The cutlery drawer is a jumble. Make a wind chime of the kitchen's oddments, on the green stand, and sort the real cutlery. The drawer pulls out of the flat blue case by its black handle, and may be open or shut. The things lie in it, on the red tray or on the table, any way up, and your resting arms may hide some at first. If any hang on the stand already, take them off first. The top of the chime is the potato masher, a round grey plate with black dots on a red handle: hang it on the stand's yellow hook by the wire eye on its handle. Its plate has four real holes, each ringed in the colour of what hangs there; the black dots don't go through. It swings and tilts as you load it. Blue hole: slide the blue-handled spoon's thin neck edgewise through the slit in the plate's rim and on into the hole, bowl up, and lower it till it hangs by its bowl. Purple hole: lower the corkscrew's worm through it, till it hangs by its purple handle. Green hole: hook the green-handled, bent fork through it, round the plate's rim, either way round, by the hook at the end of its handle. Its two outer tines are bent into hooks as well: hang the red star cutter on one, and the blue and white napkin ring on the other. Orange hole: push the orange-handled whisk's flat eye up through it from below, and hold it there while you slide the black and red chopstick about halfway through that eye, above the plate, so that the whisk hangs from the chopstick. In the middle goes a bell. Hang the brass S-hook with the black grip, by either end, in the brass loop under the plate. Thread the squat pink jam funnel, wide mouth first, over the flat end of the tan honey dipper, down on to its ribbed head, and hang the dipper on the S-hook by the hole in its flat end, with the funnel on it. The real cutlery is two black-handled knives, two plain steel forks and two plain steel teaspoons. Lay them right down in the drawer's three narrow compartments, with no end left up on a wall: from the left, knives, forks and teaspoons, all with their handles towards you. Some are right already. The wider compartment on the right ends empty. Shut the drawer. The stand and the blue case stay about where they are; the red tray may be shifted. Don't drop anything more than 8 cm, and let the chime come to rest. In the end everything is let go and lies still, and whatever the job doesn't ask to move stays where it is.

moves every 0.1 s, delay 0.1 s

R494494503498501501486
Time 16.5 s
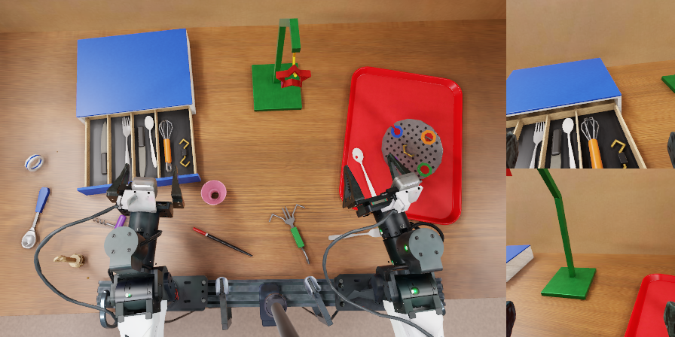C574 R560681308472498596595511528097 L446686308503511599599509496097

R488488506495501501486
R480475511492503502493
R479456515493507504500
R475445520491510505500
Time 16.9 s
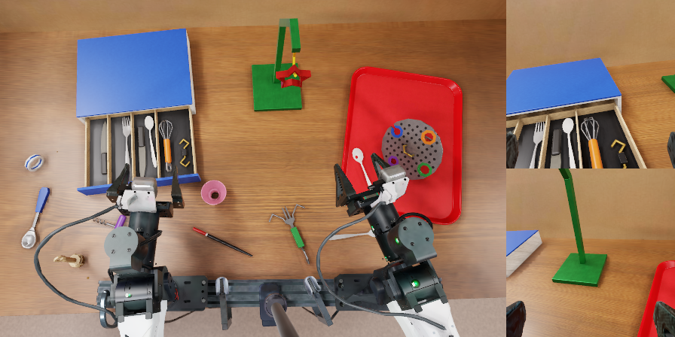C574 R552681309468509594594513531084 L446686308503511599599509496097

R476444523490513506500
R474443524488513507500
R473444524488513508500
R471442523489512509500
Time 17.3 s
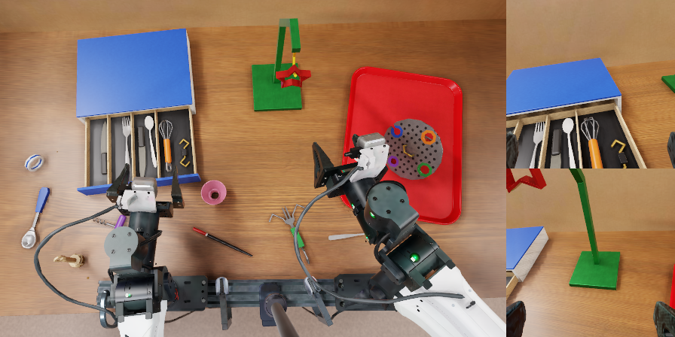C574 R540668316472526592595518524084 L446686308503511599599509496097

R469443522490511510500
R471447520491510510500
R473449518493509510500
R477456514495507510500
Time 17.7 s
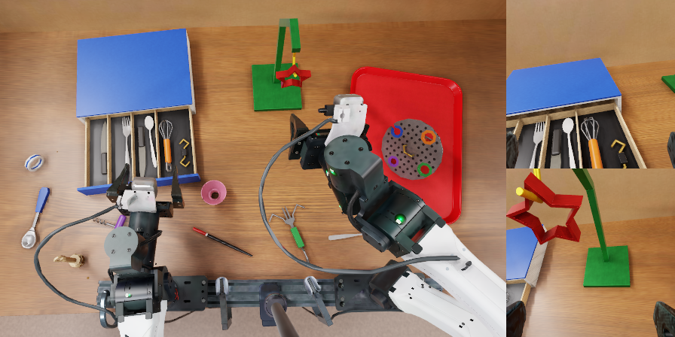C574 R529656322479542588597522513084 L446686308503511599599509496097

R480463512496506509500
R486471508497505507500
R489476506499504506500
R494481503501503505500
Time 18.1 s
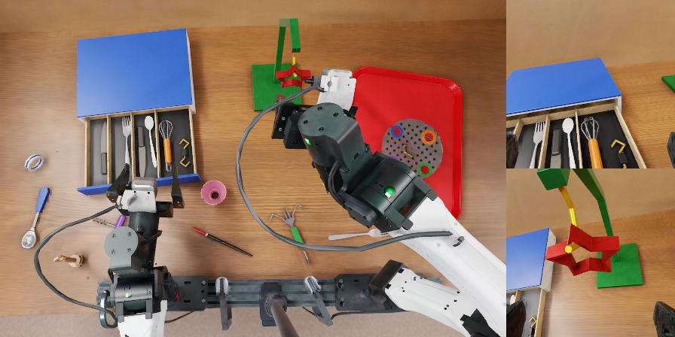C574 R522648326481548585596528506084 L446686308503511599599509496097

R497484502502502504500
R499487501502502503500
R499488501502501502500
R499488501
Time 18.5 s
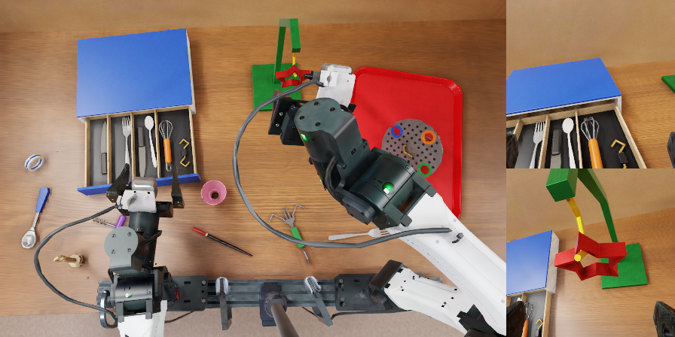C574 R521647326481548585595530505084 L446686308503511599599509496097

R499488501
R499488501502501502500
R499488501
R499488501
R498488501502501502500
R499488502
R498488502503501501500
R499488501503501501500
R499488501
R499488501
R499488501502501502500
R499488501
R499491501
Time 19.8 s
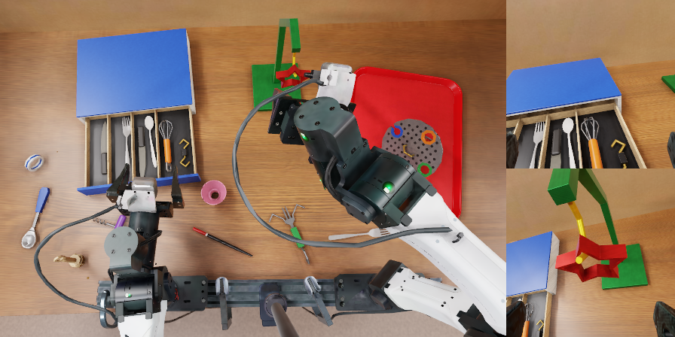C574 R521646326481548586595531504084 L446686308503511599599509496097

R499493501
R499494501
R499493500
R500493500
R500493500
R500493500
R500493501
R500493501
R500494500
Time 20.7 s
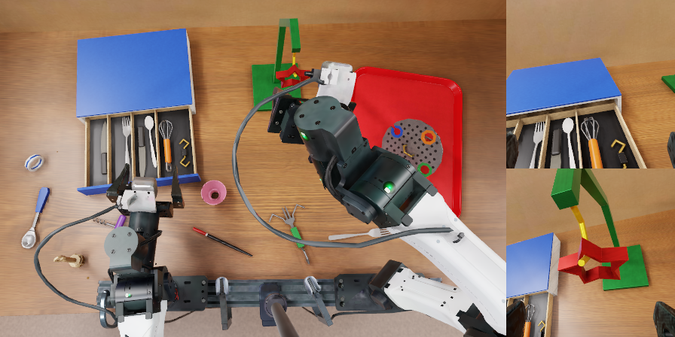C574 R521645326481548586595531504084 L446686308503511599599509496097

R500495500
R499495500
R499495500
R500495500
R500495501
R500495501
R500495501
R500495501
R500495500
R500496500
hold
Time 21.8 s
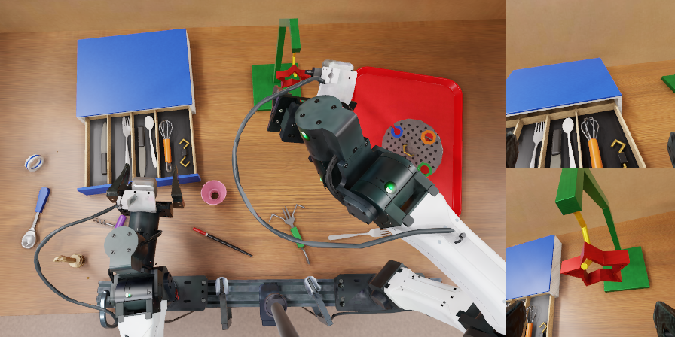C574 R521644326481547586595531504084 L446686308503511599599509496097

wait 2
R498508510
R497517519500500499500
R497518516
R500524517497499496500
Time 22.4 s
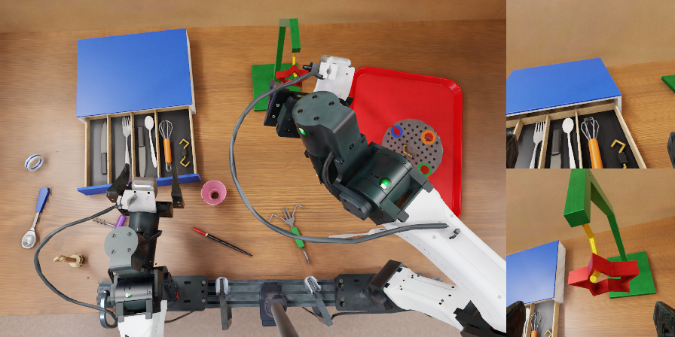C574 R520644329480545587594533504084 L446686308503511599599509496097

R499524519498498496500
R499521517498498497500
R499523514497498496500
R499520513498498497500
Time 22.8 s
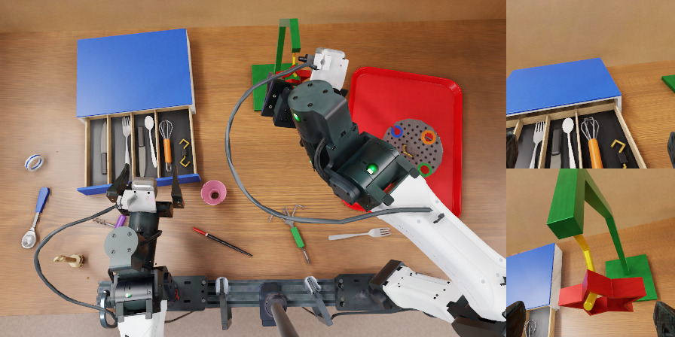C574 R519647334481545587594533503084 L446686308503511599599509496097

R500519512498498497500
R501519511498498496500
R501519510498498496500
R501518509498498497500
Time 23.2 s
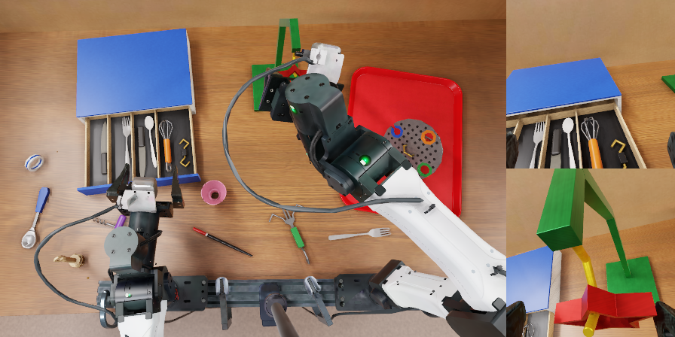C574 R518649338481545587594533503084 L446686308503511599599509496097

R501513505498498497500
R500507501499499498500
R500506501
R501506501
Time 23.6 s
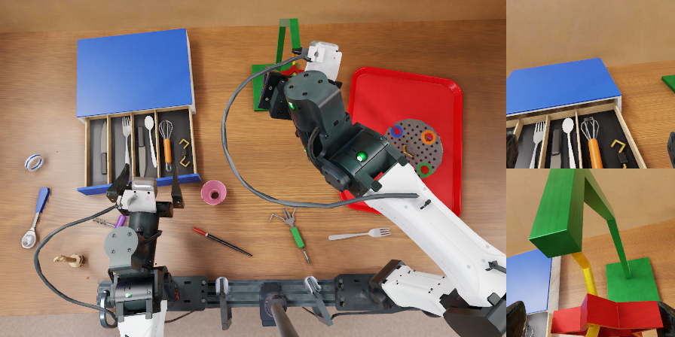C574 R518649339481545587594533504084 L446687308503511599599509496097

R502506501
R501506501
R501506501
R502506501
R502506501
R502506501
R502506501
R502506501
R501506501
R501506500
R501506500
R501506500
R501506500
R501506501
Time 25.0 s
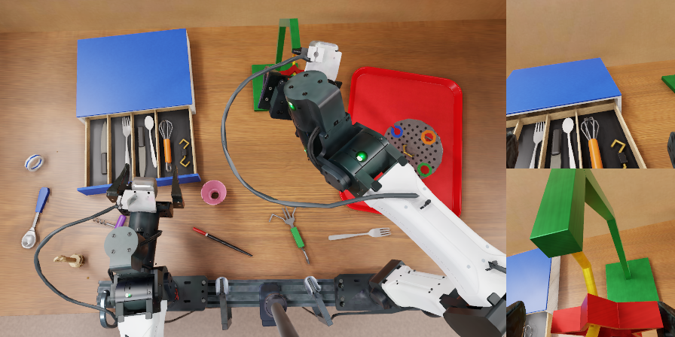C574 R518650339481545587595532504084 L446687308503511599599509496097

R500504501
R500502501
hold
hold
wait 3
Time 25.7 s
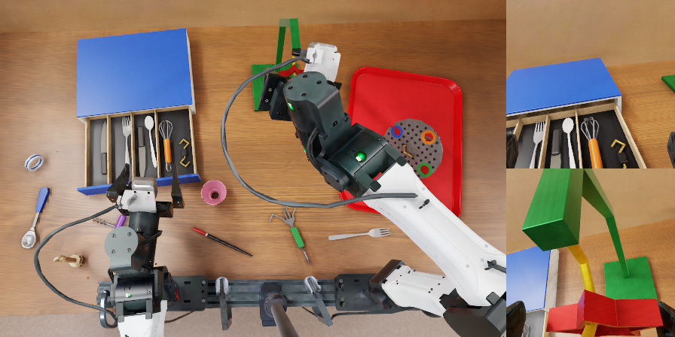C574 R518651339481546587595531504084 L446687308503511599599509496097

hold
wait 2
R500501500500500500460
R500501500500500500460
R500500500500500500460
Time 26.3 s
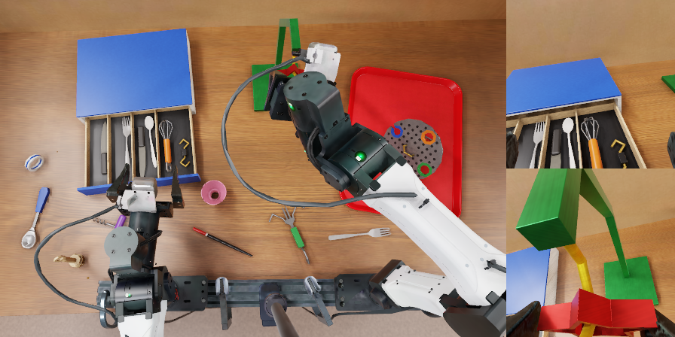C574 R518651339481546587595531504062 L446687308503511599599509496097

R500499500500500500460
R499499500500500500460
R500499500500500500460
hold
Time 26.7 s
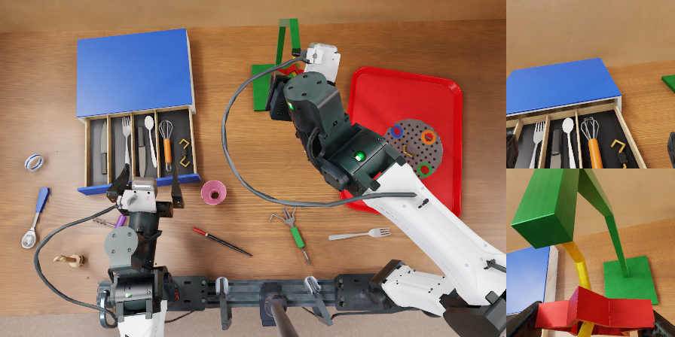C574 R518651339481546587595531504060 L446687308503511599599509496097

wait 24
R499496500
R499494500
R499492500
R500491499
R500490497
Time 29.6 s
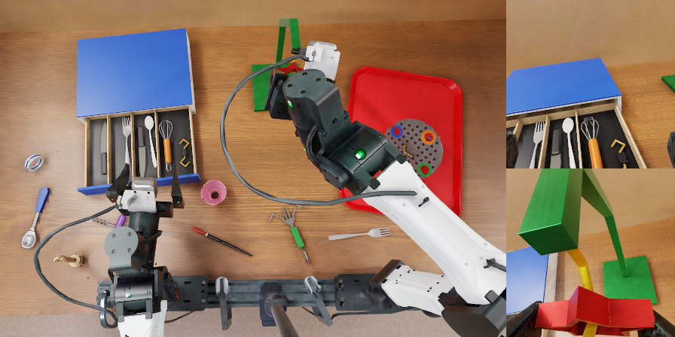C574 R518650339482547586595530504060 L446687308503511599599509496097

R501490495
R501488495502500502490
R501490495502500502490
R501488493502500502490
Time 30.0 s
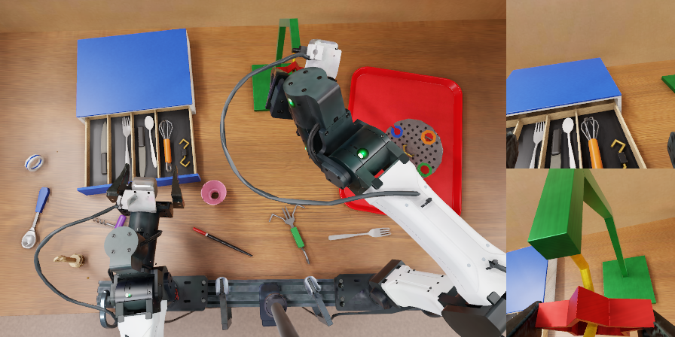C574 R518649339482547586595530504060 L446687308503511599599509496097

R501487492502500502490
R501485490503500502490
R502484488503500503490
R502484489503500503490
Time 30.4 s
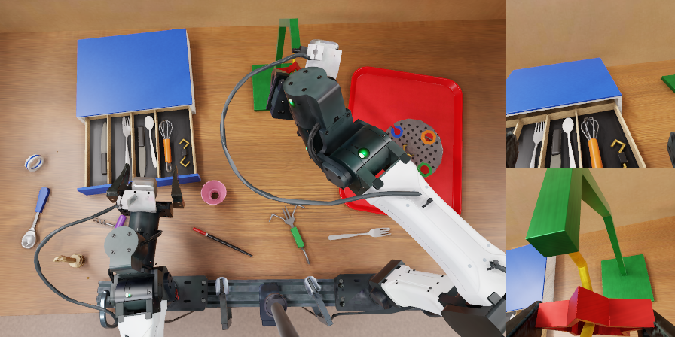C574 R519650338482548586596529503060 L446687308503511599599509496097

R502486488503500503490
R502489488503501502490
R503492487502501502490
R504495486
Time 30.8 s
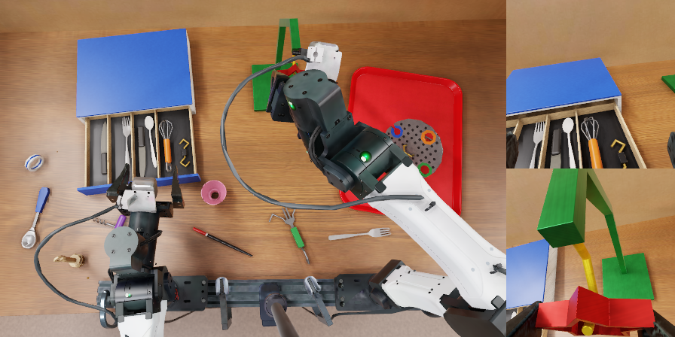C574 R518649337482548586596529504060 L446687308503511599599509496097

R505497487
R504499486
R504501485
R504502485
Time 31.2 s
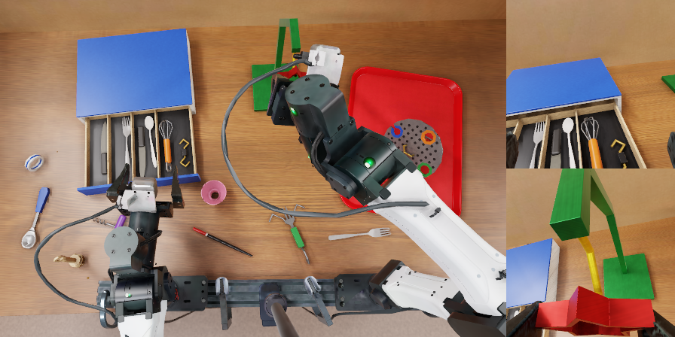C574 R518647335481547586595529505060 L446687308503511599599509496097

R505501484
R506501484
R506501484
R506501485
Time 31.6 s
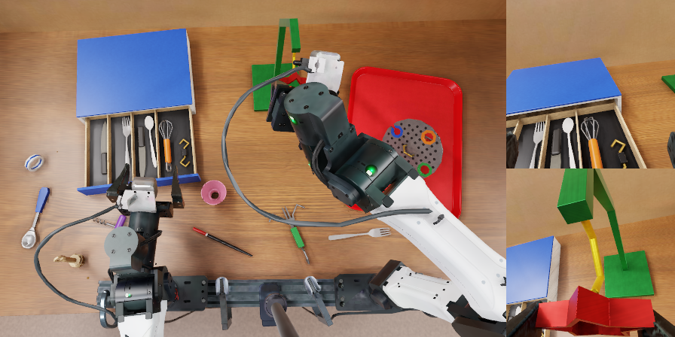C574 R518647332481547586595530505060 L446687308503511599599509496097

R505502485
R505502487
R504500490
R503497494
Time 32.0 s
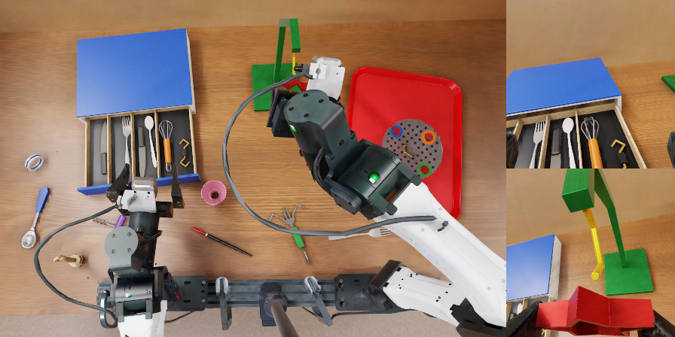C574 R518647330481547586595530505060 L446687308503511599599509496097

R503496495
R502495495502502502490
R501494496502502503490
R501494496502502503490
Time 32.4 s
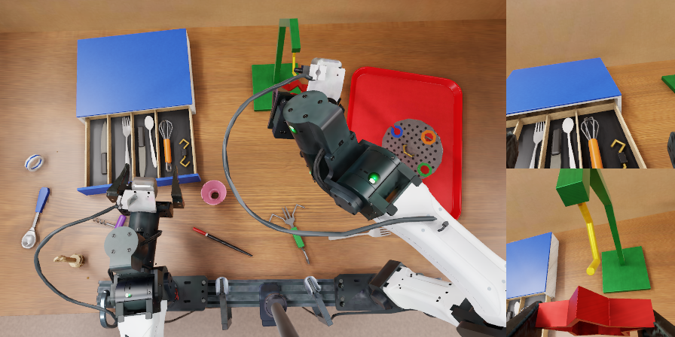C574 R519648329482548586596529504060 L446687308503511599599509496097

R501494496502501503490
R501494496502501503490
R501494496502501502490
R501494496502501503490
R501494496502501503490
R501494496502501503490
R501494495502501503490
R501494495502501503490
R501494496502501502490
R502494496502501502490
R502494496502501502490
R502494496502501502490
R502494496502501502490
R502494496502501503490
R502495497502501502490
R501498498
hold
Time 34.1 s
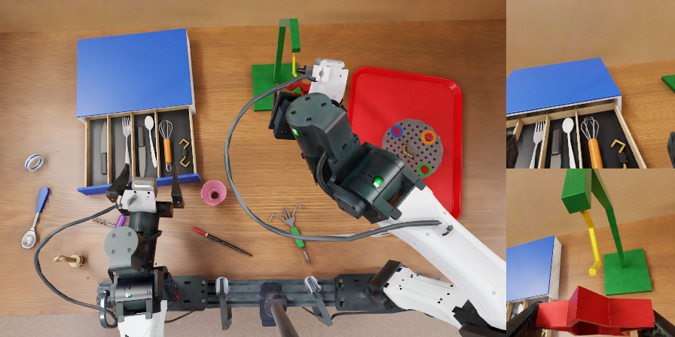C574 R519646329481546587595530505060 L446687308503511599599509496097

R500502499
R500502499
R500502499
R501503499
R501503499
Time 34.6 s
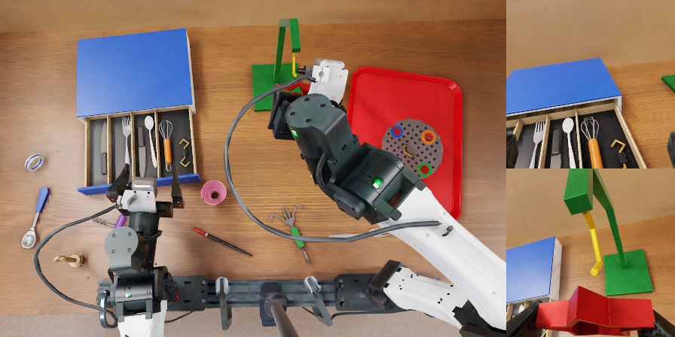C574 R519646328481546587595530505060 L446687308503511599599509496097

R501503499
R501503500
R500503500
R500507491498499500490
R501512481497497499490
R505518479496497499490
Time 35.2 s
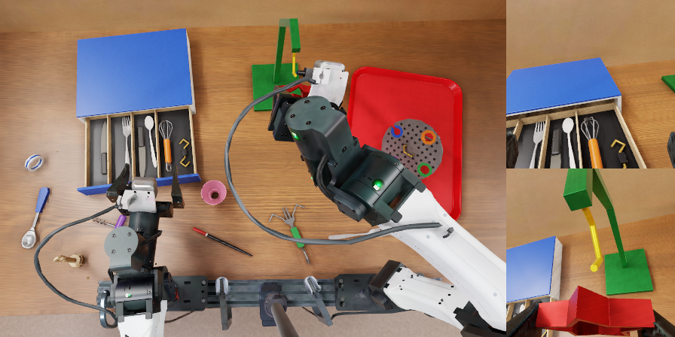C574 R519646327480546587595531505060 L446687308503511599599509496097

R511523481496499499490
R519529496496504498490
R523532508497509498490
R527532517499512498490
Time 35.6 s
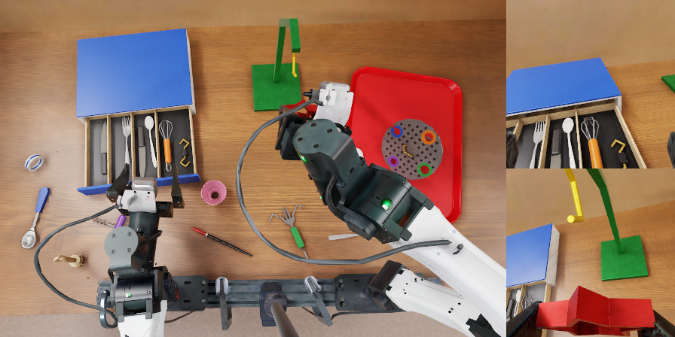C574 R522652322480548585595531505060 L446687308503511599599509496097

R533532522499515498490
R535531522499515498490
R535530522499515499490
R534532522499515498490
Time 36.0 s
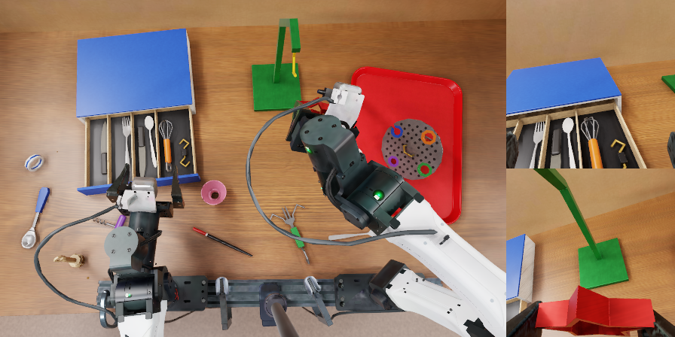C574 R530661328492547588595531492060 L446687308503511599599509496097

R534534522498515497490
R524528516497511497490
R525530516497511497490
R527531518498513498490
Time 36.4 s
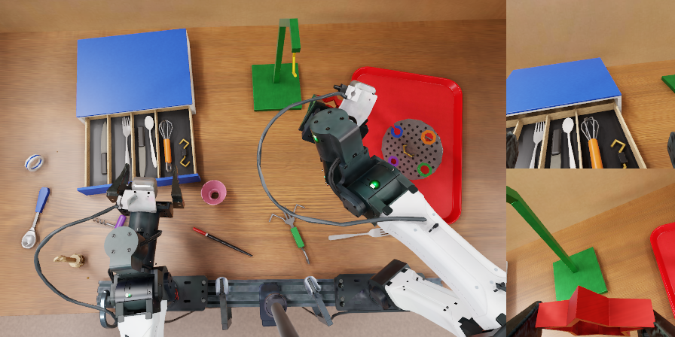C574 R539668334504546589593531480060 L446687308503511599599509496097

R534537521497515497490
R525532514496511497490
R526530514496511497490
R528530517498512498490
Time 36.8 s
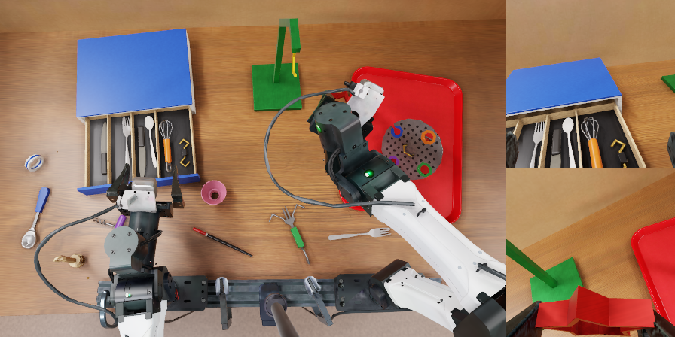C574 R546675339515546588590531469060 L446687308503511599599509496097

R535537521497515497490
R527533513496511497490
R527531512496511497490
R529530515497513498490
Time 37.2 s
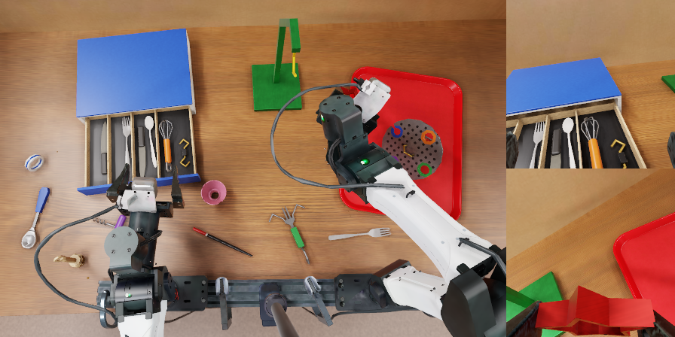C574 R554682345525545586586531459060 L446687308503511599599509496097

R535537519497515498490
R527531512496511498490
R528530511496512498490
R530530514498513498490
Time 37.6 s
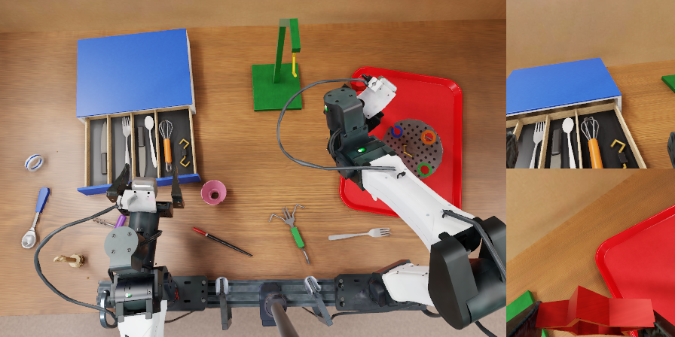C574 R561689350535545582580530449060 L446687308503511599599509496097

R536536519498515498490
R527527513497511498490
R526524513498512498490
R528521518500513499490
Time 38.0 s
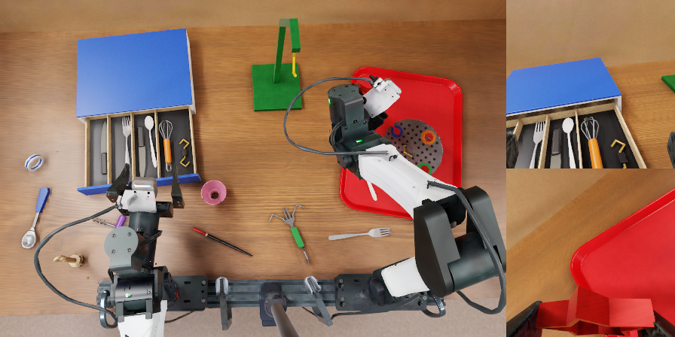C574 R569698354545546576574528439060 L446687308503511599599509496097

R534525523500515499490
R536527523500516499490
R535526524501516499490
R528519519501513499490
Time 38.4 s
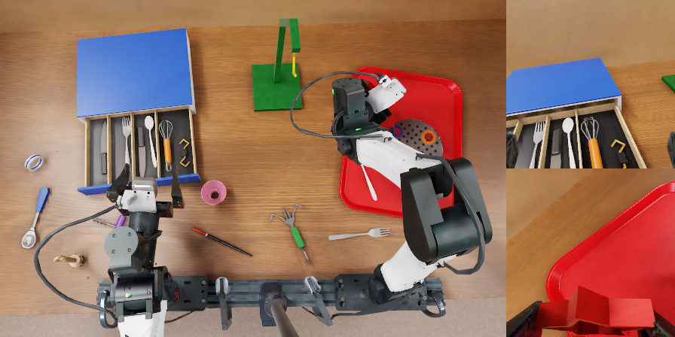C574 R577706360555546569565527429060 L446687308503511599599509496097

R526519516501512499490
R524518515501511500490
R520516512501509500490
R516519507500507500490
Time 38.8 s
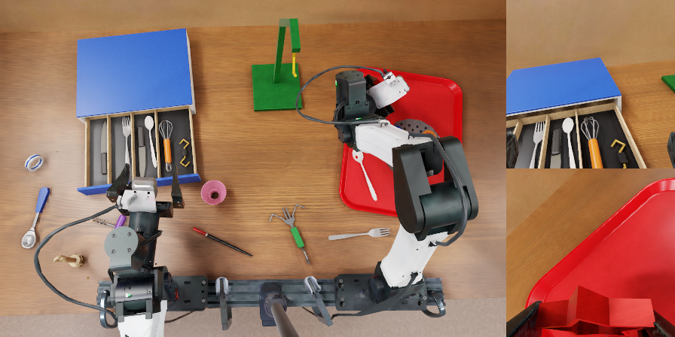C574 R583712365563545563558528423060 L446687308503511599599509496097

R511519506501505499490
R510521506500504499490
R510518503499503499490
R510516502499503499490
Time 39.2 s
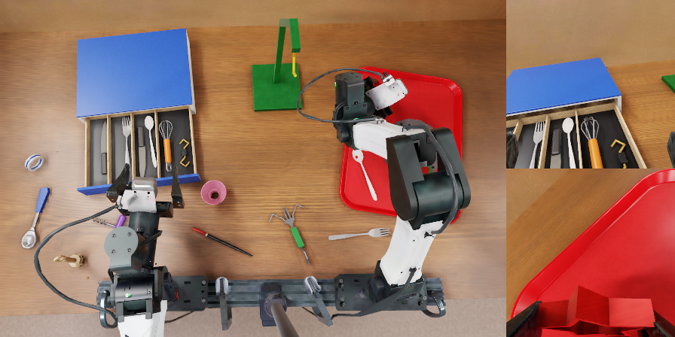C574 R585717366564544562555529422060 L446687308503511599599509496097

R509515502499503499490
R509518500497503499490
R509519500497502499490
R509515501
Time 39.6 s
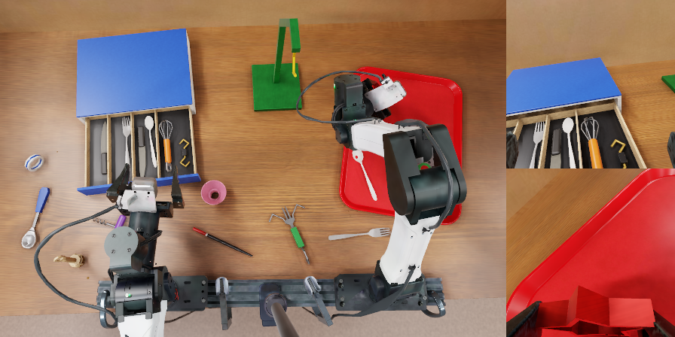C574 R585719366565544562555529422060 L446687308503511599599509496097

R509515500498502499490
R509517499497502499490
R509516499497502499490
R509515498497502499490
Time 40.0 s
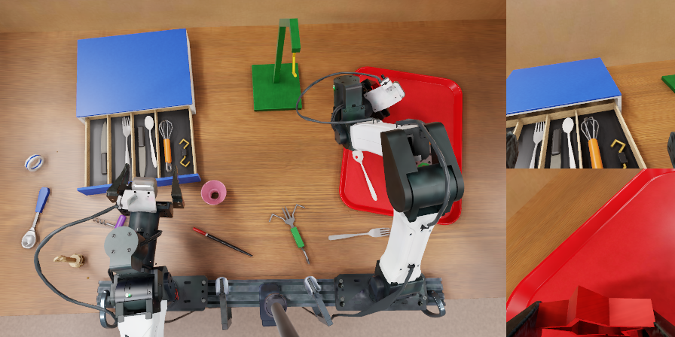C574 R585721367565544563555530422060 L446687308503511599599509496097

R509512498497502499490
R509512498497502499490
R509512498497502499490
R509512498497502499490
R509512498497502499490
R509512498497502499490
R509512498497502499490
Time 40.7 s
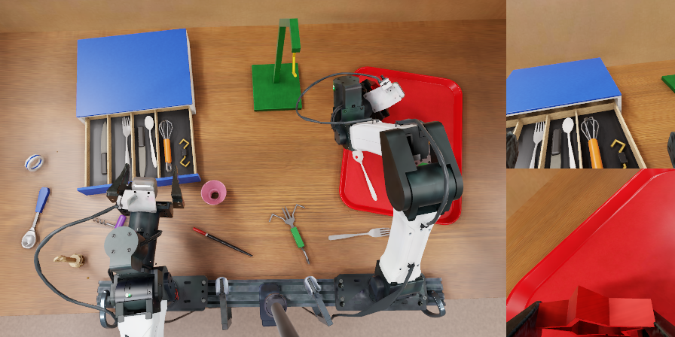C574 R585721367565543563555530422060 L446687308503511599599509496097

R507510498497502499490
R504504499
hold
hold
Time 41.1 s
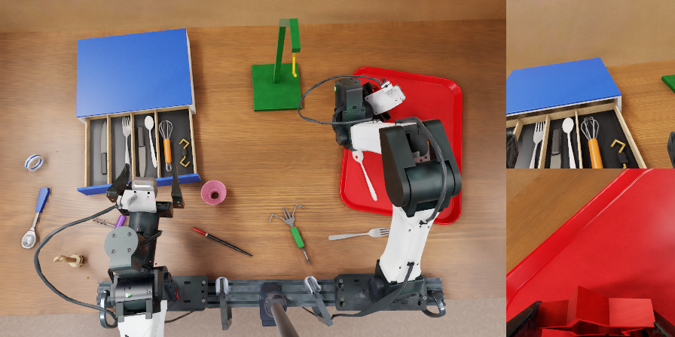C574 R587724366566545560554528420060 L446687308503511599599509496097

hold
R501501501
R501502501
R501503501
R500503501
R500504501
R500505501
R500505501
R500505501
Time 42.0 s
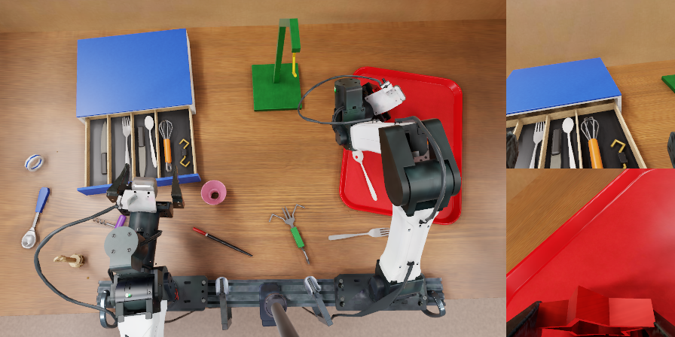C574 R587724366567544560553528420060 L446687308503511599599509496097

R499505501
R499505501
R499505501
R499505501
R499505501
R499505501
R499505501
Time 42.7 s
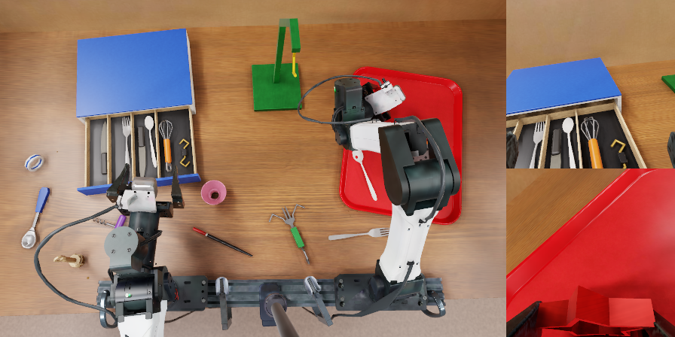C574 R587724366567543560553528420060 L446687308503511599599509496097

R499505500
R499505500
R498505500
R498505500
R498505500
R498505500
R498505500
R499504499499499501529
R499504499499499501529
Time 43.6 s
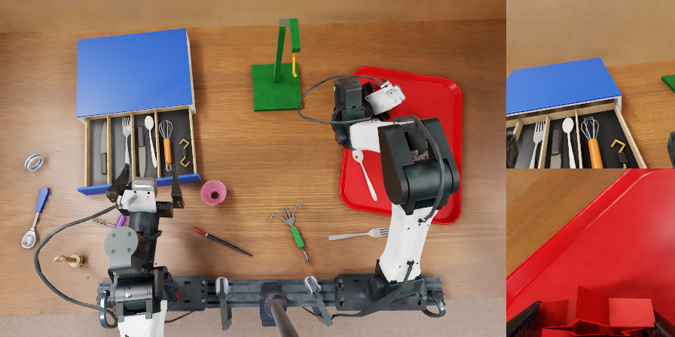C574 R587724367568543560553528420062 L446687308503511599599509496097

R499503499499499501524
R500500498
R500500498
R500500497
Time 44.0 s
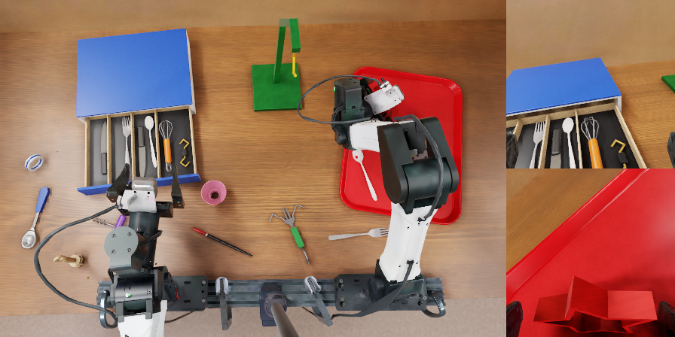C574 R587725367566544560553528420088 L446687308503511599599509496097

R500500498
R500500497
R501500497
R500500498
R500500497
R496497493
R492495489
R486491484
R483487480
R477481476
R475475476
R481465483503501504500
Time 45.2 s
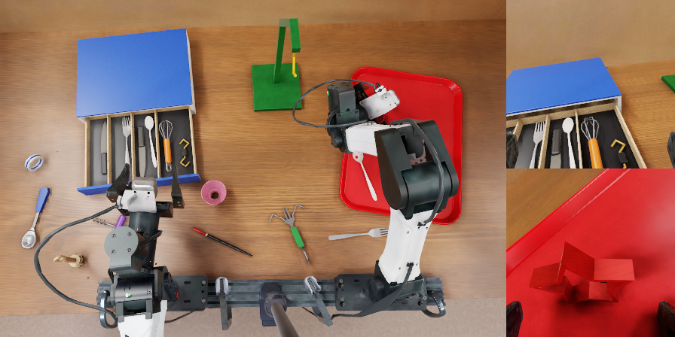C574 R583726362566547558554524419088 L446687308503512599599509496097

R488454491503501505500
R497439503504501509500
R499429515505500513500
R502420524504499517500
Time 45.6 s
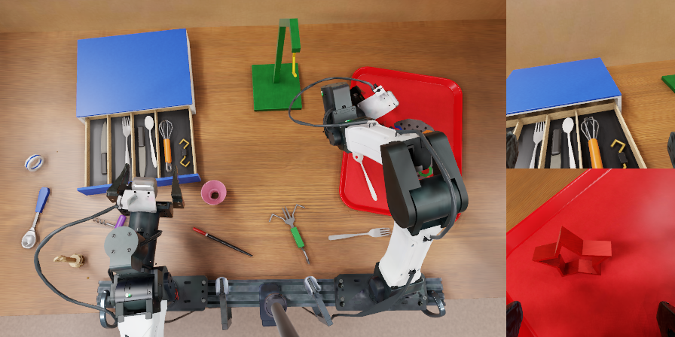C574 R580719357564556554554518418088 L446687308503511599599509496097

R508418527502499519500
R514429520500498520500
R517439513498497521500
R523456501496496521500
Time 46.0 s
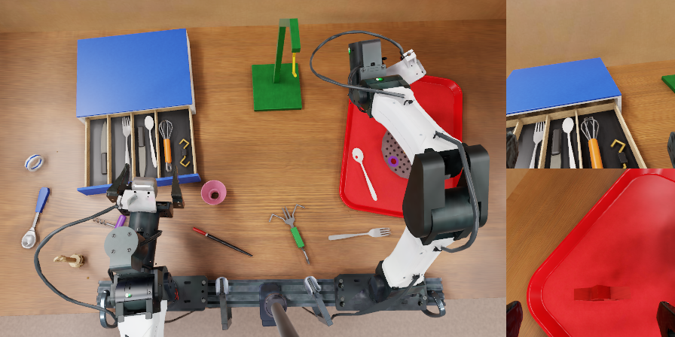C574 R585701362553570547548520415088 L446687308503512599599509496097

R525466496495494520500
R527478491493492519500
R528484491492491517500
R517485496496491512500
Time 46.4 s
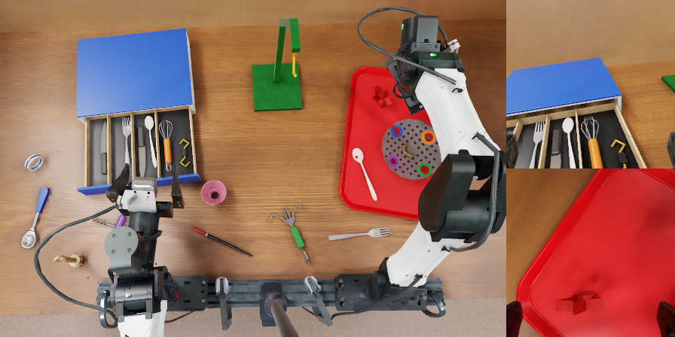C574 R597696359537586537543520412088 L446687308503512599599509496097

R517495495494491512500
R519503490489490513500
R515501494493492510500
R516500491495493511500
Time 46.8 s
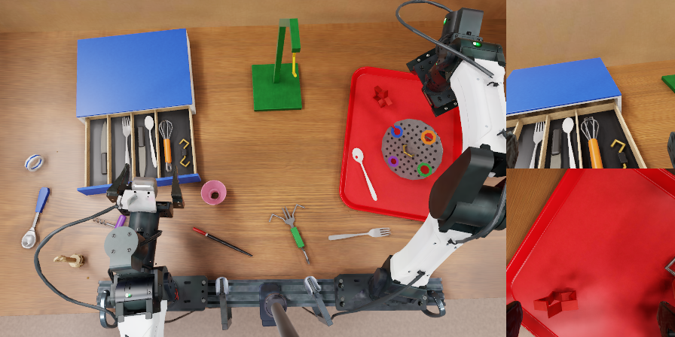C574 R605697355522594527543516411088 L446687308503512599599509496097

R514501484494492514500
R514503478494493518500
R514506475495495520500
R506507473497495522500
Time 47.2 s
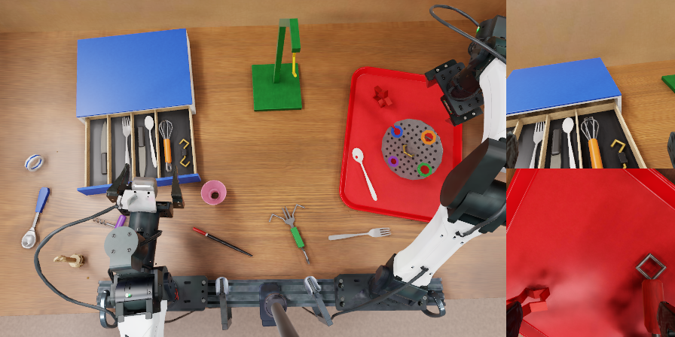C574 R612701348505598517541514410088 L446687308503512599599509496097

R499505476500496521500
R495501484501495515500
R492504483500495513500
R491507482498495512500
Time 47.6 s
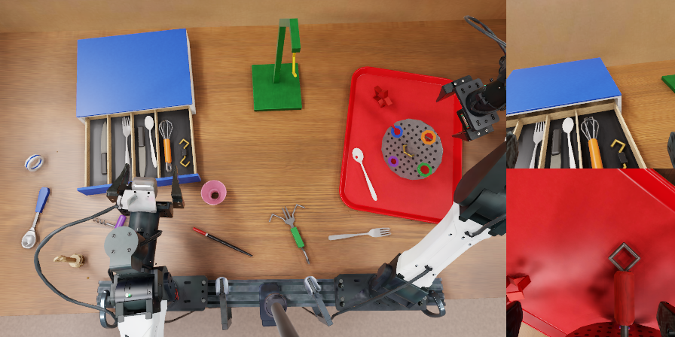C574 R616704341486598515537519409088 L446687308503512599599509496097

R494508480497496512500
R495506484498497509500
R494504487499497507500
R493503488499497507500
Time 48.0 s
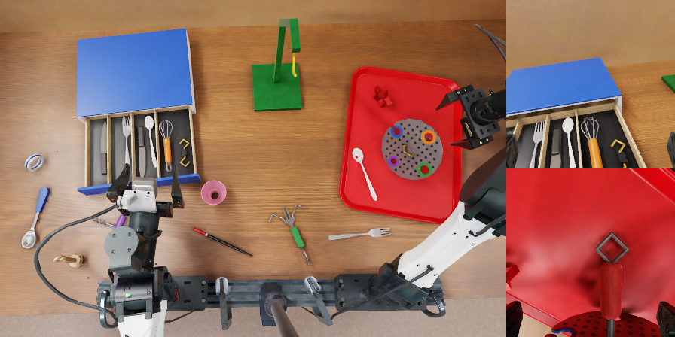C574 R616706336476596513535521409088 L446687308503512599599509496097

R494503487498497507500
R495504486498497506500
R495502489499497505500
R494501490499497505500
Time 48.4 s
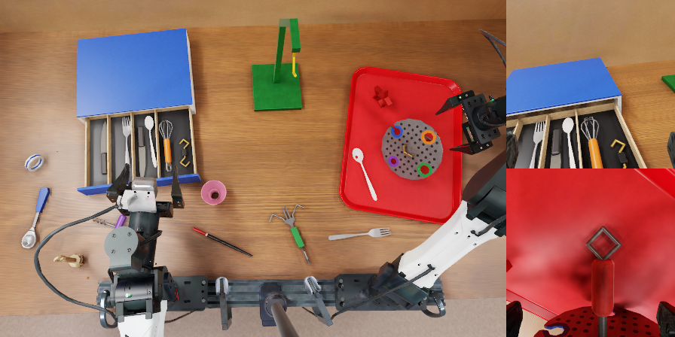C574 R616708334471595511534522408088 L446687308503512599599509496097

R494502489499497505500
R495501491499497504500
R494500492499497503500
R494499494500497502500
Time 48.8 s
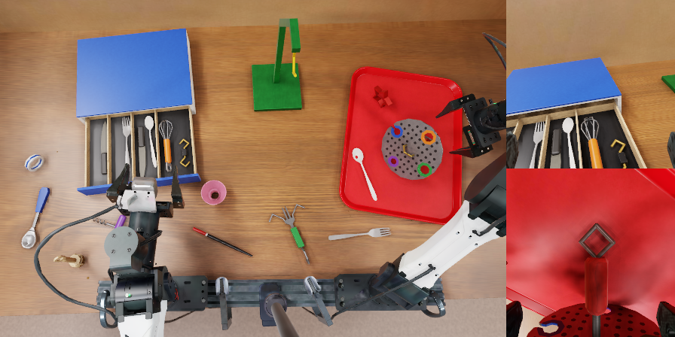C574 R616708332467594511533522408088 L446687308503512599599509496097

R494498495
R494498495
R495498495
R495498495
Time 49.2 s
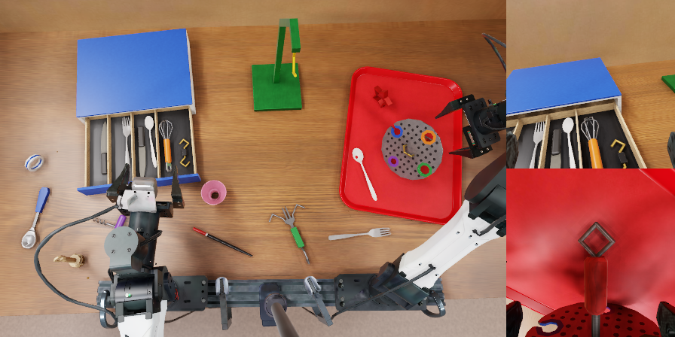C574 R616709332466594510534522409088 L446687308503512599599509496097

R496497496
R496497496
R496497496
R497496497
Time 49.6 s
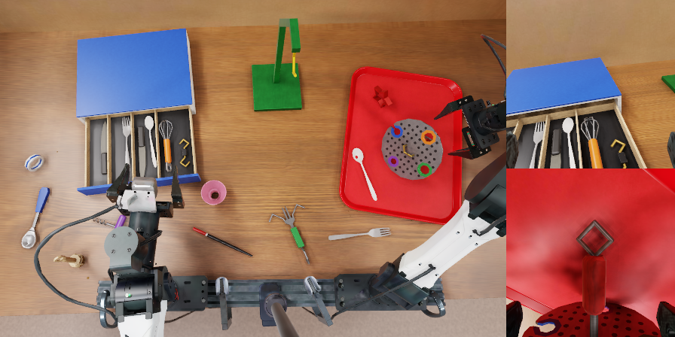C574 R615709332466593510534522409088 L446687308503512599599509496097

R497496497
R497496497
R497496497
R497496497
R497496497
R497495497
R498495498
R498494499
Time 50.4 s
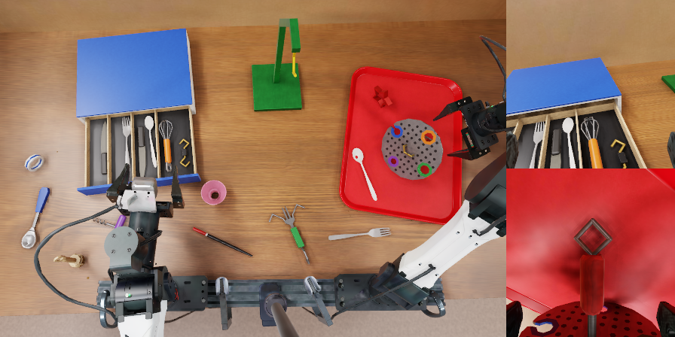C574 R615710331465593509535522409088 L446687308503512599599509496097

R498494499
R498494499
R498494499
R498494499
R499495499
R499495500
R500494500
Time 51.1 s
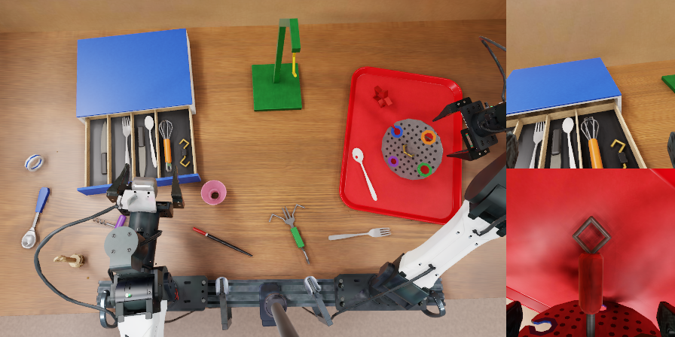C574 R615710331465593509535522409088 L446687308503512599599509496097

R500494501
R500494501
R500494501
R500494501
R500494501
R500494501
R500496501
hold
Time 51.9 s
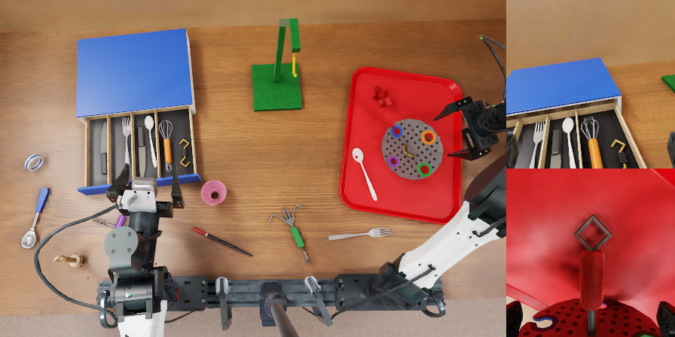C574 R615709331465593510535522409088 L446687308503512599599509496097

hold
hold
R495505503501500499460
R490511506502500498460
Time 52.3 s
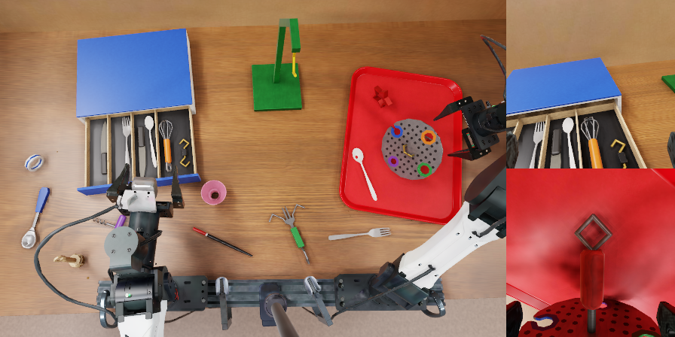C574 R614709331465593510535522409078 L446687308503512599599509496097

R487518506502500498481
R485522505
R485524503498501501500
R488522502498502501500
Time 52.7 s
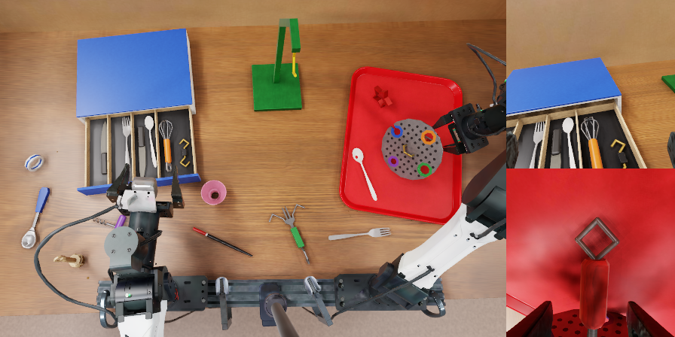C574 R611714331467594511537524410049 L446687308503512599599509496097

R492518502498502501500
R492518502498502501500
R493517503
R492518503
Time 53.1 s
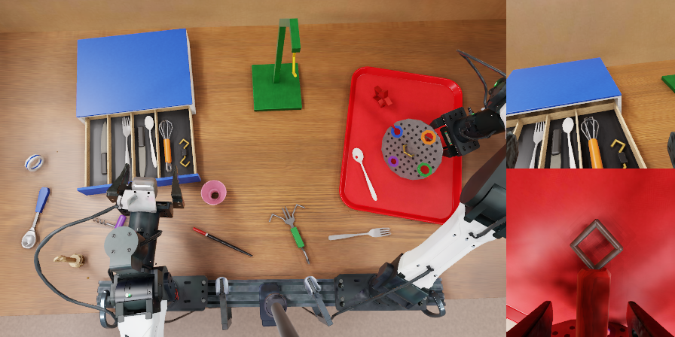C574 R609718331467594511537524410049 L446687308503512599599509496097

R493517503
R493517502
R494515502498502501500
R496513499497502502500
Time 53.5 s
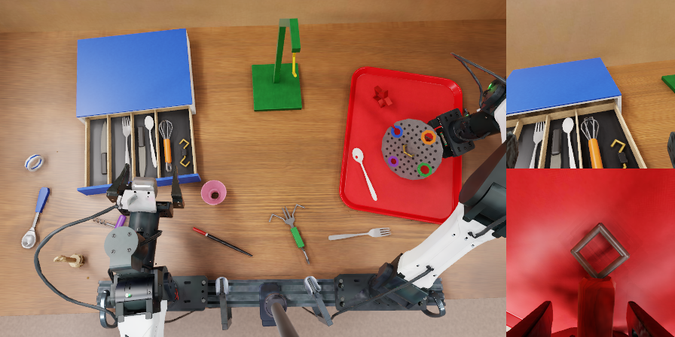C574 R608721332467594512537524410049 L446687308503512599599509496097

R499511497496502502500
R500511497497502502500
R500511498497502501500
R498511499497502502500
R498511498497502502500
R498511498497502502500
R498511498497502501500
R498511498497502501500
R498510498497502501500
R499510499497502501500
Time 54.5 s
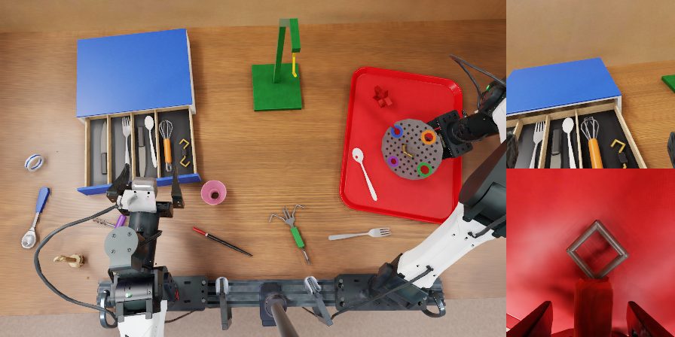C574 R608721331466593511536524410049 L446687308503512599599509496097

R499509499497502501500
R499509499497502501500
R499509500497502501500
R500510500497502501500
R500510500497502501500
R500509500
R500510501
R500510501
R500509501
R500510500
R500509501
R500510501
R500510501
R500509501
R500510500
R500510501
R500510500
R500510500
R500510500
R500509501
R500510501
R500509500
R500509500
R500509500
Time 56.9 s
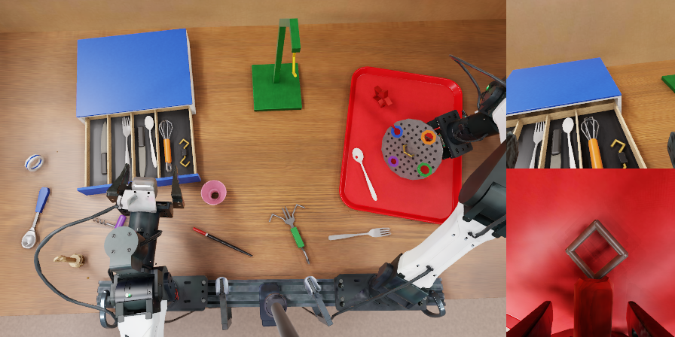C574 R608721331466593511536524410049 L446687308503512599599509496097

R500509500
R500509501
R500508501
R501505501
R501502502
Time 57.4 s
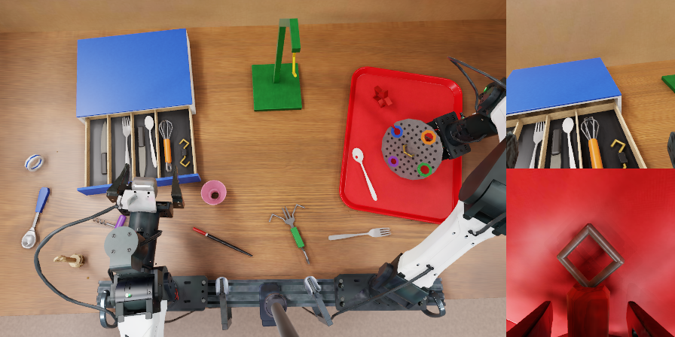C574 R607723331465593510535522409049 L446687308503512599599509496097

R501502502
R501502502
R501502501
R501502501
R501502501
R501502501
R501502501
R501502501
R501502501
R501501501
R502500501
R502499502
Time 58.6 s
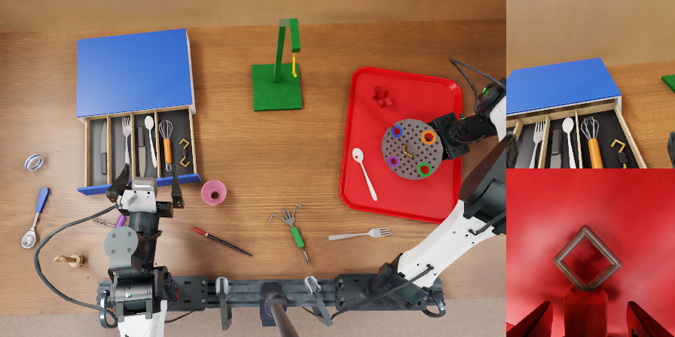C574 R607724331465593509534522409049 L446687308503512599599509496097

R501499502
R501499502
R502499502
R502499502
R502499502501499499460
R502499502501499499460
R502499502501500499473
R502499501501500499478
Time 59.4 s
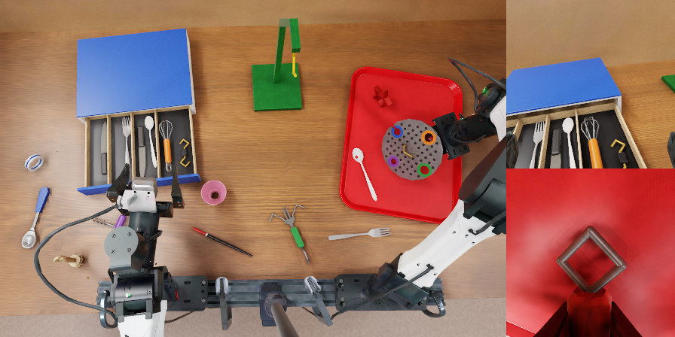C574 R607724331465593509534522408024 L446687308503512599599509496097

R502499501501500499478
R501499501501499499478
hold
R501499501
R502499501
R502499501
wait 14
R500489501
R500478501
R500464501
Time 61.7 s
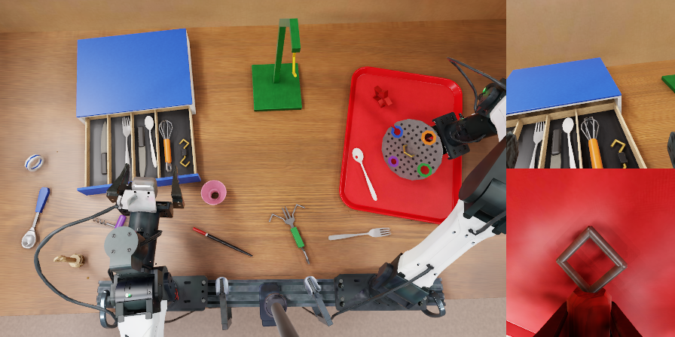C574 R608724331465593509535522409024 L446687308503512599599509496097

R498451502
R491445503506501500490
R486442505512500497490
R478446503516499496490
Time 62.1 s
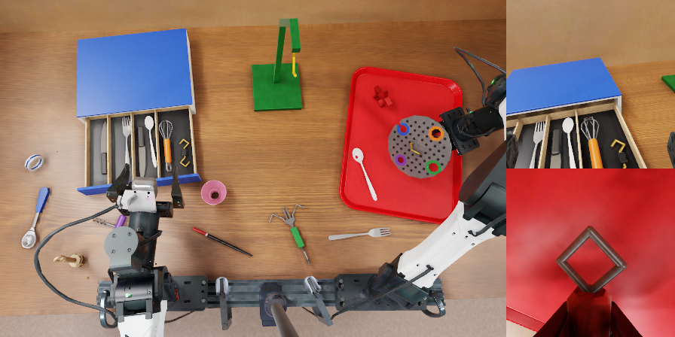C574 R609715330468595507537520409024 L446687308503512599599509496097

R468455500517497496490
R460466496517496496490
R457472493517496496490
R457472492518496496490
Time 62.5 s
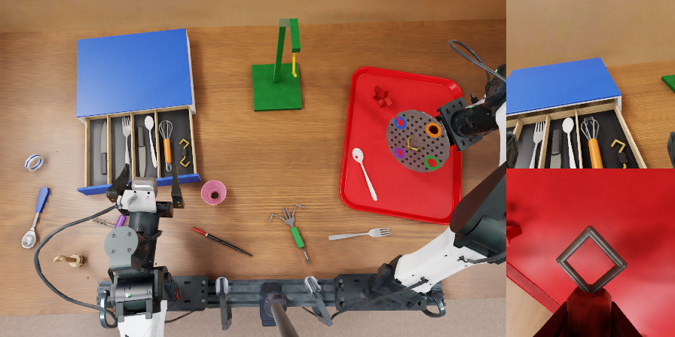C574 R603704332478595524547532417024 L446687308503512599599509496097

R458470492519497496490
R459471493519497496490
R459473493519497496490
R460474492518497496490
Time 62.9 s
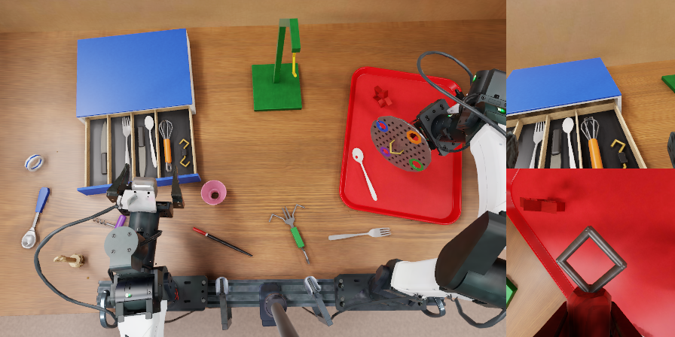C574 R592697332486589544559543431024 L446687308503512599599509496097

R462475492518498496490
R463475492518498496490
R465476493519498496490
R466477493519498496490
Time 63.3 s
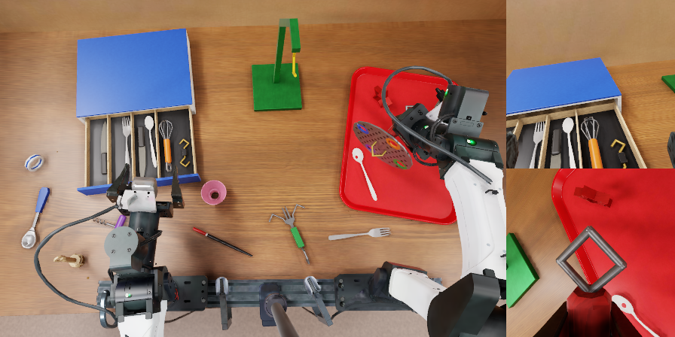C574 R580690332491579561570549448024 L446687308503512599599509496097

R468477493519498495490
R469477493518498495490
R470476493519499494490
R472476494520499494490
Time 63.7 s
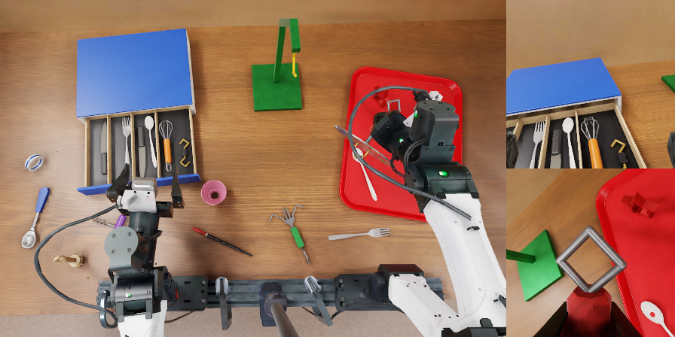C574 R568684332492564576579551466024 L446687308503512599599509496097

R474475494520499494490
R475475495520499494490
R476475495520499493490
R476474495521499492490
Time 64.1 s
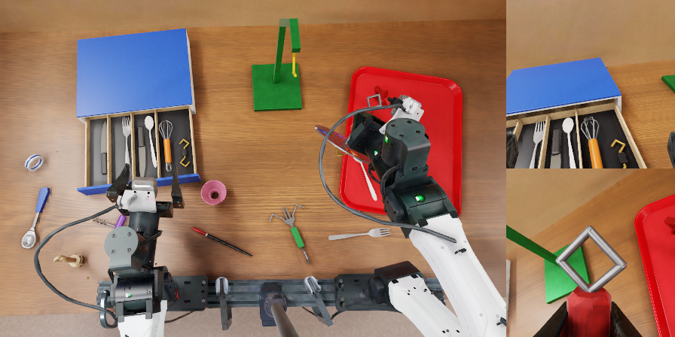C574 R556677332490547588586549484024 L446687308503512599599509496097

R478474494521499491490
R478474494521499491490
R479474494521499491490
R479474494521498490490
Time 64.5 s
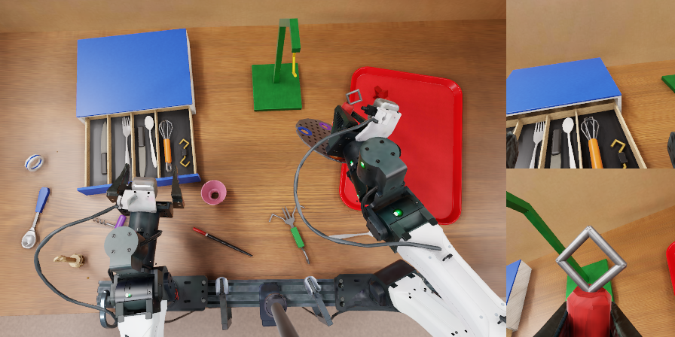C574 R545670332487527595591542501024 L446687308503512599599509496097

R479476495520498489490
R477481496519498488490
R475484496518497488490
R474484496518497487490
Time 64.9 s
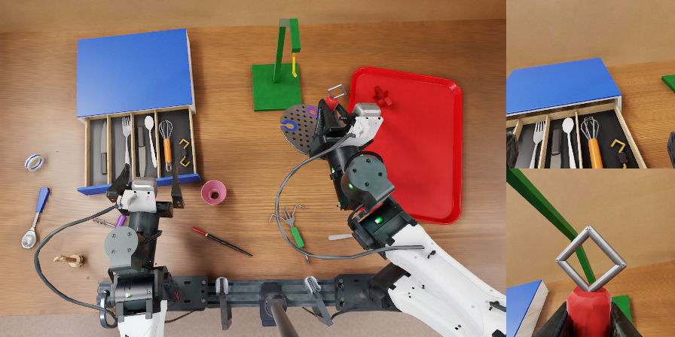C574 R536661331483503598594530516024 L446687308503512599599509496097

R474483495518497487490
R475484495516496488490
R477486495515496488490
R480488495513496490490
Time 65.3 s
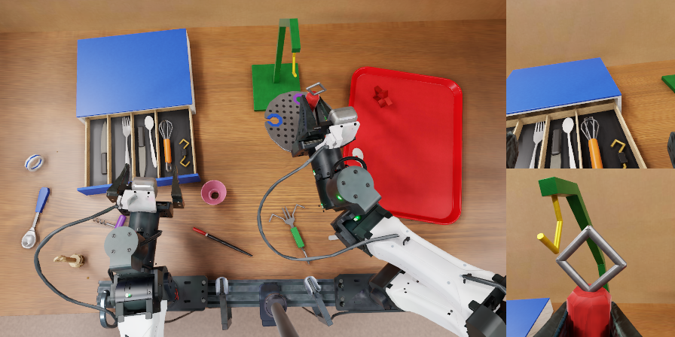C574 R527654331478485596596514524024 L446687308503512599599509496097

R482489495511496492490
R485491495508496494490
R487490495507495497490
R491489495505495500490
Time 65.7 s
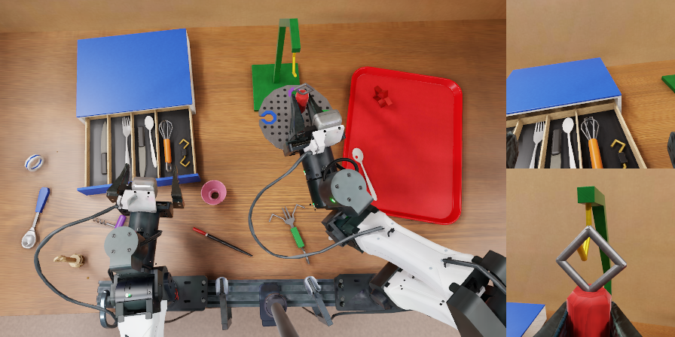C574 R523653332475479595597502526024 L446687308503512599599509496097

R493489495504495501490
R494489495503496502490
R494489495503496503490
R494489495503496504490
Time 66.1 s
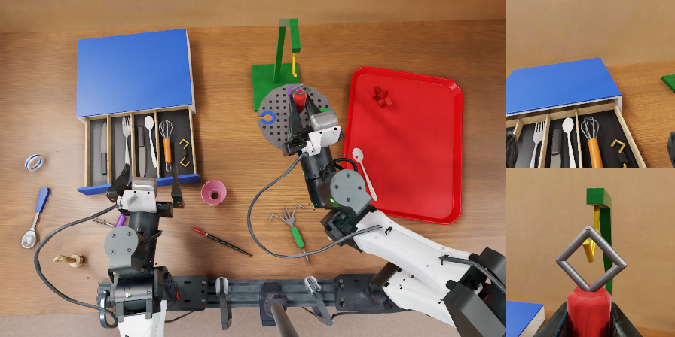C574 R522653331474478594597499526024 L446687308503512599599509496097

R495489495503496504490
R495489496503496504490
R496489496503496504490
R496489496503496504490
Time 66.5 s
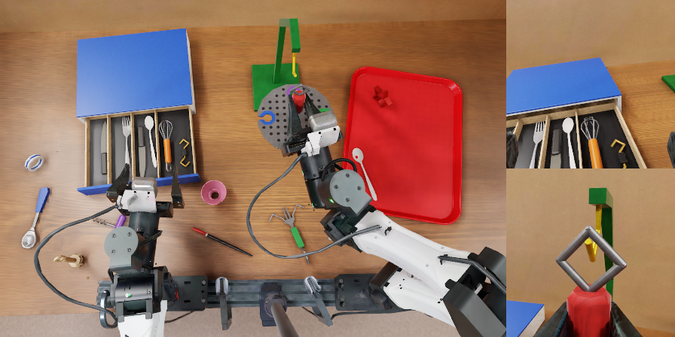C574 R522653331474478594596498526024 L446687308503512599599509496097

R496489495503496504490
R496489495502496504490
R496489495502496504490
R496489495503496504490
R496489495503496504490
R496489495502496504490
R496489496502496504490
R496489495502496505490
R496489495502496505490
R496489496502496505490
R496489496502496505490
R496489495502496505490
R496489495502496505490
R496489496502496505490
R496489496502496505490
R496489495502496505490
R496489495502496505490
R496489495502496505490
R496489495502496505490
R496489495502496505490
R496489496502496504490
R498489496502497504490
R499490497502498504490
R500490497502499504490
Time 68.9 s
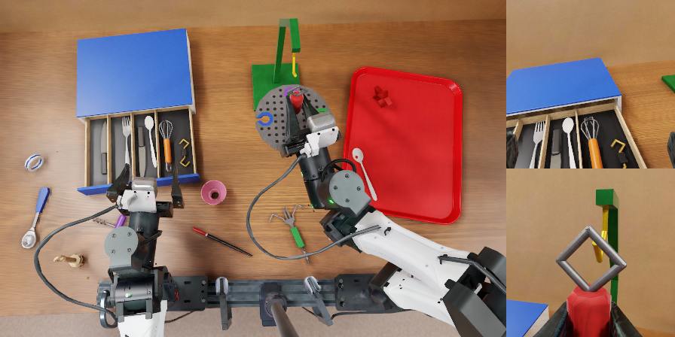C574 R521653331472477593596499528024 L446687308503512599599509496097

R500490498502499503490
R501490498502499503490
R501490498502499503490
R501490498502499503490
R501490498502499503490
R501490498502499503490
R502490498502500503490
R502491499502500503490
R501494500
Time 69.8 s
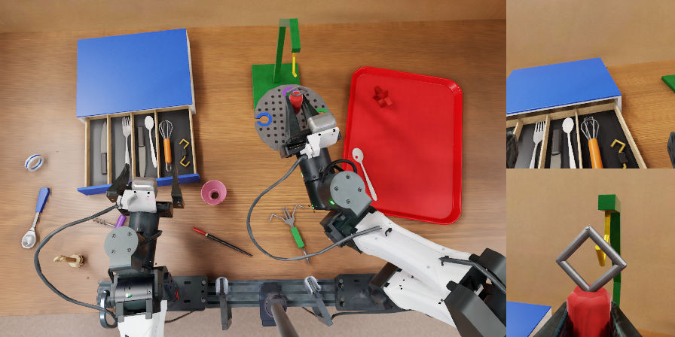C574 R520652330471476593595500530024 L446687308503512599599509496097

R501495500
R501496500
R500496500
R500496500
R501496500
R501496500
R500496500
R500496500
R500496500
R501496500
R500496500
R500496500
R500496500
R501496500
R501496500
R501496501
R500497500
R500496500
R501497501
R500497501
R500497501
R501497501
R500497501
R500497500
R500497500
R500497501
R500497501
R500497501
R500497501
R500497500
R500497501
R500497501
R500497501
R500498501
R500498501
R500498500
R500498501
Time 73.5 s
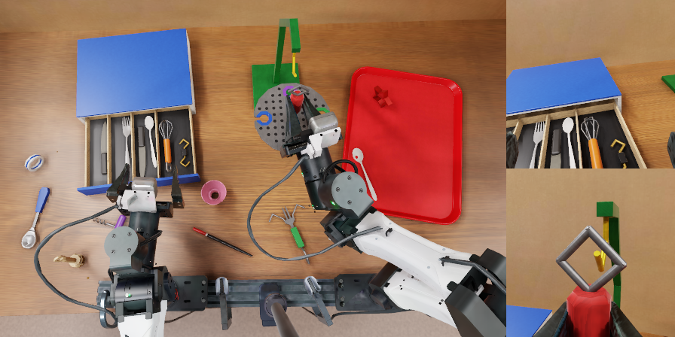C574 R520651330471475593595501530024 L446687308503512599599509496097

R500498501
R500498501
R500498505
R499499509
R498500512
R497505515500499498490
R498509517499500497490
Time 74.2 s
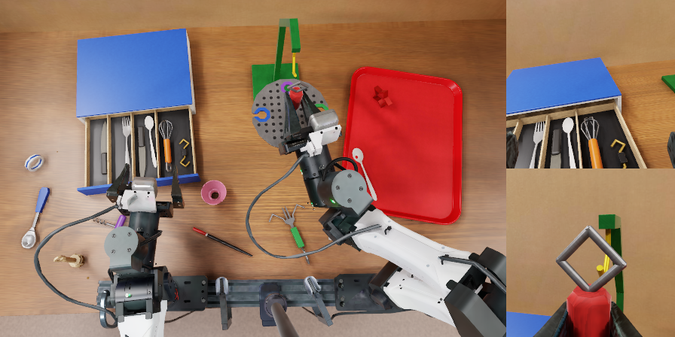C574 R520649331471473592595502531024 L446687308503512599599509496097

R498510517499500497490
R497510516
R498510515
R499510512
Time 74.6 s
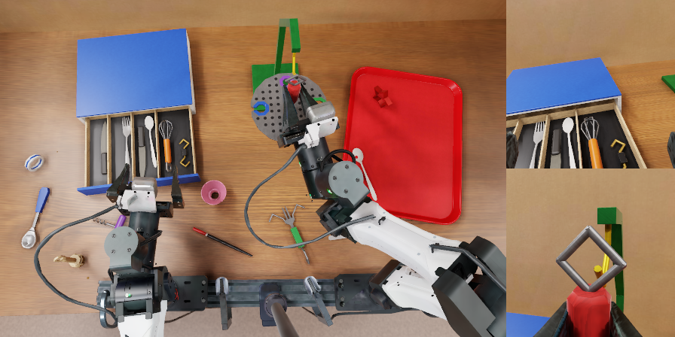C574 R519650335470473592595501531024 L446687308503512599599509496097

R500511512
R500511512
R501511512
R501512512
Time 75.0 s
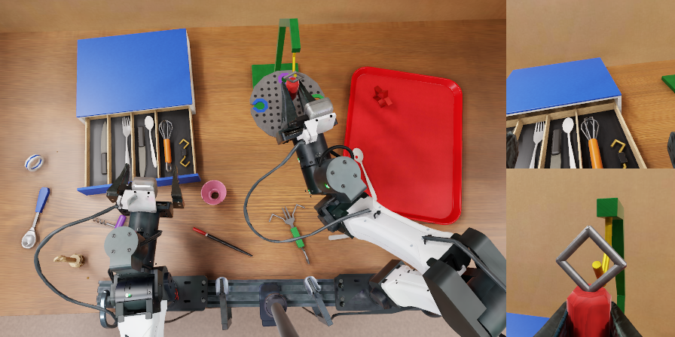C574 R519651337470473591595501531024 L446687308503512599599509496097

R501512513
R501510511
R501509508
R501508506
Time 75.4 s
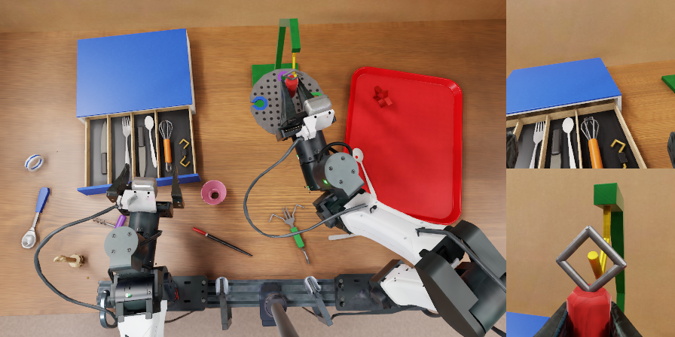C574 R518653339470473591595501531024 L446687308503512599599509496097

R502507506
R502507506
R502508506
R502508506
R502508506
R502508506
R502508506
R501506505
R501503503
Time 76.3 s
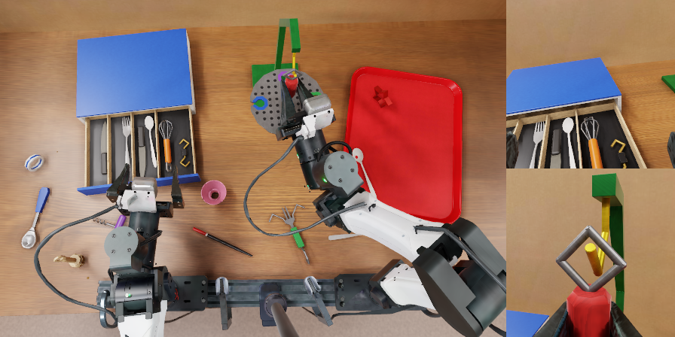C574 R519654340470474592595500531024 L446687308503512599599509496097

hold
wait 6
R500503501
R500505502
R501507502499500500490
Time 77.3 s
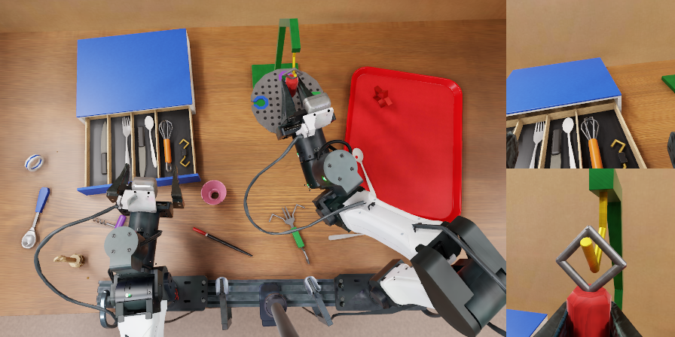C574 R519655341470474592595500531024 L446687308503512599599509496097

R501507501
R501506500
R501508500499500500490
R502509500
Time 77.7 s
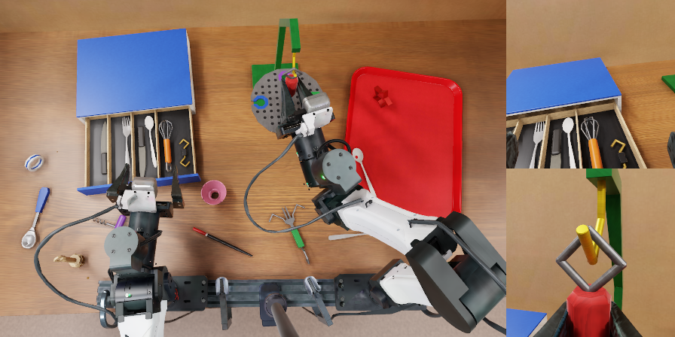C574 R519656341470474592595500531024 L446687308503512599599509496097

R502510500
R502509499
R501508498
R501508498
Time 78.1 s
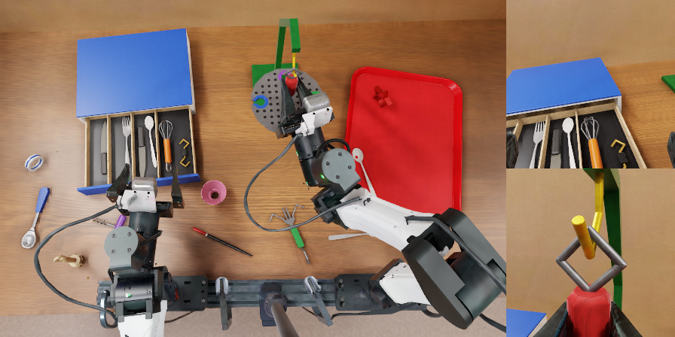C574 R519657342471474592595501531024 L446687308503512599599509496097

R502507498
R502507498
R502507498
R502507497
R501507497
R501507497
R501507497
R501507497
R501507497
R501507498
R501507498
R501505498
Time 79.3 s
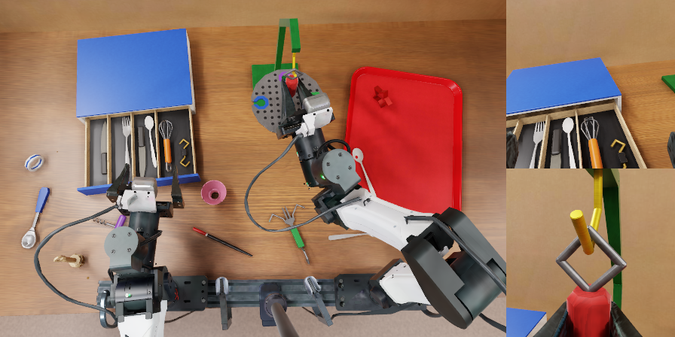C574 R519657342471474592595501531024 L446687308503512599599509496097

R501505498
R501505499
R501505499
R501505499
R501505499
R501505499
R501505499
R501504499
R501504499
R501504499
R501504499498501499536 L501503502497499500460
R501504499498501499536 L502505504494499499460
R501504499498501499527 L503509507489497498460
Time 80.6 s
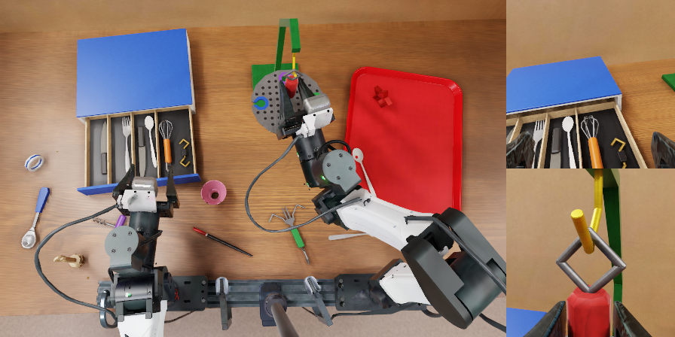C574 R519657342470474592595501531044 L447688308503514599599509496067

R500506500 L503507508487496498467
R500507500 L503504510485494498478
R500506500 L501504512484492498494
R502508494 L501505513483491497500
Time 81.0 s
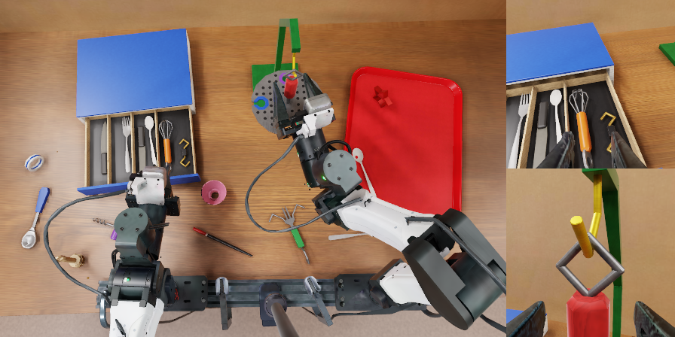C574 R519656341470474592595501531058 L450695311504533594600507494026

R504510488 L500507513483491497500
R507513482 L501507513483491497500
R506513478 L503508514483491497500
R507514474498500498500 L504507515483492496500
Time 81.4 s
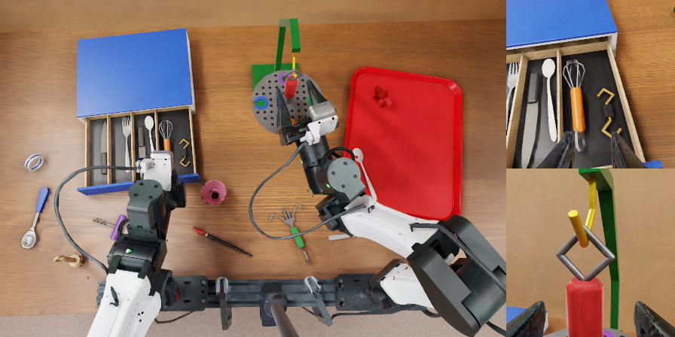C574 R521658338471474592595501531058 L451701314499555583600505498025

R509515472498501498500 L505507515483492496500
R513515473496499496500 L506507515483493496500
R515515475494498495500 L507506515484493496500
R520515473491494493500 L507505515486493496500
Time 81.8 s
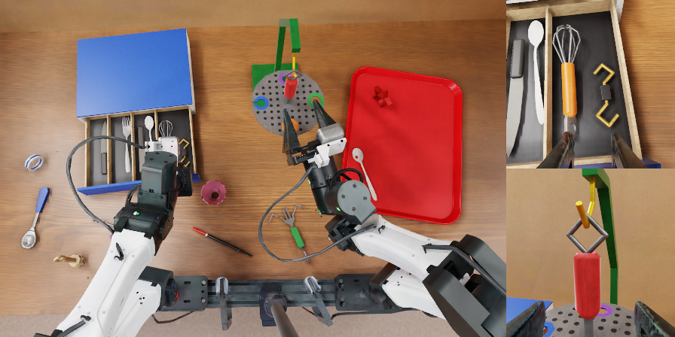C574 R525660328469475592595502532058 L453708317496575566600503503025

R523515471489490492500 L508504514488494497500
R525512469489487494500 L507502512491496497500
R524509468489485495500 L506501511494497497500
R515510473490485496500 L505499509496497498500
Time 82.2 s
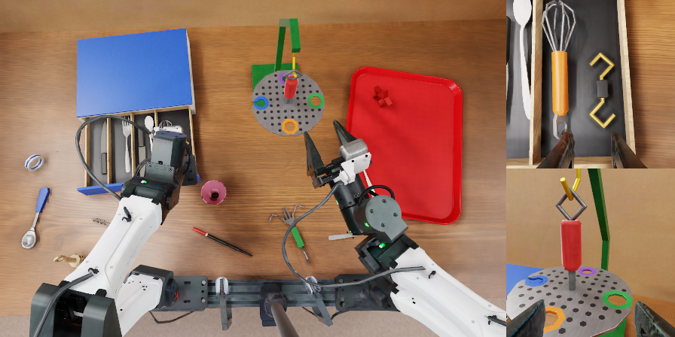C574 R535664318462490592593498538058 L455711319494585553600502508025

R510510475491485497500 L505498507497498498500
R506511478491485496500 L504497506498498498500
R505508480492486497500 L504497506
R500500484496488498500 L504497505
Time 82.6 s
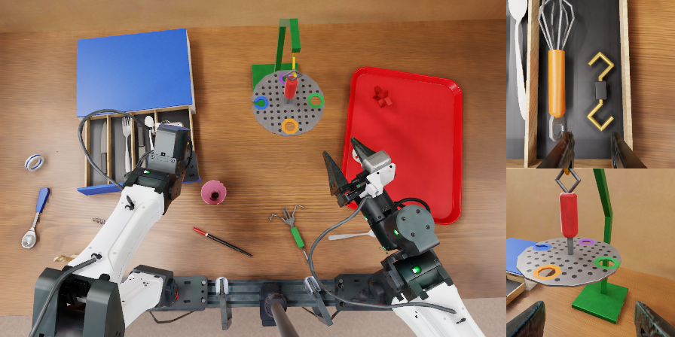C574 R543668311454502589589499546058 L455712320493587549599502510025

R498495485497489499500 L504497504
R500495487497490498500 L504496504
R502496488497492498500 L504496504
R500496489498492498500 L504496504
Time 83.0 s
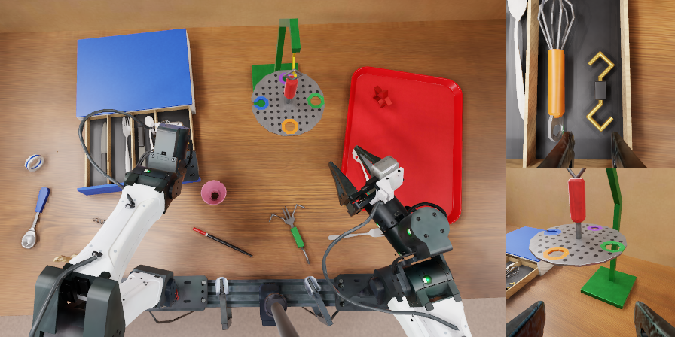C574 R545669307448506585585501552058 L455713320493587548599502511025

R499496489499492497500 L504496504
R500496490499493497500 L504496504
R501496490499494497500 L504497504
R500495491499494497500 L502498502
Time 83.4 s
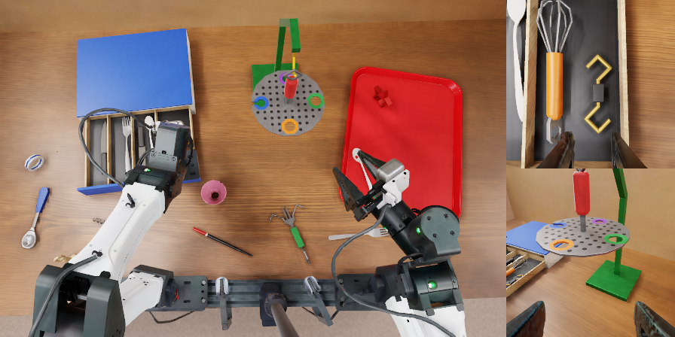C574 R546670304444509582583502556058 L456712321494587549599501511025

R498495494500495497500
R497494496501496498500
R498496497501497498500
R499497498
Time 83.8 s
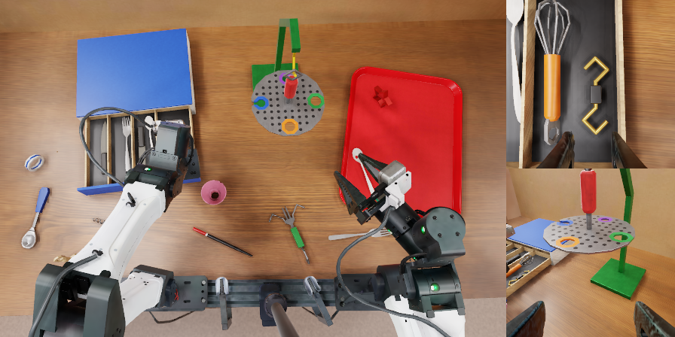C574 R546669303441510580581502559058 L456712321494587549599501511025

R499497499
R500497499
R500497499
R500497499
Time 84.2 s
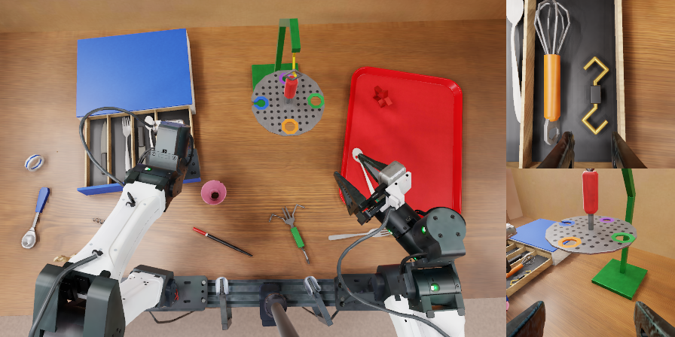C574 R546669303441510580580502559058 L456712321494587549599501511025

R500497499
R500497499
R500497500
R500497500
R500497500
R500497500
R500497500
hold
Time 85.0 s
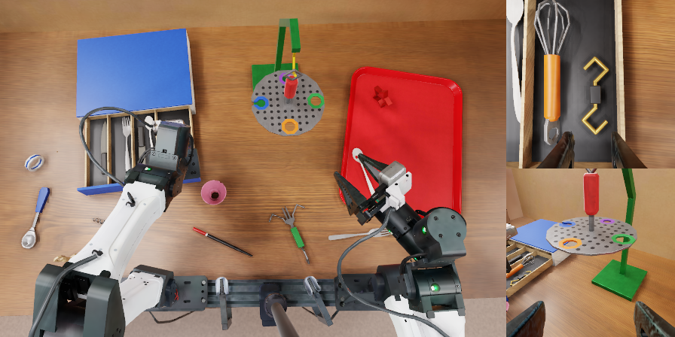C574 R546668303440509580580501560058 L456712321494587549599501511025

hold
R500502500
R500502500
hold
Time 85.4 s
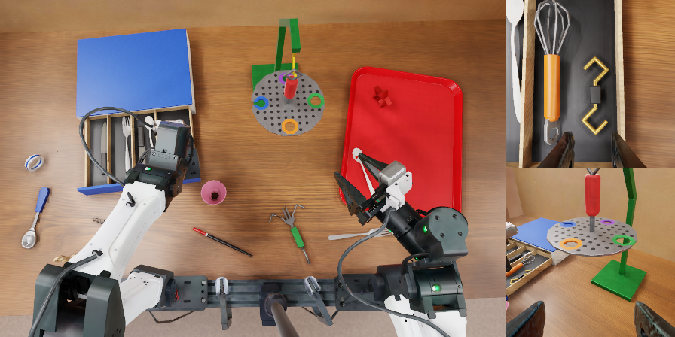C574 R546668303440510580580500560058 L456712321494587549599501511025

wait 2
L500507503
L499512506500500499500
L499514505
L498516502
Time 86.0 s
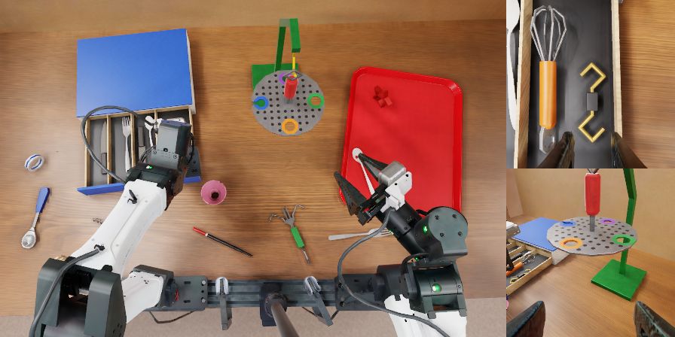C574 R546668303440510580580500560058 L457713323495586550599500510025

L497517500
L495518498498500499500
L495519496
L495520493496501500500
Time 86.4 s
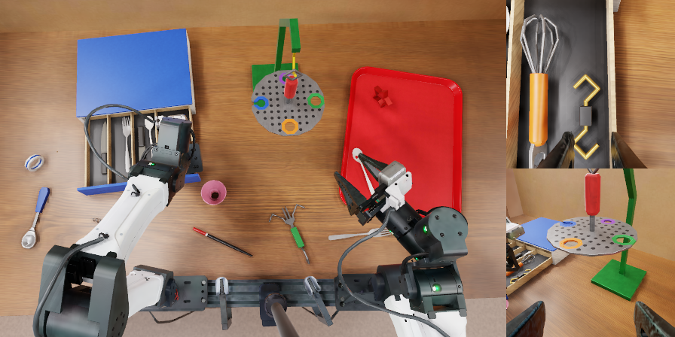C574 R546668303440510580580500560058 L457714326497585552599497511025

L495522491495501501500
L495522492496501501500
L495519492497501501500
L495517490496501501500
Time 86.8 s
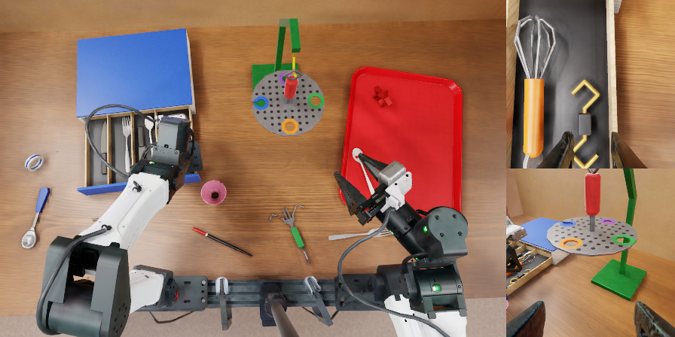C574 R546668303440510580580500560058 L457716328498585552599496510025

L495515489496500501500
L495514489496500501500
L495514489496500501500
L495514489496500501500
L495514489496500501500
L495514489496500502500
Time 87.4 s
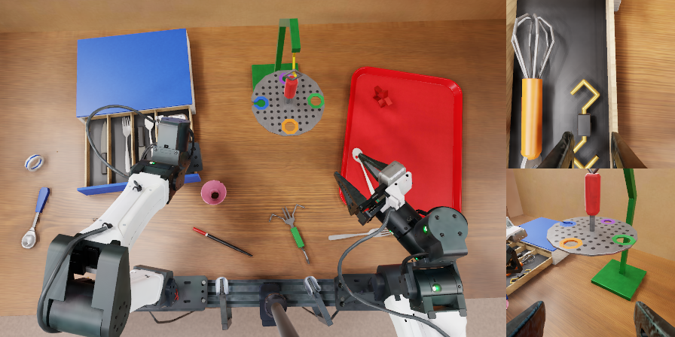C574 R546668303440510580580500560058 L457717327498586552599496510025

L496511492497500501500
L497506496
L498504497
L498504497
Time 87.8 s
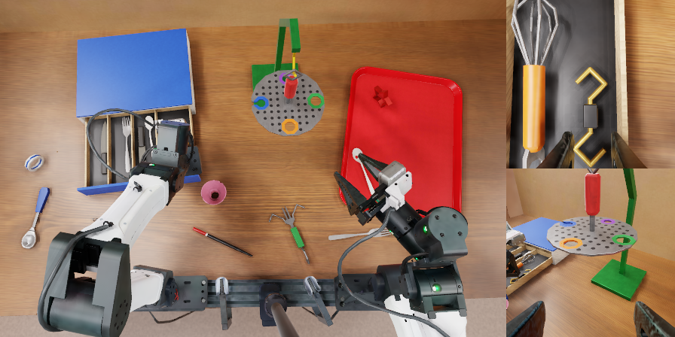C574 R546668303440510580580500560058 L456719326497587549599497511025

L499504497
L499504497
L498504497
L499504497
L499504497
L499503497
L499503497
L499503498
L499503498
L499503498
L499503498
L499503498
L499503498
L499503498
L499502499
hold
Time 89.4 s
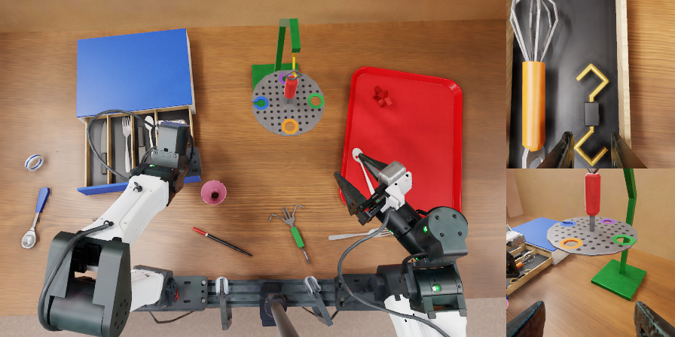C574 R546668303440510580580500560058 L456720325497587549599497510025

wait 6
L499505502
L498509505
L498509503
L499508503
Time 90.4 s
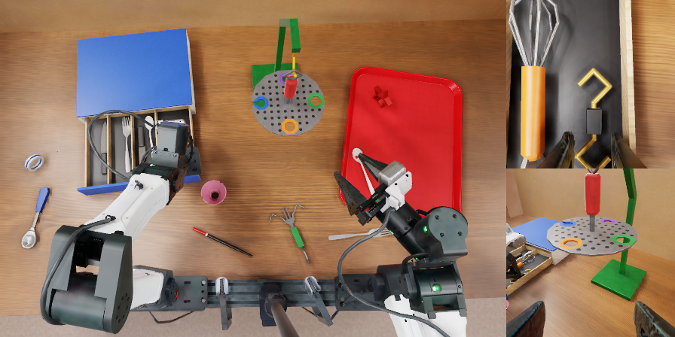C574 R546668303440510580580500560058 L455722326497587549599497511025

L500507504
L500507504
L500507503
L500507503
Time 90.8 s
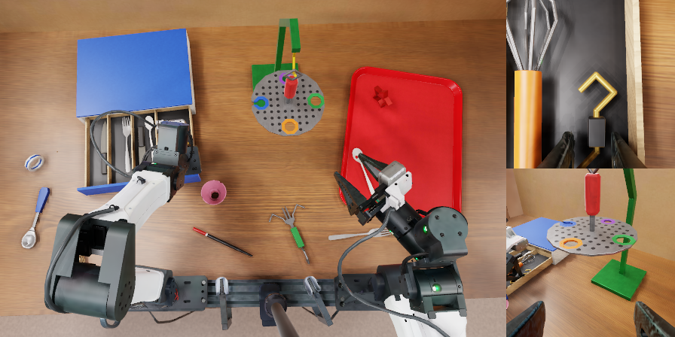C574 R546668303440510580580500560058 L455725328497587549599498511025

L500507504
L500506502
L500503501
L500503499
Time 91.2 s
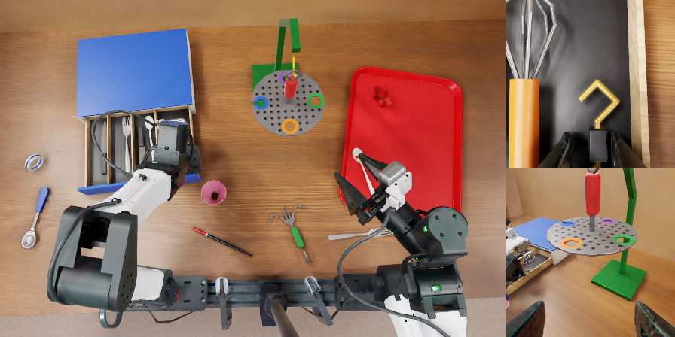C574 R546668303440510580580500560058 L455726329497587550599498511025

L500503499
L500503499
L500503499
L500503499
L500503499
L500503499
L500503499
L500503499
L500503499
L500503499
L500503499
L500503499
L500503499
L500503499
L500503499
L500503499
L500503499
L500503499
L500503499
L500503499
L500503499
L500503499
L500503499
L500503499
L500503499
L500503499
L500503499499501501475
L500503499499501501475
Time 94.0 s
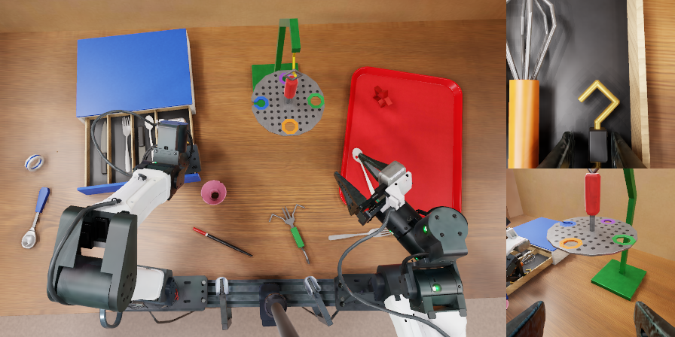C574 R546668303440511580580500560058 L455726329498586550599497510018

L498503498498500502490
L498503498498500502490
L498503498499500502490
L498503498
L498503497
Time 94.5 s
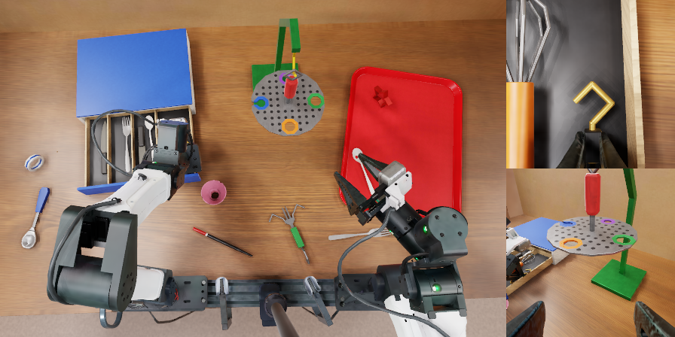C574 R546668303440511580580500560058 L455726330498586550600496509010

L498503497
L498503497
L498503497
L498503497
L498503497
L498503498
L498503498
L498493498
L498483498
L499468500
L501454505503500500490
L509447514510504496490
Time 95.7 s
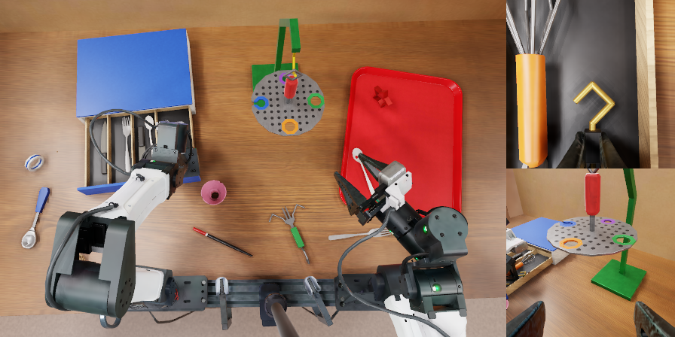C574 R546668303440511580580500560058 L454725324496591542600500510010

L516444522516507494490
L524452519518512492490
L531461515518516490490
L537466512519519489490
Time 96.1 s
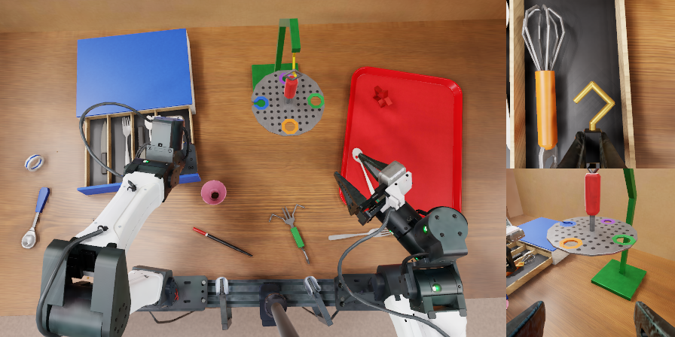C574 R546668303440511580580500560058 L456715327500586551600498505010

L540474504516522489490
L541476501515523489490
L542474501516524488490
L542473500517524488491
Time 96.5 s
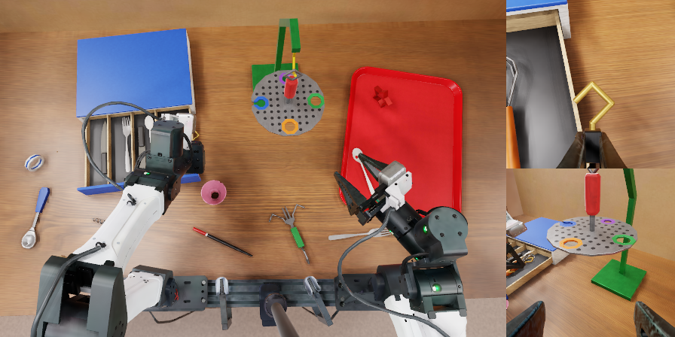C574 R546668303440511580580500560058 L465711329517577562599490486010

L543473498517524488491
L543473497516525488491
L543473497516525489491
L543472496516525489491
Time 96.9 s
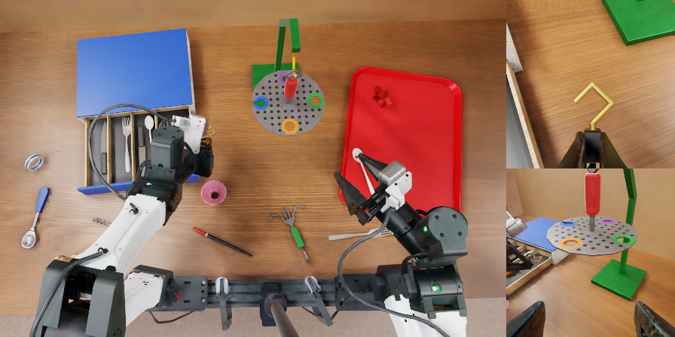C574 R546668303440511580580500560058 L474707331536564568592485465010

L543475494516525489491
L542478493515526489491
L542481491513526490491
L542480490513526490491
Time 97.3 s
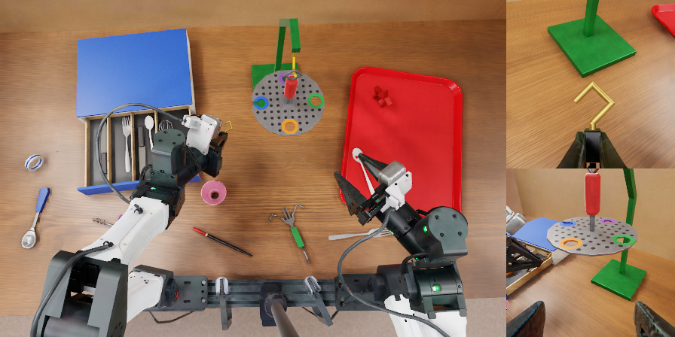C574 R546668303440511580580500560058 L485701332555548568582485445010

L542478490514526490491
L541479489514526490491
L540480488514526490491
L539479488514526490491
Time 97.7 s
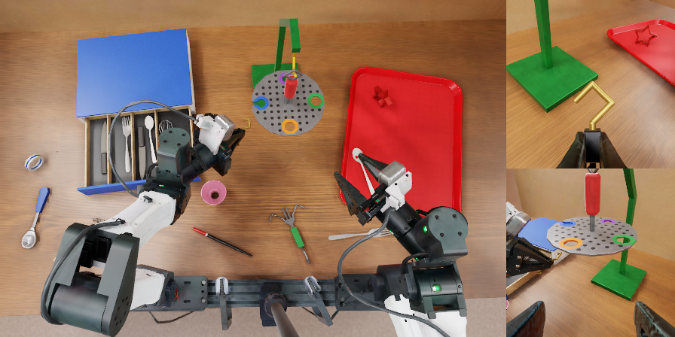C574 R546668303440511580580500560058 L495697332572533561567488427010

L537480488513525491491
L530480489510520493491
L526477492510518493491
L524472497512516493491
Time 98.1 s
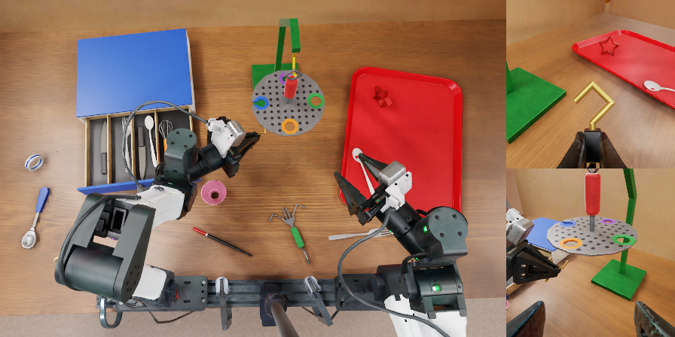C574 R546668303440511580580500560058 L503697329584523549552491415010

L523473498511515493491
L520475498510513494491
L518475498509512495491
L518475498509511495491
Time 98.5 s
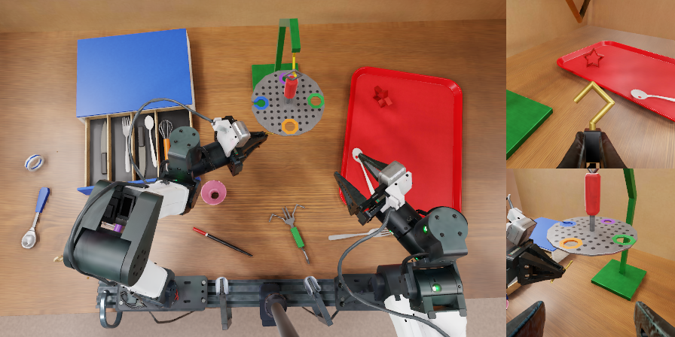C574 R546668303440511580580500560058 L507695329589517542544494410010

L518475499510511494491
L516477499508510495491
L514479499507509496491
L514477498507509496491
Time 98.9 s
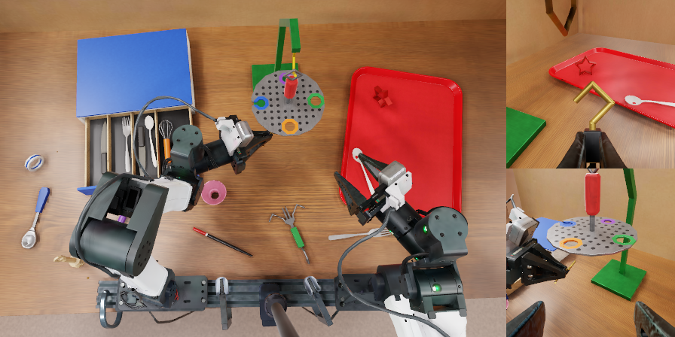C574 R546668303440511580580500560058 L510694329592513538539497408010

L512478499507508496491
L511479499506507496491
L510480500506506497491
L509480500505506497491
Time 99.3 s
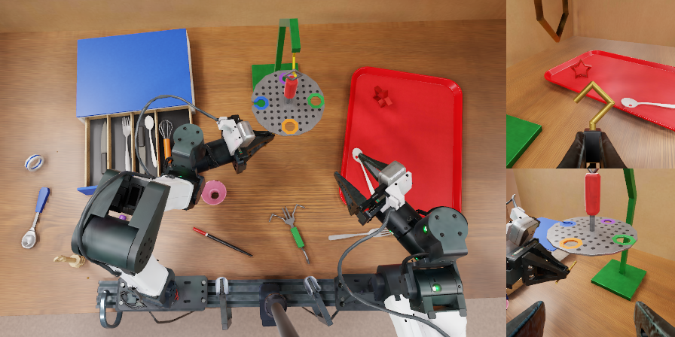C574 R546668303440511580580500560058 L511693328593512536536498407010

L509480500505505497491
L509480500505505497491
L509481500505505497491
L508481500505505497491
L508481500505505497491
L508481500505505497491
L508481500505505497491
L508481500505505497491
L507483500504504497491
L505488499503503498491
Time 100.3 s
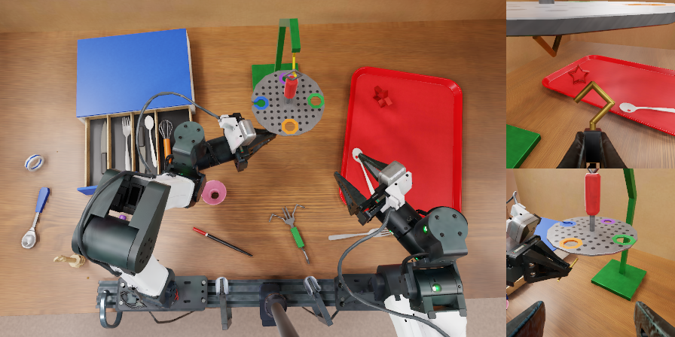C574 R546668303440511580580500560058 L512691329594509534534500406010

L502492499
L501494500
L501494500
L501494501
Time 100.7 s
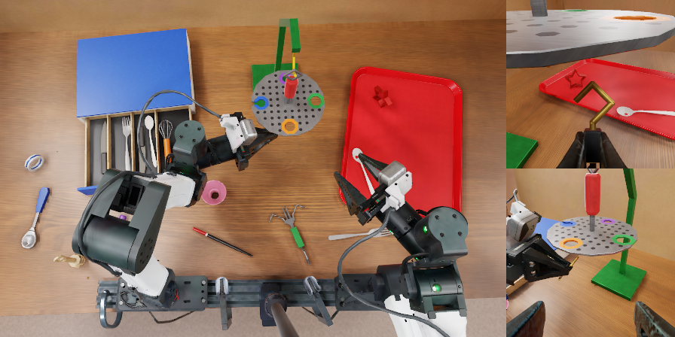C574 R546668303440511580580500560058 L513690328594508532532501405010

L501494501
L501494501
L501494501
L501494501
L501494500
L501495500
L501495500
L500495500
L500495500
L500495500
L500495500
L500495500
L500495500
L500495500
L500495500
L500496501
L500497501
hold
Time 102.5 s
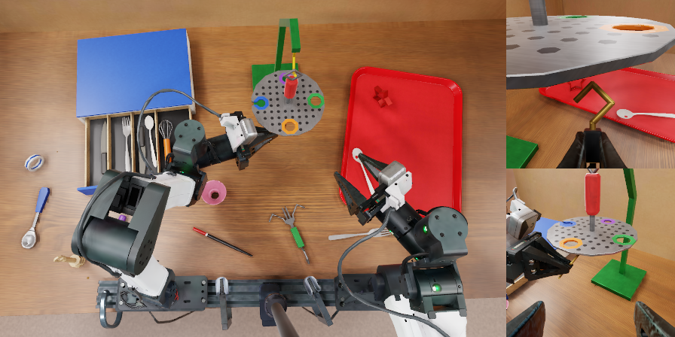C574 R546668303440511580580500560058 L513689328595508532532501405010

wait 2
L504495501501500498491
L508490503502501495491
L511489505501501493491
L511495507498501494491
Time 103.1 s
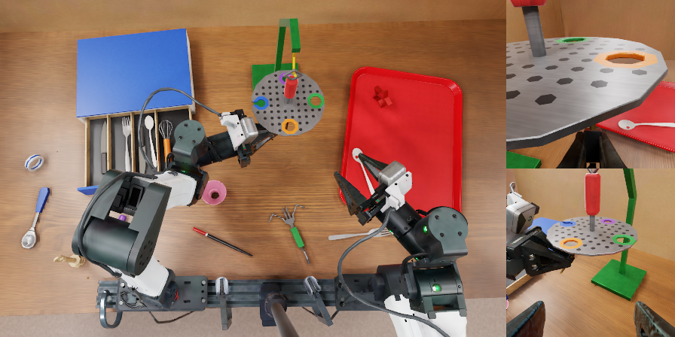C574 R546668303440511580580500560058 L515683329595501531531506405010

L506507509494500497491
L502506512496499498491
L500506513497499499491
L499506511
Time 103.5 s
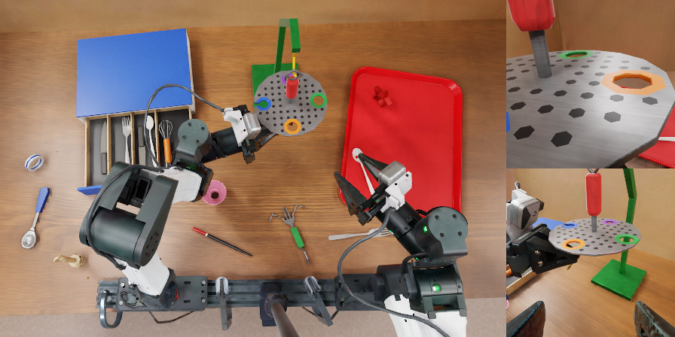C574 R546668303440511580580500560058 L517682330596497529529504404010

L497505512
L496505513
L496505512
L496505511498497500491
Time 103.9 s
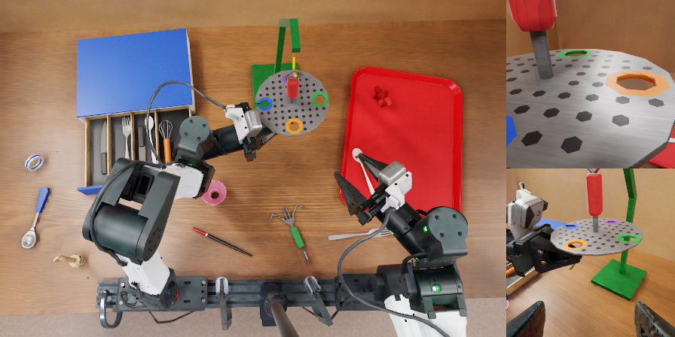C574 R546668303440511580580500560058 L518682331596497526526503404010

L495505511498497500491
L495505511498496500491
L495505511499496500491
L495505511499496500491
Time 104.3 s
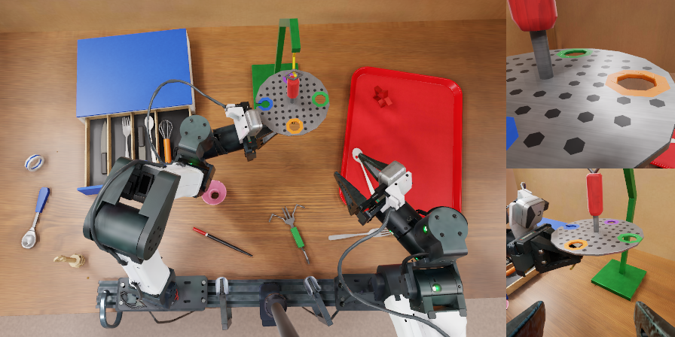C574 R546668303440511580580500560058 L518682331597497526526503403010

L495506511499496500491
L495505511499496500491
L495505510499496500491
L494505510499496500491
L494505510499496500491
L494505510499496500491
L494505510499496500491
L494505510499496500491
L496504509499497500491
L498504506
L499503503
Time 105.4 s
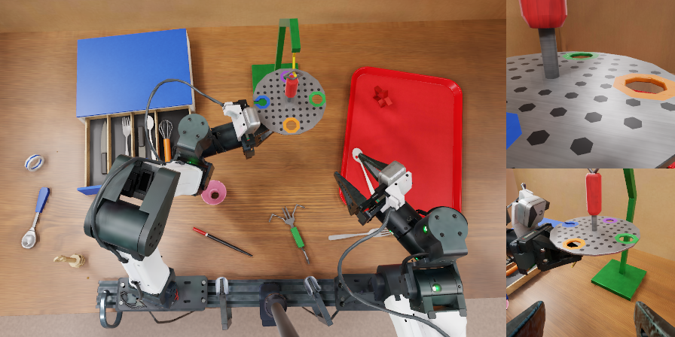C574 R546668303440511580580500560058 L517682333596496528528503404010

L499503502
L499504502
L499504502
L499504502
L499504502
L499503502
L499503501
L500503501
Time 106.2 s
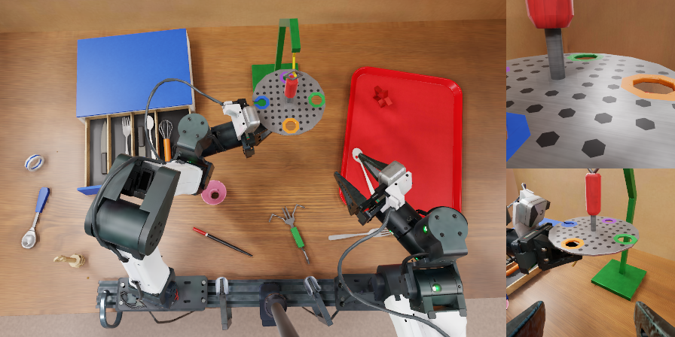C574 R546668303440511580580500560058 L517682333596496528529503404010

L500504500
L500503500
L500503500
L500503500
L500504500
L500504500
L500503499
L500503499
L500503499
L500503499
L499503501
L498502503500499500491
L497503504
L497503505
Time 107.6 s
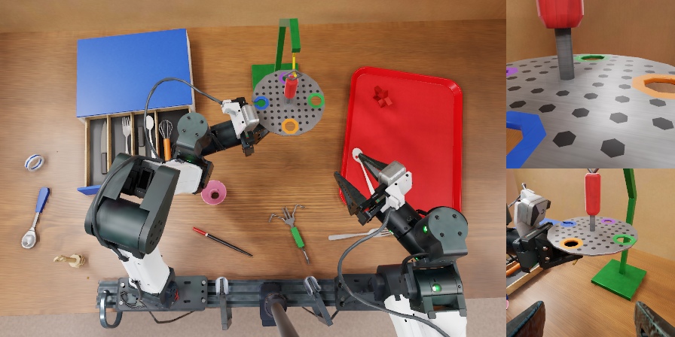C574 R546668303440511580580500560058 L516682334595496530530503405010

L497504505499499500491
L498504505498500501491
L499505504
L499504505
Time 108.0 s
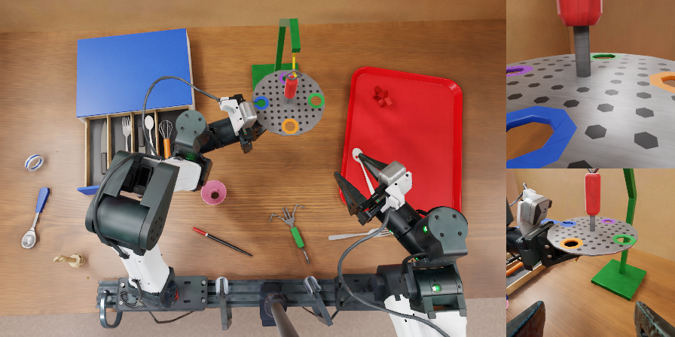C574 R546668303440511580580500560058 L515682337595496531531503405010

L500504502
L500504499
L501505497
L501505497
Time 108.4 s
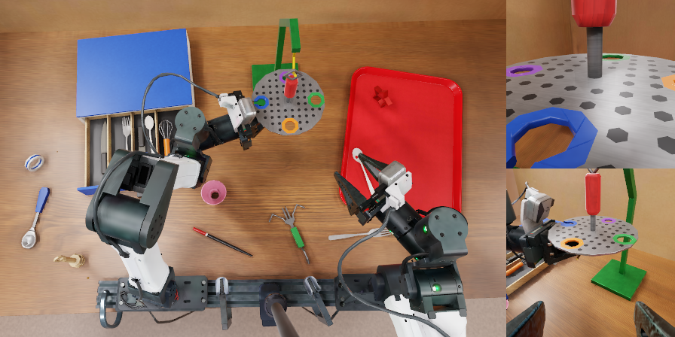C574 R546668303440511580580500560058 L515682338595496532532503405010

L501505497
L501505497
L501505497
L501504498
L501503498
L500502498
L500501498
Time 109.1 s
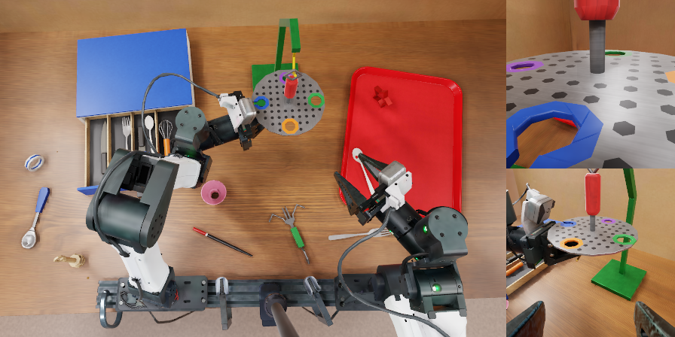C574 R546668303440511580580500560058 L515683338595497532532502405010

L500501498
L500505497
L500507496
L499508496
L499507495
L499508495
L499510494
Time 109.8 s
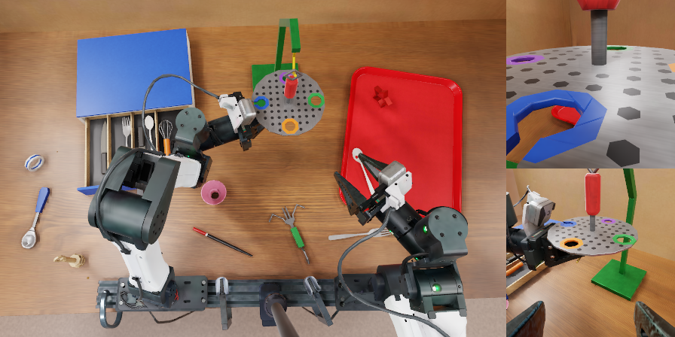C574 R546668303440511580580500560058 L515684339595497532532502405010

L498511494
L499509494
L499506495
L500505495
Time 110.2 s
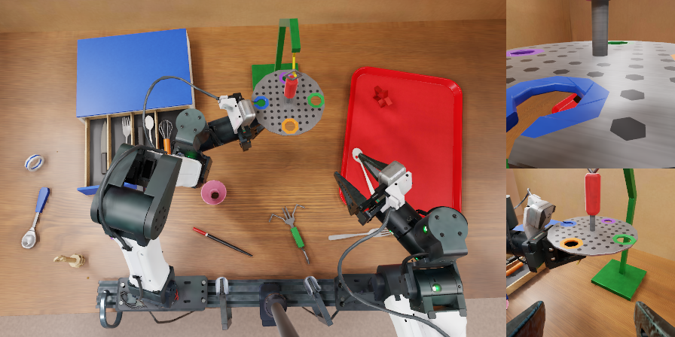C574 R546668303440511580580500560058 L515685339595496532532503405010

L500505495
L499505495
L499505495
L499505495
L500505495
L500505495
L500505495
L500505495
L500505495499501500536
L499505495499501500536
L500504497499501500524
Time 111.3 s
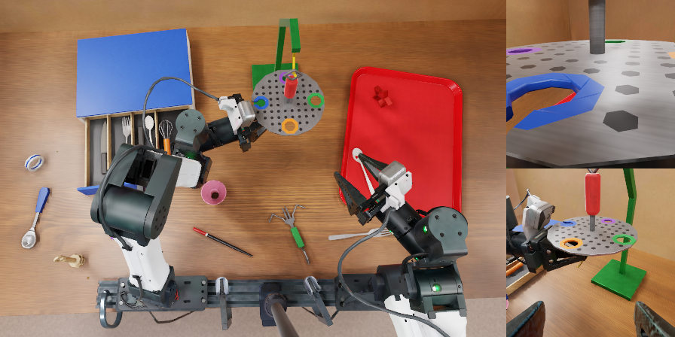C574 R546668303440511580580500560058 L515686338595496531531503405033

L500503497
L500502498
L500502498
L500502498
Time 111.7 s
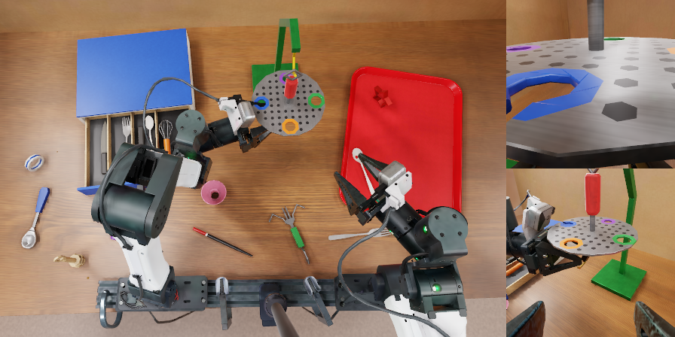C574 R546668303440511580580500560058 L515686338595496531531503405045

L499502498
L499502498
L499502498
L493502496
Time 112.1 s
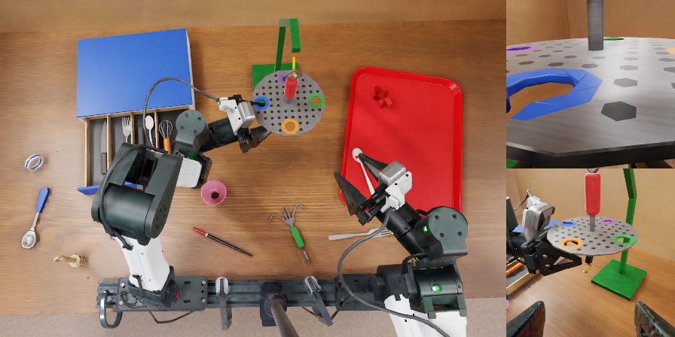C574 R546668303440511580580500560058 L515686338595496531531503405045

L487503494
L480503492
L478501490
L474499489
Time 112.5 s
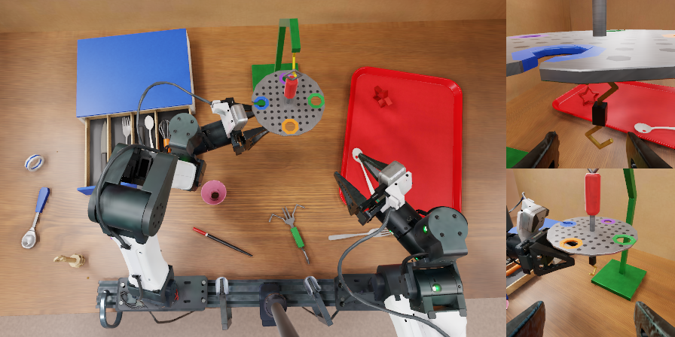C574 R546668303440511580580500560058 L510688337595497532532502405045

L472496488500501500500
L475494493497500499500
L481490498495498499500
L485490505491495498500
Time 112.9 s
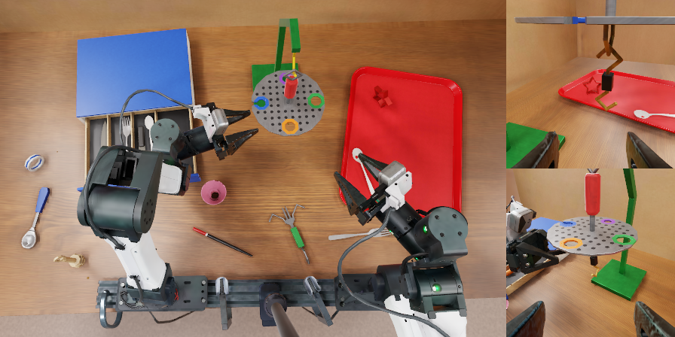C574 R546668303440511580580500560058 L500690336594498534534498406045

L485490511488492497500
L483492516485489496500
L481492520483487496500
L479491523483485495500
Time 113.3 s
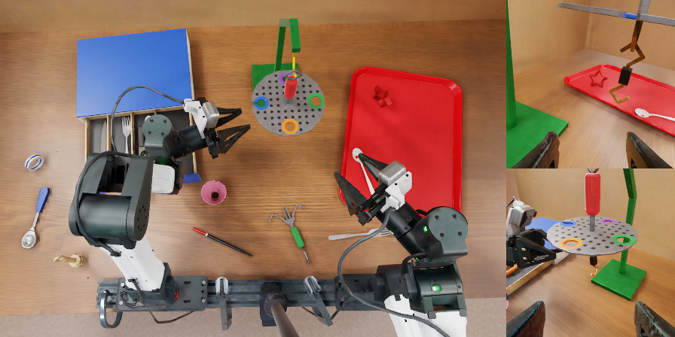C574 R546668303440511580580500560058 L495692338592503540540481410045

L478488525485484495500
L476487526485483495500
L475485527486483495500
L474483526487482495500
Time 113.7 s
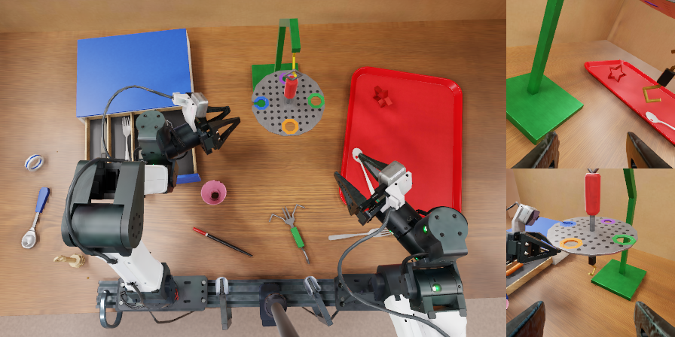C574 R546668303440511580580500560058 L489696343585512551551459424045

L474484525488482495500
L473485523488482495500
L472485522488482496500
L471485520488481496500
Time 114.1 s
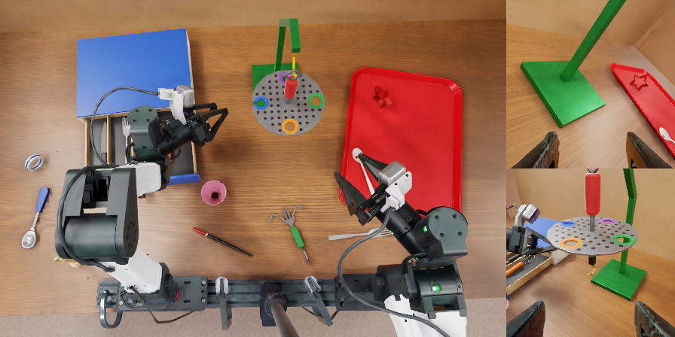C574 R546668303440511580580500560058 L481699348576521561560443445045

L470484520489481496500
L469484518489481495500
L469485517489481495500
L469485514489481496500
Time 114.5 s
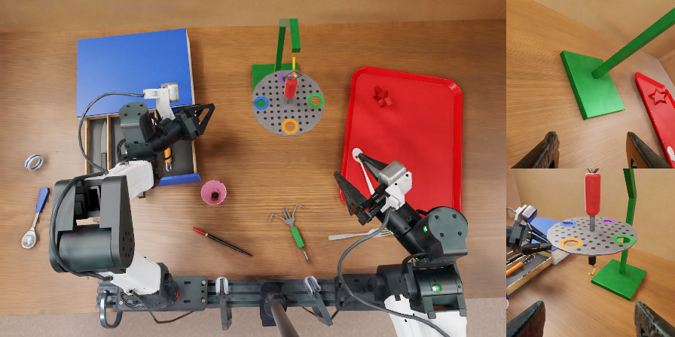C574 R546668303440511580580500560058 L472702350566532568565431469045

L468484513489480496500
L468484511490480496500
L467484510491480496500
L467485508490480497500
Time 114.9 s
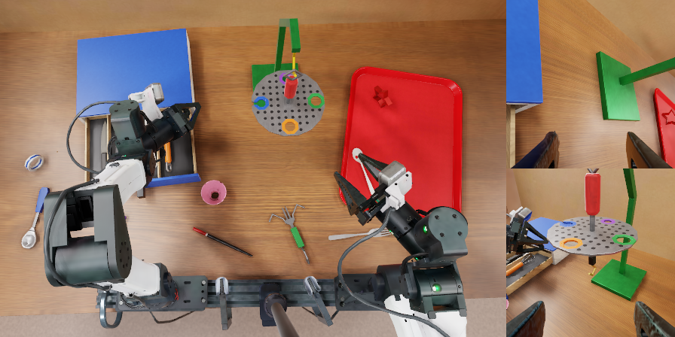C574 R546668303440511580580500560058 L463705350554543572565424496045

L467485506490479497500
L467483504491479497500
L467483503492479498500
L466484501492479498500
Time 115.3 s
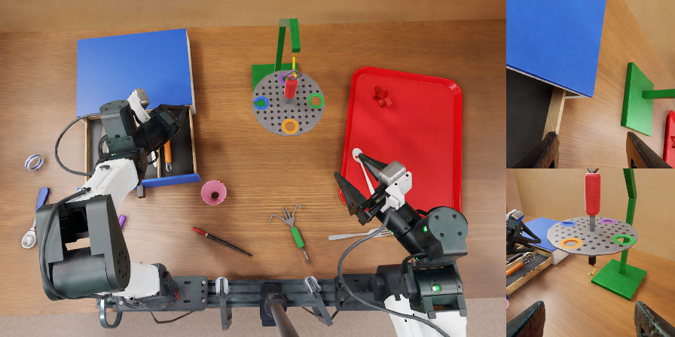C574 R546668303440511580580500560058 L454707348543555571560424523045

L467484499491478498500
L466484496491478498500
L467483495492478499500
L466483493492478500500
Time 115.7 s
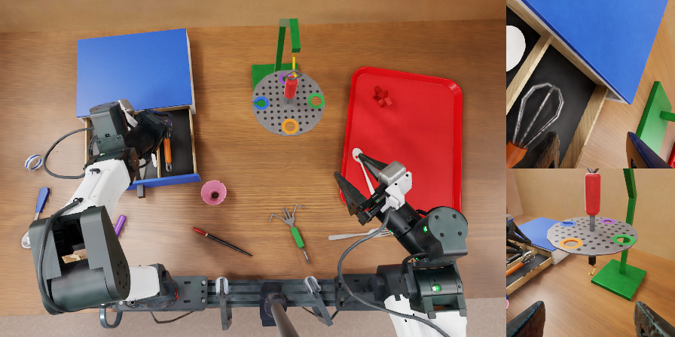C574 R546668303440511580580500560058 L446710343531567568550428548045

L467483491492478500500
L467483489492477500500
L468483488492477501500
L469482485492477501500
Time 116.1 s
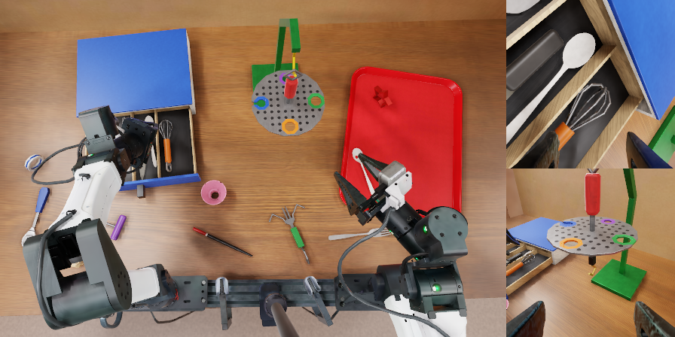C574 R546668303440511580580500560058 L438711336520577560536437569045

L469482484492477502500
L469481481493476503500
L469481480492476503500
L470481477492476504500
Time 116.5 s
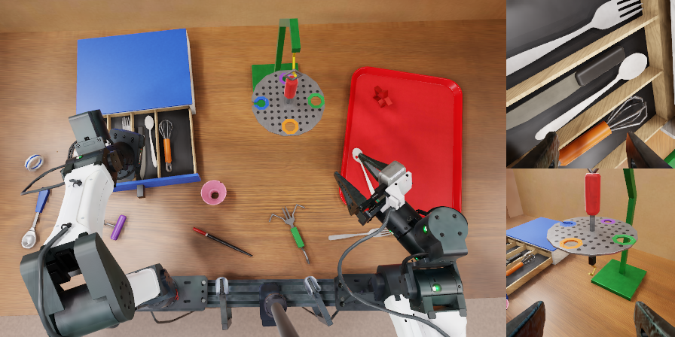C574 R546668303440511580580500560058 L431712326510586550519450584045

L471480476492477504500
L473479473492477505500
L473479472492476506500
L474478470492476507500
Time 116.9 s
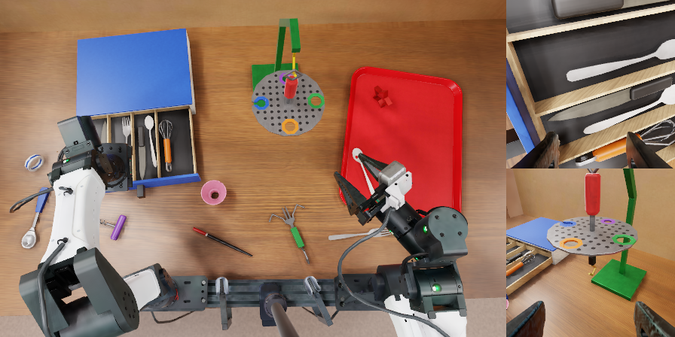C574 R546668303440511580580500560058 L425711314501594535500465594045

L475478468492476507500
L476477467492477508500
L477476466492477508500
L481479479496483508500
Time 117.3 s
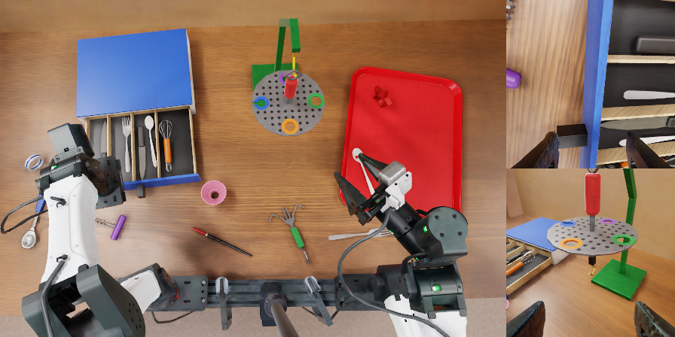C574 R546668303440511580580500560058 L421708301493598519479480596045

L482478478496484509500
L484478471493483509500
L485480477495486508500
L480481477496486511500
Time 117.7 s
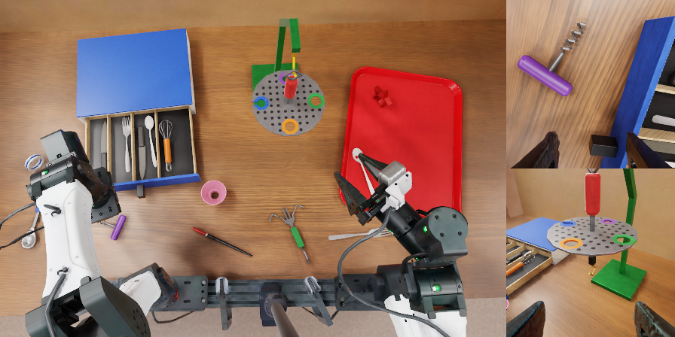C574 R546668303440511580580500560058 L418706291488599507465489593045

L478483471493486513500
L481484477495489512500
L477488475493491514500
L475492470491492515500
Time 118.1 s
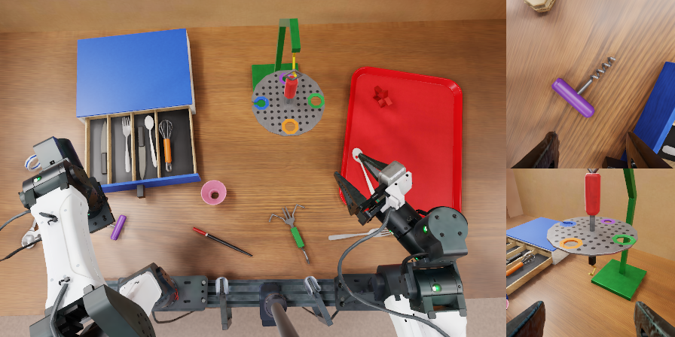C574 R546668303440511580580500560058 L414704283481598498455493589045

L479494471491493513500
L481497470490495513500
L483499471490496512500
L483499472490497511500
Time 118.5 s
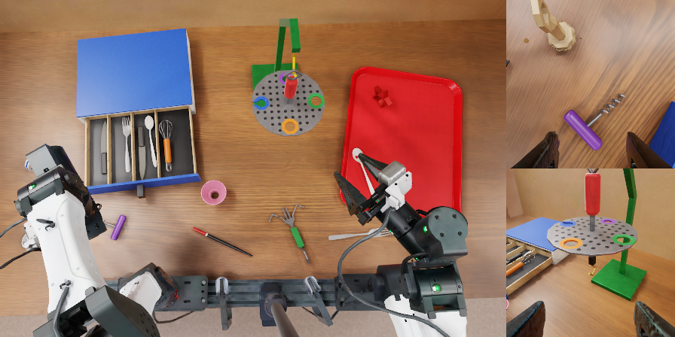C574 R546668303440511580580500560058 L409704276472595489449495586045

L486497478492499510500
L487496482493500509500
L489496483493500509500
L489496484493500508500
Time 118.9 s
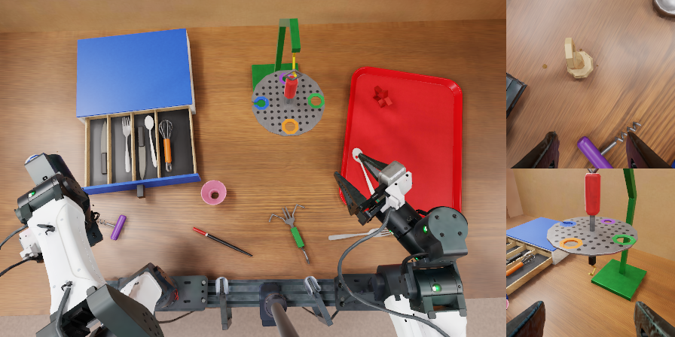C574 R546668303440511580580500560058 L406704270467593481447498585045

L490496485494500508500
L491495487495500507500
L492496486495500507500
L492496486495500507500
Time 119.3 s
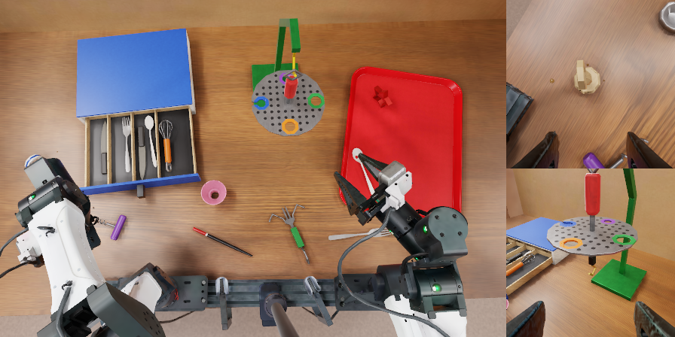C574 R546668303440511580580500560058 L404705267464591477446500584045

L493495488495500506500
L495494491496500505500
L496495493497500505500
L496495494498500504500
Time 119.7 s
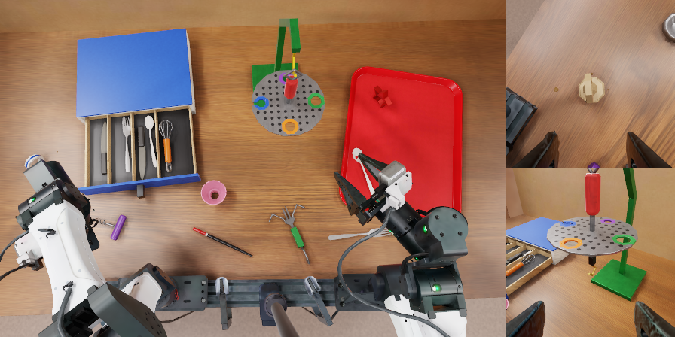C574 R546668303440511580580500560058 L403705266463589475446501584045

L497495494498500504500
L497495495498500504500
L497495495498501504500
L497495495498501504500
L497495495498501504500
L497495495498501504500
L497495495498501504500
L497496496498500503500
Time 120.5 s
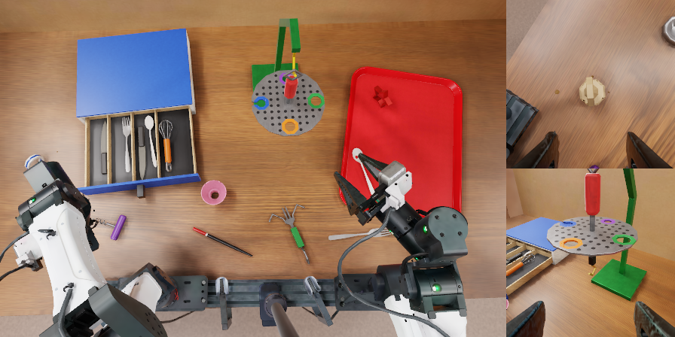C574 R546668303440511580580500560058 L402704265461589474446501584045

L498498497
hold
hold
hold
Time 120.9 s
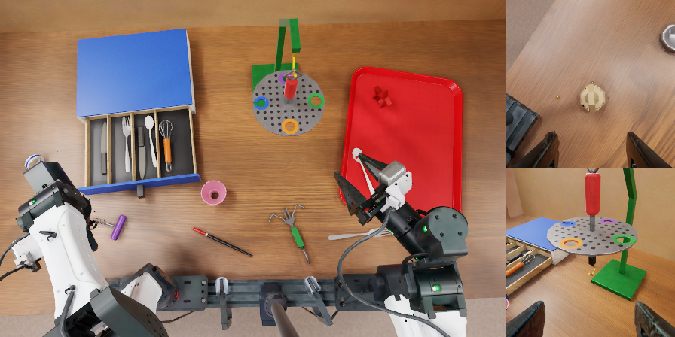C574 R546668303440511580580500560058 L402704264459587474446500584045

L497511498500498499492
L494522497500496497492
L492528494500495497495
L494527493499497496500
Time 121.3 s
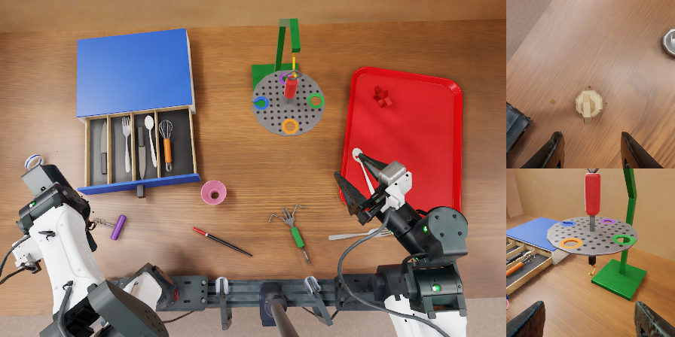C574 R546668303440511580580500560058 L399707264459587473443499582038

L497520495499498496500
L498517496500500496500
L498516497500500497500
L499515497500501497500
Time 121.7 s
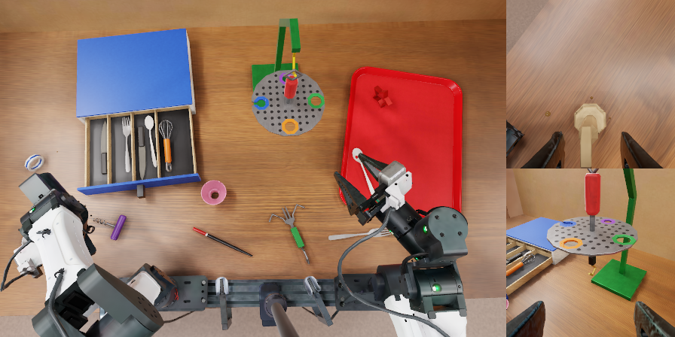C574 R546668303440511580580500560058 L397713262461587471440499580037

L500512498500501496500
L500511499500501497500
L500511499501501497500
L500512499500501497500
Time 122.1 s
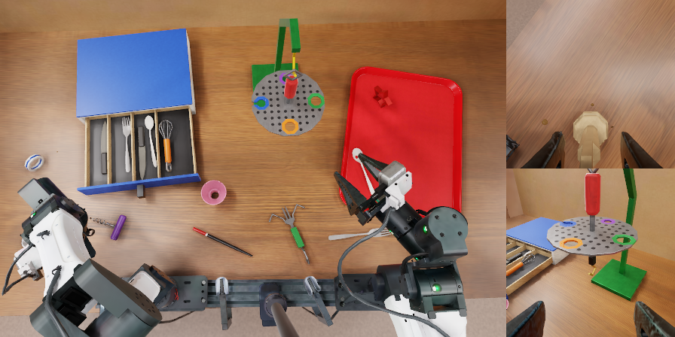C574 R546668303440511580580500560058 L396716261461587471441500580037

L500507498500500498500
L499503499500500499500
hold
hold
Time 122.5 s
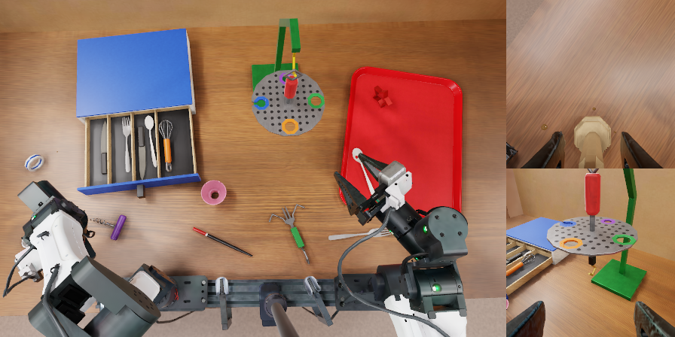C574 R546668303440511580580500560058 L395717260461587471441500581037

hold
hold
hold
hold
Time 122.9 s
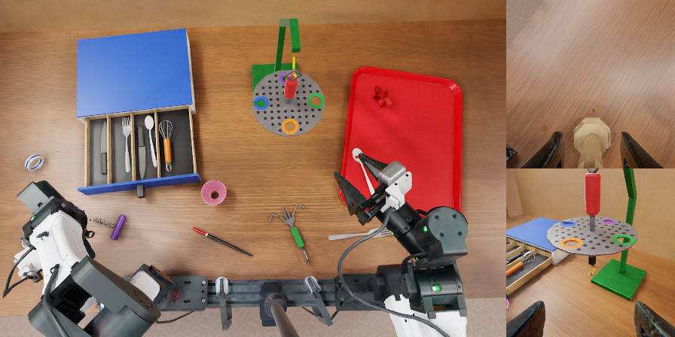C574 R546668303440511580580500560058 L395717260461587471441500581037

L501501501500500499463
L501501501500500499463
L501501501500500499487
L501501501500500499490
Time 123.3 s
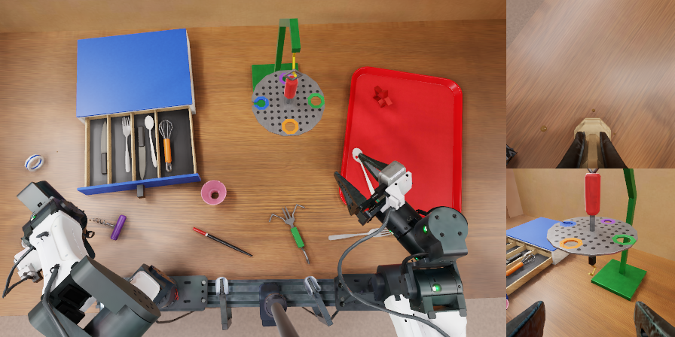C574 R546668303440511580580500560058 L395718260461587471441500581011

L501501501500500499490
L501501501500500499490
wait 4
L501490501
L501480501
L498465504501501501490
L492452510504502505490
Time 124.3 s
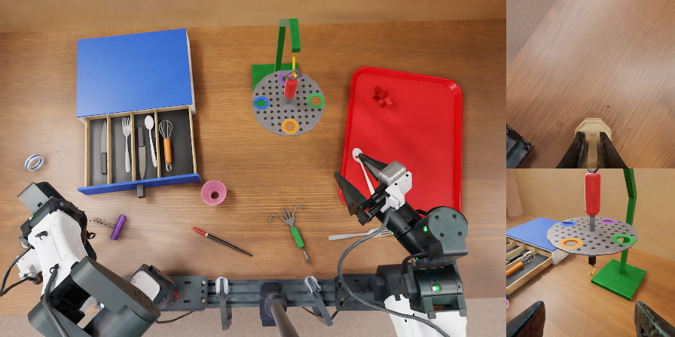C574 R546668303440511580580500560058 L398716258466588467441507580011

L494453513505506506490
L499461515505511505490
L506472517503517503490
L510477519502521502490
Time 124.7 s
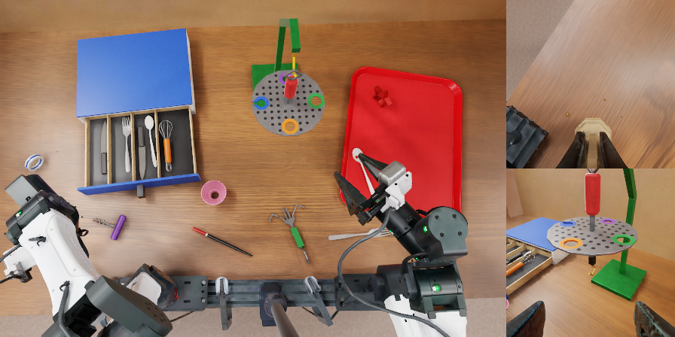C574 R546668303440511580580500560058 L398705260463588470446505584011

L512479520502524501490
L514480520501525501490
L515480520501526501490
L516481520501526501490
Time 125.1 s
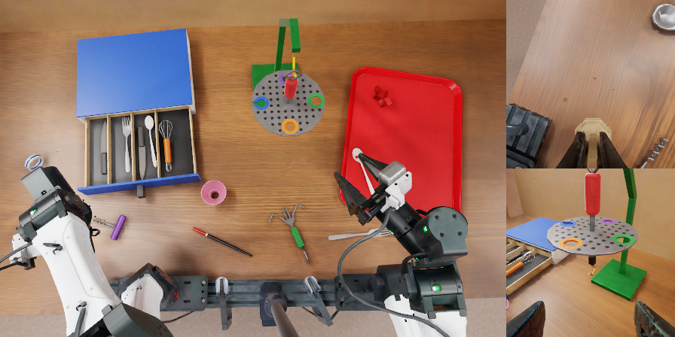C574 R546668303440511580580500560058 L404702264459589479468507594011

L516480520501526500490
L516480520501526500490
L516479521502526500490
L517479521503527500490
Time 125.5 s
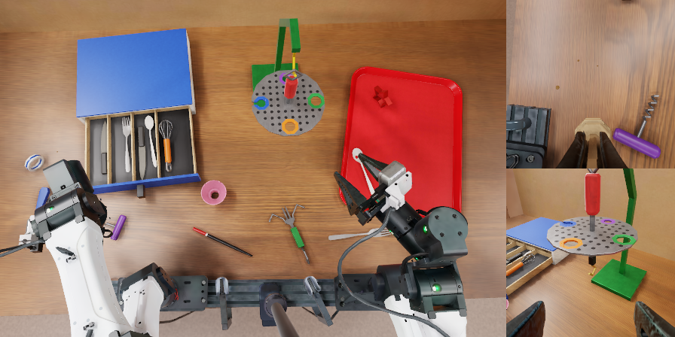C574 R546668303440511580580500560058 L410699269457590488495511599011

L518479521503527500490
L518479521502526499490
L518480521502526499490
L519480521502526499490
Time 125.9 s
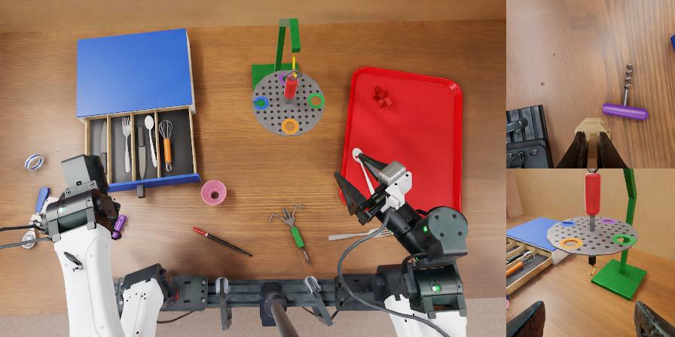C574 R546668303440511580580500560058 L416695274458591499522512597011

L520480520502527499490
L520479520503527499490
L521479519503526498490
L521479519503527498490
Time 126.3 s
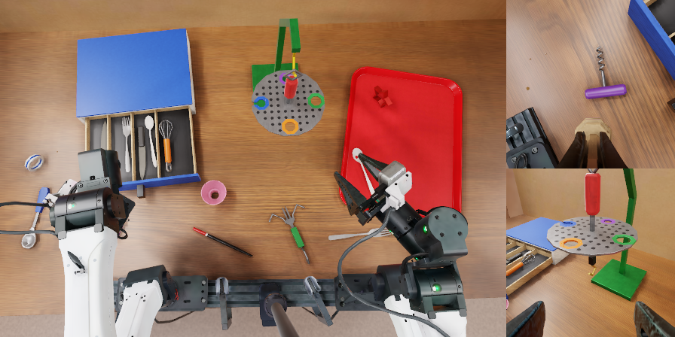C574 R546668303440511580580500560058 L423692279462592507548513587011

L522480519502527498490
L522480519502527498490
L522480518502527498490
L523481518501527497490
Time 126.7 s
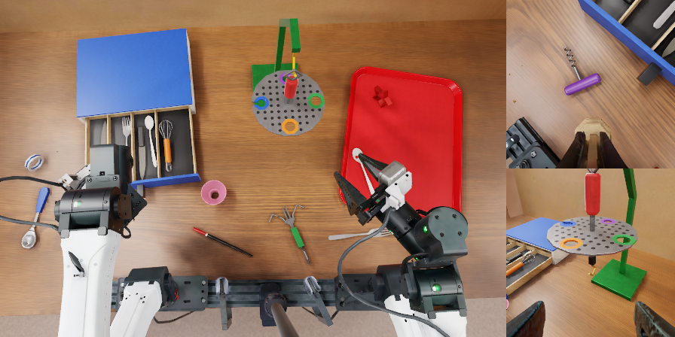C574 R546668303440511580580500560058 L429689284468593516570512571011

L524481518501528497490
L524481518501528497490
L524481518501528497490
L524481518501528497490
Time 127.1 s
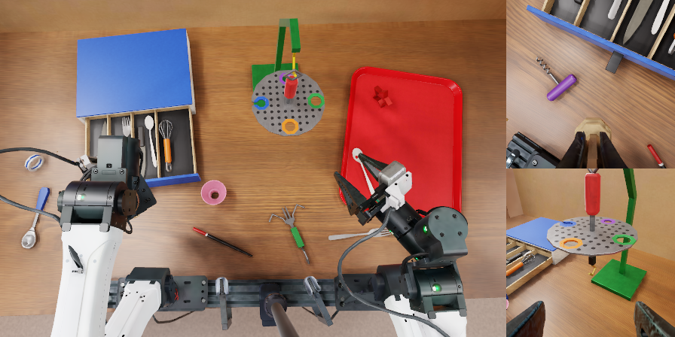C574 R546668303440511580580500560058 L436686289476595521586511549011

L525483518501529497490
L526484518501529496490
L528485518502529496490
L530486519503529496490
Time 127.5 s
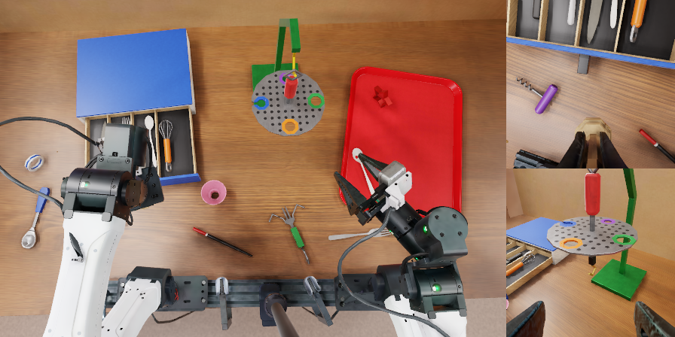C574 R546668303440511580580500560058 L442684294485596523597510524011

L532489519504529495490
L533490520504529495490
L535492519505529495490
L536493518506529495490
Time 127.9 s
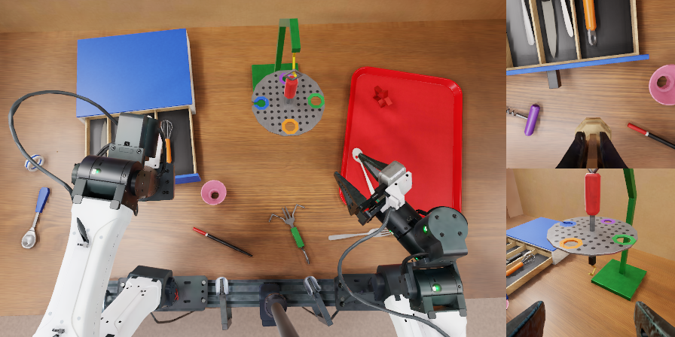C574 R546668303440511580580500560058 L451684299495597525600506497011

L538495516506529494490
L539498513505529494490
L541503510505529494490
L542507507505529494490
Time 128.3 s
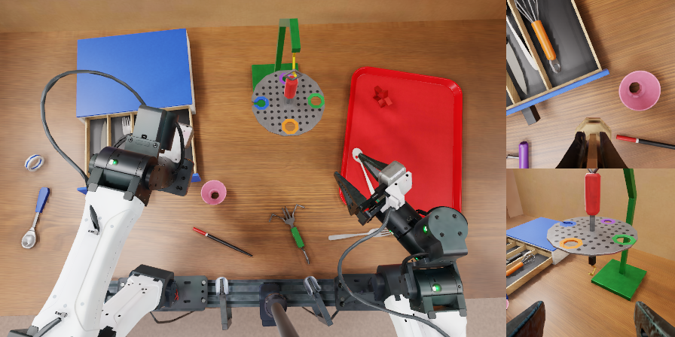C574 R546668303440511580580500560058 L461685305506596529595503469011

L543513501504529495490
L544517497503528495490
L545518497503528495490
L544519497503528494490
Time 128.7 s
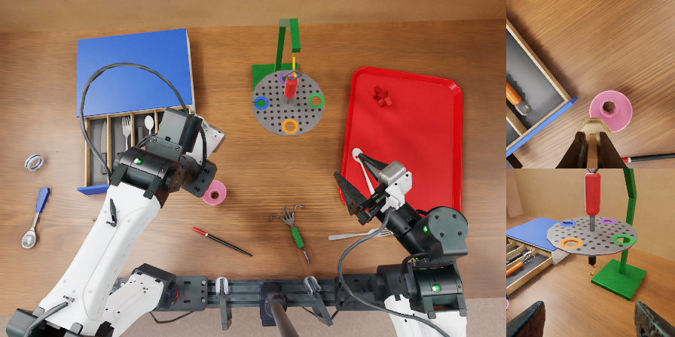C574 R546668303440511580580500560058 L474690307519594530583501444011

L531512496502520496490
L531513496502520496490
L536513500503522495490
L529512498502518496490
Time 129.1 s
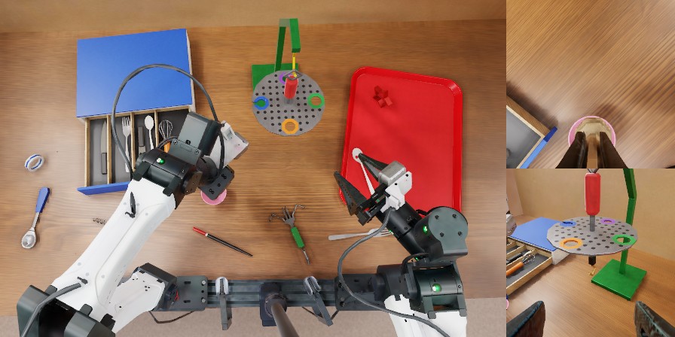C574 R546668303440511580580500560058 L485695309528592528569501428011

L530514496501520496490
L536513499503522494490
L530511498502518495490
L529513495501519496490
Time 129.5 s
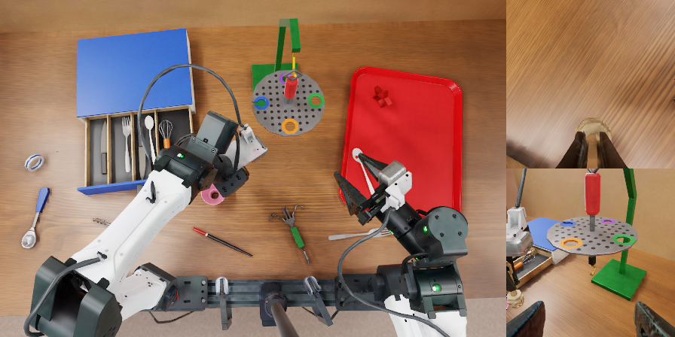C574 R546668303440511580580500560058 L494701310535590524555501417011

L532511497503520495490
L534513498503521495490
L531513496502520495490
L524515495501515495490
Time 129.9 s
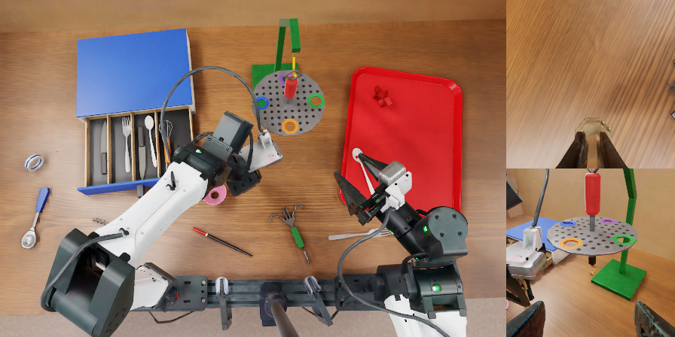C574 R546668303440511580580500560058 L502706311541589520540502408011

L518515495501511496490
L512515493500508497490
L509510493500506497490
L508507493500505497490
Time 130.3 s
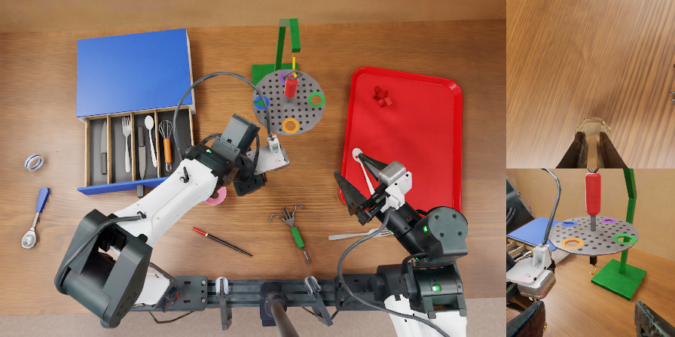C574 R546668303440511580580500560058 L506712312544588517532502405011

L507506494500504497490
L507507494500504498490
L507507494499504498490
L507505495500503498490
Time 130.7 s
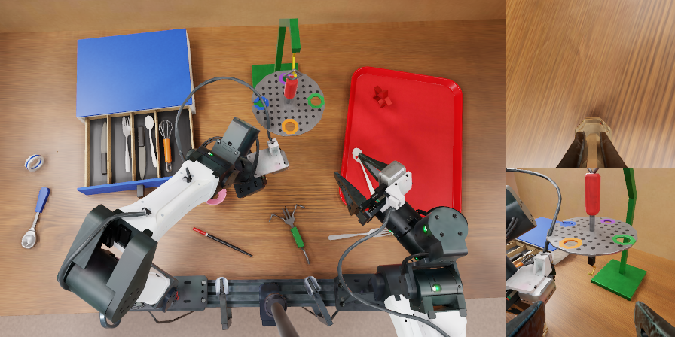C574 R546668303440511580580500560058 L506715311544588517531502405011

L507505495500503497490
L506505495500503497490
L506504495499503498490
L506501494499503498490
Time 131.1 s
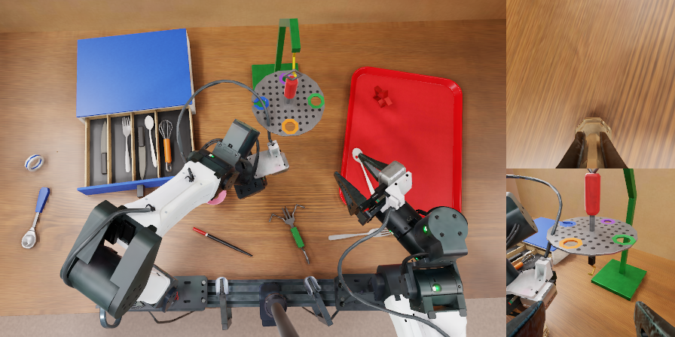C574 R546668303440511580580500560058 L507717312545588517531503405011

L505501494499503498490
L505501494499503498490
L505501494499503498490
L505501494499503498490
L505501494499503498490
L504502494
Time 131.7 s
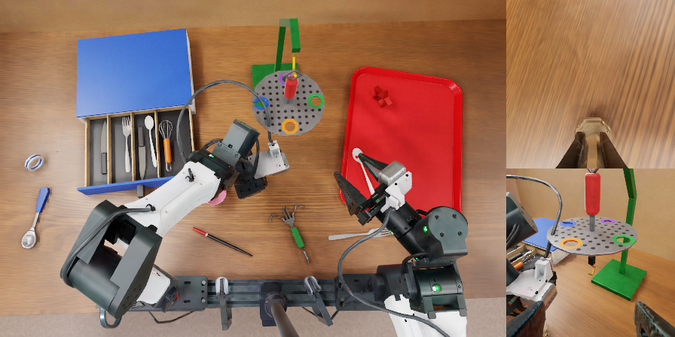C574 R546668303440511580580500560058 L507717312546587517530503405011

L503501495
L502501496
L502501497
L501502497
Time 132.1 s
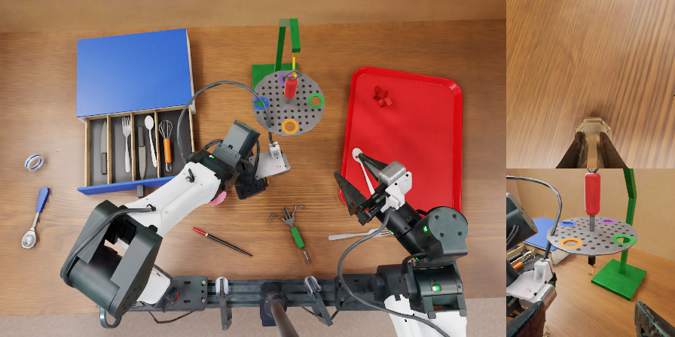C574 R546668303440511580580500560058 L508717311547587516528502404011

L501501498
L501501498
L501501498
L501501498
L501501498
L501501498
L501501498
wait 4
L499501499499499501530
L499501499499499501530
L499500500500499500521
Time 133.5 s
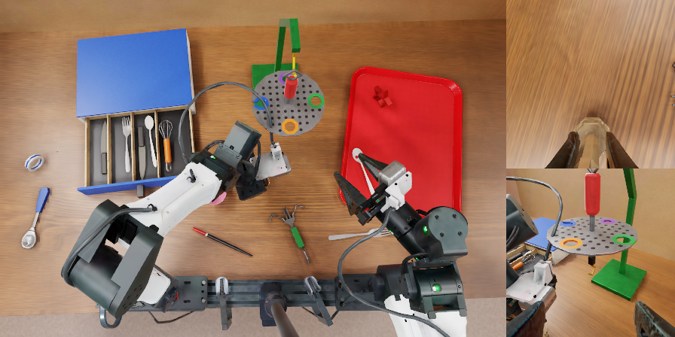C574 R546668303440511580580500560058 L508718310547587514528501404029

L499496503
L499495504
L500494505
L500494505
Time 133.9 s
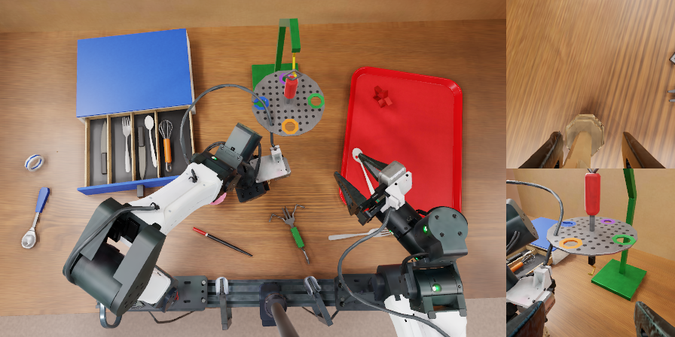C574 R546668303440511580580500560058 L508719309546588513527500404039

L500494505
L500494505
L500494505
L497488504
L494483503
L490476502
L490468503503499498500
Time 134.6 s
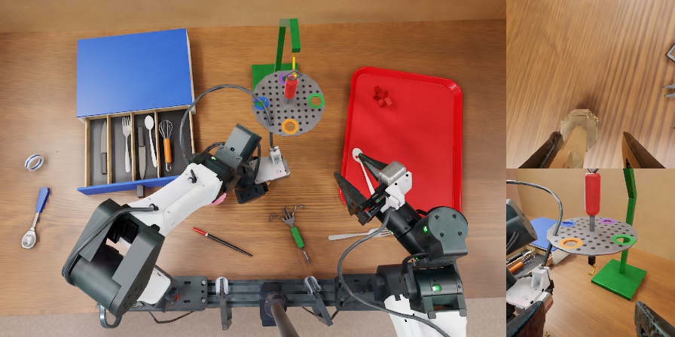C574 R546668303440511580580500560058 L507719307545589511527498404039

L488463506505500498500
L488458509506500497500
L488459512508503498500
L488463512508505500500
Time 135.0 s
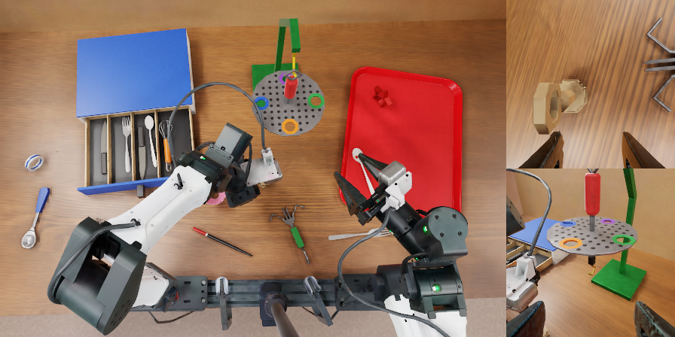C574 R546668303440511580580500560058 L501713304543590508528496404039

L486473510508509505500
L484479510507512508500
L480483511508515511500
L477486512509516513500
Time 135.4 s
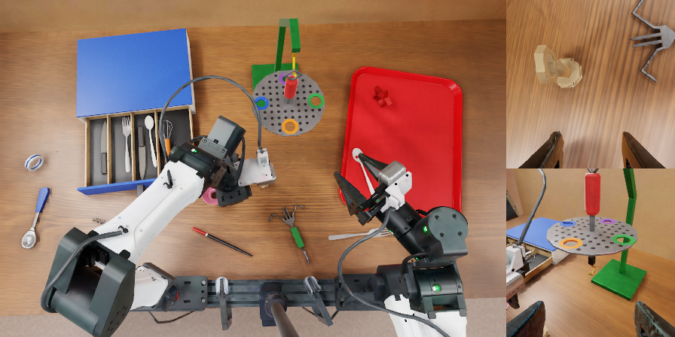C574 R546668303440511580580500560058 L496709302537593503519496402039

L474491511508518515500
L472493511507518516500
L472493512507518517500
L474492512508517516500
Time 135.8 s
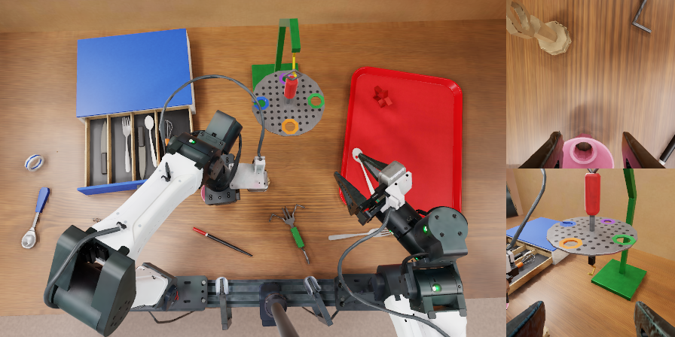C574 R546668303440511580580500560058 L489708300523597498502497400039

L479492513508513512500
L482492513507511510500
L484492512505510509500
L485491512505509509500
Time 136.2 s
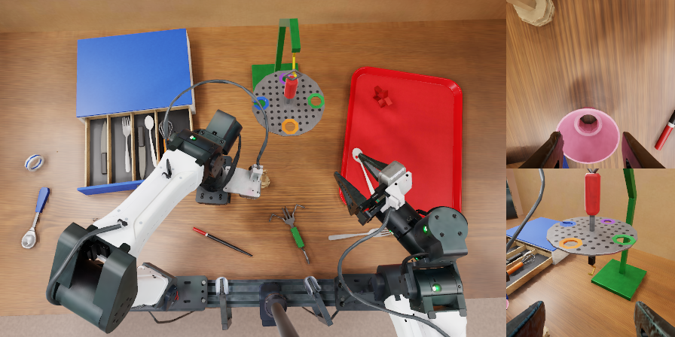C574 R546668303440511580580500560058 L483709300511599497488499401039

L488491513505506507500
L488491512505505506500
L488491511505505506500
L488492511505505506500
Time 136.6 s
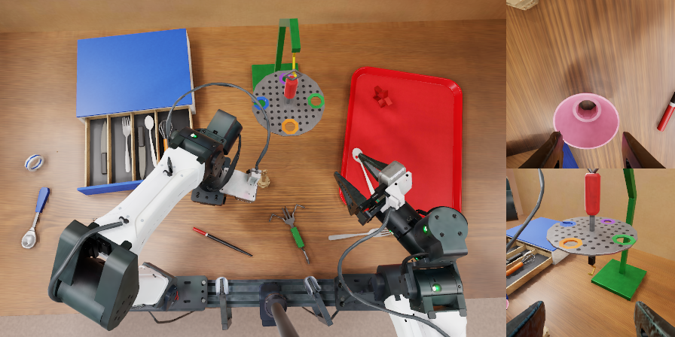C574 R546668303440511580580500560058 L480709300504600497481498402039

L489492511505505505500
L490492510504504505500
L492491510504503504500
L494491510504501503500
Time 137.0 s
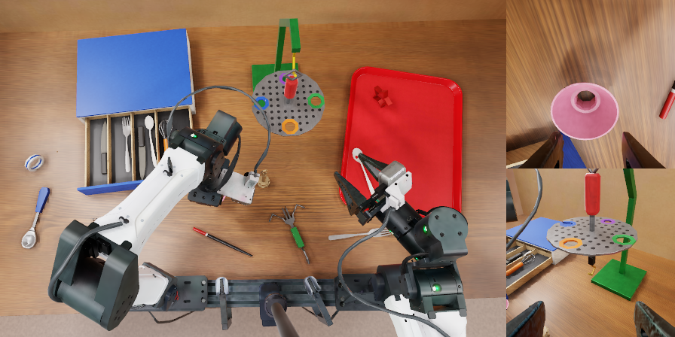C574 R546668303440511580580500560058 L478709300500600498476498403039

L495491511504500502500
L496491510504500501500
L497491510503500501500
L497491510503500501500
L497491511504500501500
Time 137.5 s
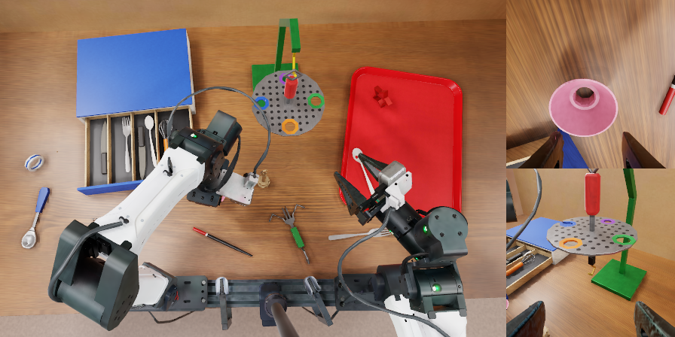C574 R546668303440511580580500560058 L477709299499600498475497403039

L497491511504500501500
L497491511504500501500
L497491511504499501500
L497491511504499501500
L497491511504499501500
L497491511504499501500
L498491511504499501500
L498493509503500500500
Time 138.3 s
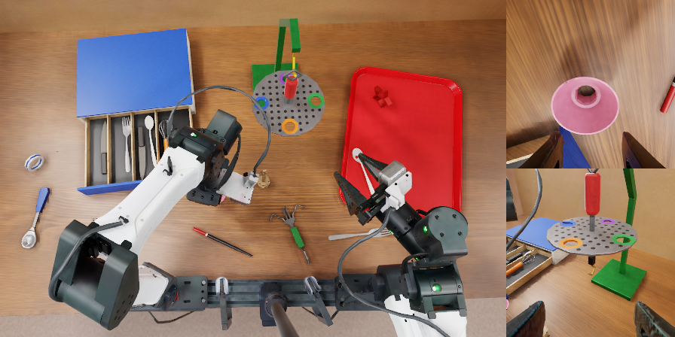C574 R546668303440511580580500560058 L477708300498600499475498403039

L498496505
L498497504
L499497503
L499497503
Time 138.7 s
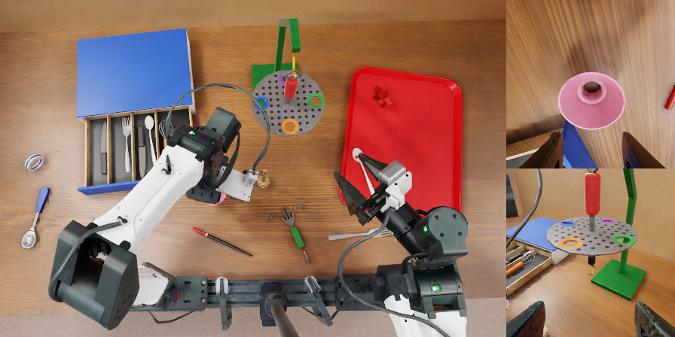C574 R546668303440511580580500560058 L477708301498600500475499403039

L499497503
L499497503
L499497503
L499497503
L499497502
L499498501
hold
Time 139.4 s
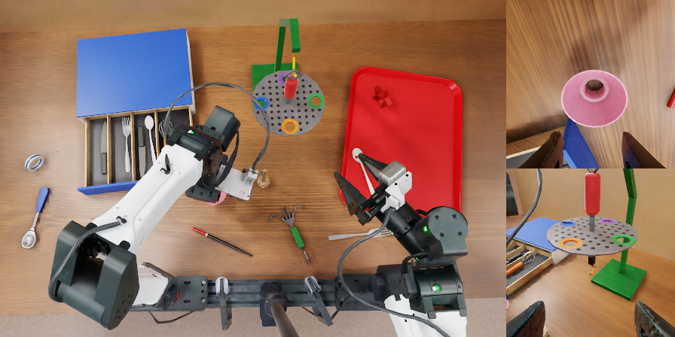C574 R546668303440511580580500560058 L477707302499600500475500403039

hold
L500499501501499500540
L500499501501499500540
L500499501501500500526
L500499500500500500508
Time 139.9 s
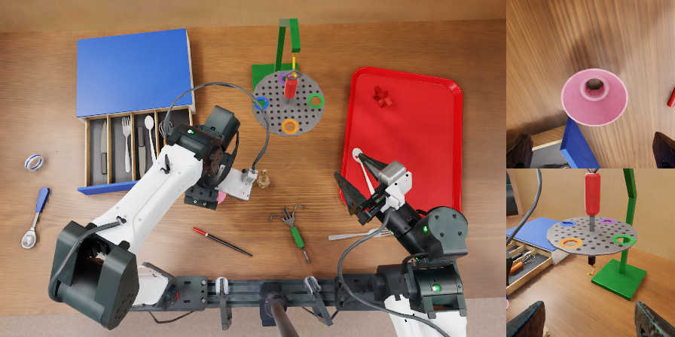C574 R546668303440511580580500560058 L477707302498600500475500403081

hold
hold
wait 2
L499513498
L498525496500501501500
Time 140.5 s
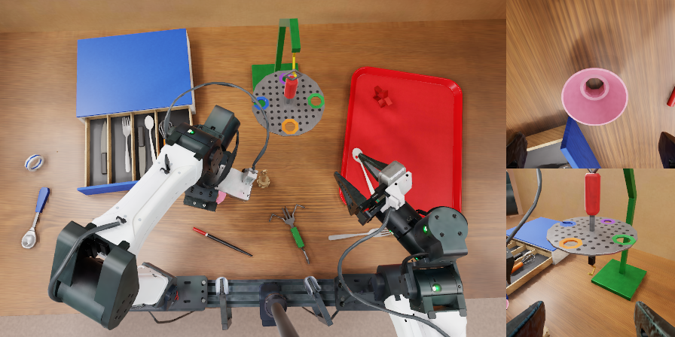C574 R546668303440511580580500560058 L477707302498600501475500403086

L496525492
L494530487496501502500
L495531490497502502500
L495528489496502502500
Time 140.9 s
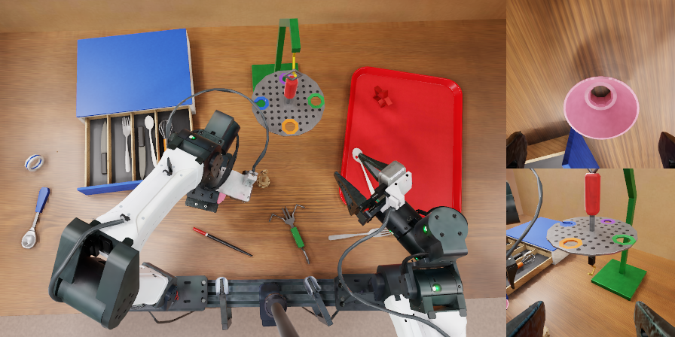C574 R546668303440511580580500560058 L477712303499600503474503403086

L494526488495501502500
L495524490496500502500
L495524490496500502500
L495522489496500502500
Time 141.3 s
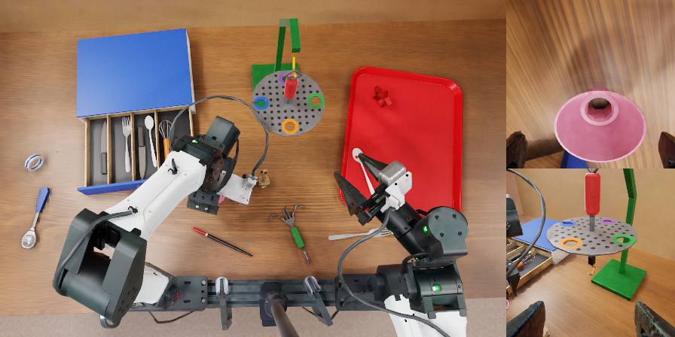C574 R546668303440511580580500560058 L477718303499600503473502404086

L495520490497500502500
L495518490497500502500
L496513491497500501500
L497507494
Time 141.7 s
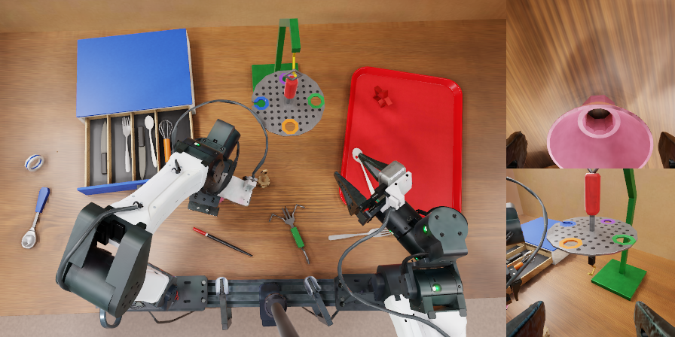C574 R546668303440511580580500560058 L477721303499600503473502404086

L498506494
L498506494
L499506495
L499506495
L499506495
L499506495
L499506495
L498505495
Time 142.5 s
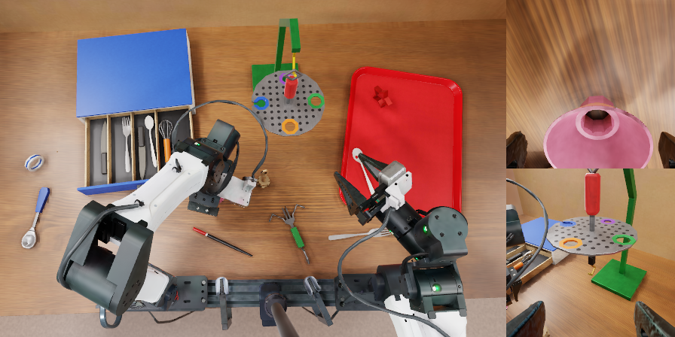C574 R546668303440511580580500560058 L476722303498600502474501404086

L498504495
L499504495
L499504495
L499504495
L499504495
L499504495
L499504495
L499504495
L499504495
L499503496
L500502498
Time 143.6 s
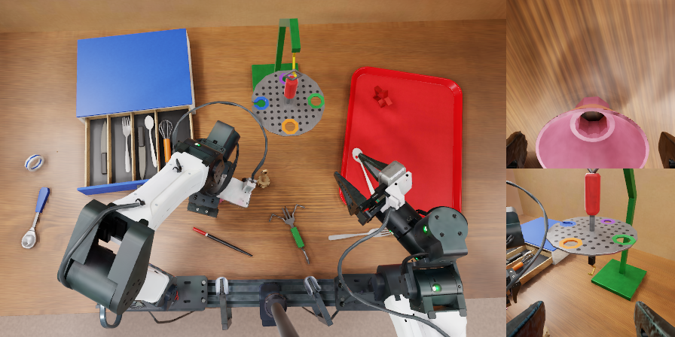C574 R546668303440511580580500560058 L476723302498600501473500404086

hold
hold
L501500499500500500460
L501500499500500500460
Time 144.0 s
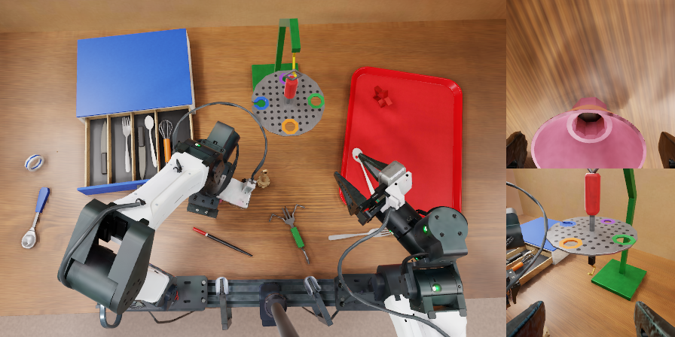C574 R546668303440511580580500560058 L476723301498600500473499404076

L500500500500500500460
L500500500500500500460
L500500500500500500460
L500500500500500500460
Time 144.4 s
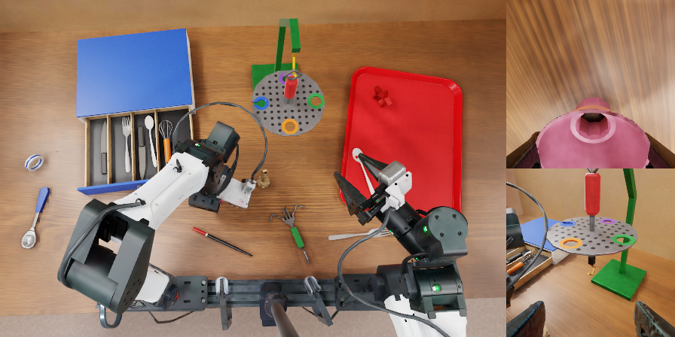C574 R546668303440511580580500560058 L476723301498600500473499404061

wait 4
R498498499498501503493 L500490500
R497497497496501506493 L500479500
R494494495493502512500 L502465502502500499490
R493490493491502516500 L507452512507500496490
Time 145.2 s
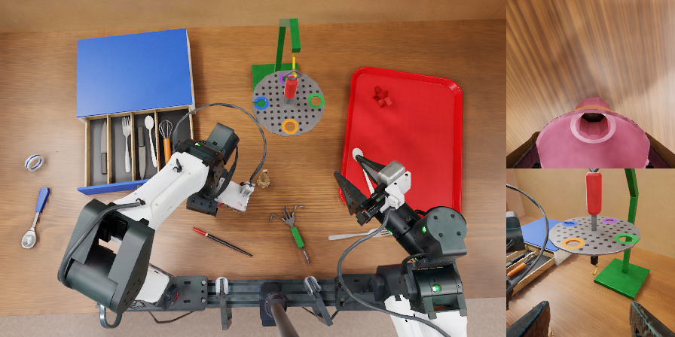C574 R545668302440511579580504560052 L474722298495600495473493404061

R492487492489503520500 L511448516512502492490
R493485492487505522500 L513451514514504490490
R493482492487506524500 L516457509515507488490
R495479493487507525500 L519460507516510486490
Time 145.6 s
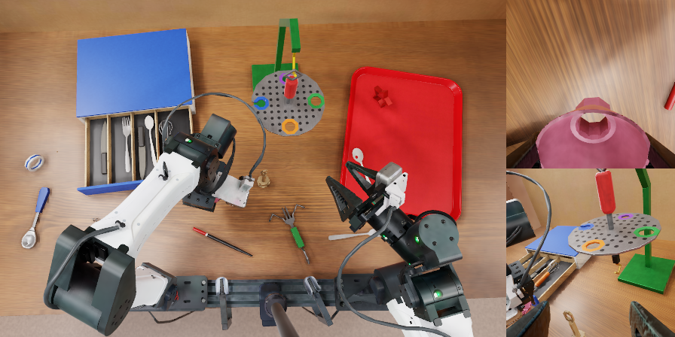C574 R540668299437510577576525560052 L475710300499600502472502404061

R497478494487508525500 L521460505518512484490
R498478494487508526500 L522461503518514483490
R499478494486509526500 L522463500518514483490
R499478495486509526500 L521467496516515484490
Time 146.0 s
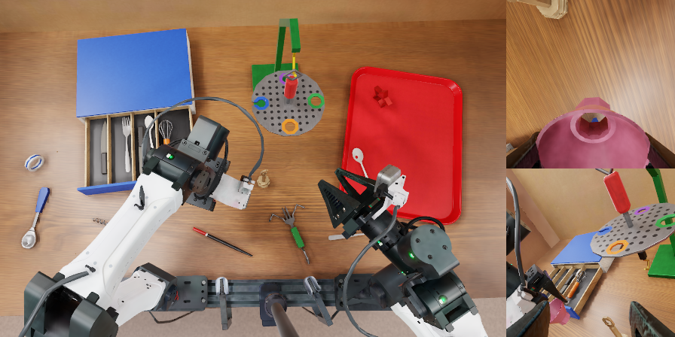C574 R535664295436507576569550553052 L480698302515597519465523409061

R500477495486510526500 L521468495516515484490
R501479497486510526500 L521467495516515484490
R501479498486510526500 L521467494516516484490
R500479499486510526500 L521467493516516484490
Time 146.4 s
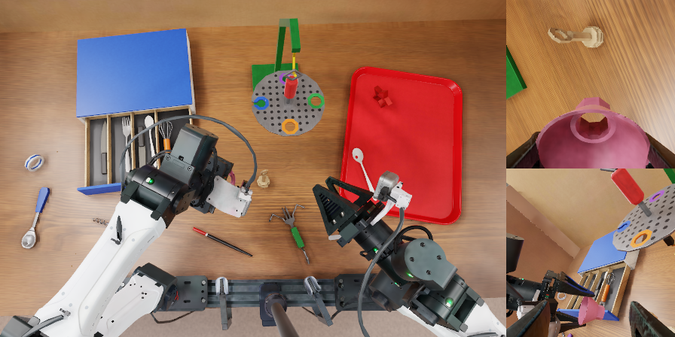C574 R531660291436503577555571543052 L486688302533588533460545420061

R499479498486510526500 L521467493517516484490
R499480498485510526500 L520466493517515484490
R500480498485510526500 L519466492516515484490
R501481499485510526500 L519467492516515485490
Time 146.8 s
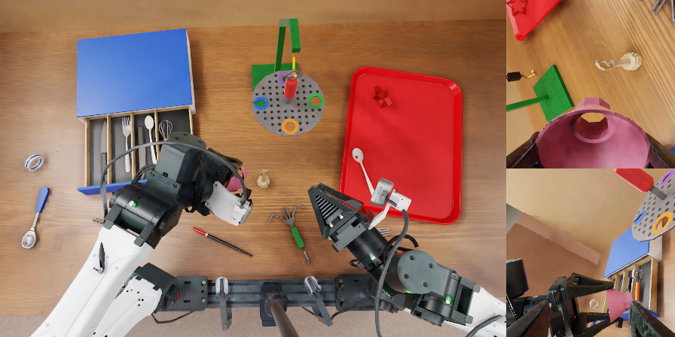C574 R526656287438500578537588530052 L492678301552574542459565436061

R500481498485509525500 L519467491516515485490
R499482498485509525500 L518467491516515484490
R499482497486508524500 L517466491516514484490
R499484498487507522500 L516466491515514484490
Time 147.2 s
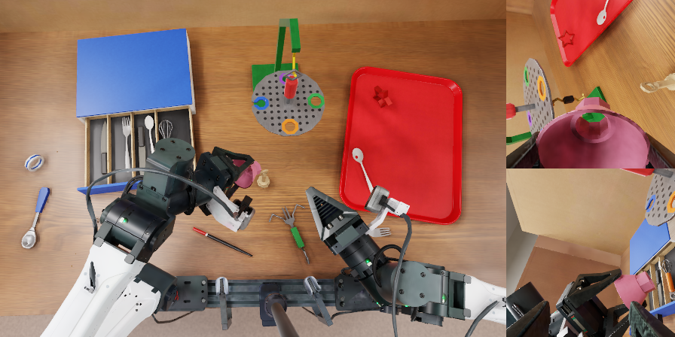C574 R523652285442497581517597515052 L498668301569556546463582456061

R501485499489507519500 L516467490515515485490
R500486499490506517500 L516468490515515485490
R501488499493504513500 L516468489515515485490
R502490499495503510500 L514470489514513486490
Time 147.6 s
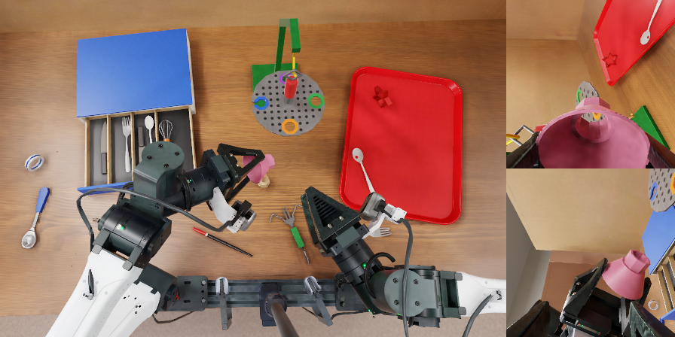C574 R521649284446497584500600504052 L503658300583535544473593476061

R502491500497502507500 L509478489510510490490
R501491500498502505500 L507482490507509492490
R501491500499501504500 L506483492507508492490
R500491499500501503500 L505483493506507492490
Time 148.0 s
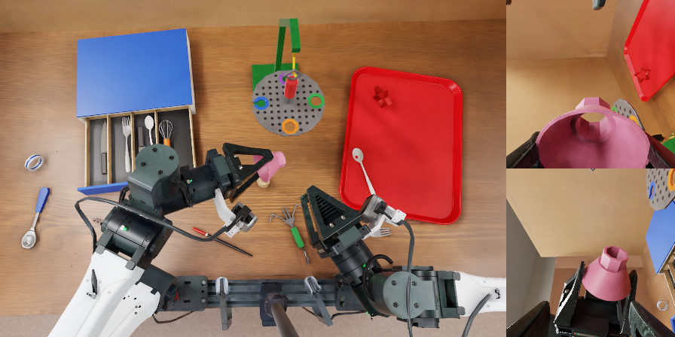C574 R522649284448497585495600501052 L507651298590520539482598491061

R500491499 L504489494503505494490
R500493499 L503491495502504495490
R500493500 L503491496502504495490
R500493499 L503490496502504495490
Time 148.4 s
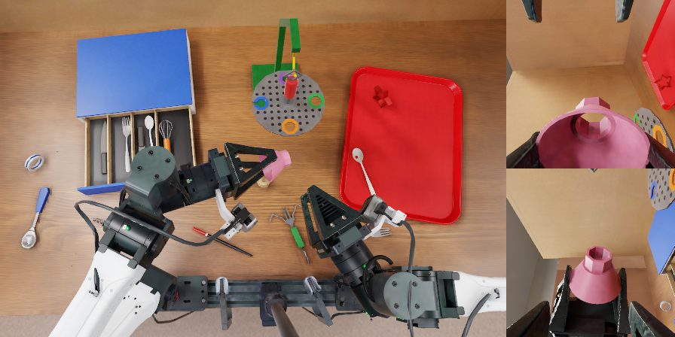C574 R522648284449496586494600501052 L509647297593512535488599499061

R500493499 L503492497501503496490
R500493499 L502493497501503496490
R500493499 L502493497501503496490
R500493499 L501495496501502497490
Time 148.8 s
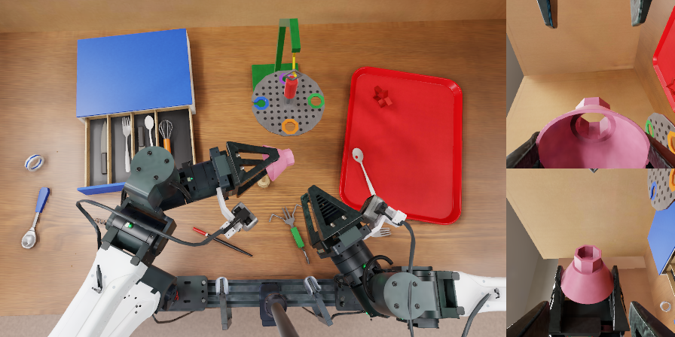C574 R522648284449496586494600501052 L510644297594507532491600503061

R500493499 L500497497
R500493499 L500497497
R500493499 L499496497
R500493499 L499496498
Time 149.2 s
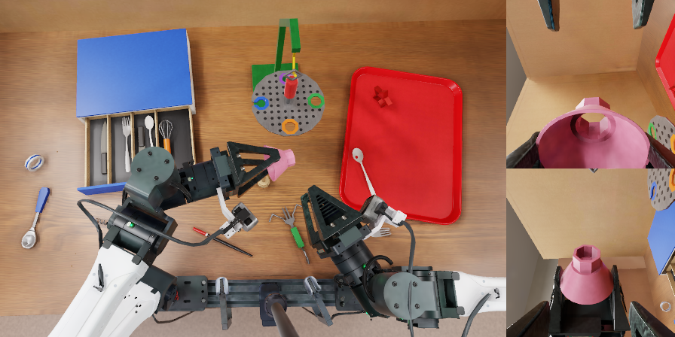C574 R522648284449496586494600501052 L510644297595506531492600503061

R500494500 L499496498
R500496500 L499496498
L499496498
L499496498
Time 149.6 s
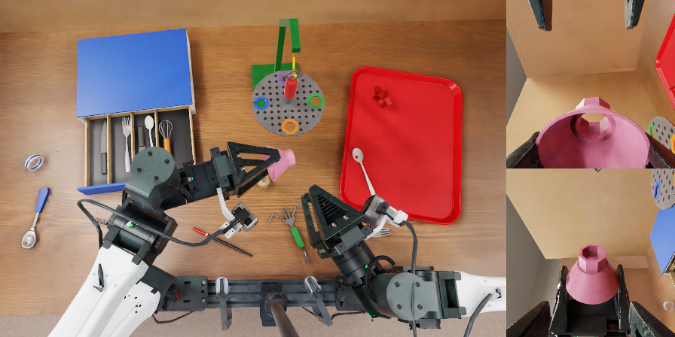C574 R522647283449495586492600501052 L510644297595506531492600503061

L499496498
L499497498
L499497498
L500498499
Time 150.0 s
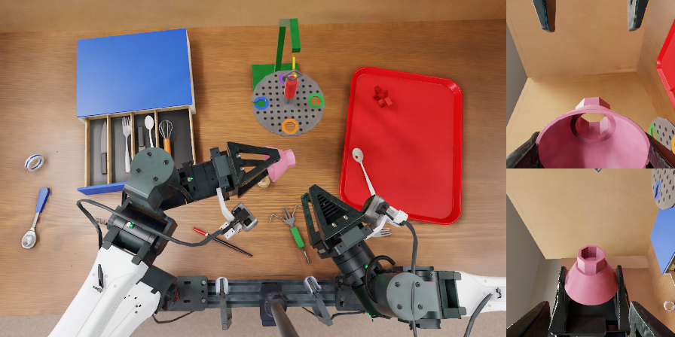C574 R522647283449495586492600501052 L510644297595506531493600503061

L500498499
hold
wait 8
R496501508499500499500
R493501516498501498500
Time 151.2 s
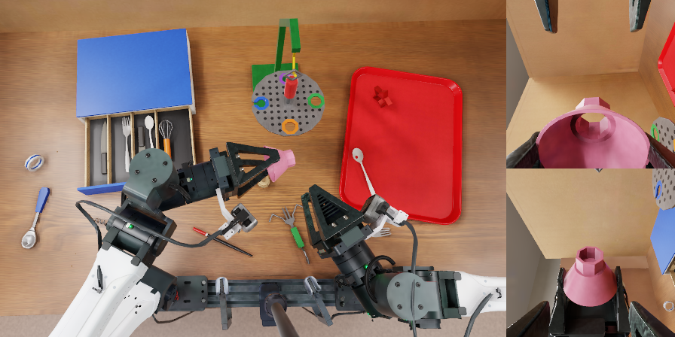C574 R522646284449495586493600501052 L510643296595505531494600503061

R490500521497500499500
R487499519497498500500
R488500512497497501500
R489501509498496502500
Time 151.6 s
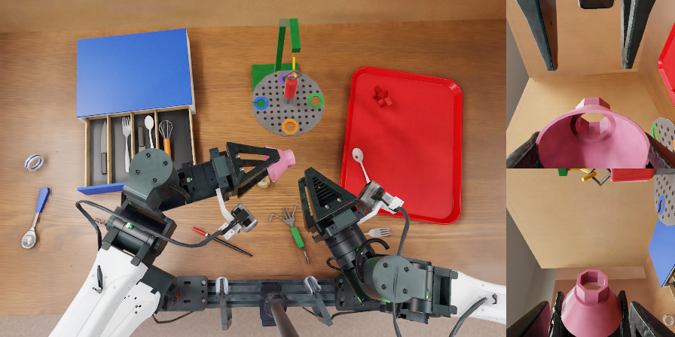C574 R520646291453498588496600500052 L510643296595505531494600503061

R491500509498497502500
R493499508498497503500
R493499507498497503500
R495499507499498503500
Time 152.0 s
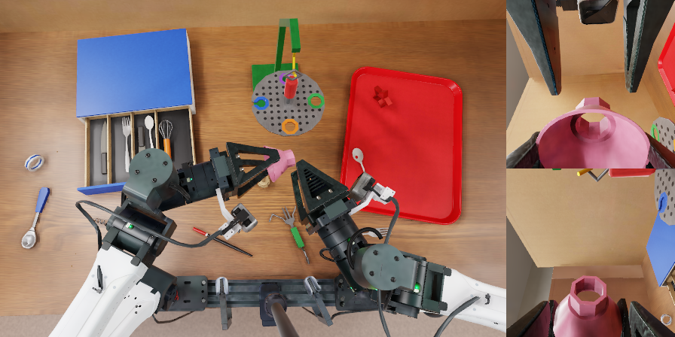C574 R517646294452499588497600499052 L510643296595505531494600503061

R495499507499498503500
R496499505
R496499505
R496498507499499503500
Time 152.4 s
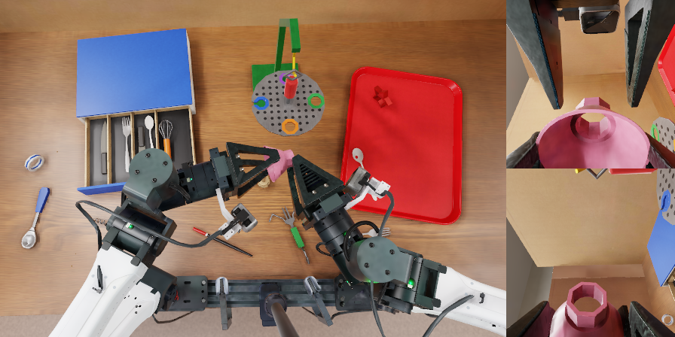C574 R516646295451499587496600499052 L510643296595505531494600503061

R498498506
R499499502
hold
R501498500
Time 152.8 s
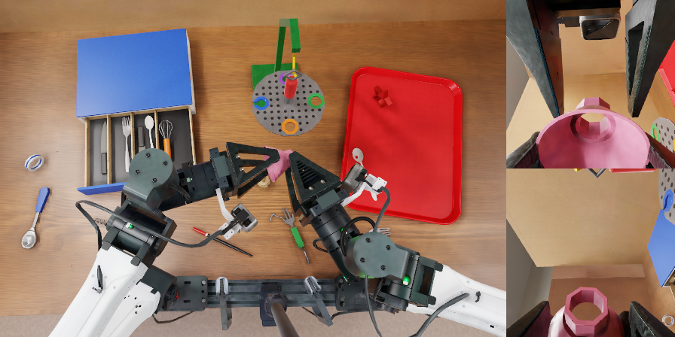C574 R515646297451499587496600499052 L510643296595505531494600503061

R501498500
R501498500
R501498500
R501498500
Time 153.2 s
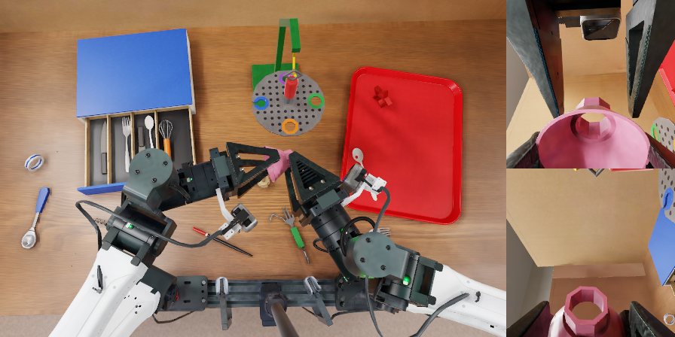C574 R515646297450499587495600498052 L510643296595505531494600503061

hold
hold
R501499500500501500460
R501499500500501500460
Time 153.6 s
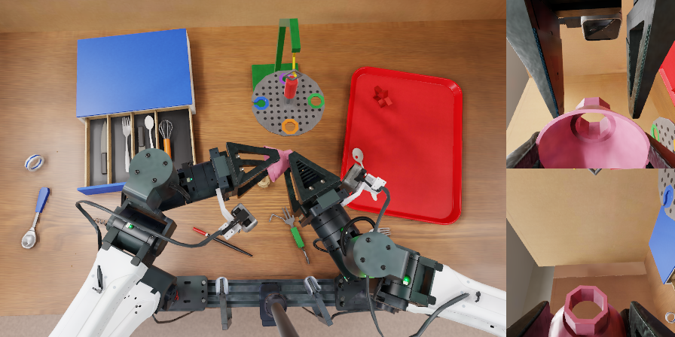C574 R515646297450499587494600498042 L510643296595505531494600503061

R501499501500501500469
R501500500500500500476
R501500500500501500476
R501500500500501500476
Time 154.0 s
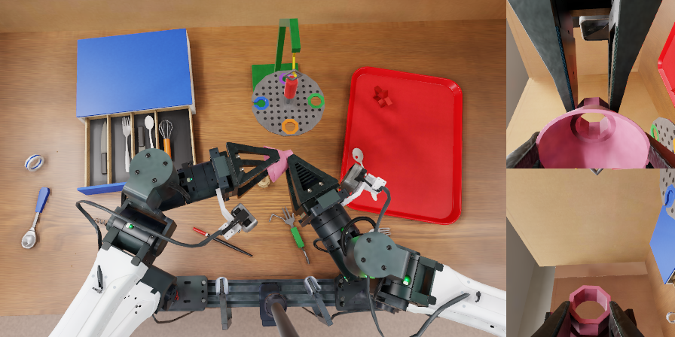C574 R515646297450499587494600498025 L510644296595505531494600503061

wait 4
L500500500500500500528
L500500500500500500528
L500499500500500500522
hold
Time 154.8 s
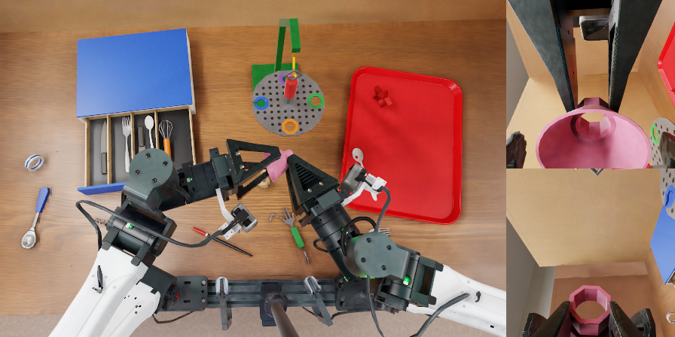C574 R515646297450499587494600498025 L510644296595505531494600503087

hold
hold
hold
hold
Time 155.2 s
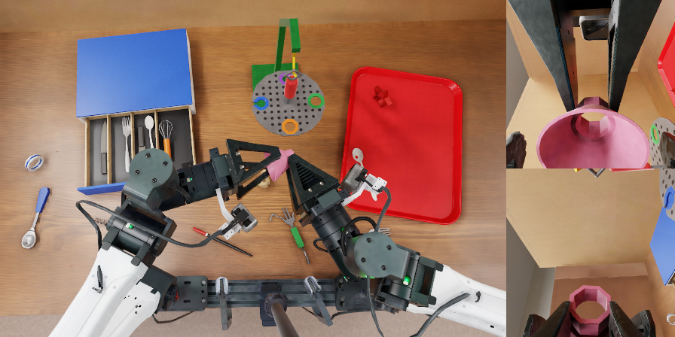C574 R515646297451499587494600498025 L510644296595505531494600503087

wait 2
L493499498
L486499496
L480499493
L478500490
L475502488500503501500
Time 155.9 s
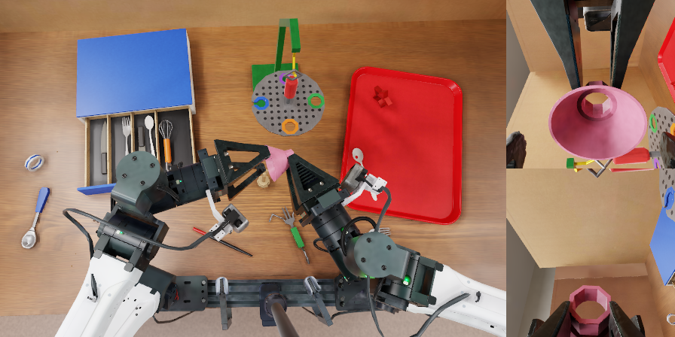C574 R515646297451499587494600498025 L505642296594505534494600503087

L473504487499504501500
L478509490498502502500
L483512493497500503500
L487520501495495505500
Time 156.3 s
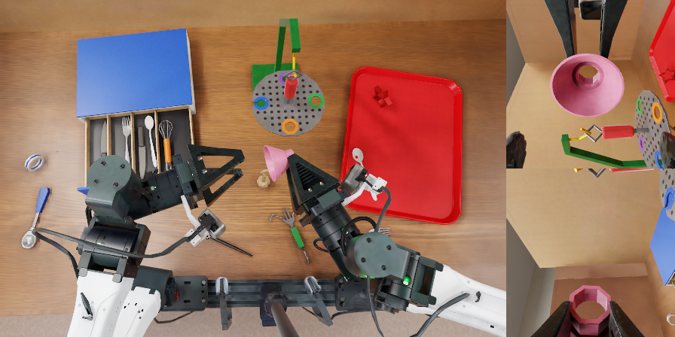C574 R515646297451499587494600498025 L495644295593508537492600498087

L487525509494491506500
L485531515491487508500
L483538520489483510500
R498506501499500496490 L481541523488481510500
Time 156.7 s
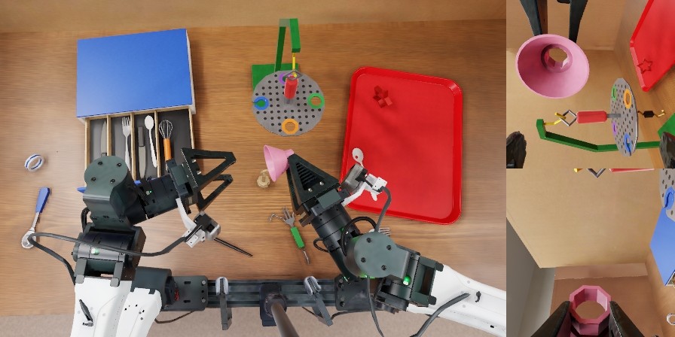C574 R515646297451499587494600498025 L491652296588517544487598487087

R495511502499501492490 L480544525487480511500
R491520502498502486490 L479545526485480511500
R489529503498503480490 L479546526484479511500
R488533502498503476490 L478546522484479511500
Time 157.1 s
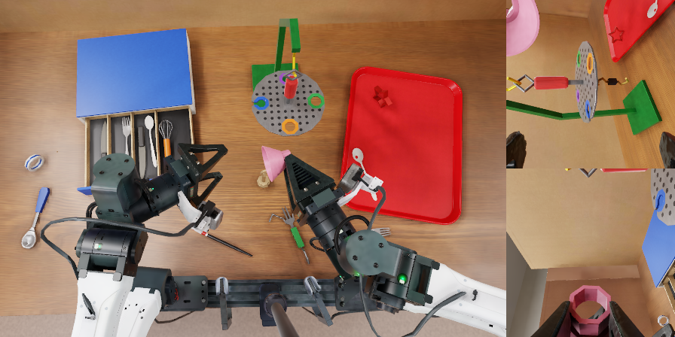C574 R513649297452504588501600496025 L486663303576532556481594471087

R489533502499504475490 L476546518483479512500
R491531500500504474490 L476545512483480513500
R493531500501504474490 L475543508484481514500
R495530499502504473490 L472540502485482515500
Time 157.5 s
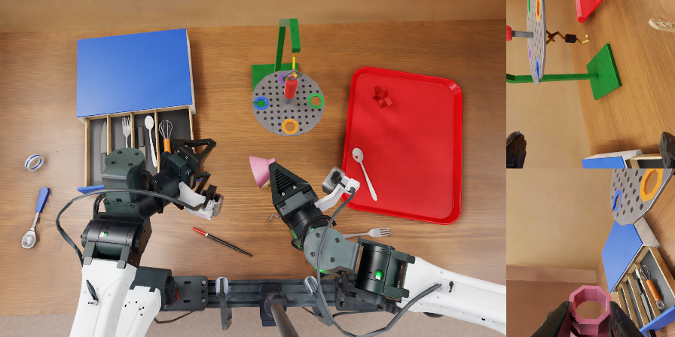C574 R509662298457520588527596492025 L479675308558550564478585452087

R497527499503504473490 L470538498486483516500
R498526499504503473490 L469534493486485518500
R500525499504503473490 L468532489487486519500
R501524498505502473490 L467526486488488520500
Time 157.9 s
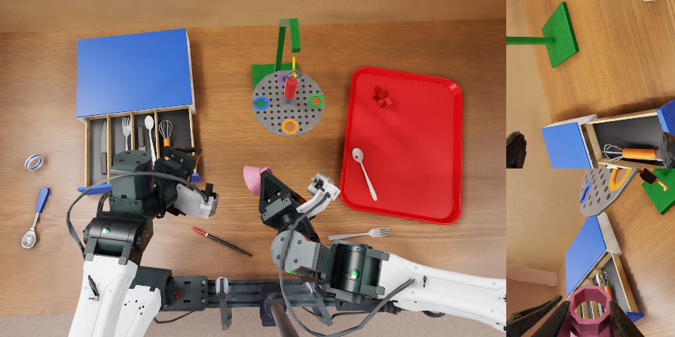C574 R507672297466530589552585491025 L470687307538569562475572435087

R501523497505502473490 L466521484489489521500
R501522496506502472490 L465519484489490522500
R502520496506501472490 L465516486490490522500
R503517496507501473490 L465514487491490522500
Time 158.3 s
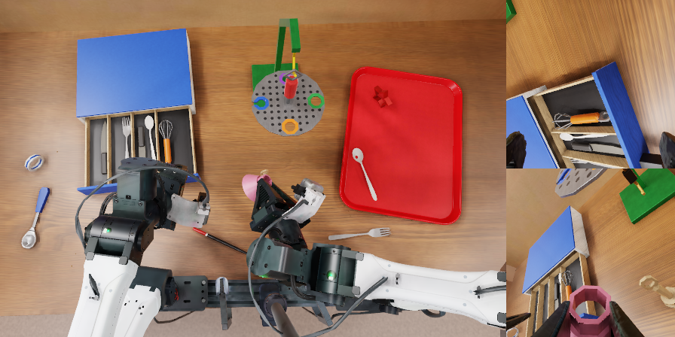C574 R507681296476536590574567493025 L459696299515584552471554421087

R503516496508501473490 L466514487491490522500
R503515496508500473490 L465515486490490522500
R503514496509500473490 L465518484489489522500
R504512496509499473490 L464520482488488522500
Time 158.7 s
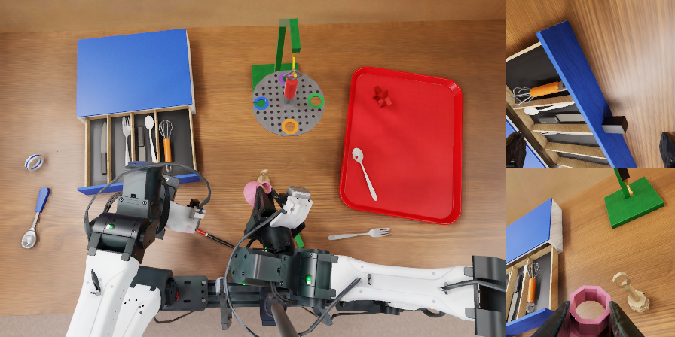C574 R507687294485537592589545496025 L449701295492590543470539413087

R503511496510499473490 L464523480486488522500
R503508496510499475490 L464523479486488522500
R503506496509499478490 L466521479487489520500
R503502497508499484490 L473515483491492516500
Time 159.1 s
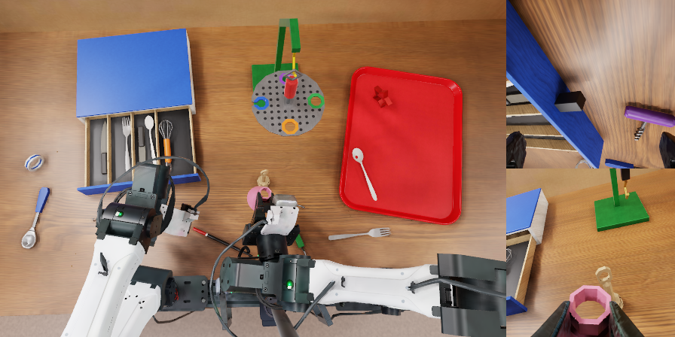C574 R508692293492535594598521501025 L439708289469591527474520405087

R502501498507499487490 L477511485492493514500
R502500498506499488490 L479510486493494513500
R503501498505499488490 L480511486492494512500
R503501499505499490490 L483509488494495509500
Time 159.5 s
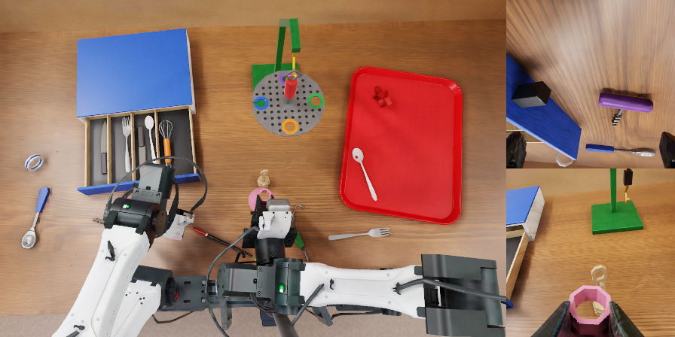C574 R508693292494532595599511503025 L433711286456588518478509403087

R502500499504500492490 L486508490495496508500
R503501499504500492490 L488507491496496507500
R502501499504500493490 L488507492496496507500
R502500499504500494490 L488507492496496506500
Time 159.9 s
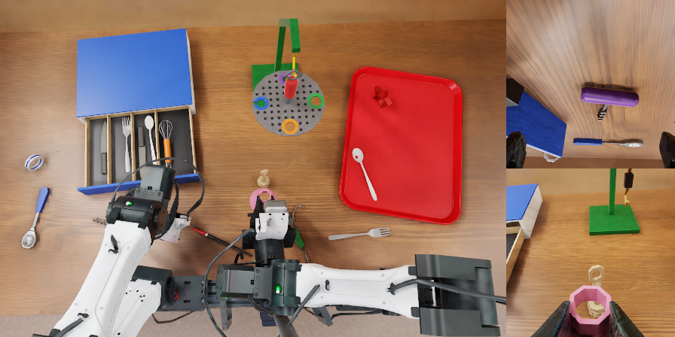C574 R508693292495530595600505503025 L430713283449585513481503402087

R502500499504499495490 L490506493496497505500
R502499499503499496490 L491506493496498505500
R503500499503500495490 L492506493496498505500
R504500499503500495490 L493505493497498505500
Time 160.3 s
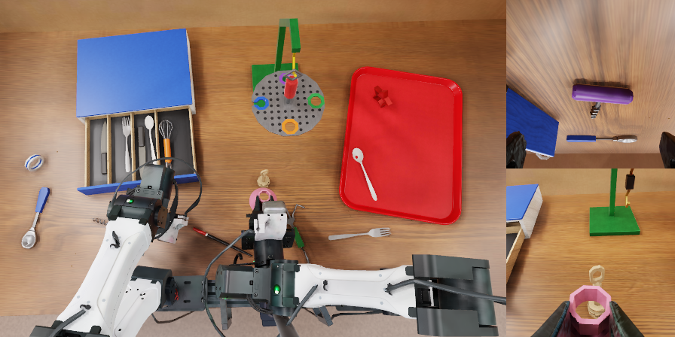C574 R508693292495530595600504503025 L428714282446584509483500401087

R503500499503500496490 L494504495498498504500
R503500499503500497490 L495503496498499503500
R503500499503500496490 L496503496
R504500499503500496490 L497503496
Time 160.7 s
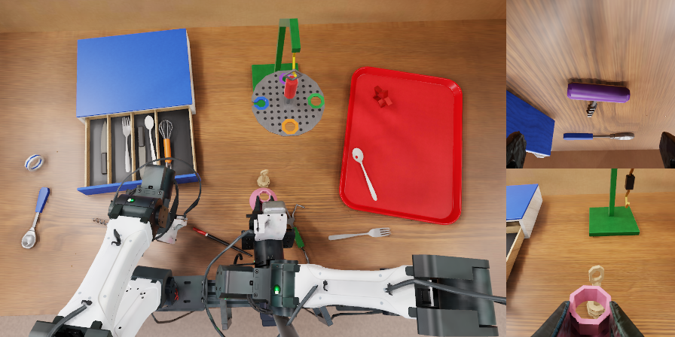C574 R508693292495530595600504504025 L427714282444583508484499401087

R503501499502500496490 L497503496
R504501500502500496490 L497503496
R503500500502500496490 L497503496
R503501499502500496490 L497503496
R503501499502500496490 L497503496
R503500500503500496490 L497503496
R503500500503500497490 L498502498
R504501499502500496490
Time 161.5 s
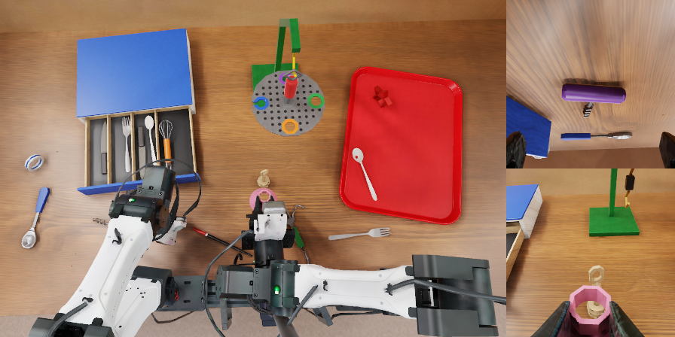C574 R508693292495530595600504504025 L426715281443582507484497401087

R504501499502500496490
R503501499502500496490
R503500500502500497490
R503500500502500497490
R504501499502500496490
R504501499502500496490
R503501500502500496490
R503501500502500497490
R503501499502500496490
R504501499502500496490
R503501500502500496490
R503500500502500497490
R504501499502500496490
R504501499502500496490
R503501500502500496490
R503500500502500497490
R504501499502500496490
R503501499502500496490
R503501499502500496490
R503500500502500497490
R503500500503500497490
R504501499502500496490
R504501499502500496490
R503501499502500496490
R503500500502500497490
R503500500502500497490
R504501499502500496490
R503501499502500496490
R503501500502500496490
R503500500502500497490
R504501500502500496490
R504501499502500496490
R503501499502500496490
R503501500502500496490
R503501499502500497490
R504501499502500496490
R503501500502500496490
R503501499502500496490
R504501499502500496490
R503500507503503497490
R503500515503506497490
R502499524503510496490
R503498532503513496490
R504498534503514496490
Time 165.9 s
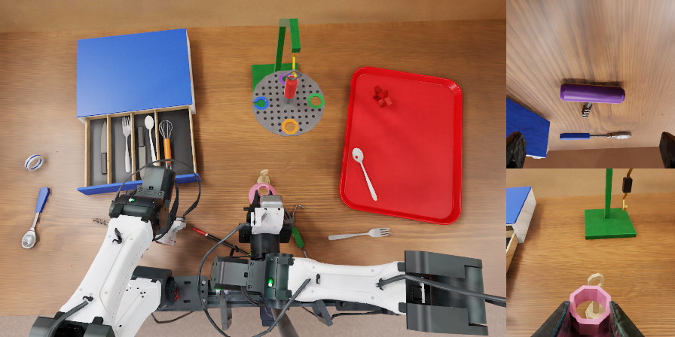C574 R507693296501529596600504498025 L426715281443582506485497401087

R506499534503514496490
R506503530503512496490
R505506526503511497490
R506506516503508496490
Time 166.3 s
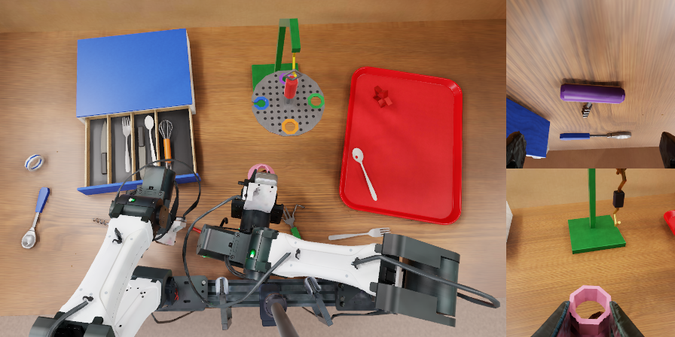C574 R507693306514529595599503484025 L426715281443582506485497401087

R506509510503505497490
R506511506503504498490
R507511505502503497490
R508513503502503497490
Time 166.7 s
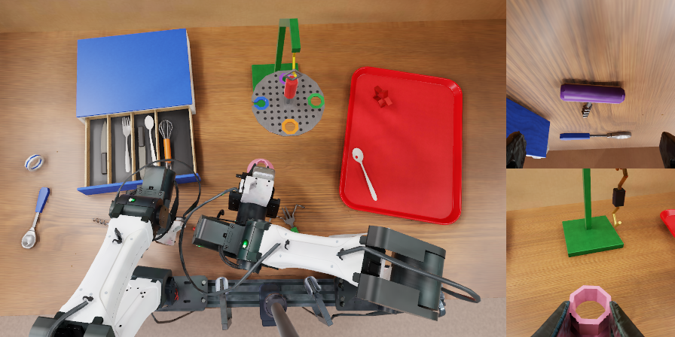C574 R506695309518528594598502480025 L426715281443582506485497401087

R508512503502502497490
R509514502502502497490
R511514501501502495490
R513516501501502493490
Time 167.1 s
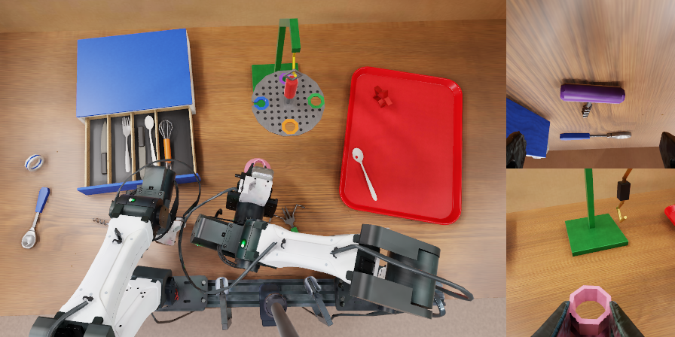C574 R505697310518528594598506480025 L426715281443582506485497401087

R513517501501502494490
R513516501501502493490
R513513501501502493490
R513510501501502494490
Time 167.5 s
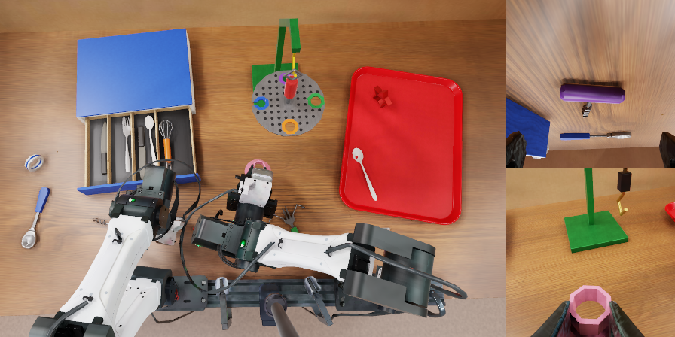C574 R505699310518528594598506480025 L426715281443582506485497401087

R513509501501502494490
R513509501501502494490
R513509501501502494490
R513509501501502494490
R513509501501502494490
R513509501501502494490
R510507501501502495490
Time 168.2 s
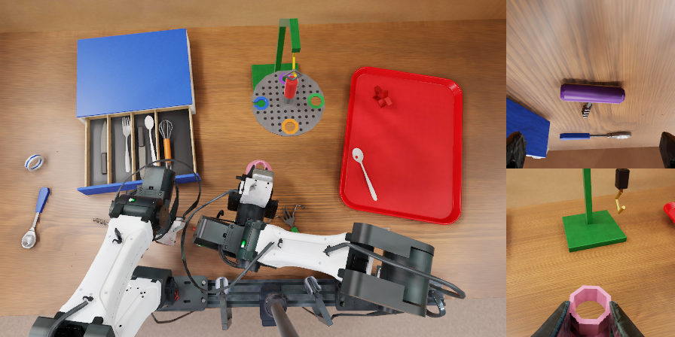C574 R506700310519527594598504479025 L426715281443582506485497401087

R506505500500501496490
R503505499
R503505499
R502505499
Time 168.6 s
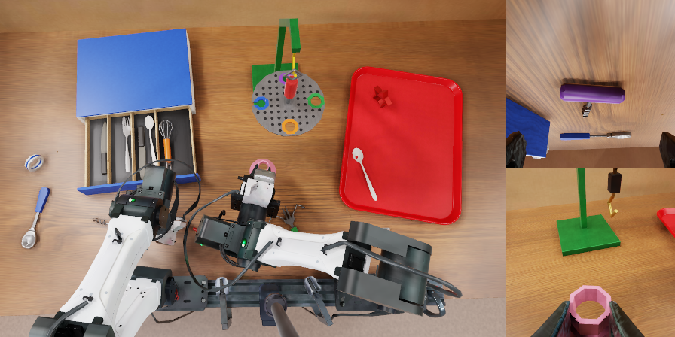C574 R508700310521524595598502478025 L426715281443582506485497401087

R502505499
R502505499
R502505499
R502505499
R502505499
R501505499
R501504499
R501504499
R501504499
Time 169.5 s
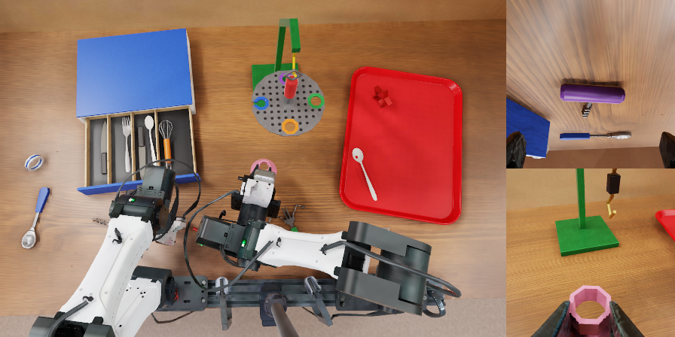C574 R508700310521524595598501478025 L426715281443582506485497401087

R501504499
R501504499
R501504499
R500504499
R500504499
R500504499
R500504499
R500504499
R500504499
R500504499
R500504499
R500504499
R500504500
R500503500
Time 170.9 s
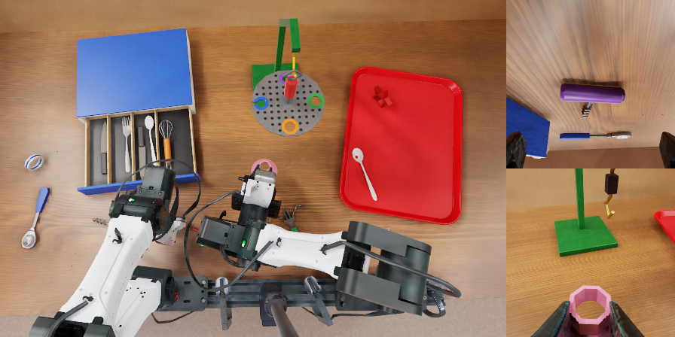C574 R508700310521524595597501478025 L426715281443582506485497401087

R500503500
R499503500
R499503500
R499505498
R498507496
R497510496
R495512496
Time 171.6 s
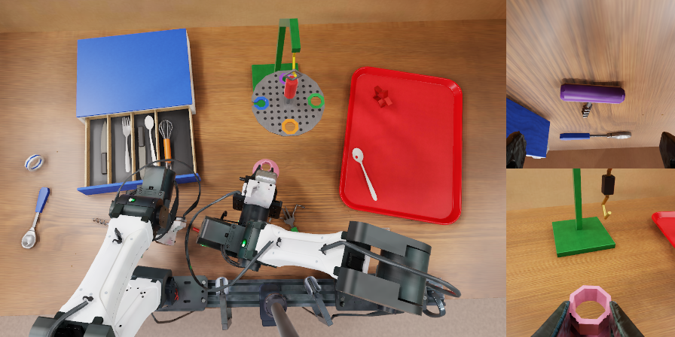C574 R509700310522523595597500477025 L426715281443582506485497401087

R494515496497498502490
R494518497496498502490
R495521496495498502490
R495524496494497501490
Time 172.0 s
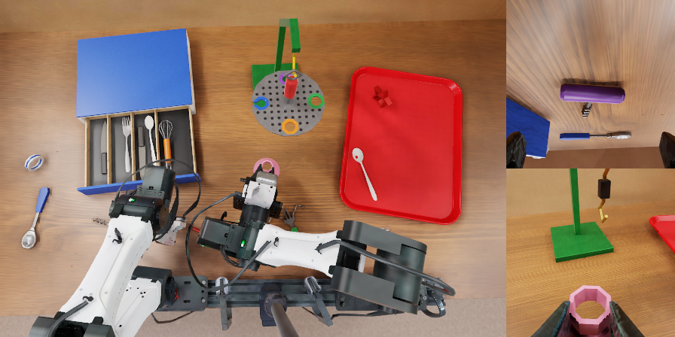C574 R510700310524519595597501476025 L426715281443582506485497401087

R500500500500500500490
R500500500500500500490
R498500499
R496500499
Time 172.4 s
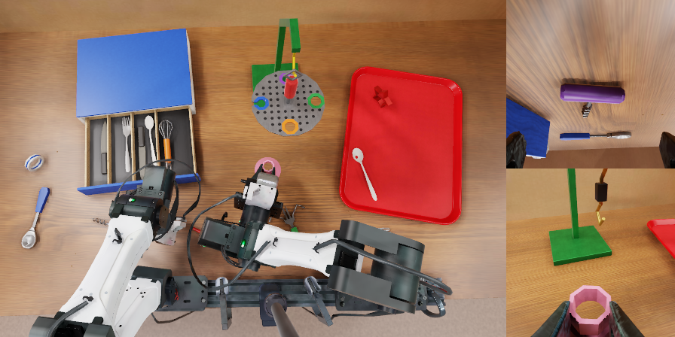C574 R510700310524517596597501475025 L426715281443582506485497401087

R496500499
R496499498499498502490
R495499498499497502490
R494498497498496501490
R494498497497494500490
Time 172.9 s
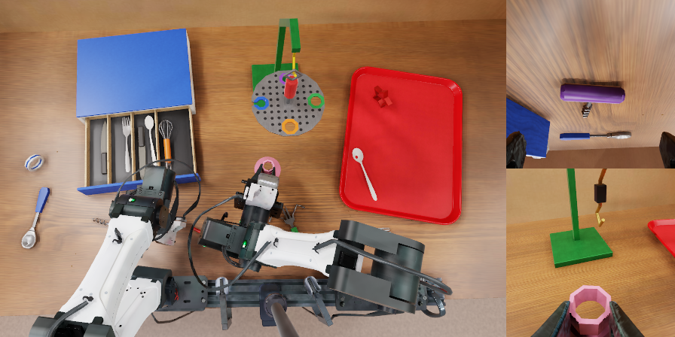C574 R510700311524515596597503475025 L426715281443582506485497401087

R493497497496494500490
R493496496495493498490
R492496496495493499490
R492495496496493499490
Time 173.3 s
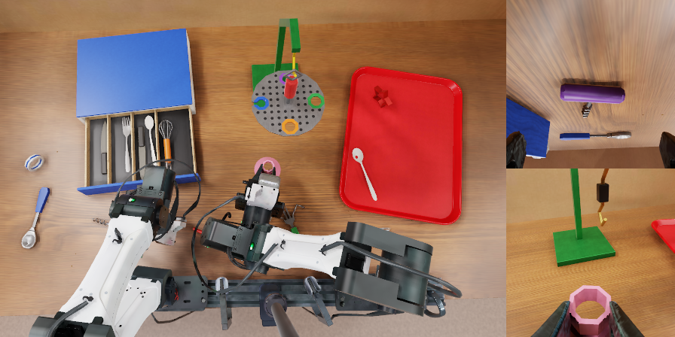C574 R510700310521516596597503478025 L426715281443582506485497401087

R492495496496493499490
R493495496497492499490
R493495495497491500490
R494495494496490498490
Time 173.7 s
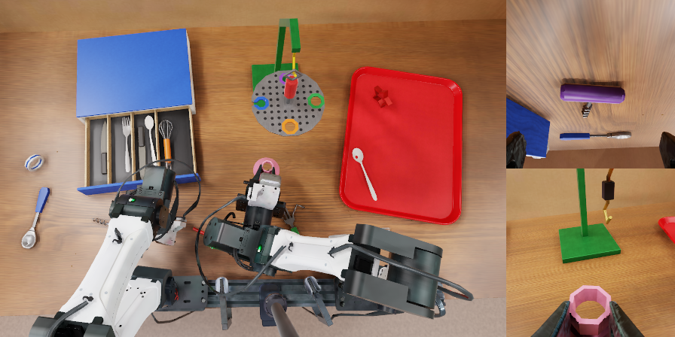C574 R510700310517518597598505482025 L426715281443582506485497401087

R493495494496489497490
R492495494496488498490
R492495493497488497490
R493494493497489497490
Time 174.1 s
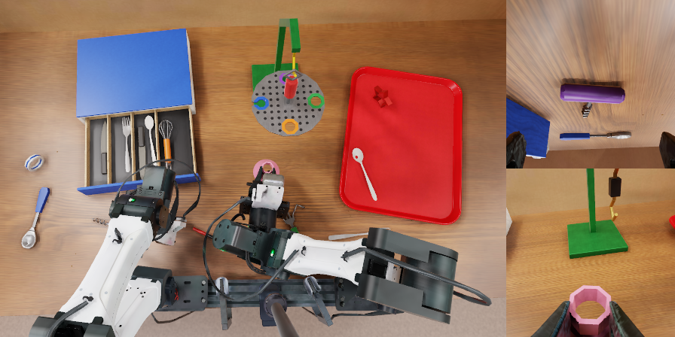C574 R510700309509521597599505489025 L426715281443582506485497401087

R493494493497489497490
R492494493497489498490
R492494493498489499490
R492494494499490499490
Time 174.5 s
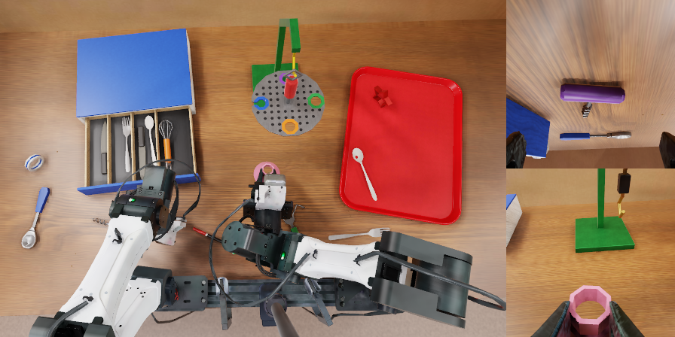C574 R510700308502524597600503497025 L426715281443582506485497401087

R493494495499493499490
R493494496500495498490
R493494496500496499490
R494494496500496500490
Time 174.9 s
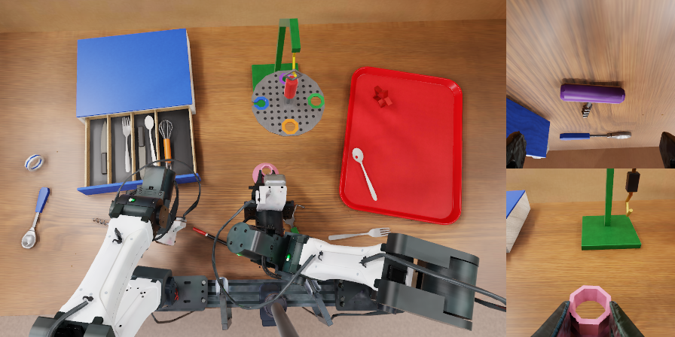C574 R509700308498525597600502501025 L426715281443582506485497401087

R494494497500497500490
R494494497500497500490
R494494497500497500490
R494494497500497500490
R494494497500497500490
R494494497500497500490
R494494497500497500490
R495494497
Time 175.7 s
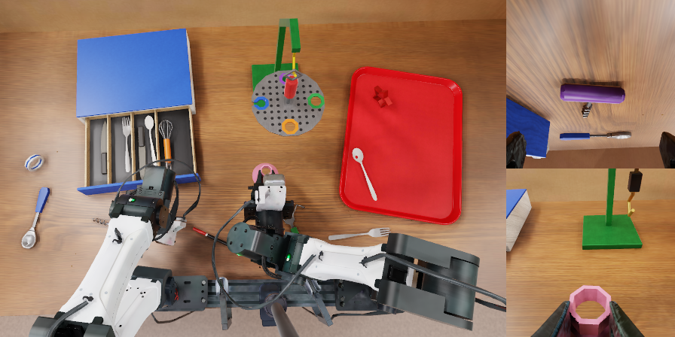C574 R509700308497525597600502503025 L426715281443582506485497401087

R496494498
R498494499
R499494499
R499494499
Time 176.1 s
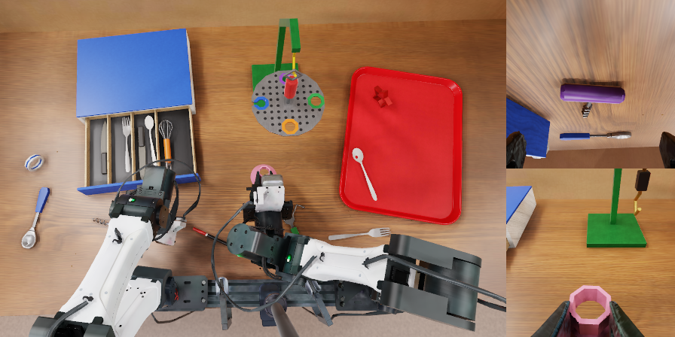C574 R508700307495526596600501505025 L426715281443582506485497401087

R499494500
R499494500
R499494500
R499494500
R499494500
R499494500
R500494500
R499495501
R499495501
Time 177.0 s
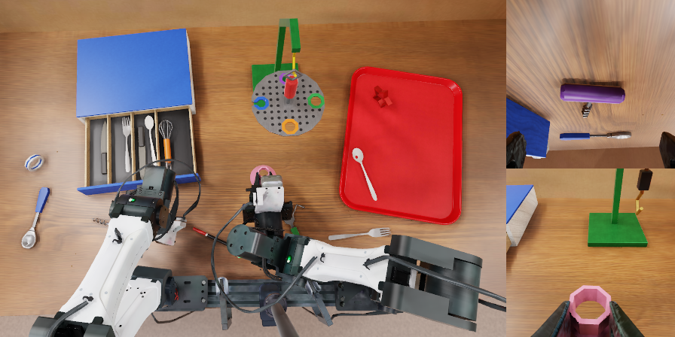C574 R508700307494526596600501506025 L426715281443582506485497401087

R500495501
R500495501
R500495501
R500495501
R500495501
R500495501
R500495501
R500496501
R500496501
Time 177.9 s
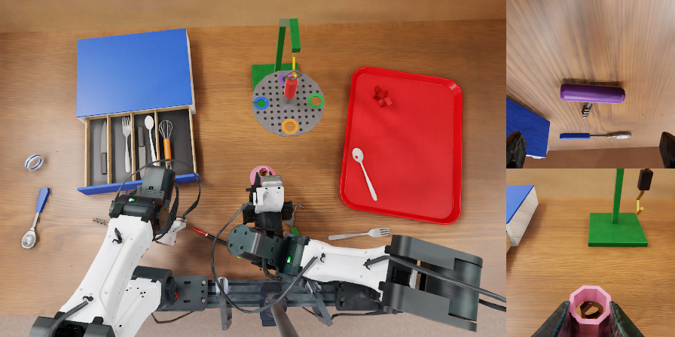C574 R508700307494526596600501506025 L426715281443582506485497401087

R500496501
R500496501
R500496501
R500496501
R500496501
R500496501
R500497501
R500497501
R500497501
R500497501
R500497501
R500497501
R500497501
R499498501
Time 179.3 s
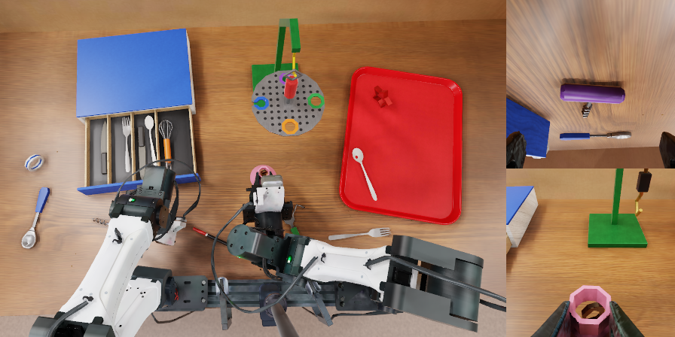C574 R508700307494526596600501506025 L426715281443582506485497401087

R499498501
R499498501
R499498501
R499498501
R499498501
R499499502
R499501504
R499503505
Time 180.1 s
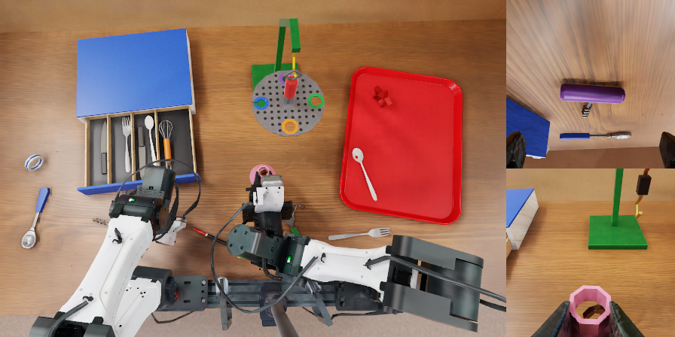C574 R507699307494525597600502505025 L426715281443582506485497401087

R499505506
R500508506
R500510508
R501511506498500497490
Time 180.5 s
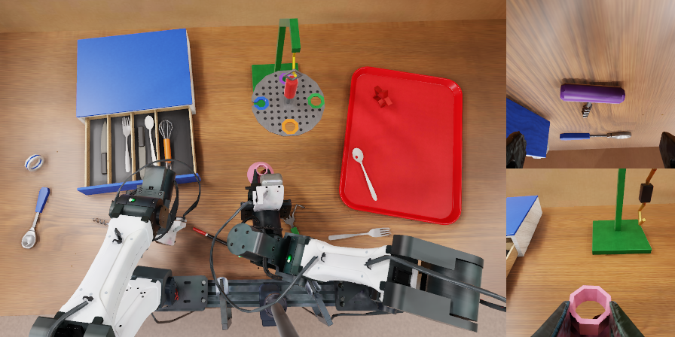C574 R507697308493523597600505506025 L426715281443582506485497401087

R501512504498499497490
R500512503498499497490
R501513503498499496490
R502514503497499496490
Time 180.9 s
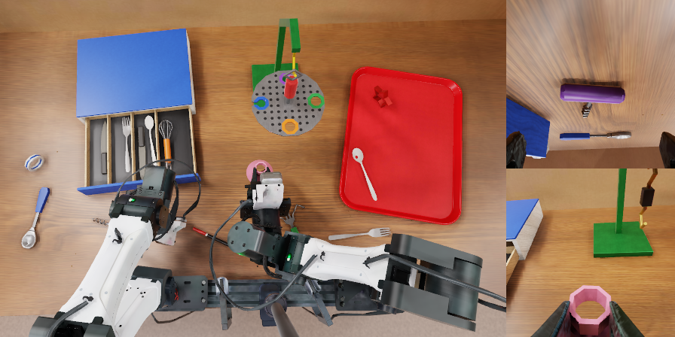C574 R506697309493522597600506506025 L426715281443582506485497401087

R503514503497500496490
R503514502497500496490
R503514502497500496490
R503513502497500496490
R502513502497500497490
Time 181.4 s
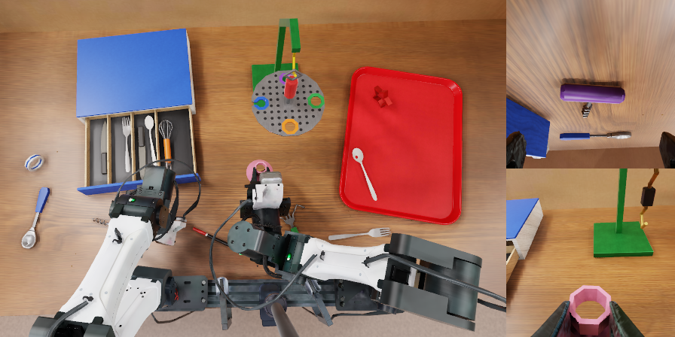C574 R506697309493523597600505506025 L426715281443582506485497401087

R502513502498500497490
R502512502498500497490
R502513502498500497490
R502513502497500497490
R502513502497500497490
R502513502498500497490
R502512502498500497490
R502512502498500497490
R502513502498500497490
R502513502497500497490
R502513502497500497490
R502512502498500497490
R502512502498500497490
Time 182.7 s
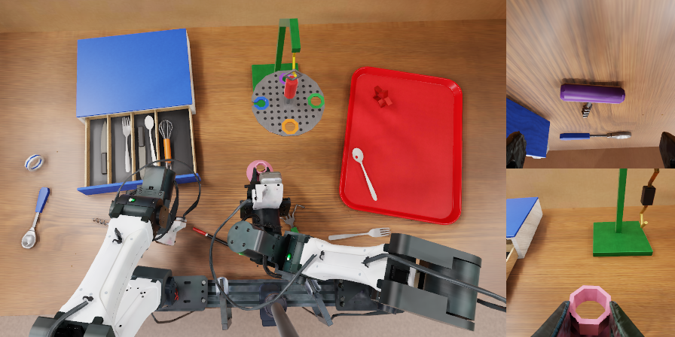C574 R506697309493523597600505506025 L426715281443582506485497401087

R502512502498500497490
R502512502498500497490
R502512502498500497490
R502512502498500497490
R502512502498500497490
R502510502498500498490
R502507502
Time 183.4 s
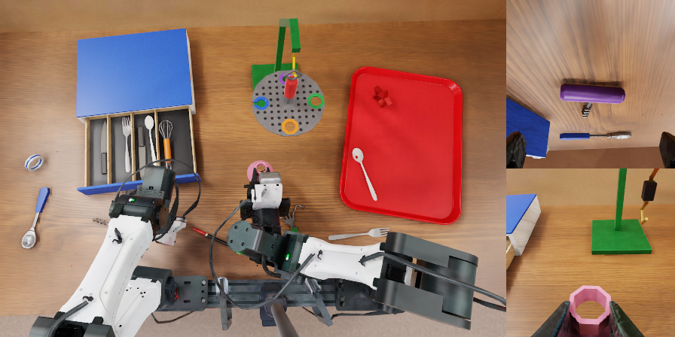C574 R506699309494524597600503506025 L426715281443582506485497401087

R501505501
R501504500
R501504500
R501504500
R501504500
R502504500
R502504500
R501504500
R502504500
R502504500
R502504500
R502504500
R502504500
R502504499
R502503499
R502503499
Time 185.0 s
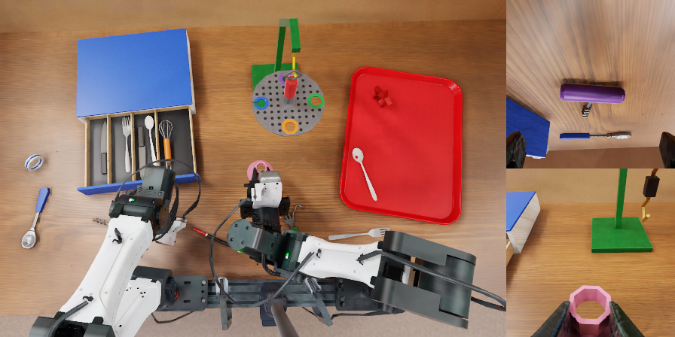C574 R506700309494525597600503506025 L426715281443582506485497401087

R502503499
R502503499
R502503499
R502503499
R502503499
R502502499
R502502499
R501502500
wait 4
R503501500
R504501501
R503500501
hold
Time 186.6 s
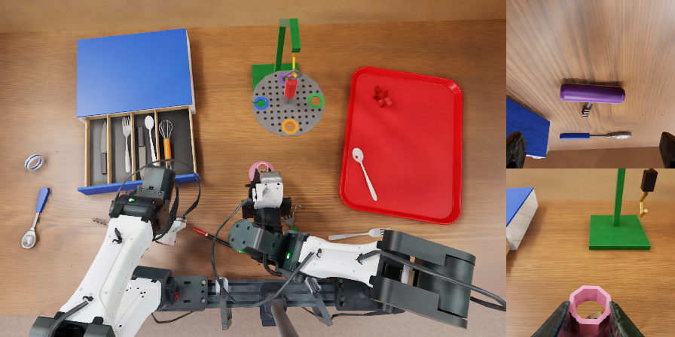C574 R507701309494525597600502506025 L426715281443582506485497401087

R500498500
R500498500
R500498500
R500497500
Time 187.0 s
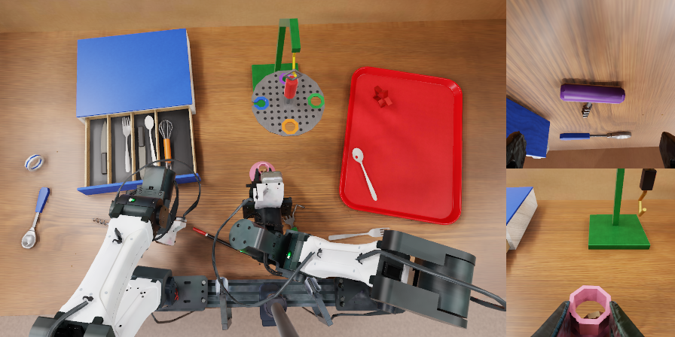C574 R508701309494525597600502506025 L426715281443582506485497401087

R500497500
R499497500
R500497500
R500497500
R500497500
R499497500
R499497500
R499497500
R500497500
R500497500
R500497500
R499497500
R499497500
R499498500
R500497500
R500497500
R500497500
R500498500
R499498500
R499499500
R500500500
R500502500
R500504500
R500506500
R500507500
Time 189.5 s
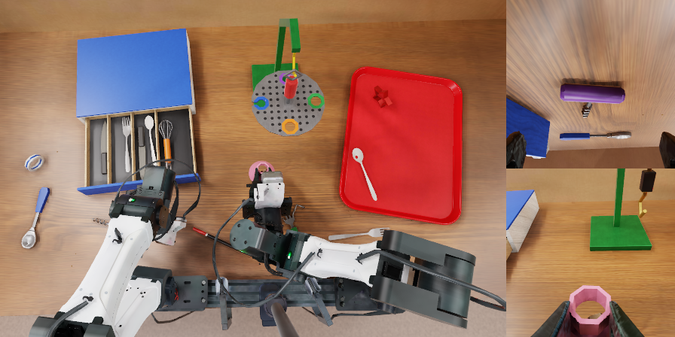C574 R507701309493524597600504506025 L426715281443582506485497401087

R501509500
R501509500
R501509500
R501509500
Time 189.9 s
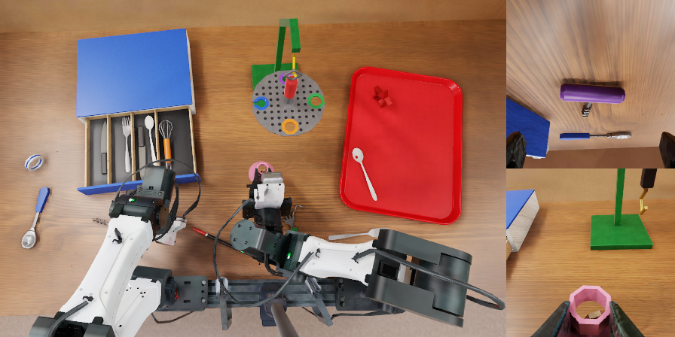C574 R507702310493524597600505506025 L426715281443582506485497401087

R500510500
R500510500
R501512500
R501512500
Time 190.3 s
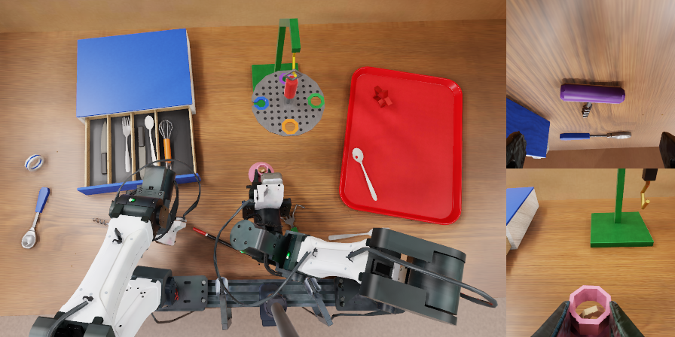C574 R507703310493524597600505506025 L426715281443582506485497401087

R501511500
R501511500
R501512500
R501512500
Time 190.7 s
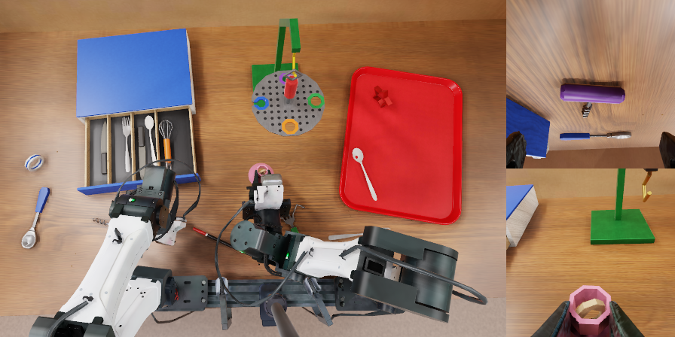C574 R507705310493524597600505506025 L426715281443582506485497401087

R501513499499500497490
R501513500
R501512500
R501513500
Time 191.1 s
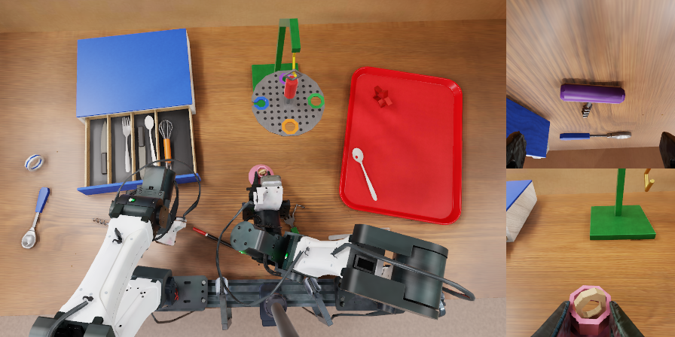C574 R507708310493525597600504506025 L426715281443582506485497401087

R501512500
R501512500
R501512499
R501513499
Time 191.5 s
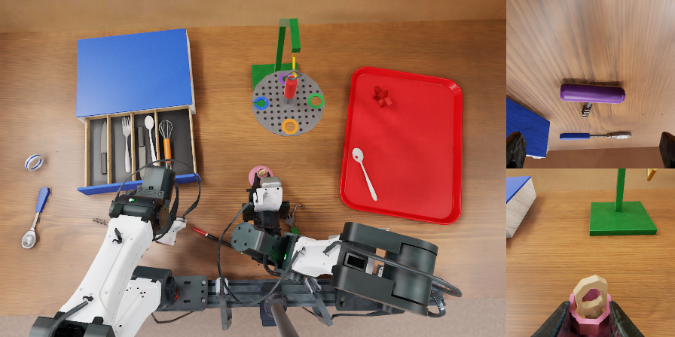C574 R507711310493525597600504506025 L426715281443582506485497401087

R501513499
R501513499
R501513499
R501512499
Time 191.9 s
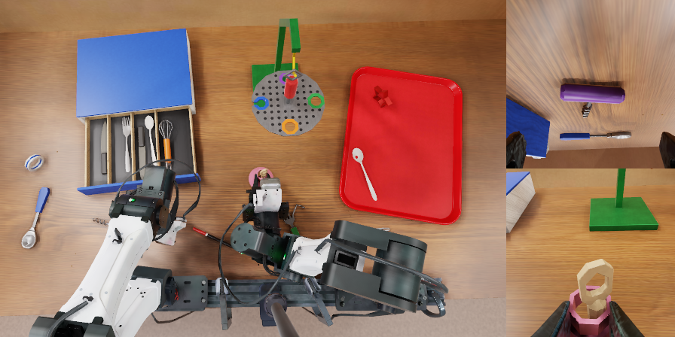C574 R507713310493525597600504506025 L426715281443582506485497401087

R501512499
R501512499
R501512499
R501512499
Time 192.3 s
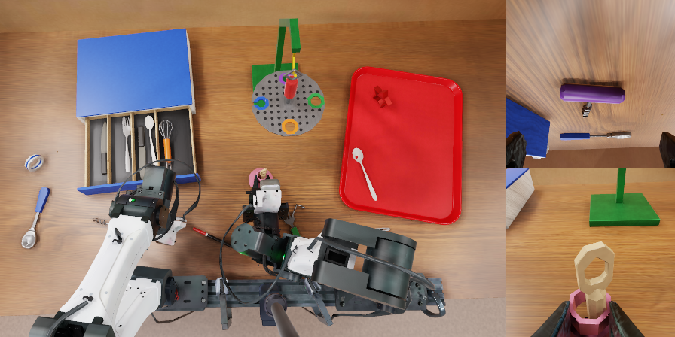C574 R507716310494525597600504506025 L426715281443582506485497401087

R501513499
R501512499
R501513499
R501512499
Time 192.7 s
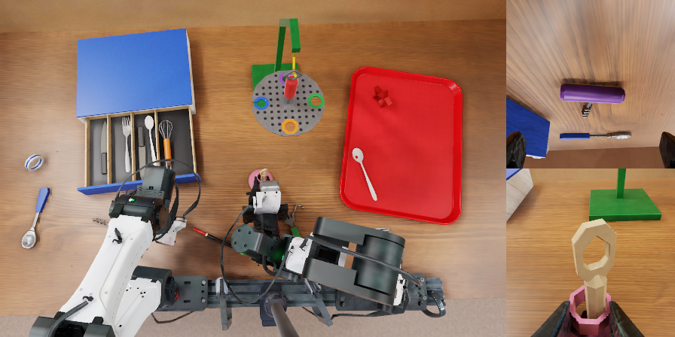C574 R507719310494525597600504506025 L426715281443582506485497401087

R501511499
R501508499
R501505499
R501504499
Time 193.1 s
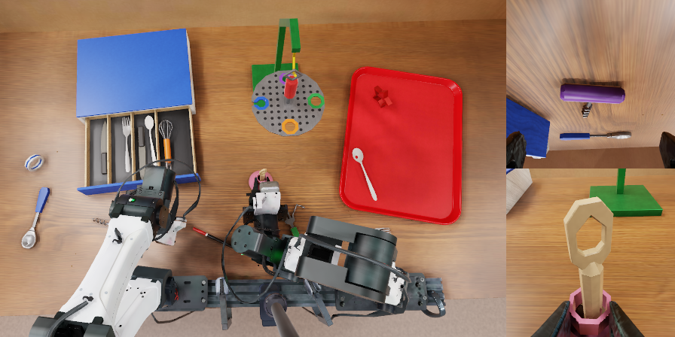C574 R507720310494525597600503506025 L426715281443582506485497401087

R501504499
R501504499
R501504499
R501504499
R501504499
R500504499
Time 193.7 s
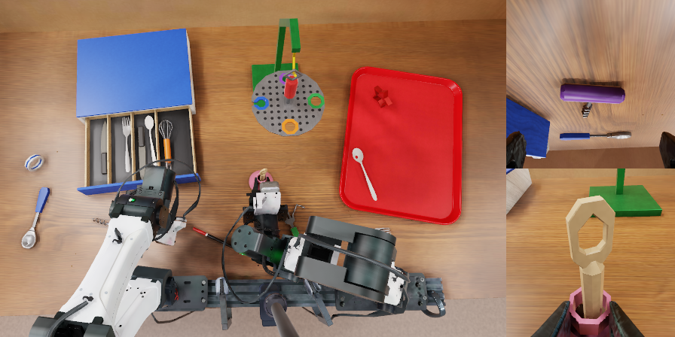C574 R507720310494525597600503505025 L426715281443582506485497401087

R500500500500500500490
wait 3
R500500500500500500526
R500500500500500500526
R500500500500500500521
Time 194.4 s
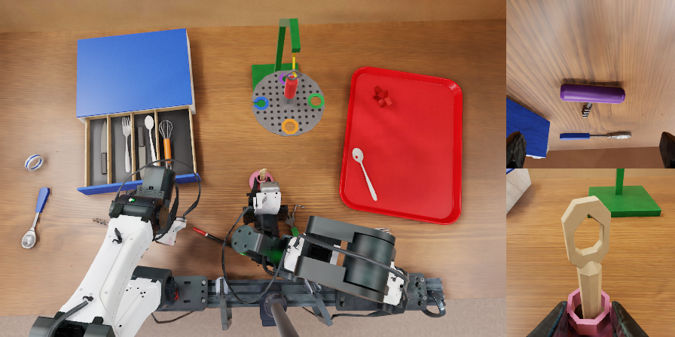C574 R507721310494524597600503505039 L426715281443582506485497401087

hold
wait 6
R499496501500498500500
R499492502500495500500
R499490503500493500500
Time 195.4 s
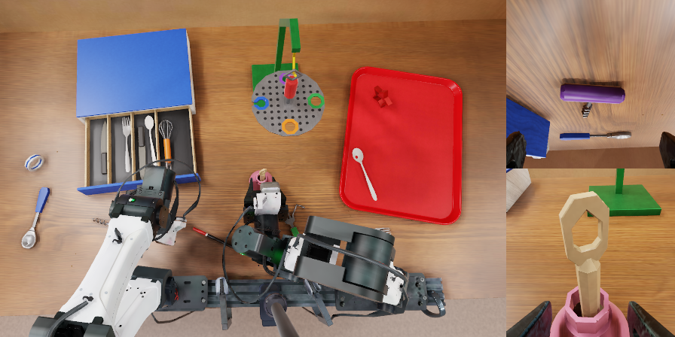C574 R507721310493525597600504506050 L426715281443582506485497401087

R499488504500492498500
R497487504501491498500
R496487504501491498500
R496488504500490497500
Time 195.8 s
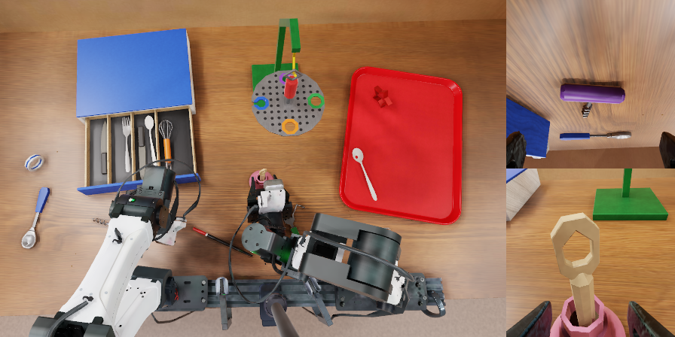C574 R508719310487525596599504512050 L426715281443582506485497401087

R496487504500490497500
R495487504501491498500
R495488503501492498500
R495492502501494498500
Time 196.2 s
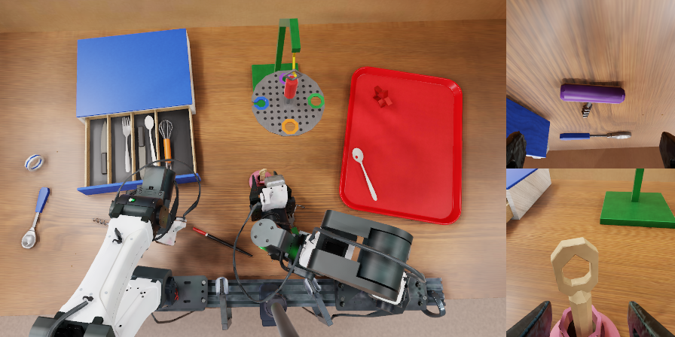C574 R508717311480526595598502520050 L426715281443582506485497401087

R496494501501496499500
R497494501501497499500
R498495501
R498494502
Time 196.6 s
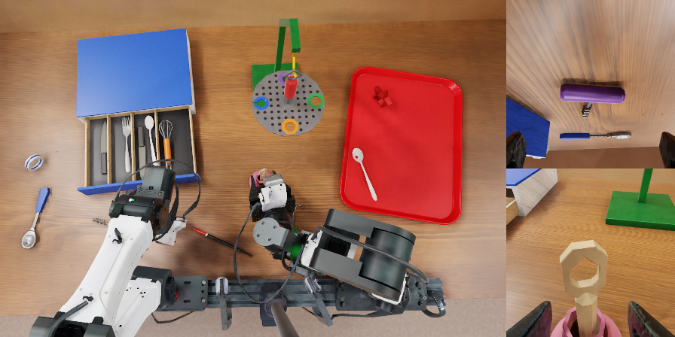C574 R508717311477526594597500523050 L426715281443582506485497401087

R499494502
R499494502
R499494502
R499494502
R499494502
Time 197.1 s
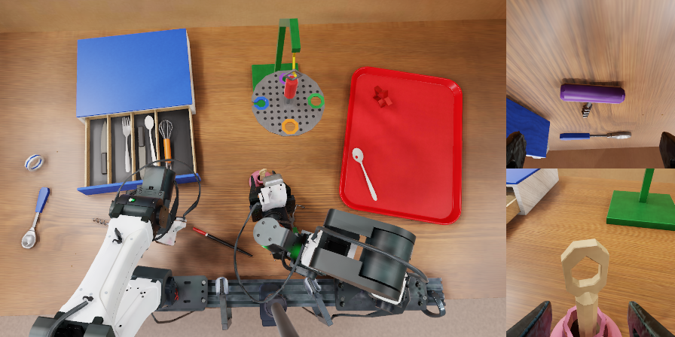C574 R508717312477527594597500524050 L426715281443582506485497401087

R498494501
R498494501
R498493501
R499494501
R498494501
R498494501
R498494501
R498494501
R498494501
R498494501
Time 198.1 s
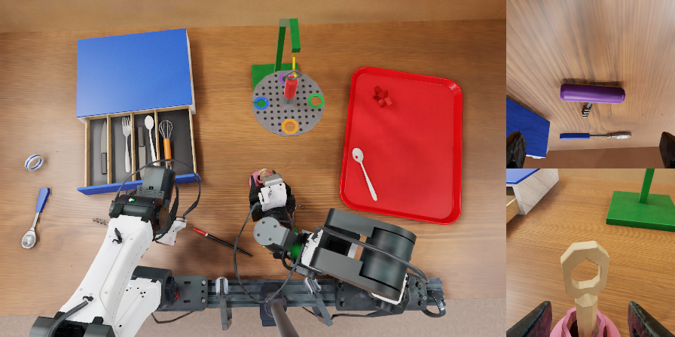C574 R508717312477526594597499524050 L426715281443582506485497401087

R499495501
R499497501
hold
hold
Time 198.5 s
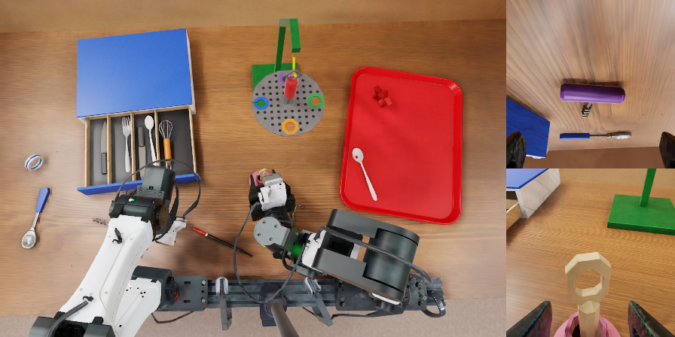C574 R507716312476526594597500524050 L426715281443582506485497401087

hold
R500498500500500501482
R500496500500500501482
R500497500500500501491
hold
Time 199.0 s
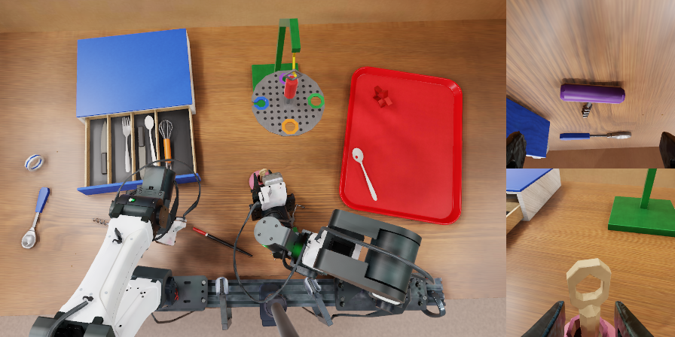C574 R507715312476525594597501524033 L426715281443582506485497401087

R501502500
R501502500
R501502500
R501502500
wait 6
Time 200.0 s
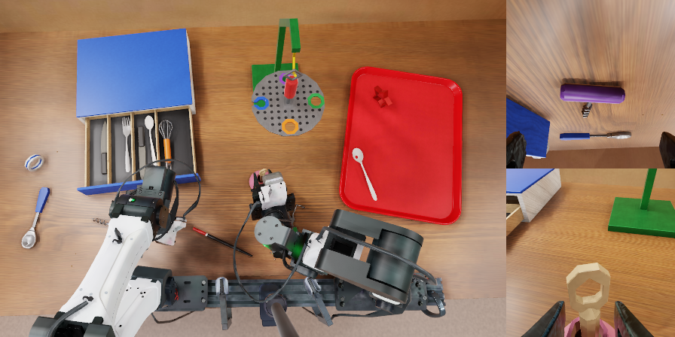C574 R507715312476525594597501525033 L426715281443582506485497401087

R501500500500500500468
R501500499500500500468
R500500499500500500490
R500500499500500500490
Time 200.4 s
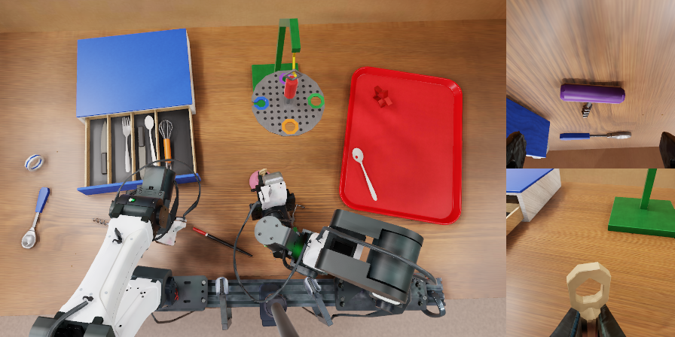C574 R507715312476525594597501525011 L426715281443582506485497401087

R500500500500500500490
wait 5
R500491499
R500482499
R501474503501502501490
R502470507503504503490
R505476514505508504490
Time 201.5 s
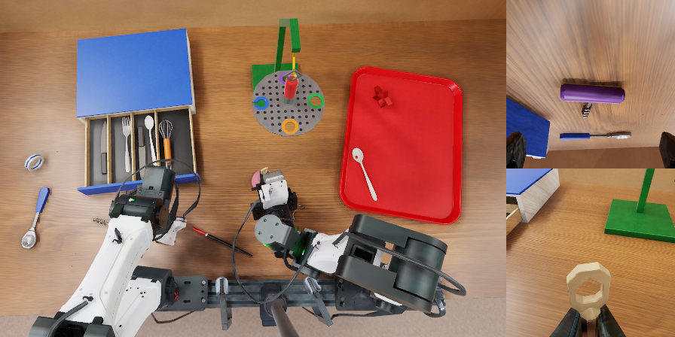C574 R509711312477527593597498524011 L426715281443582506485497401087

R508482519506511505490
R510487523507513504490
R511490524507514503491
R512495524507514501491
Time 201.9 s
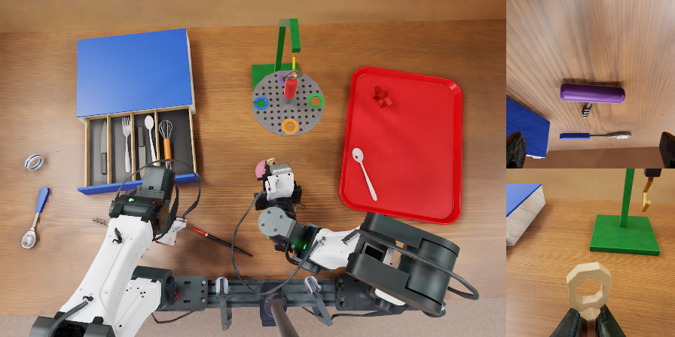C574 R512706317485522596599502515011 L426715281443582506485497401087

R513496523507515500491
R513497522506514500490
R511497520505513500490
R509497517505511500491
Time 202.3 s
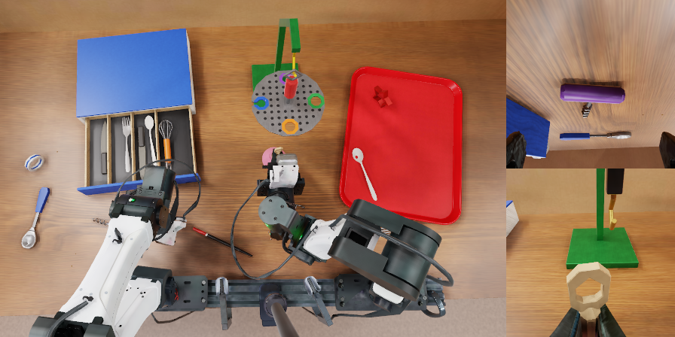C574 R517705323497516599600503502011 L426715281443582506485497401087

R505497511504508500491
R504498509503507499491
R503498510503506500490
R503498511503507500491
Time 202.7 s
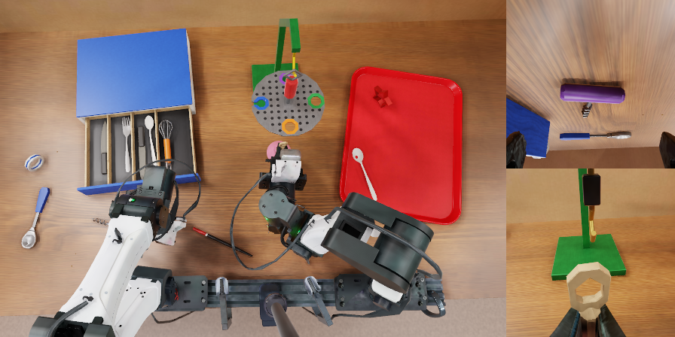C574 R519705326504513599600503495011 L426715281443582506485497401087

R504499511503507500491
R503499510503506500491
R503499510503506500491
R501500507502505500491
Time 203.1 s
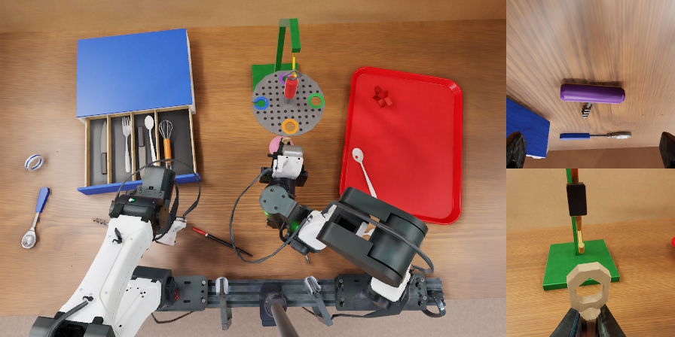C574 R521704329509511599599504490011 L426715281443582506485497401087

R499500505502503500491
R498500504
R498501503
R498501503
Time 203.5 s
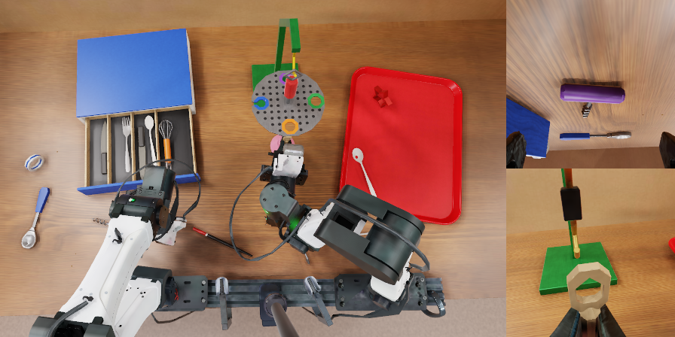C574 R521704330511510599599505489011 L426715281443582506485497401087

R498501503
R498501503
R498501503
R499501503
R498500503
R499500503
R499500503
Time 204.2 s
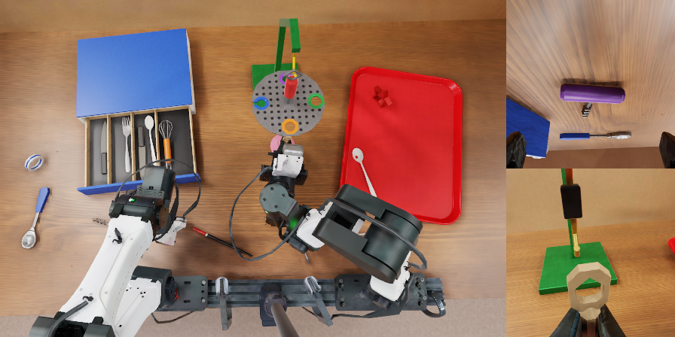C574 R521704330511510599599504488011 L426715281443582506485497401087

R499500503
R498500502
R498500502
R498500502
R498500502
R498500502
R498500502
R499500502
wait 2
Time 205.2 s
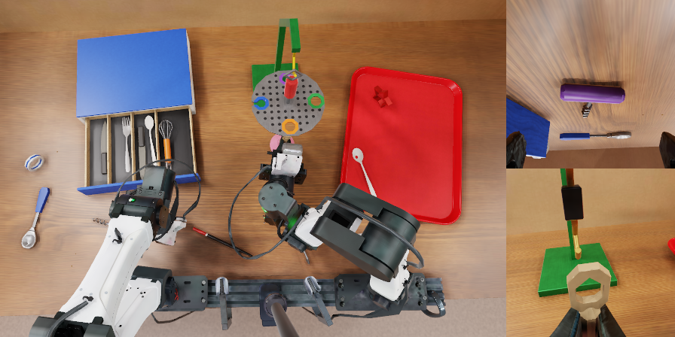C574 R521704330512509599599504488011 L426715281443582506485497401087

hold
R499499505
R499499509
R499500508
R498501507
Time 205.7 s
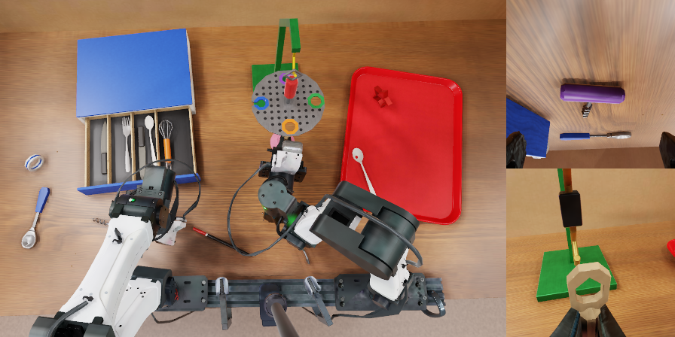C574 R521704332514509599599505486011 L426715281443582506485497401087

R496501507498498499491
R495500508
R495500508499497499491
R495499509
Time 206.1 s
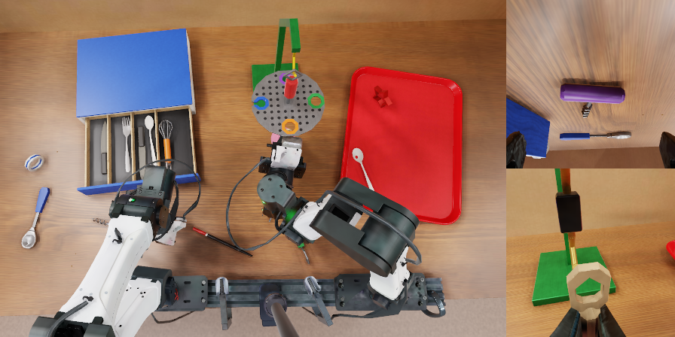C574 R522704334515509598599504485011 L426715281443582506485497401087

R496501507
R495501504
R495501502
R495501501
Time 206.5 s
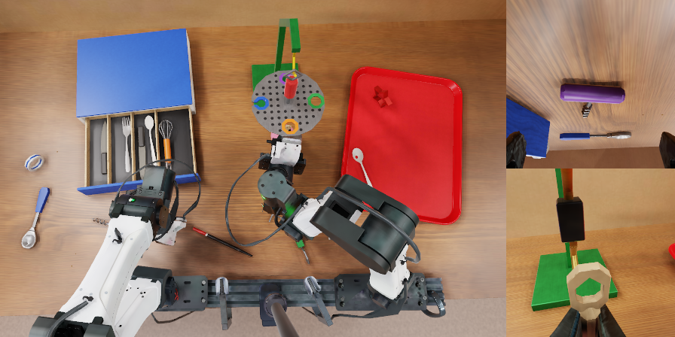C574 R521704336514509599599503485011 L426715281443582506485497401087

R496501501
R497501501
R497501501
R497501501
R496501500
R496501500
R497501500
R496501500
R496501500
R496501500
R496501500
R497501500
R497500500
R498500500
hold
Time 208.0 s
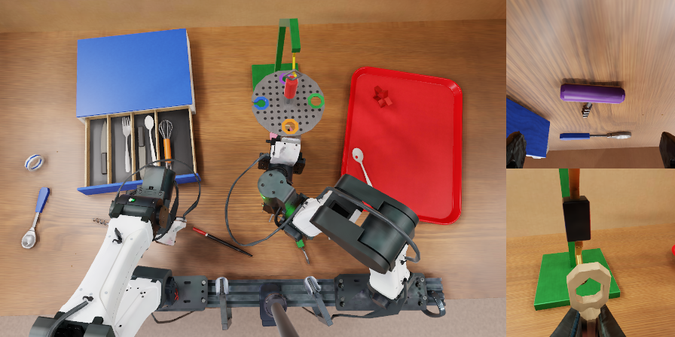C574 R521704336513509599599503487011 L426715281443582506485497401087

hold
R498500502
R498500504501499501491
R499500506
R500502506
R499503506
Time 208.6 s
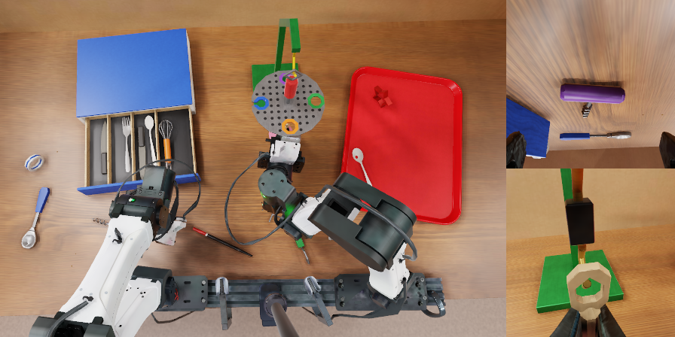C574 R521704338513509599599504487011 L426715281443582506485497401087

R499503506
R499504506
R499503505
R499503505
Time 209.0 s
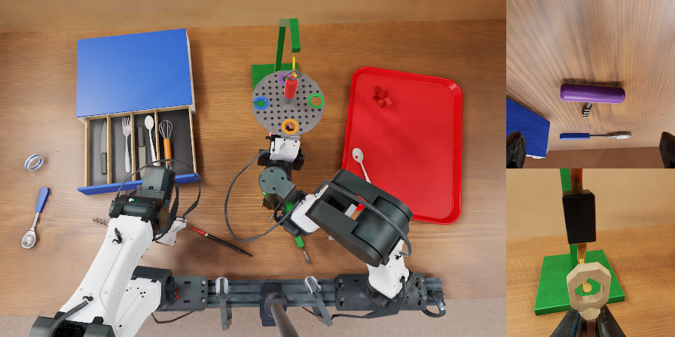C574 R521705339513509599599504487011 L426715281443582506485497401087

R499503505
R499503504
R500503502499500499491
R500502501
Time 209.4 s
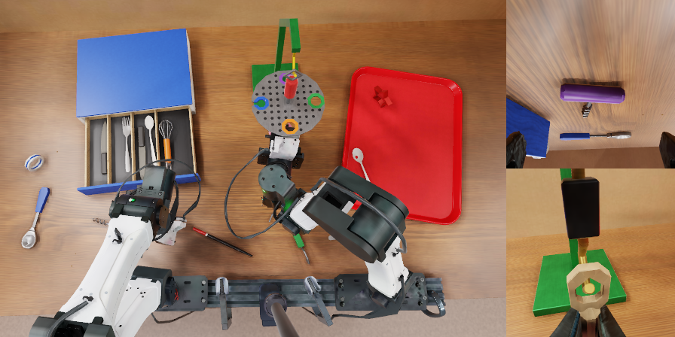C574 R520706340513509599599504487011 L426715281443582506485497401087

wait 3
R500503501
R500505502
R500506503
R500506503
R499503502
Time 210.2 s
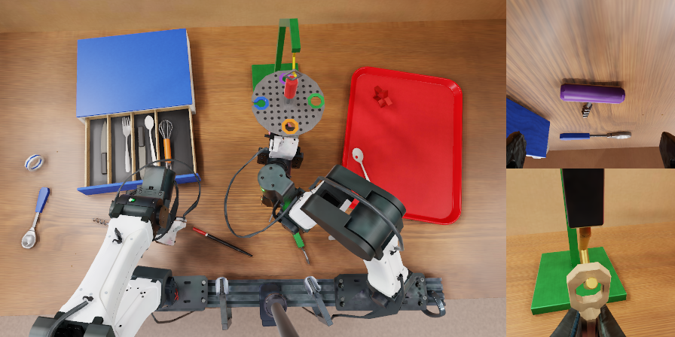C574 R520708341513509599599503487011 L426715281443582506485497401087

R500502501
R500502500
R500502500
R500502500
R501502499
R501502499
R501502499
R501502499
R501502499
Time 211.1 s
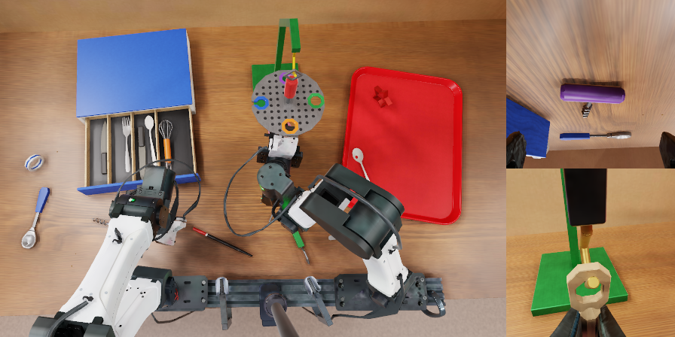C574 R520708342513509599599504487011 L426715281443582506485497401087

R501502499
R501502499
R501502499
R501502499
R501502499
R501502499
R501502499
R501502499
R501502499
R501502499
R501502499
R501502499
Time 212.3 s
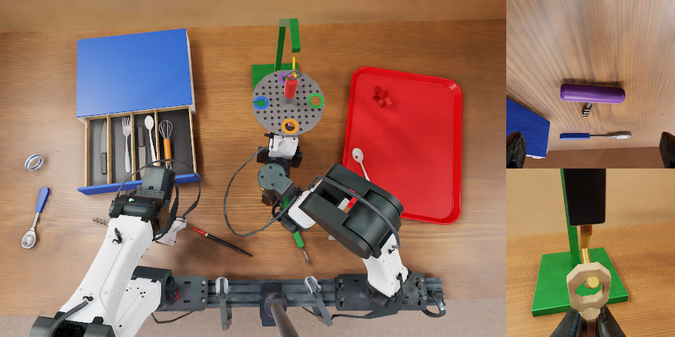C574 R520708342513509599599504487011 L426715281443582506485497401087

R501502500
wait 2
R501502500500501499536 L495506500500500499500
R501502500500501499536 L490512500499499498500
R501500500500501500524 L487519498497500497500
R499496500 L487524495494502497500
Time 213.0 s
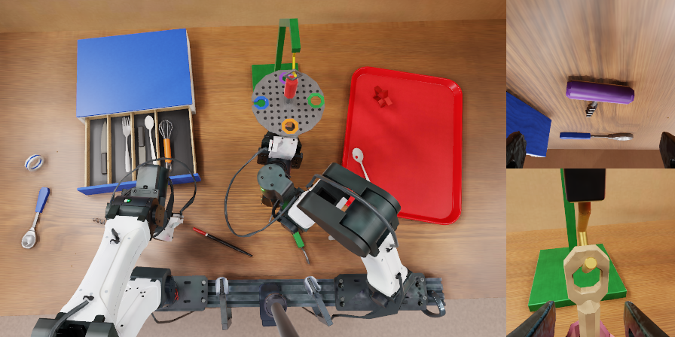C574 R520709341513510599599502487045 L423716283443582508488501401087

R499495500 L489525494494503497500
R499495500 L490524493493504497500
R498494494 L492522493494504498500
R497494487 L494520493494504498500
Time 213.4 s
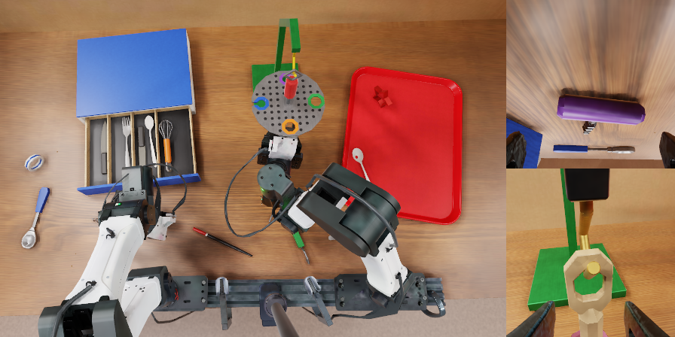C574 R521710341513510599599502487045 L418723283444583506489500401087

R496492480 L496517493495504498500
R494488475502501503500 L497515493496503498500
R493483471503501505500 L499511494496503498500
R494478469504501506500 L501508494496502498500
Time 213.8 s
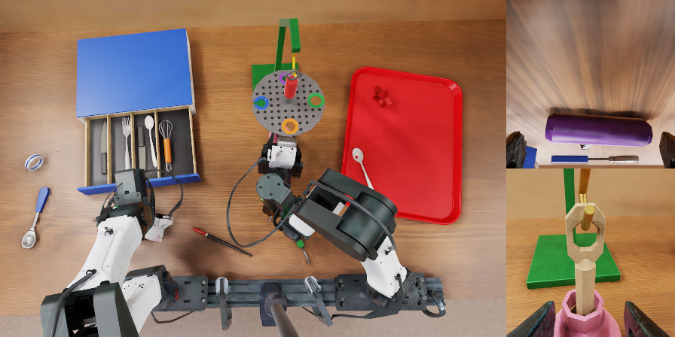C574 R520712335512512598599497488045 L416727283444583506488499401087

R500473471504498507500 L502506495497502498500
R507470474503496506500 L502505496
R514463478503491506500 L502505496
R515458479503486506500 L502505496
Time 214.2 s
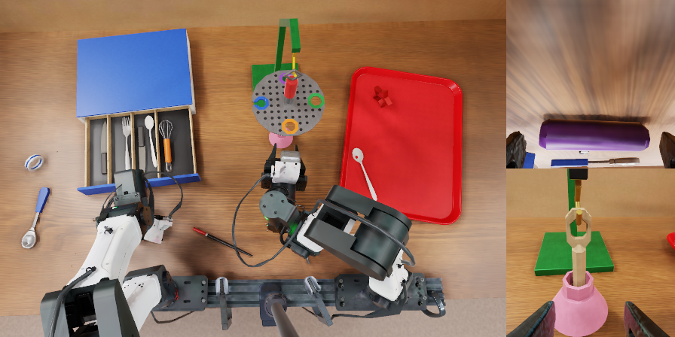C574 R523708326509512599600497492045 L416727283445583505486497401087

R506467486502487505500 L502505496
R504467487502484504500 L502505496
R509468486501482502500 L502505496
R511466486502483503500 L502504496
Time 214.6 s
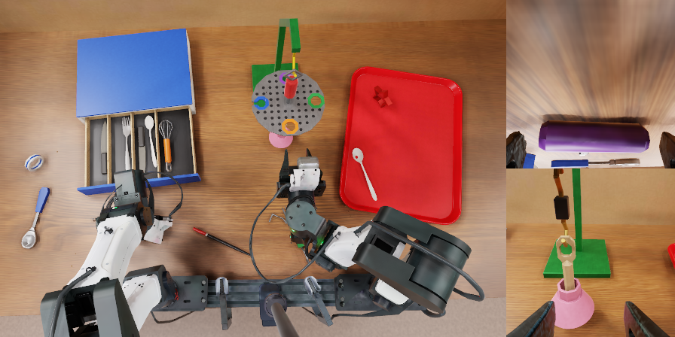C574 R528700320495512599600499505045 L416728283445583505486497401087

R508462485503481504500 L502503496
R509464482502479502500 L502503496
R508463483503480504500 L502503497
R506458482504479505500 L502503497
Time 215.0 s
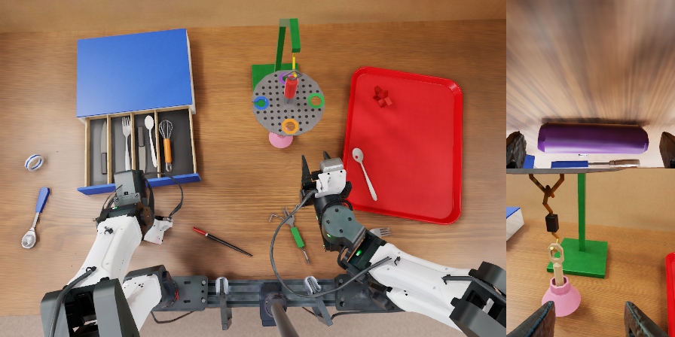C574 R536691315481515597598498520045 L416728282445583505486497401087

R507461480503477503500 L502503497
R504459481505478505500 L502503497
R499453482507478506500 L502503497
R496455483506478505500 L501503497
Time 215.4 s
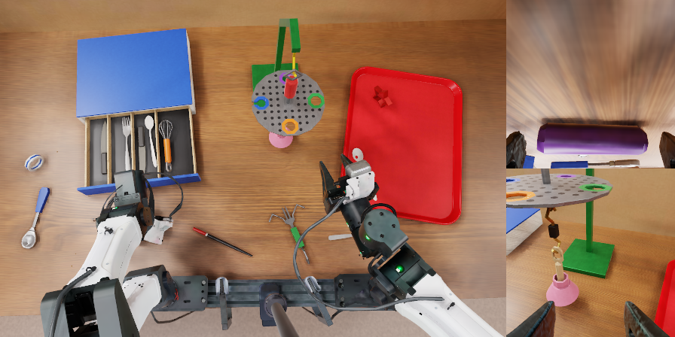C574 R543686310467517593594499534045 L416728282445583505486496401087

R497454483507480505500 L501502498
R493458485507482505500
R492462485507484504500
R494465485507486503500
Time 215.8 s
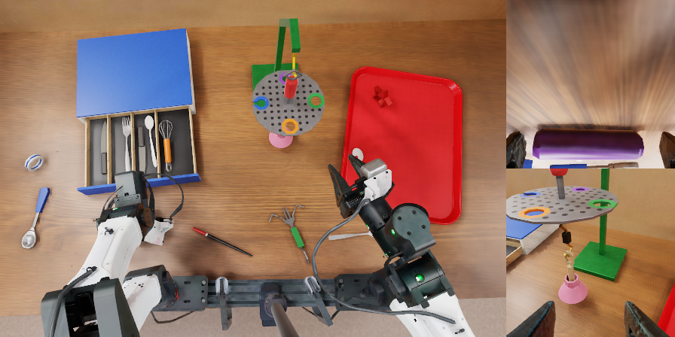C574 R546680308455517588589502545045 L417729282446584504486496401087

R496465486507488502500
R497466487508489502500
R497467488508490502500
R497469488507491502500
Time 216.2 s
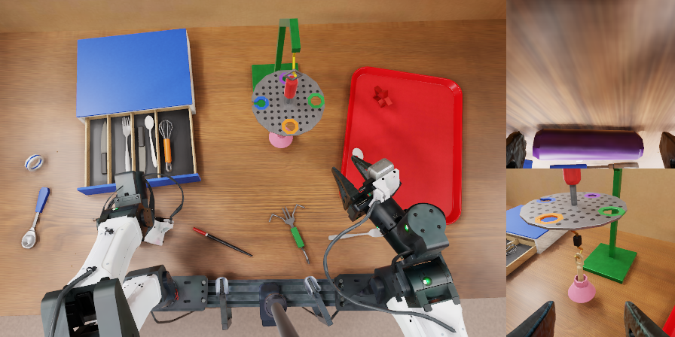C574 R547677306448517584585503552045 L417729282446584504486496401087

R497469487507491502500
R497470488507492501500
R496473490507493501500
R495475491507495501500
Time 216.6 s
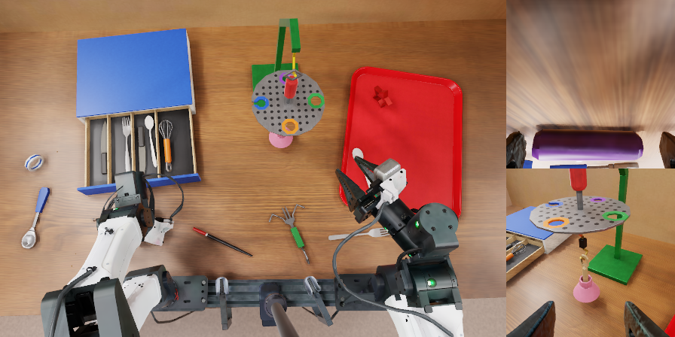C574 R547675304444516581583503556045 L417729282446584504485496401087

R496478493507496501500
R497478494507498501500
R498478495507498500500
R498478495507499500500
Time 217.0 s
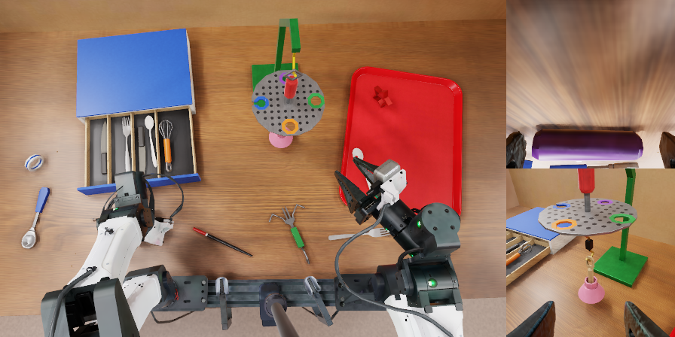C574 R547674304442516580581504559045 L417729282446584504486496401087

R498478495506499500500
R498478495506499501500
R499478496507499501500
R499478496506499501500
R498479495506499501500
R499479495506499501500
R499479496506499501500
R499478496506499501500
R499479496506500501500
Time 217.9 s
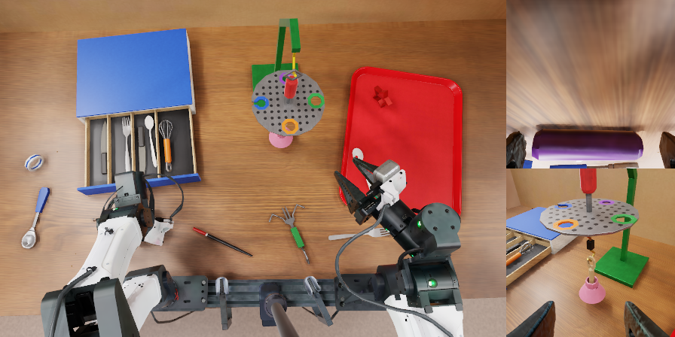C574 R546674304441516579580503559045 L417729282446584504486496401087

R499479496506500501500
R499479496506500501500
R499479496506500501500
R500479496506500501500
R500482497505500501500
R499484497505500501500
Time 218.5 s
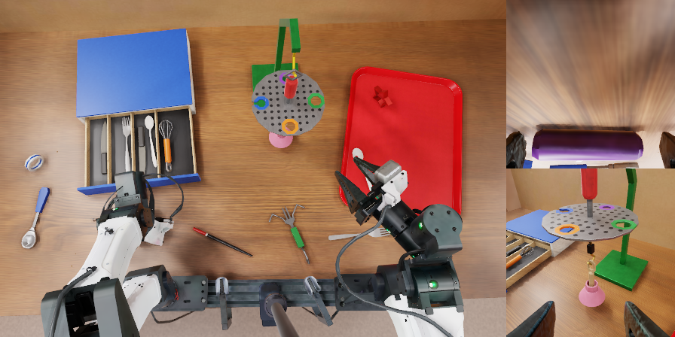C574 R546673303441514579580502559045 L417729282446584504486496401087

R499485497504500500500
R500485497504500500500
R499485497504500501500
R499486497504500501500
R500486497504500501500
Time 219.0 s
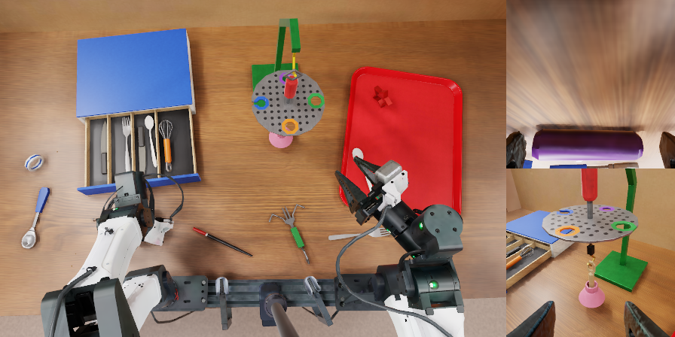C574 R546672303441514579580502559045 L417729282446584504486496401087

R499486497504500501500
R499487497504500501500 L500500500500500500460
R500487497504500501500 L500500500500500500460
R499487497504500501500 L500500500500500500460
R499487497504500501500 L500500500500500500460
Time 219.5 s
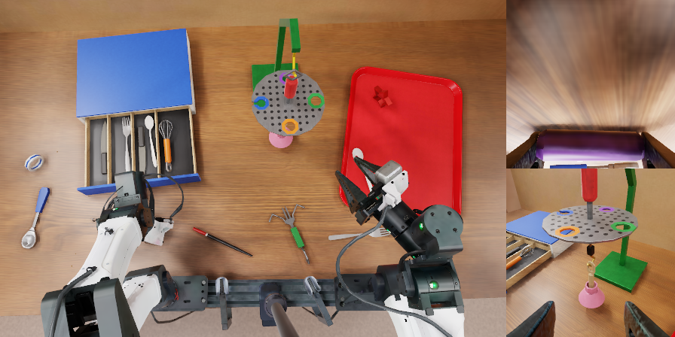C574 R546672303441514580580502559045 L417729282446584504486496401062

R500487498504500501500 L500500500500500500460
R499487497503500501500 L500500500500500500460
R499488497503500501500
R500487498504500501500
R499487497503500501500
R499488497503499501500
R499487498504500501500
R499487497503500500500
R500488498503500500500
R499487498504500501500
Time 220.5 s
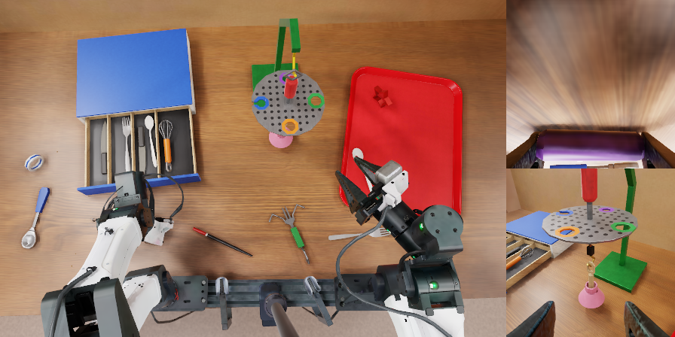C574 R546672303441514580581502559045 L417729282446584504486496401062

R499487498504499501500
R500488498504500501500
R499488498504500500500
R499488497504499500500
R500488498504500500500
R499487498504500500500
R499488498504500500500
R500487498504500501500
R499488498504500501500
R499488497504499501500
R500488498504500501500
R499488498504500500500
R499488497503500500500
R500488498504500501500
R499487498504500501500
R499488497504499501500
R500488498504500501500
R499488498504500500500 L500489500
R499488497504500500500 L500479500
R500487498504500501500 L500464505
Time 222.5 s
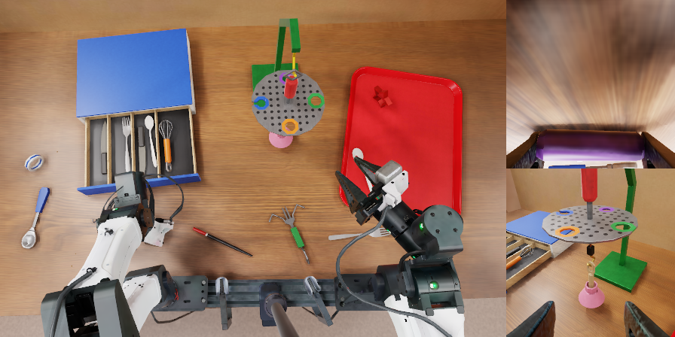C574 R546672303441514580581502559045 L417728280446584502485493401062

R499487498504500501500 L499453517506499500490
R499488497504499501500 L505451525508499497490
R500488498504500501500 L511455527509498493490
R499488498503500500500 L522459534509497487490
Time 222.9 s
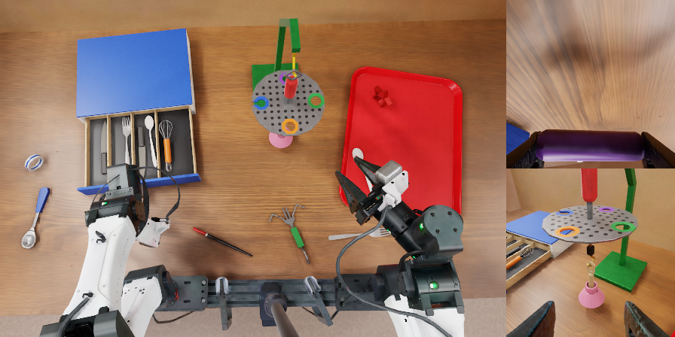C574 R546672303441514580581502559045 L418717280449586499486490401062

R499488497504500500500 L530462539509496483490
R500487498504500501500 L538463543509495479490
R499487498504500501500 L543463544509494476490
R499488497504499501500 L546462545509493474490
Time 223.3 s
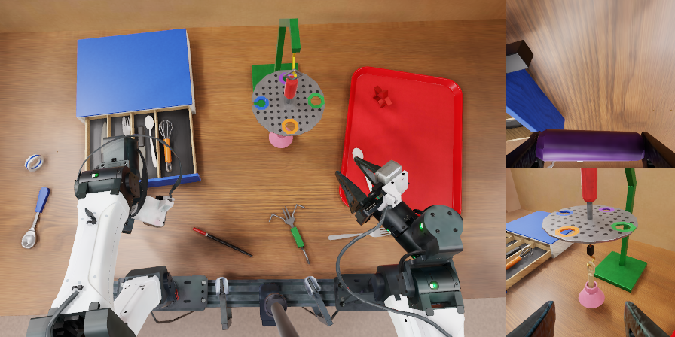C574 R546672303441514580581502559045 L426705289463593501487496401062

R500488498504500500500 L548461545508493473490
R499488498504500500500 L550461544507494472490
R499488498504500500500 L551460543507494471490
R500488498504500501500 L551460541507494471490
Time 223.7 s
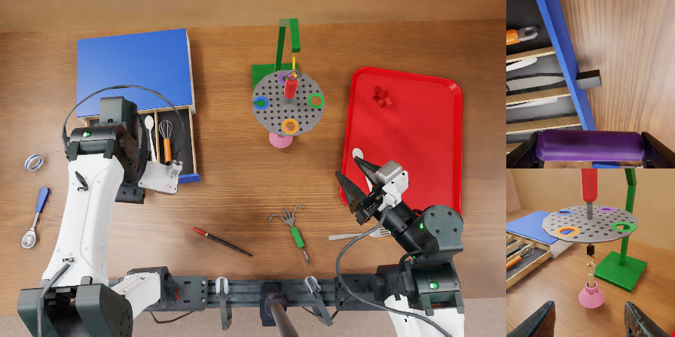C574 R546672303441514580581502559045 L438694302487599503492502400062

R499487498504500501500 L552459540506495471490
R499488497504499501500 L553458540505495470490
R500488498504500501500 L553457540505495470490
R499488498504500501500 L554456538505495470490
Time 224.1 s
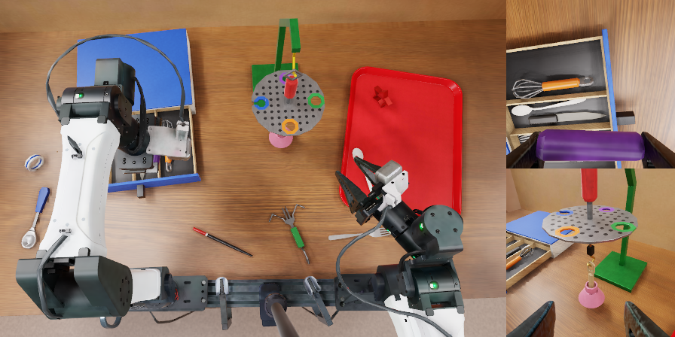C574 R546672303441514580581502559045 L451683315513599508499508400062

R499488497503499500500 L554455537504496470490
R500488498503500500500 L554454536503496469490
R499487498504500501500 L554454536503496469490
R499487498504500500500 L554454534503496469490
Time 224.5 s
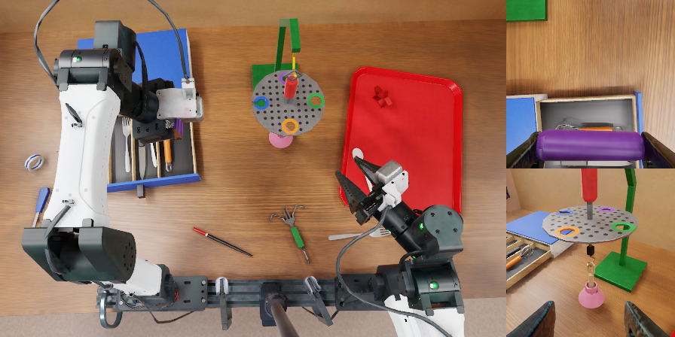C574 R546672303441514580581502559045 L465672328539591513506512401062

R499488498503500500500 L555452532502497469490
R500488498504500501500 L554451531501497469490
R499487498504499501500 L554451531501497469490
R499488498503500501500 L553450531501497468490
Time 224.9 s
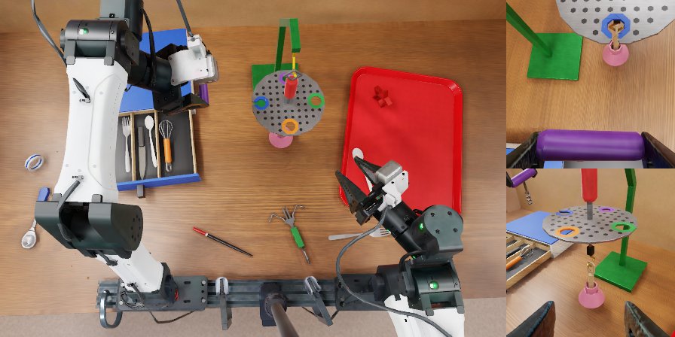C574 R546672303441514580581502559045 L479660341561577518513513402062

R499488497503500500500 L552449529500497468490
R499488498504500500500 L549454524497498470490
R499487498504500501500 L545460519494499473490
R499488498504500501500 L536469511493500479490
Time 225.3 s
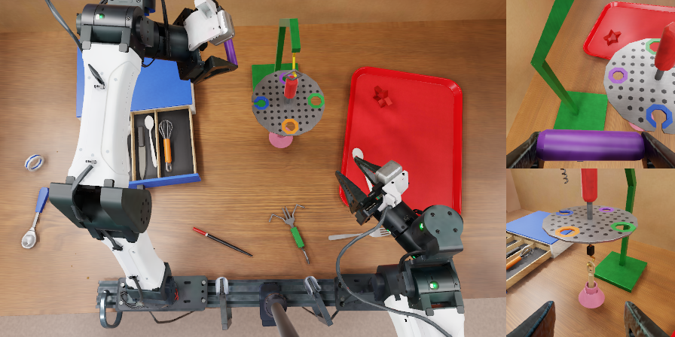C574 R546672303441514580581502559045 L492649353579556526521514403062

R499488498503500501500 L531482503487502482490
R499488498503500501500 L530490499484504484490
R499487497504499501500 L526498496483505488490
R499488497504499501500 L521502493485505491490
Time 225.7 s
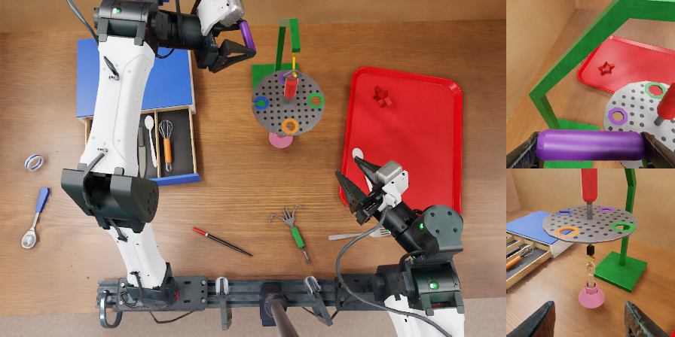C574 R546672303441514580581502559045 L500647357586546520523499403062

R499488498503500501500 L516501490488505493490
R499488497504499500500 L513495491493504494490
R499488498504500500500 L512495491494504495490
R499488498504500500500 L512497492494504496490
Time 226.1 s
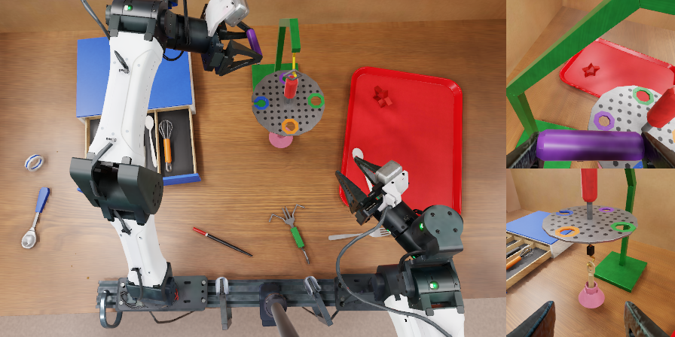C574 R546672303441514580581502559045 L502650356589545513521486403062

R499488498504500501500 L512500493493505496490
R499488498504500501500 L512499494494505497490
R499488497503499501500 L512496494496504496490
R499488497503499501500 L512494494499504496490
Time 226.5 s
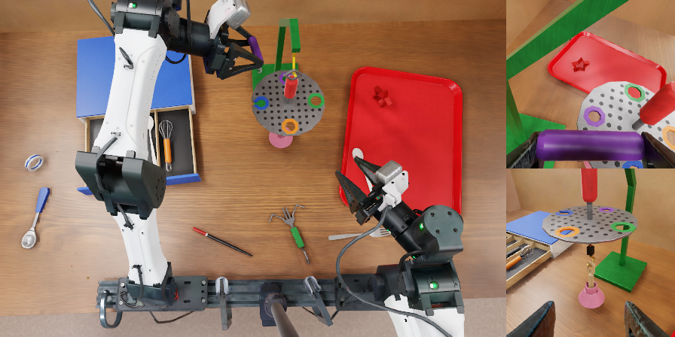C574 R546672303441514580581502559045 L503654354589545507520476405062

R499488498504500501500 L511492494500504496490
R499488497504500500500 L510492494500504497490
R499488498503500500500 L509493495500503497490
R499488498504500501500 L509492496501503497490
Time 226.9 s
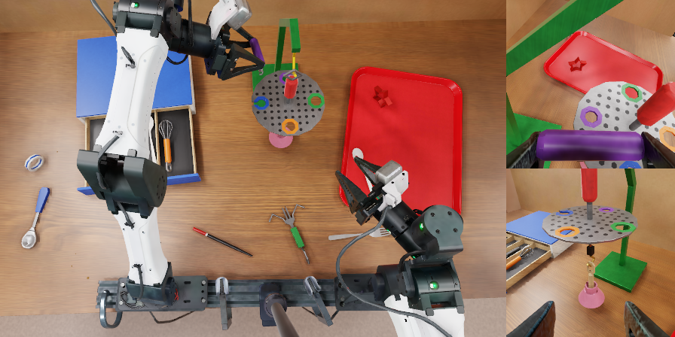C574 R546672303441514580581502559045 L503654354589545506519474405062

R499487498504499501500 L509491496501503497490
R499488497503499501500 L509491496501503497490
R499488497503500501500 L509491496501503497490
R499488497504499500500 L509491496501503497490
R499488498504500500500 L509491496501503497490
R499488498503500500500 L509491496501503497490
R499488498503500500500 L509491496501503497490
R499487498504500501500 L508492496501503497490
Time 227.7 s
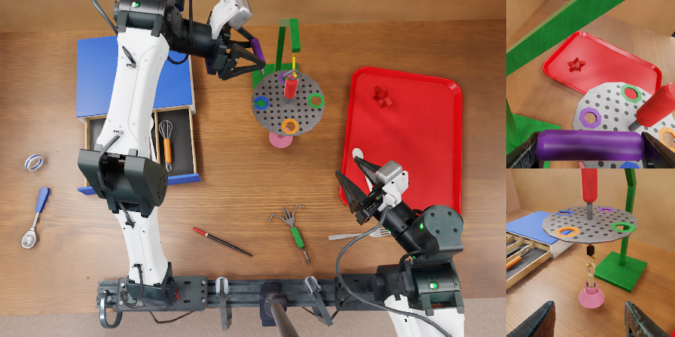C574 R546672303441514580581502559045 L504654354589545505518474405062

R499488497504499501500 L505495498
R499488497503499501500 L502497499
R499488498503500501500
R499488497504499500500
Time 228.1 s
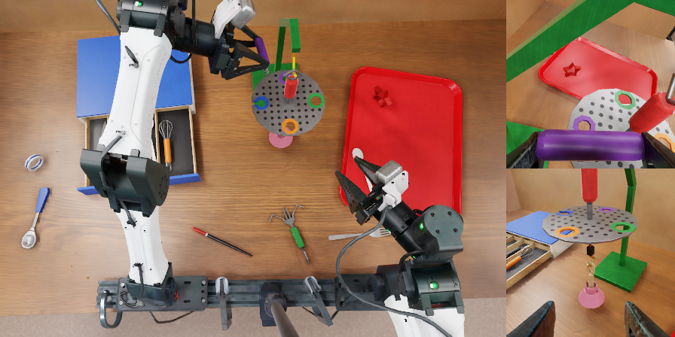C574 R546672303441514580581502559045 L506652353590543503516474405062

R499488498503500500500
R499488498503500501500
R499488498504500501500
R499488498504500501500
R499488498503500501500
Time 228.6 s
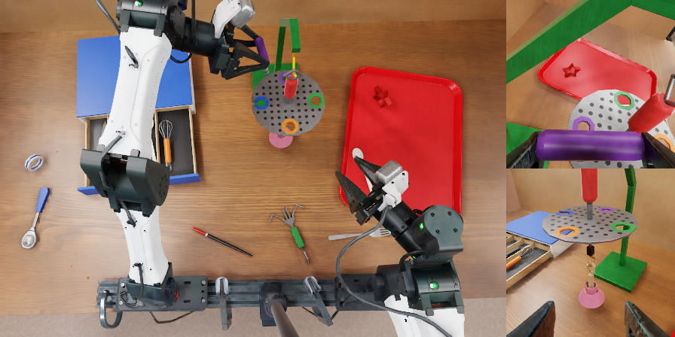C574 R546672303441514580581502559045 L506652353591542503515474405062

R499488497503500501500
R499488497504499501500
R499488498504499501500
R499488498503500501500
R499488497503499500500 L505501500
R499488498503500500500 L510501501
R499488498503500501500 L514502501500500499490
R499488498503500501500 L513504500
R499488498503500501500 L509506498495499500490
R499488498503500501500 L506504497495499500490
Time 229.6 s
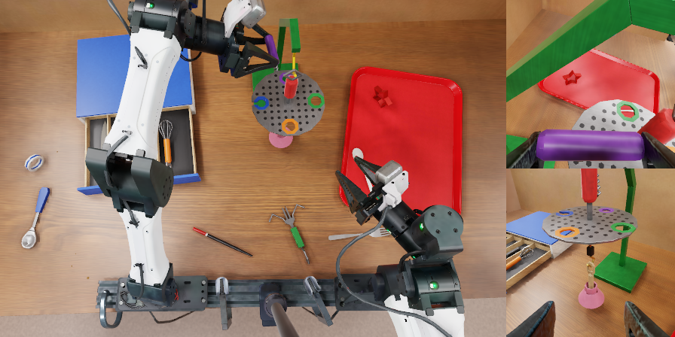C574 R546672303441514580581502559045 L511652354591541503513477403062

R499488497503500501500 L506503498497499500490
R499488497503499501500 L507504499497499500490
R499488497503499501500 L505504498496499500490
R499488497503500501500 L502506497496498500490
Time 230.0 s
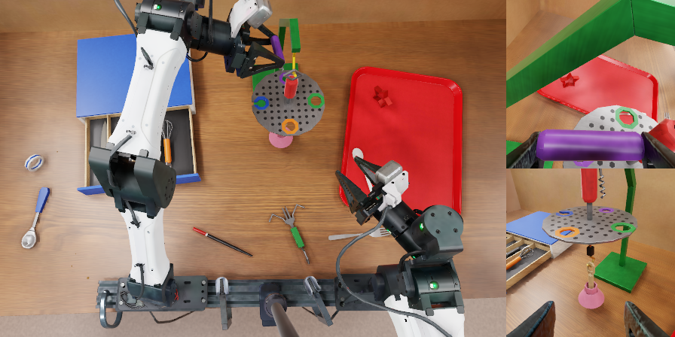C574 R546672303441514580581502559045 L513652354592540502512477404062

R499488497503499500500 L501508498497498500490
R499488498503500500500 L499505496497498501490
R499488498503500501500 L499496494
R499488498503500501500 L498493494
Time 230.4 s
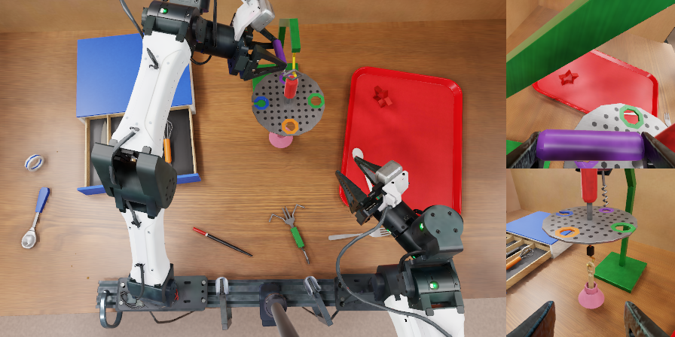C574 R546672303441514580581502559045 L515656355592540501513474404062

R499488498503500501500 L498493494
R499488498503500501500 L497493495
R499488497503500501500 L497493495
R499488497503499501500 L497493495
R499488497503499501500 L497493495
R499488497503500501500 L497493495
R499488497503499500500 L497493495
R500488498503500500500 L497493495
R499488498503500501500 L497492496
R499488497503499501500 L498494497
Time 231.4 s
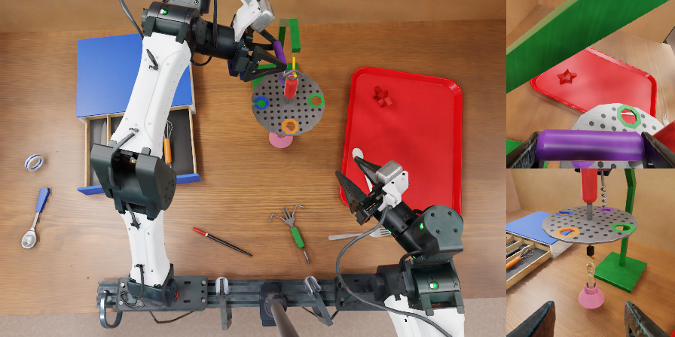C574 R546672303441514580581502559045 L514655354592540501513473405062

R499488498503500500500 L498497499
R499488497503500500500
R499488498503500501500 L499502500
R499488498503500501500 L499502500
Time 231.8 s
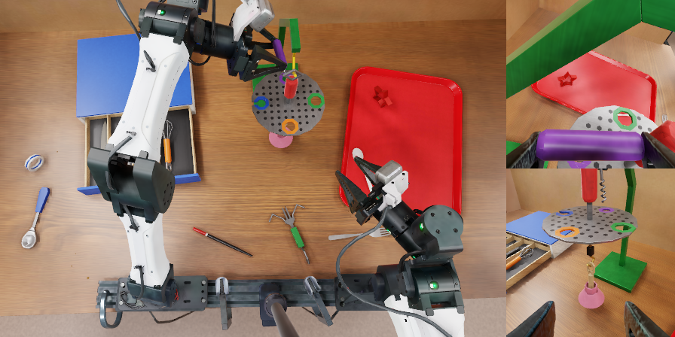C574 R546672303441514580581502559045 L514654353592540502513474404062

R499488497504499501500 L499502500
R499488497504499501500
R499488498503500501500
R499488497503499500500
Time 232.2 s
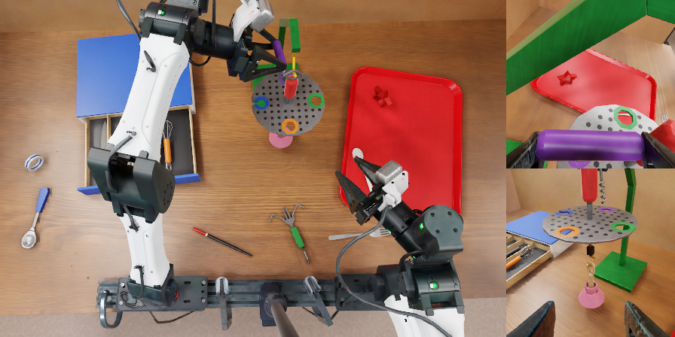C574 R546672303441514580581502559045 L514654353591540502514474404062

R499488498504500500500
R499487498504500501500
R499488498504500501500
R499488498503500501500
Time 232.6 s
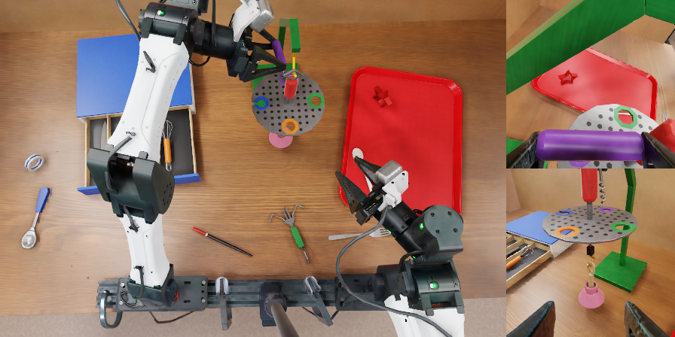C574 R546672303441514580581502559045 L514654353591541502514474404062

R499488498503500501500
R499488498504499501500 L500501501500500499490
R499488497504499501500 L501502501
R499488497503500501500 L501502500500500498490
R499488497503499500500 L501502499
R499488498503500500500 L501501498499500497490
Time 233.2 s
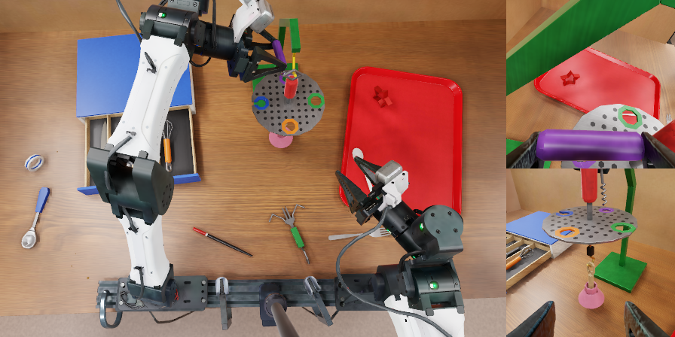C574 R546672303441514580581502559045 L514655354592540503514475404062

R499488498503500500500 L501500498499501496490
R499488498503500501500 L501499497499501497490
R499488498503500501500 L501498497499501497490
R499488497503499501500 L501497497
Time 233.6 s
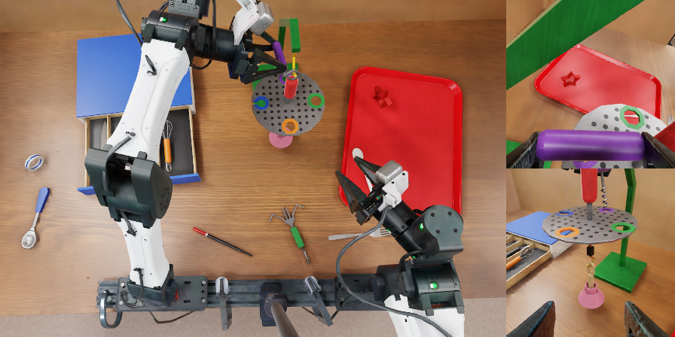C574 R546672303441514580581502559045 L514656354592539504515476404062

R499488497503499501500 L500497497
R499488498503500501500 L500497498
R499488497503499500500 L500497498
R499488498503500500500 L500497499
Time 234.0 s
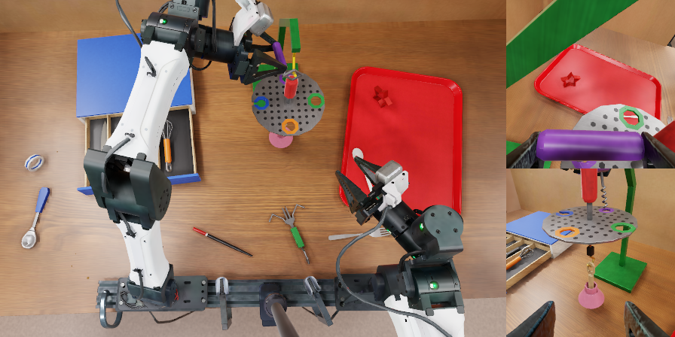C574 R546672303441514580581502559045 L514656354592538504515475404062

R499488498503500500500 L500497499
R499488498503500501500 L500497499
R499488498503500501500 L500497499
R499488497503500501500 L501497499
R499488497503499501500 L500498499
R499488497503499501500
R499488497503500501500
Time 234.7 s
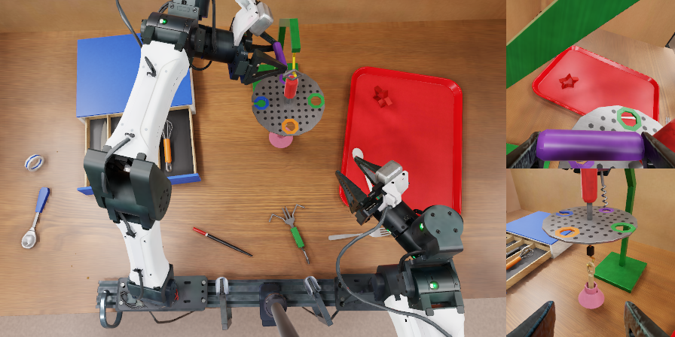C574 R546672303441514580581502559045 L515656353593537503514475404062

R499488497503499500500
R499488498503500500500
R499488498503500501500
R499488498503500501500
R499488498503500501500
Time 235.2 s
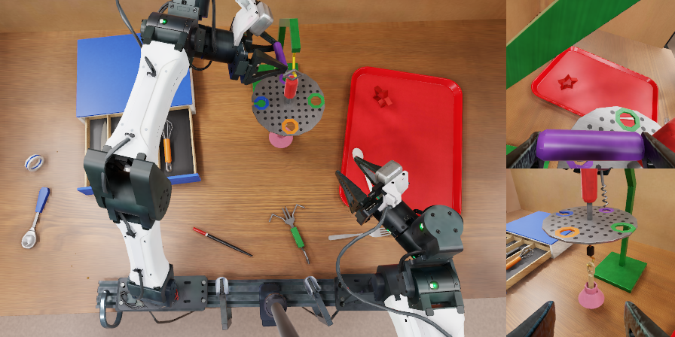C574 R546672303441514580581502559045 L515656353593537503513475404062

R499488498503500501500
R499488497503500501500
R499488497503499501500
R499488497503499501500
R499488497503499501500
R499488497503499500500
R499488497503499500500
R499488497503499500500
R499488497503499501500
R499488497503499501500
R499490498503500500500
R499490498503500500500
R500490498503500500500
R500491499503500500500
R500491498
R499491498
R499491498
R499491498
R500491499
R500491499
R500491498
R499491498
R499491498
R499491498
R500491499
R500491499
R500491498
R499491498
R499491498
R499491498
R500491498
R500491499
R499491498
R499491498 L501502500
R500491498 L501503500
R500491499 L501505500
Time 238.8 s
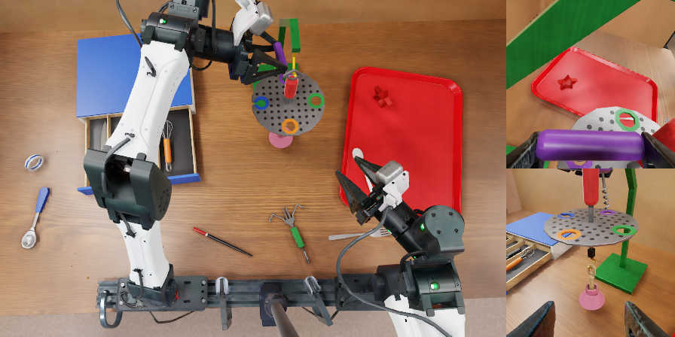C574 R546671303441513579580501560045 L515655353593537503513475404062

R499491498 L500507500
R499491498 L500509499
R499491498 L500508499
R500491498 L501508498
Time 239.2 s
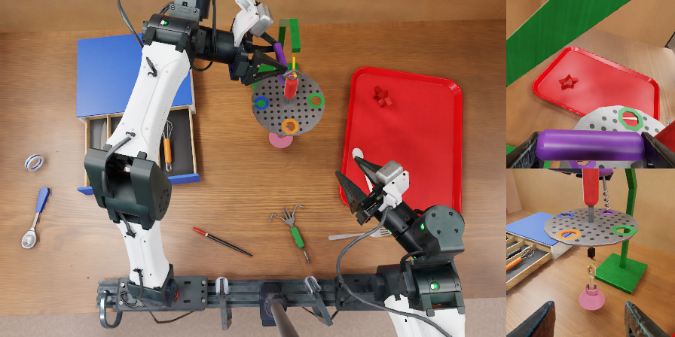C574 R546671303441513579580501560045 L515657353593537503513475404062

R500492499 L501508498
R499491498 L501509497
R499491498 L502508497
R499491498 L501508498
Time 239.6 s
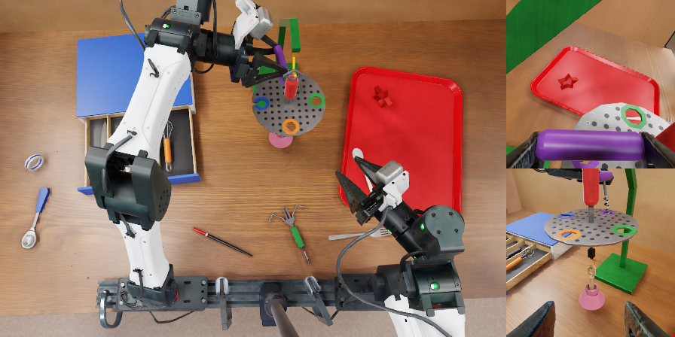C574 R546671303441513579580501560045 L515659353593535503512475404062

R500491499 L502511498
R500491499 L502513499499499503490
R500491498 L502514499499499503490
R499491498 L502516499499499503490
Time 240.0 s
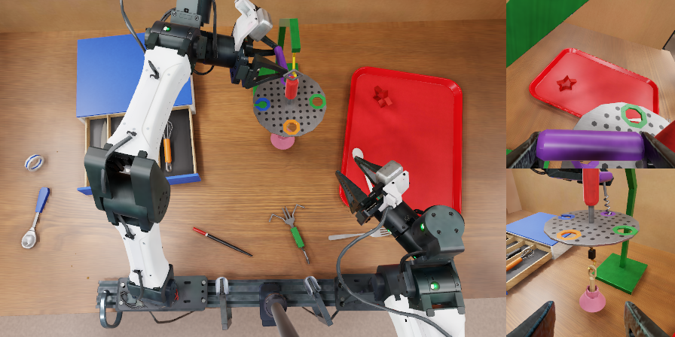C574 R546671303441513579580501560045 L515659353594534502511475404062

R499491498 L500500500500500500490
R499491498 L500500500
R500492499
R500491499
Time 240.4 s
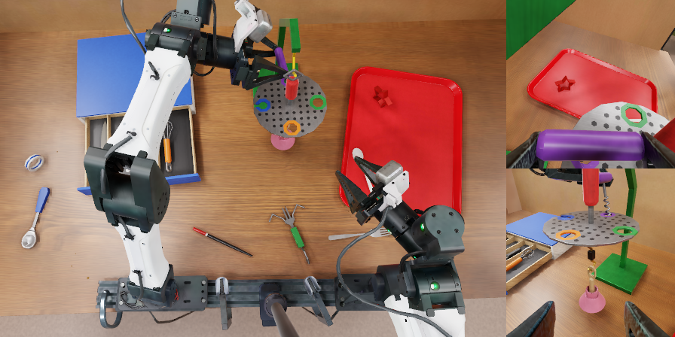C574 R546671303441513579580501560045 L516659353594533502511475404062

R500492498
R499492498
R499491498 L497500501
R499491498 L494499501502499500490
R500491499 L495499502
R500492499 L496498498502500499490
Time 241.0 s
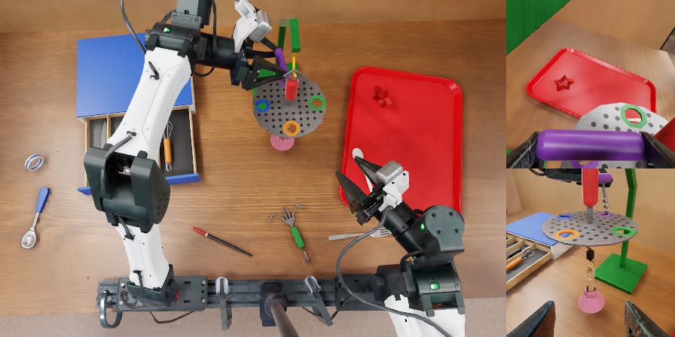C574 R546671303441513579580501560045 L515659352594534501511474404062

R500492498 L496498495500500499490
R499491498 L498499495501500500490
R499491498 L500499495
R499491498 L500499496
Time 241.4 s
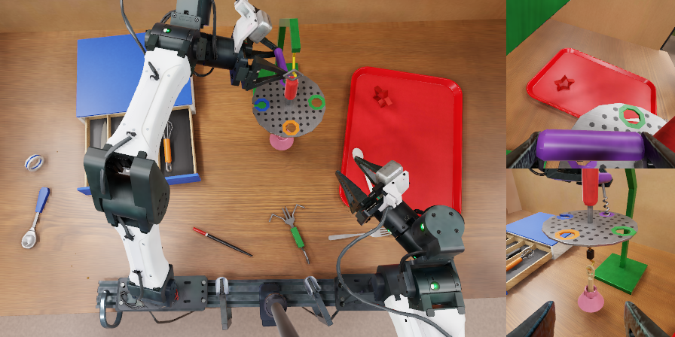C574 R546671303441513579580501560045 L515659352594534502511474404062

R500491499 L499499496
R500491499 L499499496
R500491498 L498499496
R499491498 L498499497
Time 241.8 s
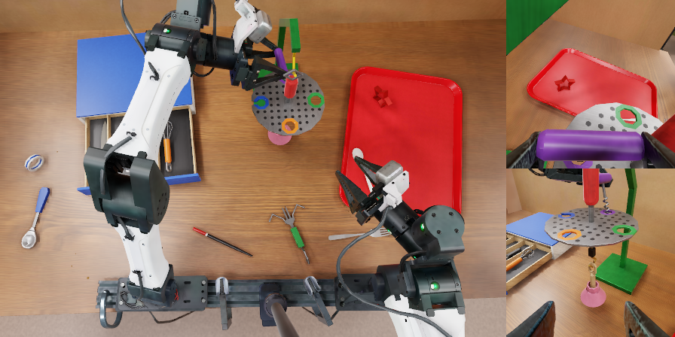C574 R546671303441513579580501560045 L515659352594533502511474404062

R499491498 L498499497
R499492498 L498498497
R500491499 L498499497
R500492499 L498498497
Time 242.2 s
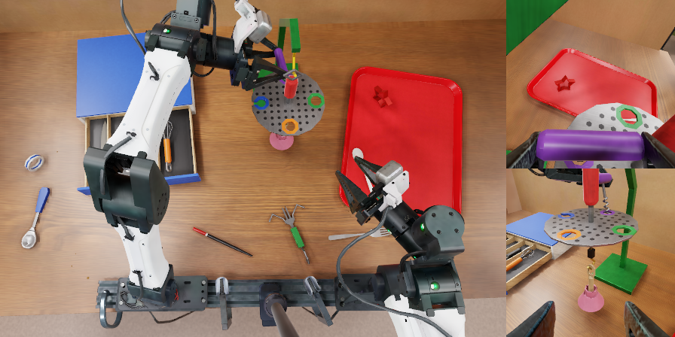C574 R546671303441513579580501560045 L515659352594533502511475404062

R500492498 L498499497
R499492498 L498499497
R499492498 L498498497
R499491498 L499499496
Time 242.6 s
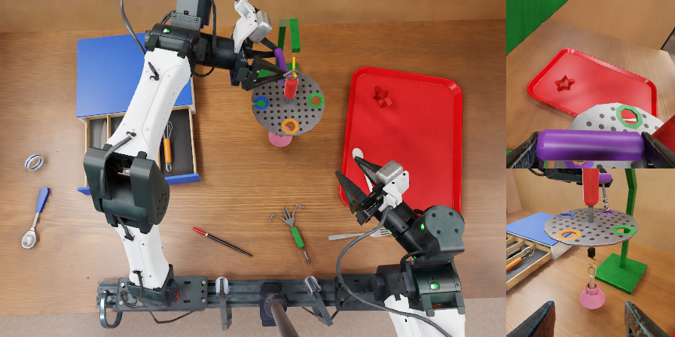C574 R546671303441513579580501560045 L515659352594533502511475404062

R500491499 L499498496
R500492499 L498499497
R499492498 L498499497
R499492498 L498498497
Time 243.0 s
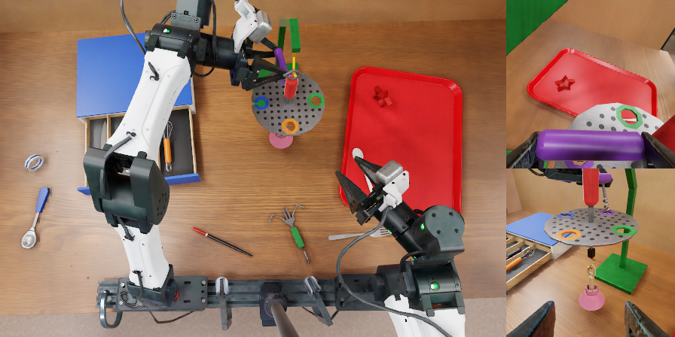C574 R546671303441513579580501560045 L515659352594533502511475404062

R500491498 L498498497
R500492499 L498499497
R499491498 L498498497
R499492498 L498498497
R499492498 L498498497
R500491499 L498498497
R500492499 L498498497
R500492498 L499499497
R499492498 L499500498
R499491498
R499492498
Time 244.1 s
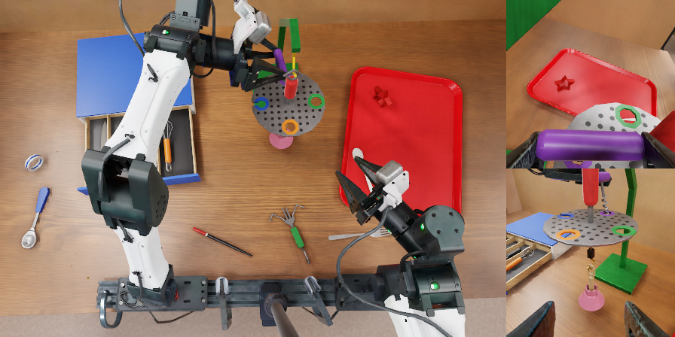C574 R546671303441513579580501560045 L515659352594534502511475404062

R500491499
R500491499
R500492498
R499492498
R499491498
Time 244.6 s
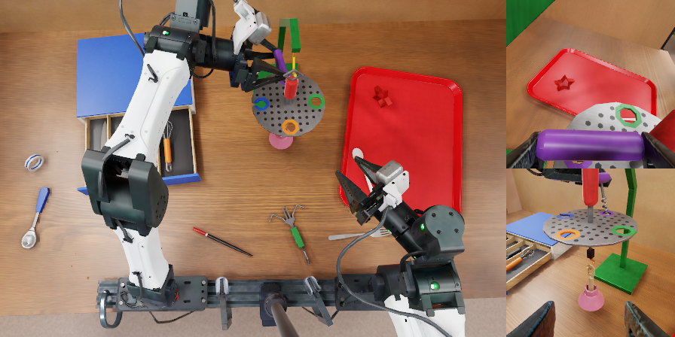C574 R546671303441513579580501560045 L515659351594534502511475404062

R499491498
R500492499 L501501500
R500492499 L502503500
R499492498 L502506500500500501490
R499492498 L502507500
R500492498 L502507501
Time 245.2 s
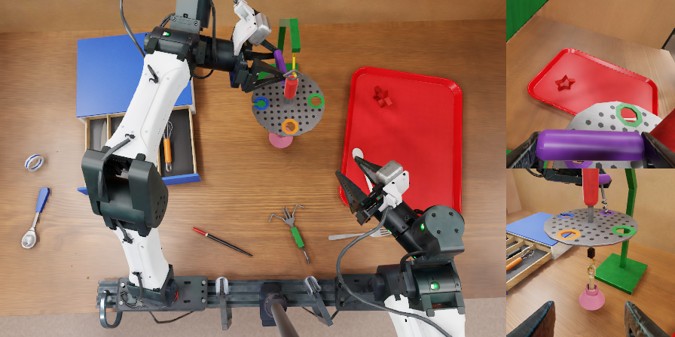C574 R546671303441513579580501560045 L515660352594533502511476404062

R500492499 L502508501499499502490
R499491498 L503508501
R499492498 L504509501
R499492498 L504509501
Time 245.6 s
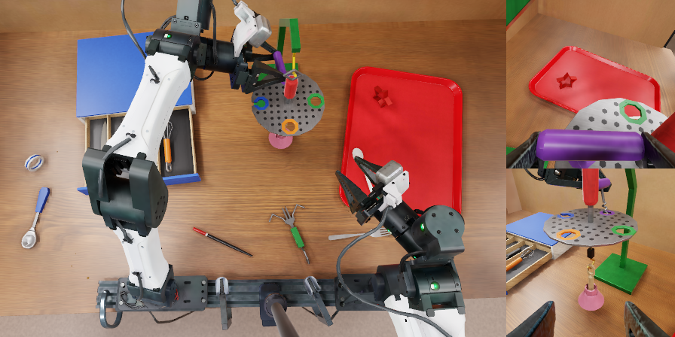C574 R546671303441513579580501560045 L515662352594534503512476404062

R500492499 L505509500499500503490
R500492499 L505509499
R499492498 L506510500
R499492498 L506511499498500502490
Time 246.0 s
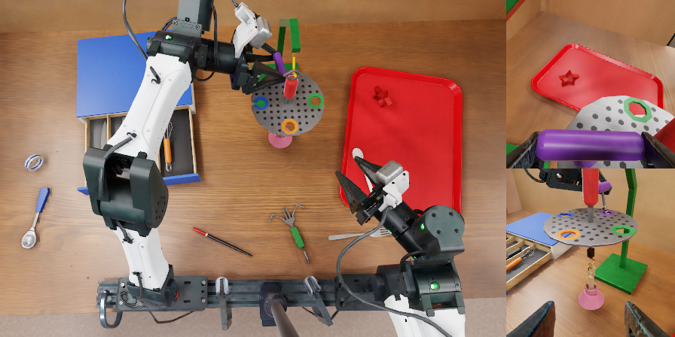C574 R546671303441513579580501560045 L515663353593535504513476404062

R500492498 L507512500
R500492499 L506510499
R499492498 L504509500
R499492498 L504508500
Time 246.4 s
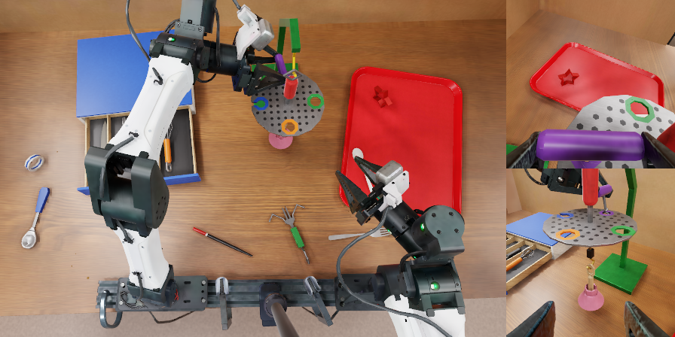C574 R546671303441513579580501560045 L516665352593536504513476404062

R500492498 L504506500
R500492499 L504506500
R499492498 L504506500
R499492498 L504506500
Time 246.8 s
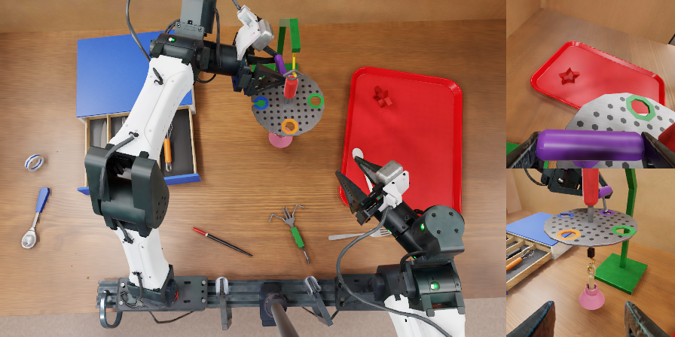C574 R546671303441513579580501560045 L516665352593536504514476404062

R499492498 L504505500
R500491499 L504505500
R500491499 L503505500
R500492498 L502505500
R499492498 L502504500
R499492498 L502504500
R499492498 L502504500
R500492499 L502504500
R500491499 L502504500
R500492499 L502504500
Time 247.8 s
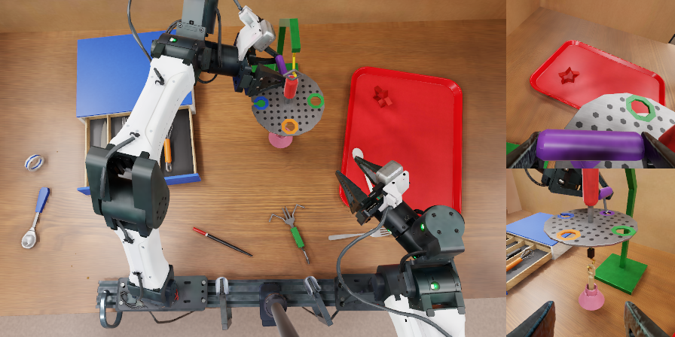C574 R546671303441513579580501560045 L516665352593537504514476404062

R499493498 L501504501
R499494498 L501504501
R500494499 L500504501
R500494499 L500504501
R500494499 L501504501
R500494499 L500504501
R500494499 L500504501
R500494499 L500504501
R500494499 L501506502
R500494499 L502509502
R499494499 L503511502
R499494499 L503513502
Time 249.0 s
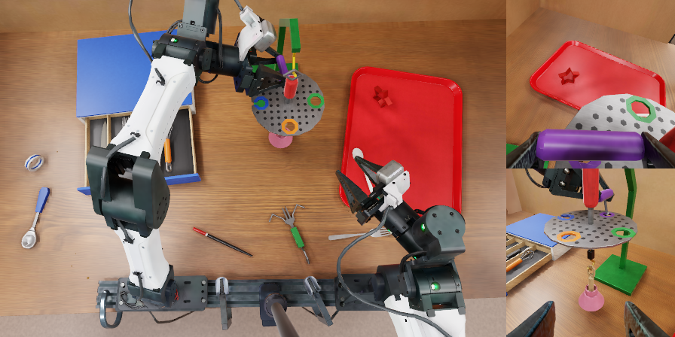C574 R546670303441513580580501560045 L517666352593536504513476404062

R500495499 L503514502
R501495499 L503514503498500501490
R500495499 L503515502
R499495499 L503516503
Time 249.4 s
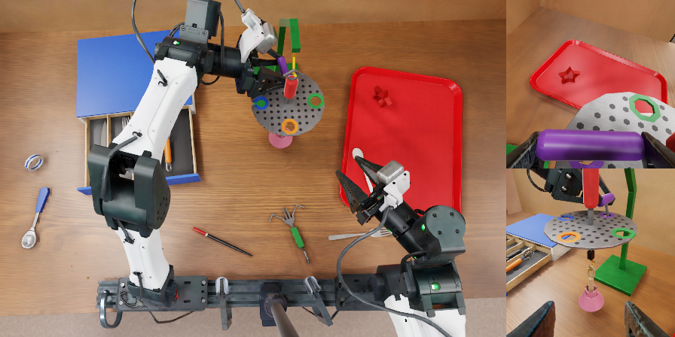C574 R546670303441512580580501560045 L518667352593536504513477404062

R500495499 L502515503
R501495499 L501514503497500501490
R500495499 L501512502
R499495499 L501512502
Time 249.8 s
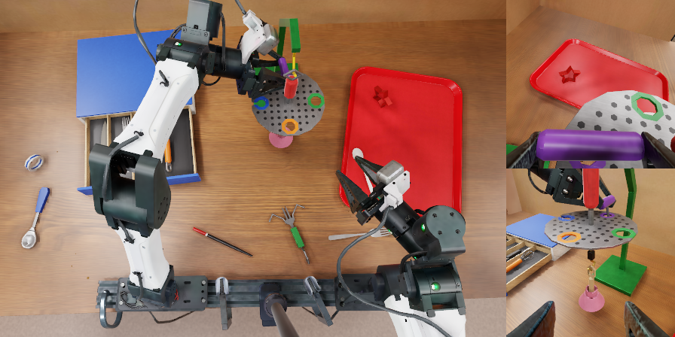C574 R546670303441512580580501560045 L518668353593537504513477404062

R500495499 L501512502
R500495499 L501512502
R500495499 L501511502
R500495499 L501511502
R500495499 L501510502
R500495499 L501508501
R500495499 L501507501
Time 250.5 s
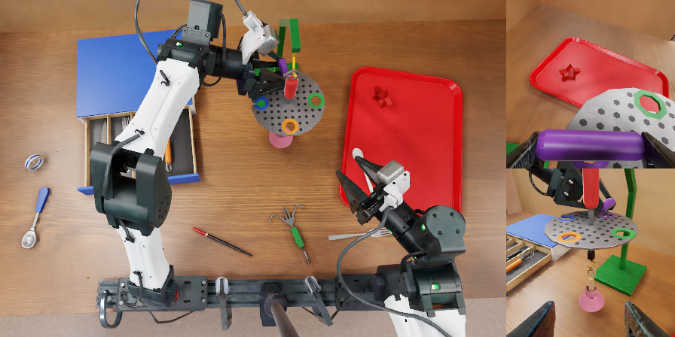C574 R546670303441512580580501560045 L518669353593537504513476404062

R500495499 L501507502
R500495499 L501507502
R500495499 L501507502
R500495499 L501506501
R500495499 L501506501
R499496499 L501506501
R499496499 L500506502
R500496499 L500506502
R501496499 L500505501
R500496499 L500504501
R499496499 L500504501
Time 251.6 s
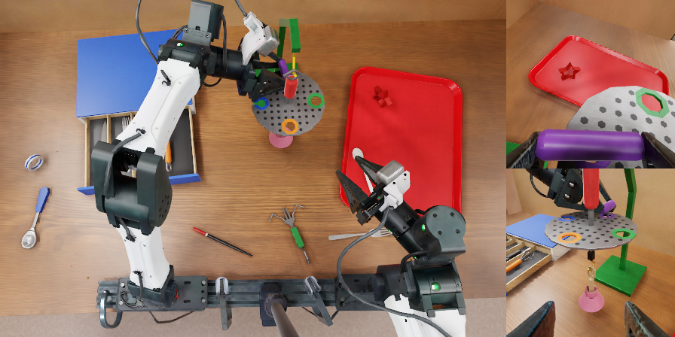C574 R546670303441512580580501560045 L518670353593537503513475404062

R500496499 L500503501
R500496499 L500503501
R500496499 L500503501
R500496499 L500503501500500501514
R500496499 L500503501500500501513
R500496499 L500503501500500500511
R501496500 L501503501
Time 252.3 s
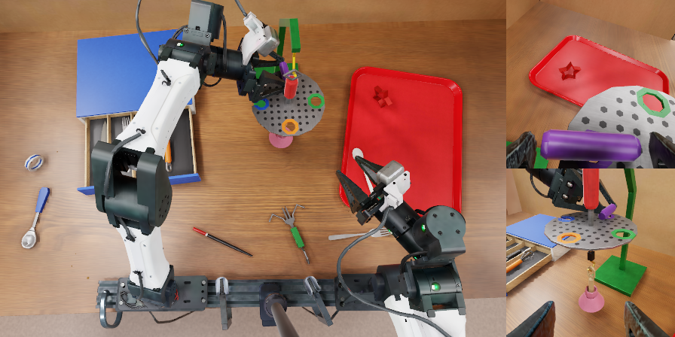C574 R546670303441512580580501560045 L518670353593537504514475404074

R501496499 L500503501
R500496499 L500503500
R499496499 L500503500
R499496499 L500503500
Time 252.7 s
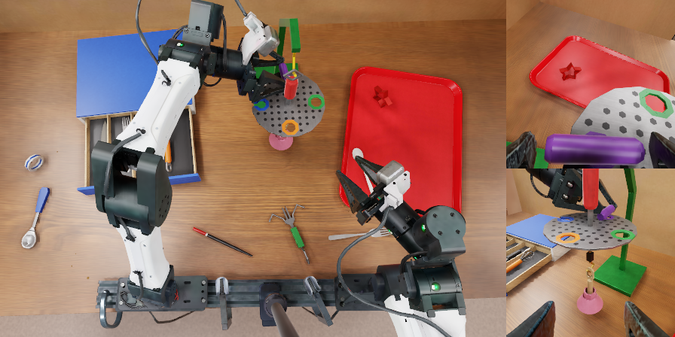C574 R546670303441512580580501560045 L518670353593537504514476404074

R500496499 L494500500
R501496499 L488498500
R501496499 L480494500
R500496499 L476488502
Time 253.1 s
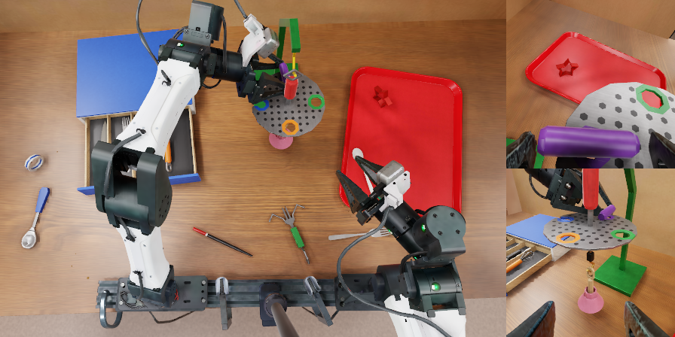C574 R546670303441512580580501560045 L517671351592539502514472405074

R499496499 L469480506505500499500
R499496499 L466474507507501498500
R500496499 L465476509507500498500
R501496500 L465481511506498497500
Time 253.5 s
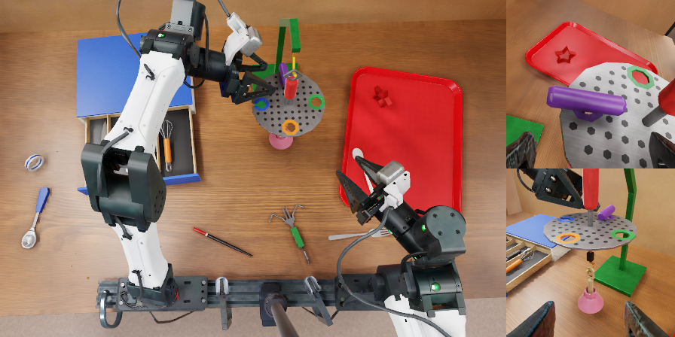C574 R546670303441512580580501560045 L508669350591541501515467407074

R500496499 L466489513502494498500
R500496499 L466494515499491499500
R500496499 L463498515493487500500
R500496499 L458502515489484501500
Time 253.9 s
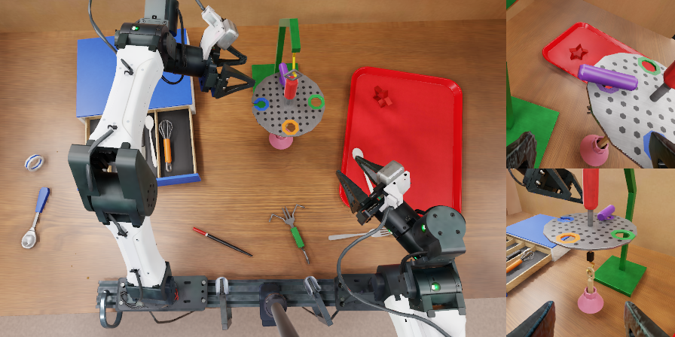C574 R546670303441512580580501560045 L498668354591541506521467408074

R499496499 L468502511490488501500
R500496499 L466504509488487501500
R500496499 L463507508486485501500
R500496499 L471505507489487501500
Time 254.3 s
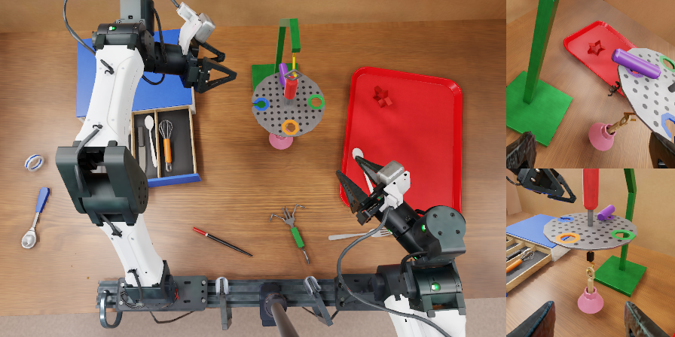C574 R546670303441512580580501560045 L487670357589543514534457416074

R500496499 L465508506487485501500
R501496500 L461507506487484501500
R501496500 L469503504490487501500
R500496499 L464503504489485501500
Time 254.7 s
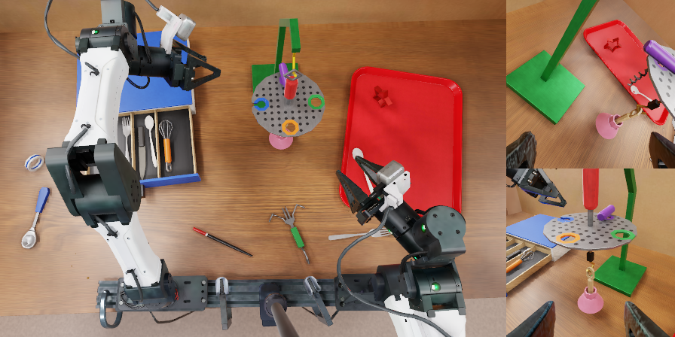C574 R546670303441512580580501560045 L477673360586546521546447429074

R499496499 L461504503488483500500
R499496499 L470502501491487500500
R500496499 L465500500490485500500
R500496499 L461499500489484500500
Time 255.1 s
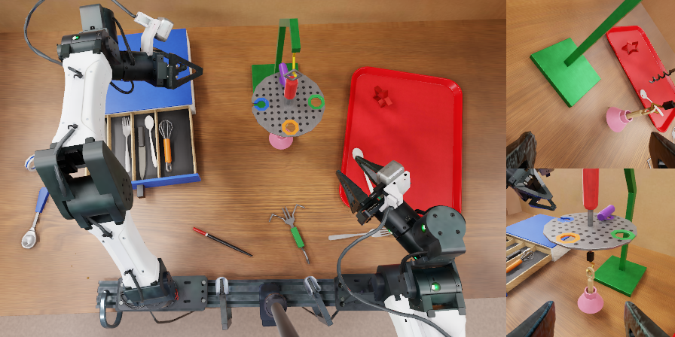C574 R546670303441512580580501560045 L467678361583550527555439443074

R500496499 L456501498487481500500
R500496500 L450502496486479499500
R501496499 L451503493485478499500
R501496500 L453500493486478499500
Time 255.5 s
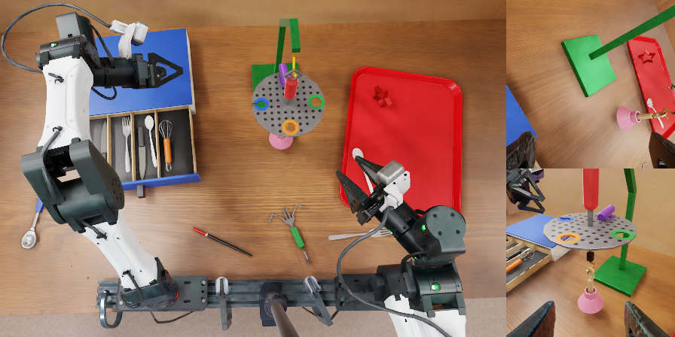C574 R546670303441512580580501560045 L454682361578553533563431465074

R500496499 L454498491487478498500
R499496499 L454496490487478498500
R500496499 L453496489488478498500
R500496499 L454497488488478498500
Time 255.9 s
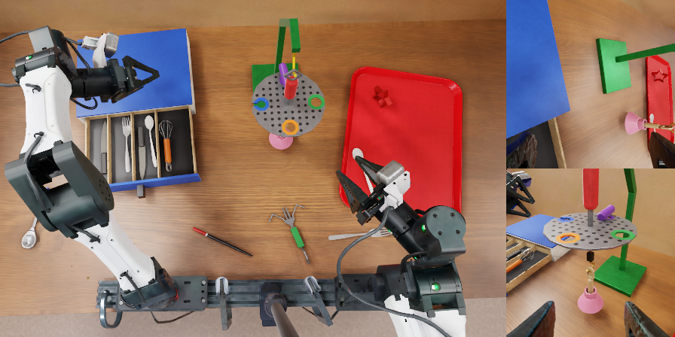C574 R546670303441512580580501560045 L440686359571558540566425492074

R500496499 L455498485487477498500
R500496499 L456497484488477498500
R500496499 L456496483488477498500
R499496499 L456496482489477497500
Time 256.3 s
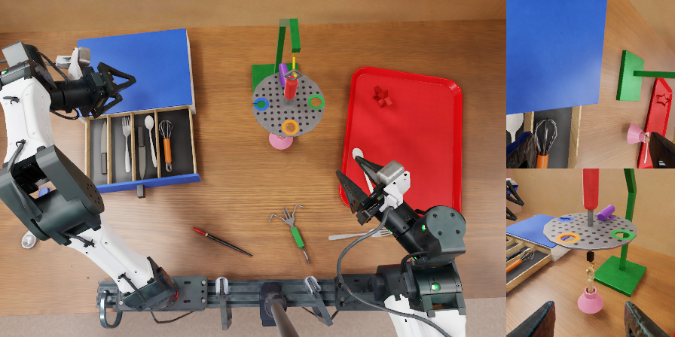C574 R546670303441512580580501560045 L427690355564562545561423519074

R499496499 L457497480489477497500
R500497499 L458498479488477497500
R501497500 L459497478489477497500
R500497500 L460497477489477497500
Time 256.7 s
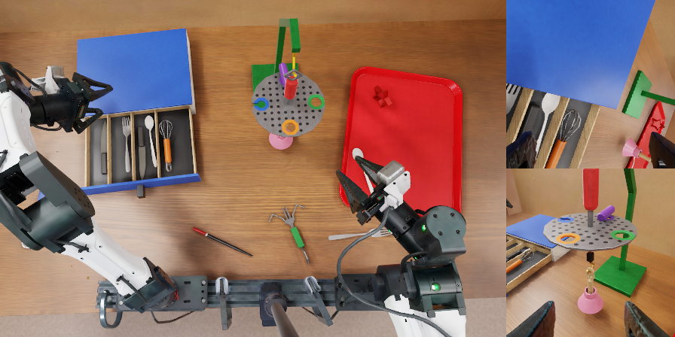C574 R546670303441512580580501560045 L414694349556566550550425543074

R500497499 L461497475489476496500
R500497499 L461497474489476496500
R500497499 L463497473490476496500
R500497499 L463497472490476497500
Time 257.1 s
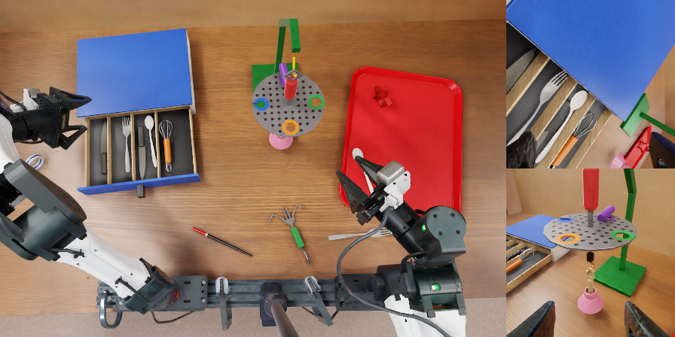C574 R546670303441512580580501560045 L403697342549570553533430563074

R500497499 L465497471490476496500
R499497499 L465497471490476496500
R499497499 L466498470490476496500
R500497500 L467498468490476496500
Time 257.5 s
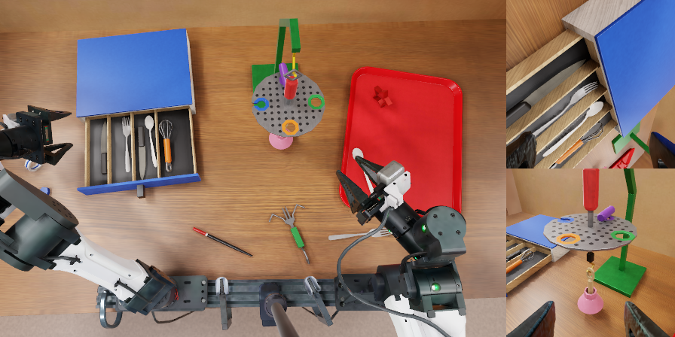C574 R546670303441512580580501560045 L393701333541573554512437577074

R501497500 L469498467490476496500
R501497500 L470497466491475496500
R500497499 L471497465491475496500
R499498499 L472497465491475496500
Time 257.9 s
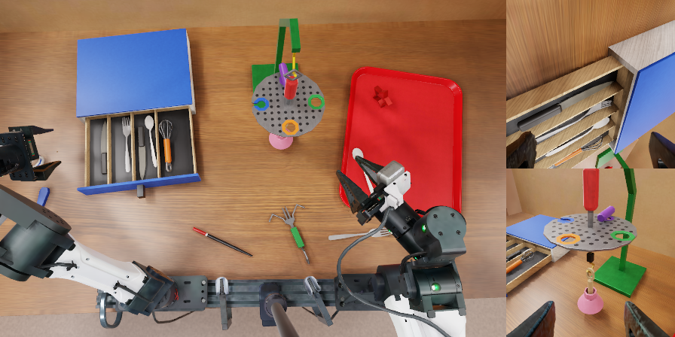C574 R546670303441512580580500560045 L384704324534577554488446583074

R499497499 L473498464491475496500
R500497500 L475498464491475495500
R501498500 L476498462491475495500
R500497500 L477498462491475495500
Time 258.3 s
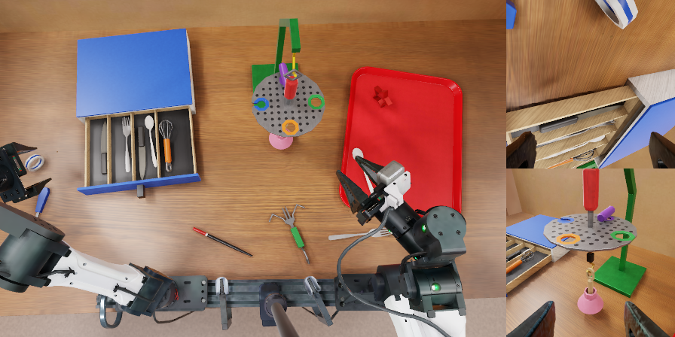C574 R546670303441512580580500560045 L377707313527580554463457582074

R500497499 L479498461491475495500
R500498499 L480498461491475495500
R500498500 L482498460491475495500
R499498499 L483498459491475496500
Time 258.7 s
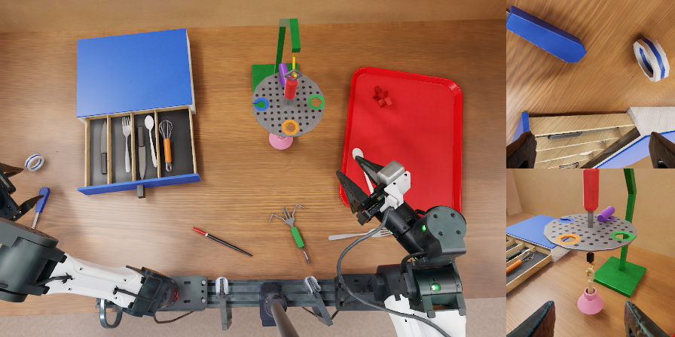C574 R546669303441512580580500560045 L372710302521583552441469574074

R500498499 L484498459491474496500
R500498500 L485497459491474496500
R500498500 L486498459492474495500
R500498500 L488498458492474495500
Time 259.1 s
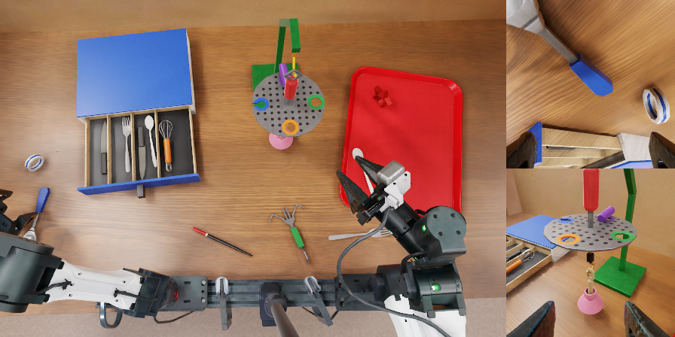C574 R546669303441512580580500560045 L368712291515586549422480559074

R500498500 L490498458492474495500
R500498500 L491497461492476496500
R500498500 L492495471494482498500
R501498500 L494495474494484498500
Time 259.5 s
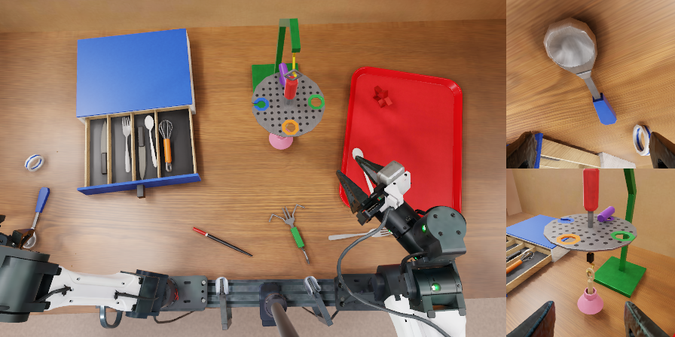C574 R546669303441512580580500560045 L366715280511588546409491540074

R501498500 L495494476495486499500
R500498500 L496494476495486499500
R499498499 L496493480496489500500
R499498499 L496493483496491501500
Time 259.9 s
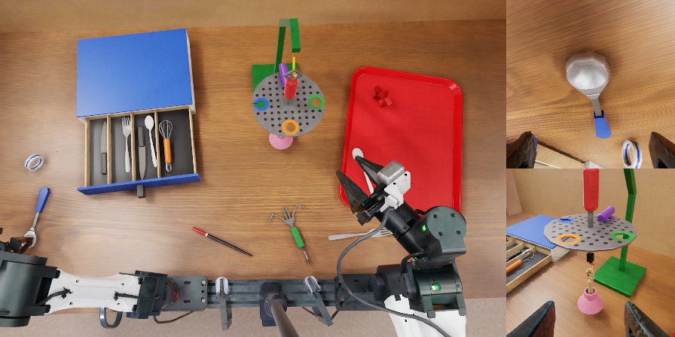C574 R546669303441512580580500560045 L365716275510589544404497528074

R500498500 L497493484497492501500
R501498500 L497493483497491501500
R500498500 L497492483497492501500
R500498499 L496492484496492502500
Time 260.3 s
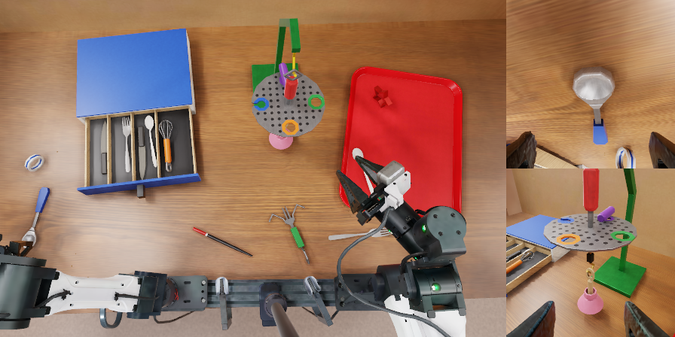C574 R546669303441512580580500560045 L365716272509590543402500522074

R500498500 L497492485496493502500
R500498500 L497491488497494502500
R499498499 L497491489498496503500
R500498499 L497491491498497503500
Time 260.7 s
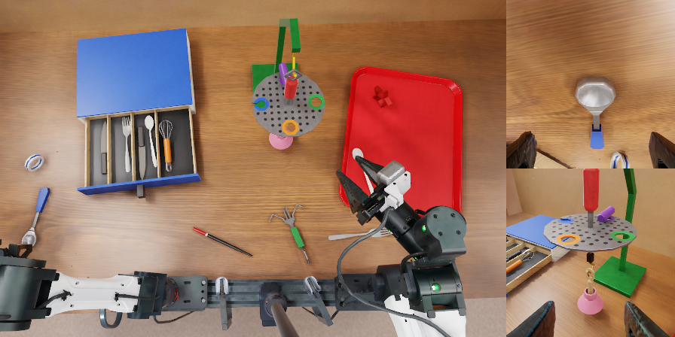C574 R546669303441512580580500560045 L365717270509590542402501517074

R500498500 L497490491498497503500
R500498500 L497490492498497503500
R500498500 L496490492498498503500
R501498500 L496490492498498504500
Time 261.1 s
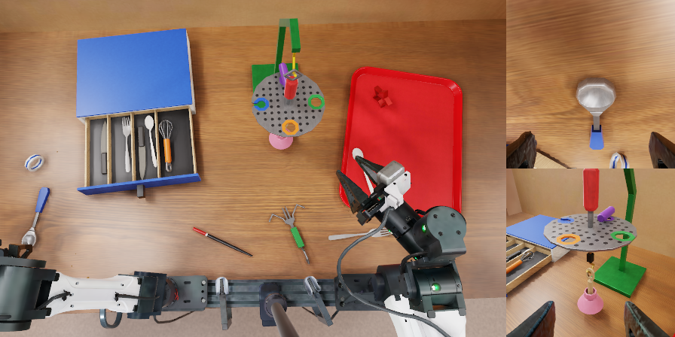C574 R546669303441512580580500560045 L365717270508590542401501517074

R500498500 L496490492498498504500
R500498499 L497490492498498504500
R500498500 L497490492498498503500
R500498500 L497490492498498503500
R500498499 L496490492498498503500
R500498500 L496490492498498503500
R500498500 L496490492498498504500
R500498499 L496491492498498504500
R500498500 L497490492498498503500
R500498499 L497490492498498503500
R499498499 L496490492498498503500
R499498499 L496490492498498503500
R500498500 L496490492498498504500
R501498500 L496490492498498504500
R500498500 L497490492498498503500
R499498499 L497490492498498503500
R500498499 L496490492499498503500
R501498500 L496490492499498503500
R500498500 L496490492498498503500
R499498499 L496490491497498503500
R500498499 L495489491497498504500
R501498500 L495489491498498504500
R500498500 L495489492498498504500
R499498499 L495489492498498503500
R500498499 L496489492498498503500
R500498500 L495489492498498504500
R500498500 L495489492498498504500
R500498500 L495489492498498504500
R500498500 L495489492498498503500
R500498500 L496489492498498503500
R500498500 L495490493498498503500
R501498500 L496491494499499503500
R501498500 L496491495499499503500
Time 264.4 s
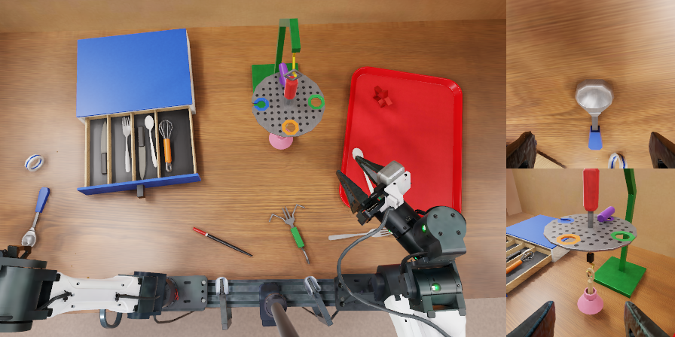C574 R546669303441512580580500560045 L365716269507591541401501516074

R500498500 L496491495499499503500
R499498499 L496491495499499503500
R500498499 L496491495499499503500
R500498500 L496491495499499503500
R500498500 L496493496
R500498499 L498495497
R500498500 L498498499
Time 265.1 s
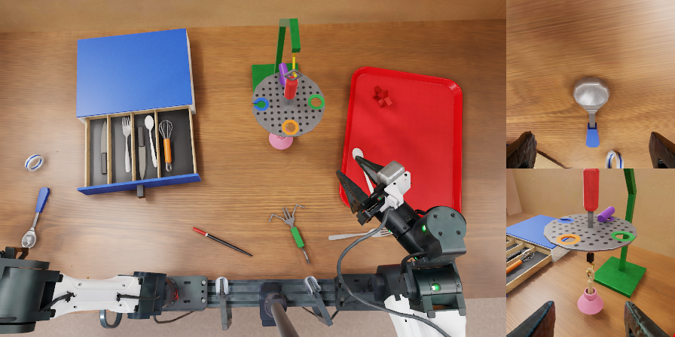C574 R546669303441512580580500560045 L364715268505591541401499515074

R499498499 L498498499
R499498499 L498498499
R500498500 L498498499
R501498500 L498498500
R500498500 L498498500
R500498499 L498498500
R500498500 L498498500
R500498500 L500507506500501500488
R500498500 L502516511500502499488
R500498500 L505524514499502498493
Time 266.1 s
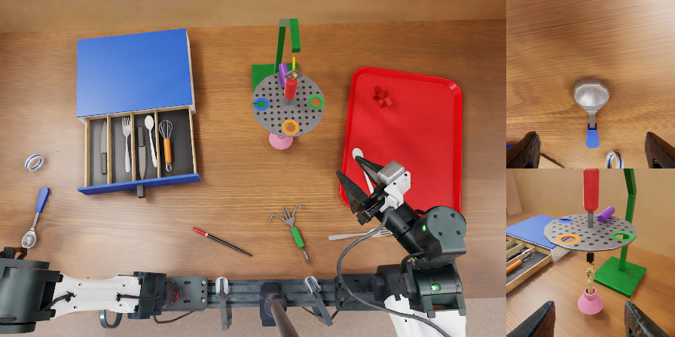C574 R546669303441512580580500560045 L363715268504591541401498515066

R500498500 L509532515499502497500
R500498499 L513536515499502494500
R500498499 L514536512499501493500
R499498499 L514531509499500493500
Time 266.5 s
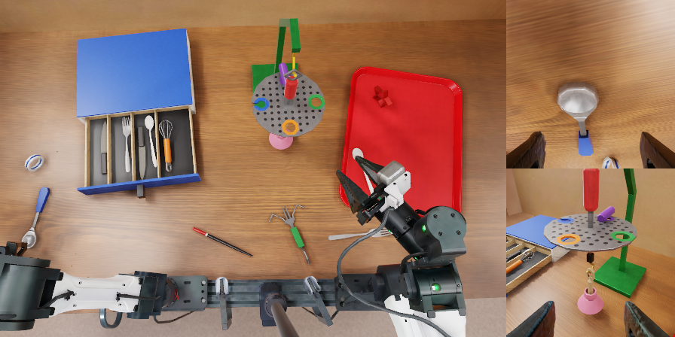C574 R546669303441512580580500560045 L362719271501591541402494516062

R499498499 L514529508499500493500
R500498500 L513527508499500493500
R501498500 L513528508499501493500
R500498500 L514528507499501493500
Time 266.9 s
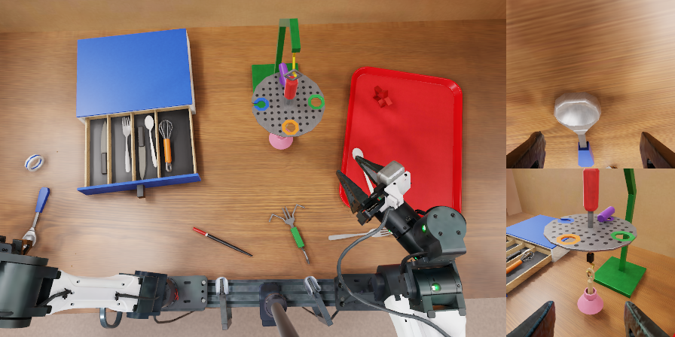C574 R546669303441512580580500560045 L363723273501591541401494516062

R500498499 L513527507500501494500
R500498500 L513524506500501494500
R500498500 L512519503500500494500
R499498499 L510515500499499495500
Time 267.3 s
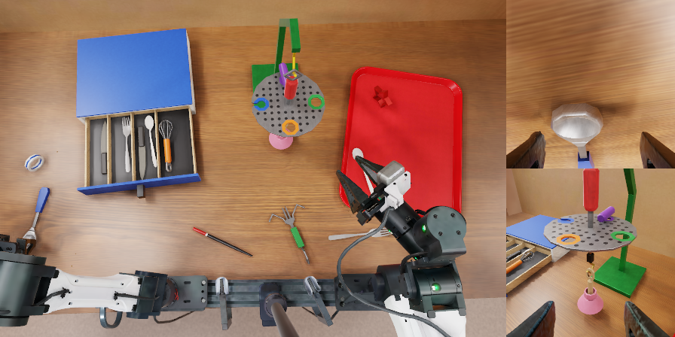C574 R546669303441512580580500560045 L363725273501591541401494516062

R500498500 L510515500499499495500
R500498500 L510515500499499495500
R500498500 L510515501500500495500
R500498500 L510515501500500495500
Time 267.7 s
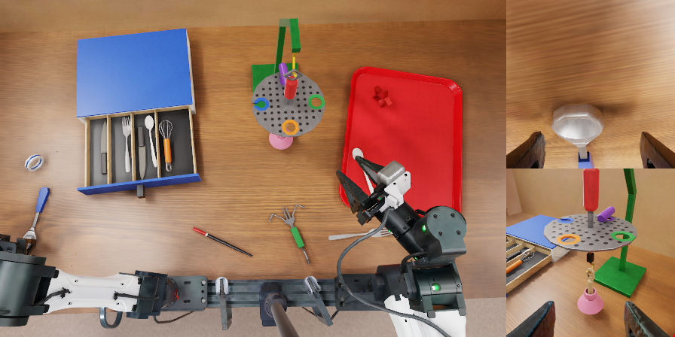C574 R546669303441512580580500560045 L363726273501591540401495515062

R501498500 L510515501500500495500
R501498500 L510515501499500495500
R500498500 L510515502499500495500
R499498499 L510515501499500495500
R499498499 L510515501500500495500
R500498500 L510515501500500495500
R501498500 L510515502500501495500
R501498500 L510515502500501495500
R500498500 L510515501499501496500
R499498499 L510515501499501496500
R499498499 L510515501499501495500
R500498500 L510515501500501495500
R501498500 L509514502500500495500
R500498500 L510514502500501495500
R500498500 L510515502499501496500
R500498500 L509515501499501496500
R500498500 L510515501499501495500
R499498499 L510514501500500495500
R500498499 L509514501500500495500
L510514502500501495500
R500498500 L510514502500501495500
R500498499 L510514502499501495500
R500498500 L510515501499501495500
R500498500 L509515501499501496500
R499498499 L509514501500500495500
R499498499 L510514501500501495500
R500498500 L510514502500501495500
R501498500 L510514502499501495500
R500498500 L510514502499501495500
R500498499 L509514501499501496500
L509514501500500496500
R500498500 L509514501500500495500
R499498499 L510514502500501495500
R499498499 L510514502500501495500
L510514501499501495500
R501498500 L510514501499501495500
R501498500 L509514501499501496500
R500498500 L509514502500501496500
R499498499 L510514502500501495500
R500498500 L510514502500501495500
R501498500 L510514501500500495500
R500498500 L509514501499501495500
L510515501499501495500
L509514502499501496500
L509514502500501496500
R500498500 L510514501500500495500
R500498500 L510514501500500495500
L510514502500501495500
L510514502499501495500
L510514502499501495500
L509514501499501495500
L509514501500500496500
L509514501500500496500
L510514502500501495500
L510514502500501495500
L509514502499501495500
L509514501499501495500
L509514501499500496500
L509514501500500496500
L510514502500501495500
L510514502500501495500
L509514502500501495500
L509514501499501495500
L509514501499501495500
L509514501499501496500
L508514502500500496500
L509514502500500495500
L509514502500501495500
L509514501500501495500
L509514501499501496500
L509514502499501496500
L509514502499501495500
L509514501500500495500
L509514501500500495500
L509514502500501495500
L509514502500501495500
L509514502499501495500
L509514502499501496500
L509514501499501496500
L509514501500500495460
L509514501500500495460
L509514502500501495460
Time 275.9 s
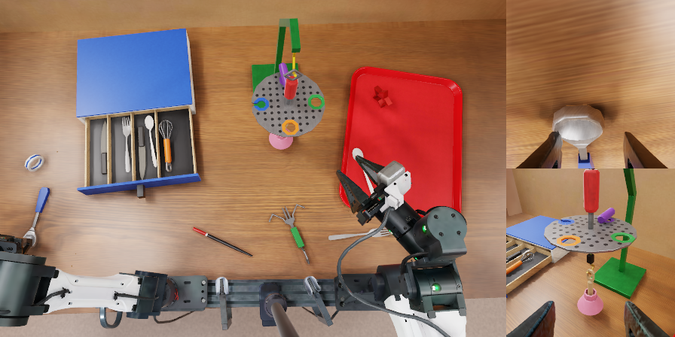C574 R546669303441511580580500560045 L363726273501591540401495515032

L509514502500501495477
L509514502499501495494
L509514501499501496500
L509514501499500496500
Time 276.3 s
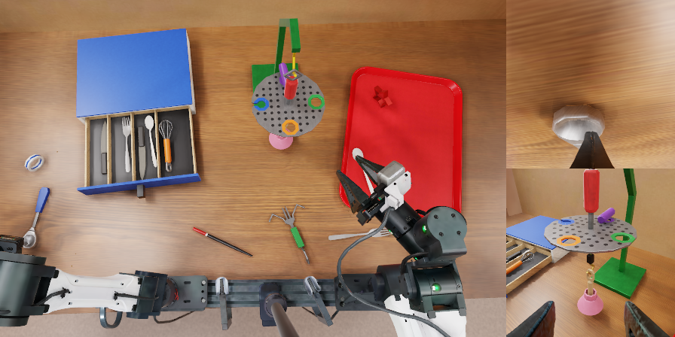C574 R546669303441511580580500560045 L363726273501591540401495515000

L509514501500500495500
L509514501500500495500
L509514502500501495500
L509514502500501495500
L509514502499501496500
L509514502499501496500
L509514501499501495500
L509514501500500495500
L509514501500500495500
L509514502500501495500
L509514502500501495500
L509514502499501496500
L509514502499501496500
L509514501499501495500
L509514501500500495500
L509514501500500496500
L509514502500501495500
L510514502500501495500
L509514502499501495500
L509514501499501495500
L509514501499501496500
L508514501500500496500
L509514502500500495500
L510514502500501495500
L510514502500501495500
L509514501499501495500
L507510501500500497540
L503506501500500498540
L504506501500500498540
L504507502500501498523
L504507502500501498513
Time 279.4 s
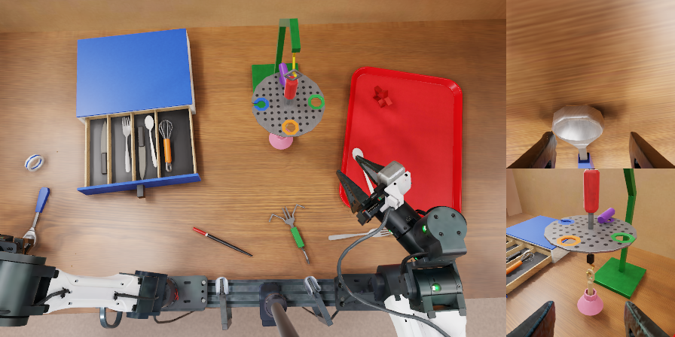C574 R546669303441511580580500560045 L363726273501591540401495515053

L504507502
L504507502
L504507502
L504507501
L504507501
L504506500
L504506500
L504506500
L504506500
L504506500
L504506500
L504506500
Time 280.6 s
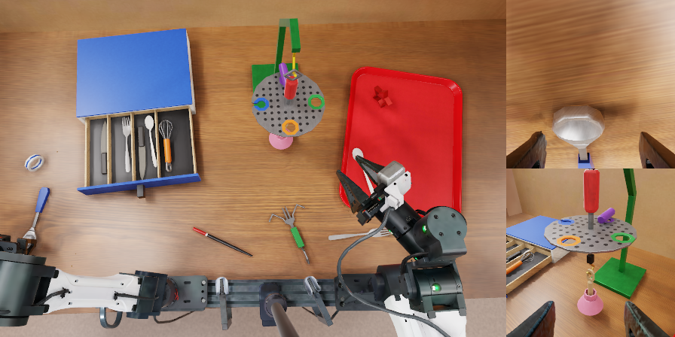C574 R546669303441511580580500560045 L363726273502591540401495515061

L503505500
L501503500
hold
hold
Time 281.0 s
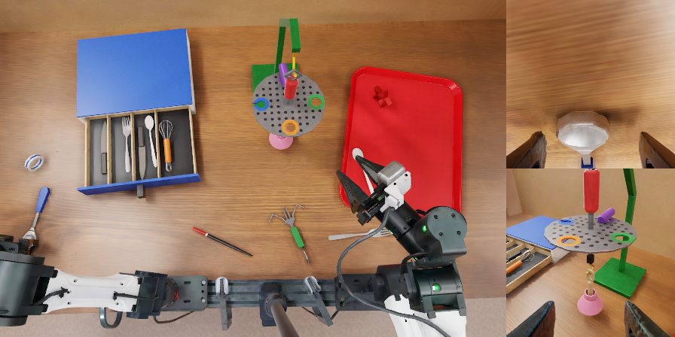C574 R546669303441511580580500560045 L364727273503592540401497515061

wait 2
L502503500
L503504500500500499500
L504506501499500498500
L504506501499500497500
L503504501
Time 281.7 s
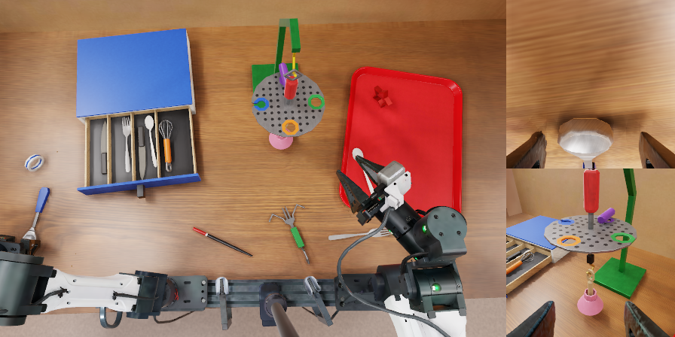C574 R546669303441511580580500560045 L364728273504592540401497515061

L502502502
L501499502
L501499502
L501499502
L501499502
L501499502
L501499502
L501499502
L500499502
L501499502
L501499502
L501499502
L501499502
L501499502
L500499502
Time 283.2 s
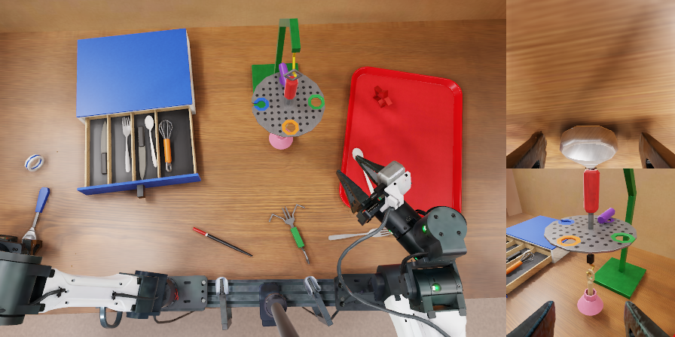C574 R546669303441511580580500560045 L365729273505592540401499515061

hold
hold
hold
L499499500500500501460
L499499500500500501460
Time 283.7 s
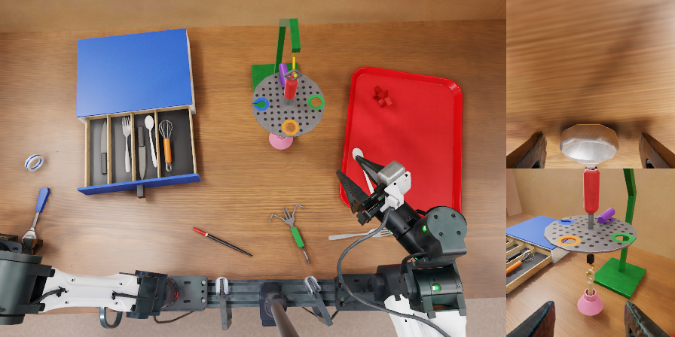C574 R546669303441511580580500560045 L365729273505592540401499515051

L500499500500500500460
L501499500500500500465
L500499500500500500465
L500499500500500500465
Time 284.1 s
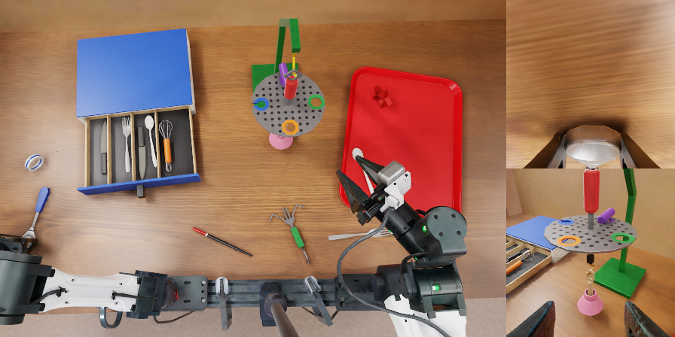C574 R546669303441511580580500560045 L365729274505592540401499515035

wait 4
L499489500
L499478500
L496463501
L488449502501500506490
L488440508502503512490
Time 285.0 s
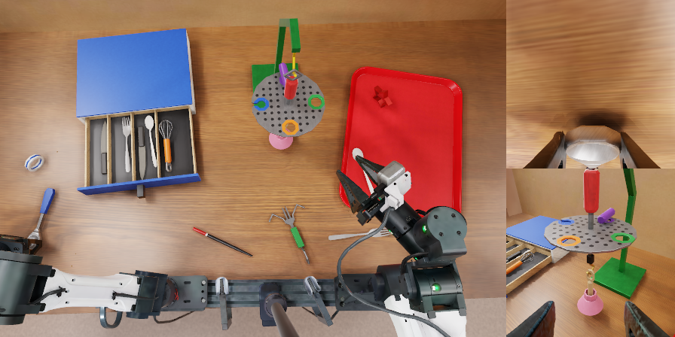C574 R546669303441511580580500560045 L369726272512592538401507515035

L491438512502506515490
L500451518502510515490
L504463521501513516490
L509473523501516517490
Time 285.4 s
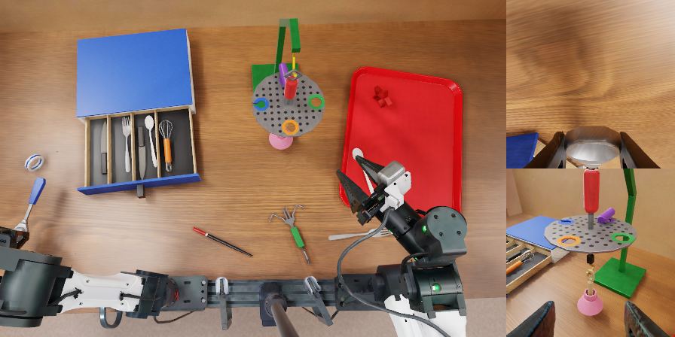C574 R546669303441511580580500560045 L369712276506592538402498521035

L515479522500517516490
L518483521500517516490
L518484521500518516490
L518484521500518516490
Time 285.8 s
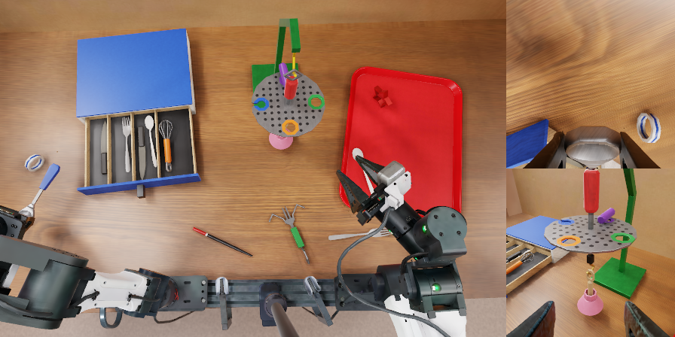C574 R546669303441511580580500560045 L374707285500593537409485538035

L518483521499518516490
L518483521499517516490
L517484521499517516490
L516484520500517516490
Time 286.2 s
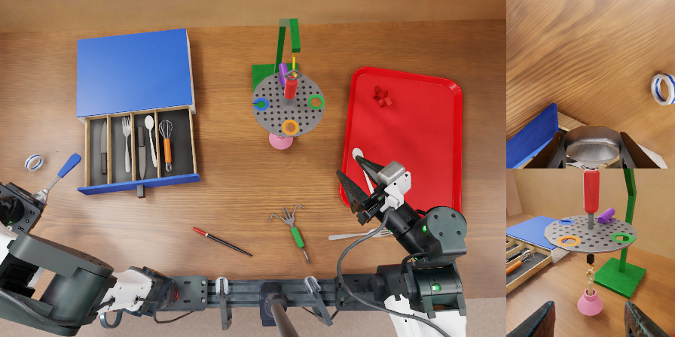C574 R546669303441511580580500560045 L381703293495593538421473554035

L516485520500517516490
L517485520500517517490
L517484520499517517490
L517484520499517516490
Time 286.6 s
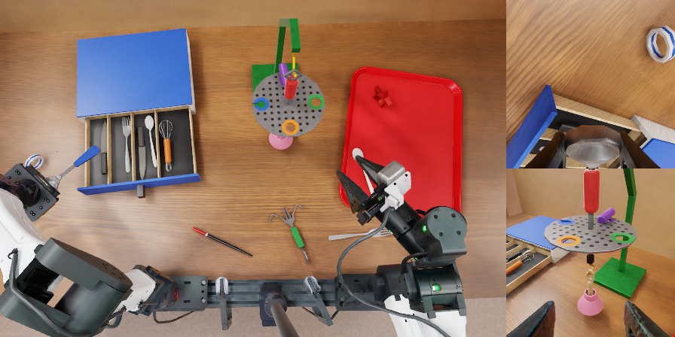C574 R546669303441511580580500560045 L388700301489591539437463568035

L515484520499517516490
L515485520500516517490
L515485520500516517490
L515484519499516517490
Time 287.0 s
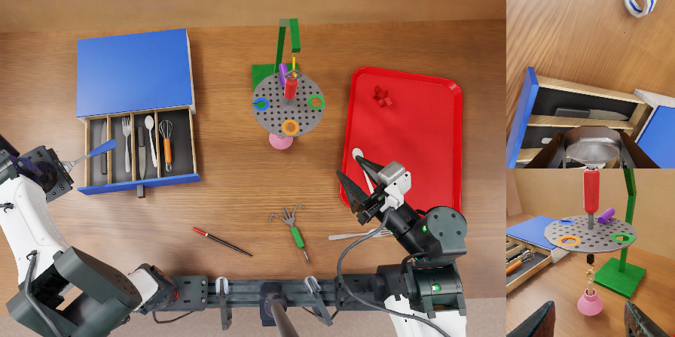C574 R546669303441511580580500560045 L395697309484590541456456579035

L515484519499516517490
L514483520500517517490
L514482520501517517490
L513481520501517518490
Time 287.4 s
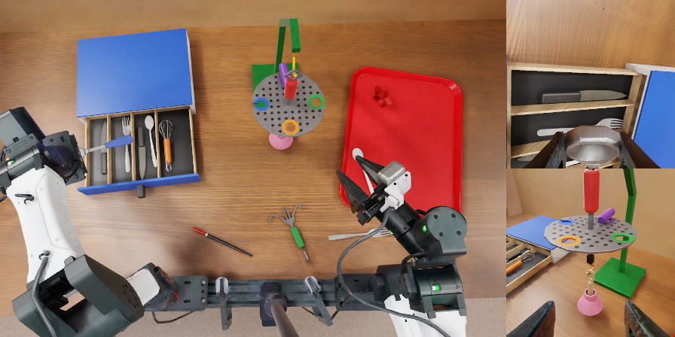C574 R546669303441511580580500560045 L402694317480588543478453585035

L513480521501516518490
L513480521501516518490
L512478522501516518490
L511477524501516518490
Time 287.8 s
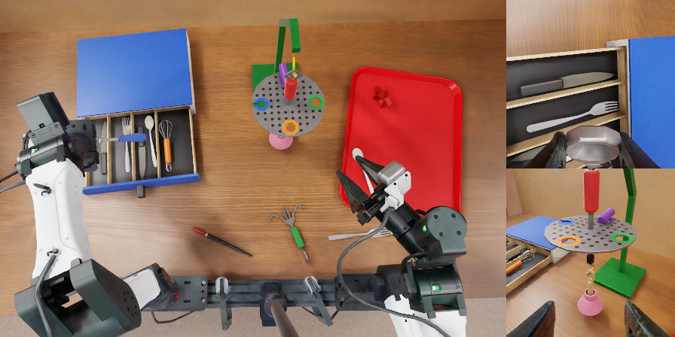C574 R546669303441511580580500560045 L409692324476586546501453588035

L509475526502517518490
L509473528503517518490
L511474528503517518490
L514474527503517518490
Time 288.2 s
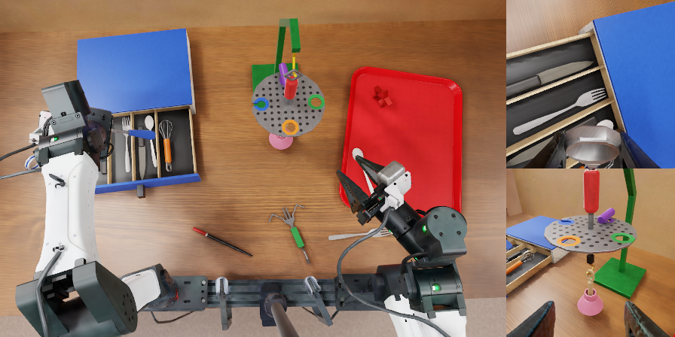C574 R546669303441511580580500560045 L415689331474583550523455586035

L516474526503517518490
L518473523504517518490
L520472522505516518490
L523472519506516518490
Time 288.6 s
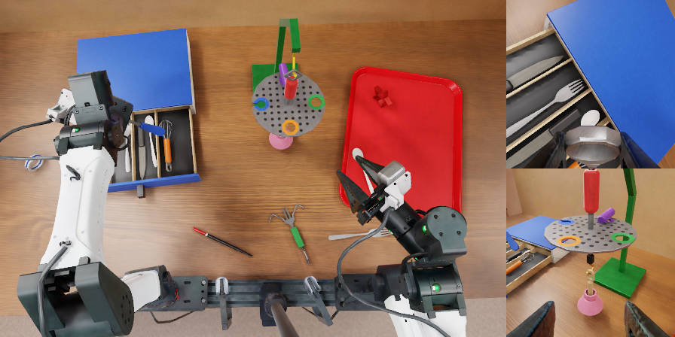C574 R546669303441511580580500560045 L423686337473579555546460579036

L525471517506516517490
L527470512506516517490
L529469509507515517490
L532467505510515517490
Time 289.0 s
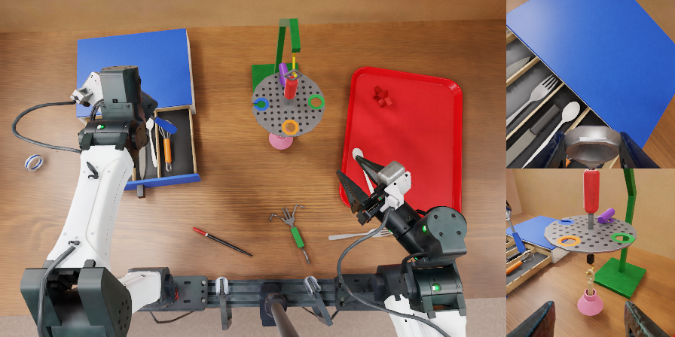C574 R546669303441511580580500560045 L435682342473574562565466568036

L532467501510515517490
L532471493509514516490
L531476490509513516490
L519481491507509512490
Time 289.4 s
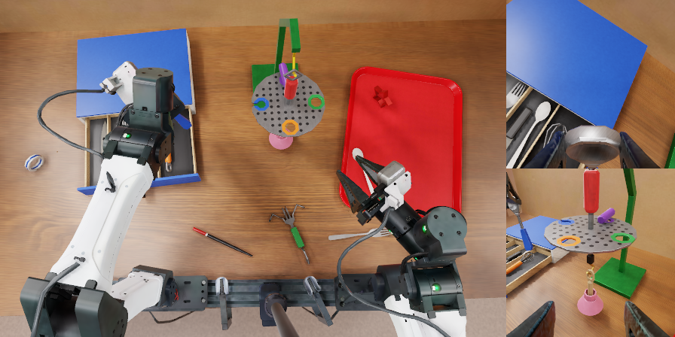C574 R546669303441511580580500560045 L449675343477564573581471551036

L519481492507508512490
L523480493508509513490
L519482494507508511490
L519481493507508511490
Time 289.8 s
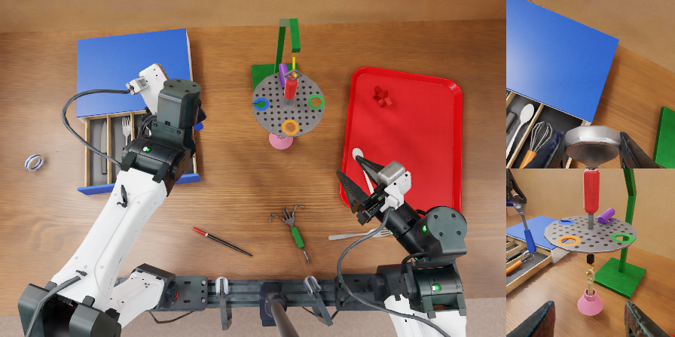C574 R546669303441511580580500560045 L459672341481558579589477539036

L523479493508509512490
L520481494507508510490
L521481494507509511490
L524480494508510512490
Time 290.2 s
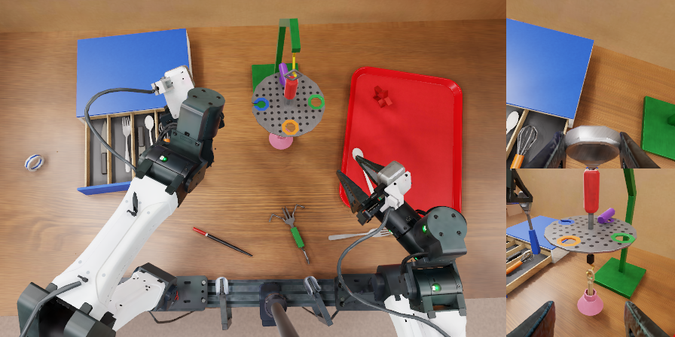C574 R546669303441511580580500560045 L469669340485553584595484527036

L519482494507508510490
L519483494506508510490
L519482495507508510490
L517483496507507508490
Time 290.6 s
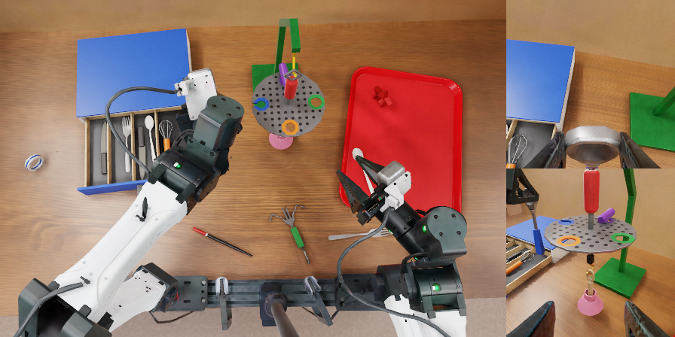C574 R546669303441511580580500560045 L478665338491548587598491515036

L514485497506505508490
L512487498505504508490
L512487499505503506490
L511488501504502505490
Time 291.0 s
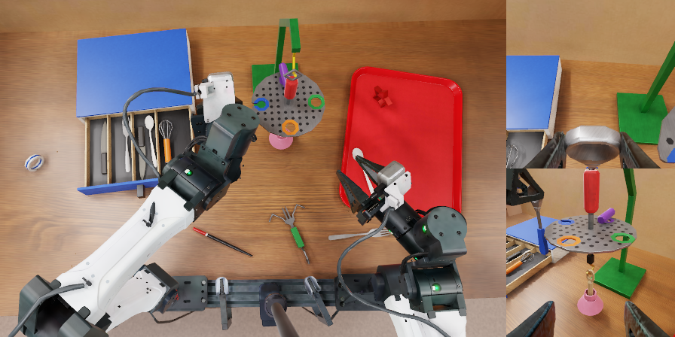C574 R546669303441511580580500560045 L485663337495544590600497507036

L509488502504500503490
L508486503504500501490
L507482504505499500490
L505480505505499499490
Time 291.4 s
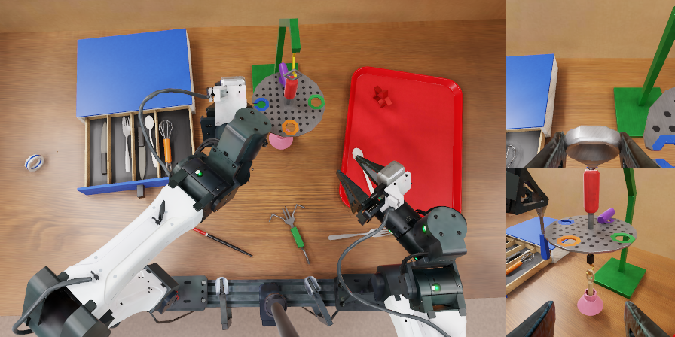C574 R546669303441511580580500560045 L488665336495545589600502504036

L506480504505498499490
L507481504505498499490
L507482504505498498490
L503483504504498498490
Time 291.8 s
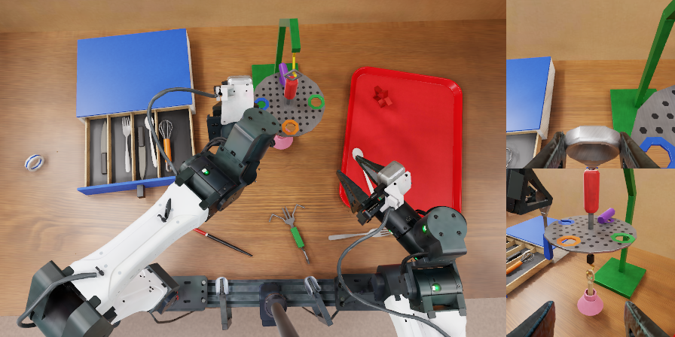C574 R546669303441511580580500560045 L491664336496544590600503504036

L500482504504498498490
L499482504505498498490
L499482503505498498490
L499483503504498498490
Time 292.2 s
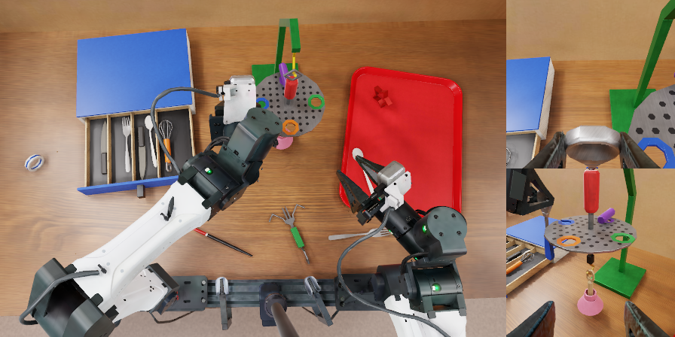C574 R546669303441511580580500560045 L492664336495544590600503504036

L500483503504499498490
L500483503504499497490
L500483503504499498490
L500483503504499498490
L500483503504499498490
L500483503504499498490
L500483503504499498490
L499486503504499498490
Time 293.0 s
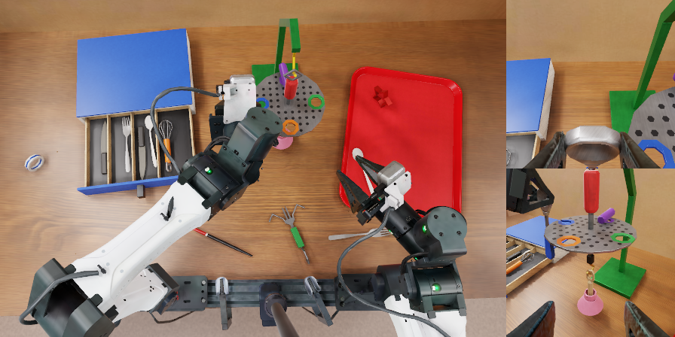C574 R546669303441511580580500560045 L492663337495543590600502504036

L499490502503499499490
L499494501
L499494501
L499494501
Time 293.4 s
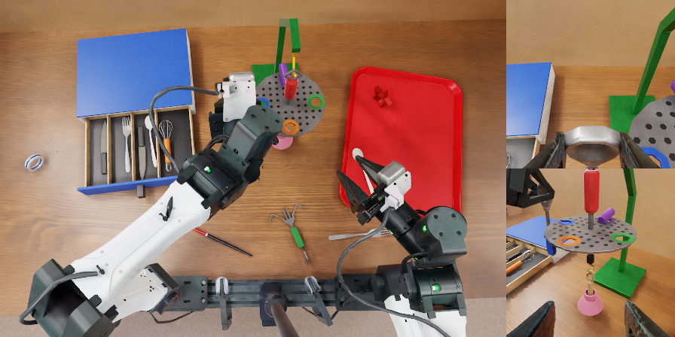C574 R546669303441511580580500560045 L492661337495542591600502505036

L499494501
L500494501
L500494501
L500495500
L499495500
L500495500
L500496500
L500496500
L500496500
L500496500
L500496500
L500496500
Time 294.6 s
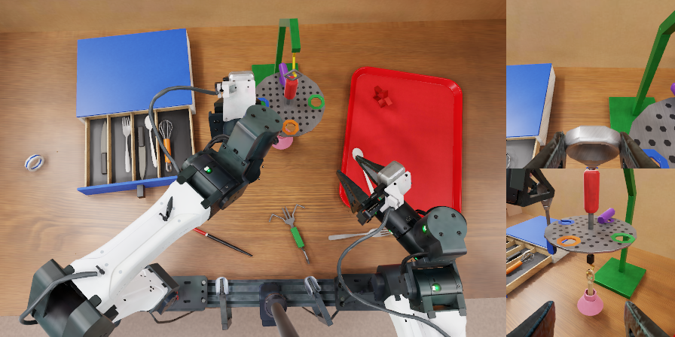C574 R546669303441511580580500560045 L492661337495541591600501505036

L500497500
L500497500
L500497500
L499497500
L500497500
L500498500
L499498500
L499498500
hold
L499498499
L499498500
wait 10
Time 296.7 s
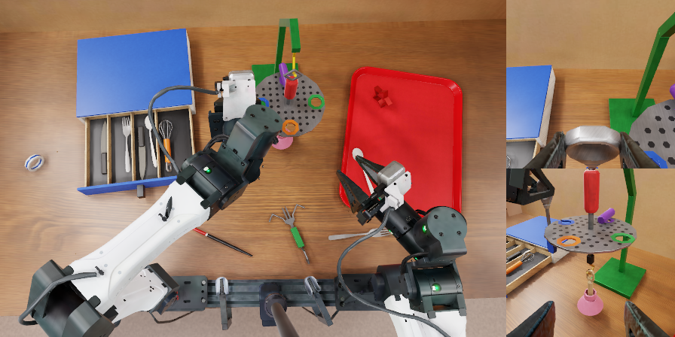C574 R546669303441511580580500560045 L492660337495541591600501505036

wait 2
L503500500
L506500500500501499490
L508501500
L510503500
L512505500
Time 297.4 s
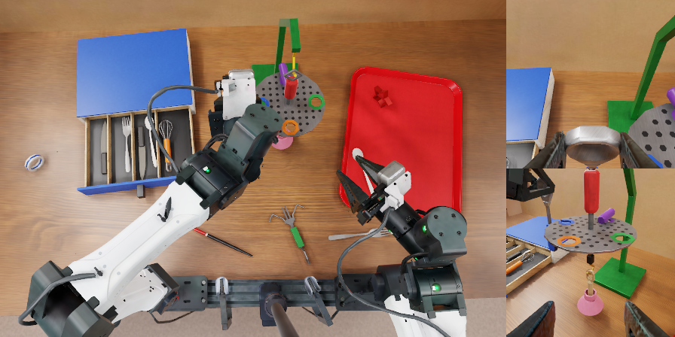C574 R546669303441511580580500560045 L492659337495540592600500505036

L513506501498501500490
L513509502
L512511502498501500490
L509512500
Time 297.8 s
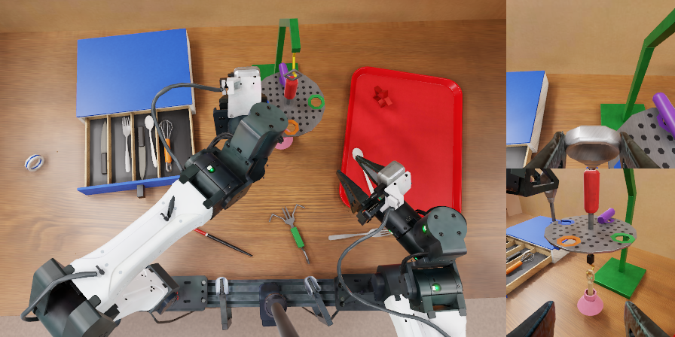C574 R546669303441511580580500560045 L495657337497539592600499503036

L506512500
L506513500
L505513500
L505513500
L505513500497500501490
L505513500497500501490
L505513500497500501490
L505513500497500501490
L505513500497500501490
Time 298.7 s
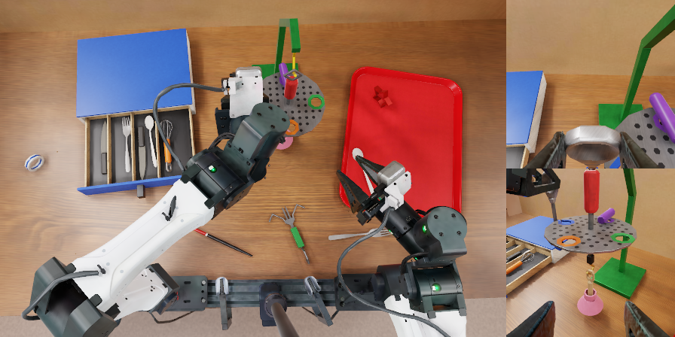C574 R546669303441511580580500560045 L496657338498539592600498503036

L504511500
L503509500
L503509500
L502507500
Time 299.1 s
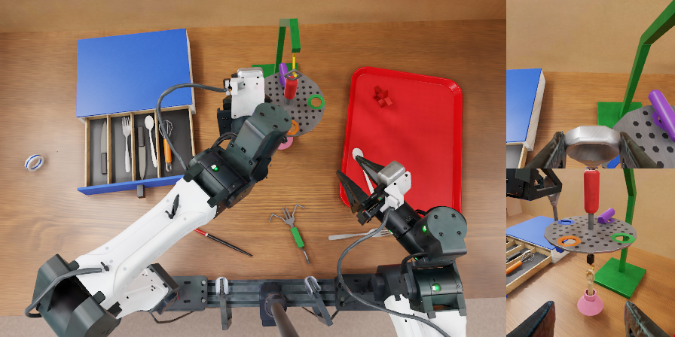C574 R546669303441511580580500560045 L497659338498540592600498503036

L501505499
L500502499
L500502499
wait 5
L502501500
L504501500
L506501500
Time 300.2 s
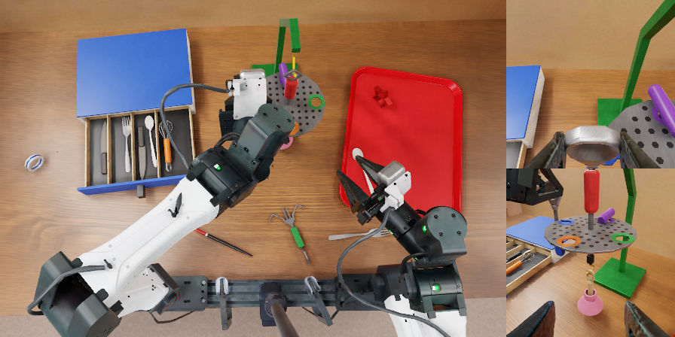C574 R546669303441511580580500560045 L497660337498541591600499503036

L507499501
L506496502
L506495502
L506495502
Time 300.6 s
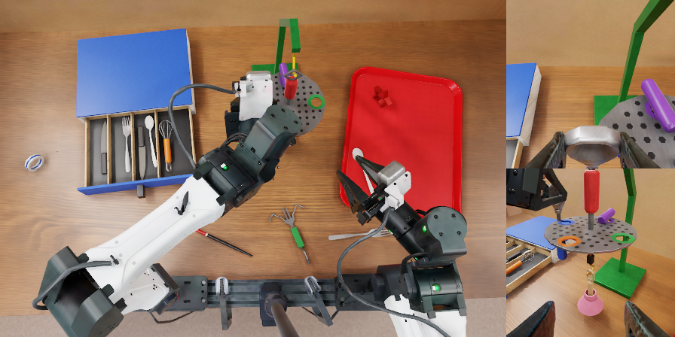C574 R546669303441511580580500560045 L500661337498542591600500502036

L506495502
L505496502
L505496502500498500490
L505496502
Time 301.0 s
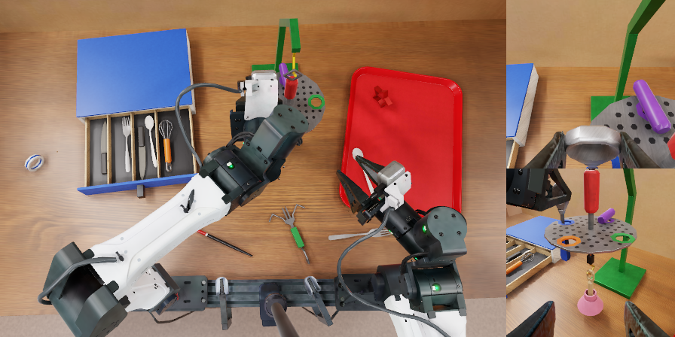C574 R546669303441511580580500560045 L502661337498542591600500502036

L506495502
L503495502
L501496501
L499496501
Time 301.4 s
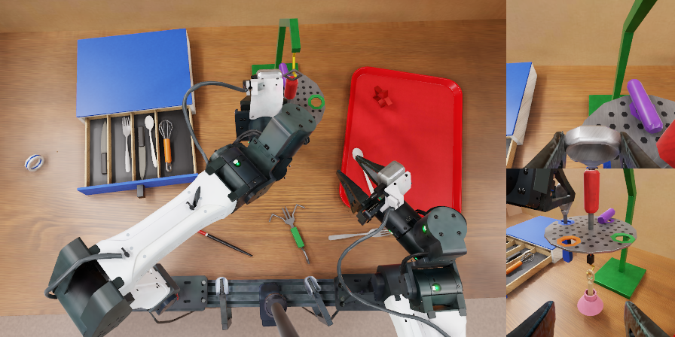C574 R546669303441511580580500560045 L504661338498543590600500503036

L499496501
L499496502
L500496502
L500496502
L500496502
L499497501
L499497501
L499497501
L499497501
L499497501
L499497501
L500497501
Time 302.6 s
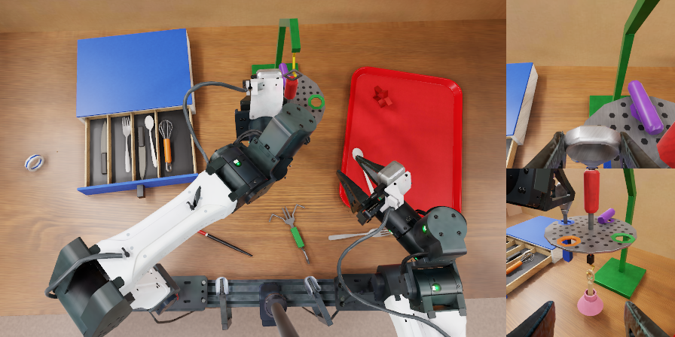C574 R546669303441511580580500560045 L504661338497542591600500503036

L500498501
hold
hold
hold
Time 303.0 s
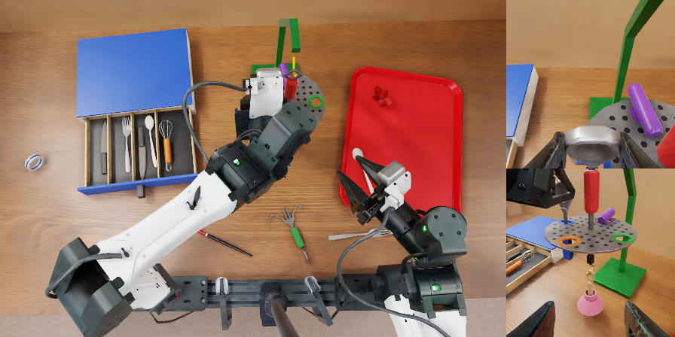C574 R546669303441511580580500560045 L504660338497542591600500504036

L501506500499501500490
L502512499
L502515499
L501518499498502501490
L498523499497502502490
L495525499497501502490
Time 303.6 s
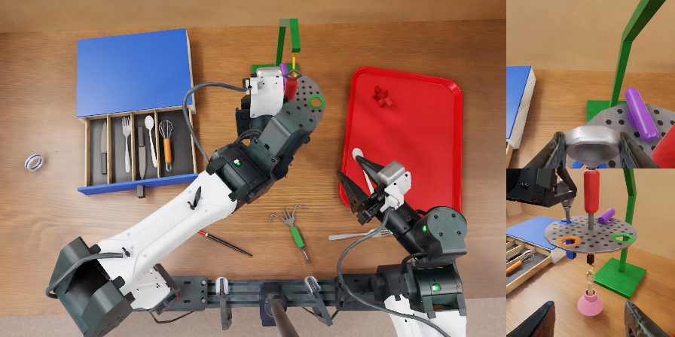C574 R546669303441511580580500560045 L504660338498540592600497504036

L496526499496501502490
L496525499496501503490
L497523499497502502490
L497524499497502502490
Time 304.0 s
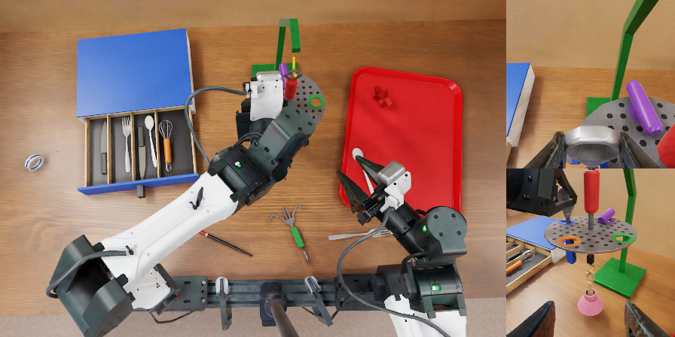C574 R546669303441511580580500560045 L504663338498540592600497503036

L499519497497502502490
L500512497498501502490
L499511498
L497511499
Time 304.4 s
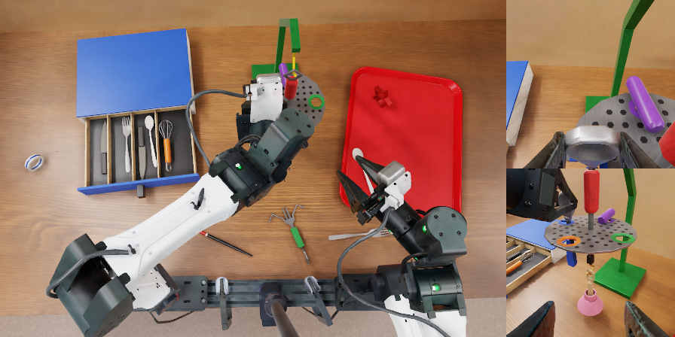C574 R546669303441511580580500560045 L504664338498540592600497503036

L497511499498500502490
L497511499498501502490
L498511499
L497511499498500502490
L497511499
L498511499
L497511499
L497510499
L497510498
L497510498
L497510499
L497510498
L497510499
L497510498
L497510498
L497510498
L497510499
L497510498
L497510498
L497510498
L497510498
L497510499
L498508499
L498505500
L499504500
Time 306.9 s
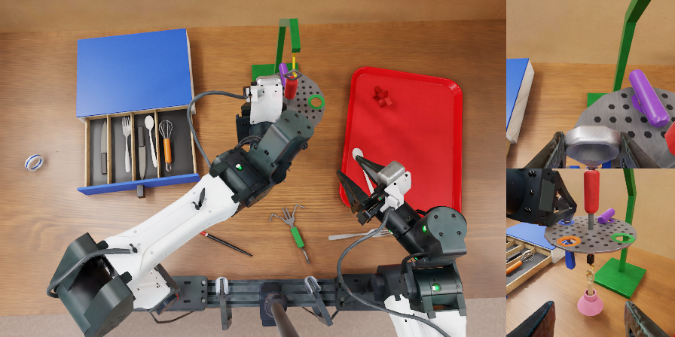C574 R546669303441511580580500560045 L504666338498541591600498503036

L499504500
L499504500
L499504500
L499504500
L499504500
L499503500
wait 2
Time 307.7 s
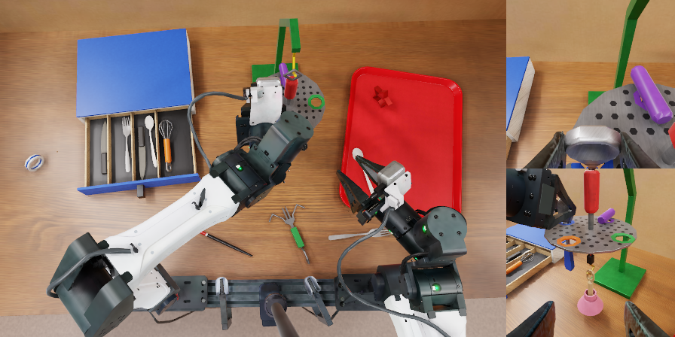C574 R546669303441511580580500560045 L504667338498542591600499503036

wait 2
R507500500500504501500 L500500500500501500523
R514500499500507500500 L500500500500501500523
R525501499500513500500 L501500500500501500520
R535501500499518500500
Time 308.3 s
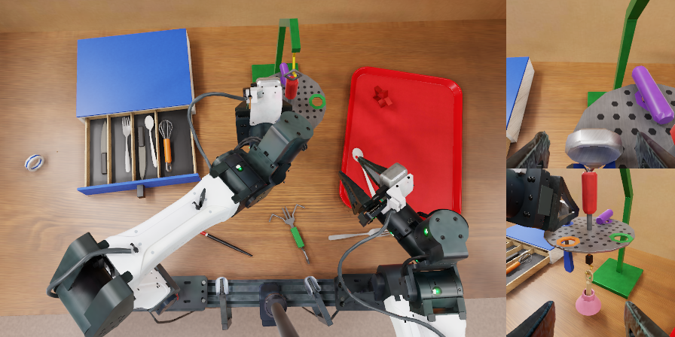C574 R548669302443511582582500557045 L504667338498541591600498503057

R541499500500522500500
R544497499501523500500
R545494498502524500500 L501498493
R545494497502523500500 L501495486
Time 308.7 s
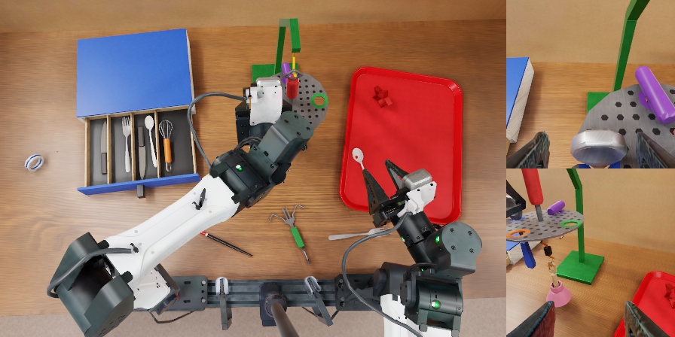C574 R562671302466512593594501535045 L504667338498541591600498503057

R543493496502523500500 L500491479
R542493495502522500500 L501485474
R540492495501521500500 L500479470502499498500
R541493495501521500500 L500478468502498497500
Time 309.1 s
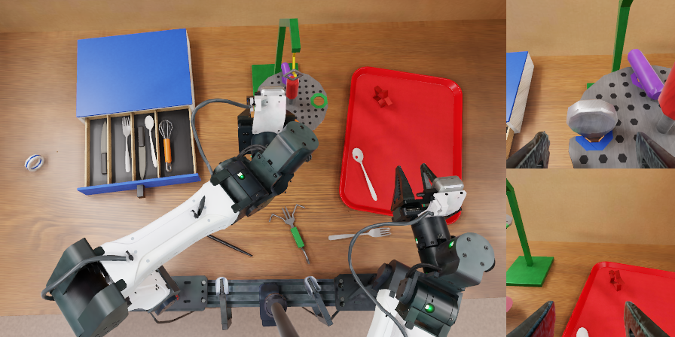C574 R579671301494512599600501506045 L505667332499544590600502501057

R541493495501521500500 L506480469500500495500
R543495496500522500500 L512480471499501493500
R545496497500523500500 L521481472497503490500
R547498496500525501500 L528482471496504488500
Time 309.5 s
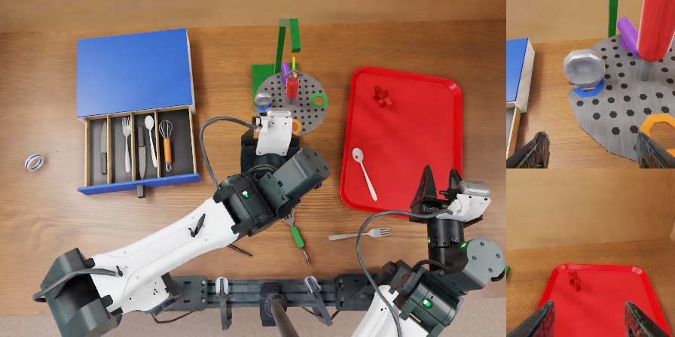C574 R592669300516511598599499484045 L507668321500549587600505497057

R535499496500519501500 L522484481497502489500
R535502496499519502500 L522494480494501490500
R537503496499519502500 L522504476490500492500
R537505496499519503500 L523514471487497491500
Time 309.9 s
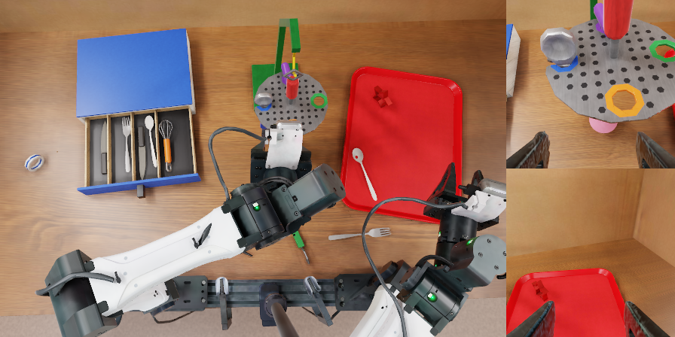C574 R602667299534509594594498466045 L513668313505555583600501494057

R533506495499518503500 L521518471485493490500
R523507496499513503500 L516510481490493490500
R518508496499510503500 L516511480489491489500
R514507498499507502500 L515514477488491490500
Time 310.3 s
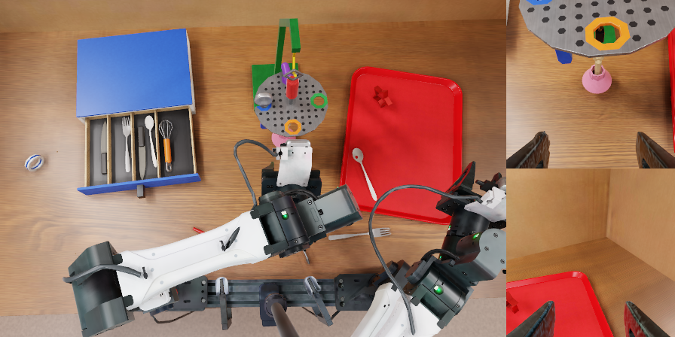C574 R610667298547509588588499452045 L516676304502567574600499498057

R511508499499506502500 L516516476487491491500
R509509499498505503500 L517519475486490491500
R507509499498504503500 L517521473485490491500
R506509499498503503500 L517519474486491492500
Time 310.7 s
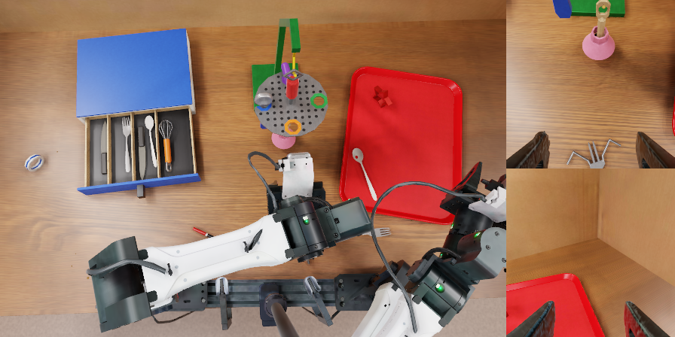C574 R612667297552509585586499448045 L519685297498577564600497507057

R504508499499502502500 L516521472485491493500
R503508500 L517522471484490493500
R503508500 L516520473485491494500
R503508500499501503500 L516521471484491494500
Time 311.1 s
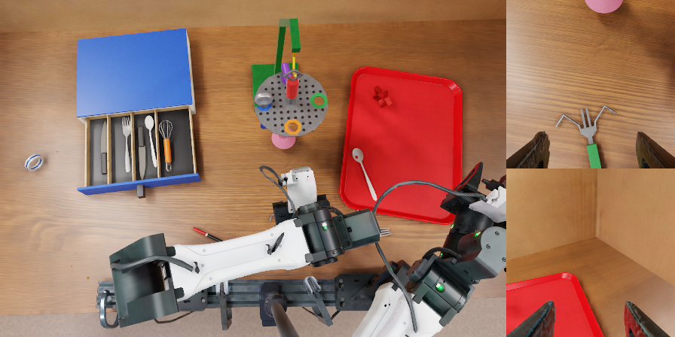C574 R612667297552509585585499448045 L522694288496586551599495516057

R503508500499501503500 L516523469483490494500
R502508501 L516520471484491495500
R502508501 L515519472485492495500
R502508500 L515516475487493495500
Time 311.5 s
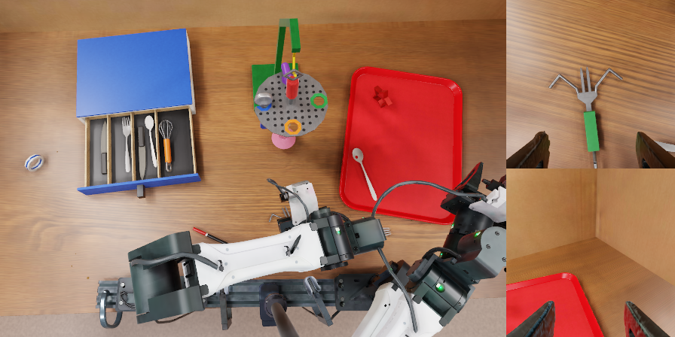C574 R612667297552509585585499448045 L524703280494593536597497526057

R503508500 L513514477488494496500
R502508501 L511511482491495497500
R503508500 L510509484492496498500
R503508500 L509507485493497498500
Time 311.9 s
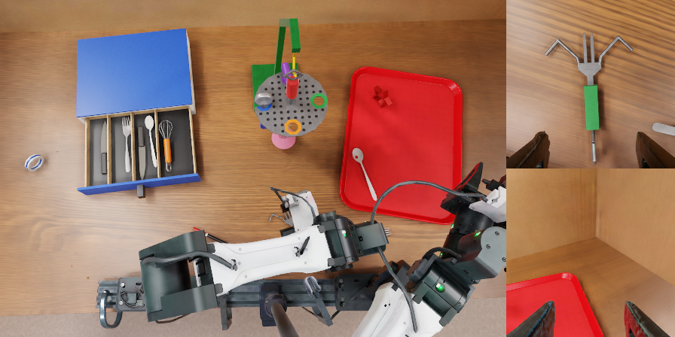C574 R612667297552509585585499448045 L526708275493597525595498532057

R503508500 L509507487494497498500
R503508500 L509506488495498498500
R503508500 L508506489495498498500
R503508500 L507506489495498499500
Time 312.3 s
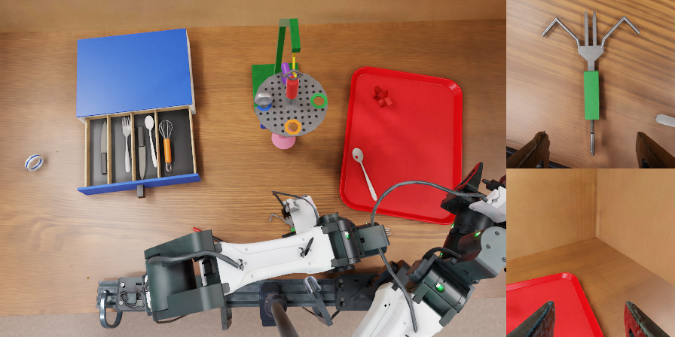C574 R612667297552509585585499448045 L528711272494598520594499535057

R503508500 L506506489495498499500
R503508500 L505505490496498499500
R503508500 L504503492497499499500
R502506500 L503502494
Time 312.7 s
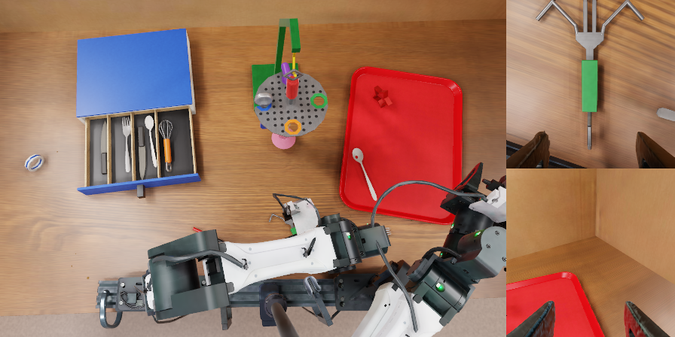C574 R613668297553510585585500447045 L529713270495599516593499537057

R501503500 L502502495
L501502495
R501502500 L501501496
L501501496
R501502500 L501501496
L501501496
L501501496
L501501496
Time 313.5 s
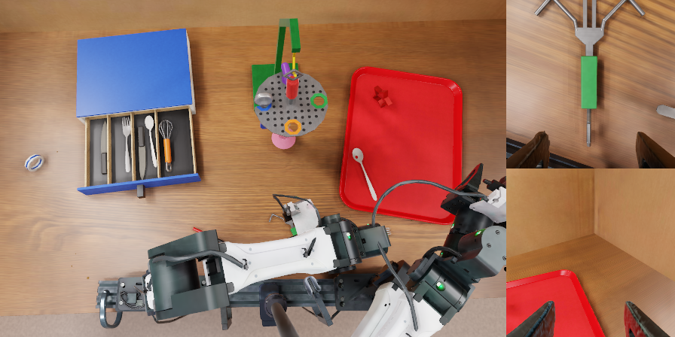C574 R613668297553511584585500447045 L529713269495599515593499537057

L501501497
hold
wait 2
R495503505499497502495 L498495505499501497500
R490506509498495505495 L496490511498503494500
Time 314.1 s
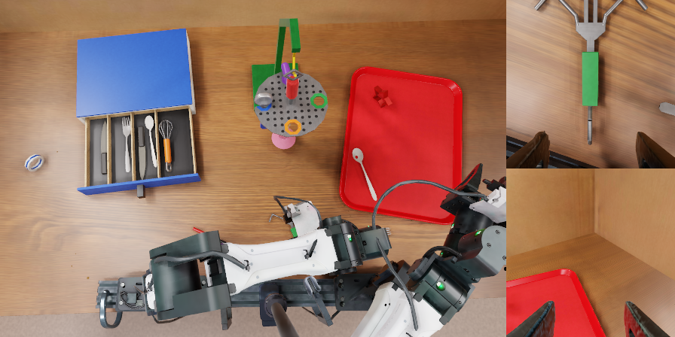C574 R613669297553511584585501447045 L529713269495599514593499537057

R481512516496491509500 L491481520497505489500
R473515520495488512500 L486470529497507484500
R469514520494488513500 L483464532499510481500
R467511518494488513500 L480464530500513480500
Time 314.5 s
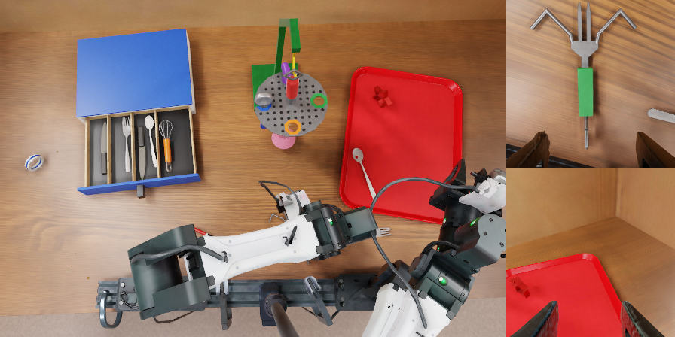C574 R606676303540522589590507457041 L527710275507599511593490536057

R477502512497493509500 L484475520501512486500
R476497511497493508500 L484477517503513486500
R471498511495492508500 L483477517505513485500
R475497510496493507500 L483478515505511487500
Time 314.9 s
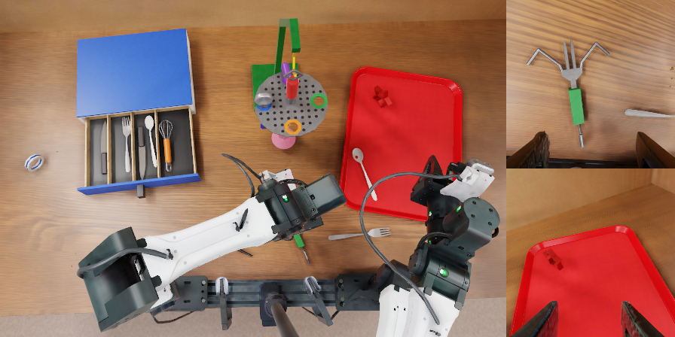C574 R596683308525535590593517468041 L523702283525596511592473528057

R474498508495493507500 L483475516508512487500
R470499507494492507500 L482477515510512487500
R472497507495492506500 L482480513509511489500
R471498504494493505500 L482479512511511489500
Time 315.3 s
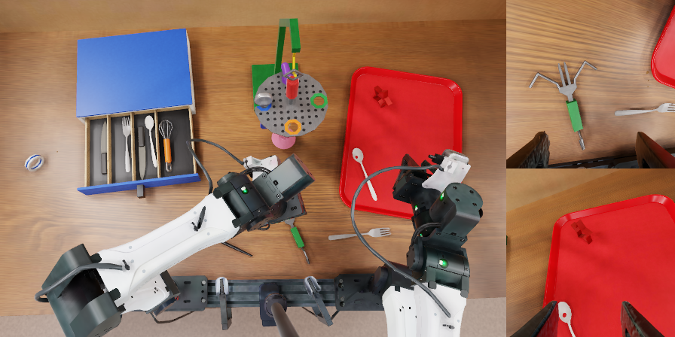C574 R586689310510546588595523477041 L517696289538591515589459518057

R468500503493492505500 L482479512513511488500
R470498503494493504500 L482482510512510490500
R470498500493493504500 L482481508514510491500
R467499498492492503500 L481482508515510491500
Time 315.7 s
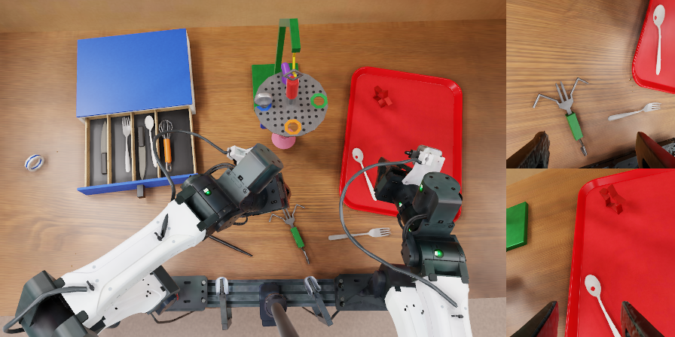C574 R574694310497557582595527485041 L512690293550584522585448507057

R470497498494493503500 L482483507514509492500
R470498496493493502500 L482482507516509493500
R468500493492493501500 L483483506517509493500
R469498494493493501500 L483485504516508494500
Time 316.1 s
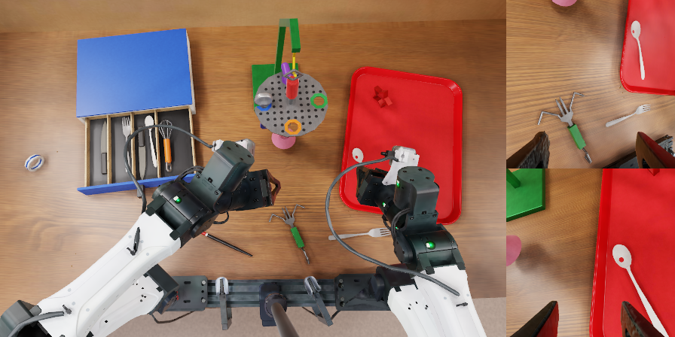C574 R563699307485567573595529492041 L506686297558576530580441495057

R470499491493493500500 L483484503517508495500
R470499488492492499500 L483485503518508496500
R471498488493493498500 L484486503518507496500
R472498487494492497500 L485487502519507497500
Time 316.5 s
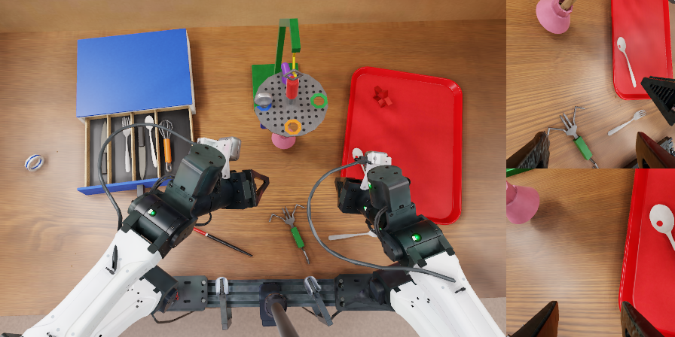C574 R552704302477577560596529499041 L501682299564567539576438481057

R471498484494492496500 L484487501519507498500
R474498485494493496500 L485488501518506499500
R475498482495493495500 L485488501519506500500
R476498479495492494500 L485488500520506500500
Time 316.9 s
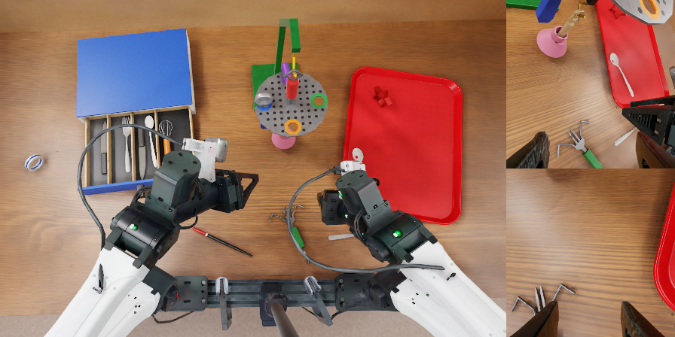C574 R543709294475585546597524508041 L496678300567557547573440468057

R478497481496492494500 L486489499519505500500
R479496481497492493500 L487489498520505501500
R479497476497491492500 L486490498521505502500
R482496480499492493500 L487492498518504503500
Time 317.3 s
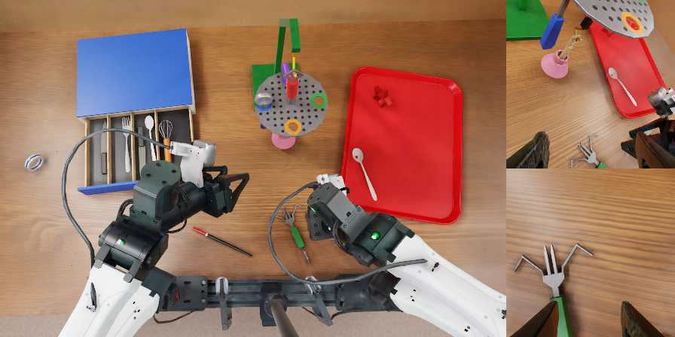C574 R537713284479592533597516518041 L491675301569548555572446456057

R484495481500493493500 L487491498520504504500
R486495481501492492500 L487491498521504504500
R488494486502494494500 L489493497518504504500
R490493489503495495500 L489493496520504505500
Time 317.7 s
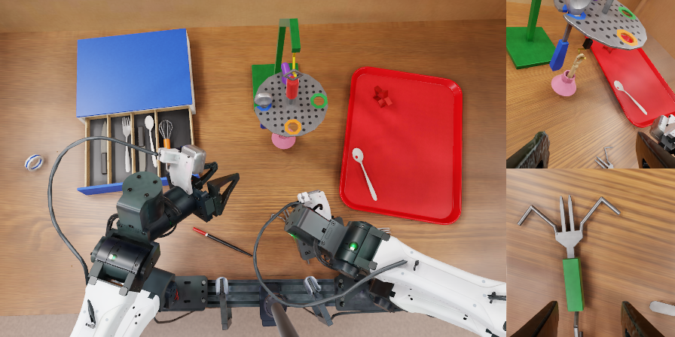C574 R533716275485596525596507528041 L487672301569538562572457446057

R491492490503495496500 L488492496521503505500
R491491493503496497500 L490494496517503505500
R492490497504497498500 L491494495518503506500
R492489499504498499500 L491494496519502507500
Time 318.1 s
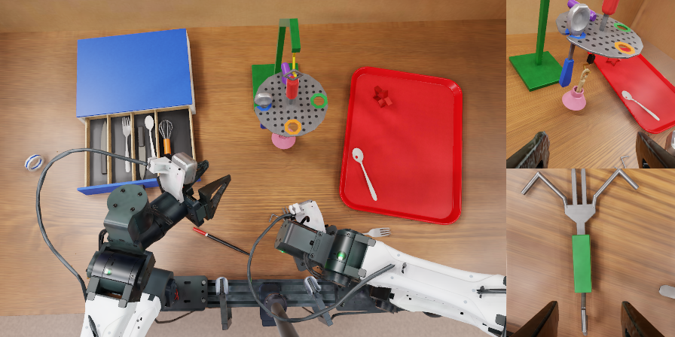C574 R532717270490597523594502533041 L483670301568529567573469439057

R493489500504498500500 L491495495518502506500
R493489502504498500500 L492495496517501507500
R494489503504498501500 L492496496517501507500
R494489504504499501500 L494496496515501506500
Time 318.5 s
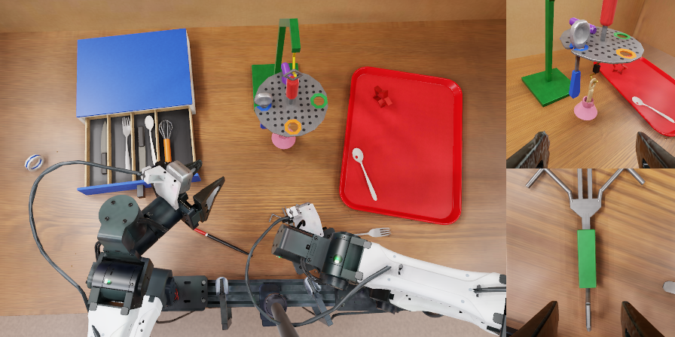C574 R531717269491597523594501534041 L480669300567522571574483435057

R494489504504499501500 L494497496513501506500
R494489504504499501500 L494497496513501506500
R494489504504498501500 L495497497512500506500
R494489504504498501500 L497498496510501505500
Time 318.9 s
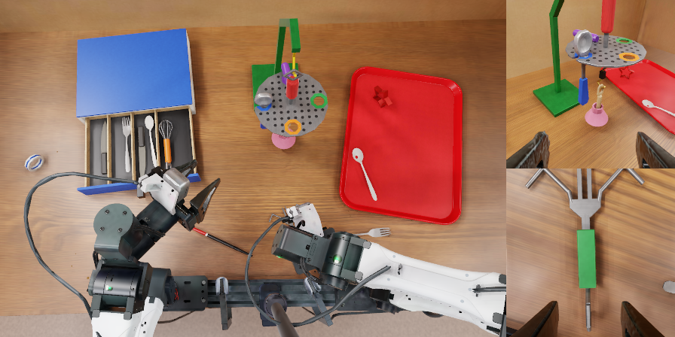C574 R531717269491597523594501534041 L478668300565517574575494435057

R494489503504498501500 L498498497507501504500
R494489503504498501500 L498498498506500502500
R494489504504498501500 L498498498505500502500
R494489504504498501500 L498499498504500502500
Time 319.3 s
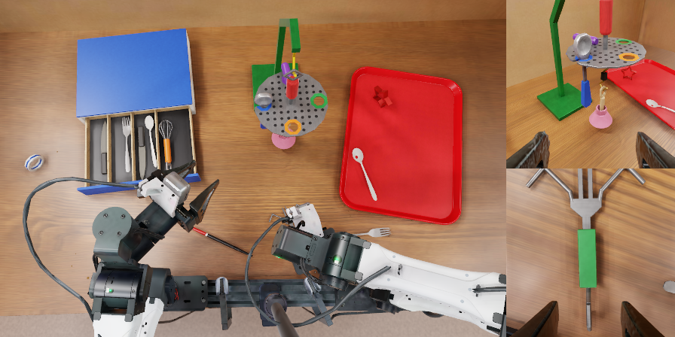C574 R531717269491597523594501534041 L478667299565515574575498434057

R494489504504498501500 L498499499504500502500
R495489504504498501500 L499499499503500501500
R495489504504498501500 L499499499503500501500
R494489504504498501500 L498499499503500501500
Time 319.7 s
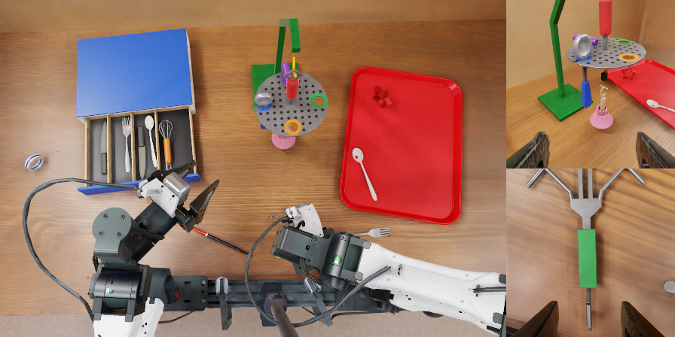C574 R531717269491597523594501534041 L478667299565515574575499434057

R494489504504498501500 L499499499503500501500
R495489504504498501500 L499499499503500501500
R495489504504498501500 L499499499503500501500
R495489504504498501500 L499499499503500501500
R494489504504498501500 L499499499503500501500
R494489504504498501500 L499499499
R495491504504499501500
R496492503503499501500
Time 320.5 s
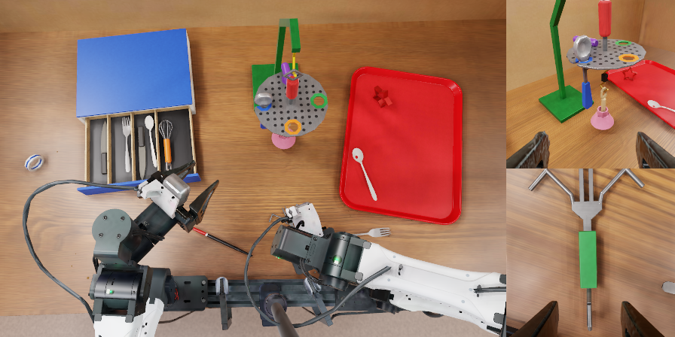C574 R531716269491597524594500534041 L478667299565514574575501434057

R496493502503499501500
R496493502503499501500
R496493502
R497493502
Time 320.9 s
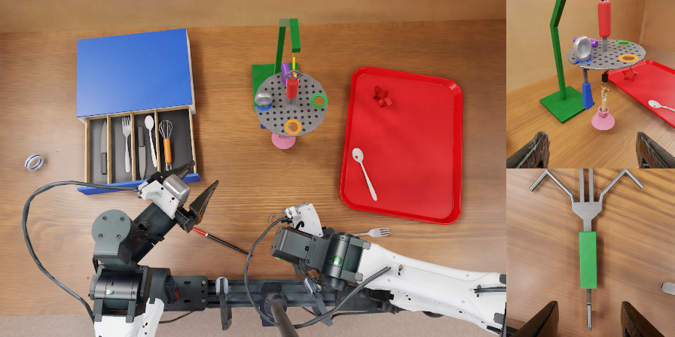C574 R531716269491596525594500535041 L478667299565513574575501434057

R497493502
R496493502
R496493502
R496493502
R497493502
R497493502
R496494503
R496494502
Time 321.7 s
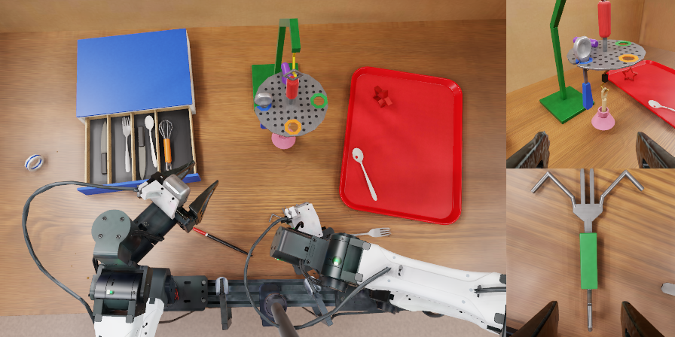C574 R531716269491596526594500535041 L478667299565513574575501434057

R497494502
R497494502
R497495502
R497495502
R497495502
R498495502
R498495501
R498495501
R497495502
R497495502
R497495502
R498495502
R498495502
R498495502
R497495502
R497495502
R497495501
R498496501
R498496501
R498496501
R498496501
R498496501
R498496501
R498497501
R498498501
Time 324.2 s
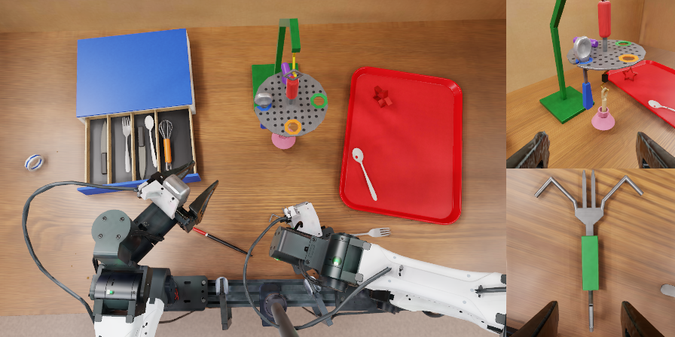C574 R530715270490596526594500535041 L478667299565513574575501434057

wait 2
R501511503499499500500
R501523505497499500500
R503523503497498499500
R511531501495497495500
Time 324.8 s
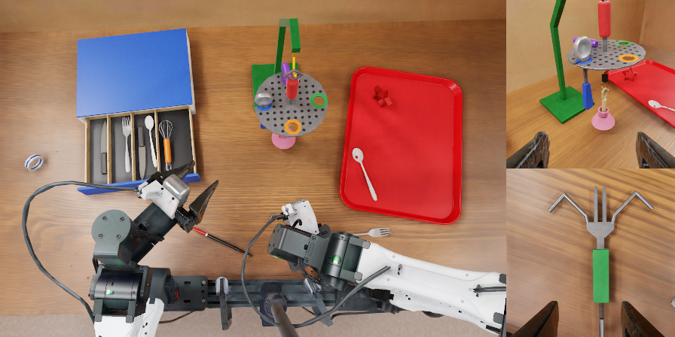C574 R528716272487595528594503535041 L478667299565513574575501434057

R508531502496497496500
R508528501496497495500
R510527498496498495500
R509525499497498497500
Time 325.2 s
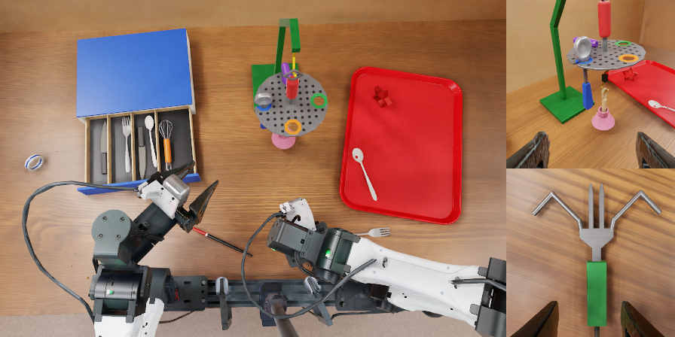C574 R527722274487595527593502536041 L478667299565513574575501434057

R510524498497499496500
R511522498496499496500
R510521498496499496500
R510520498497499497500
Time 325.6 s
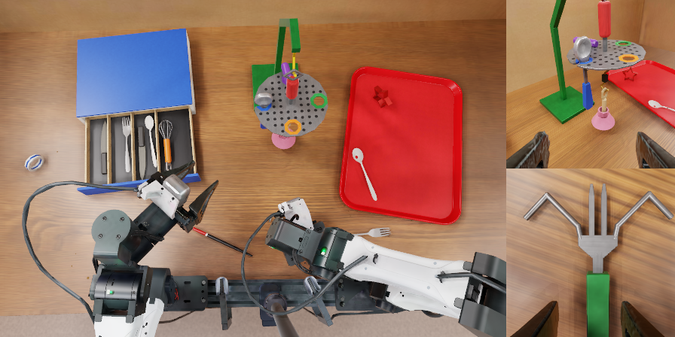C574 R527726275487595527593502536041 L478667299565513574575501434057

R508514497498498497500
R506508498499498497500
R506507498499499497500
R506507498499499497500
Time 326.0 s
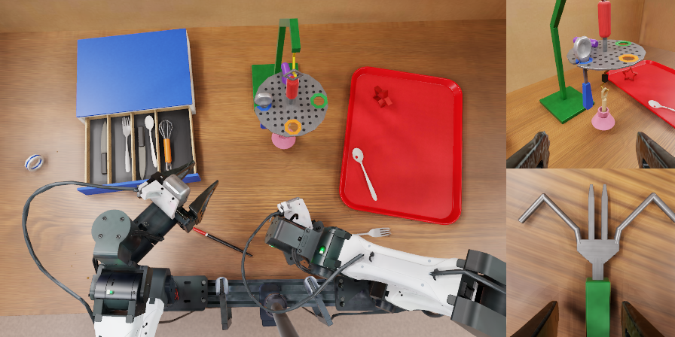C574 R527727275487595527593502536041 L478667299565513574575501434057

R506507498499499497500
R506507499499499497500
R506507499499499497500
R506507499499499497500
R506506499499499497500
R506506499499499497500
R506506499499499497500
R505506499499499497500
R505506499499499497500
R505505499
R504504499
R504504499
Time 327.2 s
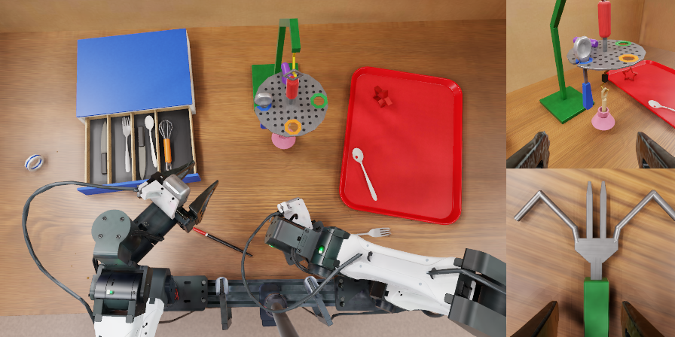C574 R527728275488596527593501536041 L478667299565513574575501434057

R504504499
R504504499
R504504499
R504504499
R503504499
R503503499
R503503499
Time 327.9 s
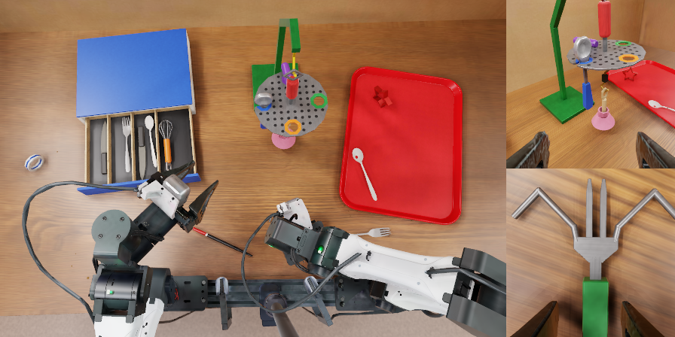C574 R528728275489596526593500537041 L478667299565513574575501434057

R503502499
R503502499
R503502499
R503502499
R503502499
R503502499
R503502499
R503502499
R502501499
R500501500
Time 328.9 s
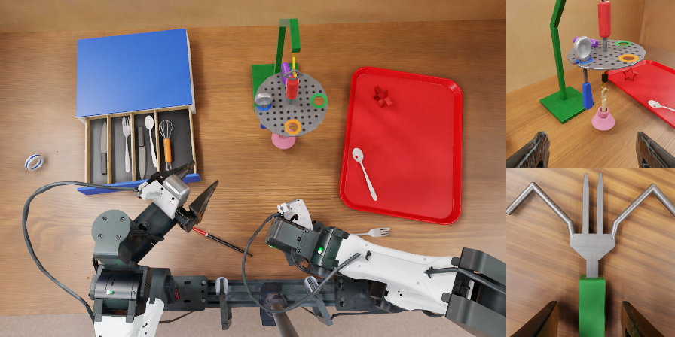C574 R528729274490596526593500537041 L478667299565513574575501434057

hold
hold
R500500500500500501460
R500500500500500501460
R499499500500500501484
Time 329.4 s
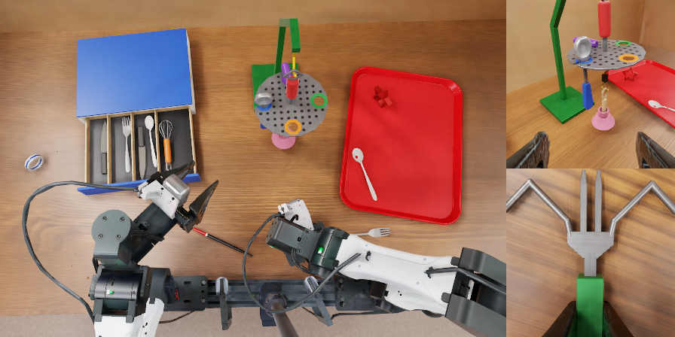C574 R529729274490596526593499537016 L478667299565513574575501434057

R499499501500500501487
R499499501500500501487
R499499501500500501487
hold
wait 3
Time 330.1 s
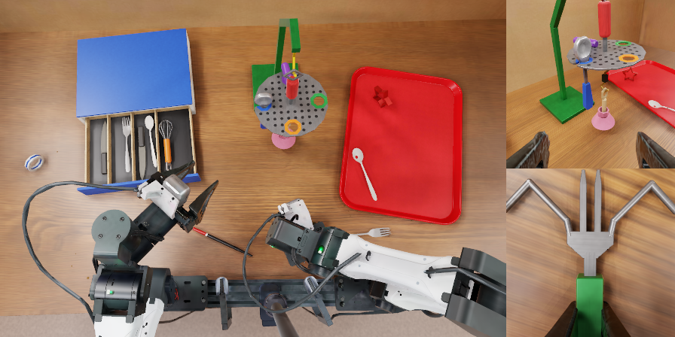C574 R529729275490596526593499538015 L478667299565513574575501434057

hold
hold
R498489499
R499479499
R497465501500501501490
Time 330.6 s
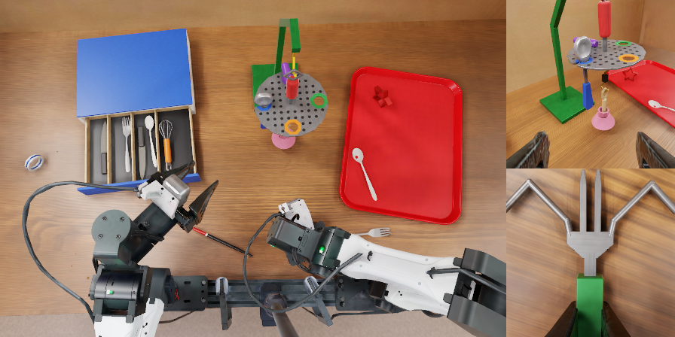C574 R530728274491596525593498538015 L478667299565513574575501434057

R489454505500502504490
R487456511499505508490
R491464513497508509490
R496475515493512509490
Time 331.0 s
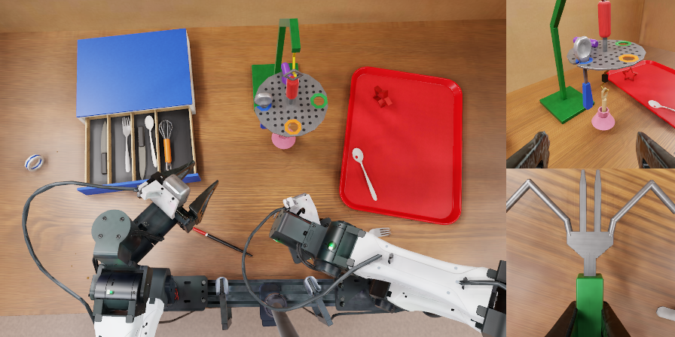C574 R531717275491597524594500534015 L478667299565513574575501434057

R498481516491514509490
R498484517489515511490
R498484517488515511490
R498485517487515512490
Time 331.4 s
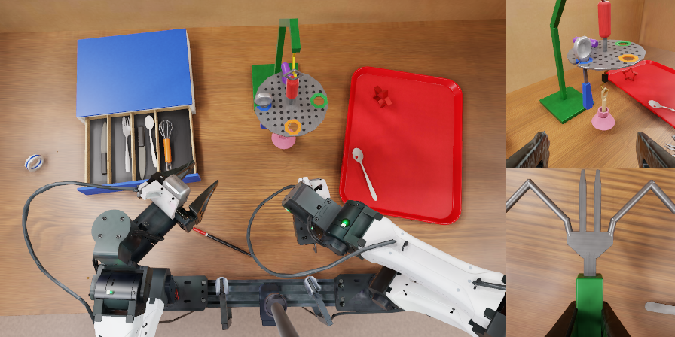C574 R534713281488598517598510515015 L478667299565513574575501434057

R498486518487515512490
R498486517487515512490
R498486518487515512490
R497485518487516512490
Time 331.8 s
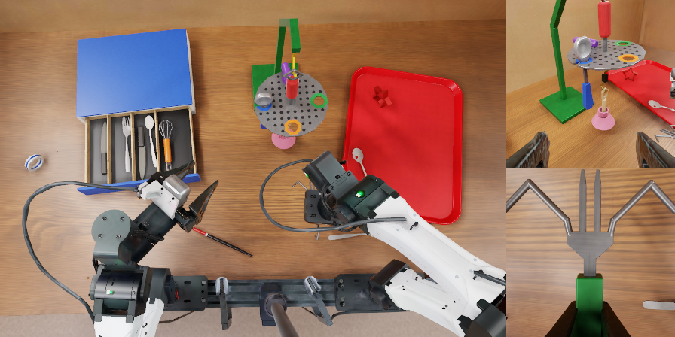C574 R537710287481598509598520492015 L478667299565513574575501434057

R497485519487516512490
R497485520487517513490
R498485521487518513490
R498485520487519513490
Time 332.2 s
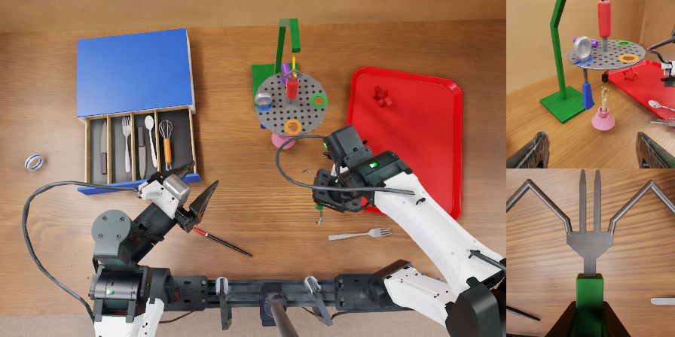C574 R539708293472596501592527471015 L478667299565513574575501434057

R498485521487519513490
R498485522487519513490
R498485522486520513490
R498484522486520513490
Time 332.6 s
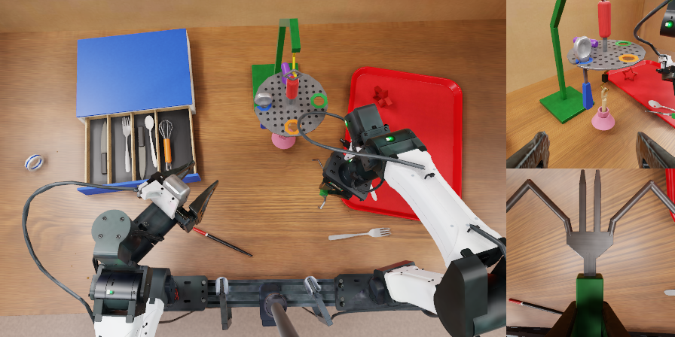C574 R541705299462592495581530449015 L478667299565513574575501434057

R499484523487520513490
R499484524487520513490
R500485524487521512490
R500485524486521513490
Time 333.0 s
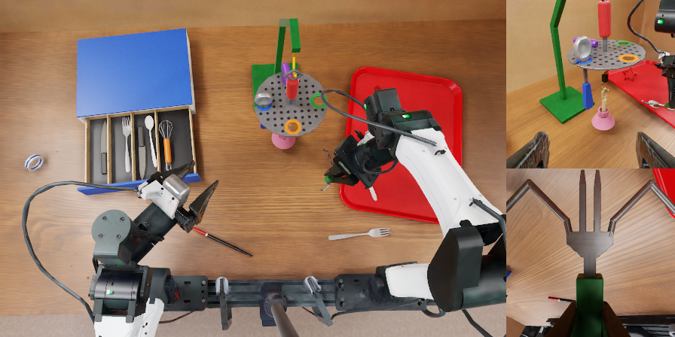C574 R544702305452587493565530430015 L478667299565513574575501434057

R500485524486521513490
R500485525486521513490
R500484525486521513490
R501484525486521513490
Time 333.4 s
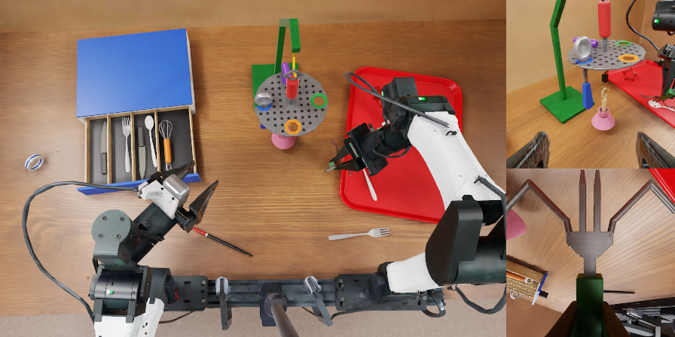C574 R546699312442581493545525414015 L478667299565513574575501434057

R501484525486521513490
R501485525486522513490
R501485526485522513490
R502484526484522513490
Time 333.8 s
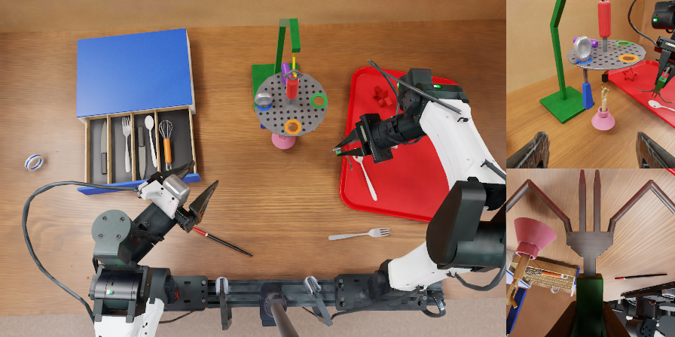C574 R548696319433574497524518404015 L478667299565513574575501434057

R502485526484522513490
R502485525485521513490
R502485524485521513490
R500484524487519514490
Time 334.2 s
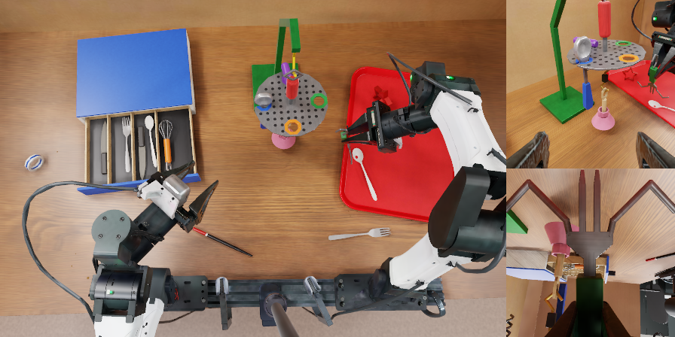C574 R551693326426567503502506400015 L478667299565513574575501434057

R497483523488516514490
R486478522493510516490
R478474521498505517490
R474474518501500517490
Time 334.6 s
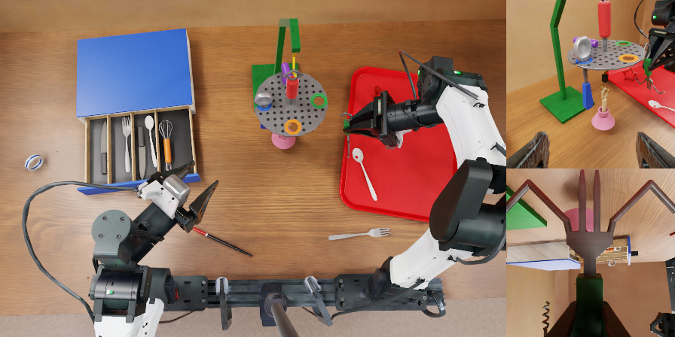C574 R551689331420560508488497401015 L478667299565513574575501434057

R473475515503498516490
R475480511503497514490
R479483509502497512490
R485487508501498509490
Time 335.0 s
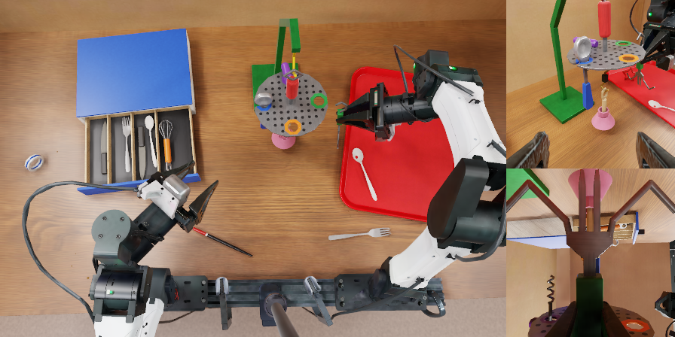C574 R546684334414550509489499401015 L478667299565513574575501434057

R488490507500498506490
R490492506500499505490
R491493506500499504490
R491494505499499504490
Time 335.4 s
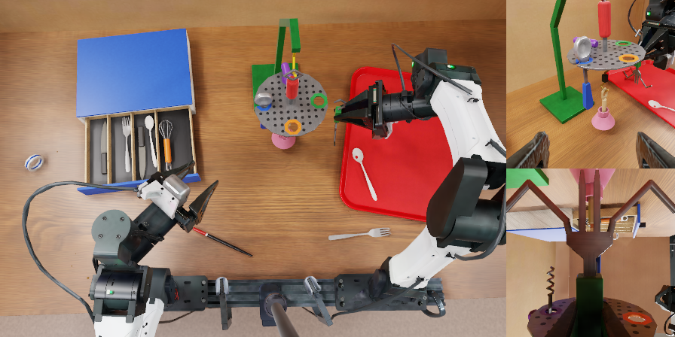C574 R545682334413548510489500401015 L478667299565513574575501434057

R491494505499499504490
R492494505499499504490
R491494505499499504490
R492494505499499504490
R492494505499499504490
R491494505499499504490
R492494505499499504490
R492494505499499504490
R491494505499499504490
R491494505499499504490
R492494505499499504490
R492494505499499504490
R492494505499499504490
R492494505499499504490
R492494505499499504490
R493495504499499504490
R495497502
R497498501
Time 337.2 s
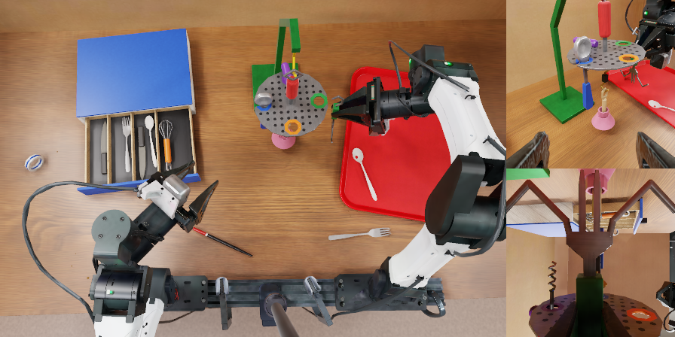C574 R543681336411545509490501400015 L478667299565513574575501434057

R498499500
hold
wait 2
R495502499498500501490
R490504497497501502490
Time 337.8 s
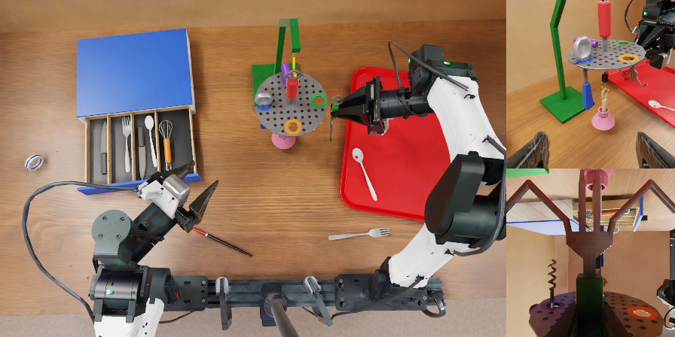C574 R543681336411544509490500400015 L478667299565513574575501434057

R487505497497501503490
R486506495495501503490
R488504494495501503490
R489504494496501503490
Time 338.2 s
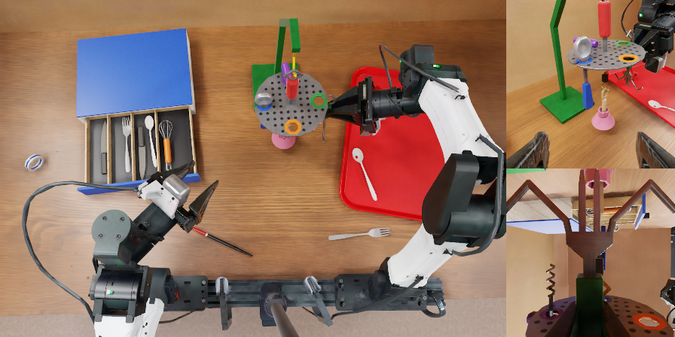C574 R539682337410542508490499400015 L478667299565513574575501434057

R494507494497501502490
R497509494497501501490
R499509494
R500510494
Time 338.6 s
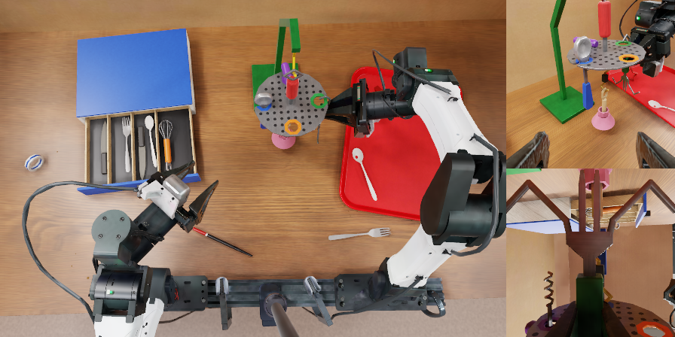C574 R537684337409541508490497401015 L478667299565513574575501434057

R502509494
R504509495499501501490
R504508496
R502505497500500500490
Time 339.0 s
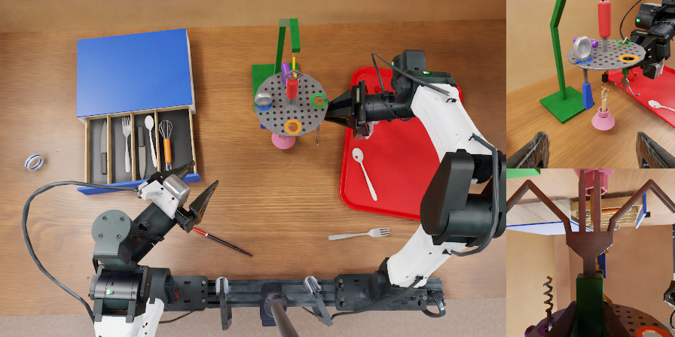C574 R537686337409541508490496401015 L478667299565513574575501434057

R499502498501499500490
R500502498
R501502499
R501502499
R501502499
R501502499
R501502499
R501502499
R501502499
R501502499
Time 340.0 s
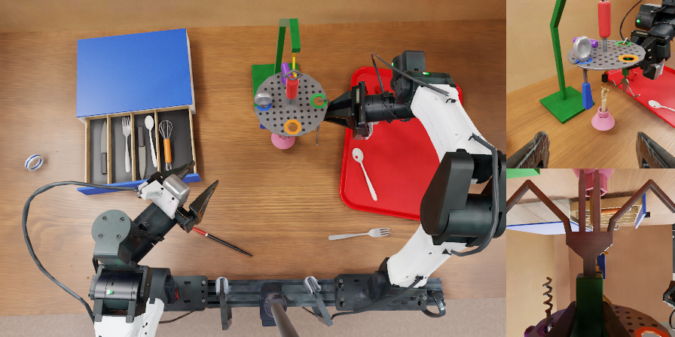C574 R537686337409540508490497401015 L478667299565513574575501434057

R501502499
R501502499
R500502498
R500502498
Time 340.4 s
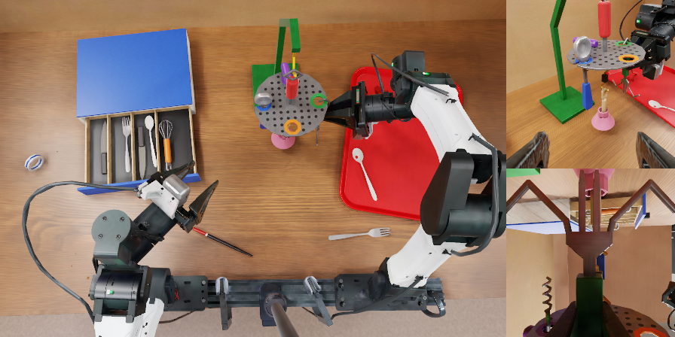C574 R537686337409540508490498401015 L478667299565513574575501434057

R500502499
hold
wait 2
R500501499500500500536
R500501499500500500536
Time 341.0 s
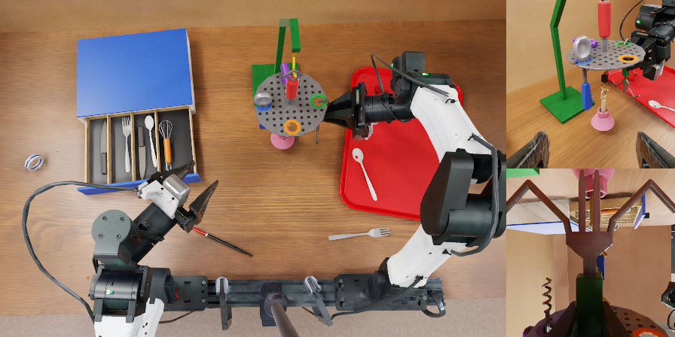C574 R537686336409540508490497400020 L478667299565513574575501434057

R500501499499500500525
hold
hold
hold
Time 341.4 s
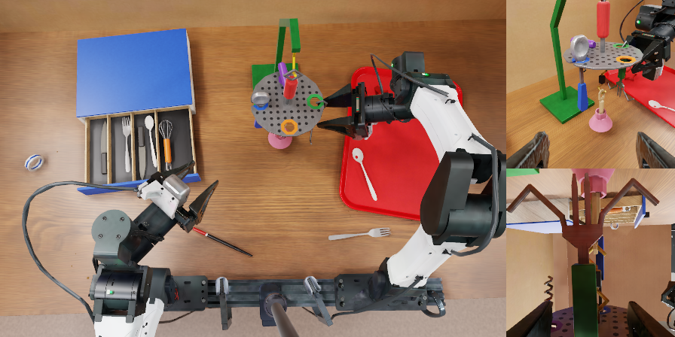C574 R536686336409540508490498400049 L478667299565513574575502434057

hold
hold
hold
hold
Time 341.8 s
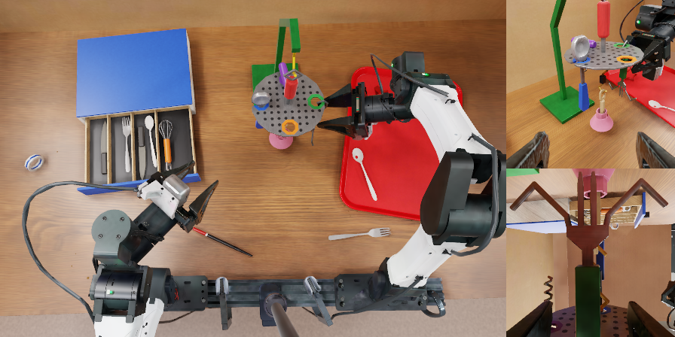C574 R536686336409540508490498400049 L478667299565513574575502434057

hold
R507498500
R513495499
R520490502
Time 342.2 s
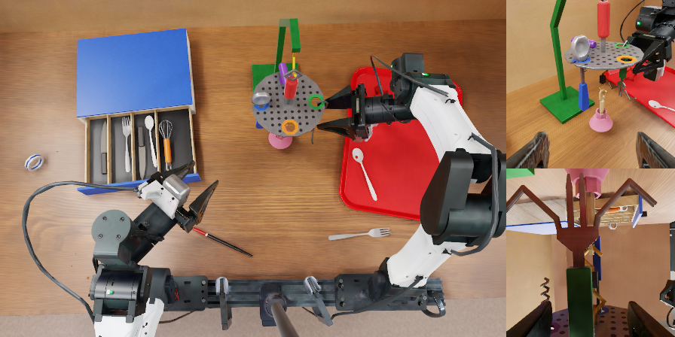C574 R537686335408540506491494401049 L478667299565513574575501434057

R526485506506501499500
R530483507509500498500
R532484506510499498500
R527491507514497496500
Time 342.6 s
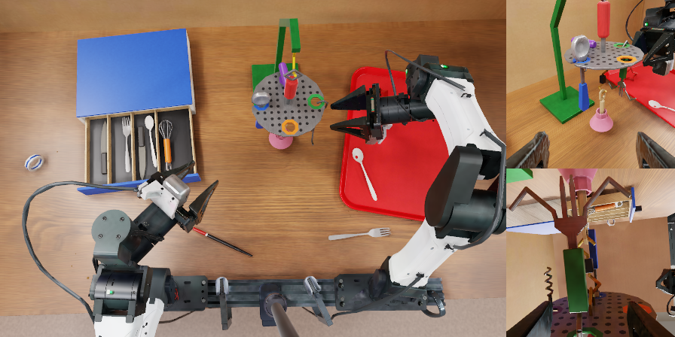C574 R544682334408539506489490401049 L478667299565513574575502434057

R521498507518495494500
R515503506521493492500
R513506506522492490500
R513509507523491489500
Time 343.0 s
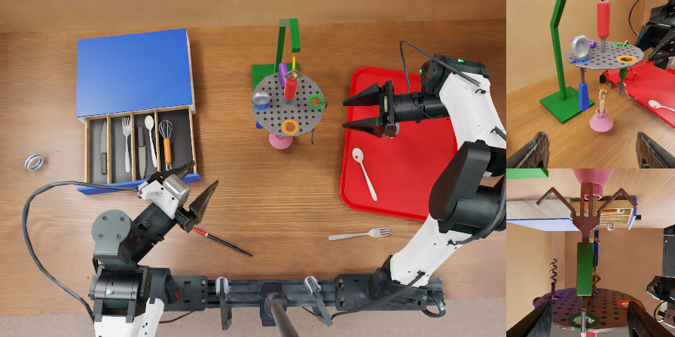C574 R550682334409542507494504400049 L478667299565513574575502434057

R514511507525491488500
R515511507525490488500
R516512506524490487500
R516512505524489487500
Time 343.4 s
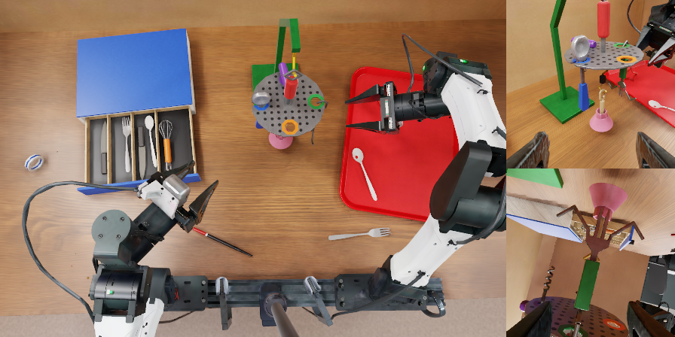C574 R552686336413548509505527404049 L478667299565513574575502434057

R516513505524489487500
R516513504524489487500
R516513504523489487500
R516512503522488486500
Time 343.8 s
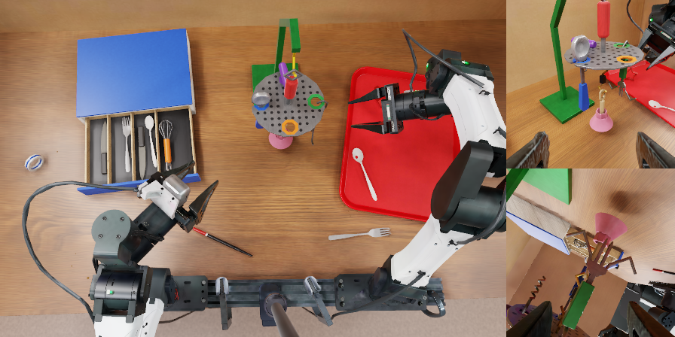C574 R556691338418555512519547414049 L478667299565513574575501434057

R517510504523488486500
R518510504523488485500
R518509504523488485500
R518507504523487485500
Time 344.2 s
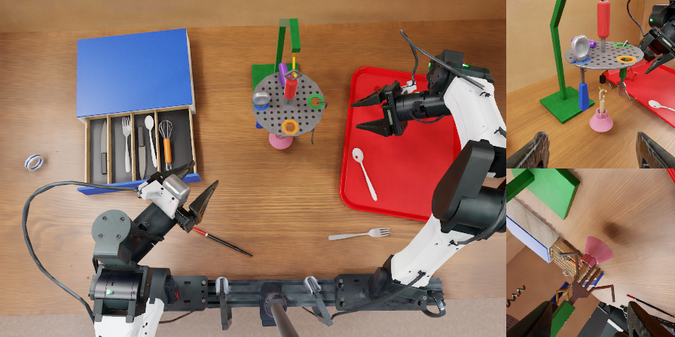C574 R560696339423562515535560428049 L478667299565513574575502434057

R518505505523487485500
R519504506523487484500
R520503505522487484500
R520502505522486483500
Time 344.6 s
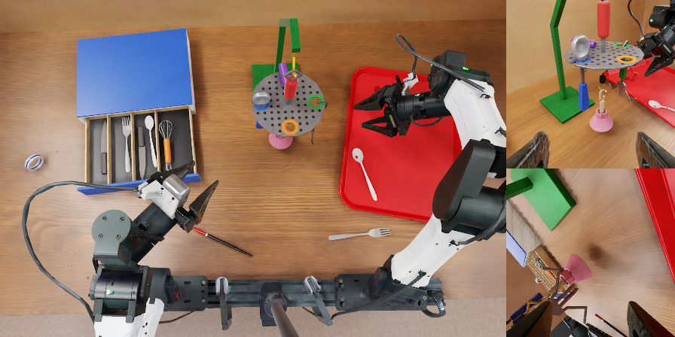C574 R564701341429568518551568447049 L478667299565513574575502434057

R521501506523486483500
R521500507523486483500
R521499506522486483500
R521497506521486482500
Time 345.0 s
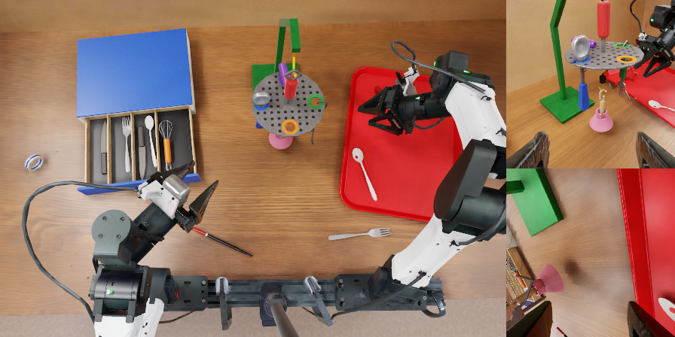C574 R569705343436573522566568468049 L478667299565513574575502434057

R522497507521486481500
R522496507521485481500
R523496507520485481500
R524495507520485481500
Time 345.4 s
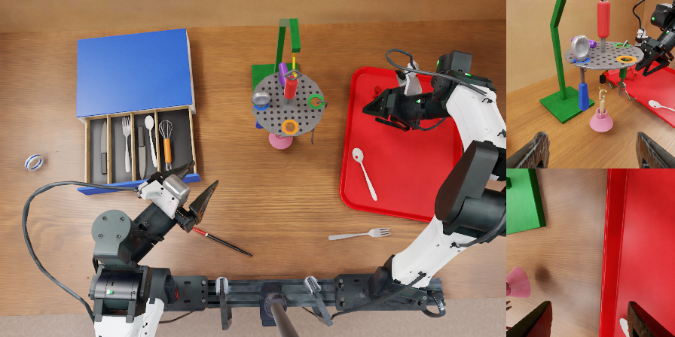C574 R574708346444578527579560491049 L478667299565513574575502434057

R524495507520485480500
R524494507519485480500
R524493507518485480500
R524492508518485479500
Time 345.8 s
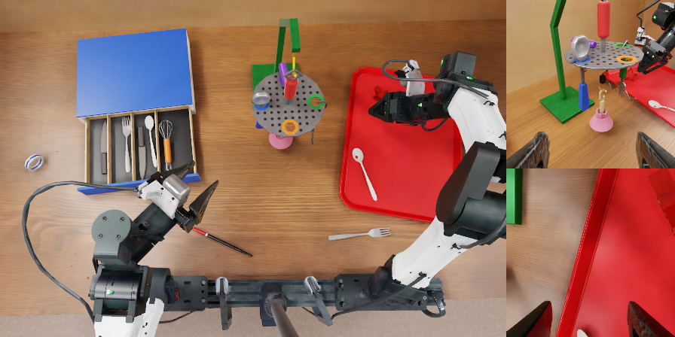C574 R579711348452582532588546513049 L478667299565513574575502434057

R525492507517485479500
R525491507517485478500
R525490507515486479500
R520489504512490484500
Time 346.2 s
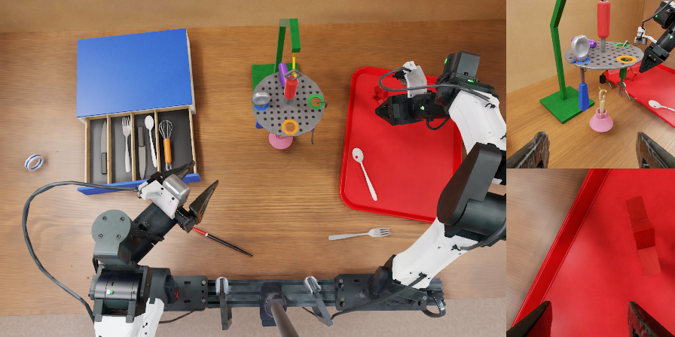C574 R585712351461584537590527533049 L478667299565513574575502434057

R518488504511492485500
R517488504510493487500
R517487504510493487500
R517487504509494487500
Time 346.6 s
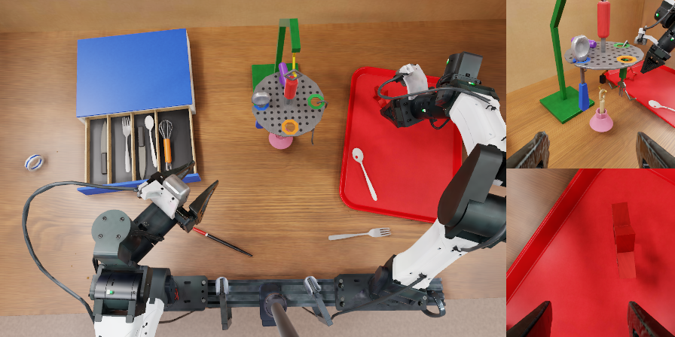C574 R589713353467586540589514544049 L478667299565513574575502434057

R517487504509494487500
R516486504508495489500
R514486503507496491500
R512486502506498493500
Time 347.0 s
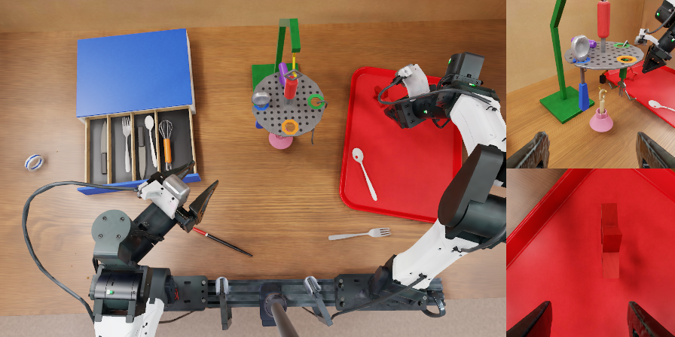C574 R592713354472586542586504551049 L478667299565513574575502434057

R510485503506500494500
R508485502505501496500
R508485501505502496500
R507485501504502497500
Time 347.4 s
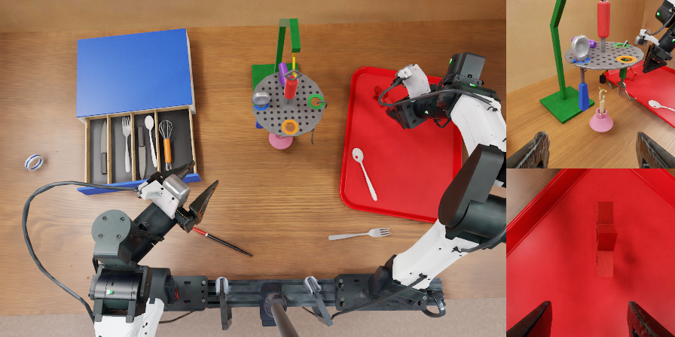C574 R592713354473587542585501553049 L478667299565513574575502434057

R507485502504502497500
R507485502504502497500
R507485502504502497500
R507485502504502497500
R507485502504502497500
R507485502504502497500
R506487502504501498500
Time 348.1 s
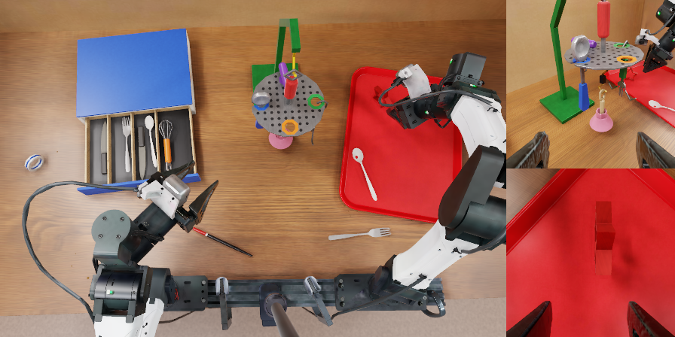C574 R593712354474586543585499552049 L478667299565513574575502434057

R505492501503501499500
R503497501
hold
hold
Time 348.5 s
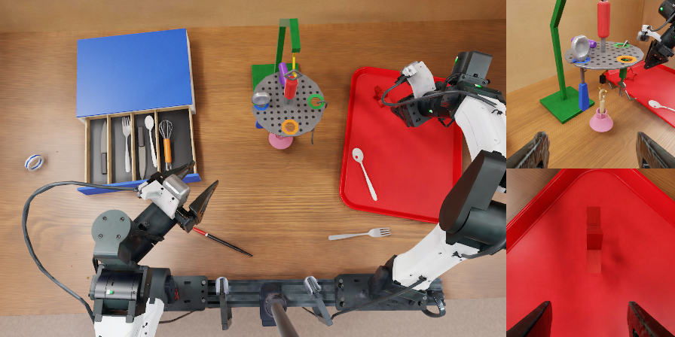C574 R594710354476586546586497551049 L478667299565513574575502434057

hold
R495504508501499502490
R489508516502498504490
R487516519500497505494
R486525519498497506500
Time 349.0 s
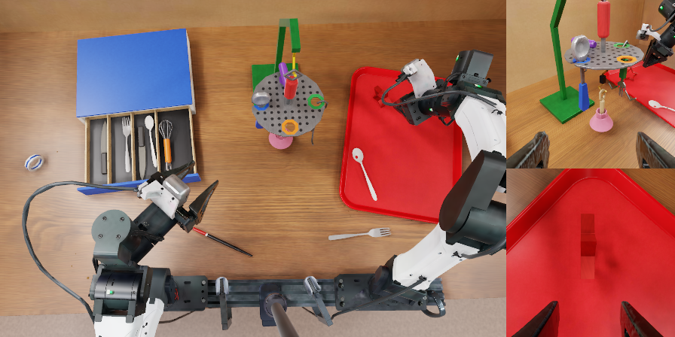C574 R595709356476584548586495551040 L478667299565513574575502434057

R486527519498498505500
R485524518499498505500
R487515514499499504500
R489514513499500503500
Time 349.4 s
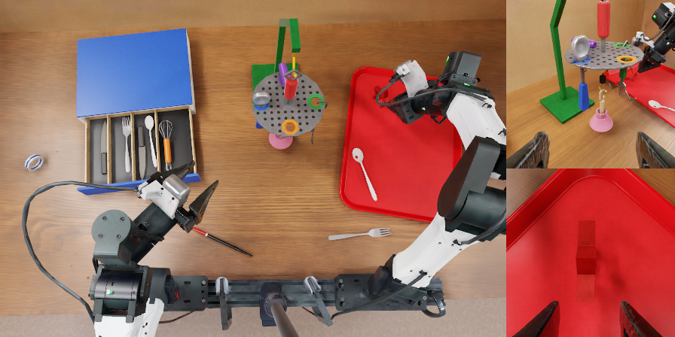C574 R593716360473584547585497553040 L478667299565513574575502434057

R491514513
R492515512498500501500
R491517510497500501500
R491515511
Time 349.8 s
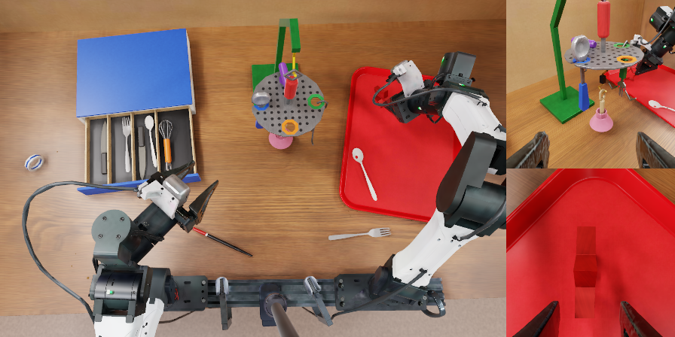C574 R592719361473584547585498553040 L478667299565513574575502434057

R492512510
R496511507
R498510504498501501500
R500510501498502502500
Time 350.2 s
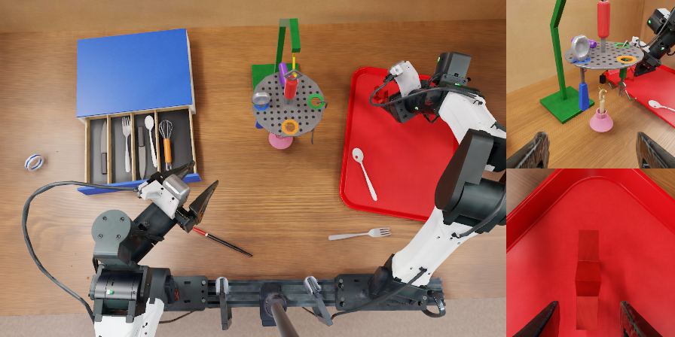C574 R591720362473584547585497553040 L478667299565513574575502434057

R500511501497502502500
R497511500497501502500
R497511500497501502500
R497511500497501502500
R496511500497501502500
R497511500497501502500
R497511500497501502500
R497511500497501502500
R497511500497501502500
R497511500497501502500
R497511500497501502500
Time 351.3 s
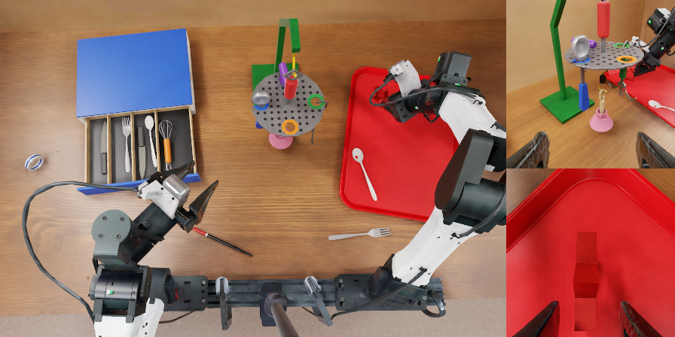C574 R591721362473584547585497553040 L478667299565513574575502434057

R497508501
R498503502
R498500502
R498500502
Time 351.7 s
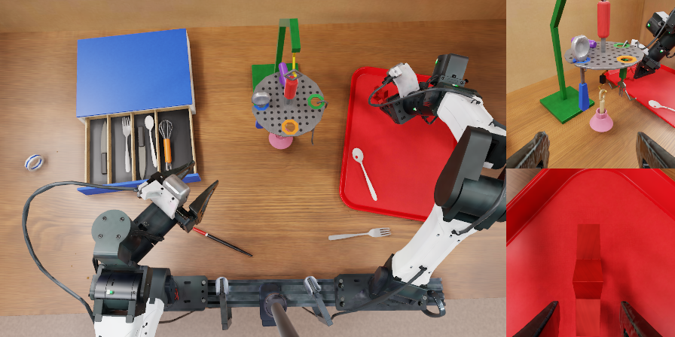C574 R591723362473585545585500552040 L478667299565513574575502434057

R498500502
R498500502
R499500502
R499500502
R499500502
R500500502
R500500502
R500499502
R499499502
R499499502
R500499502
R500499502501500500461
R500499502501499500461
R499499502500499500486
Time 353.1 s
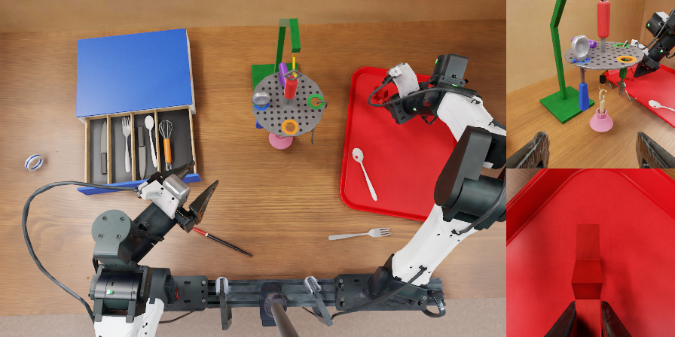C574 R591723362473585545586500552014 L478667299565513574575502434057

R499500501500499500489
R499499501500499500489
R499499501500499500489
hold
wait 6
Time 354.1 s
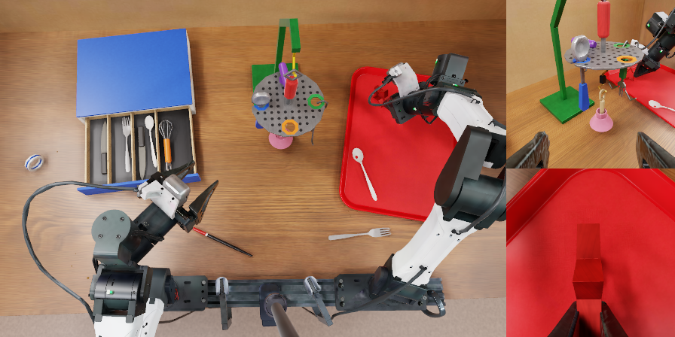C574 R591723362473585545586500552013 L478667299565513574575502434057

hold
R500489501
R500479501
R499467502503499500490
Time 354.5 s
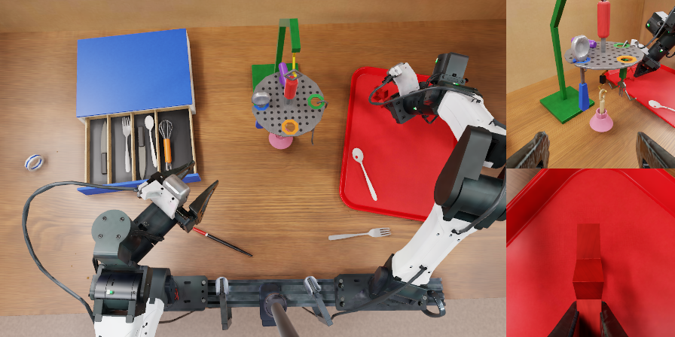C574 R591723361472586543586502552013 L478667299565513574575502434057

R498458503505498499490
R493458503509495499490
R489459506514491499490
R481466504517487500490
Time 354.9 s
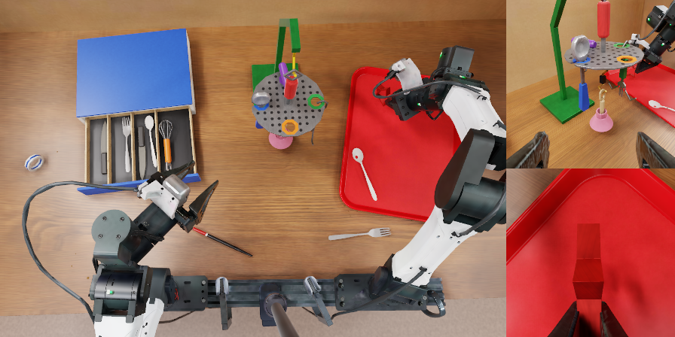C574 R591717361471586543585502553013 L478667299565513574575502434057

R475475501518483501490
R468483493517481502490
R466486491517479502490
R465485491518479502490
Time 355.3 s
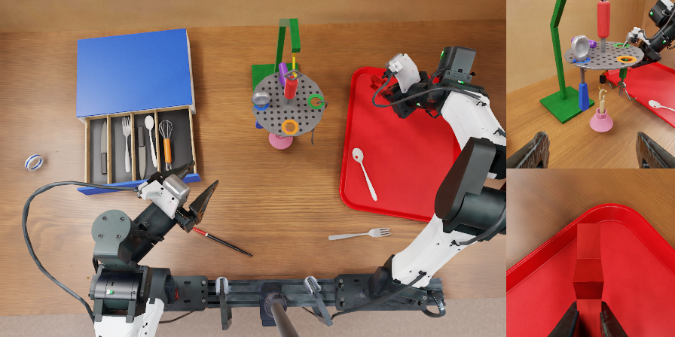C574 R585712364464577552576493564013 L478667299565513574575502434057

R466483492519478502490
R465483491519478503490
R465483490519478503490
R465483490519478503490
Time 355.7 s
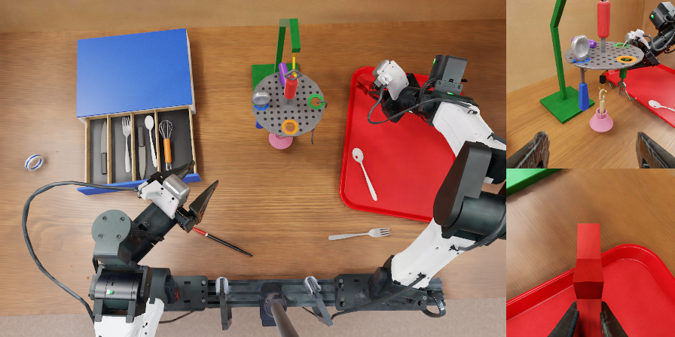C574 R576710364451567556563482576013 L478667299565513574575502434057

R465482489519478502490
R465482489519478502490
R465482488519479502490
R466482489519479503490
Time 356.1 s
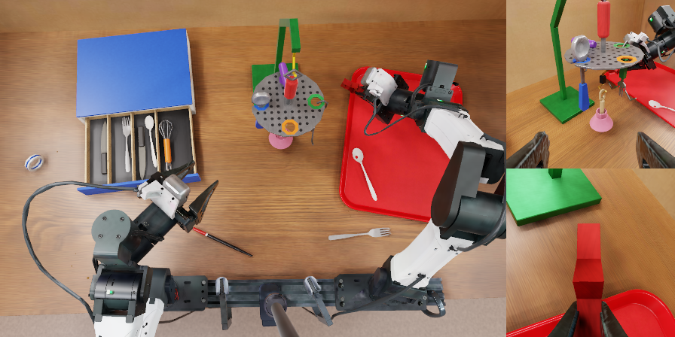C574 R567708364439556556547469583013 L478667299565513574575502434057

R466484488519479503490
R467486487519478503490
R466490486517478503490
R467493486517478503490
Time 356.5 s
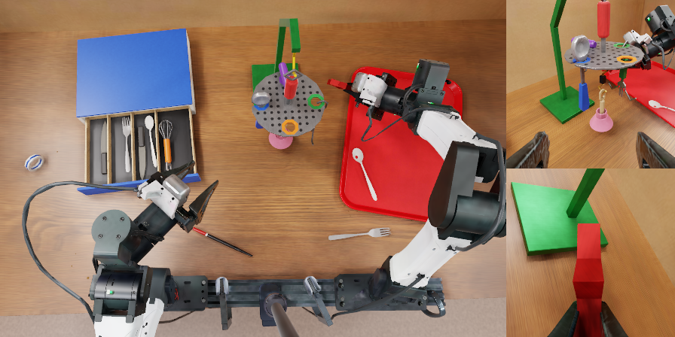C574 R558702364427544553531452582013 L478667299565513574575502434057

R469498486515480503490
R477500488511485502490
R480499489509487502490
R483499491509488502490
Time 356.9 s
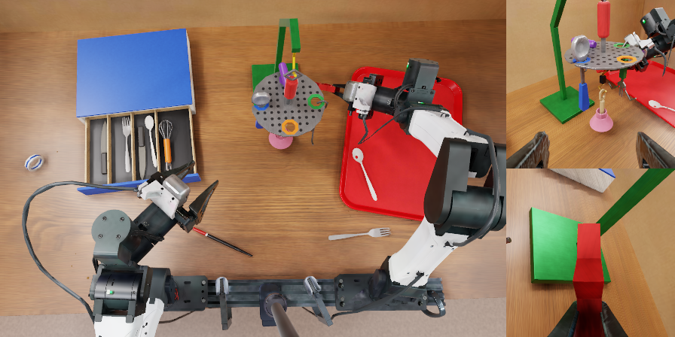C574 R550701362418536545517441579013 L478667299565513574575502434057

R484499493509489502490
R487497495507491501490
R488495496507492501490
R488494497508492501490
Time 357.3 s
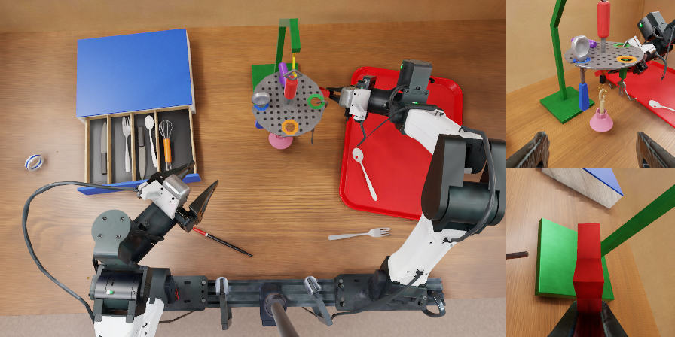C574 R546701361414532539511436576013 L478667299565513574575502434057

R488496496507493502490
R489497496506494502490
R490496496505494501490
R492498496503495501490
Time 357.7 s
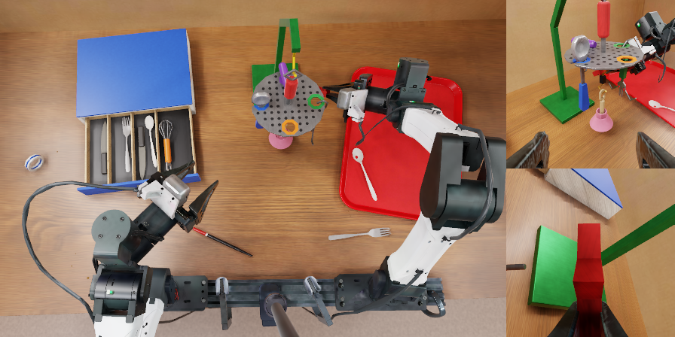C574 R544700361411529536507432573012 L478667299565513574575502434057

R494498497502497501490
R496499497
R496499497
R496499497
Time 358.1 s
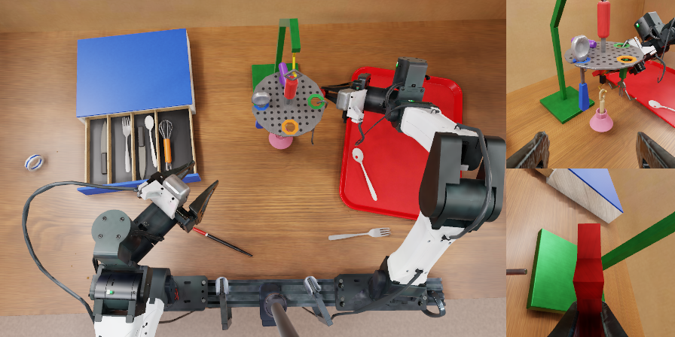C574 R543699361411528535506431572012 L478667299565513574575502434057

R496499497
R496499497
R496499497
R497500497
R498500497
R499501498
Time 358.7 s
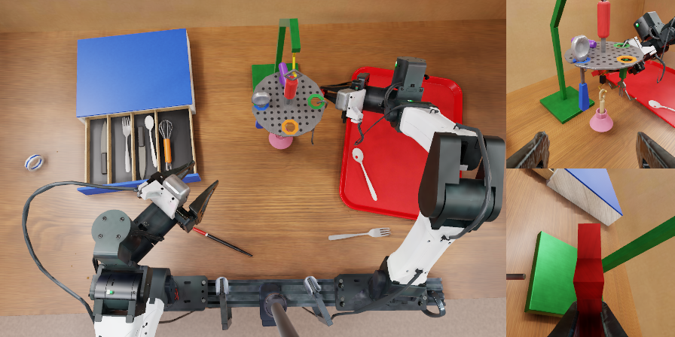C574 R542699361410528534506430571013 L478667299565513574575502434057

R500501498
R499501498
R500501498
R500502498
R500502498
R500502498
R500502498
R500501498
R500502498
R500502498
R500502498
R500502498
R500502498
R500502498
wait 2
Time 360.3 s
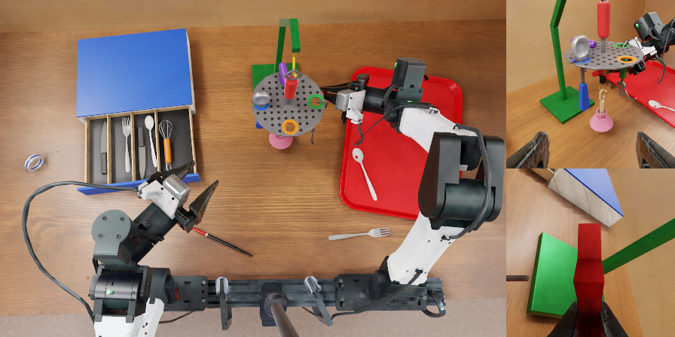C574 R542699360410527534506430571013 L478667299565513574575502434057

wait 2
R502503496
R505507491499501501490
R504509488
R504506489500500501490
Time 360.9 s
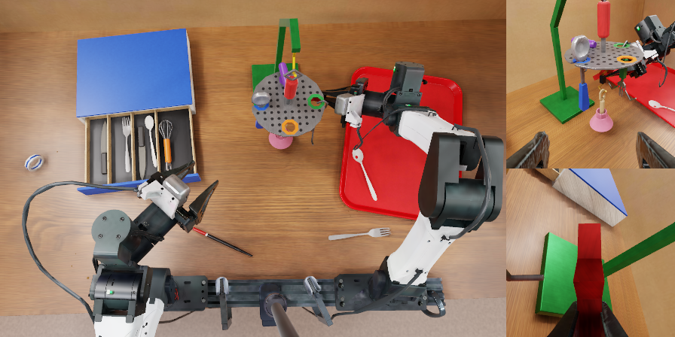C574 R542702358410528533506431572013 L478667299565513574575502434057

R503503491
R503501493503500501490
R504503494
R504505494501501501490
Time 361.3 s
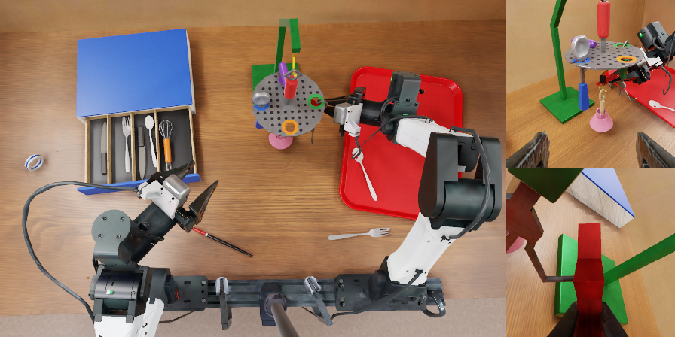C574 R541705354409527533506431572013 L478667299565513574575502434057

R504505495
R504505495
R504505497
R504506498
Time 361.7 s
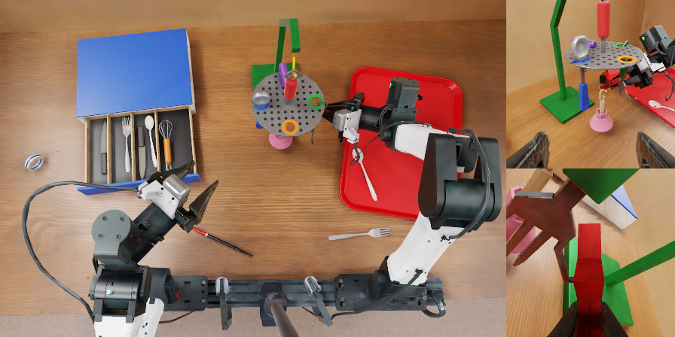C574 R541707352409526533506430571013 L478667299565513574575502434057

R505507500
R505509500
R505510501497501501490
R505511501497501501490
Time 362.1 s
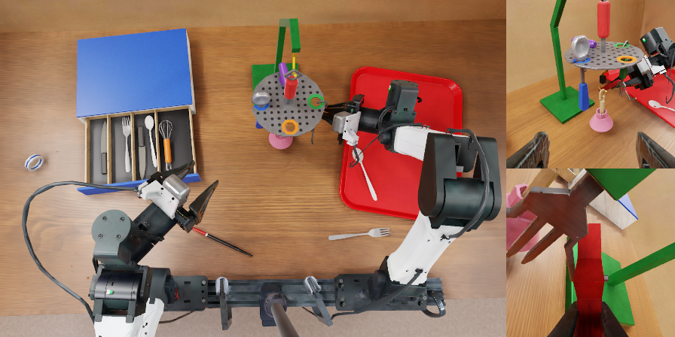C574 R541709352409526533506429570013 L478667299565513574575502434057

R503506503499501500490
R501500505501500500490
R501499505
R502499505
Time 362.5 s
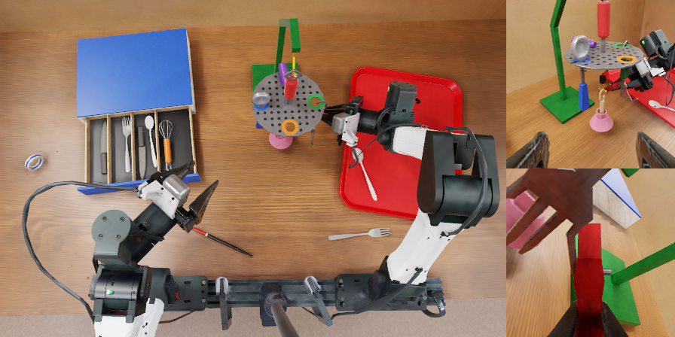C574 R541710352409526533506430571013 L478667299565513574575502434057

R503499506
R503499506
R503499506
R502499506
R503499506
R503499506
R503499506
R503499506
R503499506
R503499506
R503499506
R503499506
R502498506
R501497504
R501498502
R501499502
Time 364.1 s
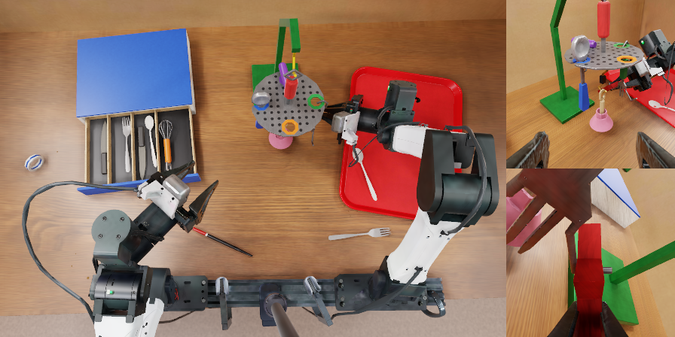C574 R541710353409526533506430571013 L478667299565513574575502434057

R501499502
R501499502
R501499502
R501499502
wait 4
R501500500500500500536 L494501506499497500512
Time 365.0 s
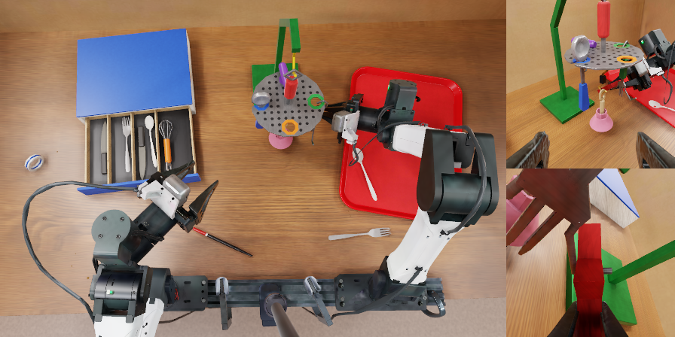C574 R541710353409525533506429570013 L478667299565513574575502434057

R501500500500500500536 L489502513498493500512
R500500500500500500524 L481504524496488500506
R501501499 L474505531494484500500
L477504525495486499500
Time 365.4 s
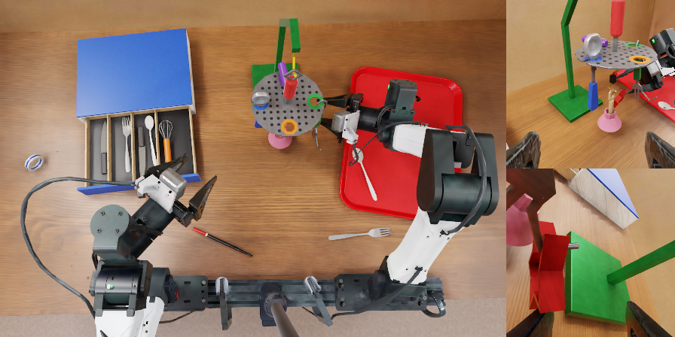C574 R541710353409525533506429570047 L474668303560515578579500439069

L474501524496484499500
L471498526497483499500
L470500526496483499500
R506499498 L467500526496482499500
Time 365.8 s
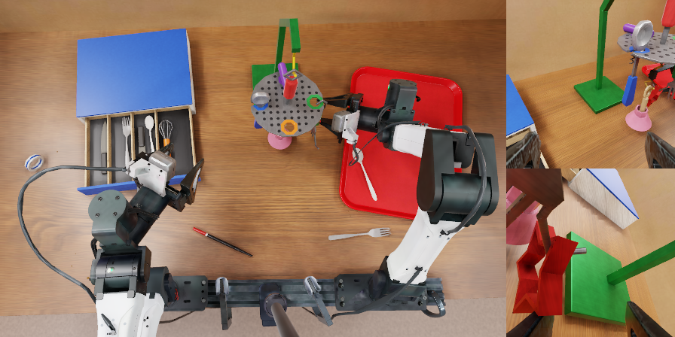C574 R541709353409525533506429570047 L467672312548521585588496452069

R511498496 L464498526497481499500
R512496497 L466497524498482500500
R514491497504500499500 L464500523497482500500
R516487496504499499500 L461501523498481500500
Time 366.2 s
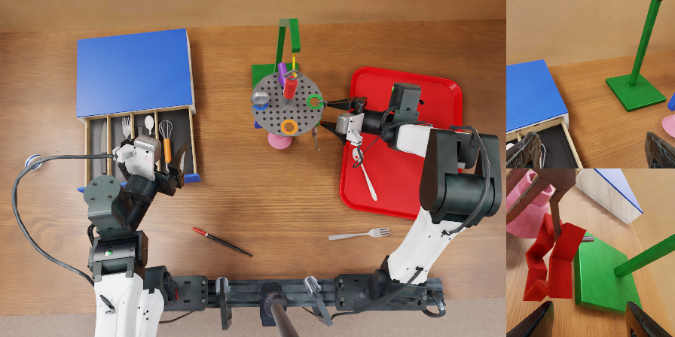C574 R544711351409526532506433574047 L457675319532526591595494468069

R516485497506499499500 L462500521498482499500
R518480498509499499500 L461502519498482499500
R520477497509499499500 L459502518498481499500
R520476497509499499500 L461501517498482500500
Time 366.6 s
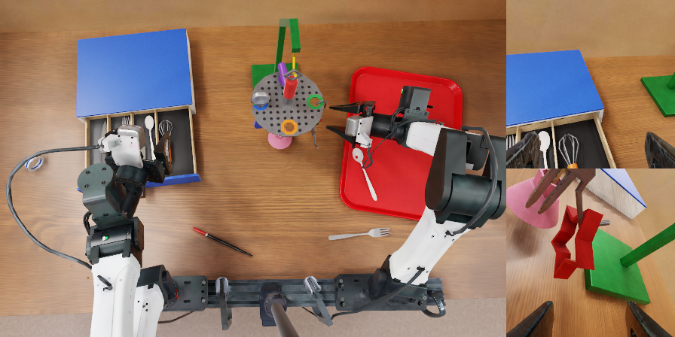C574 R550712349409528531507437577047 L445680325516531594599492486069

R517475499509500500500 L459502515498482500500
R514476498506501500500 L456503514498481500500
R511478497503502501500 L458504513498482500500
R512477498500503502500 L458506511498482500500
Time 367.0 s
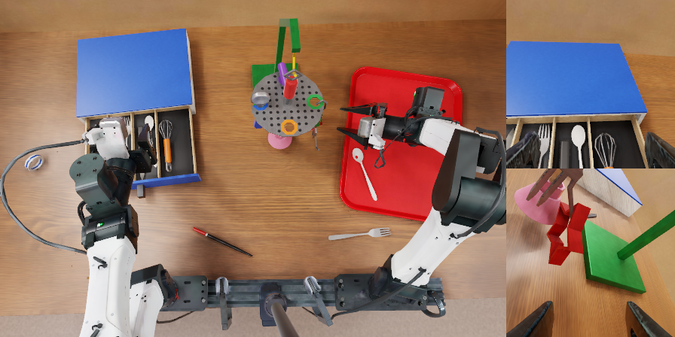C574 R555710347409527532509438578047 L433684330499536593600491504069

R512477497496504503500 L456506509498481500500
R512478497495505504500 L457506508498482500500
R513477497493505504500 L456507506499482500500
R513477496490506505500 L455508504499481500500
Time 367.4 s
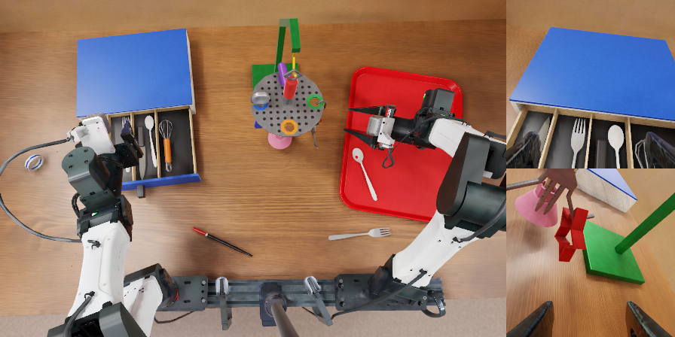C574 R559707345410526534515445582047 L421690332483540590597492522069

R513478497491506505500 L456509502498482500500
R514477497491507505500 L456510500498481500500
R514477496489507505500 L455510499498481501500
R514477496489507505500 L457511498498482501500
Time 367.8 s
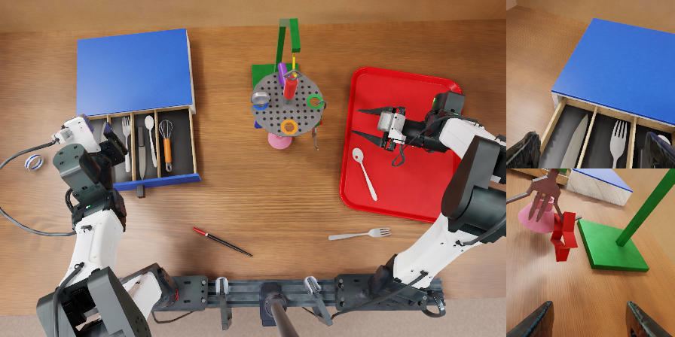C574 R564705342411526536524460588047 L408696331468544584592492539069

R514478496490507505500 L456513495498481501500
R514479496489507505500 L456513492498481501500
R514479496489507504500 L457514491498481500500
R514479496490507504500 L458515489498481501500
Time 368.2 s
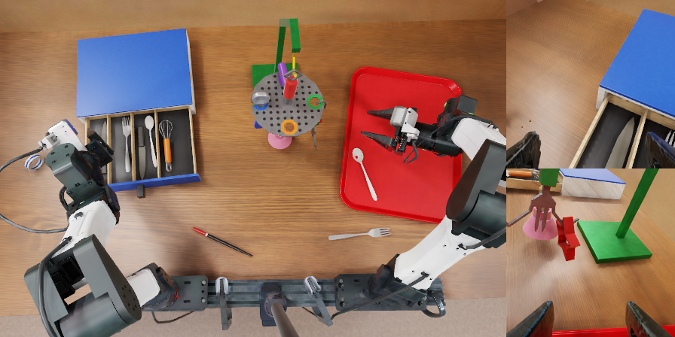C574 R568702340411526538533477591047 L396702329453547575583495555069

R514479496489507504500 L458515487498481501500
R514481495489506504500 L460516486497481501500
R515481495488507503500 L461516484497482501500
R515483495489507503500 L465514485498483501500
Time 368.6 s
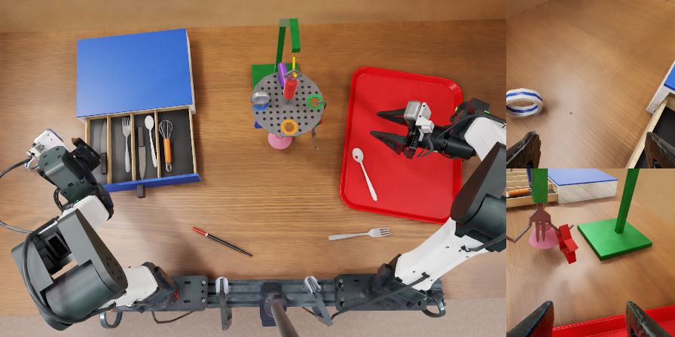C574 R573699338412526541540494591047 L384710324441550563572497569069

R513485495489506502500 L469512485498485501500
R509487497493504500500 L478506491499489501500
R508487497494503500500 L480503492500491502500
R508488496493504500500 L482503493501491502500
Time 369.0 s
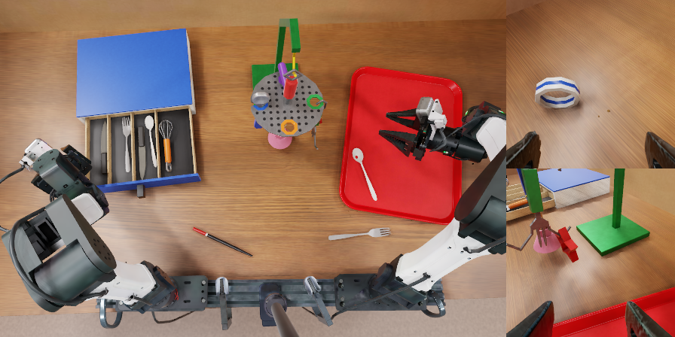C574 R576696336413526542546507589047 L377715320434552554563500578069

R509488497494504500500 L483505493500492501500
R508489496494503500500 L485505494499492501500
R506489497496502499500 L486501496500494501500
R506490497496503499500 L487500496501494502500
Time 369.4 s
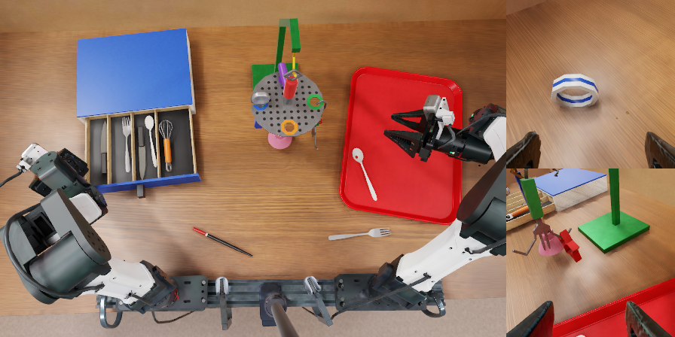C574 R579695335414527543548516586047 L374717317431553549558501581069

R507491496495503500500 L487501495501494501500
R507490495493503500500 L488503495500494501500
R507490497495503499500 L490501497500495501500
R505492497496502499500 L492499499500496501500
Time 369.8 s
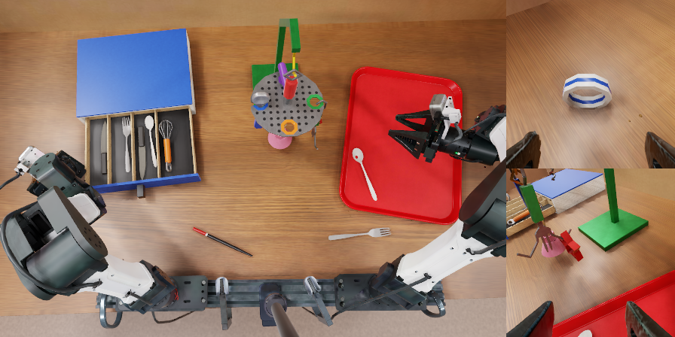C574 R581694334415528544550522584047 L372718316429553547556501583069

R503493497497501499500 L493497500501497501500
R502493498 L493497501
R502494499 L494498501
R501495499 L494497501
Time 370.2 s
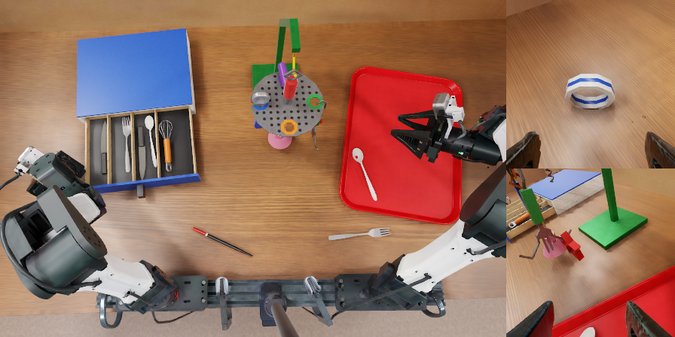C574 R581693333415528544551525582047 L372718316428552546555501584069

R501495499 L494498500
R501495499 L494498500
R501495499 L494498500
R501495499 L494498500
R501495499 L494498501
R501495499 L495498501
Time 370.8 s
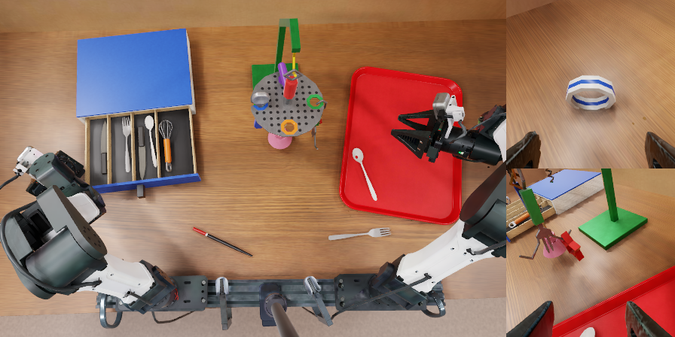C574 R581693334415528544551525582047 L371718316428552546554501584069

R501496499 L497499500
R500495499 L498500500
R500496499 L498500500
R500496499 L498500500
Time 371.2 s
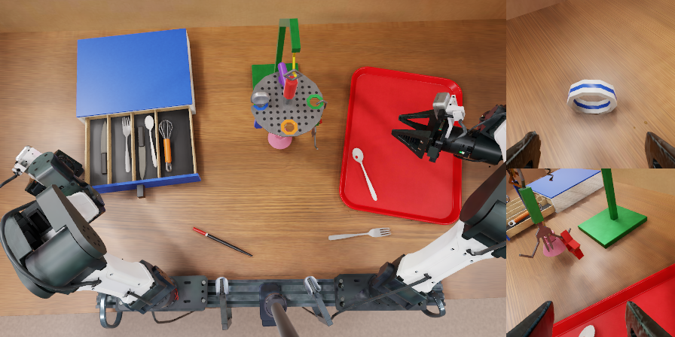C574 R582693333415529544551525582047 L371718316428552545554501584069

R500496499 L498500500
R500496499 L498500500
R500496499 L498500500
R500496500 L498500500
R500496500
R500496500
R500496500
R500496500
R500497500
R500497500
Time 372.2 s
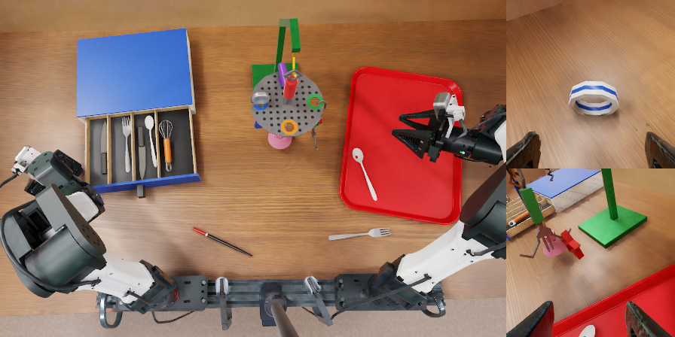C574 R582692333415530544551525582047 L370718316427552545553501585069

hold
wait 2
L494505505500503500500
L489510511500506500500
L486514515500507500500
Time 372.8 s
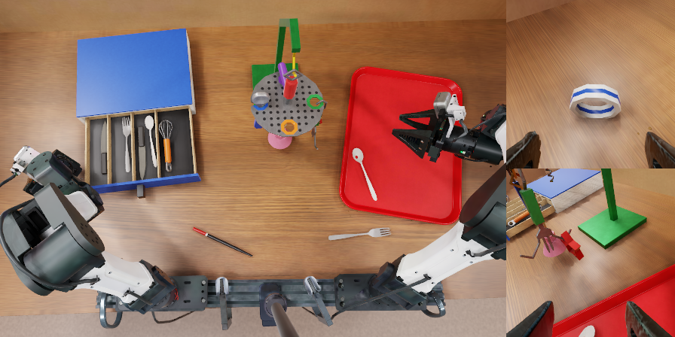C574 R582692333415530544551524582047 L368718316426551545552501585069

L488514516499508500500
L492510514499508500500
L494507512499507500500
L495506511499505500500
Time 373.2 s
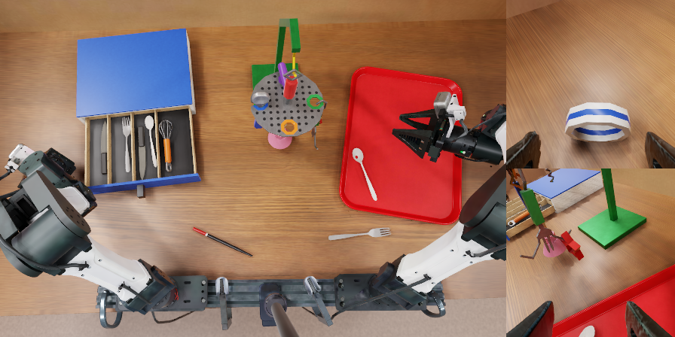C574 R582692333415530544552524582047 L363723319428551547555501584069

L496506510500505500500
L498505507500504500500
L498504506499504500500
L498504507499504500500
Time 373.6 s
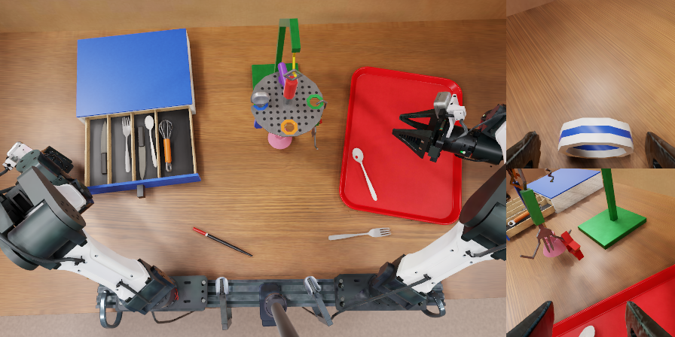C574 R582692333415530544552524582047 L360724321429551548556501583069

L497504508499503500500
L499504504
L500503501499501500500
L501502500
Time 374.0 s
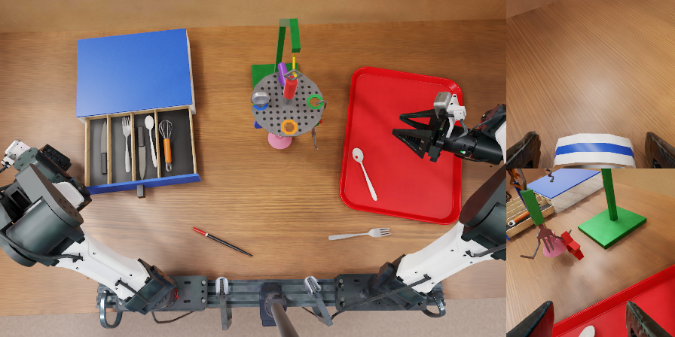C574 R582692333415530544552524582047 L359725323428551548556501583069

L502502501
L502502502
L502502501
L502502501
L502502501
L502502502
L502502502
L502501502
L502500502
L502500502
L502500502
L502500502
L502500502
L502501501
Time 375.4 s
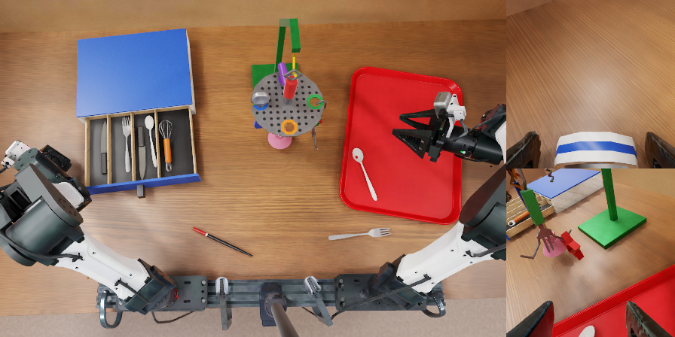C574 R582692333415530544552524582047 L359725322429551548556501583069

hold
hold
L501500501500501500460
L501500501500501500460
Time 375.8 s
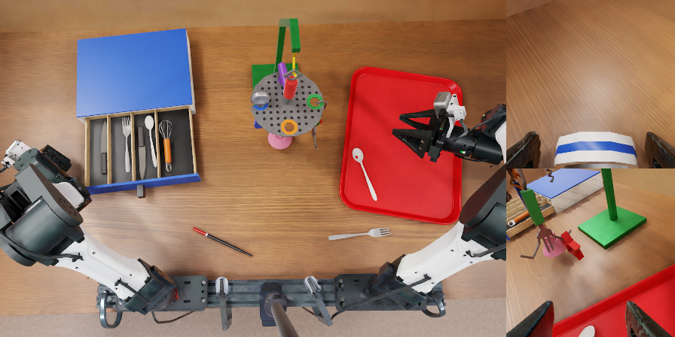C574 R582692333415530544552524582047 L359725322429551548556502583059

L501500500500500500460
L501500500500500500460
L501500500500500500460
L501500500500500500460
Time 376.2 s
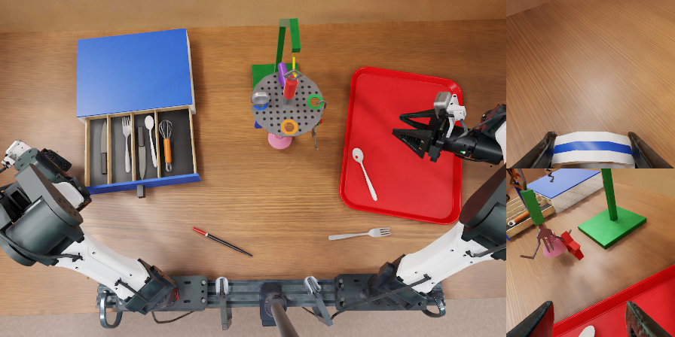C574 R582692333415530544552524582047 L359725323429551548557502582046

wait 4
L501490500
L501480500
L501464500
L500449502
L507443504504502504490
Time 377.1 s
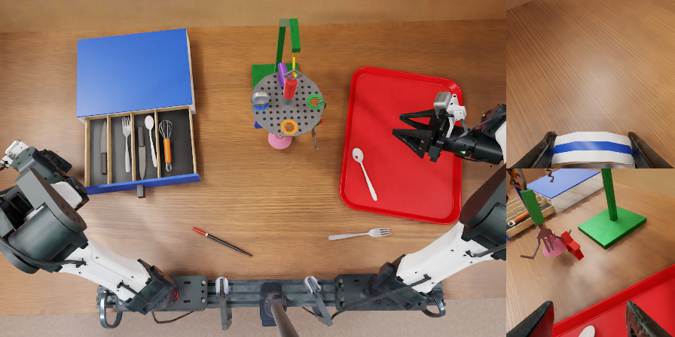C574 R582692333415530544552524582047 L360723321431556546557503582046

L515446504504504504490
L530463502501506503490
L541479498499508502490
L539495495497507501490
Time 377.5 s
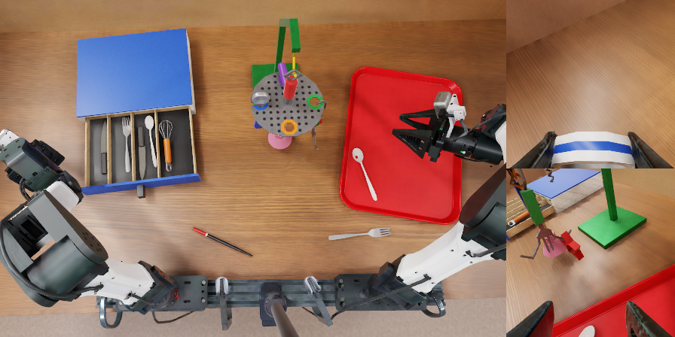C574 R582692333415530544552524582047 L365707322431552550560502580046

L540500492496506500490
L542500491495506500490
L546497490495507501490
L531496491497504502490
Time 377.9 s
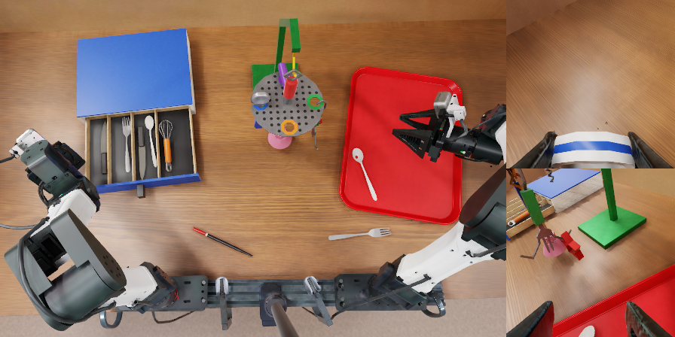C574 R582692333415530544552524582047 L379707321436554555567505574046

L531498490497504502490
L536501489495504501490
L544501488495506501490
L529498490497503501490
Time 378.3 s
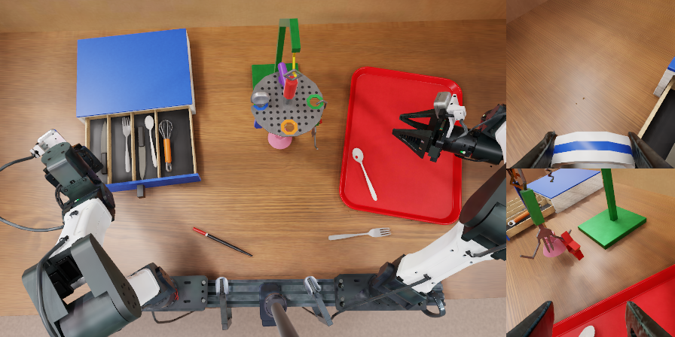C574 R582692333415530544552524582047 L390705320440555558573507568046

L528499489497503501490
L534501488496503501490
L543501487496505501490
L528500489
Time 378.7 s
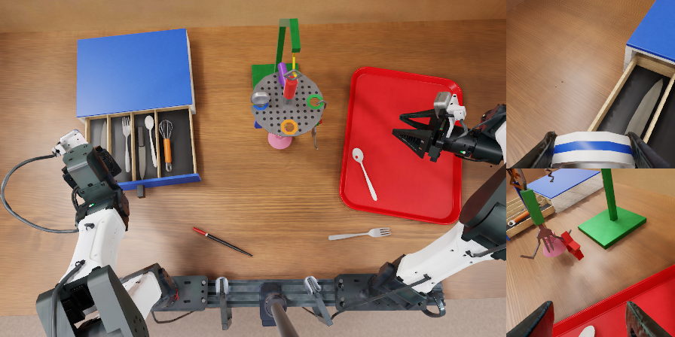C574 R582692333415530544552524582047 L402704319445557561578511561045

L526500488498501501490
L531502487497501500490
L539501487497503500490
L524500489
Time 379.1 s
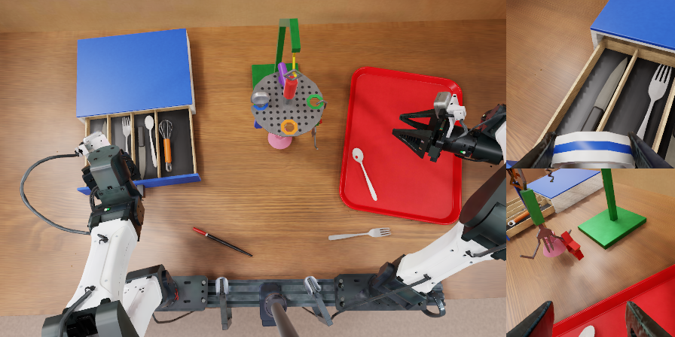C574 R582692333415530544552524582047 L414703318449559563583513554045

L523501488499499501490
L529502486497501501490
L537501486497503501490
L522498490
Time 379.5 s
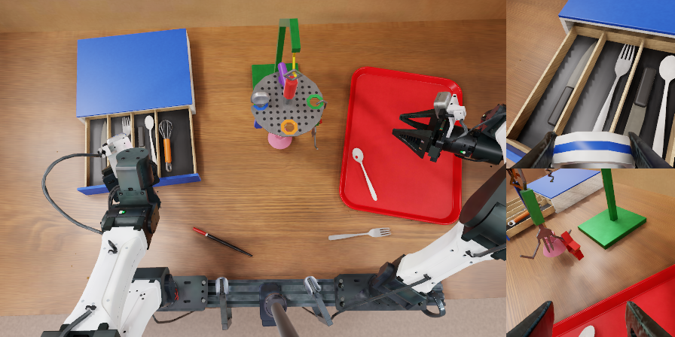C574 R582692333415530544552524582047 L426704316454562564587516547045

L521494492501498501490
L527492492501500501490
L535488495502502501490
L522484500505498500490
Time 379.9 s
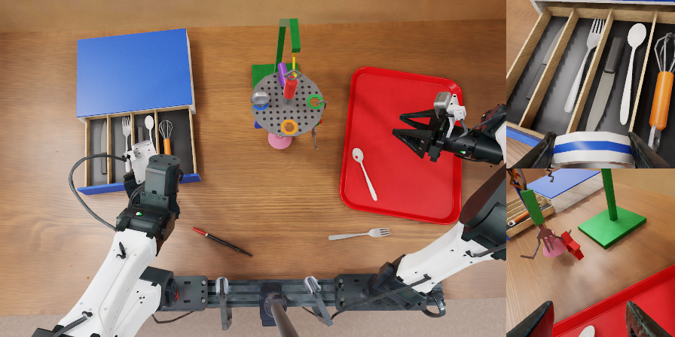C574 R582692333415530544552524582047 L437705312458566563590520539045

L522485500505498500490
L527488497503499500490
L536488496502502500490
L523488499504499499490
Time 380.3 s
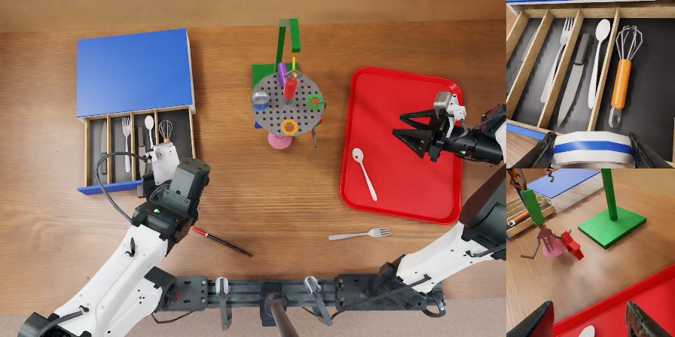C574 R582692333415530544552524582047 L448704311462567564592521532045

L524487500504498499490
L529488498503500500490
L538488498502502500490
L525489500504500499490
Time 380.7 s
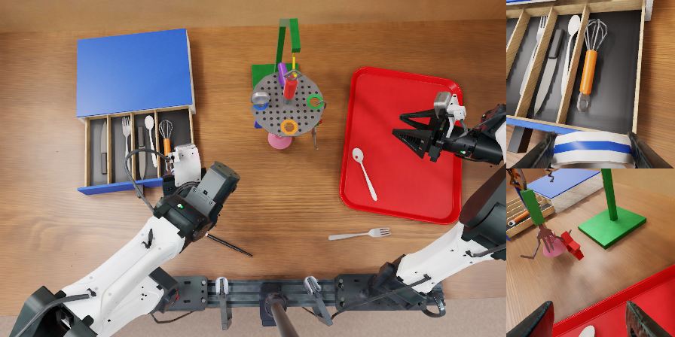C574 R582692333415530544552524582047 L459703309465568564594523526045

L525489500504500498490
L530488498503501499490
L539488498502503500490
L527490500503501499490
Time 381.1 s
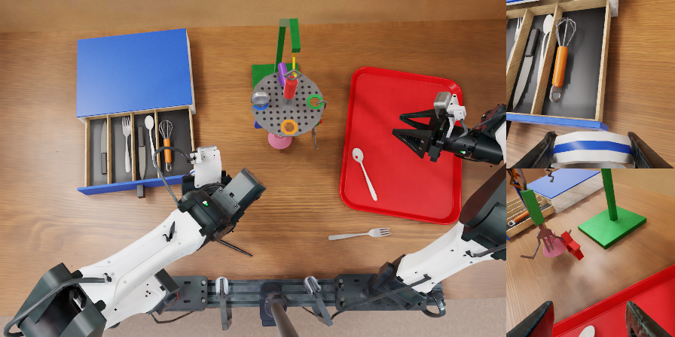C574 R582692333415530544552524582047 L470701308469570565595524520045

L526490501503502499490
L530489500502504500490
L539489500502506501490
L541491499502507501490
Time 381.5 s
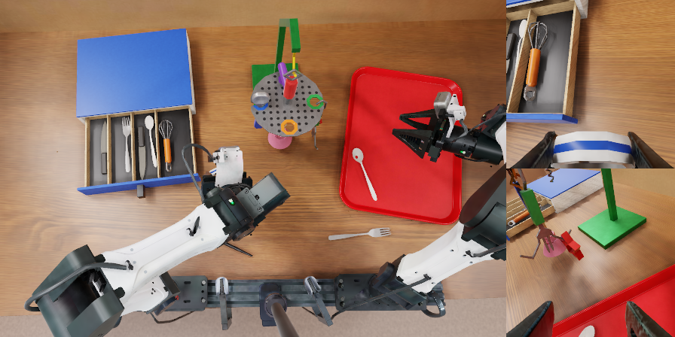C574 R582692333415530544552524582047 L481700308473571566596524514045

L541492498501508502490
L540493497501509503490
L541494497502510504490
L542495497502512505490
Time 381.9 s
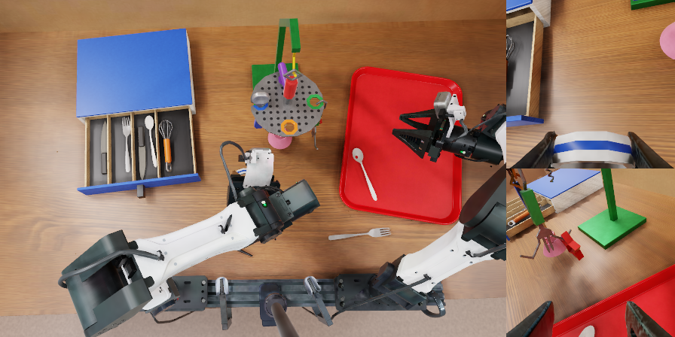C574 R582692333415530544552524582047 L496699307479571567597525503045

L540495498502512505490
L540494500502513506490
L542494501502514506490
L532494501502512505490
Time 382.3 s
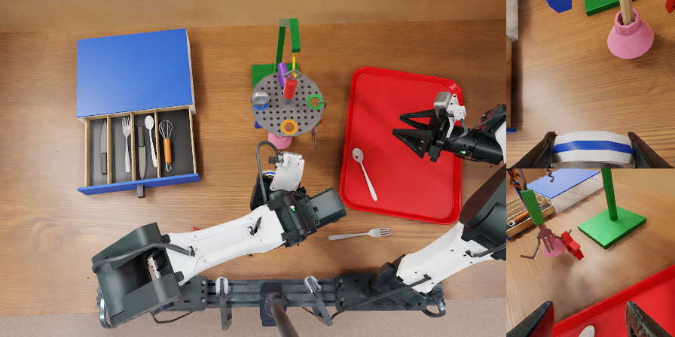C574 R582692333415530544552524582047 L510699306486571569595529490045

L532496504503510505490
L535497508503509505490
L538501513504507505490
L531502514505505505490
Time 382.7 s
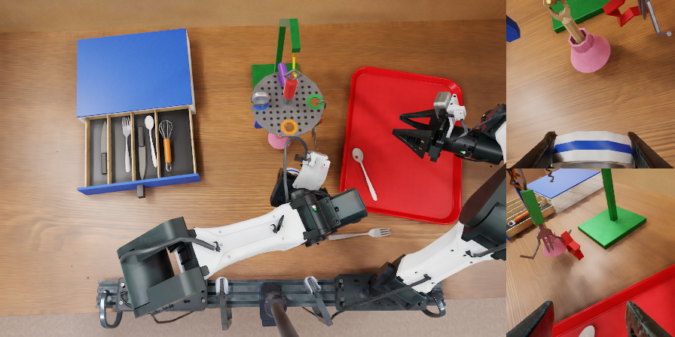C574 R582692333415530544552524582047 L522700308491570571593532481045

L525501513506503504490
L515497509505502503490
L512495509505501502490
L512495509505501502490
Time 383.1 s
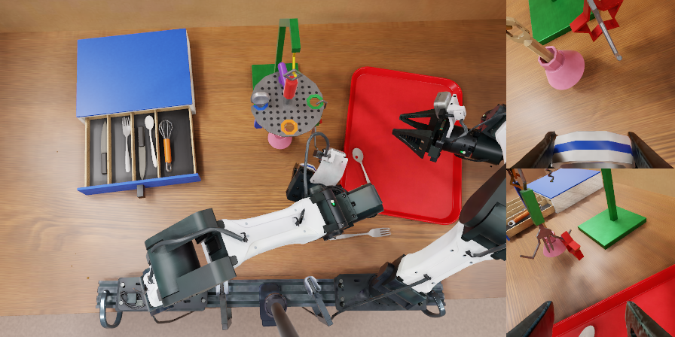C574 R582692333415530544552524582047 L529702311492569572591535478045

L512496510506500502490
L509497509505500502490
L507497509505499502490
L505495508505499501490
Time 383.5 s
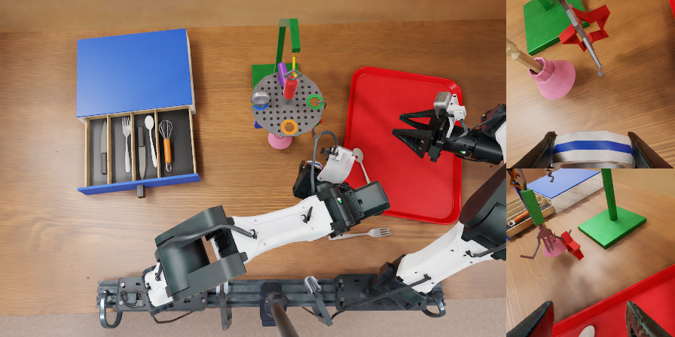C574 R582692333415530544552524582047 L533702313492568573591536477045

L505496508505499501490
L505496508504499502490
L506496509504499502490
L503496507504499502490
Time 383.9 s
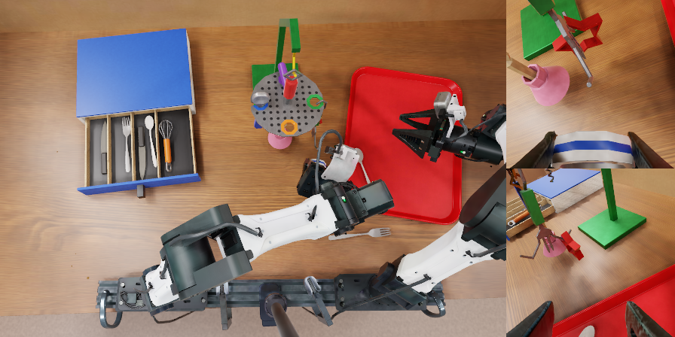C574 R582692333415530544552524582047 L536703314493567574591535477045

L500496505504499502490
L499495504504499502490
L499495504504499502490
L499496504504499501490
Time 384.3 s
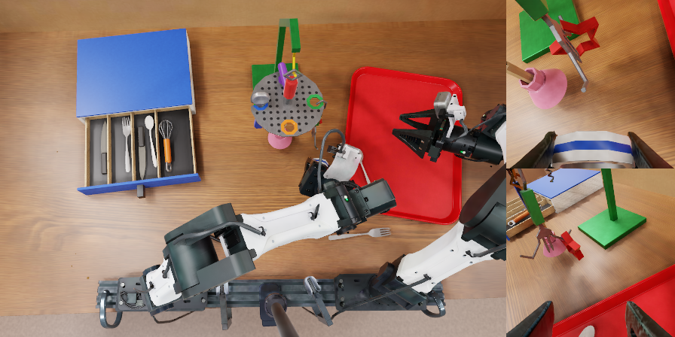C574 R582692333415530544552524582047 L536703315492566575590536477045

L499496504503499501490
L498496504503499502490
L498496503503499502490
L498496503503499502490
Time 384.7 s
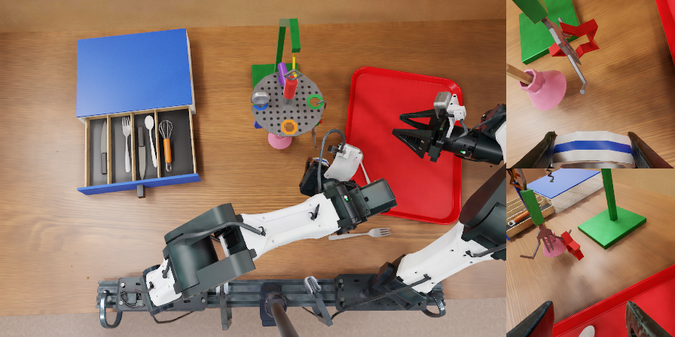C574 R582692333415530544552524582047 L537703315493566575591536477045

L498496503503499502490
L497496504503498502490
L498496504503498502490
L498497503503499501490
L498498502
L498498502
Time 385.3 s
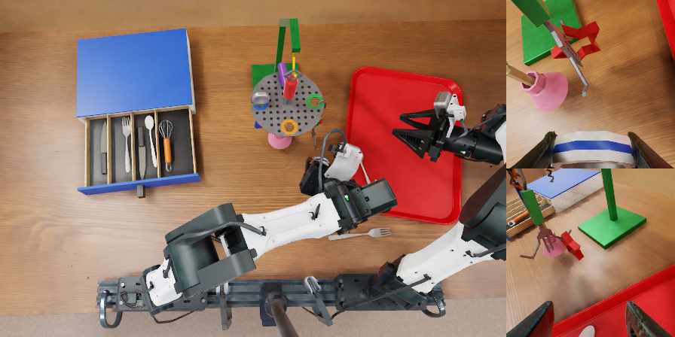C574 R582692333415530544552524582047 L537702315492565575590536478045

L497498502
L497498502
L497499501
L497498501
L497499501
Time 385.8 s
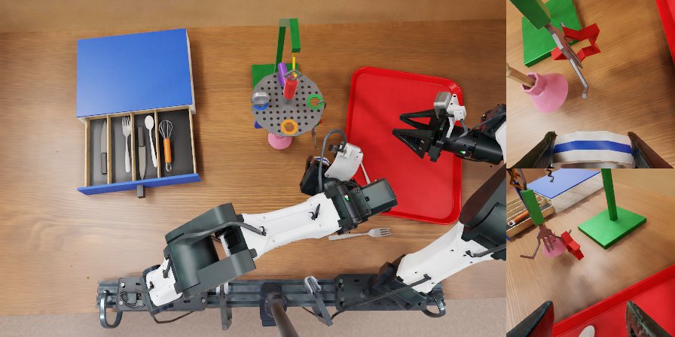C574 R582692333415530544552524582047 L537702316492565576590536478045

L497499501
L497499501
L497499501
L497500501
L498500501
L498500500
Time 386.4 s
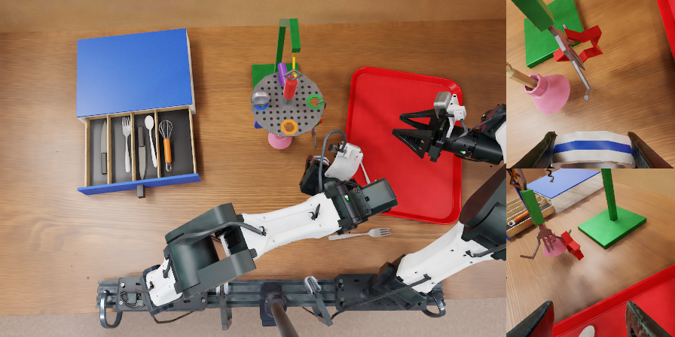C574 R582692333415530544552524582047 L536702316492564576590537479045

hold
L497505503499500501490
L495511506
L495512510
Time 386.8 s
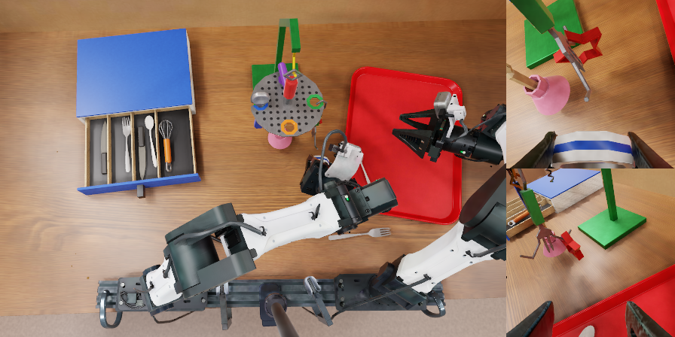C574 R582692333415530544552524582047 L537701316493564577591536479045

L493514512498499503490
L496513512498500502490
L500510512
L501508511
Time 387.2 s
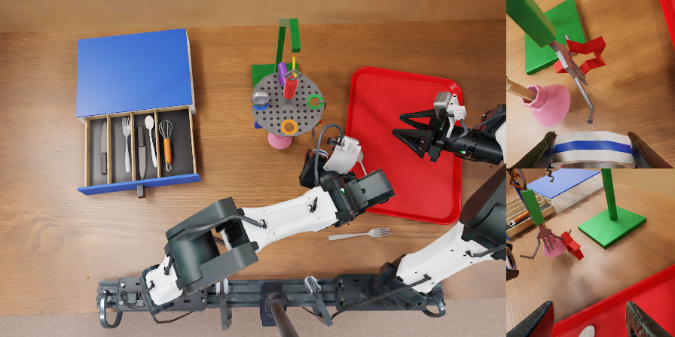C574 R582692333415530544552524582047 L537703321492563578591536480045

L501508510
L504507510
L505506510
L505506510
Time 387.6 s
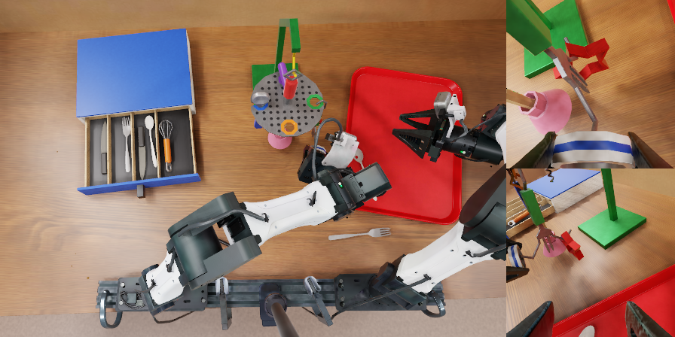C574 R582692333415530544552524582047 L536705324491563577590538480045

L505506509
L502509507
L501510505
L499511502497500500490
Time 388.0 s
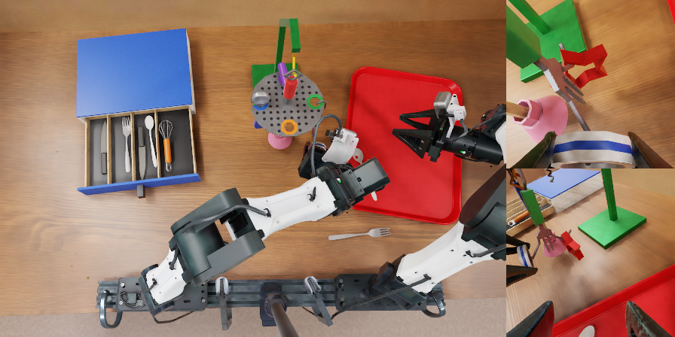C574 R582692333415530544552524582047 L537706326492563578591537480045

L497514501497500502490
L497516502497500502490
L498510503498500501490
L500503504499500500490
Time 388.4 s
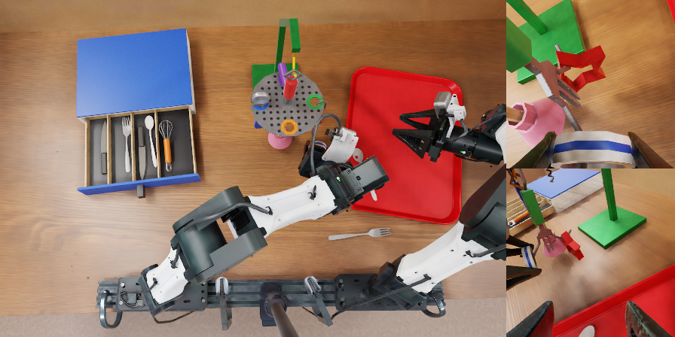C574 R582692333415530544552524582047 L537707327492563577591537480045

L500502502
L500502502
L500502502
L500503502
L501502502
L500502501
L500502501
L500503501
L500503501
L500503501
L500503501
L500503501
L500503501
L501502501
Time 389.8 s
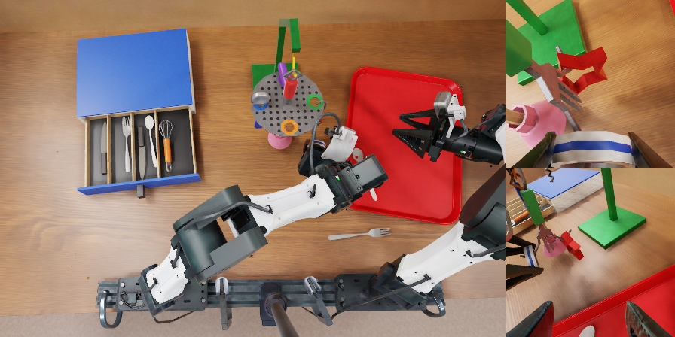C574 R582692333415530544552524582047 L536707328491563577591537480045

L501502500
hold
hold
hold
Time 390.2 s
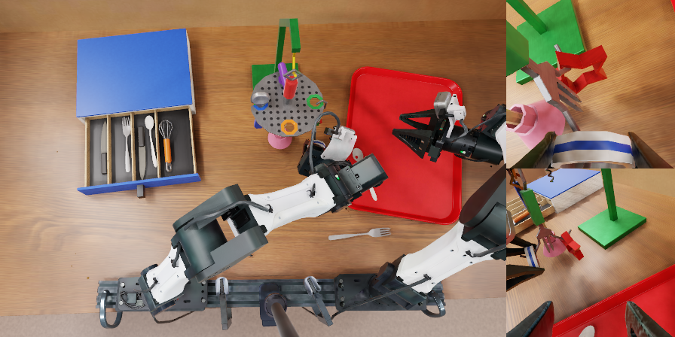C574 R582692333415530544552524582047 L536708328491563577591537480045

L501500500500500500536
L501500500500500500536
L501500500500500499529
hold
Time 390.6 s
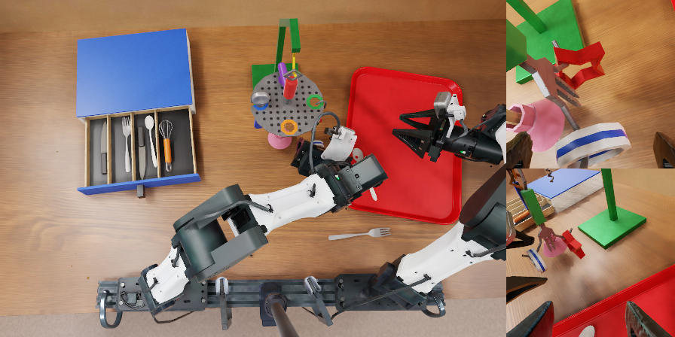C574 R582692333415530544552524582047 L536708328491563577591537480080

hold
hold
hold
hold
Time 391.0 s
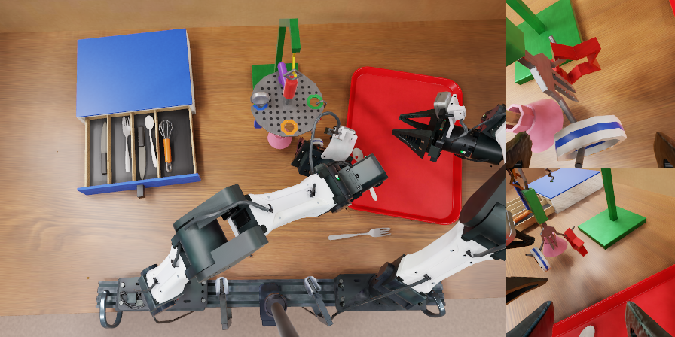C574 R582692333415530544552524582047 L537708328492563577591536480080

hold
hold
L500495495
L501491489
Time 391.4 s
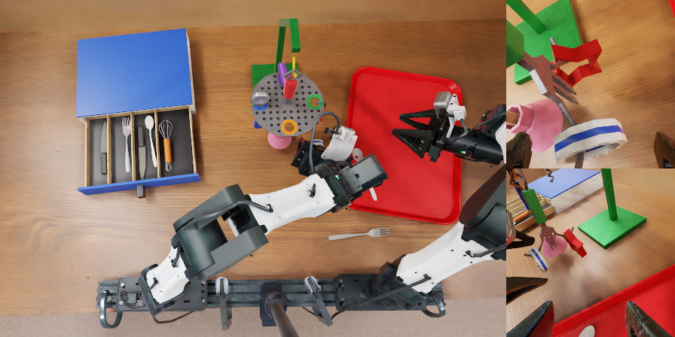C574 R582692333415530544552524582047 L537708328492563577591536480080

L502485483
L504478479
L508469475502500496500
L509460474504499494500
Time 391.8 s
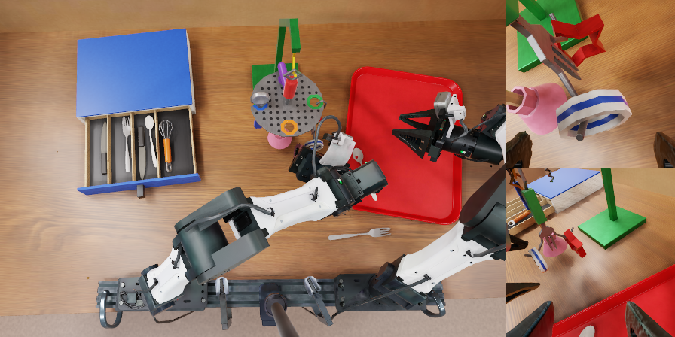C574 R582692333415530544552524582047 L535710323488566574588541478080

L502455476504497491500
L495456478503496489500
L484459478500495488500
L475465475497495488500
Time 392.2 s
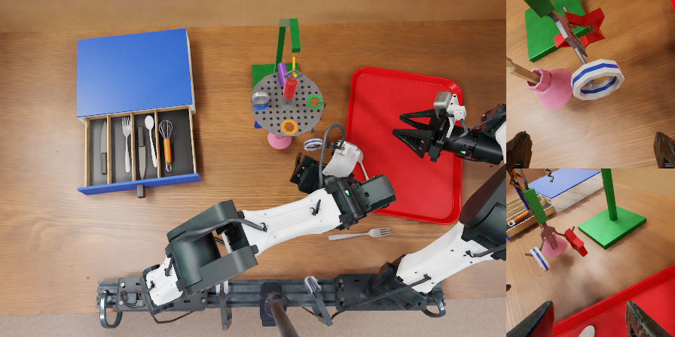C574 R582692333415530544552524582047 L534701316489567574590538479080

L466477473495495491500
L463488473493494494500
L461497475493494498500
L460502478493494499500
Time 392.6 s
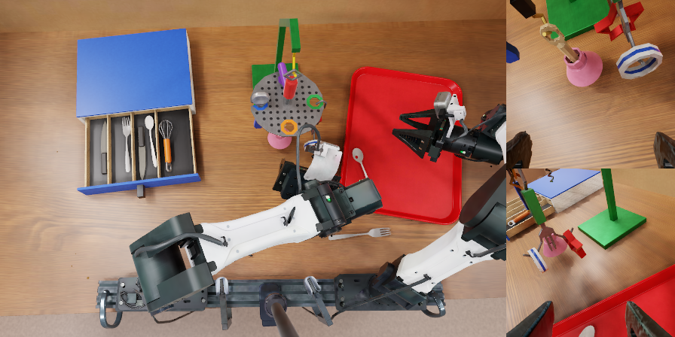C574 R582692333415530544552524582047 L523694309489571569593531482080

L467503483495495499500
L464502487495494499500
L459503489494493500500
L458503491494493501500
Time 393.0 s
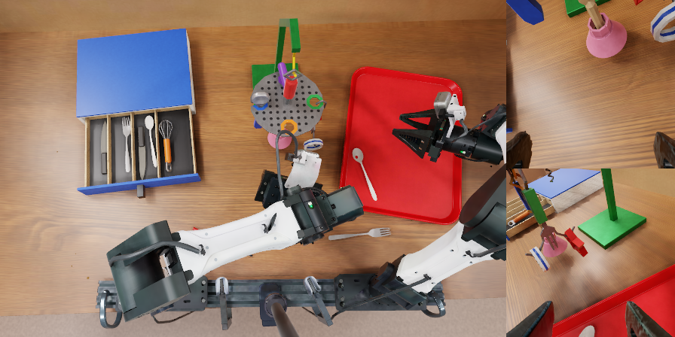C574 R582692333415530544552524582047 L513696304485575564594531485080

L458504495495493499500
L456507497494494498500
L459507499495495498500
L461507502495496497500
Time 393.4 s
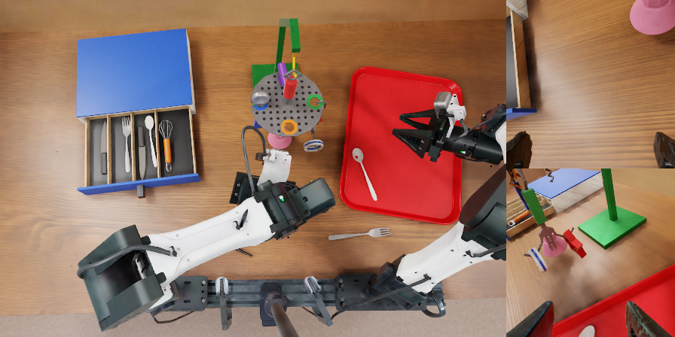C574 R582692333415530544552524582047 L499698304480579558595530491080

L461508505494497497500
L458509506494497497500
L459510506493498497500
L459511506493499497500
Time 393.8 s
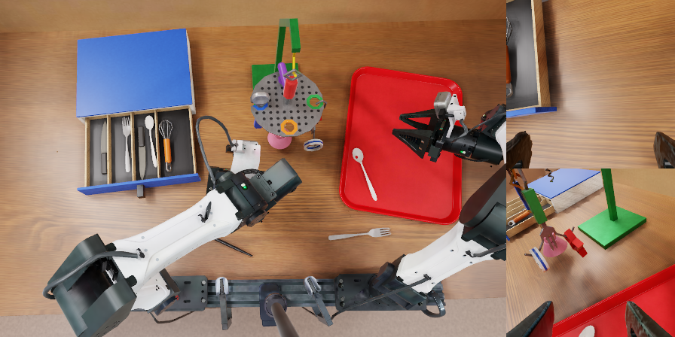C574 R582692333415530544552524582047 L486701308480583553597525498080

L459511507492499497500
L472508502494501498500
L474509501494502498500
L470510503494501497500
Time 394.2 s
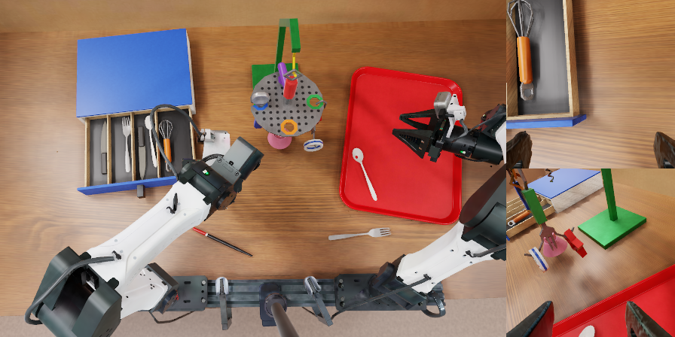C574 R582692333415530544552524582047 L474703312480586547598521503080

L462511506493499496500
L474508502494501497500
L477509501494502497500
L478509502495502496500
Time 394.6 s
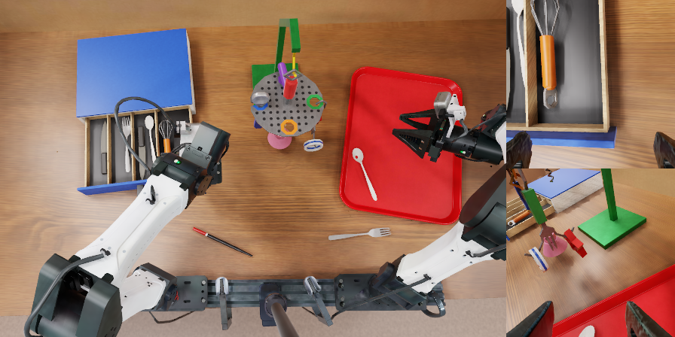C574 R582692333415530544552524582047 L462706316481589541598518507080

L475510502495500496500
L483509499495502497500
L487509498495502497500
L489510498495502498500
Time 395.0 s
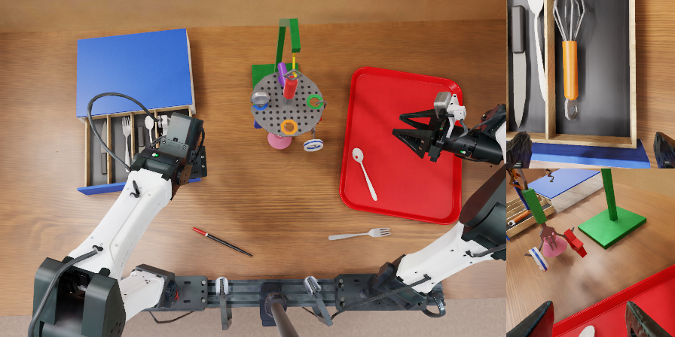C574 R582692333415530544552524582047 L454707318483591538598514510080

L490509499496502498500
L492507499497502498500
L494505499497502498500
L496505499497502498500
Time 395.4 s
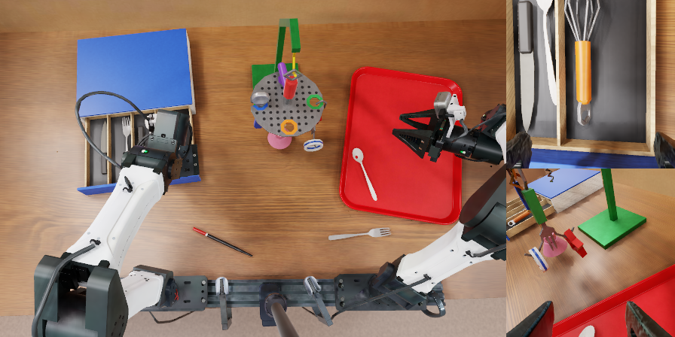C574 R582692333415530544552524582047 L450709319484592535599513511080

L497504500498501498500
L496503501
L495502502
L497501501
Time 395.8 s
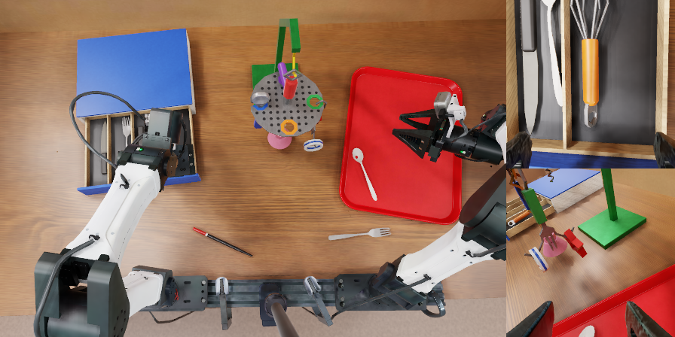C574 R582692333415530544552524582047 L448710319485593534599512511080

hold
L502501499
L502501499
L502501499
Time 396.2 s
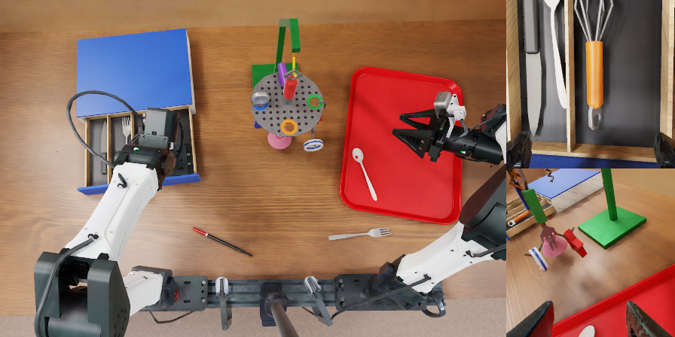C574 R582692333415530544552524582047 L447710319485593534599512510080

hold
L502501499
hold
hold
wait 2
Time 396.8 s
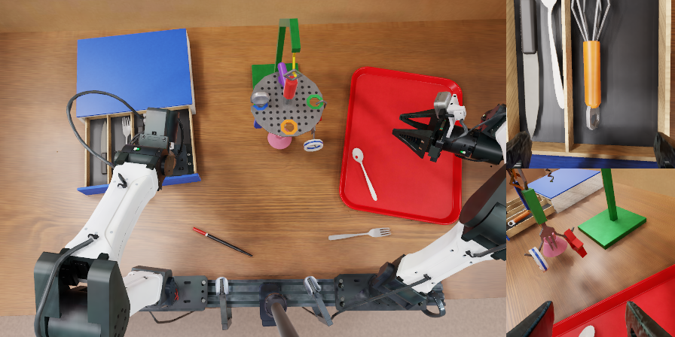C574 R582692333415530544552524582047 L448710319486593534599511510080

hold
L500501499499500500460
L500501499499500500460
L500500500499500500471
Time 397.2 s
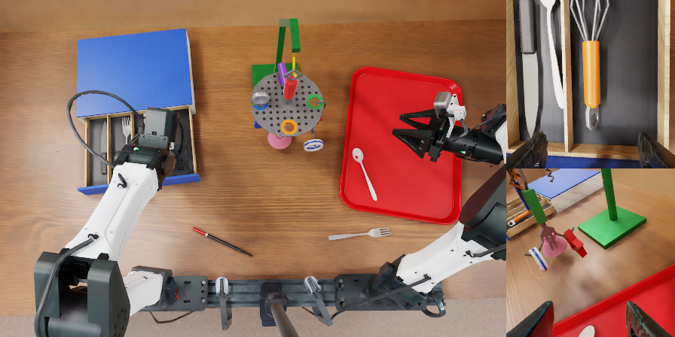C574 R582692333415530544552524582047 L448710319486593534599511509050

L500500500499500500489
L500500500499500500494
hold
hold
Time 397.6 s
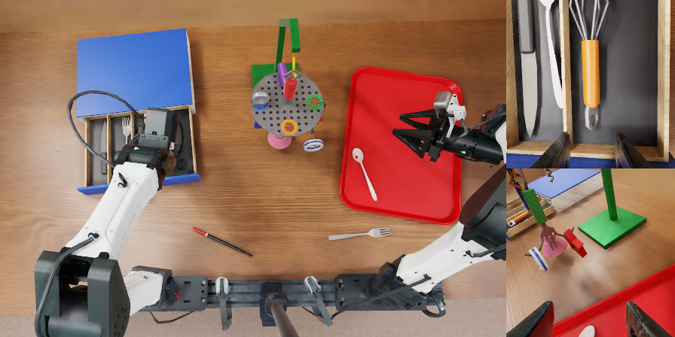C574 R582692333415530544552524582047 L448711319486593533599511509030

hold
L499509499
L498520499499499500500
L497528500
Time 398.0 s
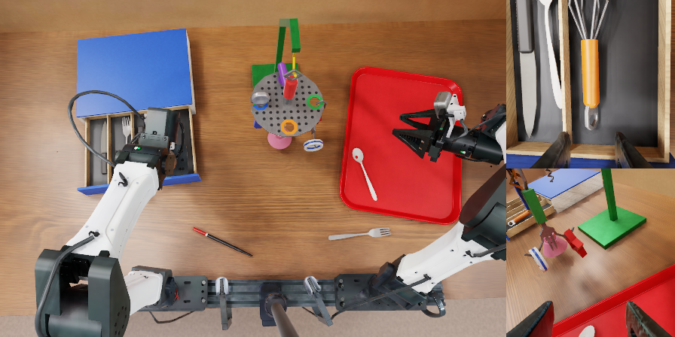C574 R582692333415530544552524582047 L448711320486593534599511509030

L496533498497499500500
L497529499
L497526499
L497524498
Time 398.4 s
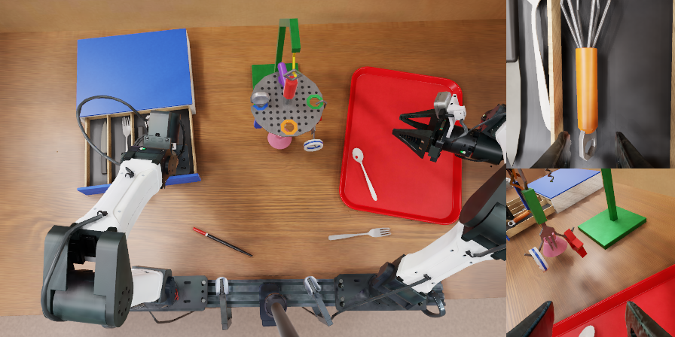C574 R582692333415530544552524582047 L447719323486593534599511510030

L496521497
L497516495
L498514495
L498513496
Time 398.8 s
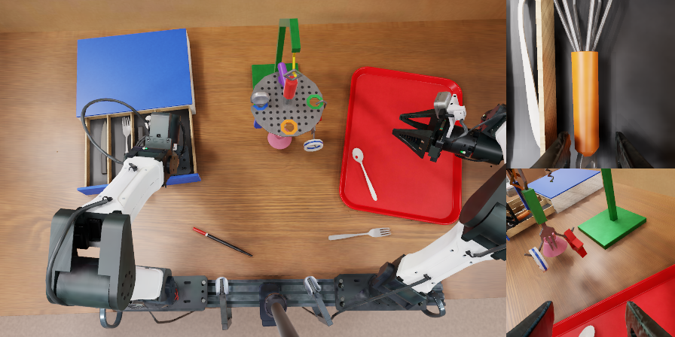C574 R582692333415530544552524582047 L447724324486593534599511510030

L498508500500500500500
L499502503
hold
hold
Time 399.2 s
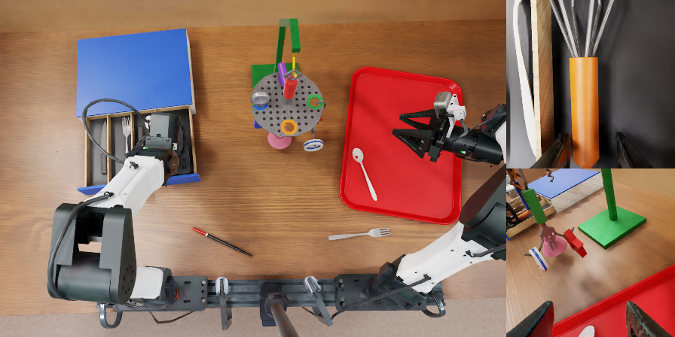C574 R582692333415530544552524582047 L446726325486593534599511510030

hold
hold
hold
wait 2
L500500500501500500470
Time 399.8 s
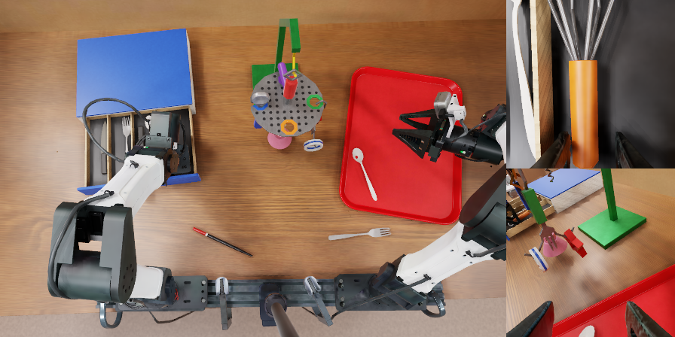C574 R582692333415530544552524582047 L446726325486593534599511510030

L500500500501500500470
L500500499501500500485
L500500499501500500485
L500500499501500500486
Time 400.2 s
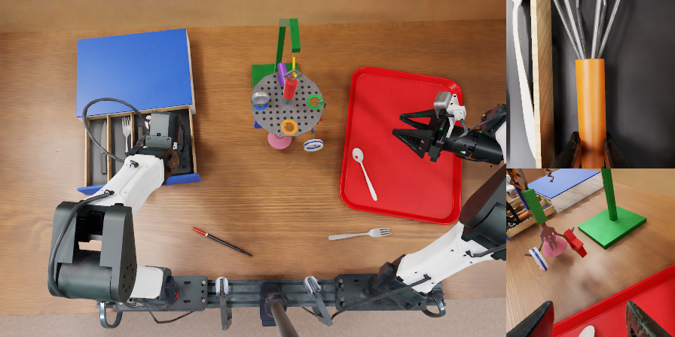C574 R582692333415530544552524582047 L446726325486593534599511510015

hold
hold
hold
L500500498
L500501497
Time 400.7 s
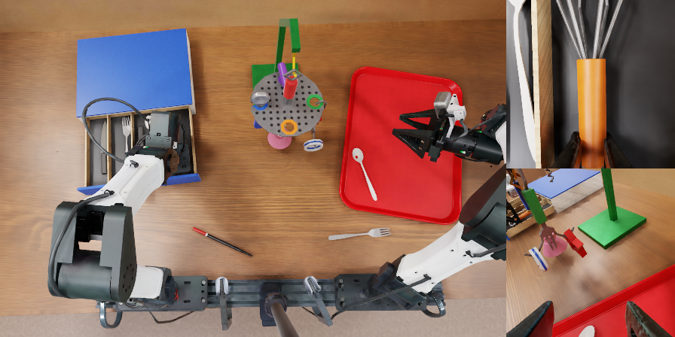C574 R582692333415530544552524582047 L446726325486593535599511511015

L500501497
L500501497
L500501497
L500500498
L500500498
hold
hold
L500500498
L500500498
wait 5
R496500497503500498495 L500489499
R491499494506499496495 L500479499
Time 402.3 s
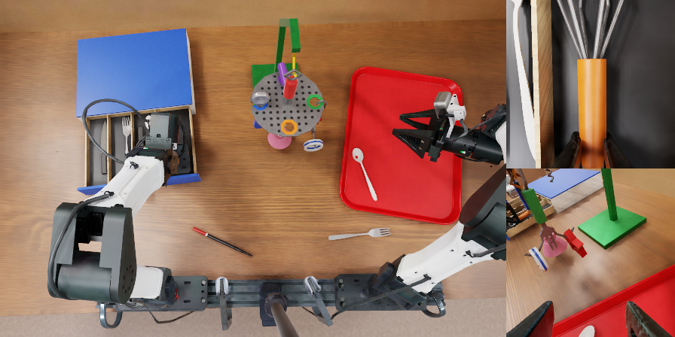C574 R582692333416530544552524582046 L446726325486593534599511510015

R483497488510497494500 L501465502501500499490
R478496485513495493500 L503453511504500498490
R473496483516494491500 L511450514507503494490
R469497481518492490500 L517455510507505490490
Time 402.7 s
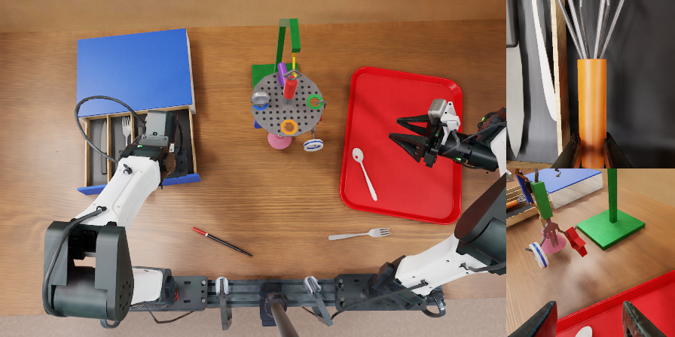C574 R579691330417531547552510585043 L446719320487595529599511509015

R468496480519492490500 L526465501505508486490
R468497480520492489500 L532471497504510482490
R468497480519492490500 L539472494504513479490
R468497479518492490500 L543473490503515477490
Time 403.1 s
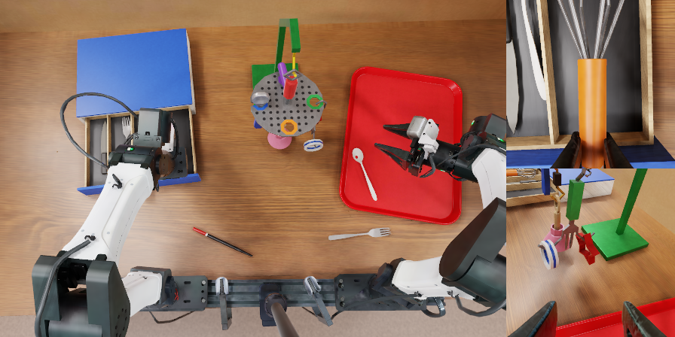C574 R570689325418532548545482587043 L451711317500595530600499504015

R469499479517492490500 L546474487502516476490
R469501479516493490500 L548476484502517476490
R470502479515494490500 L548477482501517475490
R471503479513494490500 L548478478500517475490
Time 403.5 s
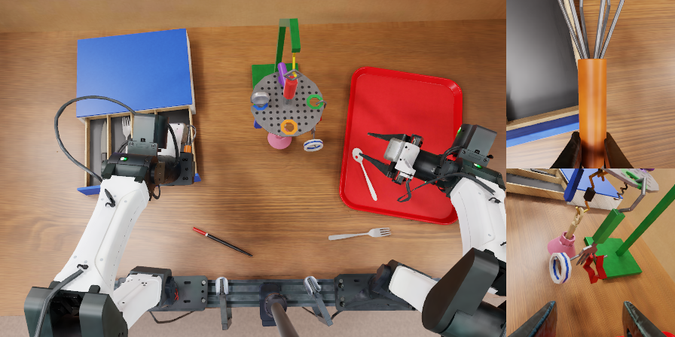C574 R560686320419530550532453582043 L463704312524592530597477491015

R471504479513494490500 L548480476499517475490
R472505480513495490500 L548480474499517475490
R473505480513495490500 L547479474499517474490
R474506481513496490500 L547479473498517474490
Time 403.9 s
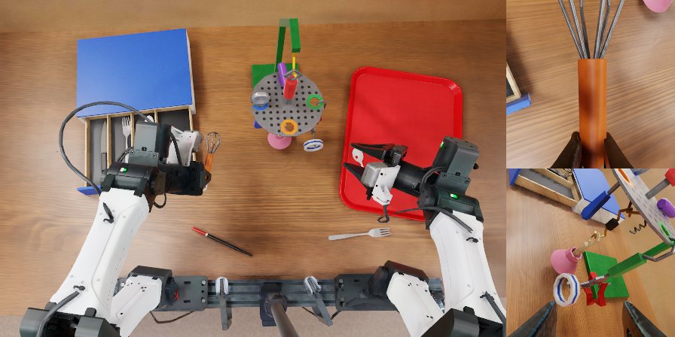C574 R550684314418529550519432571043 L476699305548584524587456478015

R474506482514496489500 L546478472498518474490
R475507483514497488500 L546477472498518474490
R476507484514498488500 L543476475499516476490
R477508486515499488500 L540476477499515477490
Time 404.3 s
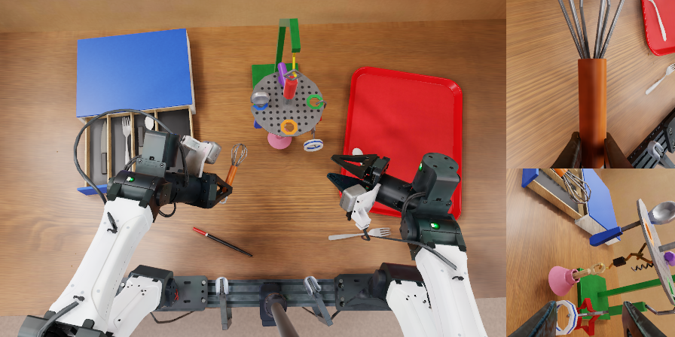C574 R540681306417528549504417555043 L488695297569571513571438466015

R478508487515499487500 L533479480498512480490
R479508489516500487500 L528482481497510482490
R480507490518500486500 L521485485497508486490
R480508491519501485500 L516487488496506489490
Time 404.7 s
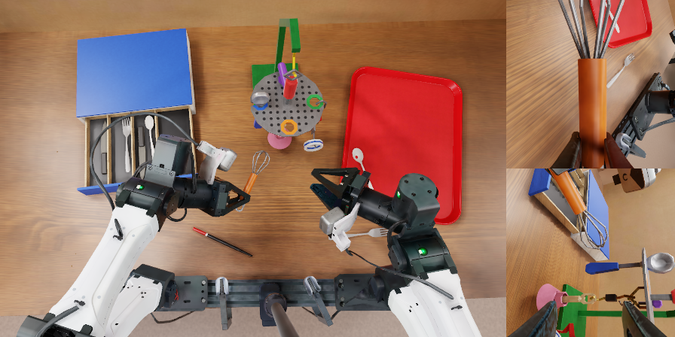C574 R530679299416527548491407537043 L497691291581558505555427458015

R481507493520501485500 L511489492497504492490
R484506495520502486500 L508491495498503494490
R492507501515504488500 L506492496499503496490
R494507502513505489500 L506492497499502496490
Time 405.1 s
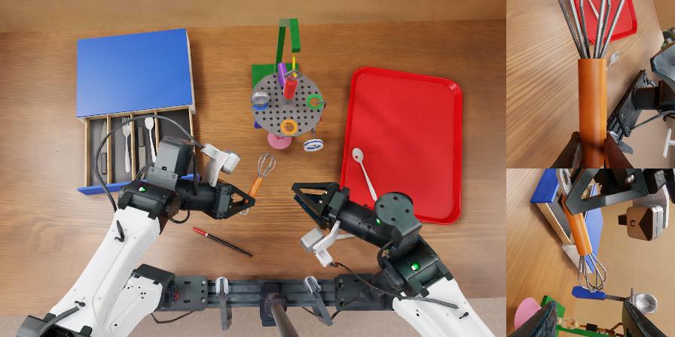C574 R521679293416527548479404517043 L500690290584554502550424459015

R494507502512504491500 L506493497500502497490
R493505500512503492500 L505493497500502497490
R497507502509503493500 L505494498500502497490
R498507502508503493500 L505494498499502497490
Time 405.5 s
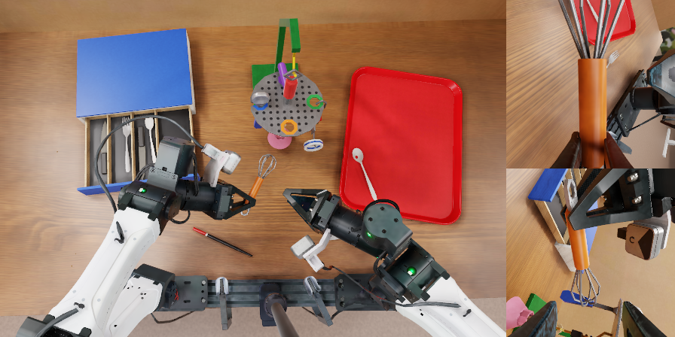C574 R518678291417526550473404506043 L500690289584554502550424459015

R497507501507502493500 L505494498499502497490
R495507500507502493500 L505494498499502497490
R496506501506502494500 L504494498499502497490
R497506502506502494500 L505494498500502497490
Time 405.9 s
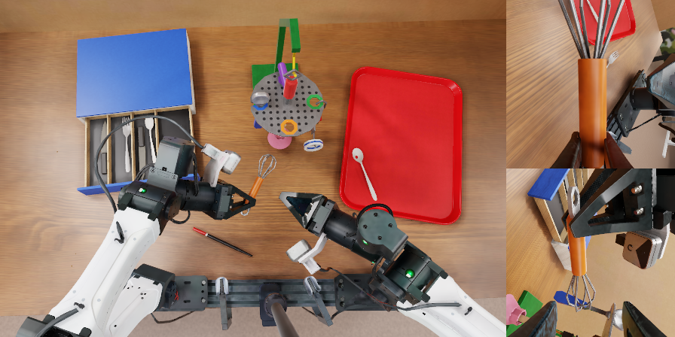C574 R516678290418526551469405499043 L500690289584554502549423459015

R497506502506502495500 L504495499500502497490
R498506502504502496500 L504495499
R499508503502502496500 L503496499
R500509503501502496500 L503496499
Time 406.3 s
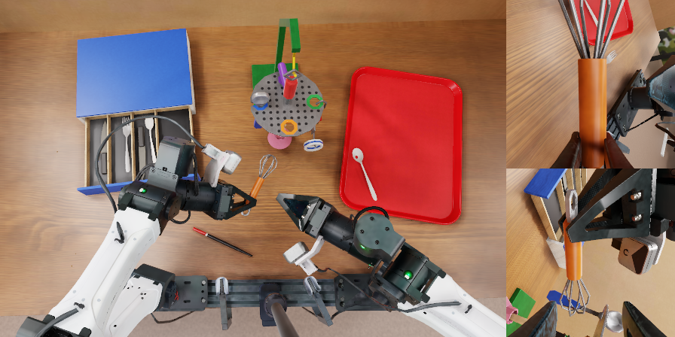C574 R515677289419525552467406495043 L500689289585553501549423459015

R500509502501501496500 L503496499
R500508502501501497500 L503496499
R500508502501501497500 L503496499
R500508502501501497500 L503497499
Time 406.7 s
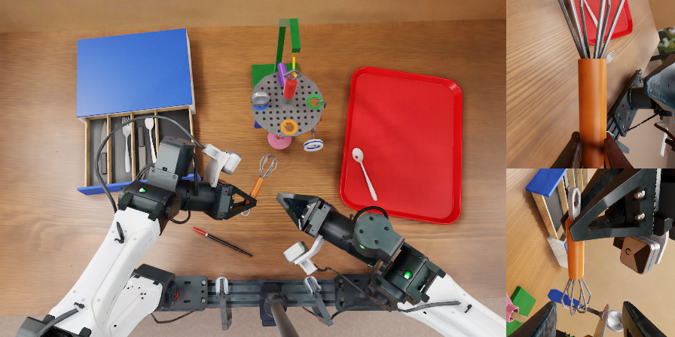C574 R515677290419526553467406495043 L500689289585553501548423459015

R500508502501501497500 L503496499
R500508502501501497500 L503496499
R500508502500501497500 L503496499
R500508502500501497500 L503496499
R500507501 L503496499
R500507501 L503497500
R500506501 L502497500
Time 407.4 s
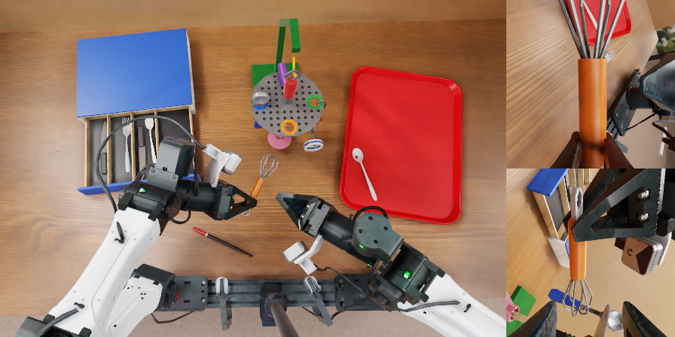C574 R515678290419526553466406495043 L501689289585552501548422459015

R500506501 L501498501
R500506501
R500506501
R500506501
R500506501
R500506501
R500506501
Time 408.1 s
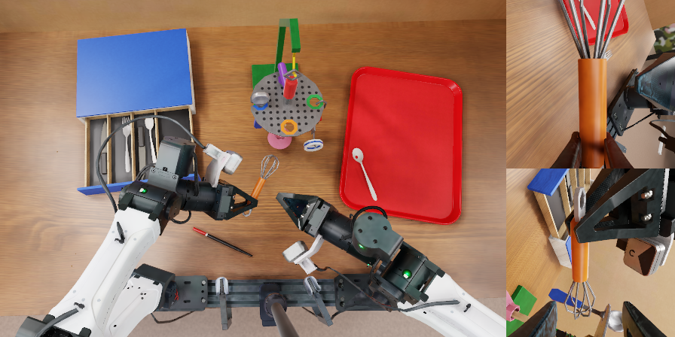C574 R515678290420527553466406495043 L501688289586551500547422458015

R500504500
R500502500
L500498501
L500498501
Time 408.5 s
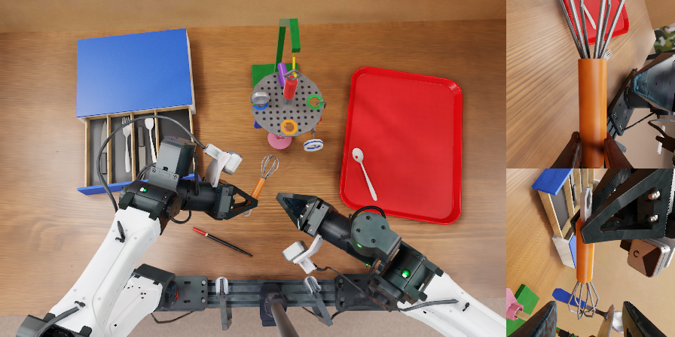C574 R515679290420528553464407495043 L501689289586551500547422459015

R492498506500502501500 L500498501
R485496512499503503500 L500498501
R482502516498504502500 L500498501
R482503518496505502500
R483502515497505502500 L500498501
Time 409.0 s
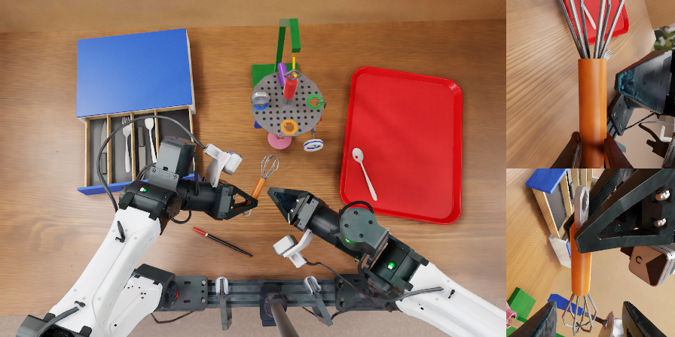C574 R510681294421527555464407495043 L501689289586551500547422459015

R484498514497504503500 L500498501
R485492513499503504500 L500498501
R485488513500502505500
R488485509500501505500
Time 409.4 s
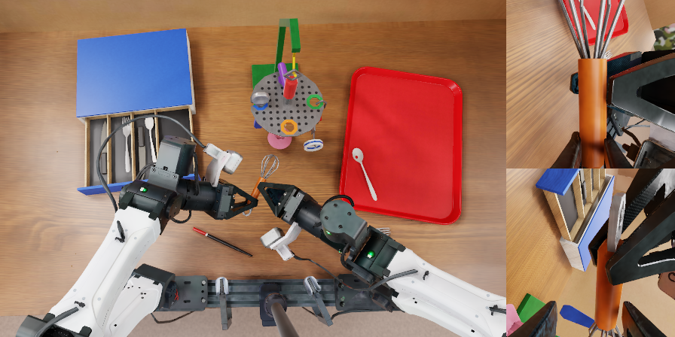C574 R506686298423531556462408499043 L501688289586551500547422458015

R489486508500501504500
R489484508501501505500
R490484507501501505500
R493487504500501504500
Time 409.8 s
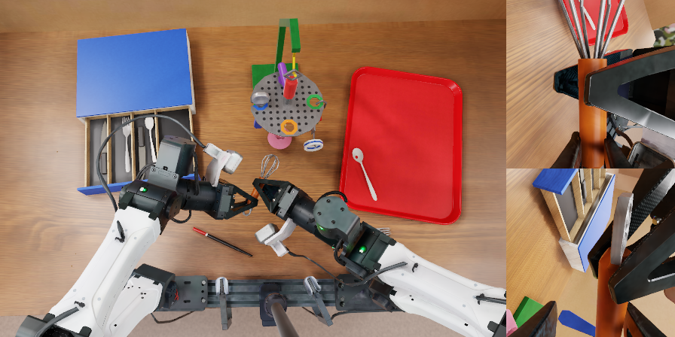C574 R504687299424532556462408500043 L501688289586551500547422458015

R495488503500500504500
R496490502500500503500
R497492502
R497492502
R497492502
R498493502
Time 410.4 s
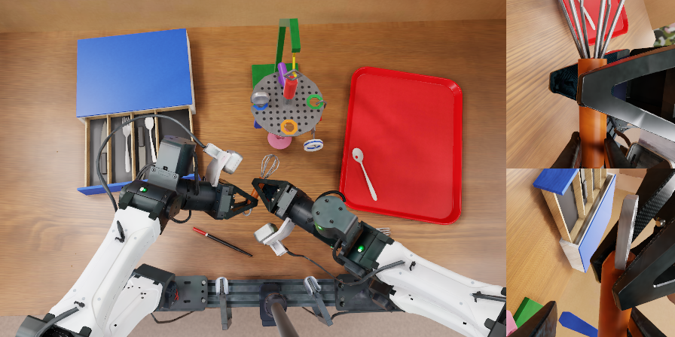C574 R503688300424532556461408500043 L501688289586551500547422458015

R498492502
R498492502
R498493502
R498493502
R498493502
R498493502
R498493502
R498493502
R498494502
R498494502
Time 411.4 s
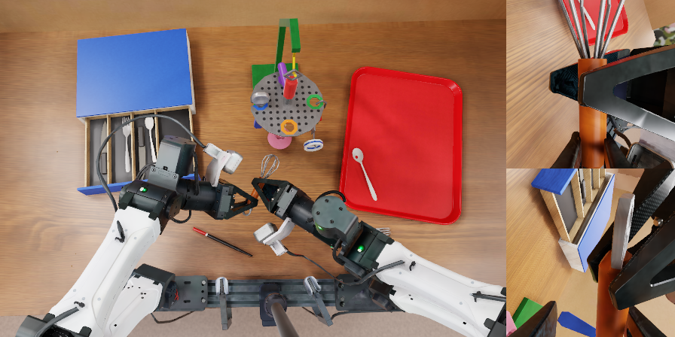C574 R503687300424531556462408500043 L501688289586551500547422458015

R498494501
R498494501
R498494502
R498494502
R498494502
R498493501
R499493501
R499493502
R499493502
R498493501
R498493501
R498493501
R498493501
R498493501
R499493502
R499493502
R498493501
R498493501
R498493501
R498493501
R498493501
R499493502
R499493501
R498493501
R498493501
R499493502
R499493502
R498493501
R498493501
R498493501
R498493501
R498493501
R499493502
R499493502
R498493501
R498493501
R498493501
R498493501
R498493501
R499493502501500501460
R499493502501500501460
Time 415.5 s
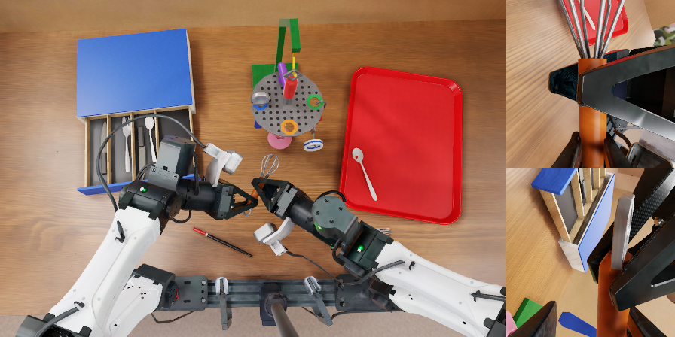C574 R503686300423530556463407499031 L501688289586551500547422458015

R501501500499501499481
R502504499499501498486
R502504500499501498486
R503504501499501498486
R503504501
R503504500
R502504500
R502504500
R502504500
R502504500
R502504500
R502504500
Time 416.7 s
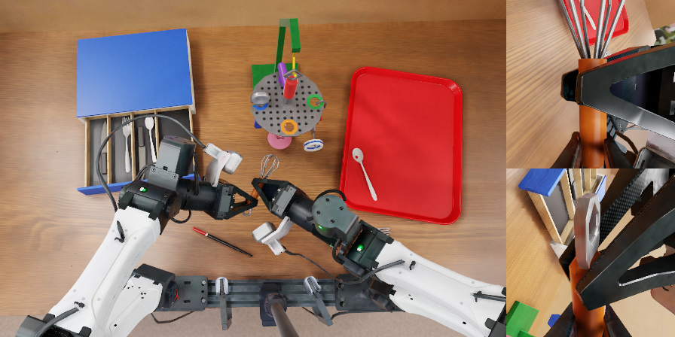C574 R502684300422529556465406499015 L501688289586551500547422458015

R502504500
R502504500
R502503501
R502503501
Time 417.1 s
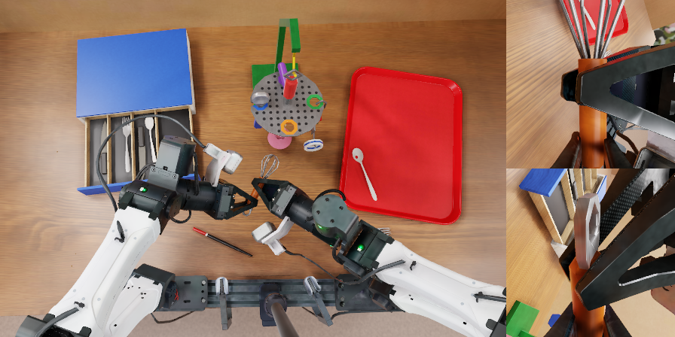C574 R502684300422529556464407499015 L501688289586551500547422458015

R502502501
R502502500
R501502500
R501502500
R502503500
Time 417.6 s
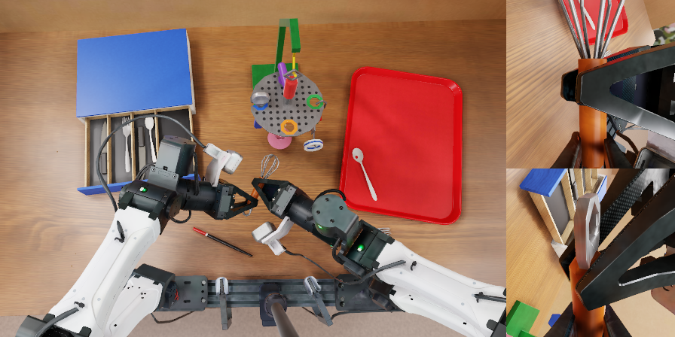C574 R502684300422529556464407499015 L501688289586551500546422458015

R502503500
R502503500
R502503500 L500501500500500501522
R502503500 L500501500500500501522
R501502500 L500501500500500501516
R499498500
R499498500
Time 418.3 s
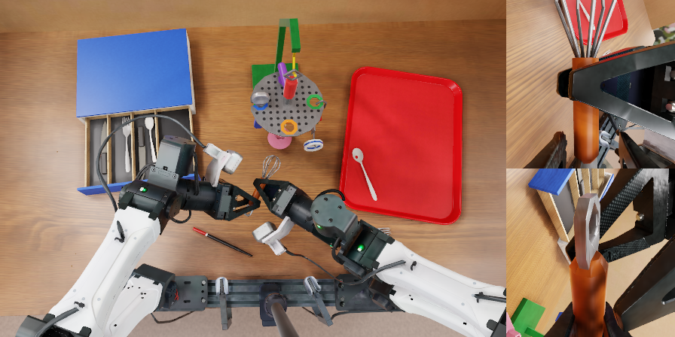C574 R503686300424532556462408501015 L501688289586551500546422458035

R499498499
R499498499
R498498499
R498498499 L494497500
R498498499 L488494500
R498498499 L482489502
R498498499 L478486504503500499500
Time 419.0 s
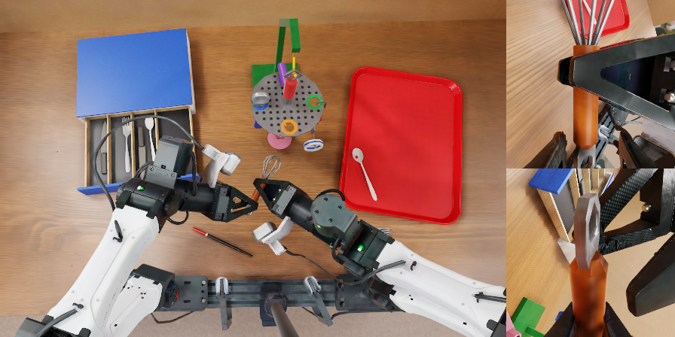C574 R503686300424532556462408501015 L499687288585553498548422461035

R499498499 L476484504505502498500
R499497499 L474484503506503498500
R498497498 L479490503509507499500
R498497498 L484496503513511500500
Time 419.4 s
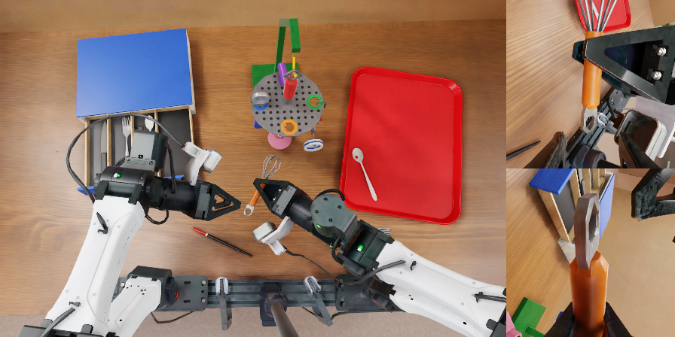C574 R503686300424532556462408501015 L490683287584554498550421464035

R498497499 L488505501515516502500
R499497499 L488510499516518504500
R499498500499501505490 L487515499518520507500
R500499500497502507490 L485518499518521508500
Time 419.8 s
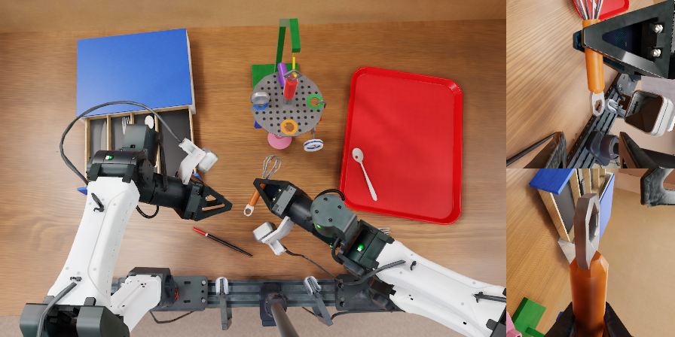C574 R503686300424532556462407501015 L487684287582556491544427448035

R501502501493504511490 L484520498518522509500
R503506501490506514490 L484521497517522509500
R503507502487508517490 L483520496517522510500
R504509502484509518490 L483520496516522510500
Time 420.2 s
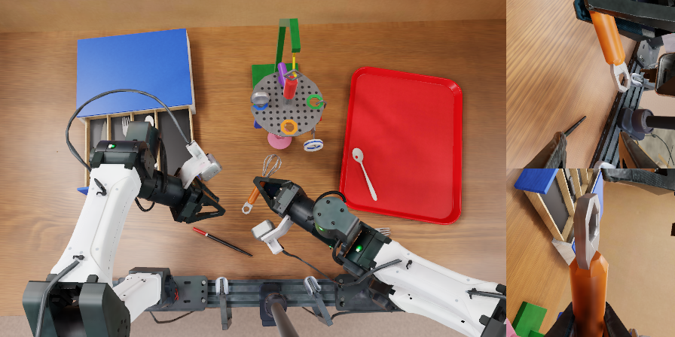C574 R503686301423525559473404506015 L483689286575565484536441428035

R505508503483510519490 L483521496515522510500
R505508503483510520490 L483521495514522510500
R505507503483510521490 L483521494513522510500
R505509502483510520490 L483521494513522510500
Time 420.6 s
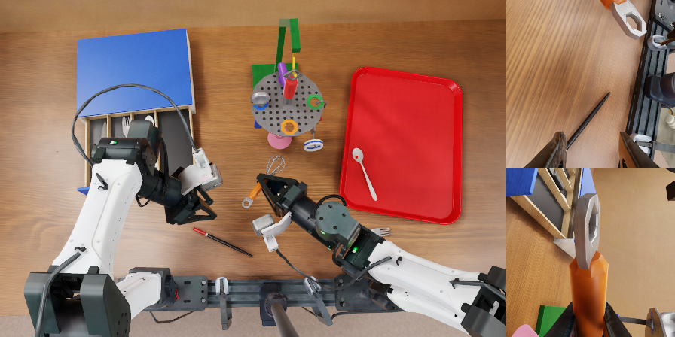C574 R505688303425519564493403521015 L479694286564574481524457413035

R505509502483510520490 L484523493512523511500
R505508502483510521490 L484524492512523511500
R505507502483510521490 L484525489511523511500
R506508502483510521490 L483526487510522511500
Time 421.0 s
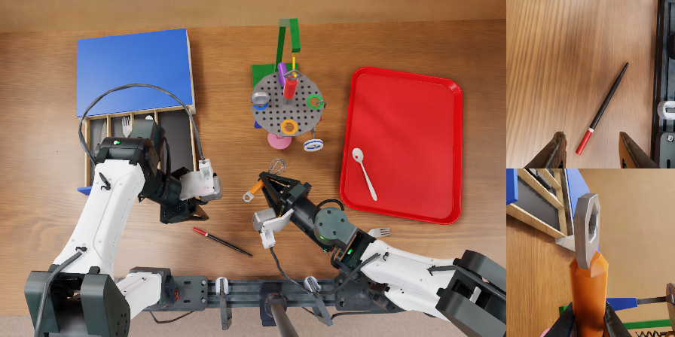C574 R506690304429515569514407535015 L475698286552583481507473404035

R506507503483510521490 L483526486510522511500
R506507503483510521490 L483524486511522511500
R506506503483510522490 L483524485510522512500
R506506502484510522490 L482523486510522512500
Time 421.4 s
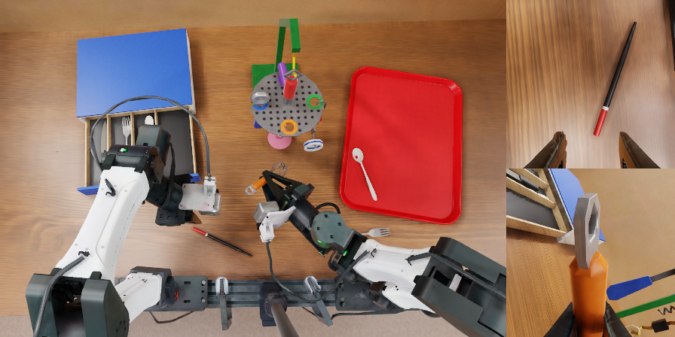C574 R507692306434512574536418545015 L471704285540590483488487402035

R507507502484510522490 L483523486509521511500
R507506502484510522490 L483522487508520511500
R507506504484510522490 L486519487506517509500
R507504504484511523490 L487517487505514508500
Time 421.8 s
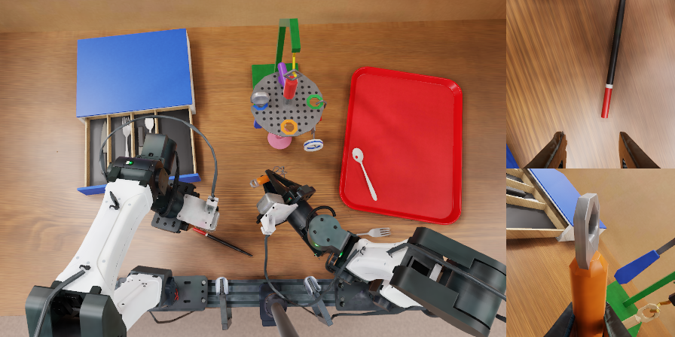C574 R509695307440511579556435551015 L467709284528595489469498405035

R508503508485511523490 L489514488502510507500
R508500511486511524490 L491513489501508505500
R509498517487512525490 L493511490499505504500
R509495521489513526490 L495509489498503503500
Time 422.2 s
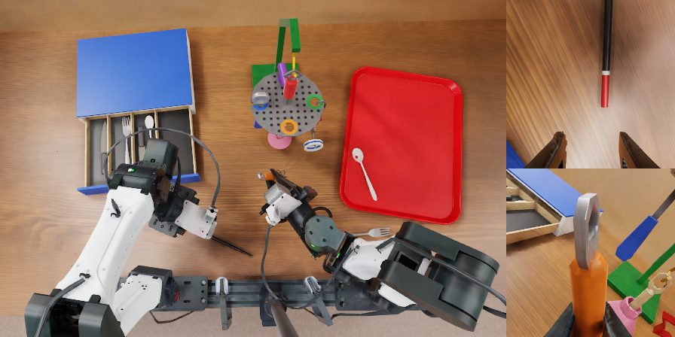C574 R511699309447513584572454553015 L465711284522597492459502409035

R511491529491514526490 L496508489497501502500
R511491531492513525490 L496508489497501502500
R508491524495510520490 L497508489497500502500
R506490520496508518490 L497508489497500502500
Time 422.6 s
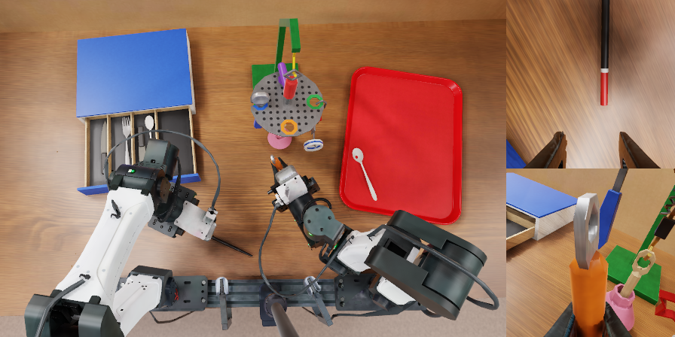C574 R515700316457513589586475545015 L465711283522597492457502410035

R505491519497506516490 L497508489497500502500
R505491519497506514490 L496508490497500502500
R503493514498504511490 L496508490497500502500
R500493512499503510490 L497508490497500502500
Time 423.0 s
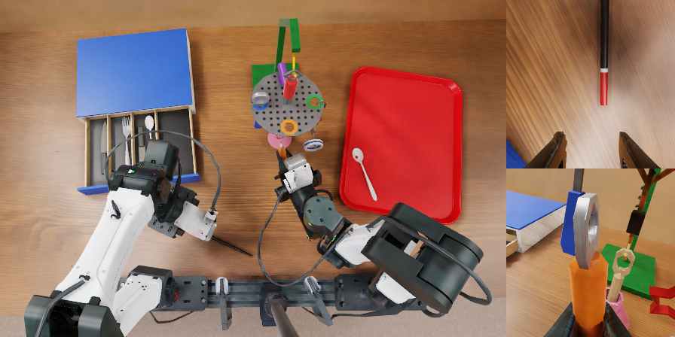C574 R518699321463512592591488539015 L465711283521597493457503410035

R500493512499503509490 L497508490496500502500
R501494512499503509490 L497508490496499501500
R502493511499503509490 L497508490497499501500
R501494511499503508490 L497508490497499501500
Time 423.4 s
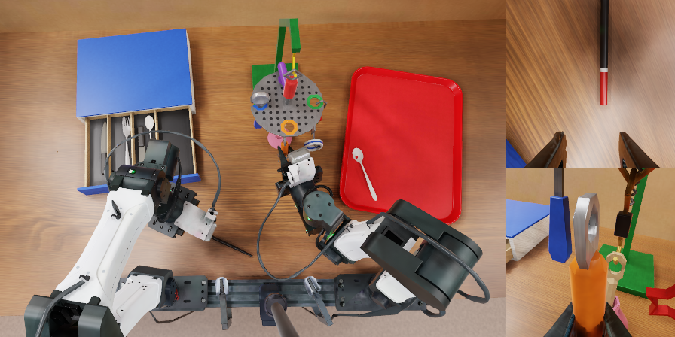C574 R519699324465511593593495536015 L465711283521597493457503410035

R501494511499502507490 L497508490496499501500
R500494509500502506490 L497508490496499501500
R499494506501501505490 L497508490496499501500
R497494504501500504490 L497508490496499501500
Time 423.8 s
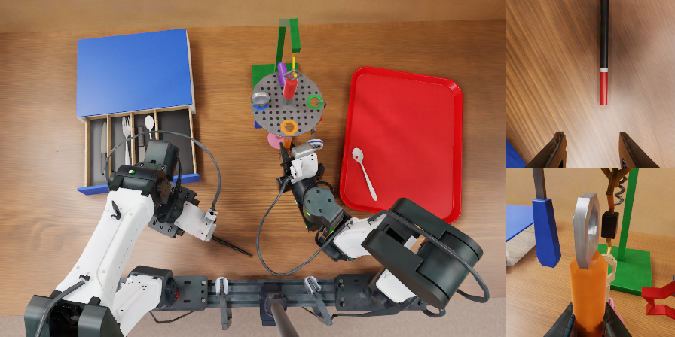C574 R520699325467512594594499533015 L465711283521597493457503410035

R498494504501500503490 L497508490496499501500
R497493504502500503490 L497506492497500501500
R497493504502500503490 L498504495
R498492504502500503490 L498502497
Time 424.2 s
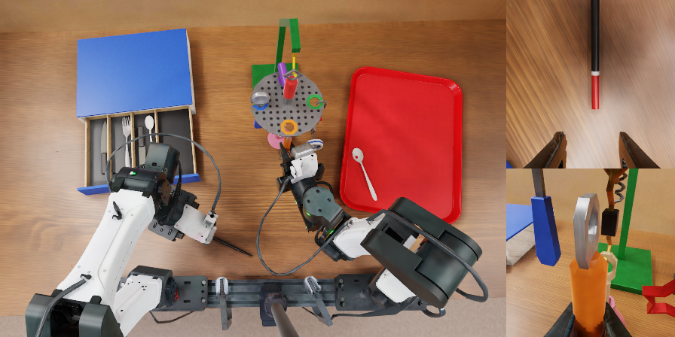C574 R520699325467513594594499533015 L465713281521597490457500410035

R498492504502500504490 L499502497
R497492504502500504490 L499502498
R497492504502500503490 L499502498
R498492504502500503490 L498502498
R497492504502500503490 L498501498
R497492504502500503490 L498502498
R497492504502500503490 L499501498
R498492504502500503490 L499501498
R498492504502500503490 L499501498
R498494503502500503490 L499501498
R498494503502500503490 L498501499
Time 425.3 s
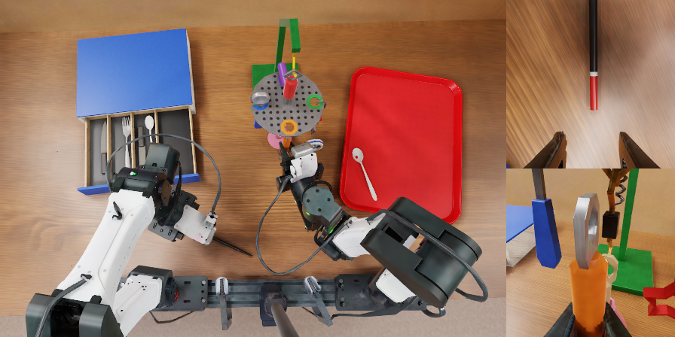C574 R520699326467512594594499533015 L464713281521597490457500410035

R499494503501500503490 L498501499
R499494503501500503490
R499493503502500503490
R499493503502500503490
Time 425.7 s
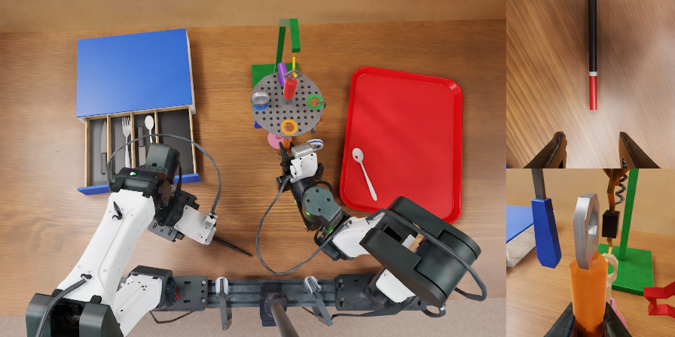C574 R520699326467512594594500533015 L464713281520597490456500410035

R499493503
R499494503
R499493503
R499493503
R499494503
R499494503
R499494503
R499494503
R499494503
R499496502
R499497501
hold
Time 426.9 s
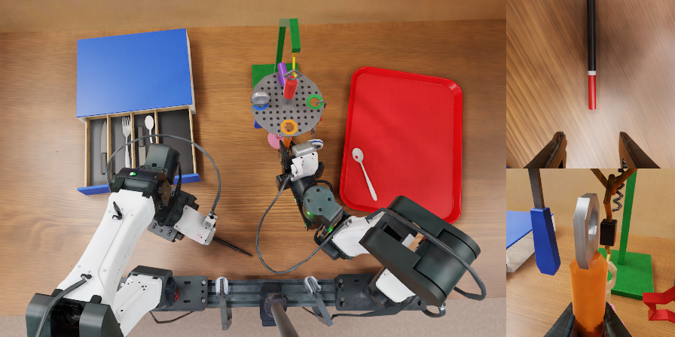C574 R520698326468510594595501532015 L464713281520597490456500410035

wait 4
R498495500 L503508498499499499500
R497491499501501501490 L506516497498499498500
R498488499 L508522496
R498485499502501502490 L509524496498500498500
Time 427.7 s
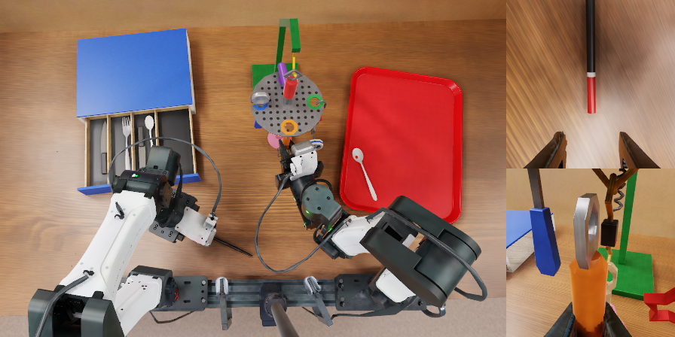C574 R519698327468511594595501532015 L464717281520597490457500410035

R499488499502501502490 L508515496
R499489499 L509513495498500498500
R499490499501502501490 L509512497
R499490499 L509511496
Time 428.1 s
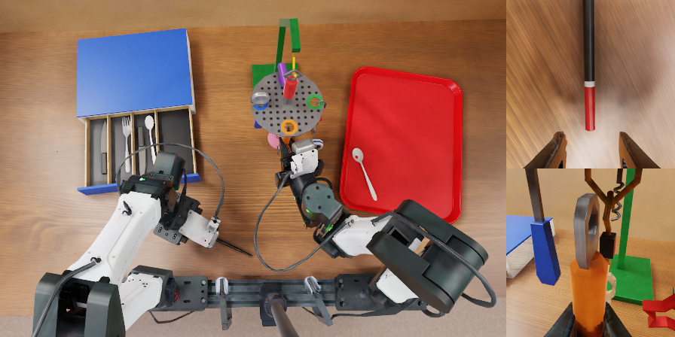C574 R519696327469510594595502531015 L465723280520597490456499410035

R499492499 L508509496
R499496499 L508508497
R499497499 L508508497
R499498499 L508506497
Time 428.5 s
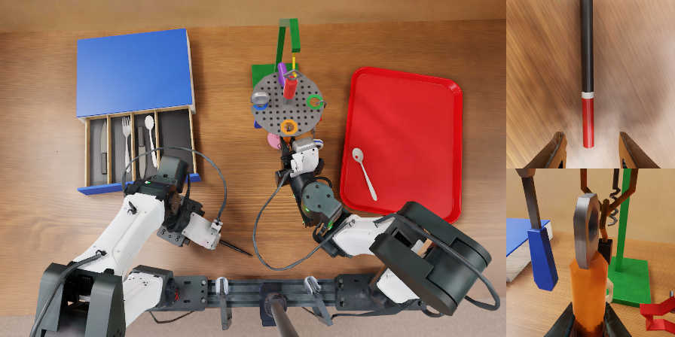C574 R520695328470509595595502530015 L466727279520597489457499410035

R498498498 L508506498
R498498498 L508507498
R498498498 L507505497
R498498498 L505502498499501499500
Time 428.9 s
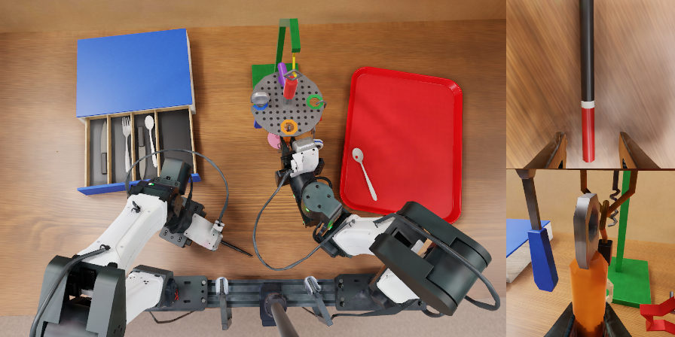C574 R520694328470509595595502530015 L466729279520597489457499410035

R498498498 L504500500
R499498499 L504500500
R499498499 L504500500
R499498499 L504500500
R499498499 L504500500
R499498499 L504500500
R499498499 L504500500
R499498499 L504500500
R499499499 L504500500
R498499499 L504500500
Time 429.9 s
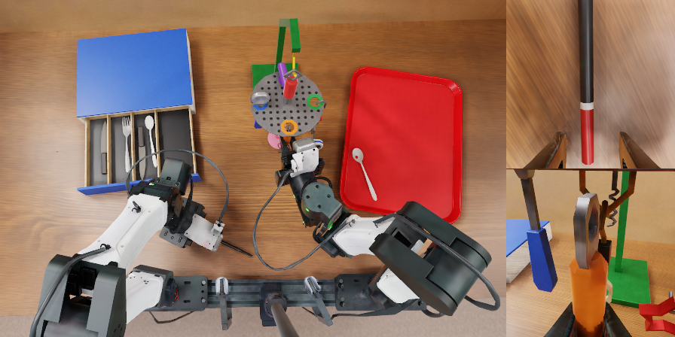C574 R520694328470509595595502530015 L466729279520597489457499410035

R499499499 L504500500
L504500500
L504500500
R498497497 L504500498499501499465
R496495495 L503499497499501500465
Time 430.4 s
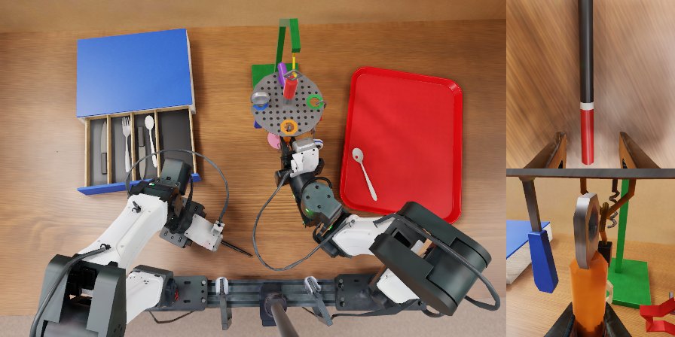C574 R519694328470509595595502530015 L466729279520597489457499410024

R497493496 L504499500500501499488
R499491498 L504500502501501499494
R500491499 L503500502501501499494
R500491499 L503500502501500499494
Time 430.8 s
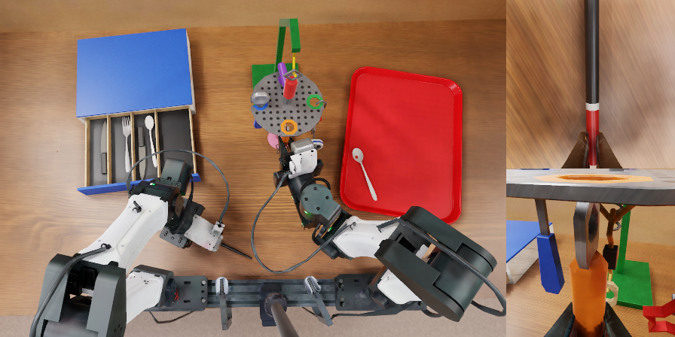C574 R519693327470509595595502530015 L467729279520597488456498410006

R500492499 L503500502
R500492500 L503500502
R500492500 L503500502
R500492500 L503500502
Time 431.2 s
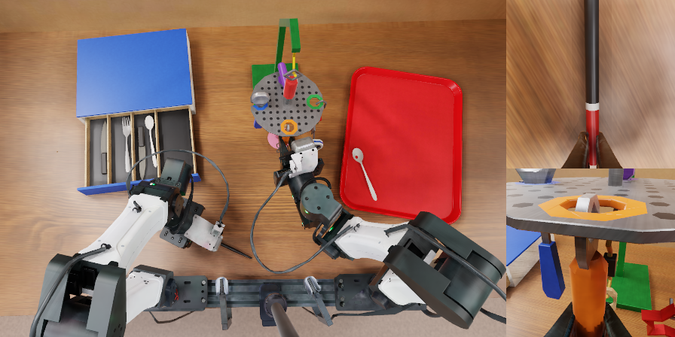C574 R519691327470509595595502530015 L467729279520597488456498410006

R500491499 L503500501
R500491500 L503500501
R500491500 L503500501
R500491500 L503500501
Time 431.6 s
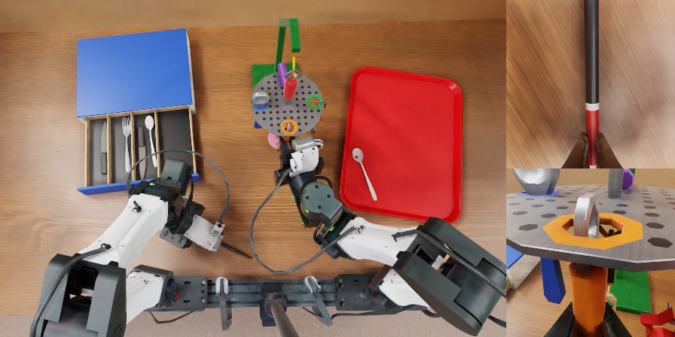C574 R519689327470509595595502530015 L467729279520597488456498410006

R500491500 L503500501
R500491500 L503500501
R500495501 L503500501
R501498501 L503500501
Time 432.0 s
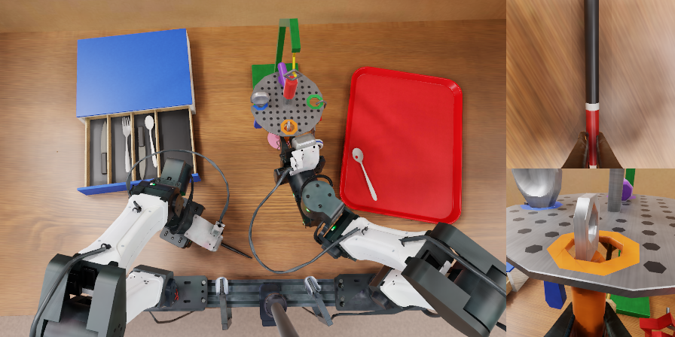C574 R519687327470509595595502530015 L467729279520597488456498410006

L503500501
L503500501
L503500501
L503500501
L503500501
L503500501
L503500501
L503500501
L503490501
L503479501
L503467505
L505458515506499498494
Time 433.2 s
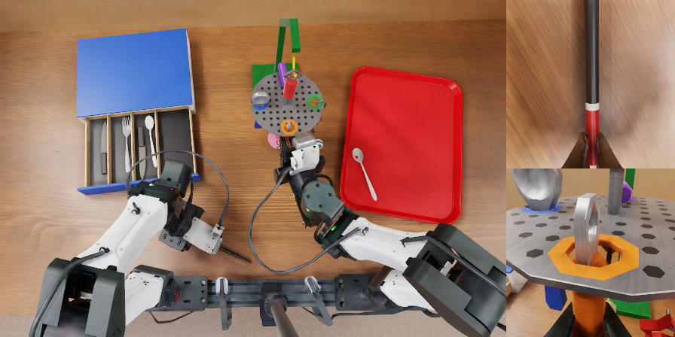C574 R519686327470508595595502530015 L466727276519597485456495410006

L504457522508498498494
L502458524508496498494
L499456529509494498494
L497452534511491498494
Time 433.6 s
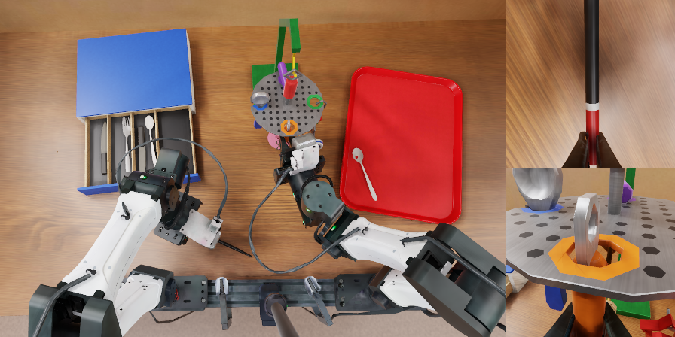C574 R518686327470508595595502530015 L466715280520597488457498410006

L494445540512489497494
L492440543513488497494
L492438544513487497494
L492440542512487497494
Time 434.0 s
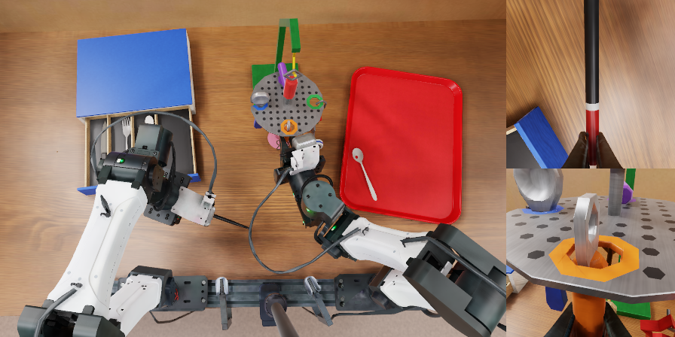C574 R518686327470508595595502530015 L464699291522597501466509406006

L492440541511486497494
L492440540511486497494
L492442538510487497494
L492445535510487497494
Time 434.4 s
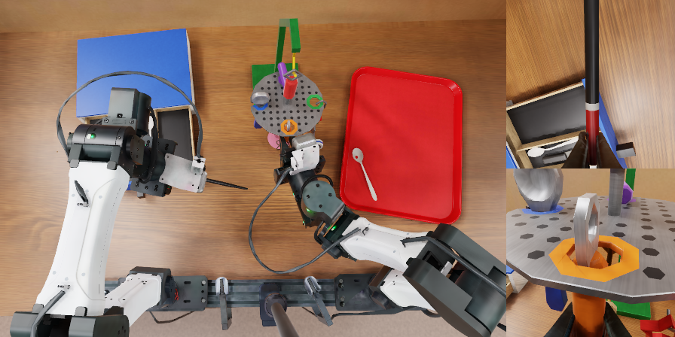C574 R518686327470508595595502530015 L461680305523596515478520405006

L500454534510487497494
L507462533510487497494
L517477526507488497494
L523488521506490498494
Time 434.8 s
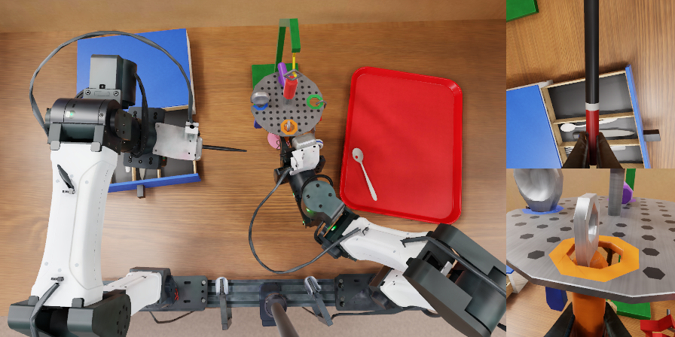C574 R518686327470508595595502530015 L461668315523594526489529405006

L523493515505490498494
L514494509504491499494
L510498506502492499494
L509500505502494500494
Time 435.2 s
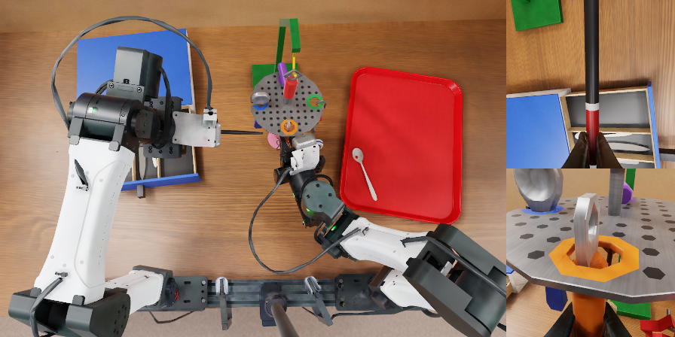C574 R518686327470508595595502530015 L469666320523592533496535406006

L510502504501495500494
L509503503501495500494
L508503504501495500494
L505502502500496500494
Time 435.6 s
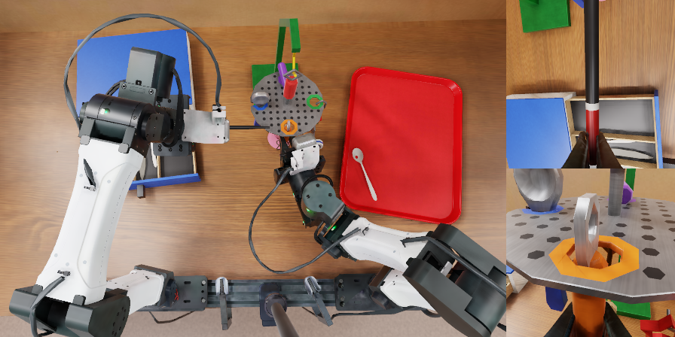C574 R518686327470508595595502530015 L472667322522591536499537407006

L505501502500497500494
L506502503500497500494
L507503503
L504502502
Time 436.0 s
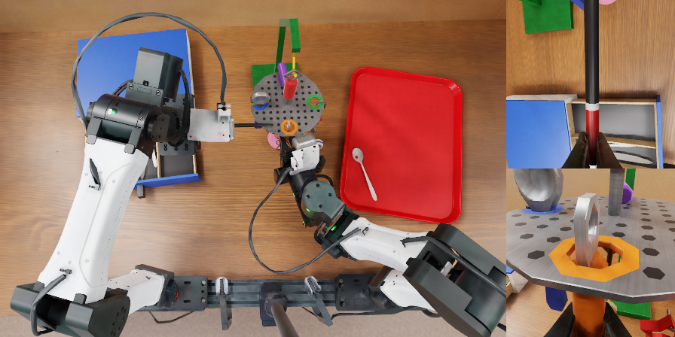C574 R518686327470508595595502530015 L474667323522590537501538407006

L502502501
hold
hold
hold
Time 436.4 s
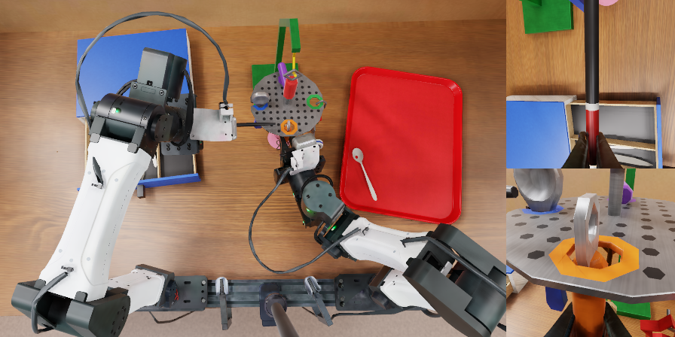C574 R518686327470508595595502530015 L474668323522590537501537407006

L503501501
L505502500500499501494
L507499501501499501494
L508497502502498501494
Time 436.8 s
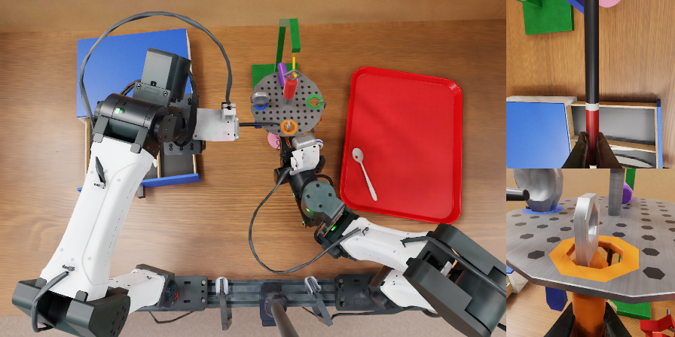C574 R518686327470508595595502530015 L476668323521590537501538407006

L507497503
L507498502
L506499502501498501494
L506499502
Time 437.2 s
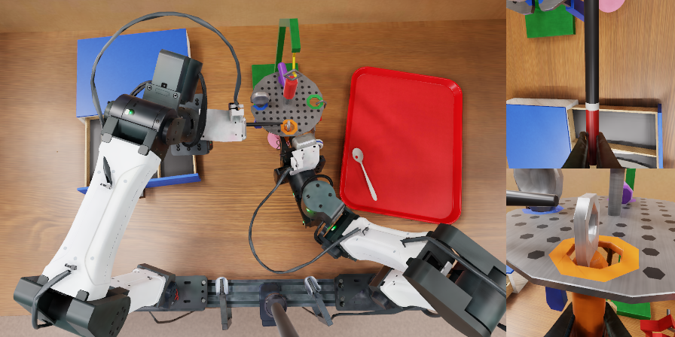C574 R518686327470508595595502530015 L478668323521590538501538408006

L503501501499499502494
L500503500
hold
hold
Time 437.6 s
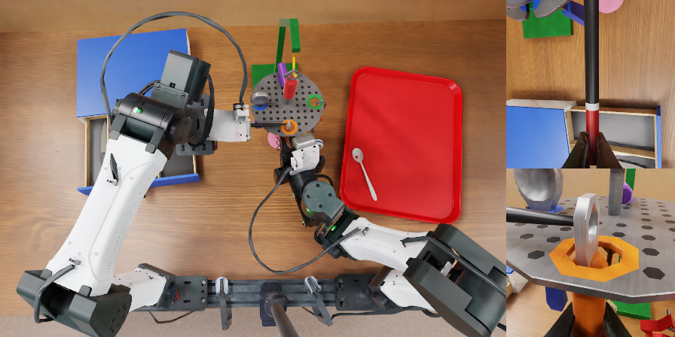C574 R518686327470508595595502530015 L480669323519591537501538407006

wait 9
L501500499
L503500499
L505501499500500498494
L506501500
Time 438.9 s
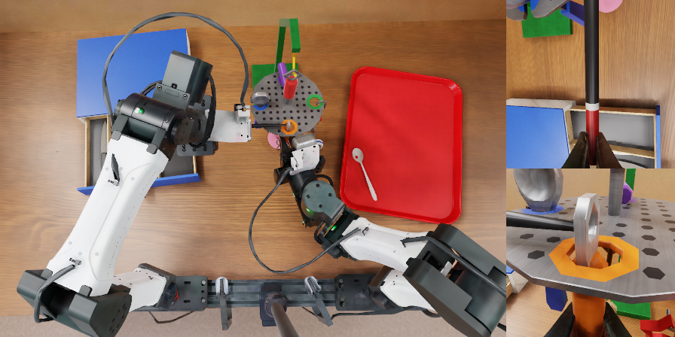C574 R518686327470508595595502530015 L480670323518591537501537407006

L507498502
L508495503502500498494
L510495504
L512495504
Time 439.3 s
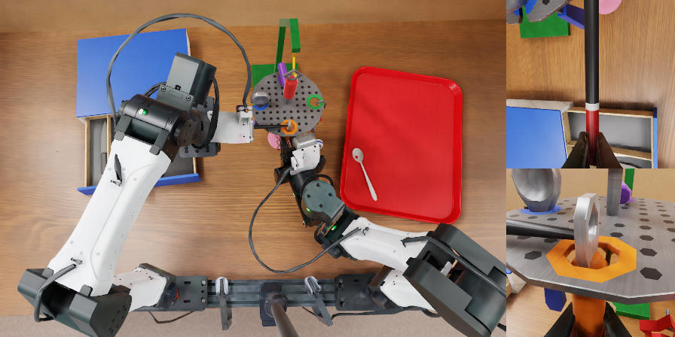C574 R519686327470508595596503529015 L481670323518591537502537407006

L514495504
R497500499 L515495504502501498494
R496500499 L517495505501501497494
R496499499 L518496505501502497494
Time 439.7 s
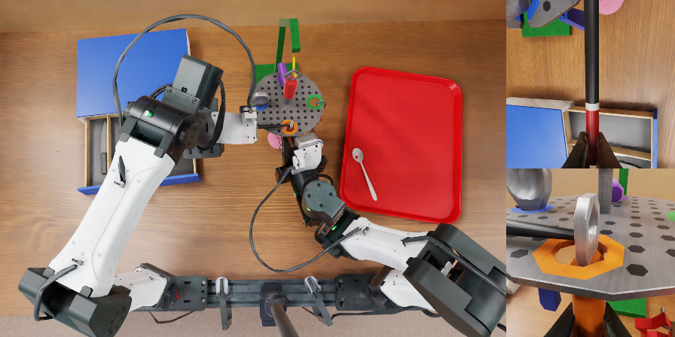C574 R520687327472508596596503528015 L482670322516591538503538408006

R496499499 L519495506501502496494
R494499499500497499490 L520495505501503496494
R493499498500496499490 L519496505500503496494
R492498498500496500490 L517497504500504495494
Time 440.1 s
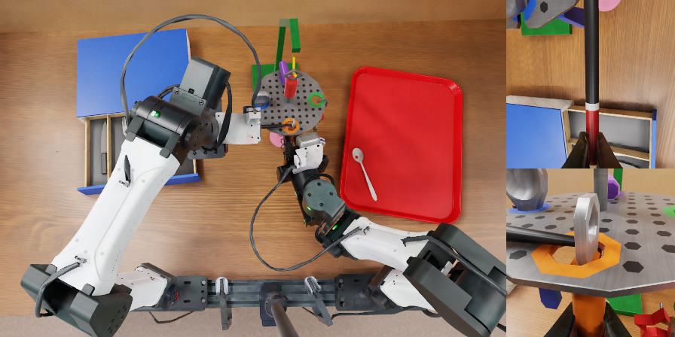C574 R521687328474509596597502526015 L483671322514591538504538408006

R492497498501495500490 L517496504500504495494
R491497497501495500490 L516496503500504495494
R491497497501495500490 L516496504500504495494
R491497497501495500490 L516496504500504495494
R491497497501495500490 L516496503500504495494
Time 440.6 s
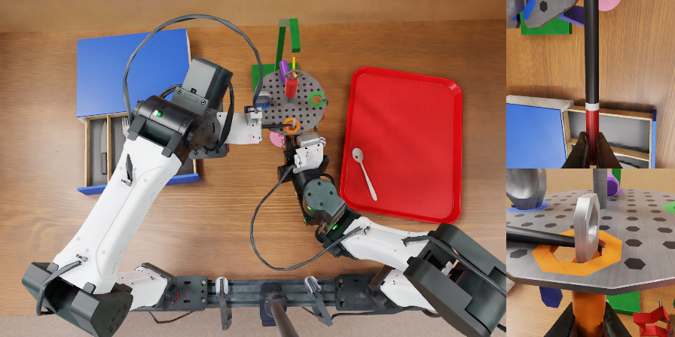C574 R521687328475509596597502525015 L483671323514591538504538408007

R491497497501495500490 L516496504500504495494
R491497497501495500490 L516496504500504495494
R491497497501495500490 L516496504500504495494
R491497497500496500490 L516496504500504495494
R492497498500496500490 L516496503500504495494
R492497498501496500490 L512496503500504495494
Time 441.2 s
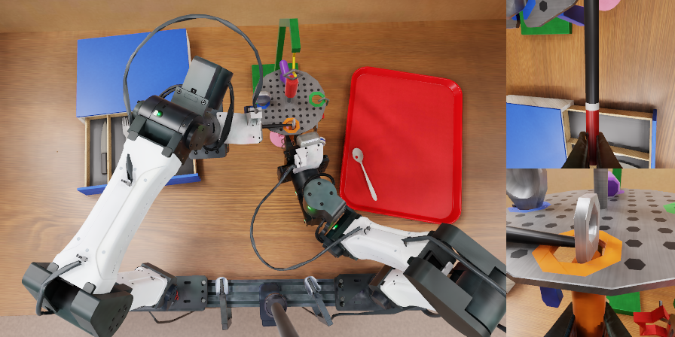C574 R521687328474510596597502526015 L483671323514591538504538408007

R492497498501496500490 L508496503500504495494
R492498498501496500490 L505496503500505495494
R492498498501496500490 L501496503500504495494
R493498498500497500490 L499496503500504495494
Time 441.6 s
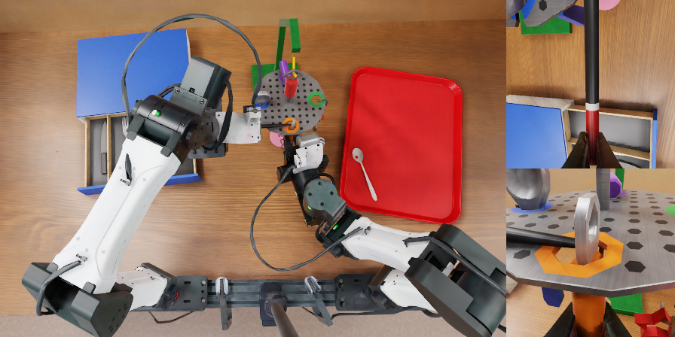C574 R521687327472509596596503527015 L483671323514591538504538408006

R496499499 L497496502500504495494
R497499499 L499496501500504495494
L499496500501503496494
L497496499501503496494
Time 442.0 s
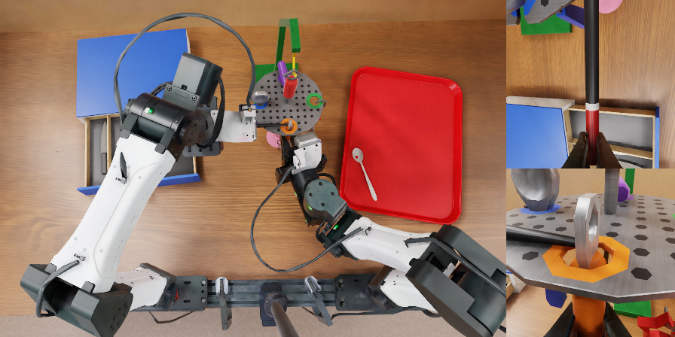C574 R519686327469509595595504531015 L481671323516591537503537407006

R501501501 L496496499501503496494
R503501502500503499490 L495496500501503496494
R505501503500504499490 L494496501501502497494
R506501504500504499490 L496496501501502498494
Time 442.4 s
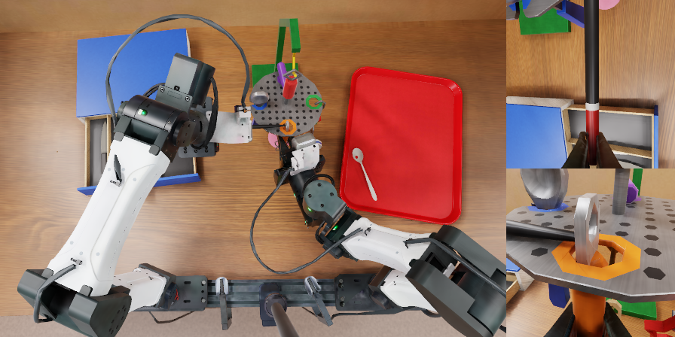C574 R517686326466509594594503533015 L480671323517591537503537407006

R506501504500505499490 L498497501
R507501504500505499490 L498497501
R507501504500505499490 L498497501
R507501504500505499490 L498497501
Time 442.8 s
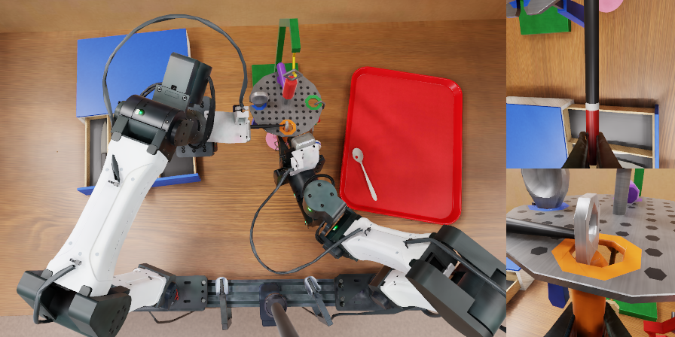C574 R517686326466509594594503534015 L479671323518591537502537407006

R507501504500505500490 L498497501
R507501504500505500490 L498497501
R506501504500505500490 L499497501
R506501504500505500490 L500497500
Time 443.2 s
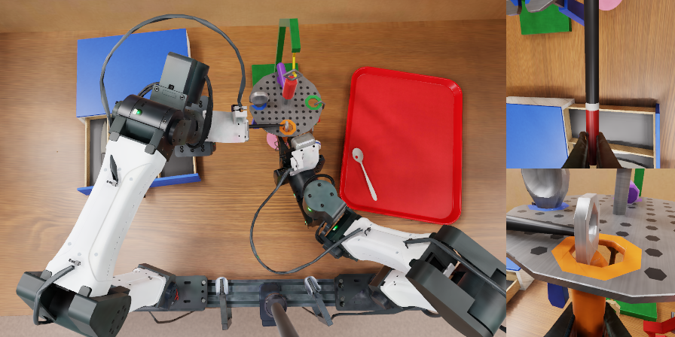C574 R517686326466509594594503534015 L479670323518591537502537407006

R506501504500505500490
R506501504500504500490
R506501504500504500490
R506501504500504500490
R506501504500505500490
R506501504500505500490
R506501504500505500490
R506501504500505500490
R506501504500504500490
R506501504500504500490
R506501504500504500490
R506501504500505500490
R506501504500505500490
R505501504500504500490
R505501503500504500490
R505501503500504500490
R505501503500504500490
R505501503500504500490
R505501503500504500490
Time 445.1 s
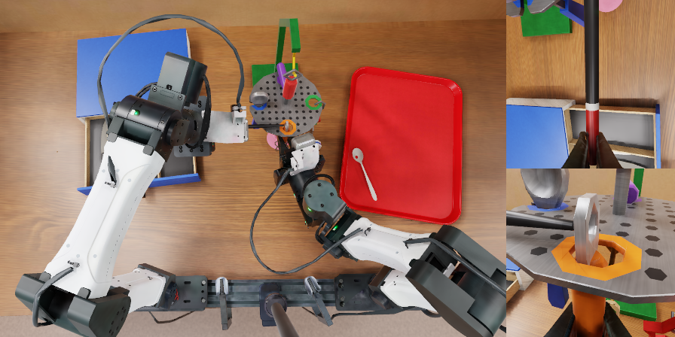C574 R518686326467509594594503533015 L479670323519591537502538407006

R504501503500503500490
R503501503
R502501502
R501501502
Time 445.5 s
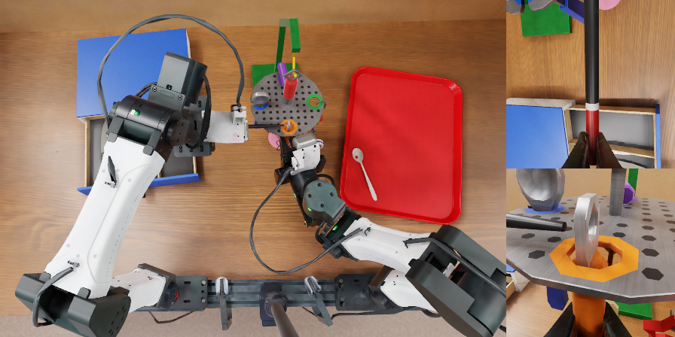C574 R518686327468509595595502531015 L479670323519591537502538407006

R501501502
R501501502
R501501502
R501501502
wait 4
L501500500
L502499500
L503500500
L504500500
L504500500
L504500500
L504500500
L504500500
L504500500
L504500500
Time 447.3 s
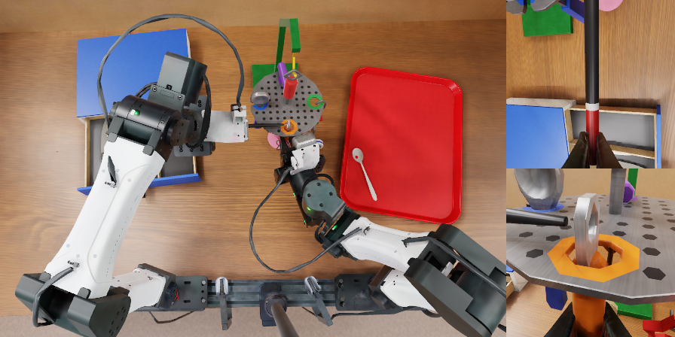C574 R518687327469509595595502531015 L479670323520591537502538407006

L503500501
hold
hold
hold
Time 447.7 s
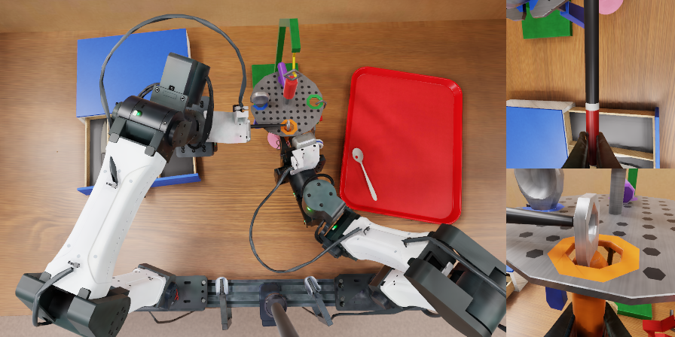C574 R518686327469509595595502531015 L480670323520591537502538407006

hold
hold
hold
hold
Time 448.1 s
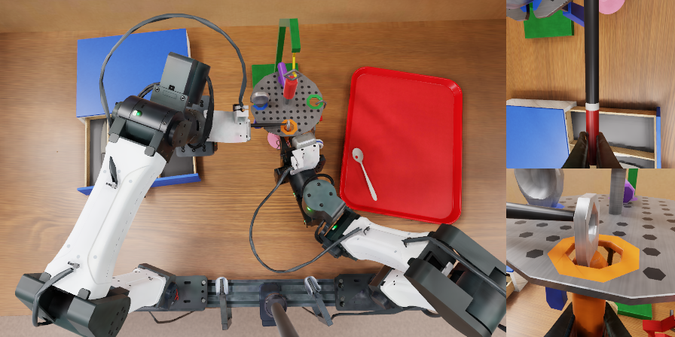C574 R518686327469509595595502531015 L480669323520590538502538408006

hold
hold
hold
hold
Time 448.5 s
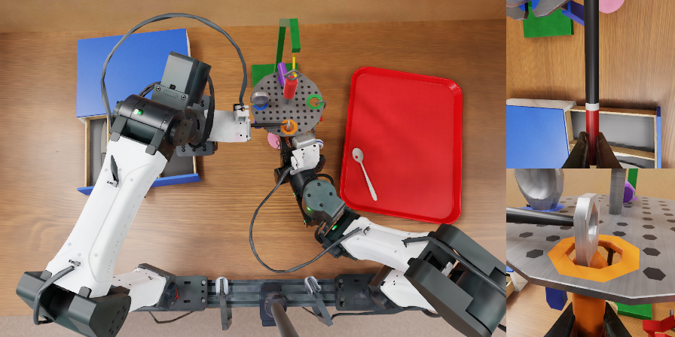C574 R518686327469509595595502531015 L480670323519591538502538407006

hold
L502500500
L503500500
L505500500
L505499500
L505499500
L504500500
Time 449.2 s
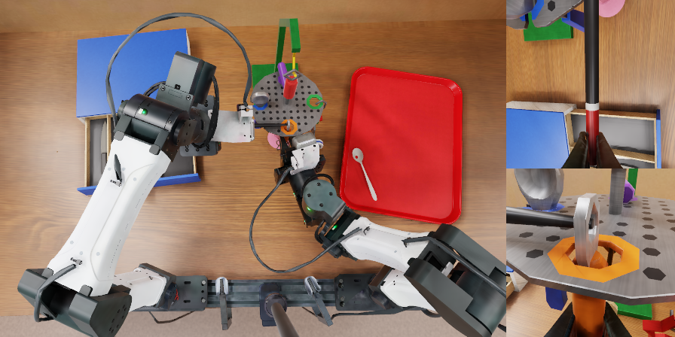C574 R518686327469509595595502531015 L482670323519591538502538408006

L504500500
L504500501
L502500501
hold
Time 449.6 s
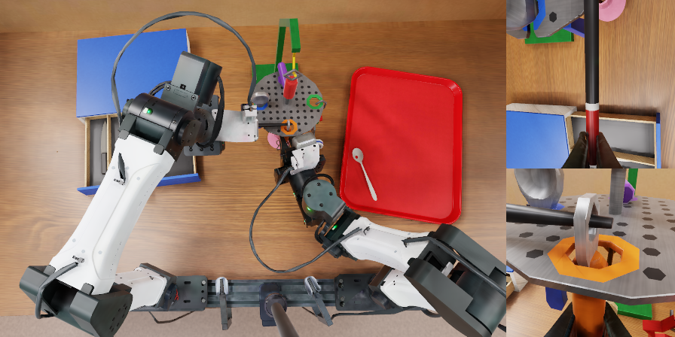C574 R518686327469509595595502531015 L483670323519591538502538407006

hold
hold
L504500500
L509500500
L512500500
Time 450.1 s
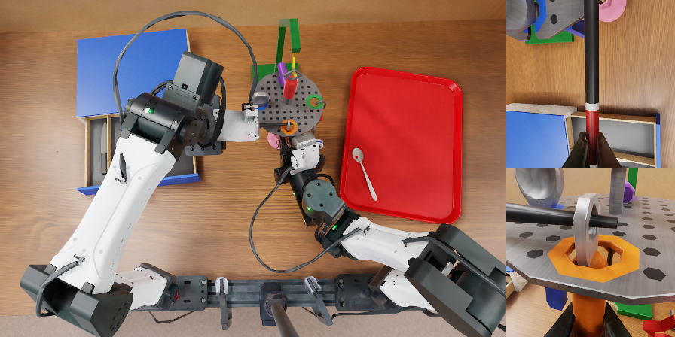C574 R518686327469509595595502531015 L484669323519591538502538408006

L512501501
L512500501
L512500501
L511500501
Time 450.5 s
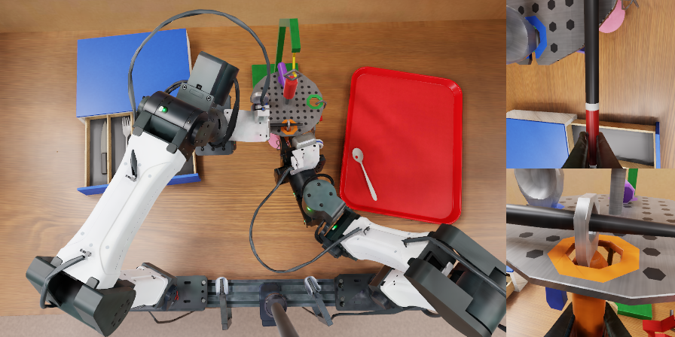C574 R518686327469509595595502531015 L489670323520591537501538407006

L511501501
L511501501
L512501501
L512500501
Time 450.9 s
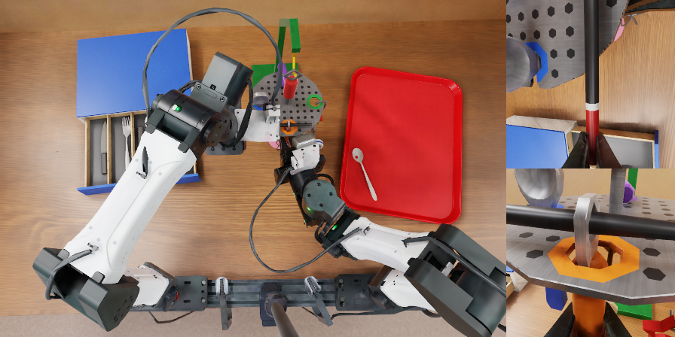C574 R518686327469509595595502531015 L493670324520591537501538407006

L512500501
L507500501
L506500501
L506500501
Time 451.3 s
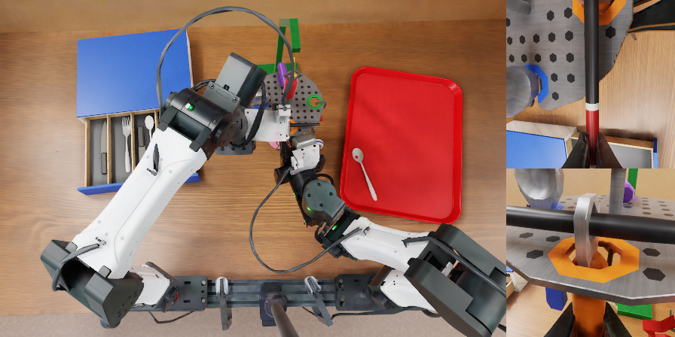C574 R518686327469509595595502531015 L497670324520591537501538407006

L507500501
L508500501
L508500501
L506500500
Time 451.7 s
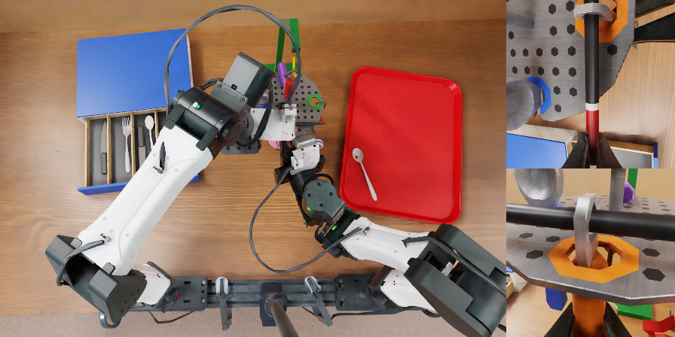C574 R518686327469509595595502531015 L500670324520591537501538407006

L502500500
hold
hold
hold
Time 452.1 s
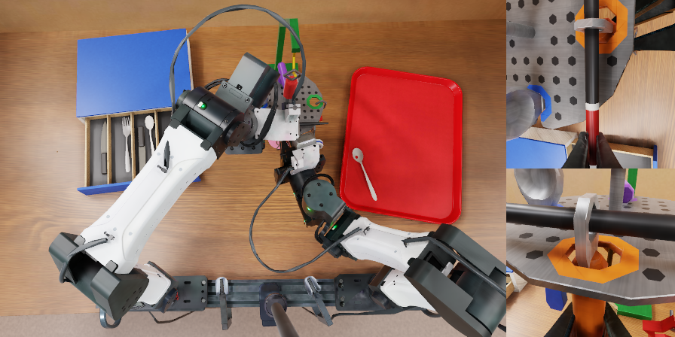C574 R518686327469509595595502531015 L501670324520591537502538407006

R501503499 L499503499
R501506498 L498505499
R502507498 L498505498
R502510498 L497507497
R503511498498500498490 L497509497
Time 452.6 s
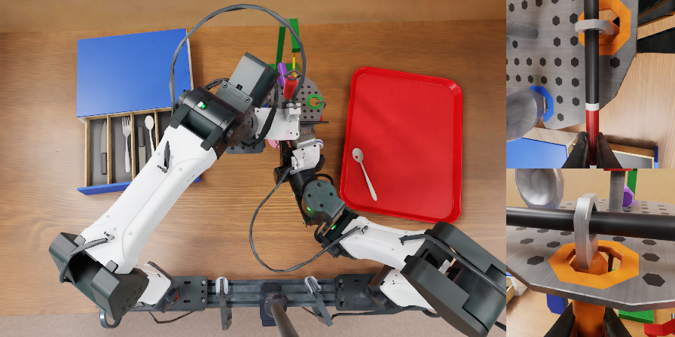C574 R518686327469507595595504531015 L501670324520590538502538408006

R503513497498500497490 L497510497
R503513497498500498490 L497510496
R502511497 L497508497
R502509498 L497506497
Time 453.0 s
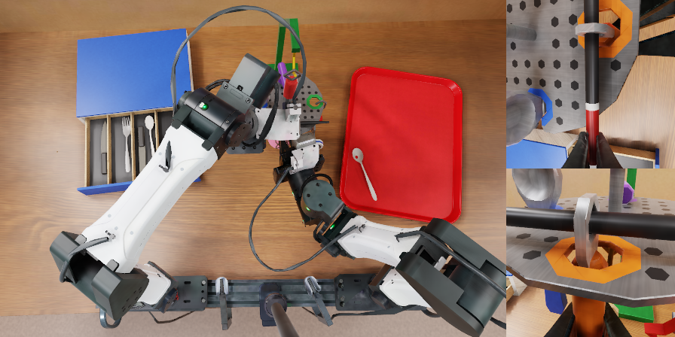C574 R518687327469507595595503530015 L501670325520590538502539408006

R502508498 L497505497
R502508497 L497505497
R502508497 L497505497
R503508498 L497505497
R503508498 L497505497
R502508498 L497505497
R502508497 L497505497
R502508497 L497504498
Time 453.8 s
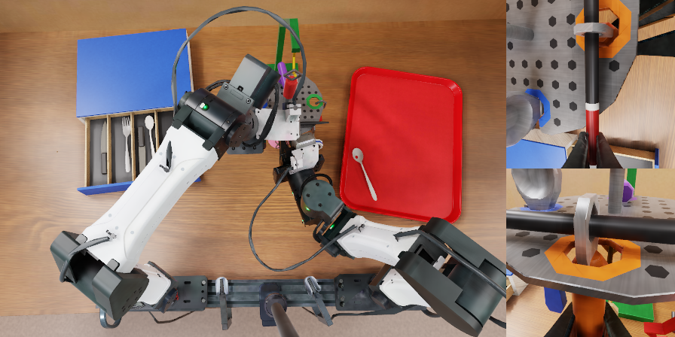C574 R518687328469507595595503530015 L501671325520590538502538408006

R502507497 L498502498
R503506498 L498502498
R503506498 L498502498
R503506498 L498502498
R502506497 L498502498
R502506497 L498502498
R502506497 L498502498
R503506498 L498501498
R503505498 L498501498
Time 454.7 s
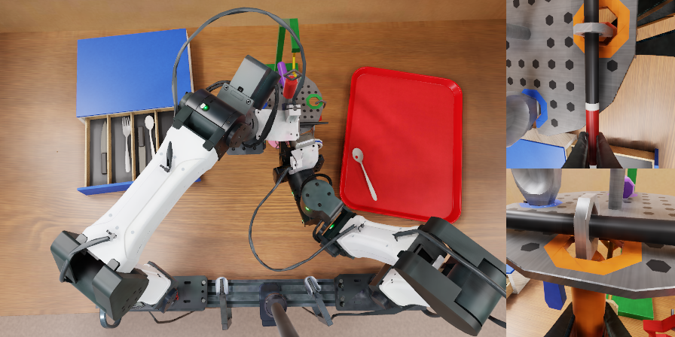C574 R518688328469508595595503530015 L501672325520590538502538408006

R502505497 L498501498
R502505497 L499501498
R502505497
R503505498
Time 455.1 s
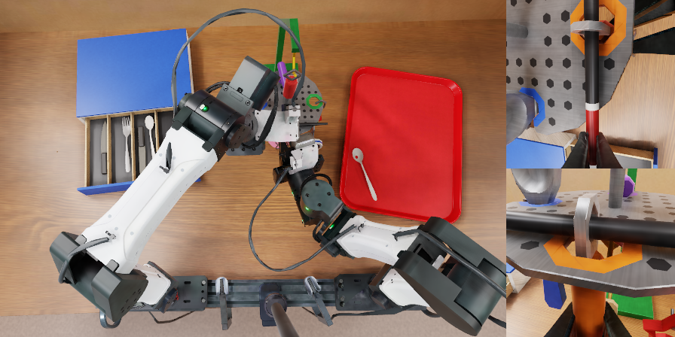C574 R518688328470508595595503530015 L501672324520590538502538408006

R503505498
R502505497
R502505497
R502505497
R503505498499500499530 L499500500499500499522
R503505498499500499530 L499500500500500499522
R503504498499500499521 L499499500500500499516
R502504497 L500497501
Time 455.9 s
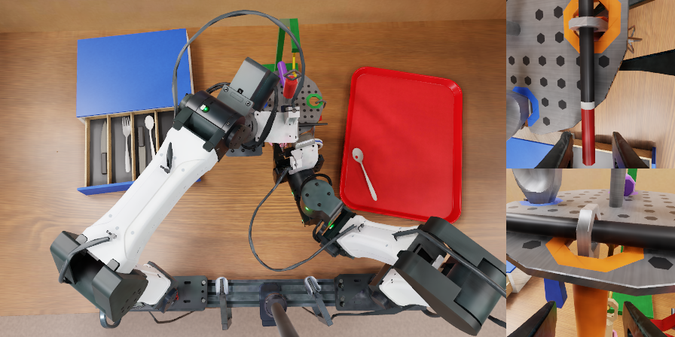C574 R518688328470508595595503530044 L501673324519591537502537407027

R502504497 L501495502
R503504497 L501495502
R503504498 L500495502
R503504498 L500495502
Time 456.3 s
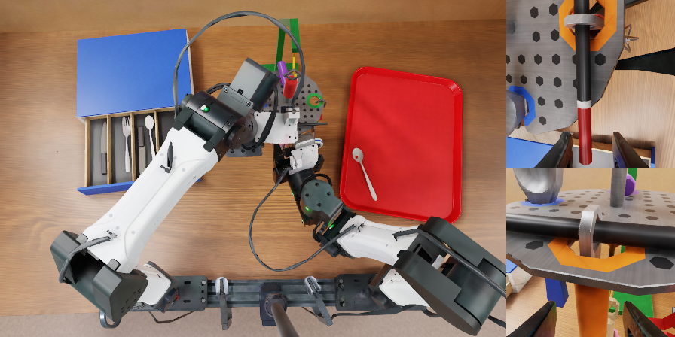C574 R518688328470508595595503530044 L501673324519591537502537407028

R503504498 L499489499
R503504497 L498483496
R504504491 L496474494
R507503485 L497463495504500497500
R510502477 L495459498505498495500
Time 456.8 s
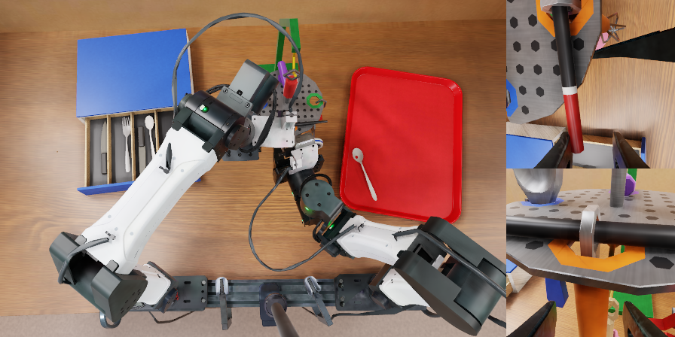C574 R518688327469508595595503530044 L498673321516593533501533406028

R513502473 L493460499505496495500
R515503470 L487476503503491495500
R518504468498501498500 L483489508502486495500
R521507474495502497500 L475501511500481495500
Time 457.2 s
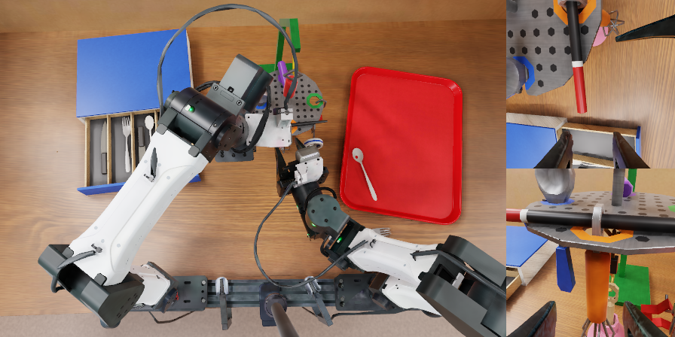C574 R520686319468508594595502532044 L495666319516593534504534406028

R524507481492503496500 L469511511497477495500
R527510489488503494500 L467516512496475495500
R528509494487502494500 L467517512496474495500
R527505498485501495500 L467516512496474495500
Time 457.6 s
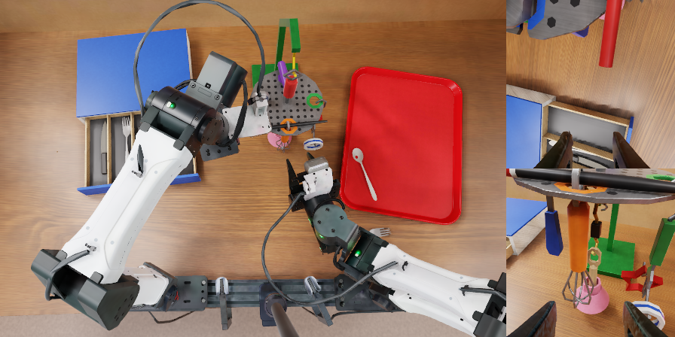C574 R527691313472523593595495530044 L485671321511594532526529408028

R525500502484501496500 L466516512496474495500
R523498502484500497500 L466516512496474495500
R522500501483499496500 L467517512496474495500
R522502500482498495500 L468518512496474495500
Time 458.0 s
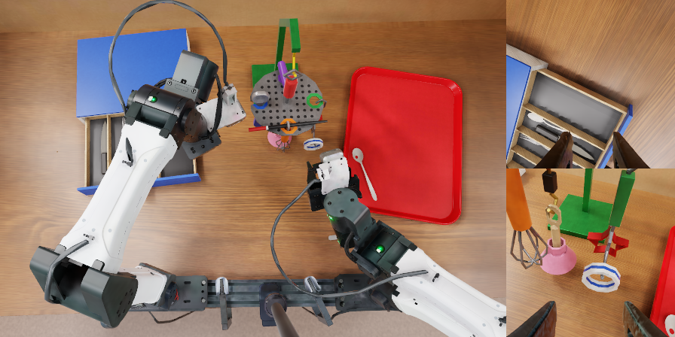C574 R539694312481545587596490527044 L473679324504596528550523417028

R521502500483497494500 L468521512495474495500
R520503500483496493500 L469523512494475495500
R521506499482495491500 L469526513493475495500
R522508499481495490500 L469526513494475495500
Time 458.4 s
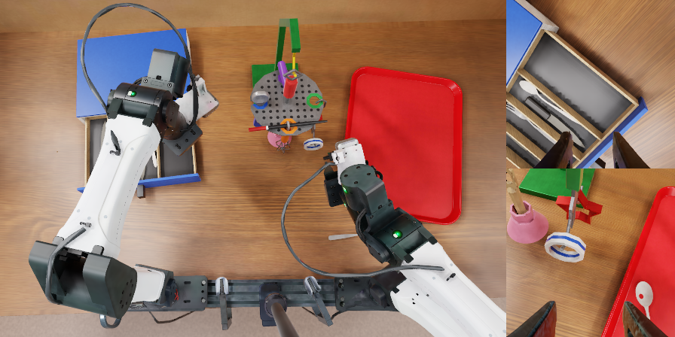C574 R549696312488565575596487526044 L461685326500597524571517432028

R523509499481495490500 L469526513494474495500
R523507500482495490500 L468526512494474495500
R524508500481495490500 L468526513494474495500
R524508501481496490500 L468526512494475495500
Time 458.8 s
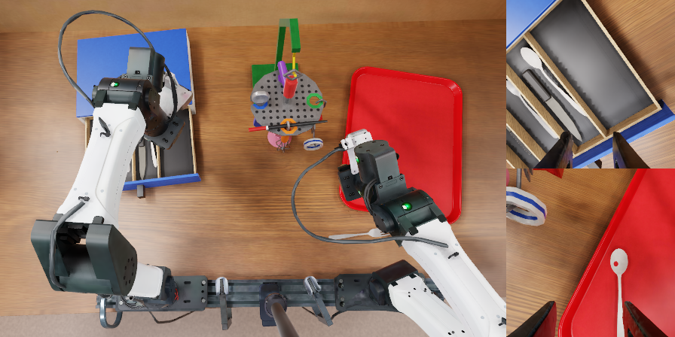C574 R559699312498582558594482528044 L449693329497599517587511452028

R524509502481496490500 L468526513494475495500
R522511503481497493500 L468524515495474496500
R519512504481498496500 L469521517496475496500
R512509503487498498500 L478510518500482497500
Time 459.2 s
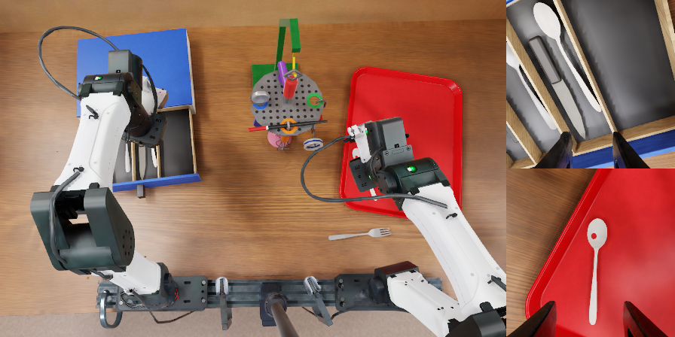C574 R568703312508593537593479532044 L438703329496600505597505476028

R508510504488500502500 L480506519501484498500
R506511504487501504500 L482504519502485498500
R506512504487502505500 L482506519501486498500
R503512503488502505500 L483506516501487498500
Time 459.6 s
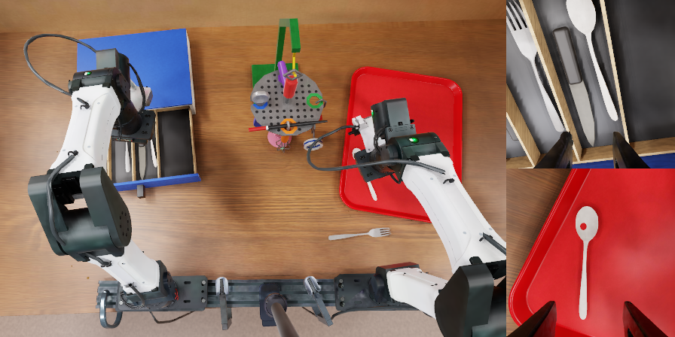C574 R572706315509597523593484532044 L432707331497600501600503491028

R502510503489502506500 L486504516502489498500
R501509503490502506500 L487502515502490498500
R500507501492502505500 L490501515502492498500
R499506500493501505500 L491500514502494499500
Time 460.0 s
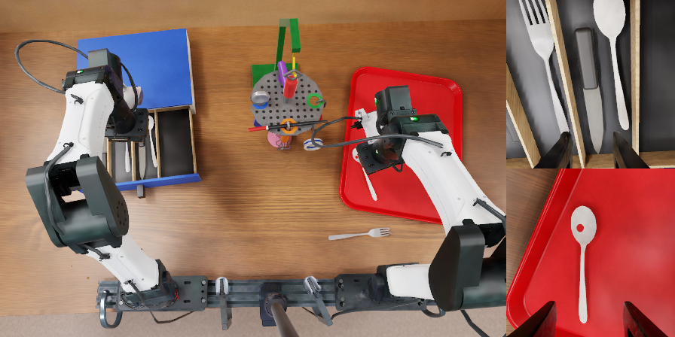C574 R573710317506599513595491529044 L428709332498600499600502501028

R500506500493502505500 L493500513502495499500
R501507501493502505500 L492500513502495499500
R501506500493502504500 L493499512502495499500
R500505499494501504500 L494499511502496499500
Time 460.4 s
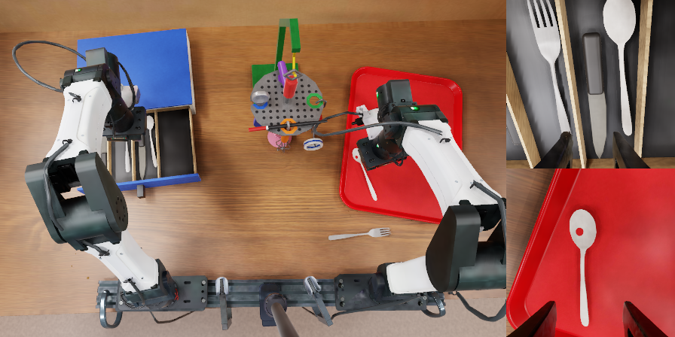C574 R574712318503600507596495528044 L427710333498600499600502504028

R499503498495501503500 L495498511503497499500
R499502497497500503500 L496497511503498499500
R499501496497500502500 L496498511502498499500
R500501495498500502500 L496498511502498499500
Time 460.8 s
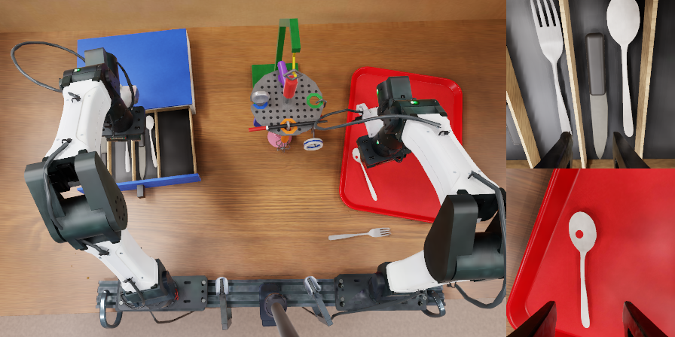C574 R574712319502600504596497527044 L427711333498600498600502505028

R500501496498500502500 L496497511503498499500
R500501495498500502500 L496498511503498499500
R500501495498500502500 L496498510502498499500
R500501495497500502500 L496498510502498499500
R500501495497500502500 L496497510502498499500
R500501496498500502500 L496497511503498499500
R500501496498500502500 L496497511503498499500
R500501495498500502500 L496498510502498499500
R500501495498500502500 L496498510502498499500
R500502495498500502500 L496498510502498499500
R500501495497500502500 L496497511503498499500
R500502494497500502500 L496497511503498499500
R500501496498500502500 L496498508
R500501495498500502500 L497499508
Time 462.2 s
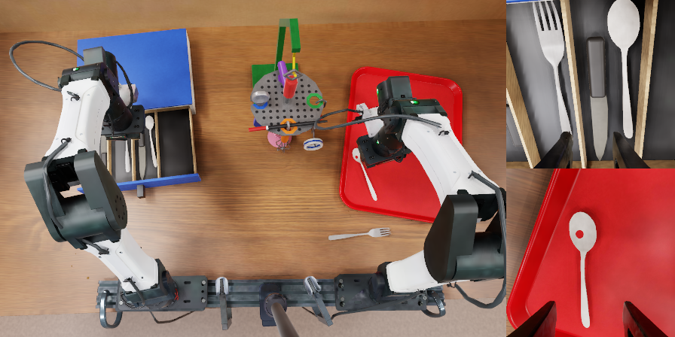C574 R574712319502600504596497527044 L427710334499600499600501506028

R500502495498500502500 L497499508
R500502495498500502500 L497499508
R500502494497500502500 L497499508
R500502494497500502500 L497498508
R500501494497500502500 L498499507
R500502495498500502500 L498499506
R500502495498500502500 L499499506
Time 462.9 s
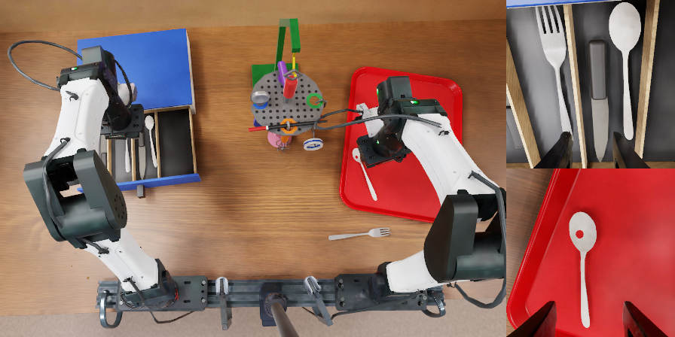C574 R574712319502600504596497527044 L426710334499600500600501507028

R500501495497500502500 L498499506
R500502494497500502500 L498499506
R500501496498500502500 L499499505
R500501495498500502500 L498499505
R500502495498500502500 L498499505
R500502495498500502500 L498499505
R500502494497500502500 L499499505
R500502494497500502500 L499499505
R500501495497500502500 L499499505
R500501495498500502500 L499499505
R500501496498500502500 L499499505
R500502495498500502500 L499500504
R500502495498500502500 L499500504
R500502494497500502500 L499500504
R500502494497500502500 L499500504
R500502495497500502500 L499500504
R500502495498500502500 L499500504
R500501495498500502500 L499499503
R500501495497500502500 L499499502
R500502494497500502500 L499499502
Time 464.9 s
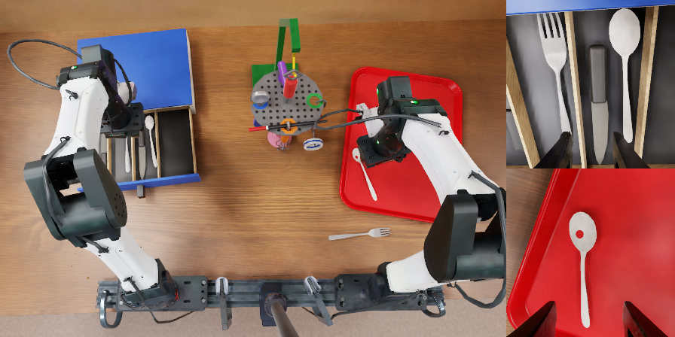C574 R574712319502600504596497527044 L426710335499600500600501507028

R500501495498500502500 L499499502
R500501495498500502500
R500502495498500502500
R500501495498500502500
R500502494497500502500
R500502494497500502500
R500501495498500502500
R500501495498500502500
R500501495498500502500
R500502495497500502500
R500502495497500502500
R500501495498500502500
R500501495498500502500
R500501495498500502500
R500501495498500502500
R500501495498500502500
R500501495497500502500
R500501494497500502500
R500501496
R499501497
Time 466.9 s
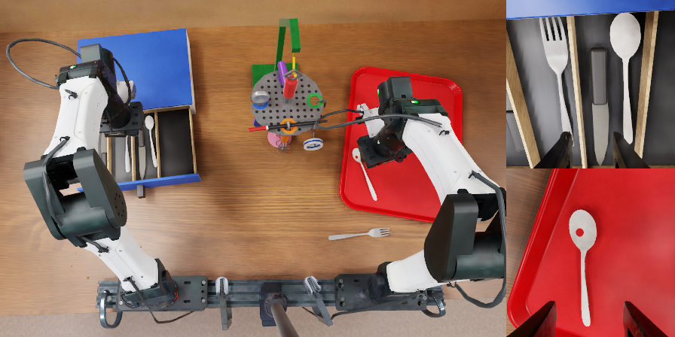C574 R574712319501600503596498527044 L426710336499600501600501507028

R499501497
R500501497
R500501497
R499501497
R499501497
R500501497
R499501497
R500501497
R500501497
R499501497
R499501497
R499501497
R500501497
R500501497
R500501498
R500501498
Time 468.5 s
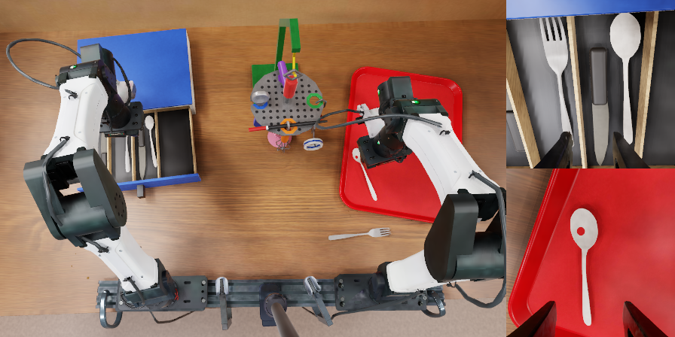C574 R574712318501600502596499526044 L426710336499600501600501507028

R500501498
hold
hold
hold
hold
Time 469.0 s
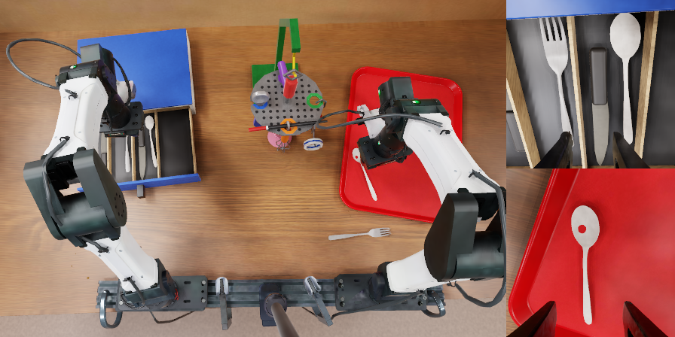C574 R574713318500600502596500527044 L426710336499600501600501507028

R498510497500499500485 L504507499498500504495
R496519493500497500485 L507513499497500507495
R496528489499497500492 L509517497496499509500
R496533484496496500500 L512519494494499510500
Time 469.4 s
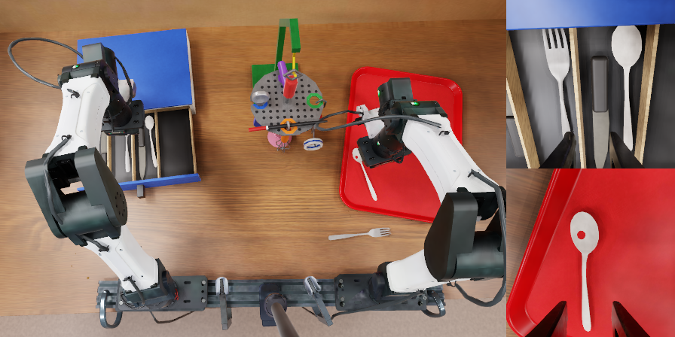C574 R574715318500600503596499528030 L426711338497600503600503508024

R496531487497497500500 L509523490493499509500
R497528488497498500500 L505524489494498508500
R497520490497498500500 L502520487494499506500
R497518491 L500516487495499504500
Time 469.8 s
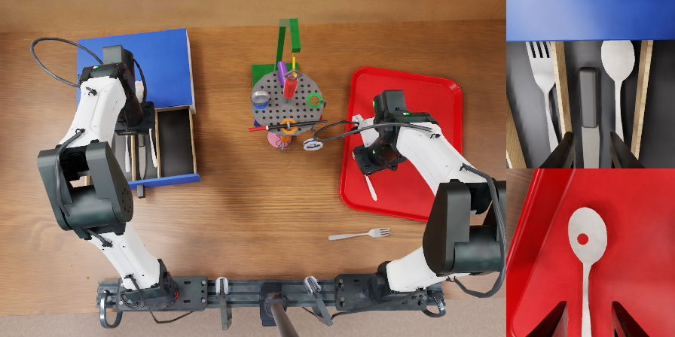C574 R574723317500600502596500529029 L429715339490600501599509510024

R497517492 L498514488496500503500
R497517491 L498514488495501503500
R497516490 L499511489495500502500
R497515491 L500507491496500501500
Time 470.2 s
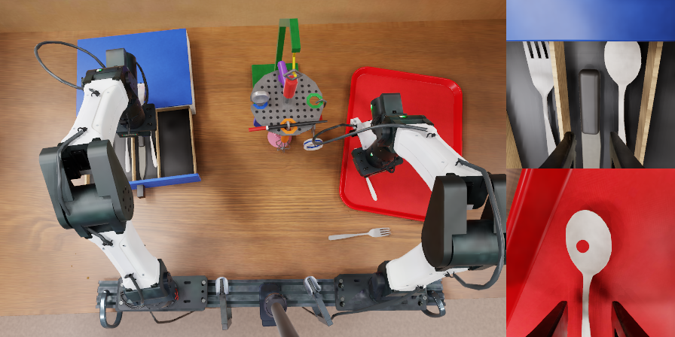C574 R573726317500600502596500529029 L428718338489599501599511511024

R497513491 L501505491497500501500
R499508493499500500500 L501505491497500501500
R500504496499501500500 L501505491497501501500
R500504496 L501505491497501501500
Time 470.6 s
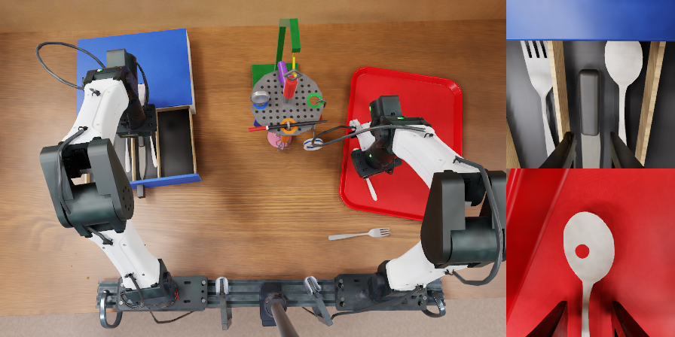C574 R573728316500600501596500529029 L428718338489599500599511511024

R498504496 L501505491497501501500
R498503496 L501505491497501501500
R498503496 L501505491497501501500
R498503496 L501504492497501501500
R499503496 L500502495
R498503496 L500500497
R498503496 L500500497
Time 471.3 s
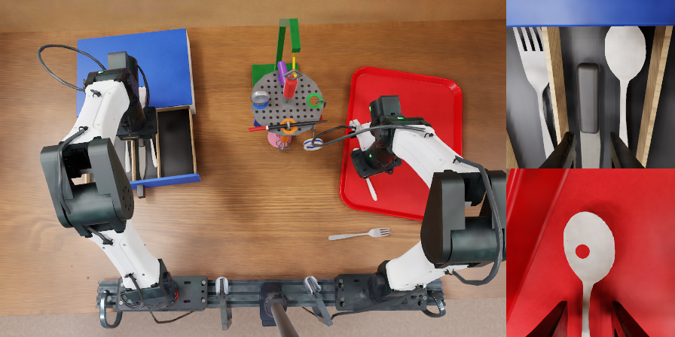C574 R573728316499600501596500529029 L428719337489599498599511511024

R499503496 L500500497
R499503496 L500500497
R498503496 L500500497
R499503496 L500500497
R499503496 L501500498
R498503496
R499503496
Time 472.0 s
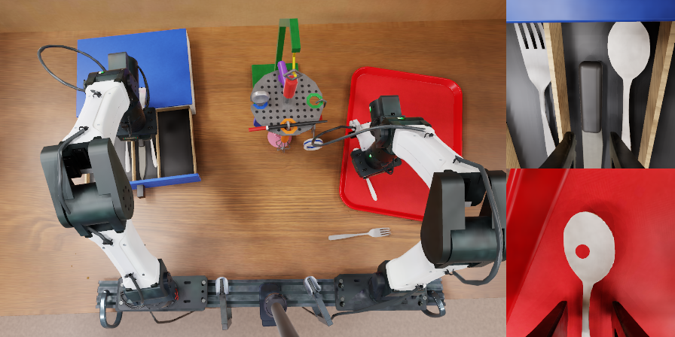C574 R573728316499600501596500529029 L428719336488599498599512511024

R499503496
R498503496
R498503496
R499503496
R499503496
R498503496
R498503496
R499503496
R499503496
R498503496
R498503497 L499505499
R498504498500500499500 L499510498
R499504497 L499513498
R499504496 L498512501
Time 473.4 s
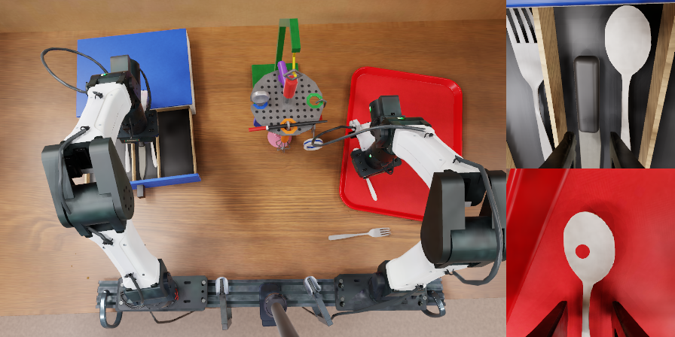C574 R573728316499600501596500529029 L429721335488599497599512510024

R499504496 L497512502
R499504495 L497512501
R500504495 L497512501
R500504495 L497514500
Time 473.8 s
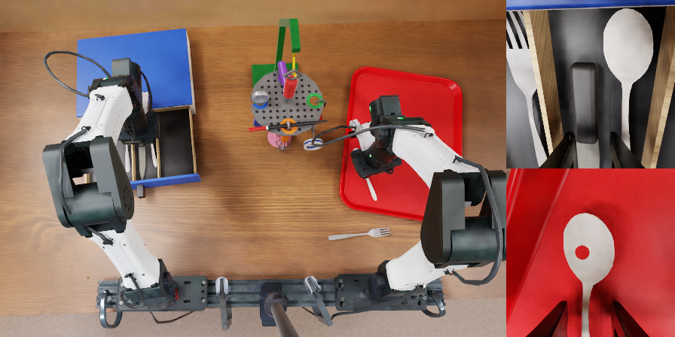C574 R573728316499600501596500529029 L429723336488599498599512510024

R500504495 L496514500
R500504495 L496511500
R500504495 L496507501
R500503496 L496506502
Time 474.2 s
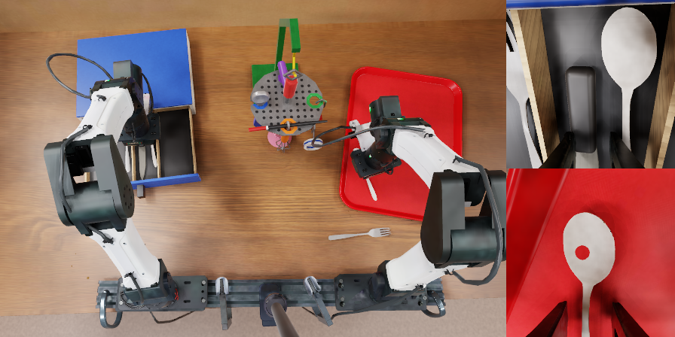C574 R573729316499600501596500529029 L429725336488599498599512510024

R500501497 L496506502
R500501497 L496506502
R500501497 L496506502
R500501498 L496506502
R500501497 L497506502
R500501497 L498506502
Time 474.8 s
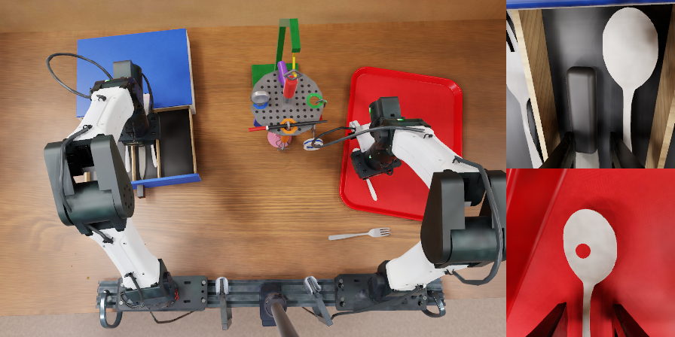C574 R573729316499600501596500529029 L428725335487599498599513509024

R500501497 L499503503
R499501497 L500501503
R500501497 L500501503
R500501497499501500472 L500501503501499499477
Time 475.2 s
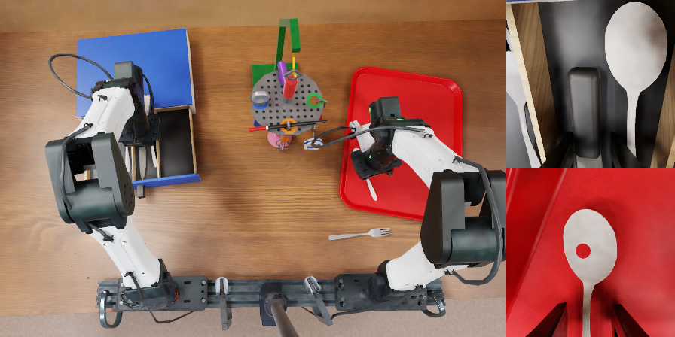C574 R573729316499600501596500529029 L428726335487599497599513509024

R500501497499501500472 L500500503501499499477
R501501498500501499491 L500500503501499499485
R501500498 L500500503501499499485
R501500498 L500500503501499499485
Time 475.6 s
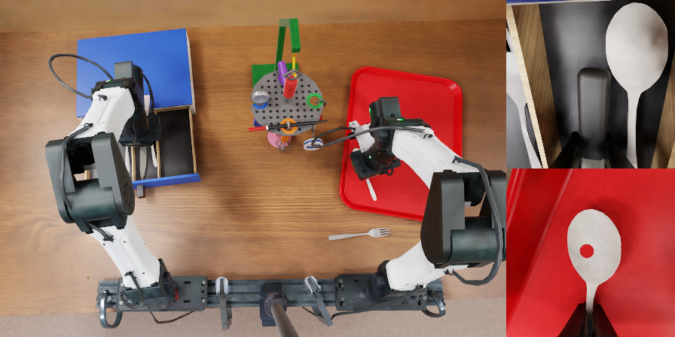C574 R573729316498600501596501529005 L428726335487599497599513509016

R501500498 L501500503
R501501498 L500500503
R501501498 L500500503
R501500498 L500500503
R501500498 L500500503
R501501498 L500500503
R501501498 L500500503
R501500498 L500500503
R501500498 L500500503
R501501498 L500500502
R501501498
R501500498
R501490498 L500490502
R501479498 L500481503
R499468498 L498469504
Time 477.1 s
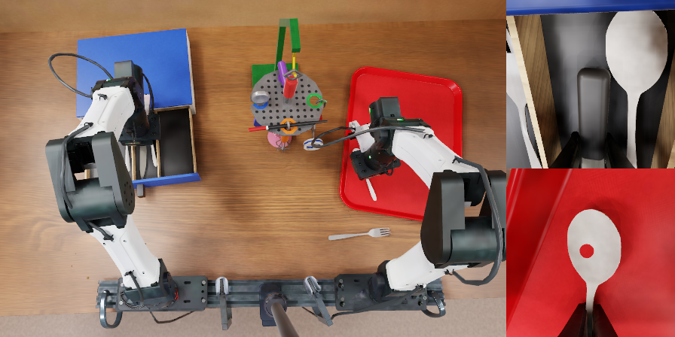C574 R573729315498600499596502529005 L428726336487599496599513509016

R497457504504501499497 L496460506502500500490
R491455503507503499497 L486460504503504499490
R486457497507505499497 L477462502503508499490
R481461488506507499497 L470469497503512498490
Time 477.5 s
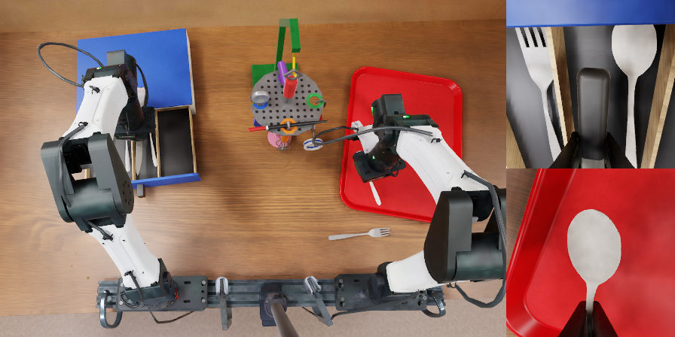C574 R572719310499600497596502528005 L426719336490599493599511508016

R480463485506508499497 L468473496503515498490
R480465483505509499497 L469476494503516498490
R481467480504510499497 L468476491503518498490
R480468479504511499497 L466475489503520498490
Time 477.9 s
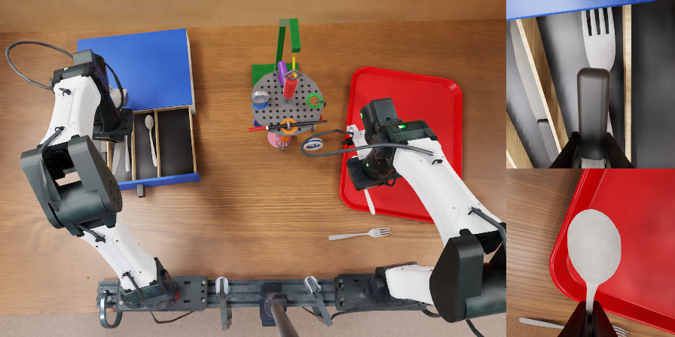C574 R565709303500600498597500523005 L415716334492599492600508499016

R480468480504511499497 L465475488503521497490
R480469483505511500497 L464474487504522498490
R480471487505511500497 L465475485504523498490
R481473491505510500497 L469477485503522498490
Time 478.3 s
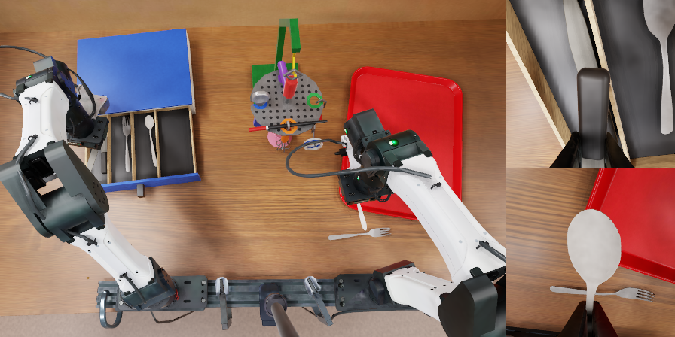C574 R558702293502600497599499516005 L402714328495600492599503484016

R475478490505509501497 L469477484504522498490
R469482489504508502497 L468478483505523498490
R475484492504507503497 L478482486504519498490
R471488494503506504497 L481486488504518499490
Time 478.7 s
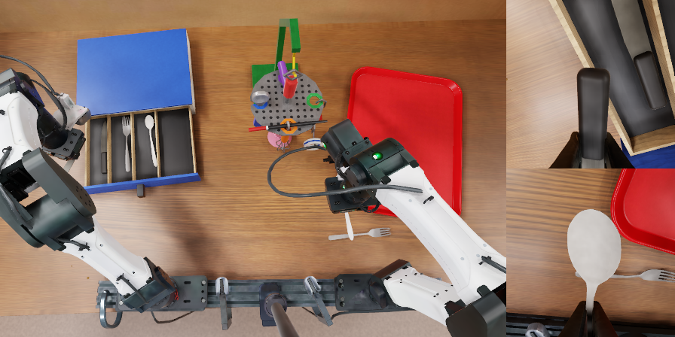C574 R550698288502600497599498512005 L390712322498600493595500468016

R465492493502505505497 L482490489504517500490
R461494492501504506497 L482492489504517500490
R458497493500504506497 L480497486504516500490
R455498493500504506497 L480502486504515500490
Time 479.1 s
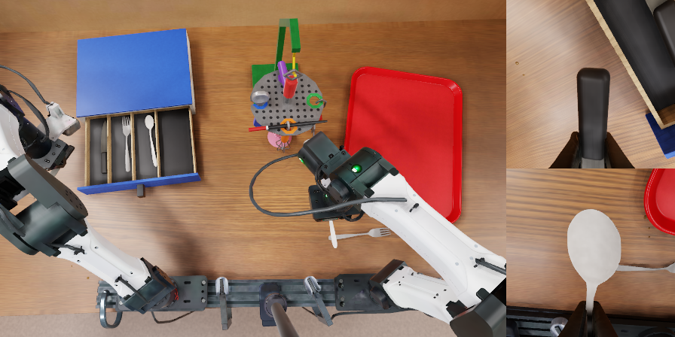C574 R541698284501600498599500511005 L383712317499600494589499455016

R452498492499504507497 L483507485502516500490
R464496495499505506497 L492508487500513499490
R463497497499505505497 L496512487499512498490
R458499498500504505497 L494514487500512498490
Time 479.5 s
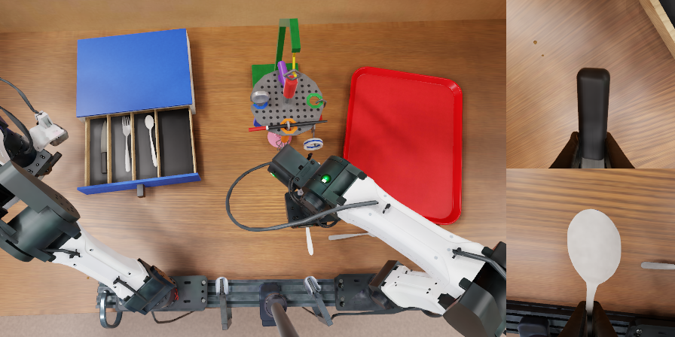C574 R529700281497600496599503510005 L376714314497600498584502445016

R454500497500503506497 L493514486500511498490
R457505502500504504497 L496517487499510498490
R457509507501504503497 L499519490499509498490
R461511510501504502497 L502518492499507497490
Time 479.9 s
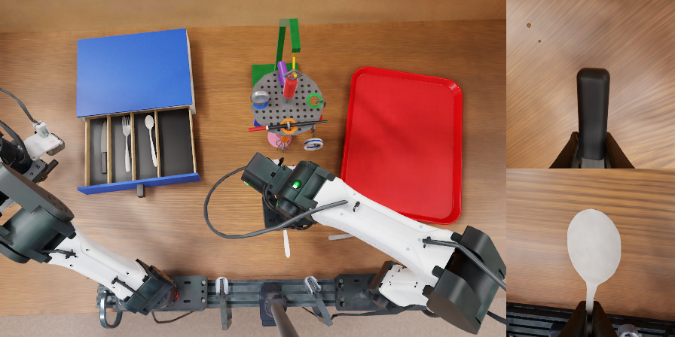C574 R517704281494600496599506508005 L371719312496600499579502439016

R467514515502504500497 L505518493499505497490
R470516522503504499497 L506519495500504498490
R473516523503503499497 L508517496500503498490
R476518526504503498497 L509515495499502497490
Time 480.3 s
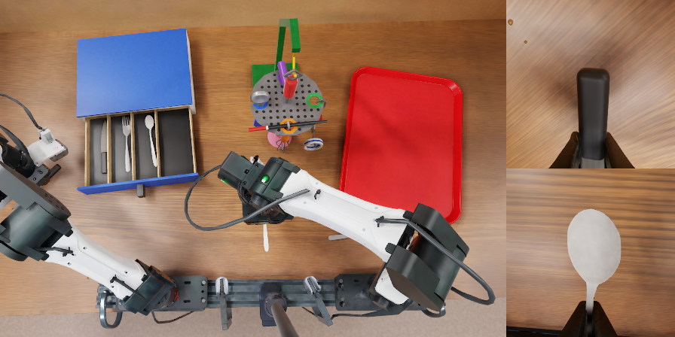C574 R507711285496600495600504505005 L370725311496600499577502436016

R477517528505503498497 L509512495499501497490
R482510523505502499497 L508507496
R487511518505502499497 L508504495
R488511517505501500497 L507501496
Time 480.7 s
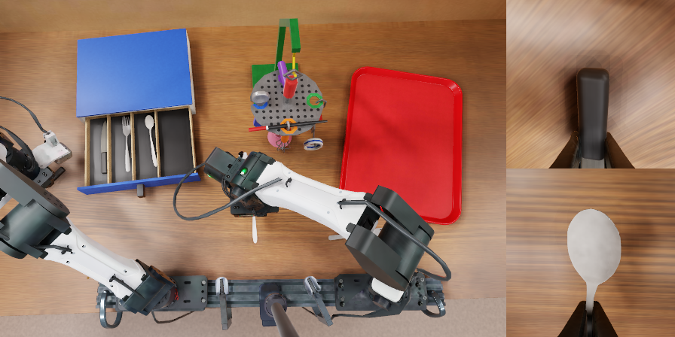C574 R502718290499600496600501504005 L370729311497600498576501435016

R489511515504501500497 L507501496
R492511512503501500497 L507500496
R493509510503501500497 L507500496
R495508509503501500497 L507500496
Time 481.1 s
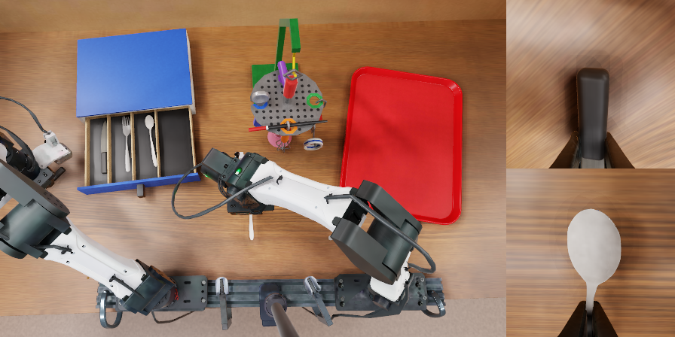C574 R500723292499600498600501503005 L370729311497600498576501435016

R497509507 L507500496
R499509506 L507500496
R501508504 L505499498
R503509503 L504499498
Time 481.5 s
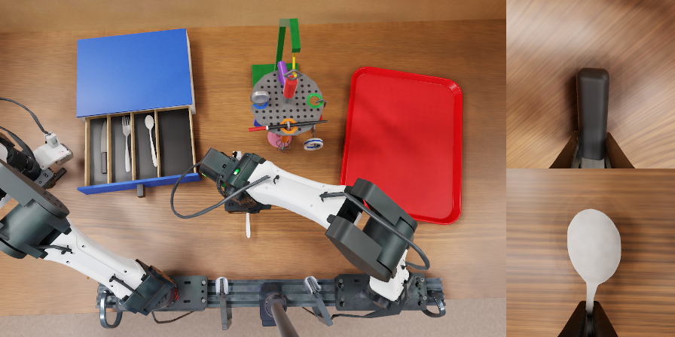C574 R498725293498600500600502503005 L371729310498600498577500436016

R503511502 L504498498
R503511502 L504498498
R503509502 L504498498
R503506502 L504498498
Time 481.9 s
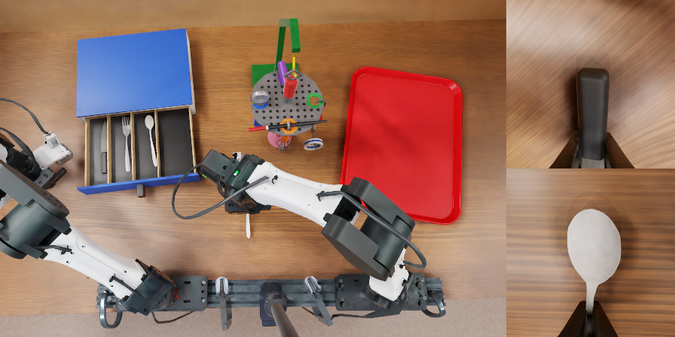C574 R498727293498600500600502503005 L371729310498600498577500436016

R502505503 L504498498
R502504503 L504498498
R502504503 L503498499
R502504503 L501498500
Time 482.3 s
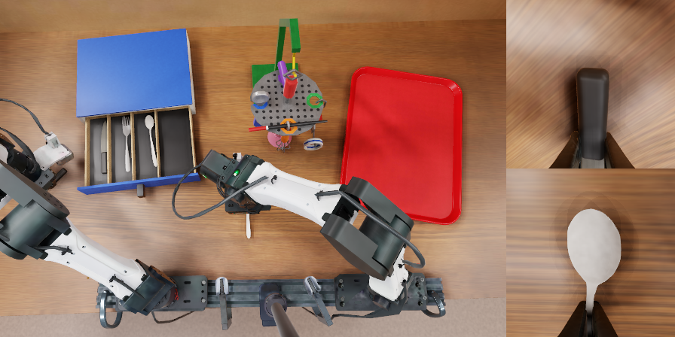C574 R498728293498600500600502503005 L371729310498600498576500435016

R502503503
R502503503
R502503503
R502504503
R502504503
R502503502
R502502502
R501502502
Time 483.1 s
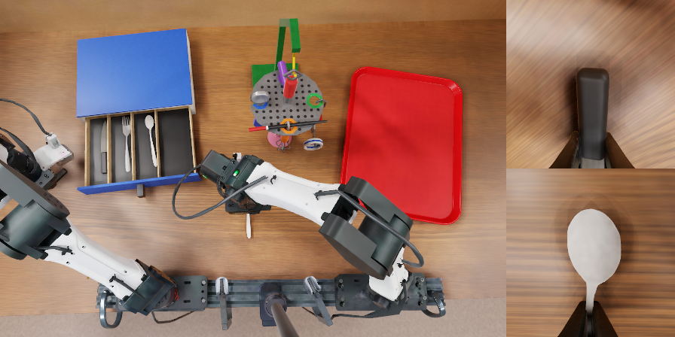C574 R499728293499600500600501503005 L372729310499600498576500435016

R501502502
R501502502
R501502502
R501502502
R501502502
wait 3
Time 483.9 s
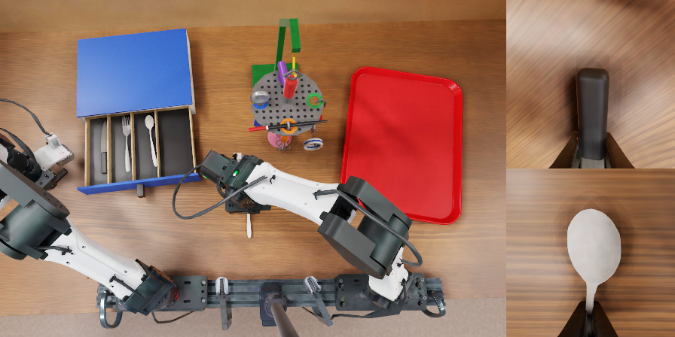C574 R499729294500600500600500503005 L372729310499600498576500435016

R500500501500500500525 L499499500501500501521
R500500501500500500525 L499499500501500501521
R500500501500500500516 L499499501501500501516
L498499502
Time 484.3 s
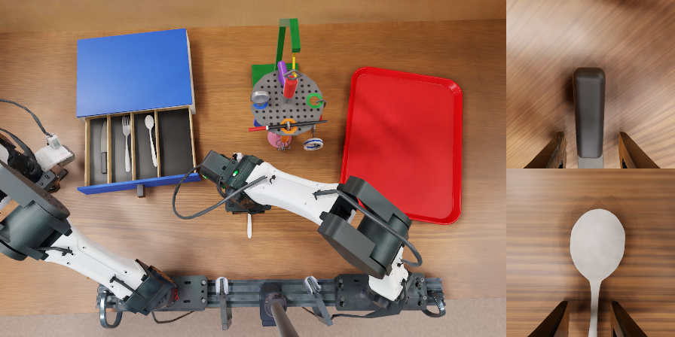C574 R499729294500600501600500503028 L372729309499600498576499435035

L498499502
L498499502
L498499502
L498499502
R500491500 L498495502
R500483501 L498491502
R499473501 L497484502
R495464504502500503500 L496478503
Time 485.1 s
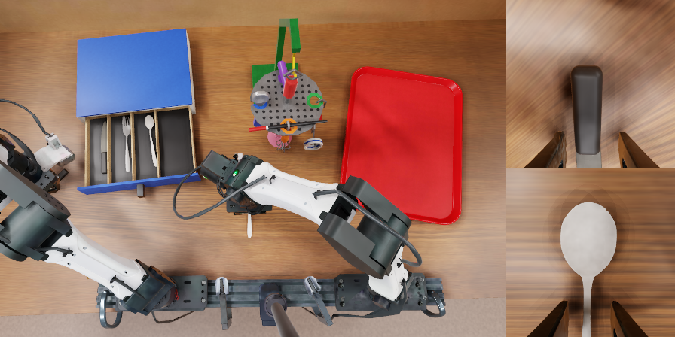C574 R500728293502600499600498503028 L373728309500600497576499435035

R495458503503501505500 L494474506502492502500
R498454501505501506500 L490473509503484504500
R506453495506502506500 L489480509503468504500
R514455489508502506500 L490487508503455504500
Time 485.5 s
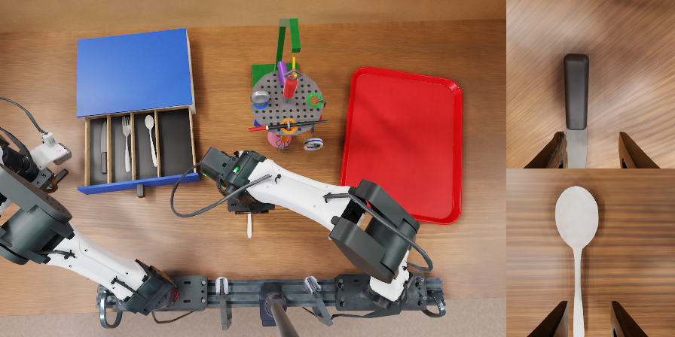C574 R502720292503600499600497502028 L374723307501600496581497441035

R523458483508503505500 L491492507503443503500
R530464479508503503500 L492493507502436503500
R523473482506502502500 L492493507502445503500
R526476484508504504500 L491493507502440503500
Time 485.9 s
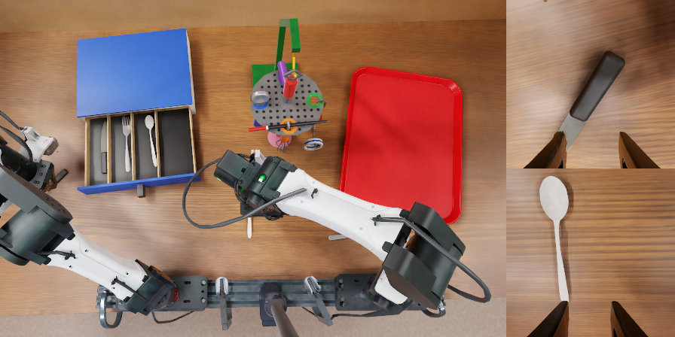C574 R508709289498600507600502499028 L374722307501600497599498487035

R532478486509505506500 L491493506502433503500
R526482488508504505500 L491493507503446503500
R525482494511506509500 L491493507503441503500
R530486497513508510500 L492493507502434503500
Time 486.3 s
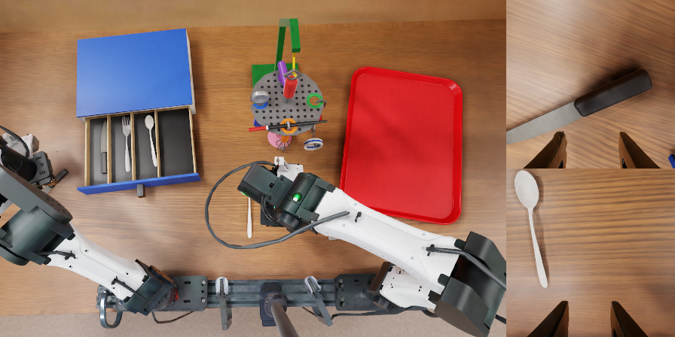C574 R518704285494599515600507494028 L374722307502600497591499542035

R539482498514509511500 L492493506502428502500
R540478502516510512500 L491493507503427503500
R533482503513508510500 L491493507503439503500
R534486503514508506500 L492493507503441503500
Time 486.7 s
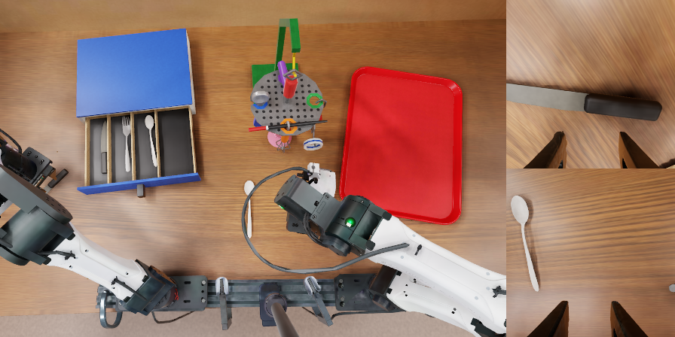C574 R529699284485594529597520488028 L374722306503600498548501588035

R537488504514508503500 L492493507502440502500
R537488504514508502500 L492493507502444502500
R541487504515509499500 L491493508503444503500
R544489503515509495500 L492494508503443503500
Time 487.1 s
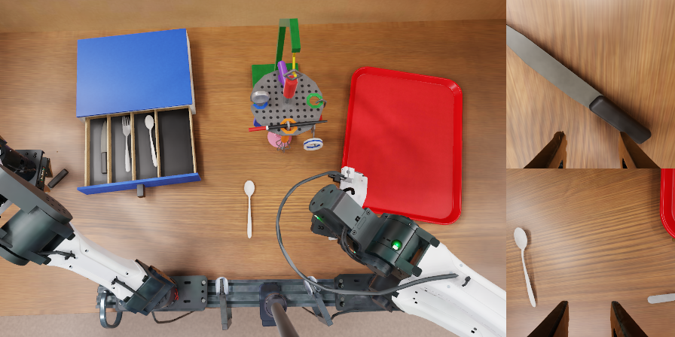C574 R539695285482588544594528482028 L374722307503600499495502600035

R541491504513508493500 L492494507503449502500
R542489505514508490500 L493494506503453502500
R545488506515508488500 L492494507503458502500
R539489505513507488500 L493494507502465502500
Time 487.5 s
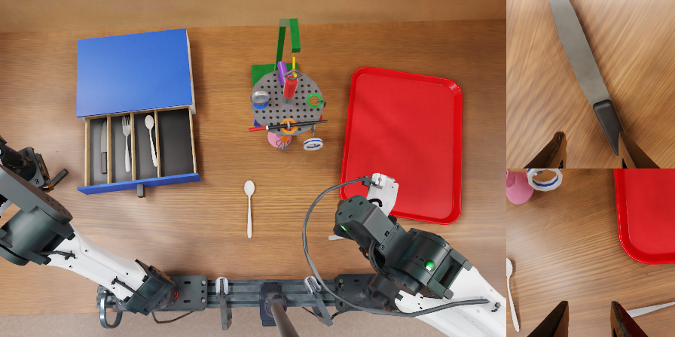C574 R551691286491581558593527477028 L375722307503600499450502587035

R541488506513507487500 L493494507502473503500
R543487506513507486500 L492494507502478503500
R539489504512506487500 L491494507502484503500
R540489503512506486500 L491494506502489503500
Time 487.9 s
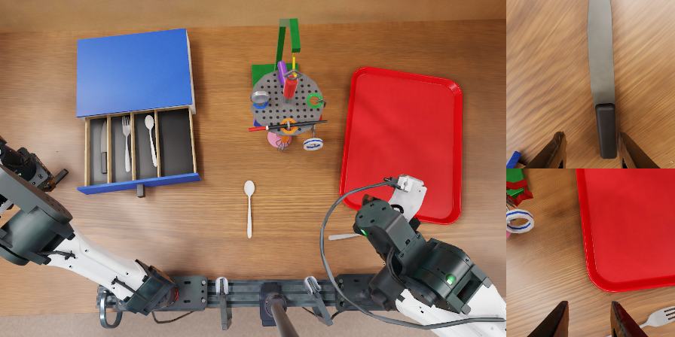C574 R563687288505573569593522470028 L375722307502600500429502571035

R543489503512506485500 L491494507502493503500
R538489503511505486500 L492494507502496503500
R537488503511504485500 L491494507502497503500
R538488503511504484500 L491494507502497503500
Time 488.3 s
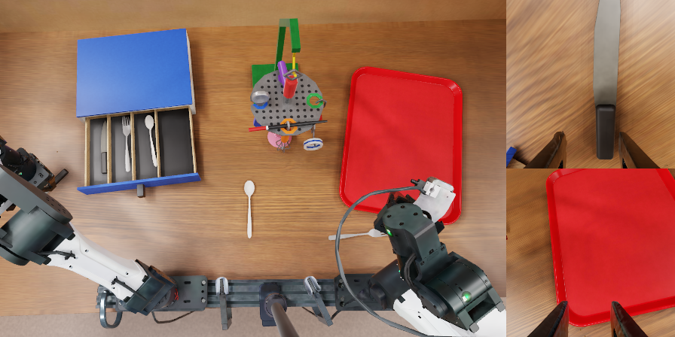C574 R576683290520561576591517462028 L375722307502600500426502567035

R533490501508502485500 L491494507502498503500
R530492500506499484500 L491494507502498503500
R529492503507498484500 L491494506502498503500
R521494503505496486500 L491494507502498503500
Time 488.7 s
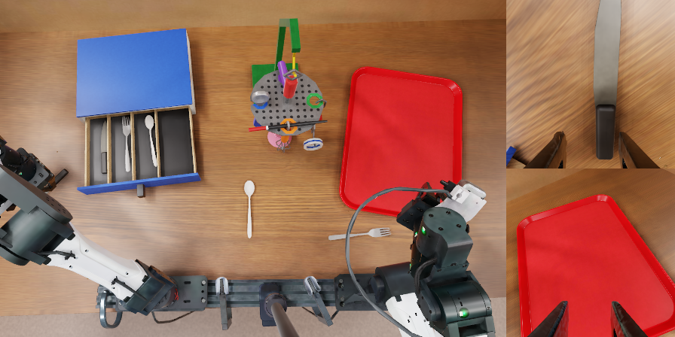C574 R591677291540546579585513450028 L375722307502600500425502566035

R517495505504493486500 L491494507502498503500
R519492508507494487500 L492494507502498503500
R515492507507494488500 L491494507502498503500
R509494509505492489500 L491494506502498503500
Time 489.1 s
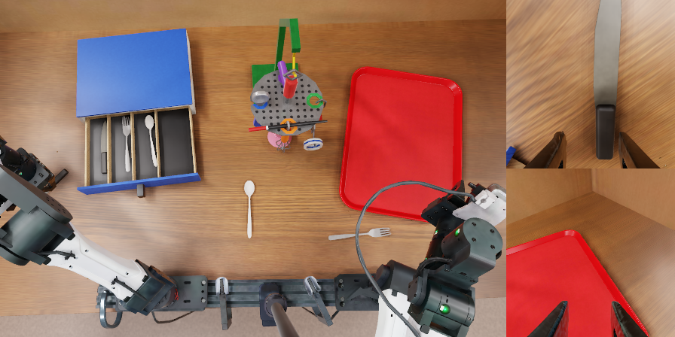C574 R605674291554532578581506441028 L375722307502600500425502566035

R507494510506492490500 L491494506502498503500
R508494508505495492500 L491494507502498503500
R503500507503494495500 L492494507502498503500
R502501507502495496500 L491494507502498503500
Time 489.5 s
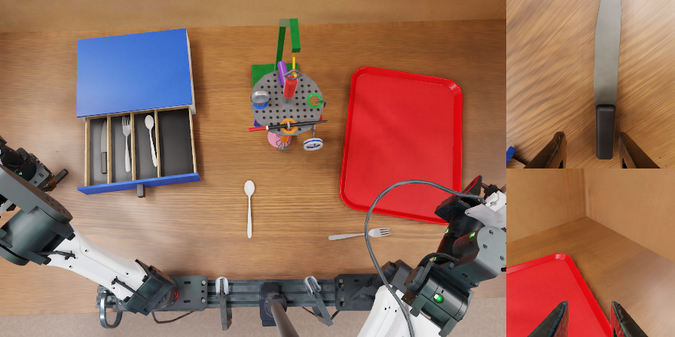C574 R611670293557520579581503441028 L375722307502600500425502566035

R503501506502496496500 L491494507502498503500
R503500506502497496500 L491494507502498503500
R503501504501497497500 L491494506502498503500
R503502504501498497500 L491494507502499503500
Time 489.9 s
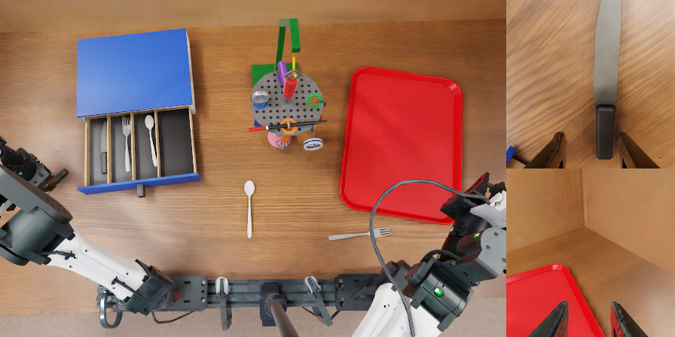C574 R614669294558514580581502441028 L375721307502600500425501566035

R503502504501498497500 L493496505
R503502504501498497500 L494497504
R502502503 L494497504
R499503503499497499500 L494497504
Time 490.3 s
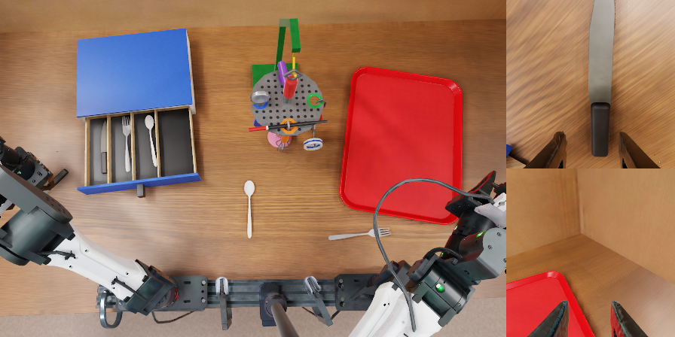C574 R616668294560511579580502439028 L374721308501600501425501566035

R496503503499496499500 L495497504
R496502503499496499500 L494497504
R496502503500497499500 L494497504
R496502503500497498500 L494497504
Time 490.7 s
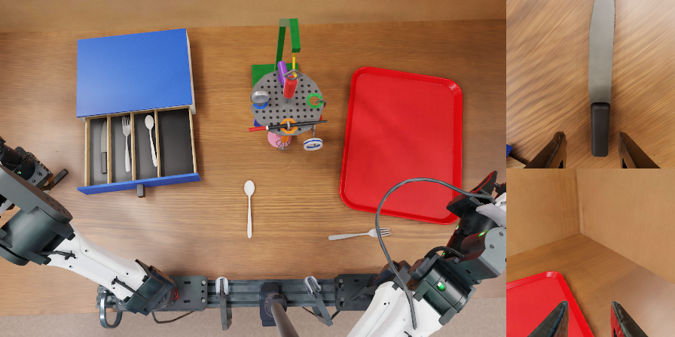C574 R617668294560511579580502440028 L374721308501600501425501566035

R496501502500497498500 L494497504
R495502502499497499500 L494497504
R495501502499497499500 L496498503
R495501502499497499500 L498499501
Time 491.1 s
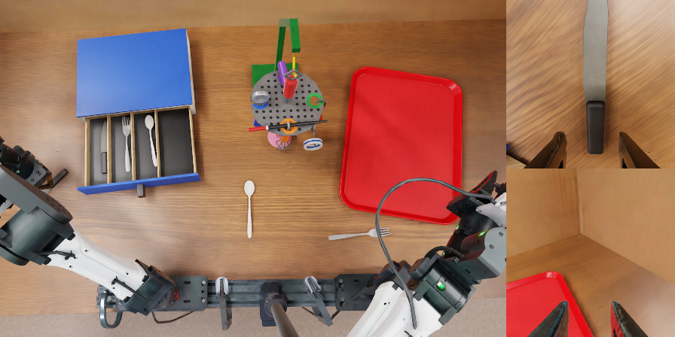C574 R617668294560511579580502440028 L373720308500600501425499566035

R495501502499497499500 L499501500
R495501502499497499500
R495501502499497499500
R495501502499497499500
R496501502500497499500
R496500501
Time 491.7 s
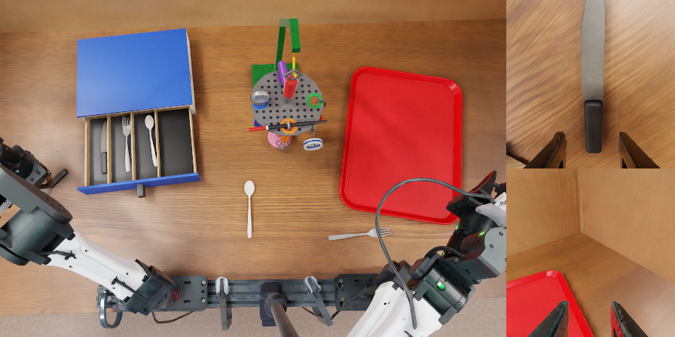C574 R617669294559511580580501440028 L373720308500600502425499566035

R497500501
R498500501
hold
hold
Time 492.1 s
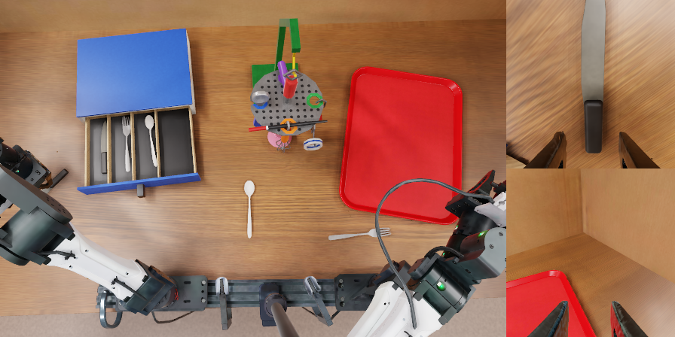C574 R616669295558511580581501441028 L373720308500600502424499565035

L502508504
L505514507
L507516507
L511521503498502497500
R499498500 L512525499497502496500
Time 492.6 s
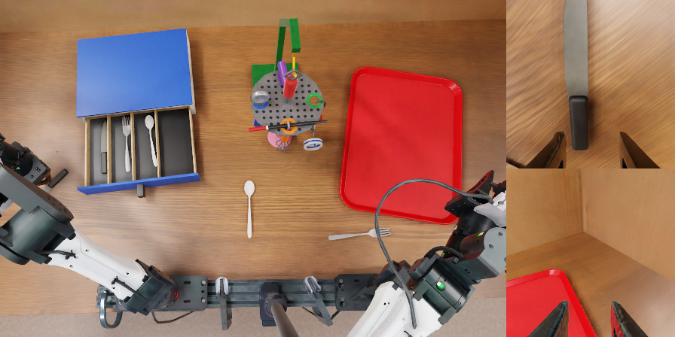C574 R616669295558511581581501441028 L372720311497600505424494565035

L513529496496502495500
L514527495495502495500
L514526495496502495500
L513525495496502495500
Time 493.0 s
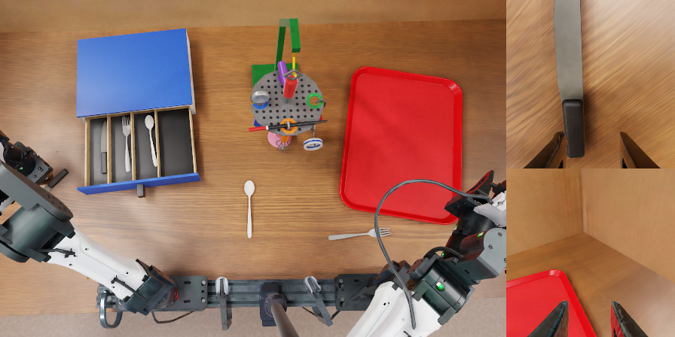C574 R616669295558511581581501441028 L372723312496600505424494565035

L513525494496501495500
L511523492496501495500
L510521490496501495500
L510519490496501495500
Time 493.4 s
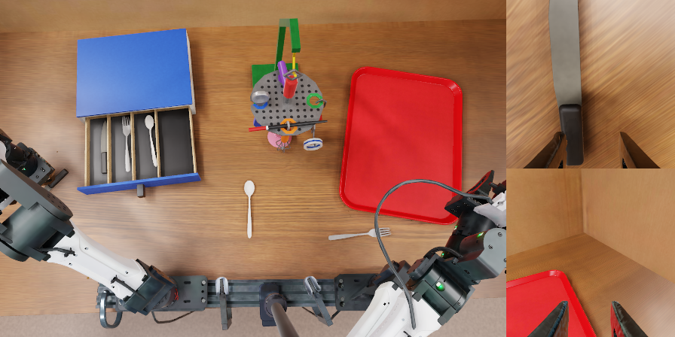C574 R616669295558511581581501441028 L372724312496600505424494565035

L510519491496501495500
L511519491496501495500
L511519491496501495500
L511519491496501495500
L510518492496501495500
L510518492496501495500
L509514494497501496500
L508511494497501497500
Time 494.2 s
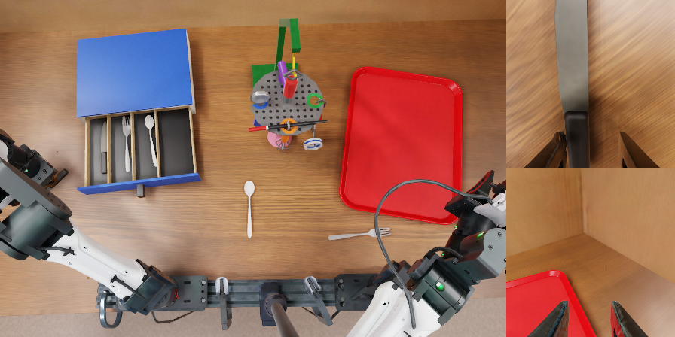C574 R616669295558511581581501441028 L373726312498600504424496565035

L507510494498501497500
L506510495498501497500
L506510495498501497500
L506509496498501498500
L506509496498501497500
L506509495498501497500
L506509495498501497500
L506509495498501497500
L507509496498501497500
L507509496498501497500
L507509496498501497500
L506509495498501497500
L506509495498501497500
L506509496498501498500
L506508496498501498500
L505508496
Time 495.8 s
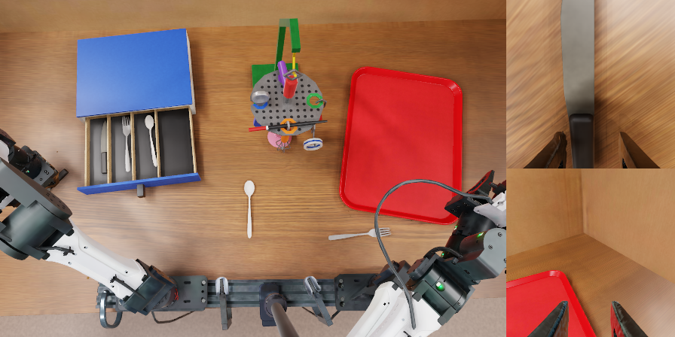C574 R616669295558511581581501441028 L373727311498600503424497565035

L504507496
L504507496499501498465
L504507497499501498465
L503506497499501498488
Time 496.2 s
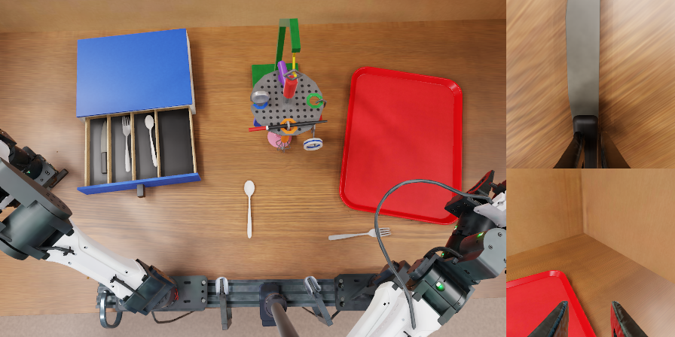C574 R616669295558511581581501441028 L373728311499600503424497565006

L504506497
L504506498
L504506498
L504506498
L504506498
L504506498
L504506498
L504506498
L504506498
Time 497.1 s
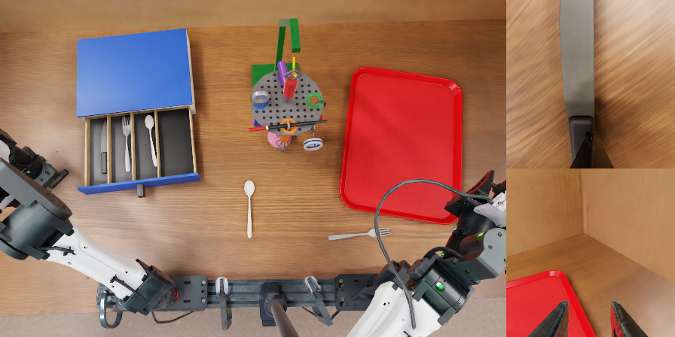C574 R616669295558511581581501441028 L373728311499600503425497566000

L503506498
L503506497
L504506498
L504506498
L504506498
L504506498
L504504498499500498536
L504502498499500498536
L505502496498500498521
L504501497
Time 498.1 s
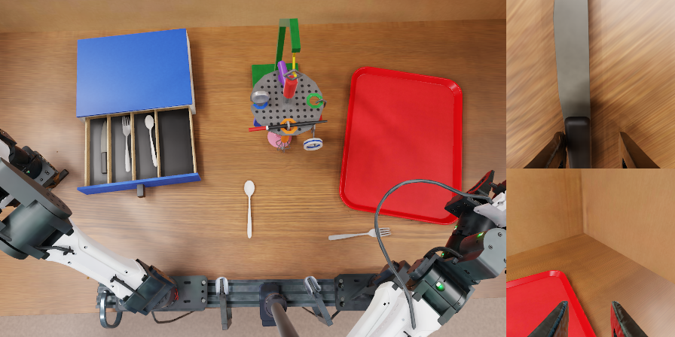C574 R616669295558511581581501441028 L373728311499600503425497566035

L502498499
L501498499
L501498498
L501498499
L501498499
L500499499
L500500499
L500501499
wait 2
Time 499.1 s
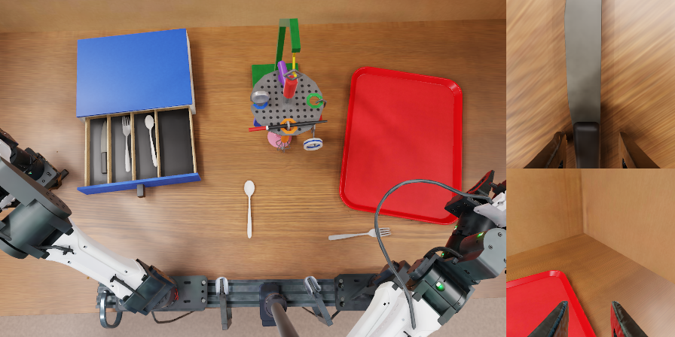C574 R616669295558511581581501441028 L374729310500600502425499566035

hold
hold
L500499500500500500465
L500499500500500500465
L500499501500500500486
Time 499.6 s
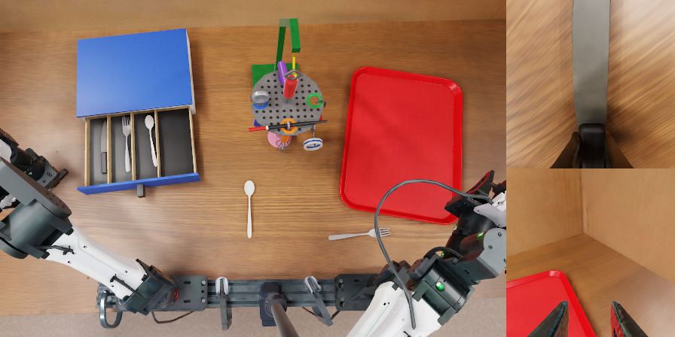C574 R616669295558511581581501441028 L374729310500600501425499566015

L499499501500500500485
L499499501501500500485
L498499501
L499499501
hold
L500499501
L500499502
L500499502
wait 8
L500489500
L500479500
L499466502500501501490
L494454506503502504490
L491456510505506507490
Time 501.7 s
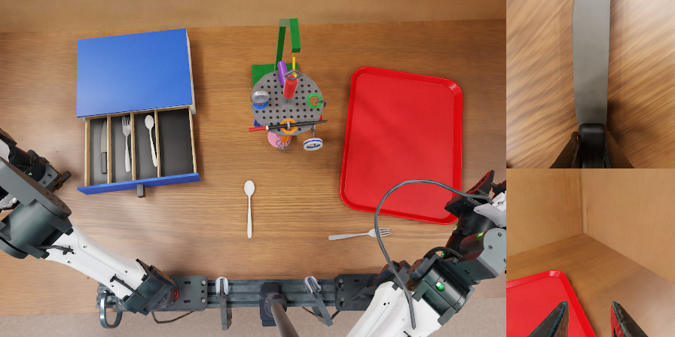C574 R616669295558511581581501441028 L377727308506600498425506566015

L494461509506510507490
L499467509505516507490
L503471510505520506490
L507472511505524506490
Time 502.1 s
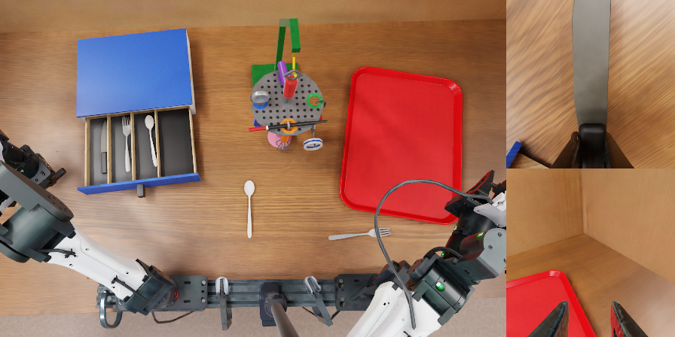C574 R616669295558511581581501441028 L377721309504600499432503573015

L509474509504526505490
L512477506503527504490
L514480504502528503490
L515481504502528503490
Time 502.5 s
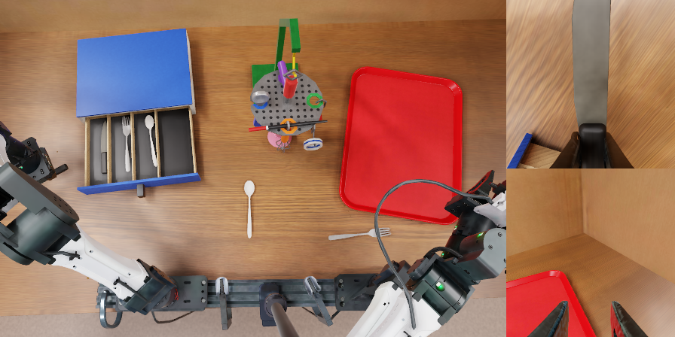C574 R616669295558511581581501441028 L379717311502600501452500588015

L515480504503528503490
L515480504503528503490
L515480504503528503490
L515480504503528503490
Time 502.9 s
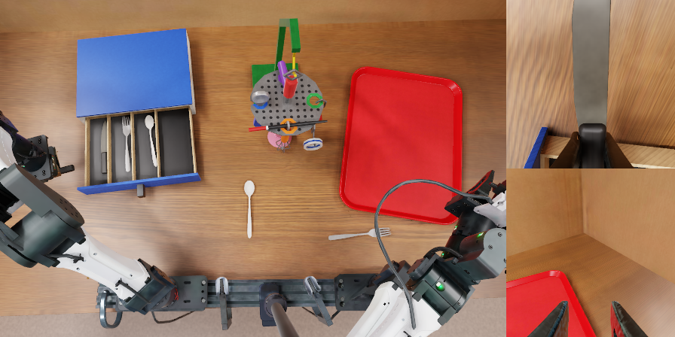C574 R616669295558511581581501441028 L383715312502600502477499597015

L515481504503528503490
L515481504503528503490
L516481504503528503490
L516481503503527503490
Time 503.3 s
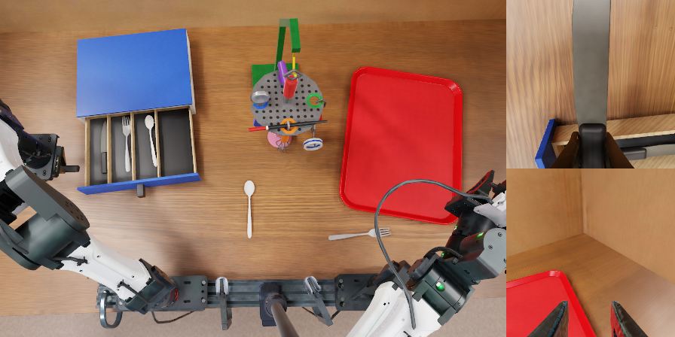C574 R616669295558511581581501441028 L387712313503600502504497600015

L515481503503527504490
L515481503503528503490
L516481503503528503490
L515482503503528503490
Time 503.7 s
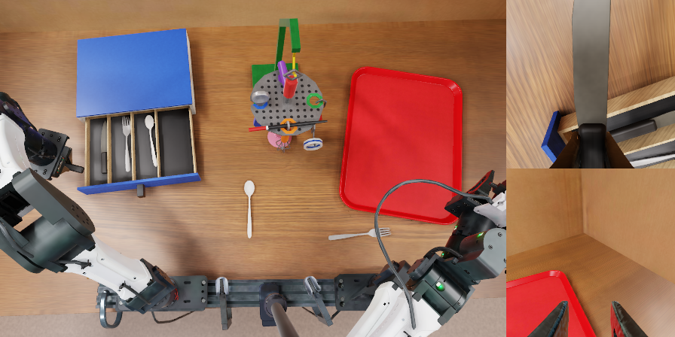C574 R616669295558511581581501441028 L391710314503600502531497595015

L516482503503528503490
L516482503503528503490
L516482503503528503490
L515483504503527503490
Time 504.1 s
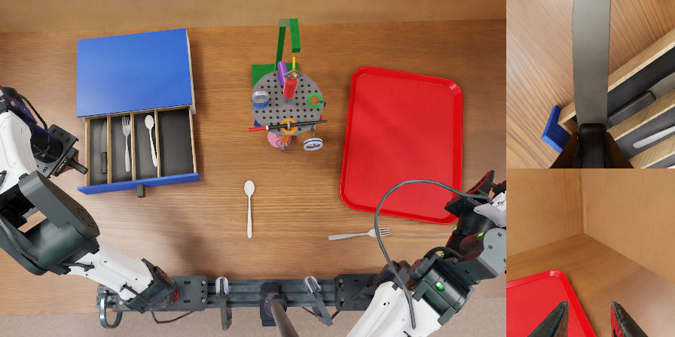C574 R616669295558511581581501441028 L395707315503600502555496583015

L514485503503527503490
L512489503503528503490
L510493503503528503490
L508498503502528503490
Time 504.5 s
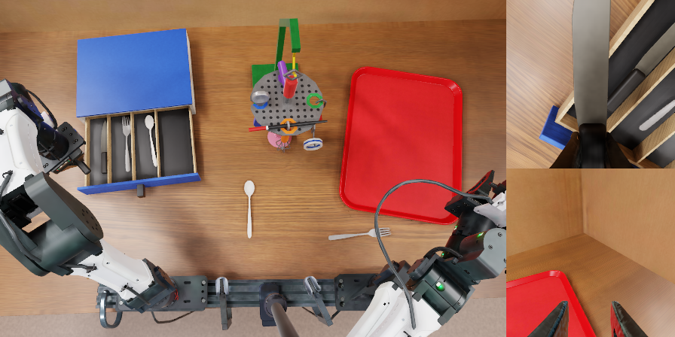C574 R616669295558511581581501441028 L398707316503600502575496566015

L507501503501528503490
L504506505501528504490
L502510504500526504490
L501509502499520503490
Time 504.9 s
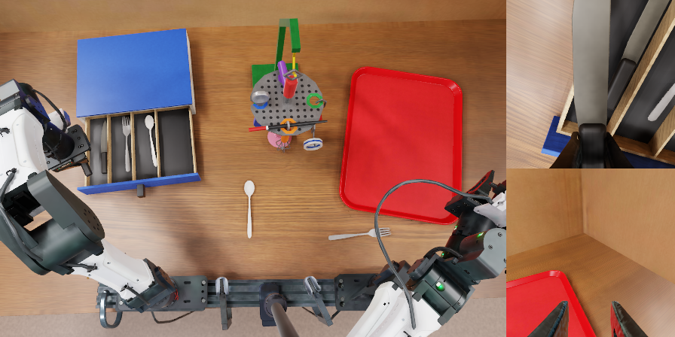C574 R616669295558511581581501441028 L400709317503600502590497544015

L501510501498517502490
L500511501498515502490
L500511500498514502490
L500509500499511503490
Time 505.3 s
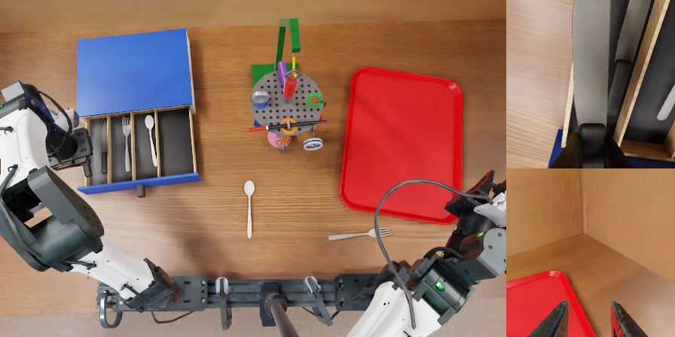C574 R616669295558511581581501441028 L400712318503600501596497528015

L500508500499510503490
L500508500498510503490
L501507500498509502490
L501507500498508502490
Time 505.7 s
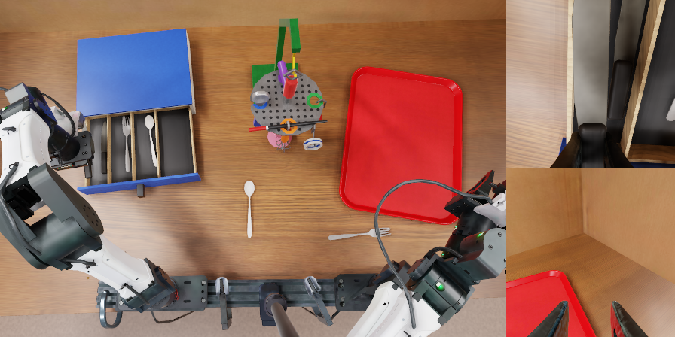C574 R616669295558511581581501441028 L400714318502600500598498519015

L500506500499507502490
L500504500499505502490
L501503500499503502490
L501502500
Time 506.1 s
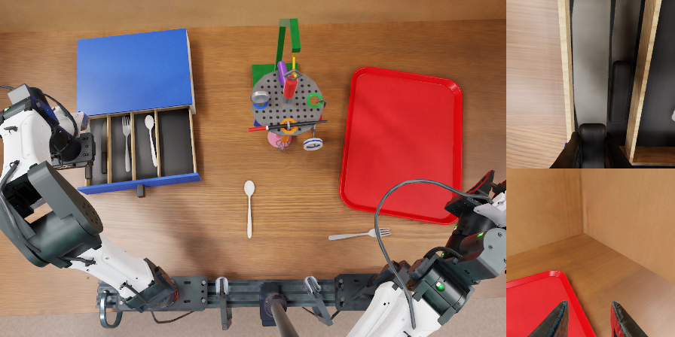C574 R616669295558511581581501441028 L400715318502600500599498513015

hold
hold
L501506500
L502510500
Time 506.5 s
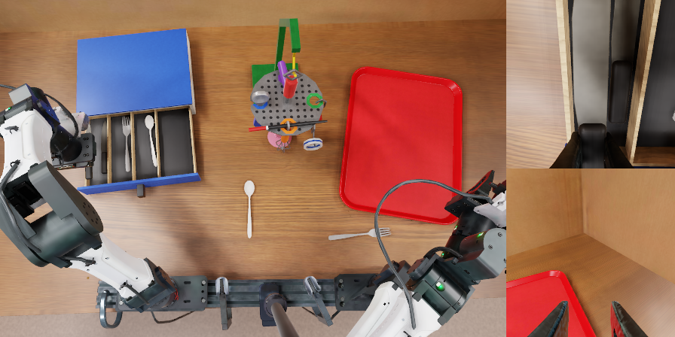C574 R616669295558511581581501441028 L400716319501600499599499513015

L502513499
L502514499
L501513499
L501511499
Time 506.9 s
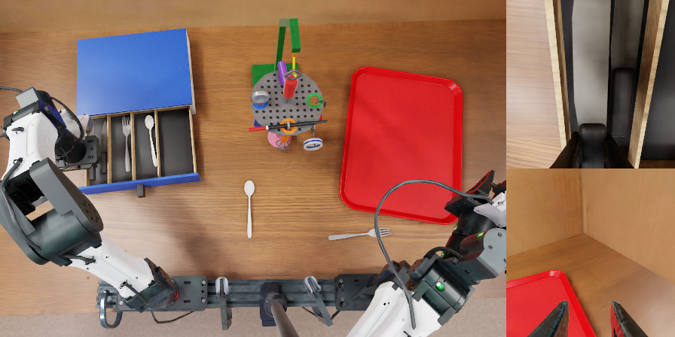C574 R616669295558511581581501441028 L400720319501600499599500512015

L500507499
L500507499
L500507500
L500508500
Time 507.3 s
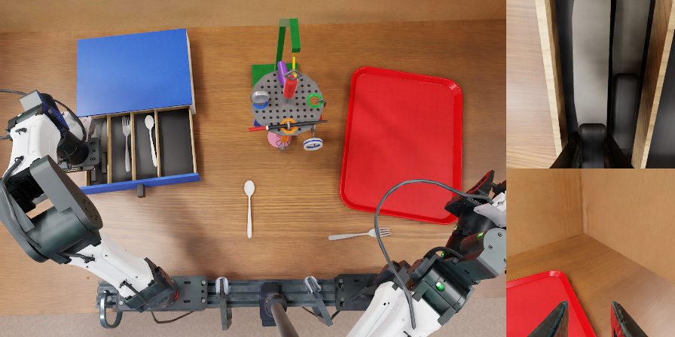C574 R616669295558511581581501441028 L400723319501600499599500512015

L500508499
L500508499
L500506499
L500503499
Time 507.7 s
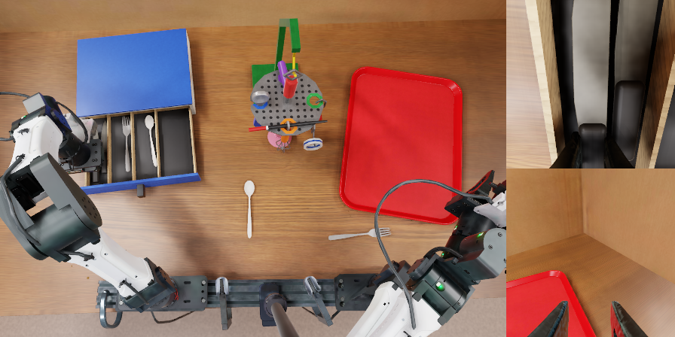C574 R616669295558511581581501441028 L400725319501600499599500512015

hold
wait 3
L500501500500500500514
L500500500500500500506
hold
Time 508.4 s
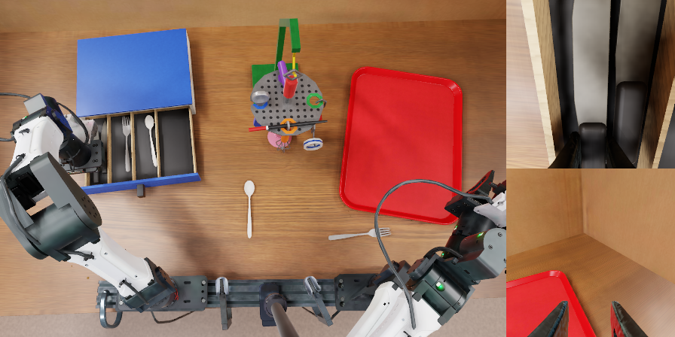C574 R616669295558511581581501441028 L400726318500600499599500512020

hold
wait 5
L501494500
L501487500
L499478501
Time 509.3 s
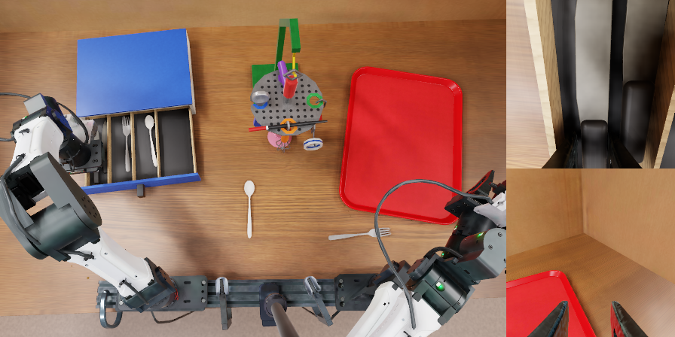C574 R616669295558511581581501441028 L400726318501600498599500512021

L497470505
L497462509504500503500
L496456512506500504500
L504458511508500504500
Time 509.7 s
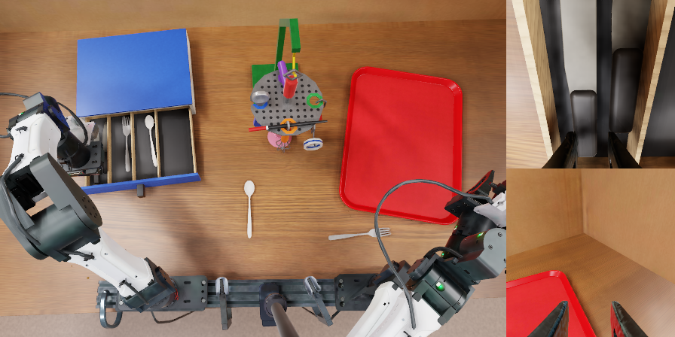C574 R616669295558511581581501441028 L402722315503600492599497511021

L513464508508499504500
L526471502507499503500
L536479495505498502500
L534485492504497501500
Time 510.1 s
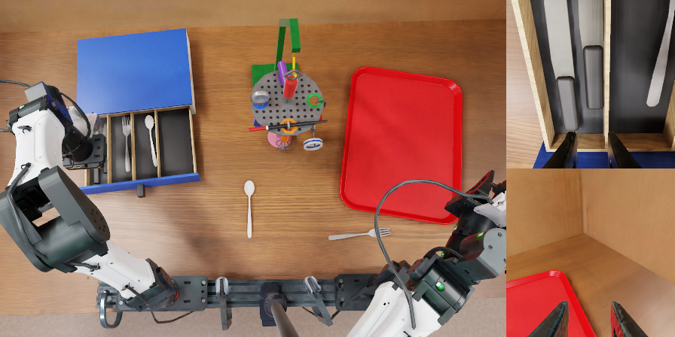C574 R616669295558511581581501441028 L408714316500600497600500509021

L534487492503496500500
L535487492504496500500
L540487491504496500500
L527488495504496500500
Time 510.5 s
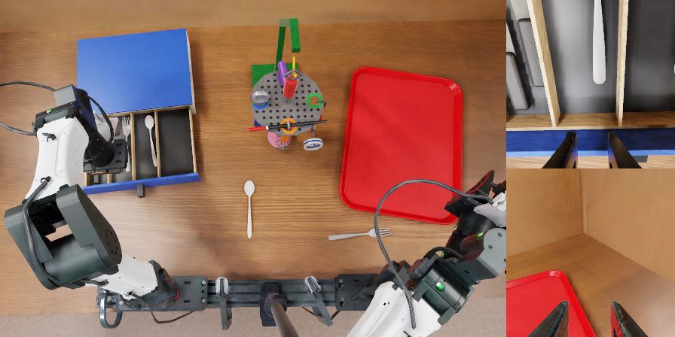C574 R616669295558511581581501441028 L421712313500600497600500507021

L527488495504496500500
L531489493503496499500
L540488491504496499500
L527488494504495500500
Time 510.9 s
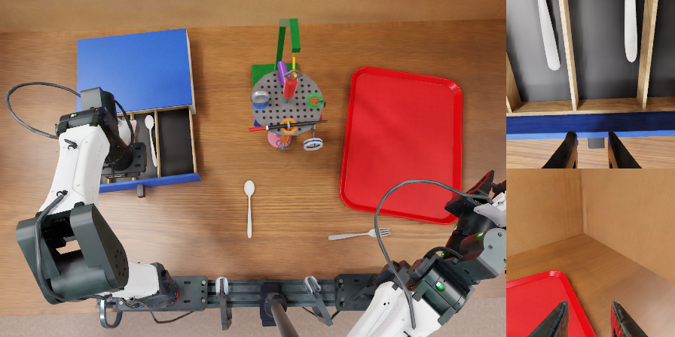C574 R616669295558511581581501441028 L431710311500600498600500506021

L528489493504495499500
L532490491503495499500
L540489489503496499500
L527490492503495499500
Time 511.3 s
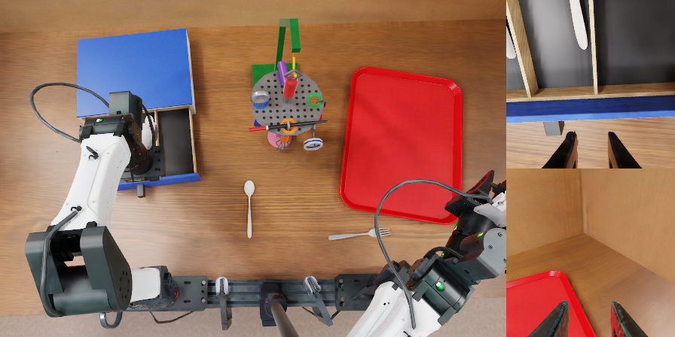C574 R616669295558511581581501441028 L442708309500600500600500506021

L526490492502494499500
L530491490502494499500
L539490489503496499500
L526491492503495499500
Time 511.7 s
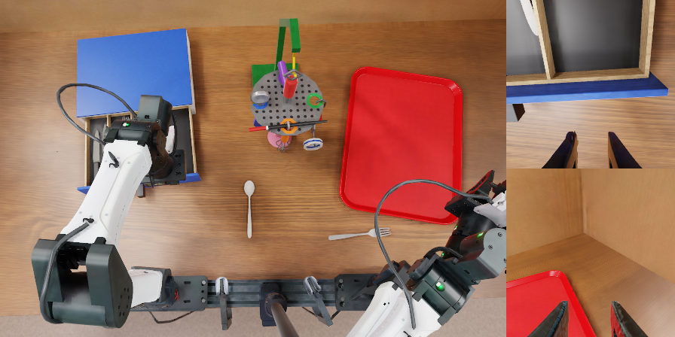C574 R616669295558511581581501441028 L454707306501600501600499505021

L525491492502494499500
L530491490502494499500
L536489489503495499500
L538491491503495499500
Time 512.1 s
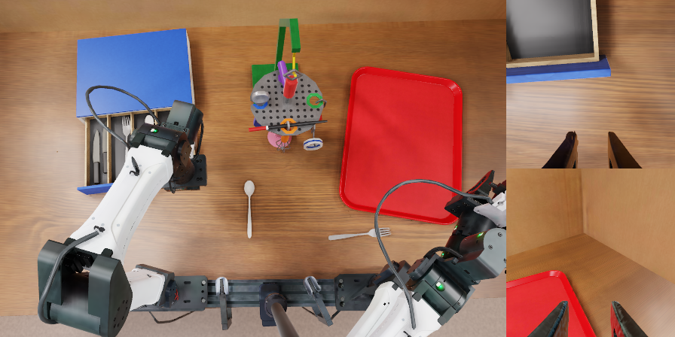C574 R616669295558511581581501441028 L465706303502600502600498504021

L538493493503494499500
L531494496503494499500
L530500497502495500500
L532505499501496500500
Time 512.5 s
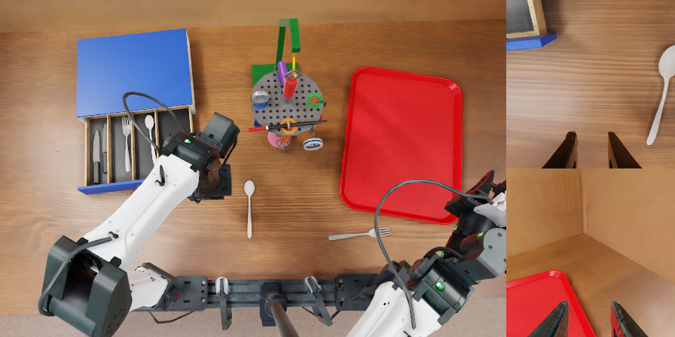C574 R616669295558511581581501441028 L477706298502600501600498503021

L530505501502497500500
L528507502502497500500
L526508503502498499500
L524509503
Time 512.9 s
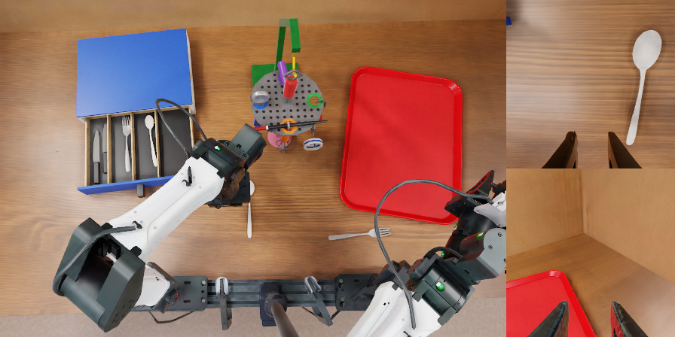C574 R616669295558511581581501441028 L486711295500600499600500502021

L518505504502498499500
L515503504502498499500
L514503504502499499500
L514502504
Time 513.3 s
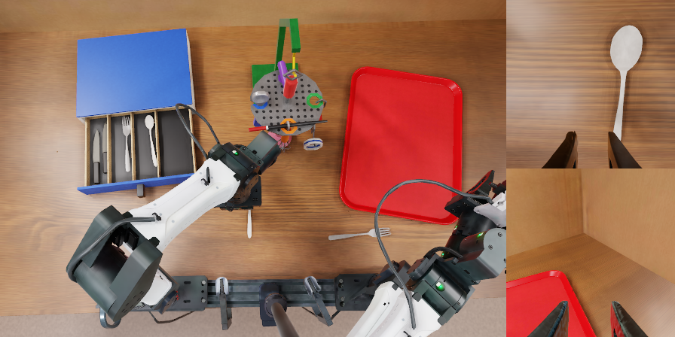C574 R616669295558511581581501441028 L491715294500600498600500501021

L513501504501499499500
L512500505
L511498506
L512497507503499498500
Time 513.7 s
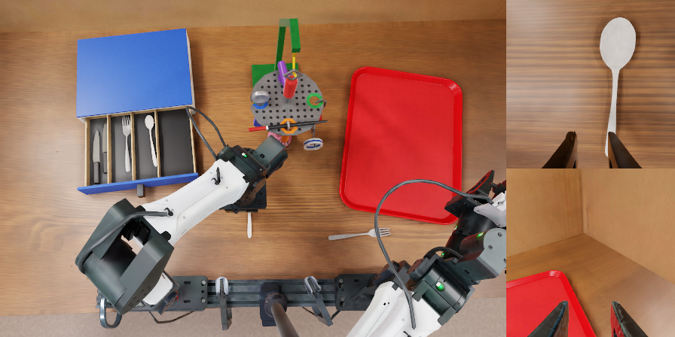C574 R616669295558511581581501441028 L493717293498600496600502500021

L513497507503499497500
L514498507502499498500
L511496507502499498500
L510494508502498497500
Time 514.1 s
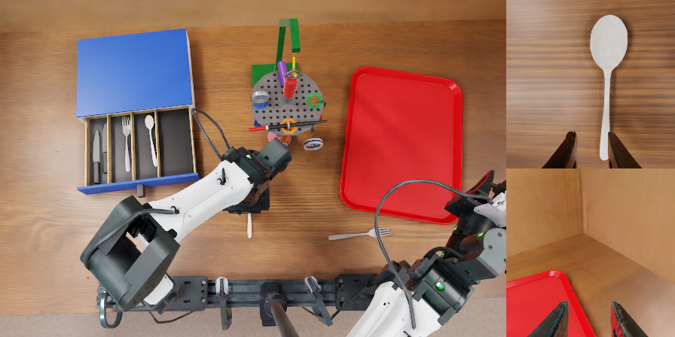C574 R616669295558511581581501441028 L495719293498600496600502499021

L509492509503498497500
L509492509503498497500
L509492509503498497500
L509492509503498497500
L509492509503499497500
L506494506502499497500
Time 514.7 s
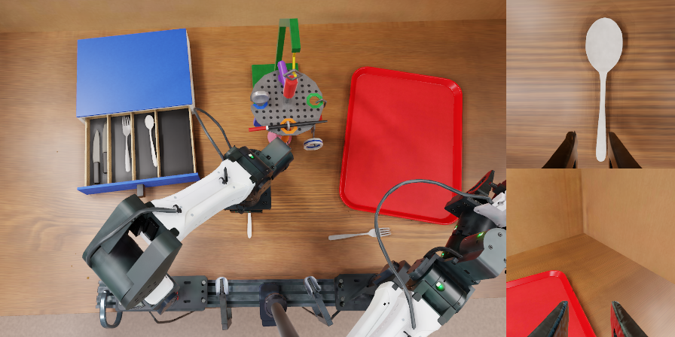C574 R616669295558511581581501441028 L496718294498600497600502499021

L504497503
L503498502
L502498502
L502498502
L502498502
L502498502
L502498502
L502498502
L502498502
L502498502
L501498502
L501498502
L501498502
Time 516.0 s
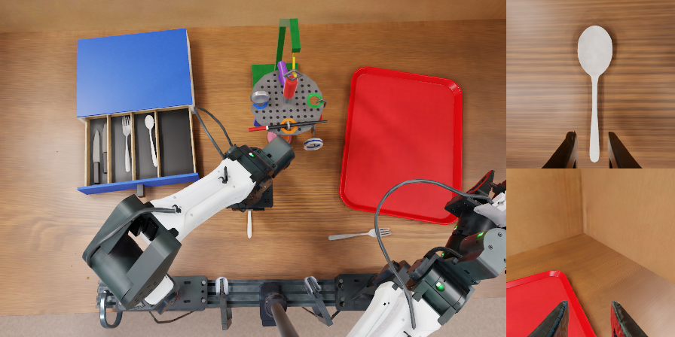C574 R616669295558511581581501441028 L497718294500600498600500500021

L501498502
L501498502
L500498501
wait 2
L497504499504500501500
L494510496507500502500
L491515492509501504500
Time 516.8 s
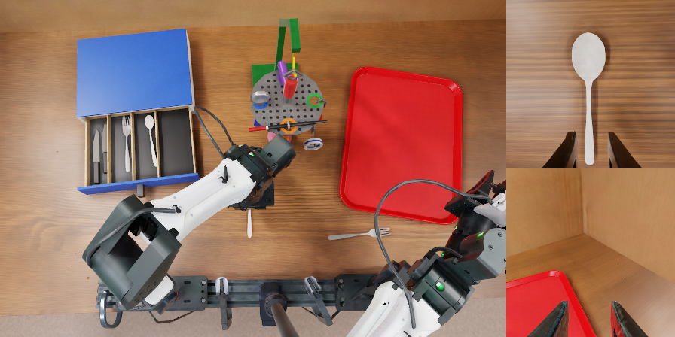C574 R616669295558511581581501441028 L499718296502600501600498500021

L488517488509501506500
L488519491508500505500
L487521492507500505500
L486516493504500506500
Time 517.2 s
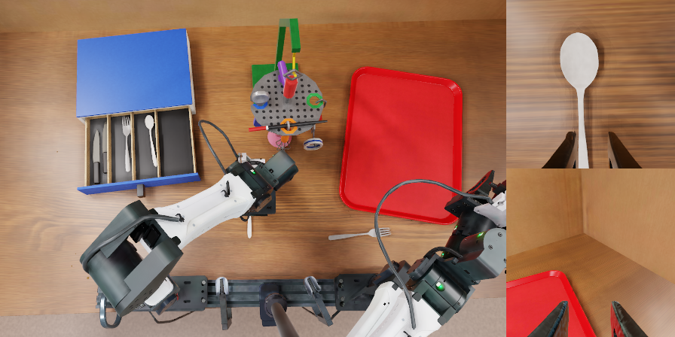C574 R616669295558511581581501441028 L499723295502600510600498499021

L485514495502500506500
L486515498501500505500
L485515497500500505500
L484517495499500506500
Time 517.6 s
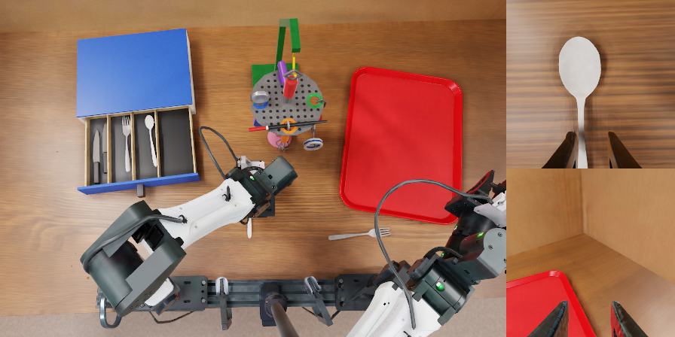C574 R616669295558511581581501441028 L499726295503599513600497499021

L485518494499500506500
L485517494499500506500
L487512494498501506500
L491509494498501504500
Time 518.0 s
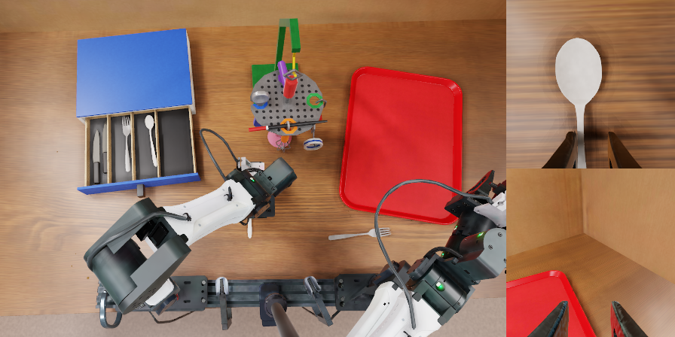C574 R616669295558511581581501441028 L499728295503599514600497499021

L494507495499501503500
L495505495499501503500
L495505495499501503500
L494505496499500503500
L494505496499500503500
L494505496499501503500
L494505496499501503500
L494505496499501503500
L494505496499501503500
L494505496499501503500
L494505496499501503500
L494505496
L495504496
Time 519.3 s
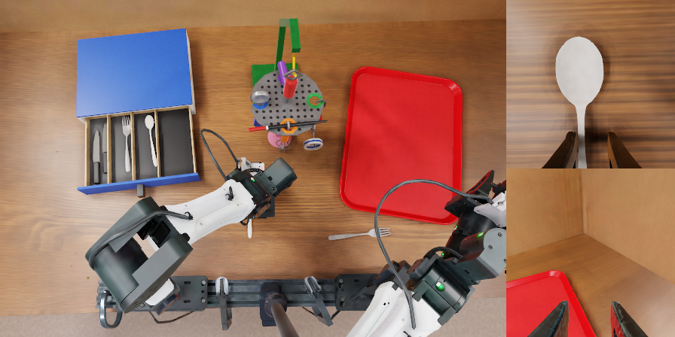C574 R616669295558511581581501441028 L499728295502599513600498499021

L495504497
L495504497
L495503497
L495503497
L495503497
L495503497
L495503497
L495503497
L496502498
L498501498
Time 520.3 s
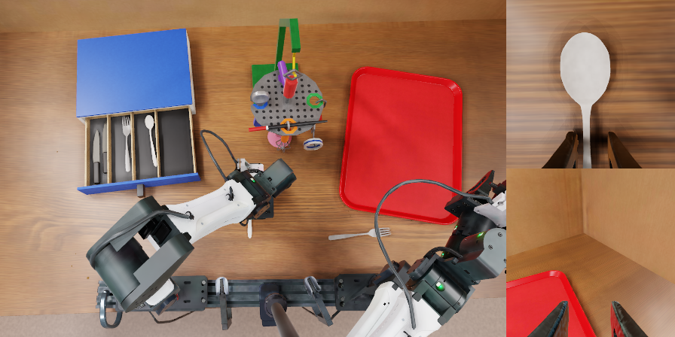C574 R616669295558511581581501441028 L498729295501599513600499499021

hold
hold
L499500499500500500479
L499501499500500500479
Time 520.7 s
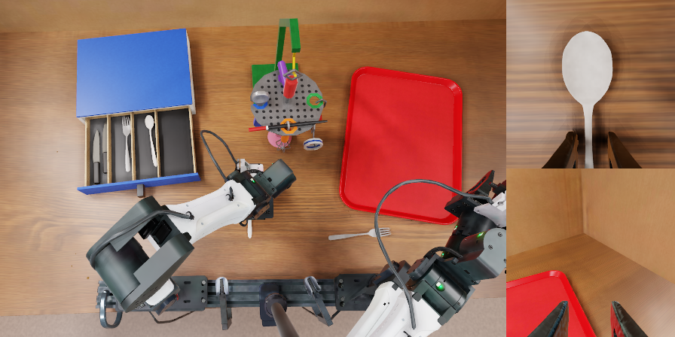C574 R616669295558511581581501441028 L498729294500599513600500499013

L499501499500500500495
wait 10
L495491498
L491481497
L486469499
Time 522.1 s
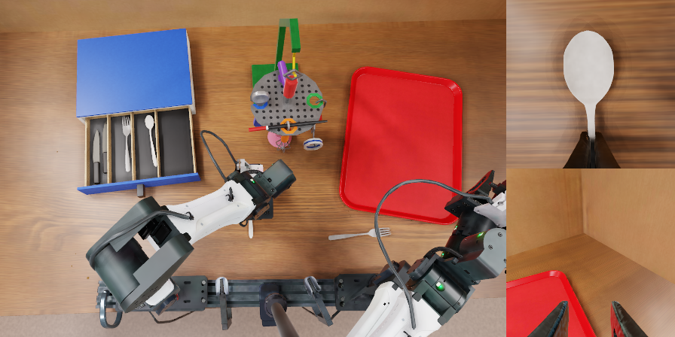C574 R616669295558511581581501441028 L497729293499599512600501499005

L488459505502499497496
L484460511503499496496
L482463517504498495496
L479465523505499494496
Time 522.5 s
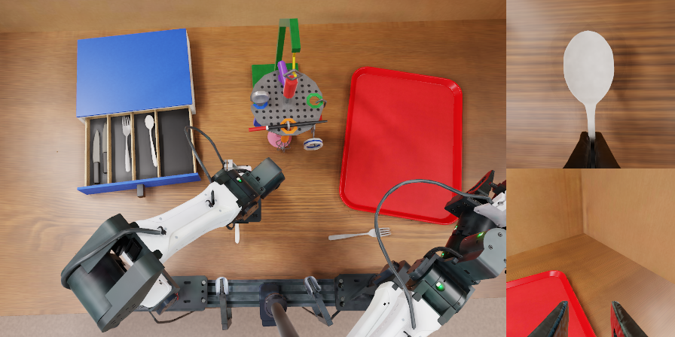C574 R616669295558511581581501441028 L488721291496599509600505499005

L475467524505499495496
L478471523504500495496
L478472524504501495496
L476472527504501495496
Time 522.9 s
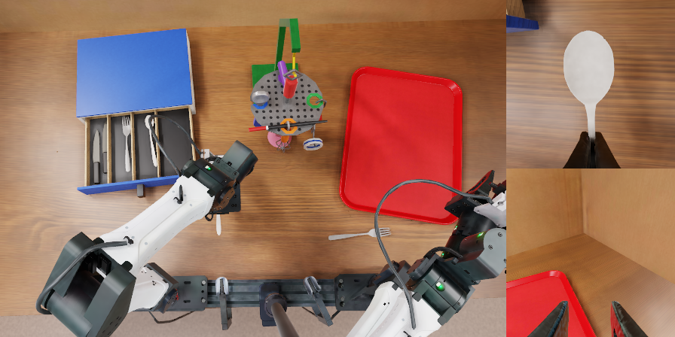C574 R616669295558511581581501441028 L477715295495599509600505503005

L473470529505501495496
L484474524505502495496
L483476524505502495496
L478478526505501495496
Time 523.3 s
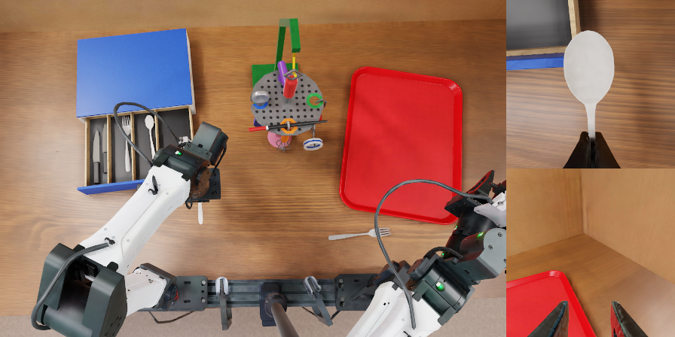C574 R616669295558511581581501441028 L468711300495599509600504505005

L471477530505500495496
L481479525505501496496
L480483525504502496496
L476487527504502497496
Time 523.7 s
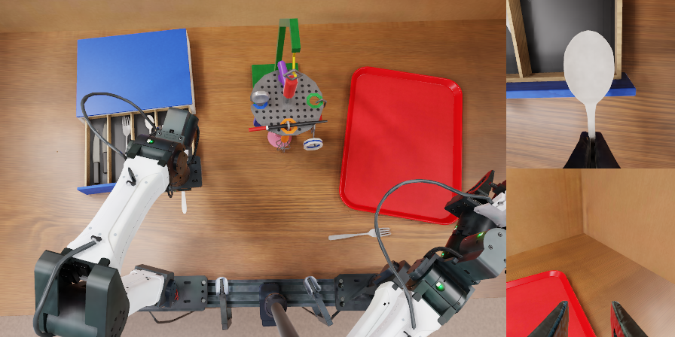C574 R616669295558511581581501441028 L458708306496599510600503507005

L468489530503501497496
L479489526504502497496
L479489530505502497496
L477489534506501497496
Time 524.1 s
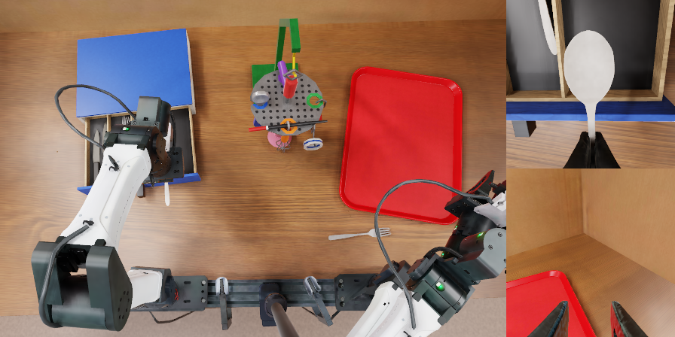C574 R616669295558511581581501441028 L448708310496600508600504508005

L470490540506500497496
L468491540505500497496
L468491540505500498496
L476490533506501498496
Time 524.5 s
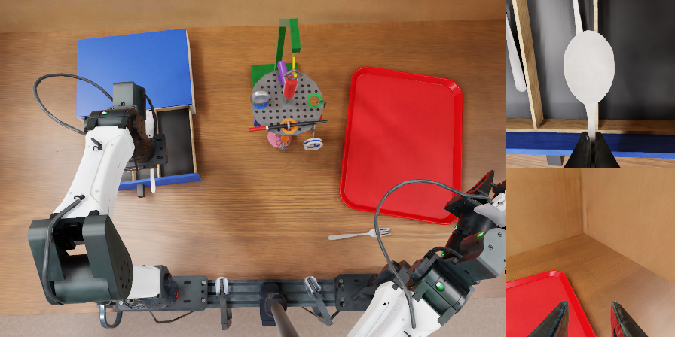C574 R616669295558511581581501441028 L438709319496600508599503510005

L480493530506501498496
L482495528506501498496
L484496526506500498496
L488499522506500498496
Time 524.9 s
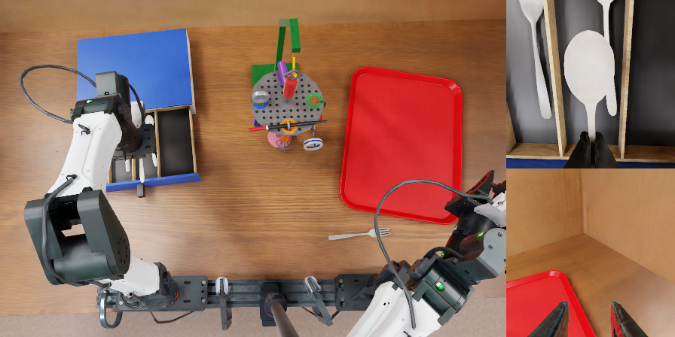C574 R616669295558511581581501441028 L432711324496600508599503510005

L492499520506500498496
L493500518505500498496
L494500516504500497496
L494500515505500497496
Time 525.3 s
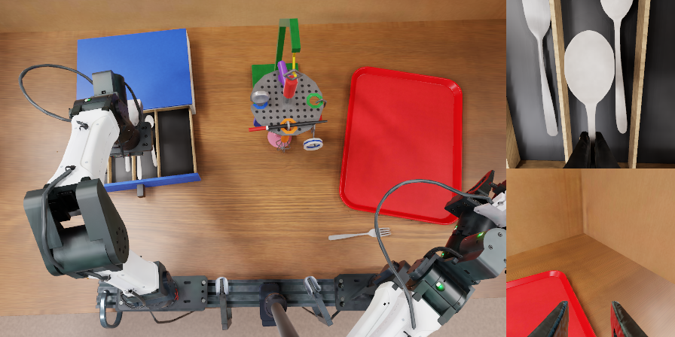C574 R616669295558511581581501441028 L430714327496600509600503509005

L495497515505499498496
L496497513504499498496
L496500512504499498496
L495501513504499498496
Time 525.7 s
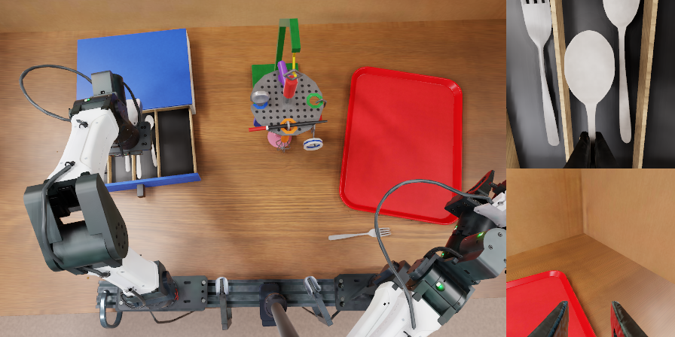C574 R616669295558511581581501441028 L429716328496599510600503509005

L496499510503499498496
L497498507502499497496
L497496508503499498496
L497495508503499498496
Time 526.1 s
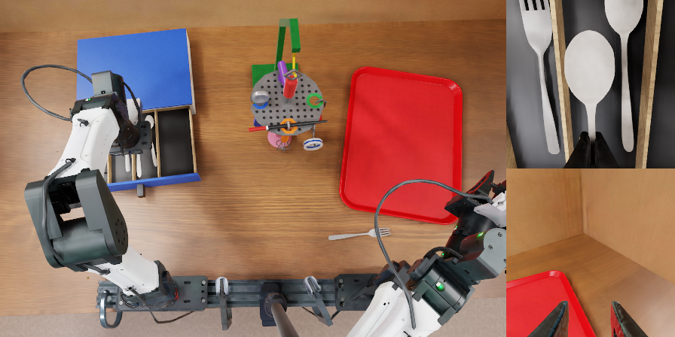C574 R616669295558511581581501441028 L428717329496599510600503509005

L497495508503499498496
L497495508503499498496
L497495508503499498496
L497495508503499498496
L498495508503499498496
L499495508503500498496
L500495507503500499496
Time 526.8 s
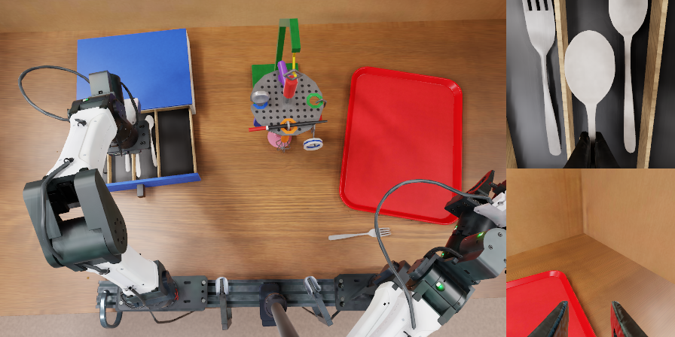C574 R616669295558511581581501441028 L428717330497599511599501510005

L499495507
L499496506
L499496506
L499496506
L499496505
L499496505
L499496505
L499496505
L499496505
L499496505
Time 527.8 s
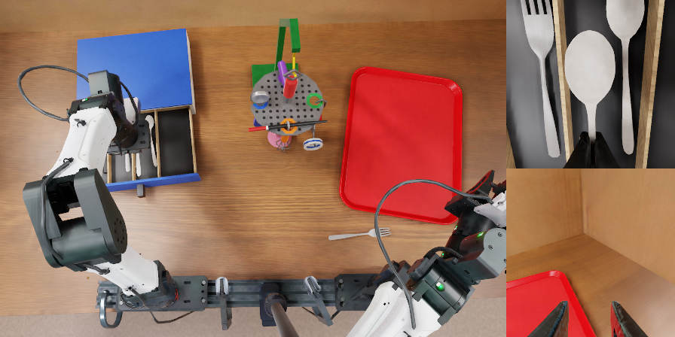C574 R616669295558511581581501441028 L428717330498599512600501510005

L499497504
L500498502
hold
hold
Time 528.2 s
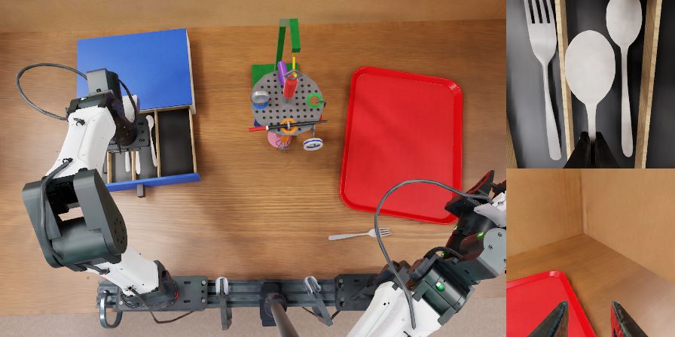C574 R616669295558511581581501441028 L428716331498599513600501510005

hold
L500504500
L500508500
L500513499
L501517495
L502520491496500499496
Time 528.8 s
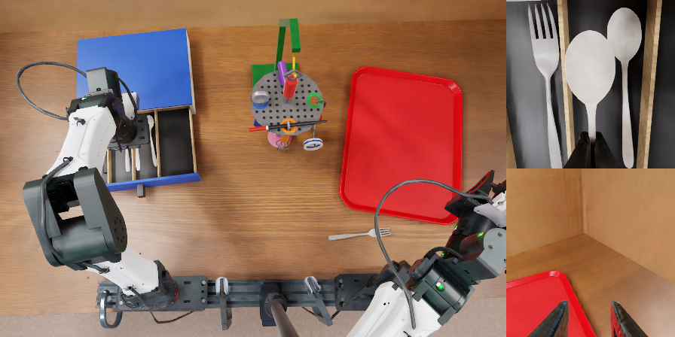C574 R616669295558511581581501441028 L427716334497599517599501510005

L503522488495500499496
L503520486495500499496
L503519486495500499496
L503518487496500499496
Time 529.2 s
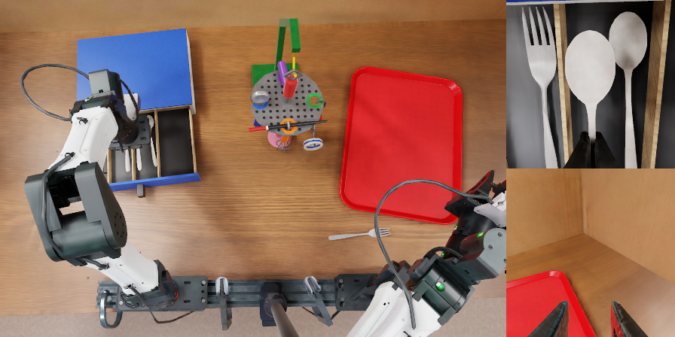C574 R616669295558511581581501441028 L427719335497598517599501510005

L503519487495500499496
L504520485495500499496
L504521486495500499496
L503518485495500499496
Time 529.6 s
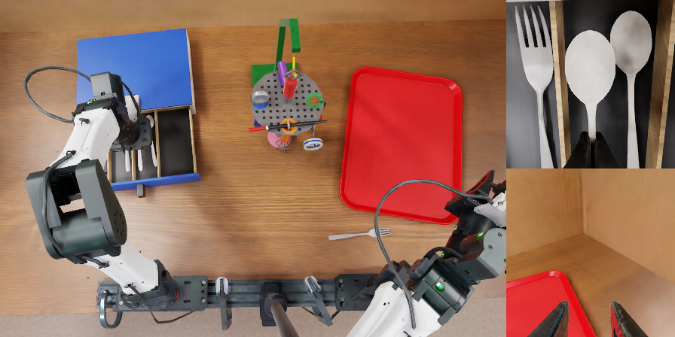C574 R616669295558511581581501441028 L427722335497598518599501510005

L503515486495500499496
L503512486495500499496
L503511486495500499496
L503511487495500499496
L503511487495500499496
L503511487495500499496
L503510487496500499496
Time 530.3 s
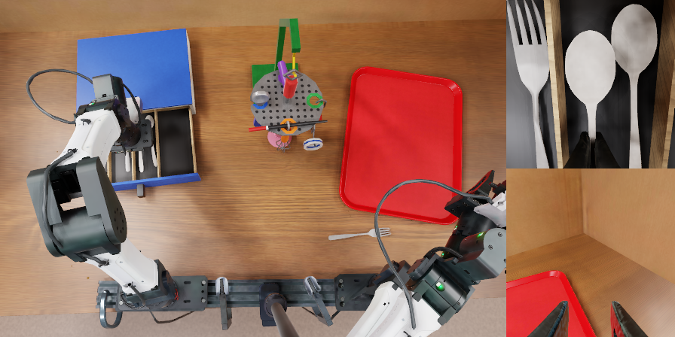C574 R616669295558511581581501441028 L427723335497599517599501510005

L503510487496500499496
L503509488496500499496
L502507491497500499496
L502506491
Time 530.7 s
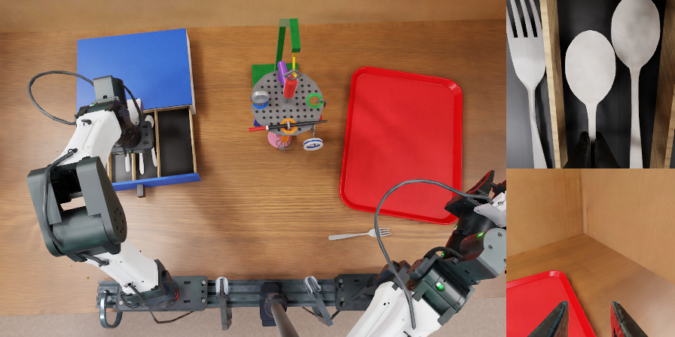C574 R616669295558511581581501441028 L427724334498599516599501510005

L502507491497500500496
L502507491497500500496
L502507491497500500496
L502506491497500500496
L502507491497500500496
L502505493
L502504493
L501504494
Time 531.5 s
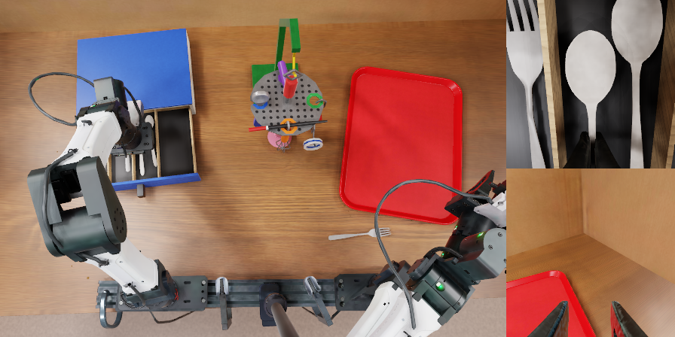C574 R616669295558511581581501441028 L428725333498599515599500510005

L501504494
L501504494
L501504494
L501504495
L501503495
L501503495
L501503495498500500514
L501503495498500500512
L501503495498500500508
L501503495
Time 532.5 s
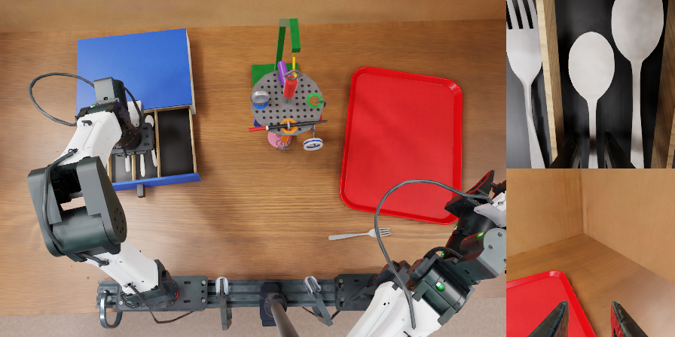C574 R616669295558511581581501441028 L428725333498599515599500510016

L501503495
L501503495
L501503495
L501503496
L501495498
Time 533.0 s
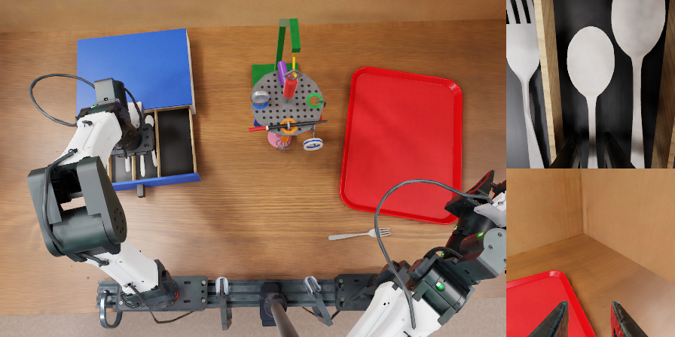C574 R616669295558511581581501441028 L428725332498599514599500510016

L501488499
L500479502
L498471508504500501500
L497460514507500501500
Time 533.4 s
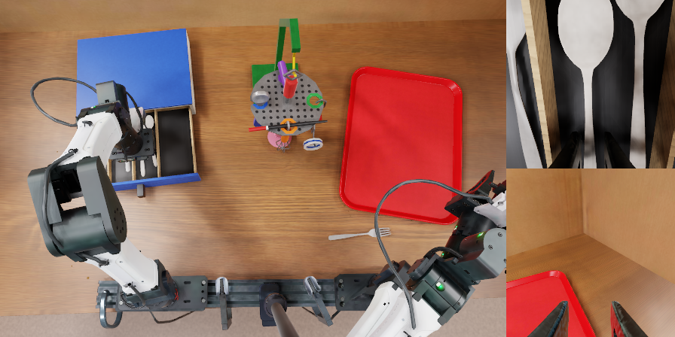C574 R616669295558511581581501441028 L429726327500600506599499510016

L496452518509500502500
L503451517510502502500
L511456515510504502500
L525464510510508502500
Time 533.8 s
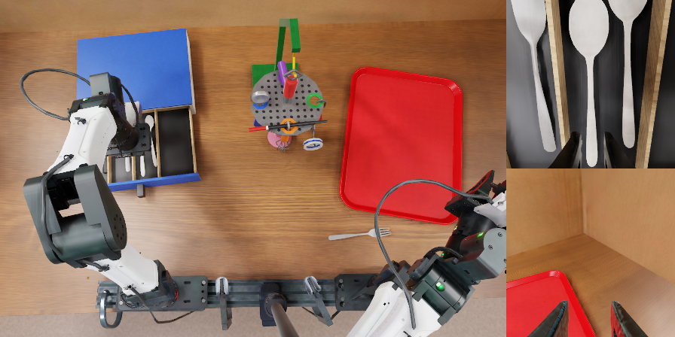C574 R616669295558511581581501441028 L429718327500600507600499510016

L536470508510512501500
L530475506508510501500
L531481497506510500500
L535485491504511500500
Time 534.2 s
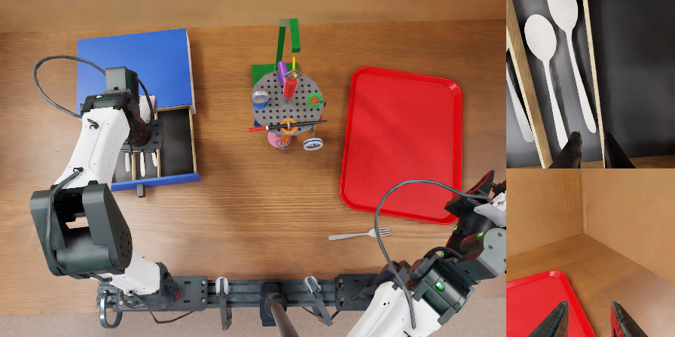C574 R616669295558511581581501441028 L438711329500599512600500499016

L542484488505514500500
L529485493505510500500
L527486490505510499500
L531487486505511499500
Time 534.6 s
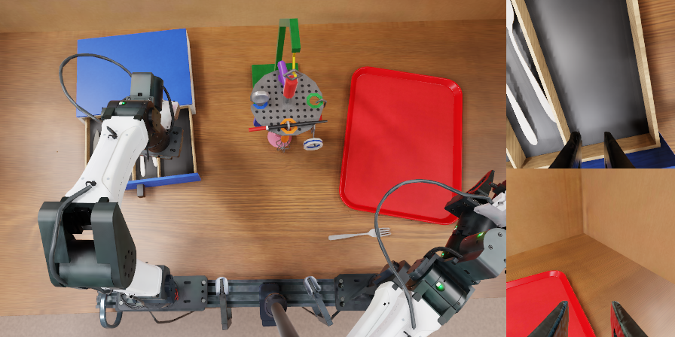C574 R616669295558511581581501441028 L449709325502599513599500486016

L540486482505515499500
L529486489505511499500
L527488487505510498500
L529490482504512498500
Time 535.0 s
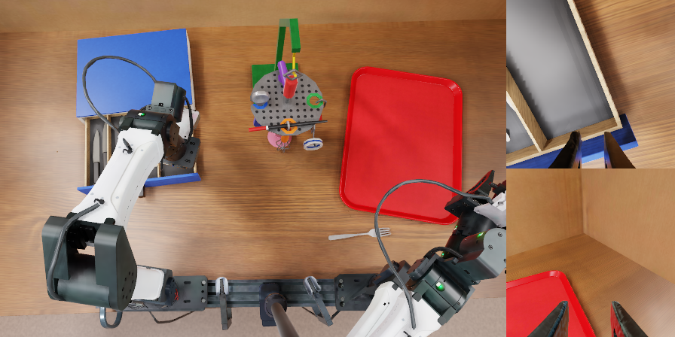C574 R616669295558511581581501441028 L459708320504599514596500473016

L536489477505515498500
L538488476505516498500
L537490474505517497500
L534491476504516497500
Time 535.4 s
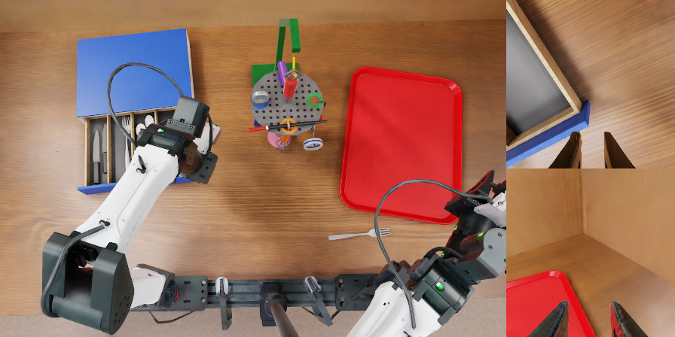C574 R616669295558511581581501441028 L470707312506599515591500458016

L534492476504516497500
L536493476504517497500
L534494478504515496500
L535494480504515496500
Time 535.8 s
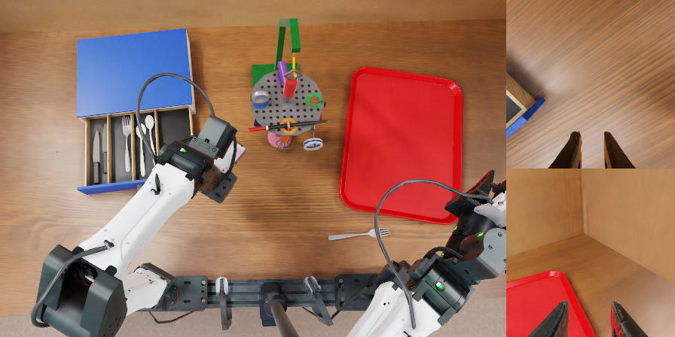C574 R616669295558511581581501441028 L480707303510599514581500441016

L538494481505516495500
L537494482504515495500
L538495482504514495500
L540496483503513495500
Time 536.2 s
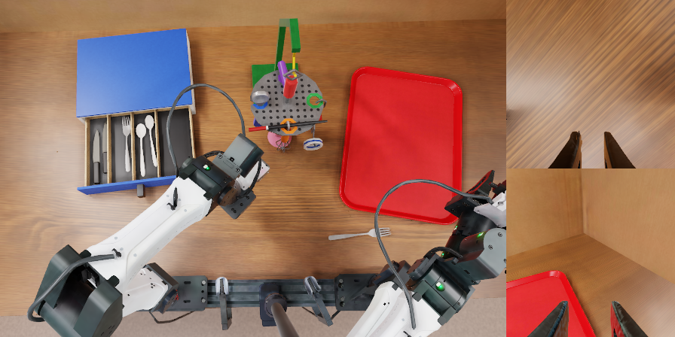C574 R616669295558511581581501441028 L492707297514598514569501427016

L542498482502514496500
L543501483501513497500
L546499485502512496500
L549496487503511494500
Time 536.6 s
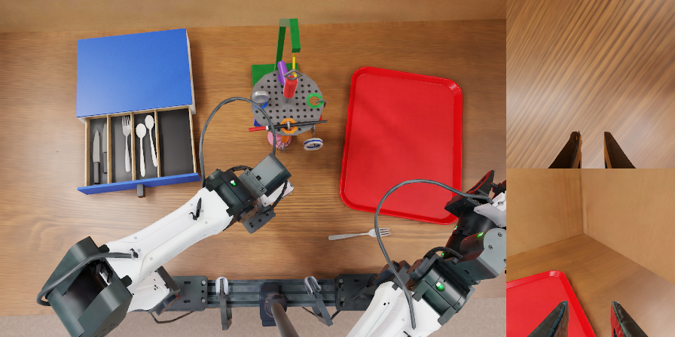C574 R616669295558511581581501441028 L503710290516598511555500417016

L538490495503507493500
L538491495503506494500
L544492494503507494500
L552495490503509493500
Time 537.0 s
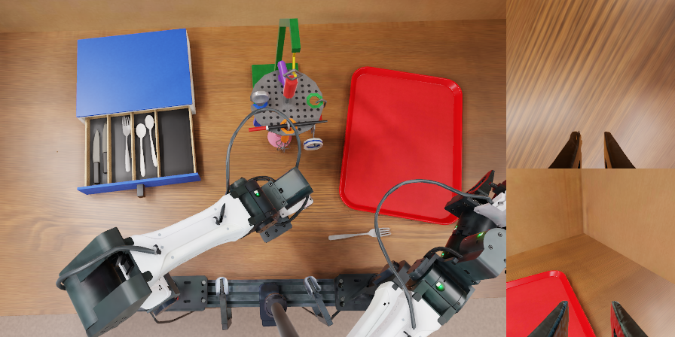C574 R616669295558511581581501441028 L513712285518598510546500411016

L538493494503505494500
L539491497502506494500
L546490499502507494500
L555492498503509493500
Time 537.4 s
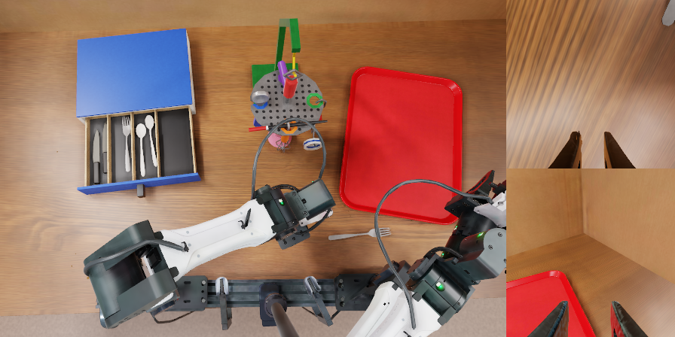C574 R616669295558511581581501441028 L523714282520598509539500408016

L542491498502507494500
L542491497502508494500
L547490497502510494500
L554492494502512494500
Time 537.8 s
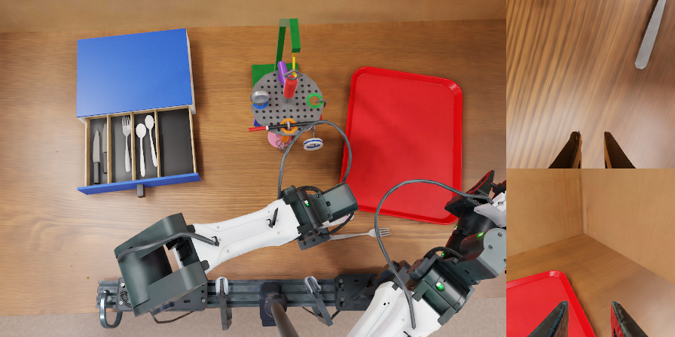C574 R616669295558511581581501441028 L535716282522597508532500405016

L553493493502513494500
L548492493502512494500
L543492494501510494500
L534490495501508495500
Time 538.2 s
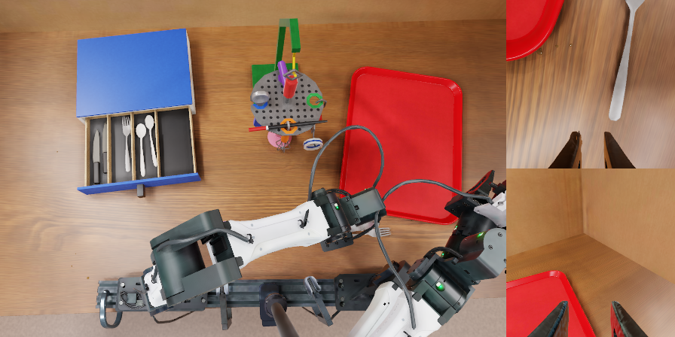C574 R616669295558511581581501441028 L548717280525597506522501402016

L529490495501507495500
L526490495501506495500
L526490495501506495500
L524491495500506496500
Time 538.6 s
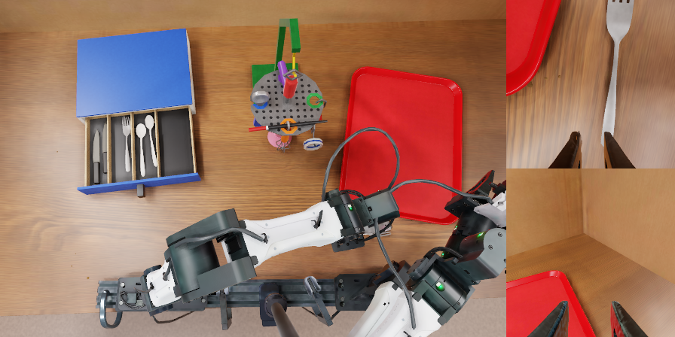C574 R616669295558511581581501441028 L554718280526596506517501401016

L522491495500505496500
L519490495500504496500
L519489495501504496500
L521489495501505496500
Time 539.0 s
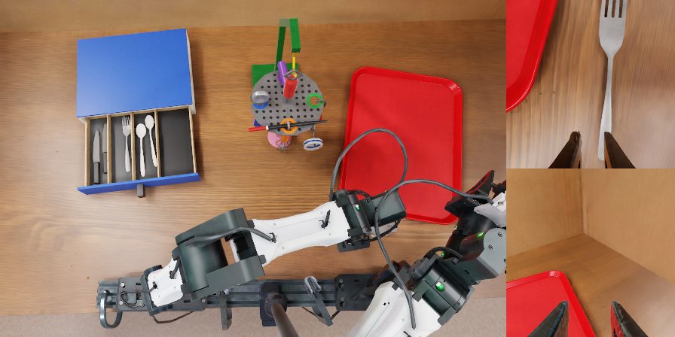C574 R616669295558511581581501441028 L557718279526596505514501401016

L521490495501505495500
L517491496500504496500
L515490496500503496500
L515489497500503495500
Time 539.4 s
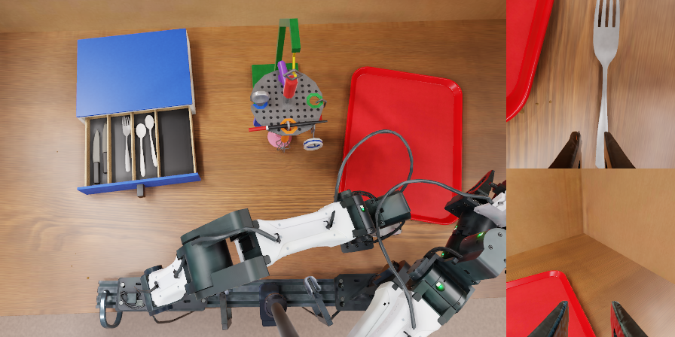C574 R616669295558511581581501441028 L559719279526596504512501401016

L513489496500502496500
L513489496500502496500
L513489497501502496500
L513489497501502496500
L513489497500502496500
L513489497501502496500
L513489497501502496500
L512490497501502496500
L512490497500502496500
L512490497500502496500
L512490497500502496500
L512490497501502496500
L512490497501502496500
L511491497500502496500
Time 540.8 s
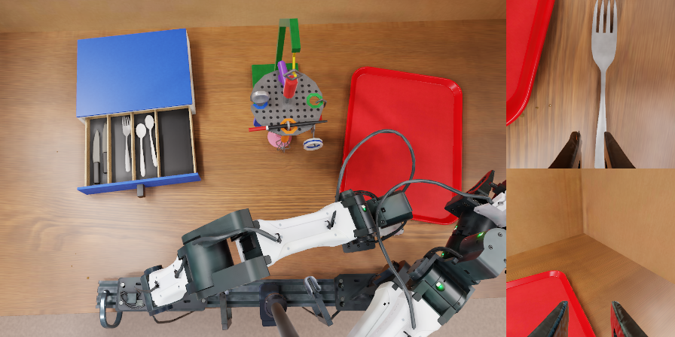C574 R616669295558511581581501441028 L560718278527596504512501401016

L510492498500502497500
L510491498500501496500
L509492498501501497500
L508493498501501497500
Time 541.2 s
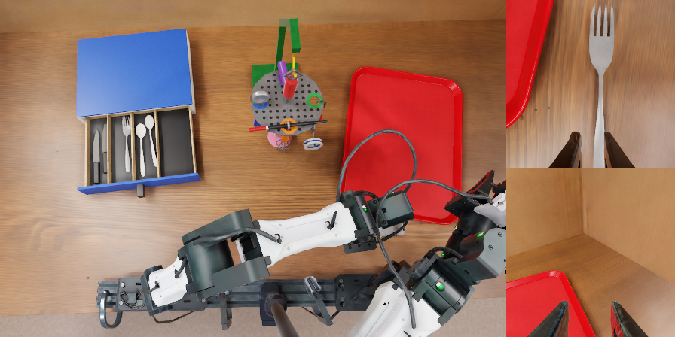C574 R616669295558511581581501441028 L561718278527596504511501401016

L508493498501501497500
L508493498501501497500
L508493499501501497500
L508493498501501497500
L508493499
L507493500
L507493500
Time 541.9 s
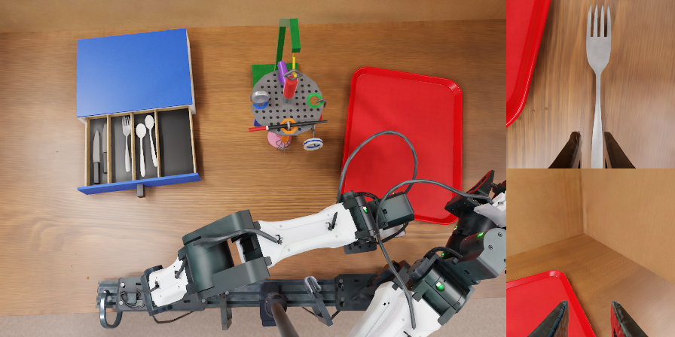C574 R616669295558511581581501441028 L561718278527596504511501401016

L507493500
L511500500501501497510
L514506499501501497510
L515514498500502498505
L514516497
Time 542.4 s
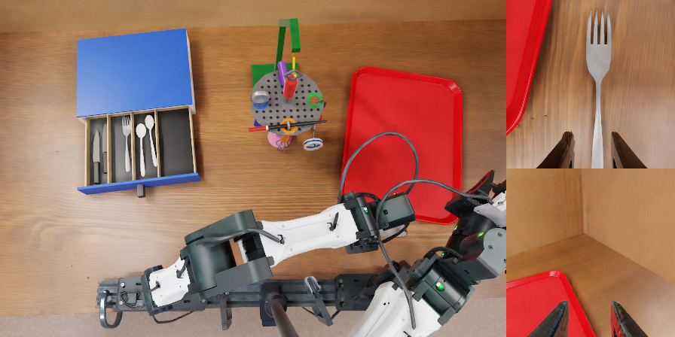C574 R616669295558511581581501441028 L562719278528596504510501401025

L512509498
L513505499
L514503499501501497500
L512503499501501497500
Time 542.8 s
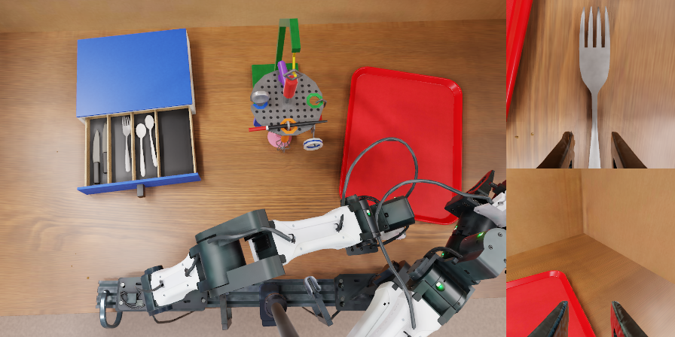C574 R616669295558511581581501441028 L564725277527596503510501400025

L510503499
L509503500
L509504500
L509505500
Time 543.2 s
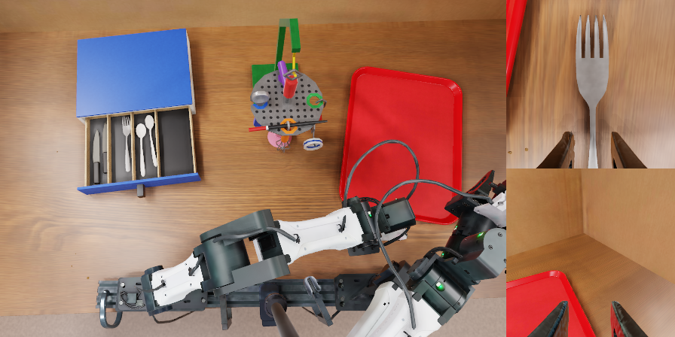C574 R616669295558511581581501441028 L566727277528596503509501400025

L509505500
L509502500
L508499500
L507498500
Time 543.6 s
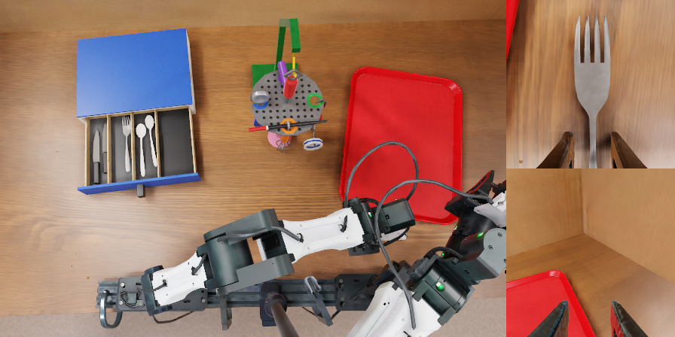C574 R616669295558511581581501441028 L566729277528596503509501400025

L507498500
L507498499
L507498500
L506498500
L506498499
L506498499
L506498500
L506498499
L506498499
L506498500
L506498499
L506499499
L506498499
L506498499
L506498500
L506498500
L506498500
L506498500
L506498499
L506499499
L504499500
L503499500
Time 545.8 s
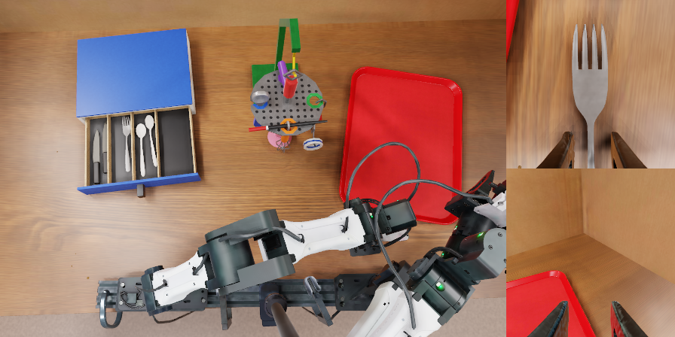C574 R616669295558511581581501441028 L567729277529596503509501400025

L502499500
L503499501
L502500500500500499475
L502502500500500499475
L501502500500500500492
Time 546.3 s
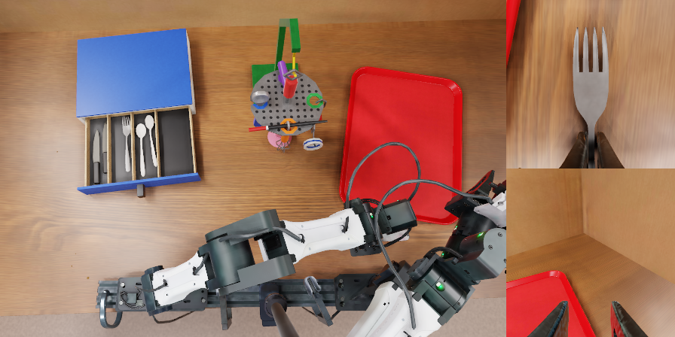C574 R616669295558511581581501441028 L568729277530595504509501400006

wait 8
L497492500
L494482500
L489471500
L486459501500499498496
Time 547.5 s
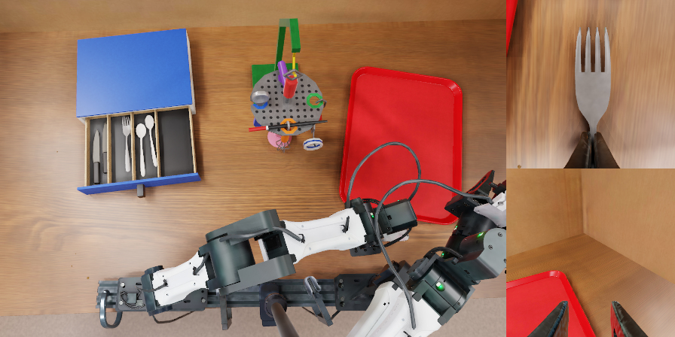C574 R616669295558511581581501441028 L567729277528596503509501400004

L479455504501497496496
L474454506502495494496
L462465507501492496496
L454476510500490498496
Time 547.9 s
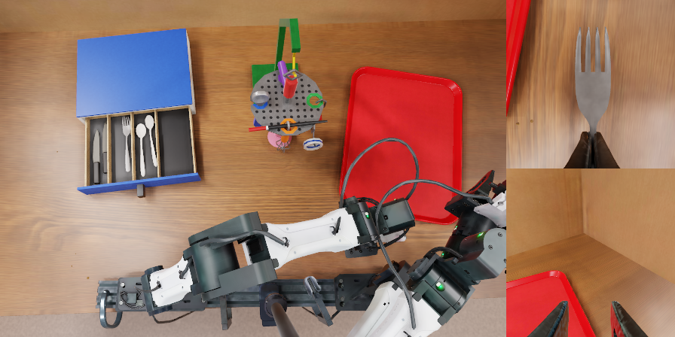C574 R616669295558511581581501441028 L561720276528596503509501400004

L458482512500489498496
L459482513501488497496
L457481511502488497496
L452481512501488497496
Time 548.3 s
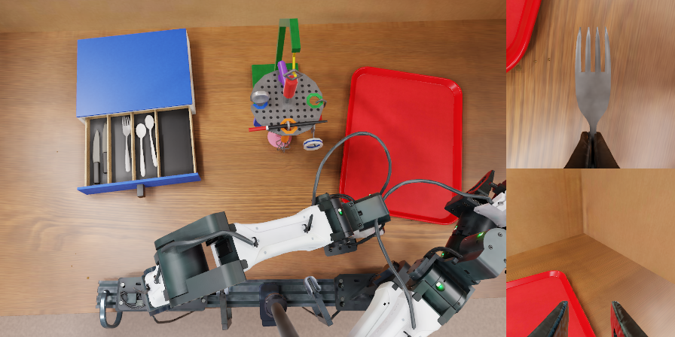C574 R616669295558511581581501441028 L548718277527596504517499401004

L452481513502487497496
L452482513502487497496
L451484512502487498496
L451484515502487498496
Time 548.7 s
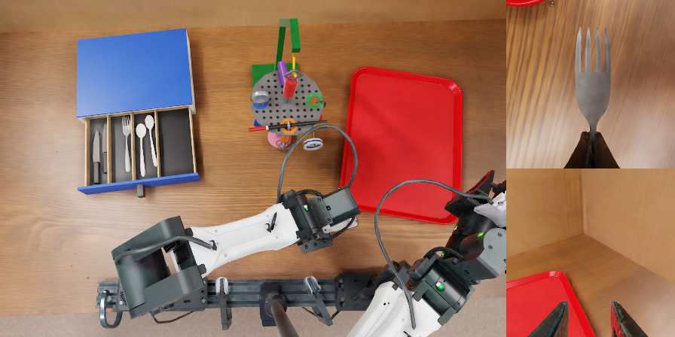C574 R616669295558511581581501441028 L534714280527596507528499404004

L451484517502487498496
L451485518502488499496
L450487517501488500496
L450489516501488500496
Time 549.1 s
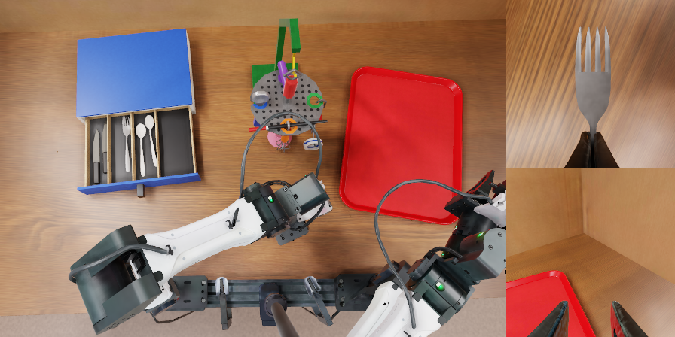C574 R616669295558511581581501441028 L521710285527596511540499408004

L450490515501489500496
L451492514502489499496
L451493513502489499496
L450495511501489500496
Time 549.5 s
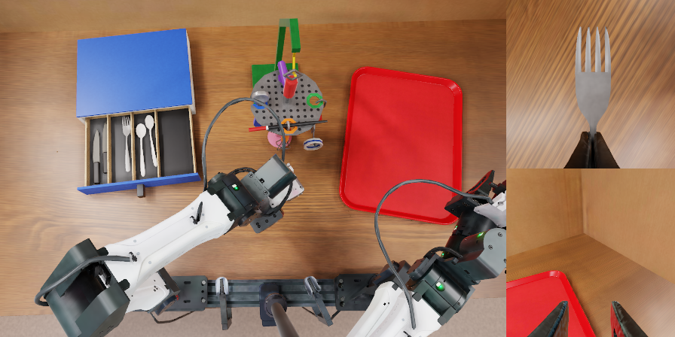C574 R616669295558511581581501441028 L506707292525596515552500415004

L465497506501493500496
L466498504501493500496
L461499505500491500496
L452498507500488500496
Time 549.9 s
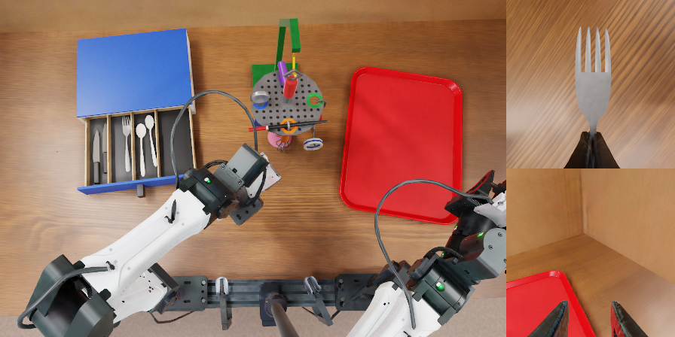C574 R616669295558511581581501441028 L495706296523596519561501421004

L467498503500492499496
L468500501500492499496
L463501502500490499496
L454501504500487500496
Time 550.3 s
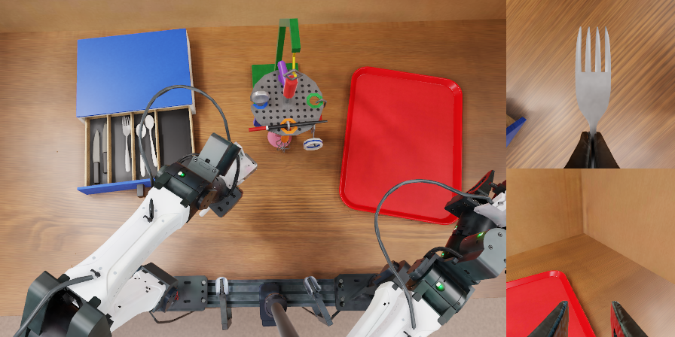C574 R616669295558511581581501441028 L484705300520596521571501429004

L468500500501492499496
L468501499500492499496
L464502499500490499496
L457501501500487500496
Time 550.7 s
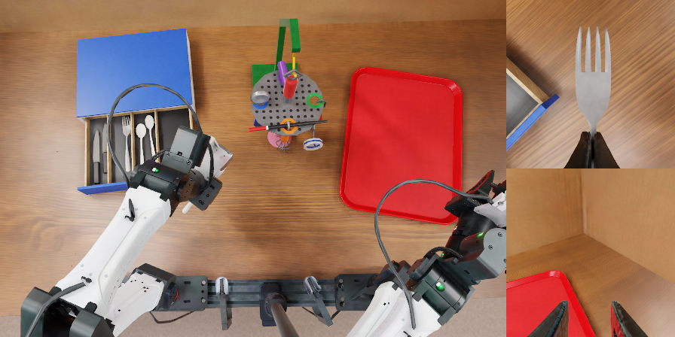C574 R616669295558511581581501441028 L472705304517596524580501439004

L457501502500486500496
L457501504500486499496
L459500506501486499496
L461500510501487499496
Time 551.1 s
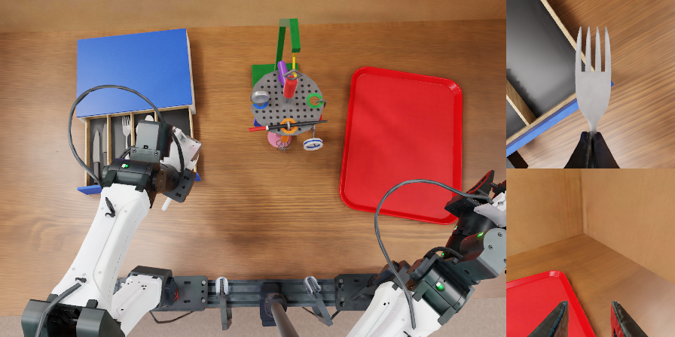C574 R616669295558511581581501441028 L457706307512596526589501455004

L462499515501487499496
L464495519503487499496
L463492522504486500496
L462491522504485500496
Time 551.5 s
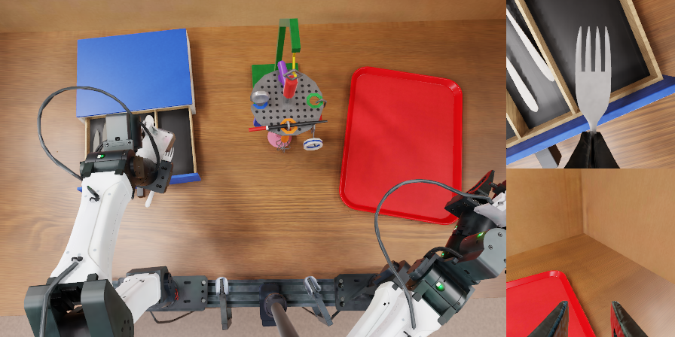C574 R616669295558511581581501441028 L444708311508597525595500470004

L462492522504485500496
L461492522504484500496
L460491522504483500496
L463491519504484501496
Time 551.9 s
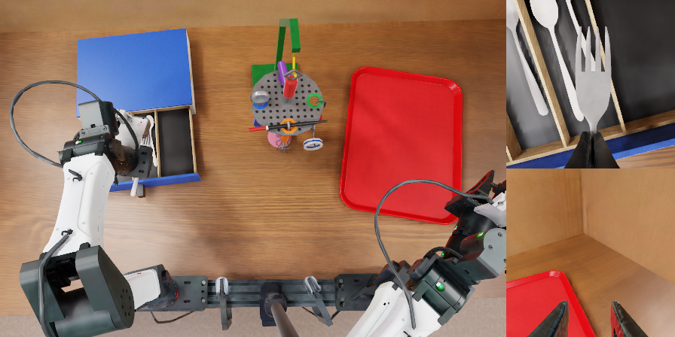C574 R616669295558511581581501441028 L433708318504596526599500485004

L463491518503484501496
L463492518503483501496
L471492513503487501496
L475498510503489501496
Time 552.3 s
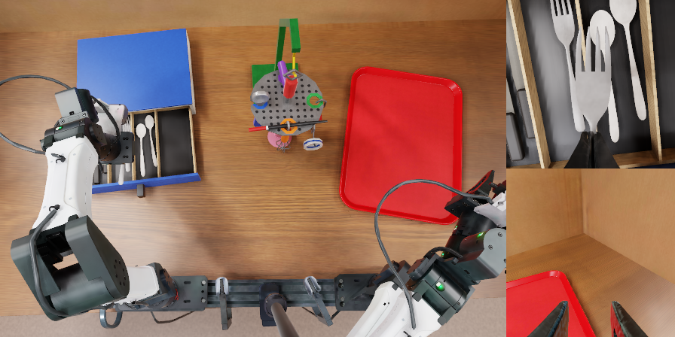C574 R616669295558511581581501441028 L423708325501596528600499499004

L477502509503491502496
L478503509502492502496
L483504505502494502496
L486503505503495502496
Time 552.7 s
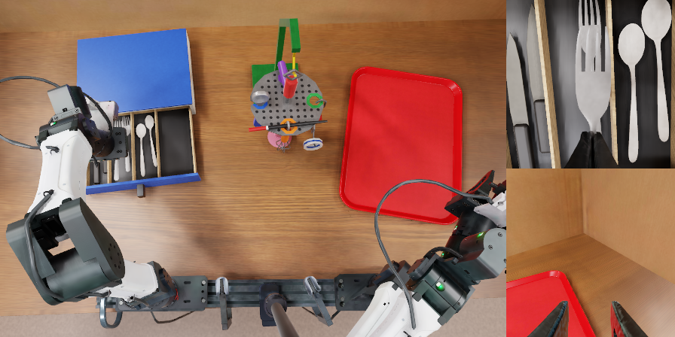C574 R616669295558511581581501441028 L418711328499596528600499506004

L487503503502496502496
L489505499501496501496
L490505499501496501496
L491502498501497501496
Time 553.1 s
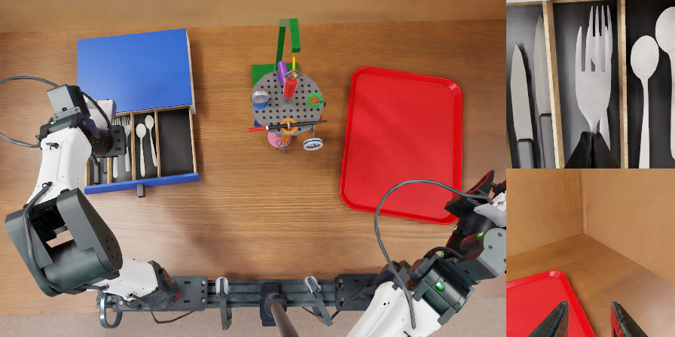C574 R616669295558511581581501441028 L416713330498596529600500507004

L493503496
L492504496
L492505497
L493503495
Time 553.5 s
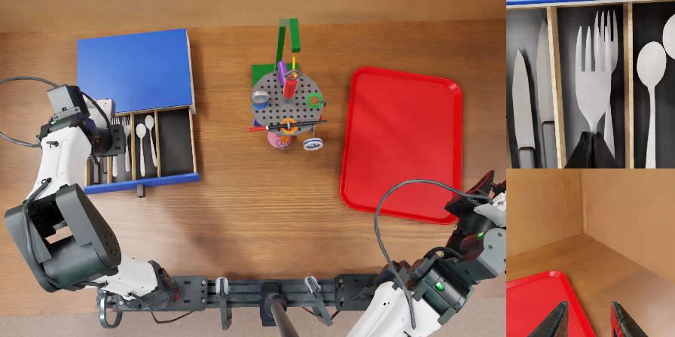C574 R616669295558511581581501441028 L415715331498595530600500508004

L494501493
L495500493
L495500493
L495500493
L495500493
L495500493
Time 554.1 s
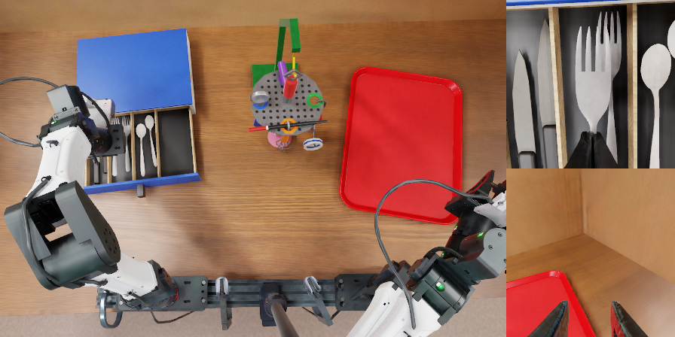C574 R616669295558511581581501441028 L414716332497595530600500508004

L497500493
L499499495
L499497497
L499496498
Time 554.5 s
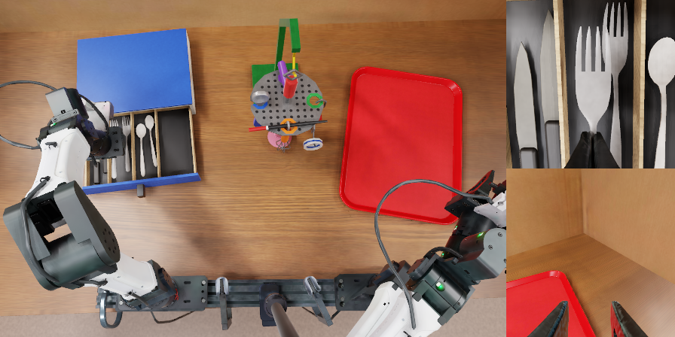C574 R616669295558511581581501441028 L413717330497596529600500509004

L499496498
L499496498
L499496498
L499495499
L499495500
L499496500
L500497500
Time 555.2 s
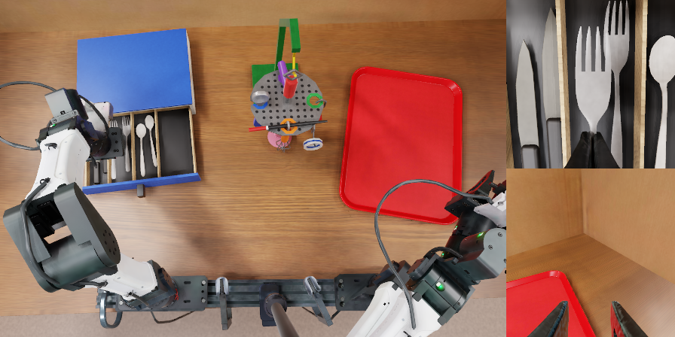C574 R616669295558511581581501441028 L413716330497596529600500510004

L500497500
L500497500
L500497500
L500497500
L500498500
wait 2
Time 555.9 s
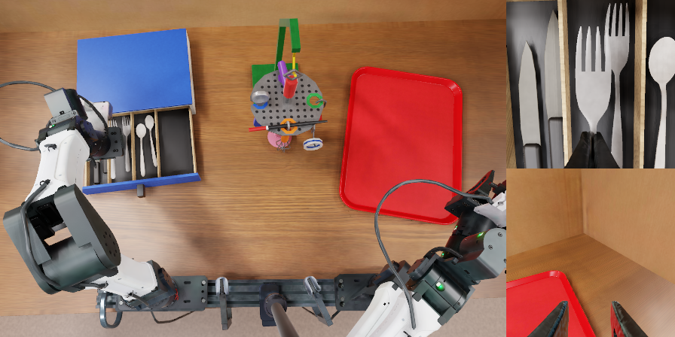C574 R616669295558511581581501441028 L413716330497595530600501510004

hold
L500505501
L499509501
L499513500
L499516499
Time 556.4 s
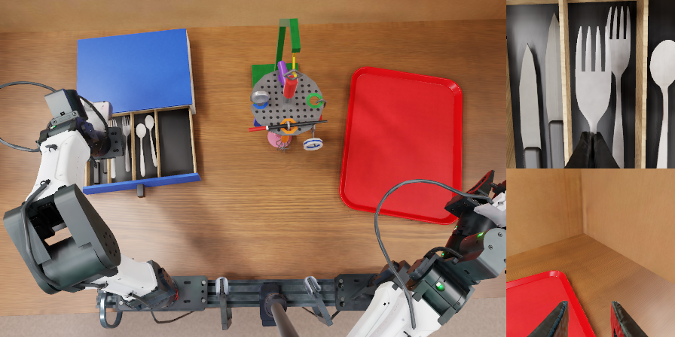C574 R616669295558511581581501441028 L413716331496595531600501510004

L500519498
L501521498497500498496
L502519497496501498496
L502519497496501498496
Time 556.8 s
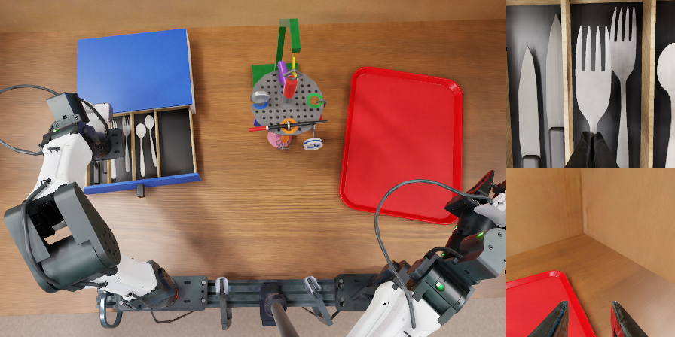C574 R616669295558511581581501441028 L412718331495594533599502510004

L502519498497501498496
L502520498497501498496
L502521496497501498496
L502520497497501498496
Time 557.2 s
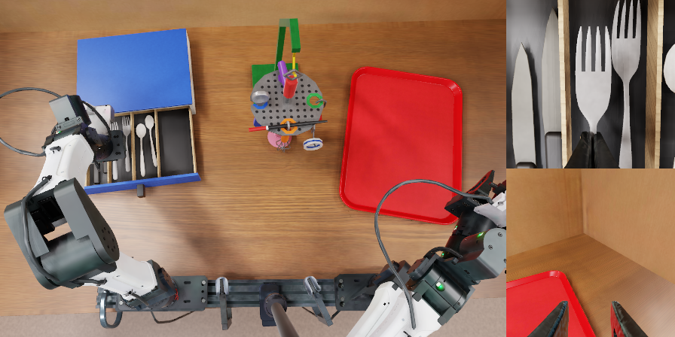C574 R616669295558511581581501441028 L412721331495594533599502511004

L502517496496501498496
L501514497496501499496
L501512497496501499496
L501512497496501499496
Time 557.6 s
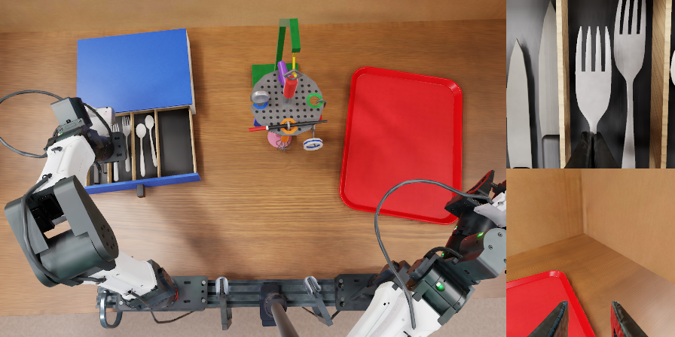C574 R616669295558511581581501441028 L412723331495594532599502511004

L501512497497501499496
L501512498497501499496
L502512497497501499496
L502511498497501499496
L502511497496501498496
L501511498497501498496
L501510498497501499496
L502510498497501499496
L502510498497501499496
L502510498497501498496
L502510498497501498496
L502510498497501499496
L502510498497501499496
L502510498497501499496
L502510498497501498496
L502510498497501498496
L502510498497501499496
L502510498497501499496
L502511498497501499496
L502510498497501498496
L502510498497501498496
L502510498497501498496
L502510498497501499496
L502511498497501499496
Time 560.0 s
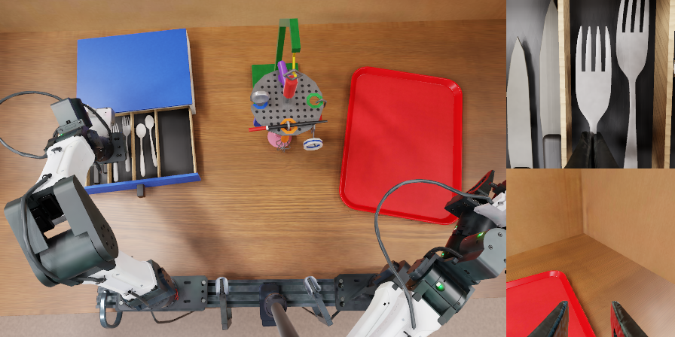C574 R616669295558511581581501441028 L412723330495595532599502511004

L502511499497501499496
L502509499
L502508499
L502507500
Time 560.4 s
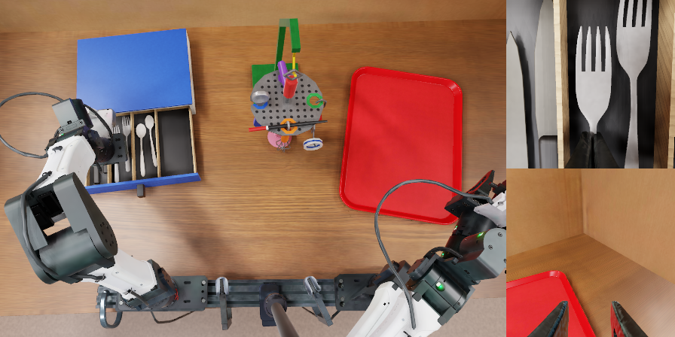C574 R616669295558511581581501441028 L412724330495595531599501511004

L502507500
L502507500
L502507500
L502507500
L501505500
L501502501
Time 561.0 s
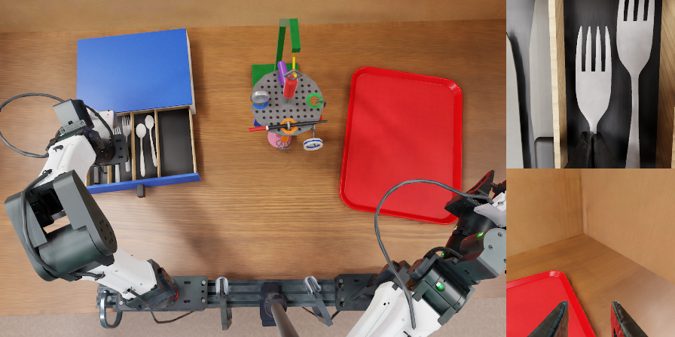C574 R616669295558511581581501441028 L412726330496595530599501511004

hold
hold
L500500501500500500514
L500500501500500500510
L500499501500500500507
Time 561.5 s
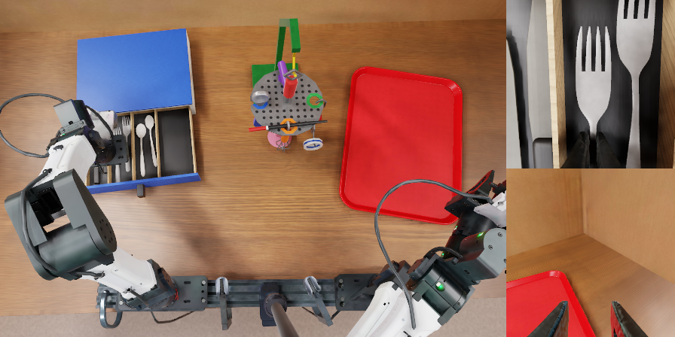C574 R616669295558511581581501441028 L412726330496596529599501510011

hold
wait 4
L499492501
L499486501
L499477503
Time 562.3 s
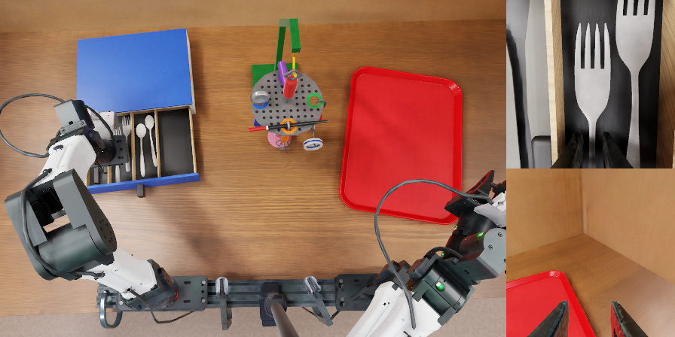C574 R616669295558511581581501441028 L412726329497596528599500510015

L497469506503500501500
L496459509505500502500
L495451510507500503500
L499451505508500503500
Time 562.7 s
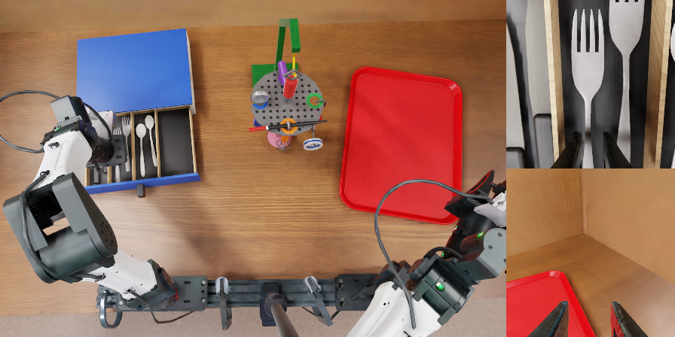C574 R616669295558511581581501441028 L413722327499597524599499510015

L503455499508500503500
L510464486507500503500
L515471477507500502500
L516483476504500501500
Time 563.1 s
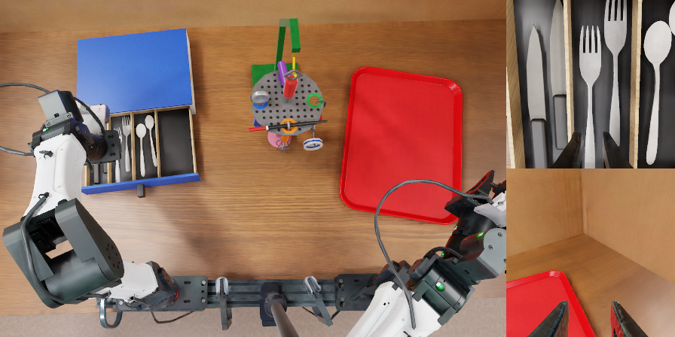C574 R616669295558511581581501441028 L414710325496595530599501511015

L520492471503500500500
L523497467
L526497462504500500500
L519495474504499500500
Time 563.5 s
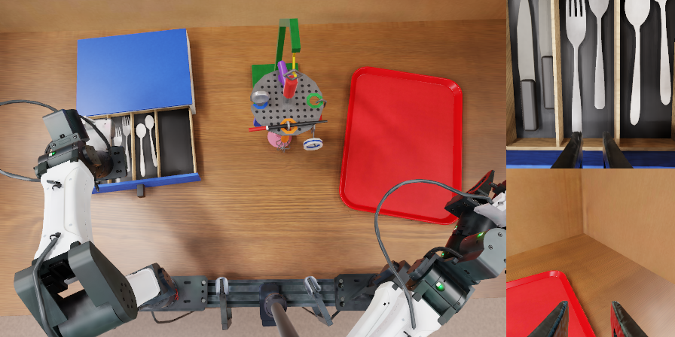C574 R616669295558511581581501441028 L419708315495595532599502510015

L518500475503499500500
L518504474502499499500
L518506472502500499500
L514503479
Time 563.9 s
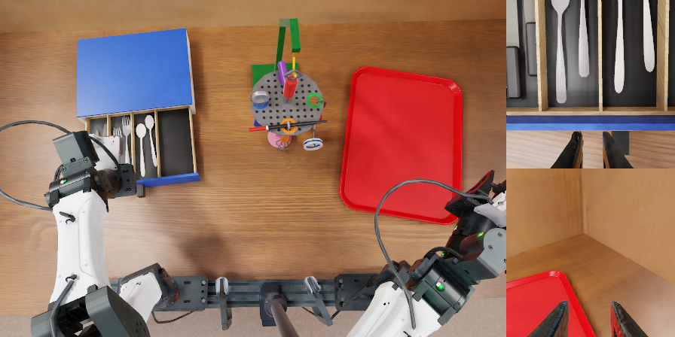C574 R616669295558511581581501441028 L424708306495594535599502510015

L513504483502500499500
L512506485
L512506485
L511505488502499499500
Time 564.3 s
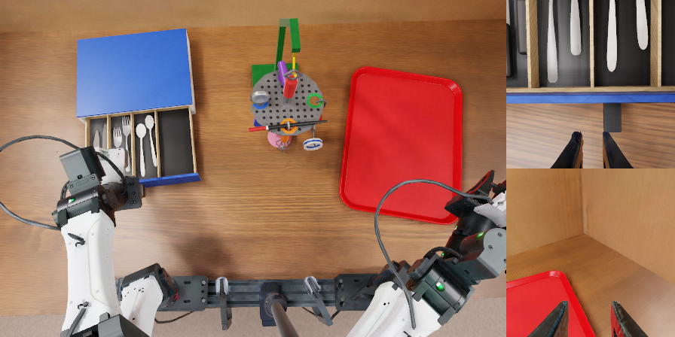C574 R616669295558511581581501441028 L427709301494593537599502510015

L510504489
L508503491
L507504492
L507505491
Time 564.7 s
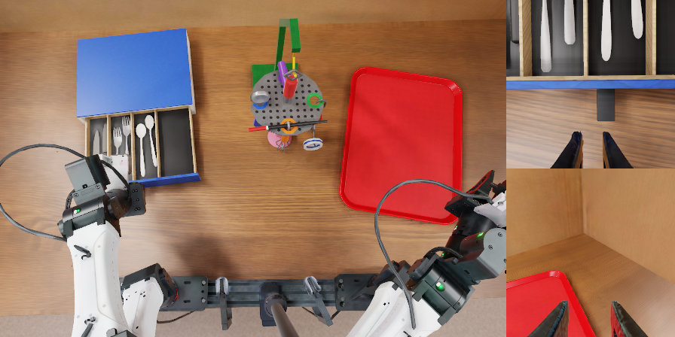C574 R616669295558511581581501441028 L429710298494592538599502511015

L508506490
L507504492
L505503494
L504502496
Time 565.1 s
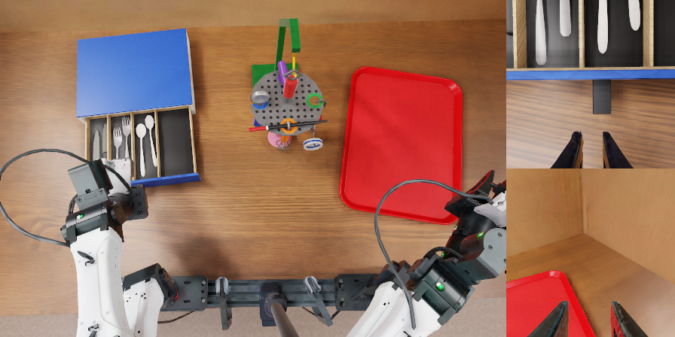C574 R616669295558511581581501441028 L430711297494592538599502511015

L504503496
L504502496
L504502496
L504502496
L504502496
L504502496
L503502497
L502501499
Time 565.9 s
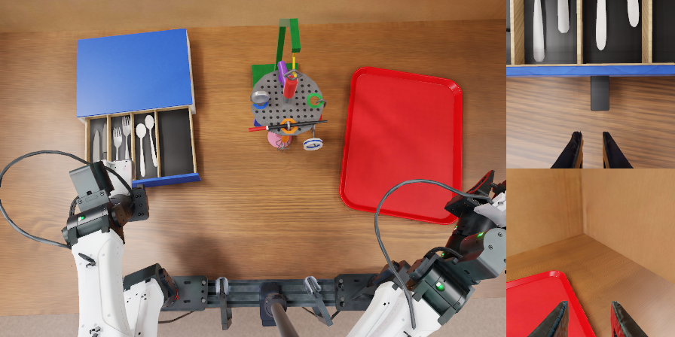C574 R616669295558511581581501441028 L430711296494592538599502511015

hold
hold
L501501499500501499525
L501501499500501500525
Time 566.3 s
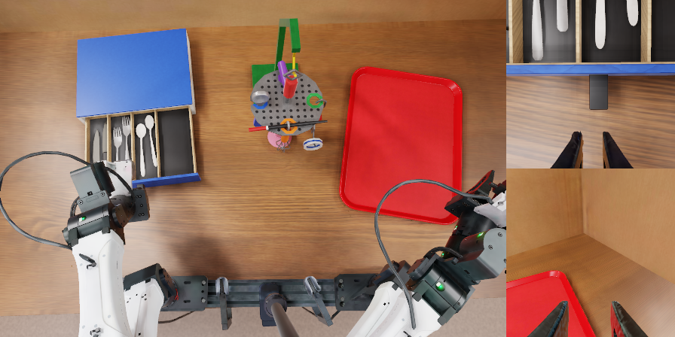C574 R616669295558511581581501441028 L431711296494592538599501511021

L501501499500501500513
hold
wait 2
L500507504
L499513509500500501500
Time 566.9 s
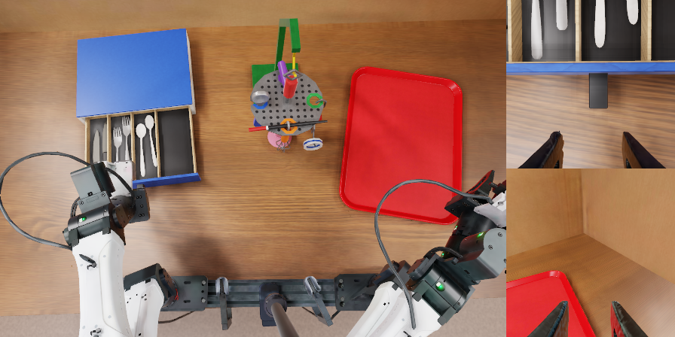C574 R616669295558511581581501441028 L431712295494592538599501511039

L500519511
L501521509
L500520507
L499518507
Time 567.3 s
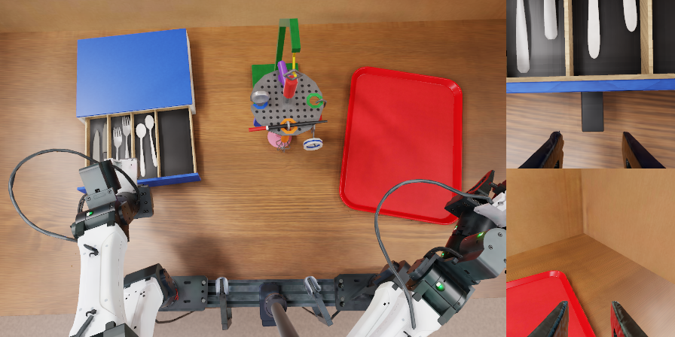C574 R616669295558511581581501441028 L431717299495592539600501509039

L498512504
L498511503
L498510504
L498511505
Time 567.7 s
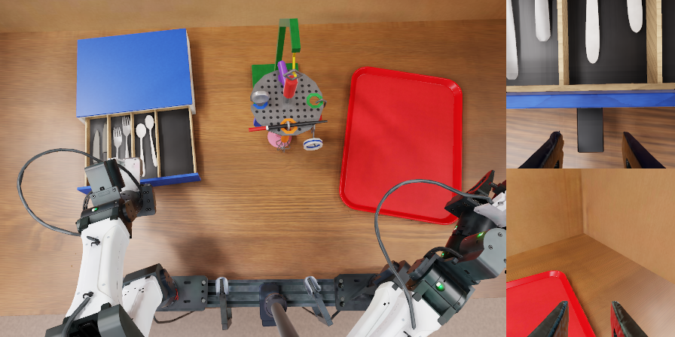C574 R616669295558511581581501441028 L431721301495592539600501510039

L498509503
L498508503
L498509503
L498508503
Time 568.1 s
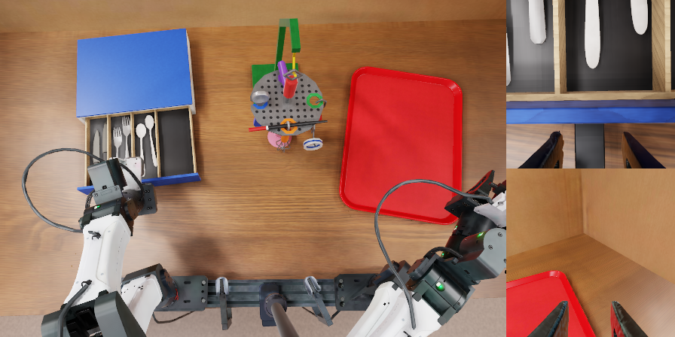C574 R616669295558511581581501441028 L431724302495592539600501510039

L500505500500499500500
L502502500500499499500
hold
L501499502
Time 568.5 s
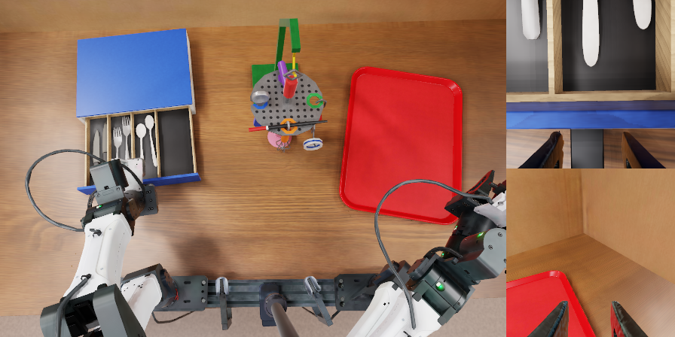C574 R616669295558511581581501441028 L432726302495592538600501510039

L500499502
L499499502
L499499502
L499499502
L499499502
L499499502
L499499502
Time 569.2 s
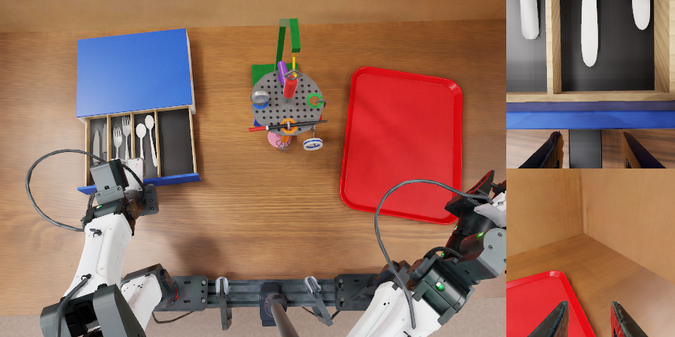C574 R616669295558511581581501441028 L432726302496592538599501510039

L499499502
L499499502
L500499502
L500499502
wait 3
L498499501501501500460
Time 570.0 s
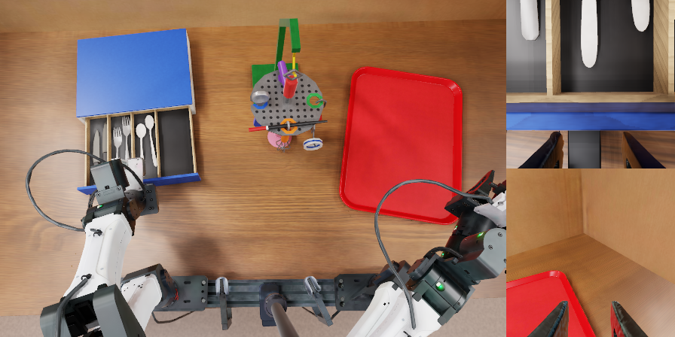C574 R616669295558511581581501441028 L432725302496592538599500511039

L496499500500501500460
L497500500500501500485
L500499501500502499485
L500499501500502499485
hold
L498499511
L497499521
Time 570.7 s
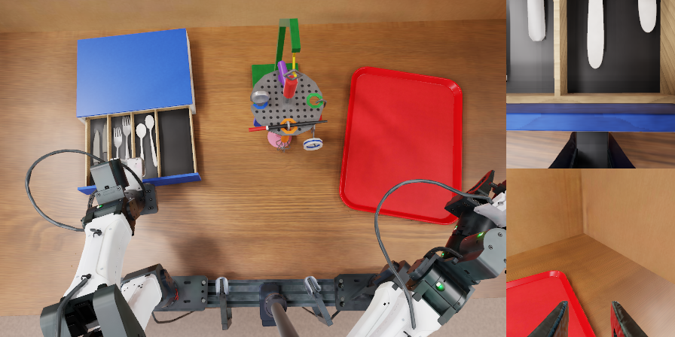C574 R616669295558511581581501441028 L431725302494592538599501511016

L496499532
L494499536
L494499538
L494498538
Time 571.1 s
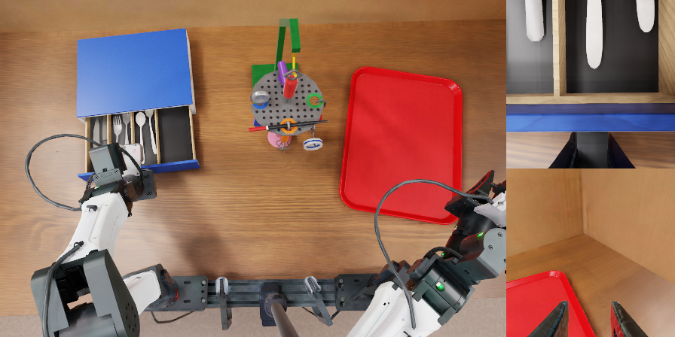C574 R616669295558511581581501441028 L430725312496592538599499511016

L494498538
L493498539
L493498540
L494498540501500501490
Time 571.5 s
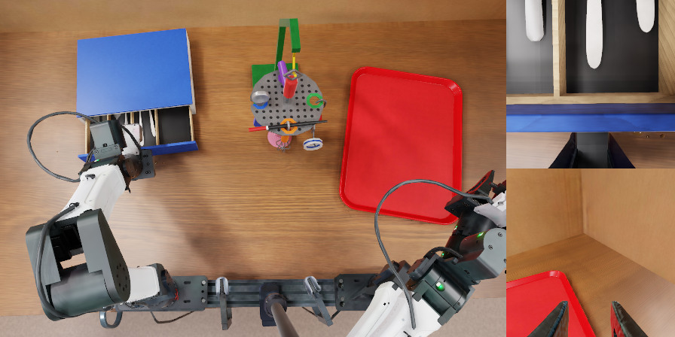C574 R616669295558511581581501441028 L428725324496592538599499511016

L494498539
L494498535
L495498529
L496497524
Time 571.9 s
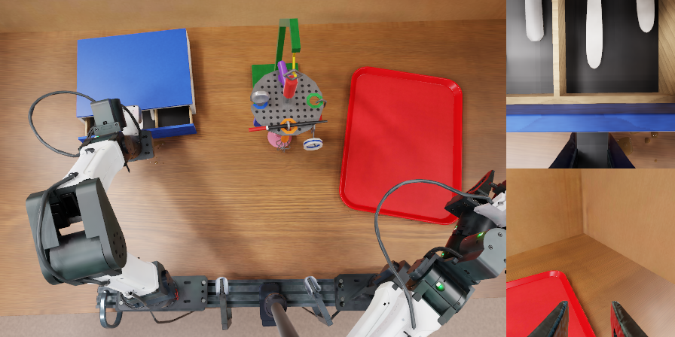C574 R616669295558511581581501441028 L427725335496592538599499511016

L496497522
L496497521
L497497516
L497498514
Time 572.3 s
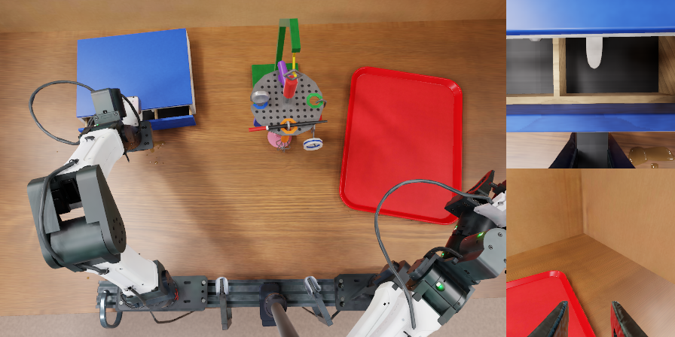C574 R616669295558511581581501441028 L426725341496592538599499511016

L497497514
L497497515
L497497515
L497497515
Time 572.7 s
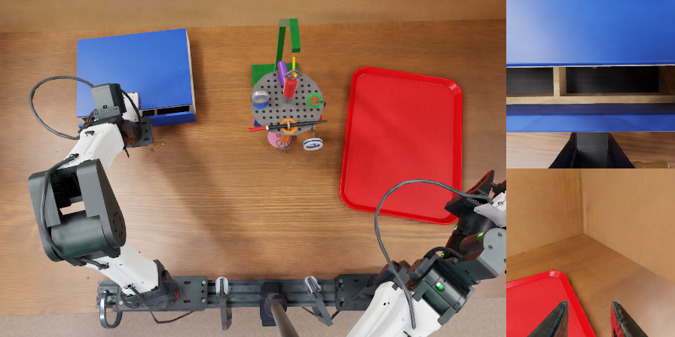C574 R616669295558511581581501441028 L426725343496592538599499511016

L498497513
L498497510
L498497508
L498497507
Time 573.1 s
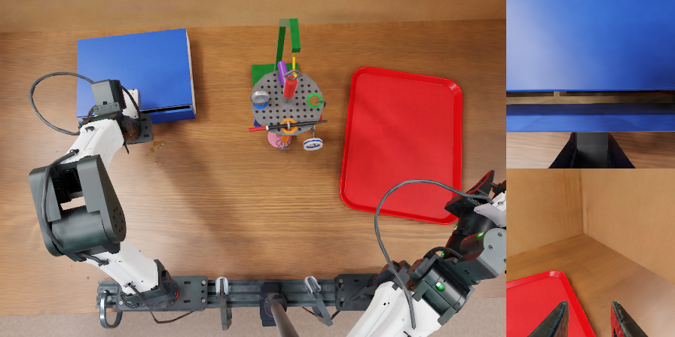C574 R616669295558511581581501441028 L426725345496592538599499511016

L499497507
L498497507
L498497507
L499497507
L499497507
L498497507
L498497507
L499497507
L499497507
L498497507
L498497507
L499497507
L498497507
L498497507
L499497507
L498497507
L498497507
L499497507
L498497507
L498497507
L499497507
L498497507
L498497508
L498497510
L498497509
L498497508
L498497507
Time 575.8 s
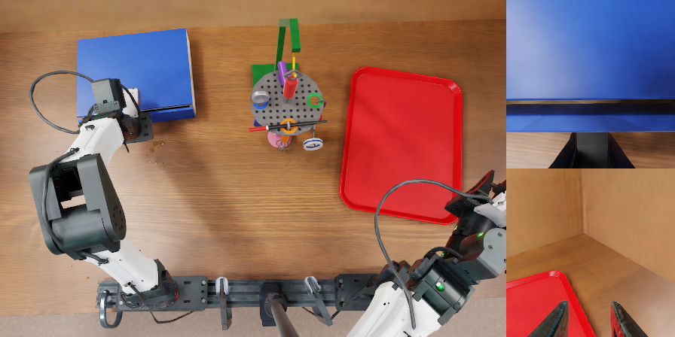C574 R616669295558511581581501441028 L426725346496592538599499511016

L498497507
L499497507
L498497507
L499497506
L499497505
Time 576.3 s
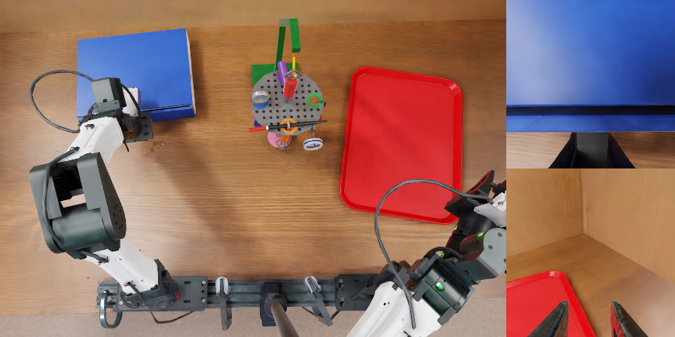C574 R616669295558511581581501441028 L425725346496592538599499511016

L499497505
L499497505
L499497505
L499497505
L499497504
L499497503
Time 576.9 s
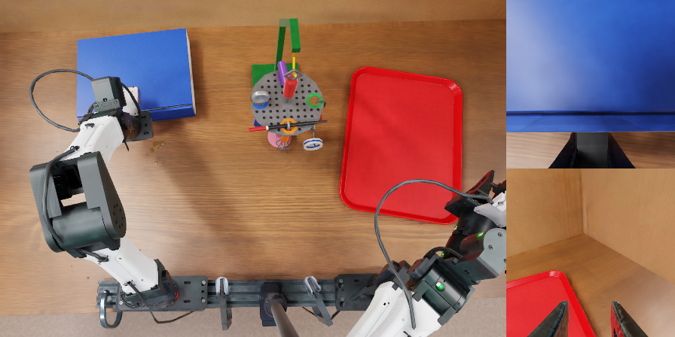C574 R616669295558511581581501441028 L425725347496592538599499511016

L500498502
L500497502
L500498502
L499498502
L499498502
L500498502
L500498502
L500498502
L500498502
L500498502
L499498502
L499498503
L499498504
L499498504
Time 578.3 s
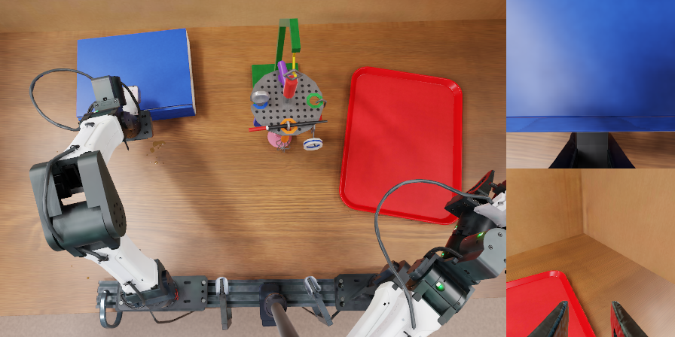C574 R616669295558511581581501441028 L425725347496592538599499511016

L499498504
L499498504
L499498504
L499498504
L499498504
L499498504
L499498504
L499498504502500501524
L499498504502500501524
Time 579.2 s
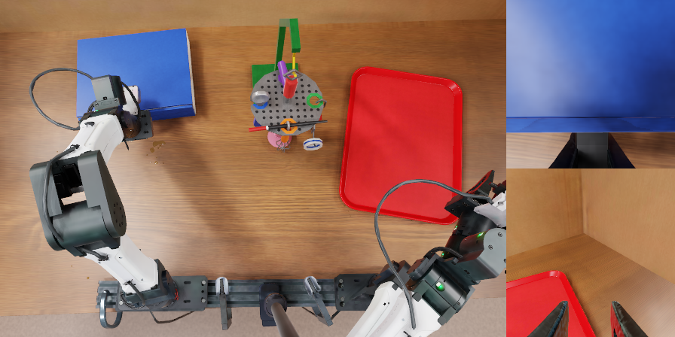C574 R616669295558511581581501441028 L425725347496592538599500511018

L500499502501500501519
L501504495
L501505493
L500506493
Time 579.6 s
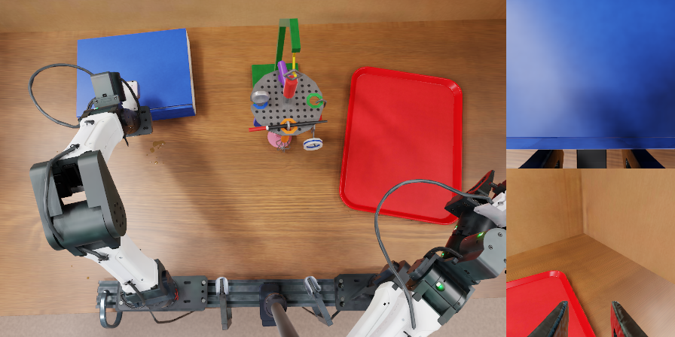C574 R616669295558511581581501441028 L425723350496591541599500510039

L500506493
L500506493
L501500490
L501494487
L502486484
L501477484
L501467484
L502464482503500500500
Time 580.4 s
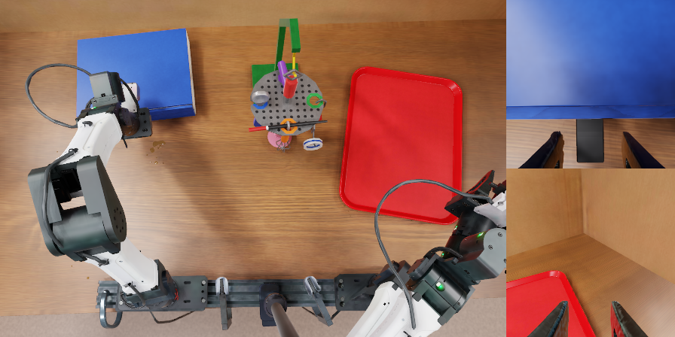C574 R616669295558511581581501441028 L426720347496593538599500510039

L506467481505503499500
L511472479507505498500
L519480472508508496500
L526488465509510494500
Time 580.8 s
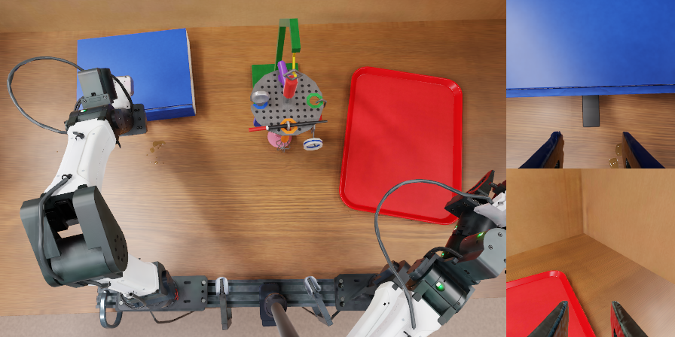C574 R616669295558511581581501441028 L427707344496589546600501508039

L532489463511513493500
L537487462513515492500
L540485462514516492500
L541486462514517491500
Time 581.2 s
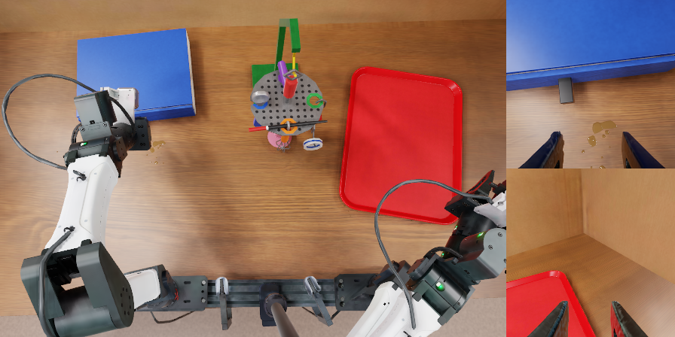C574 R616669295558511581581501441028 L434699336504580560600497497039

L541487462514518491500
L541488462514518491500
L542489462514518491500
L542489462514519491500
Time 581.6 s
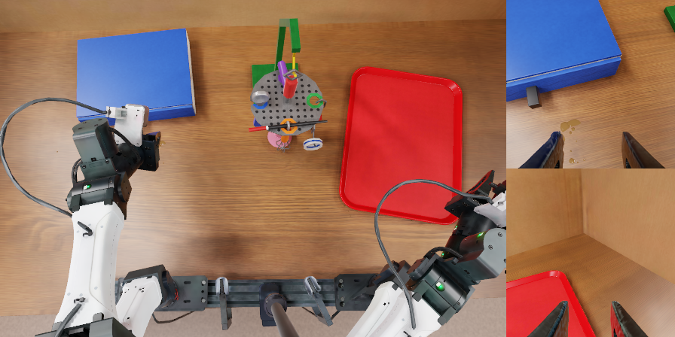C574 R616669295558511581581501441028 L445689327519566573598494480039

L542490463514519491500
L542491464514519492500
L542491464514519492500
L540492464513518492500
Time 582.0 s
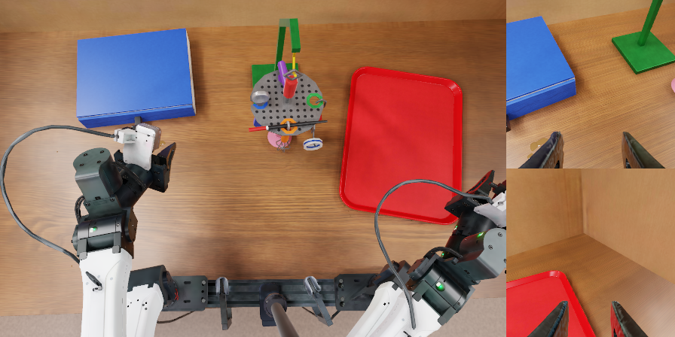C574 R616669295558511581581501441028 L456680318535548581593495463039

L539493464513518491500
L538494465512517491500
L535498468509516491500
L531501472507515492500
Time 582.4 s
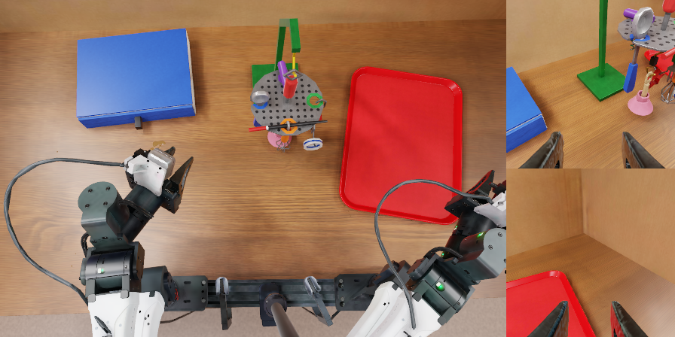C574 R616669295558511581581501441028 L467669308551526582585502447039

L525506478504512493500
L521508481503510494500
L515512486500507495500
L510515490498505496500
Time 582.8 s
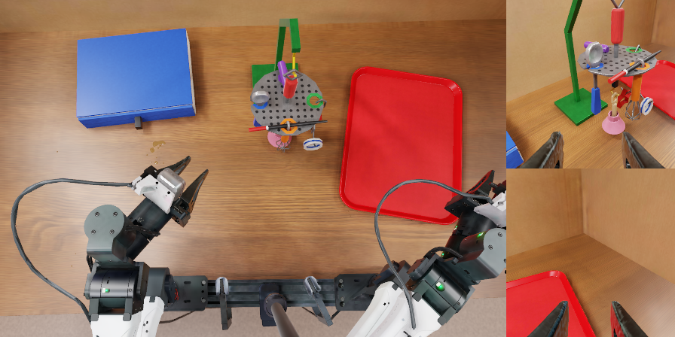C574 R616669295558511581581501441028 L475663301562513578578506437039

L506519496496503497500
L503520498495502497500
L502522499494501498500
L502521499494501498500
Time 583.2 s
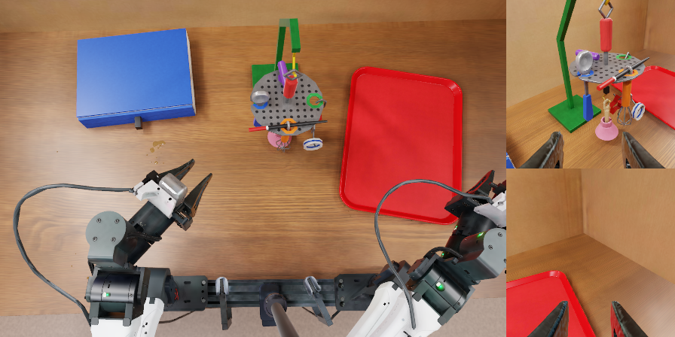C574 R616669295558511581581501441028 L477662300564510576576506435039

L502521499494501498500
L502521499494501498500
L502521499494501499500
L501521499495501499500
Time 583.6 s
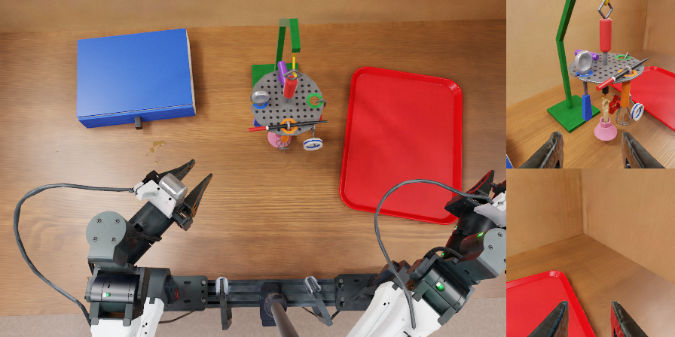C574 R616669295558511581581501441028 L477662299564510576576506435039

L501521500495501499500
L501521500495501499500
L501521500495501499500
L501522500494501499500
L501521500495501499500
L501517499495501499500
L501515499496501499500
L501514499496501499500
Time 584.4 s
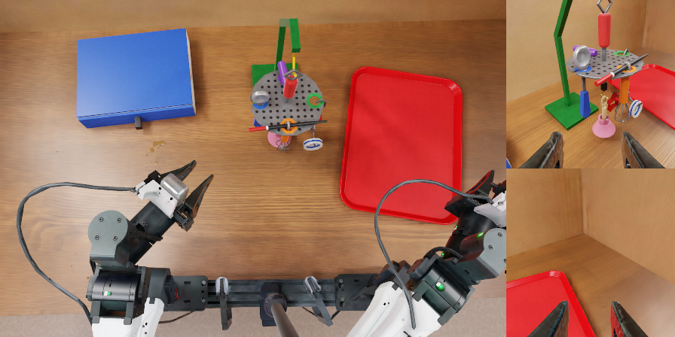C574 R616669295558511581581501441028 L477664299565511575576505435039

L501514499496501499500
L501514499496500499500
L501514499496500499500
L500514500496500499500
L500515500496500499500
L500515500496500499500
L500515500496500499500
L500515500496500499500
L500515500496500499500
L500515500496500499500
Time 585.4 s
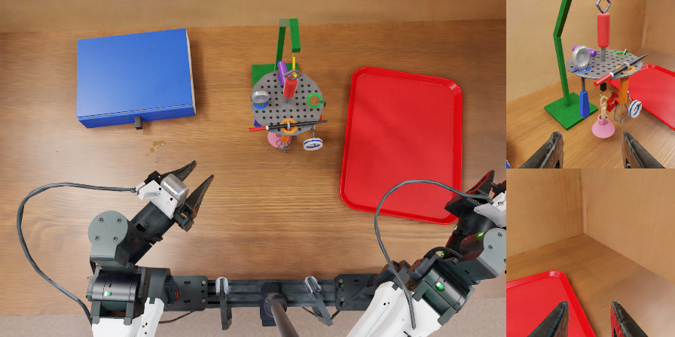C574 R616669295558511581581501441028 L477664299565512575575504434039

L500510500497500499500
L500505500
L500502499
L501502499
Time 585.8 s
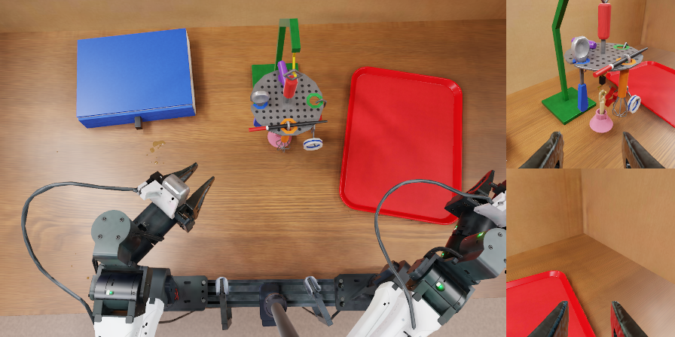C574 R616669295558511581581501441028 L477667299565513575575502434039

L501502499
L500503500
L500503500
L500502500
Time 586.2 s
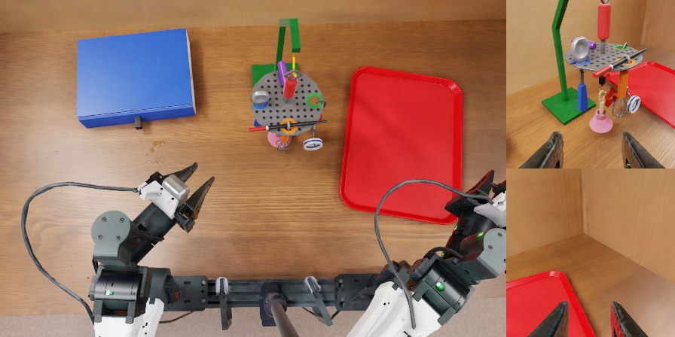C574 R616669295558511581581501441028 L477667299565513575575502434039

L501502500
L501502499
L500502500
L500502500
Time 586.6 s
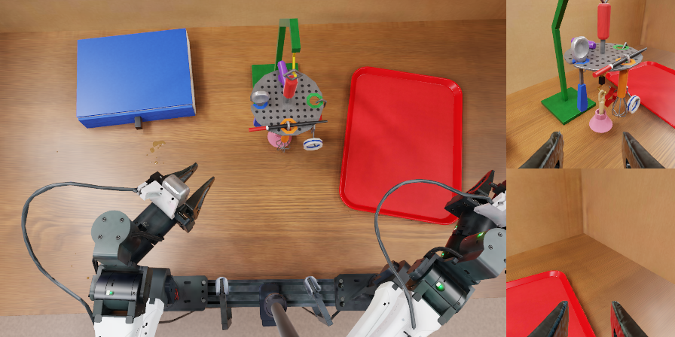C574 R616669295558511581581501441028 L477667299565513575575502434039

L500502500
L500502500
L500502500
L501502499
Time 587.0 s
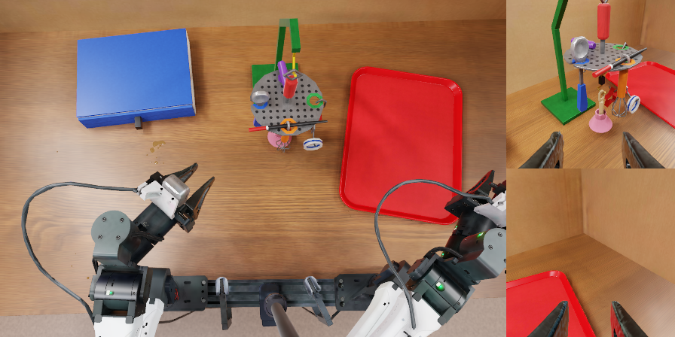C574 R616669295558511581581501441028 L478667299565513575575502434039

L501502500
L500502500
L500502500
L500502500
L500502500
L500502500
L500502500
L500502500
done
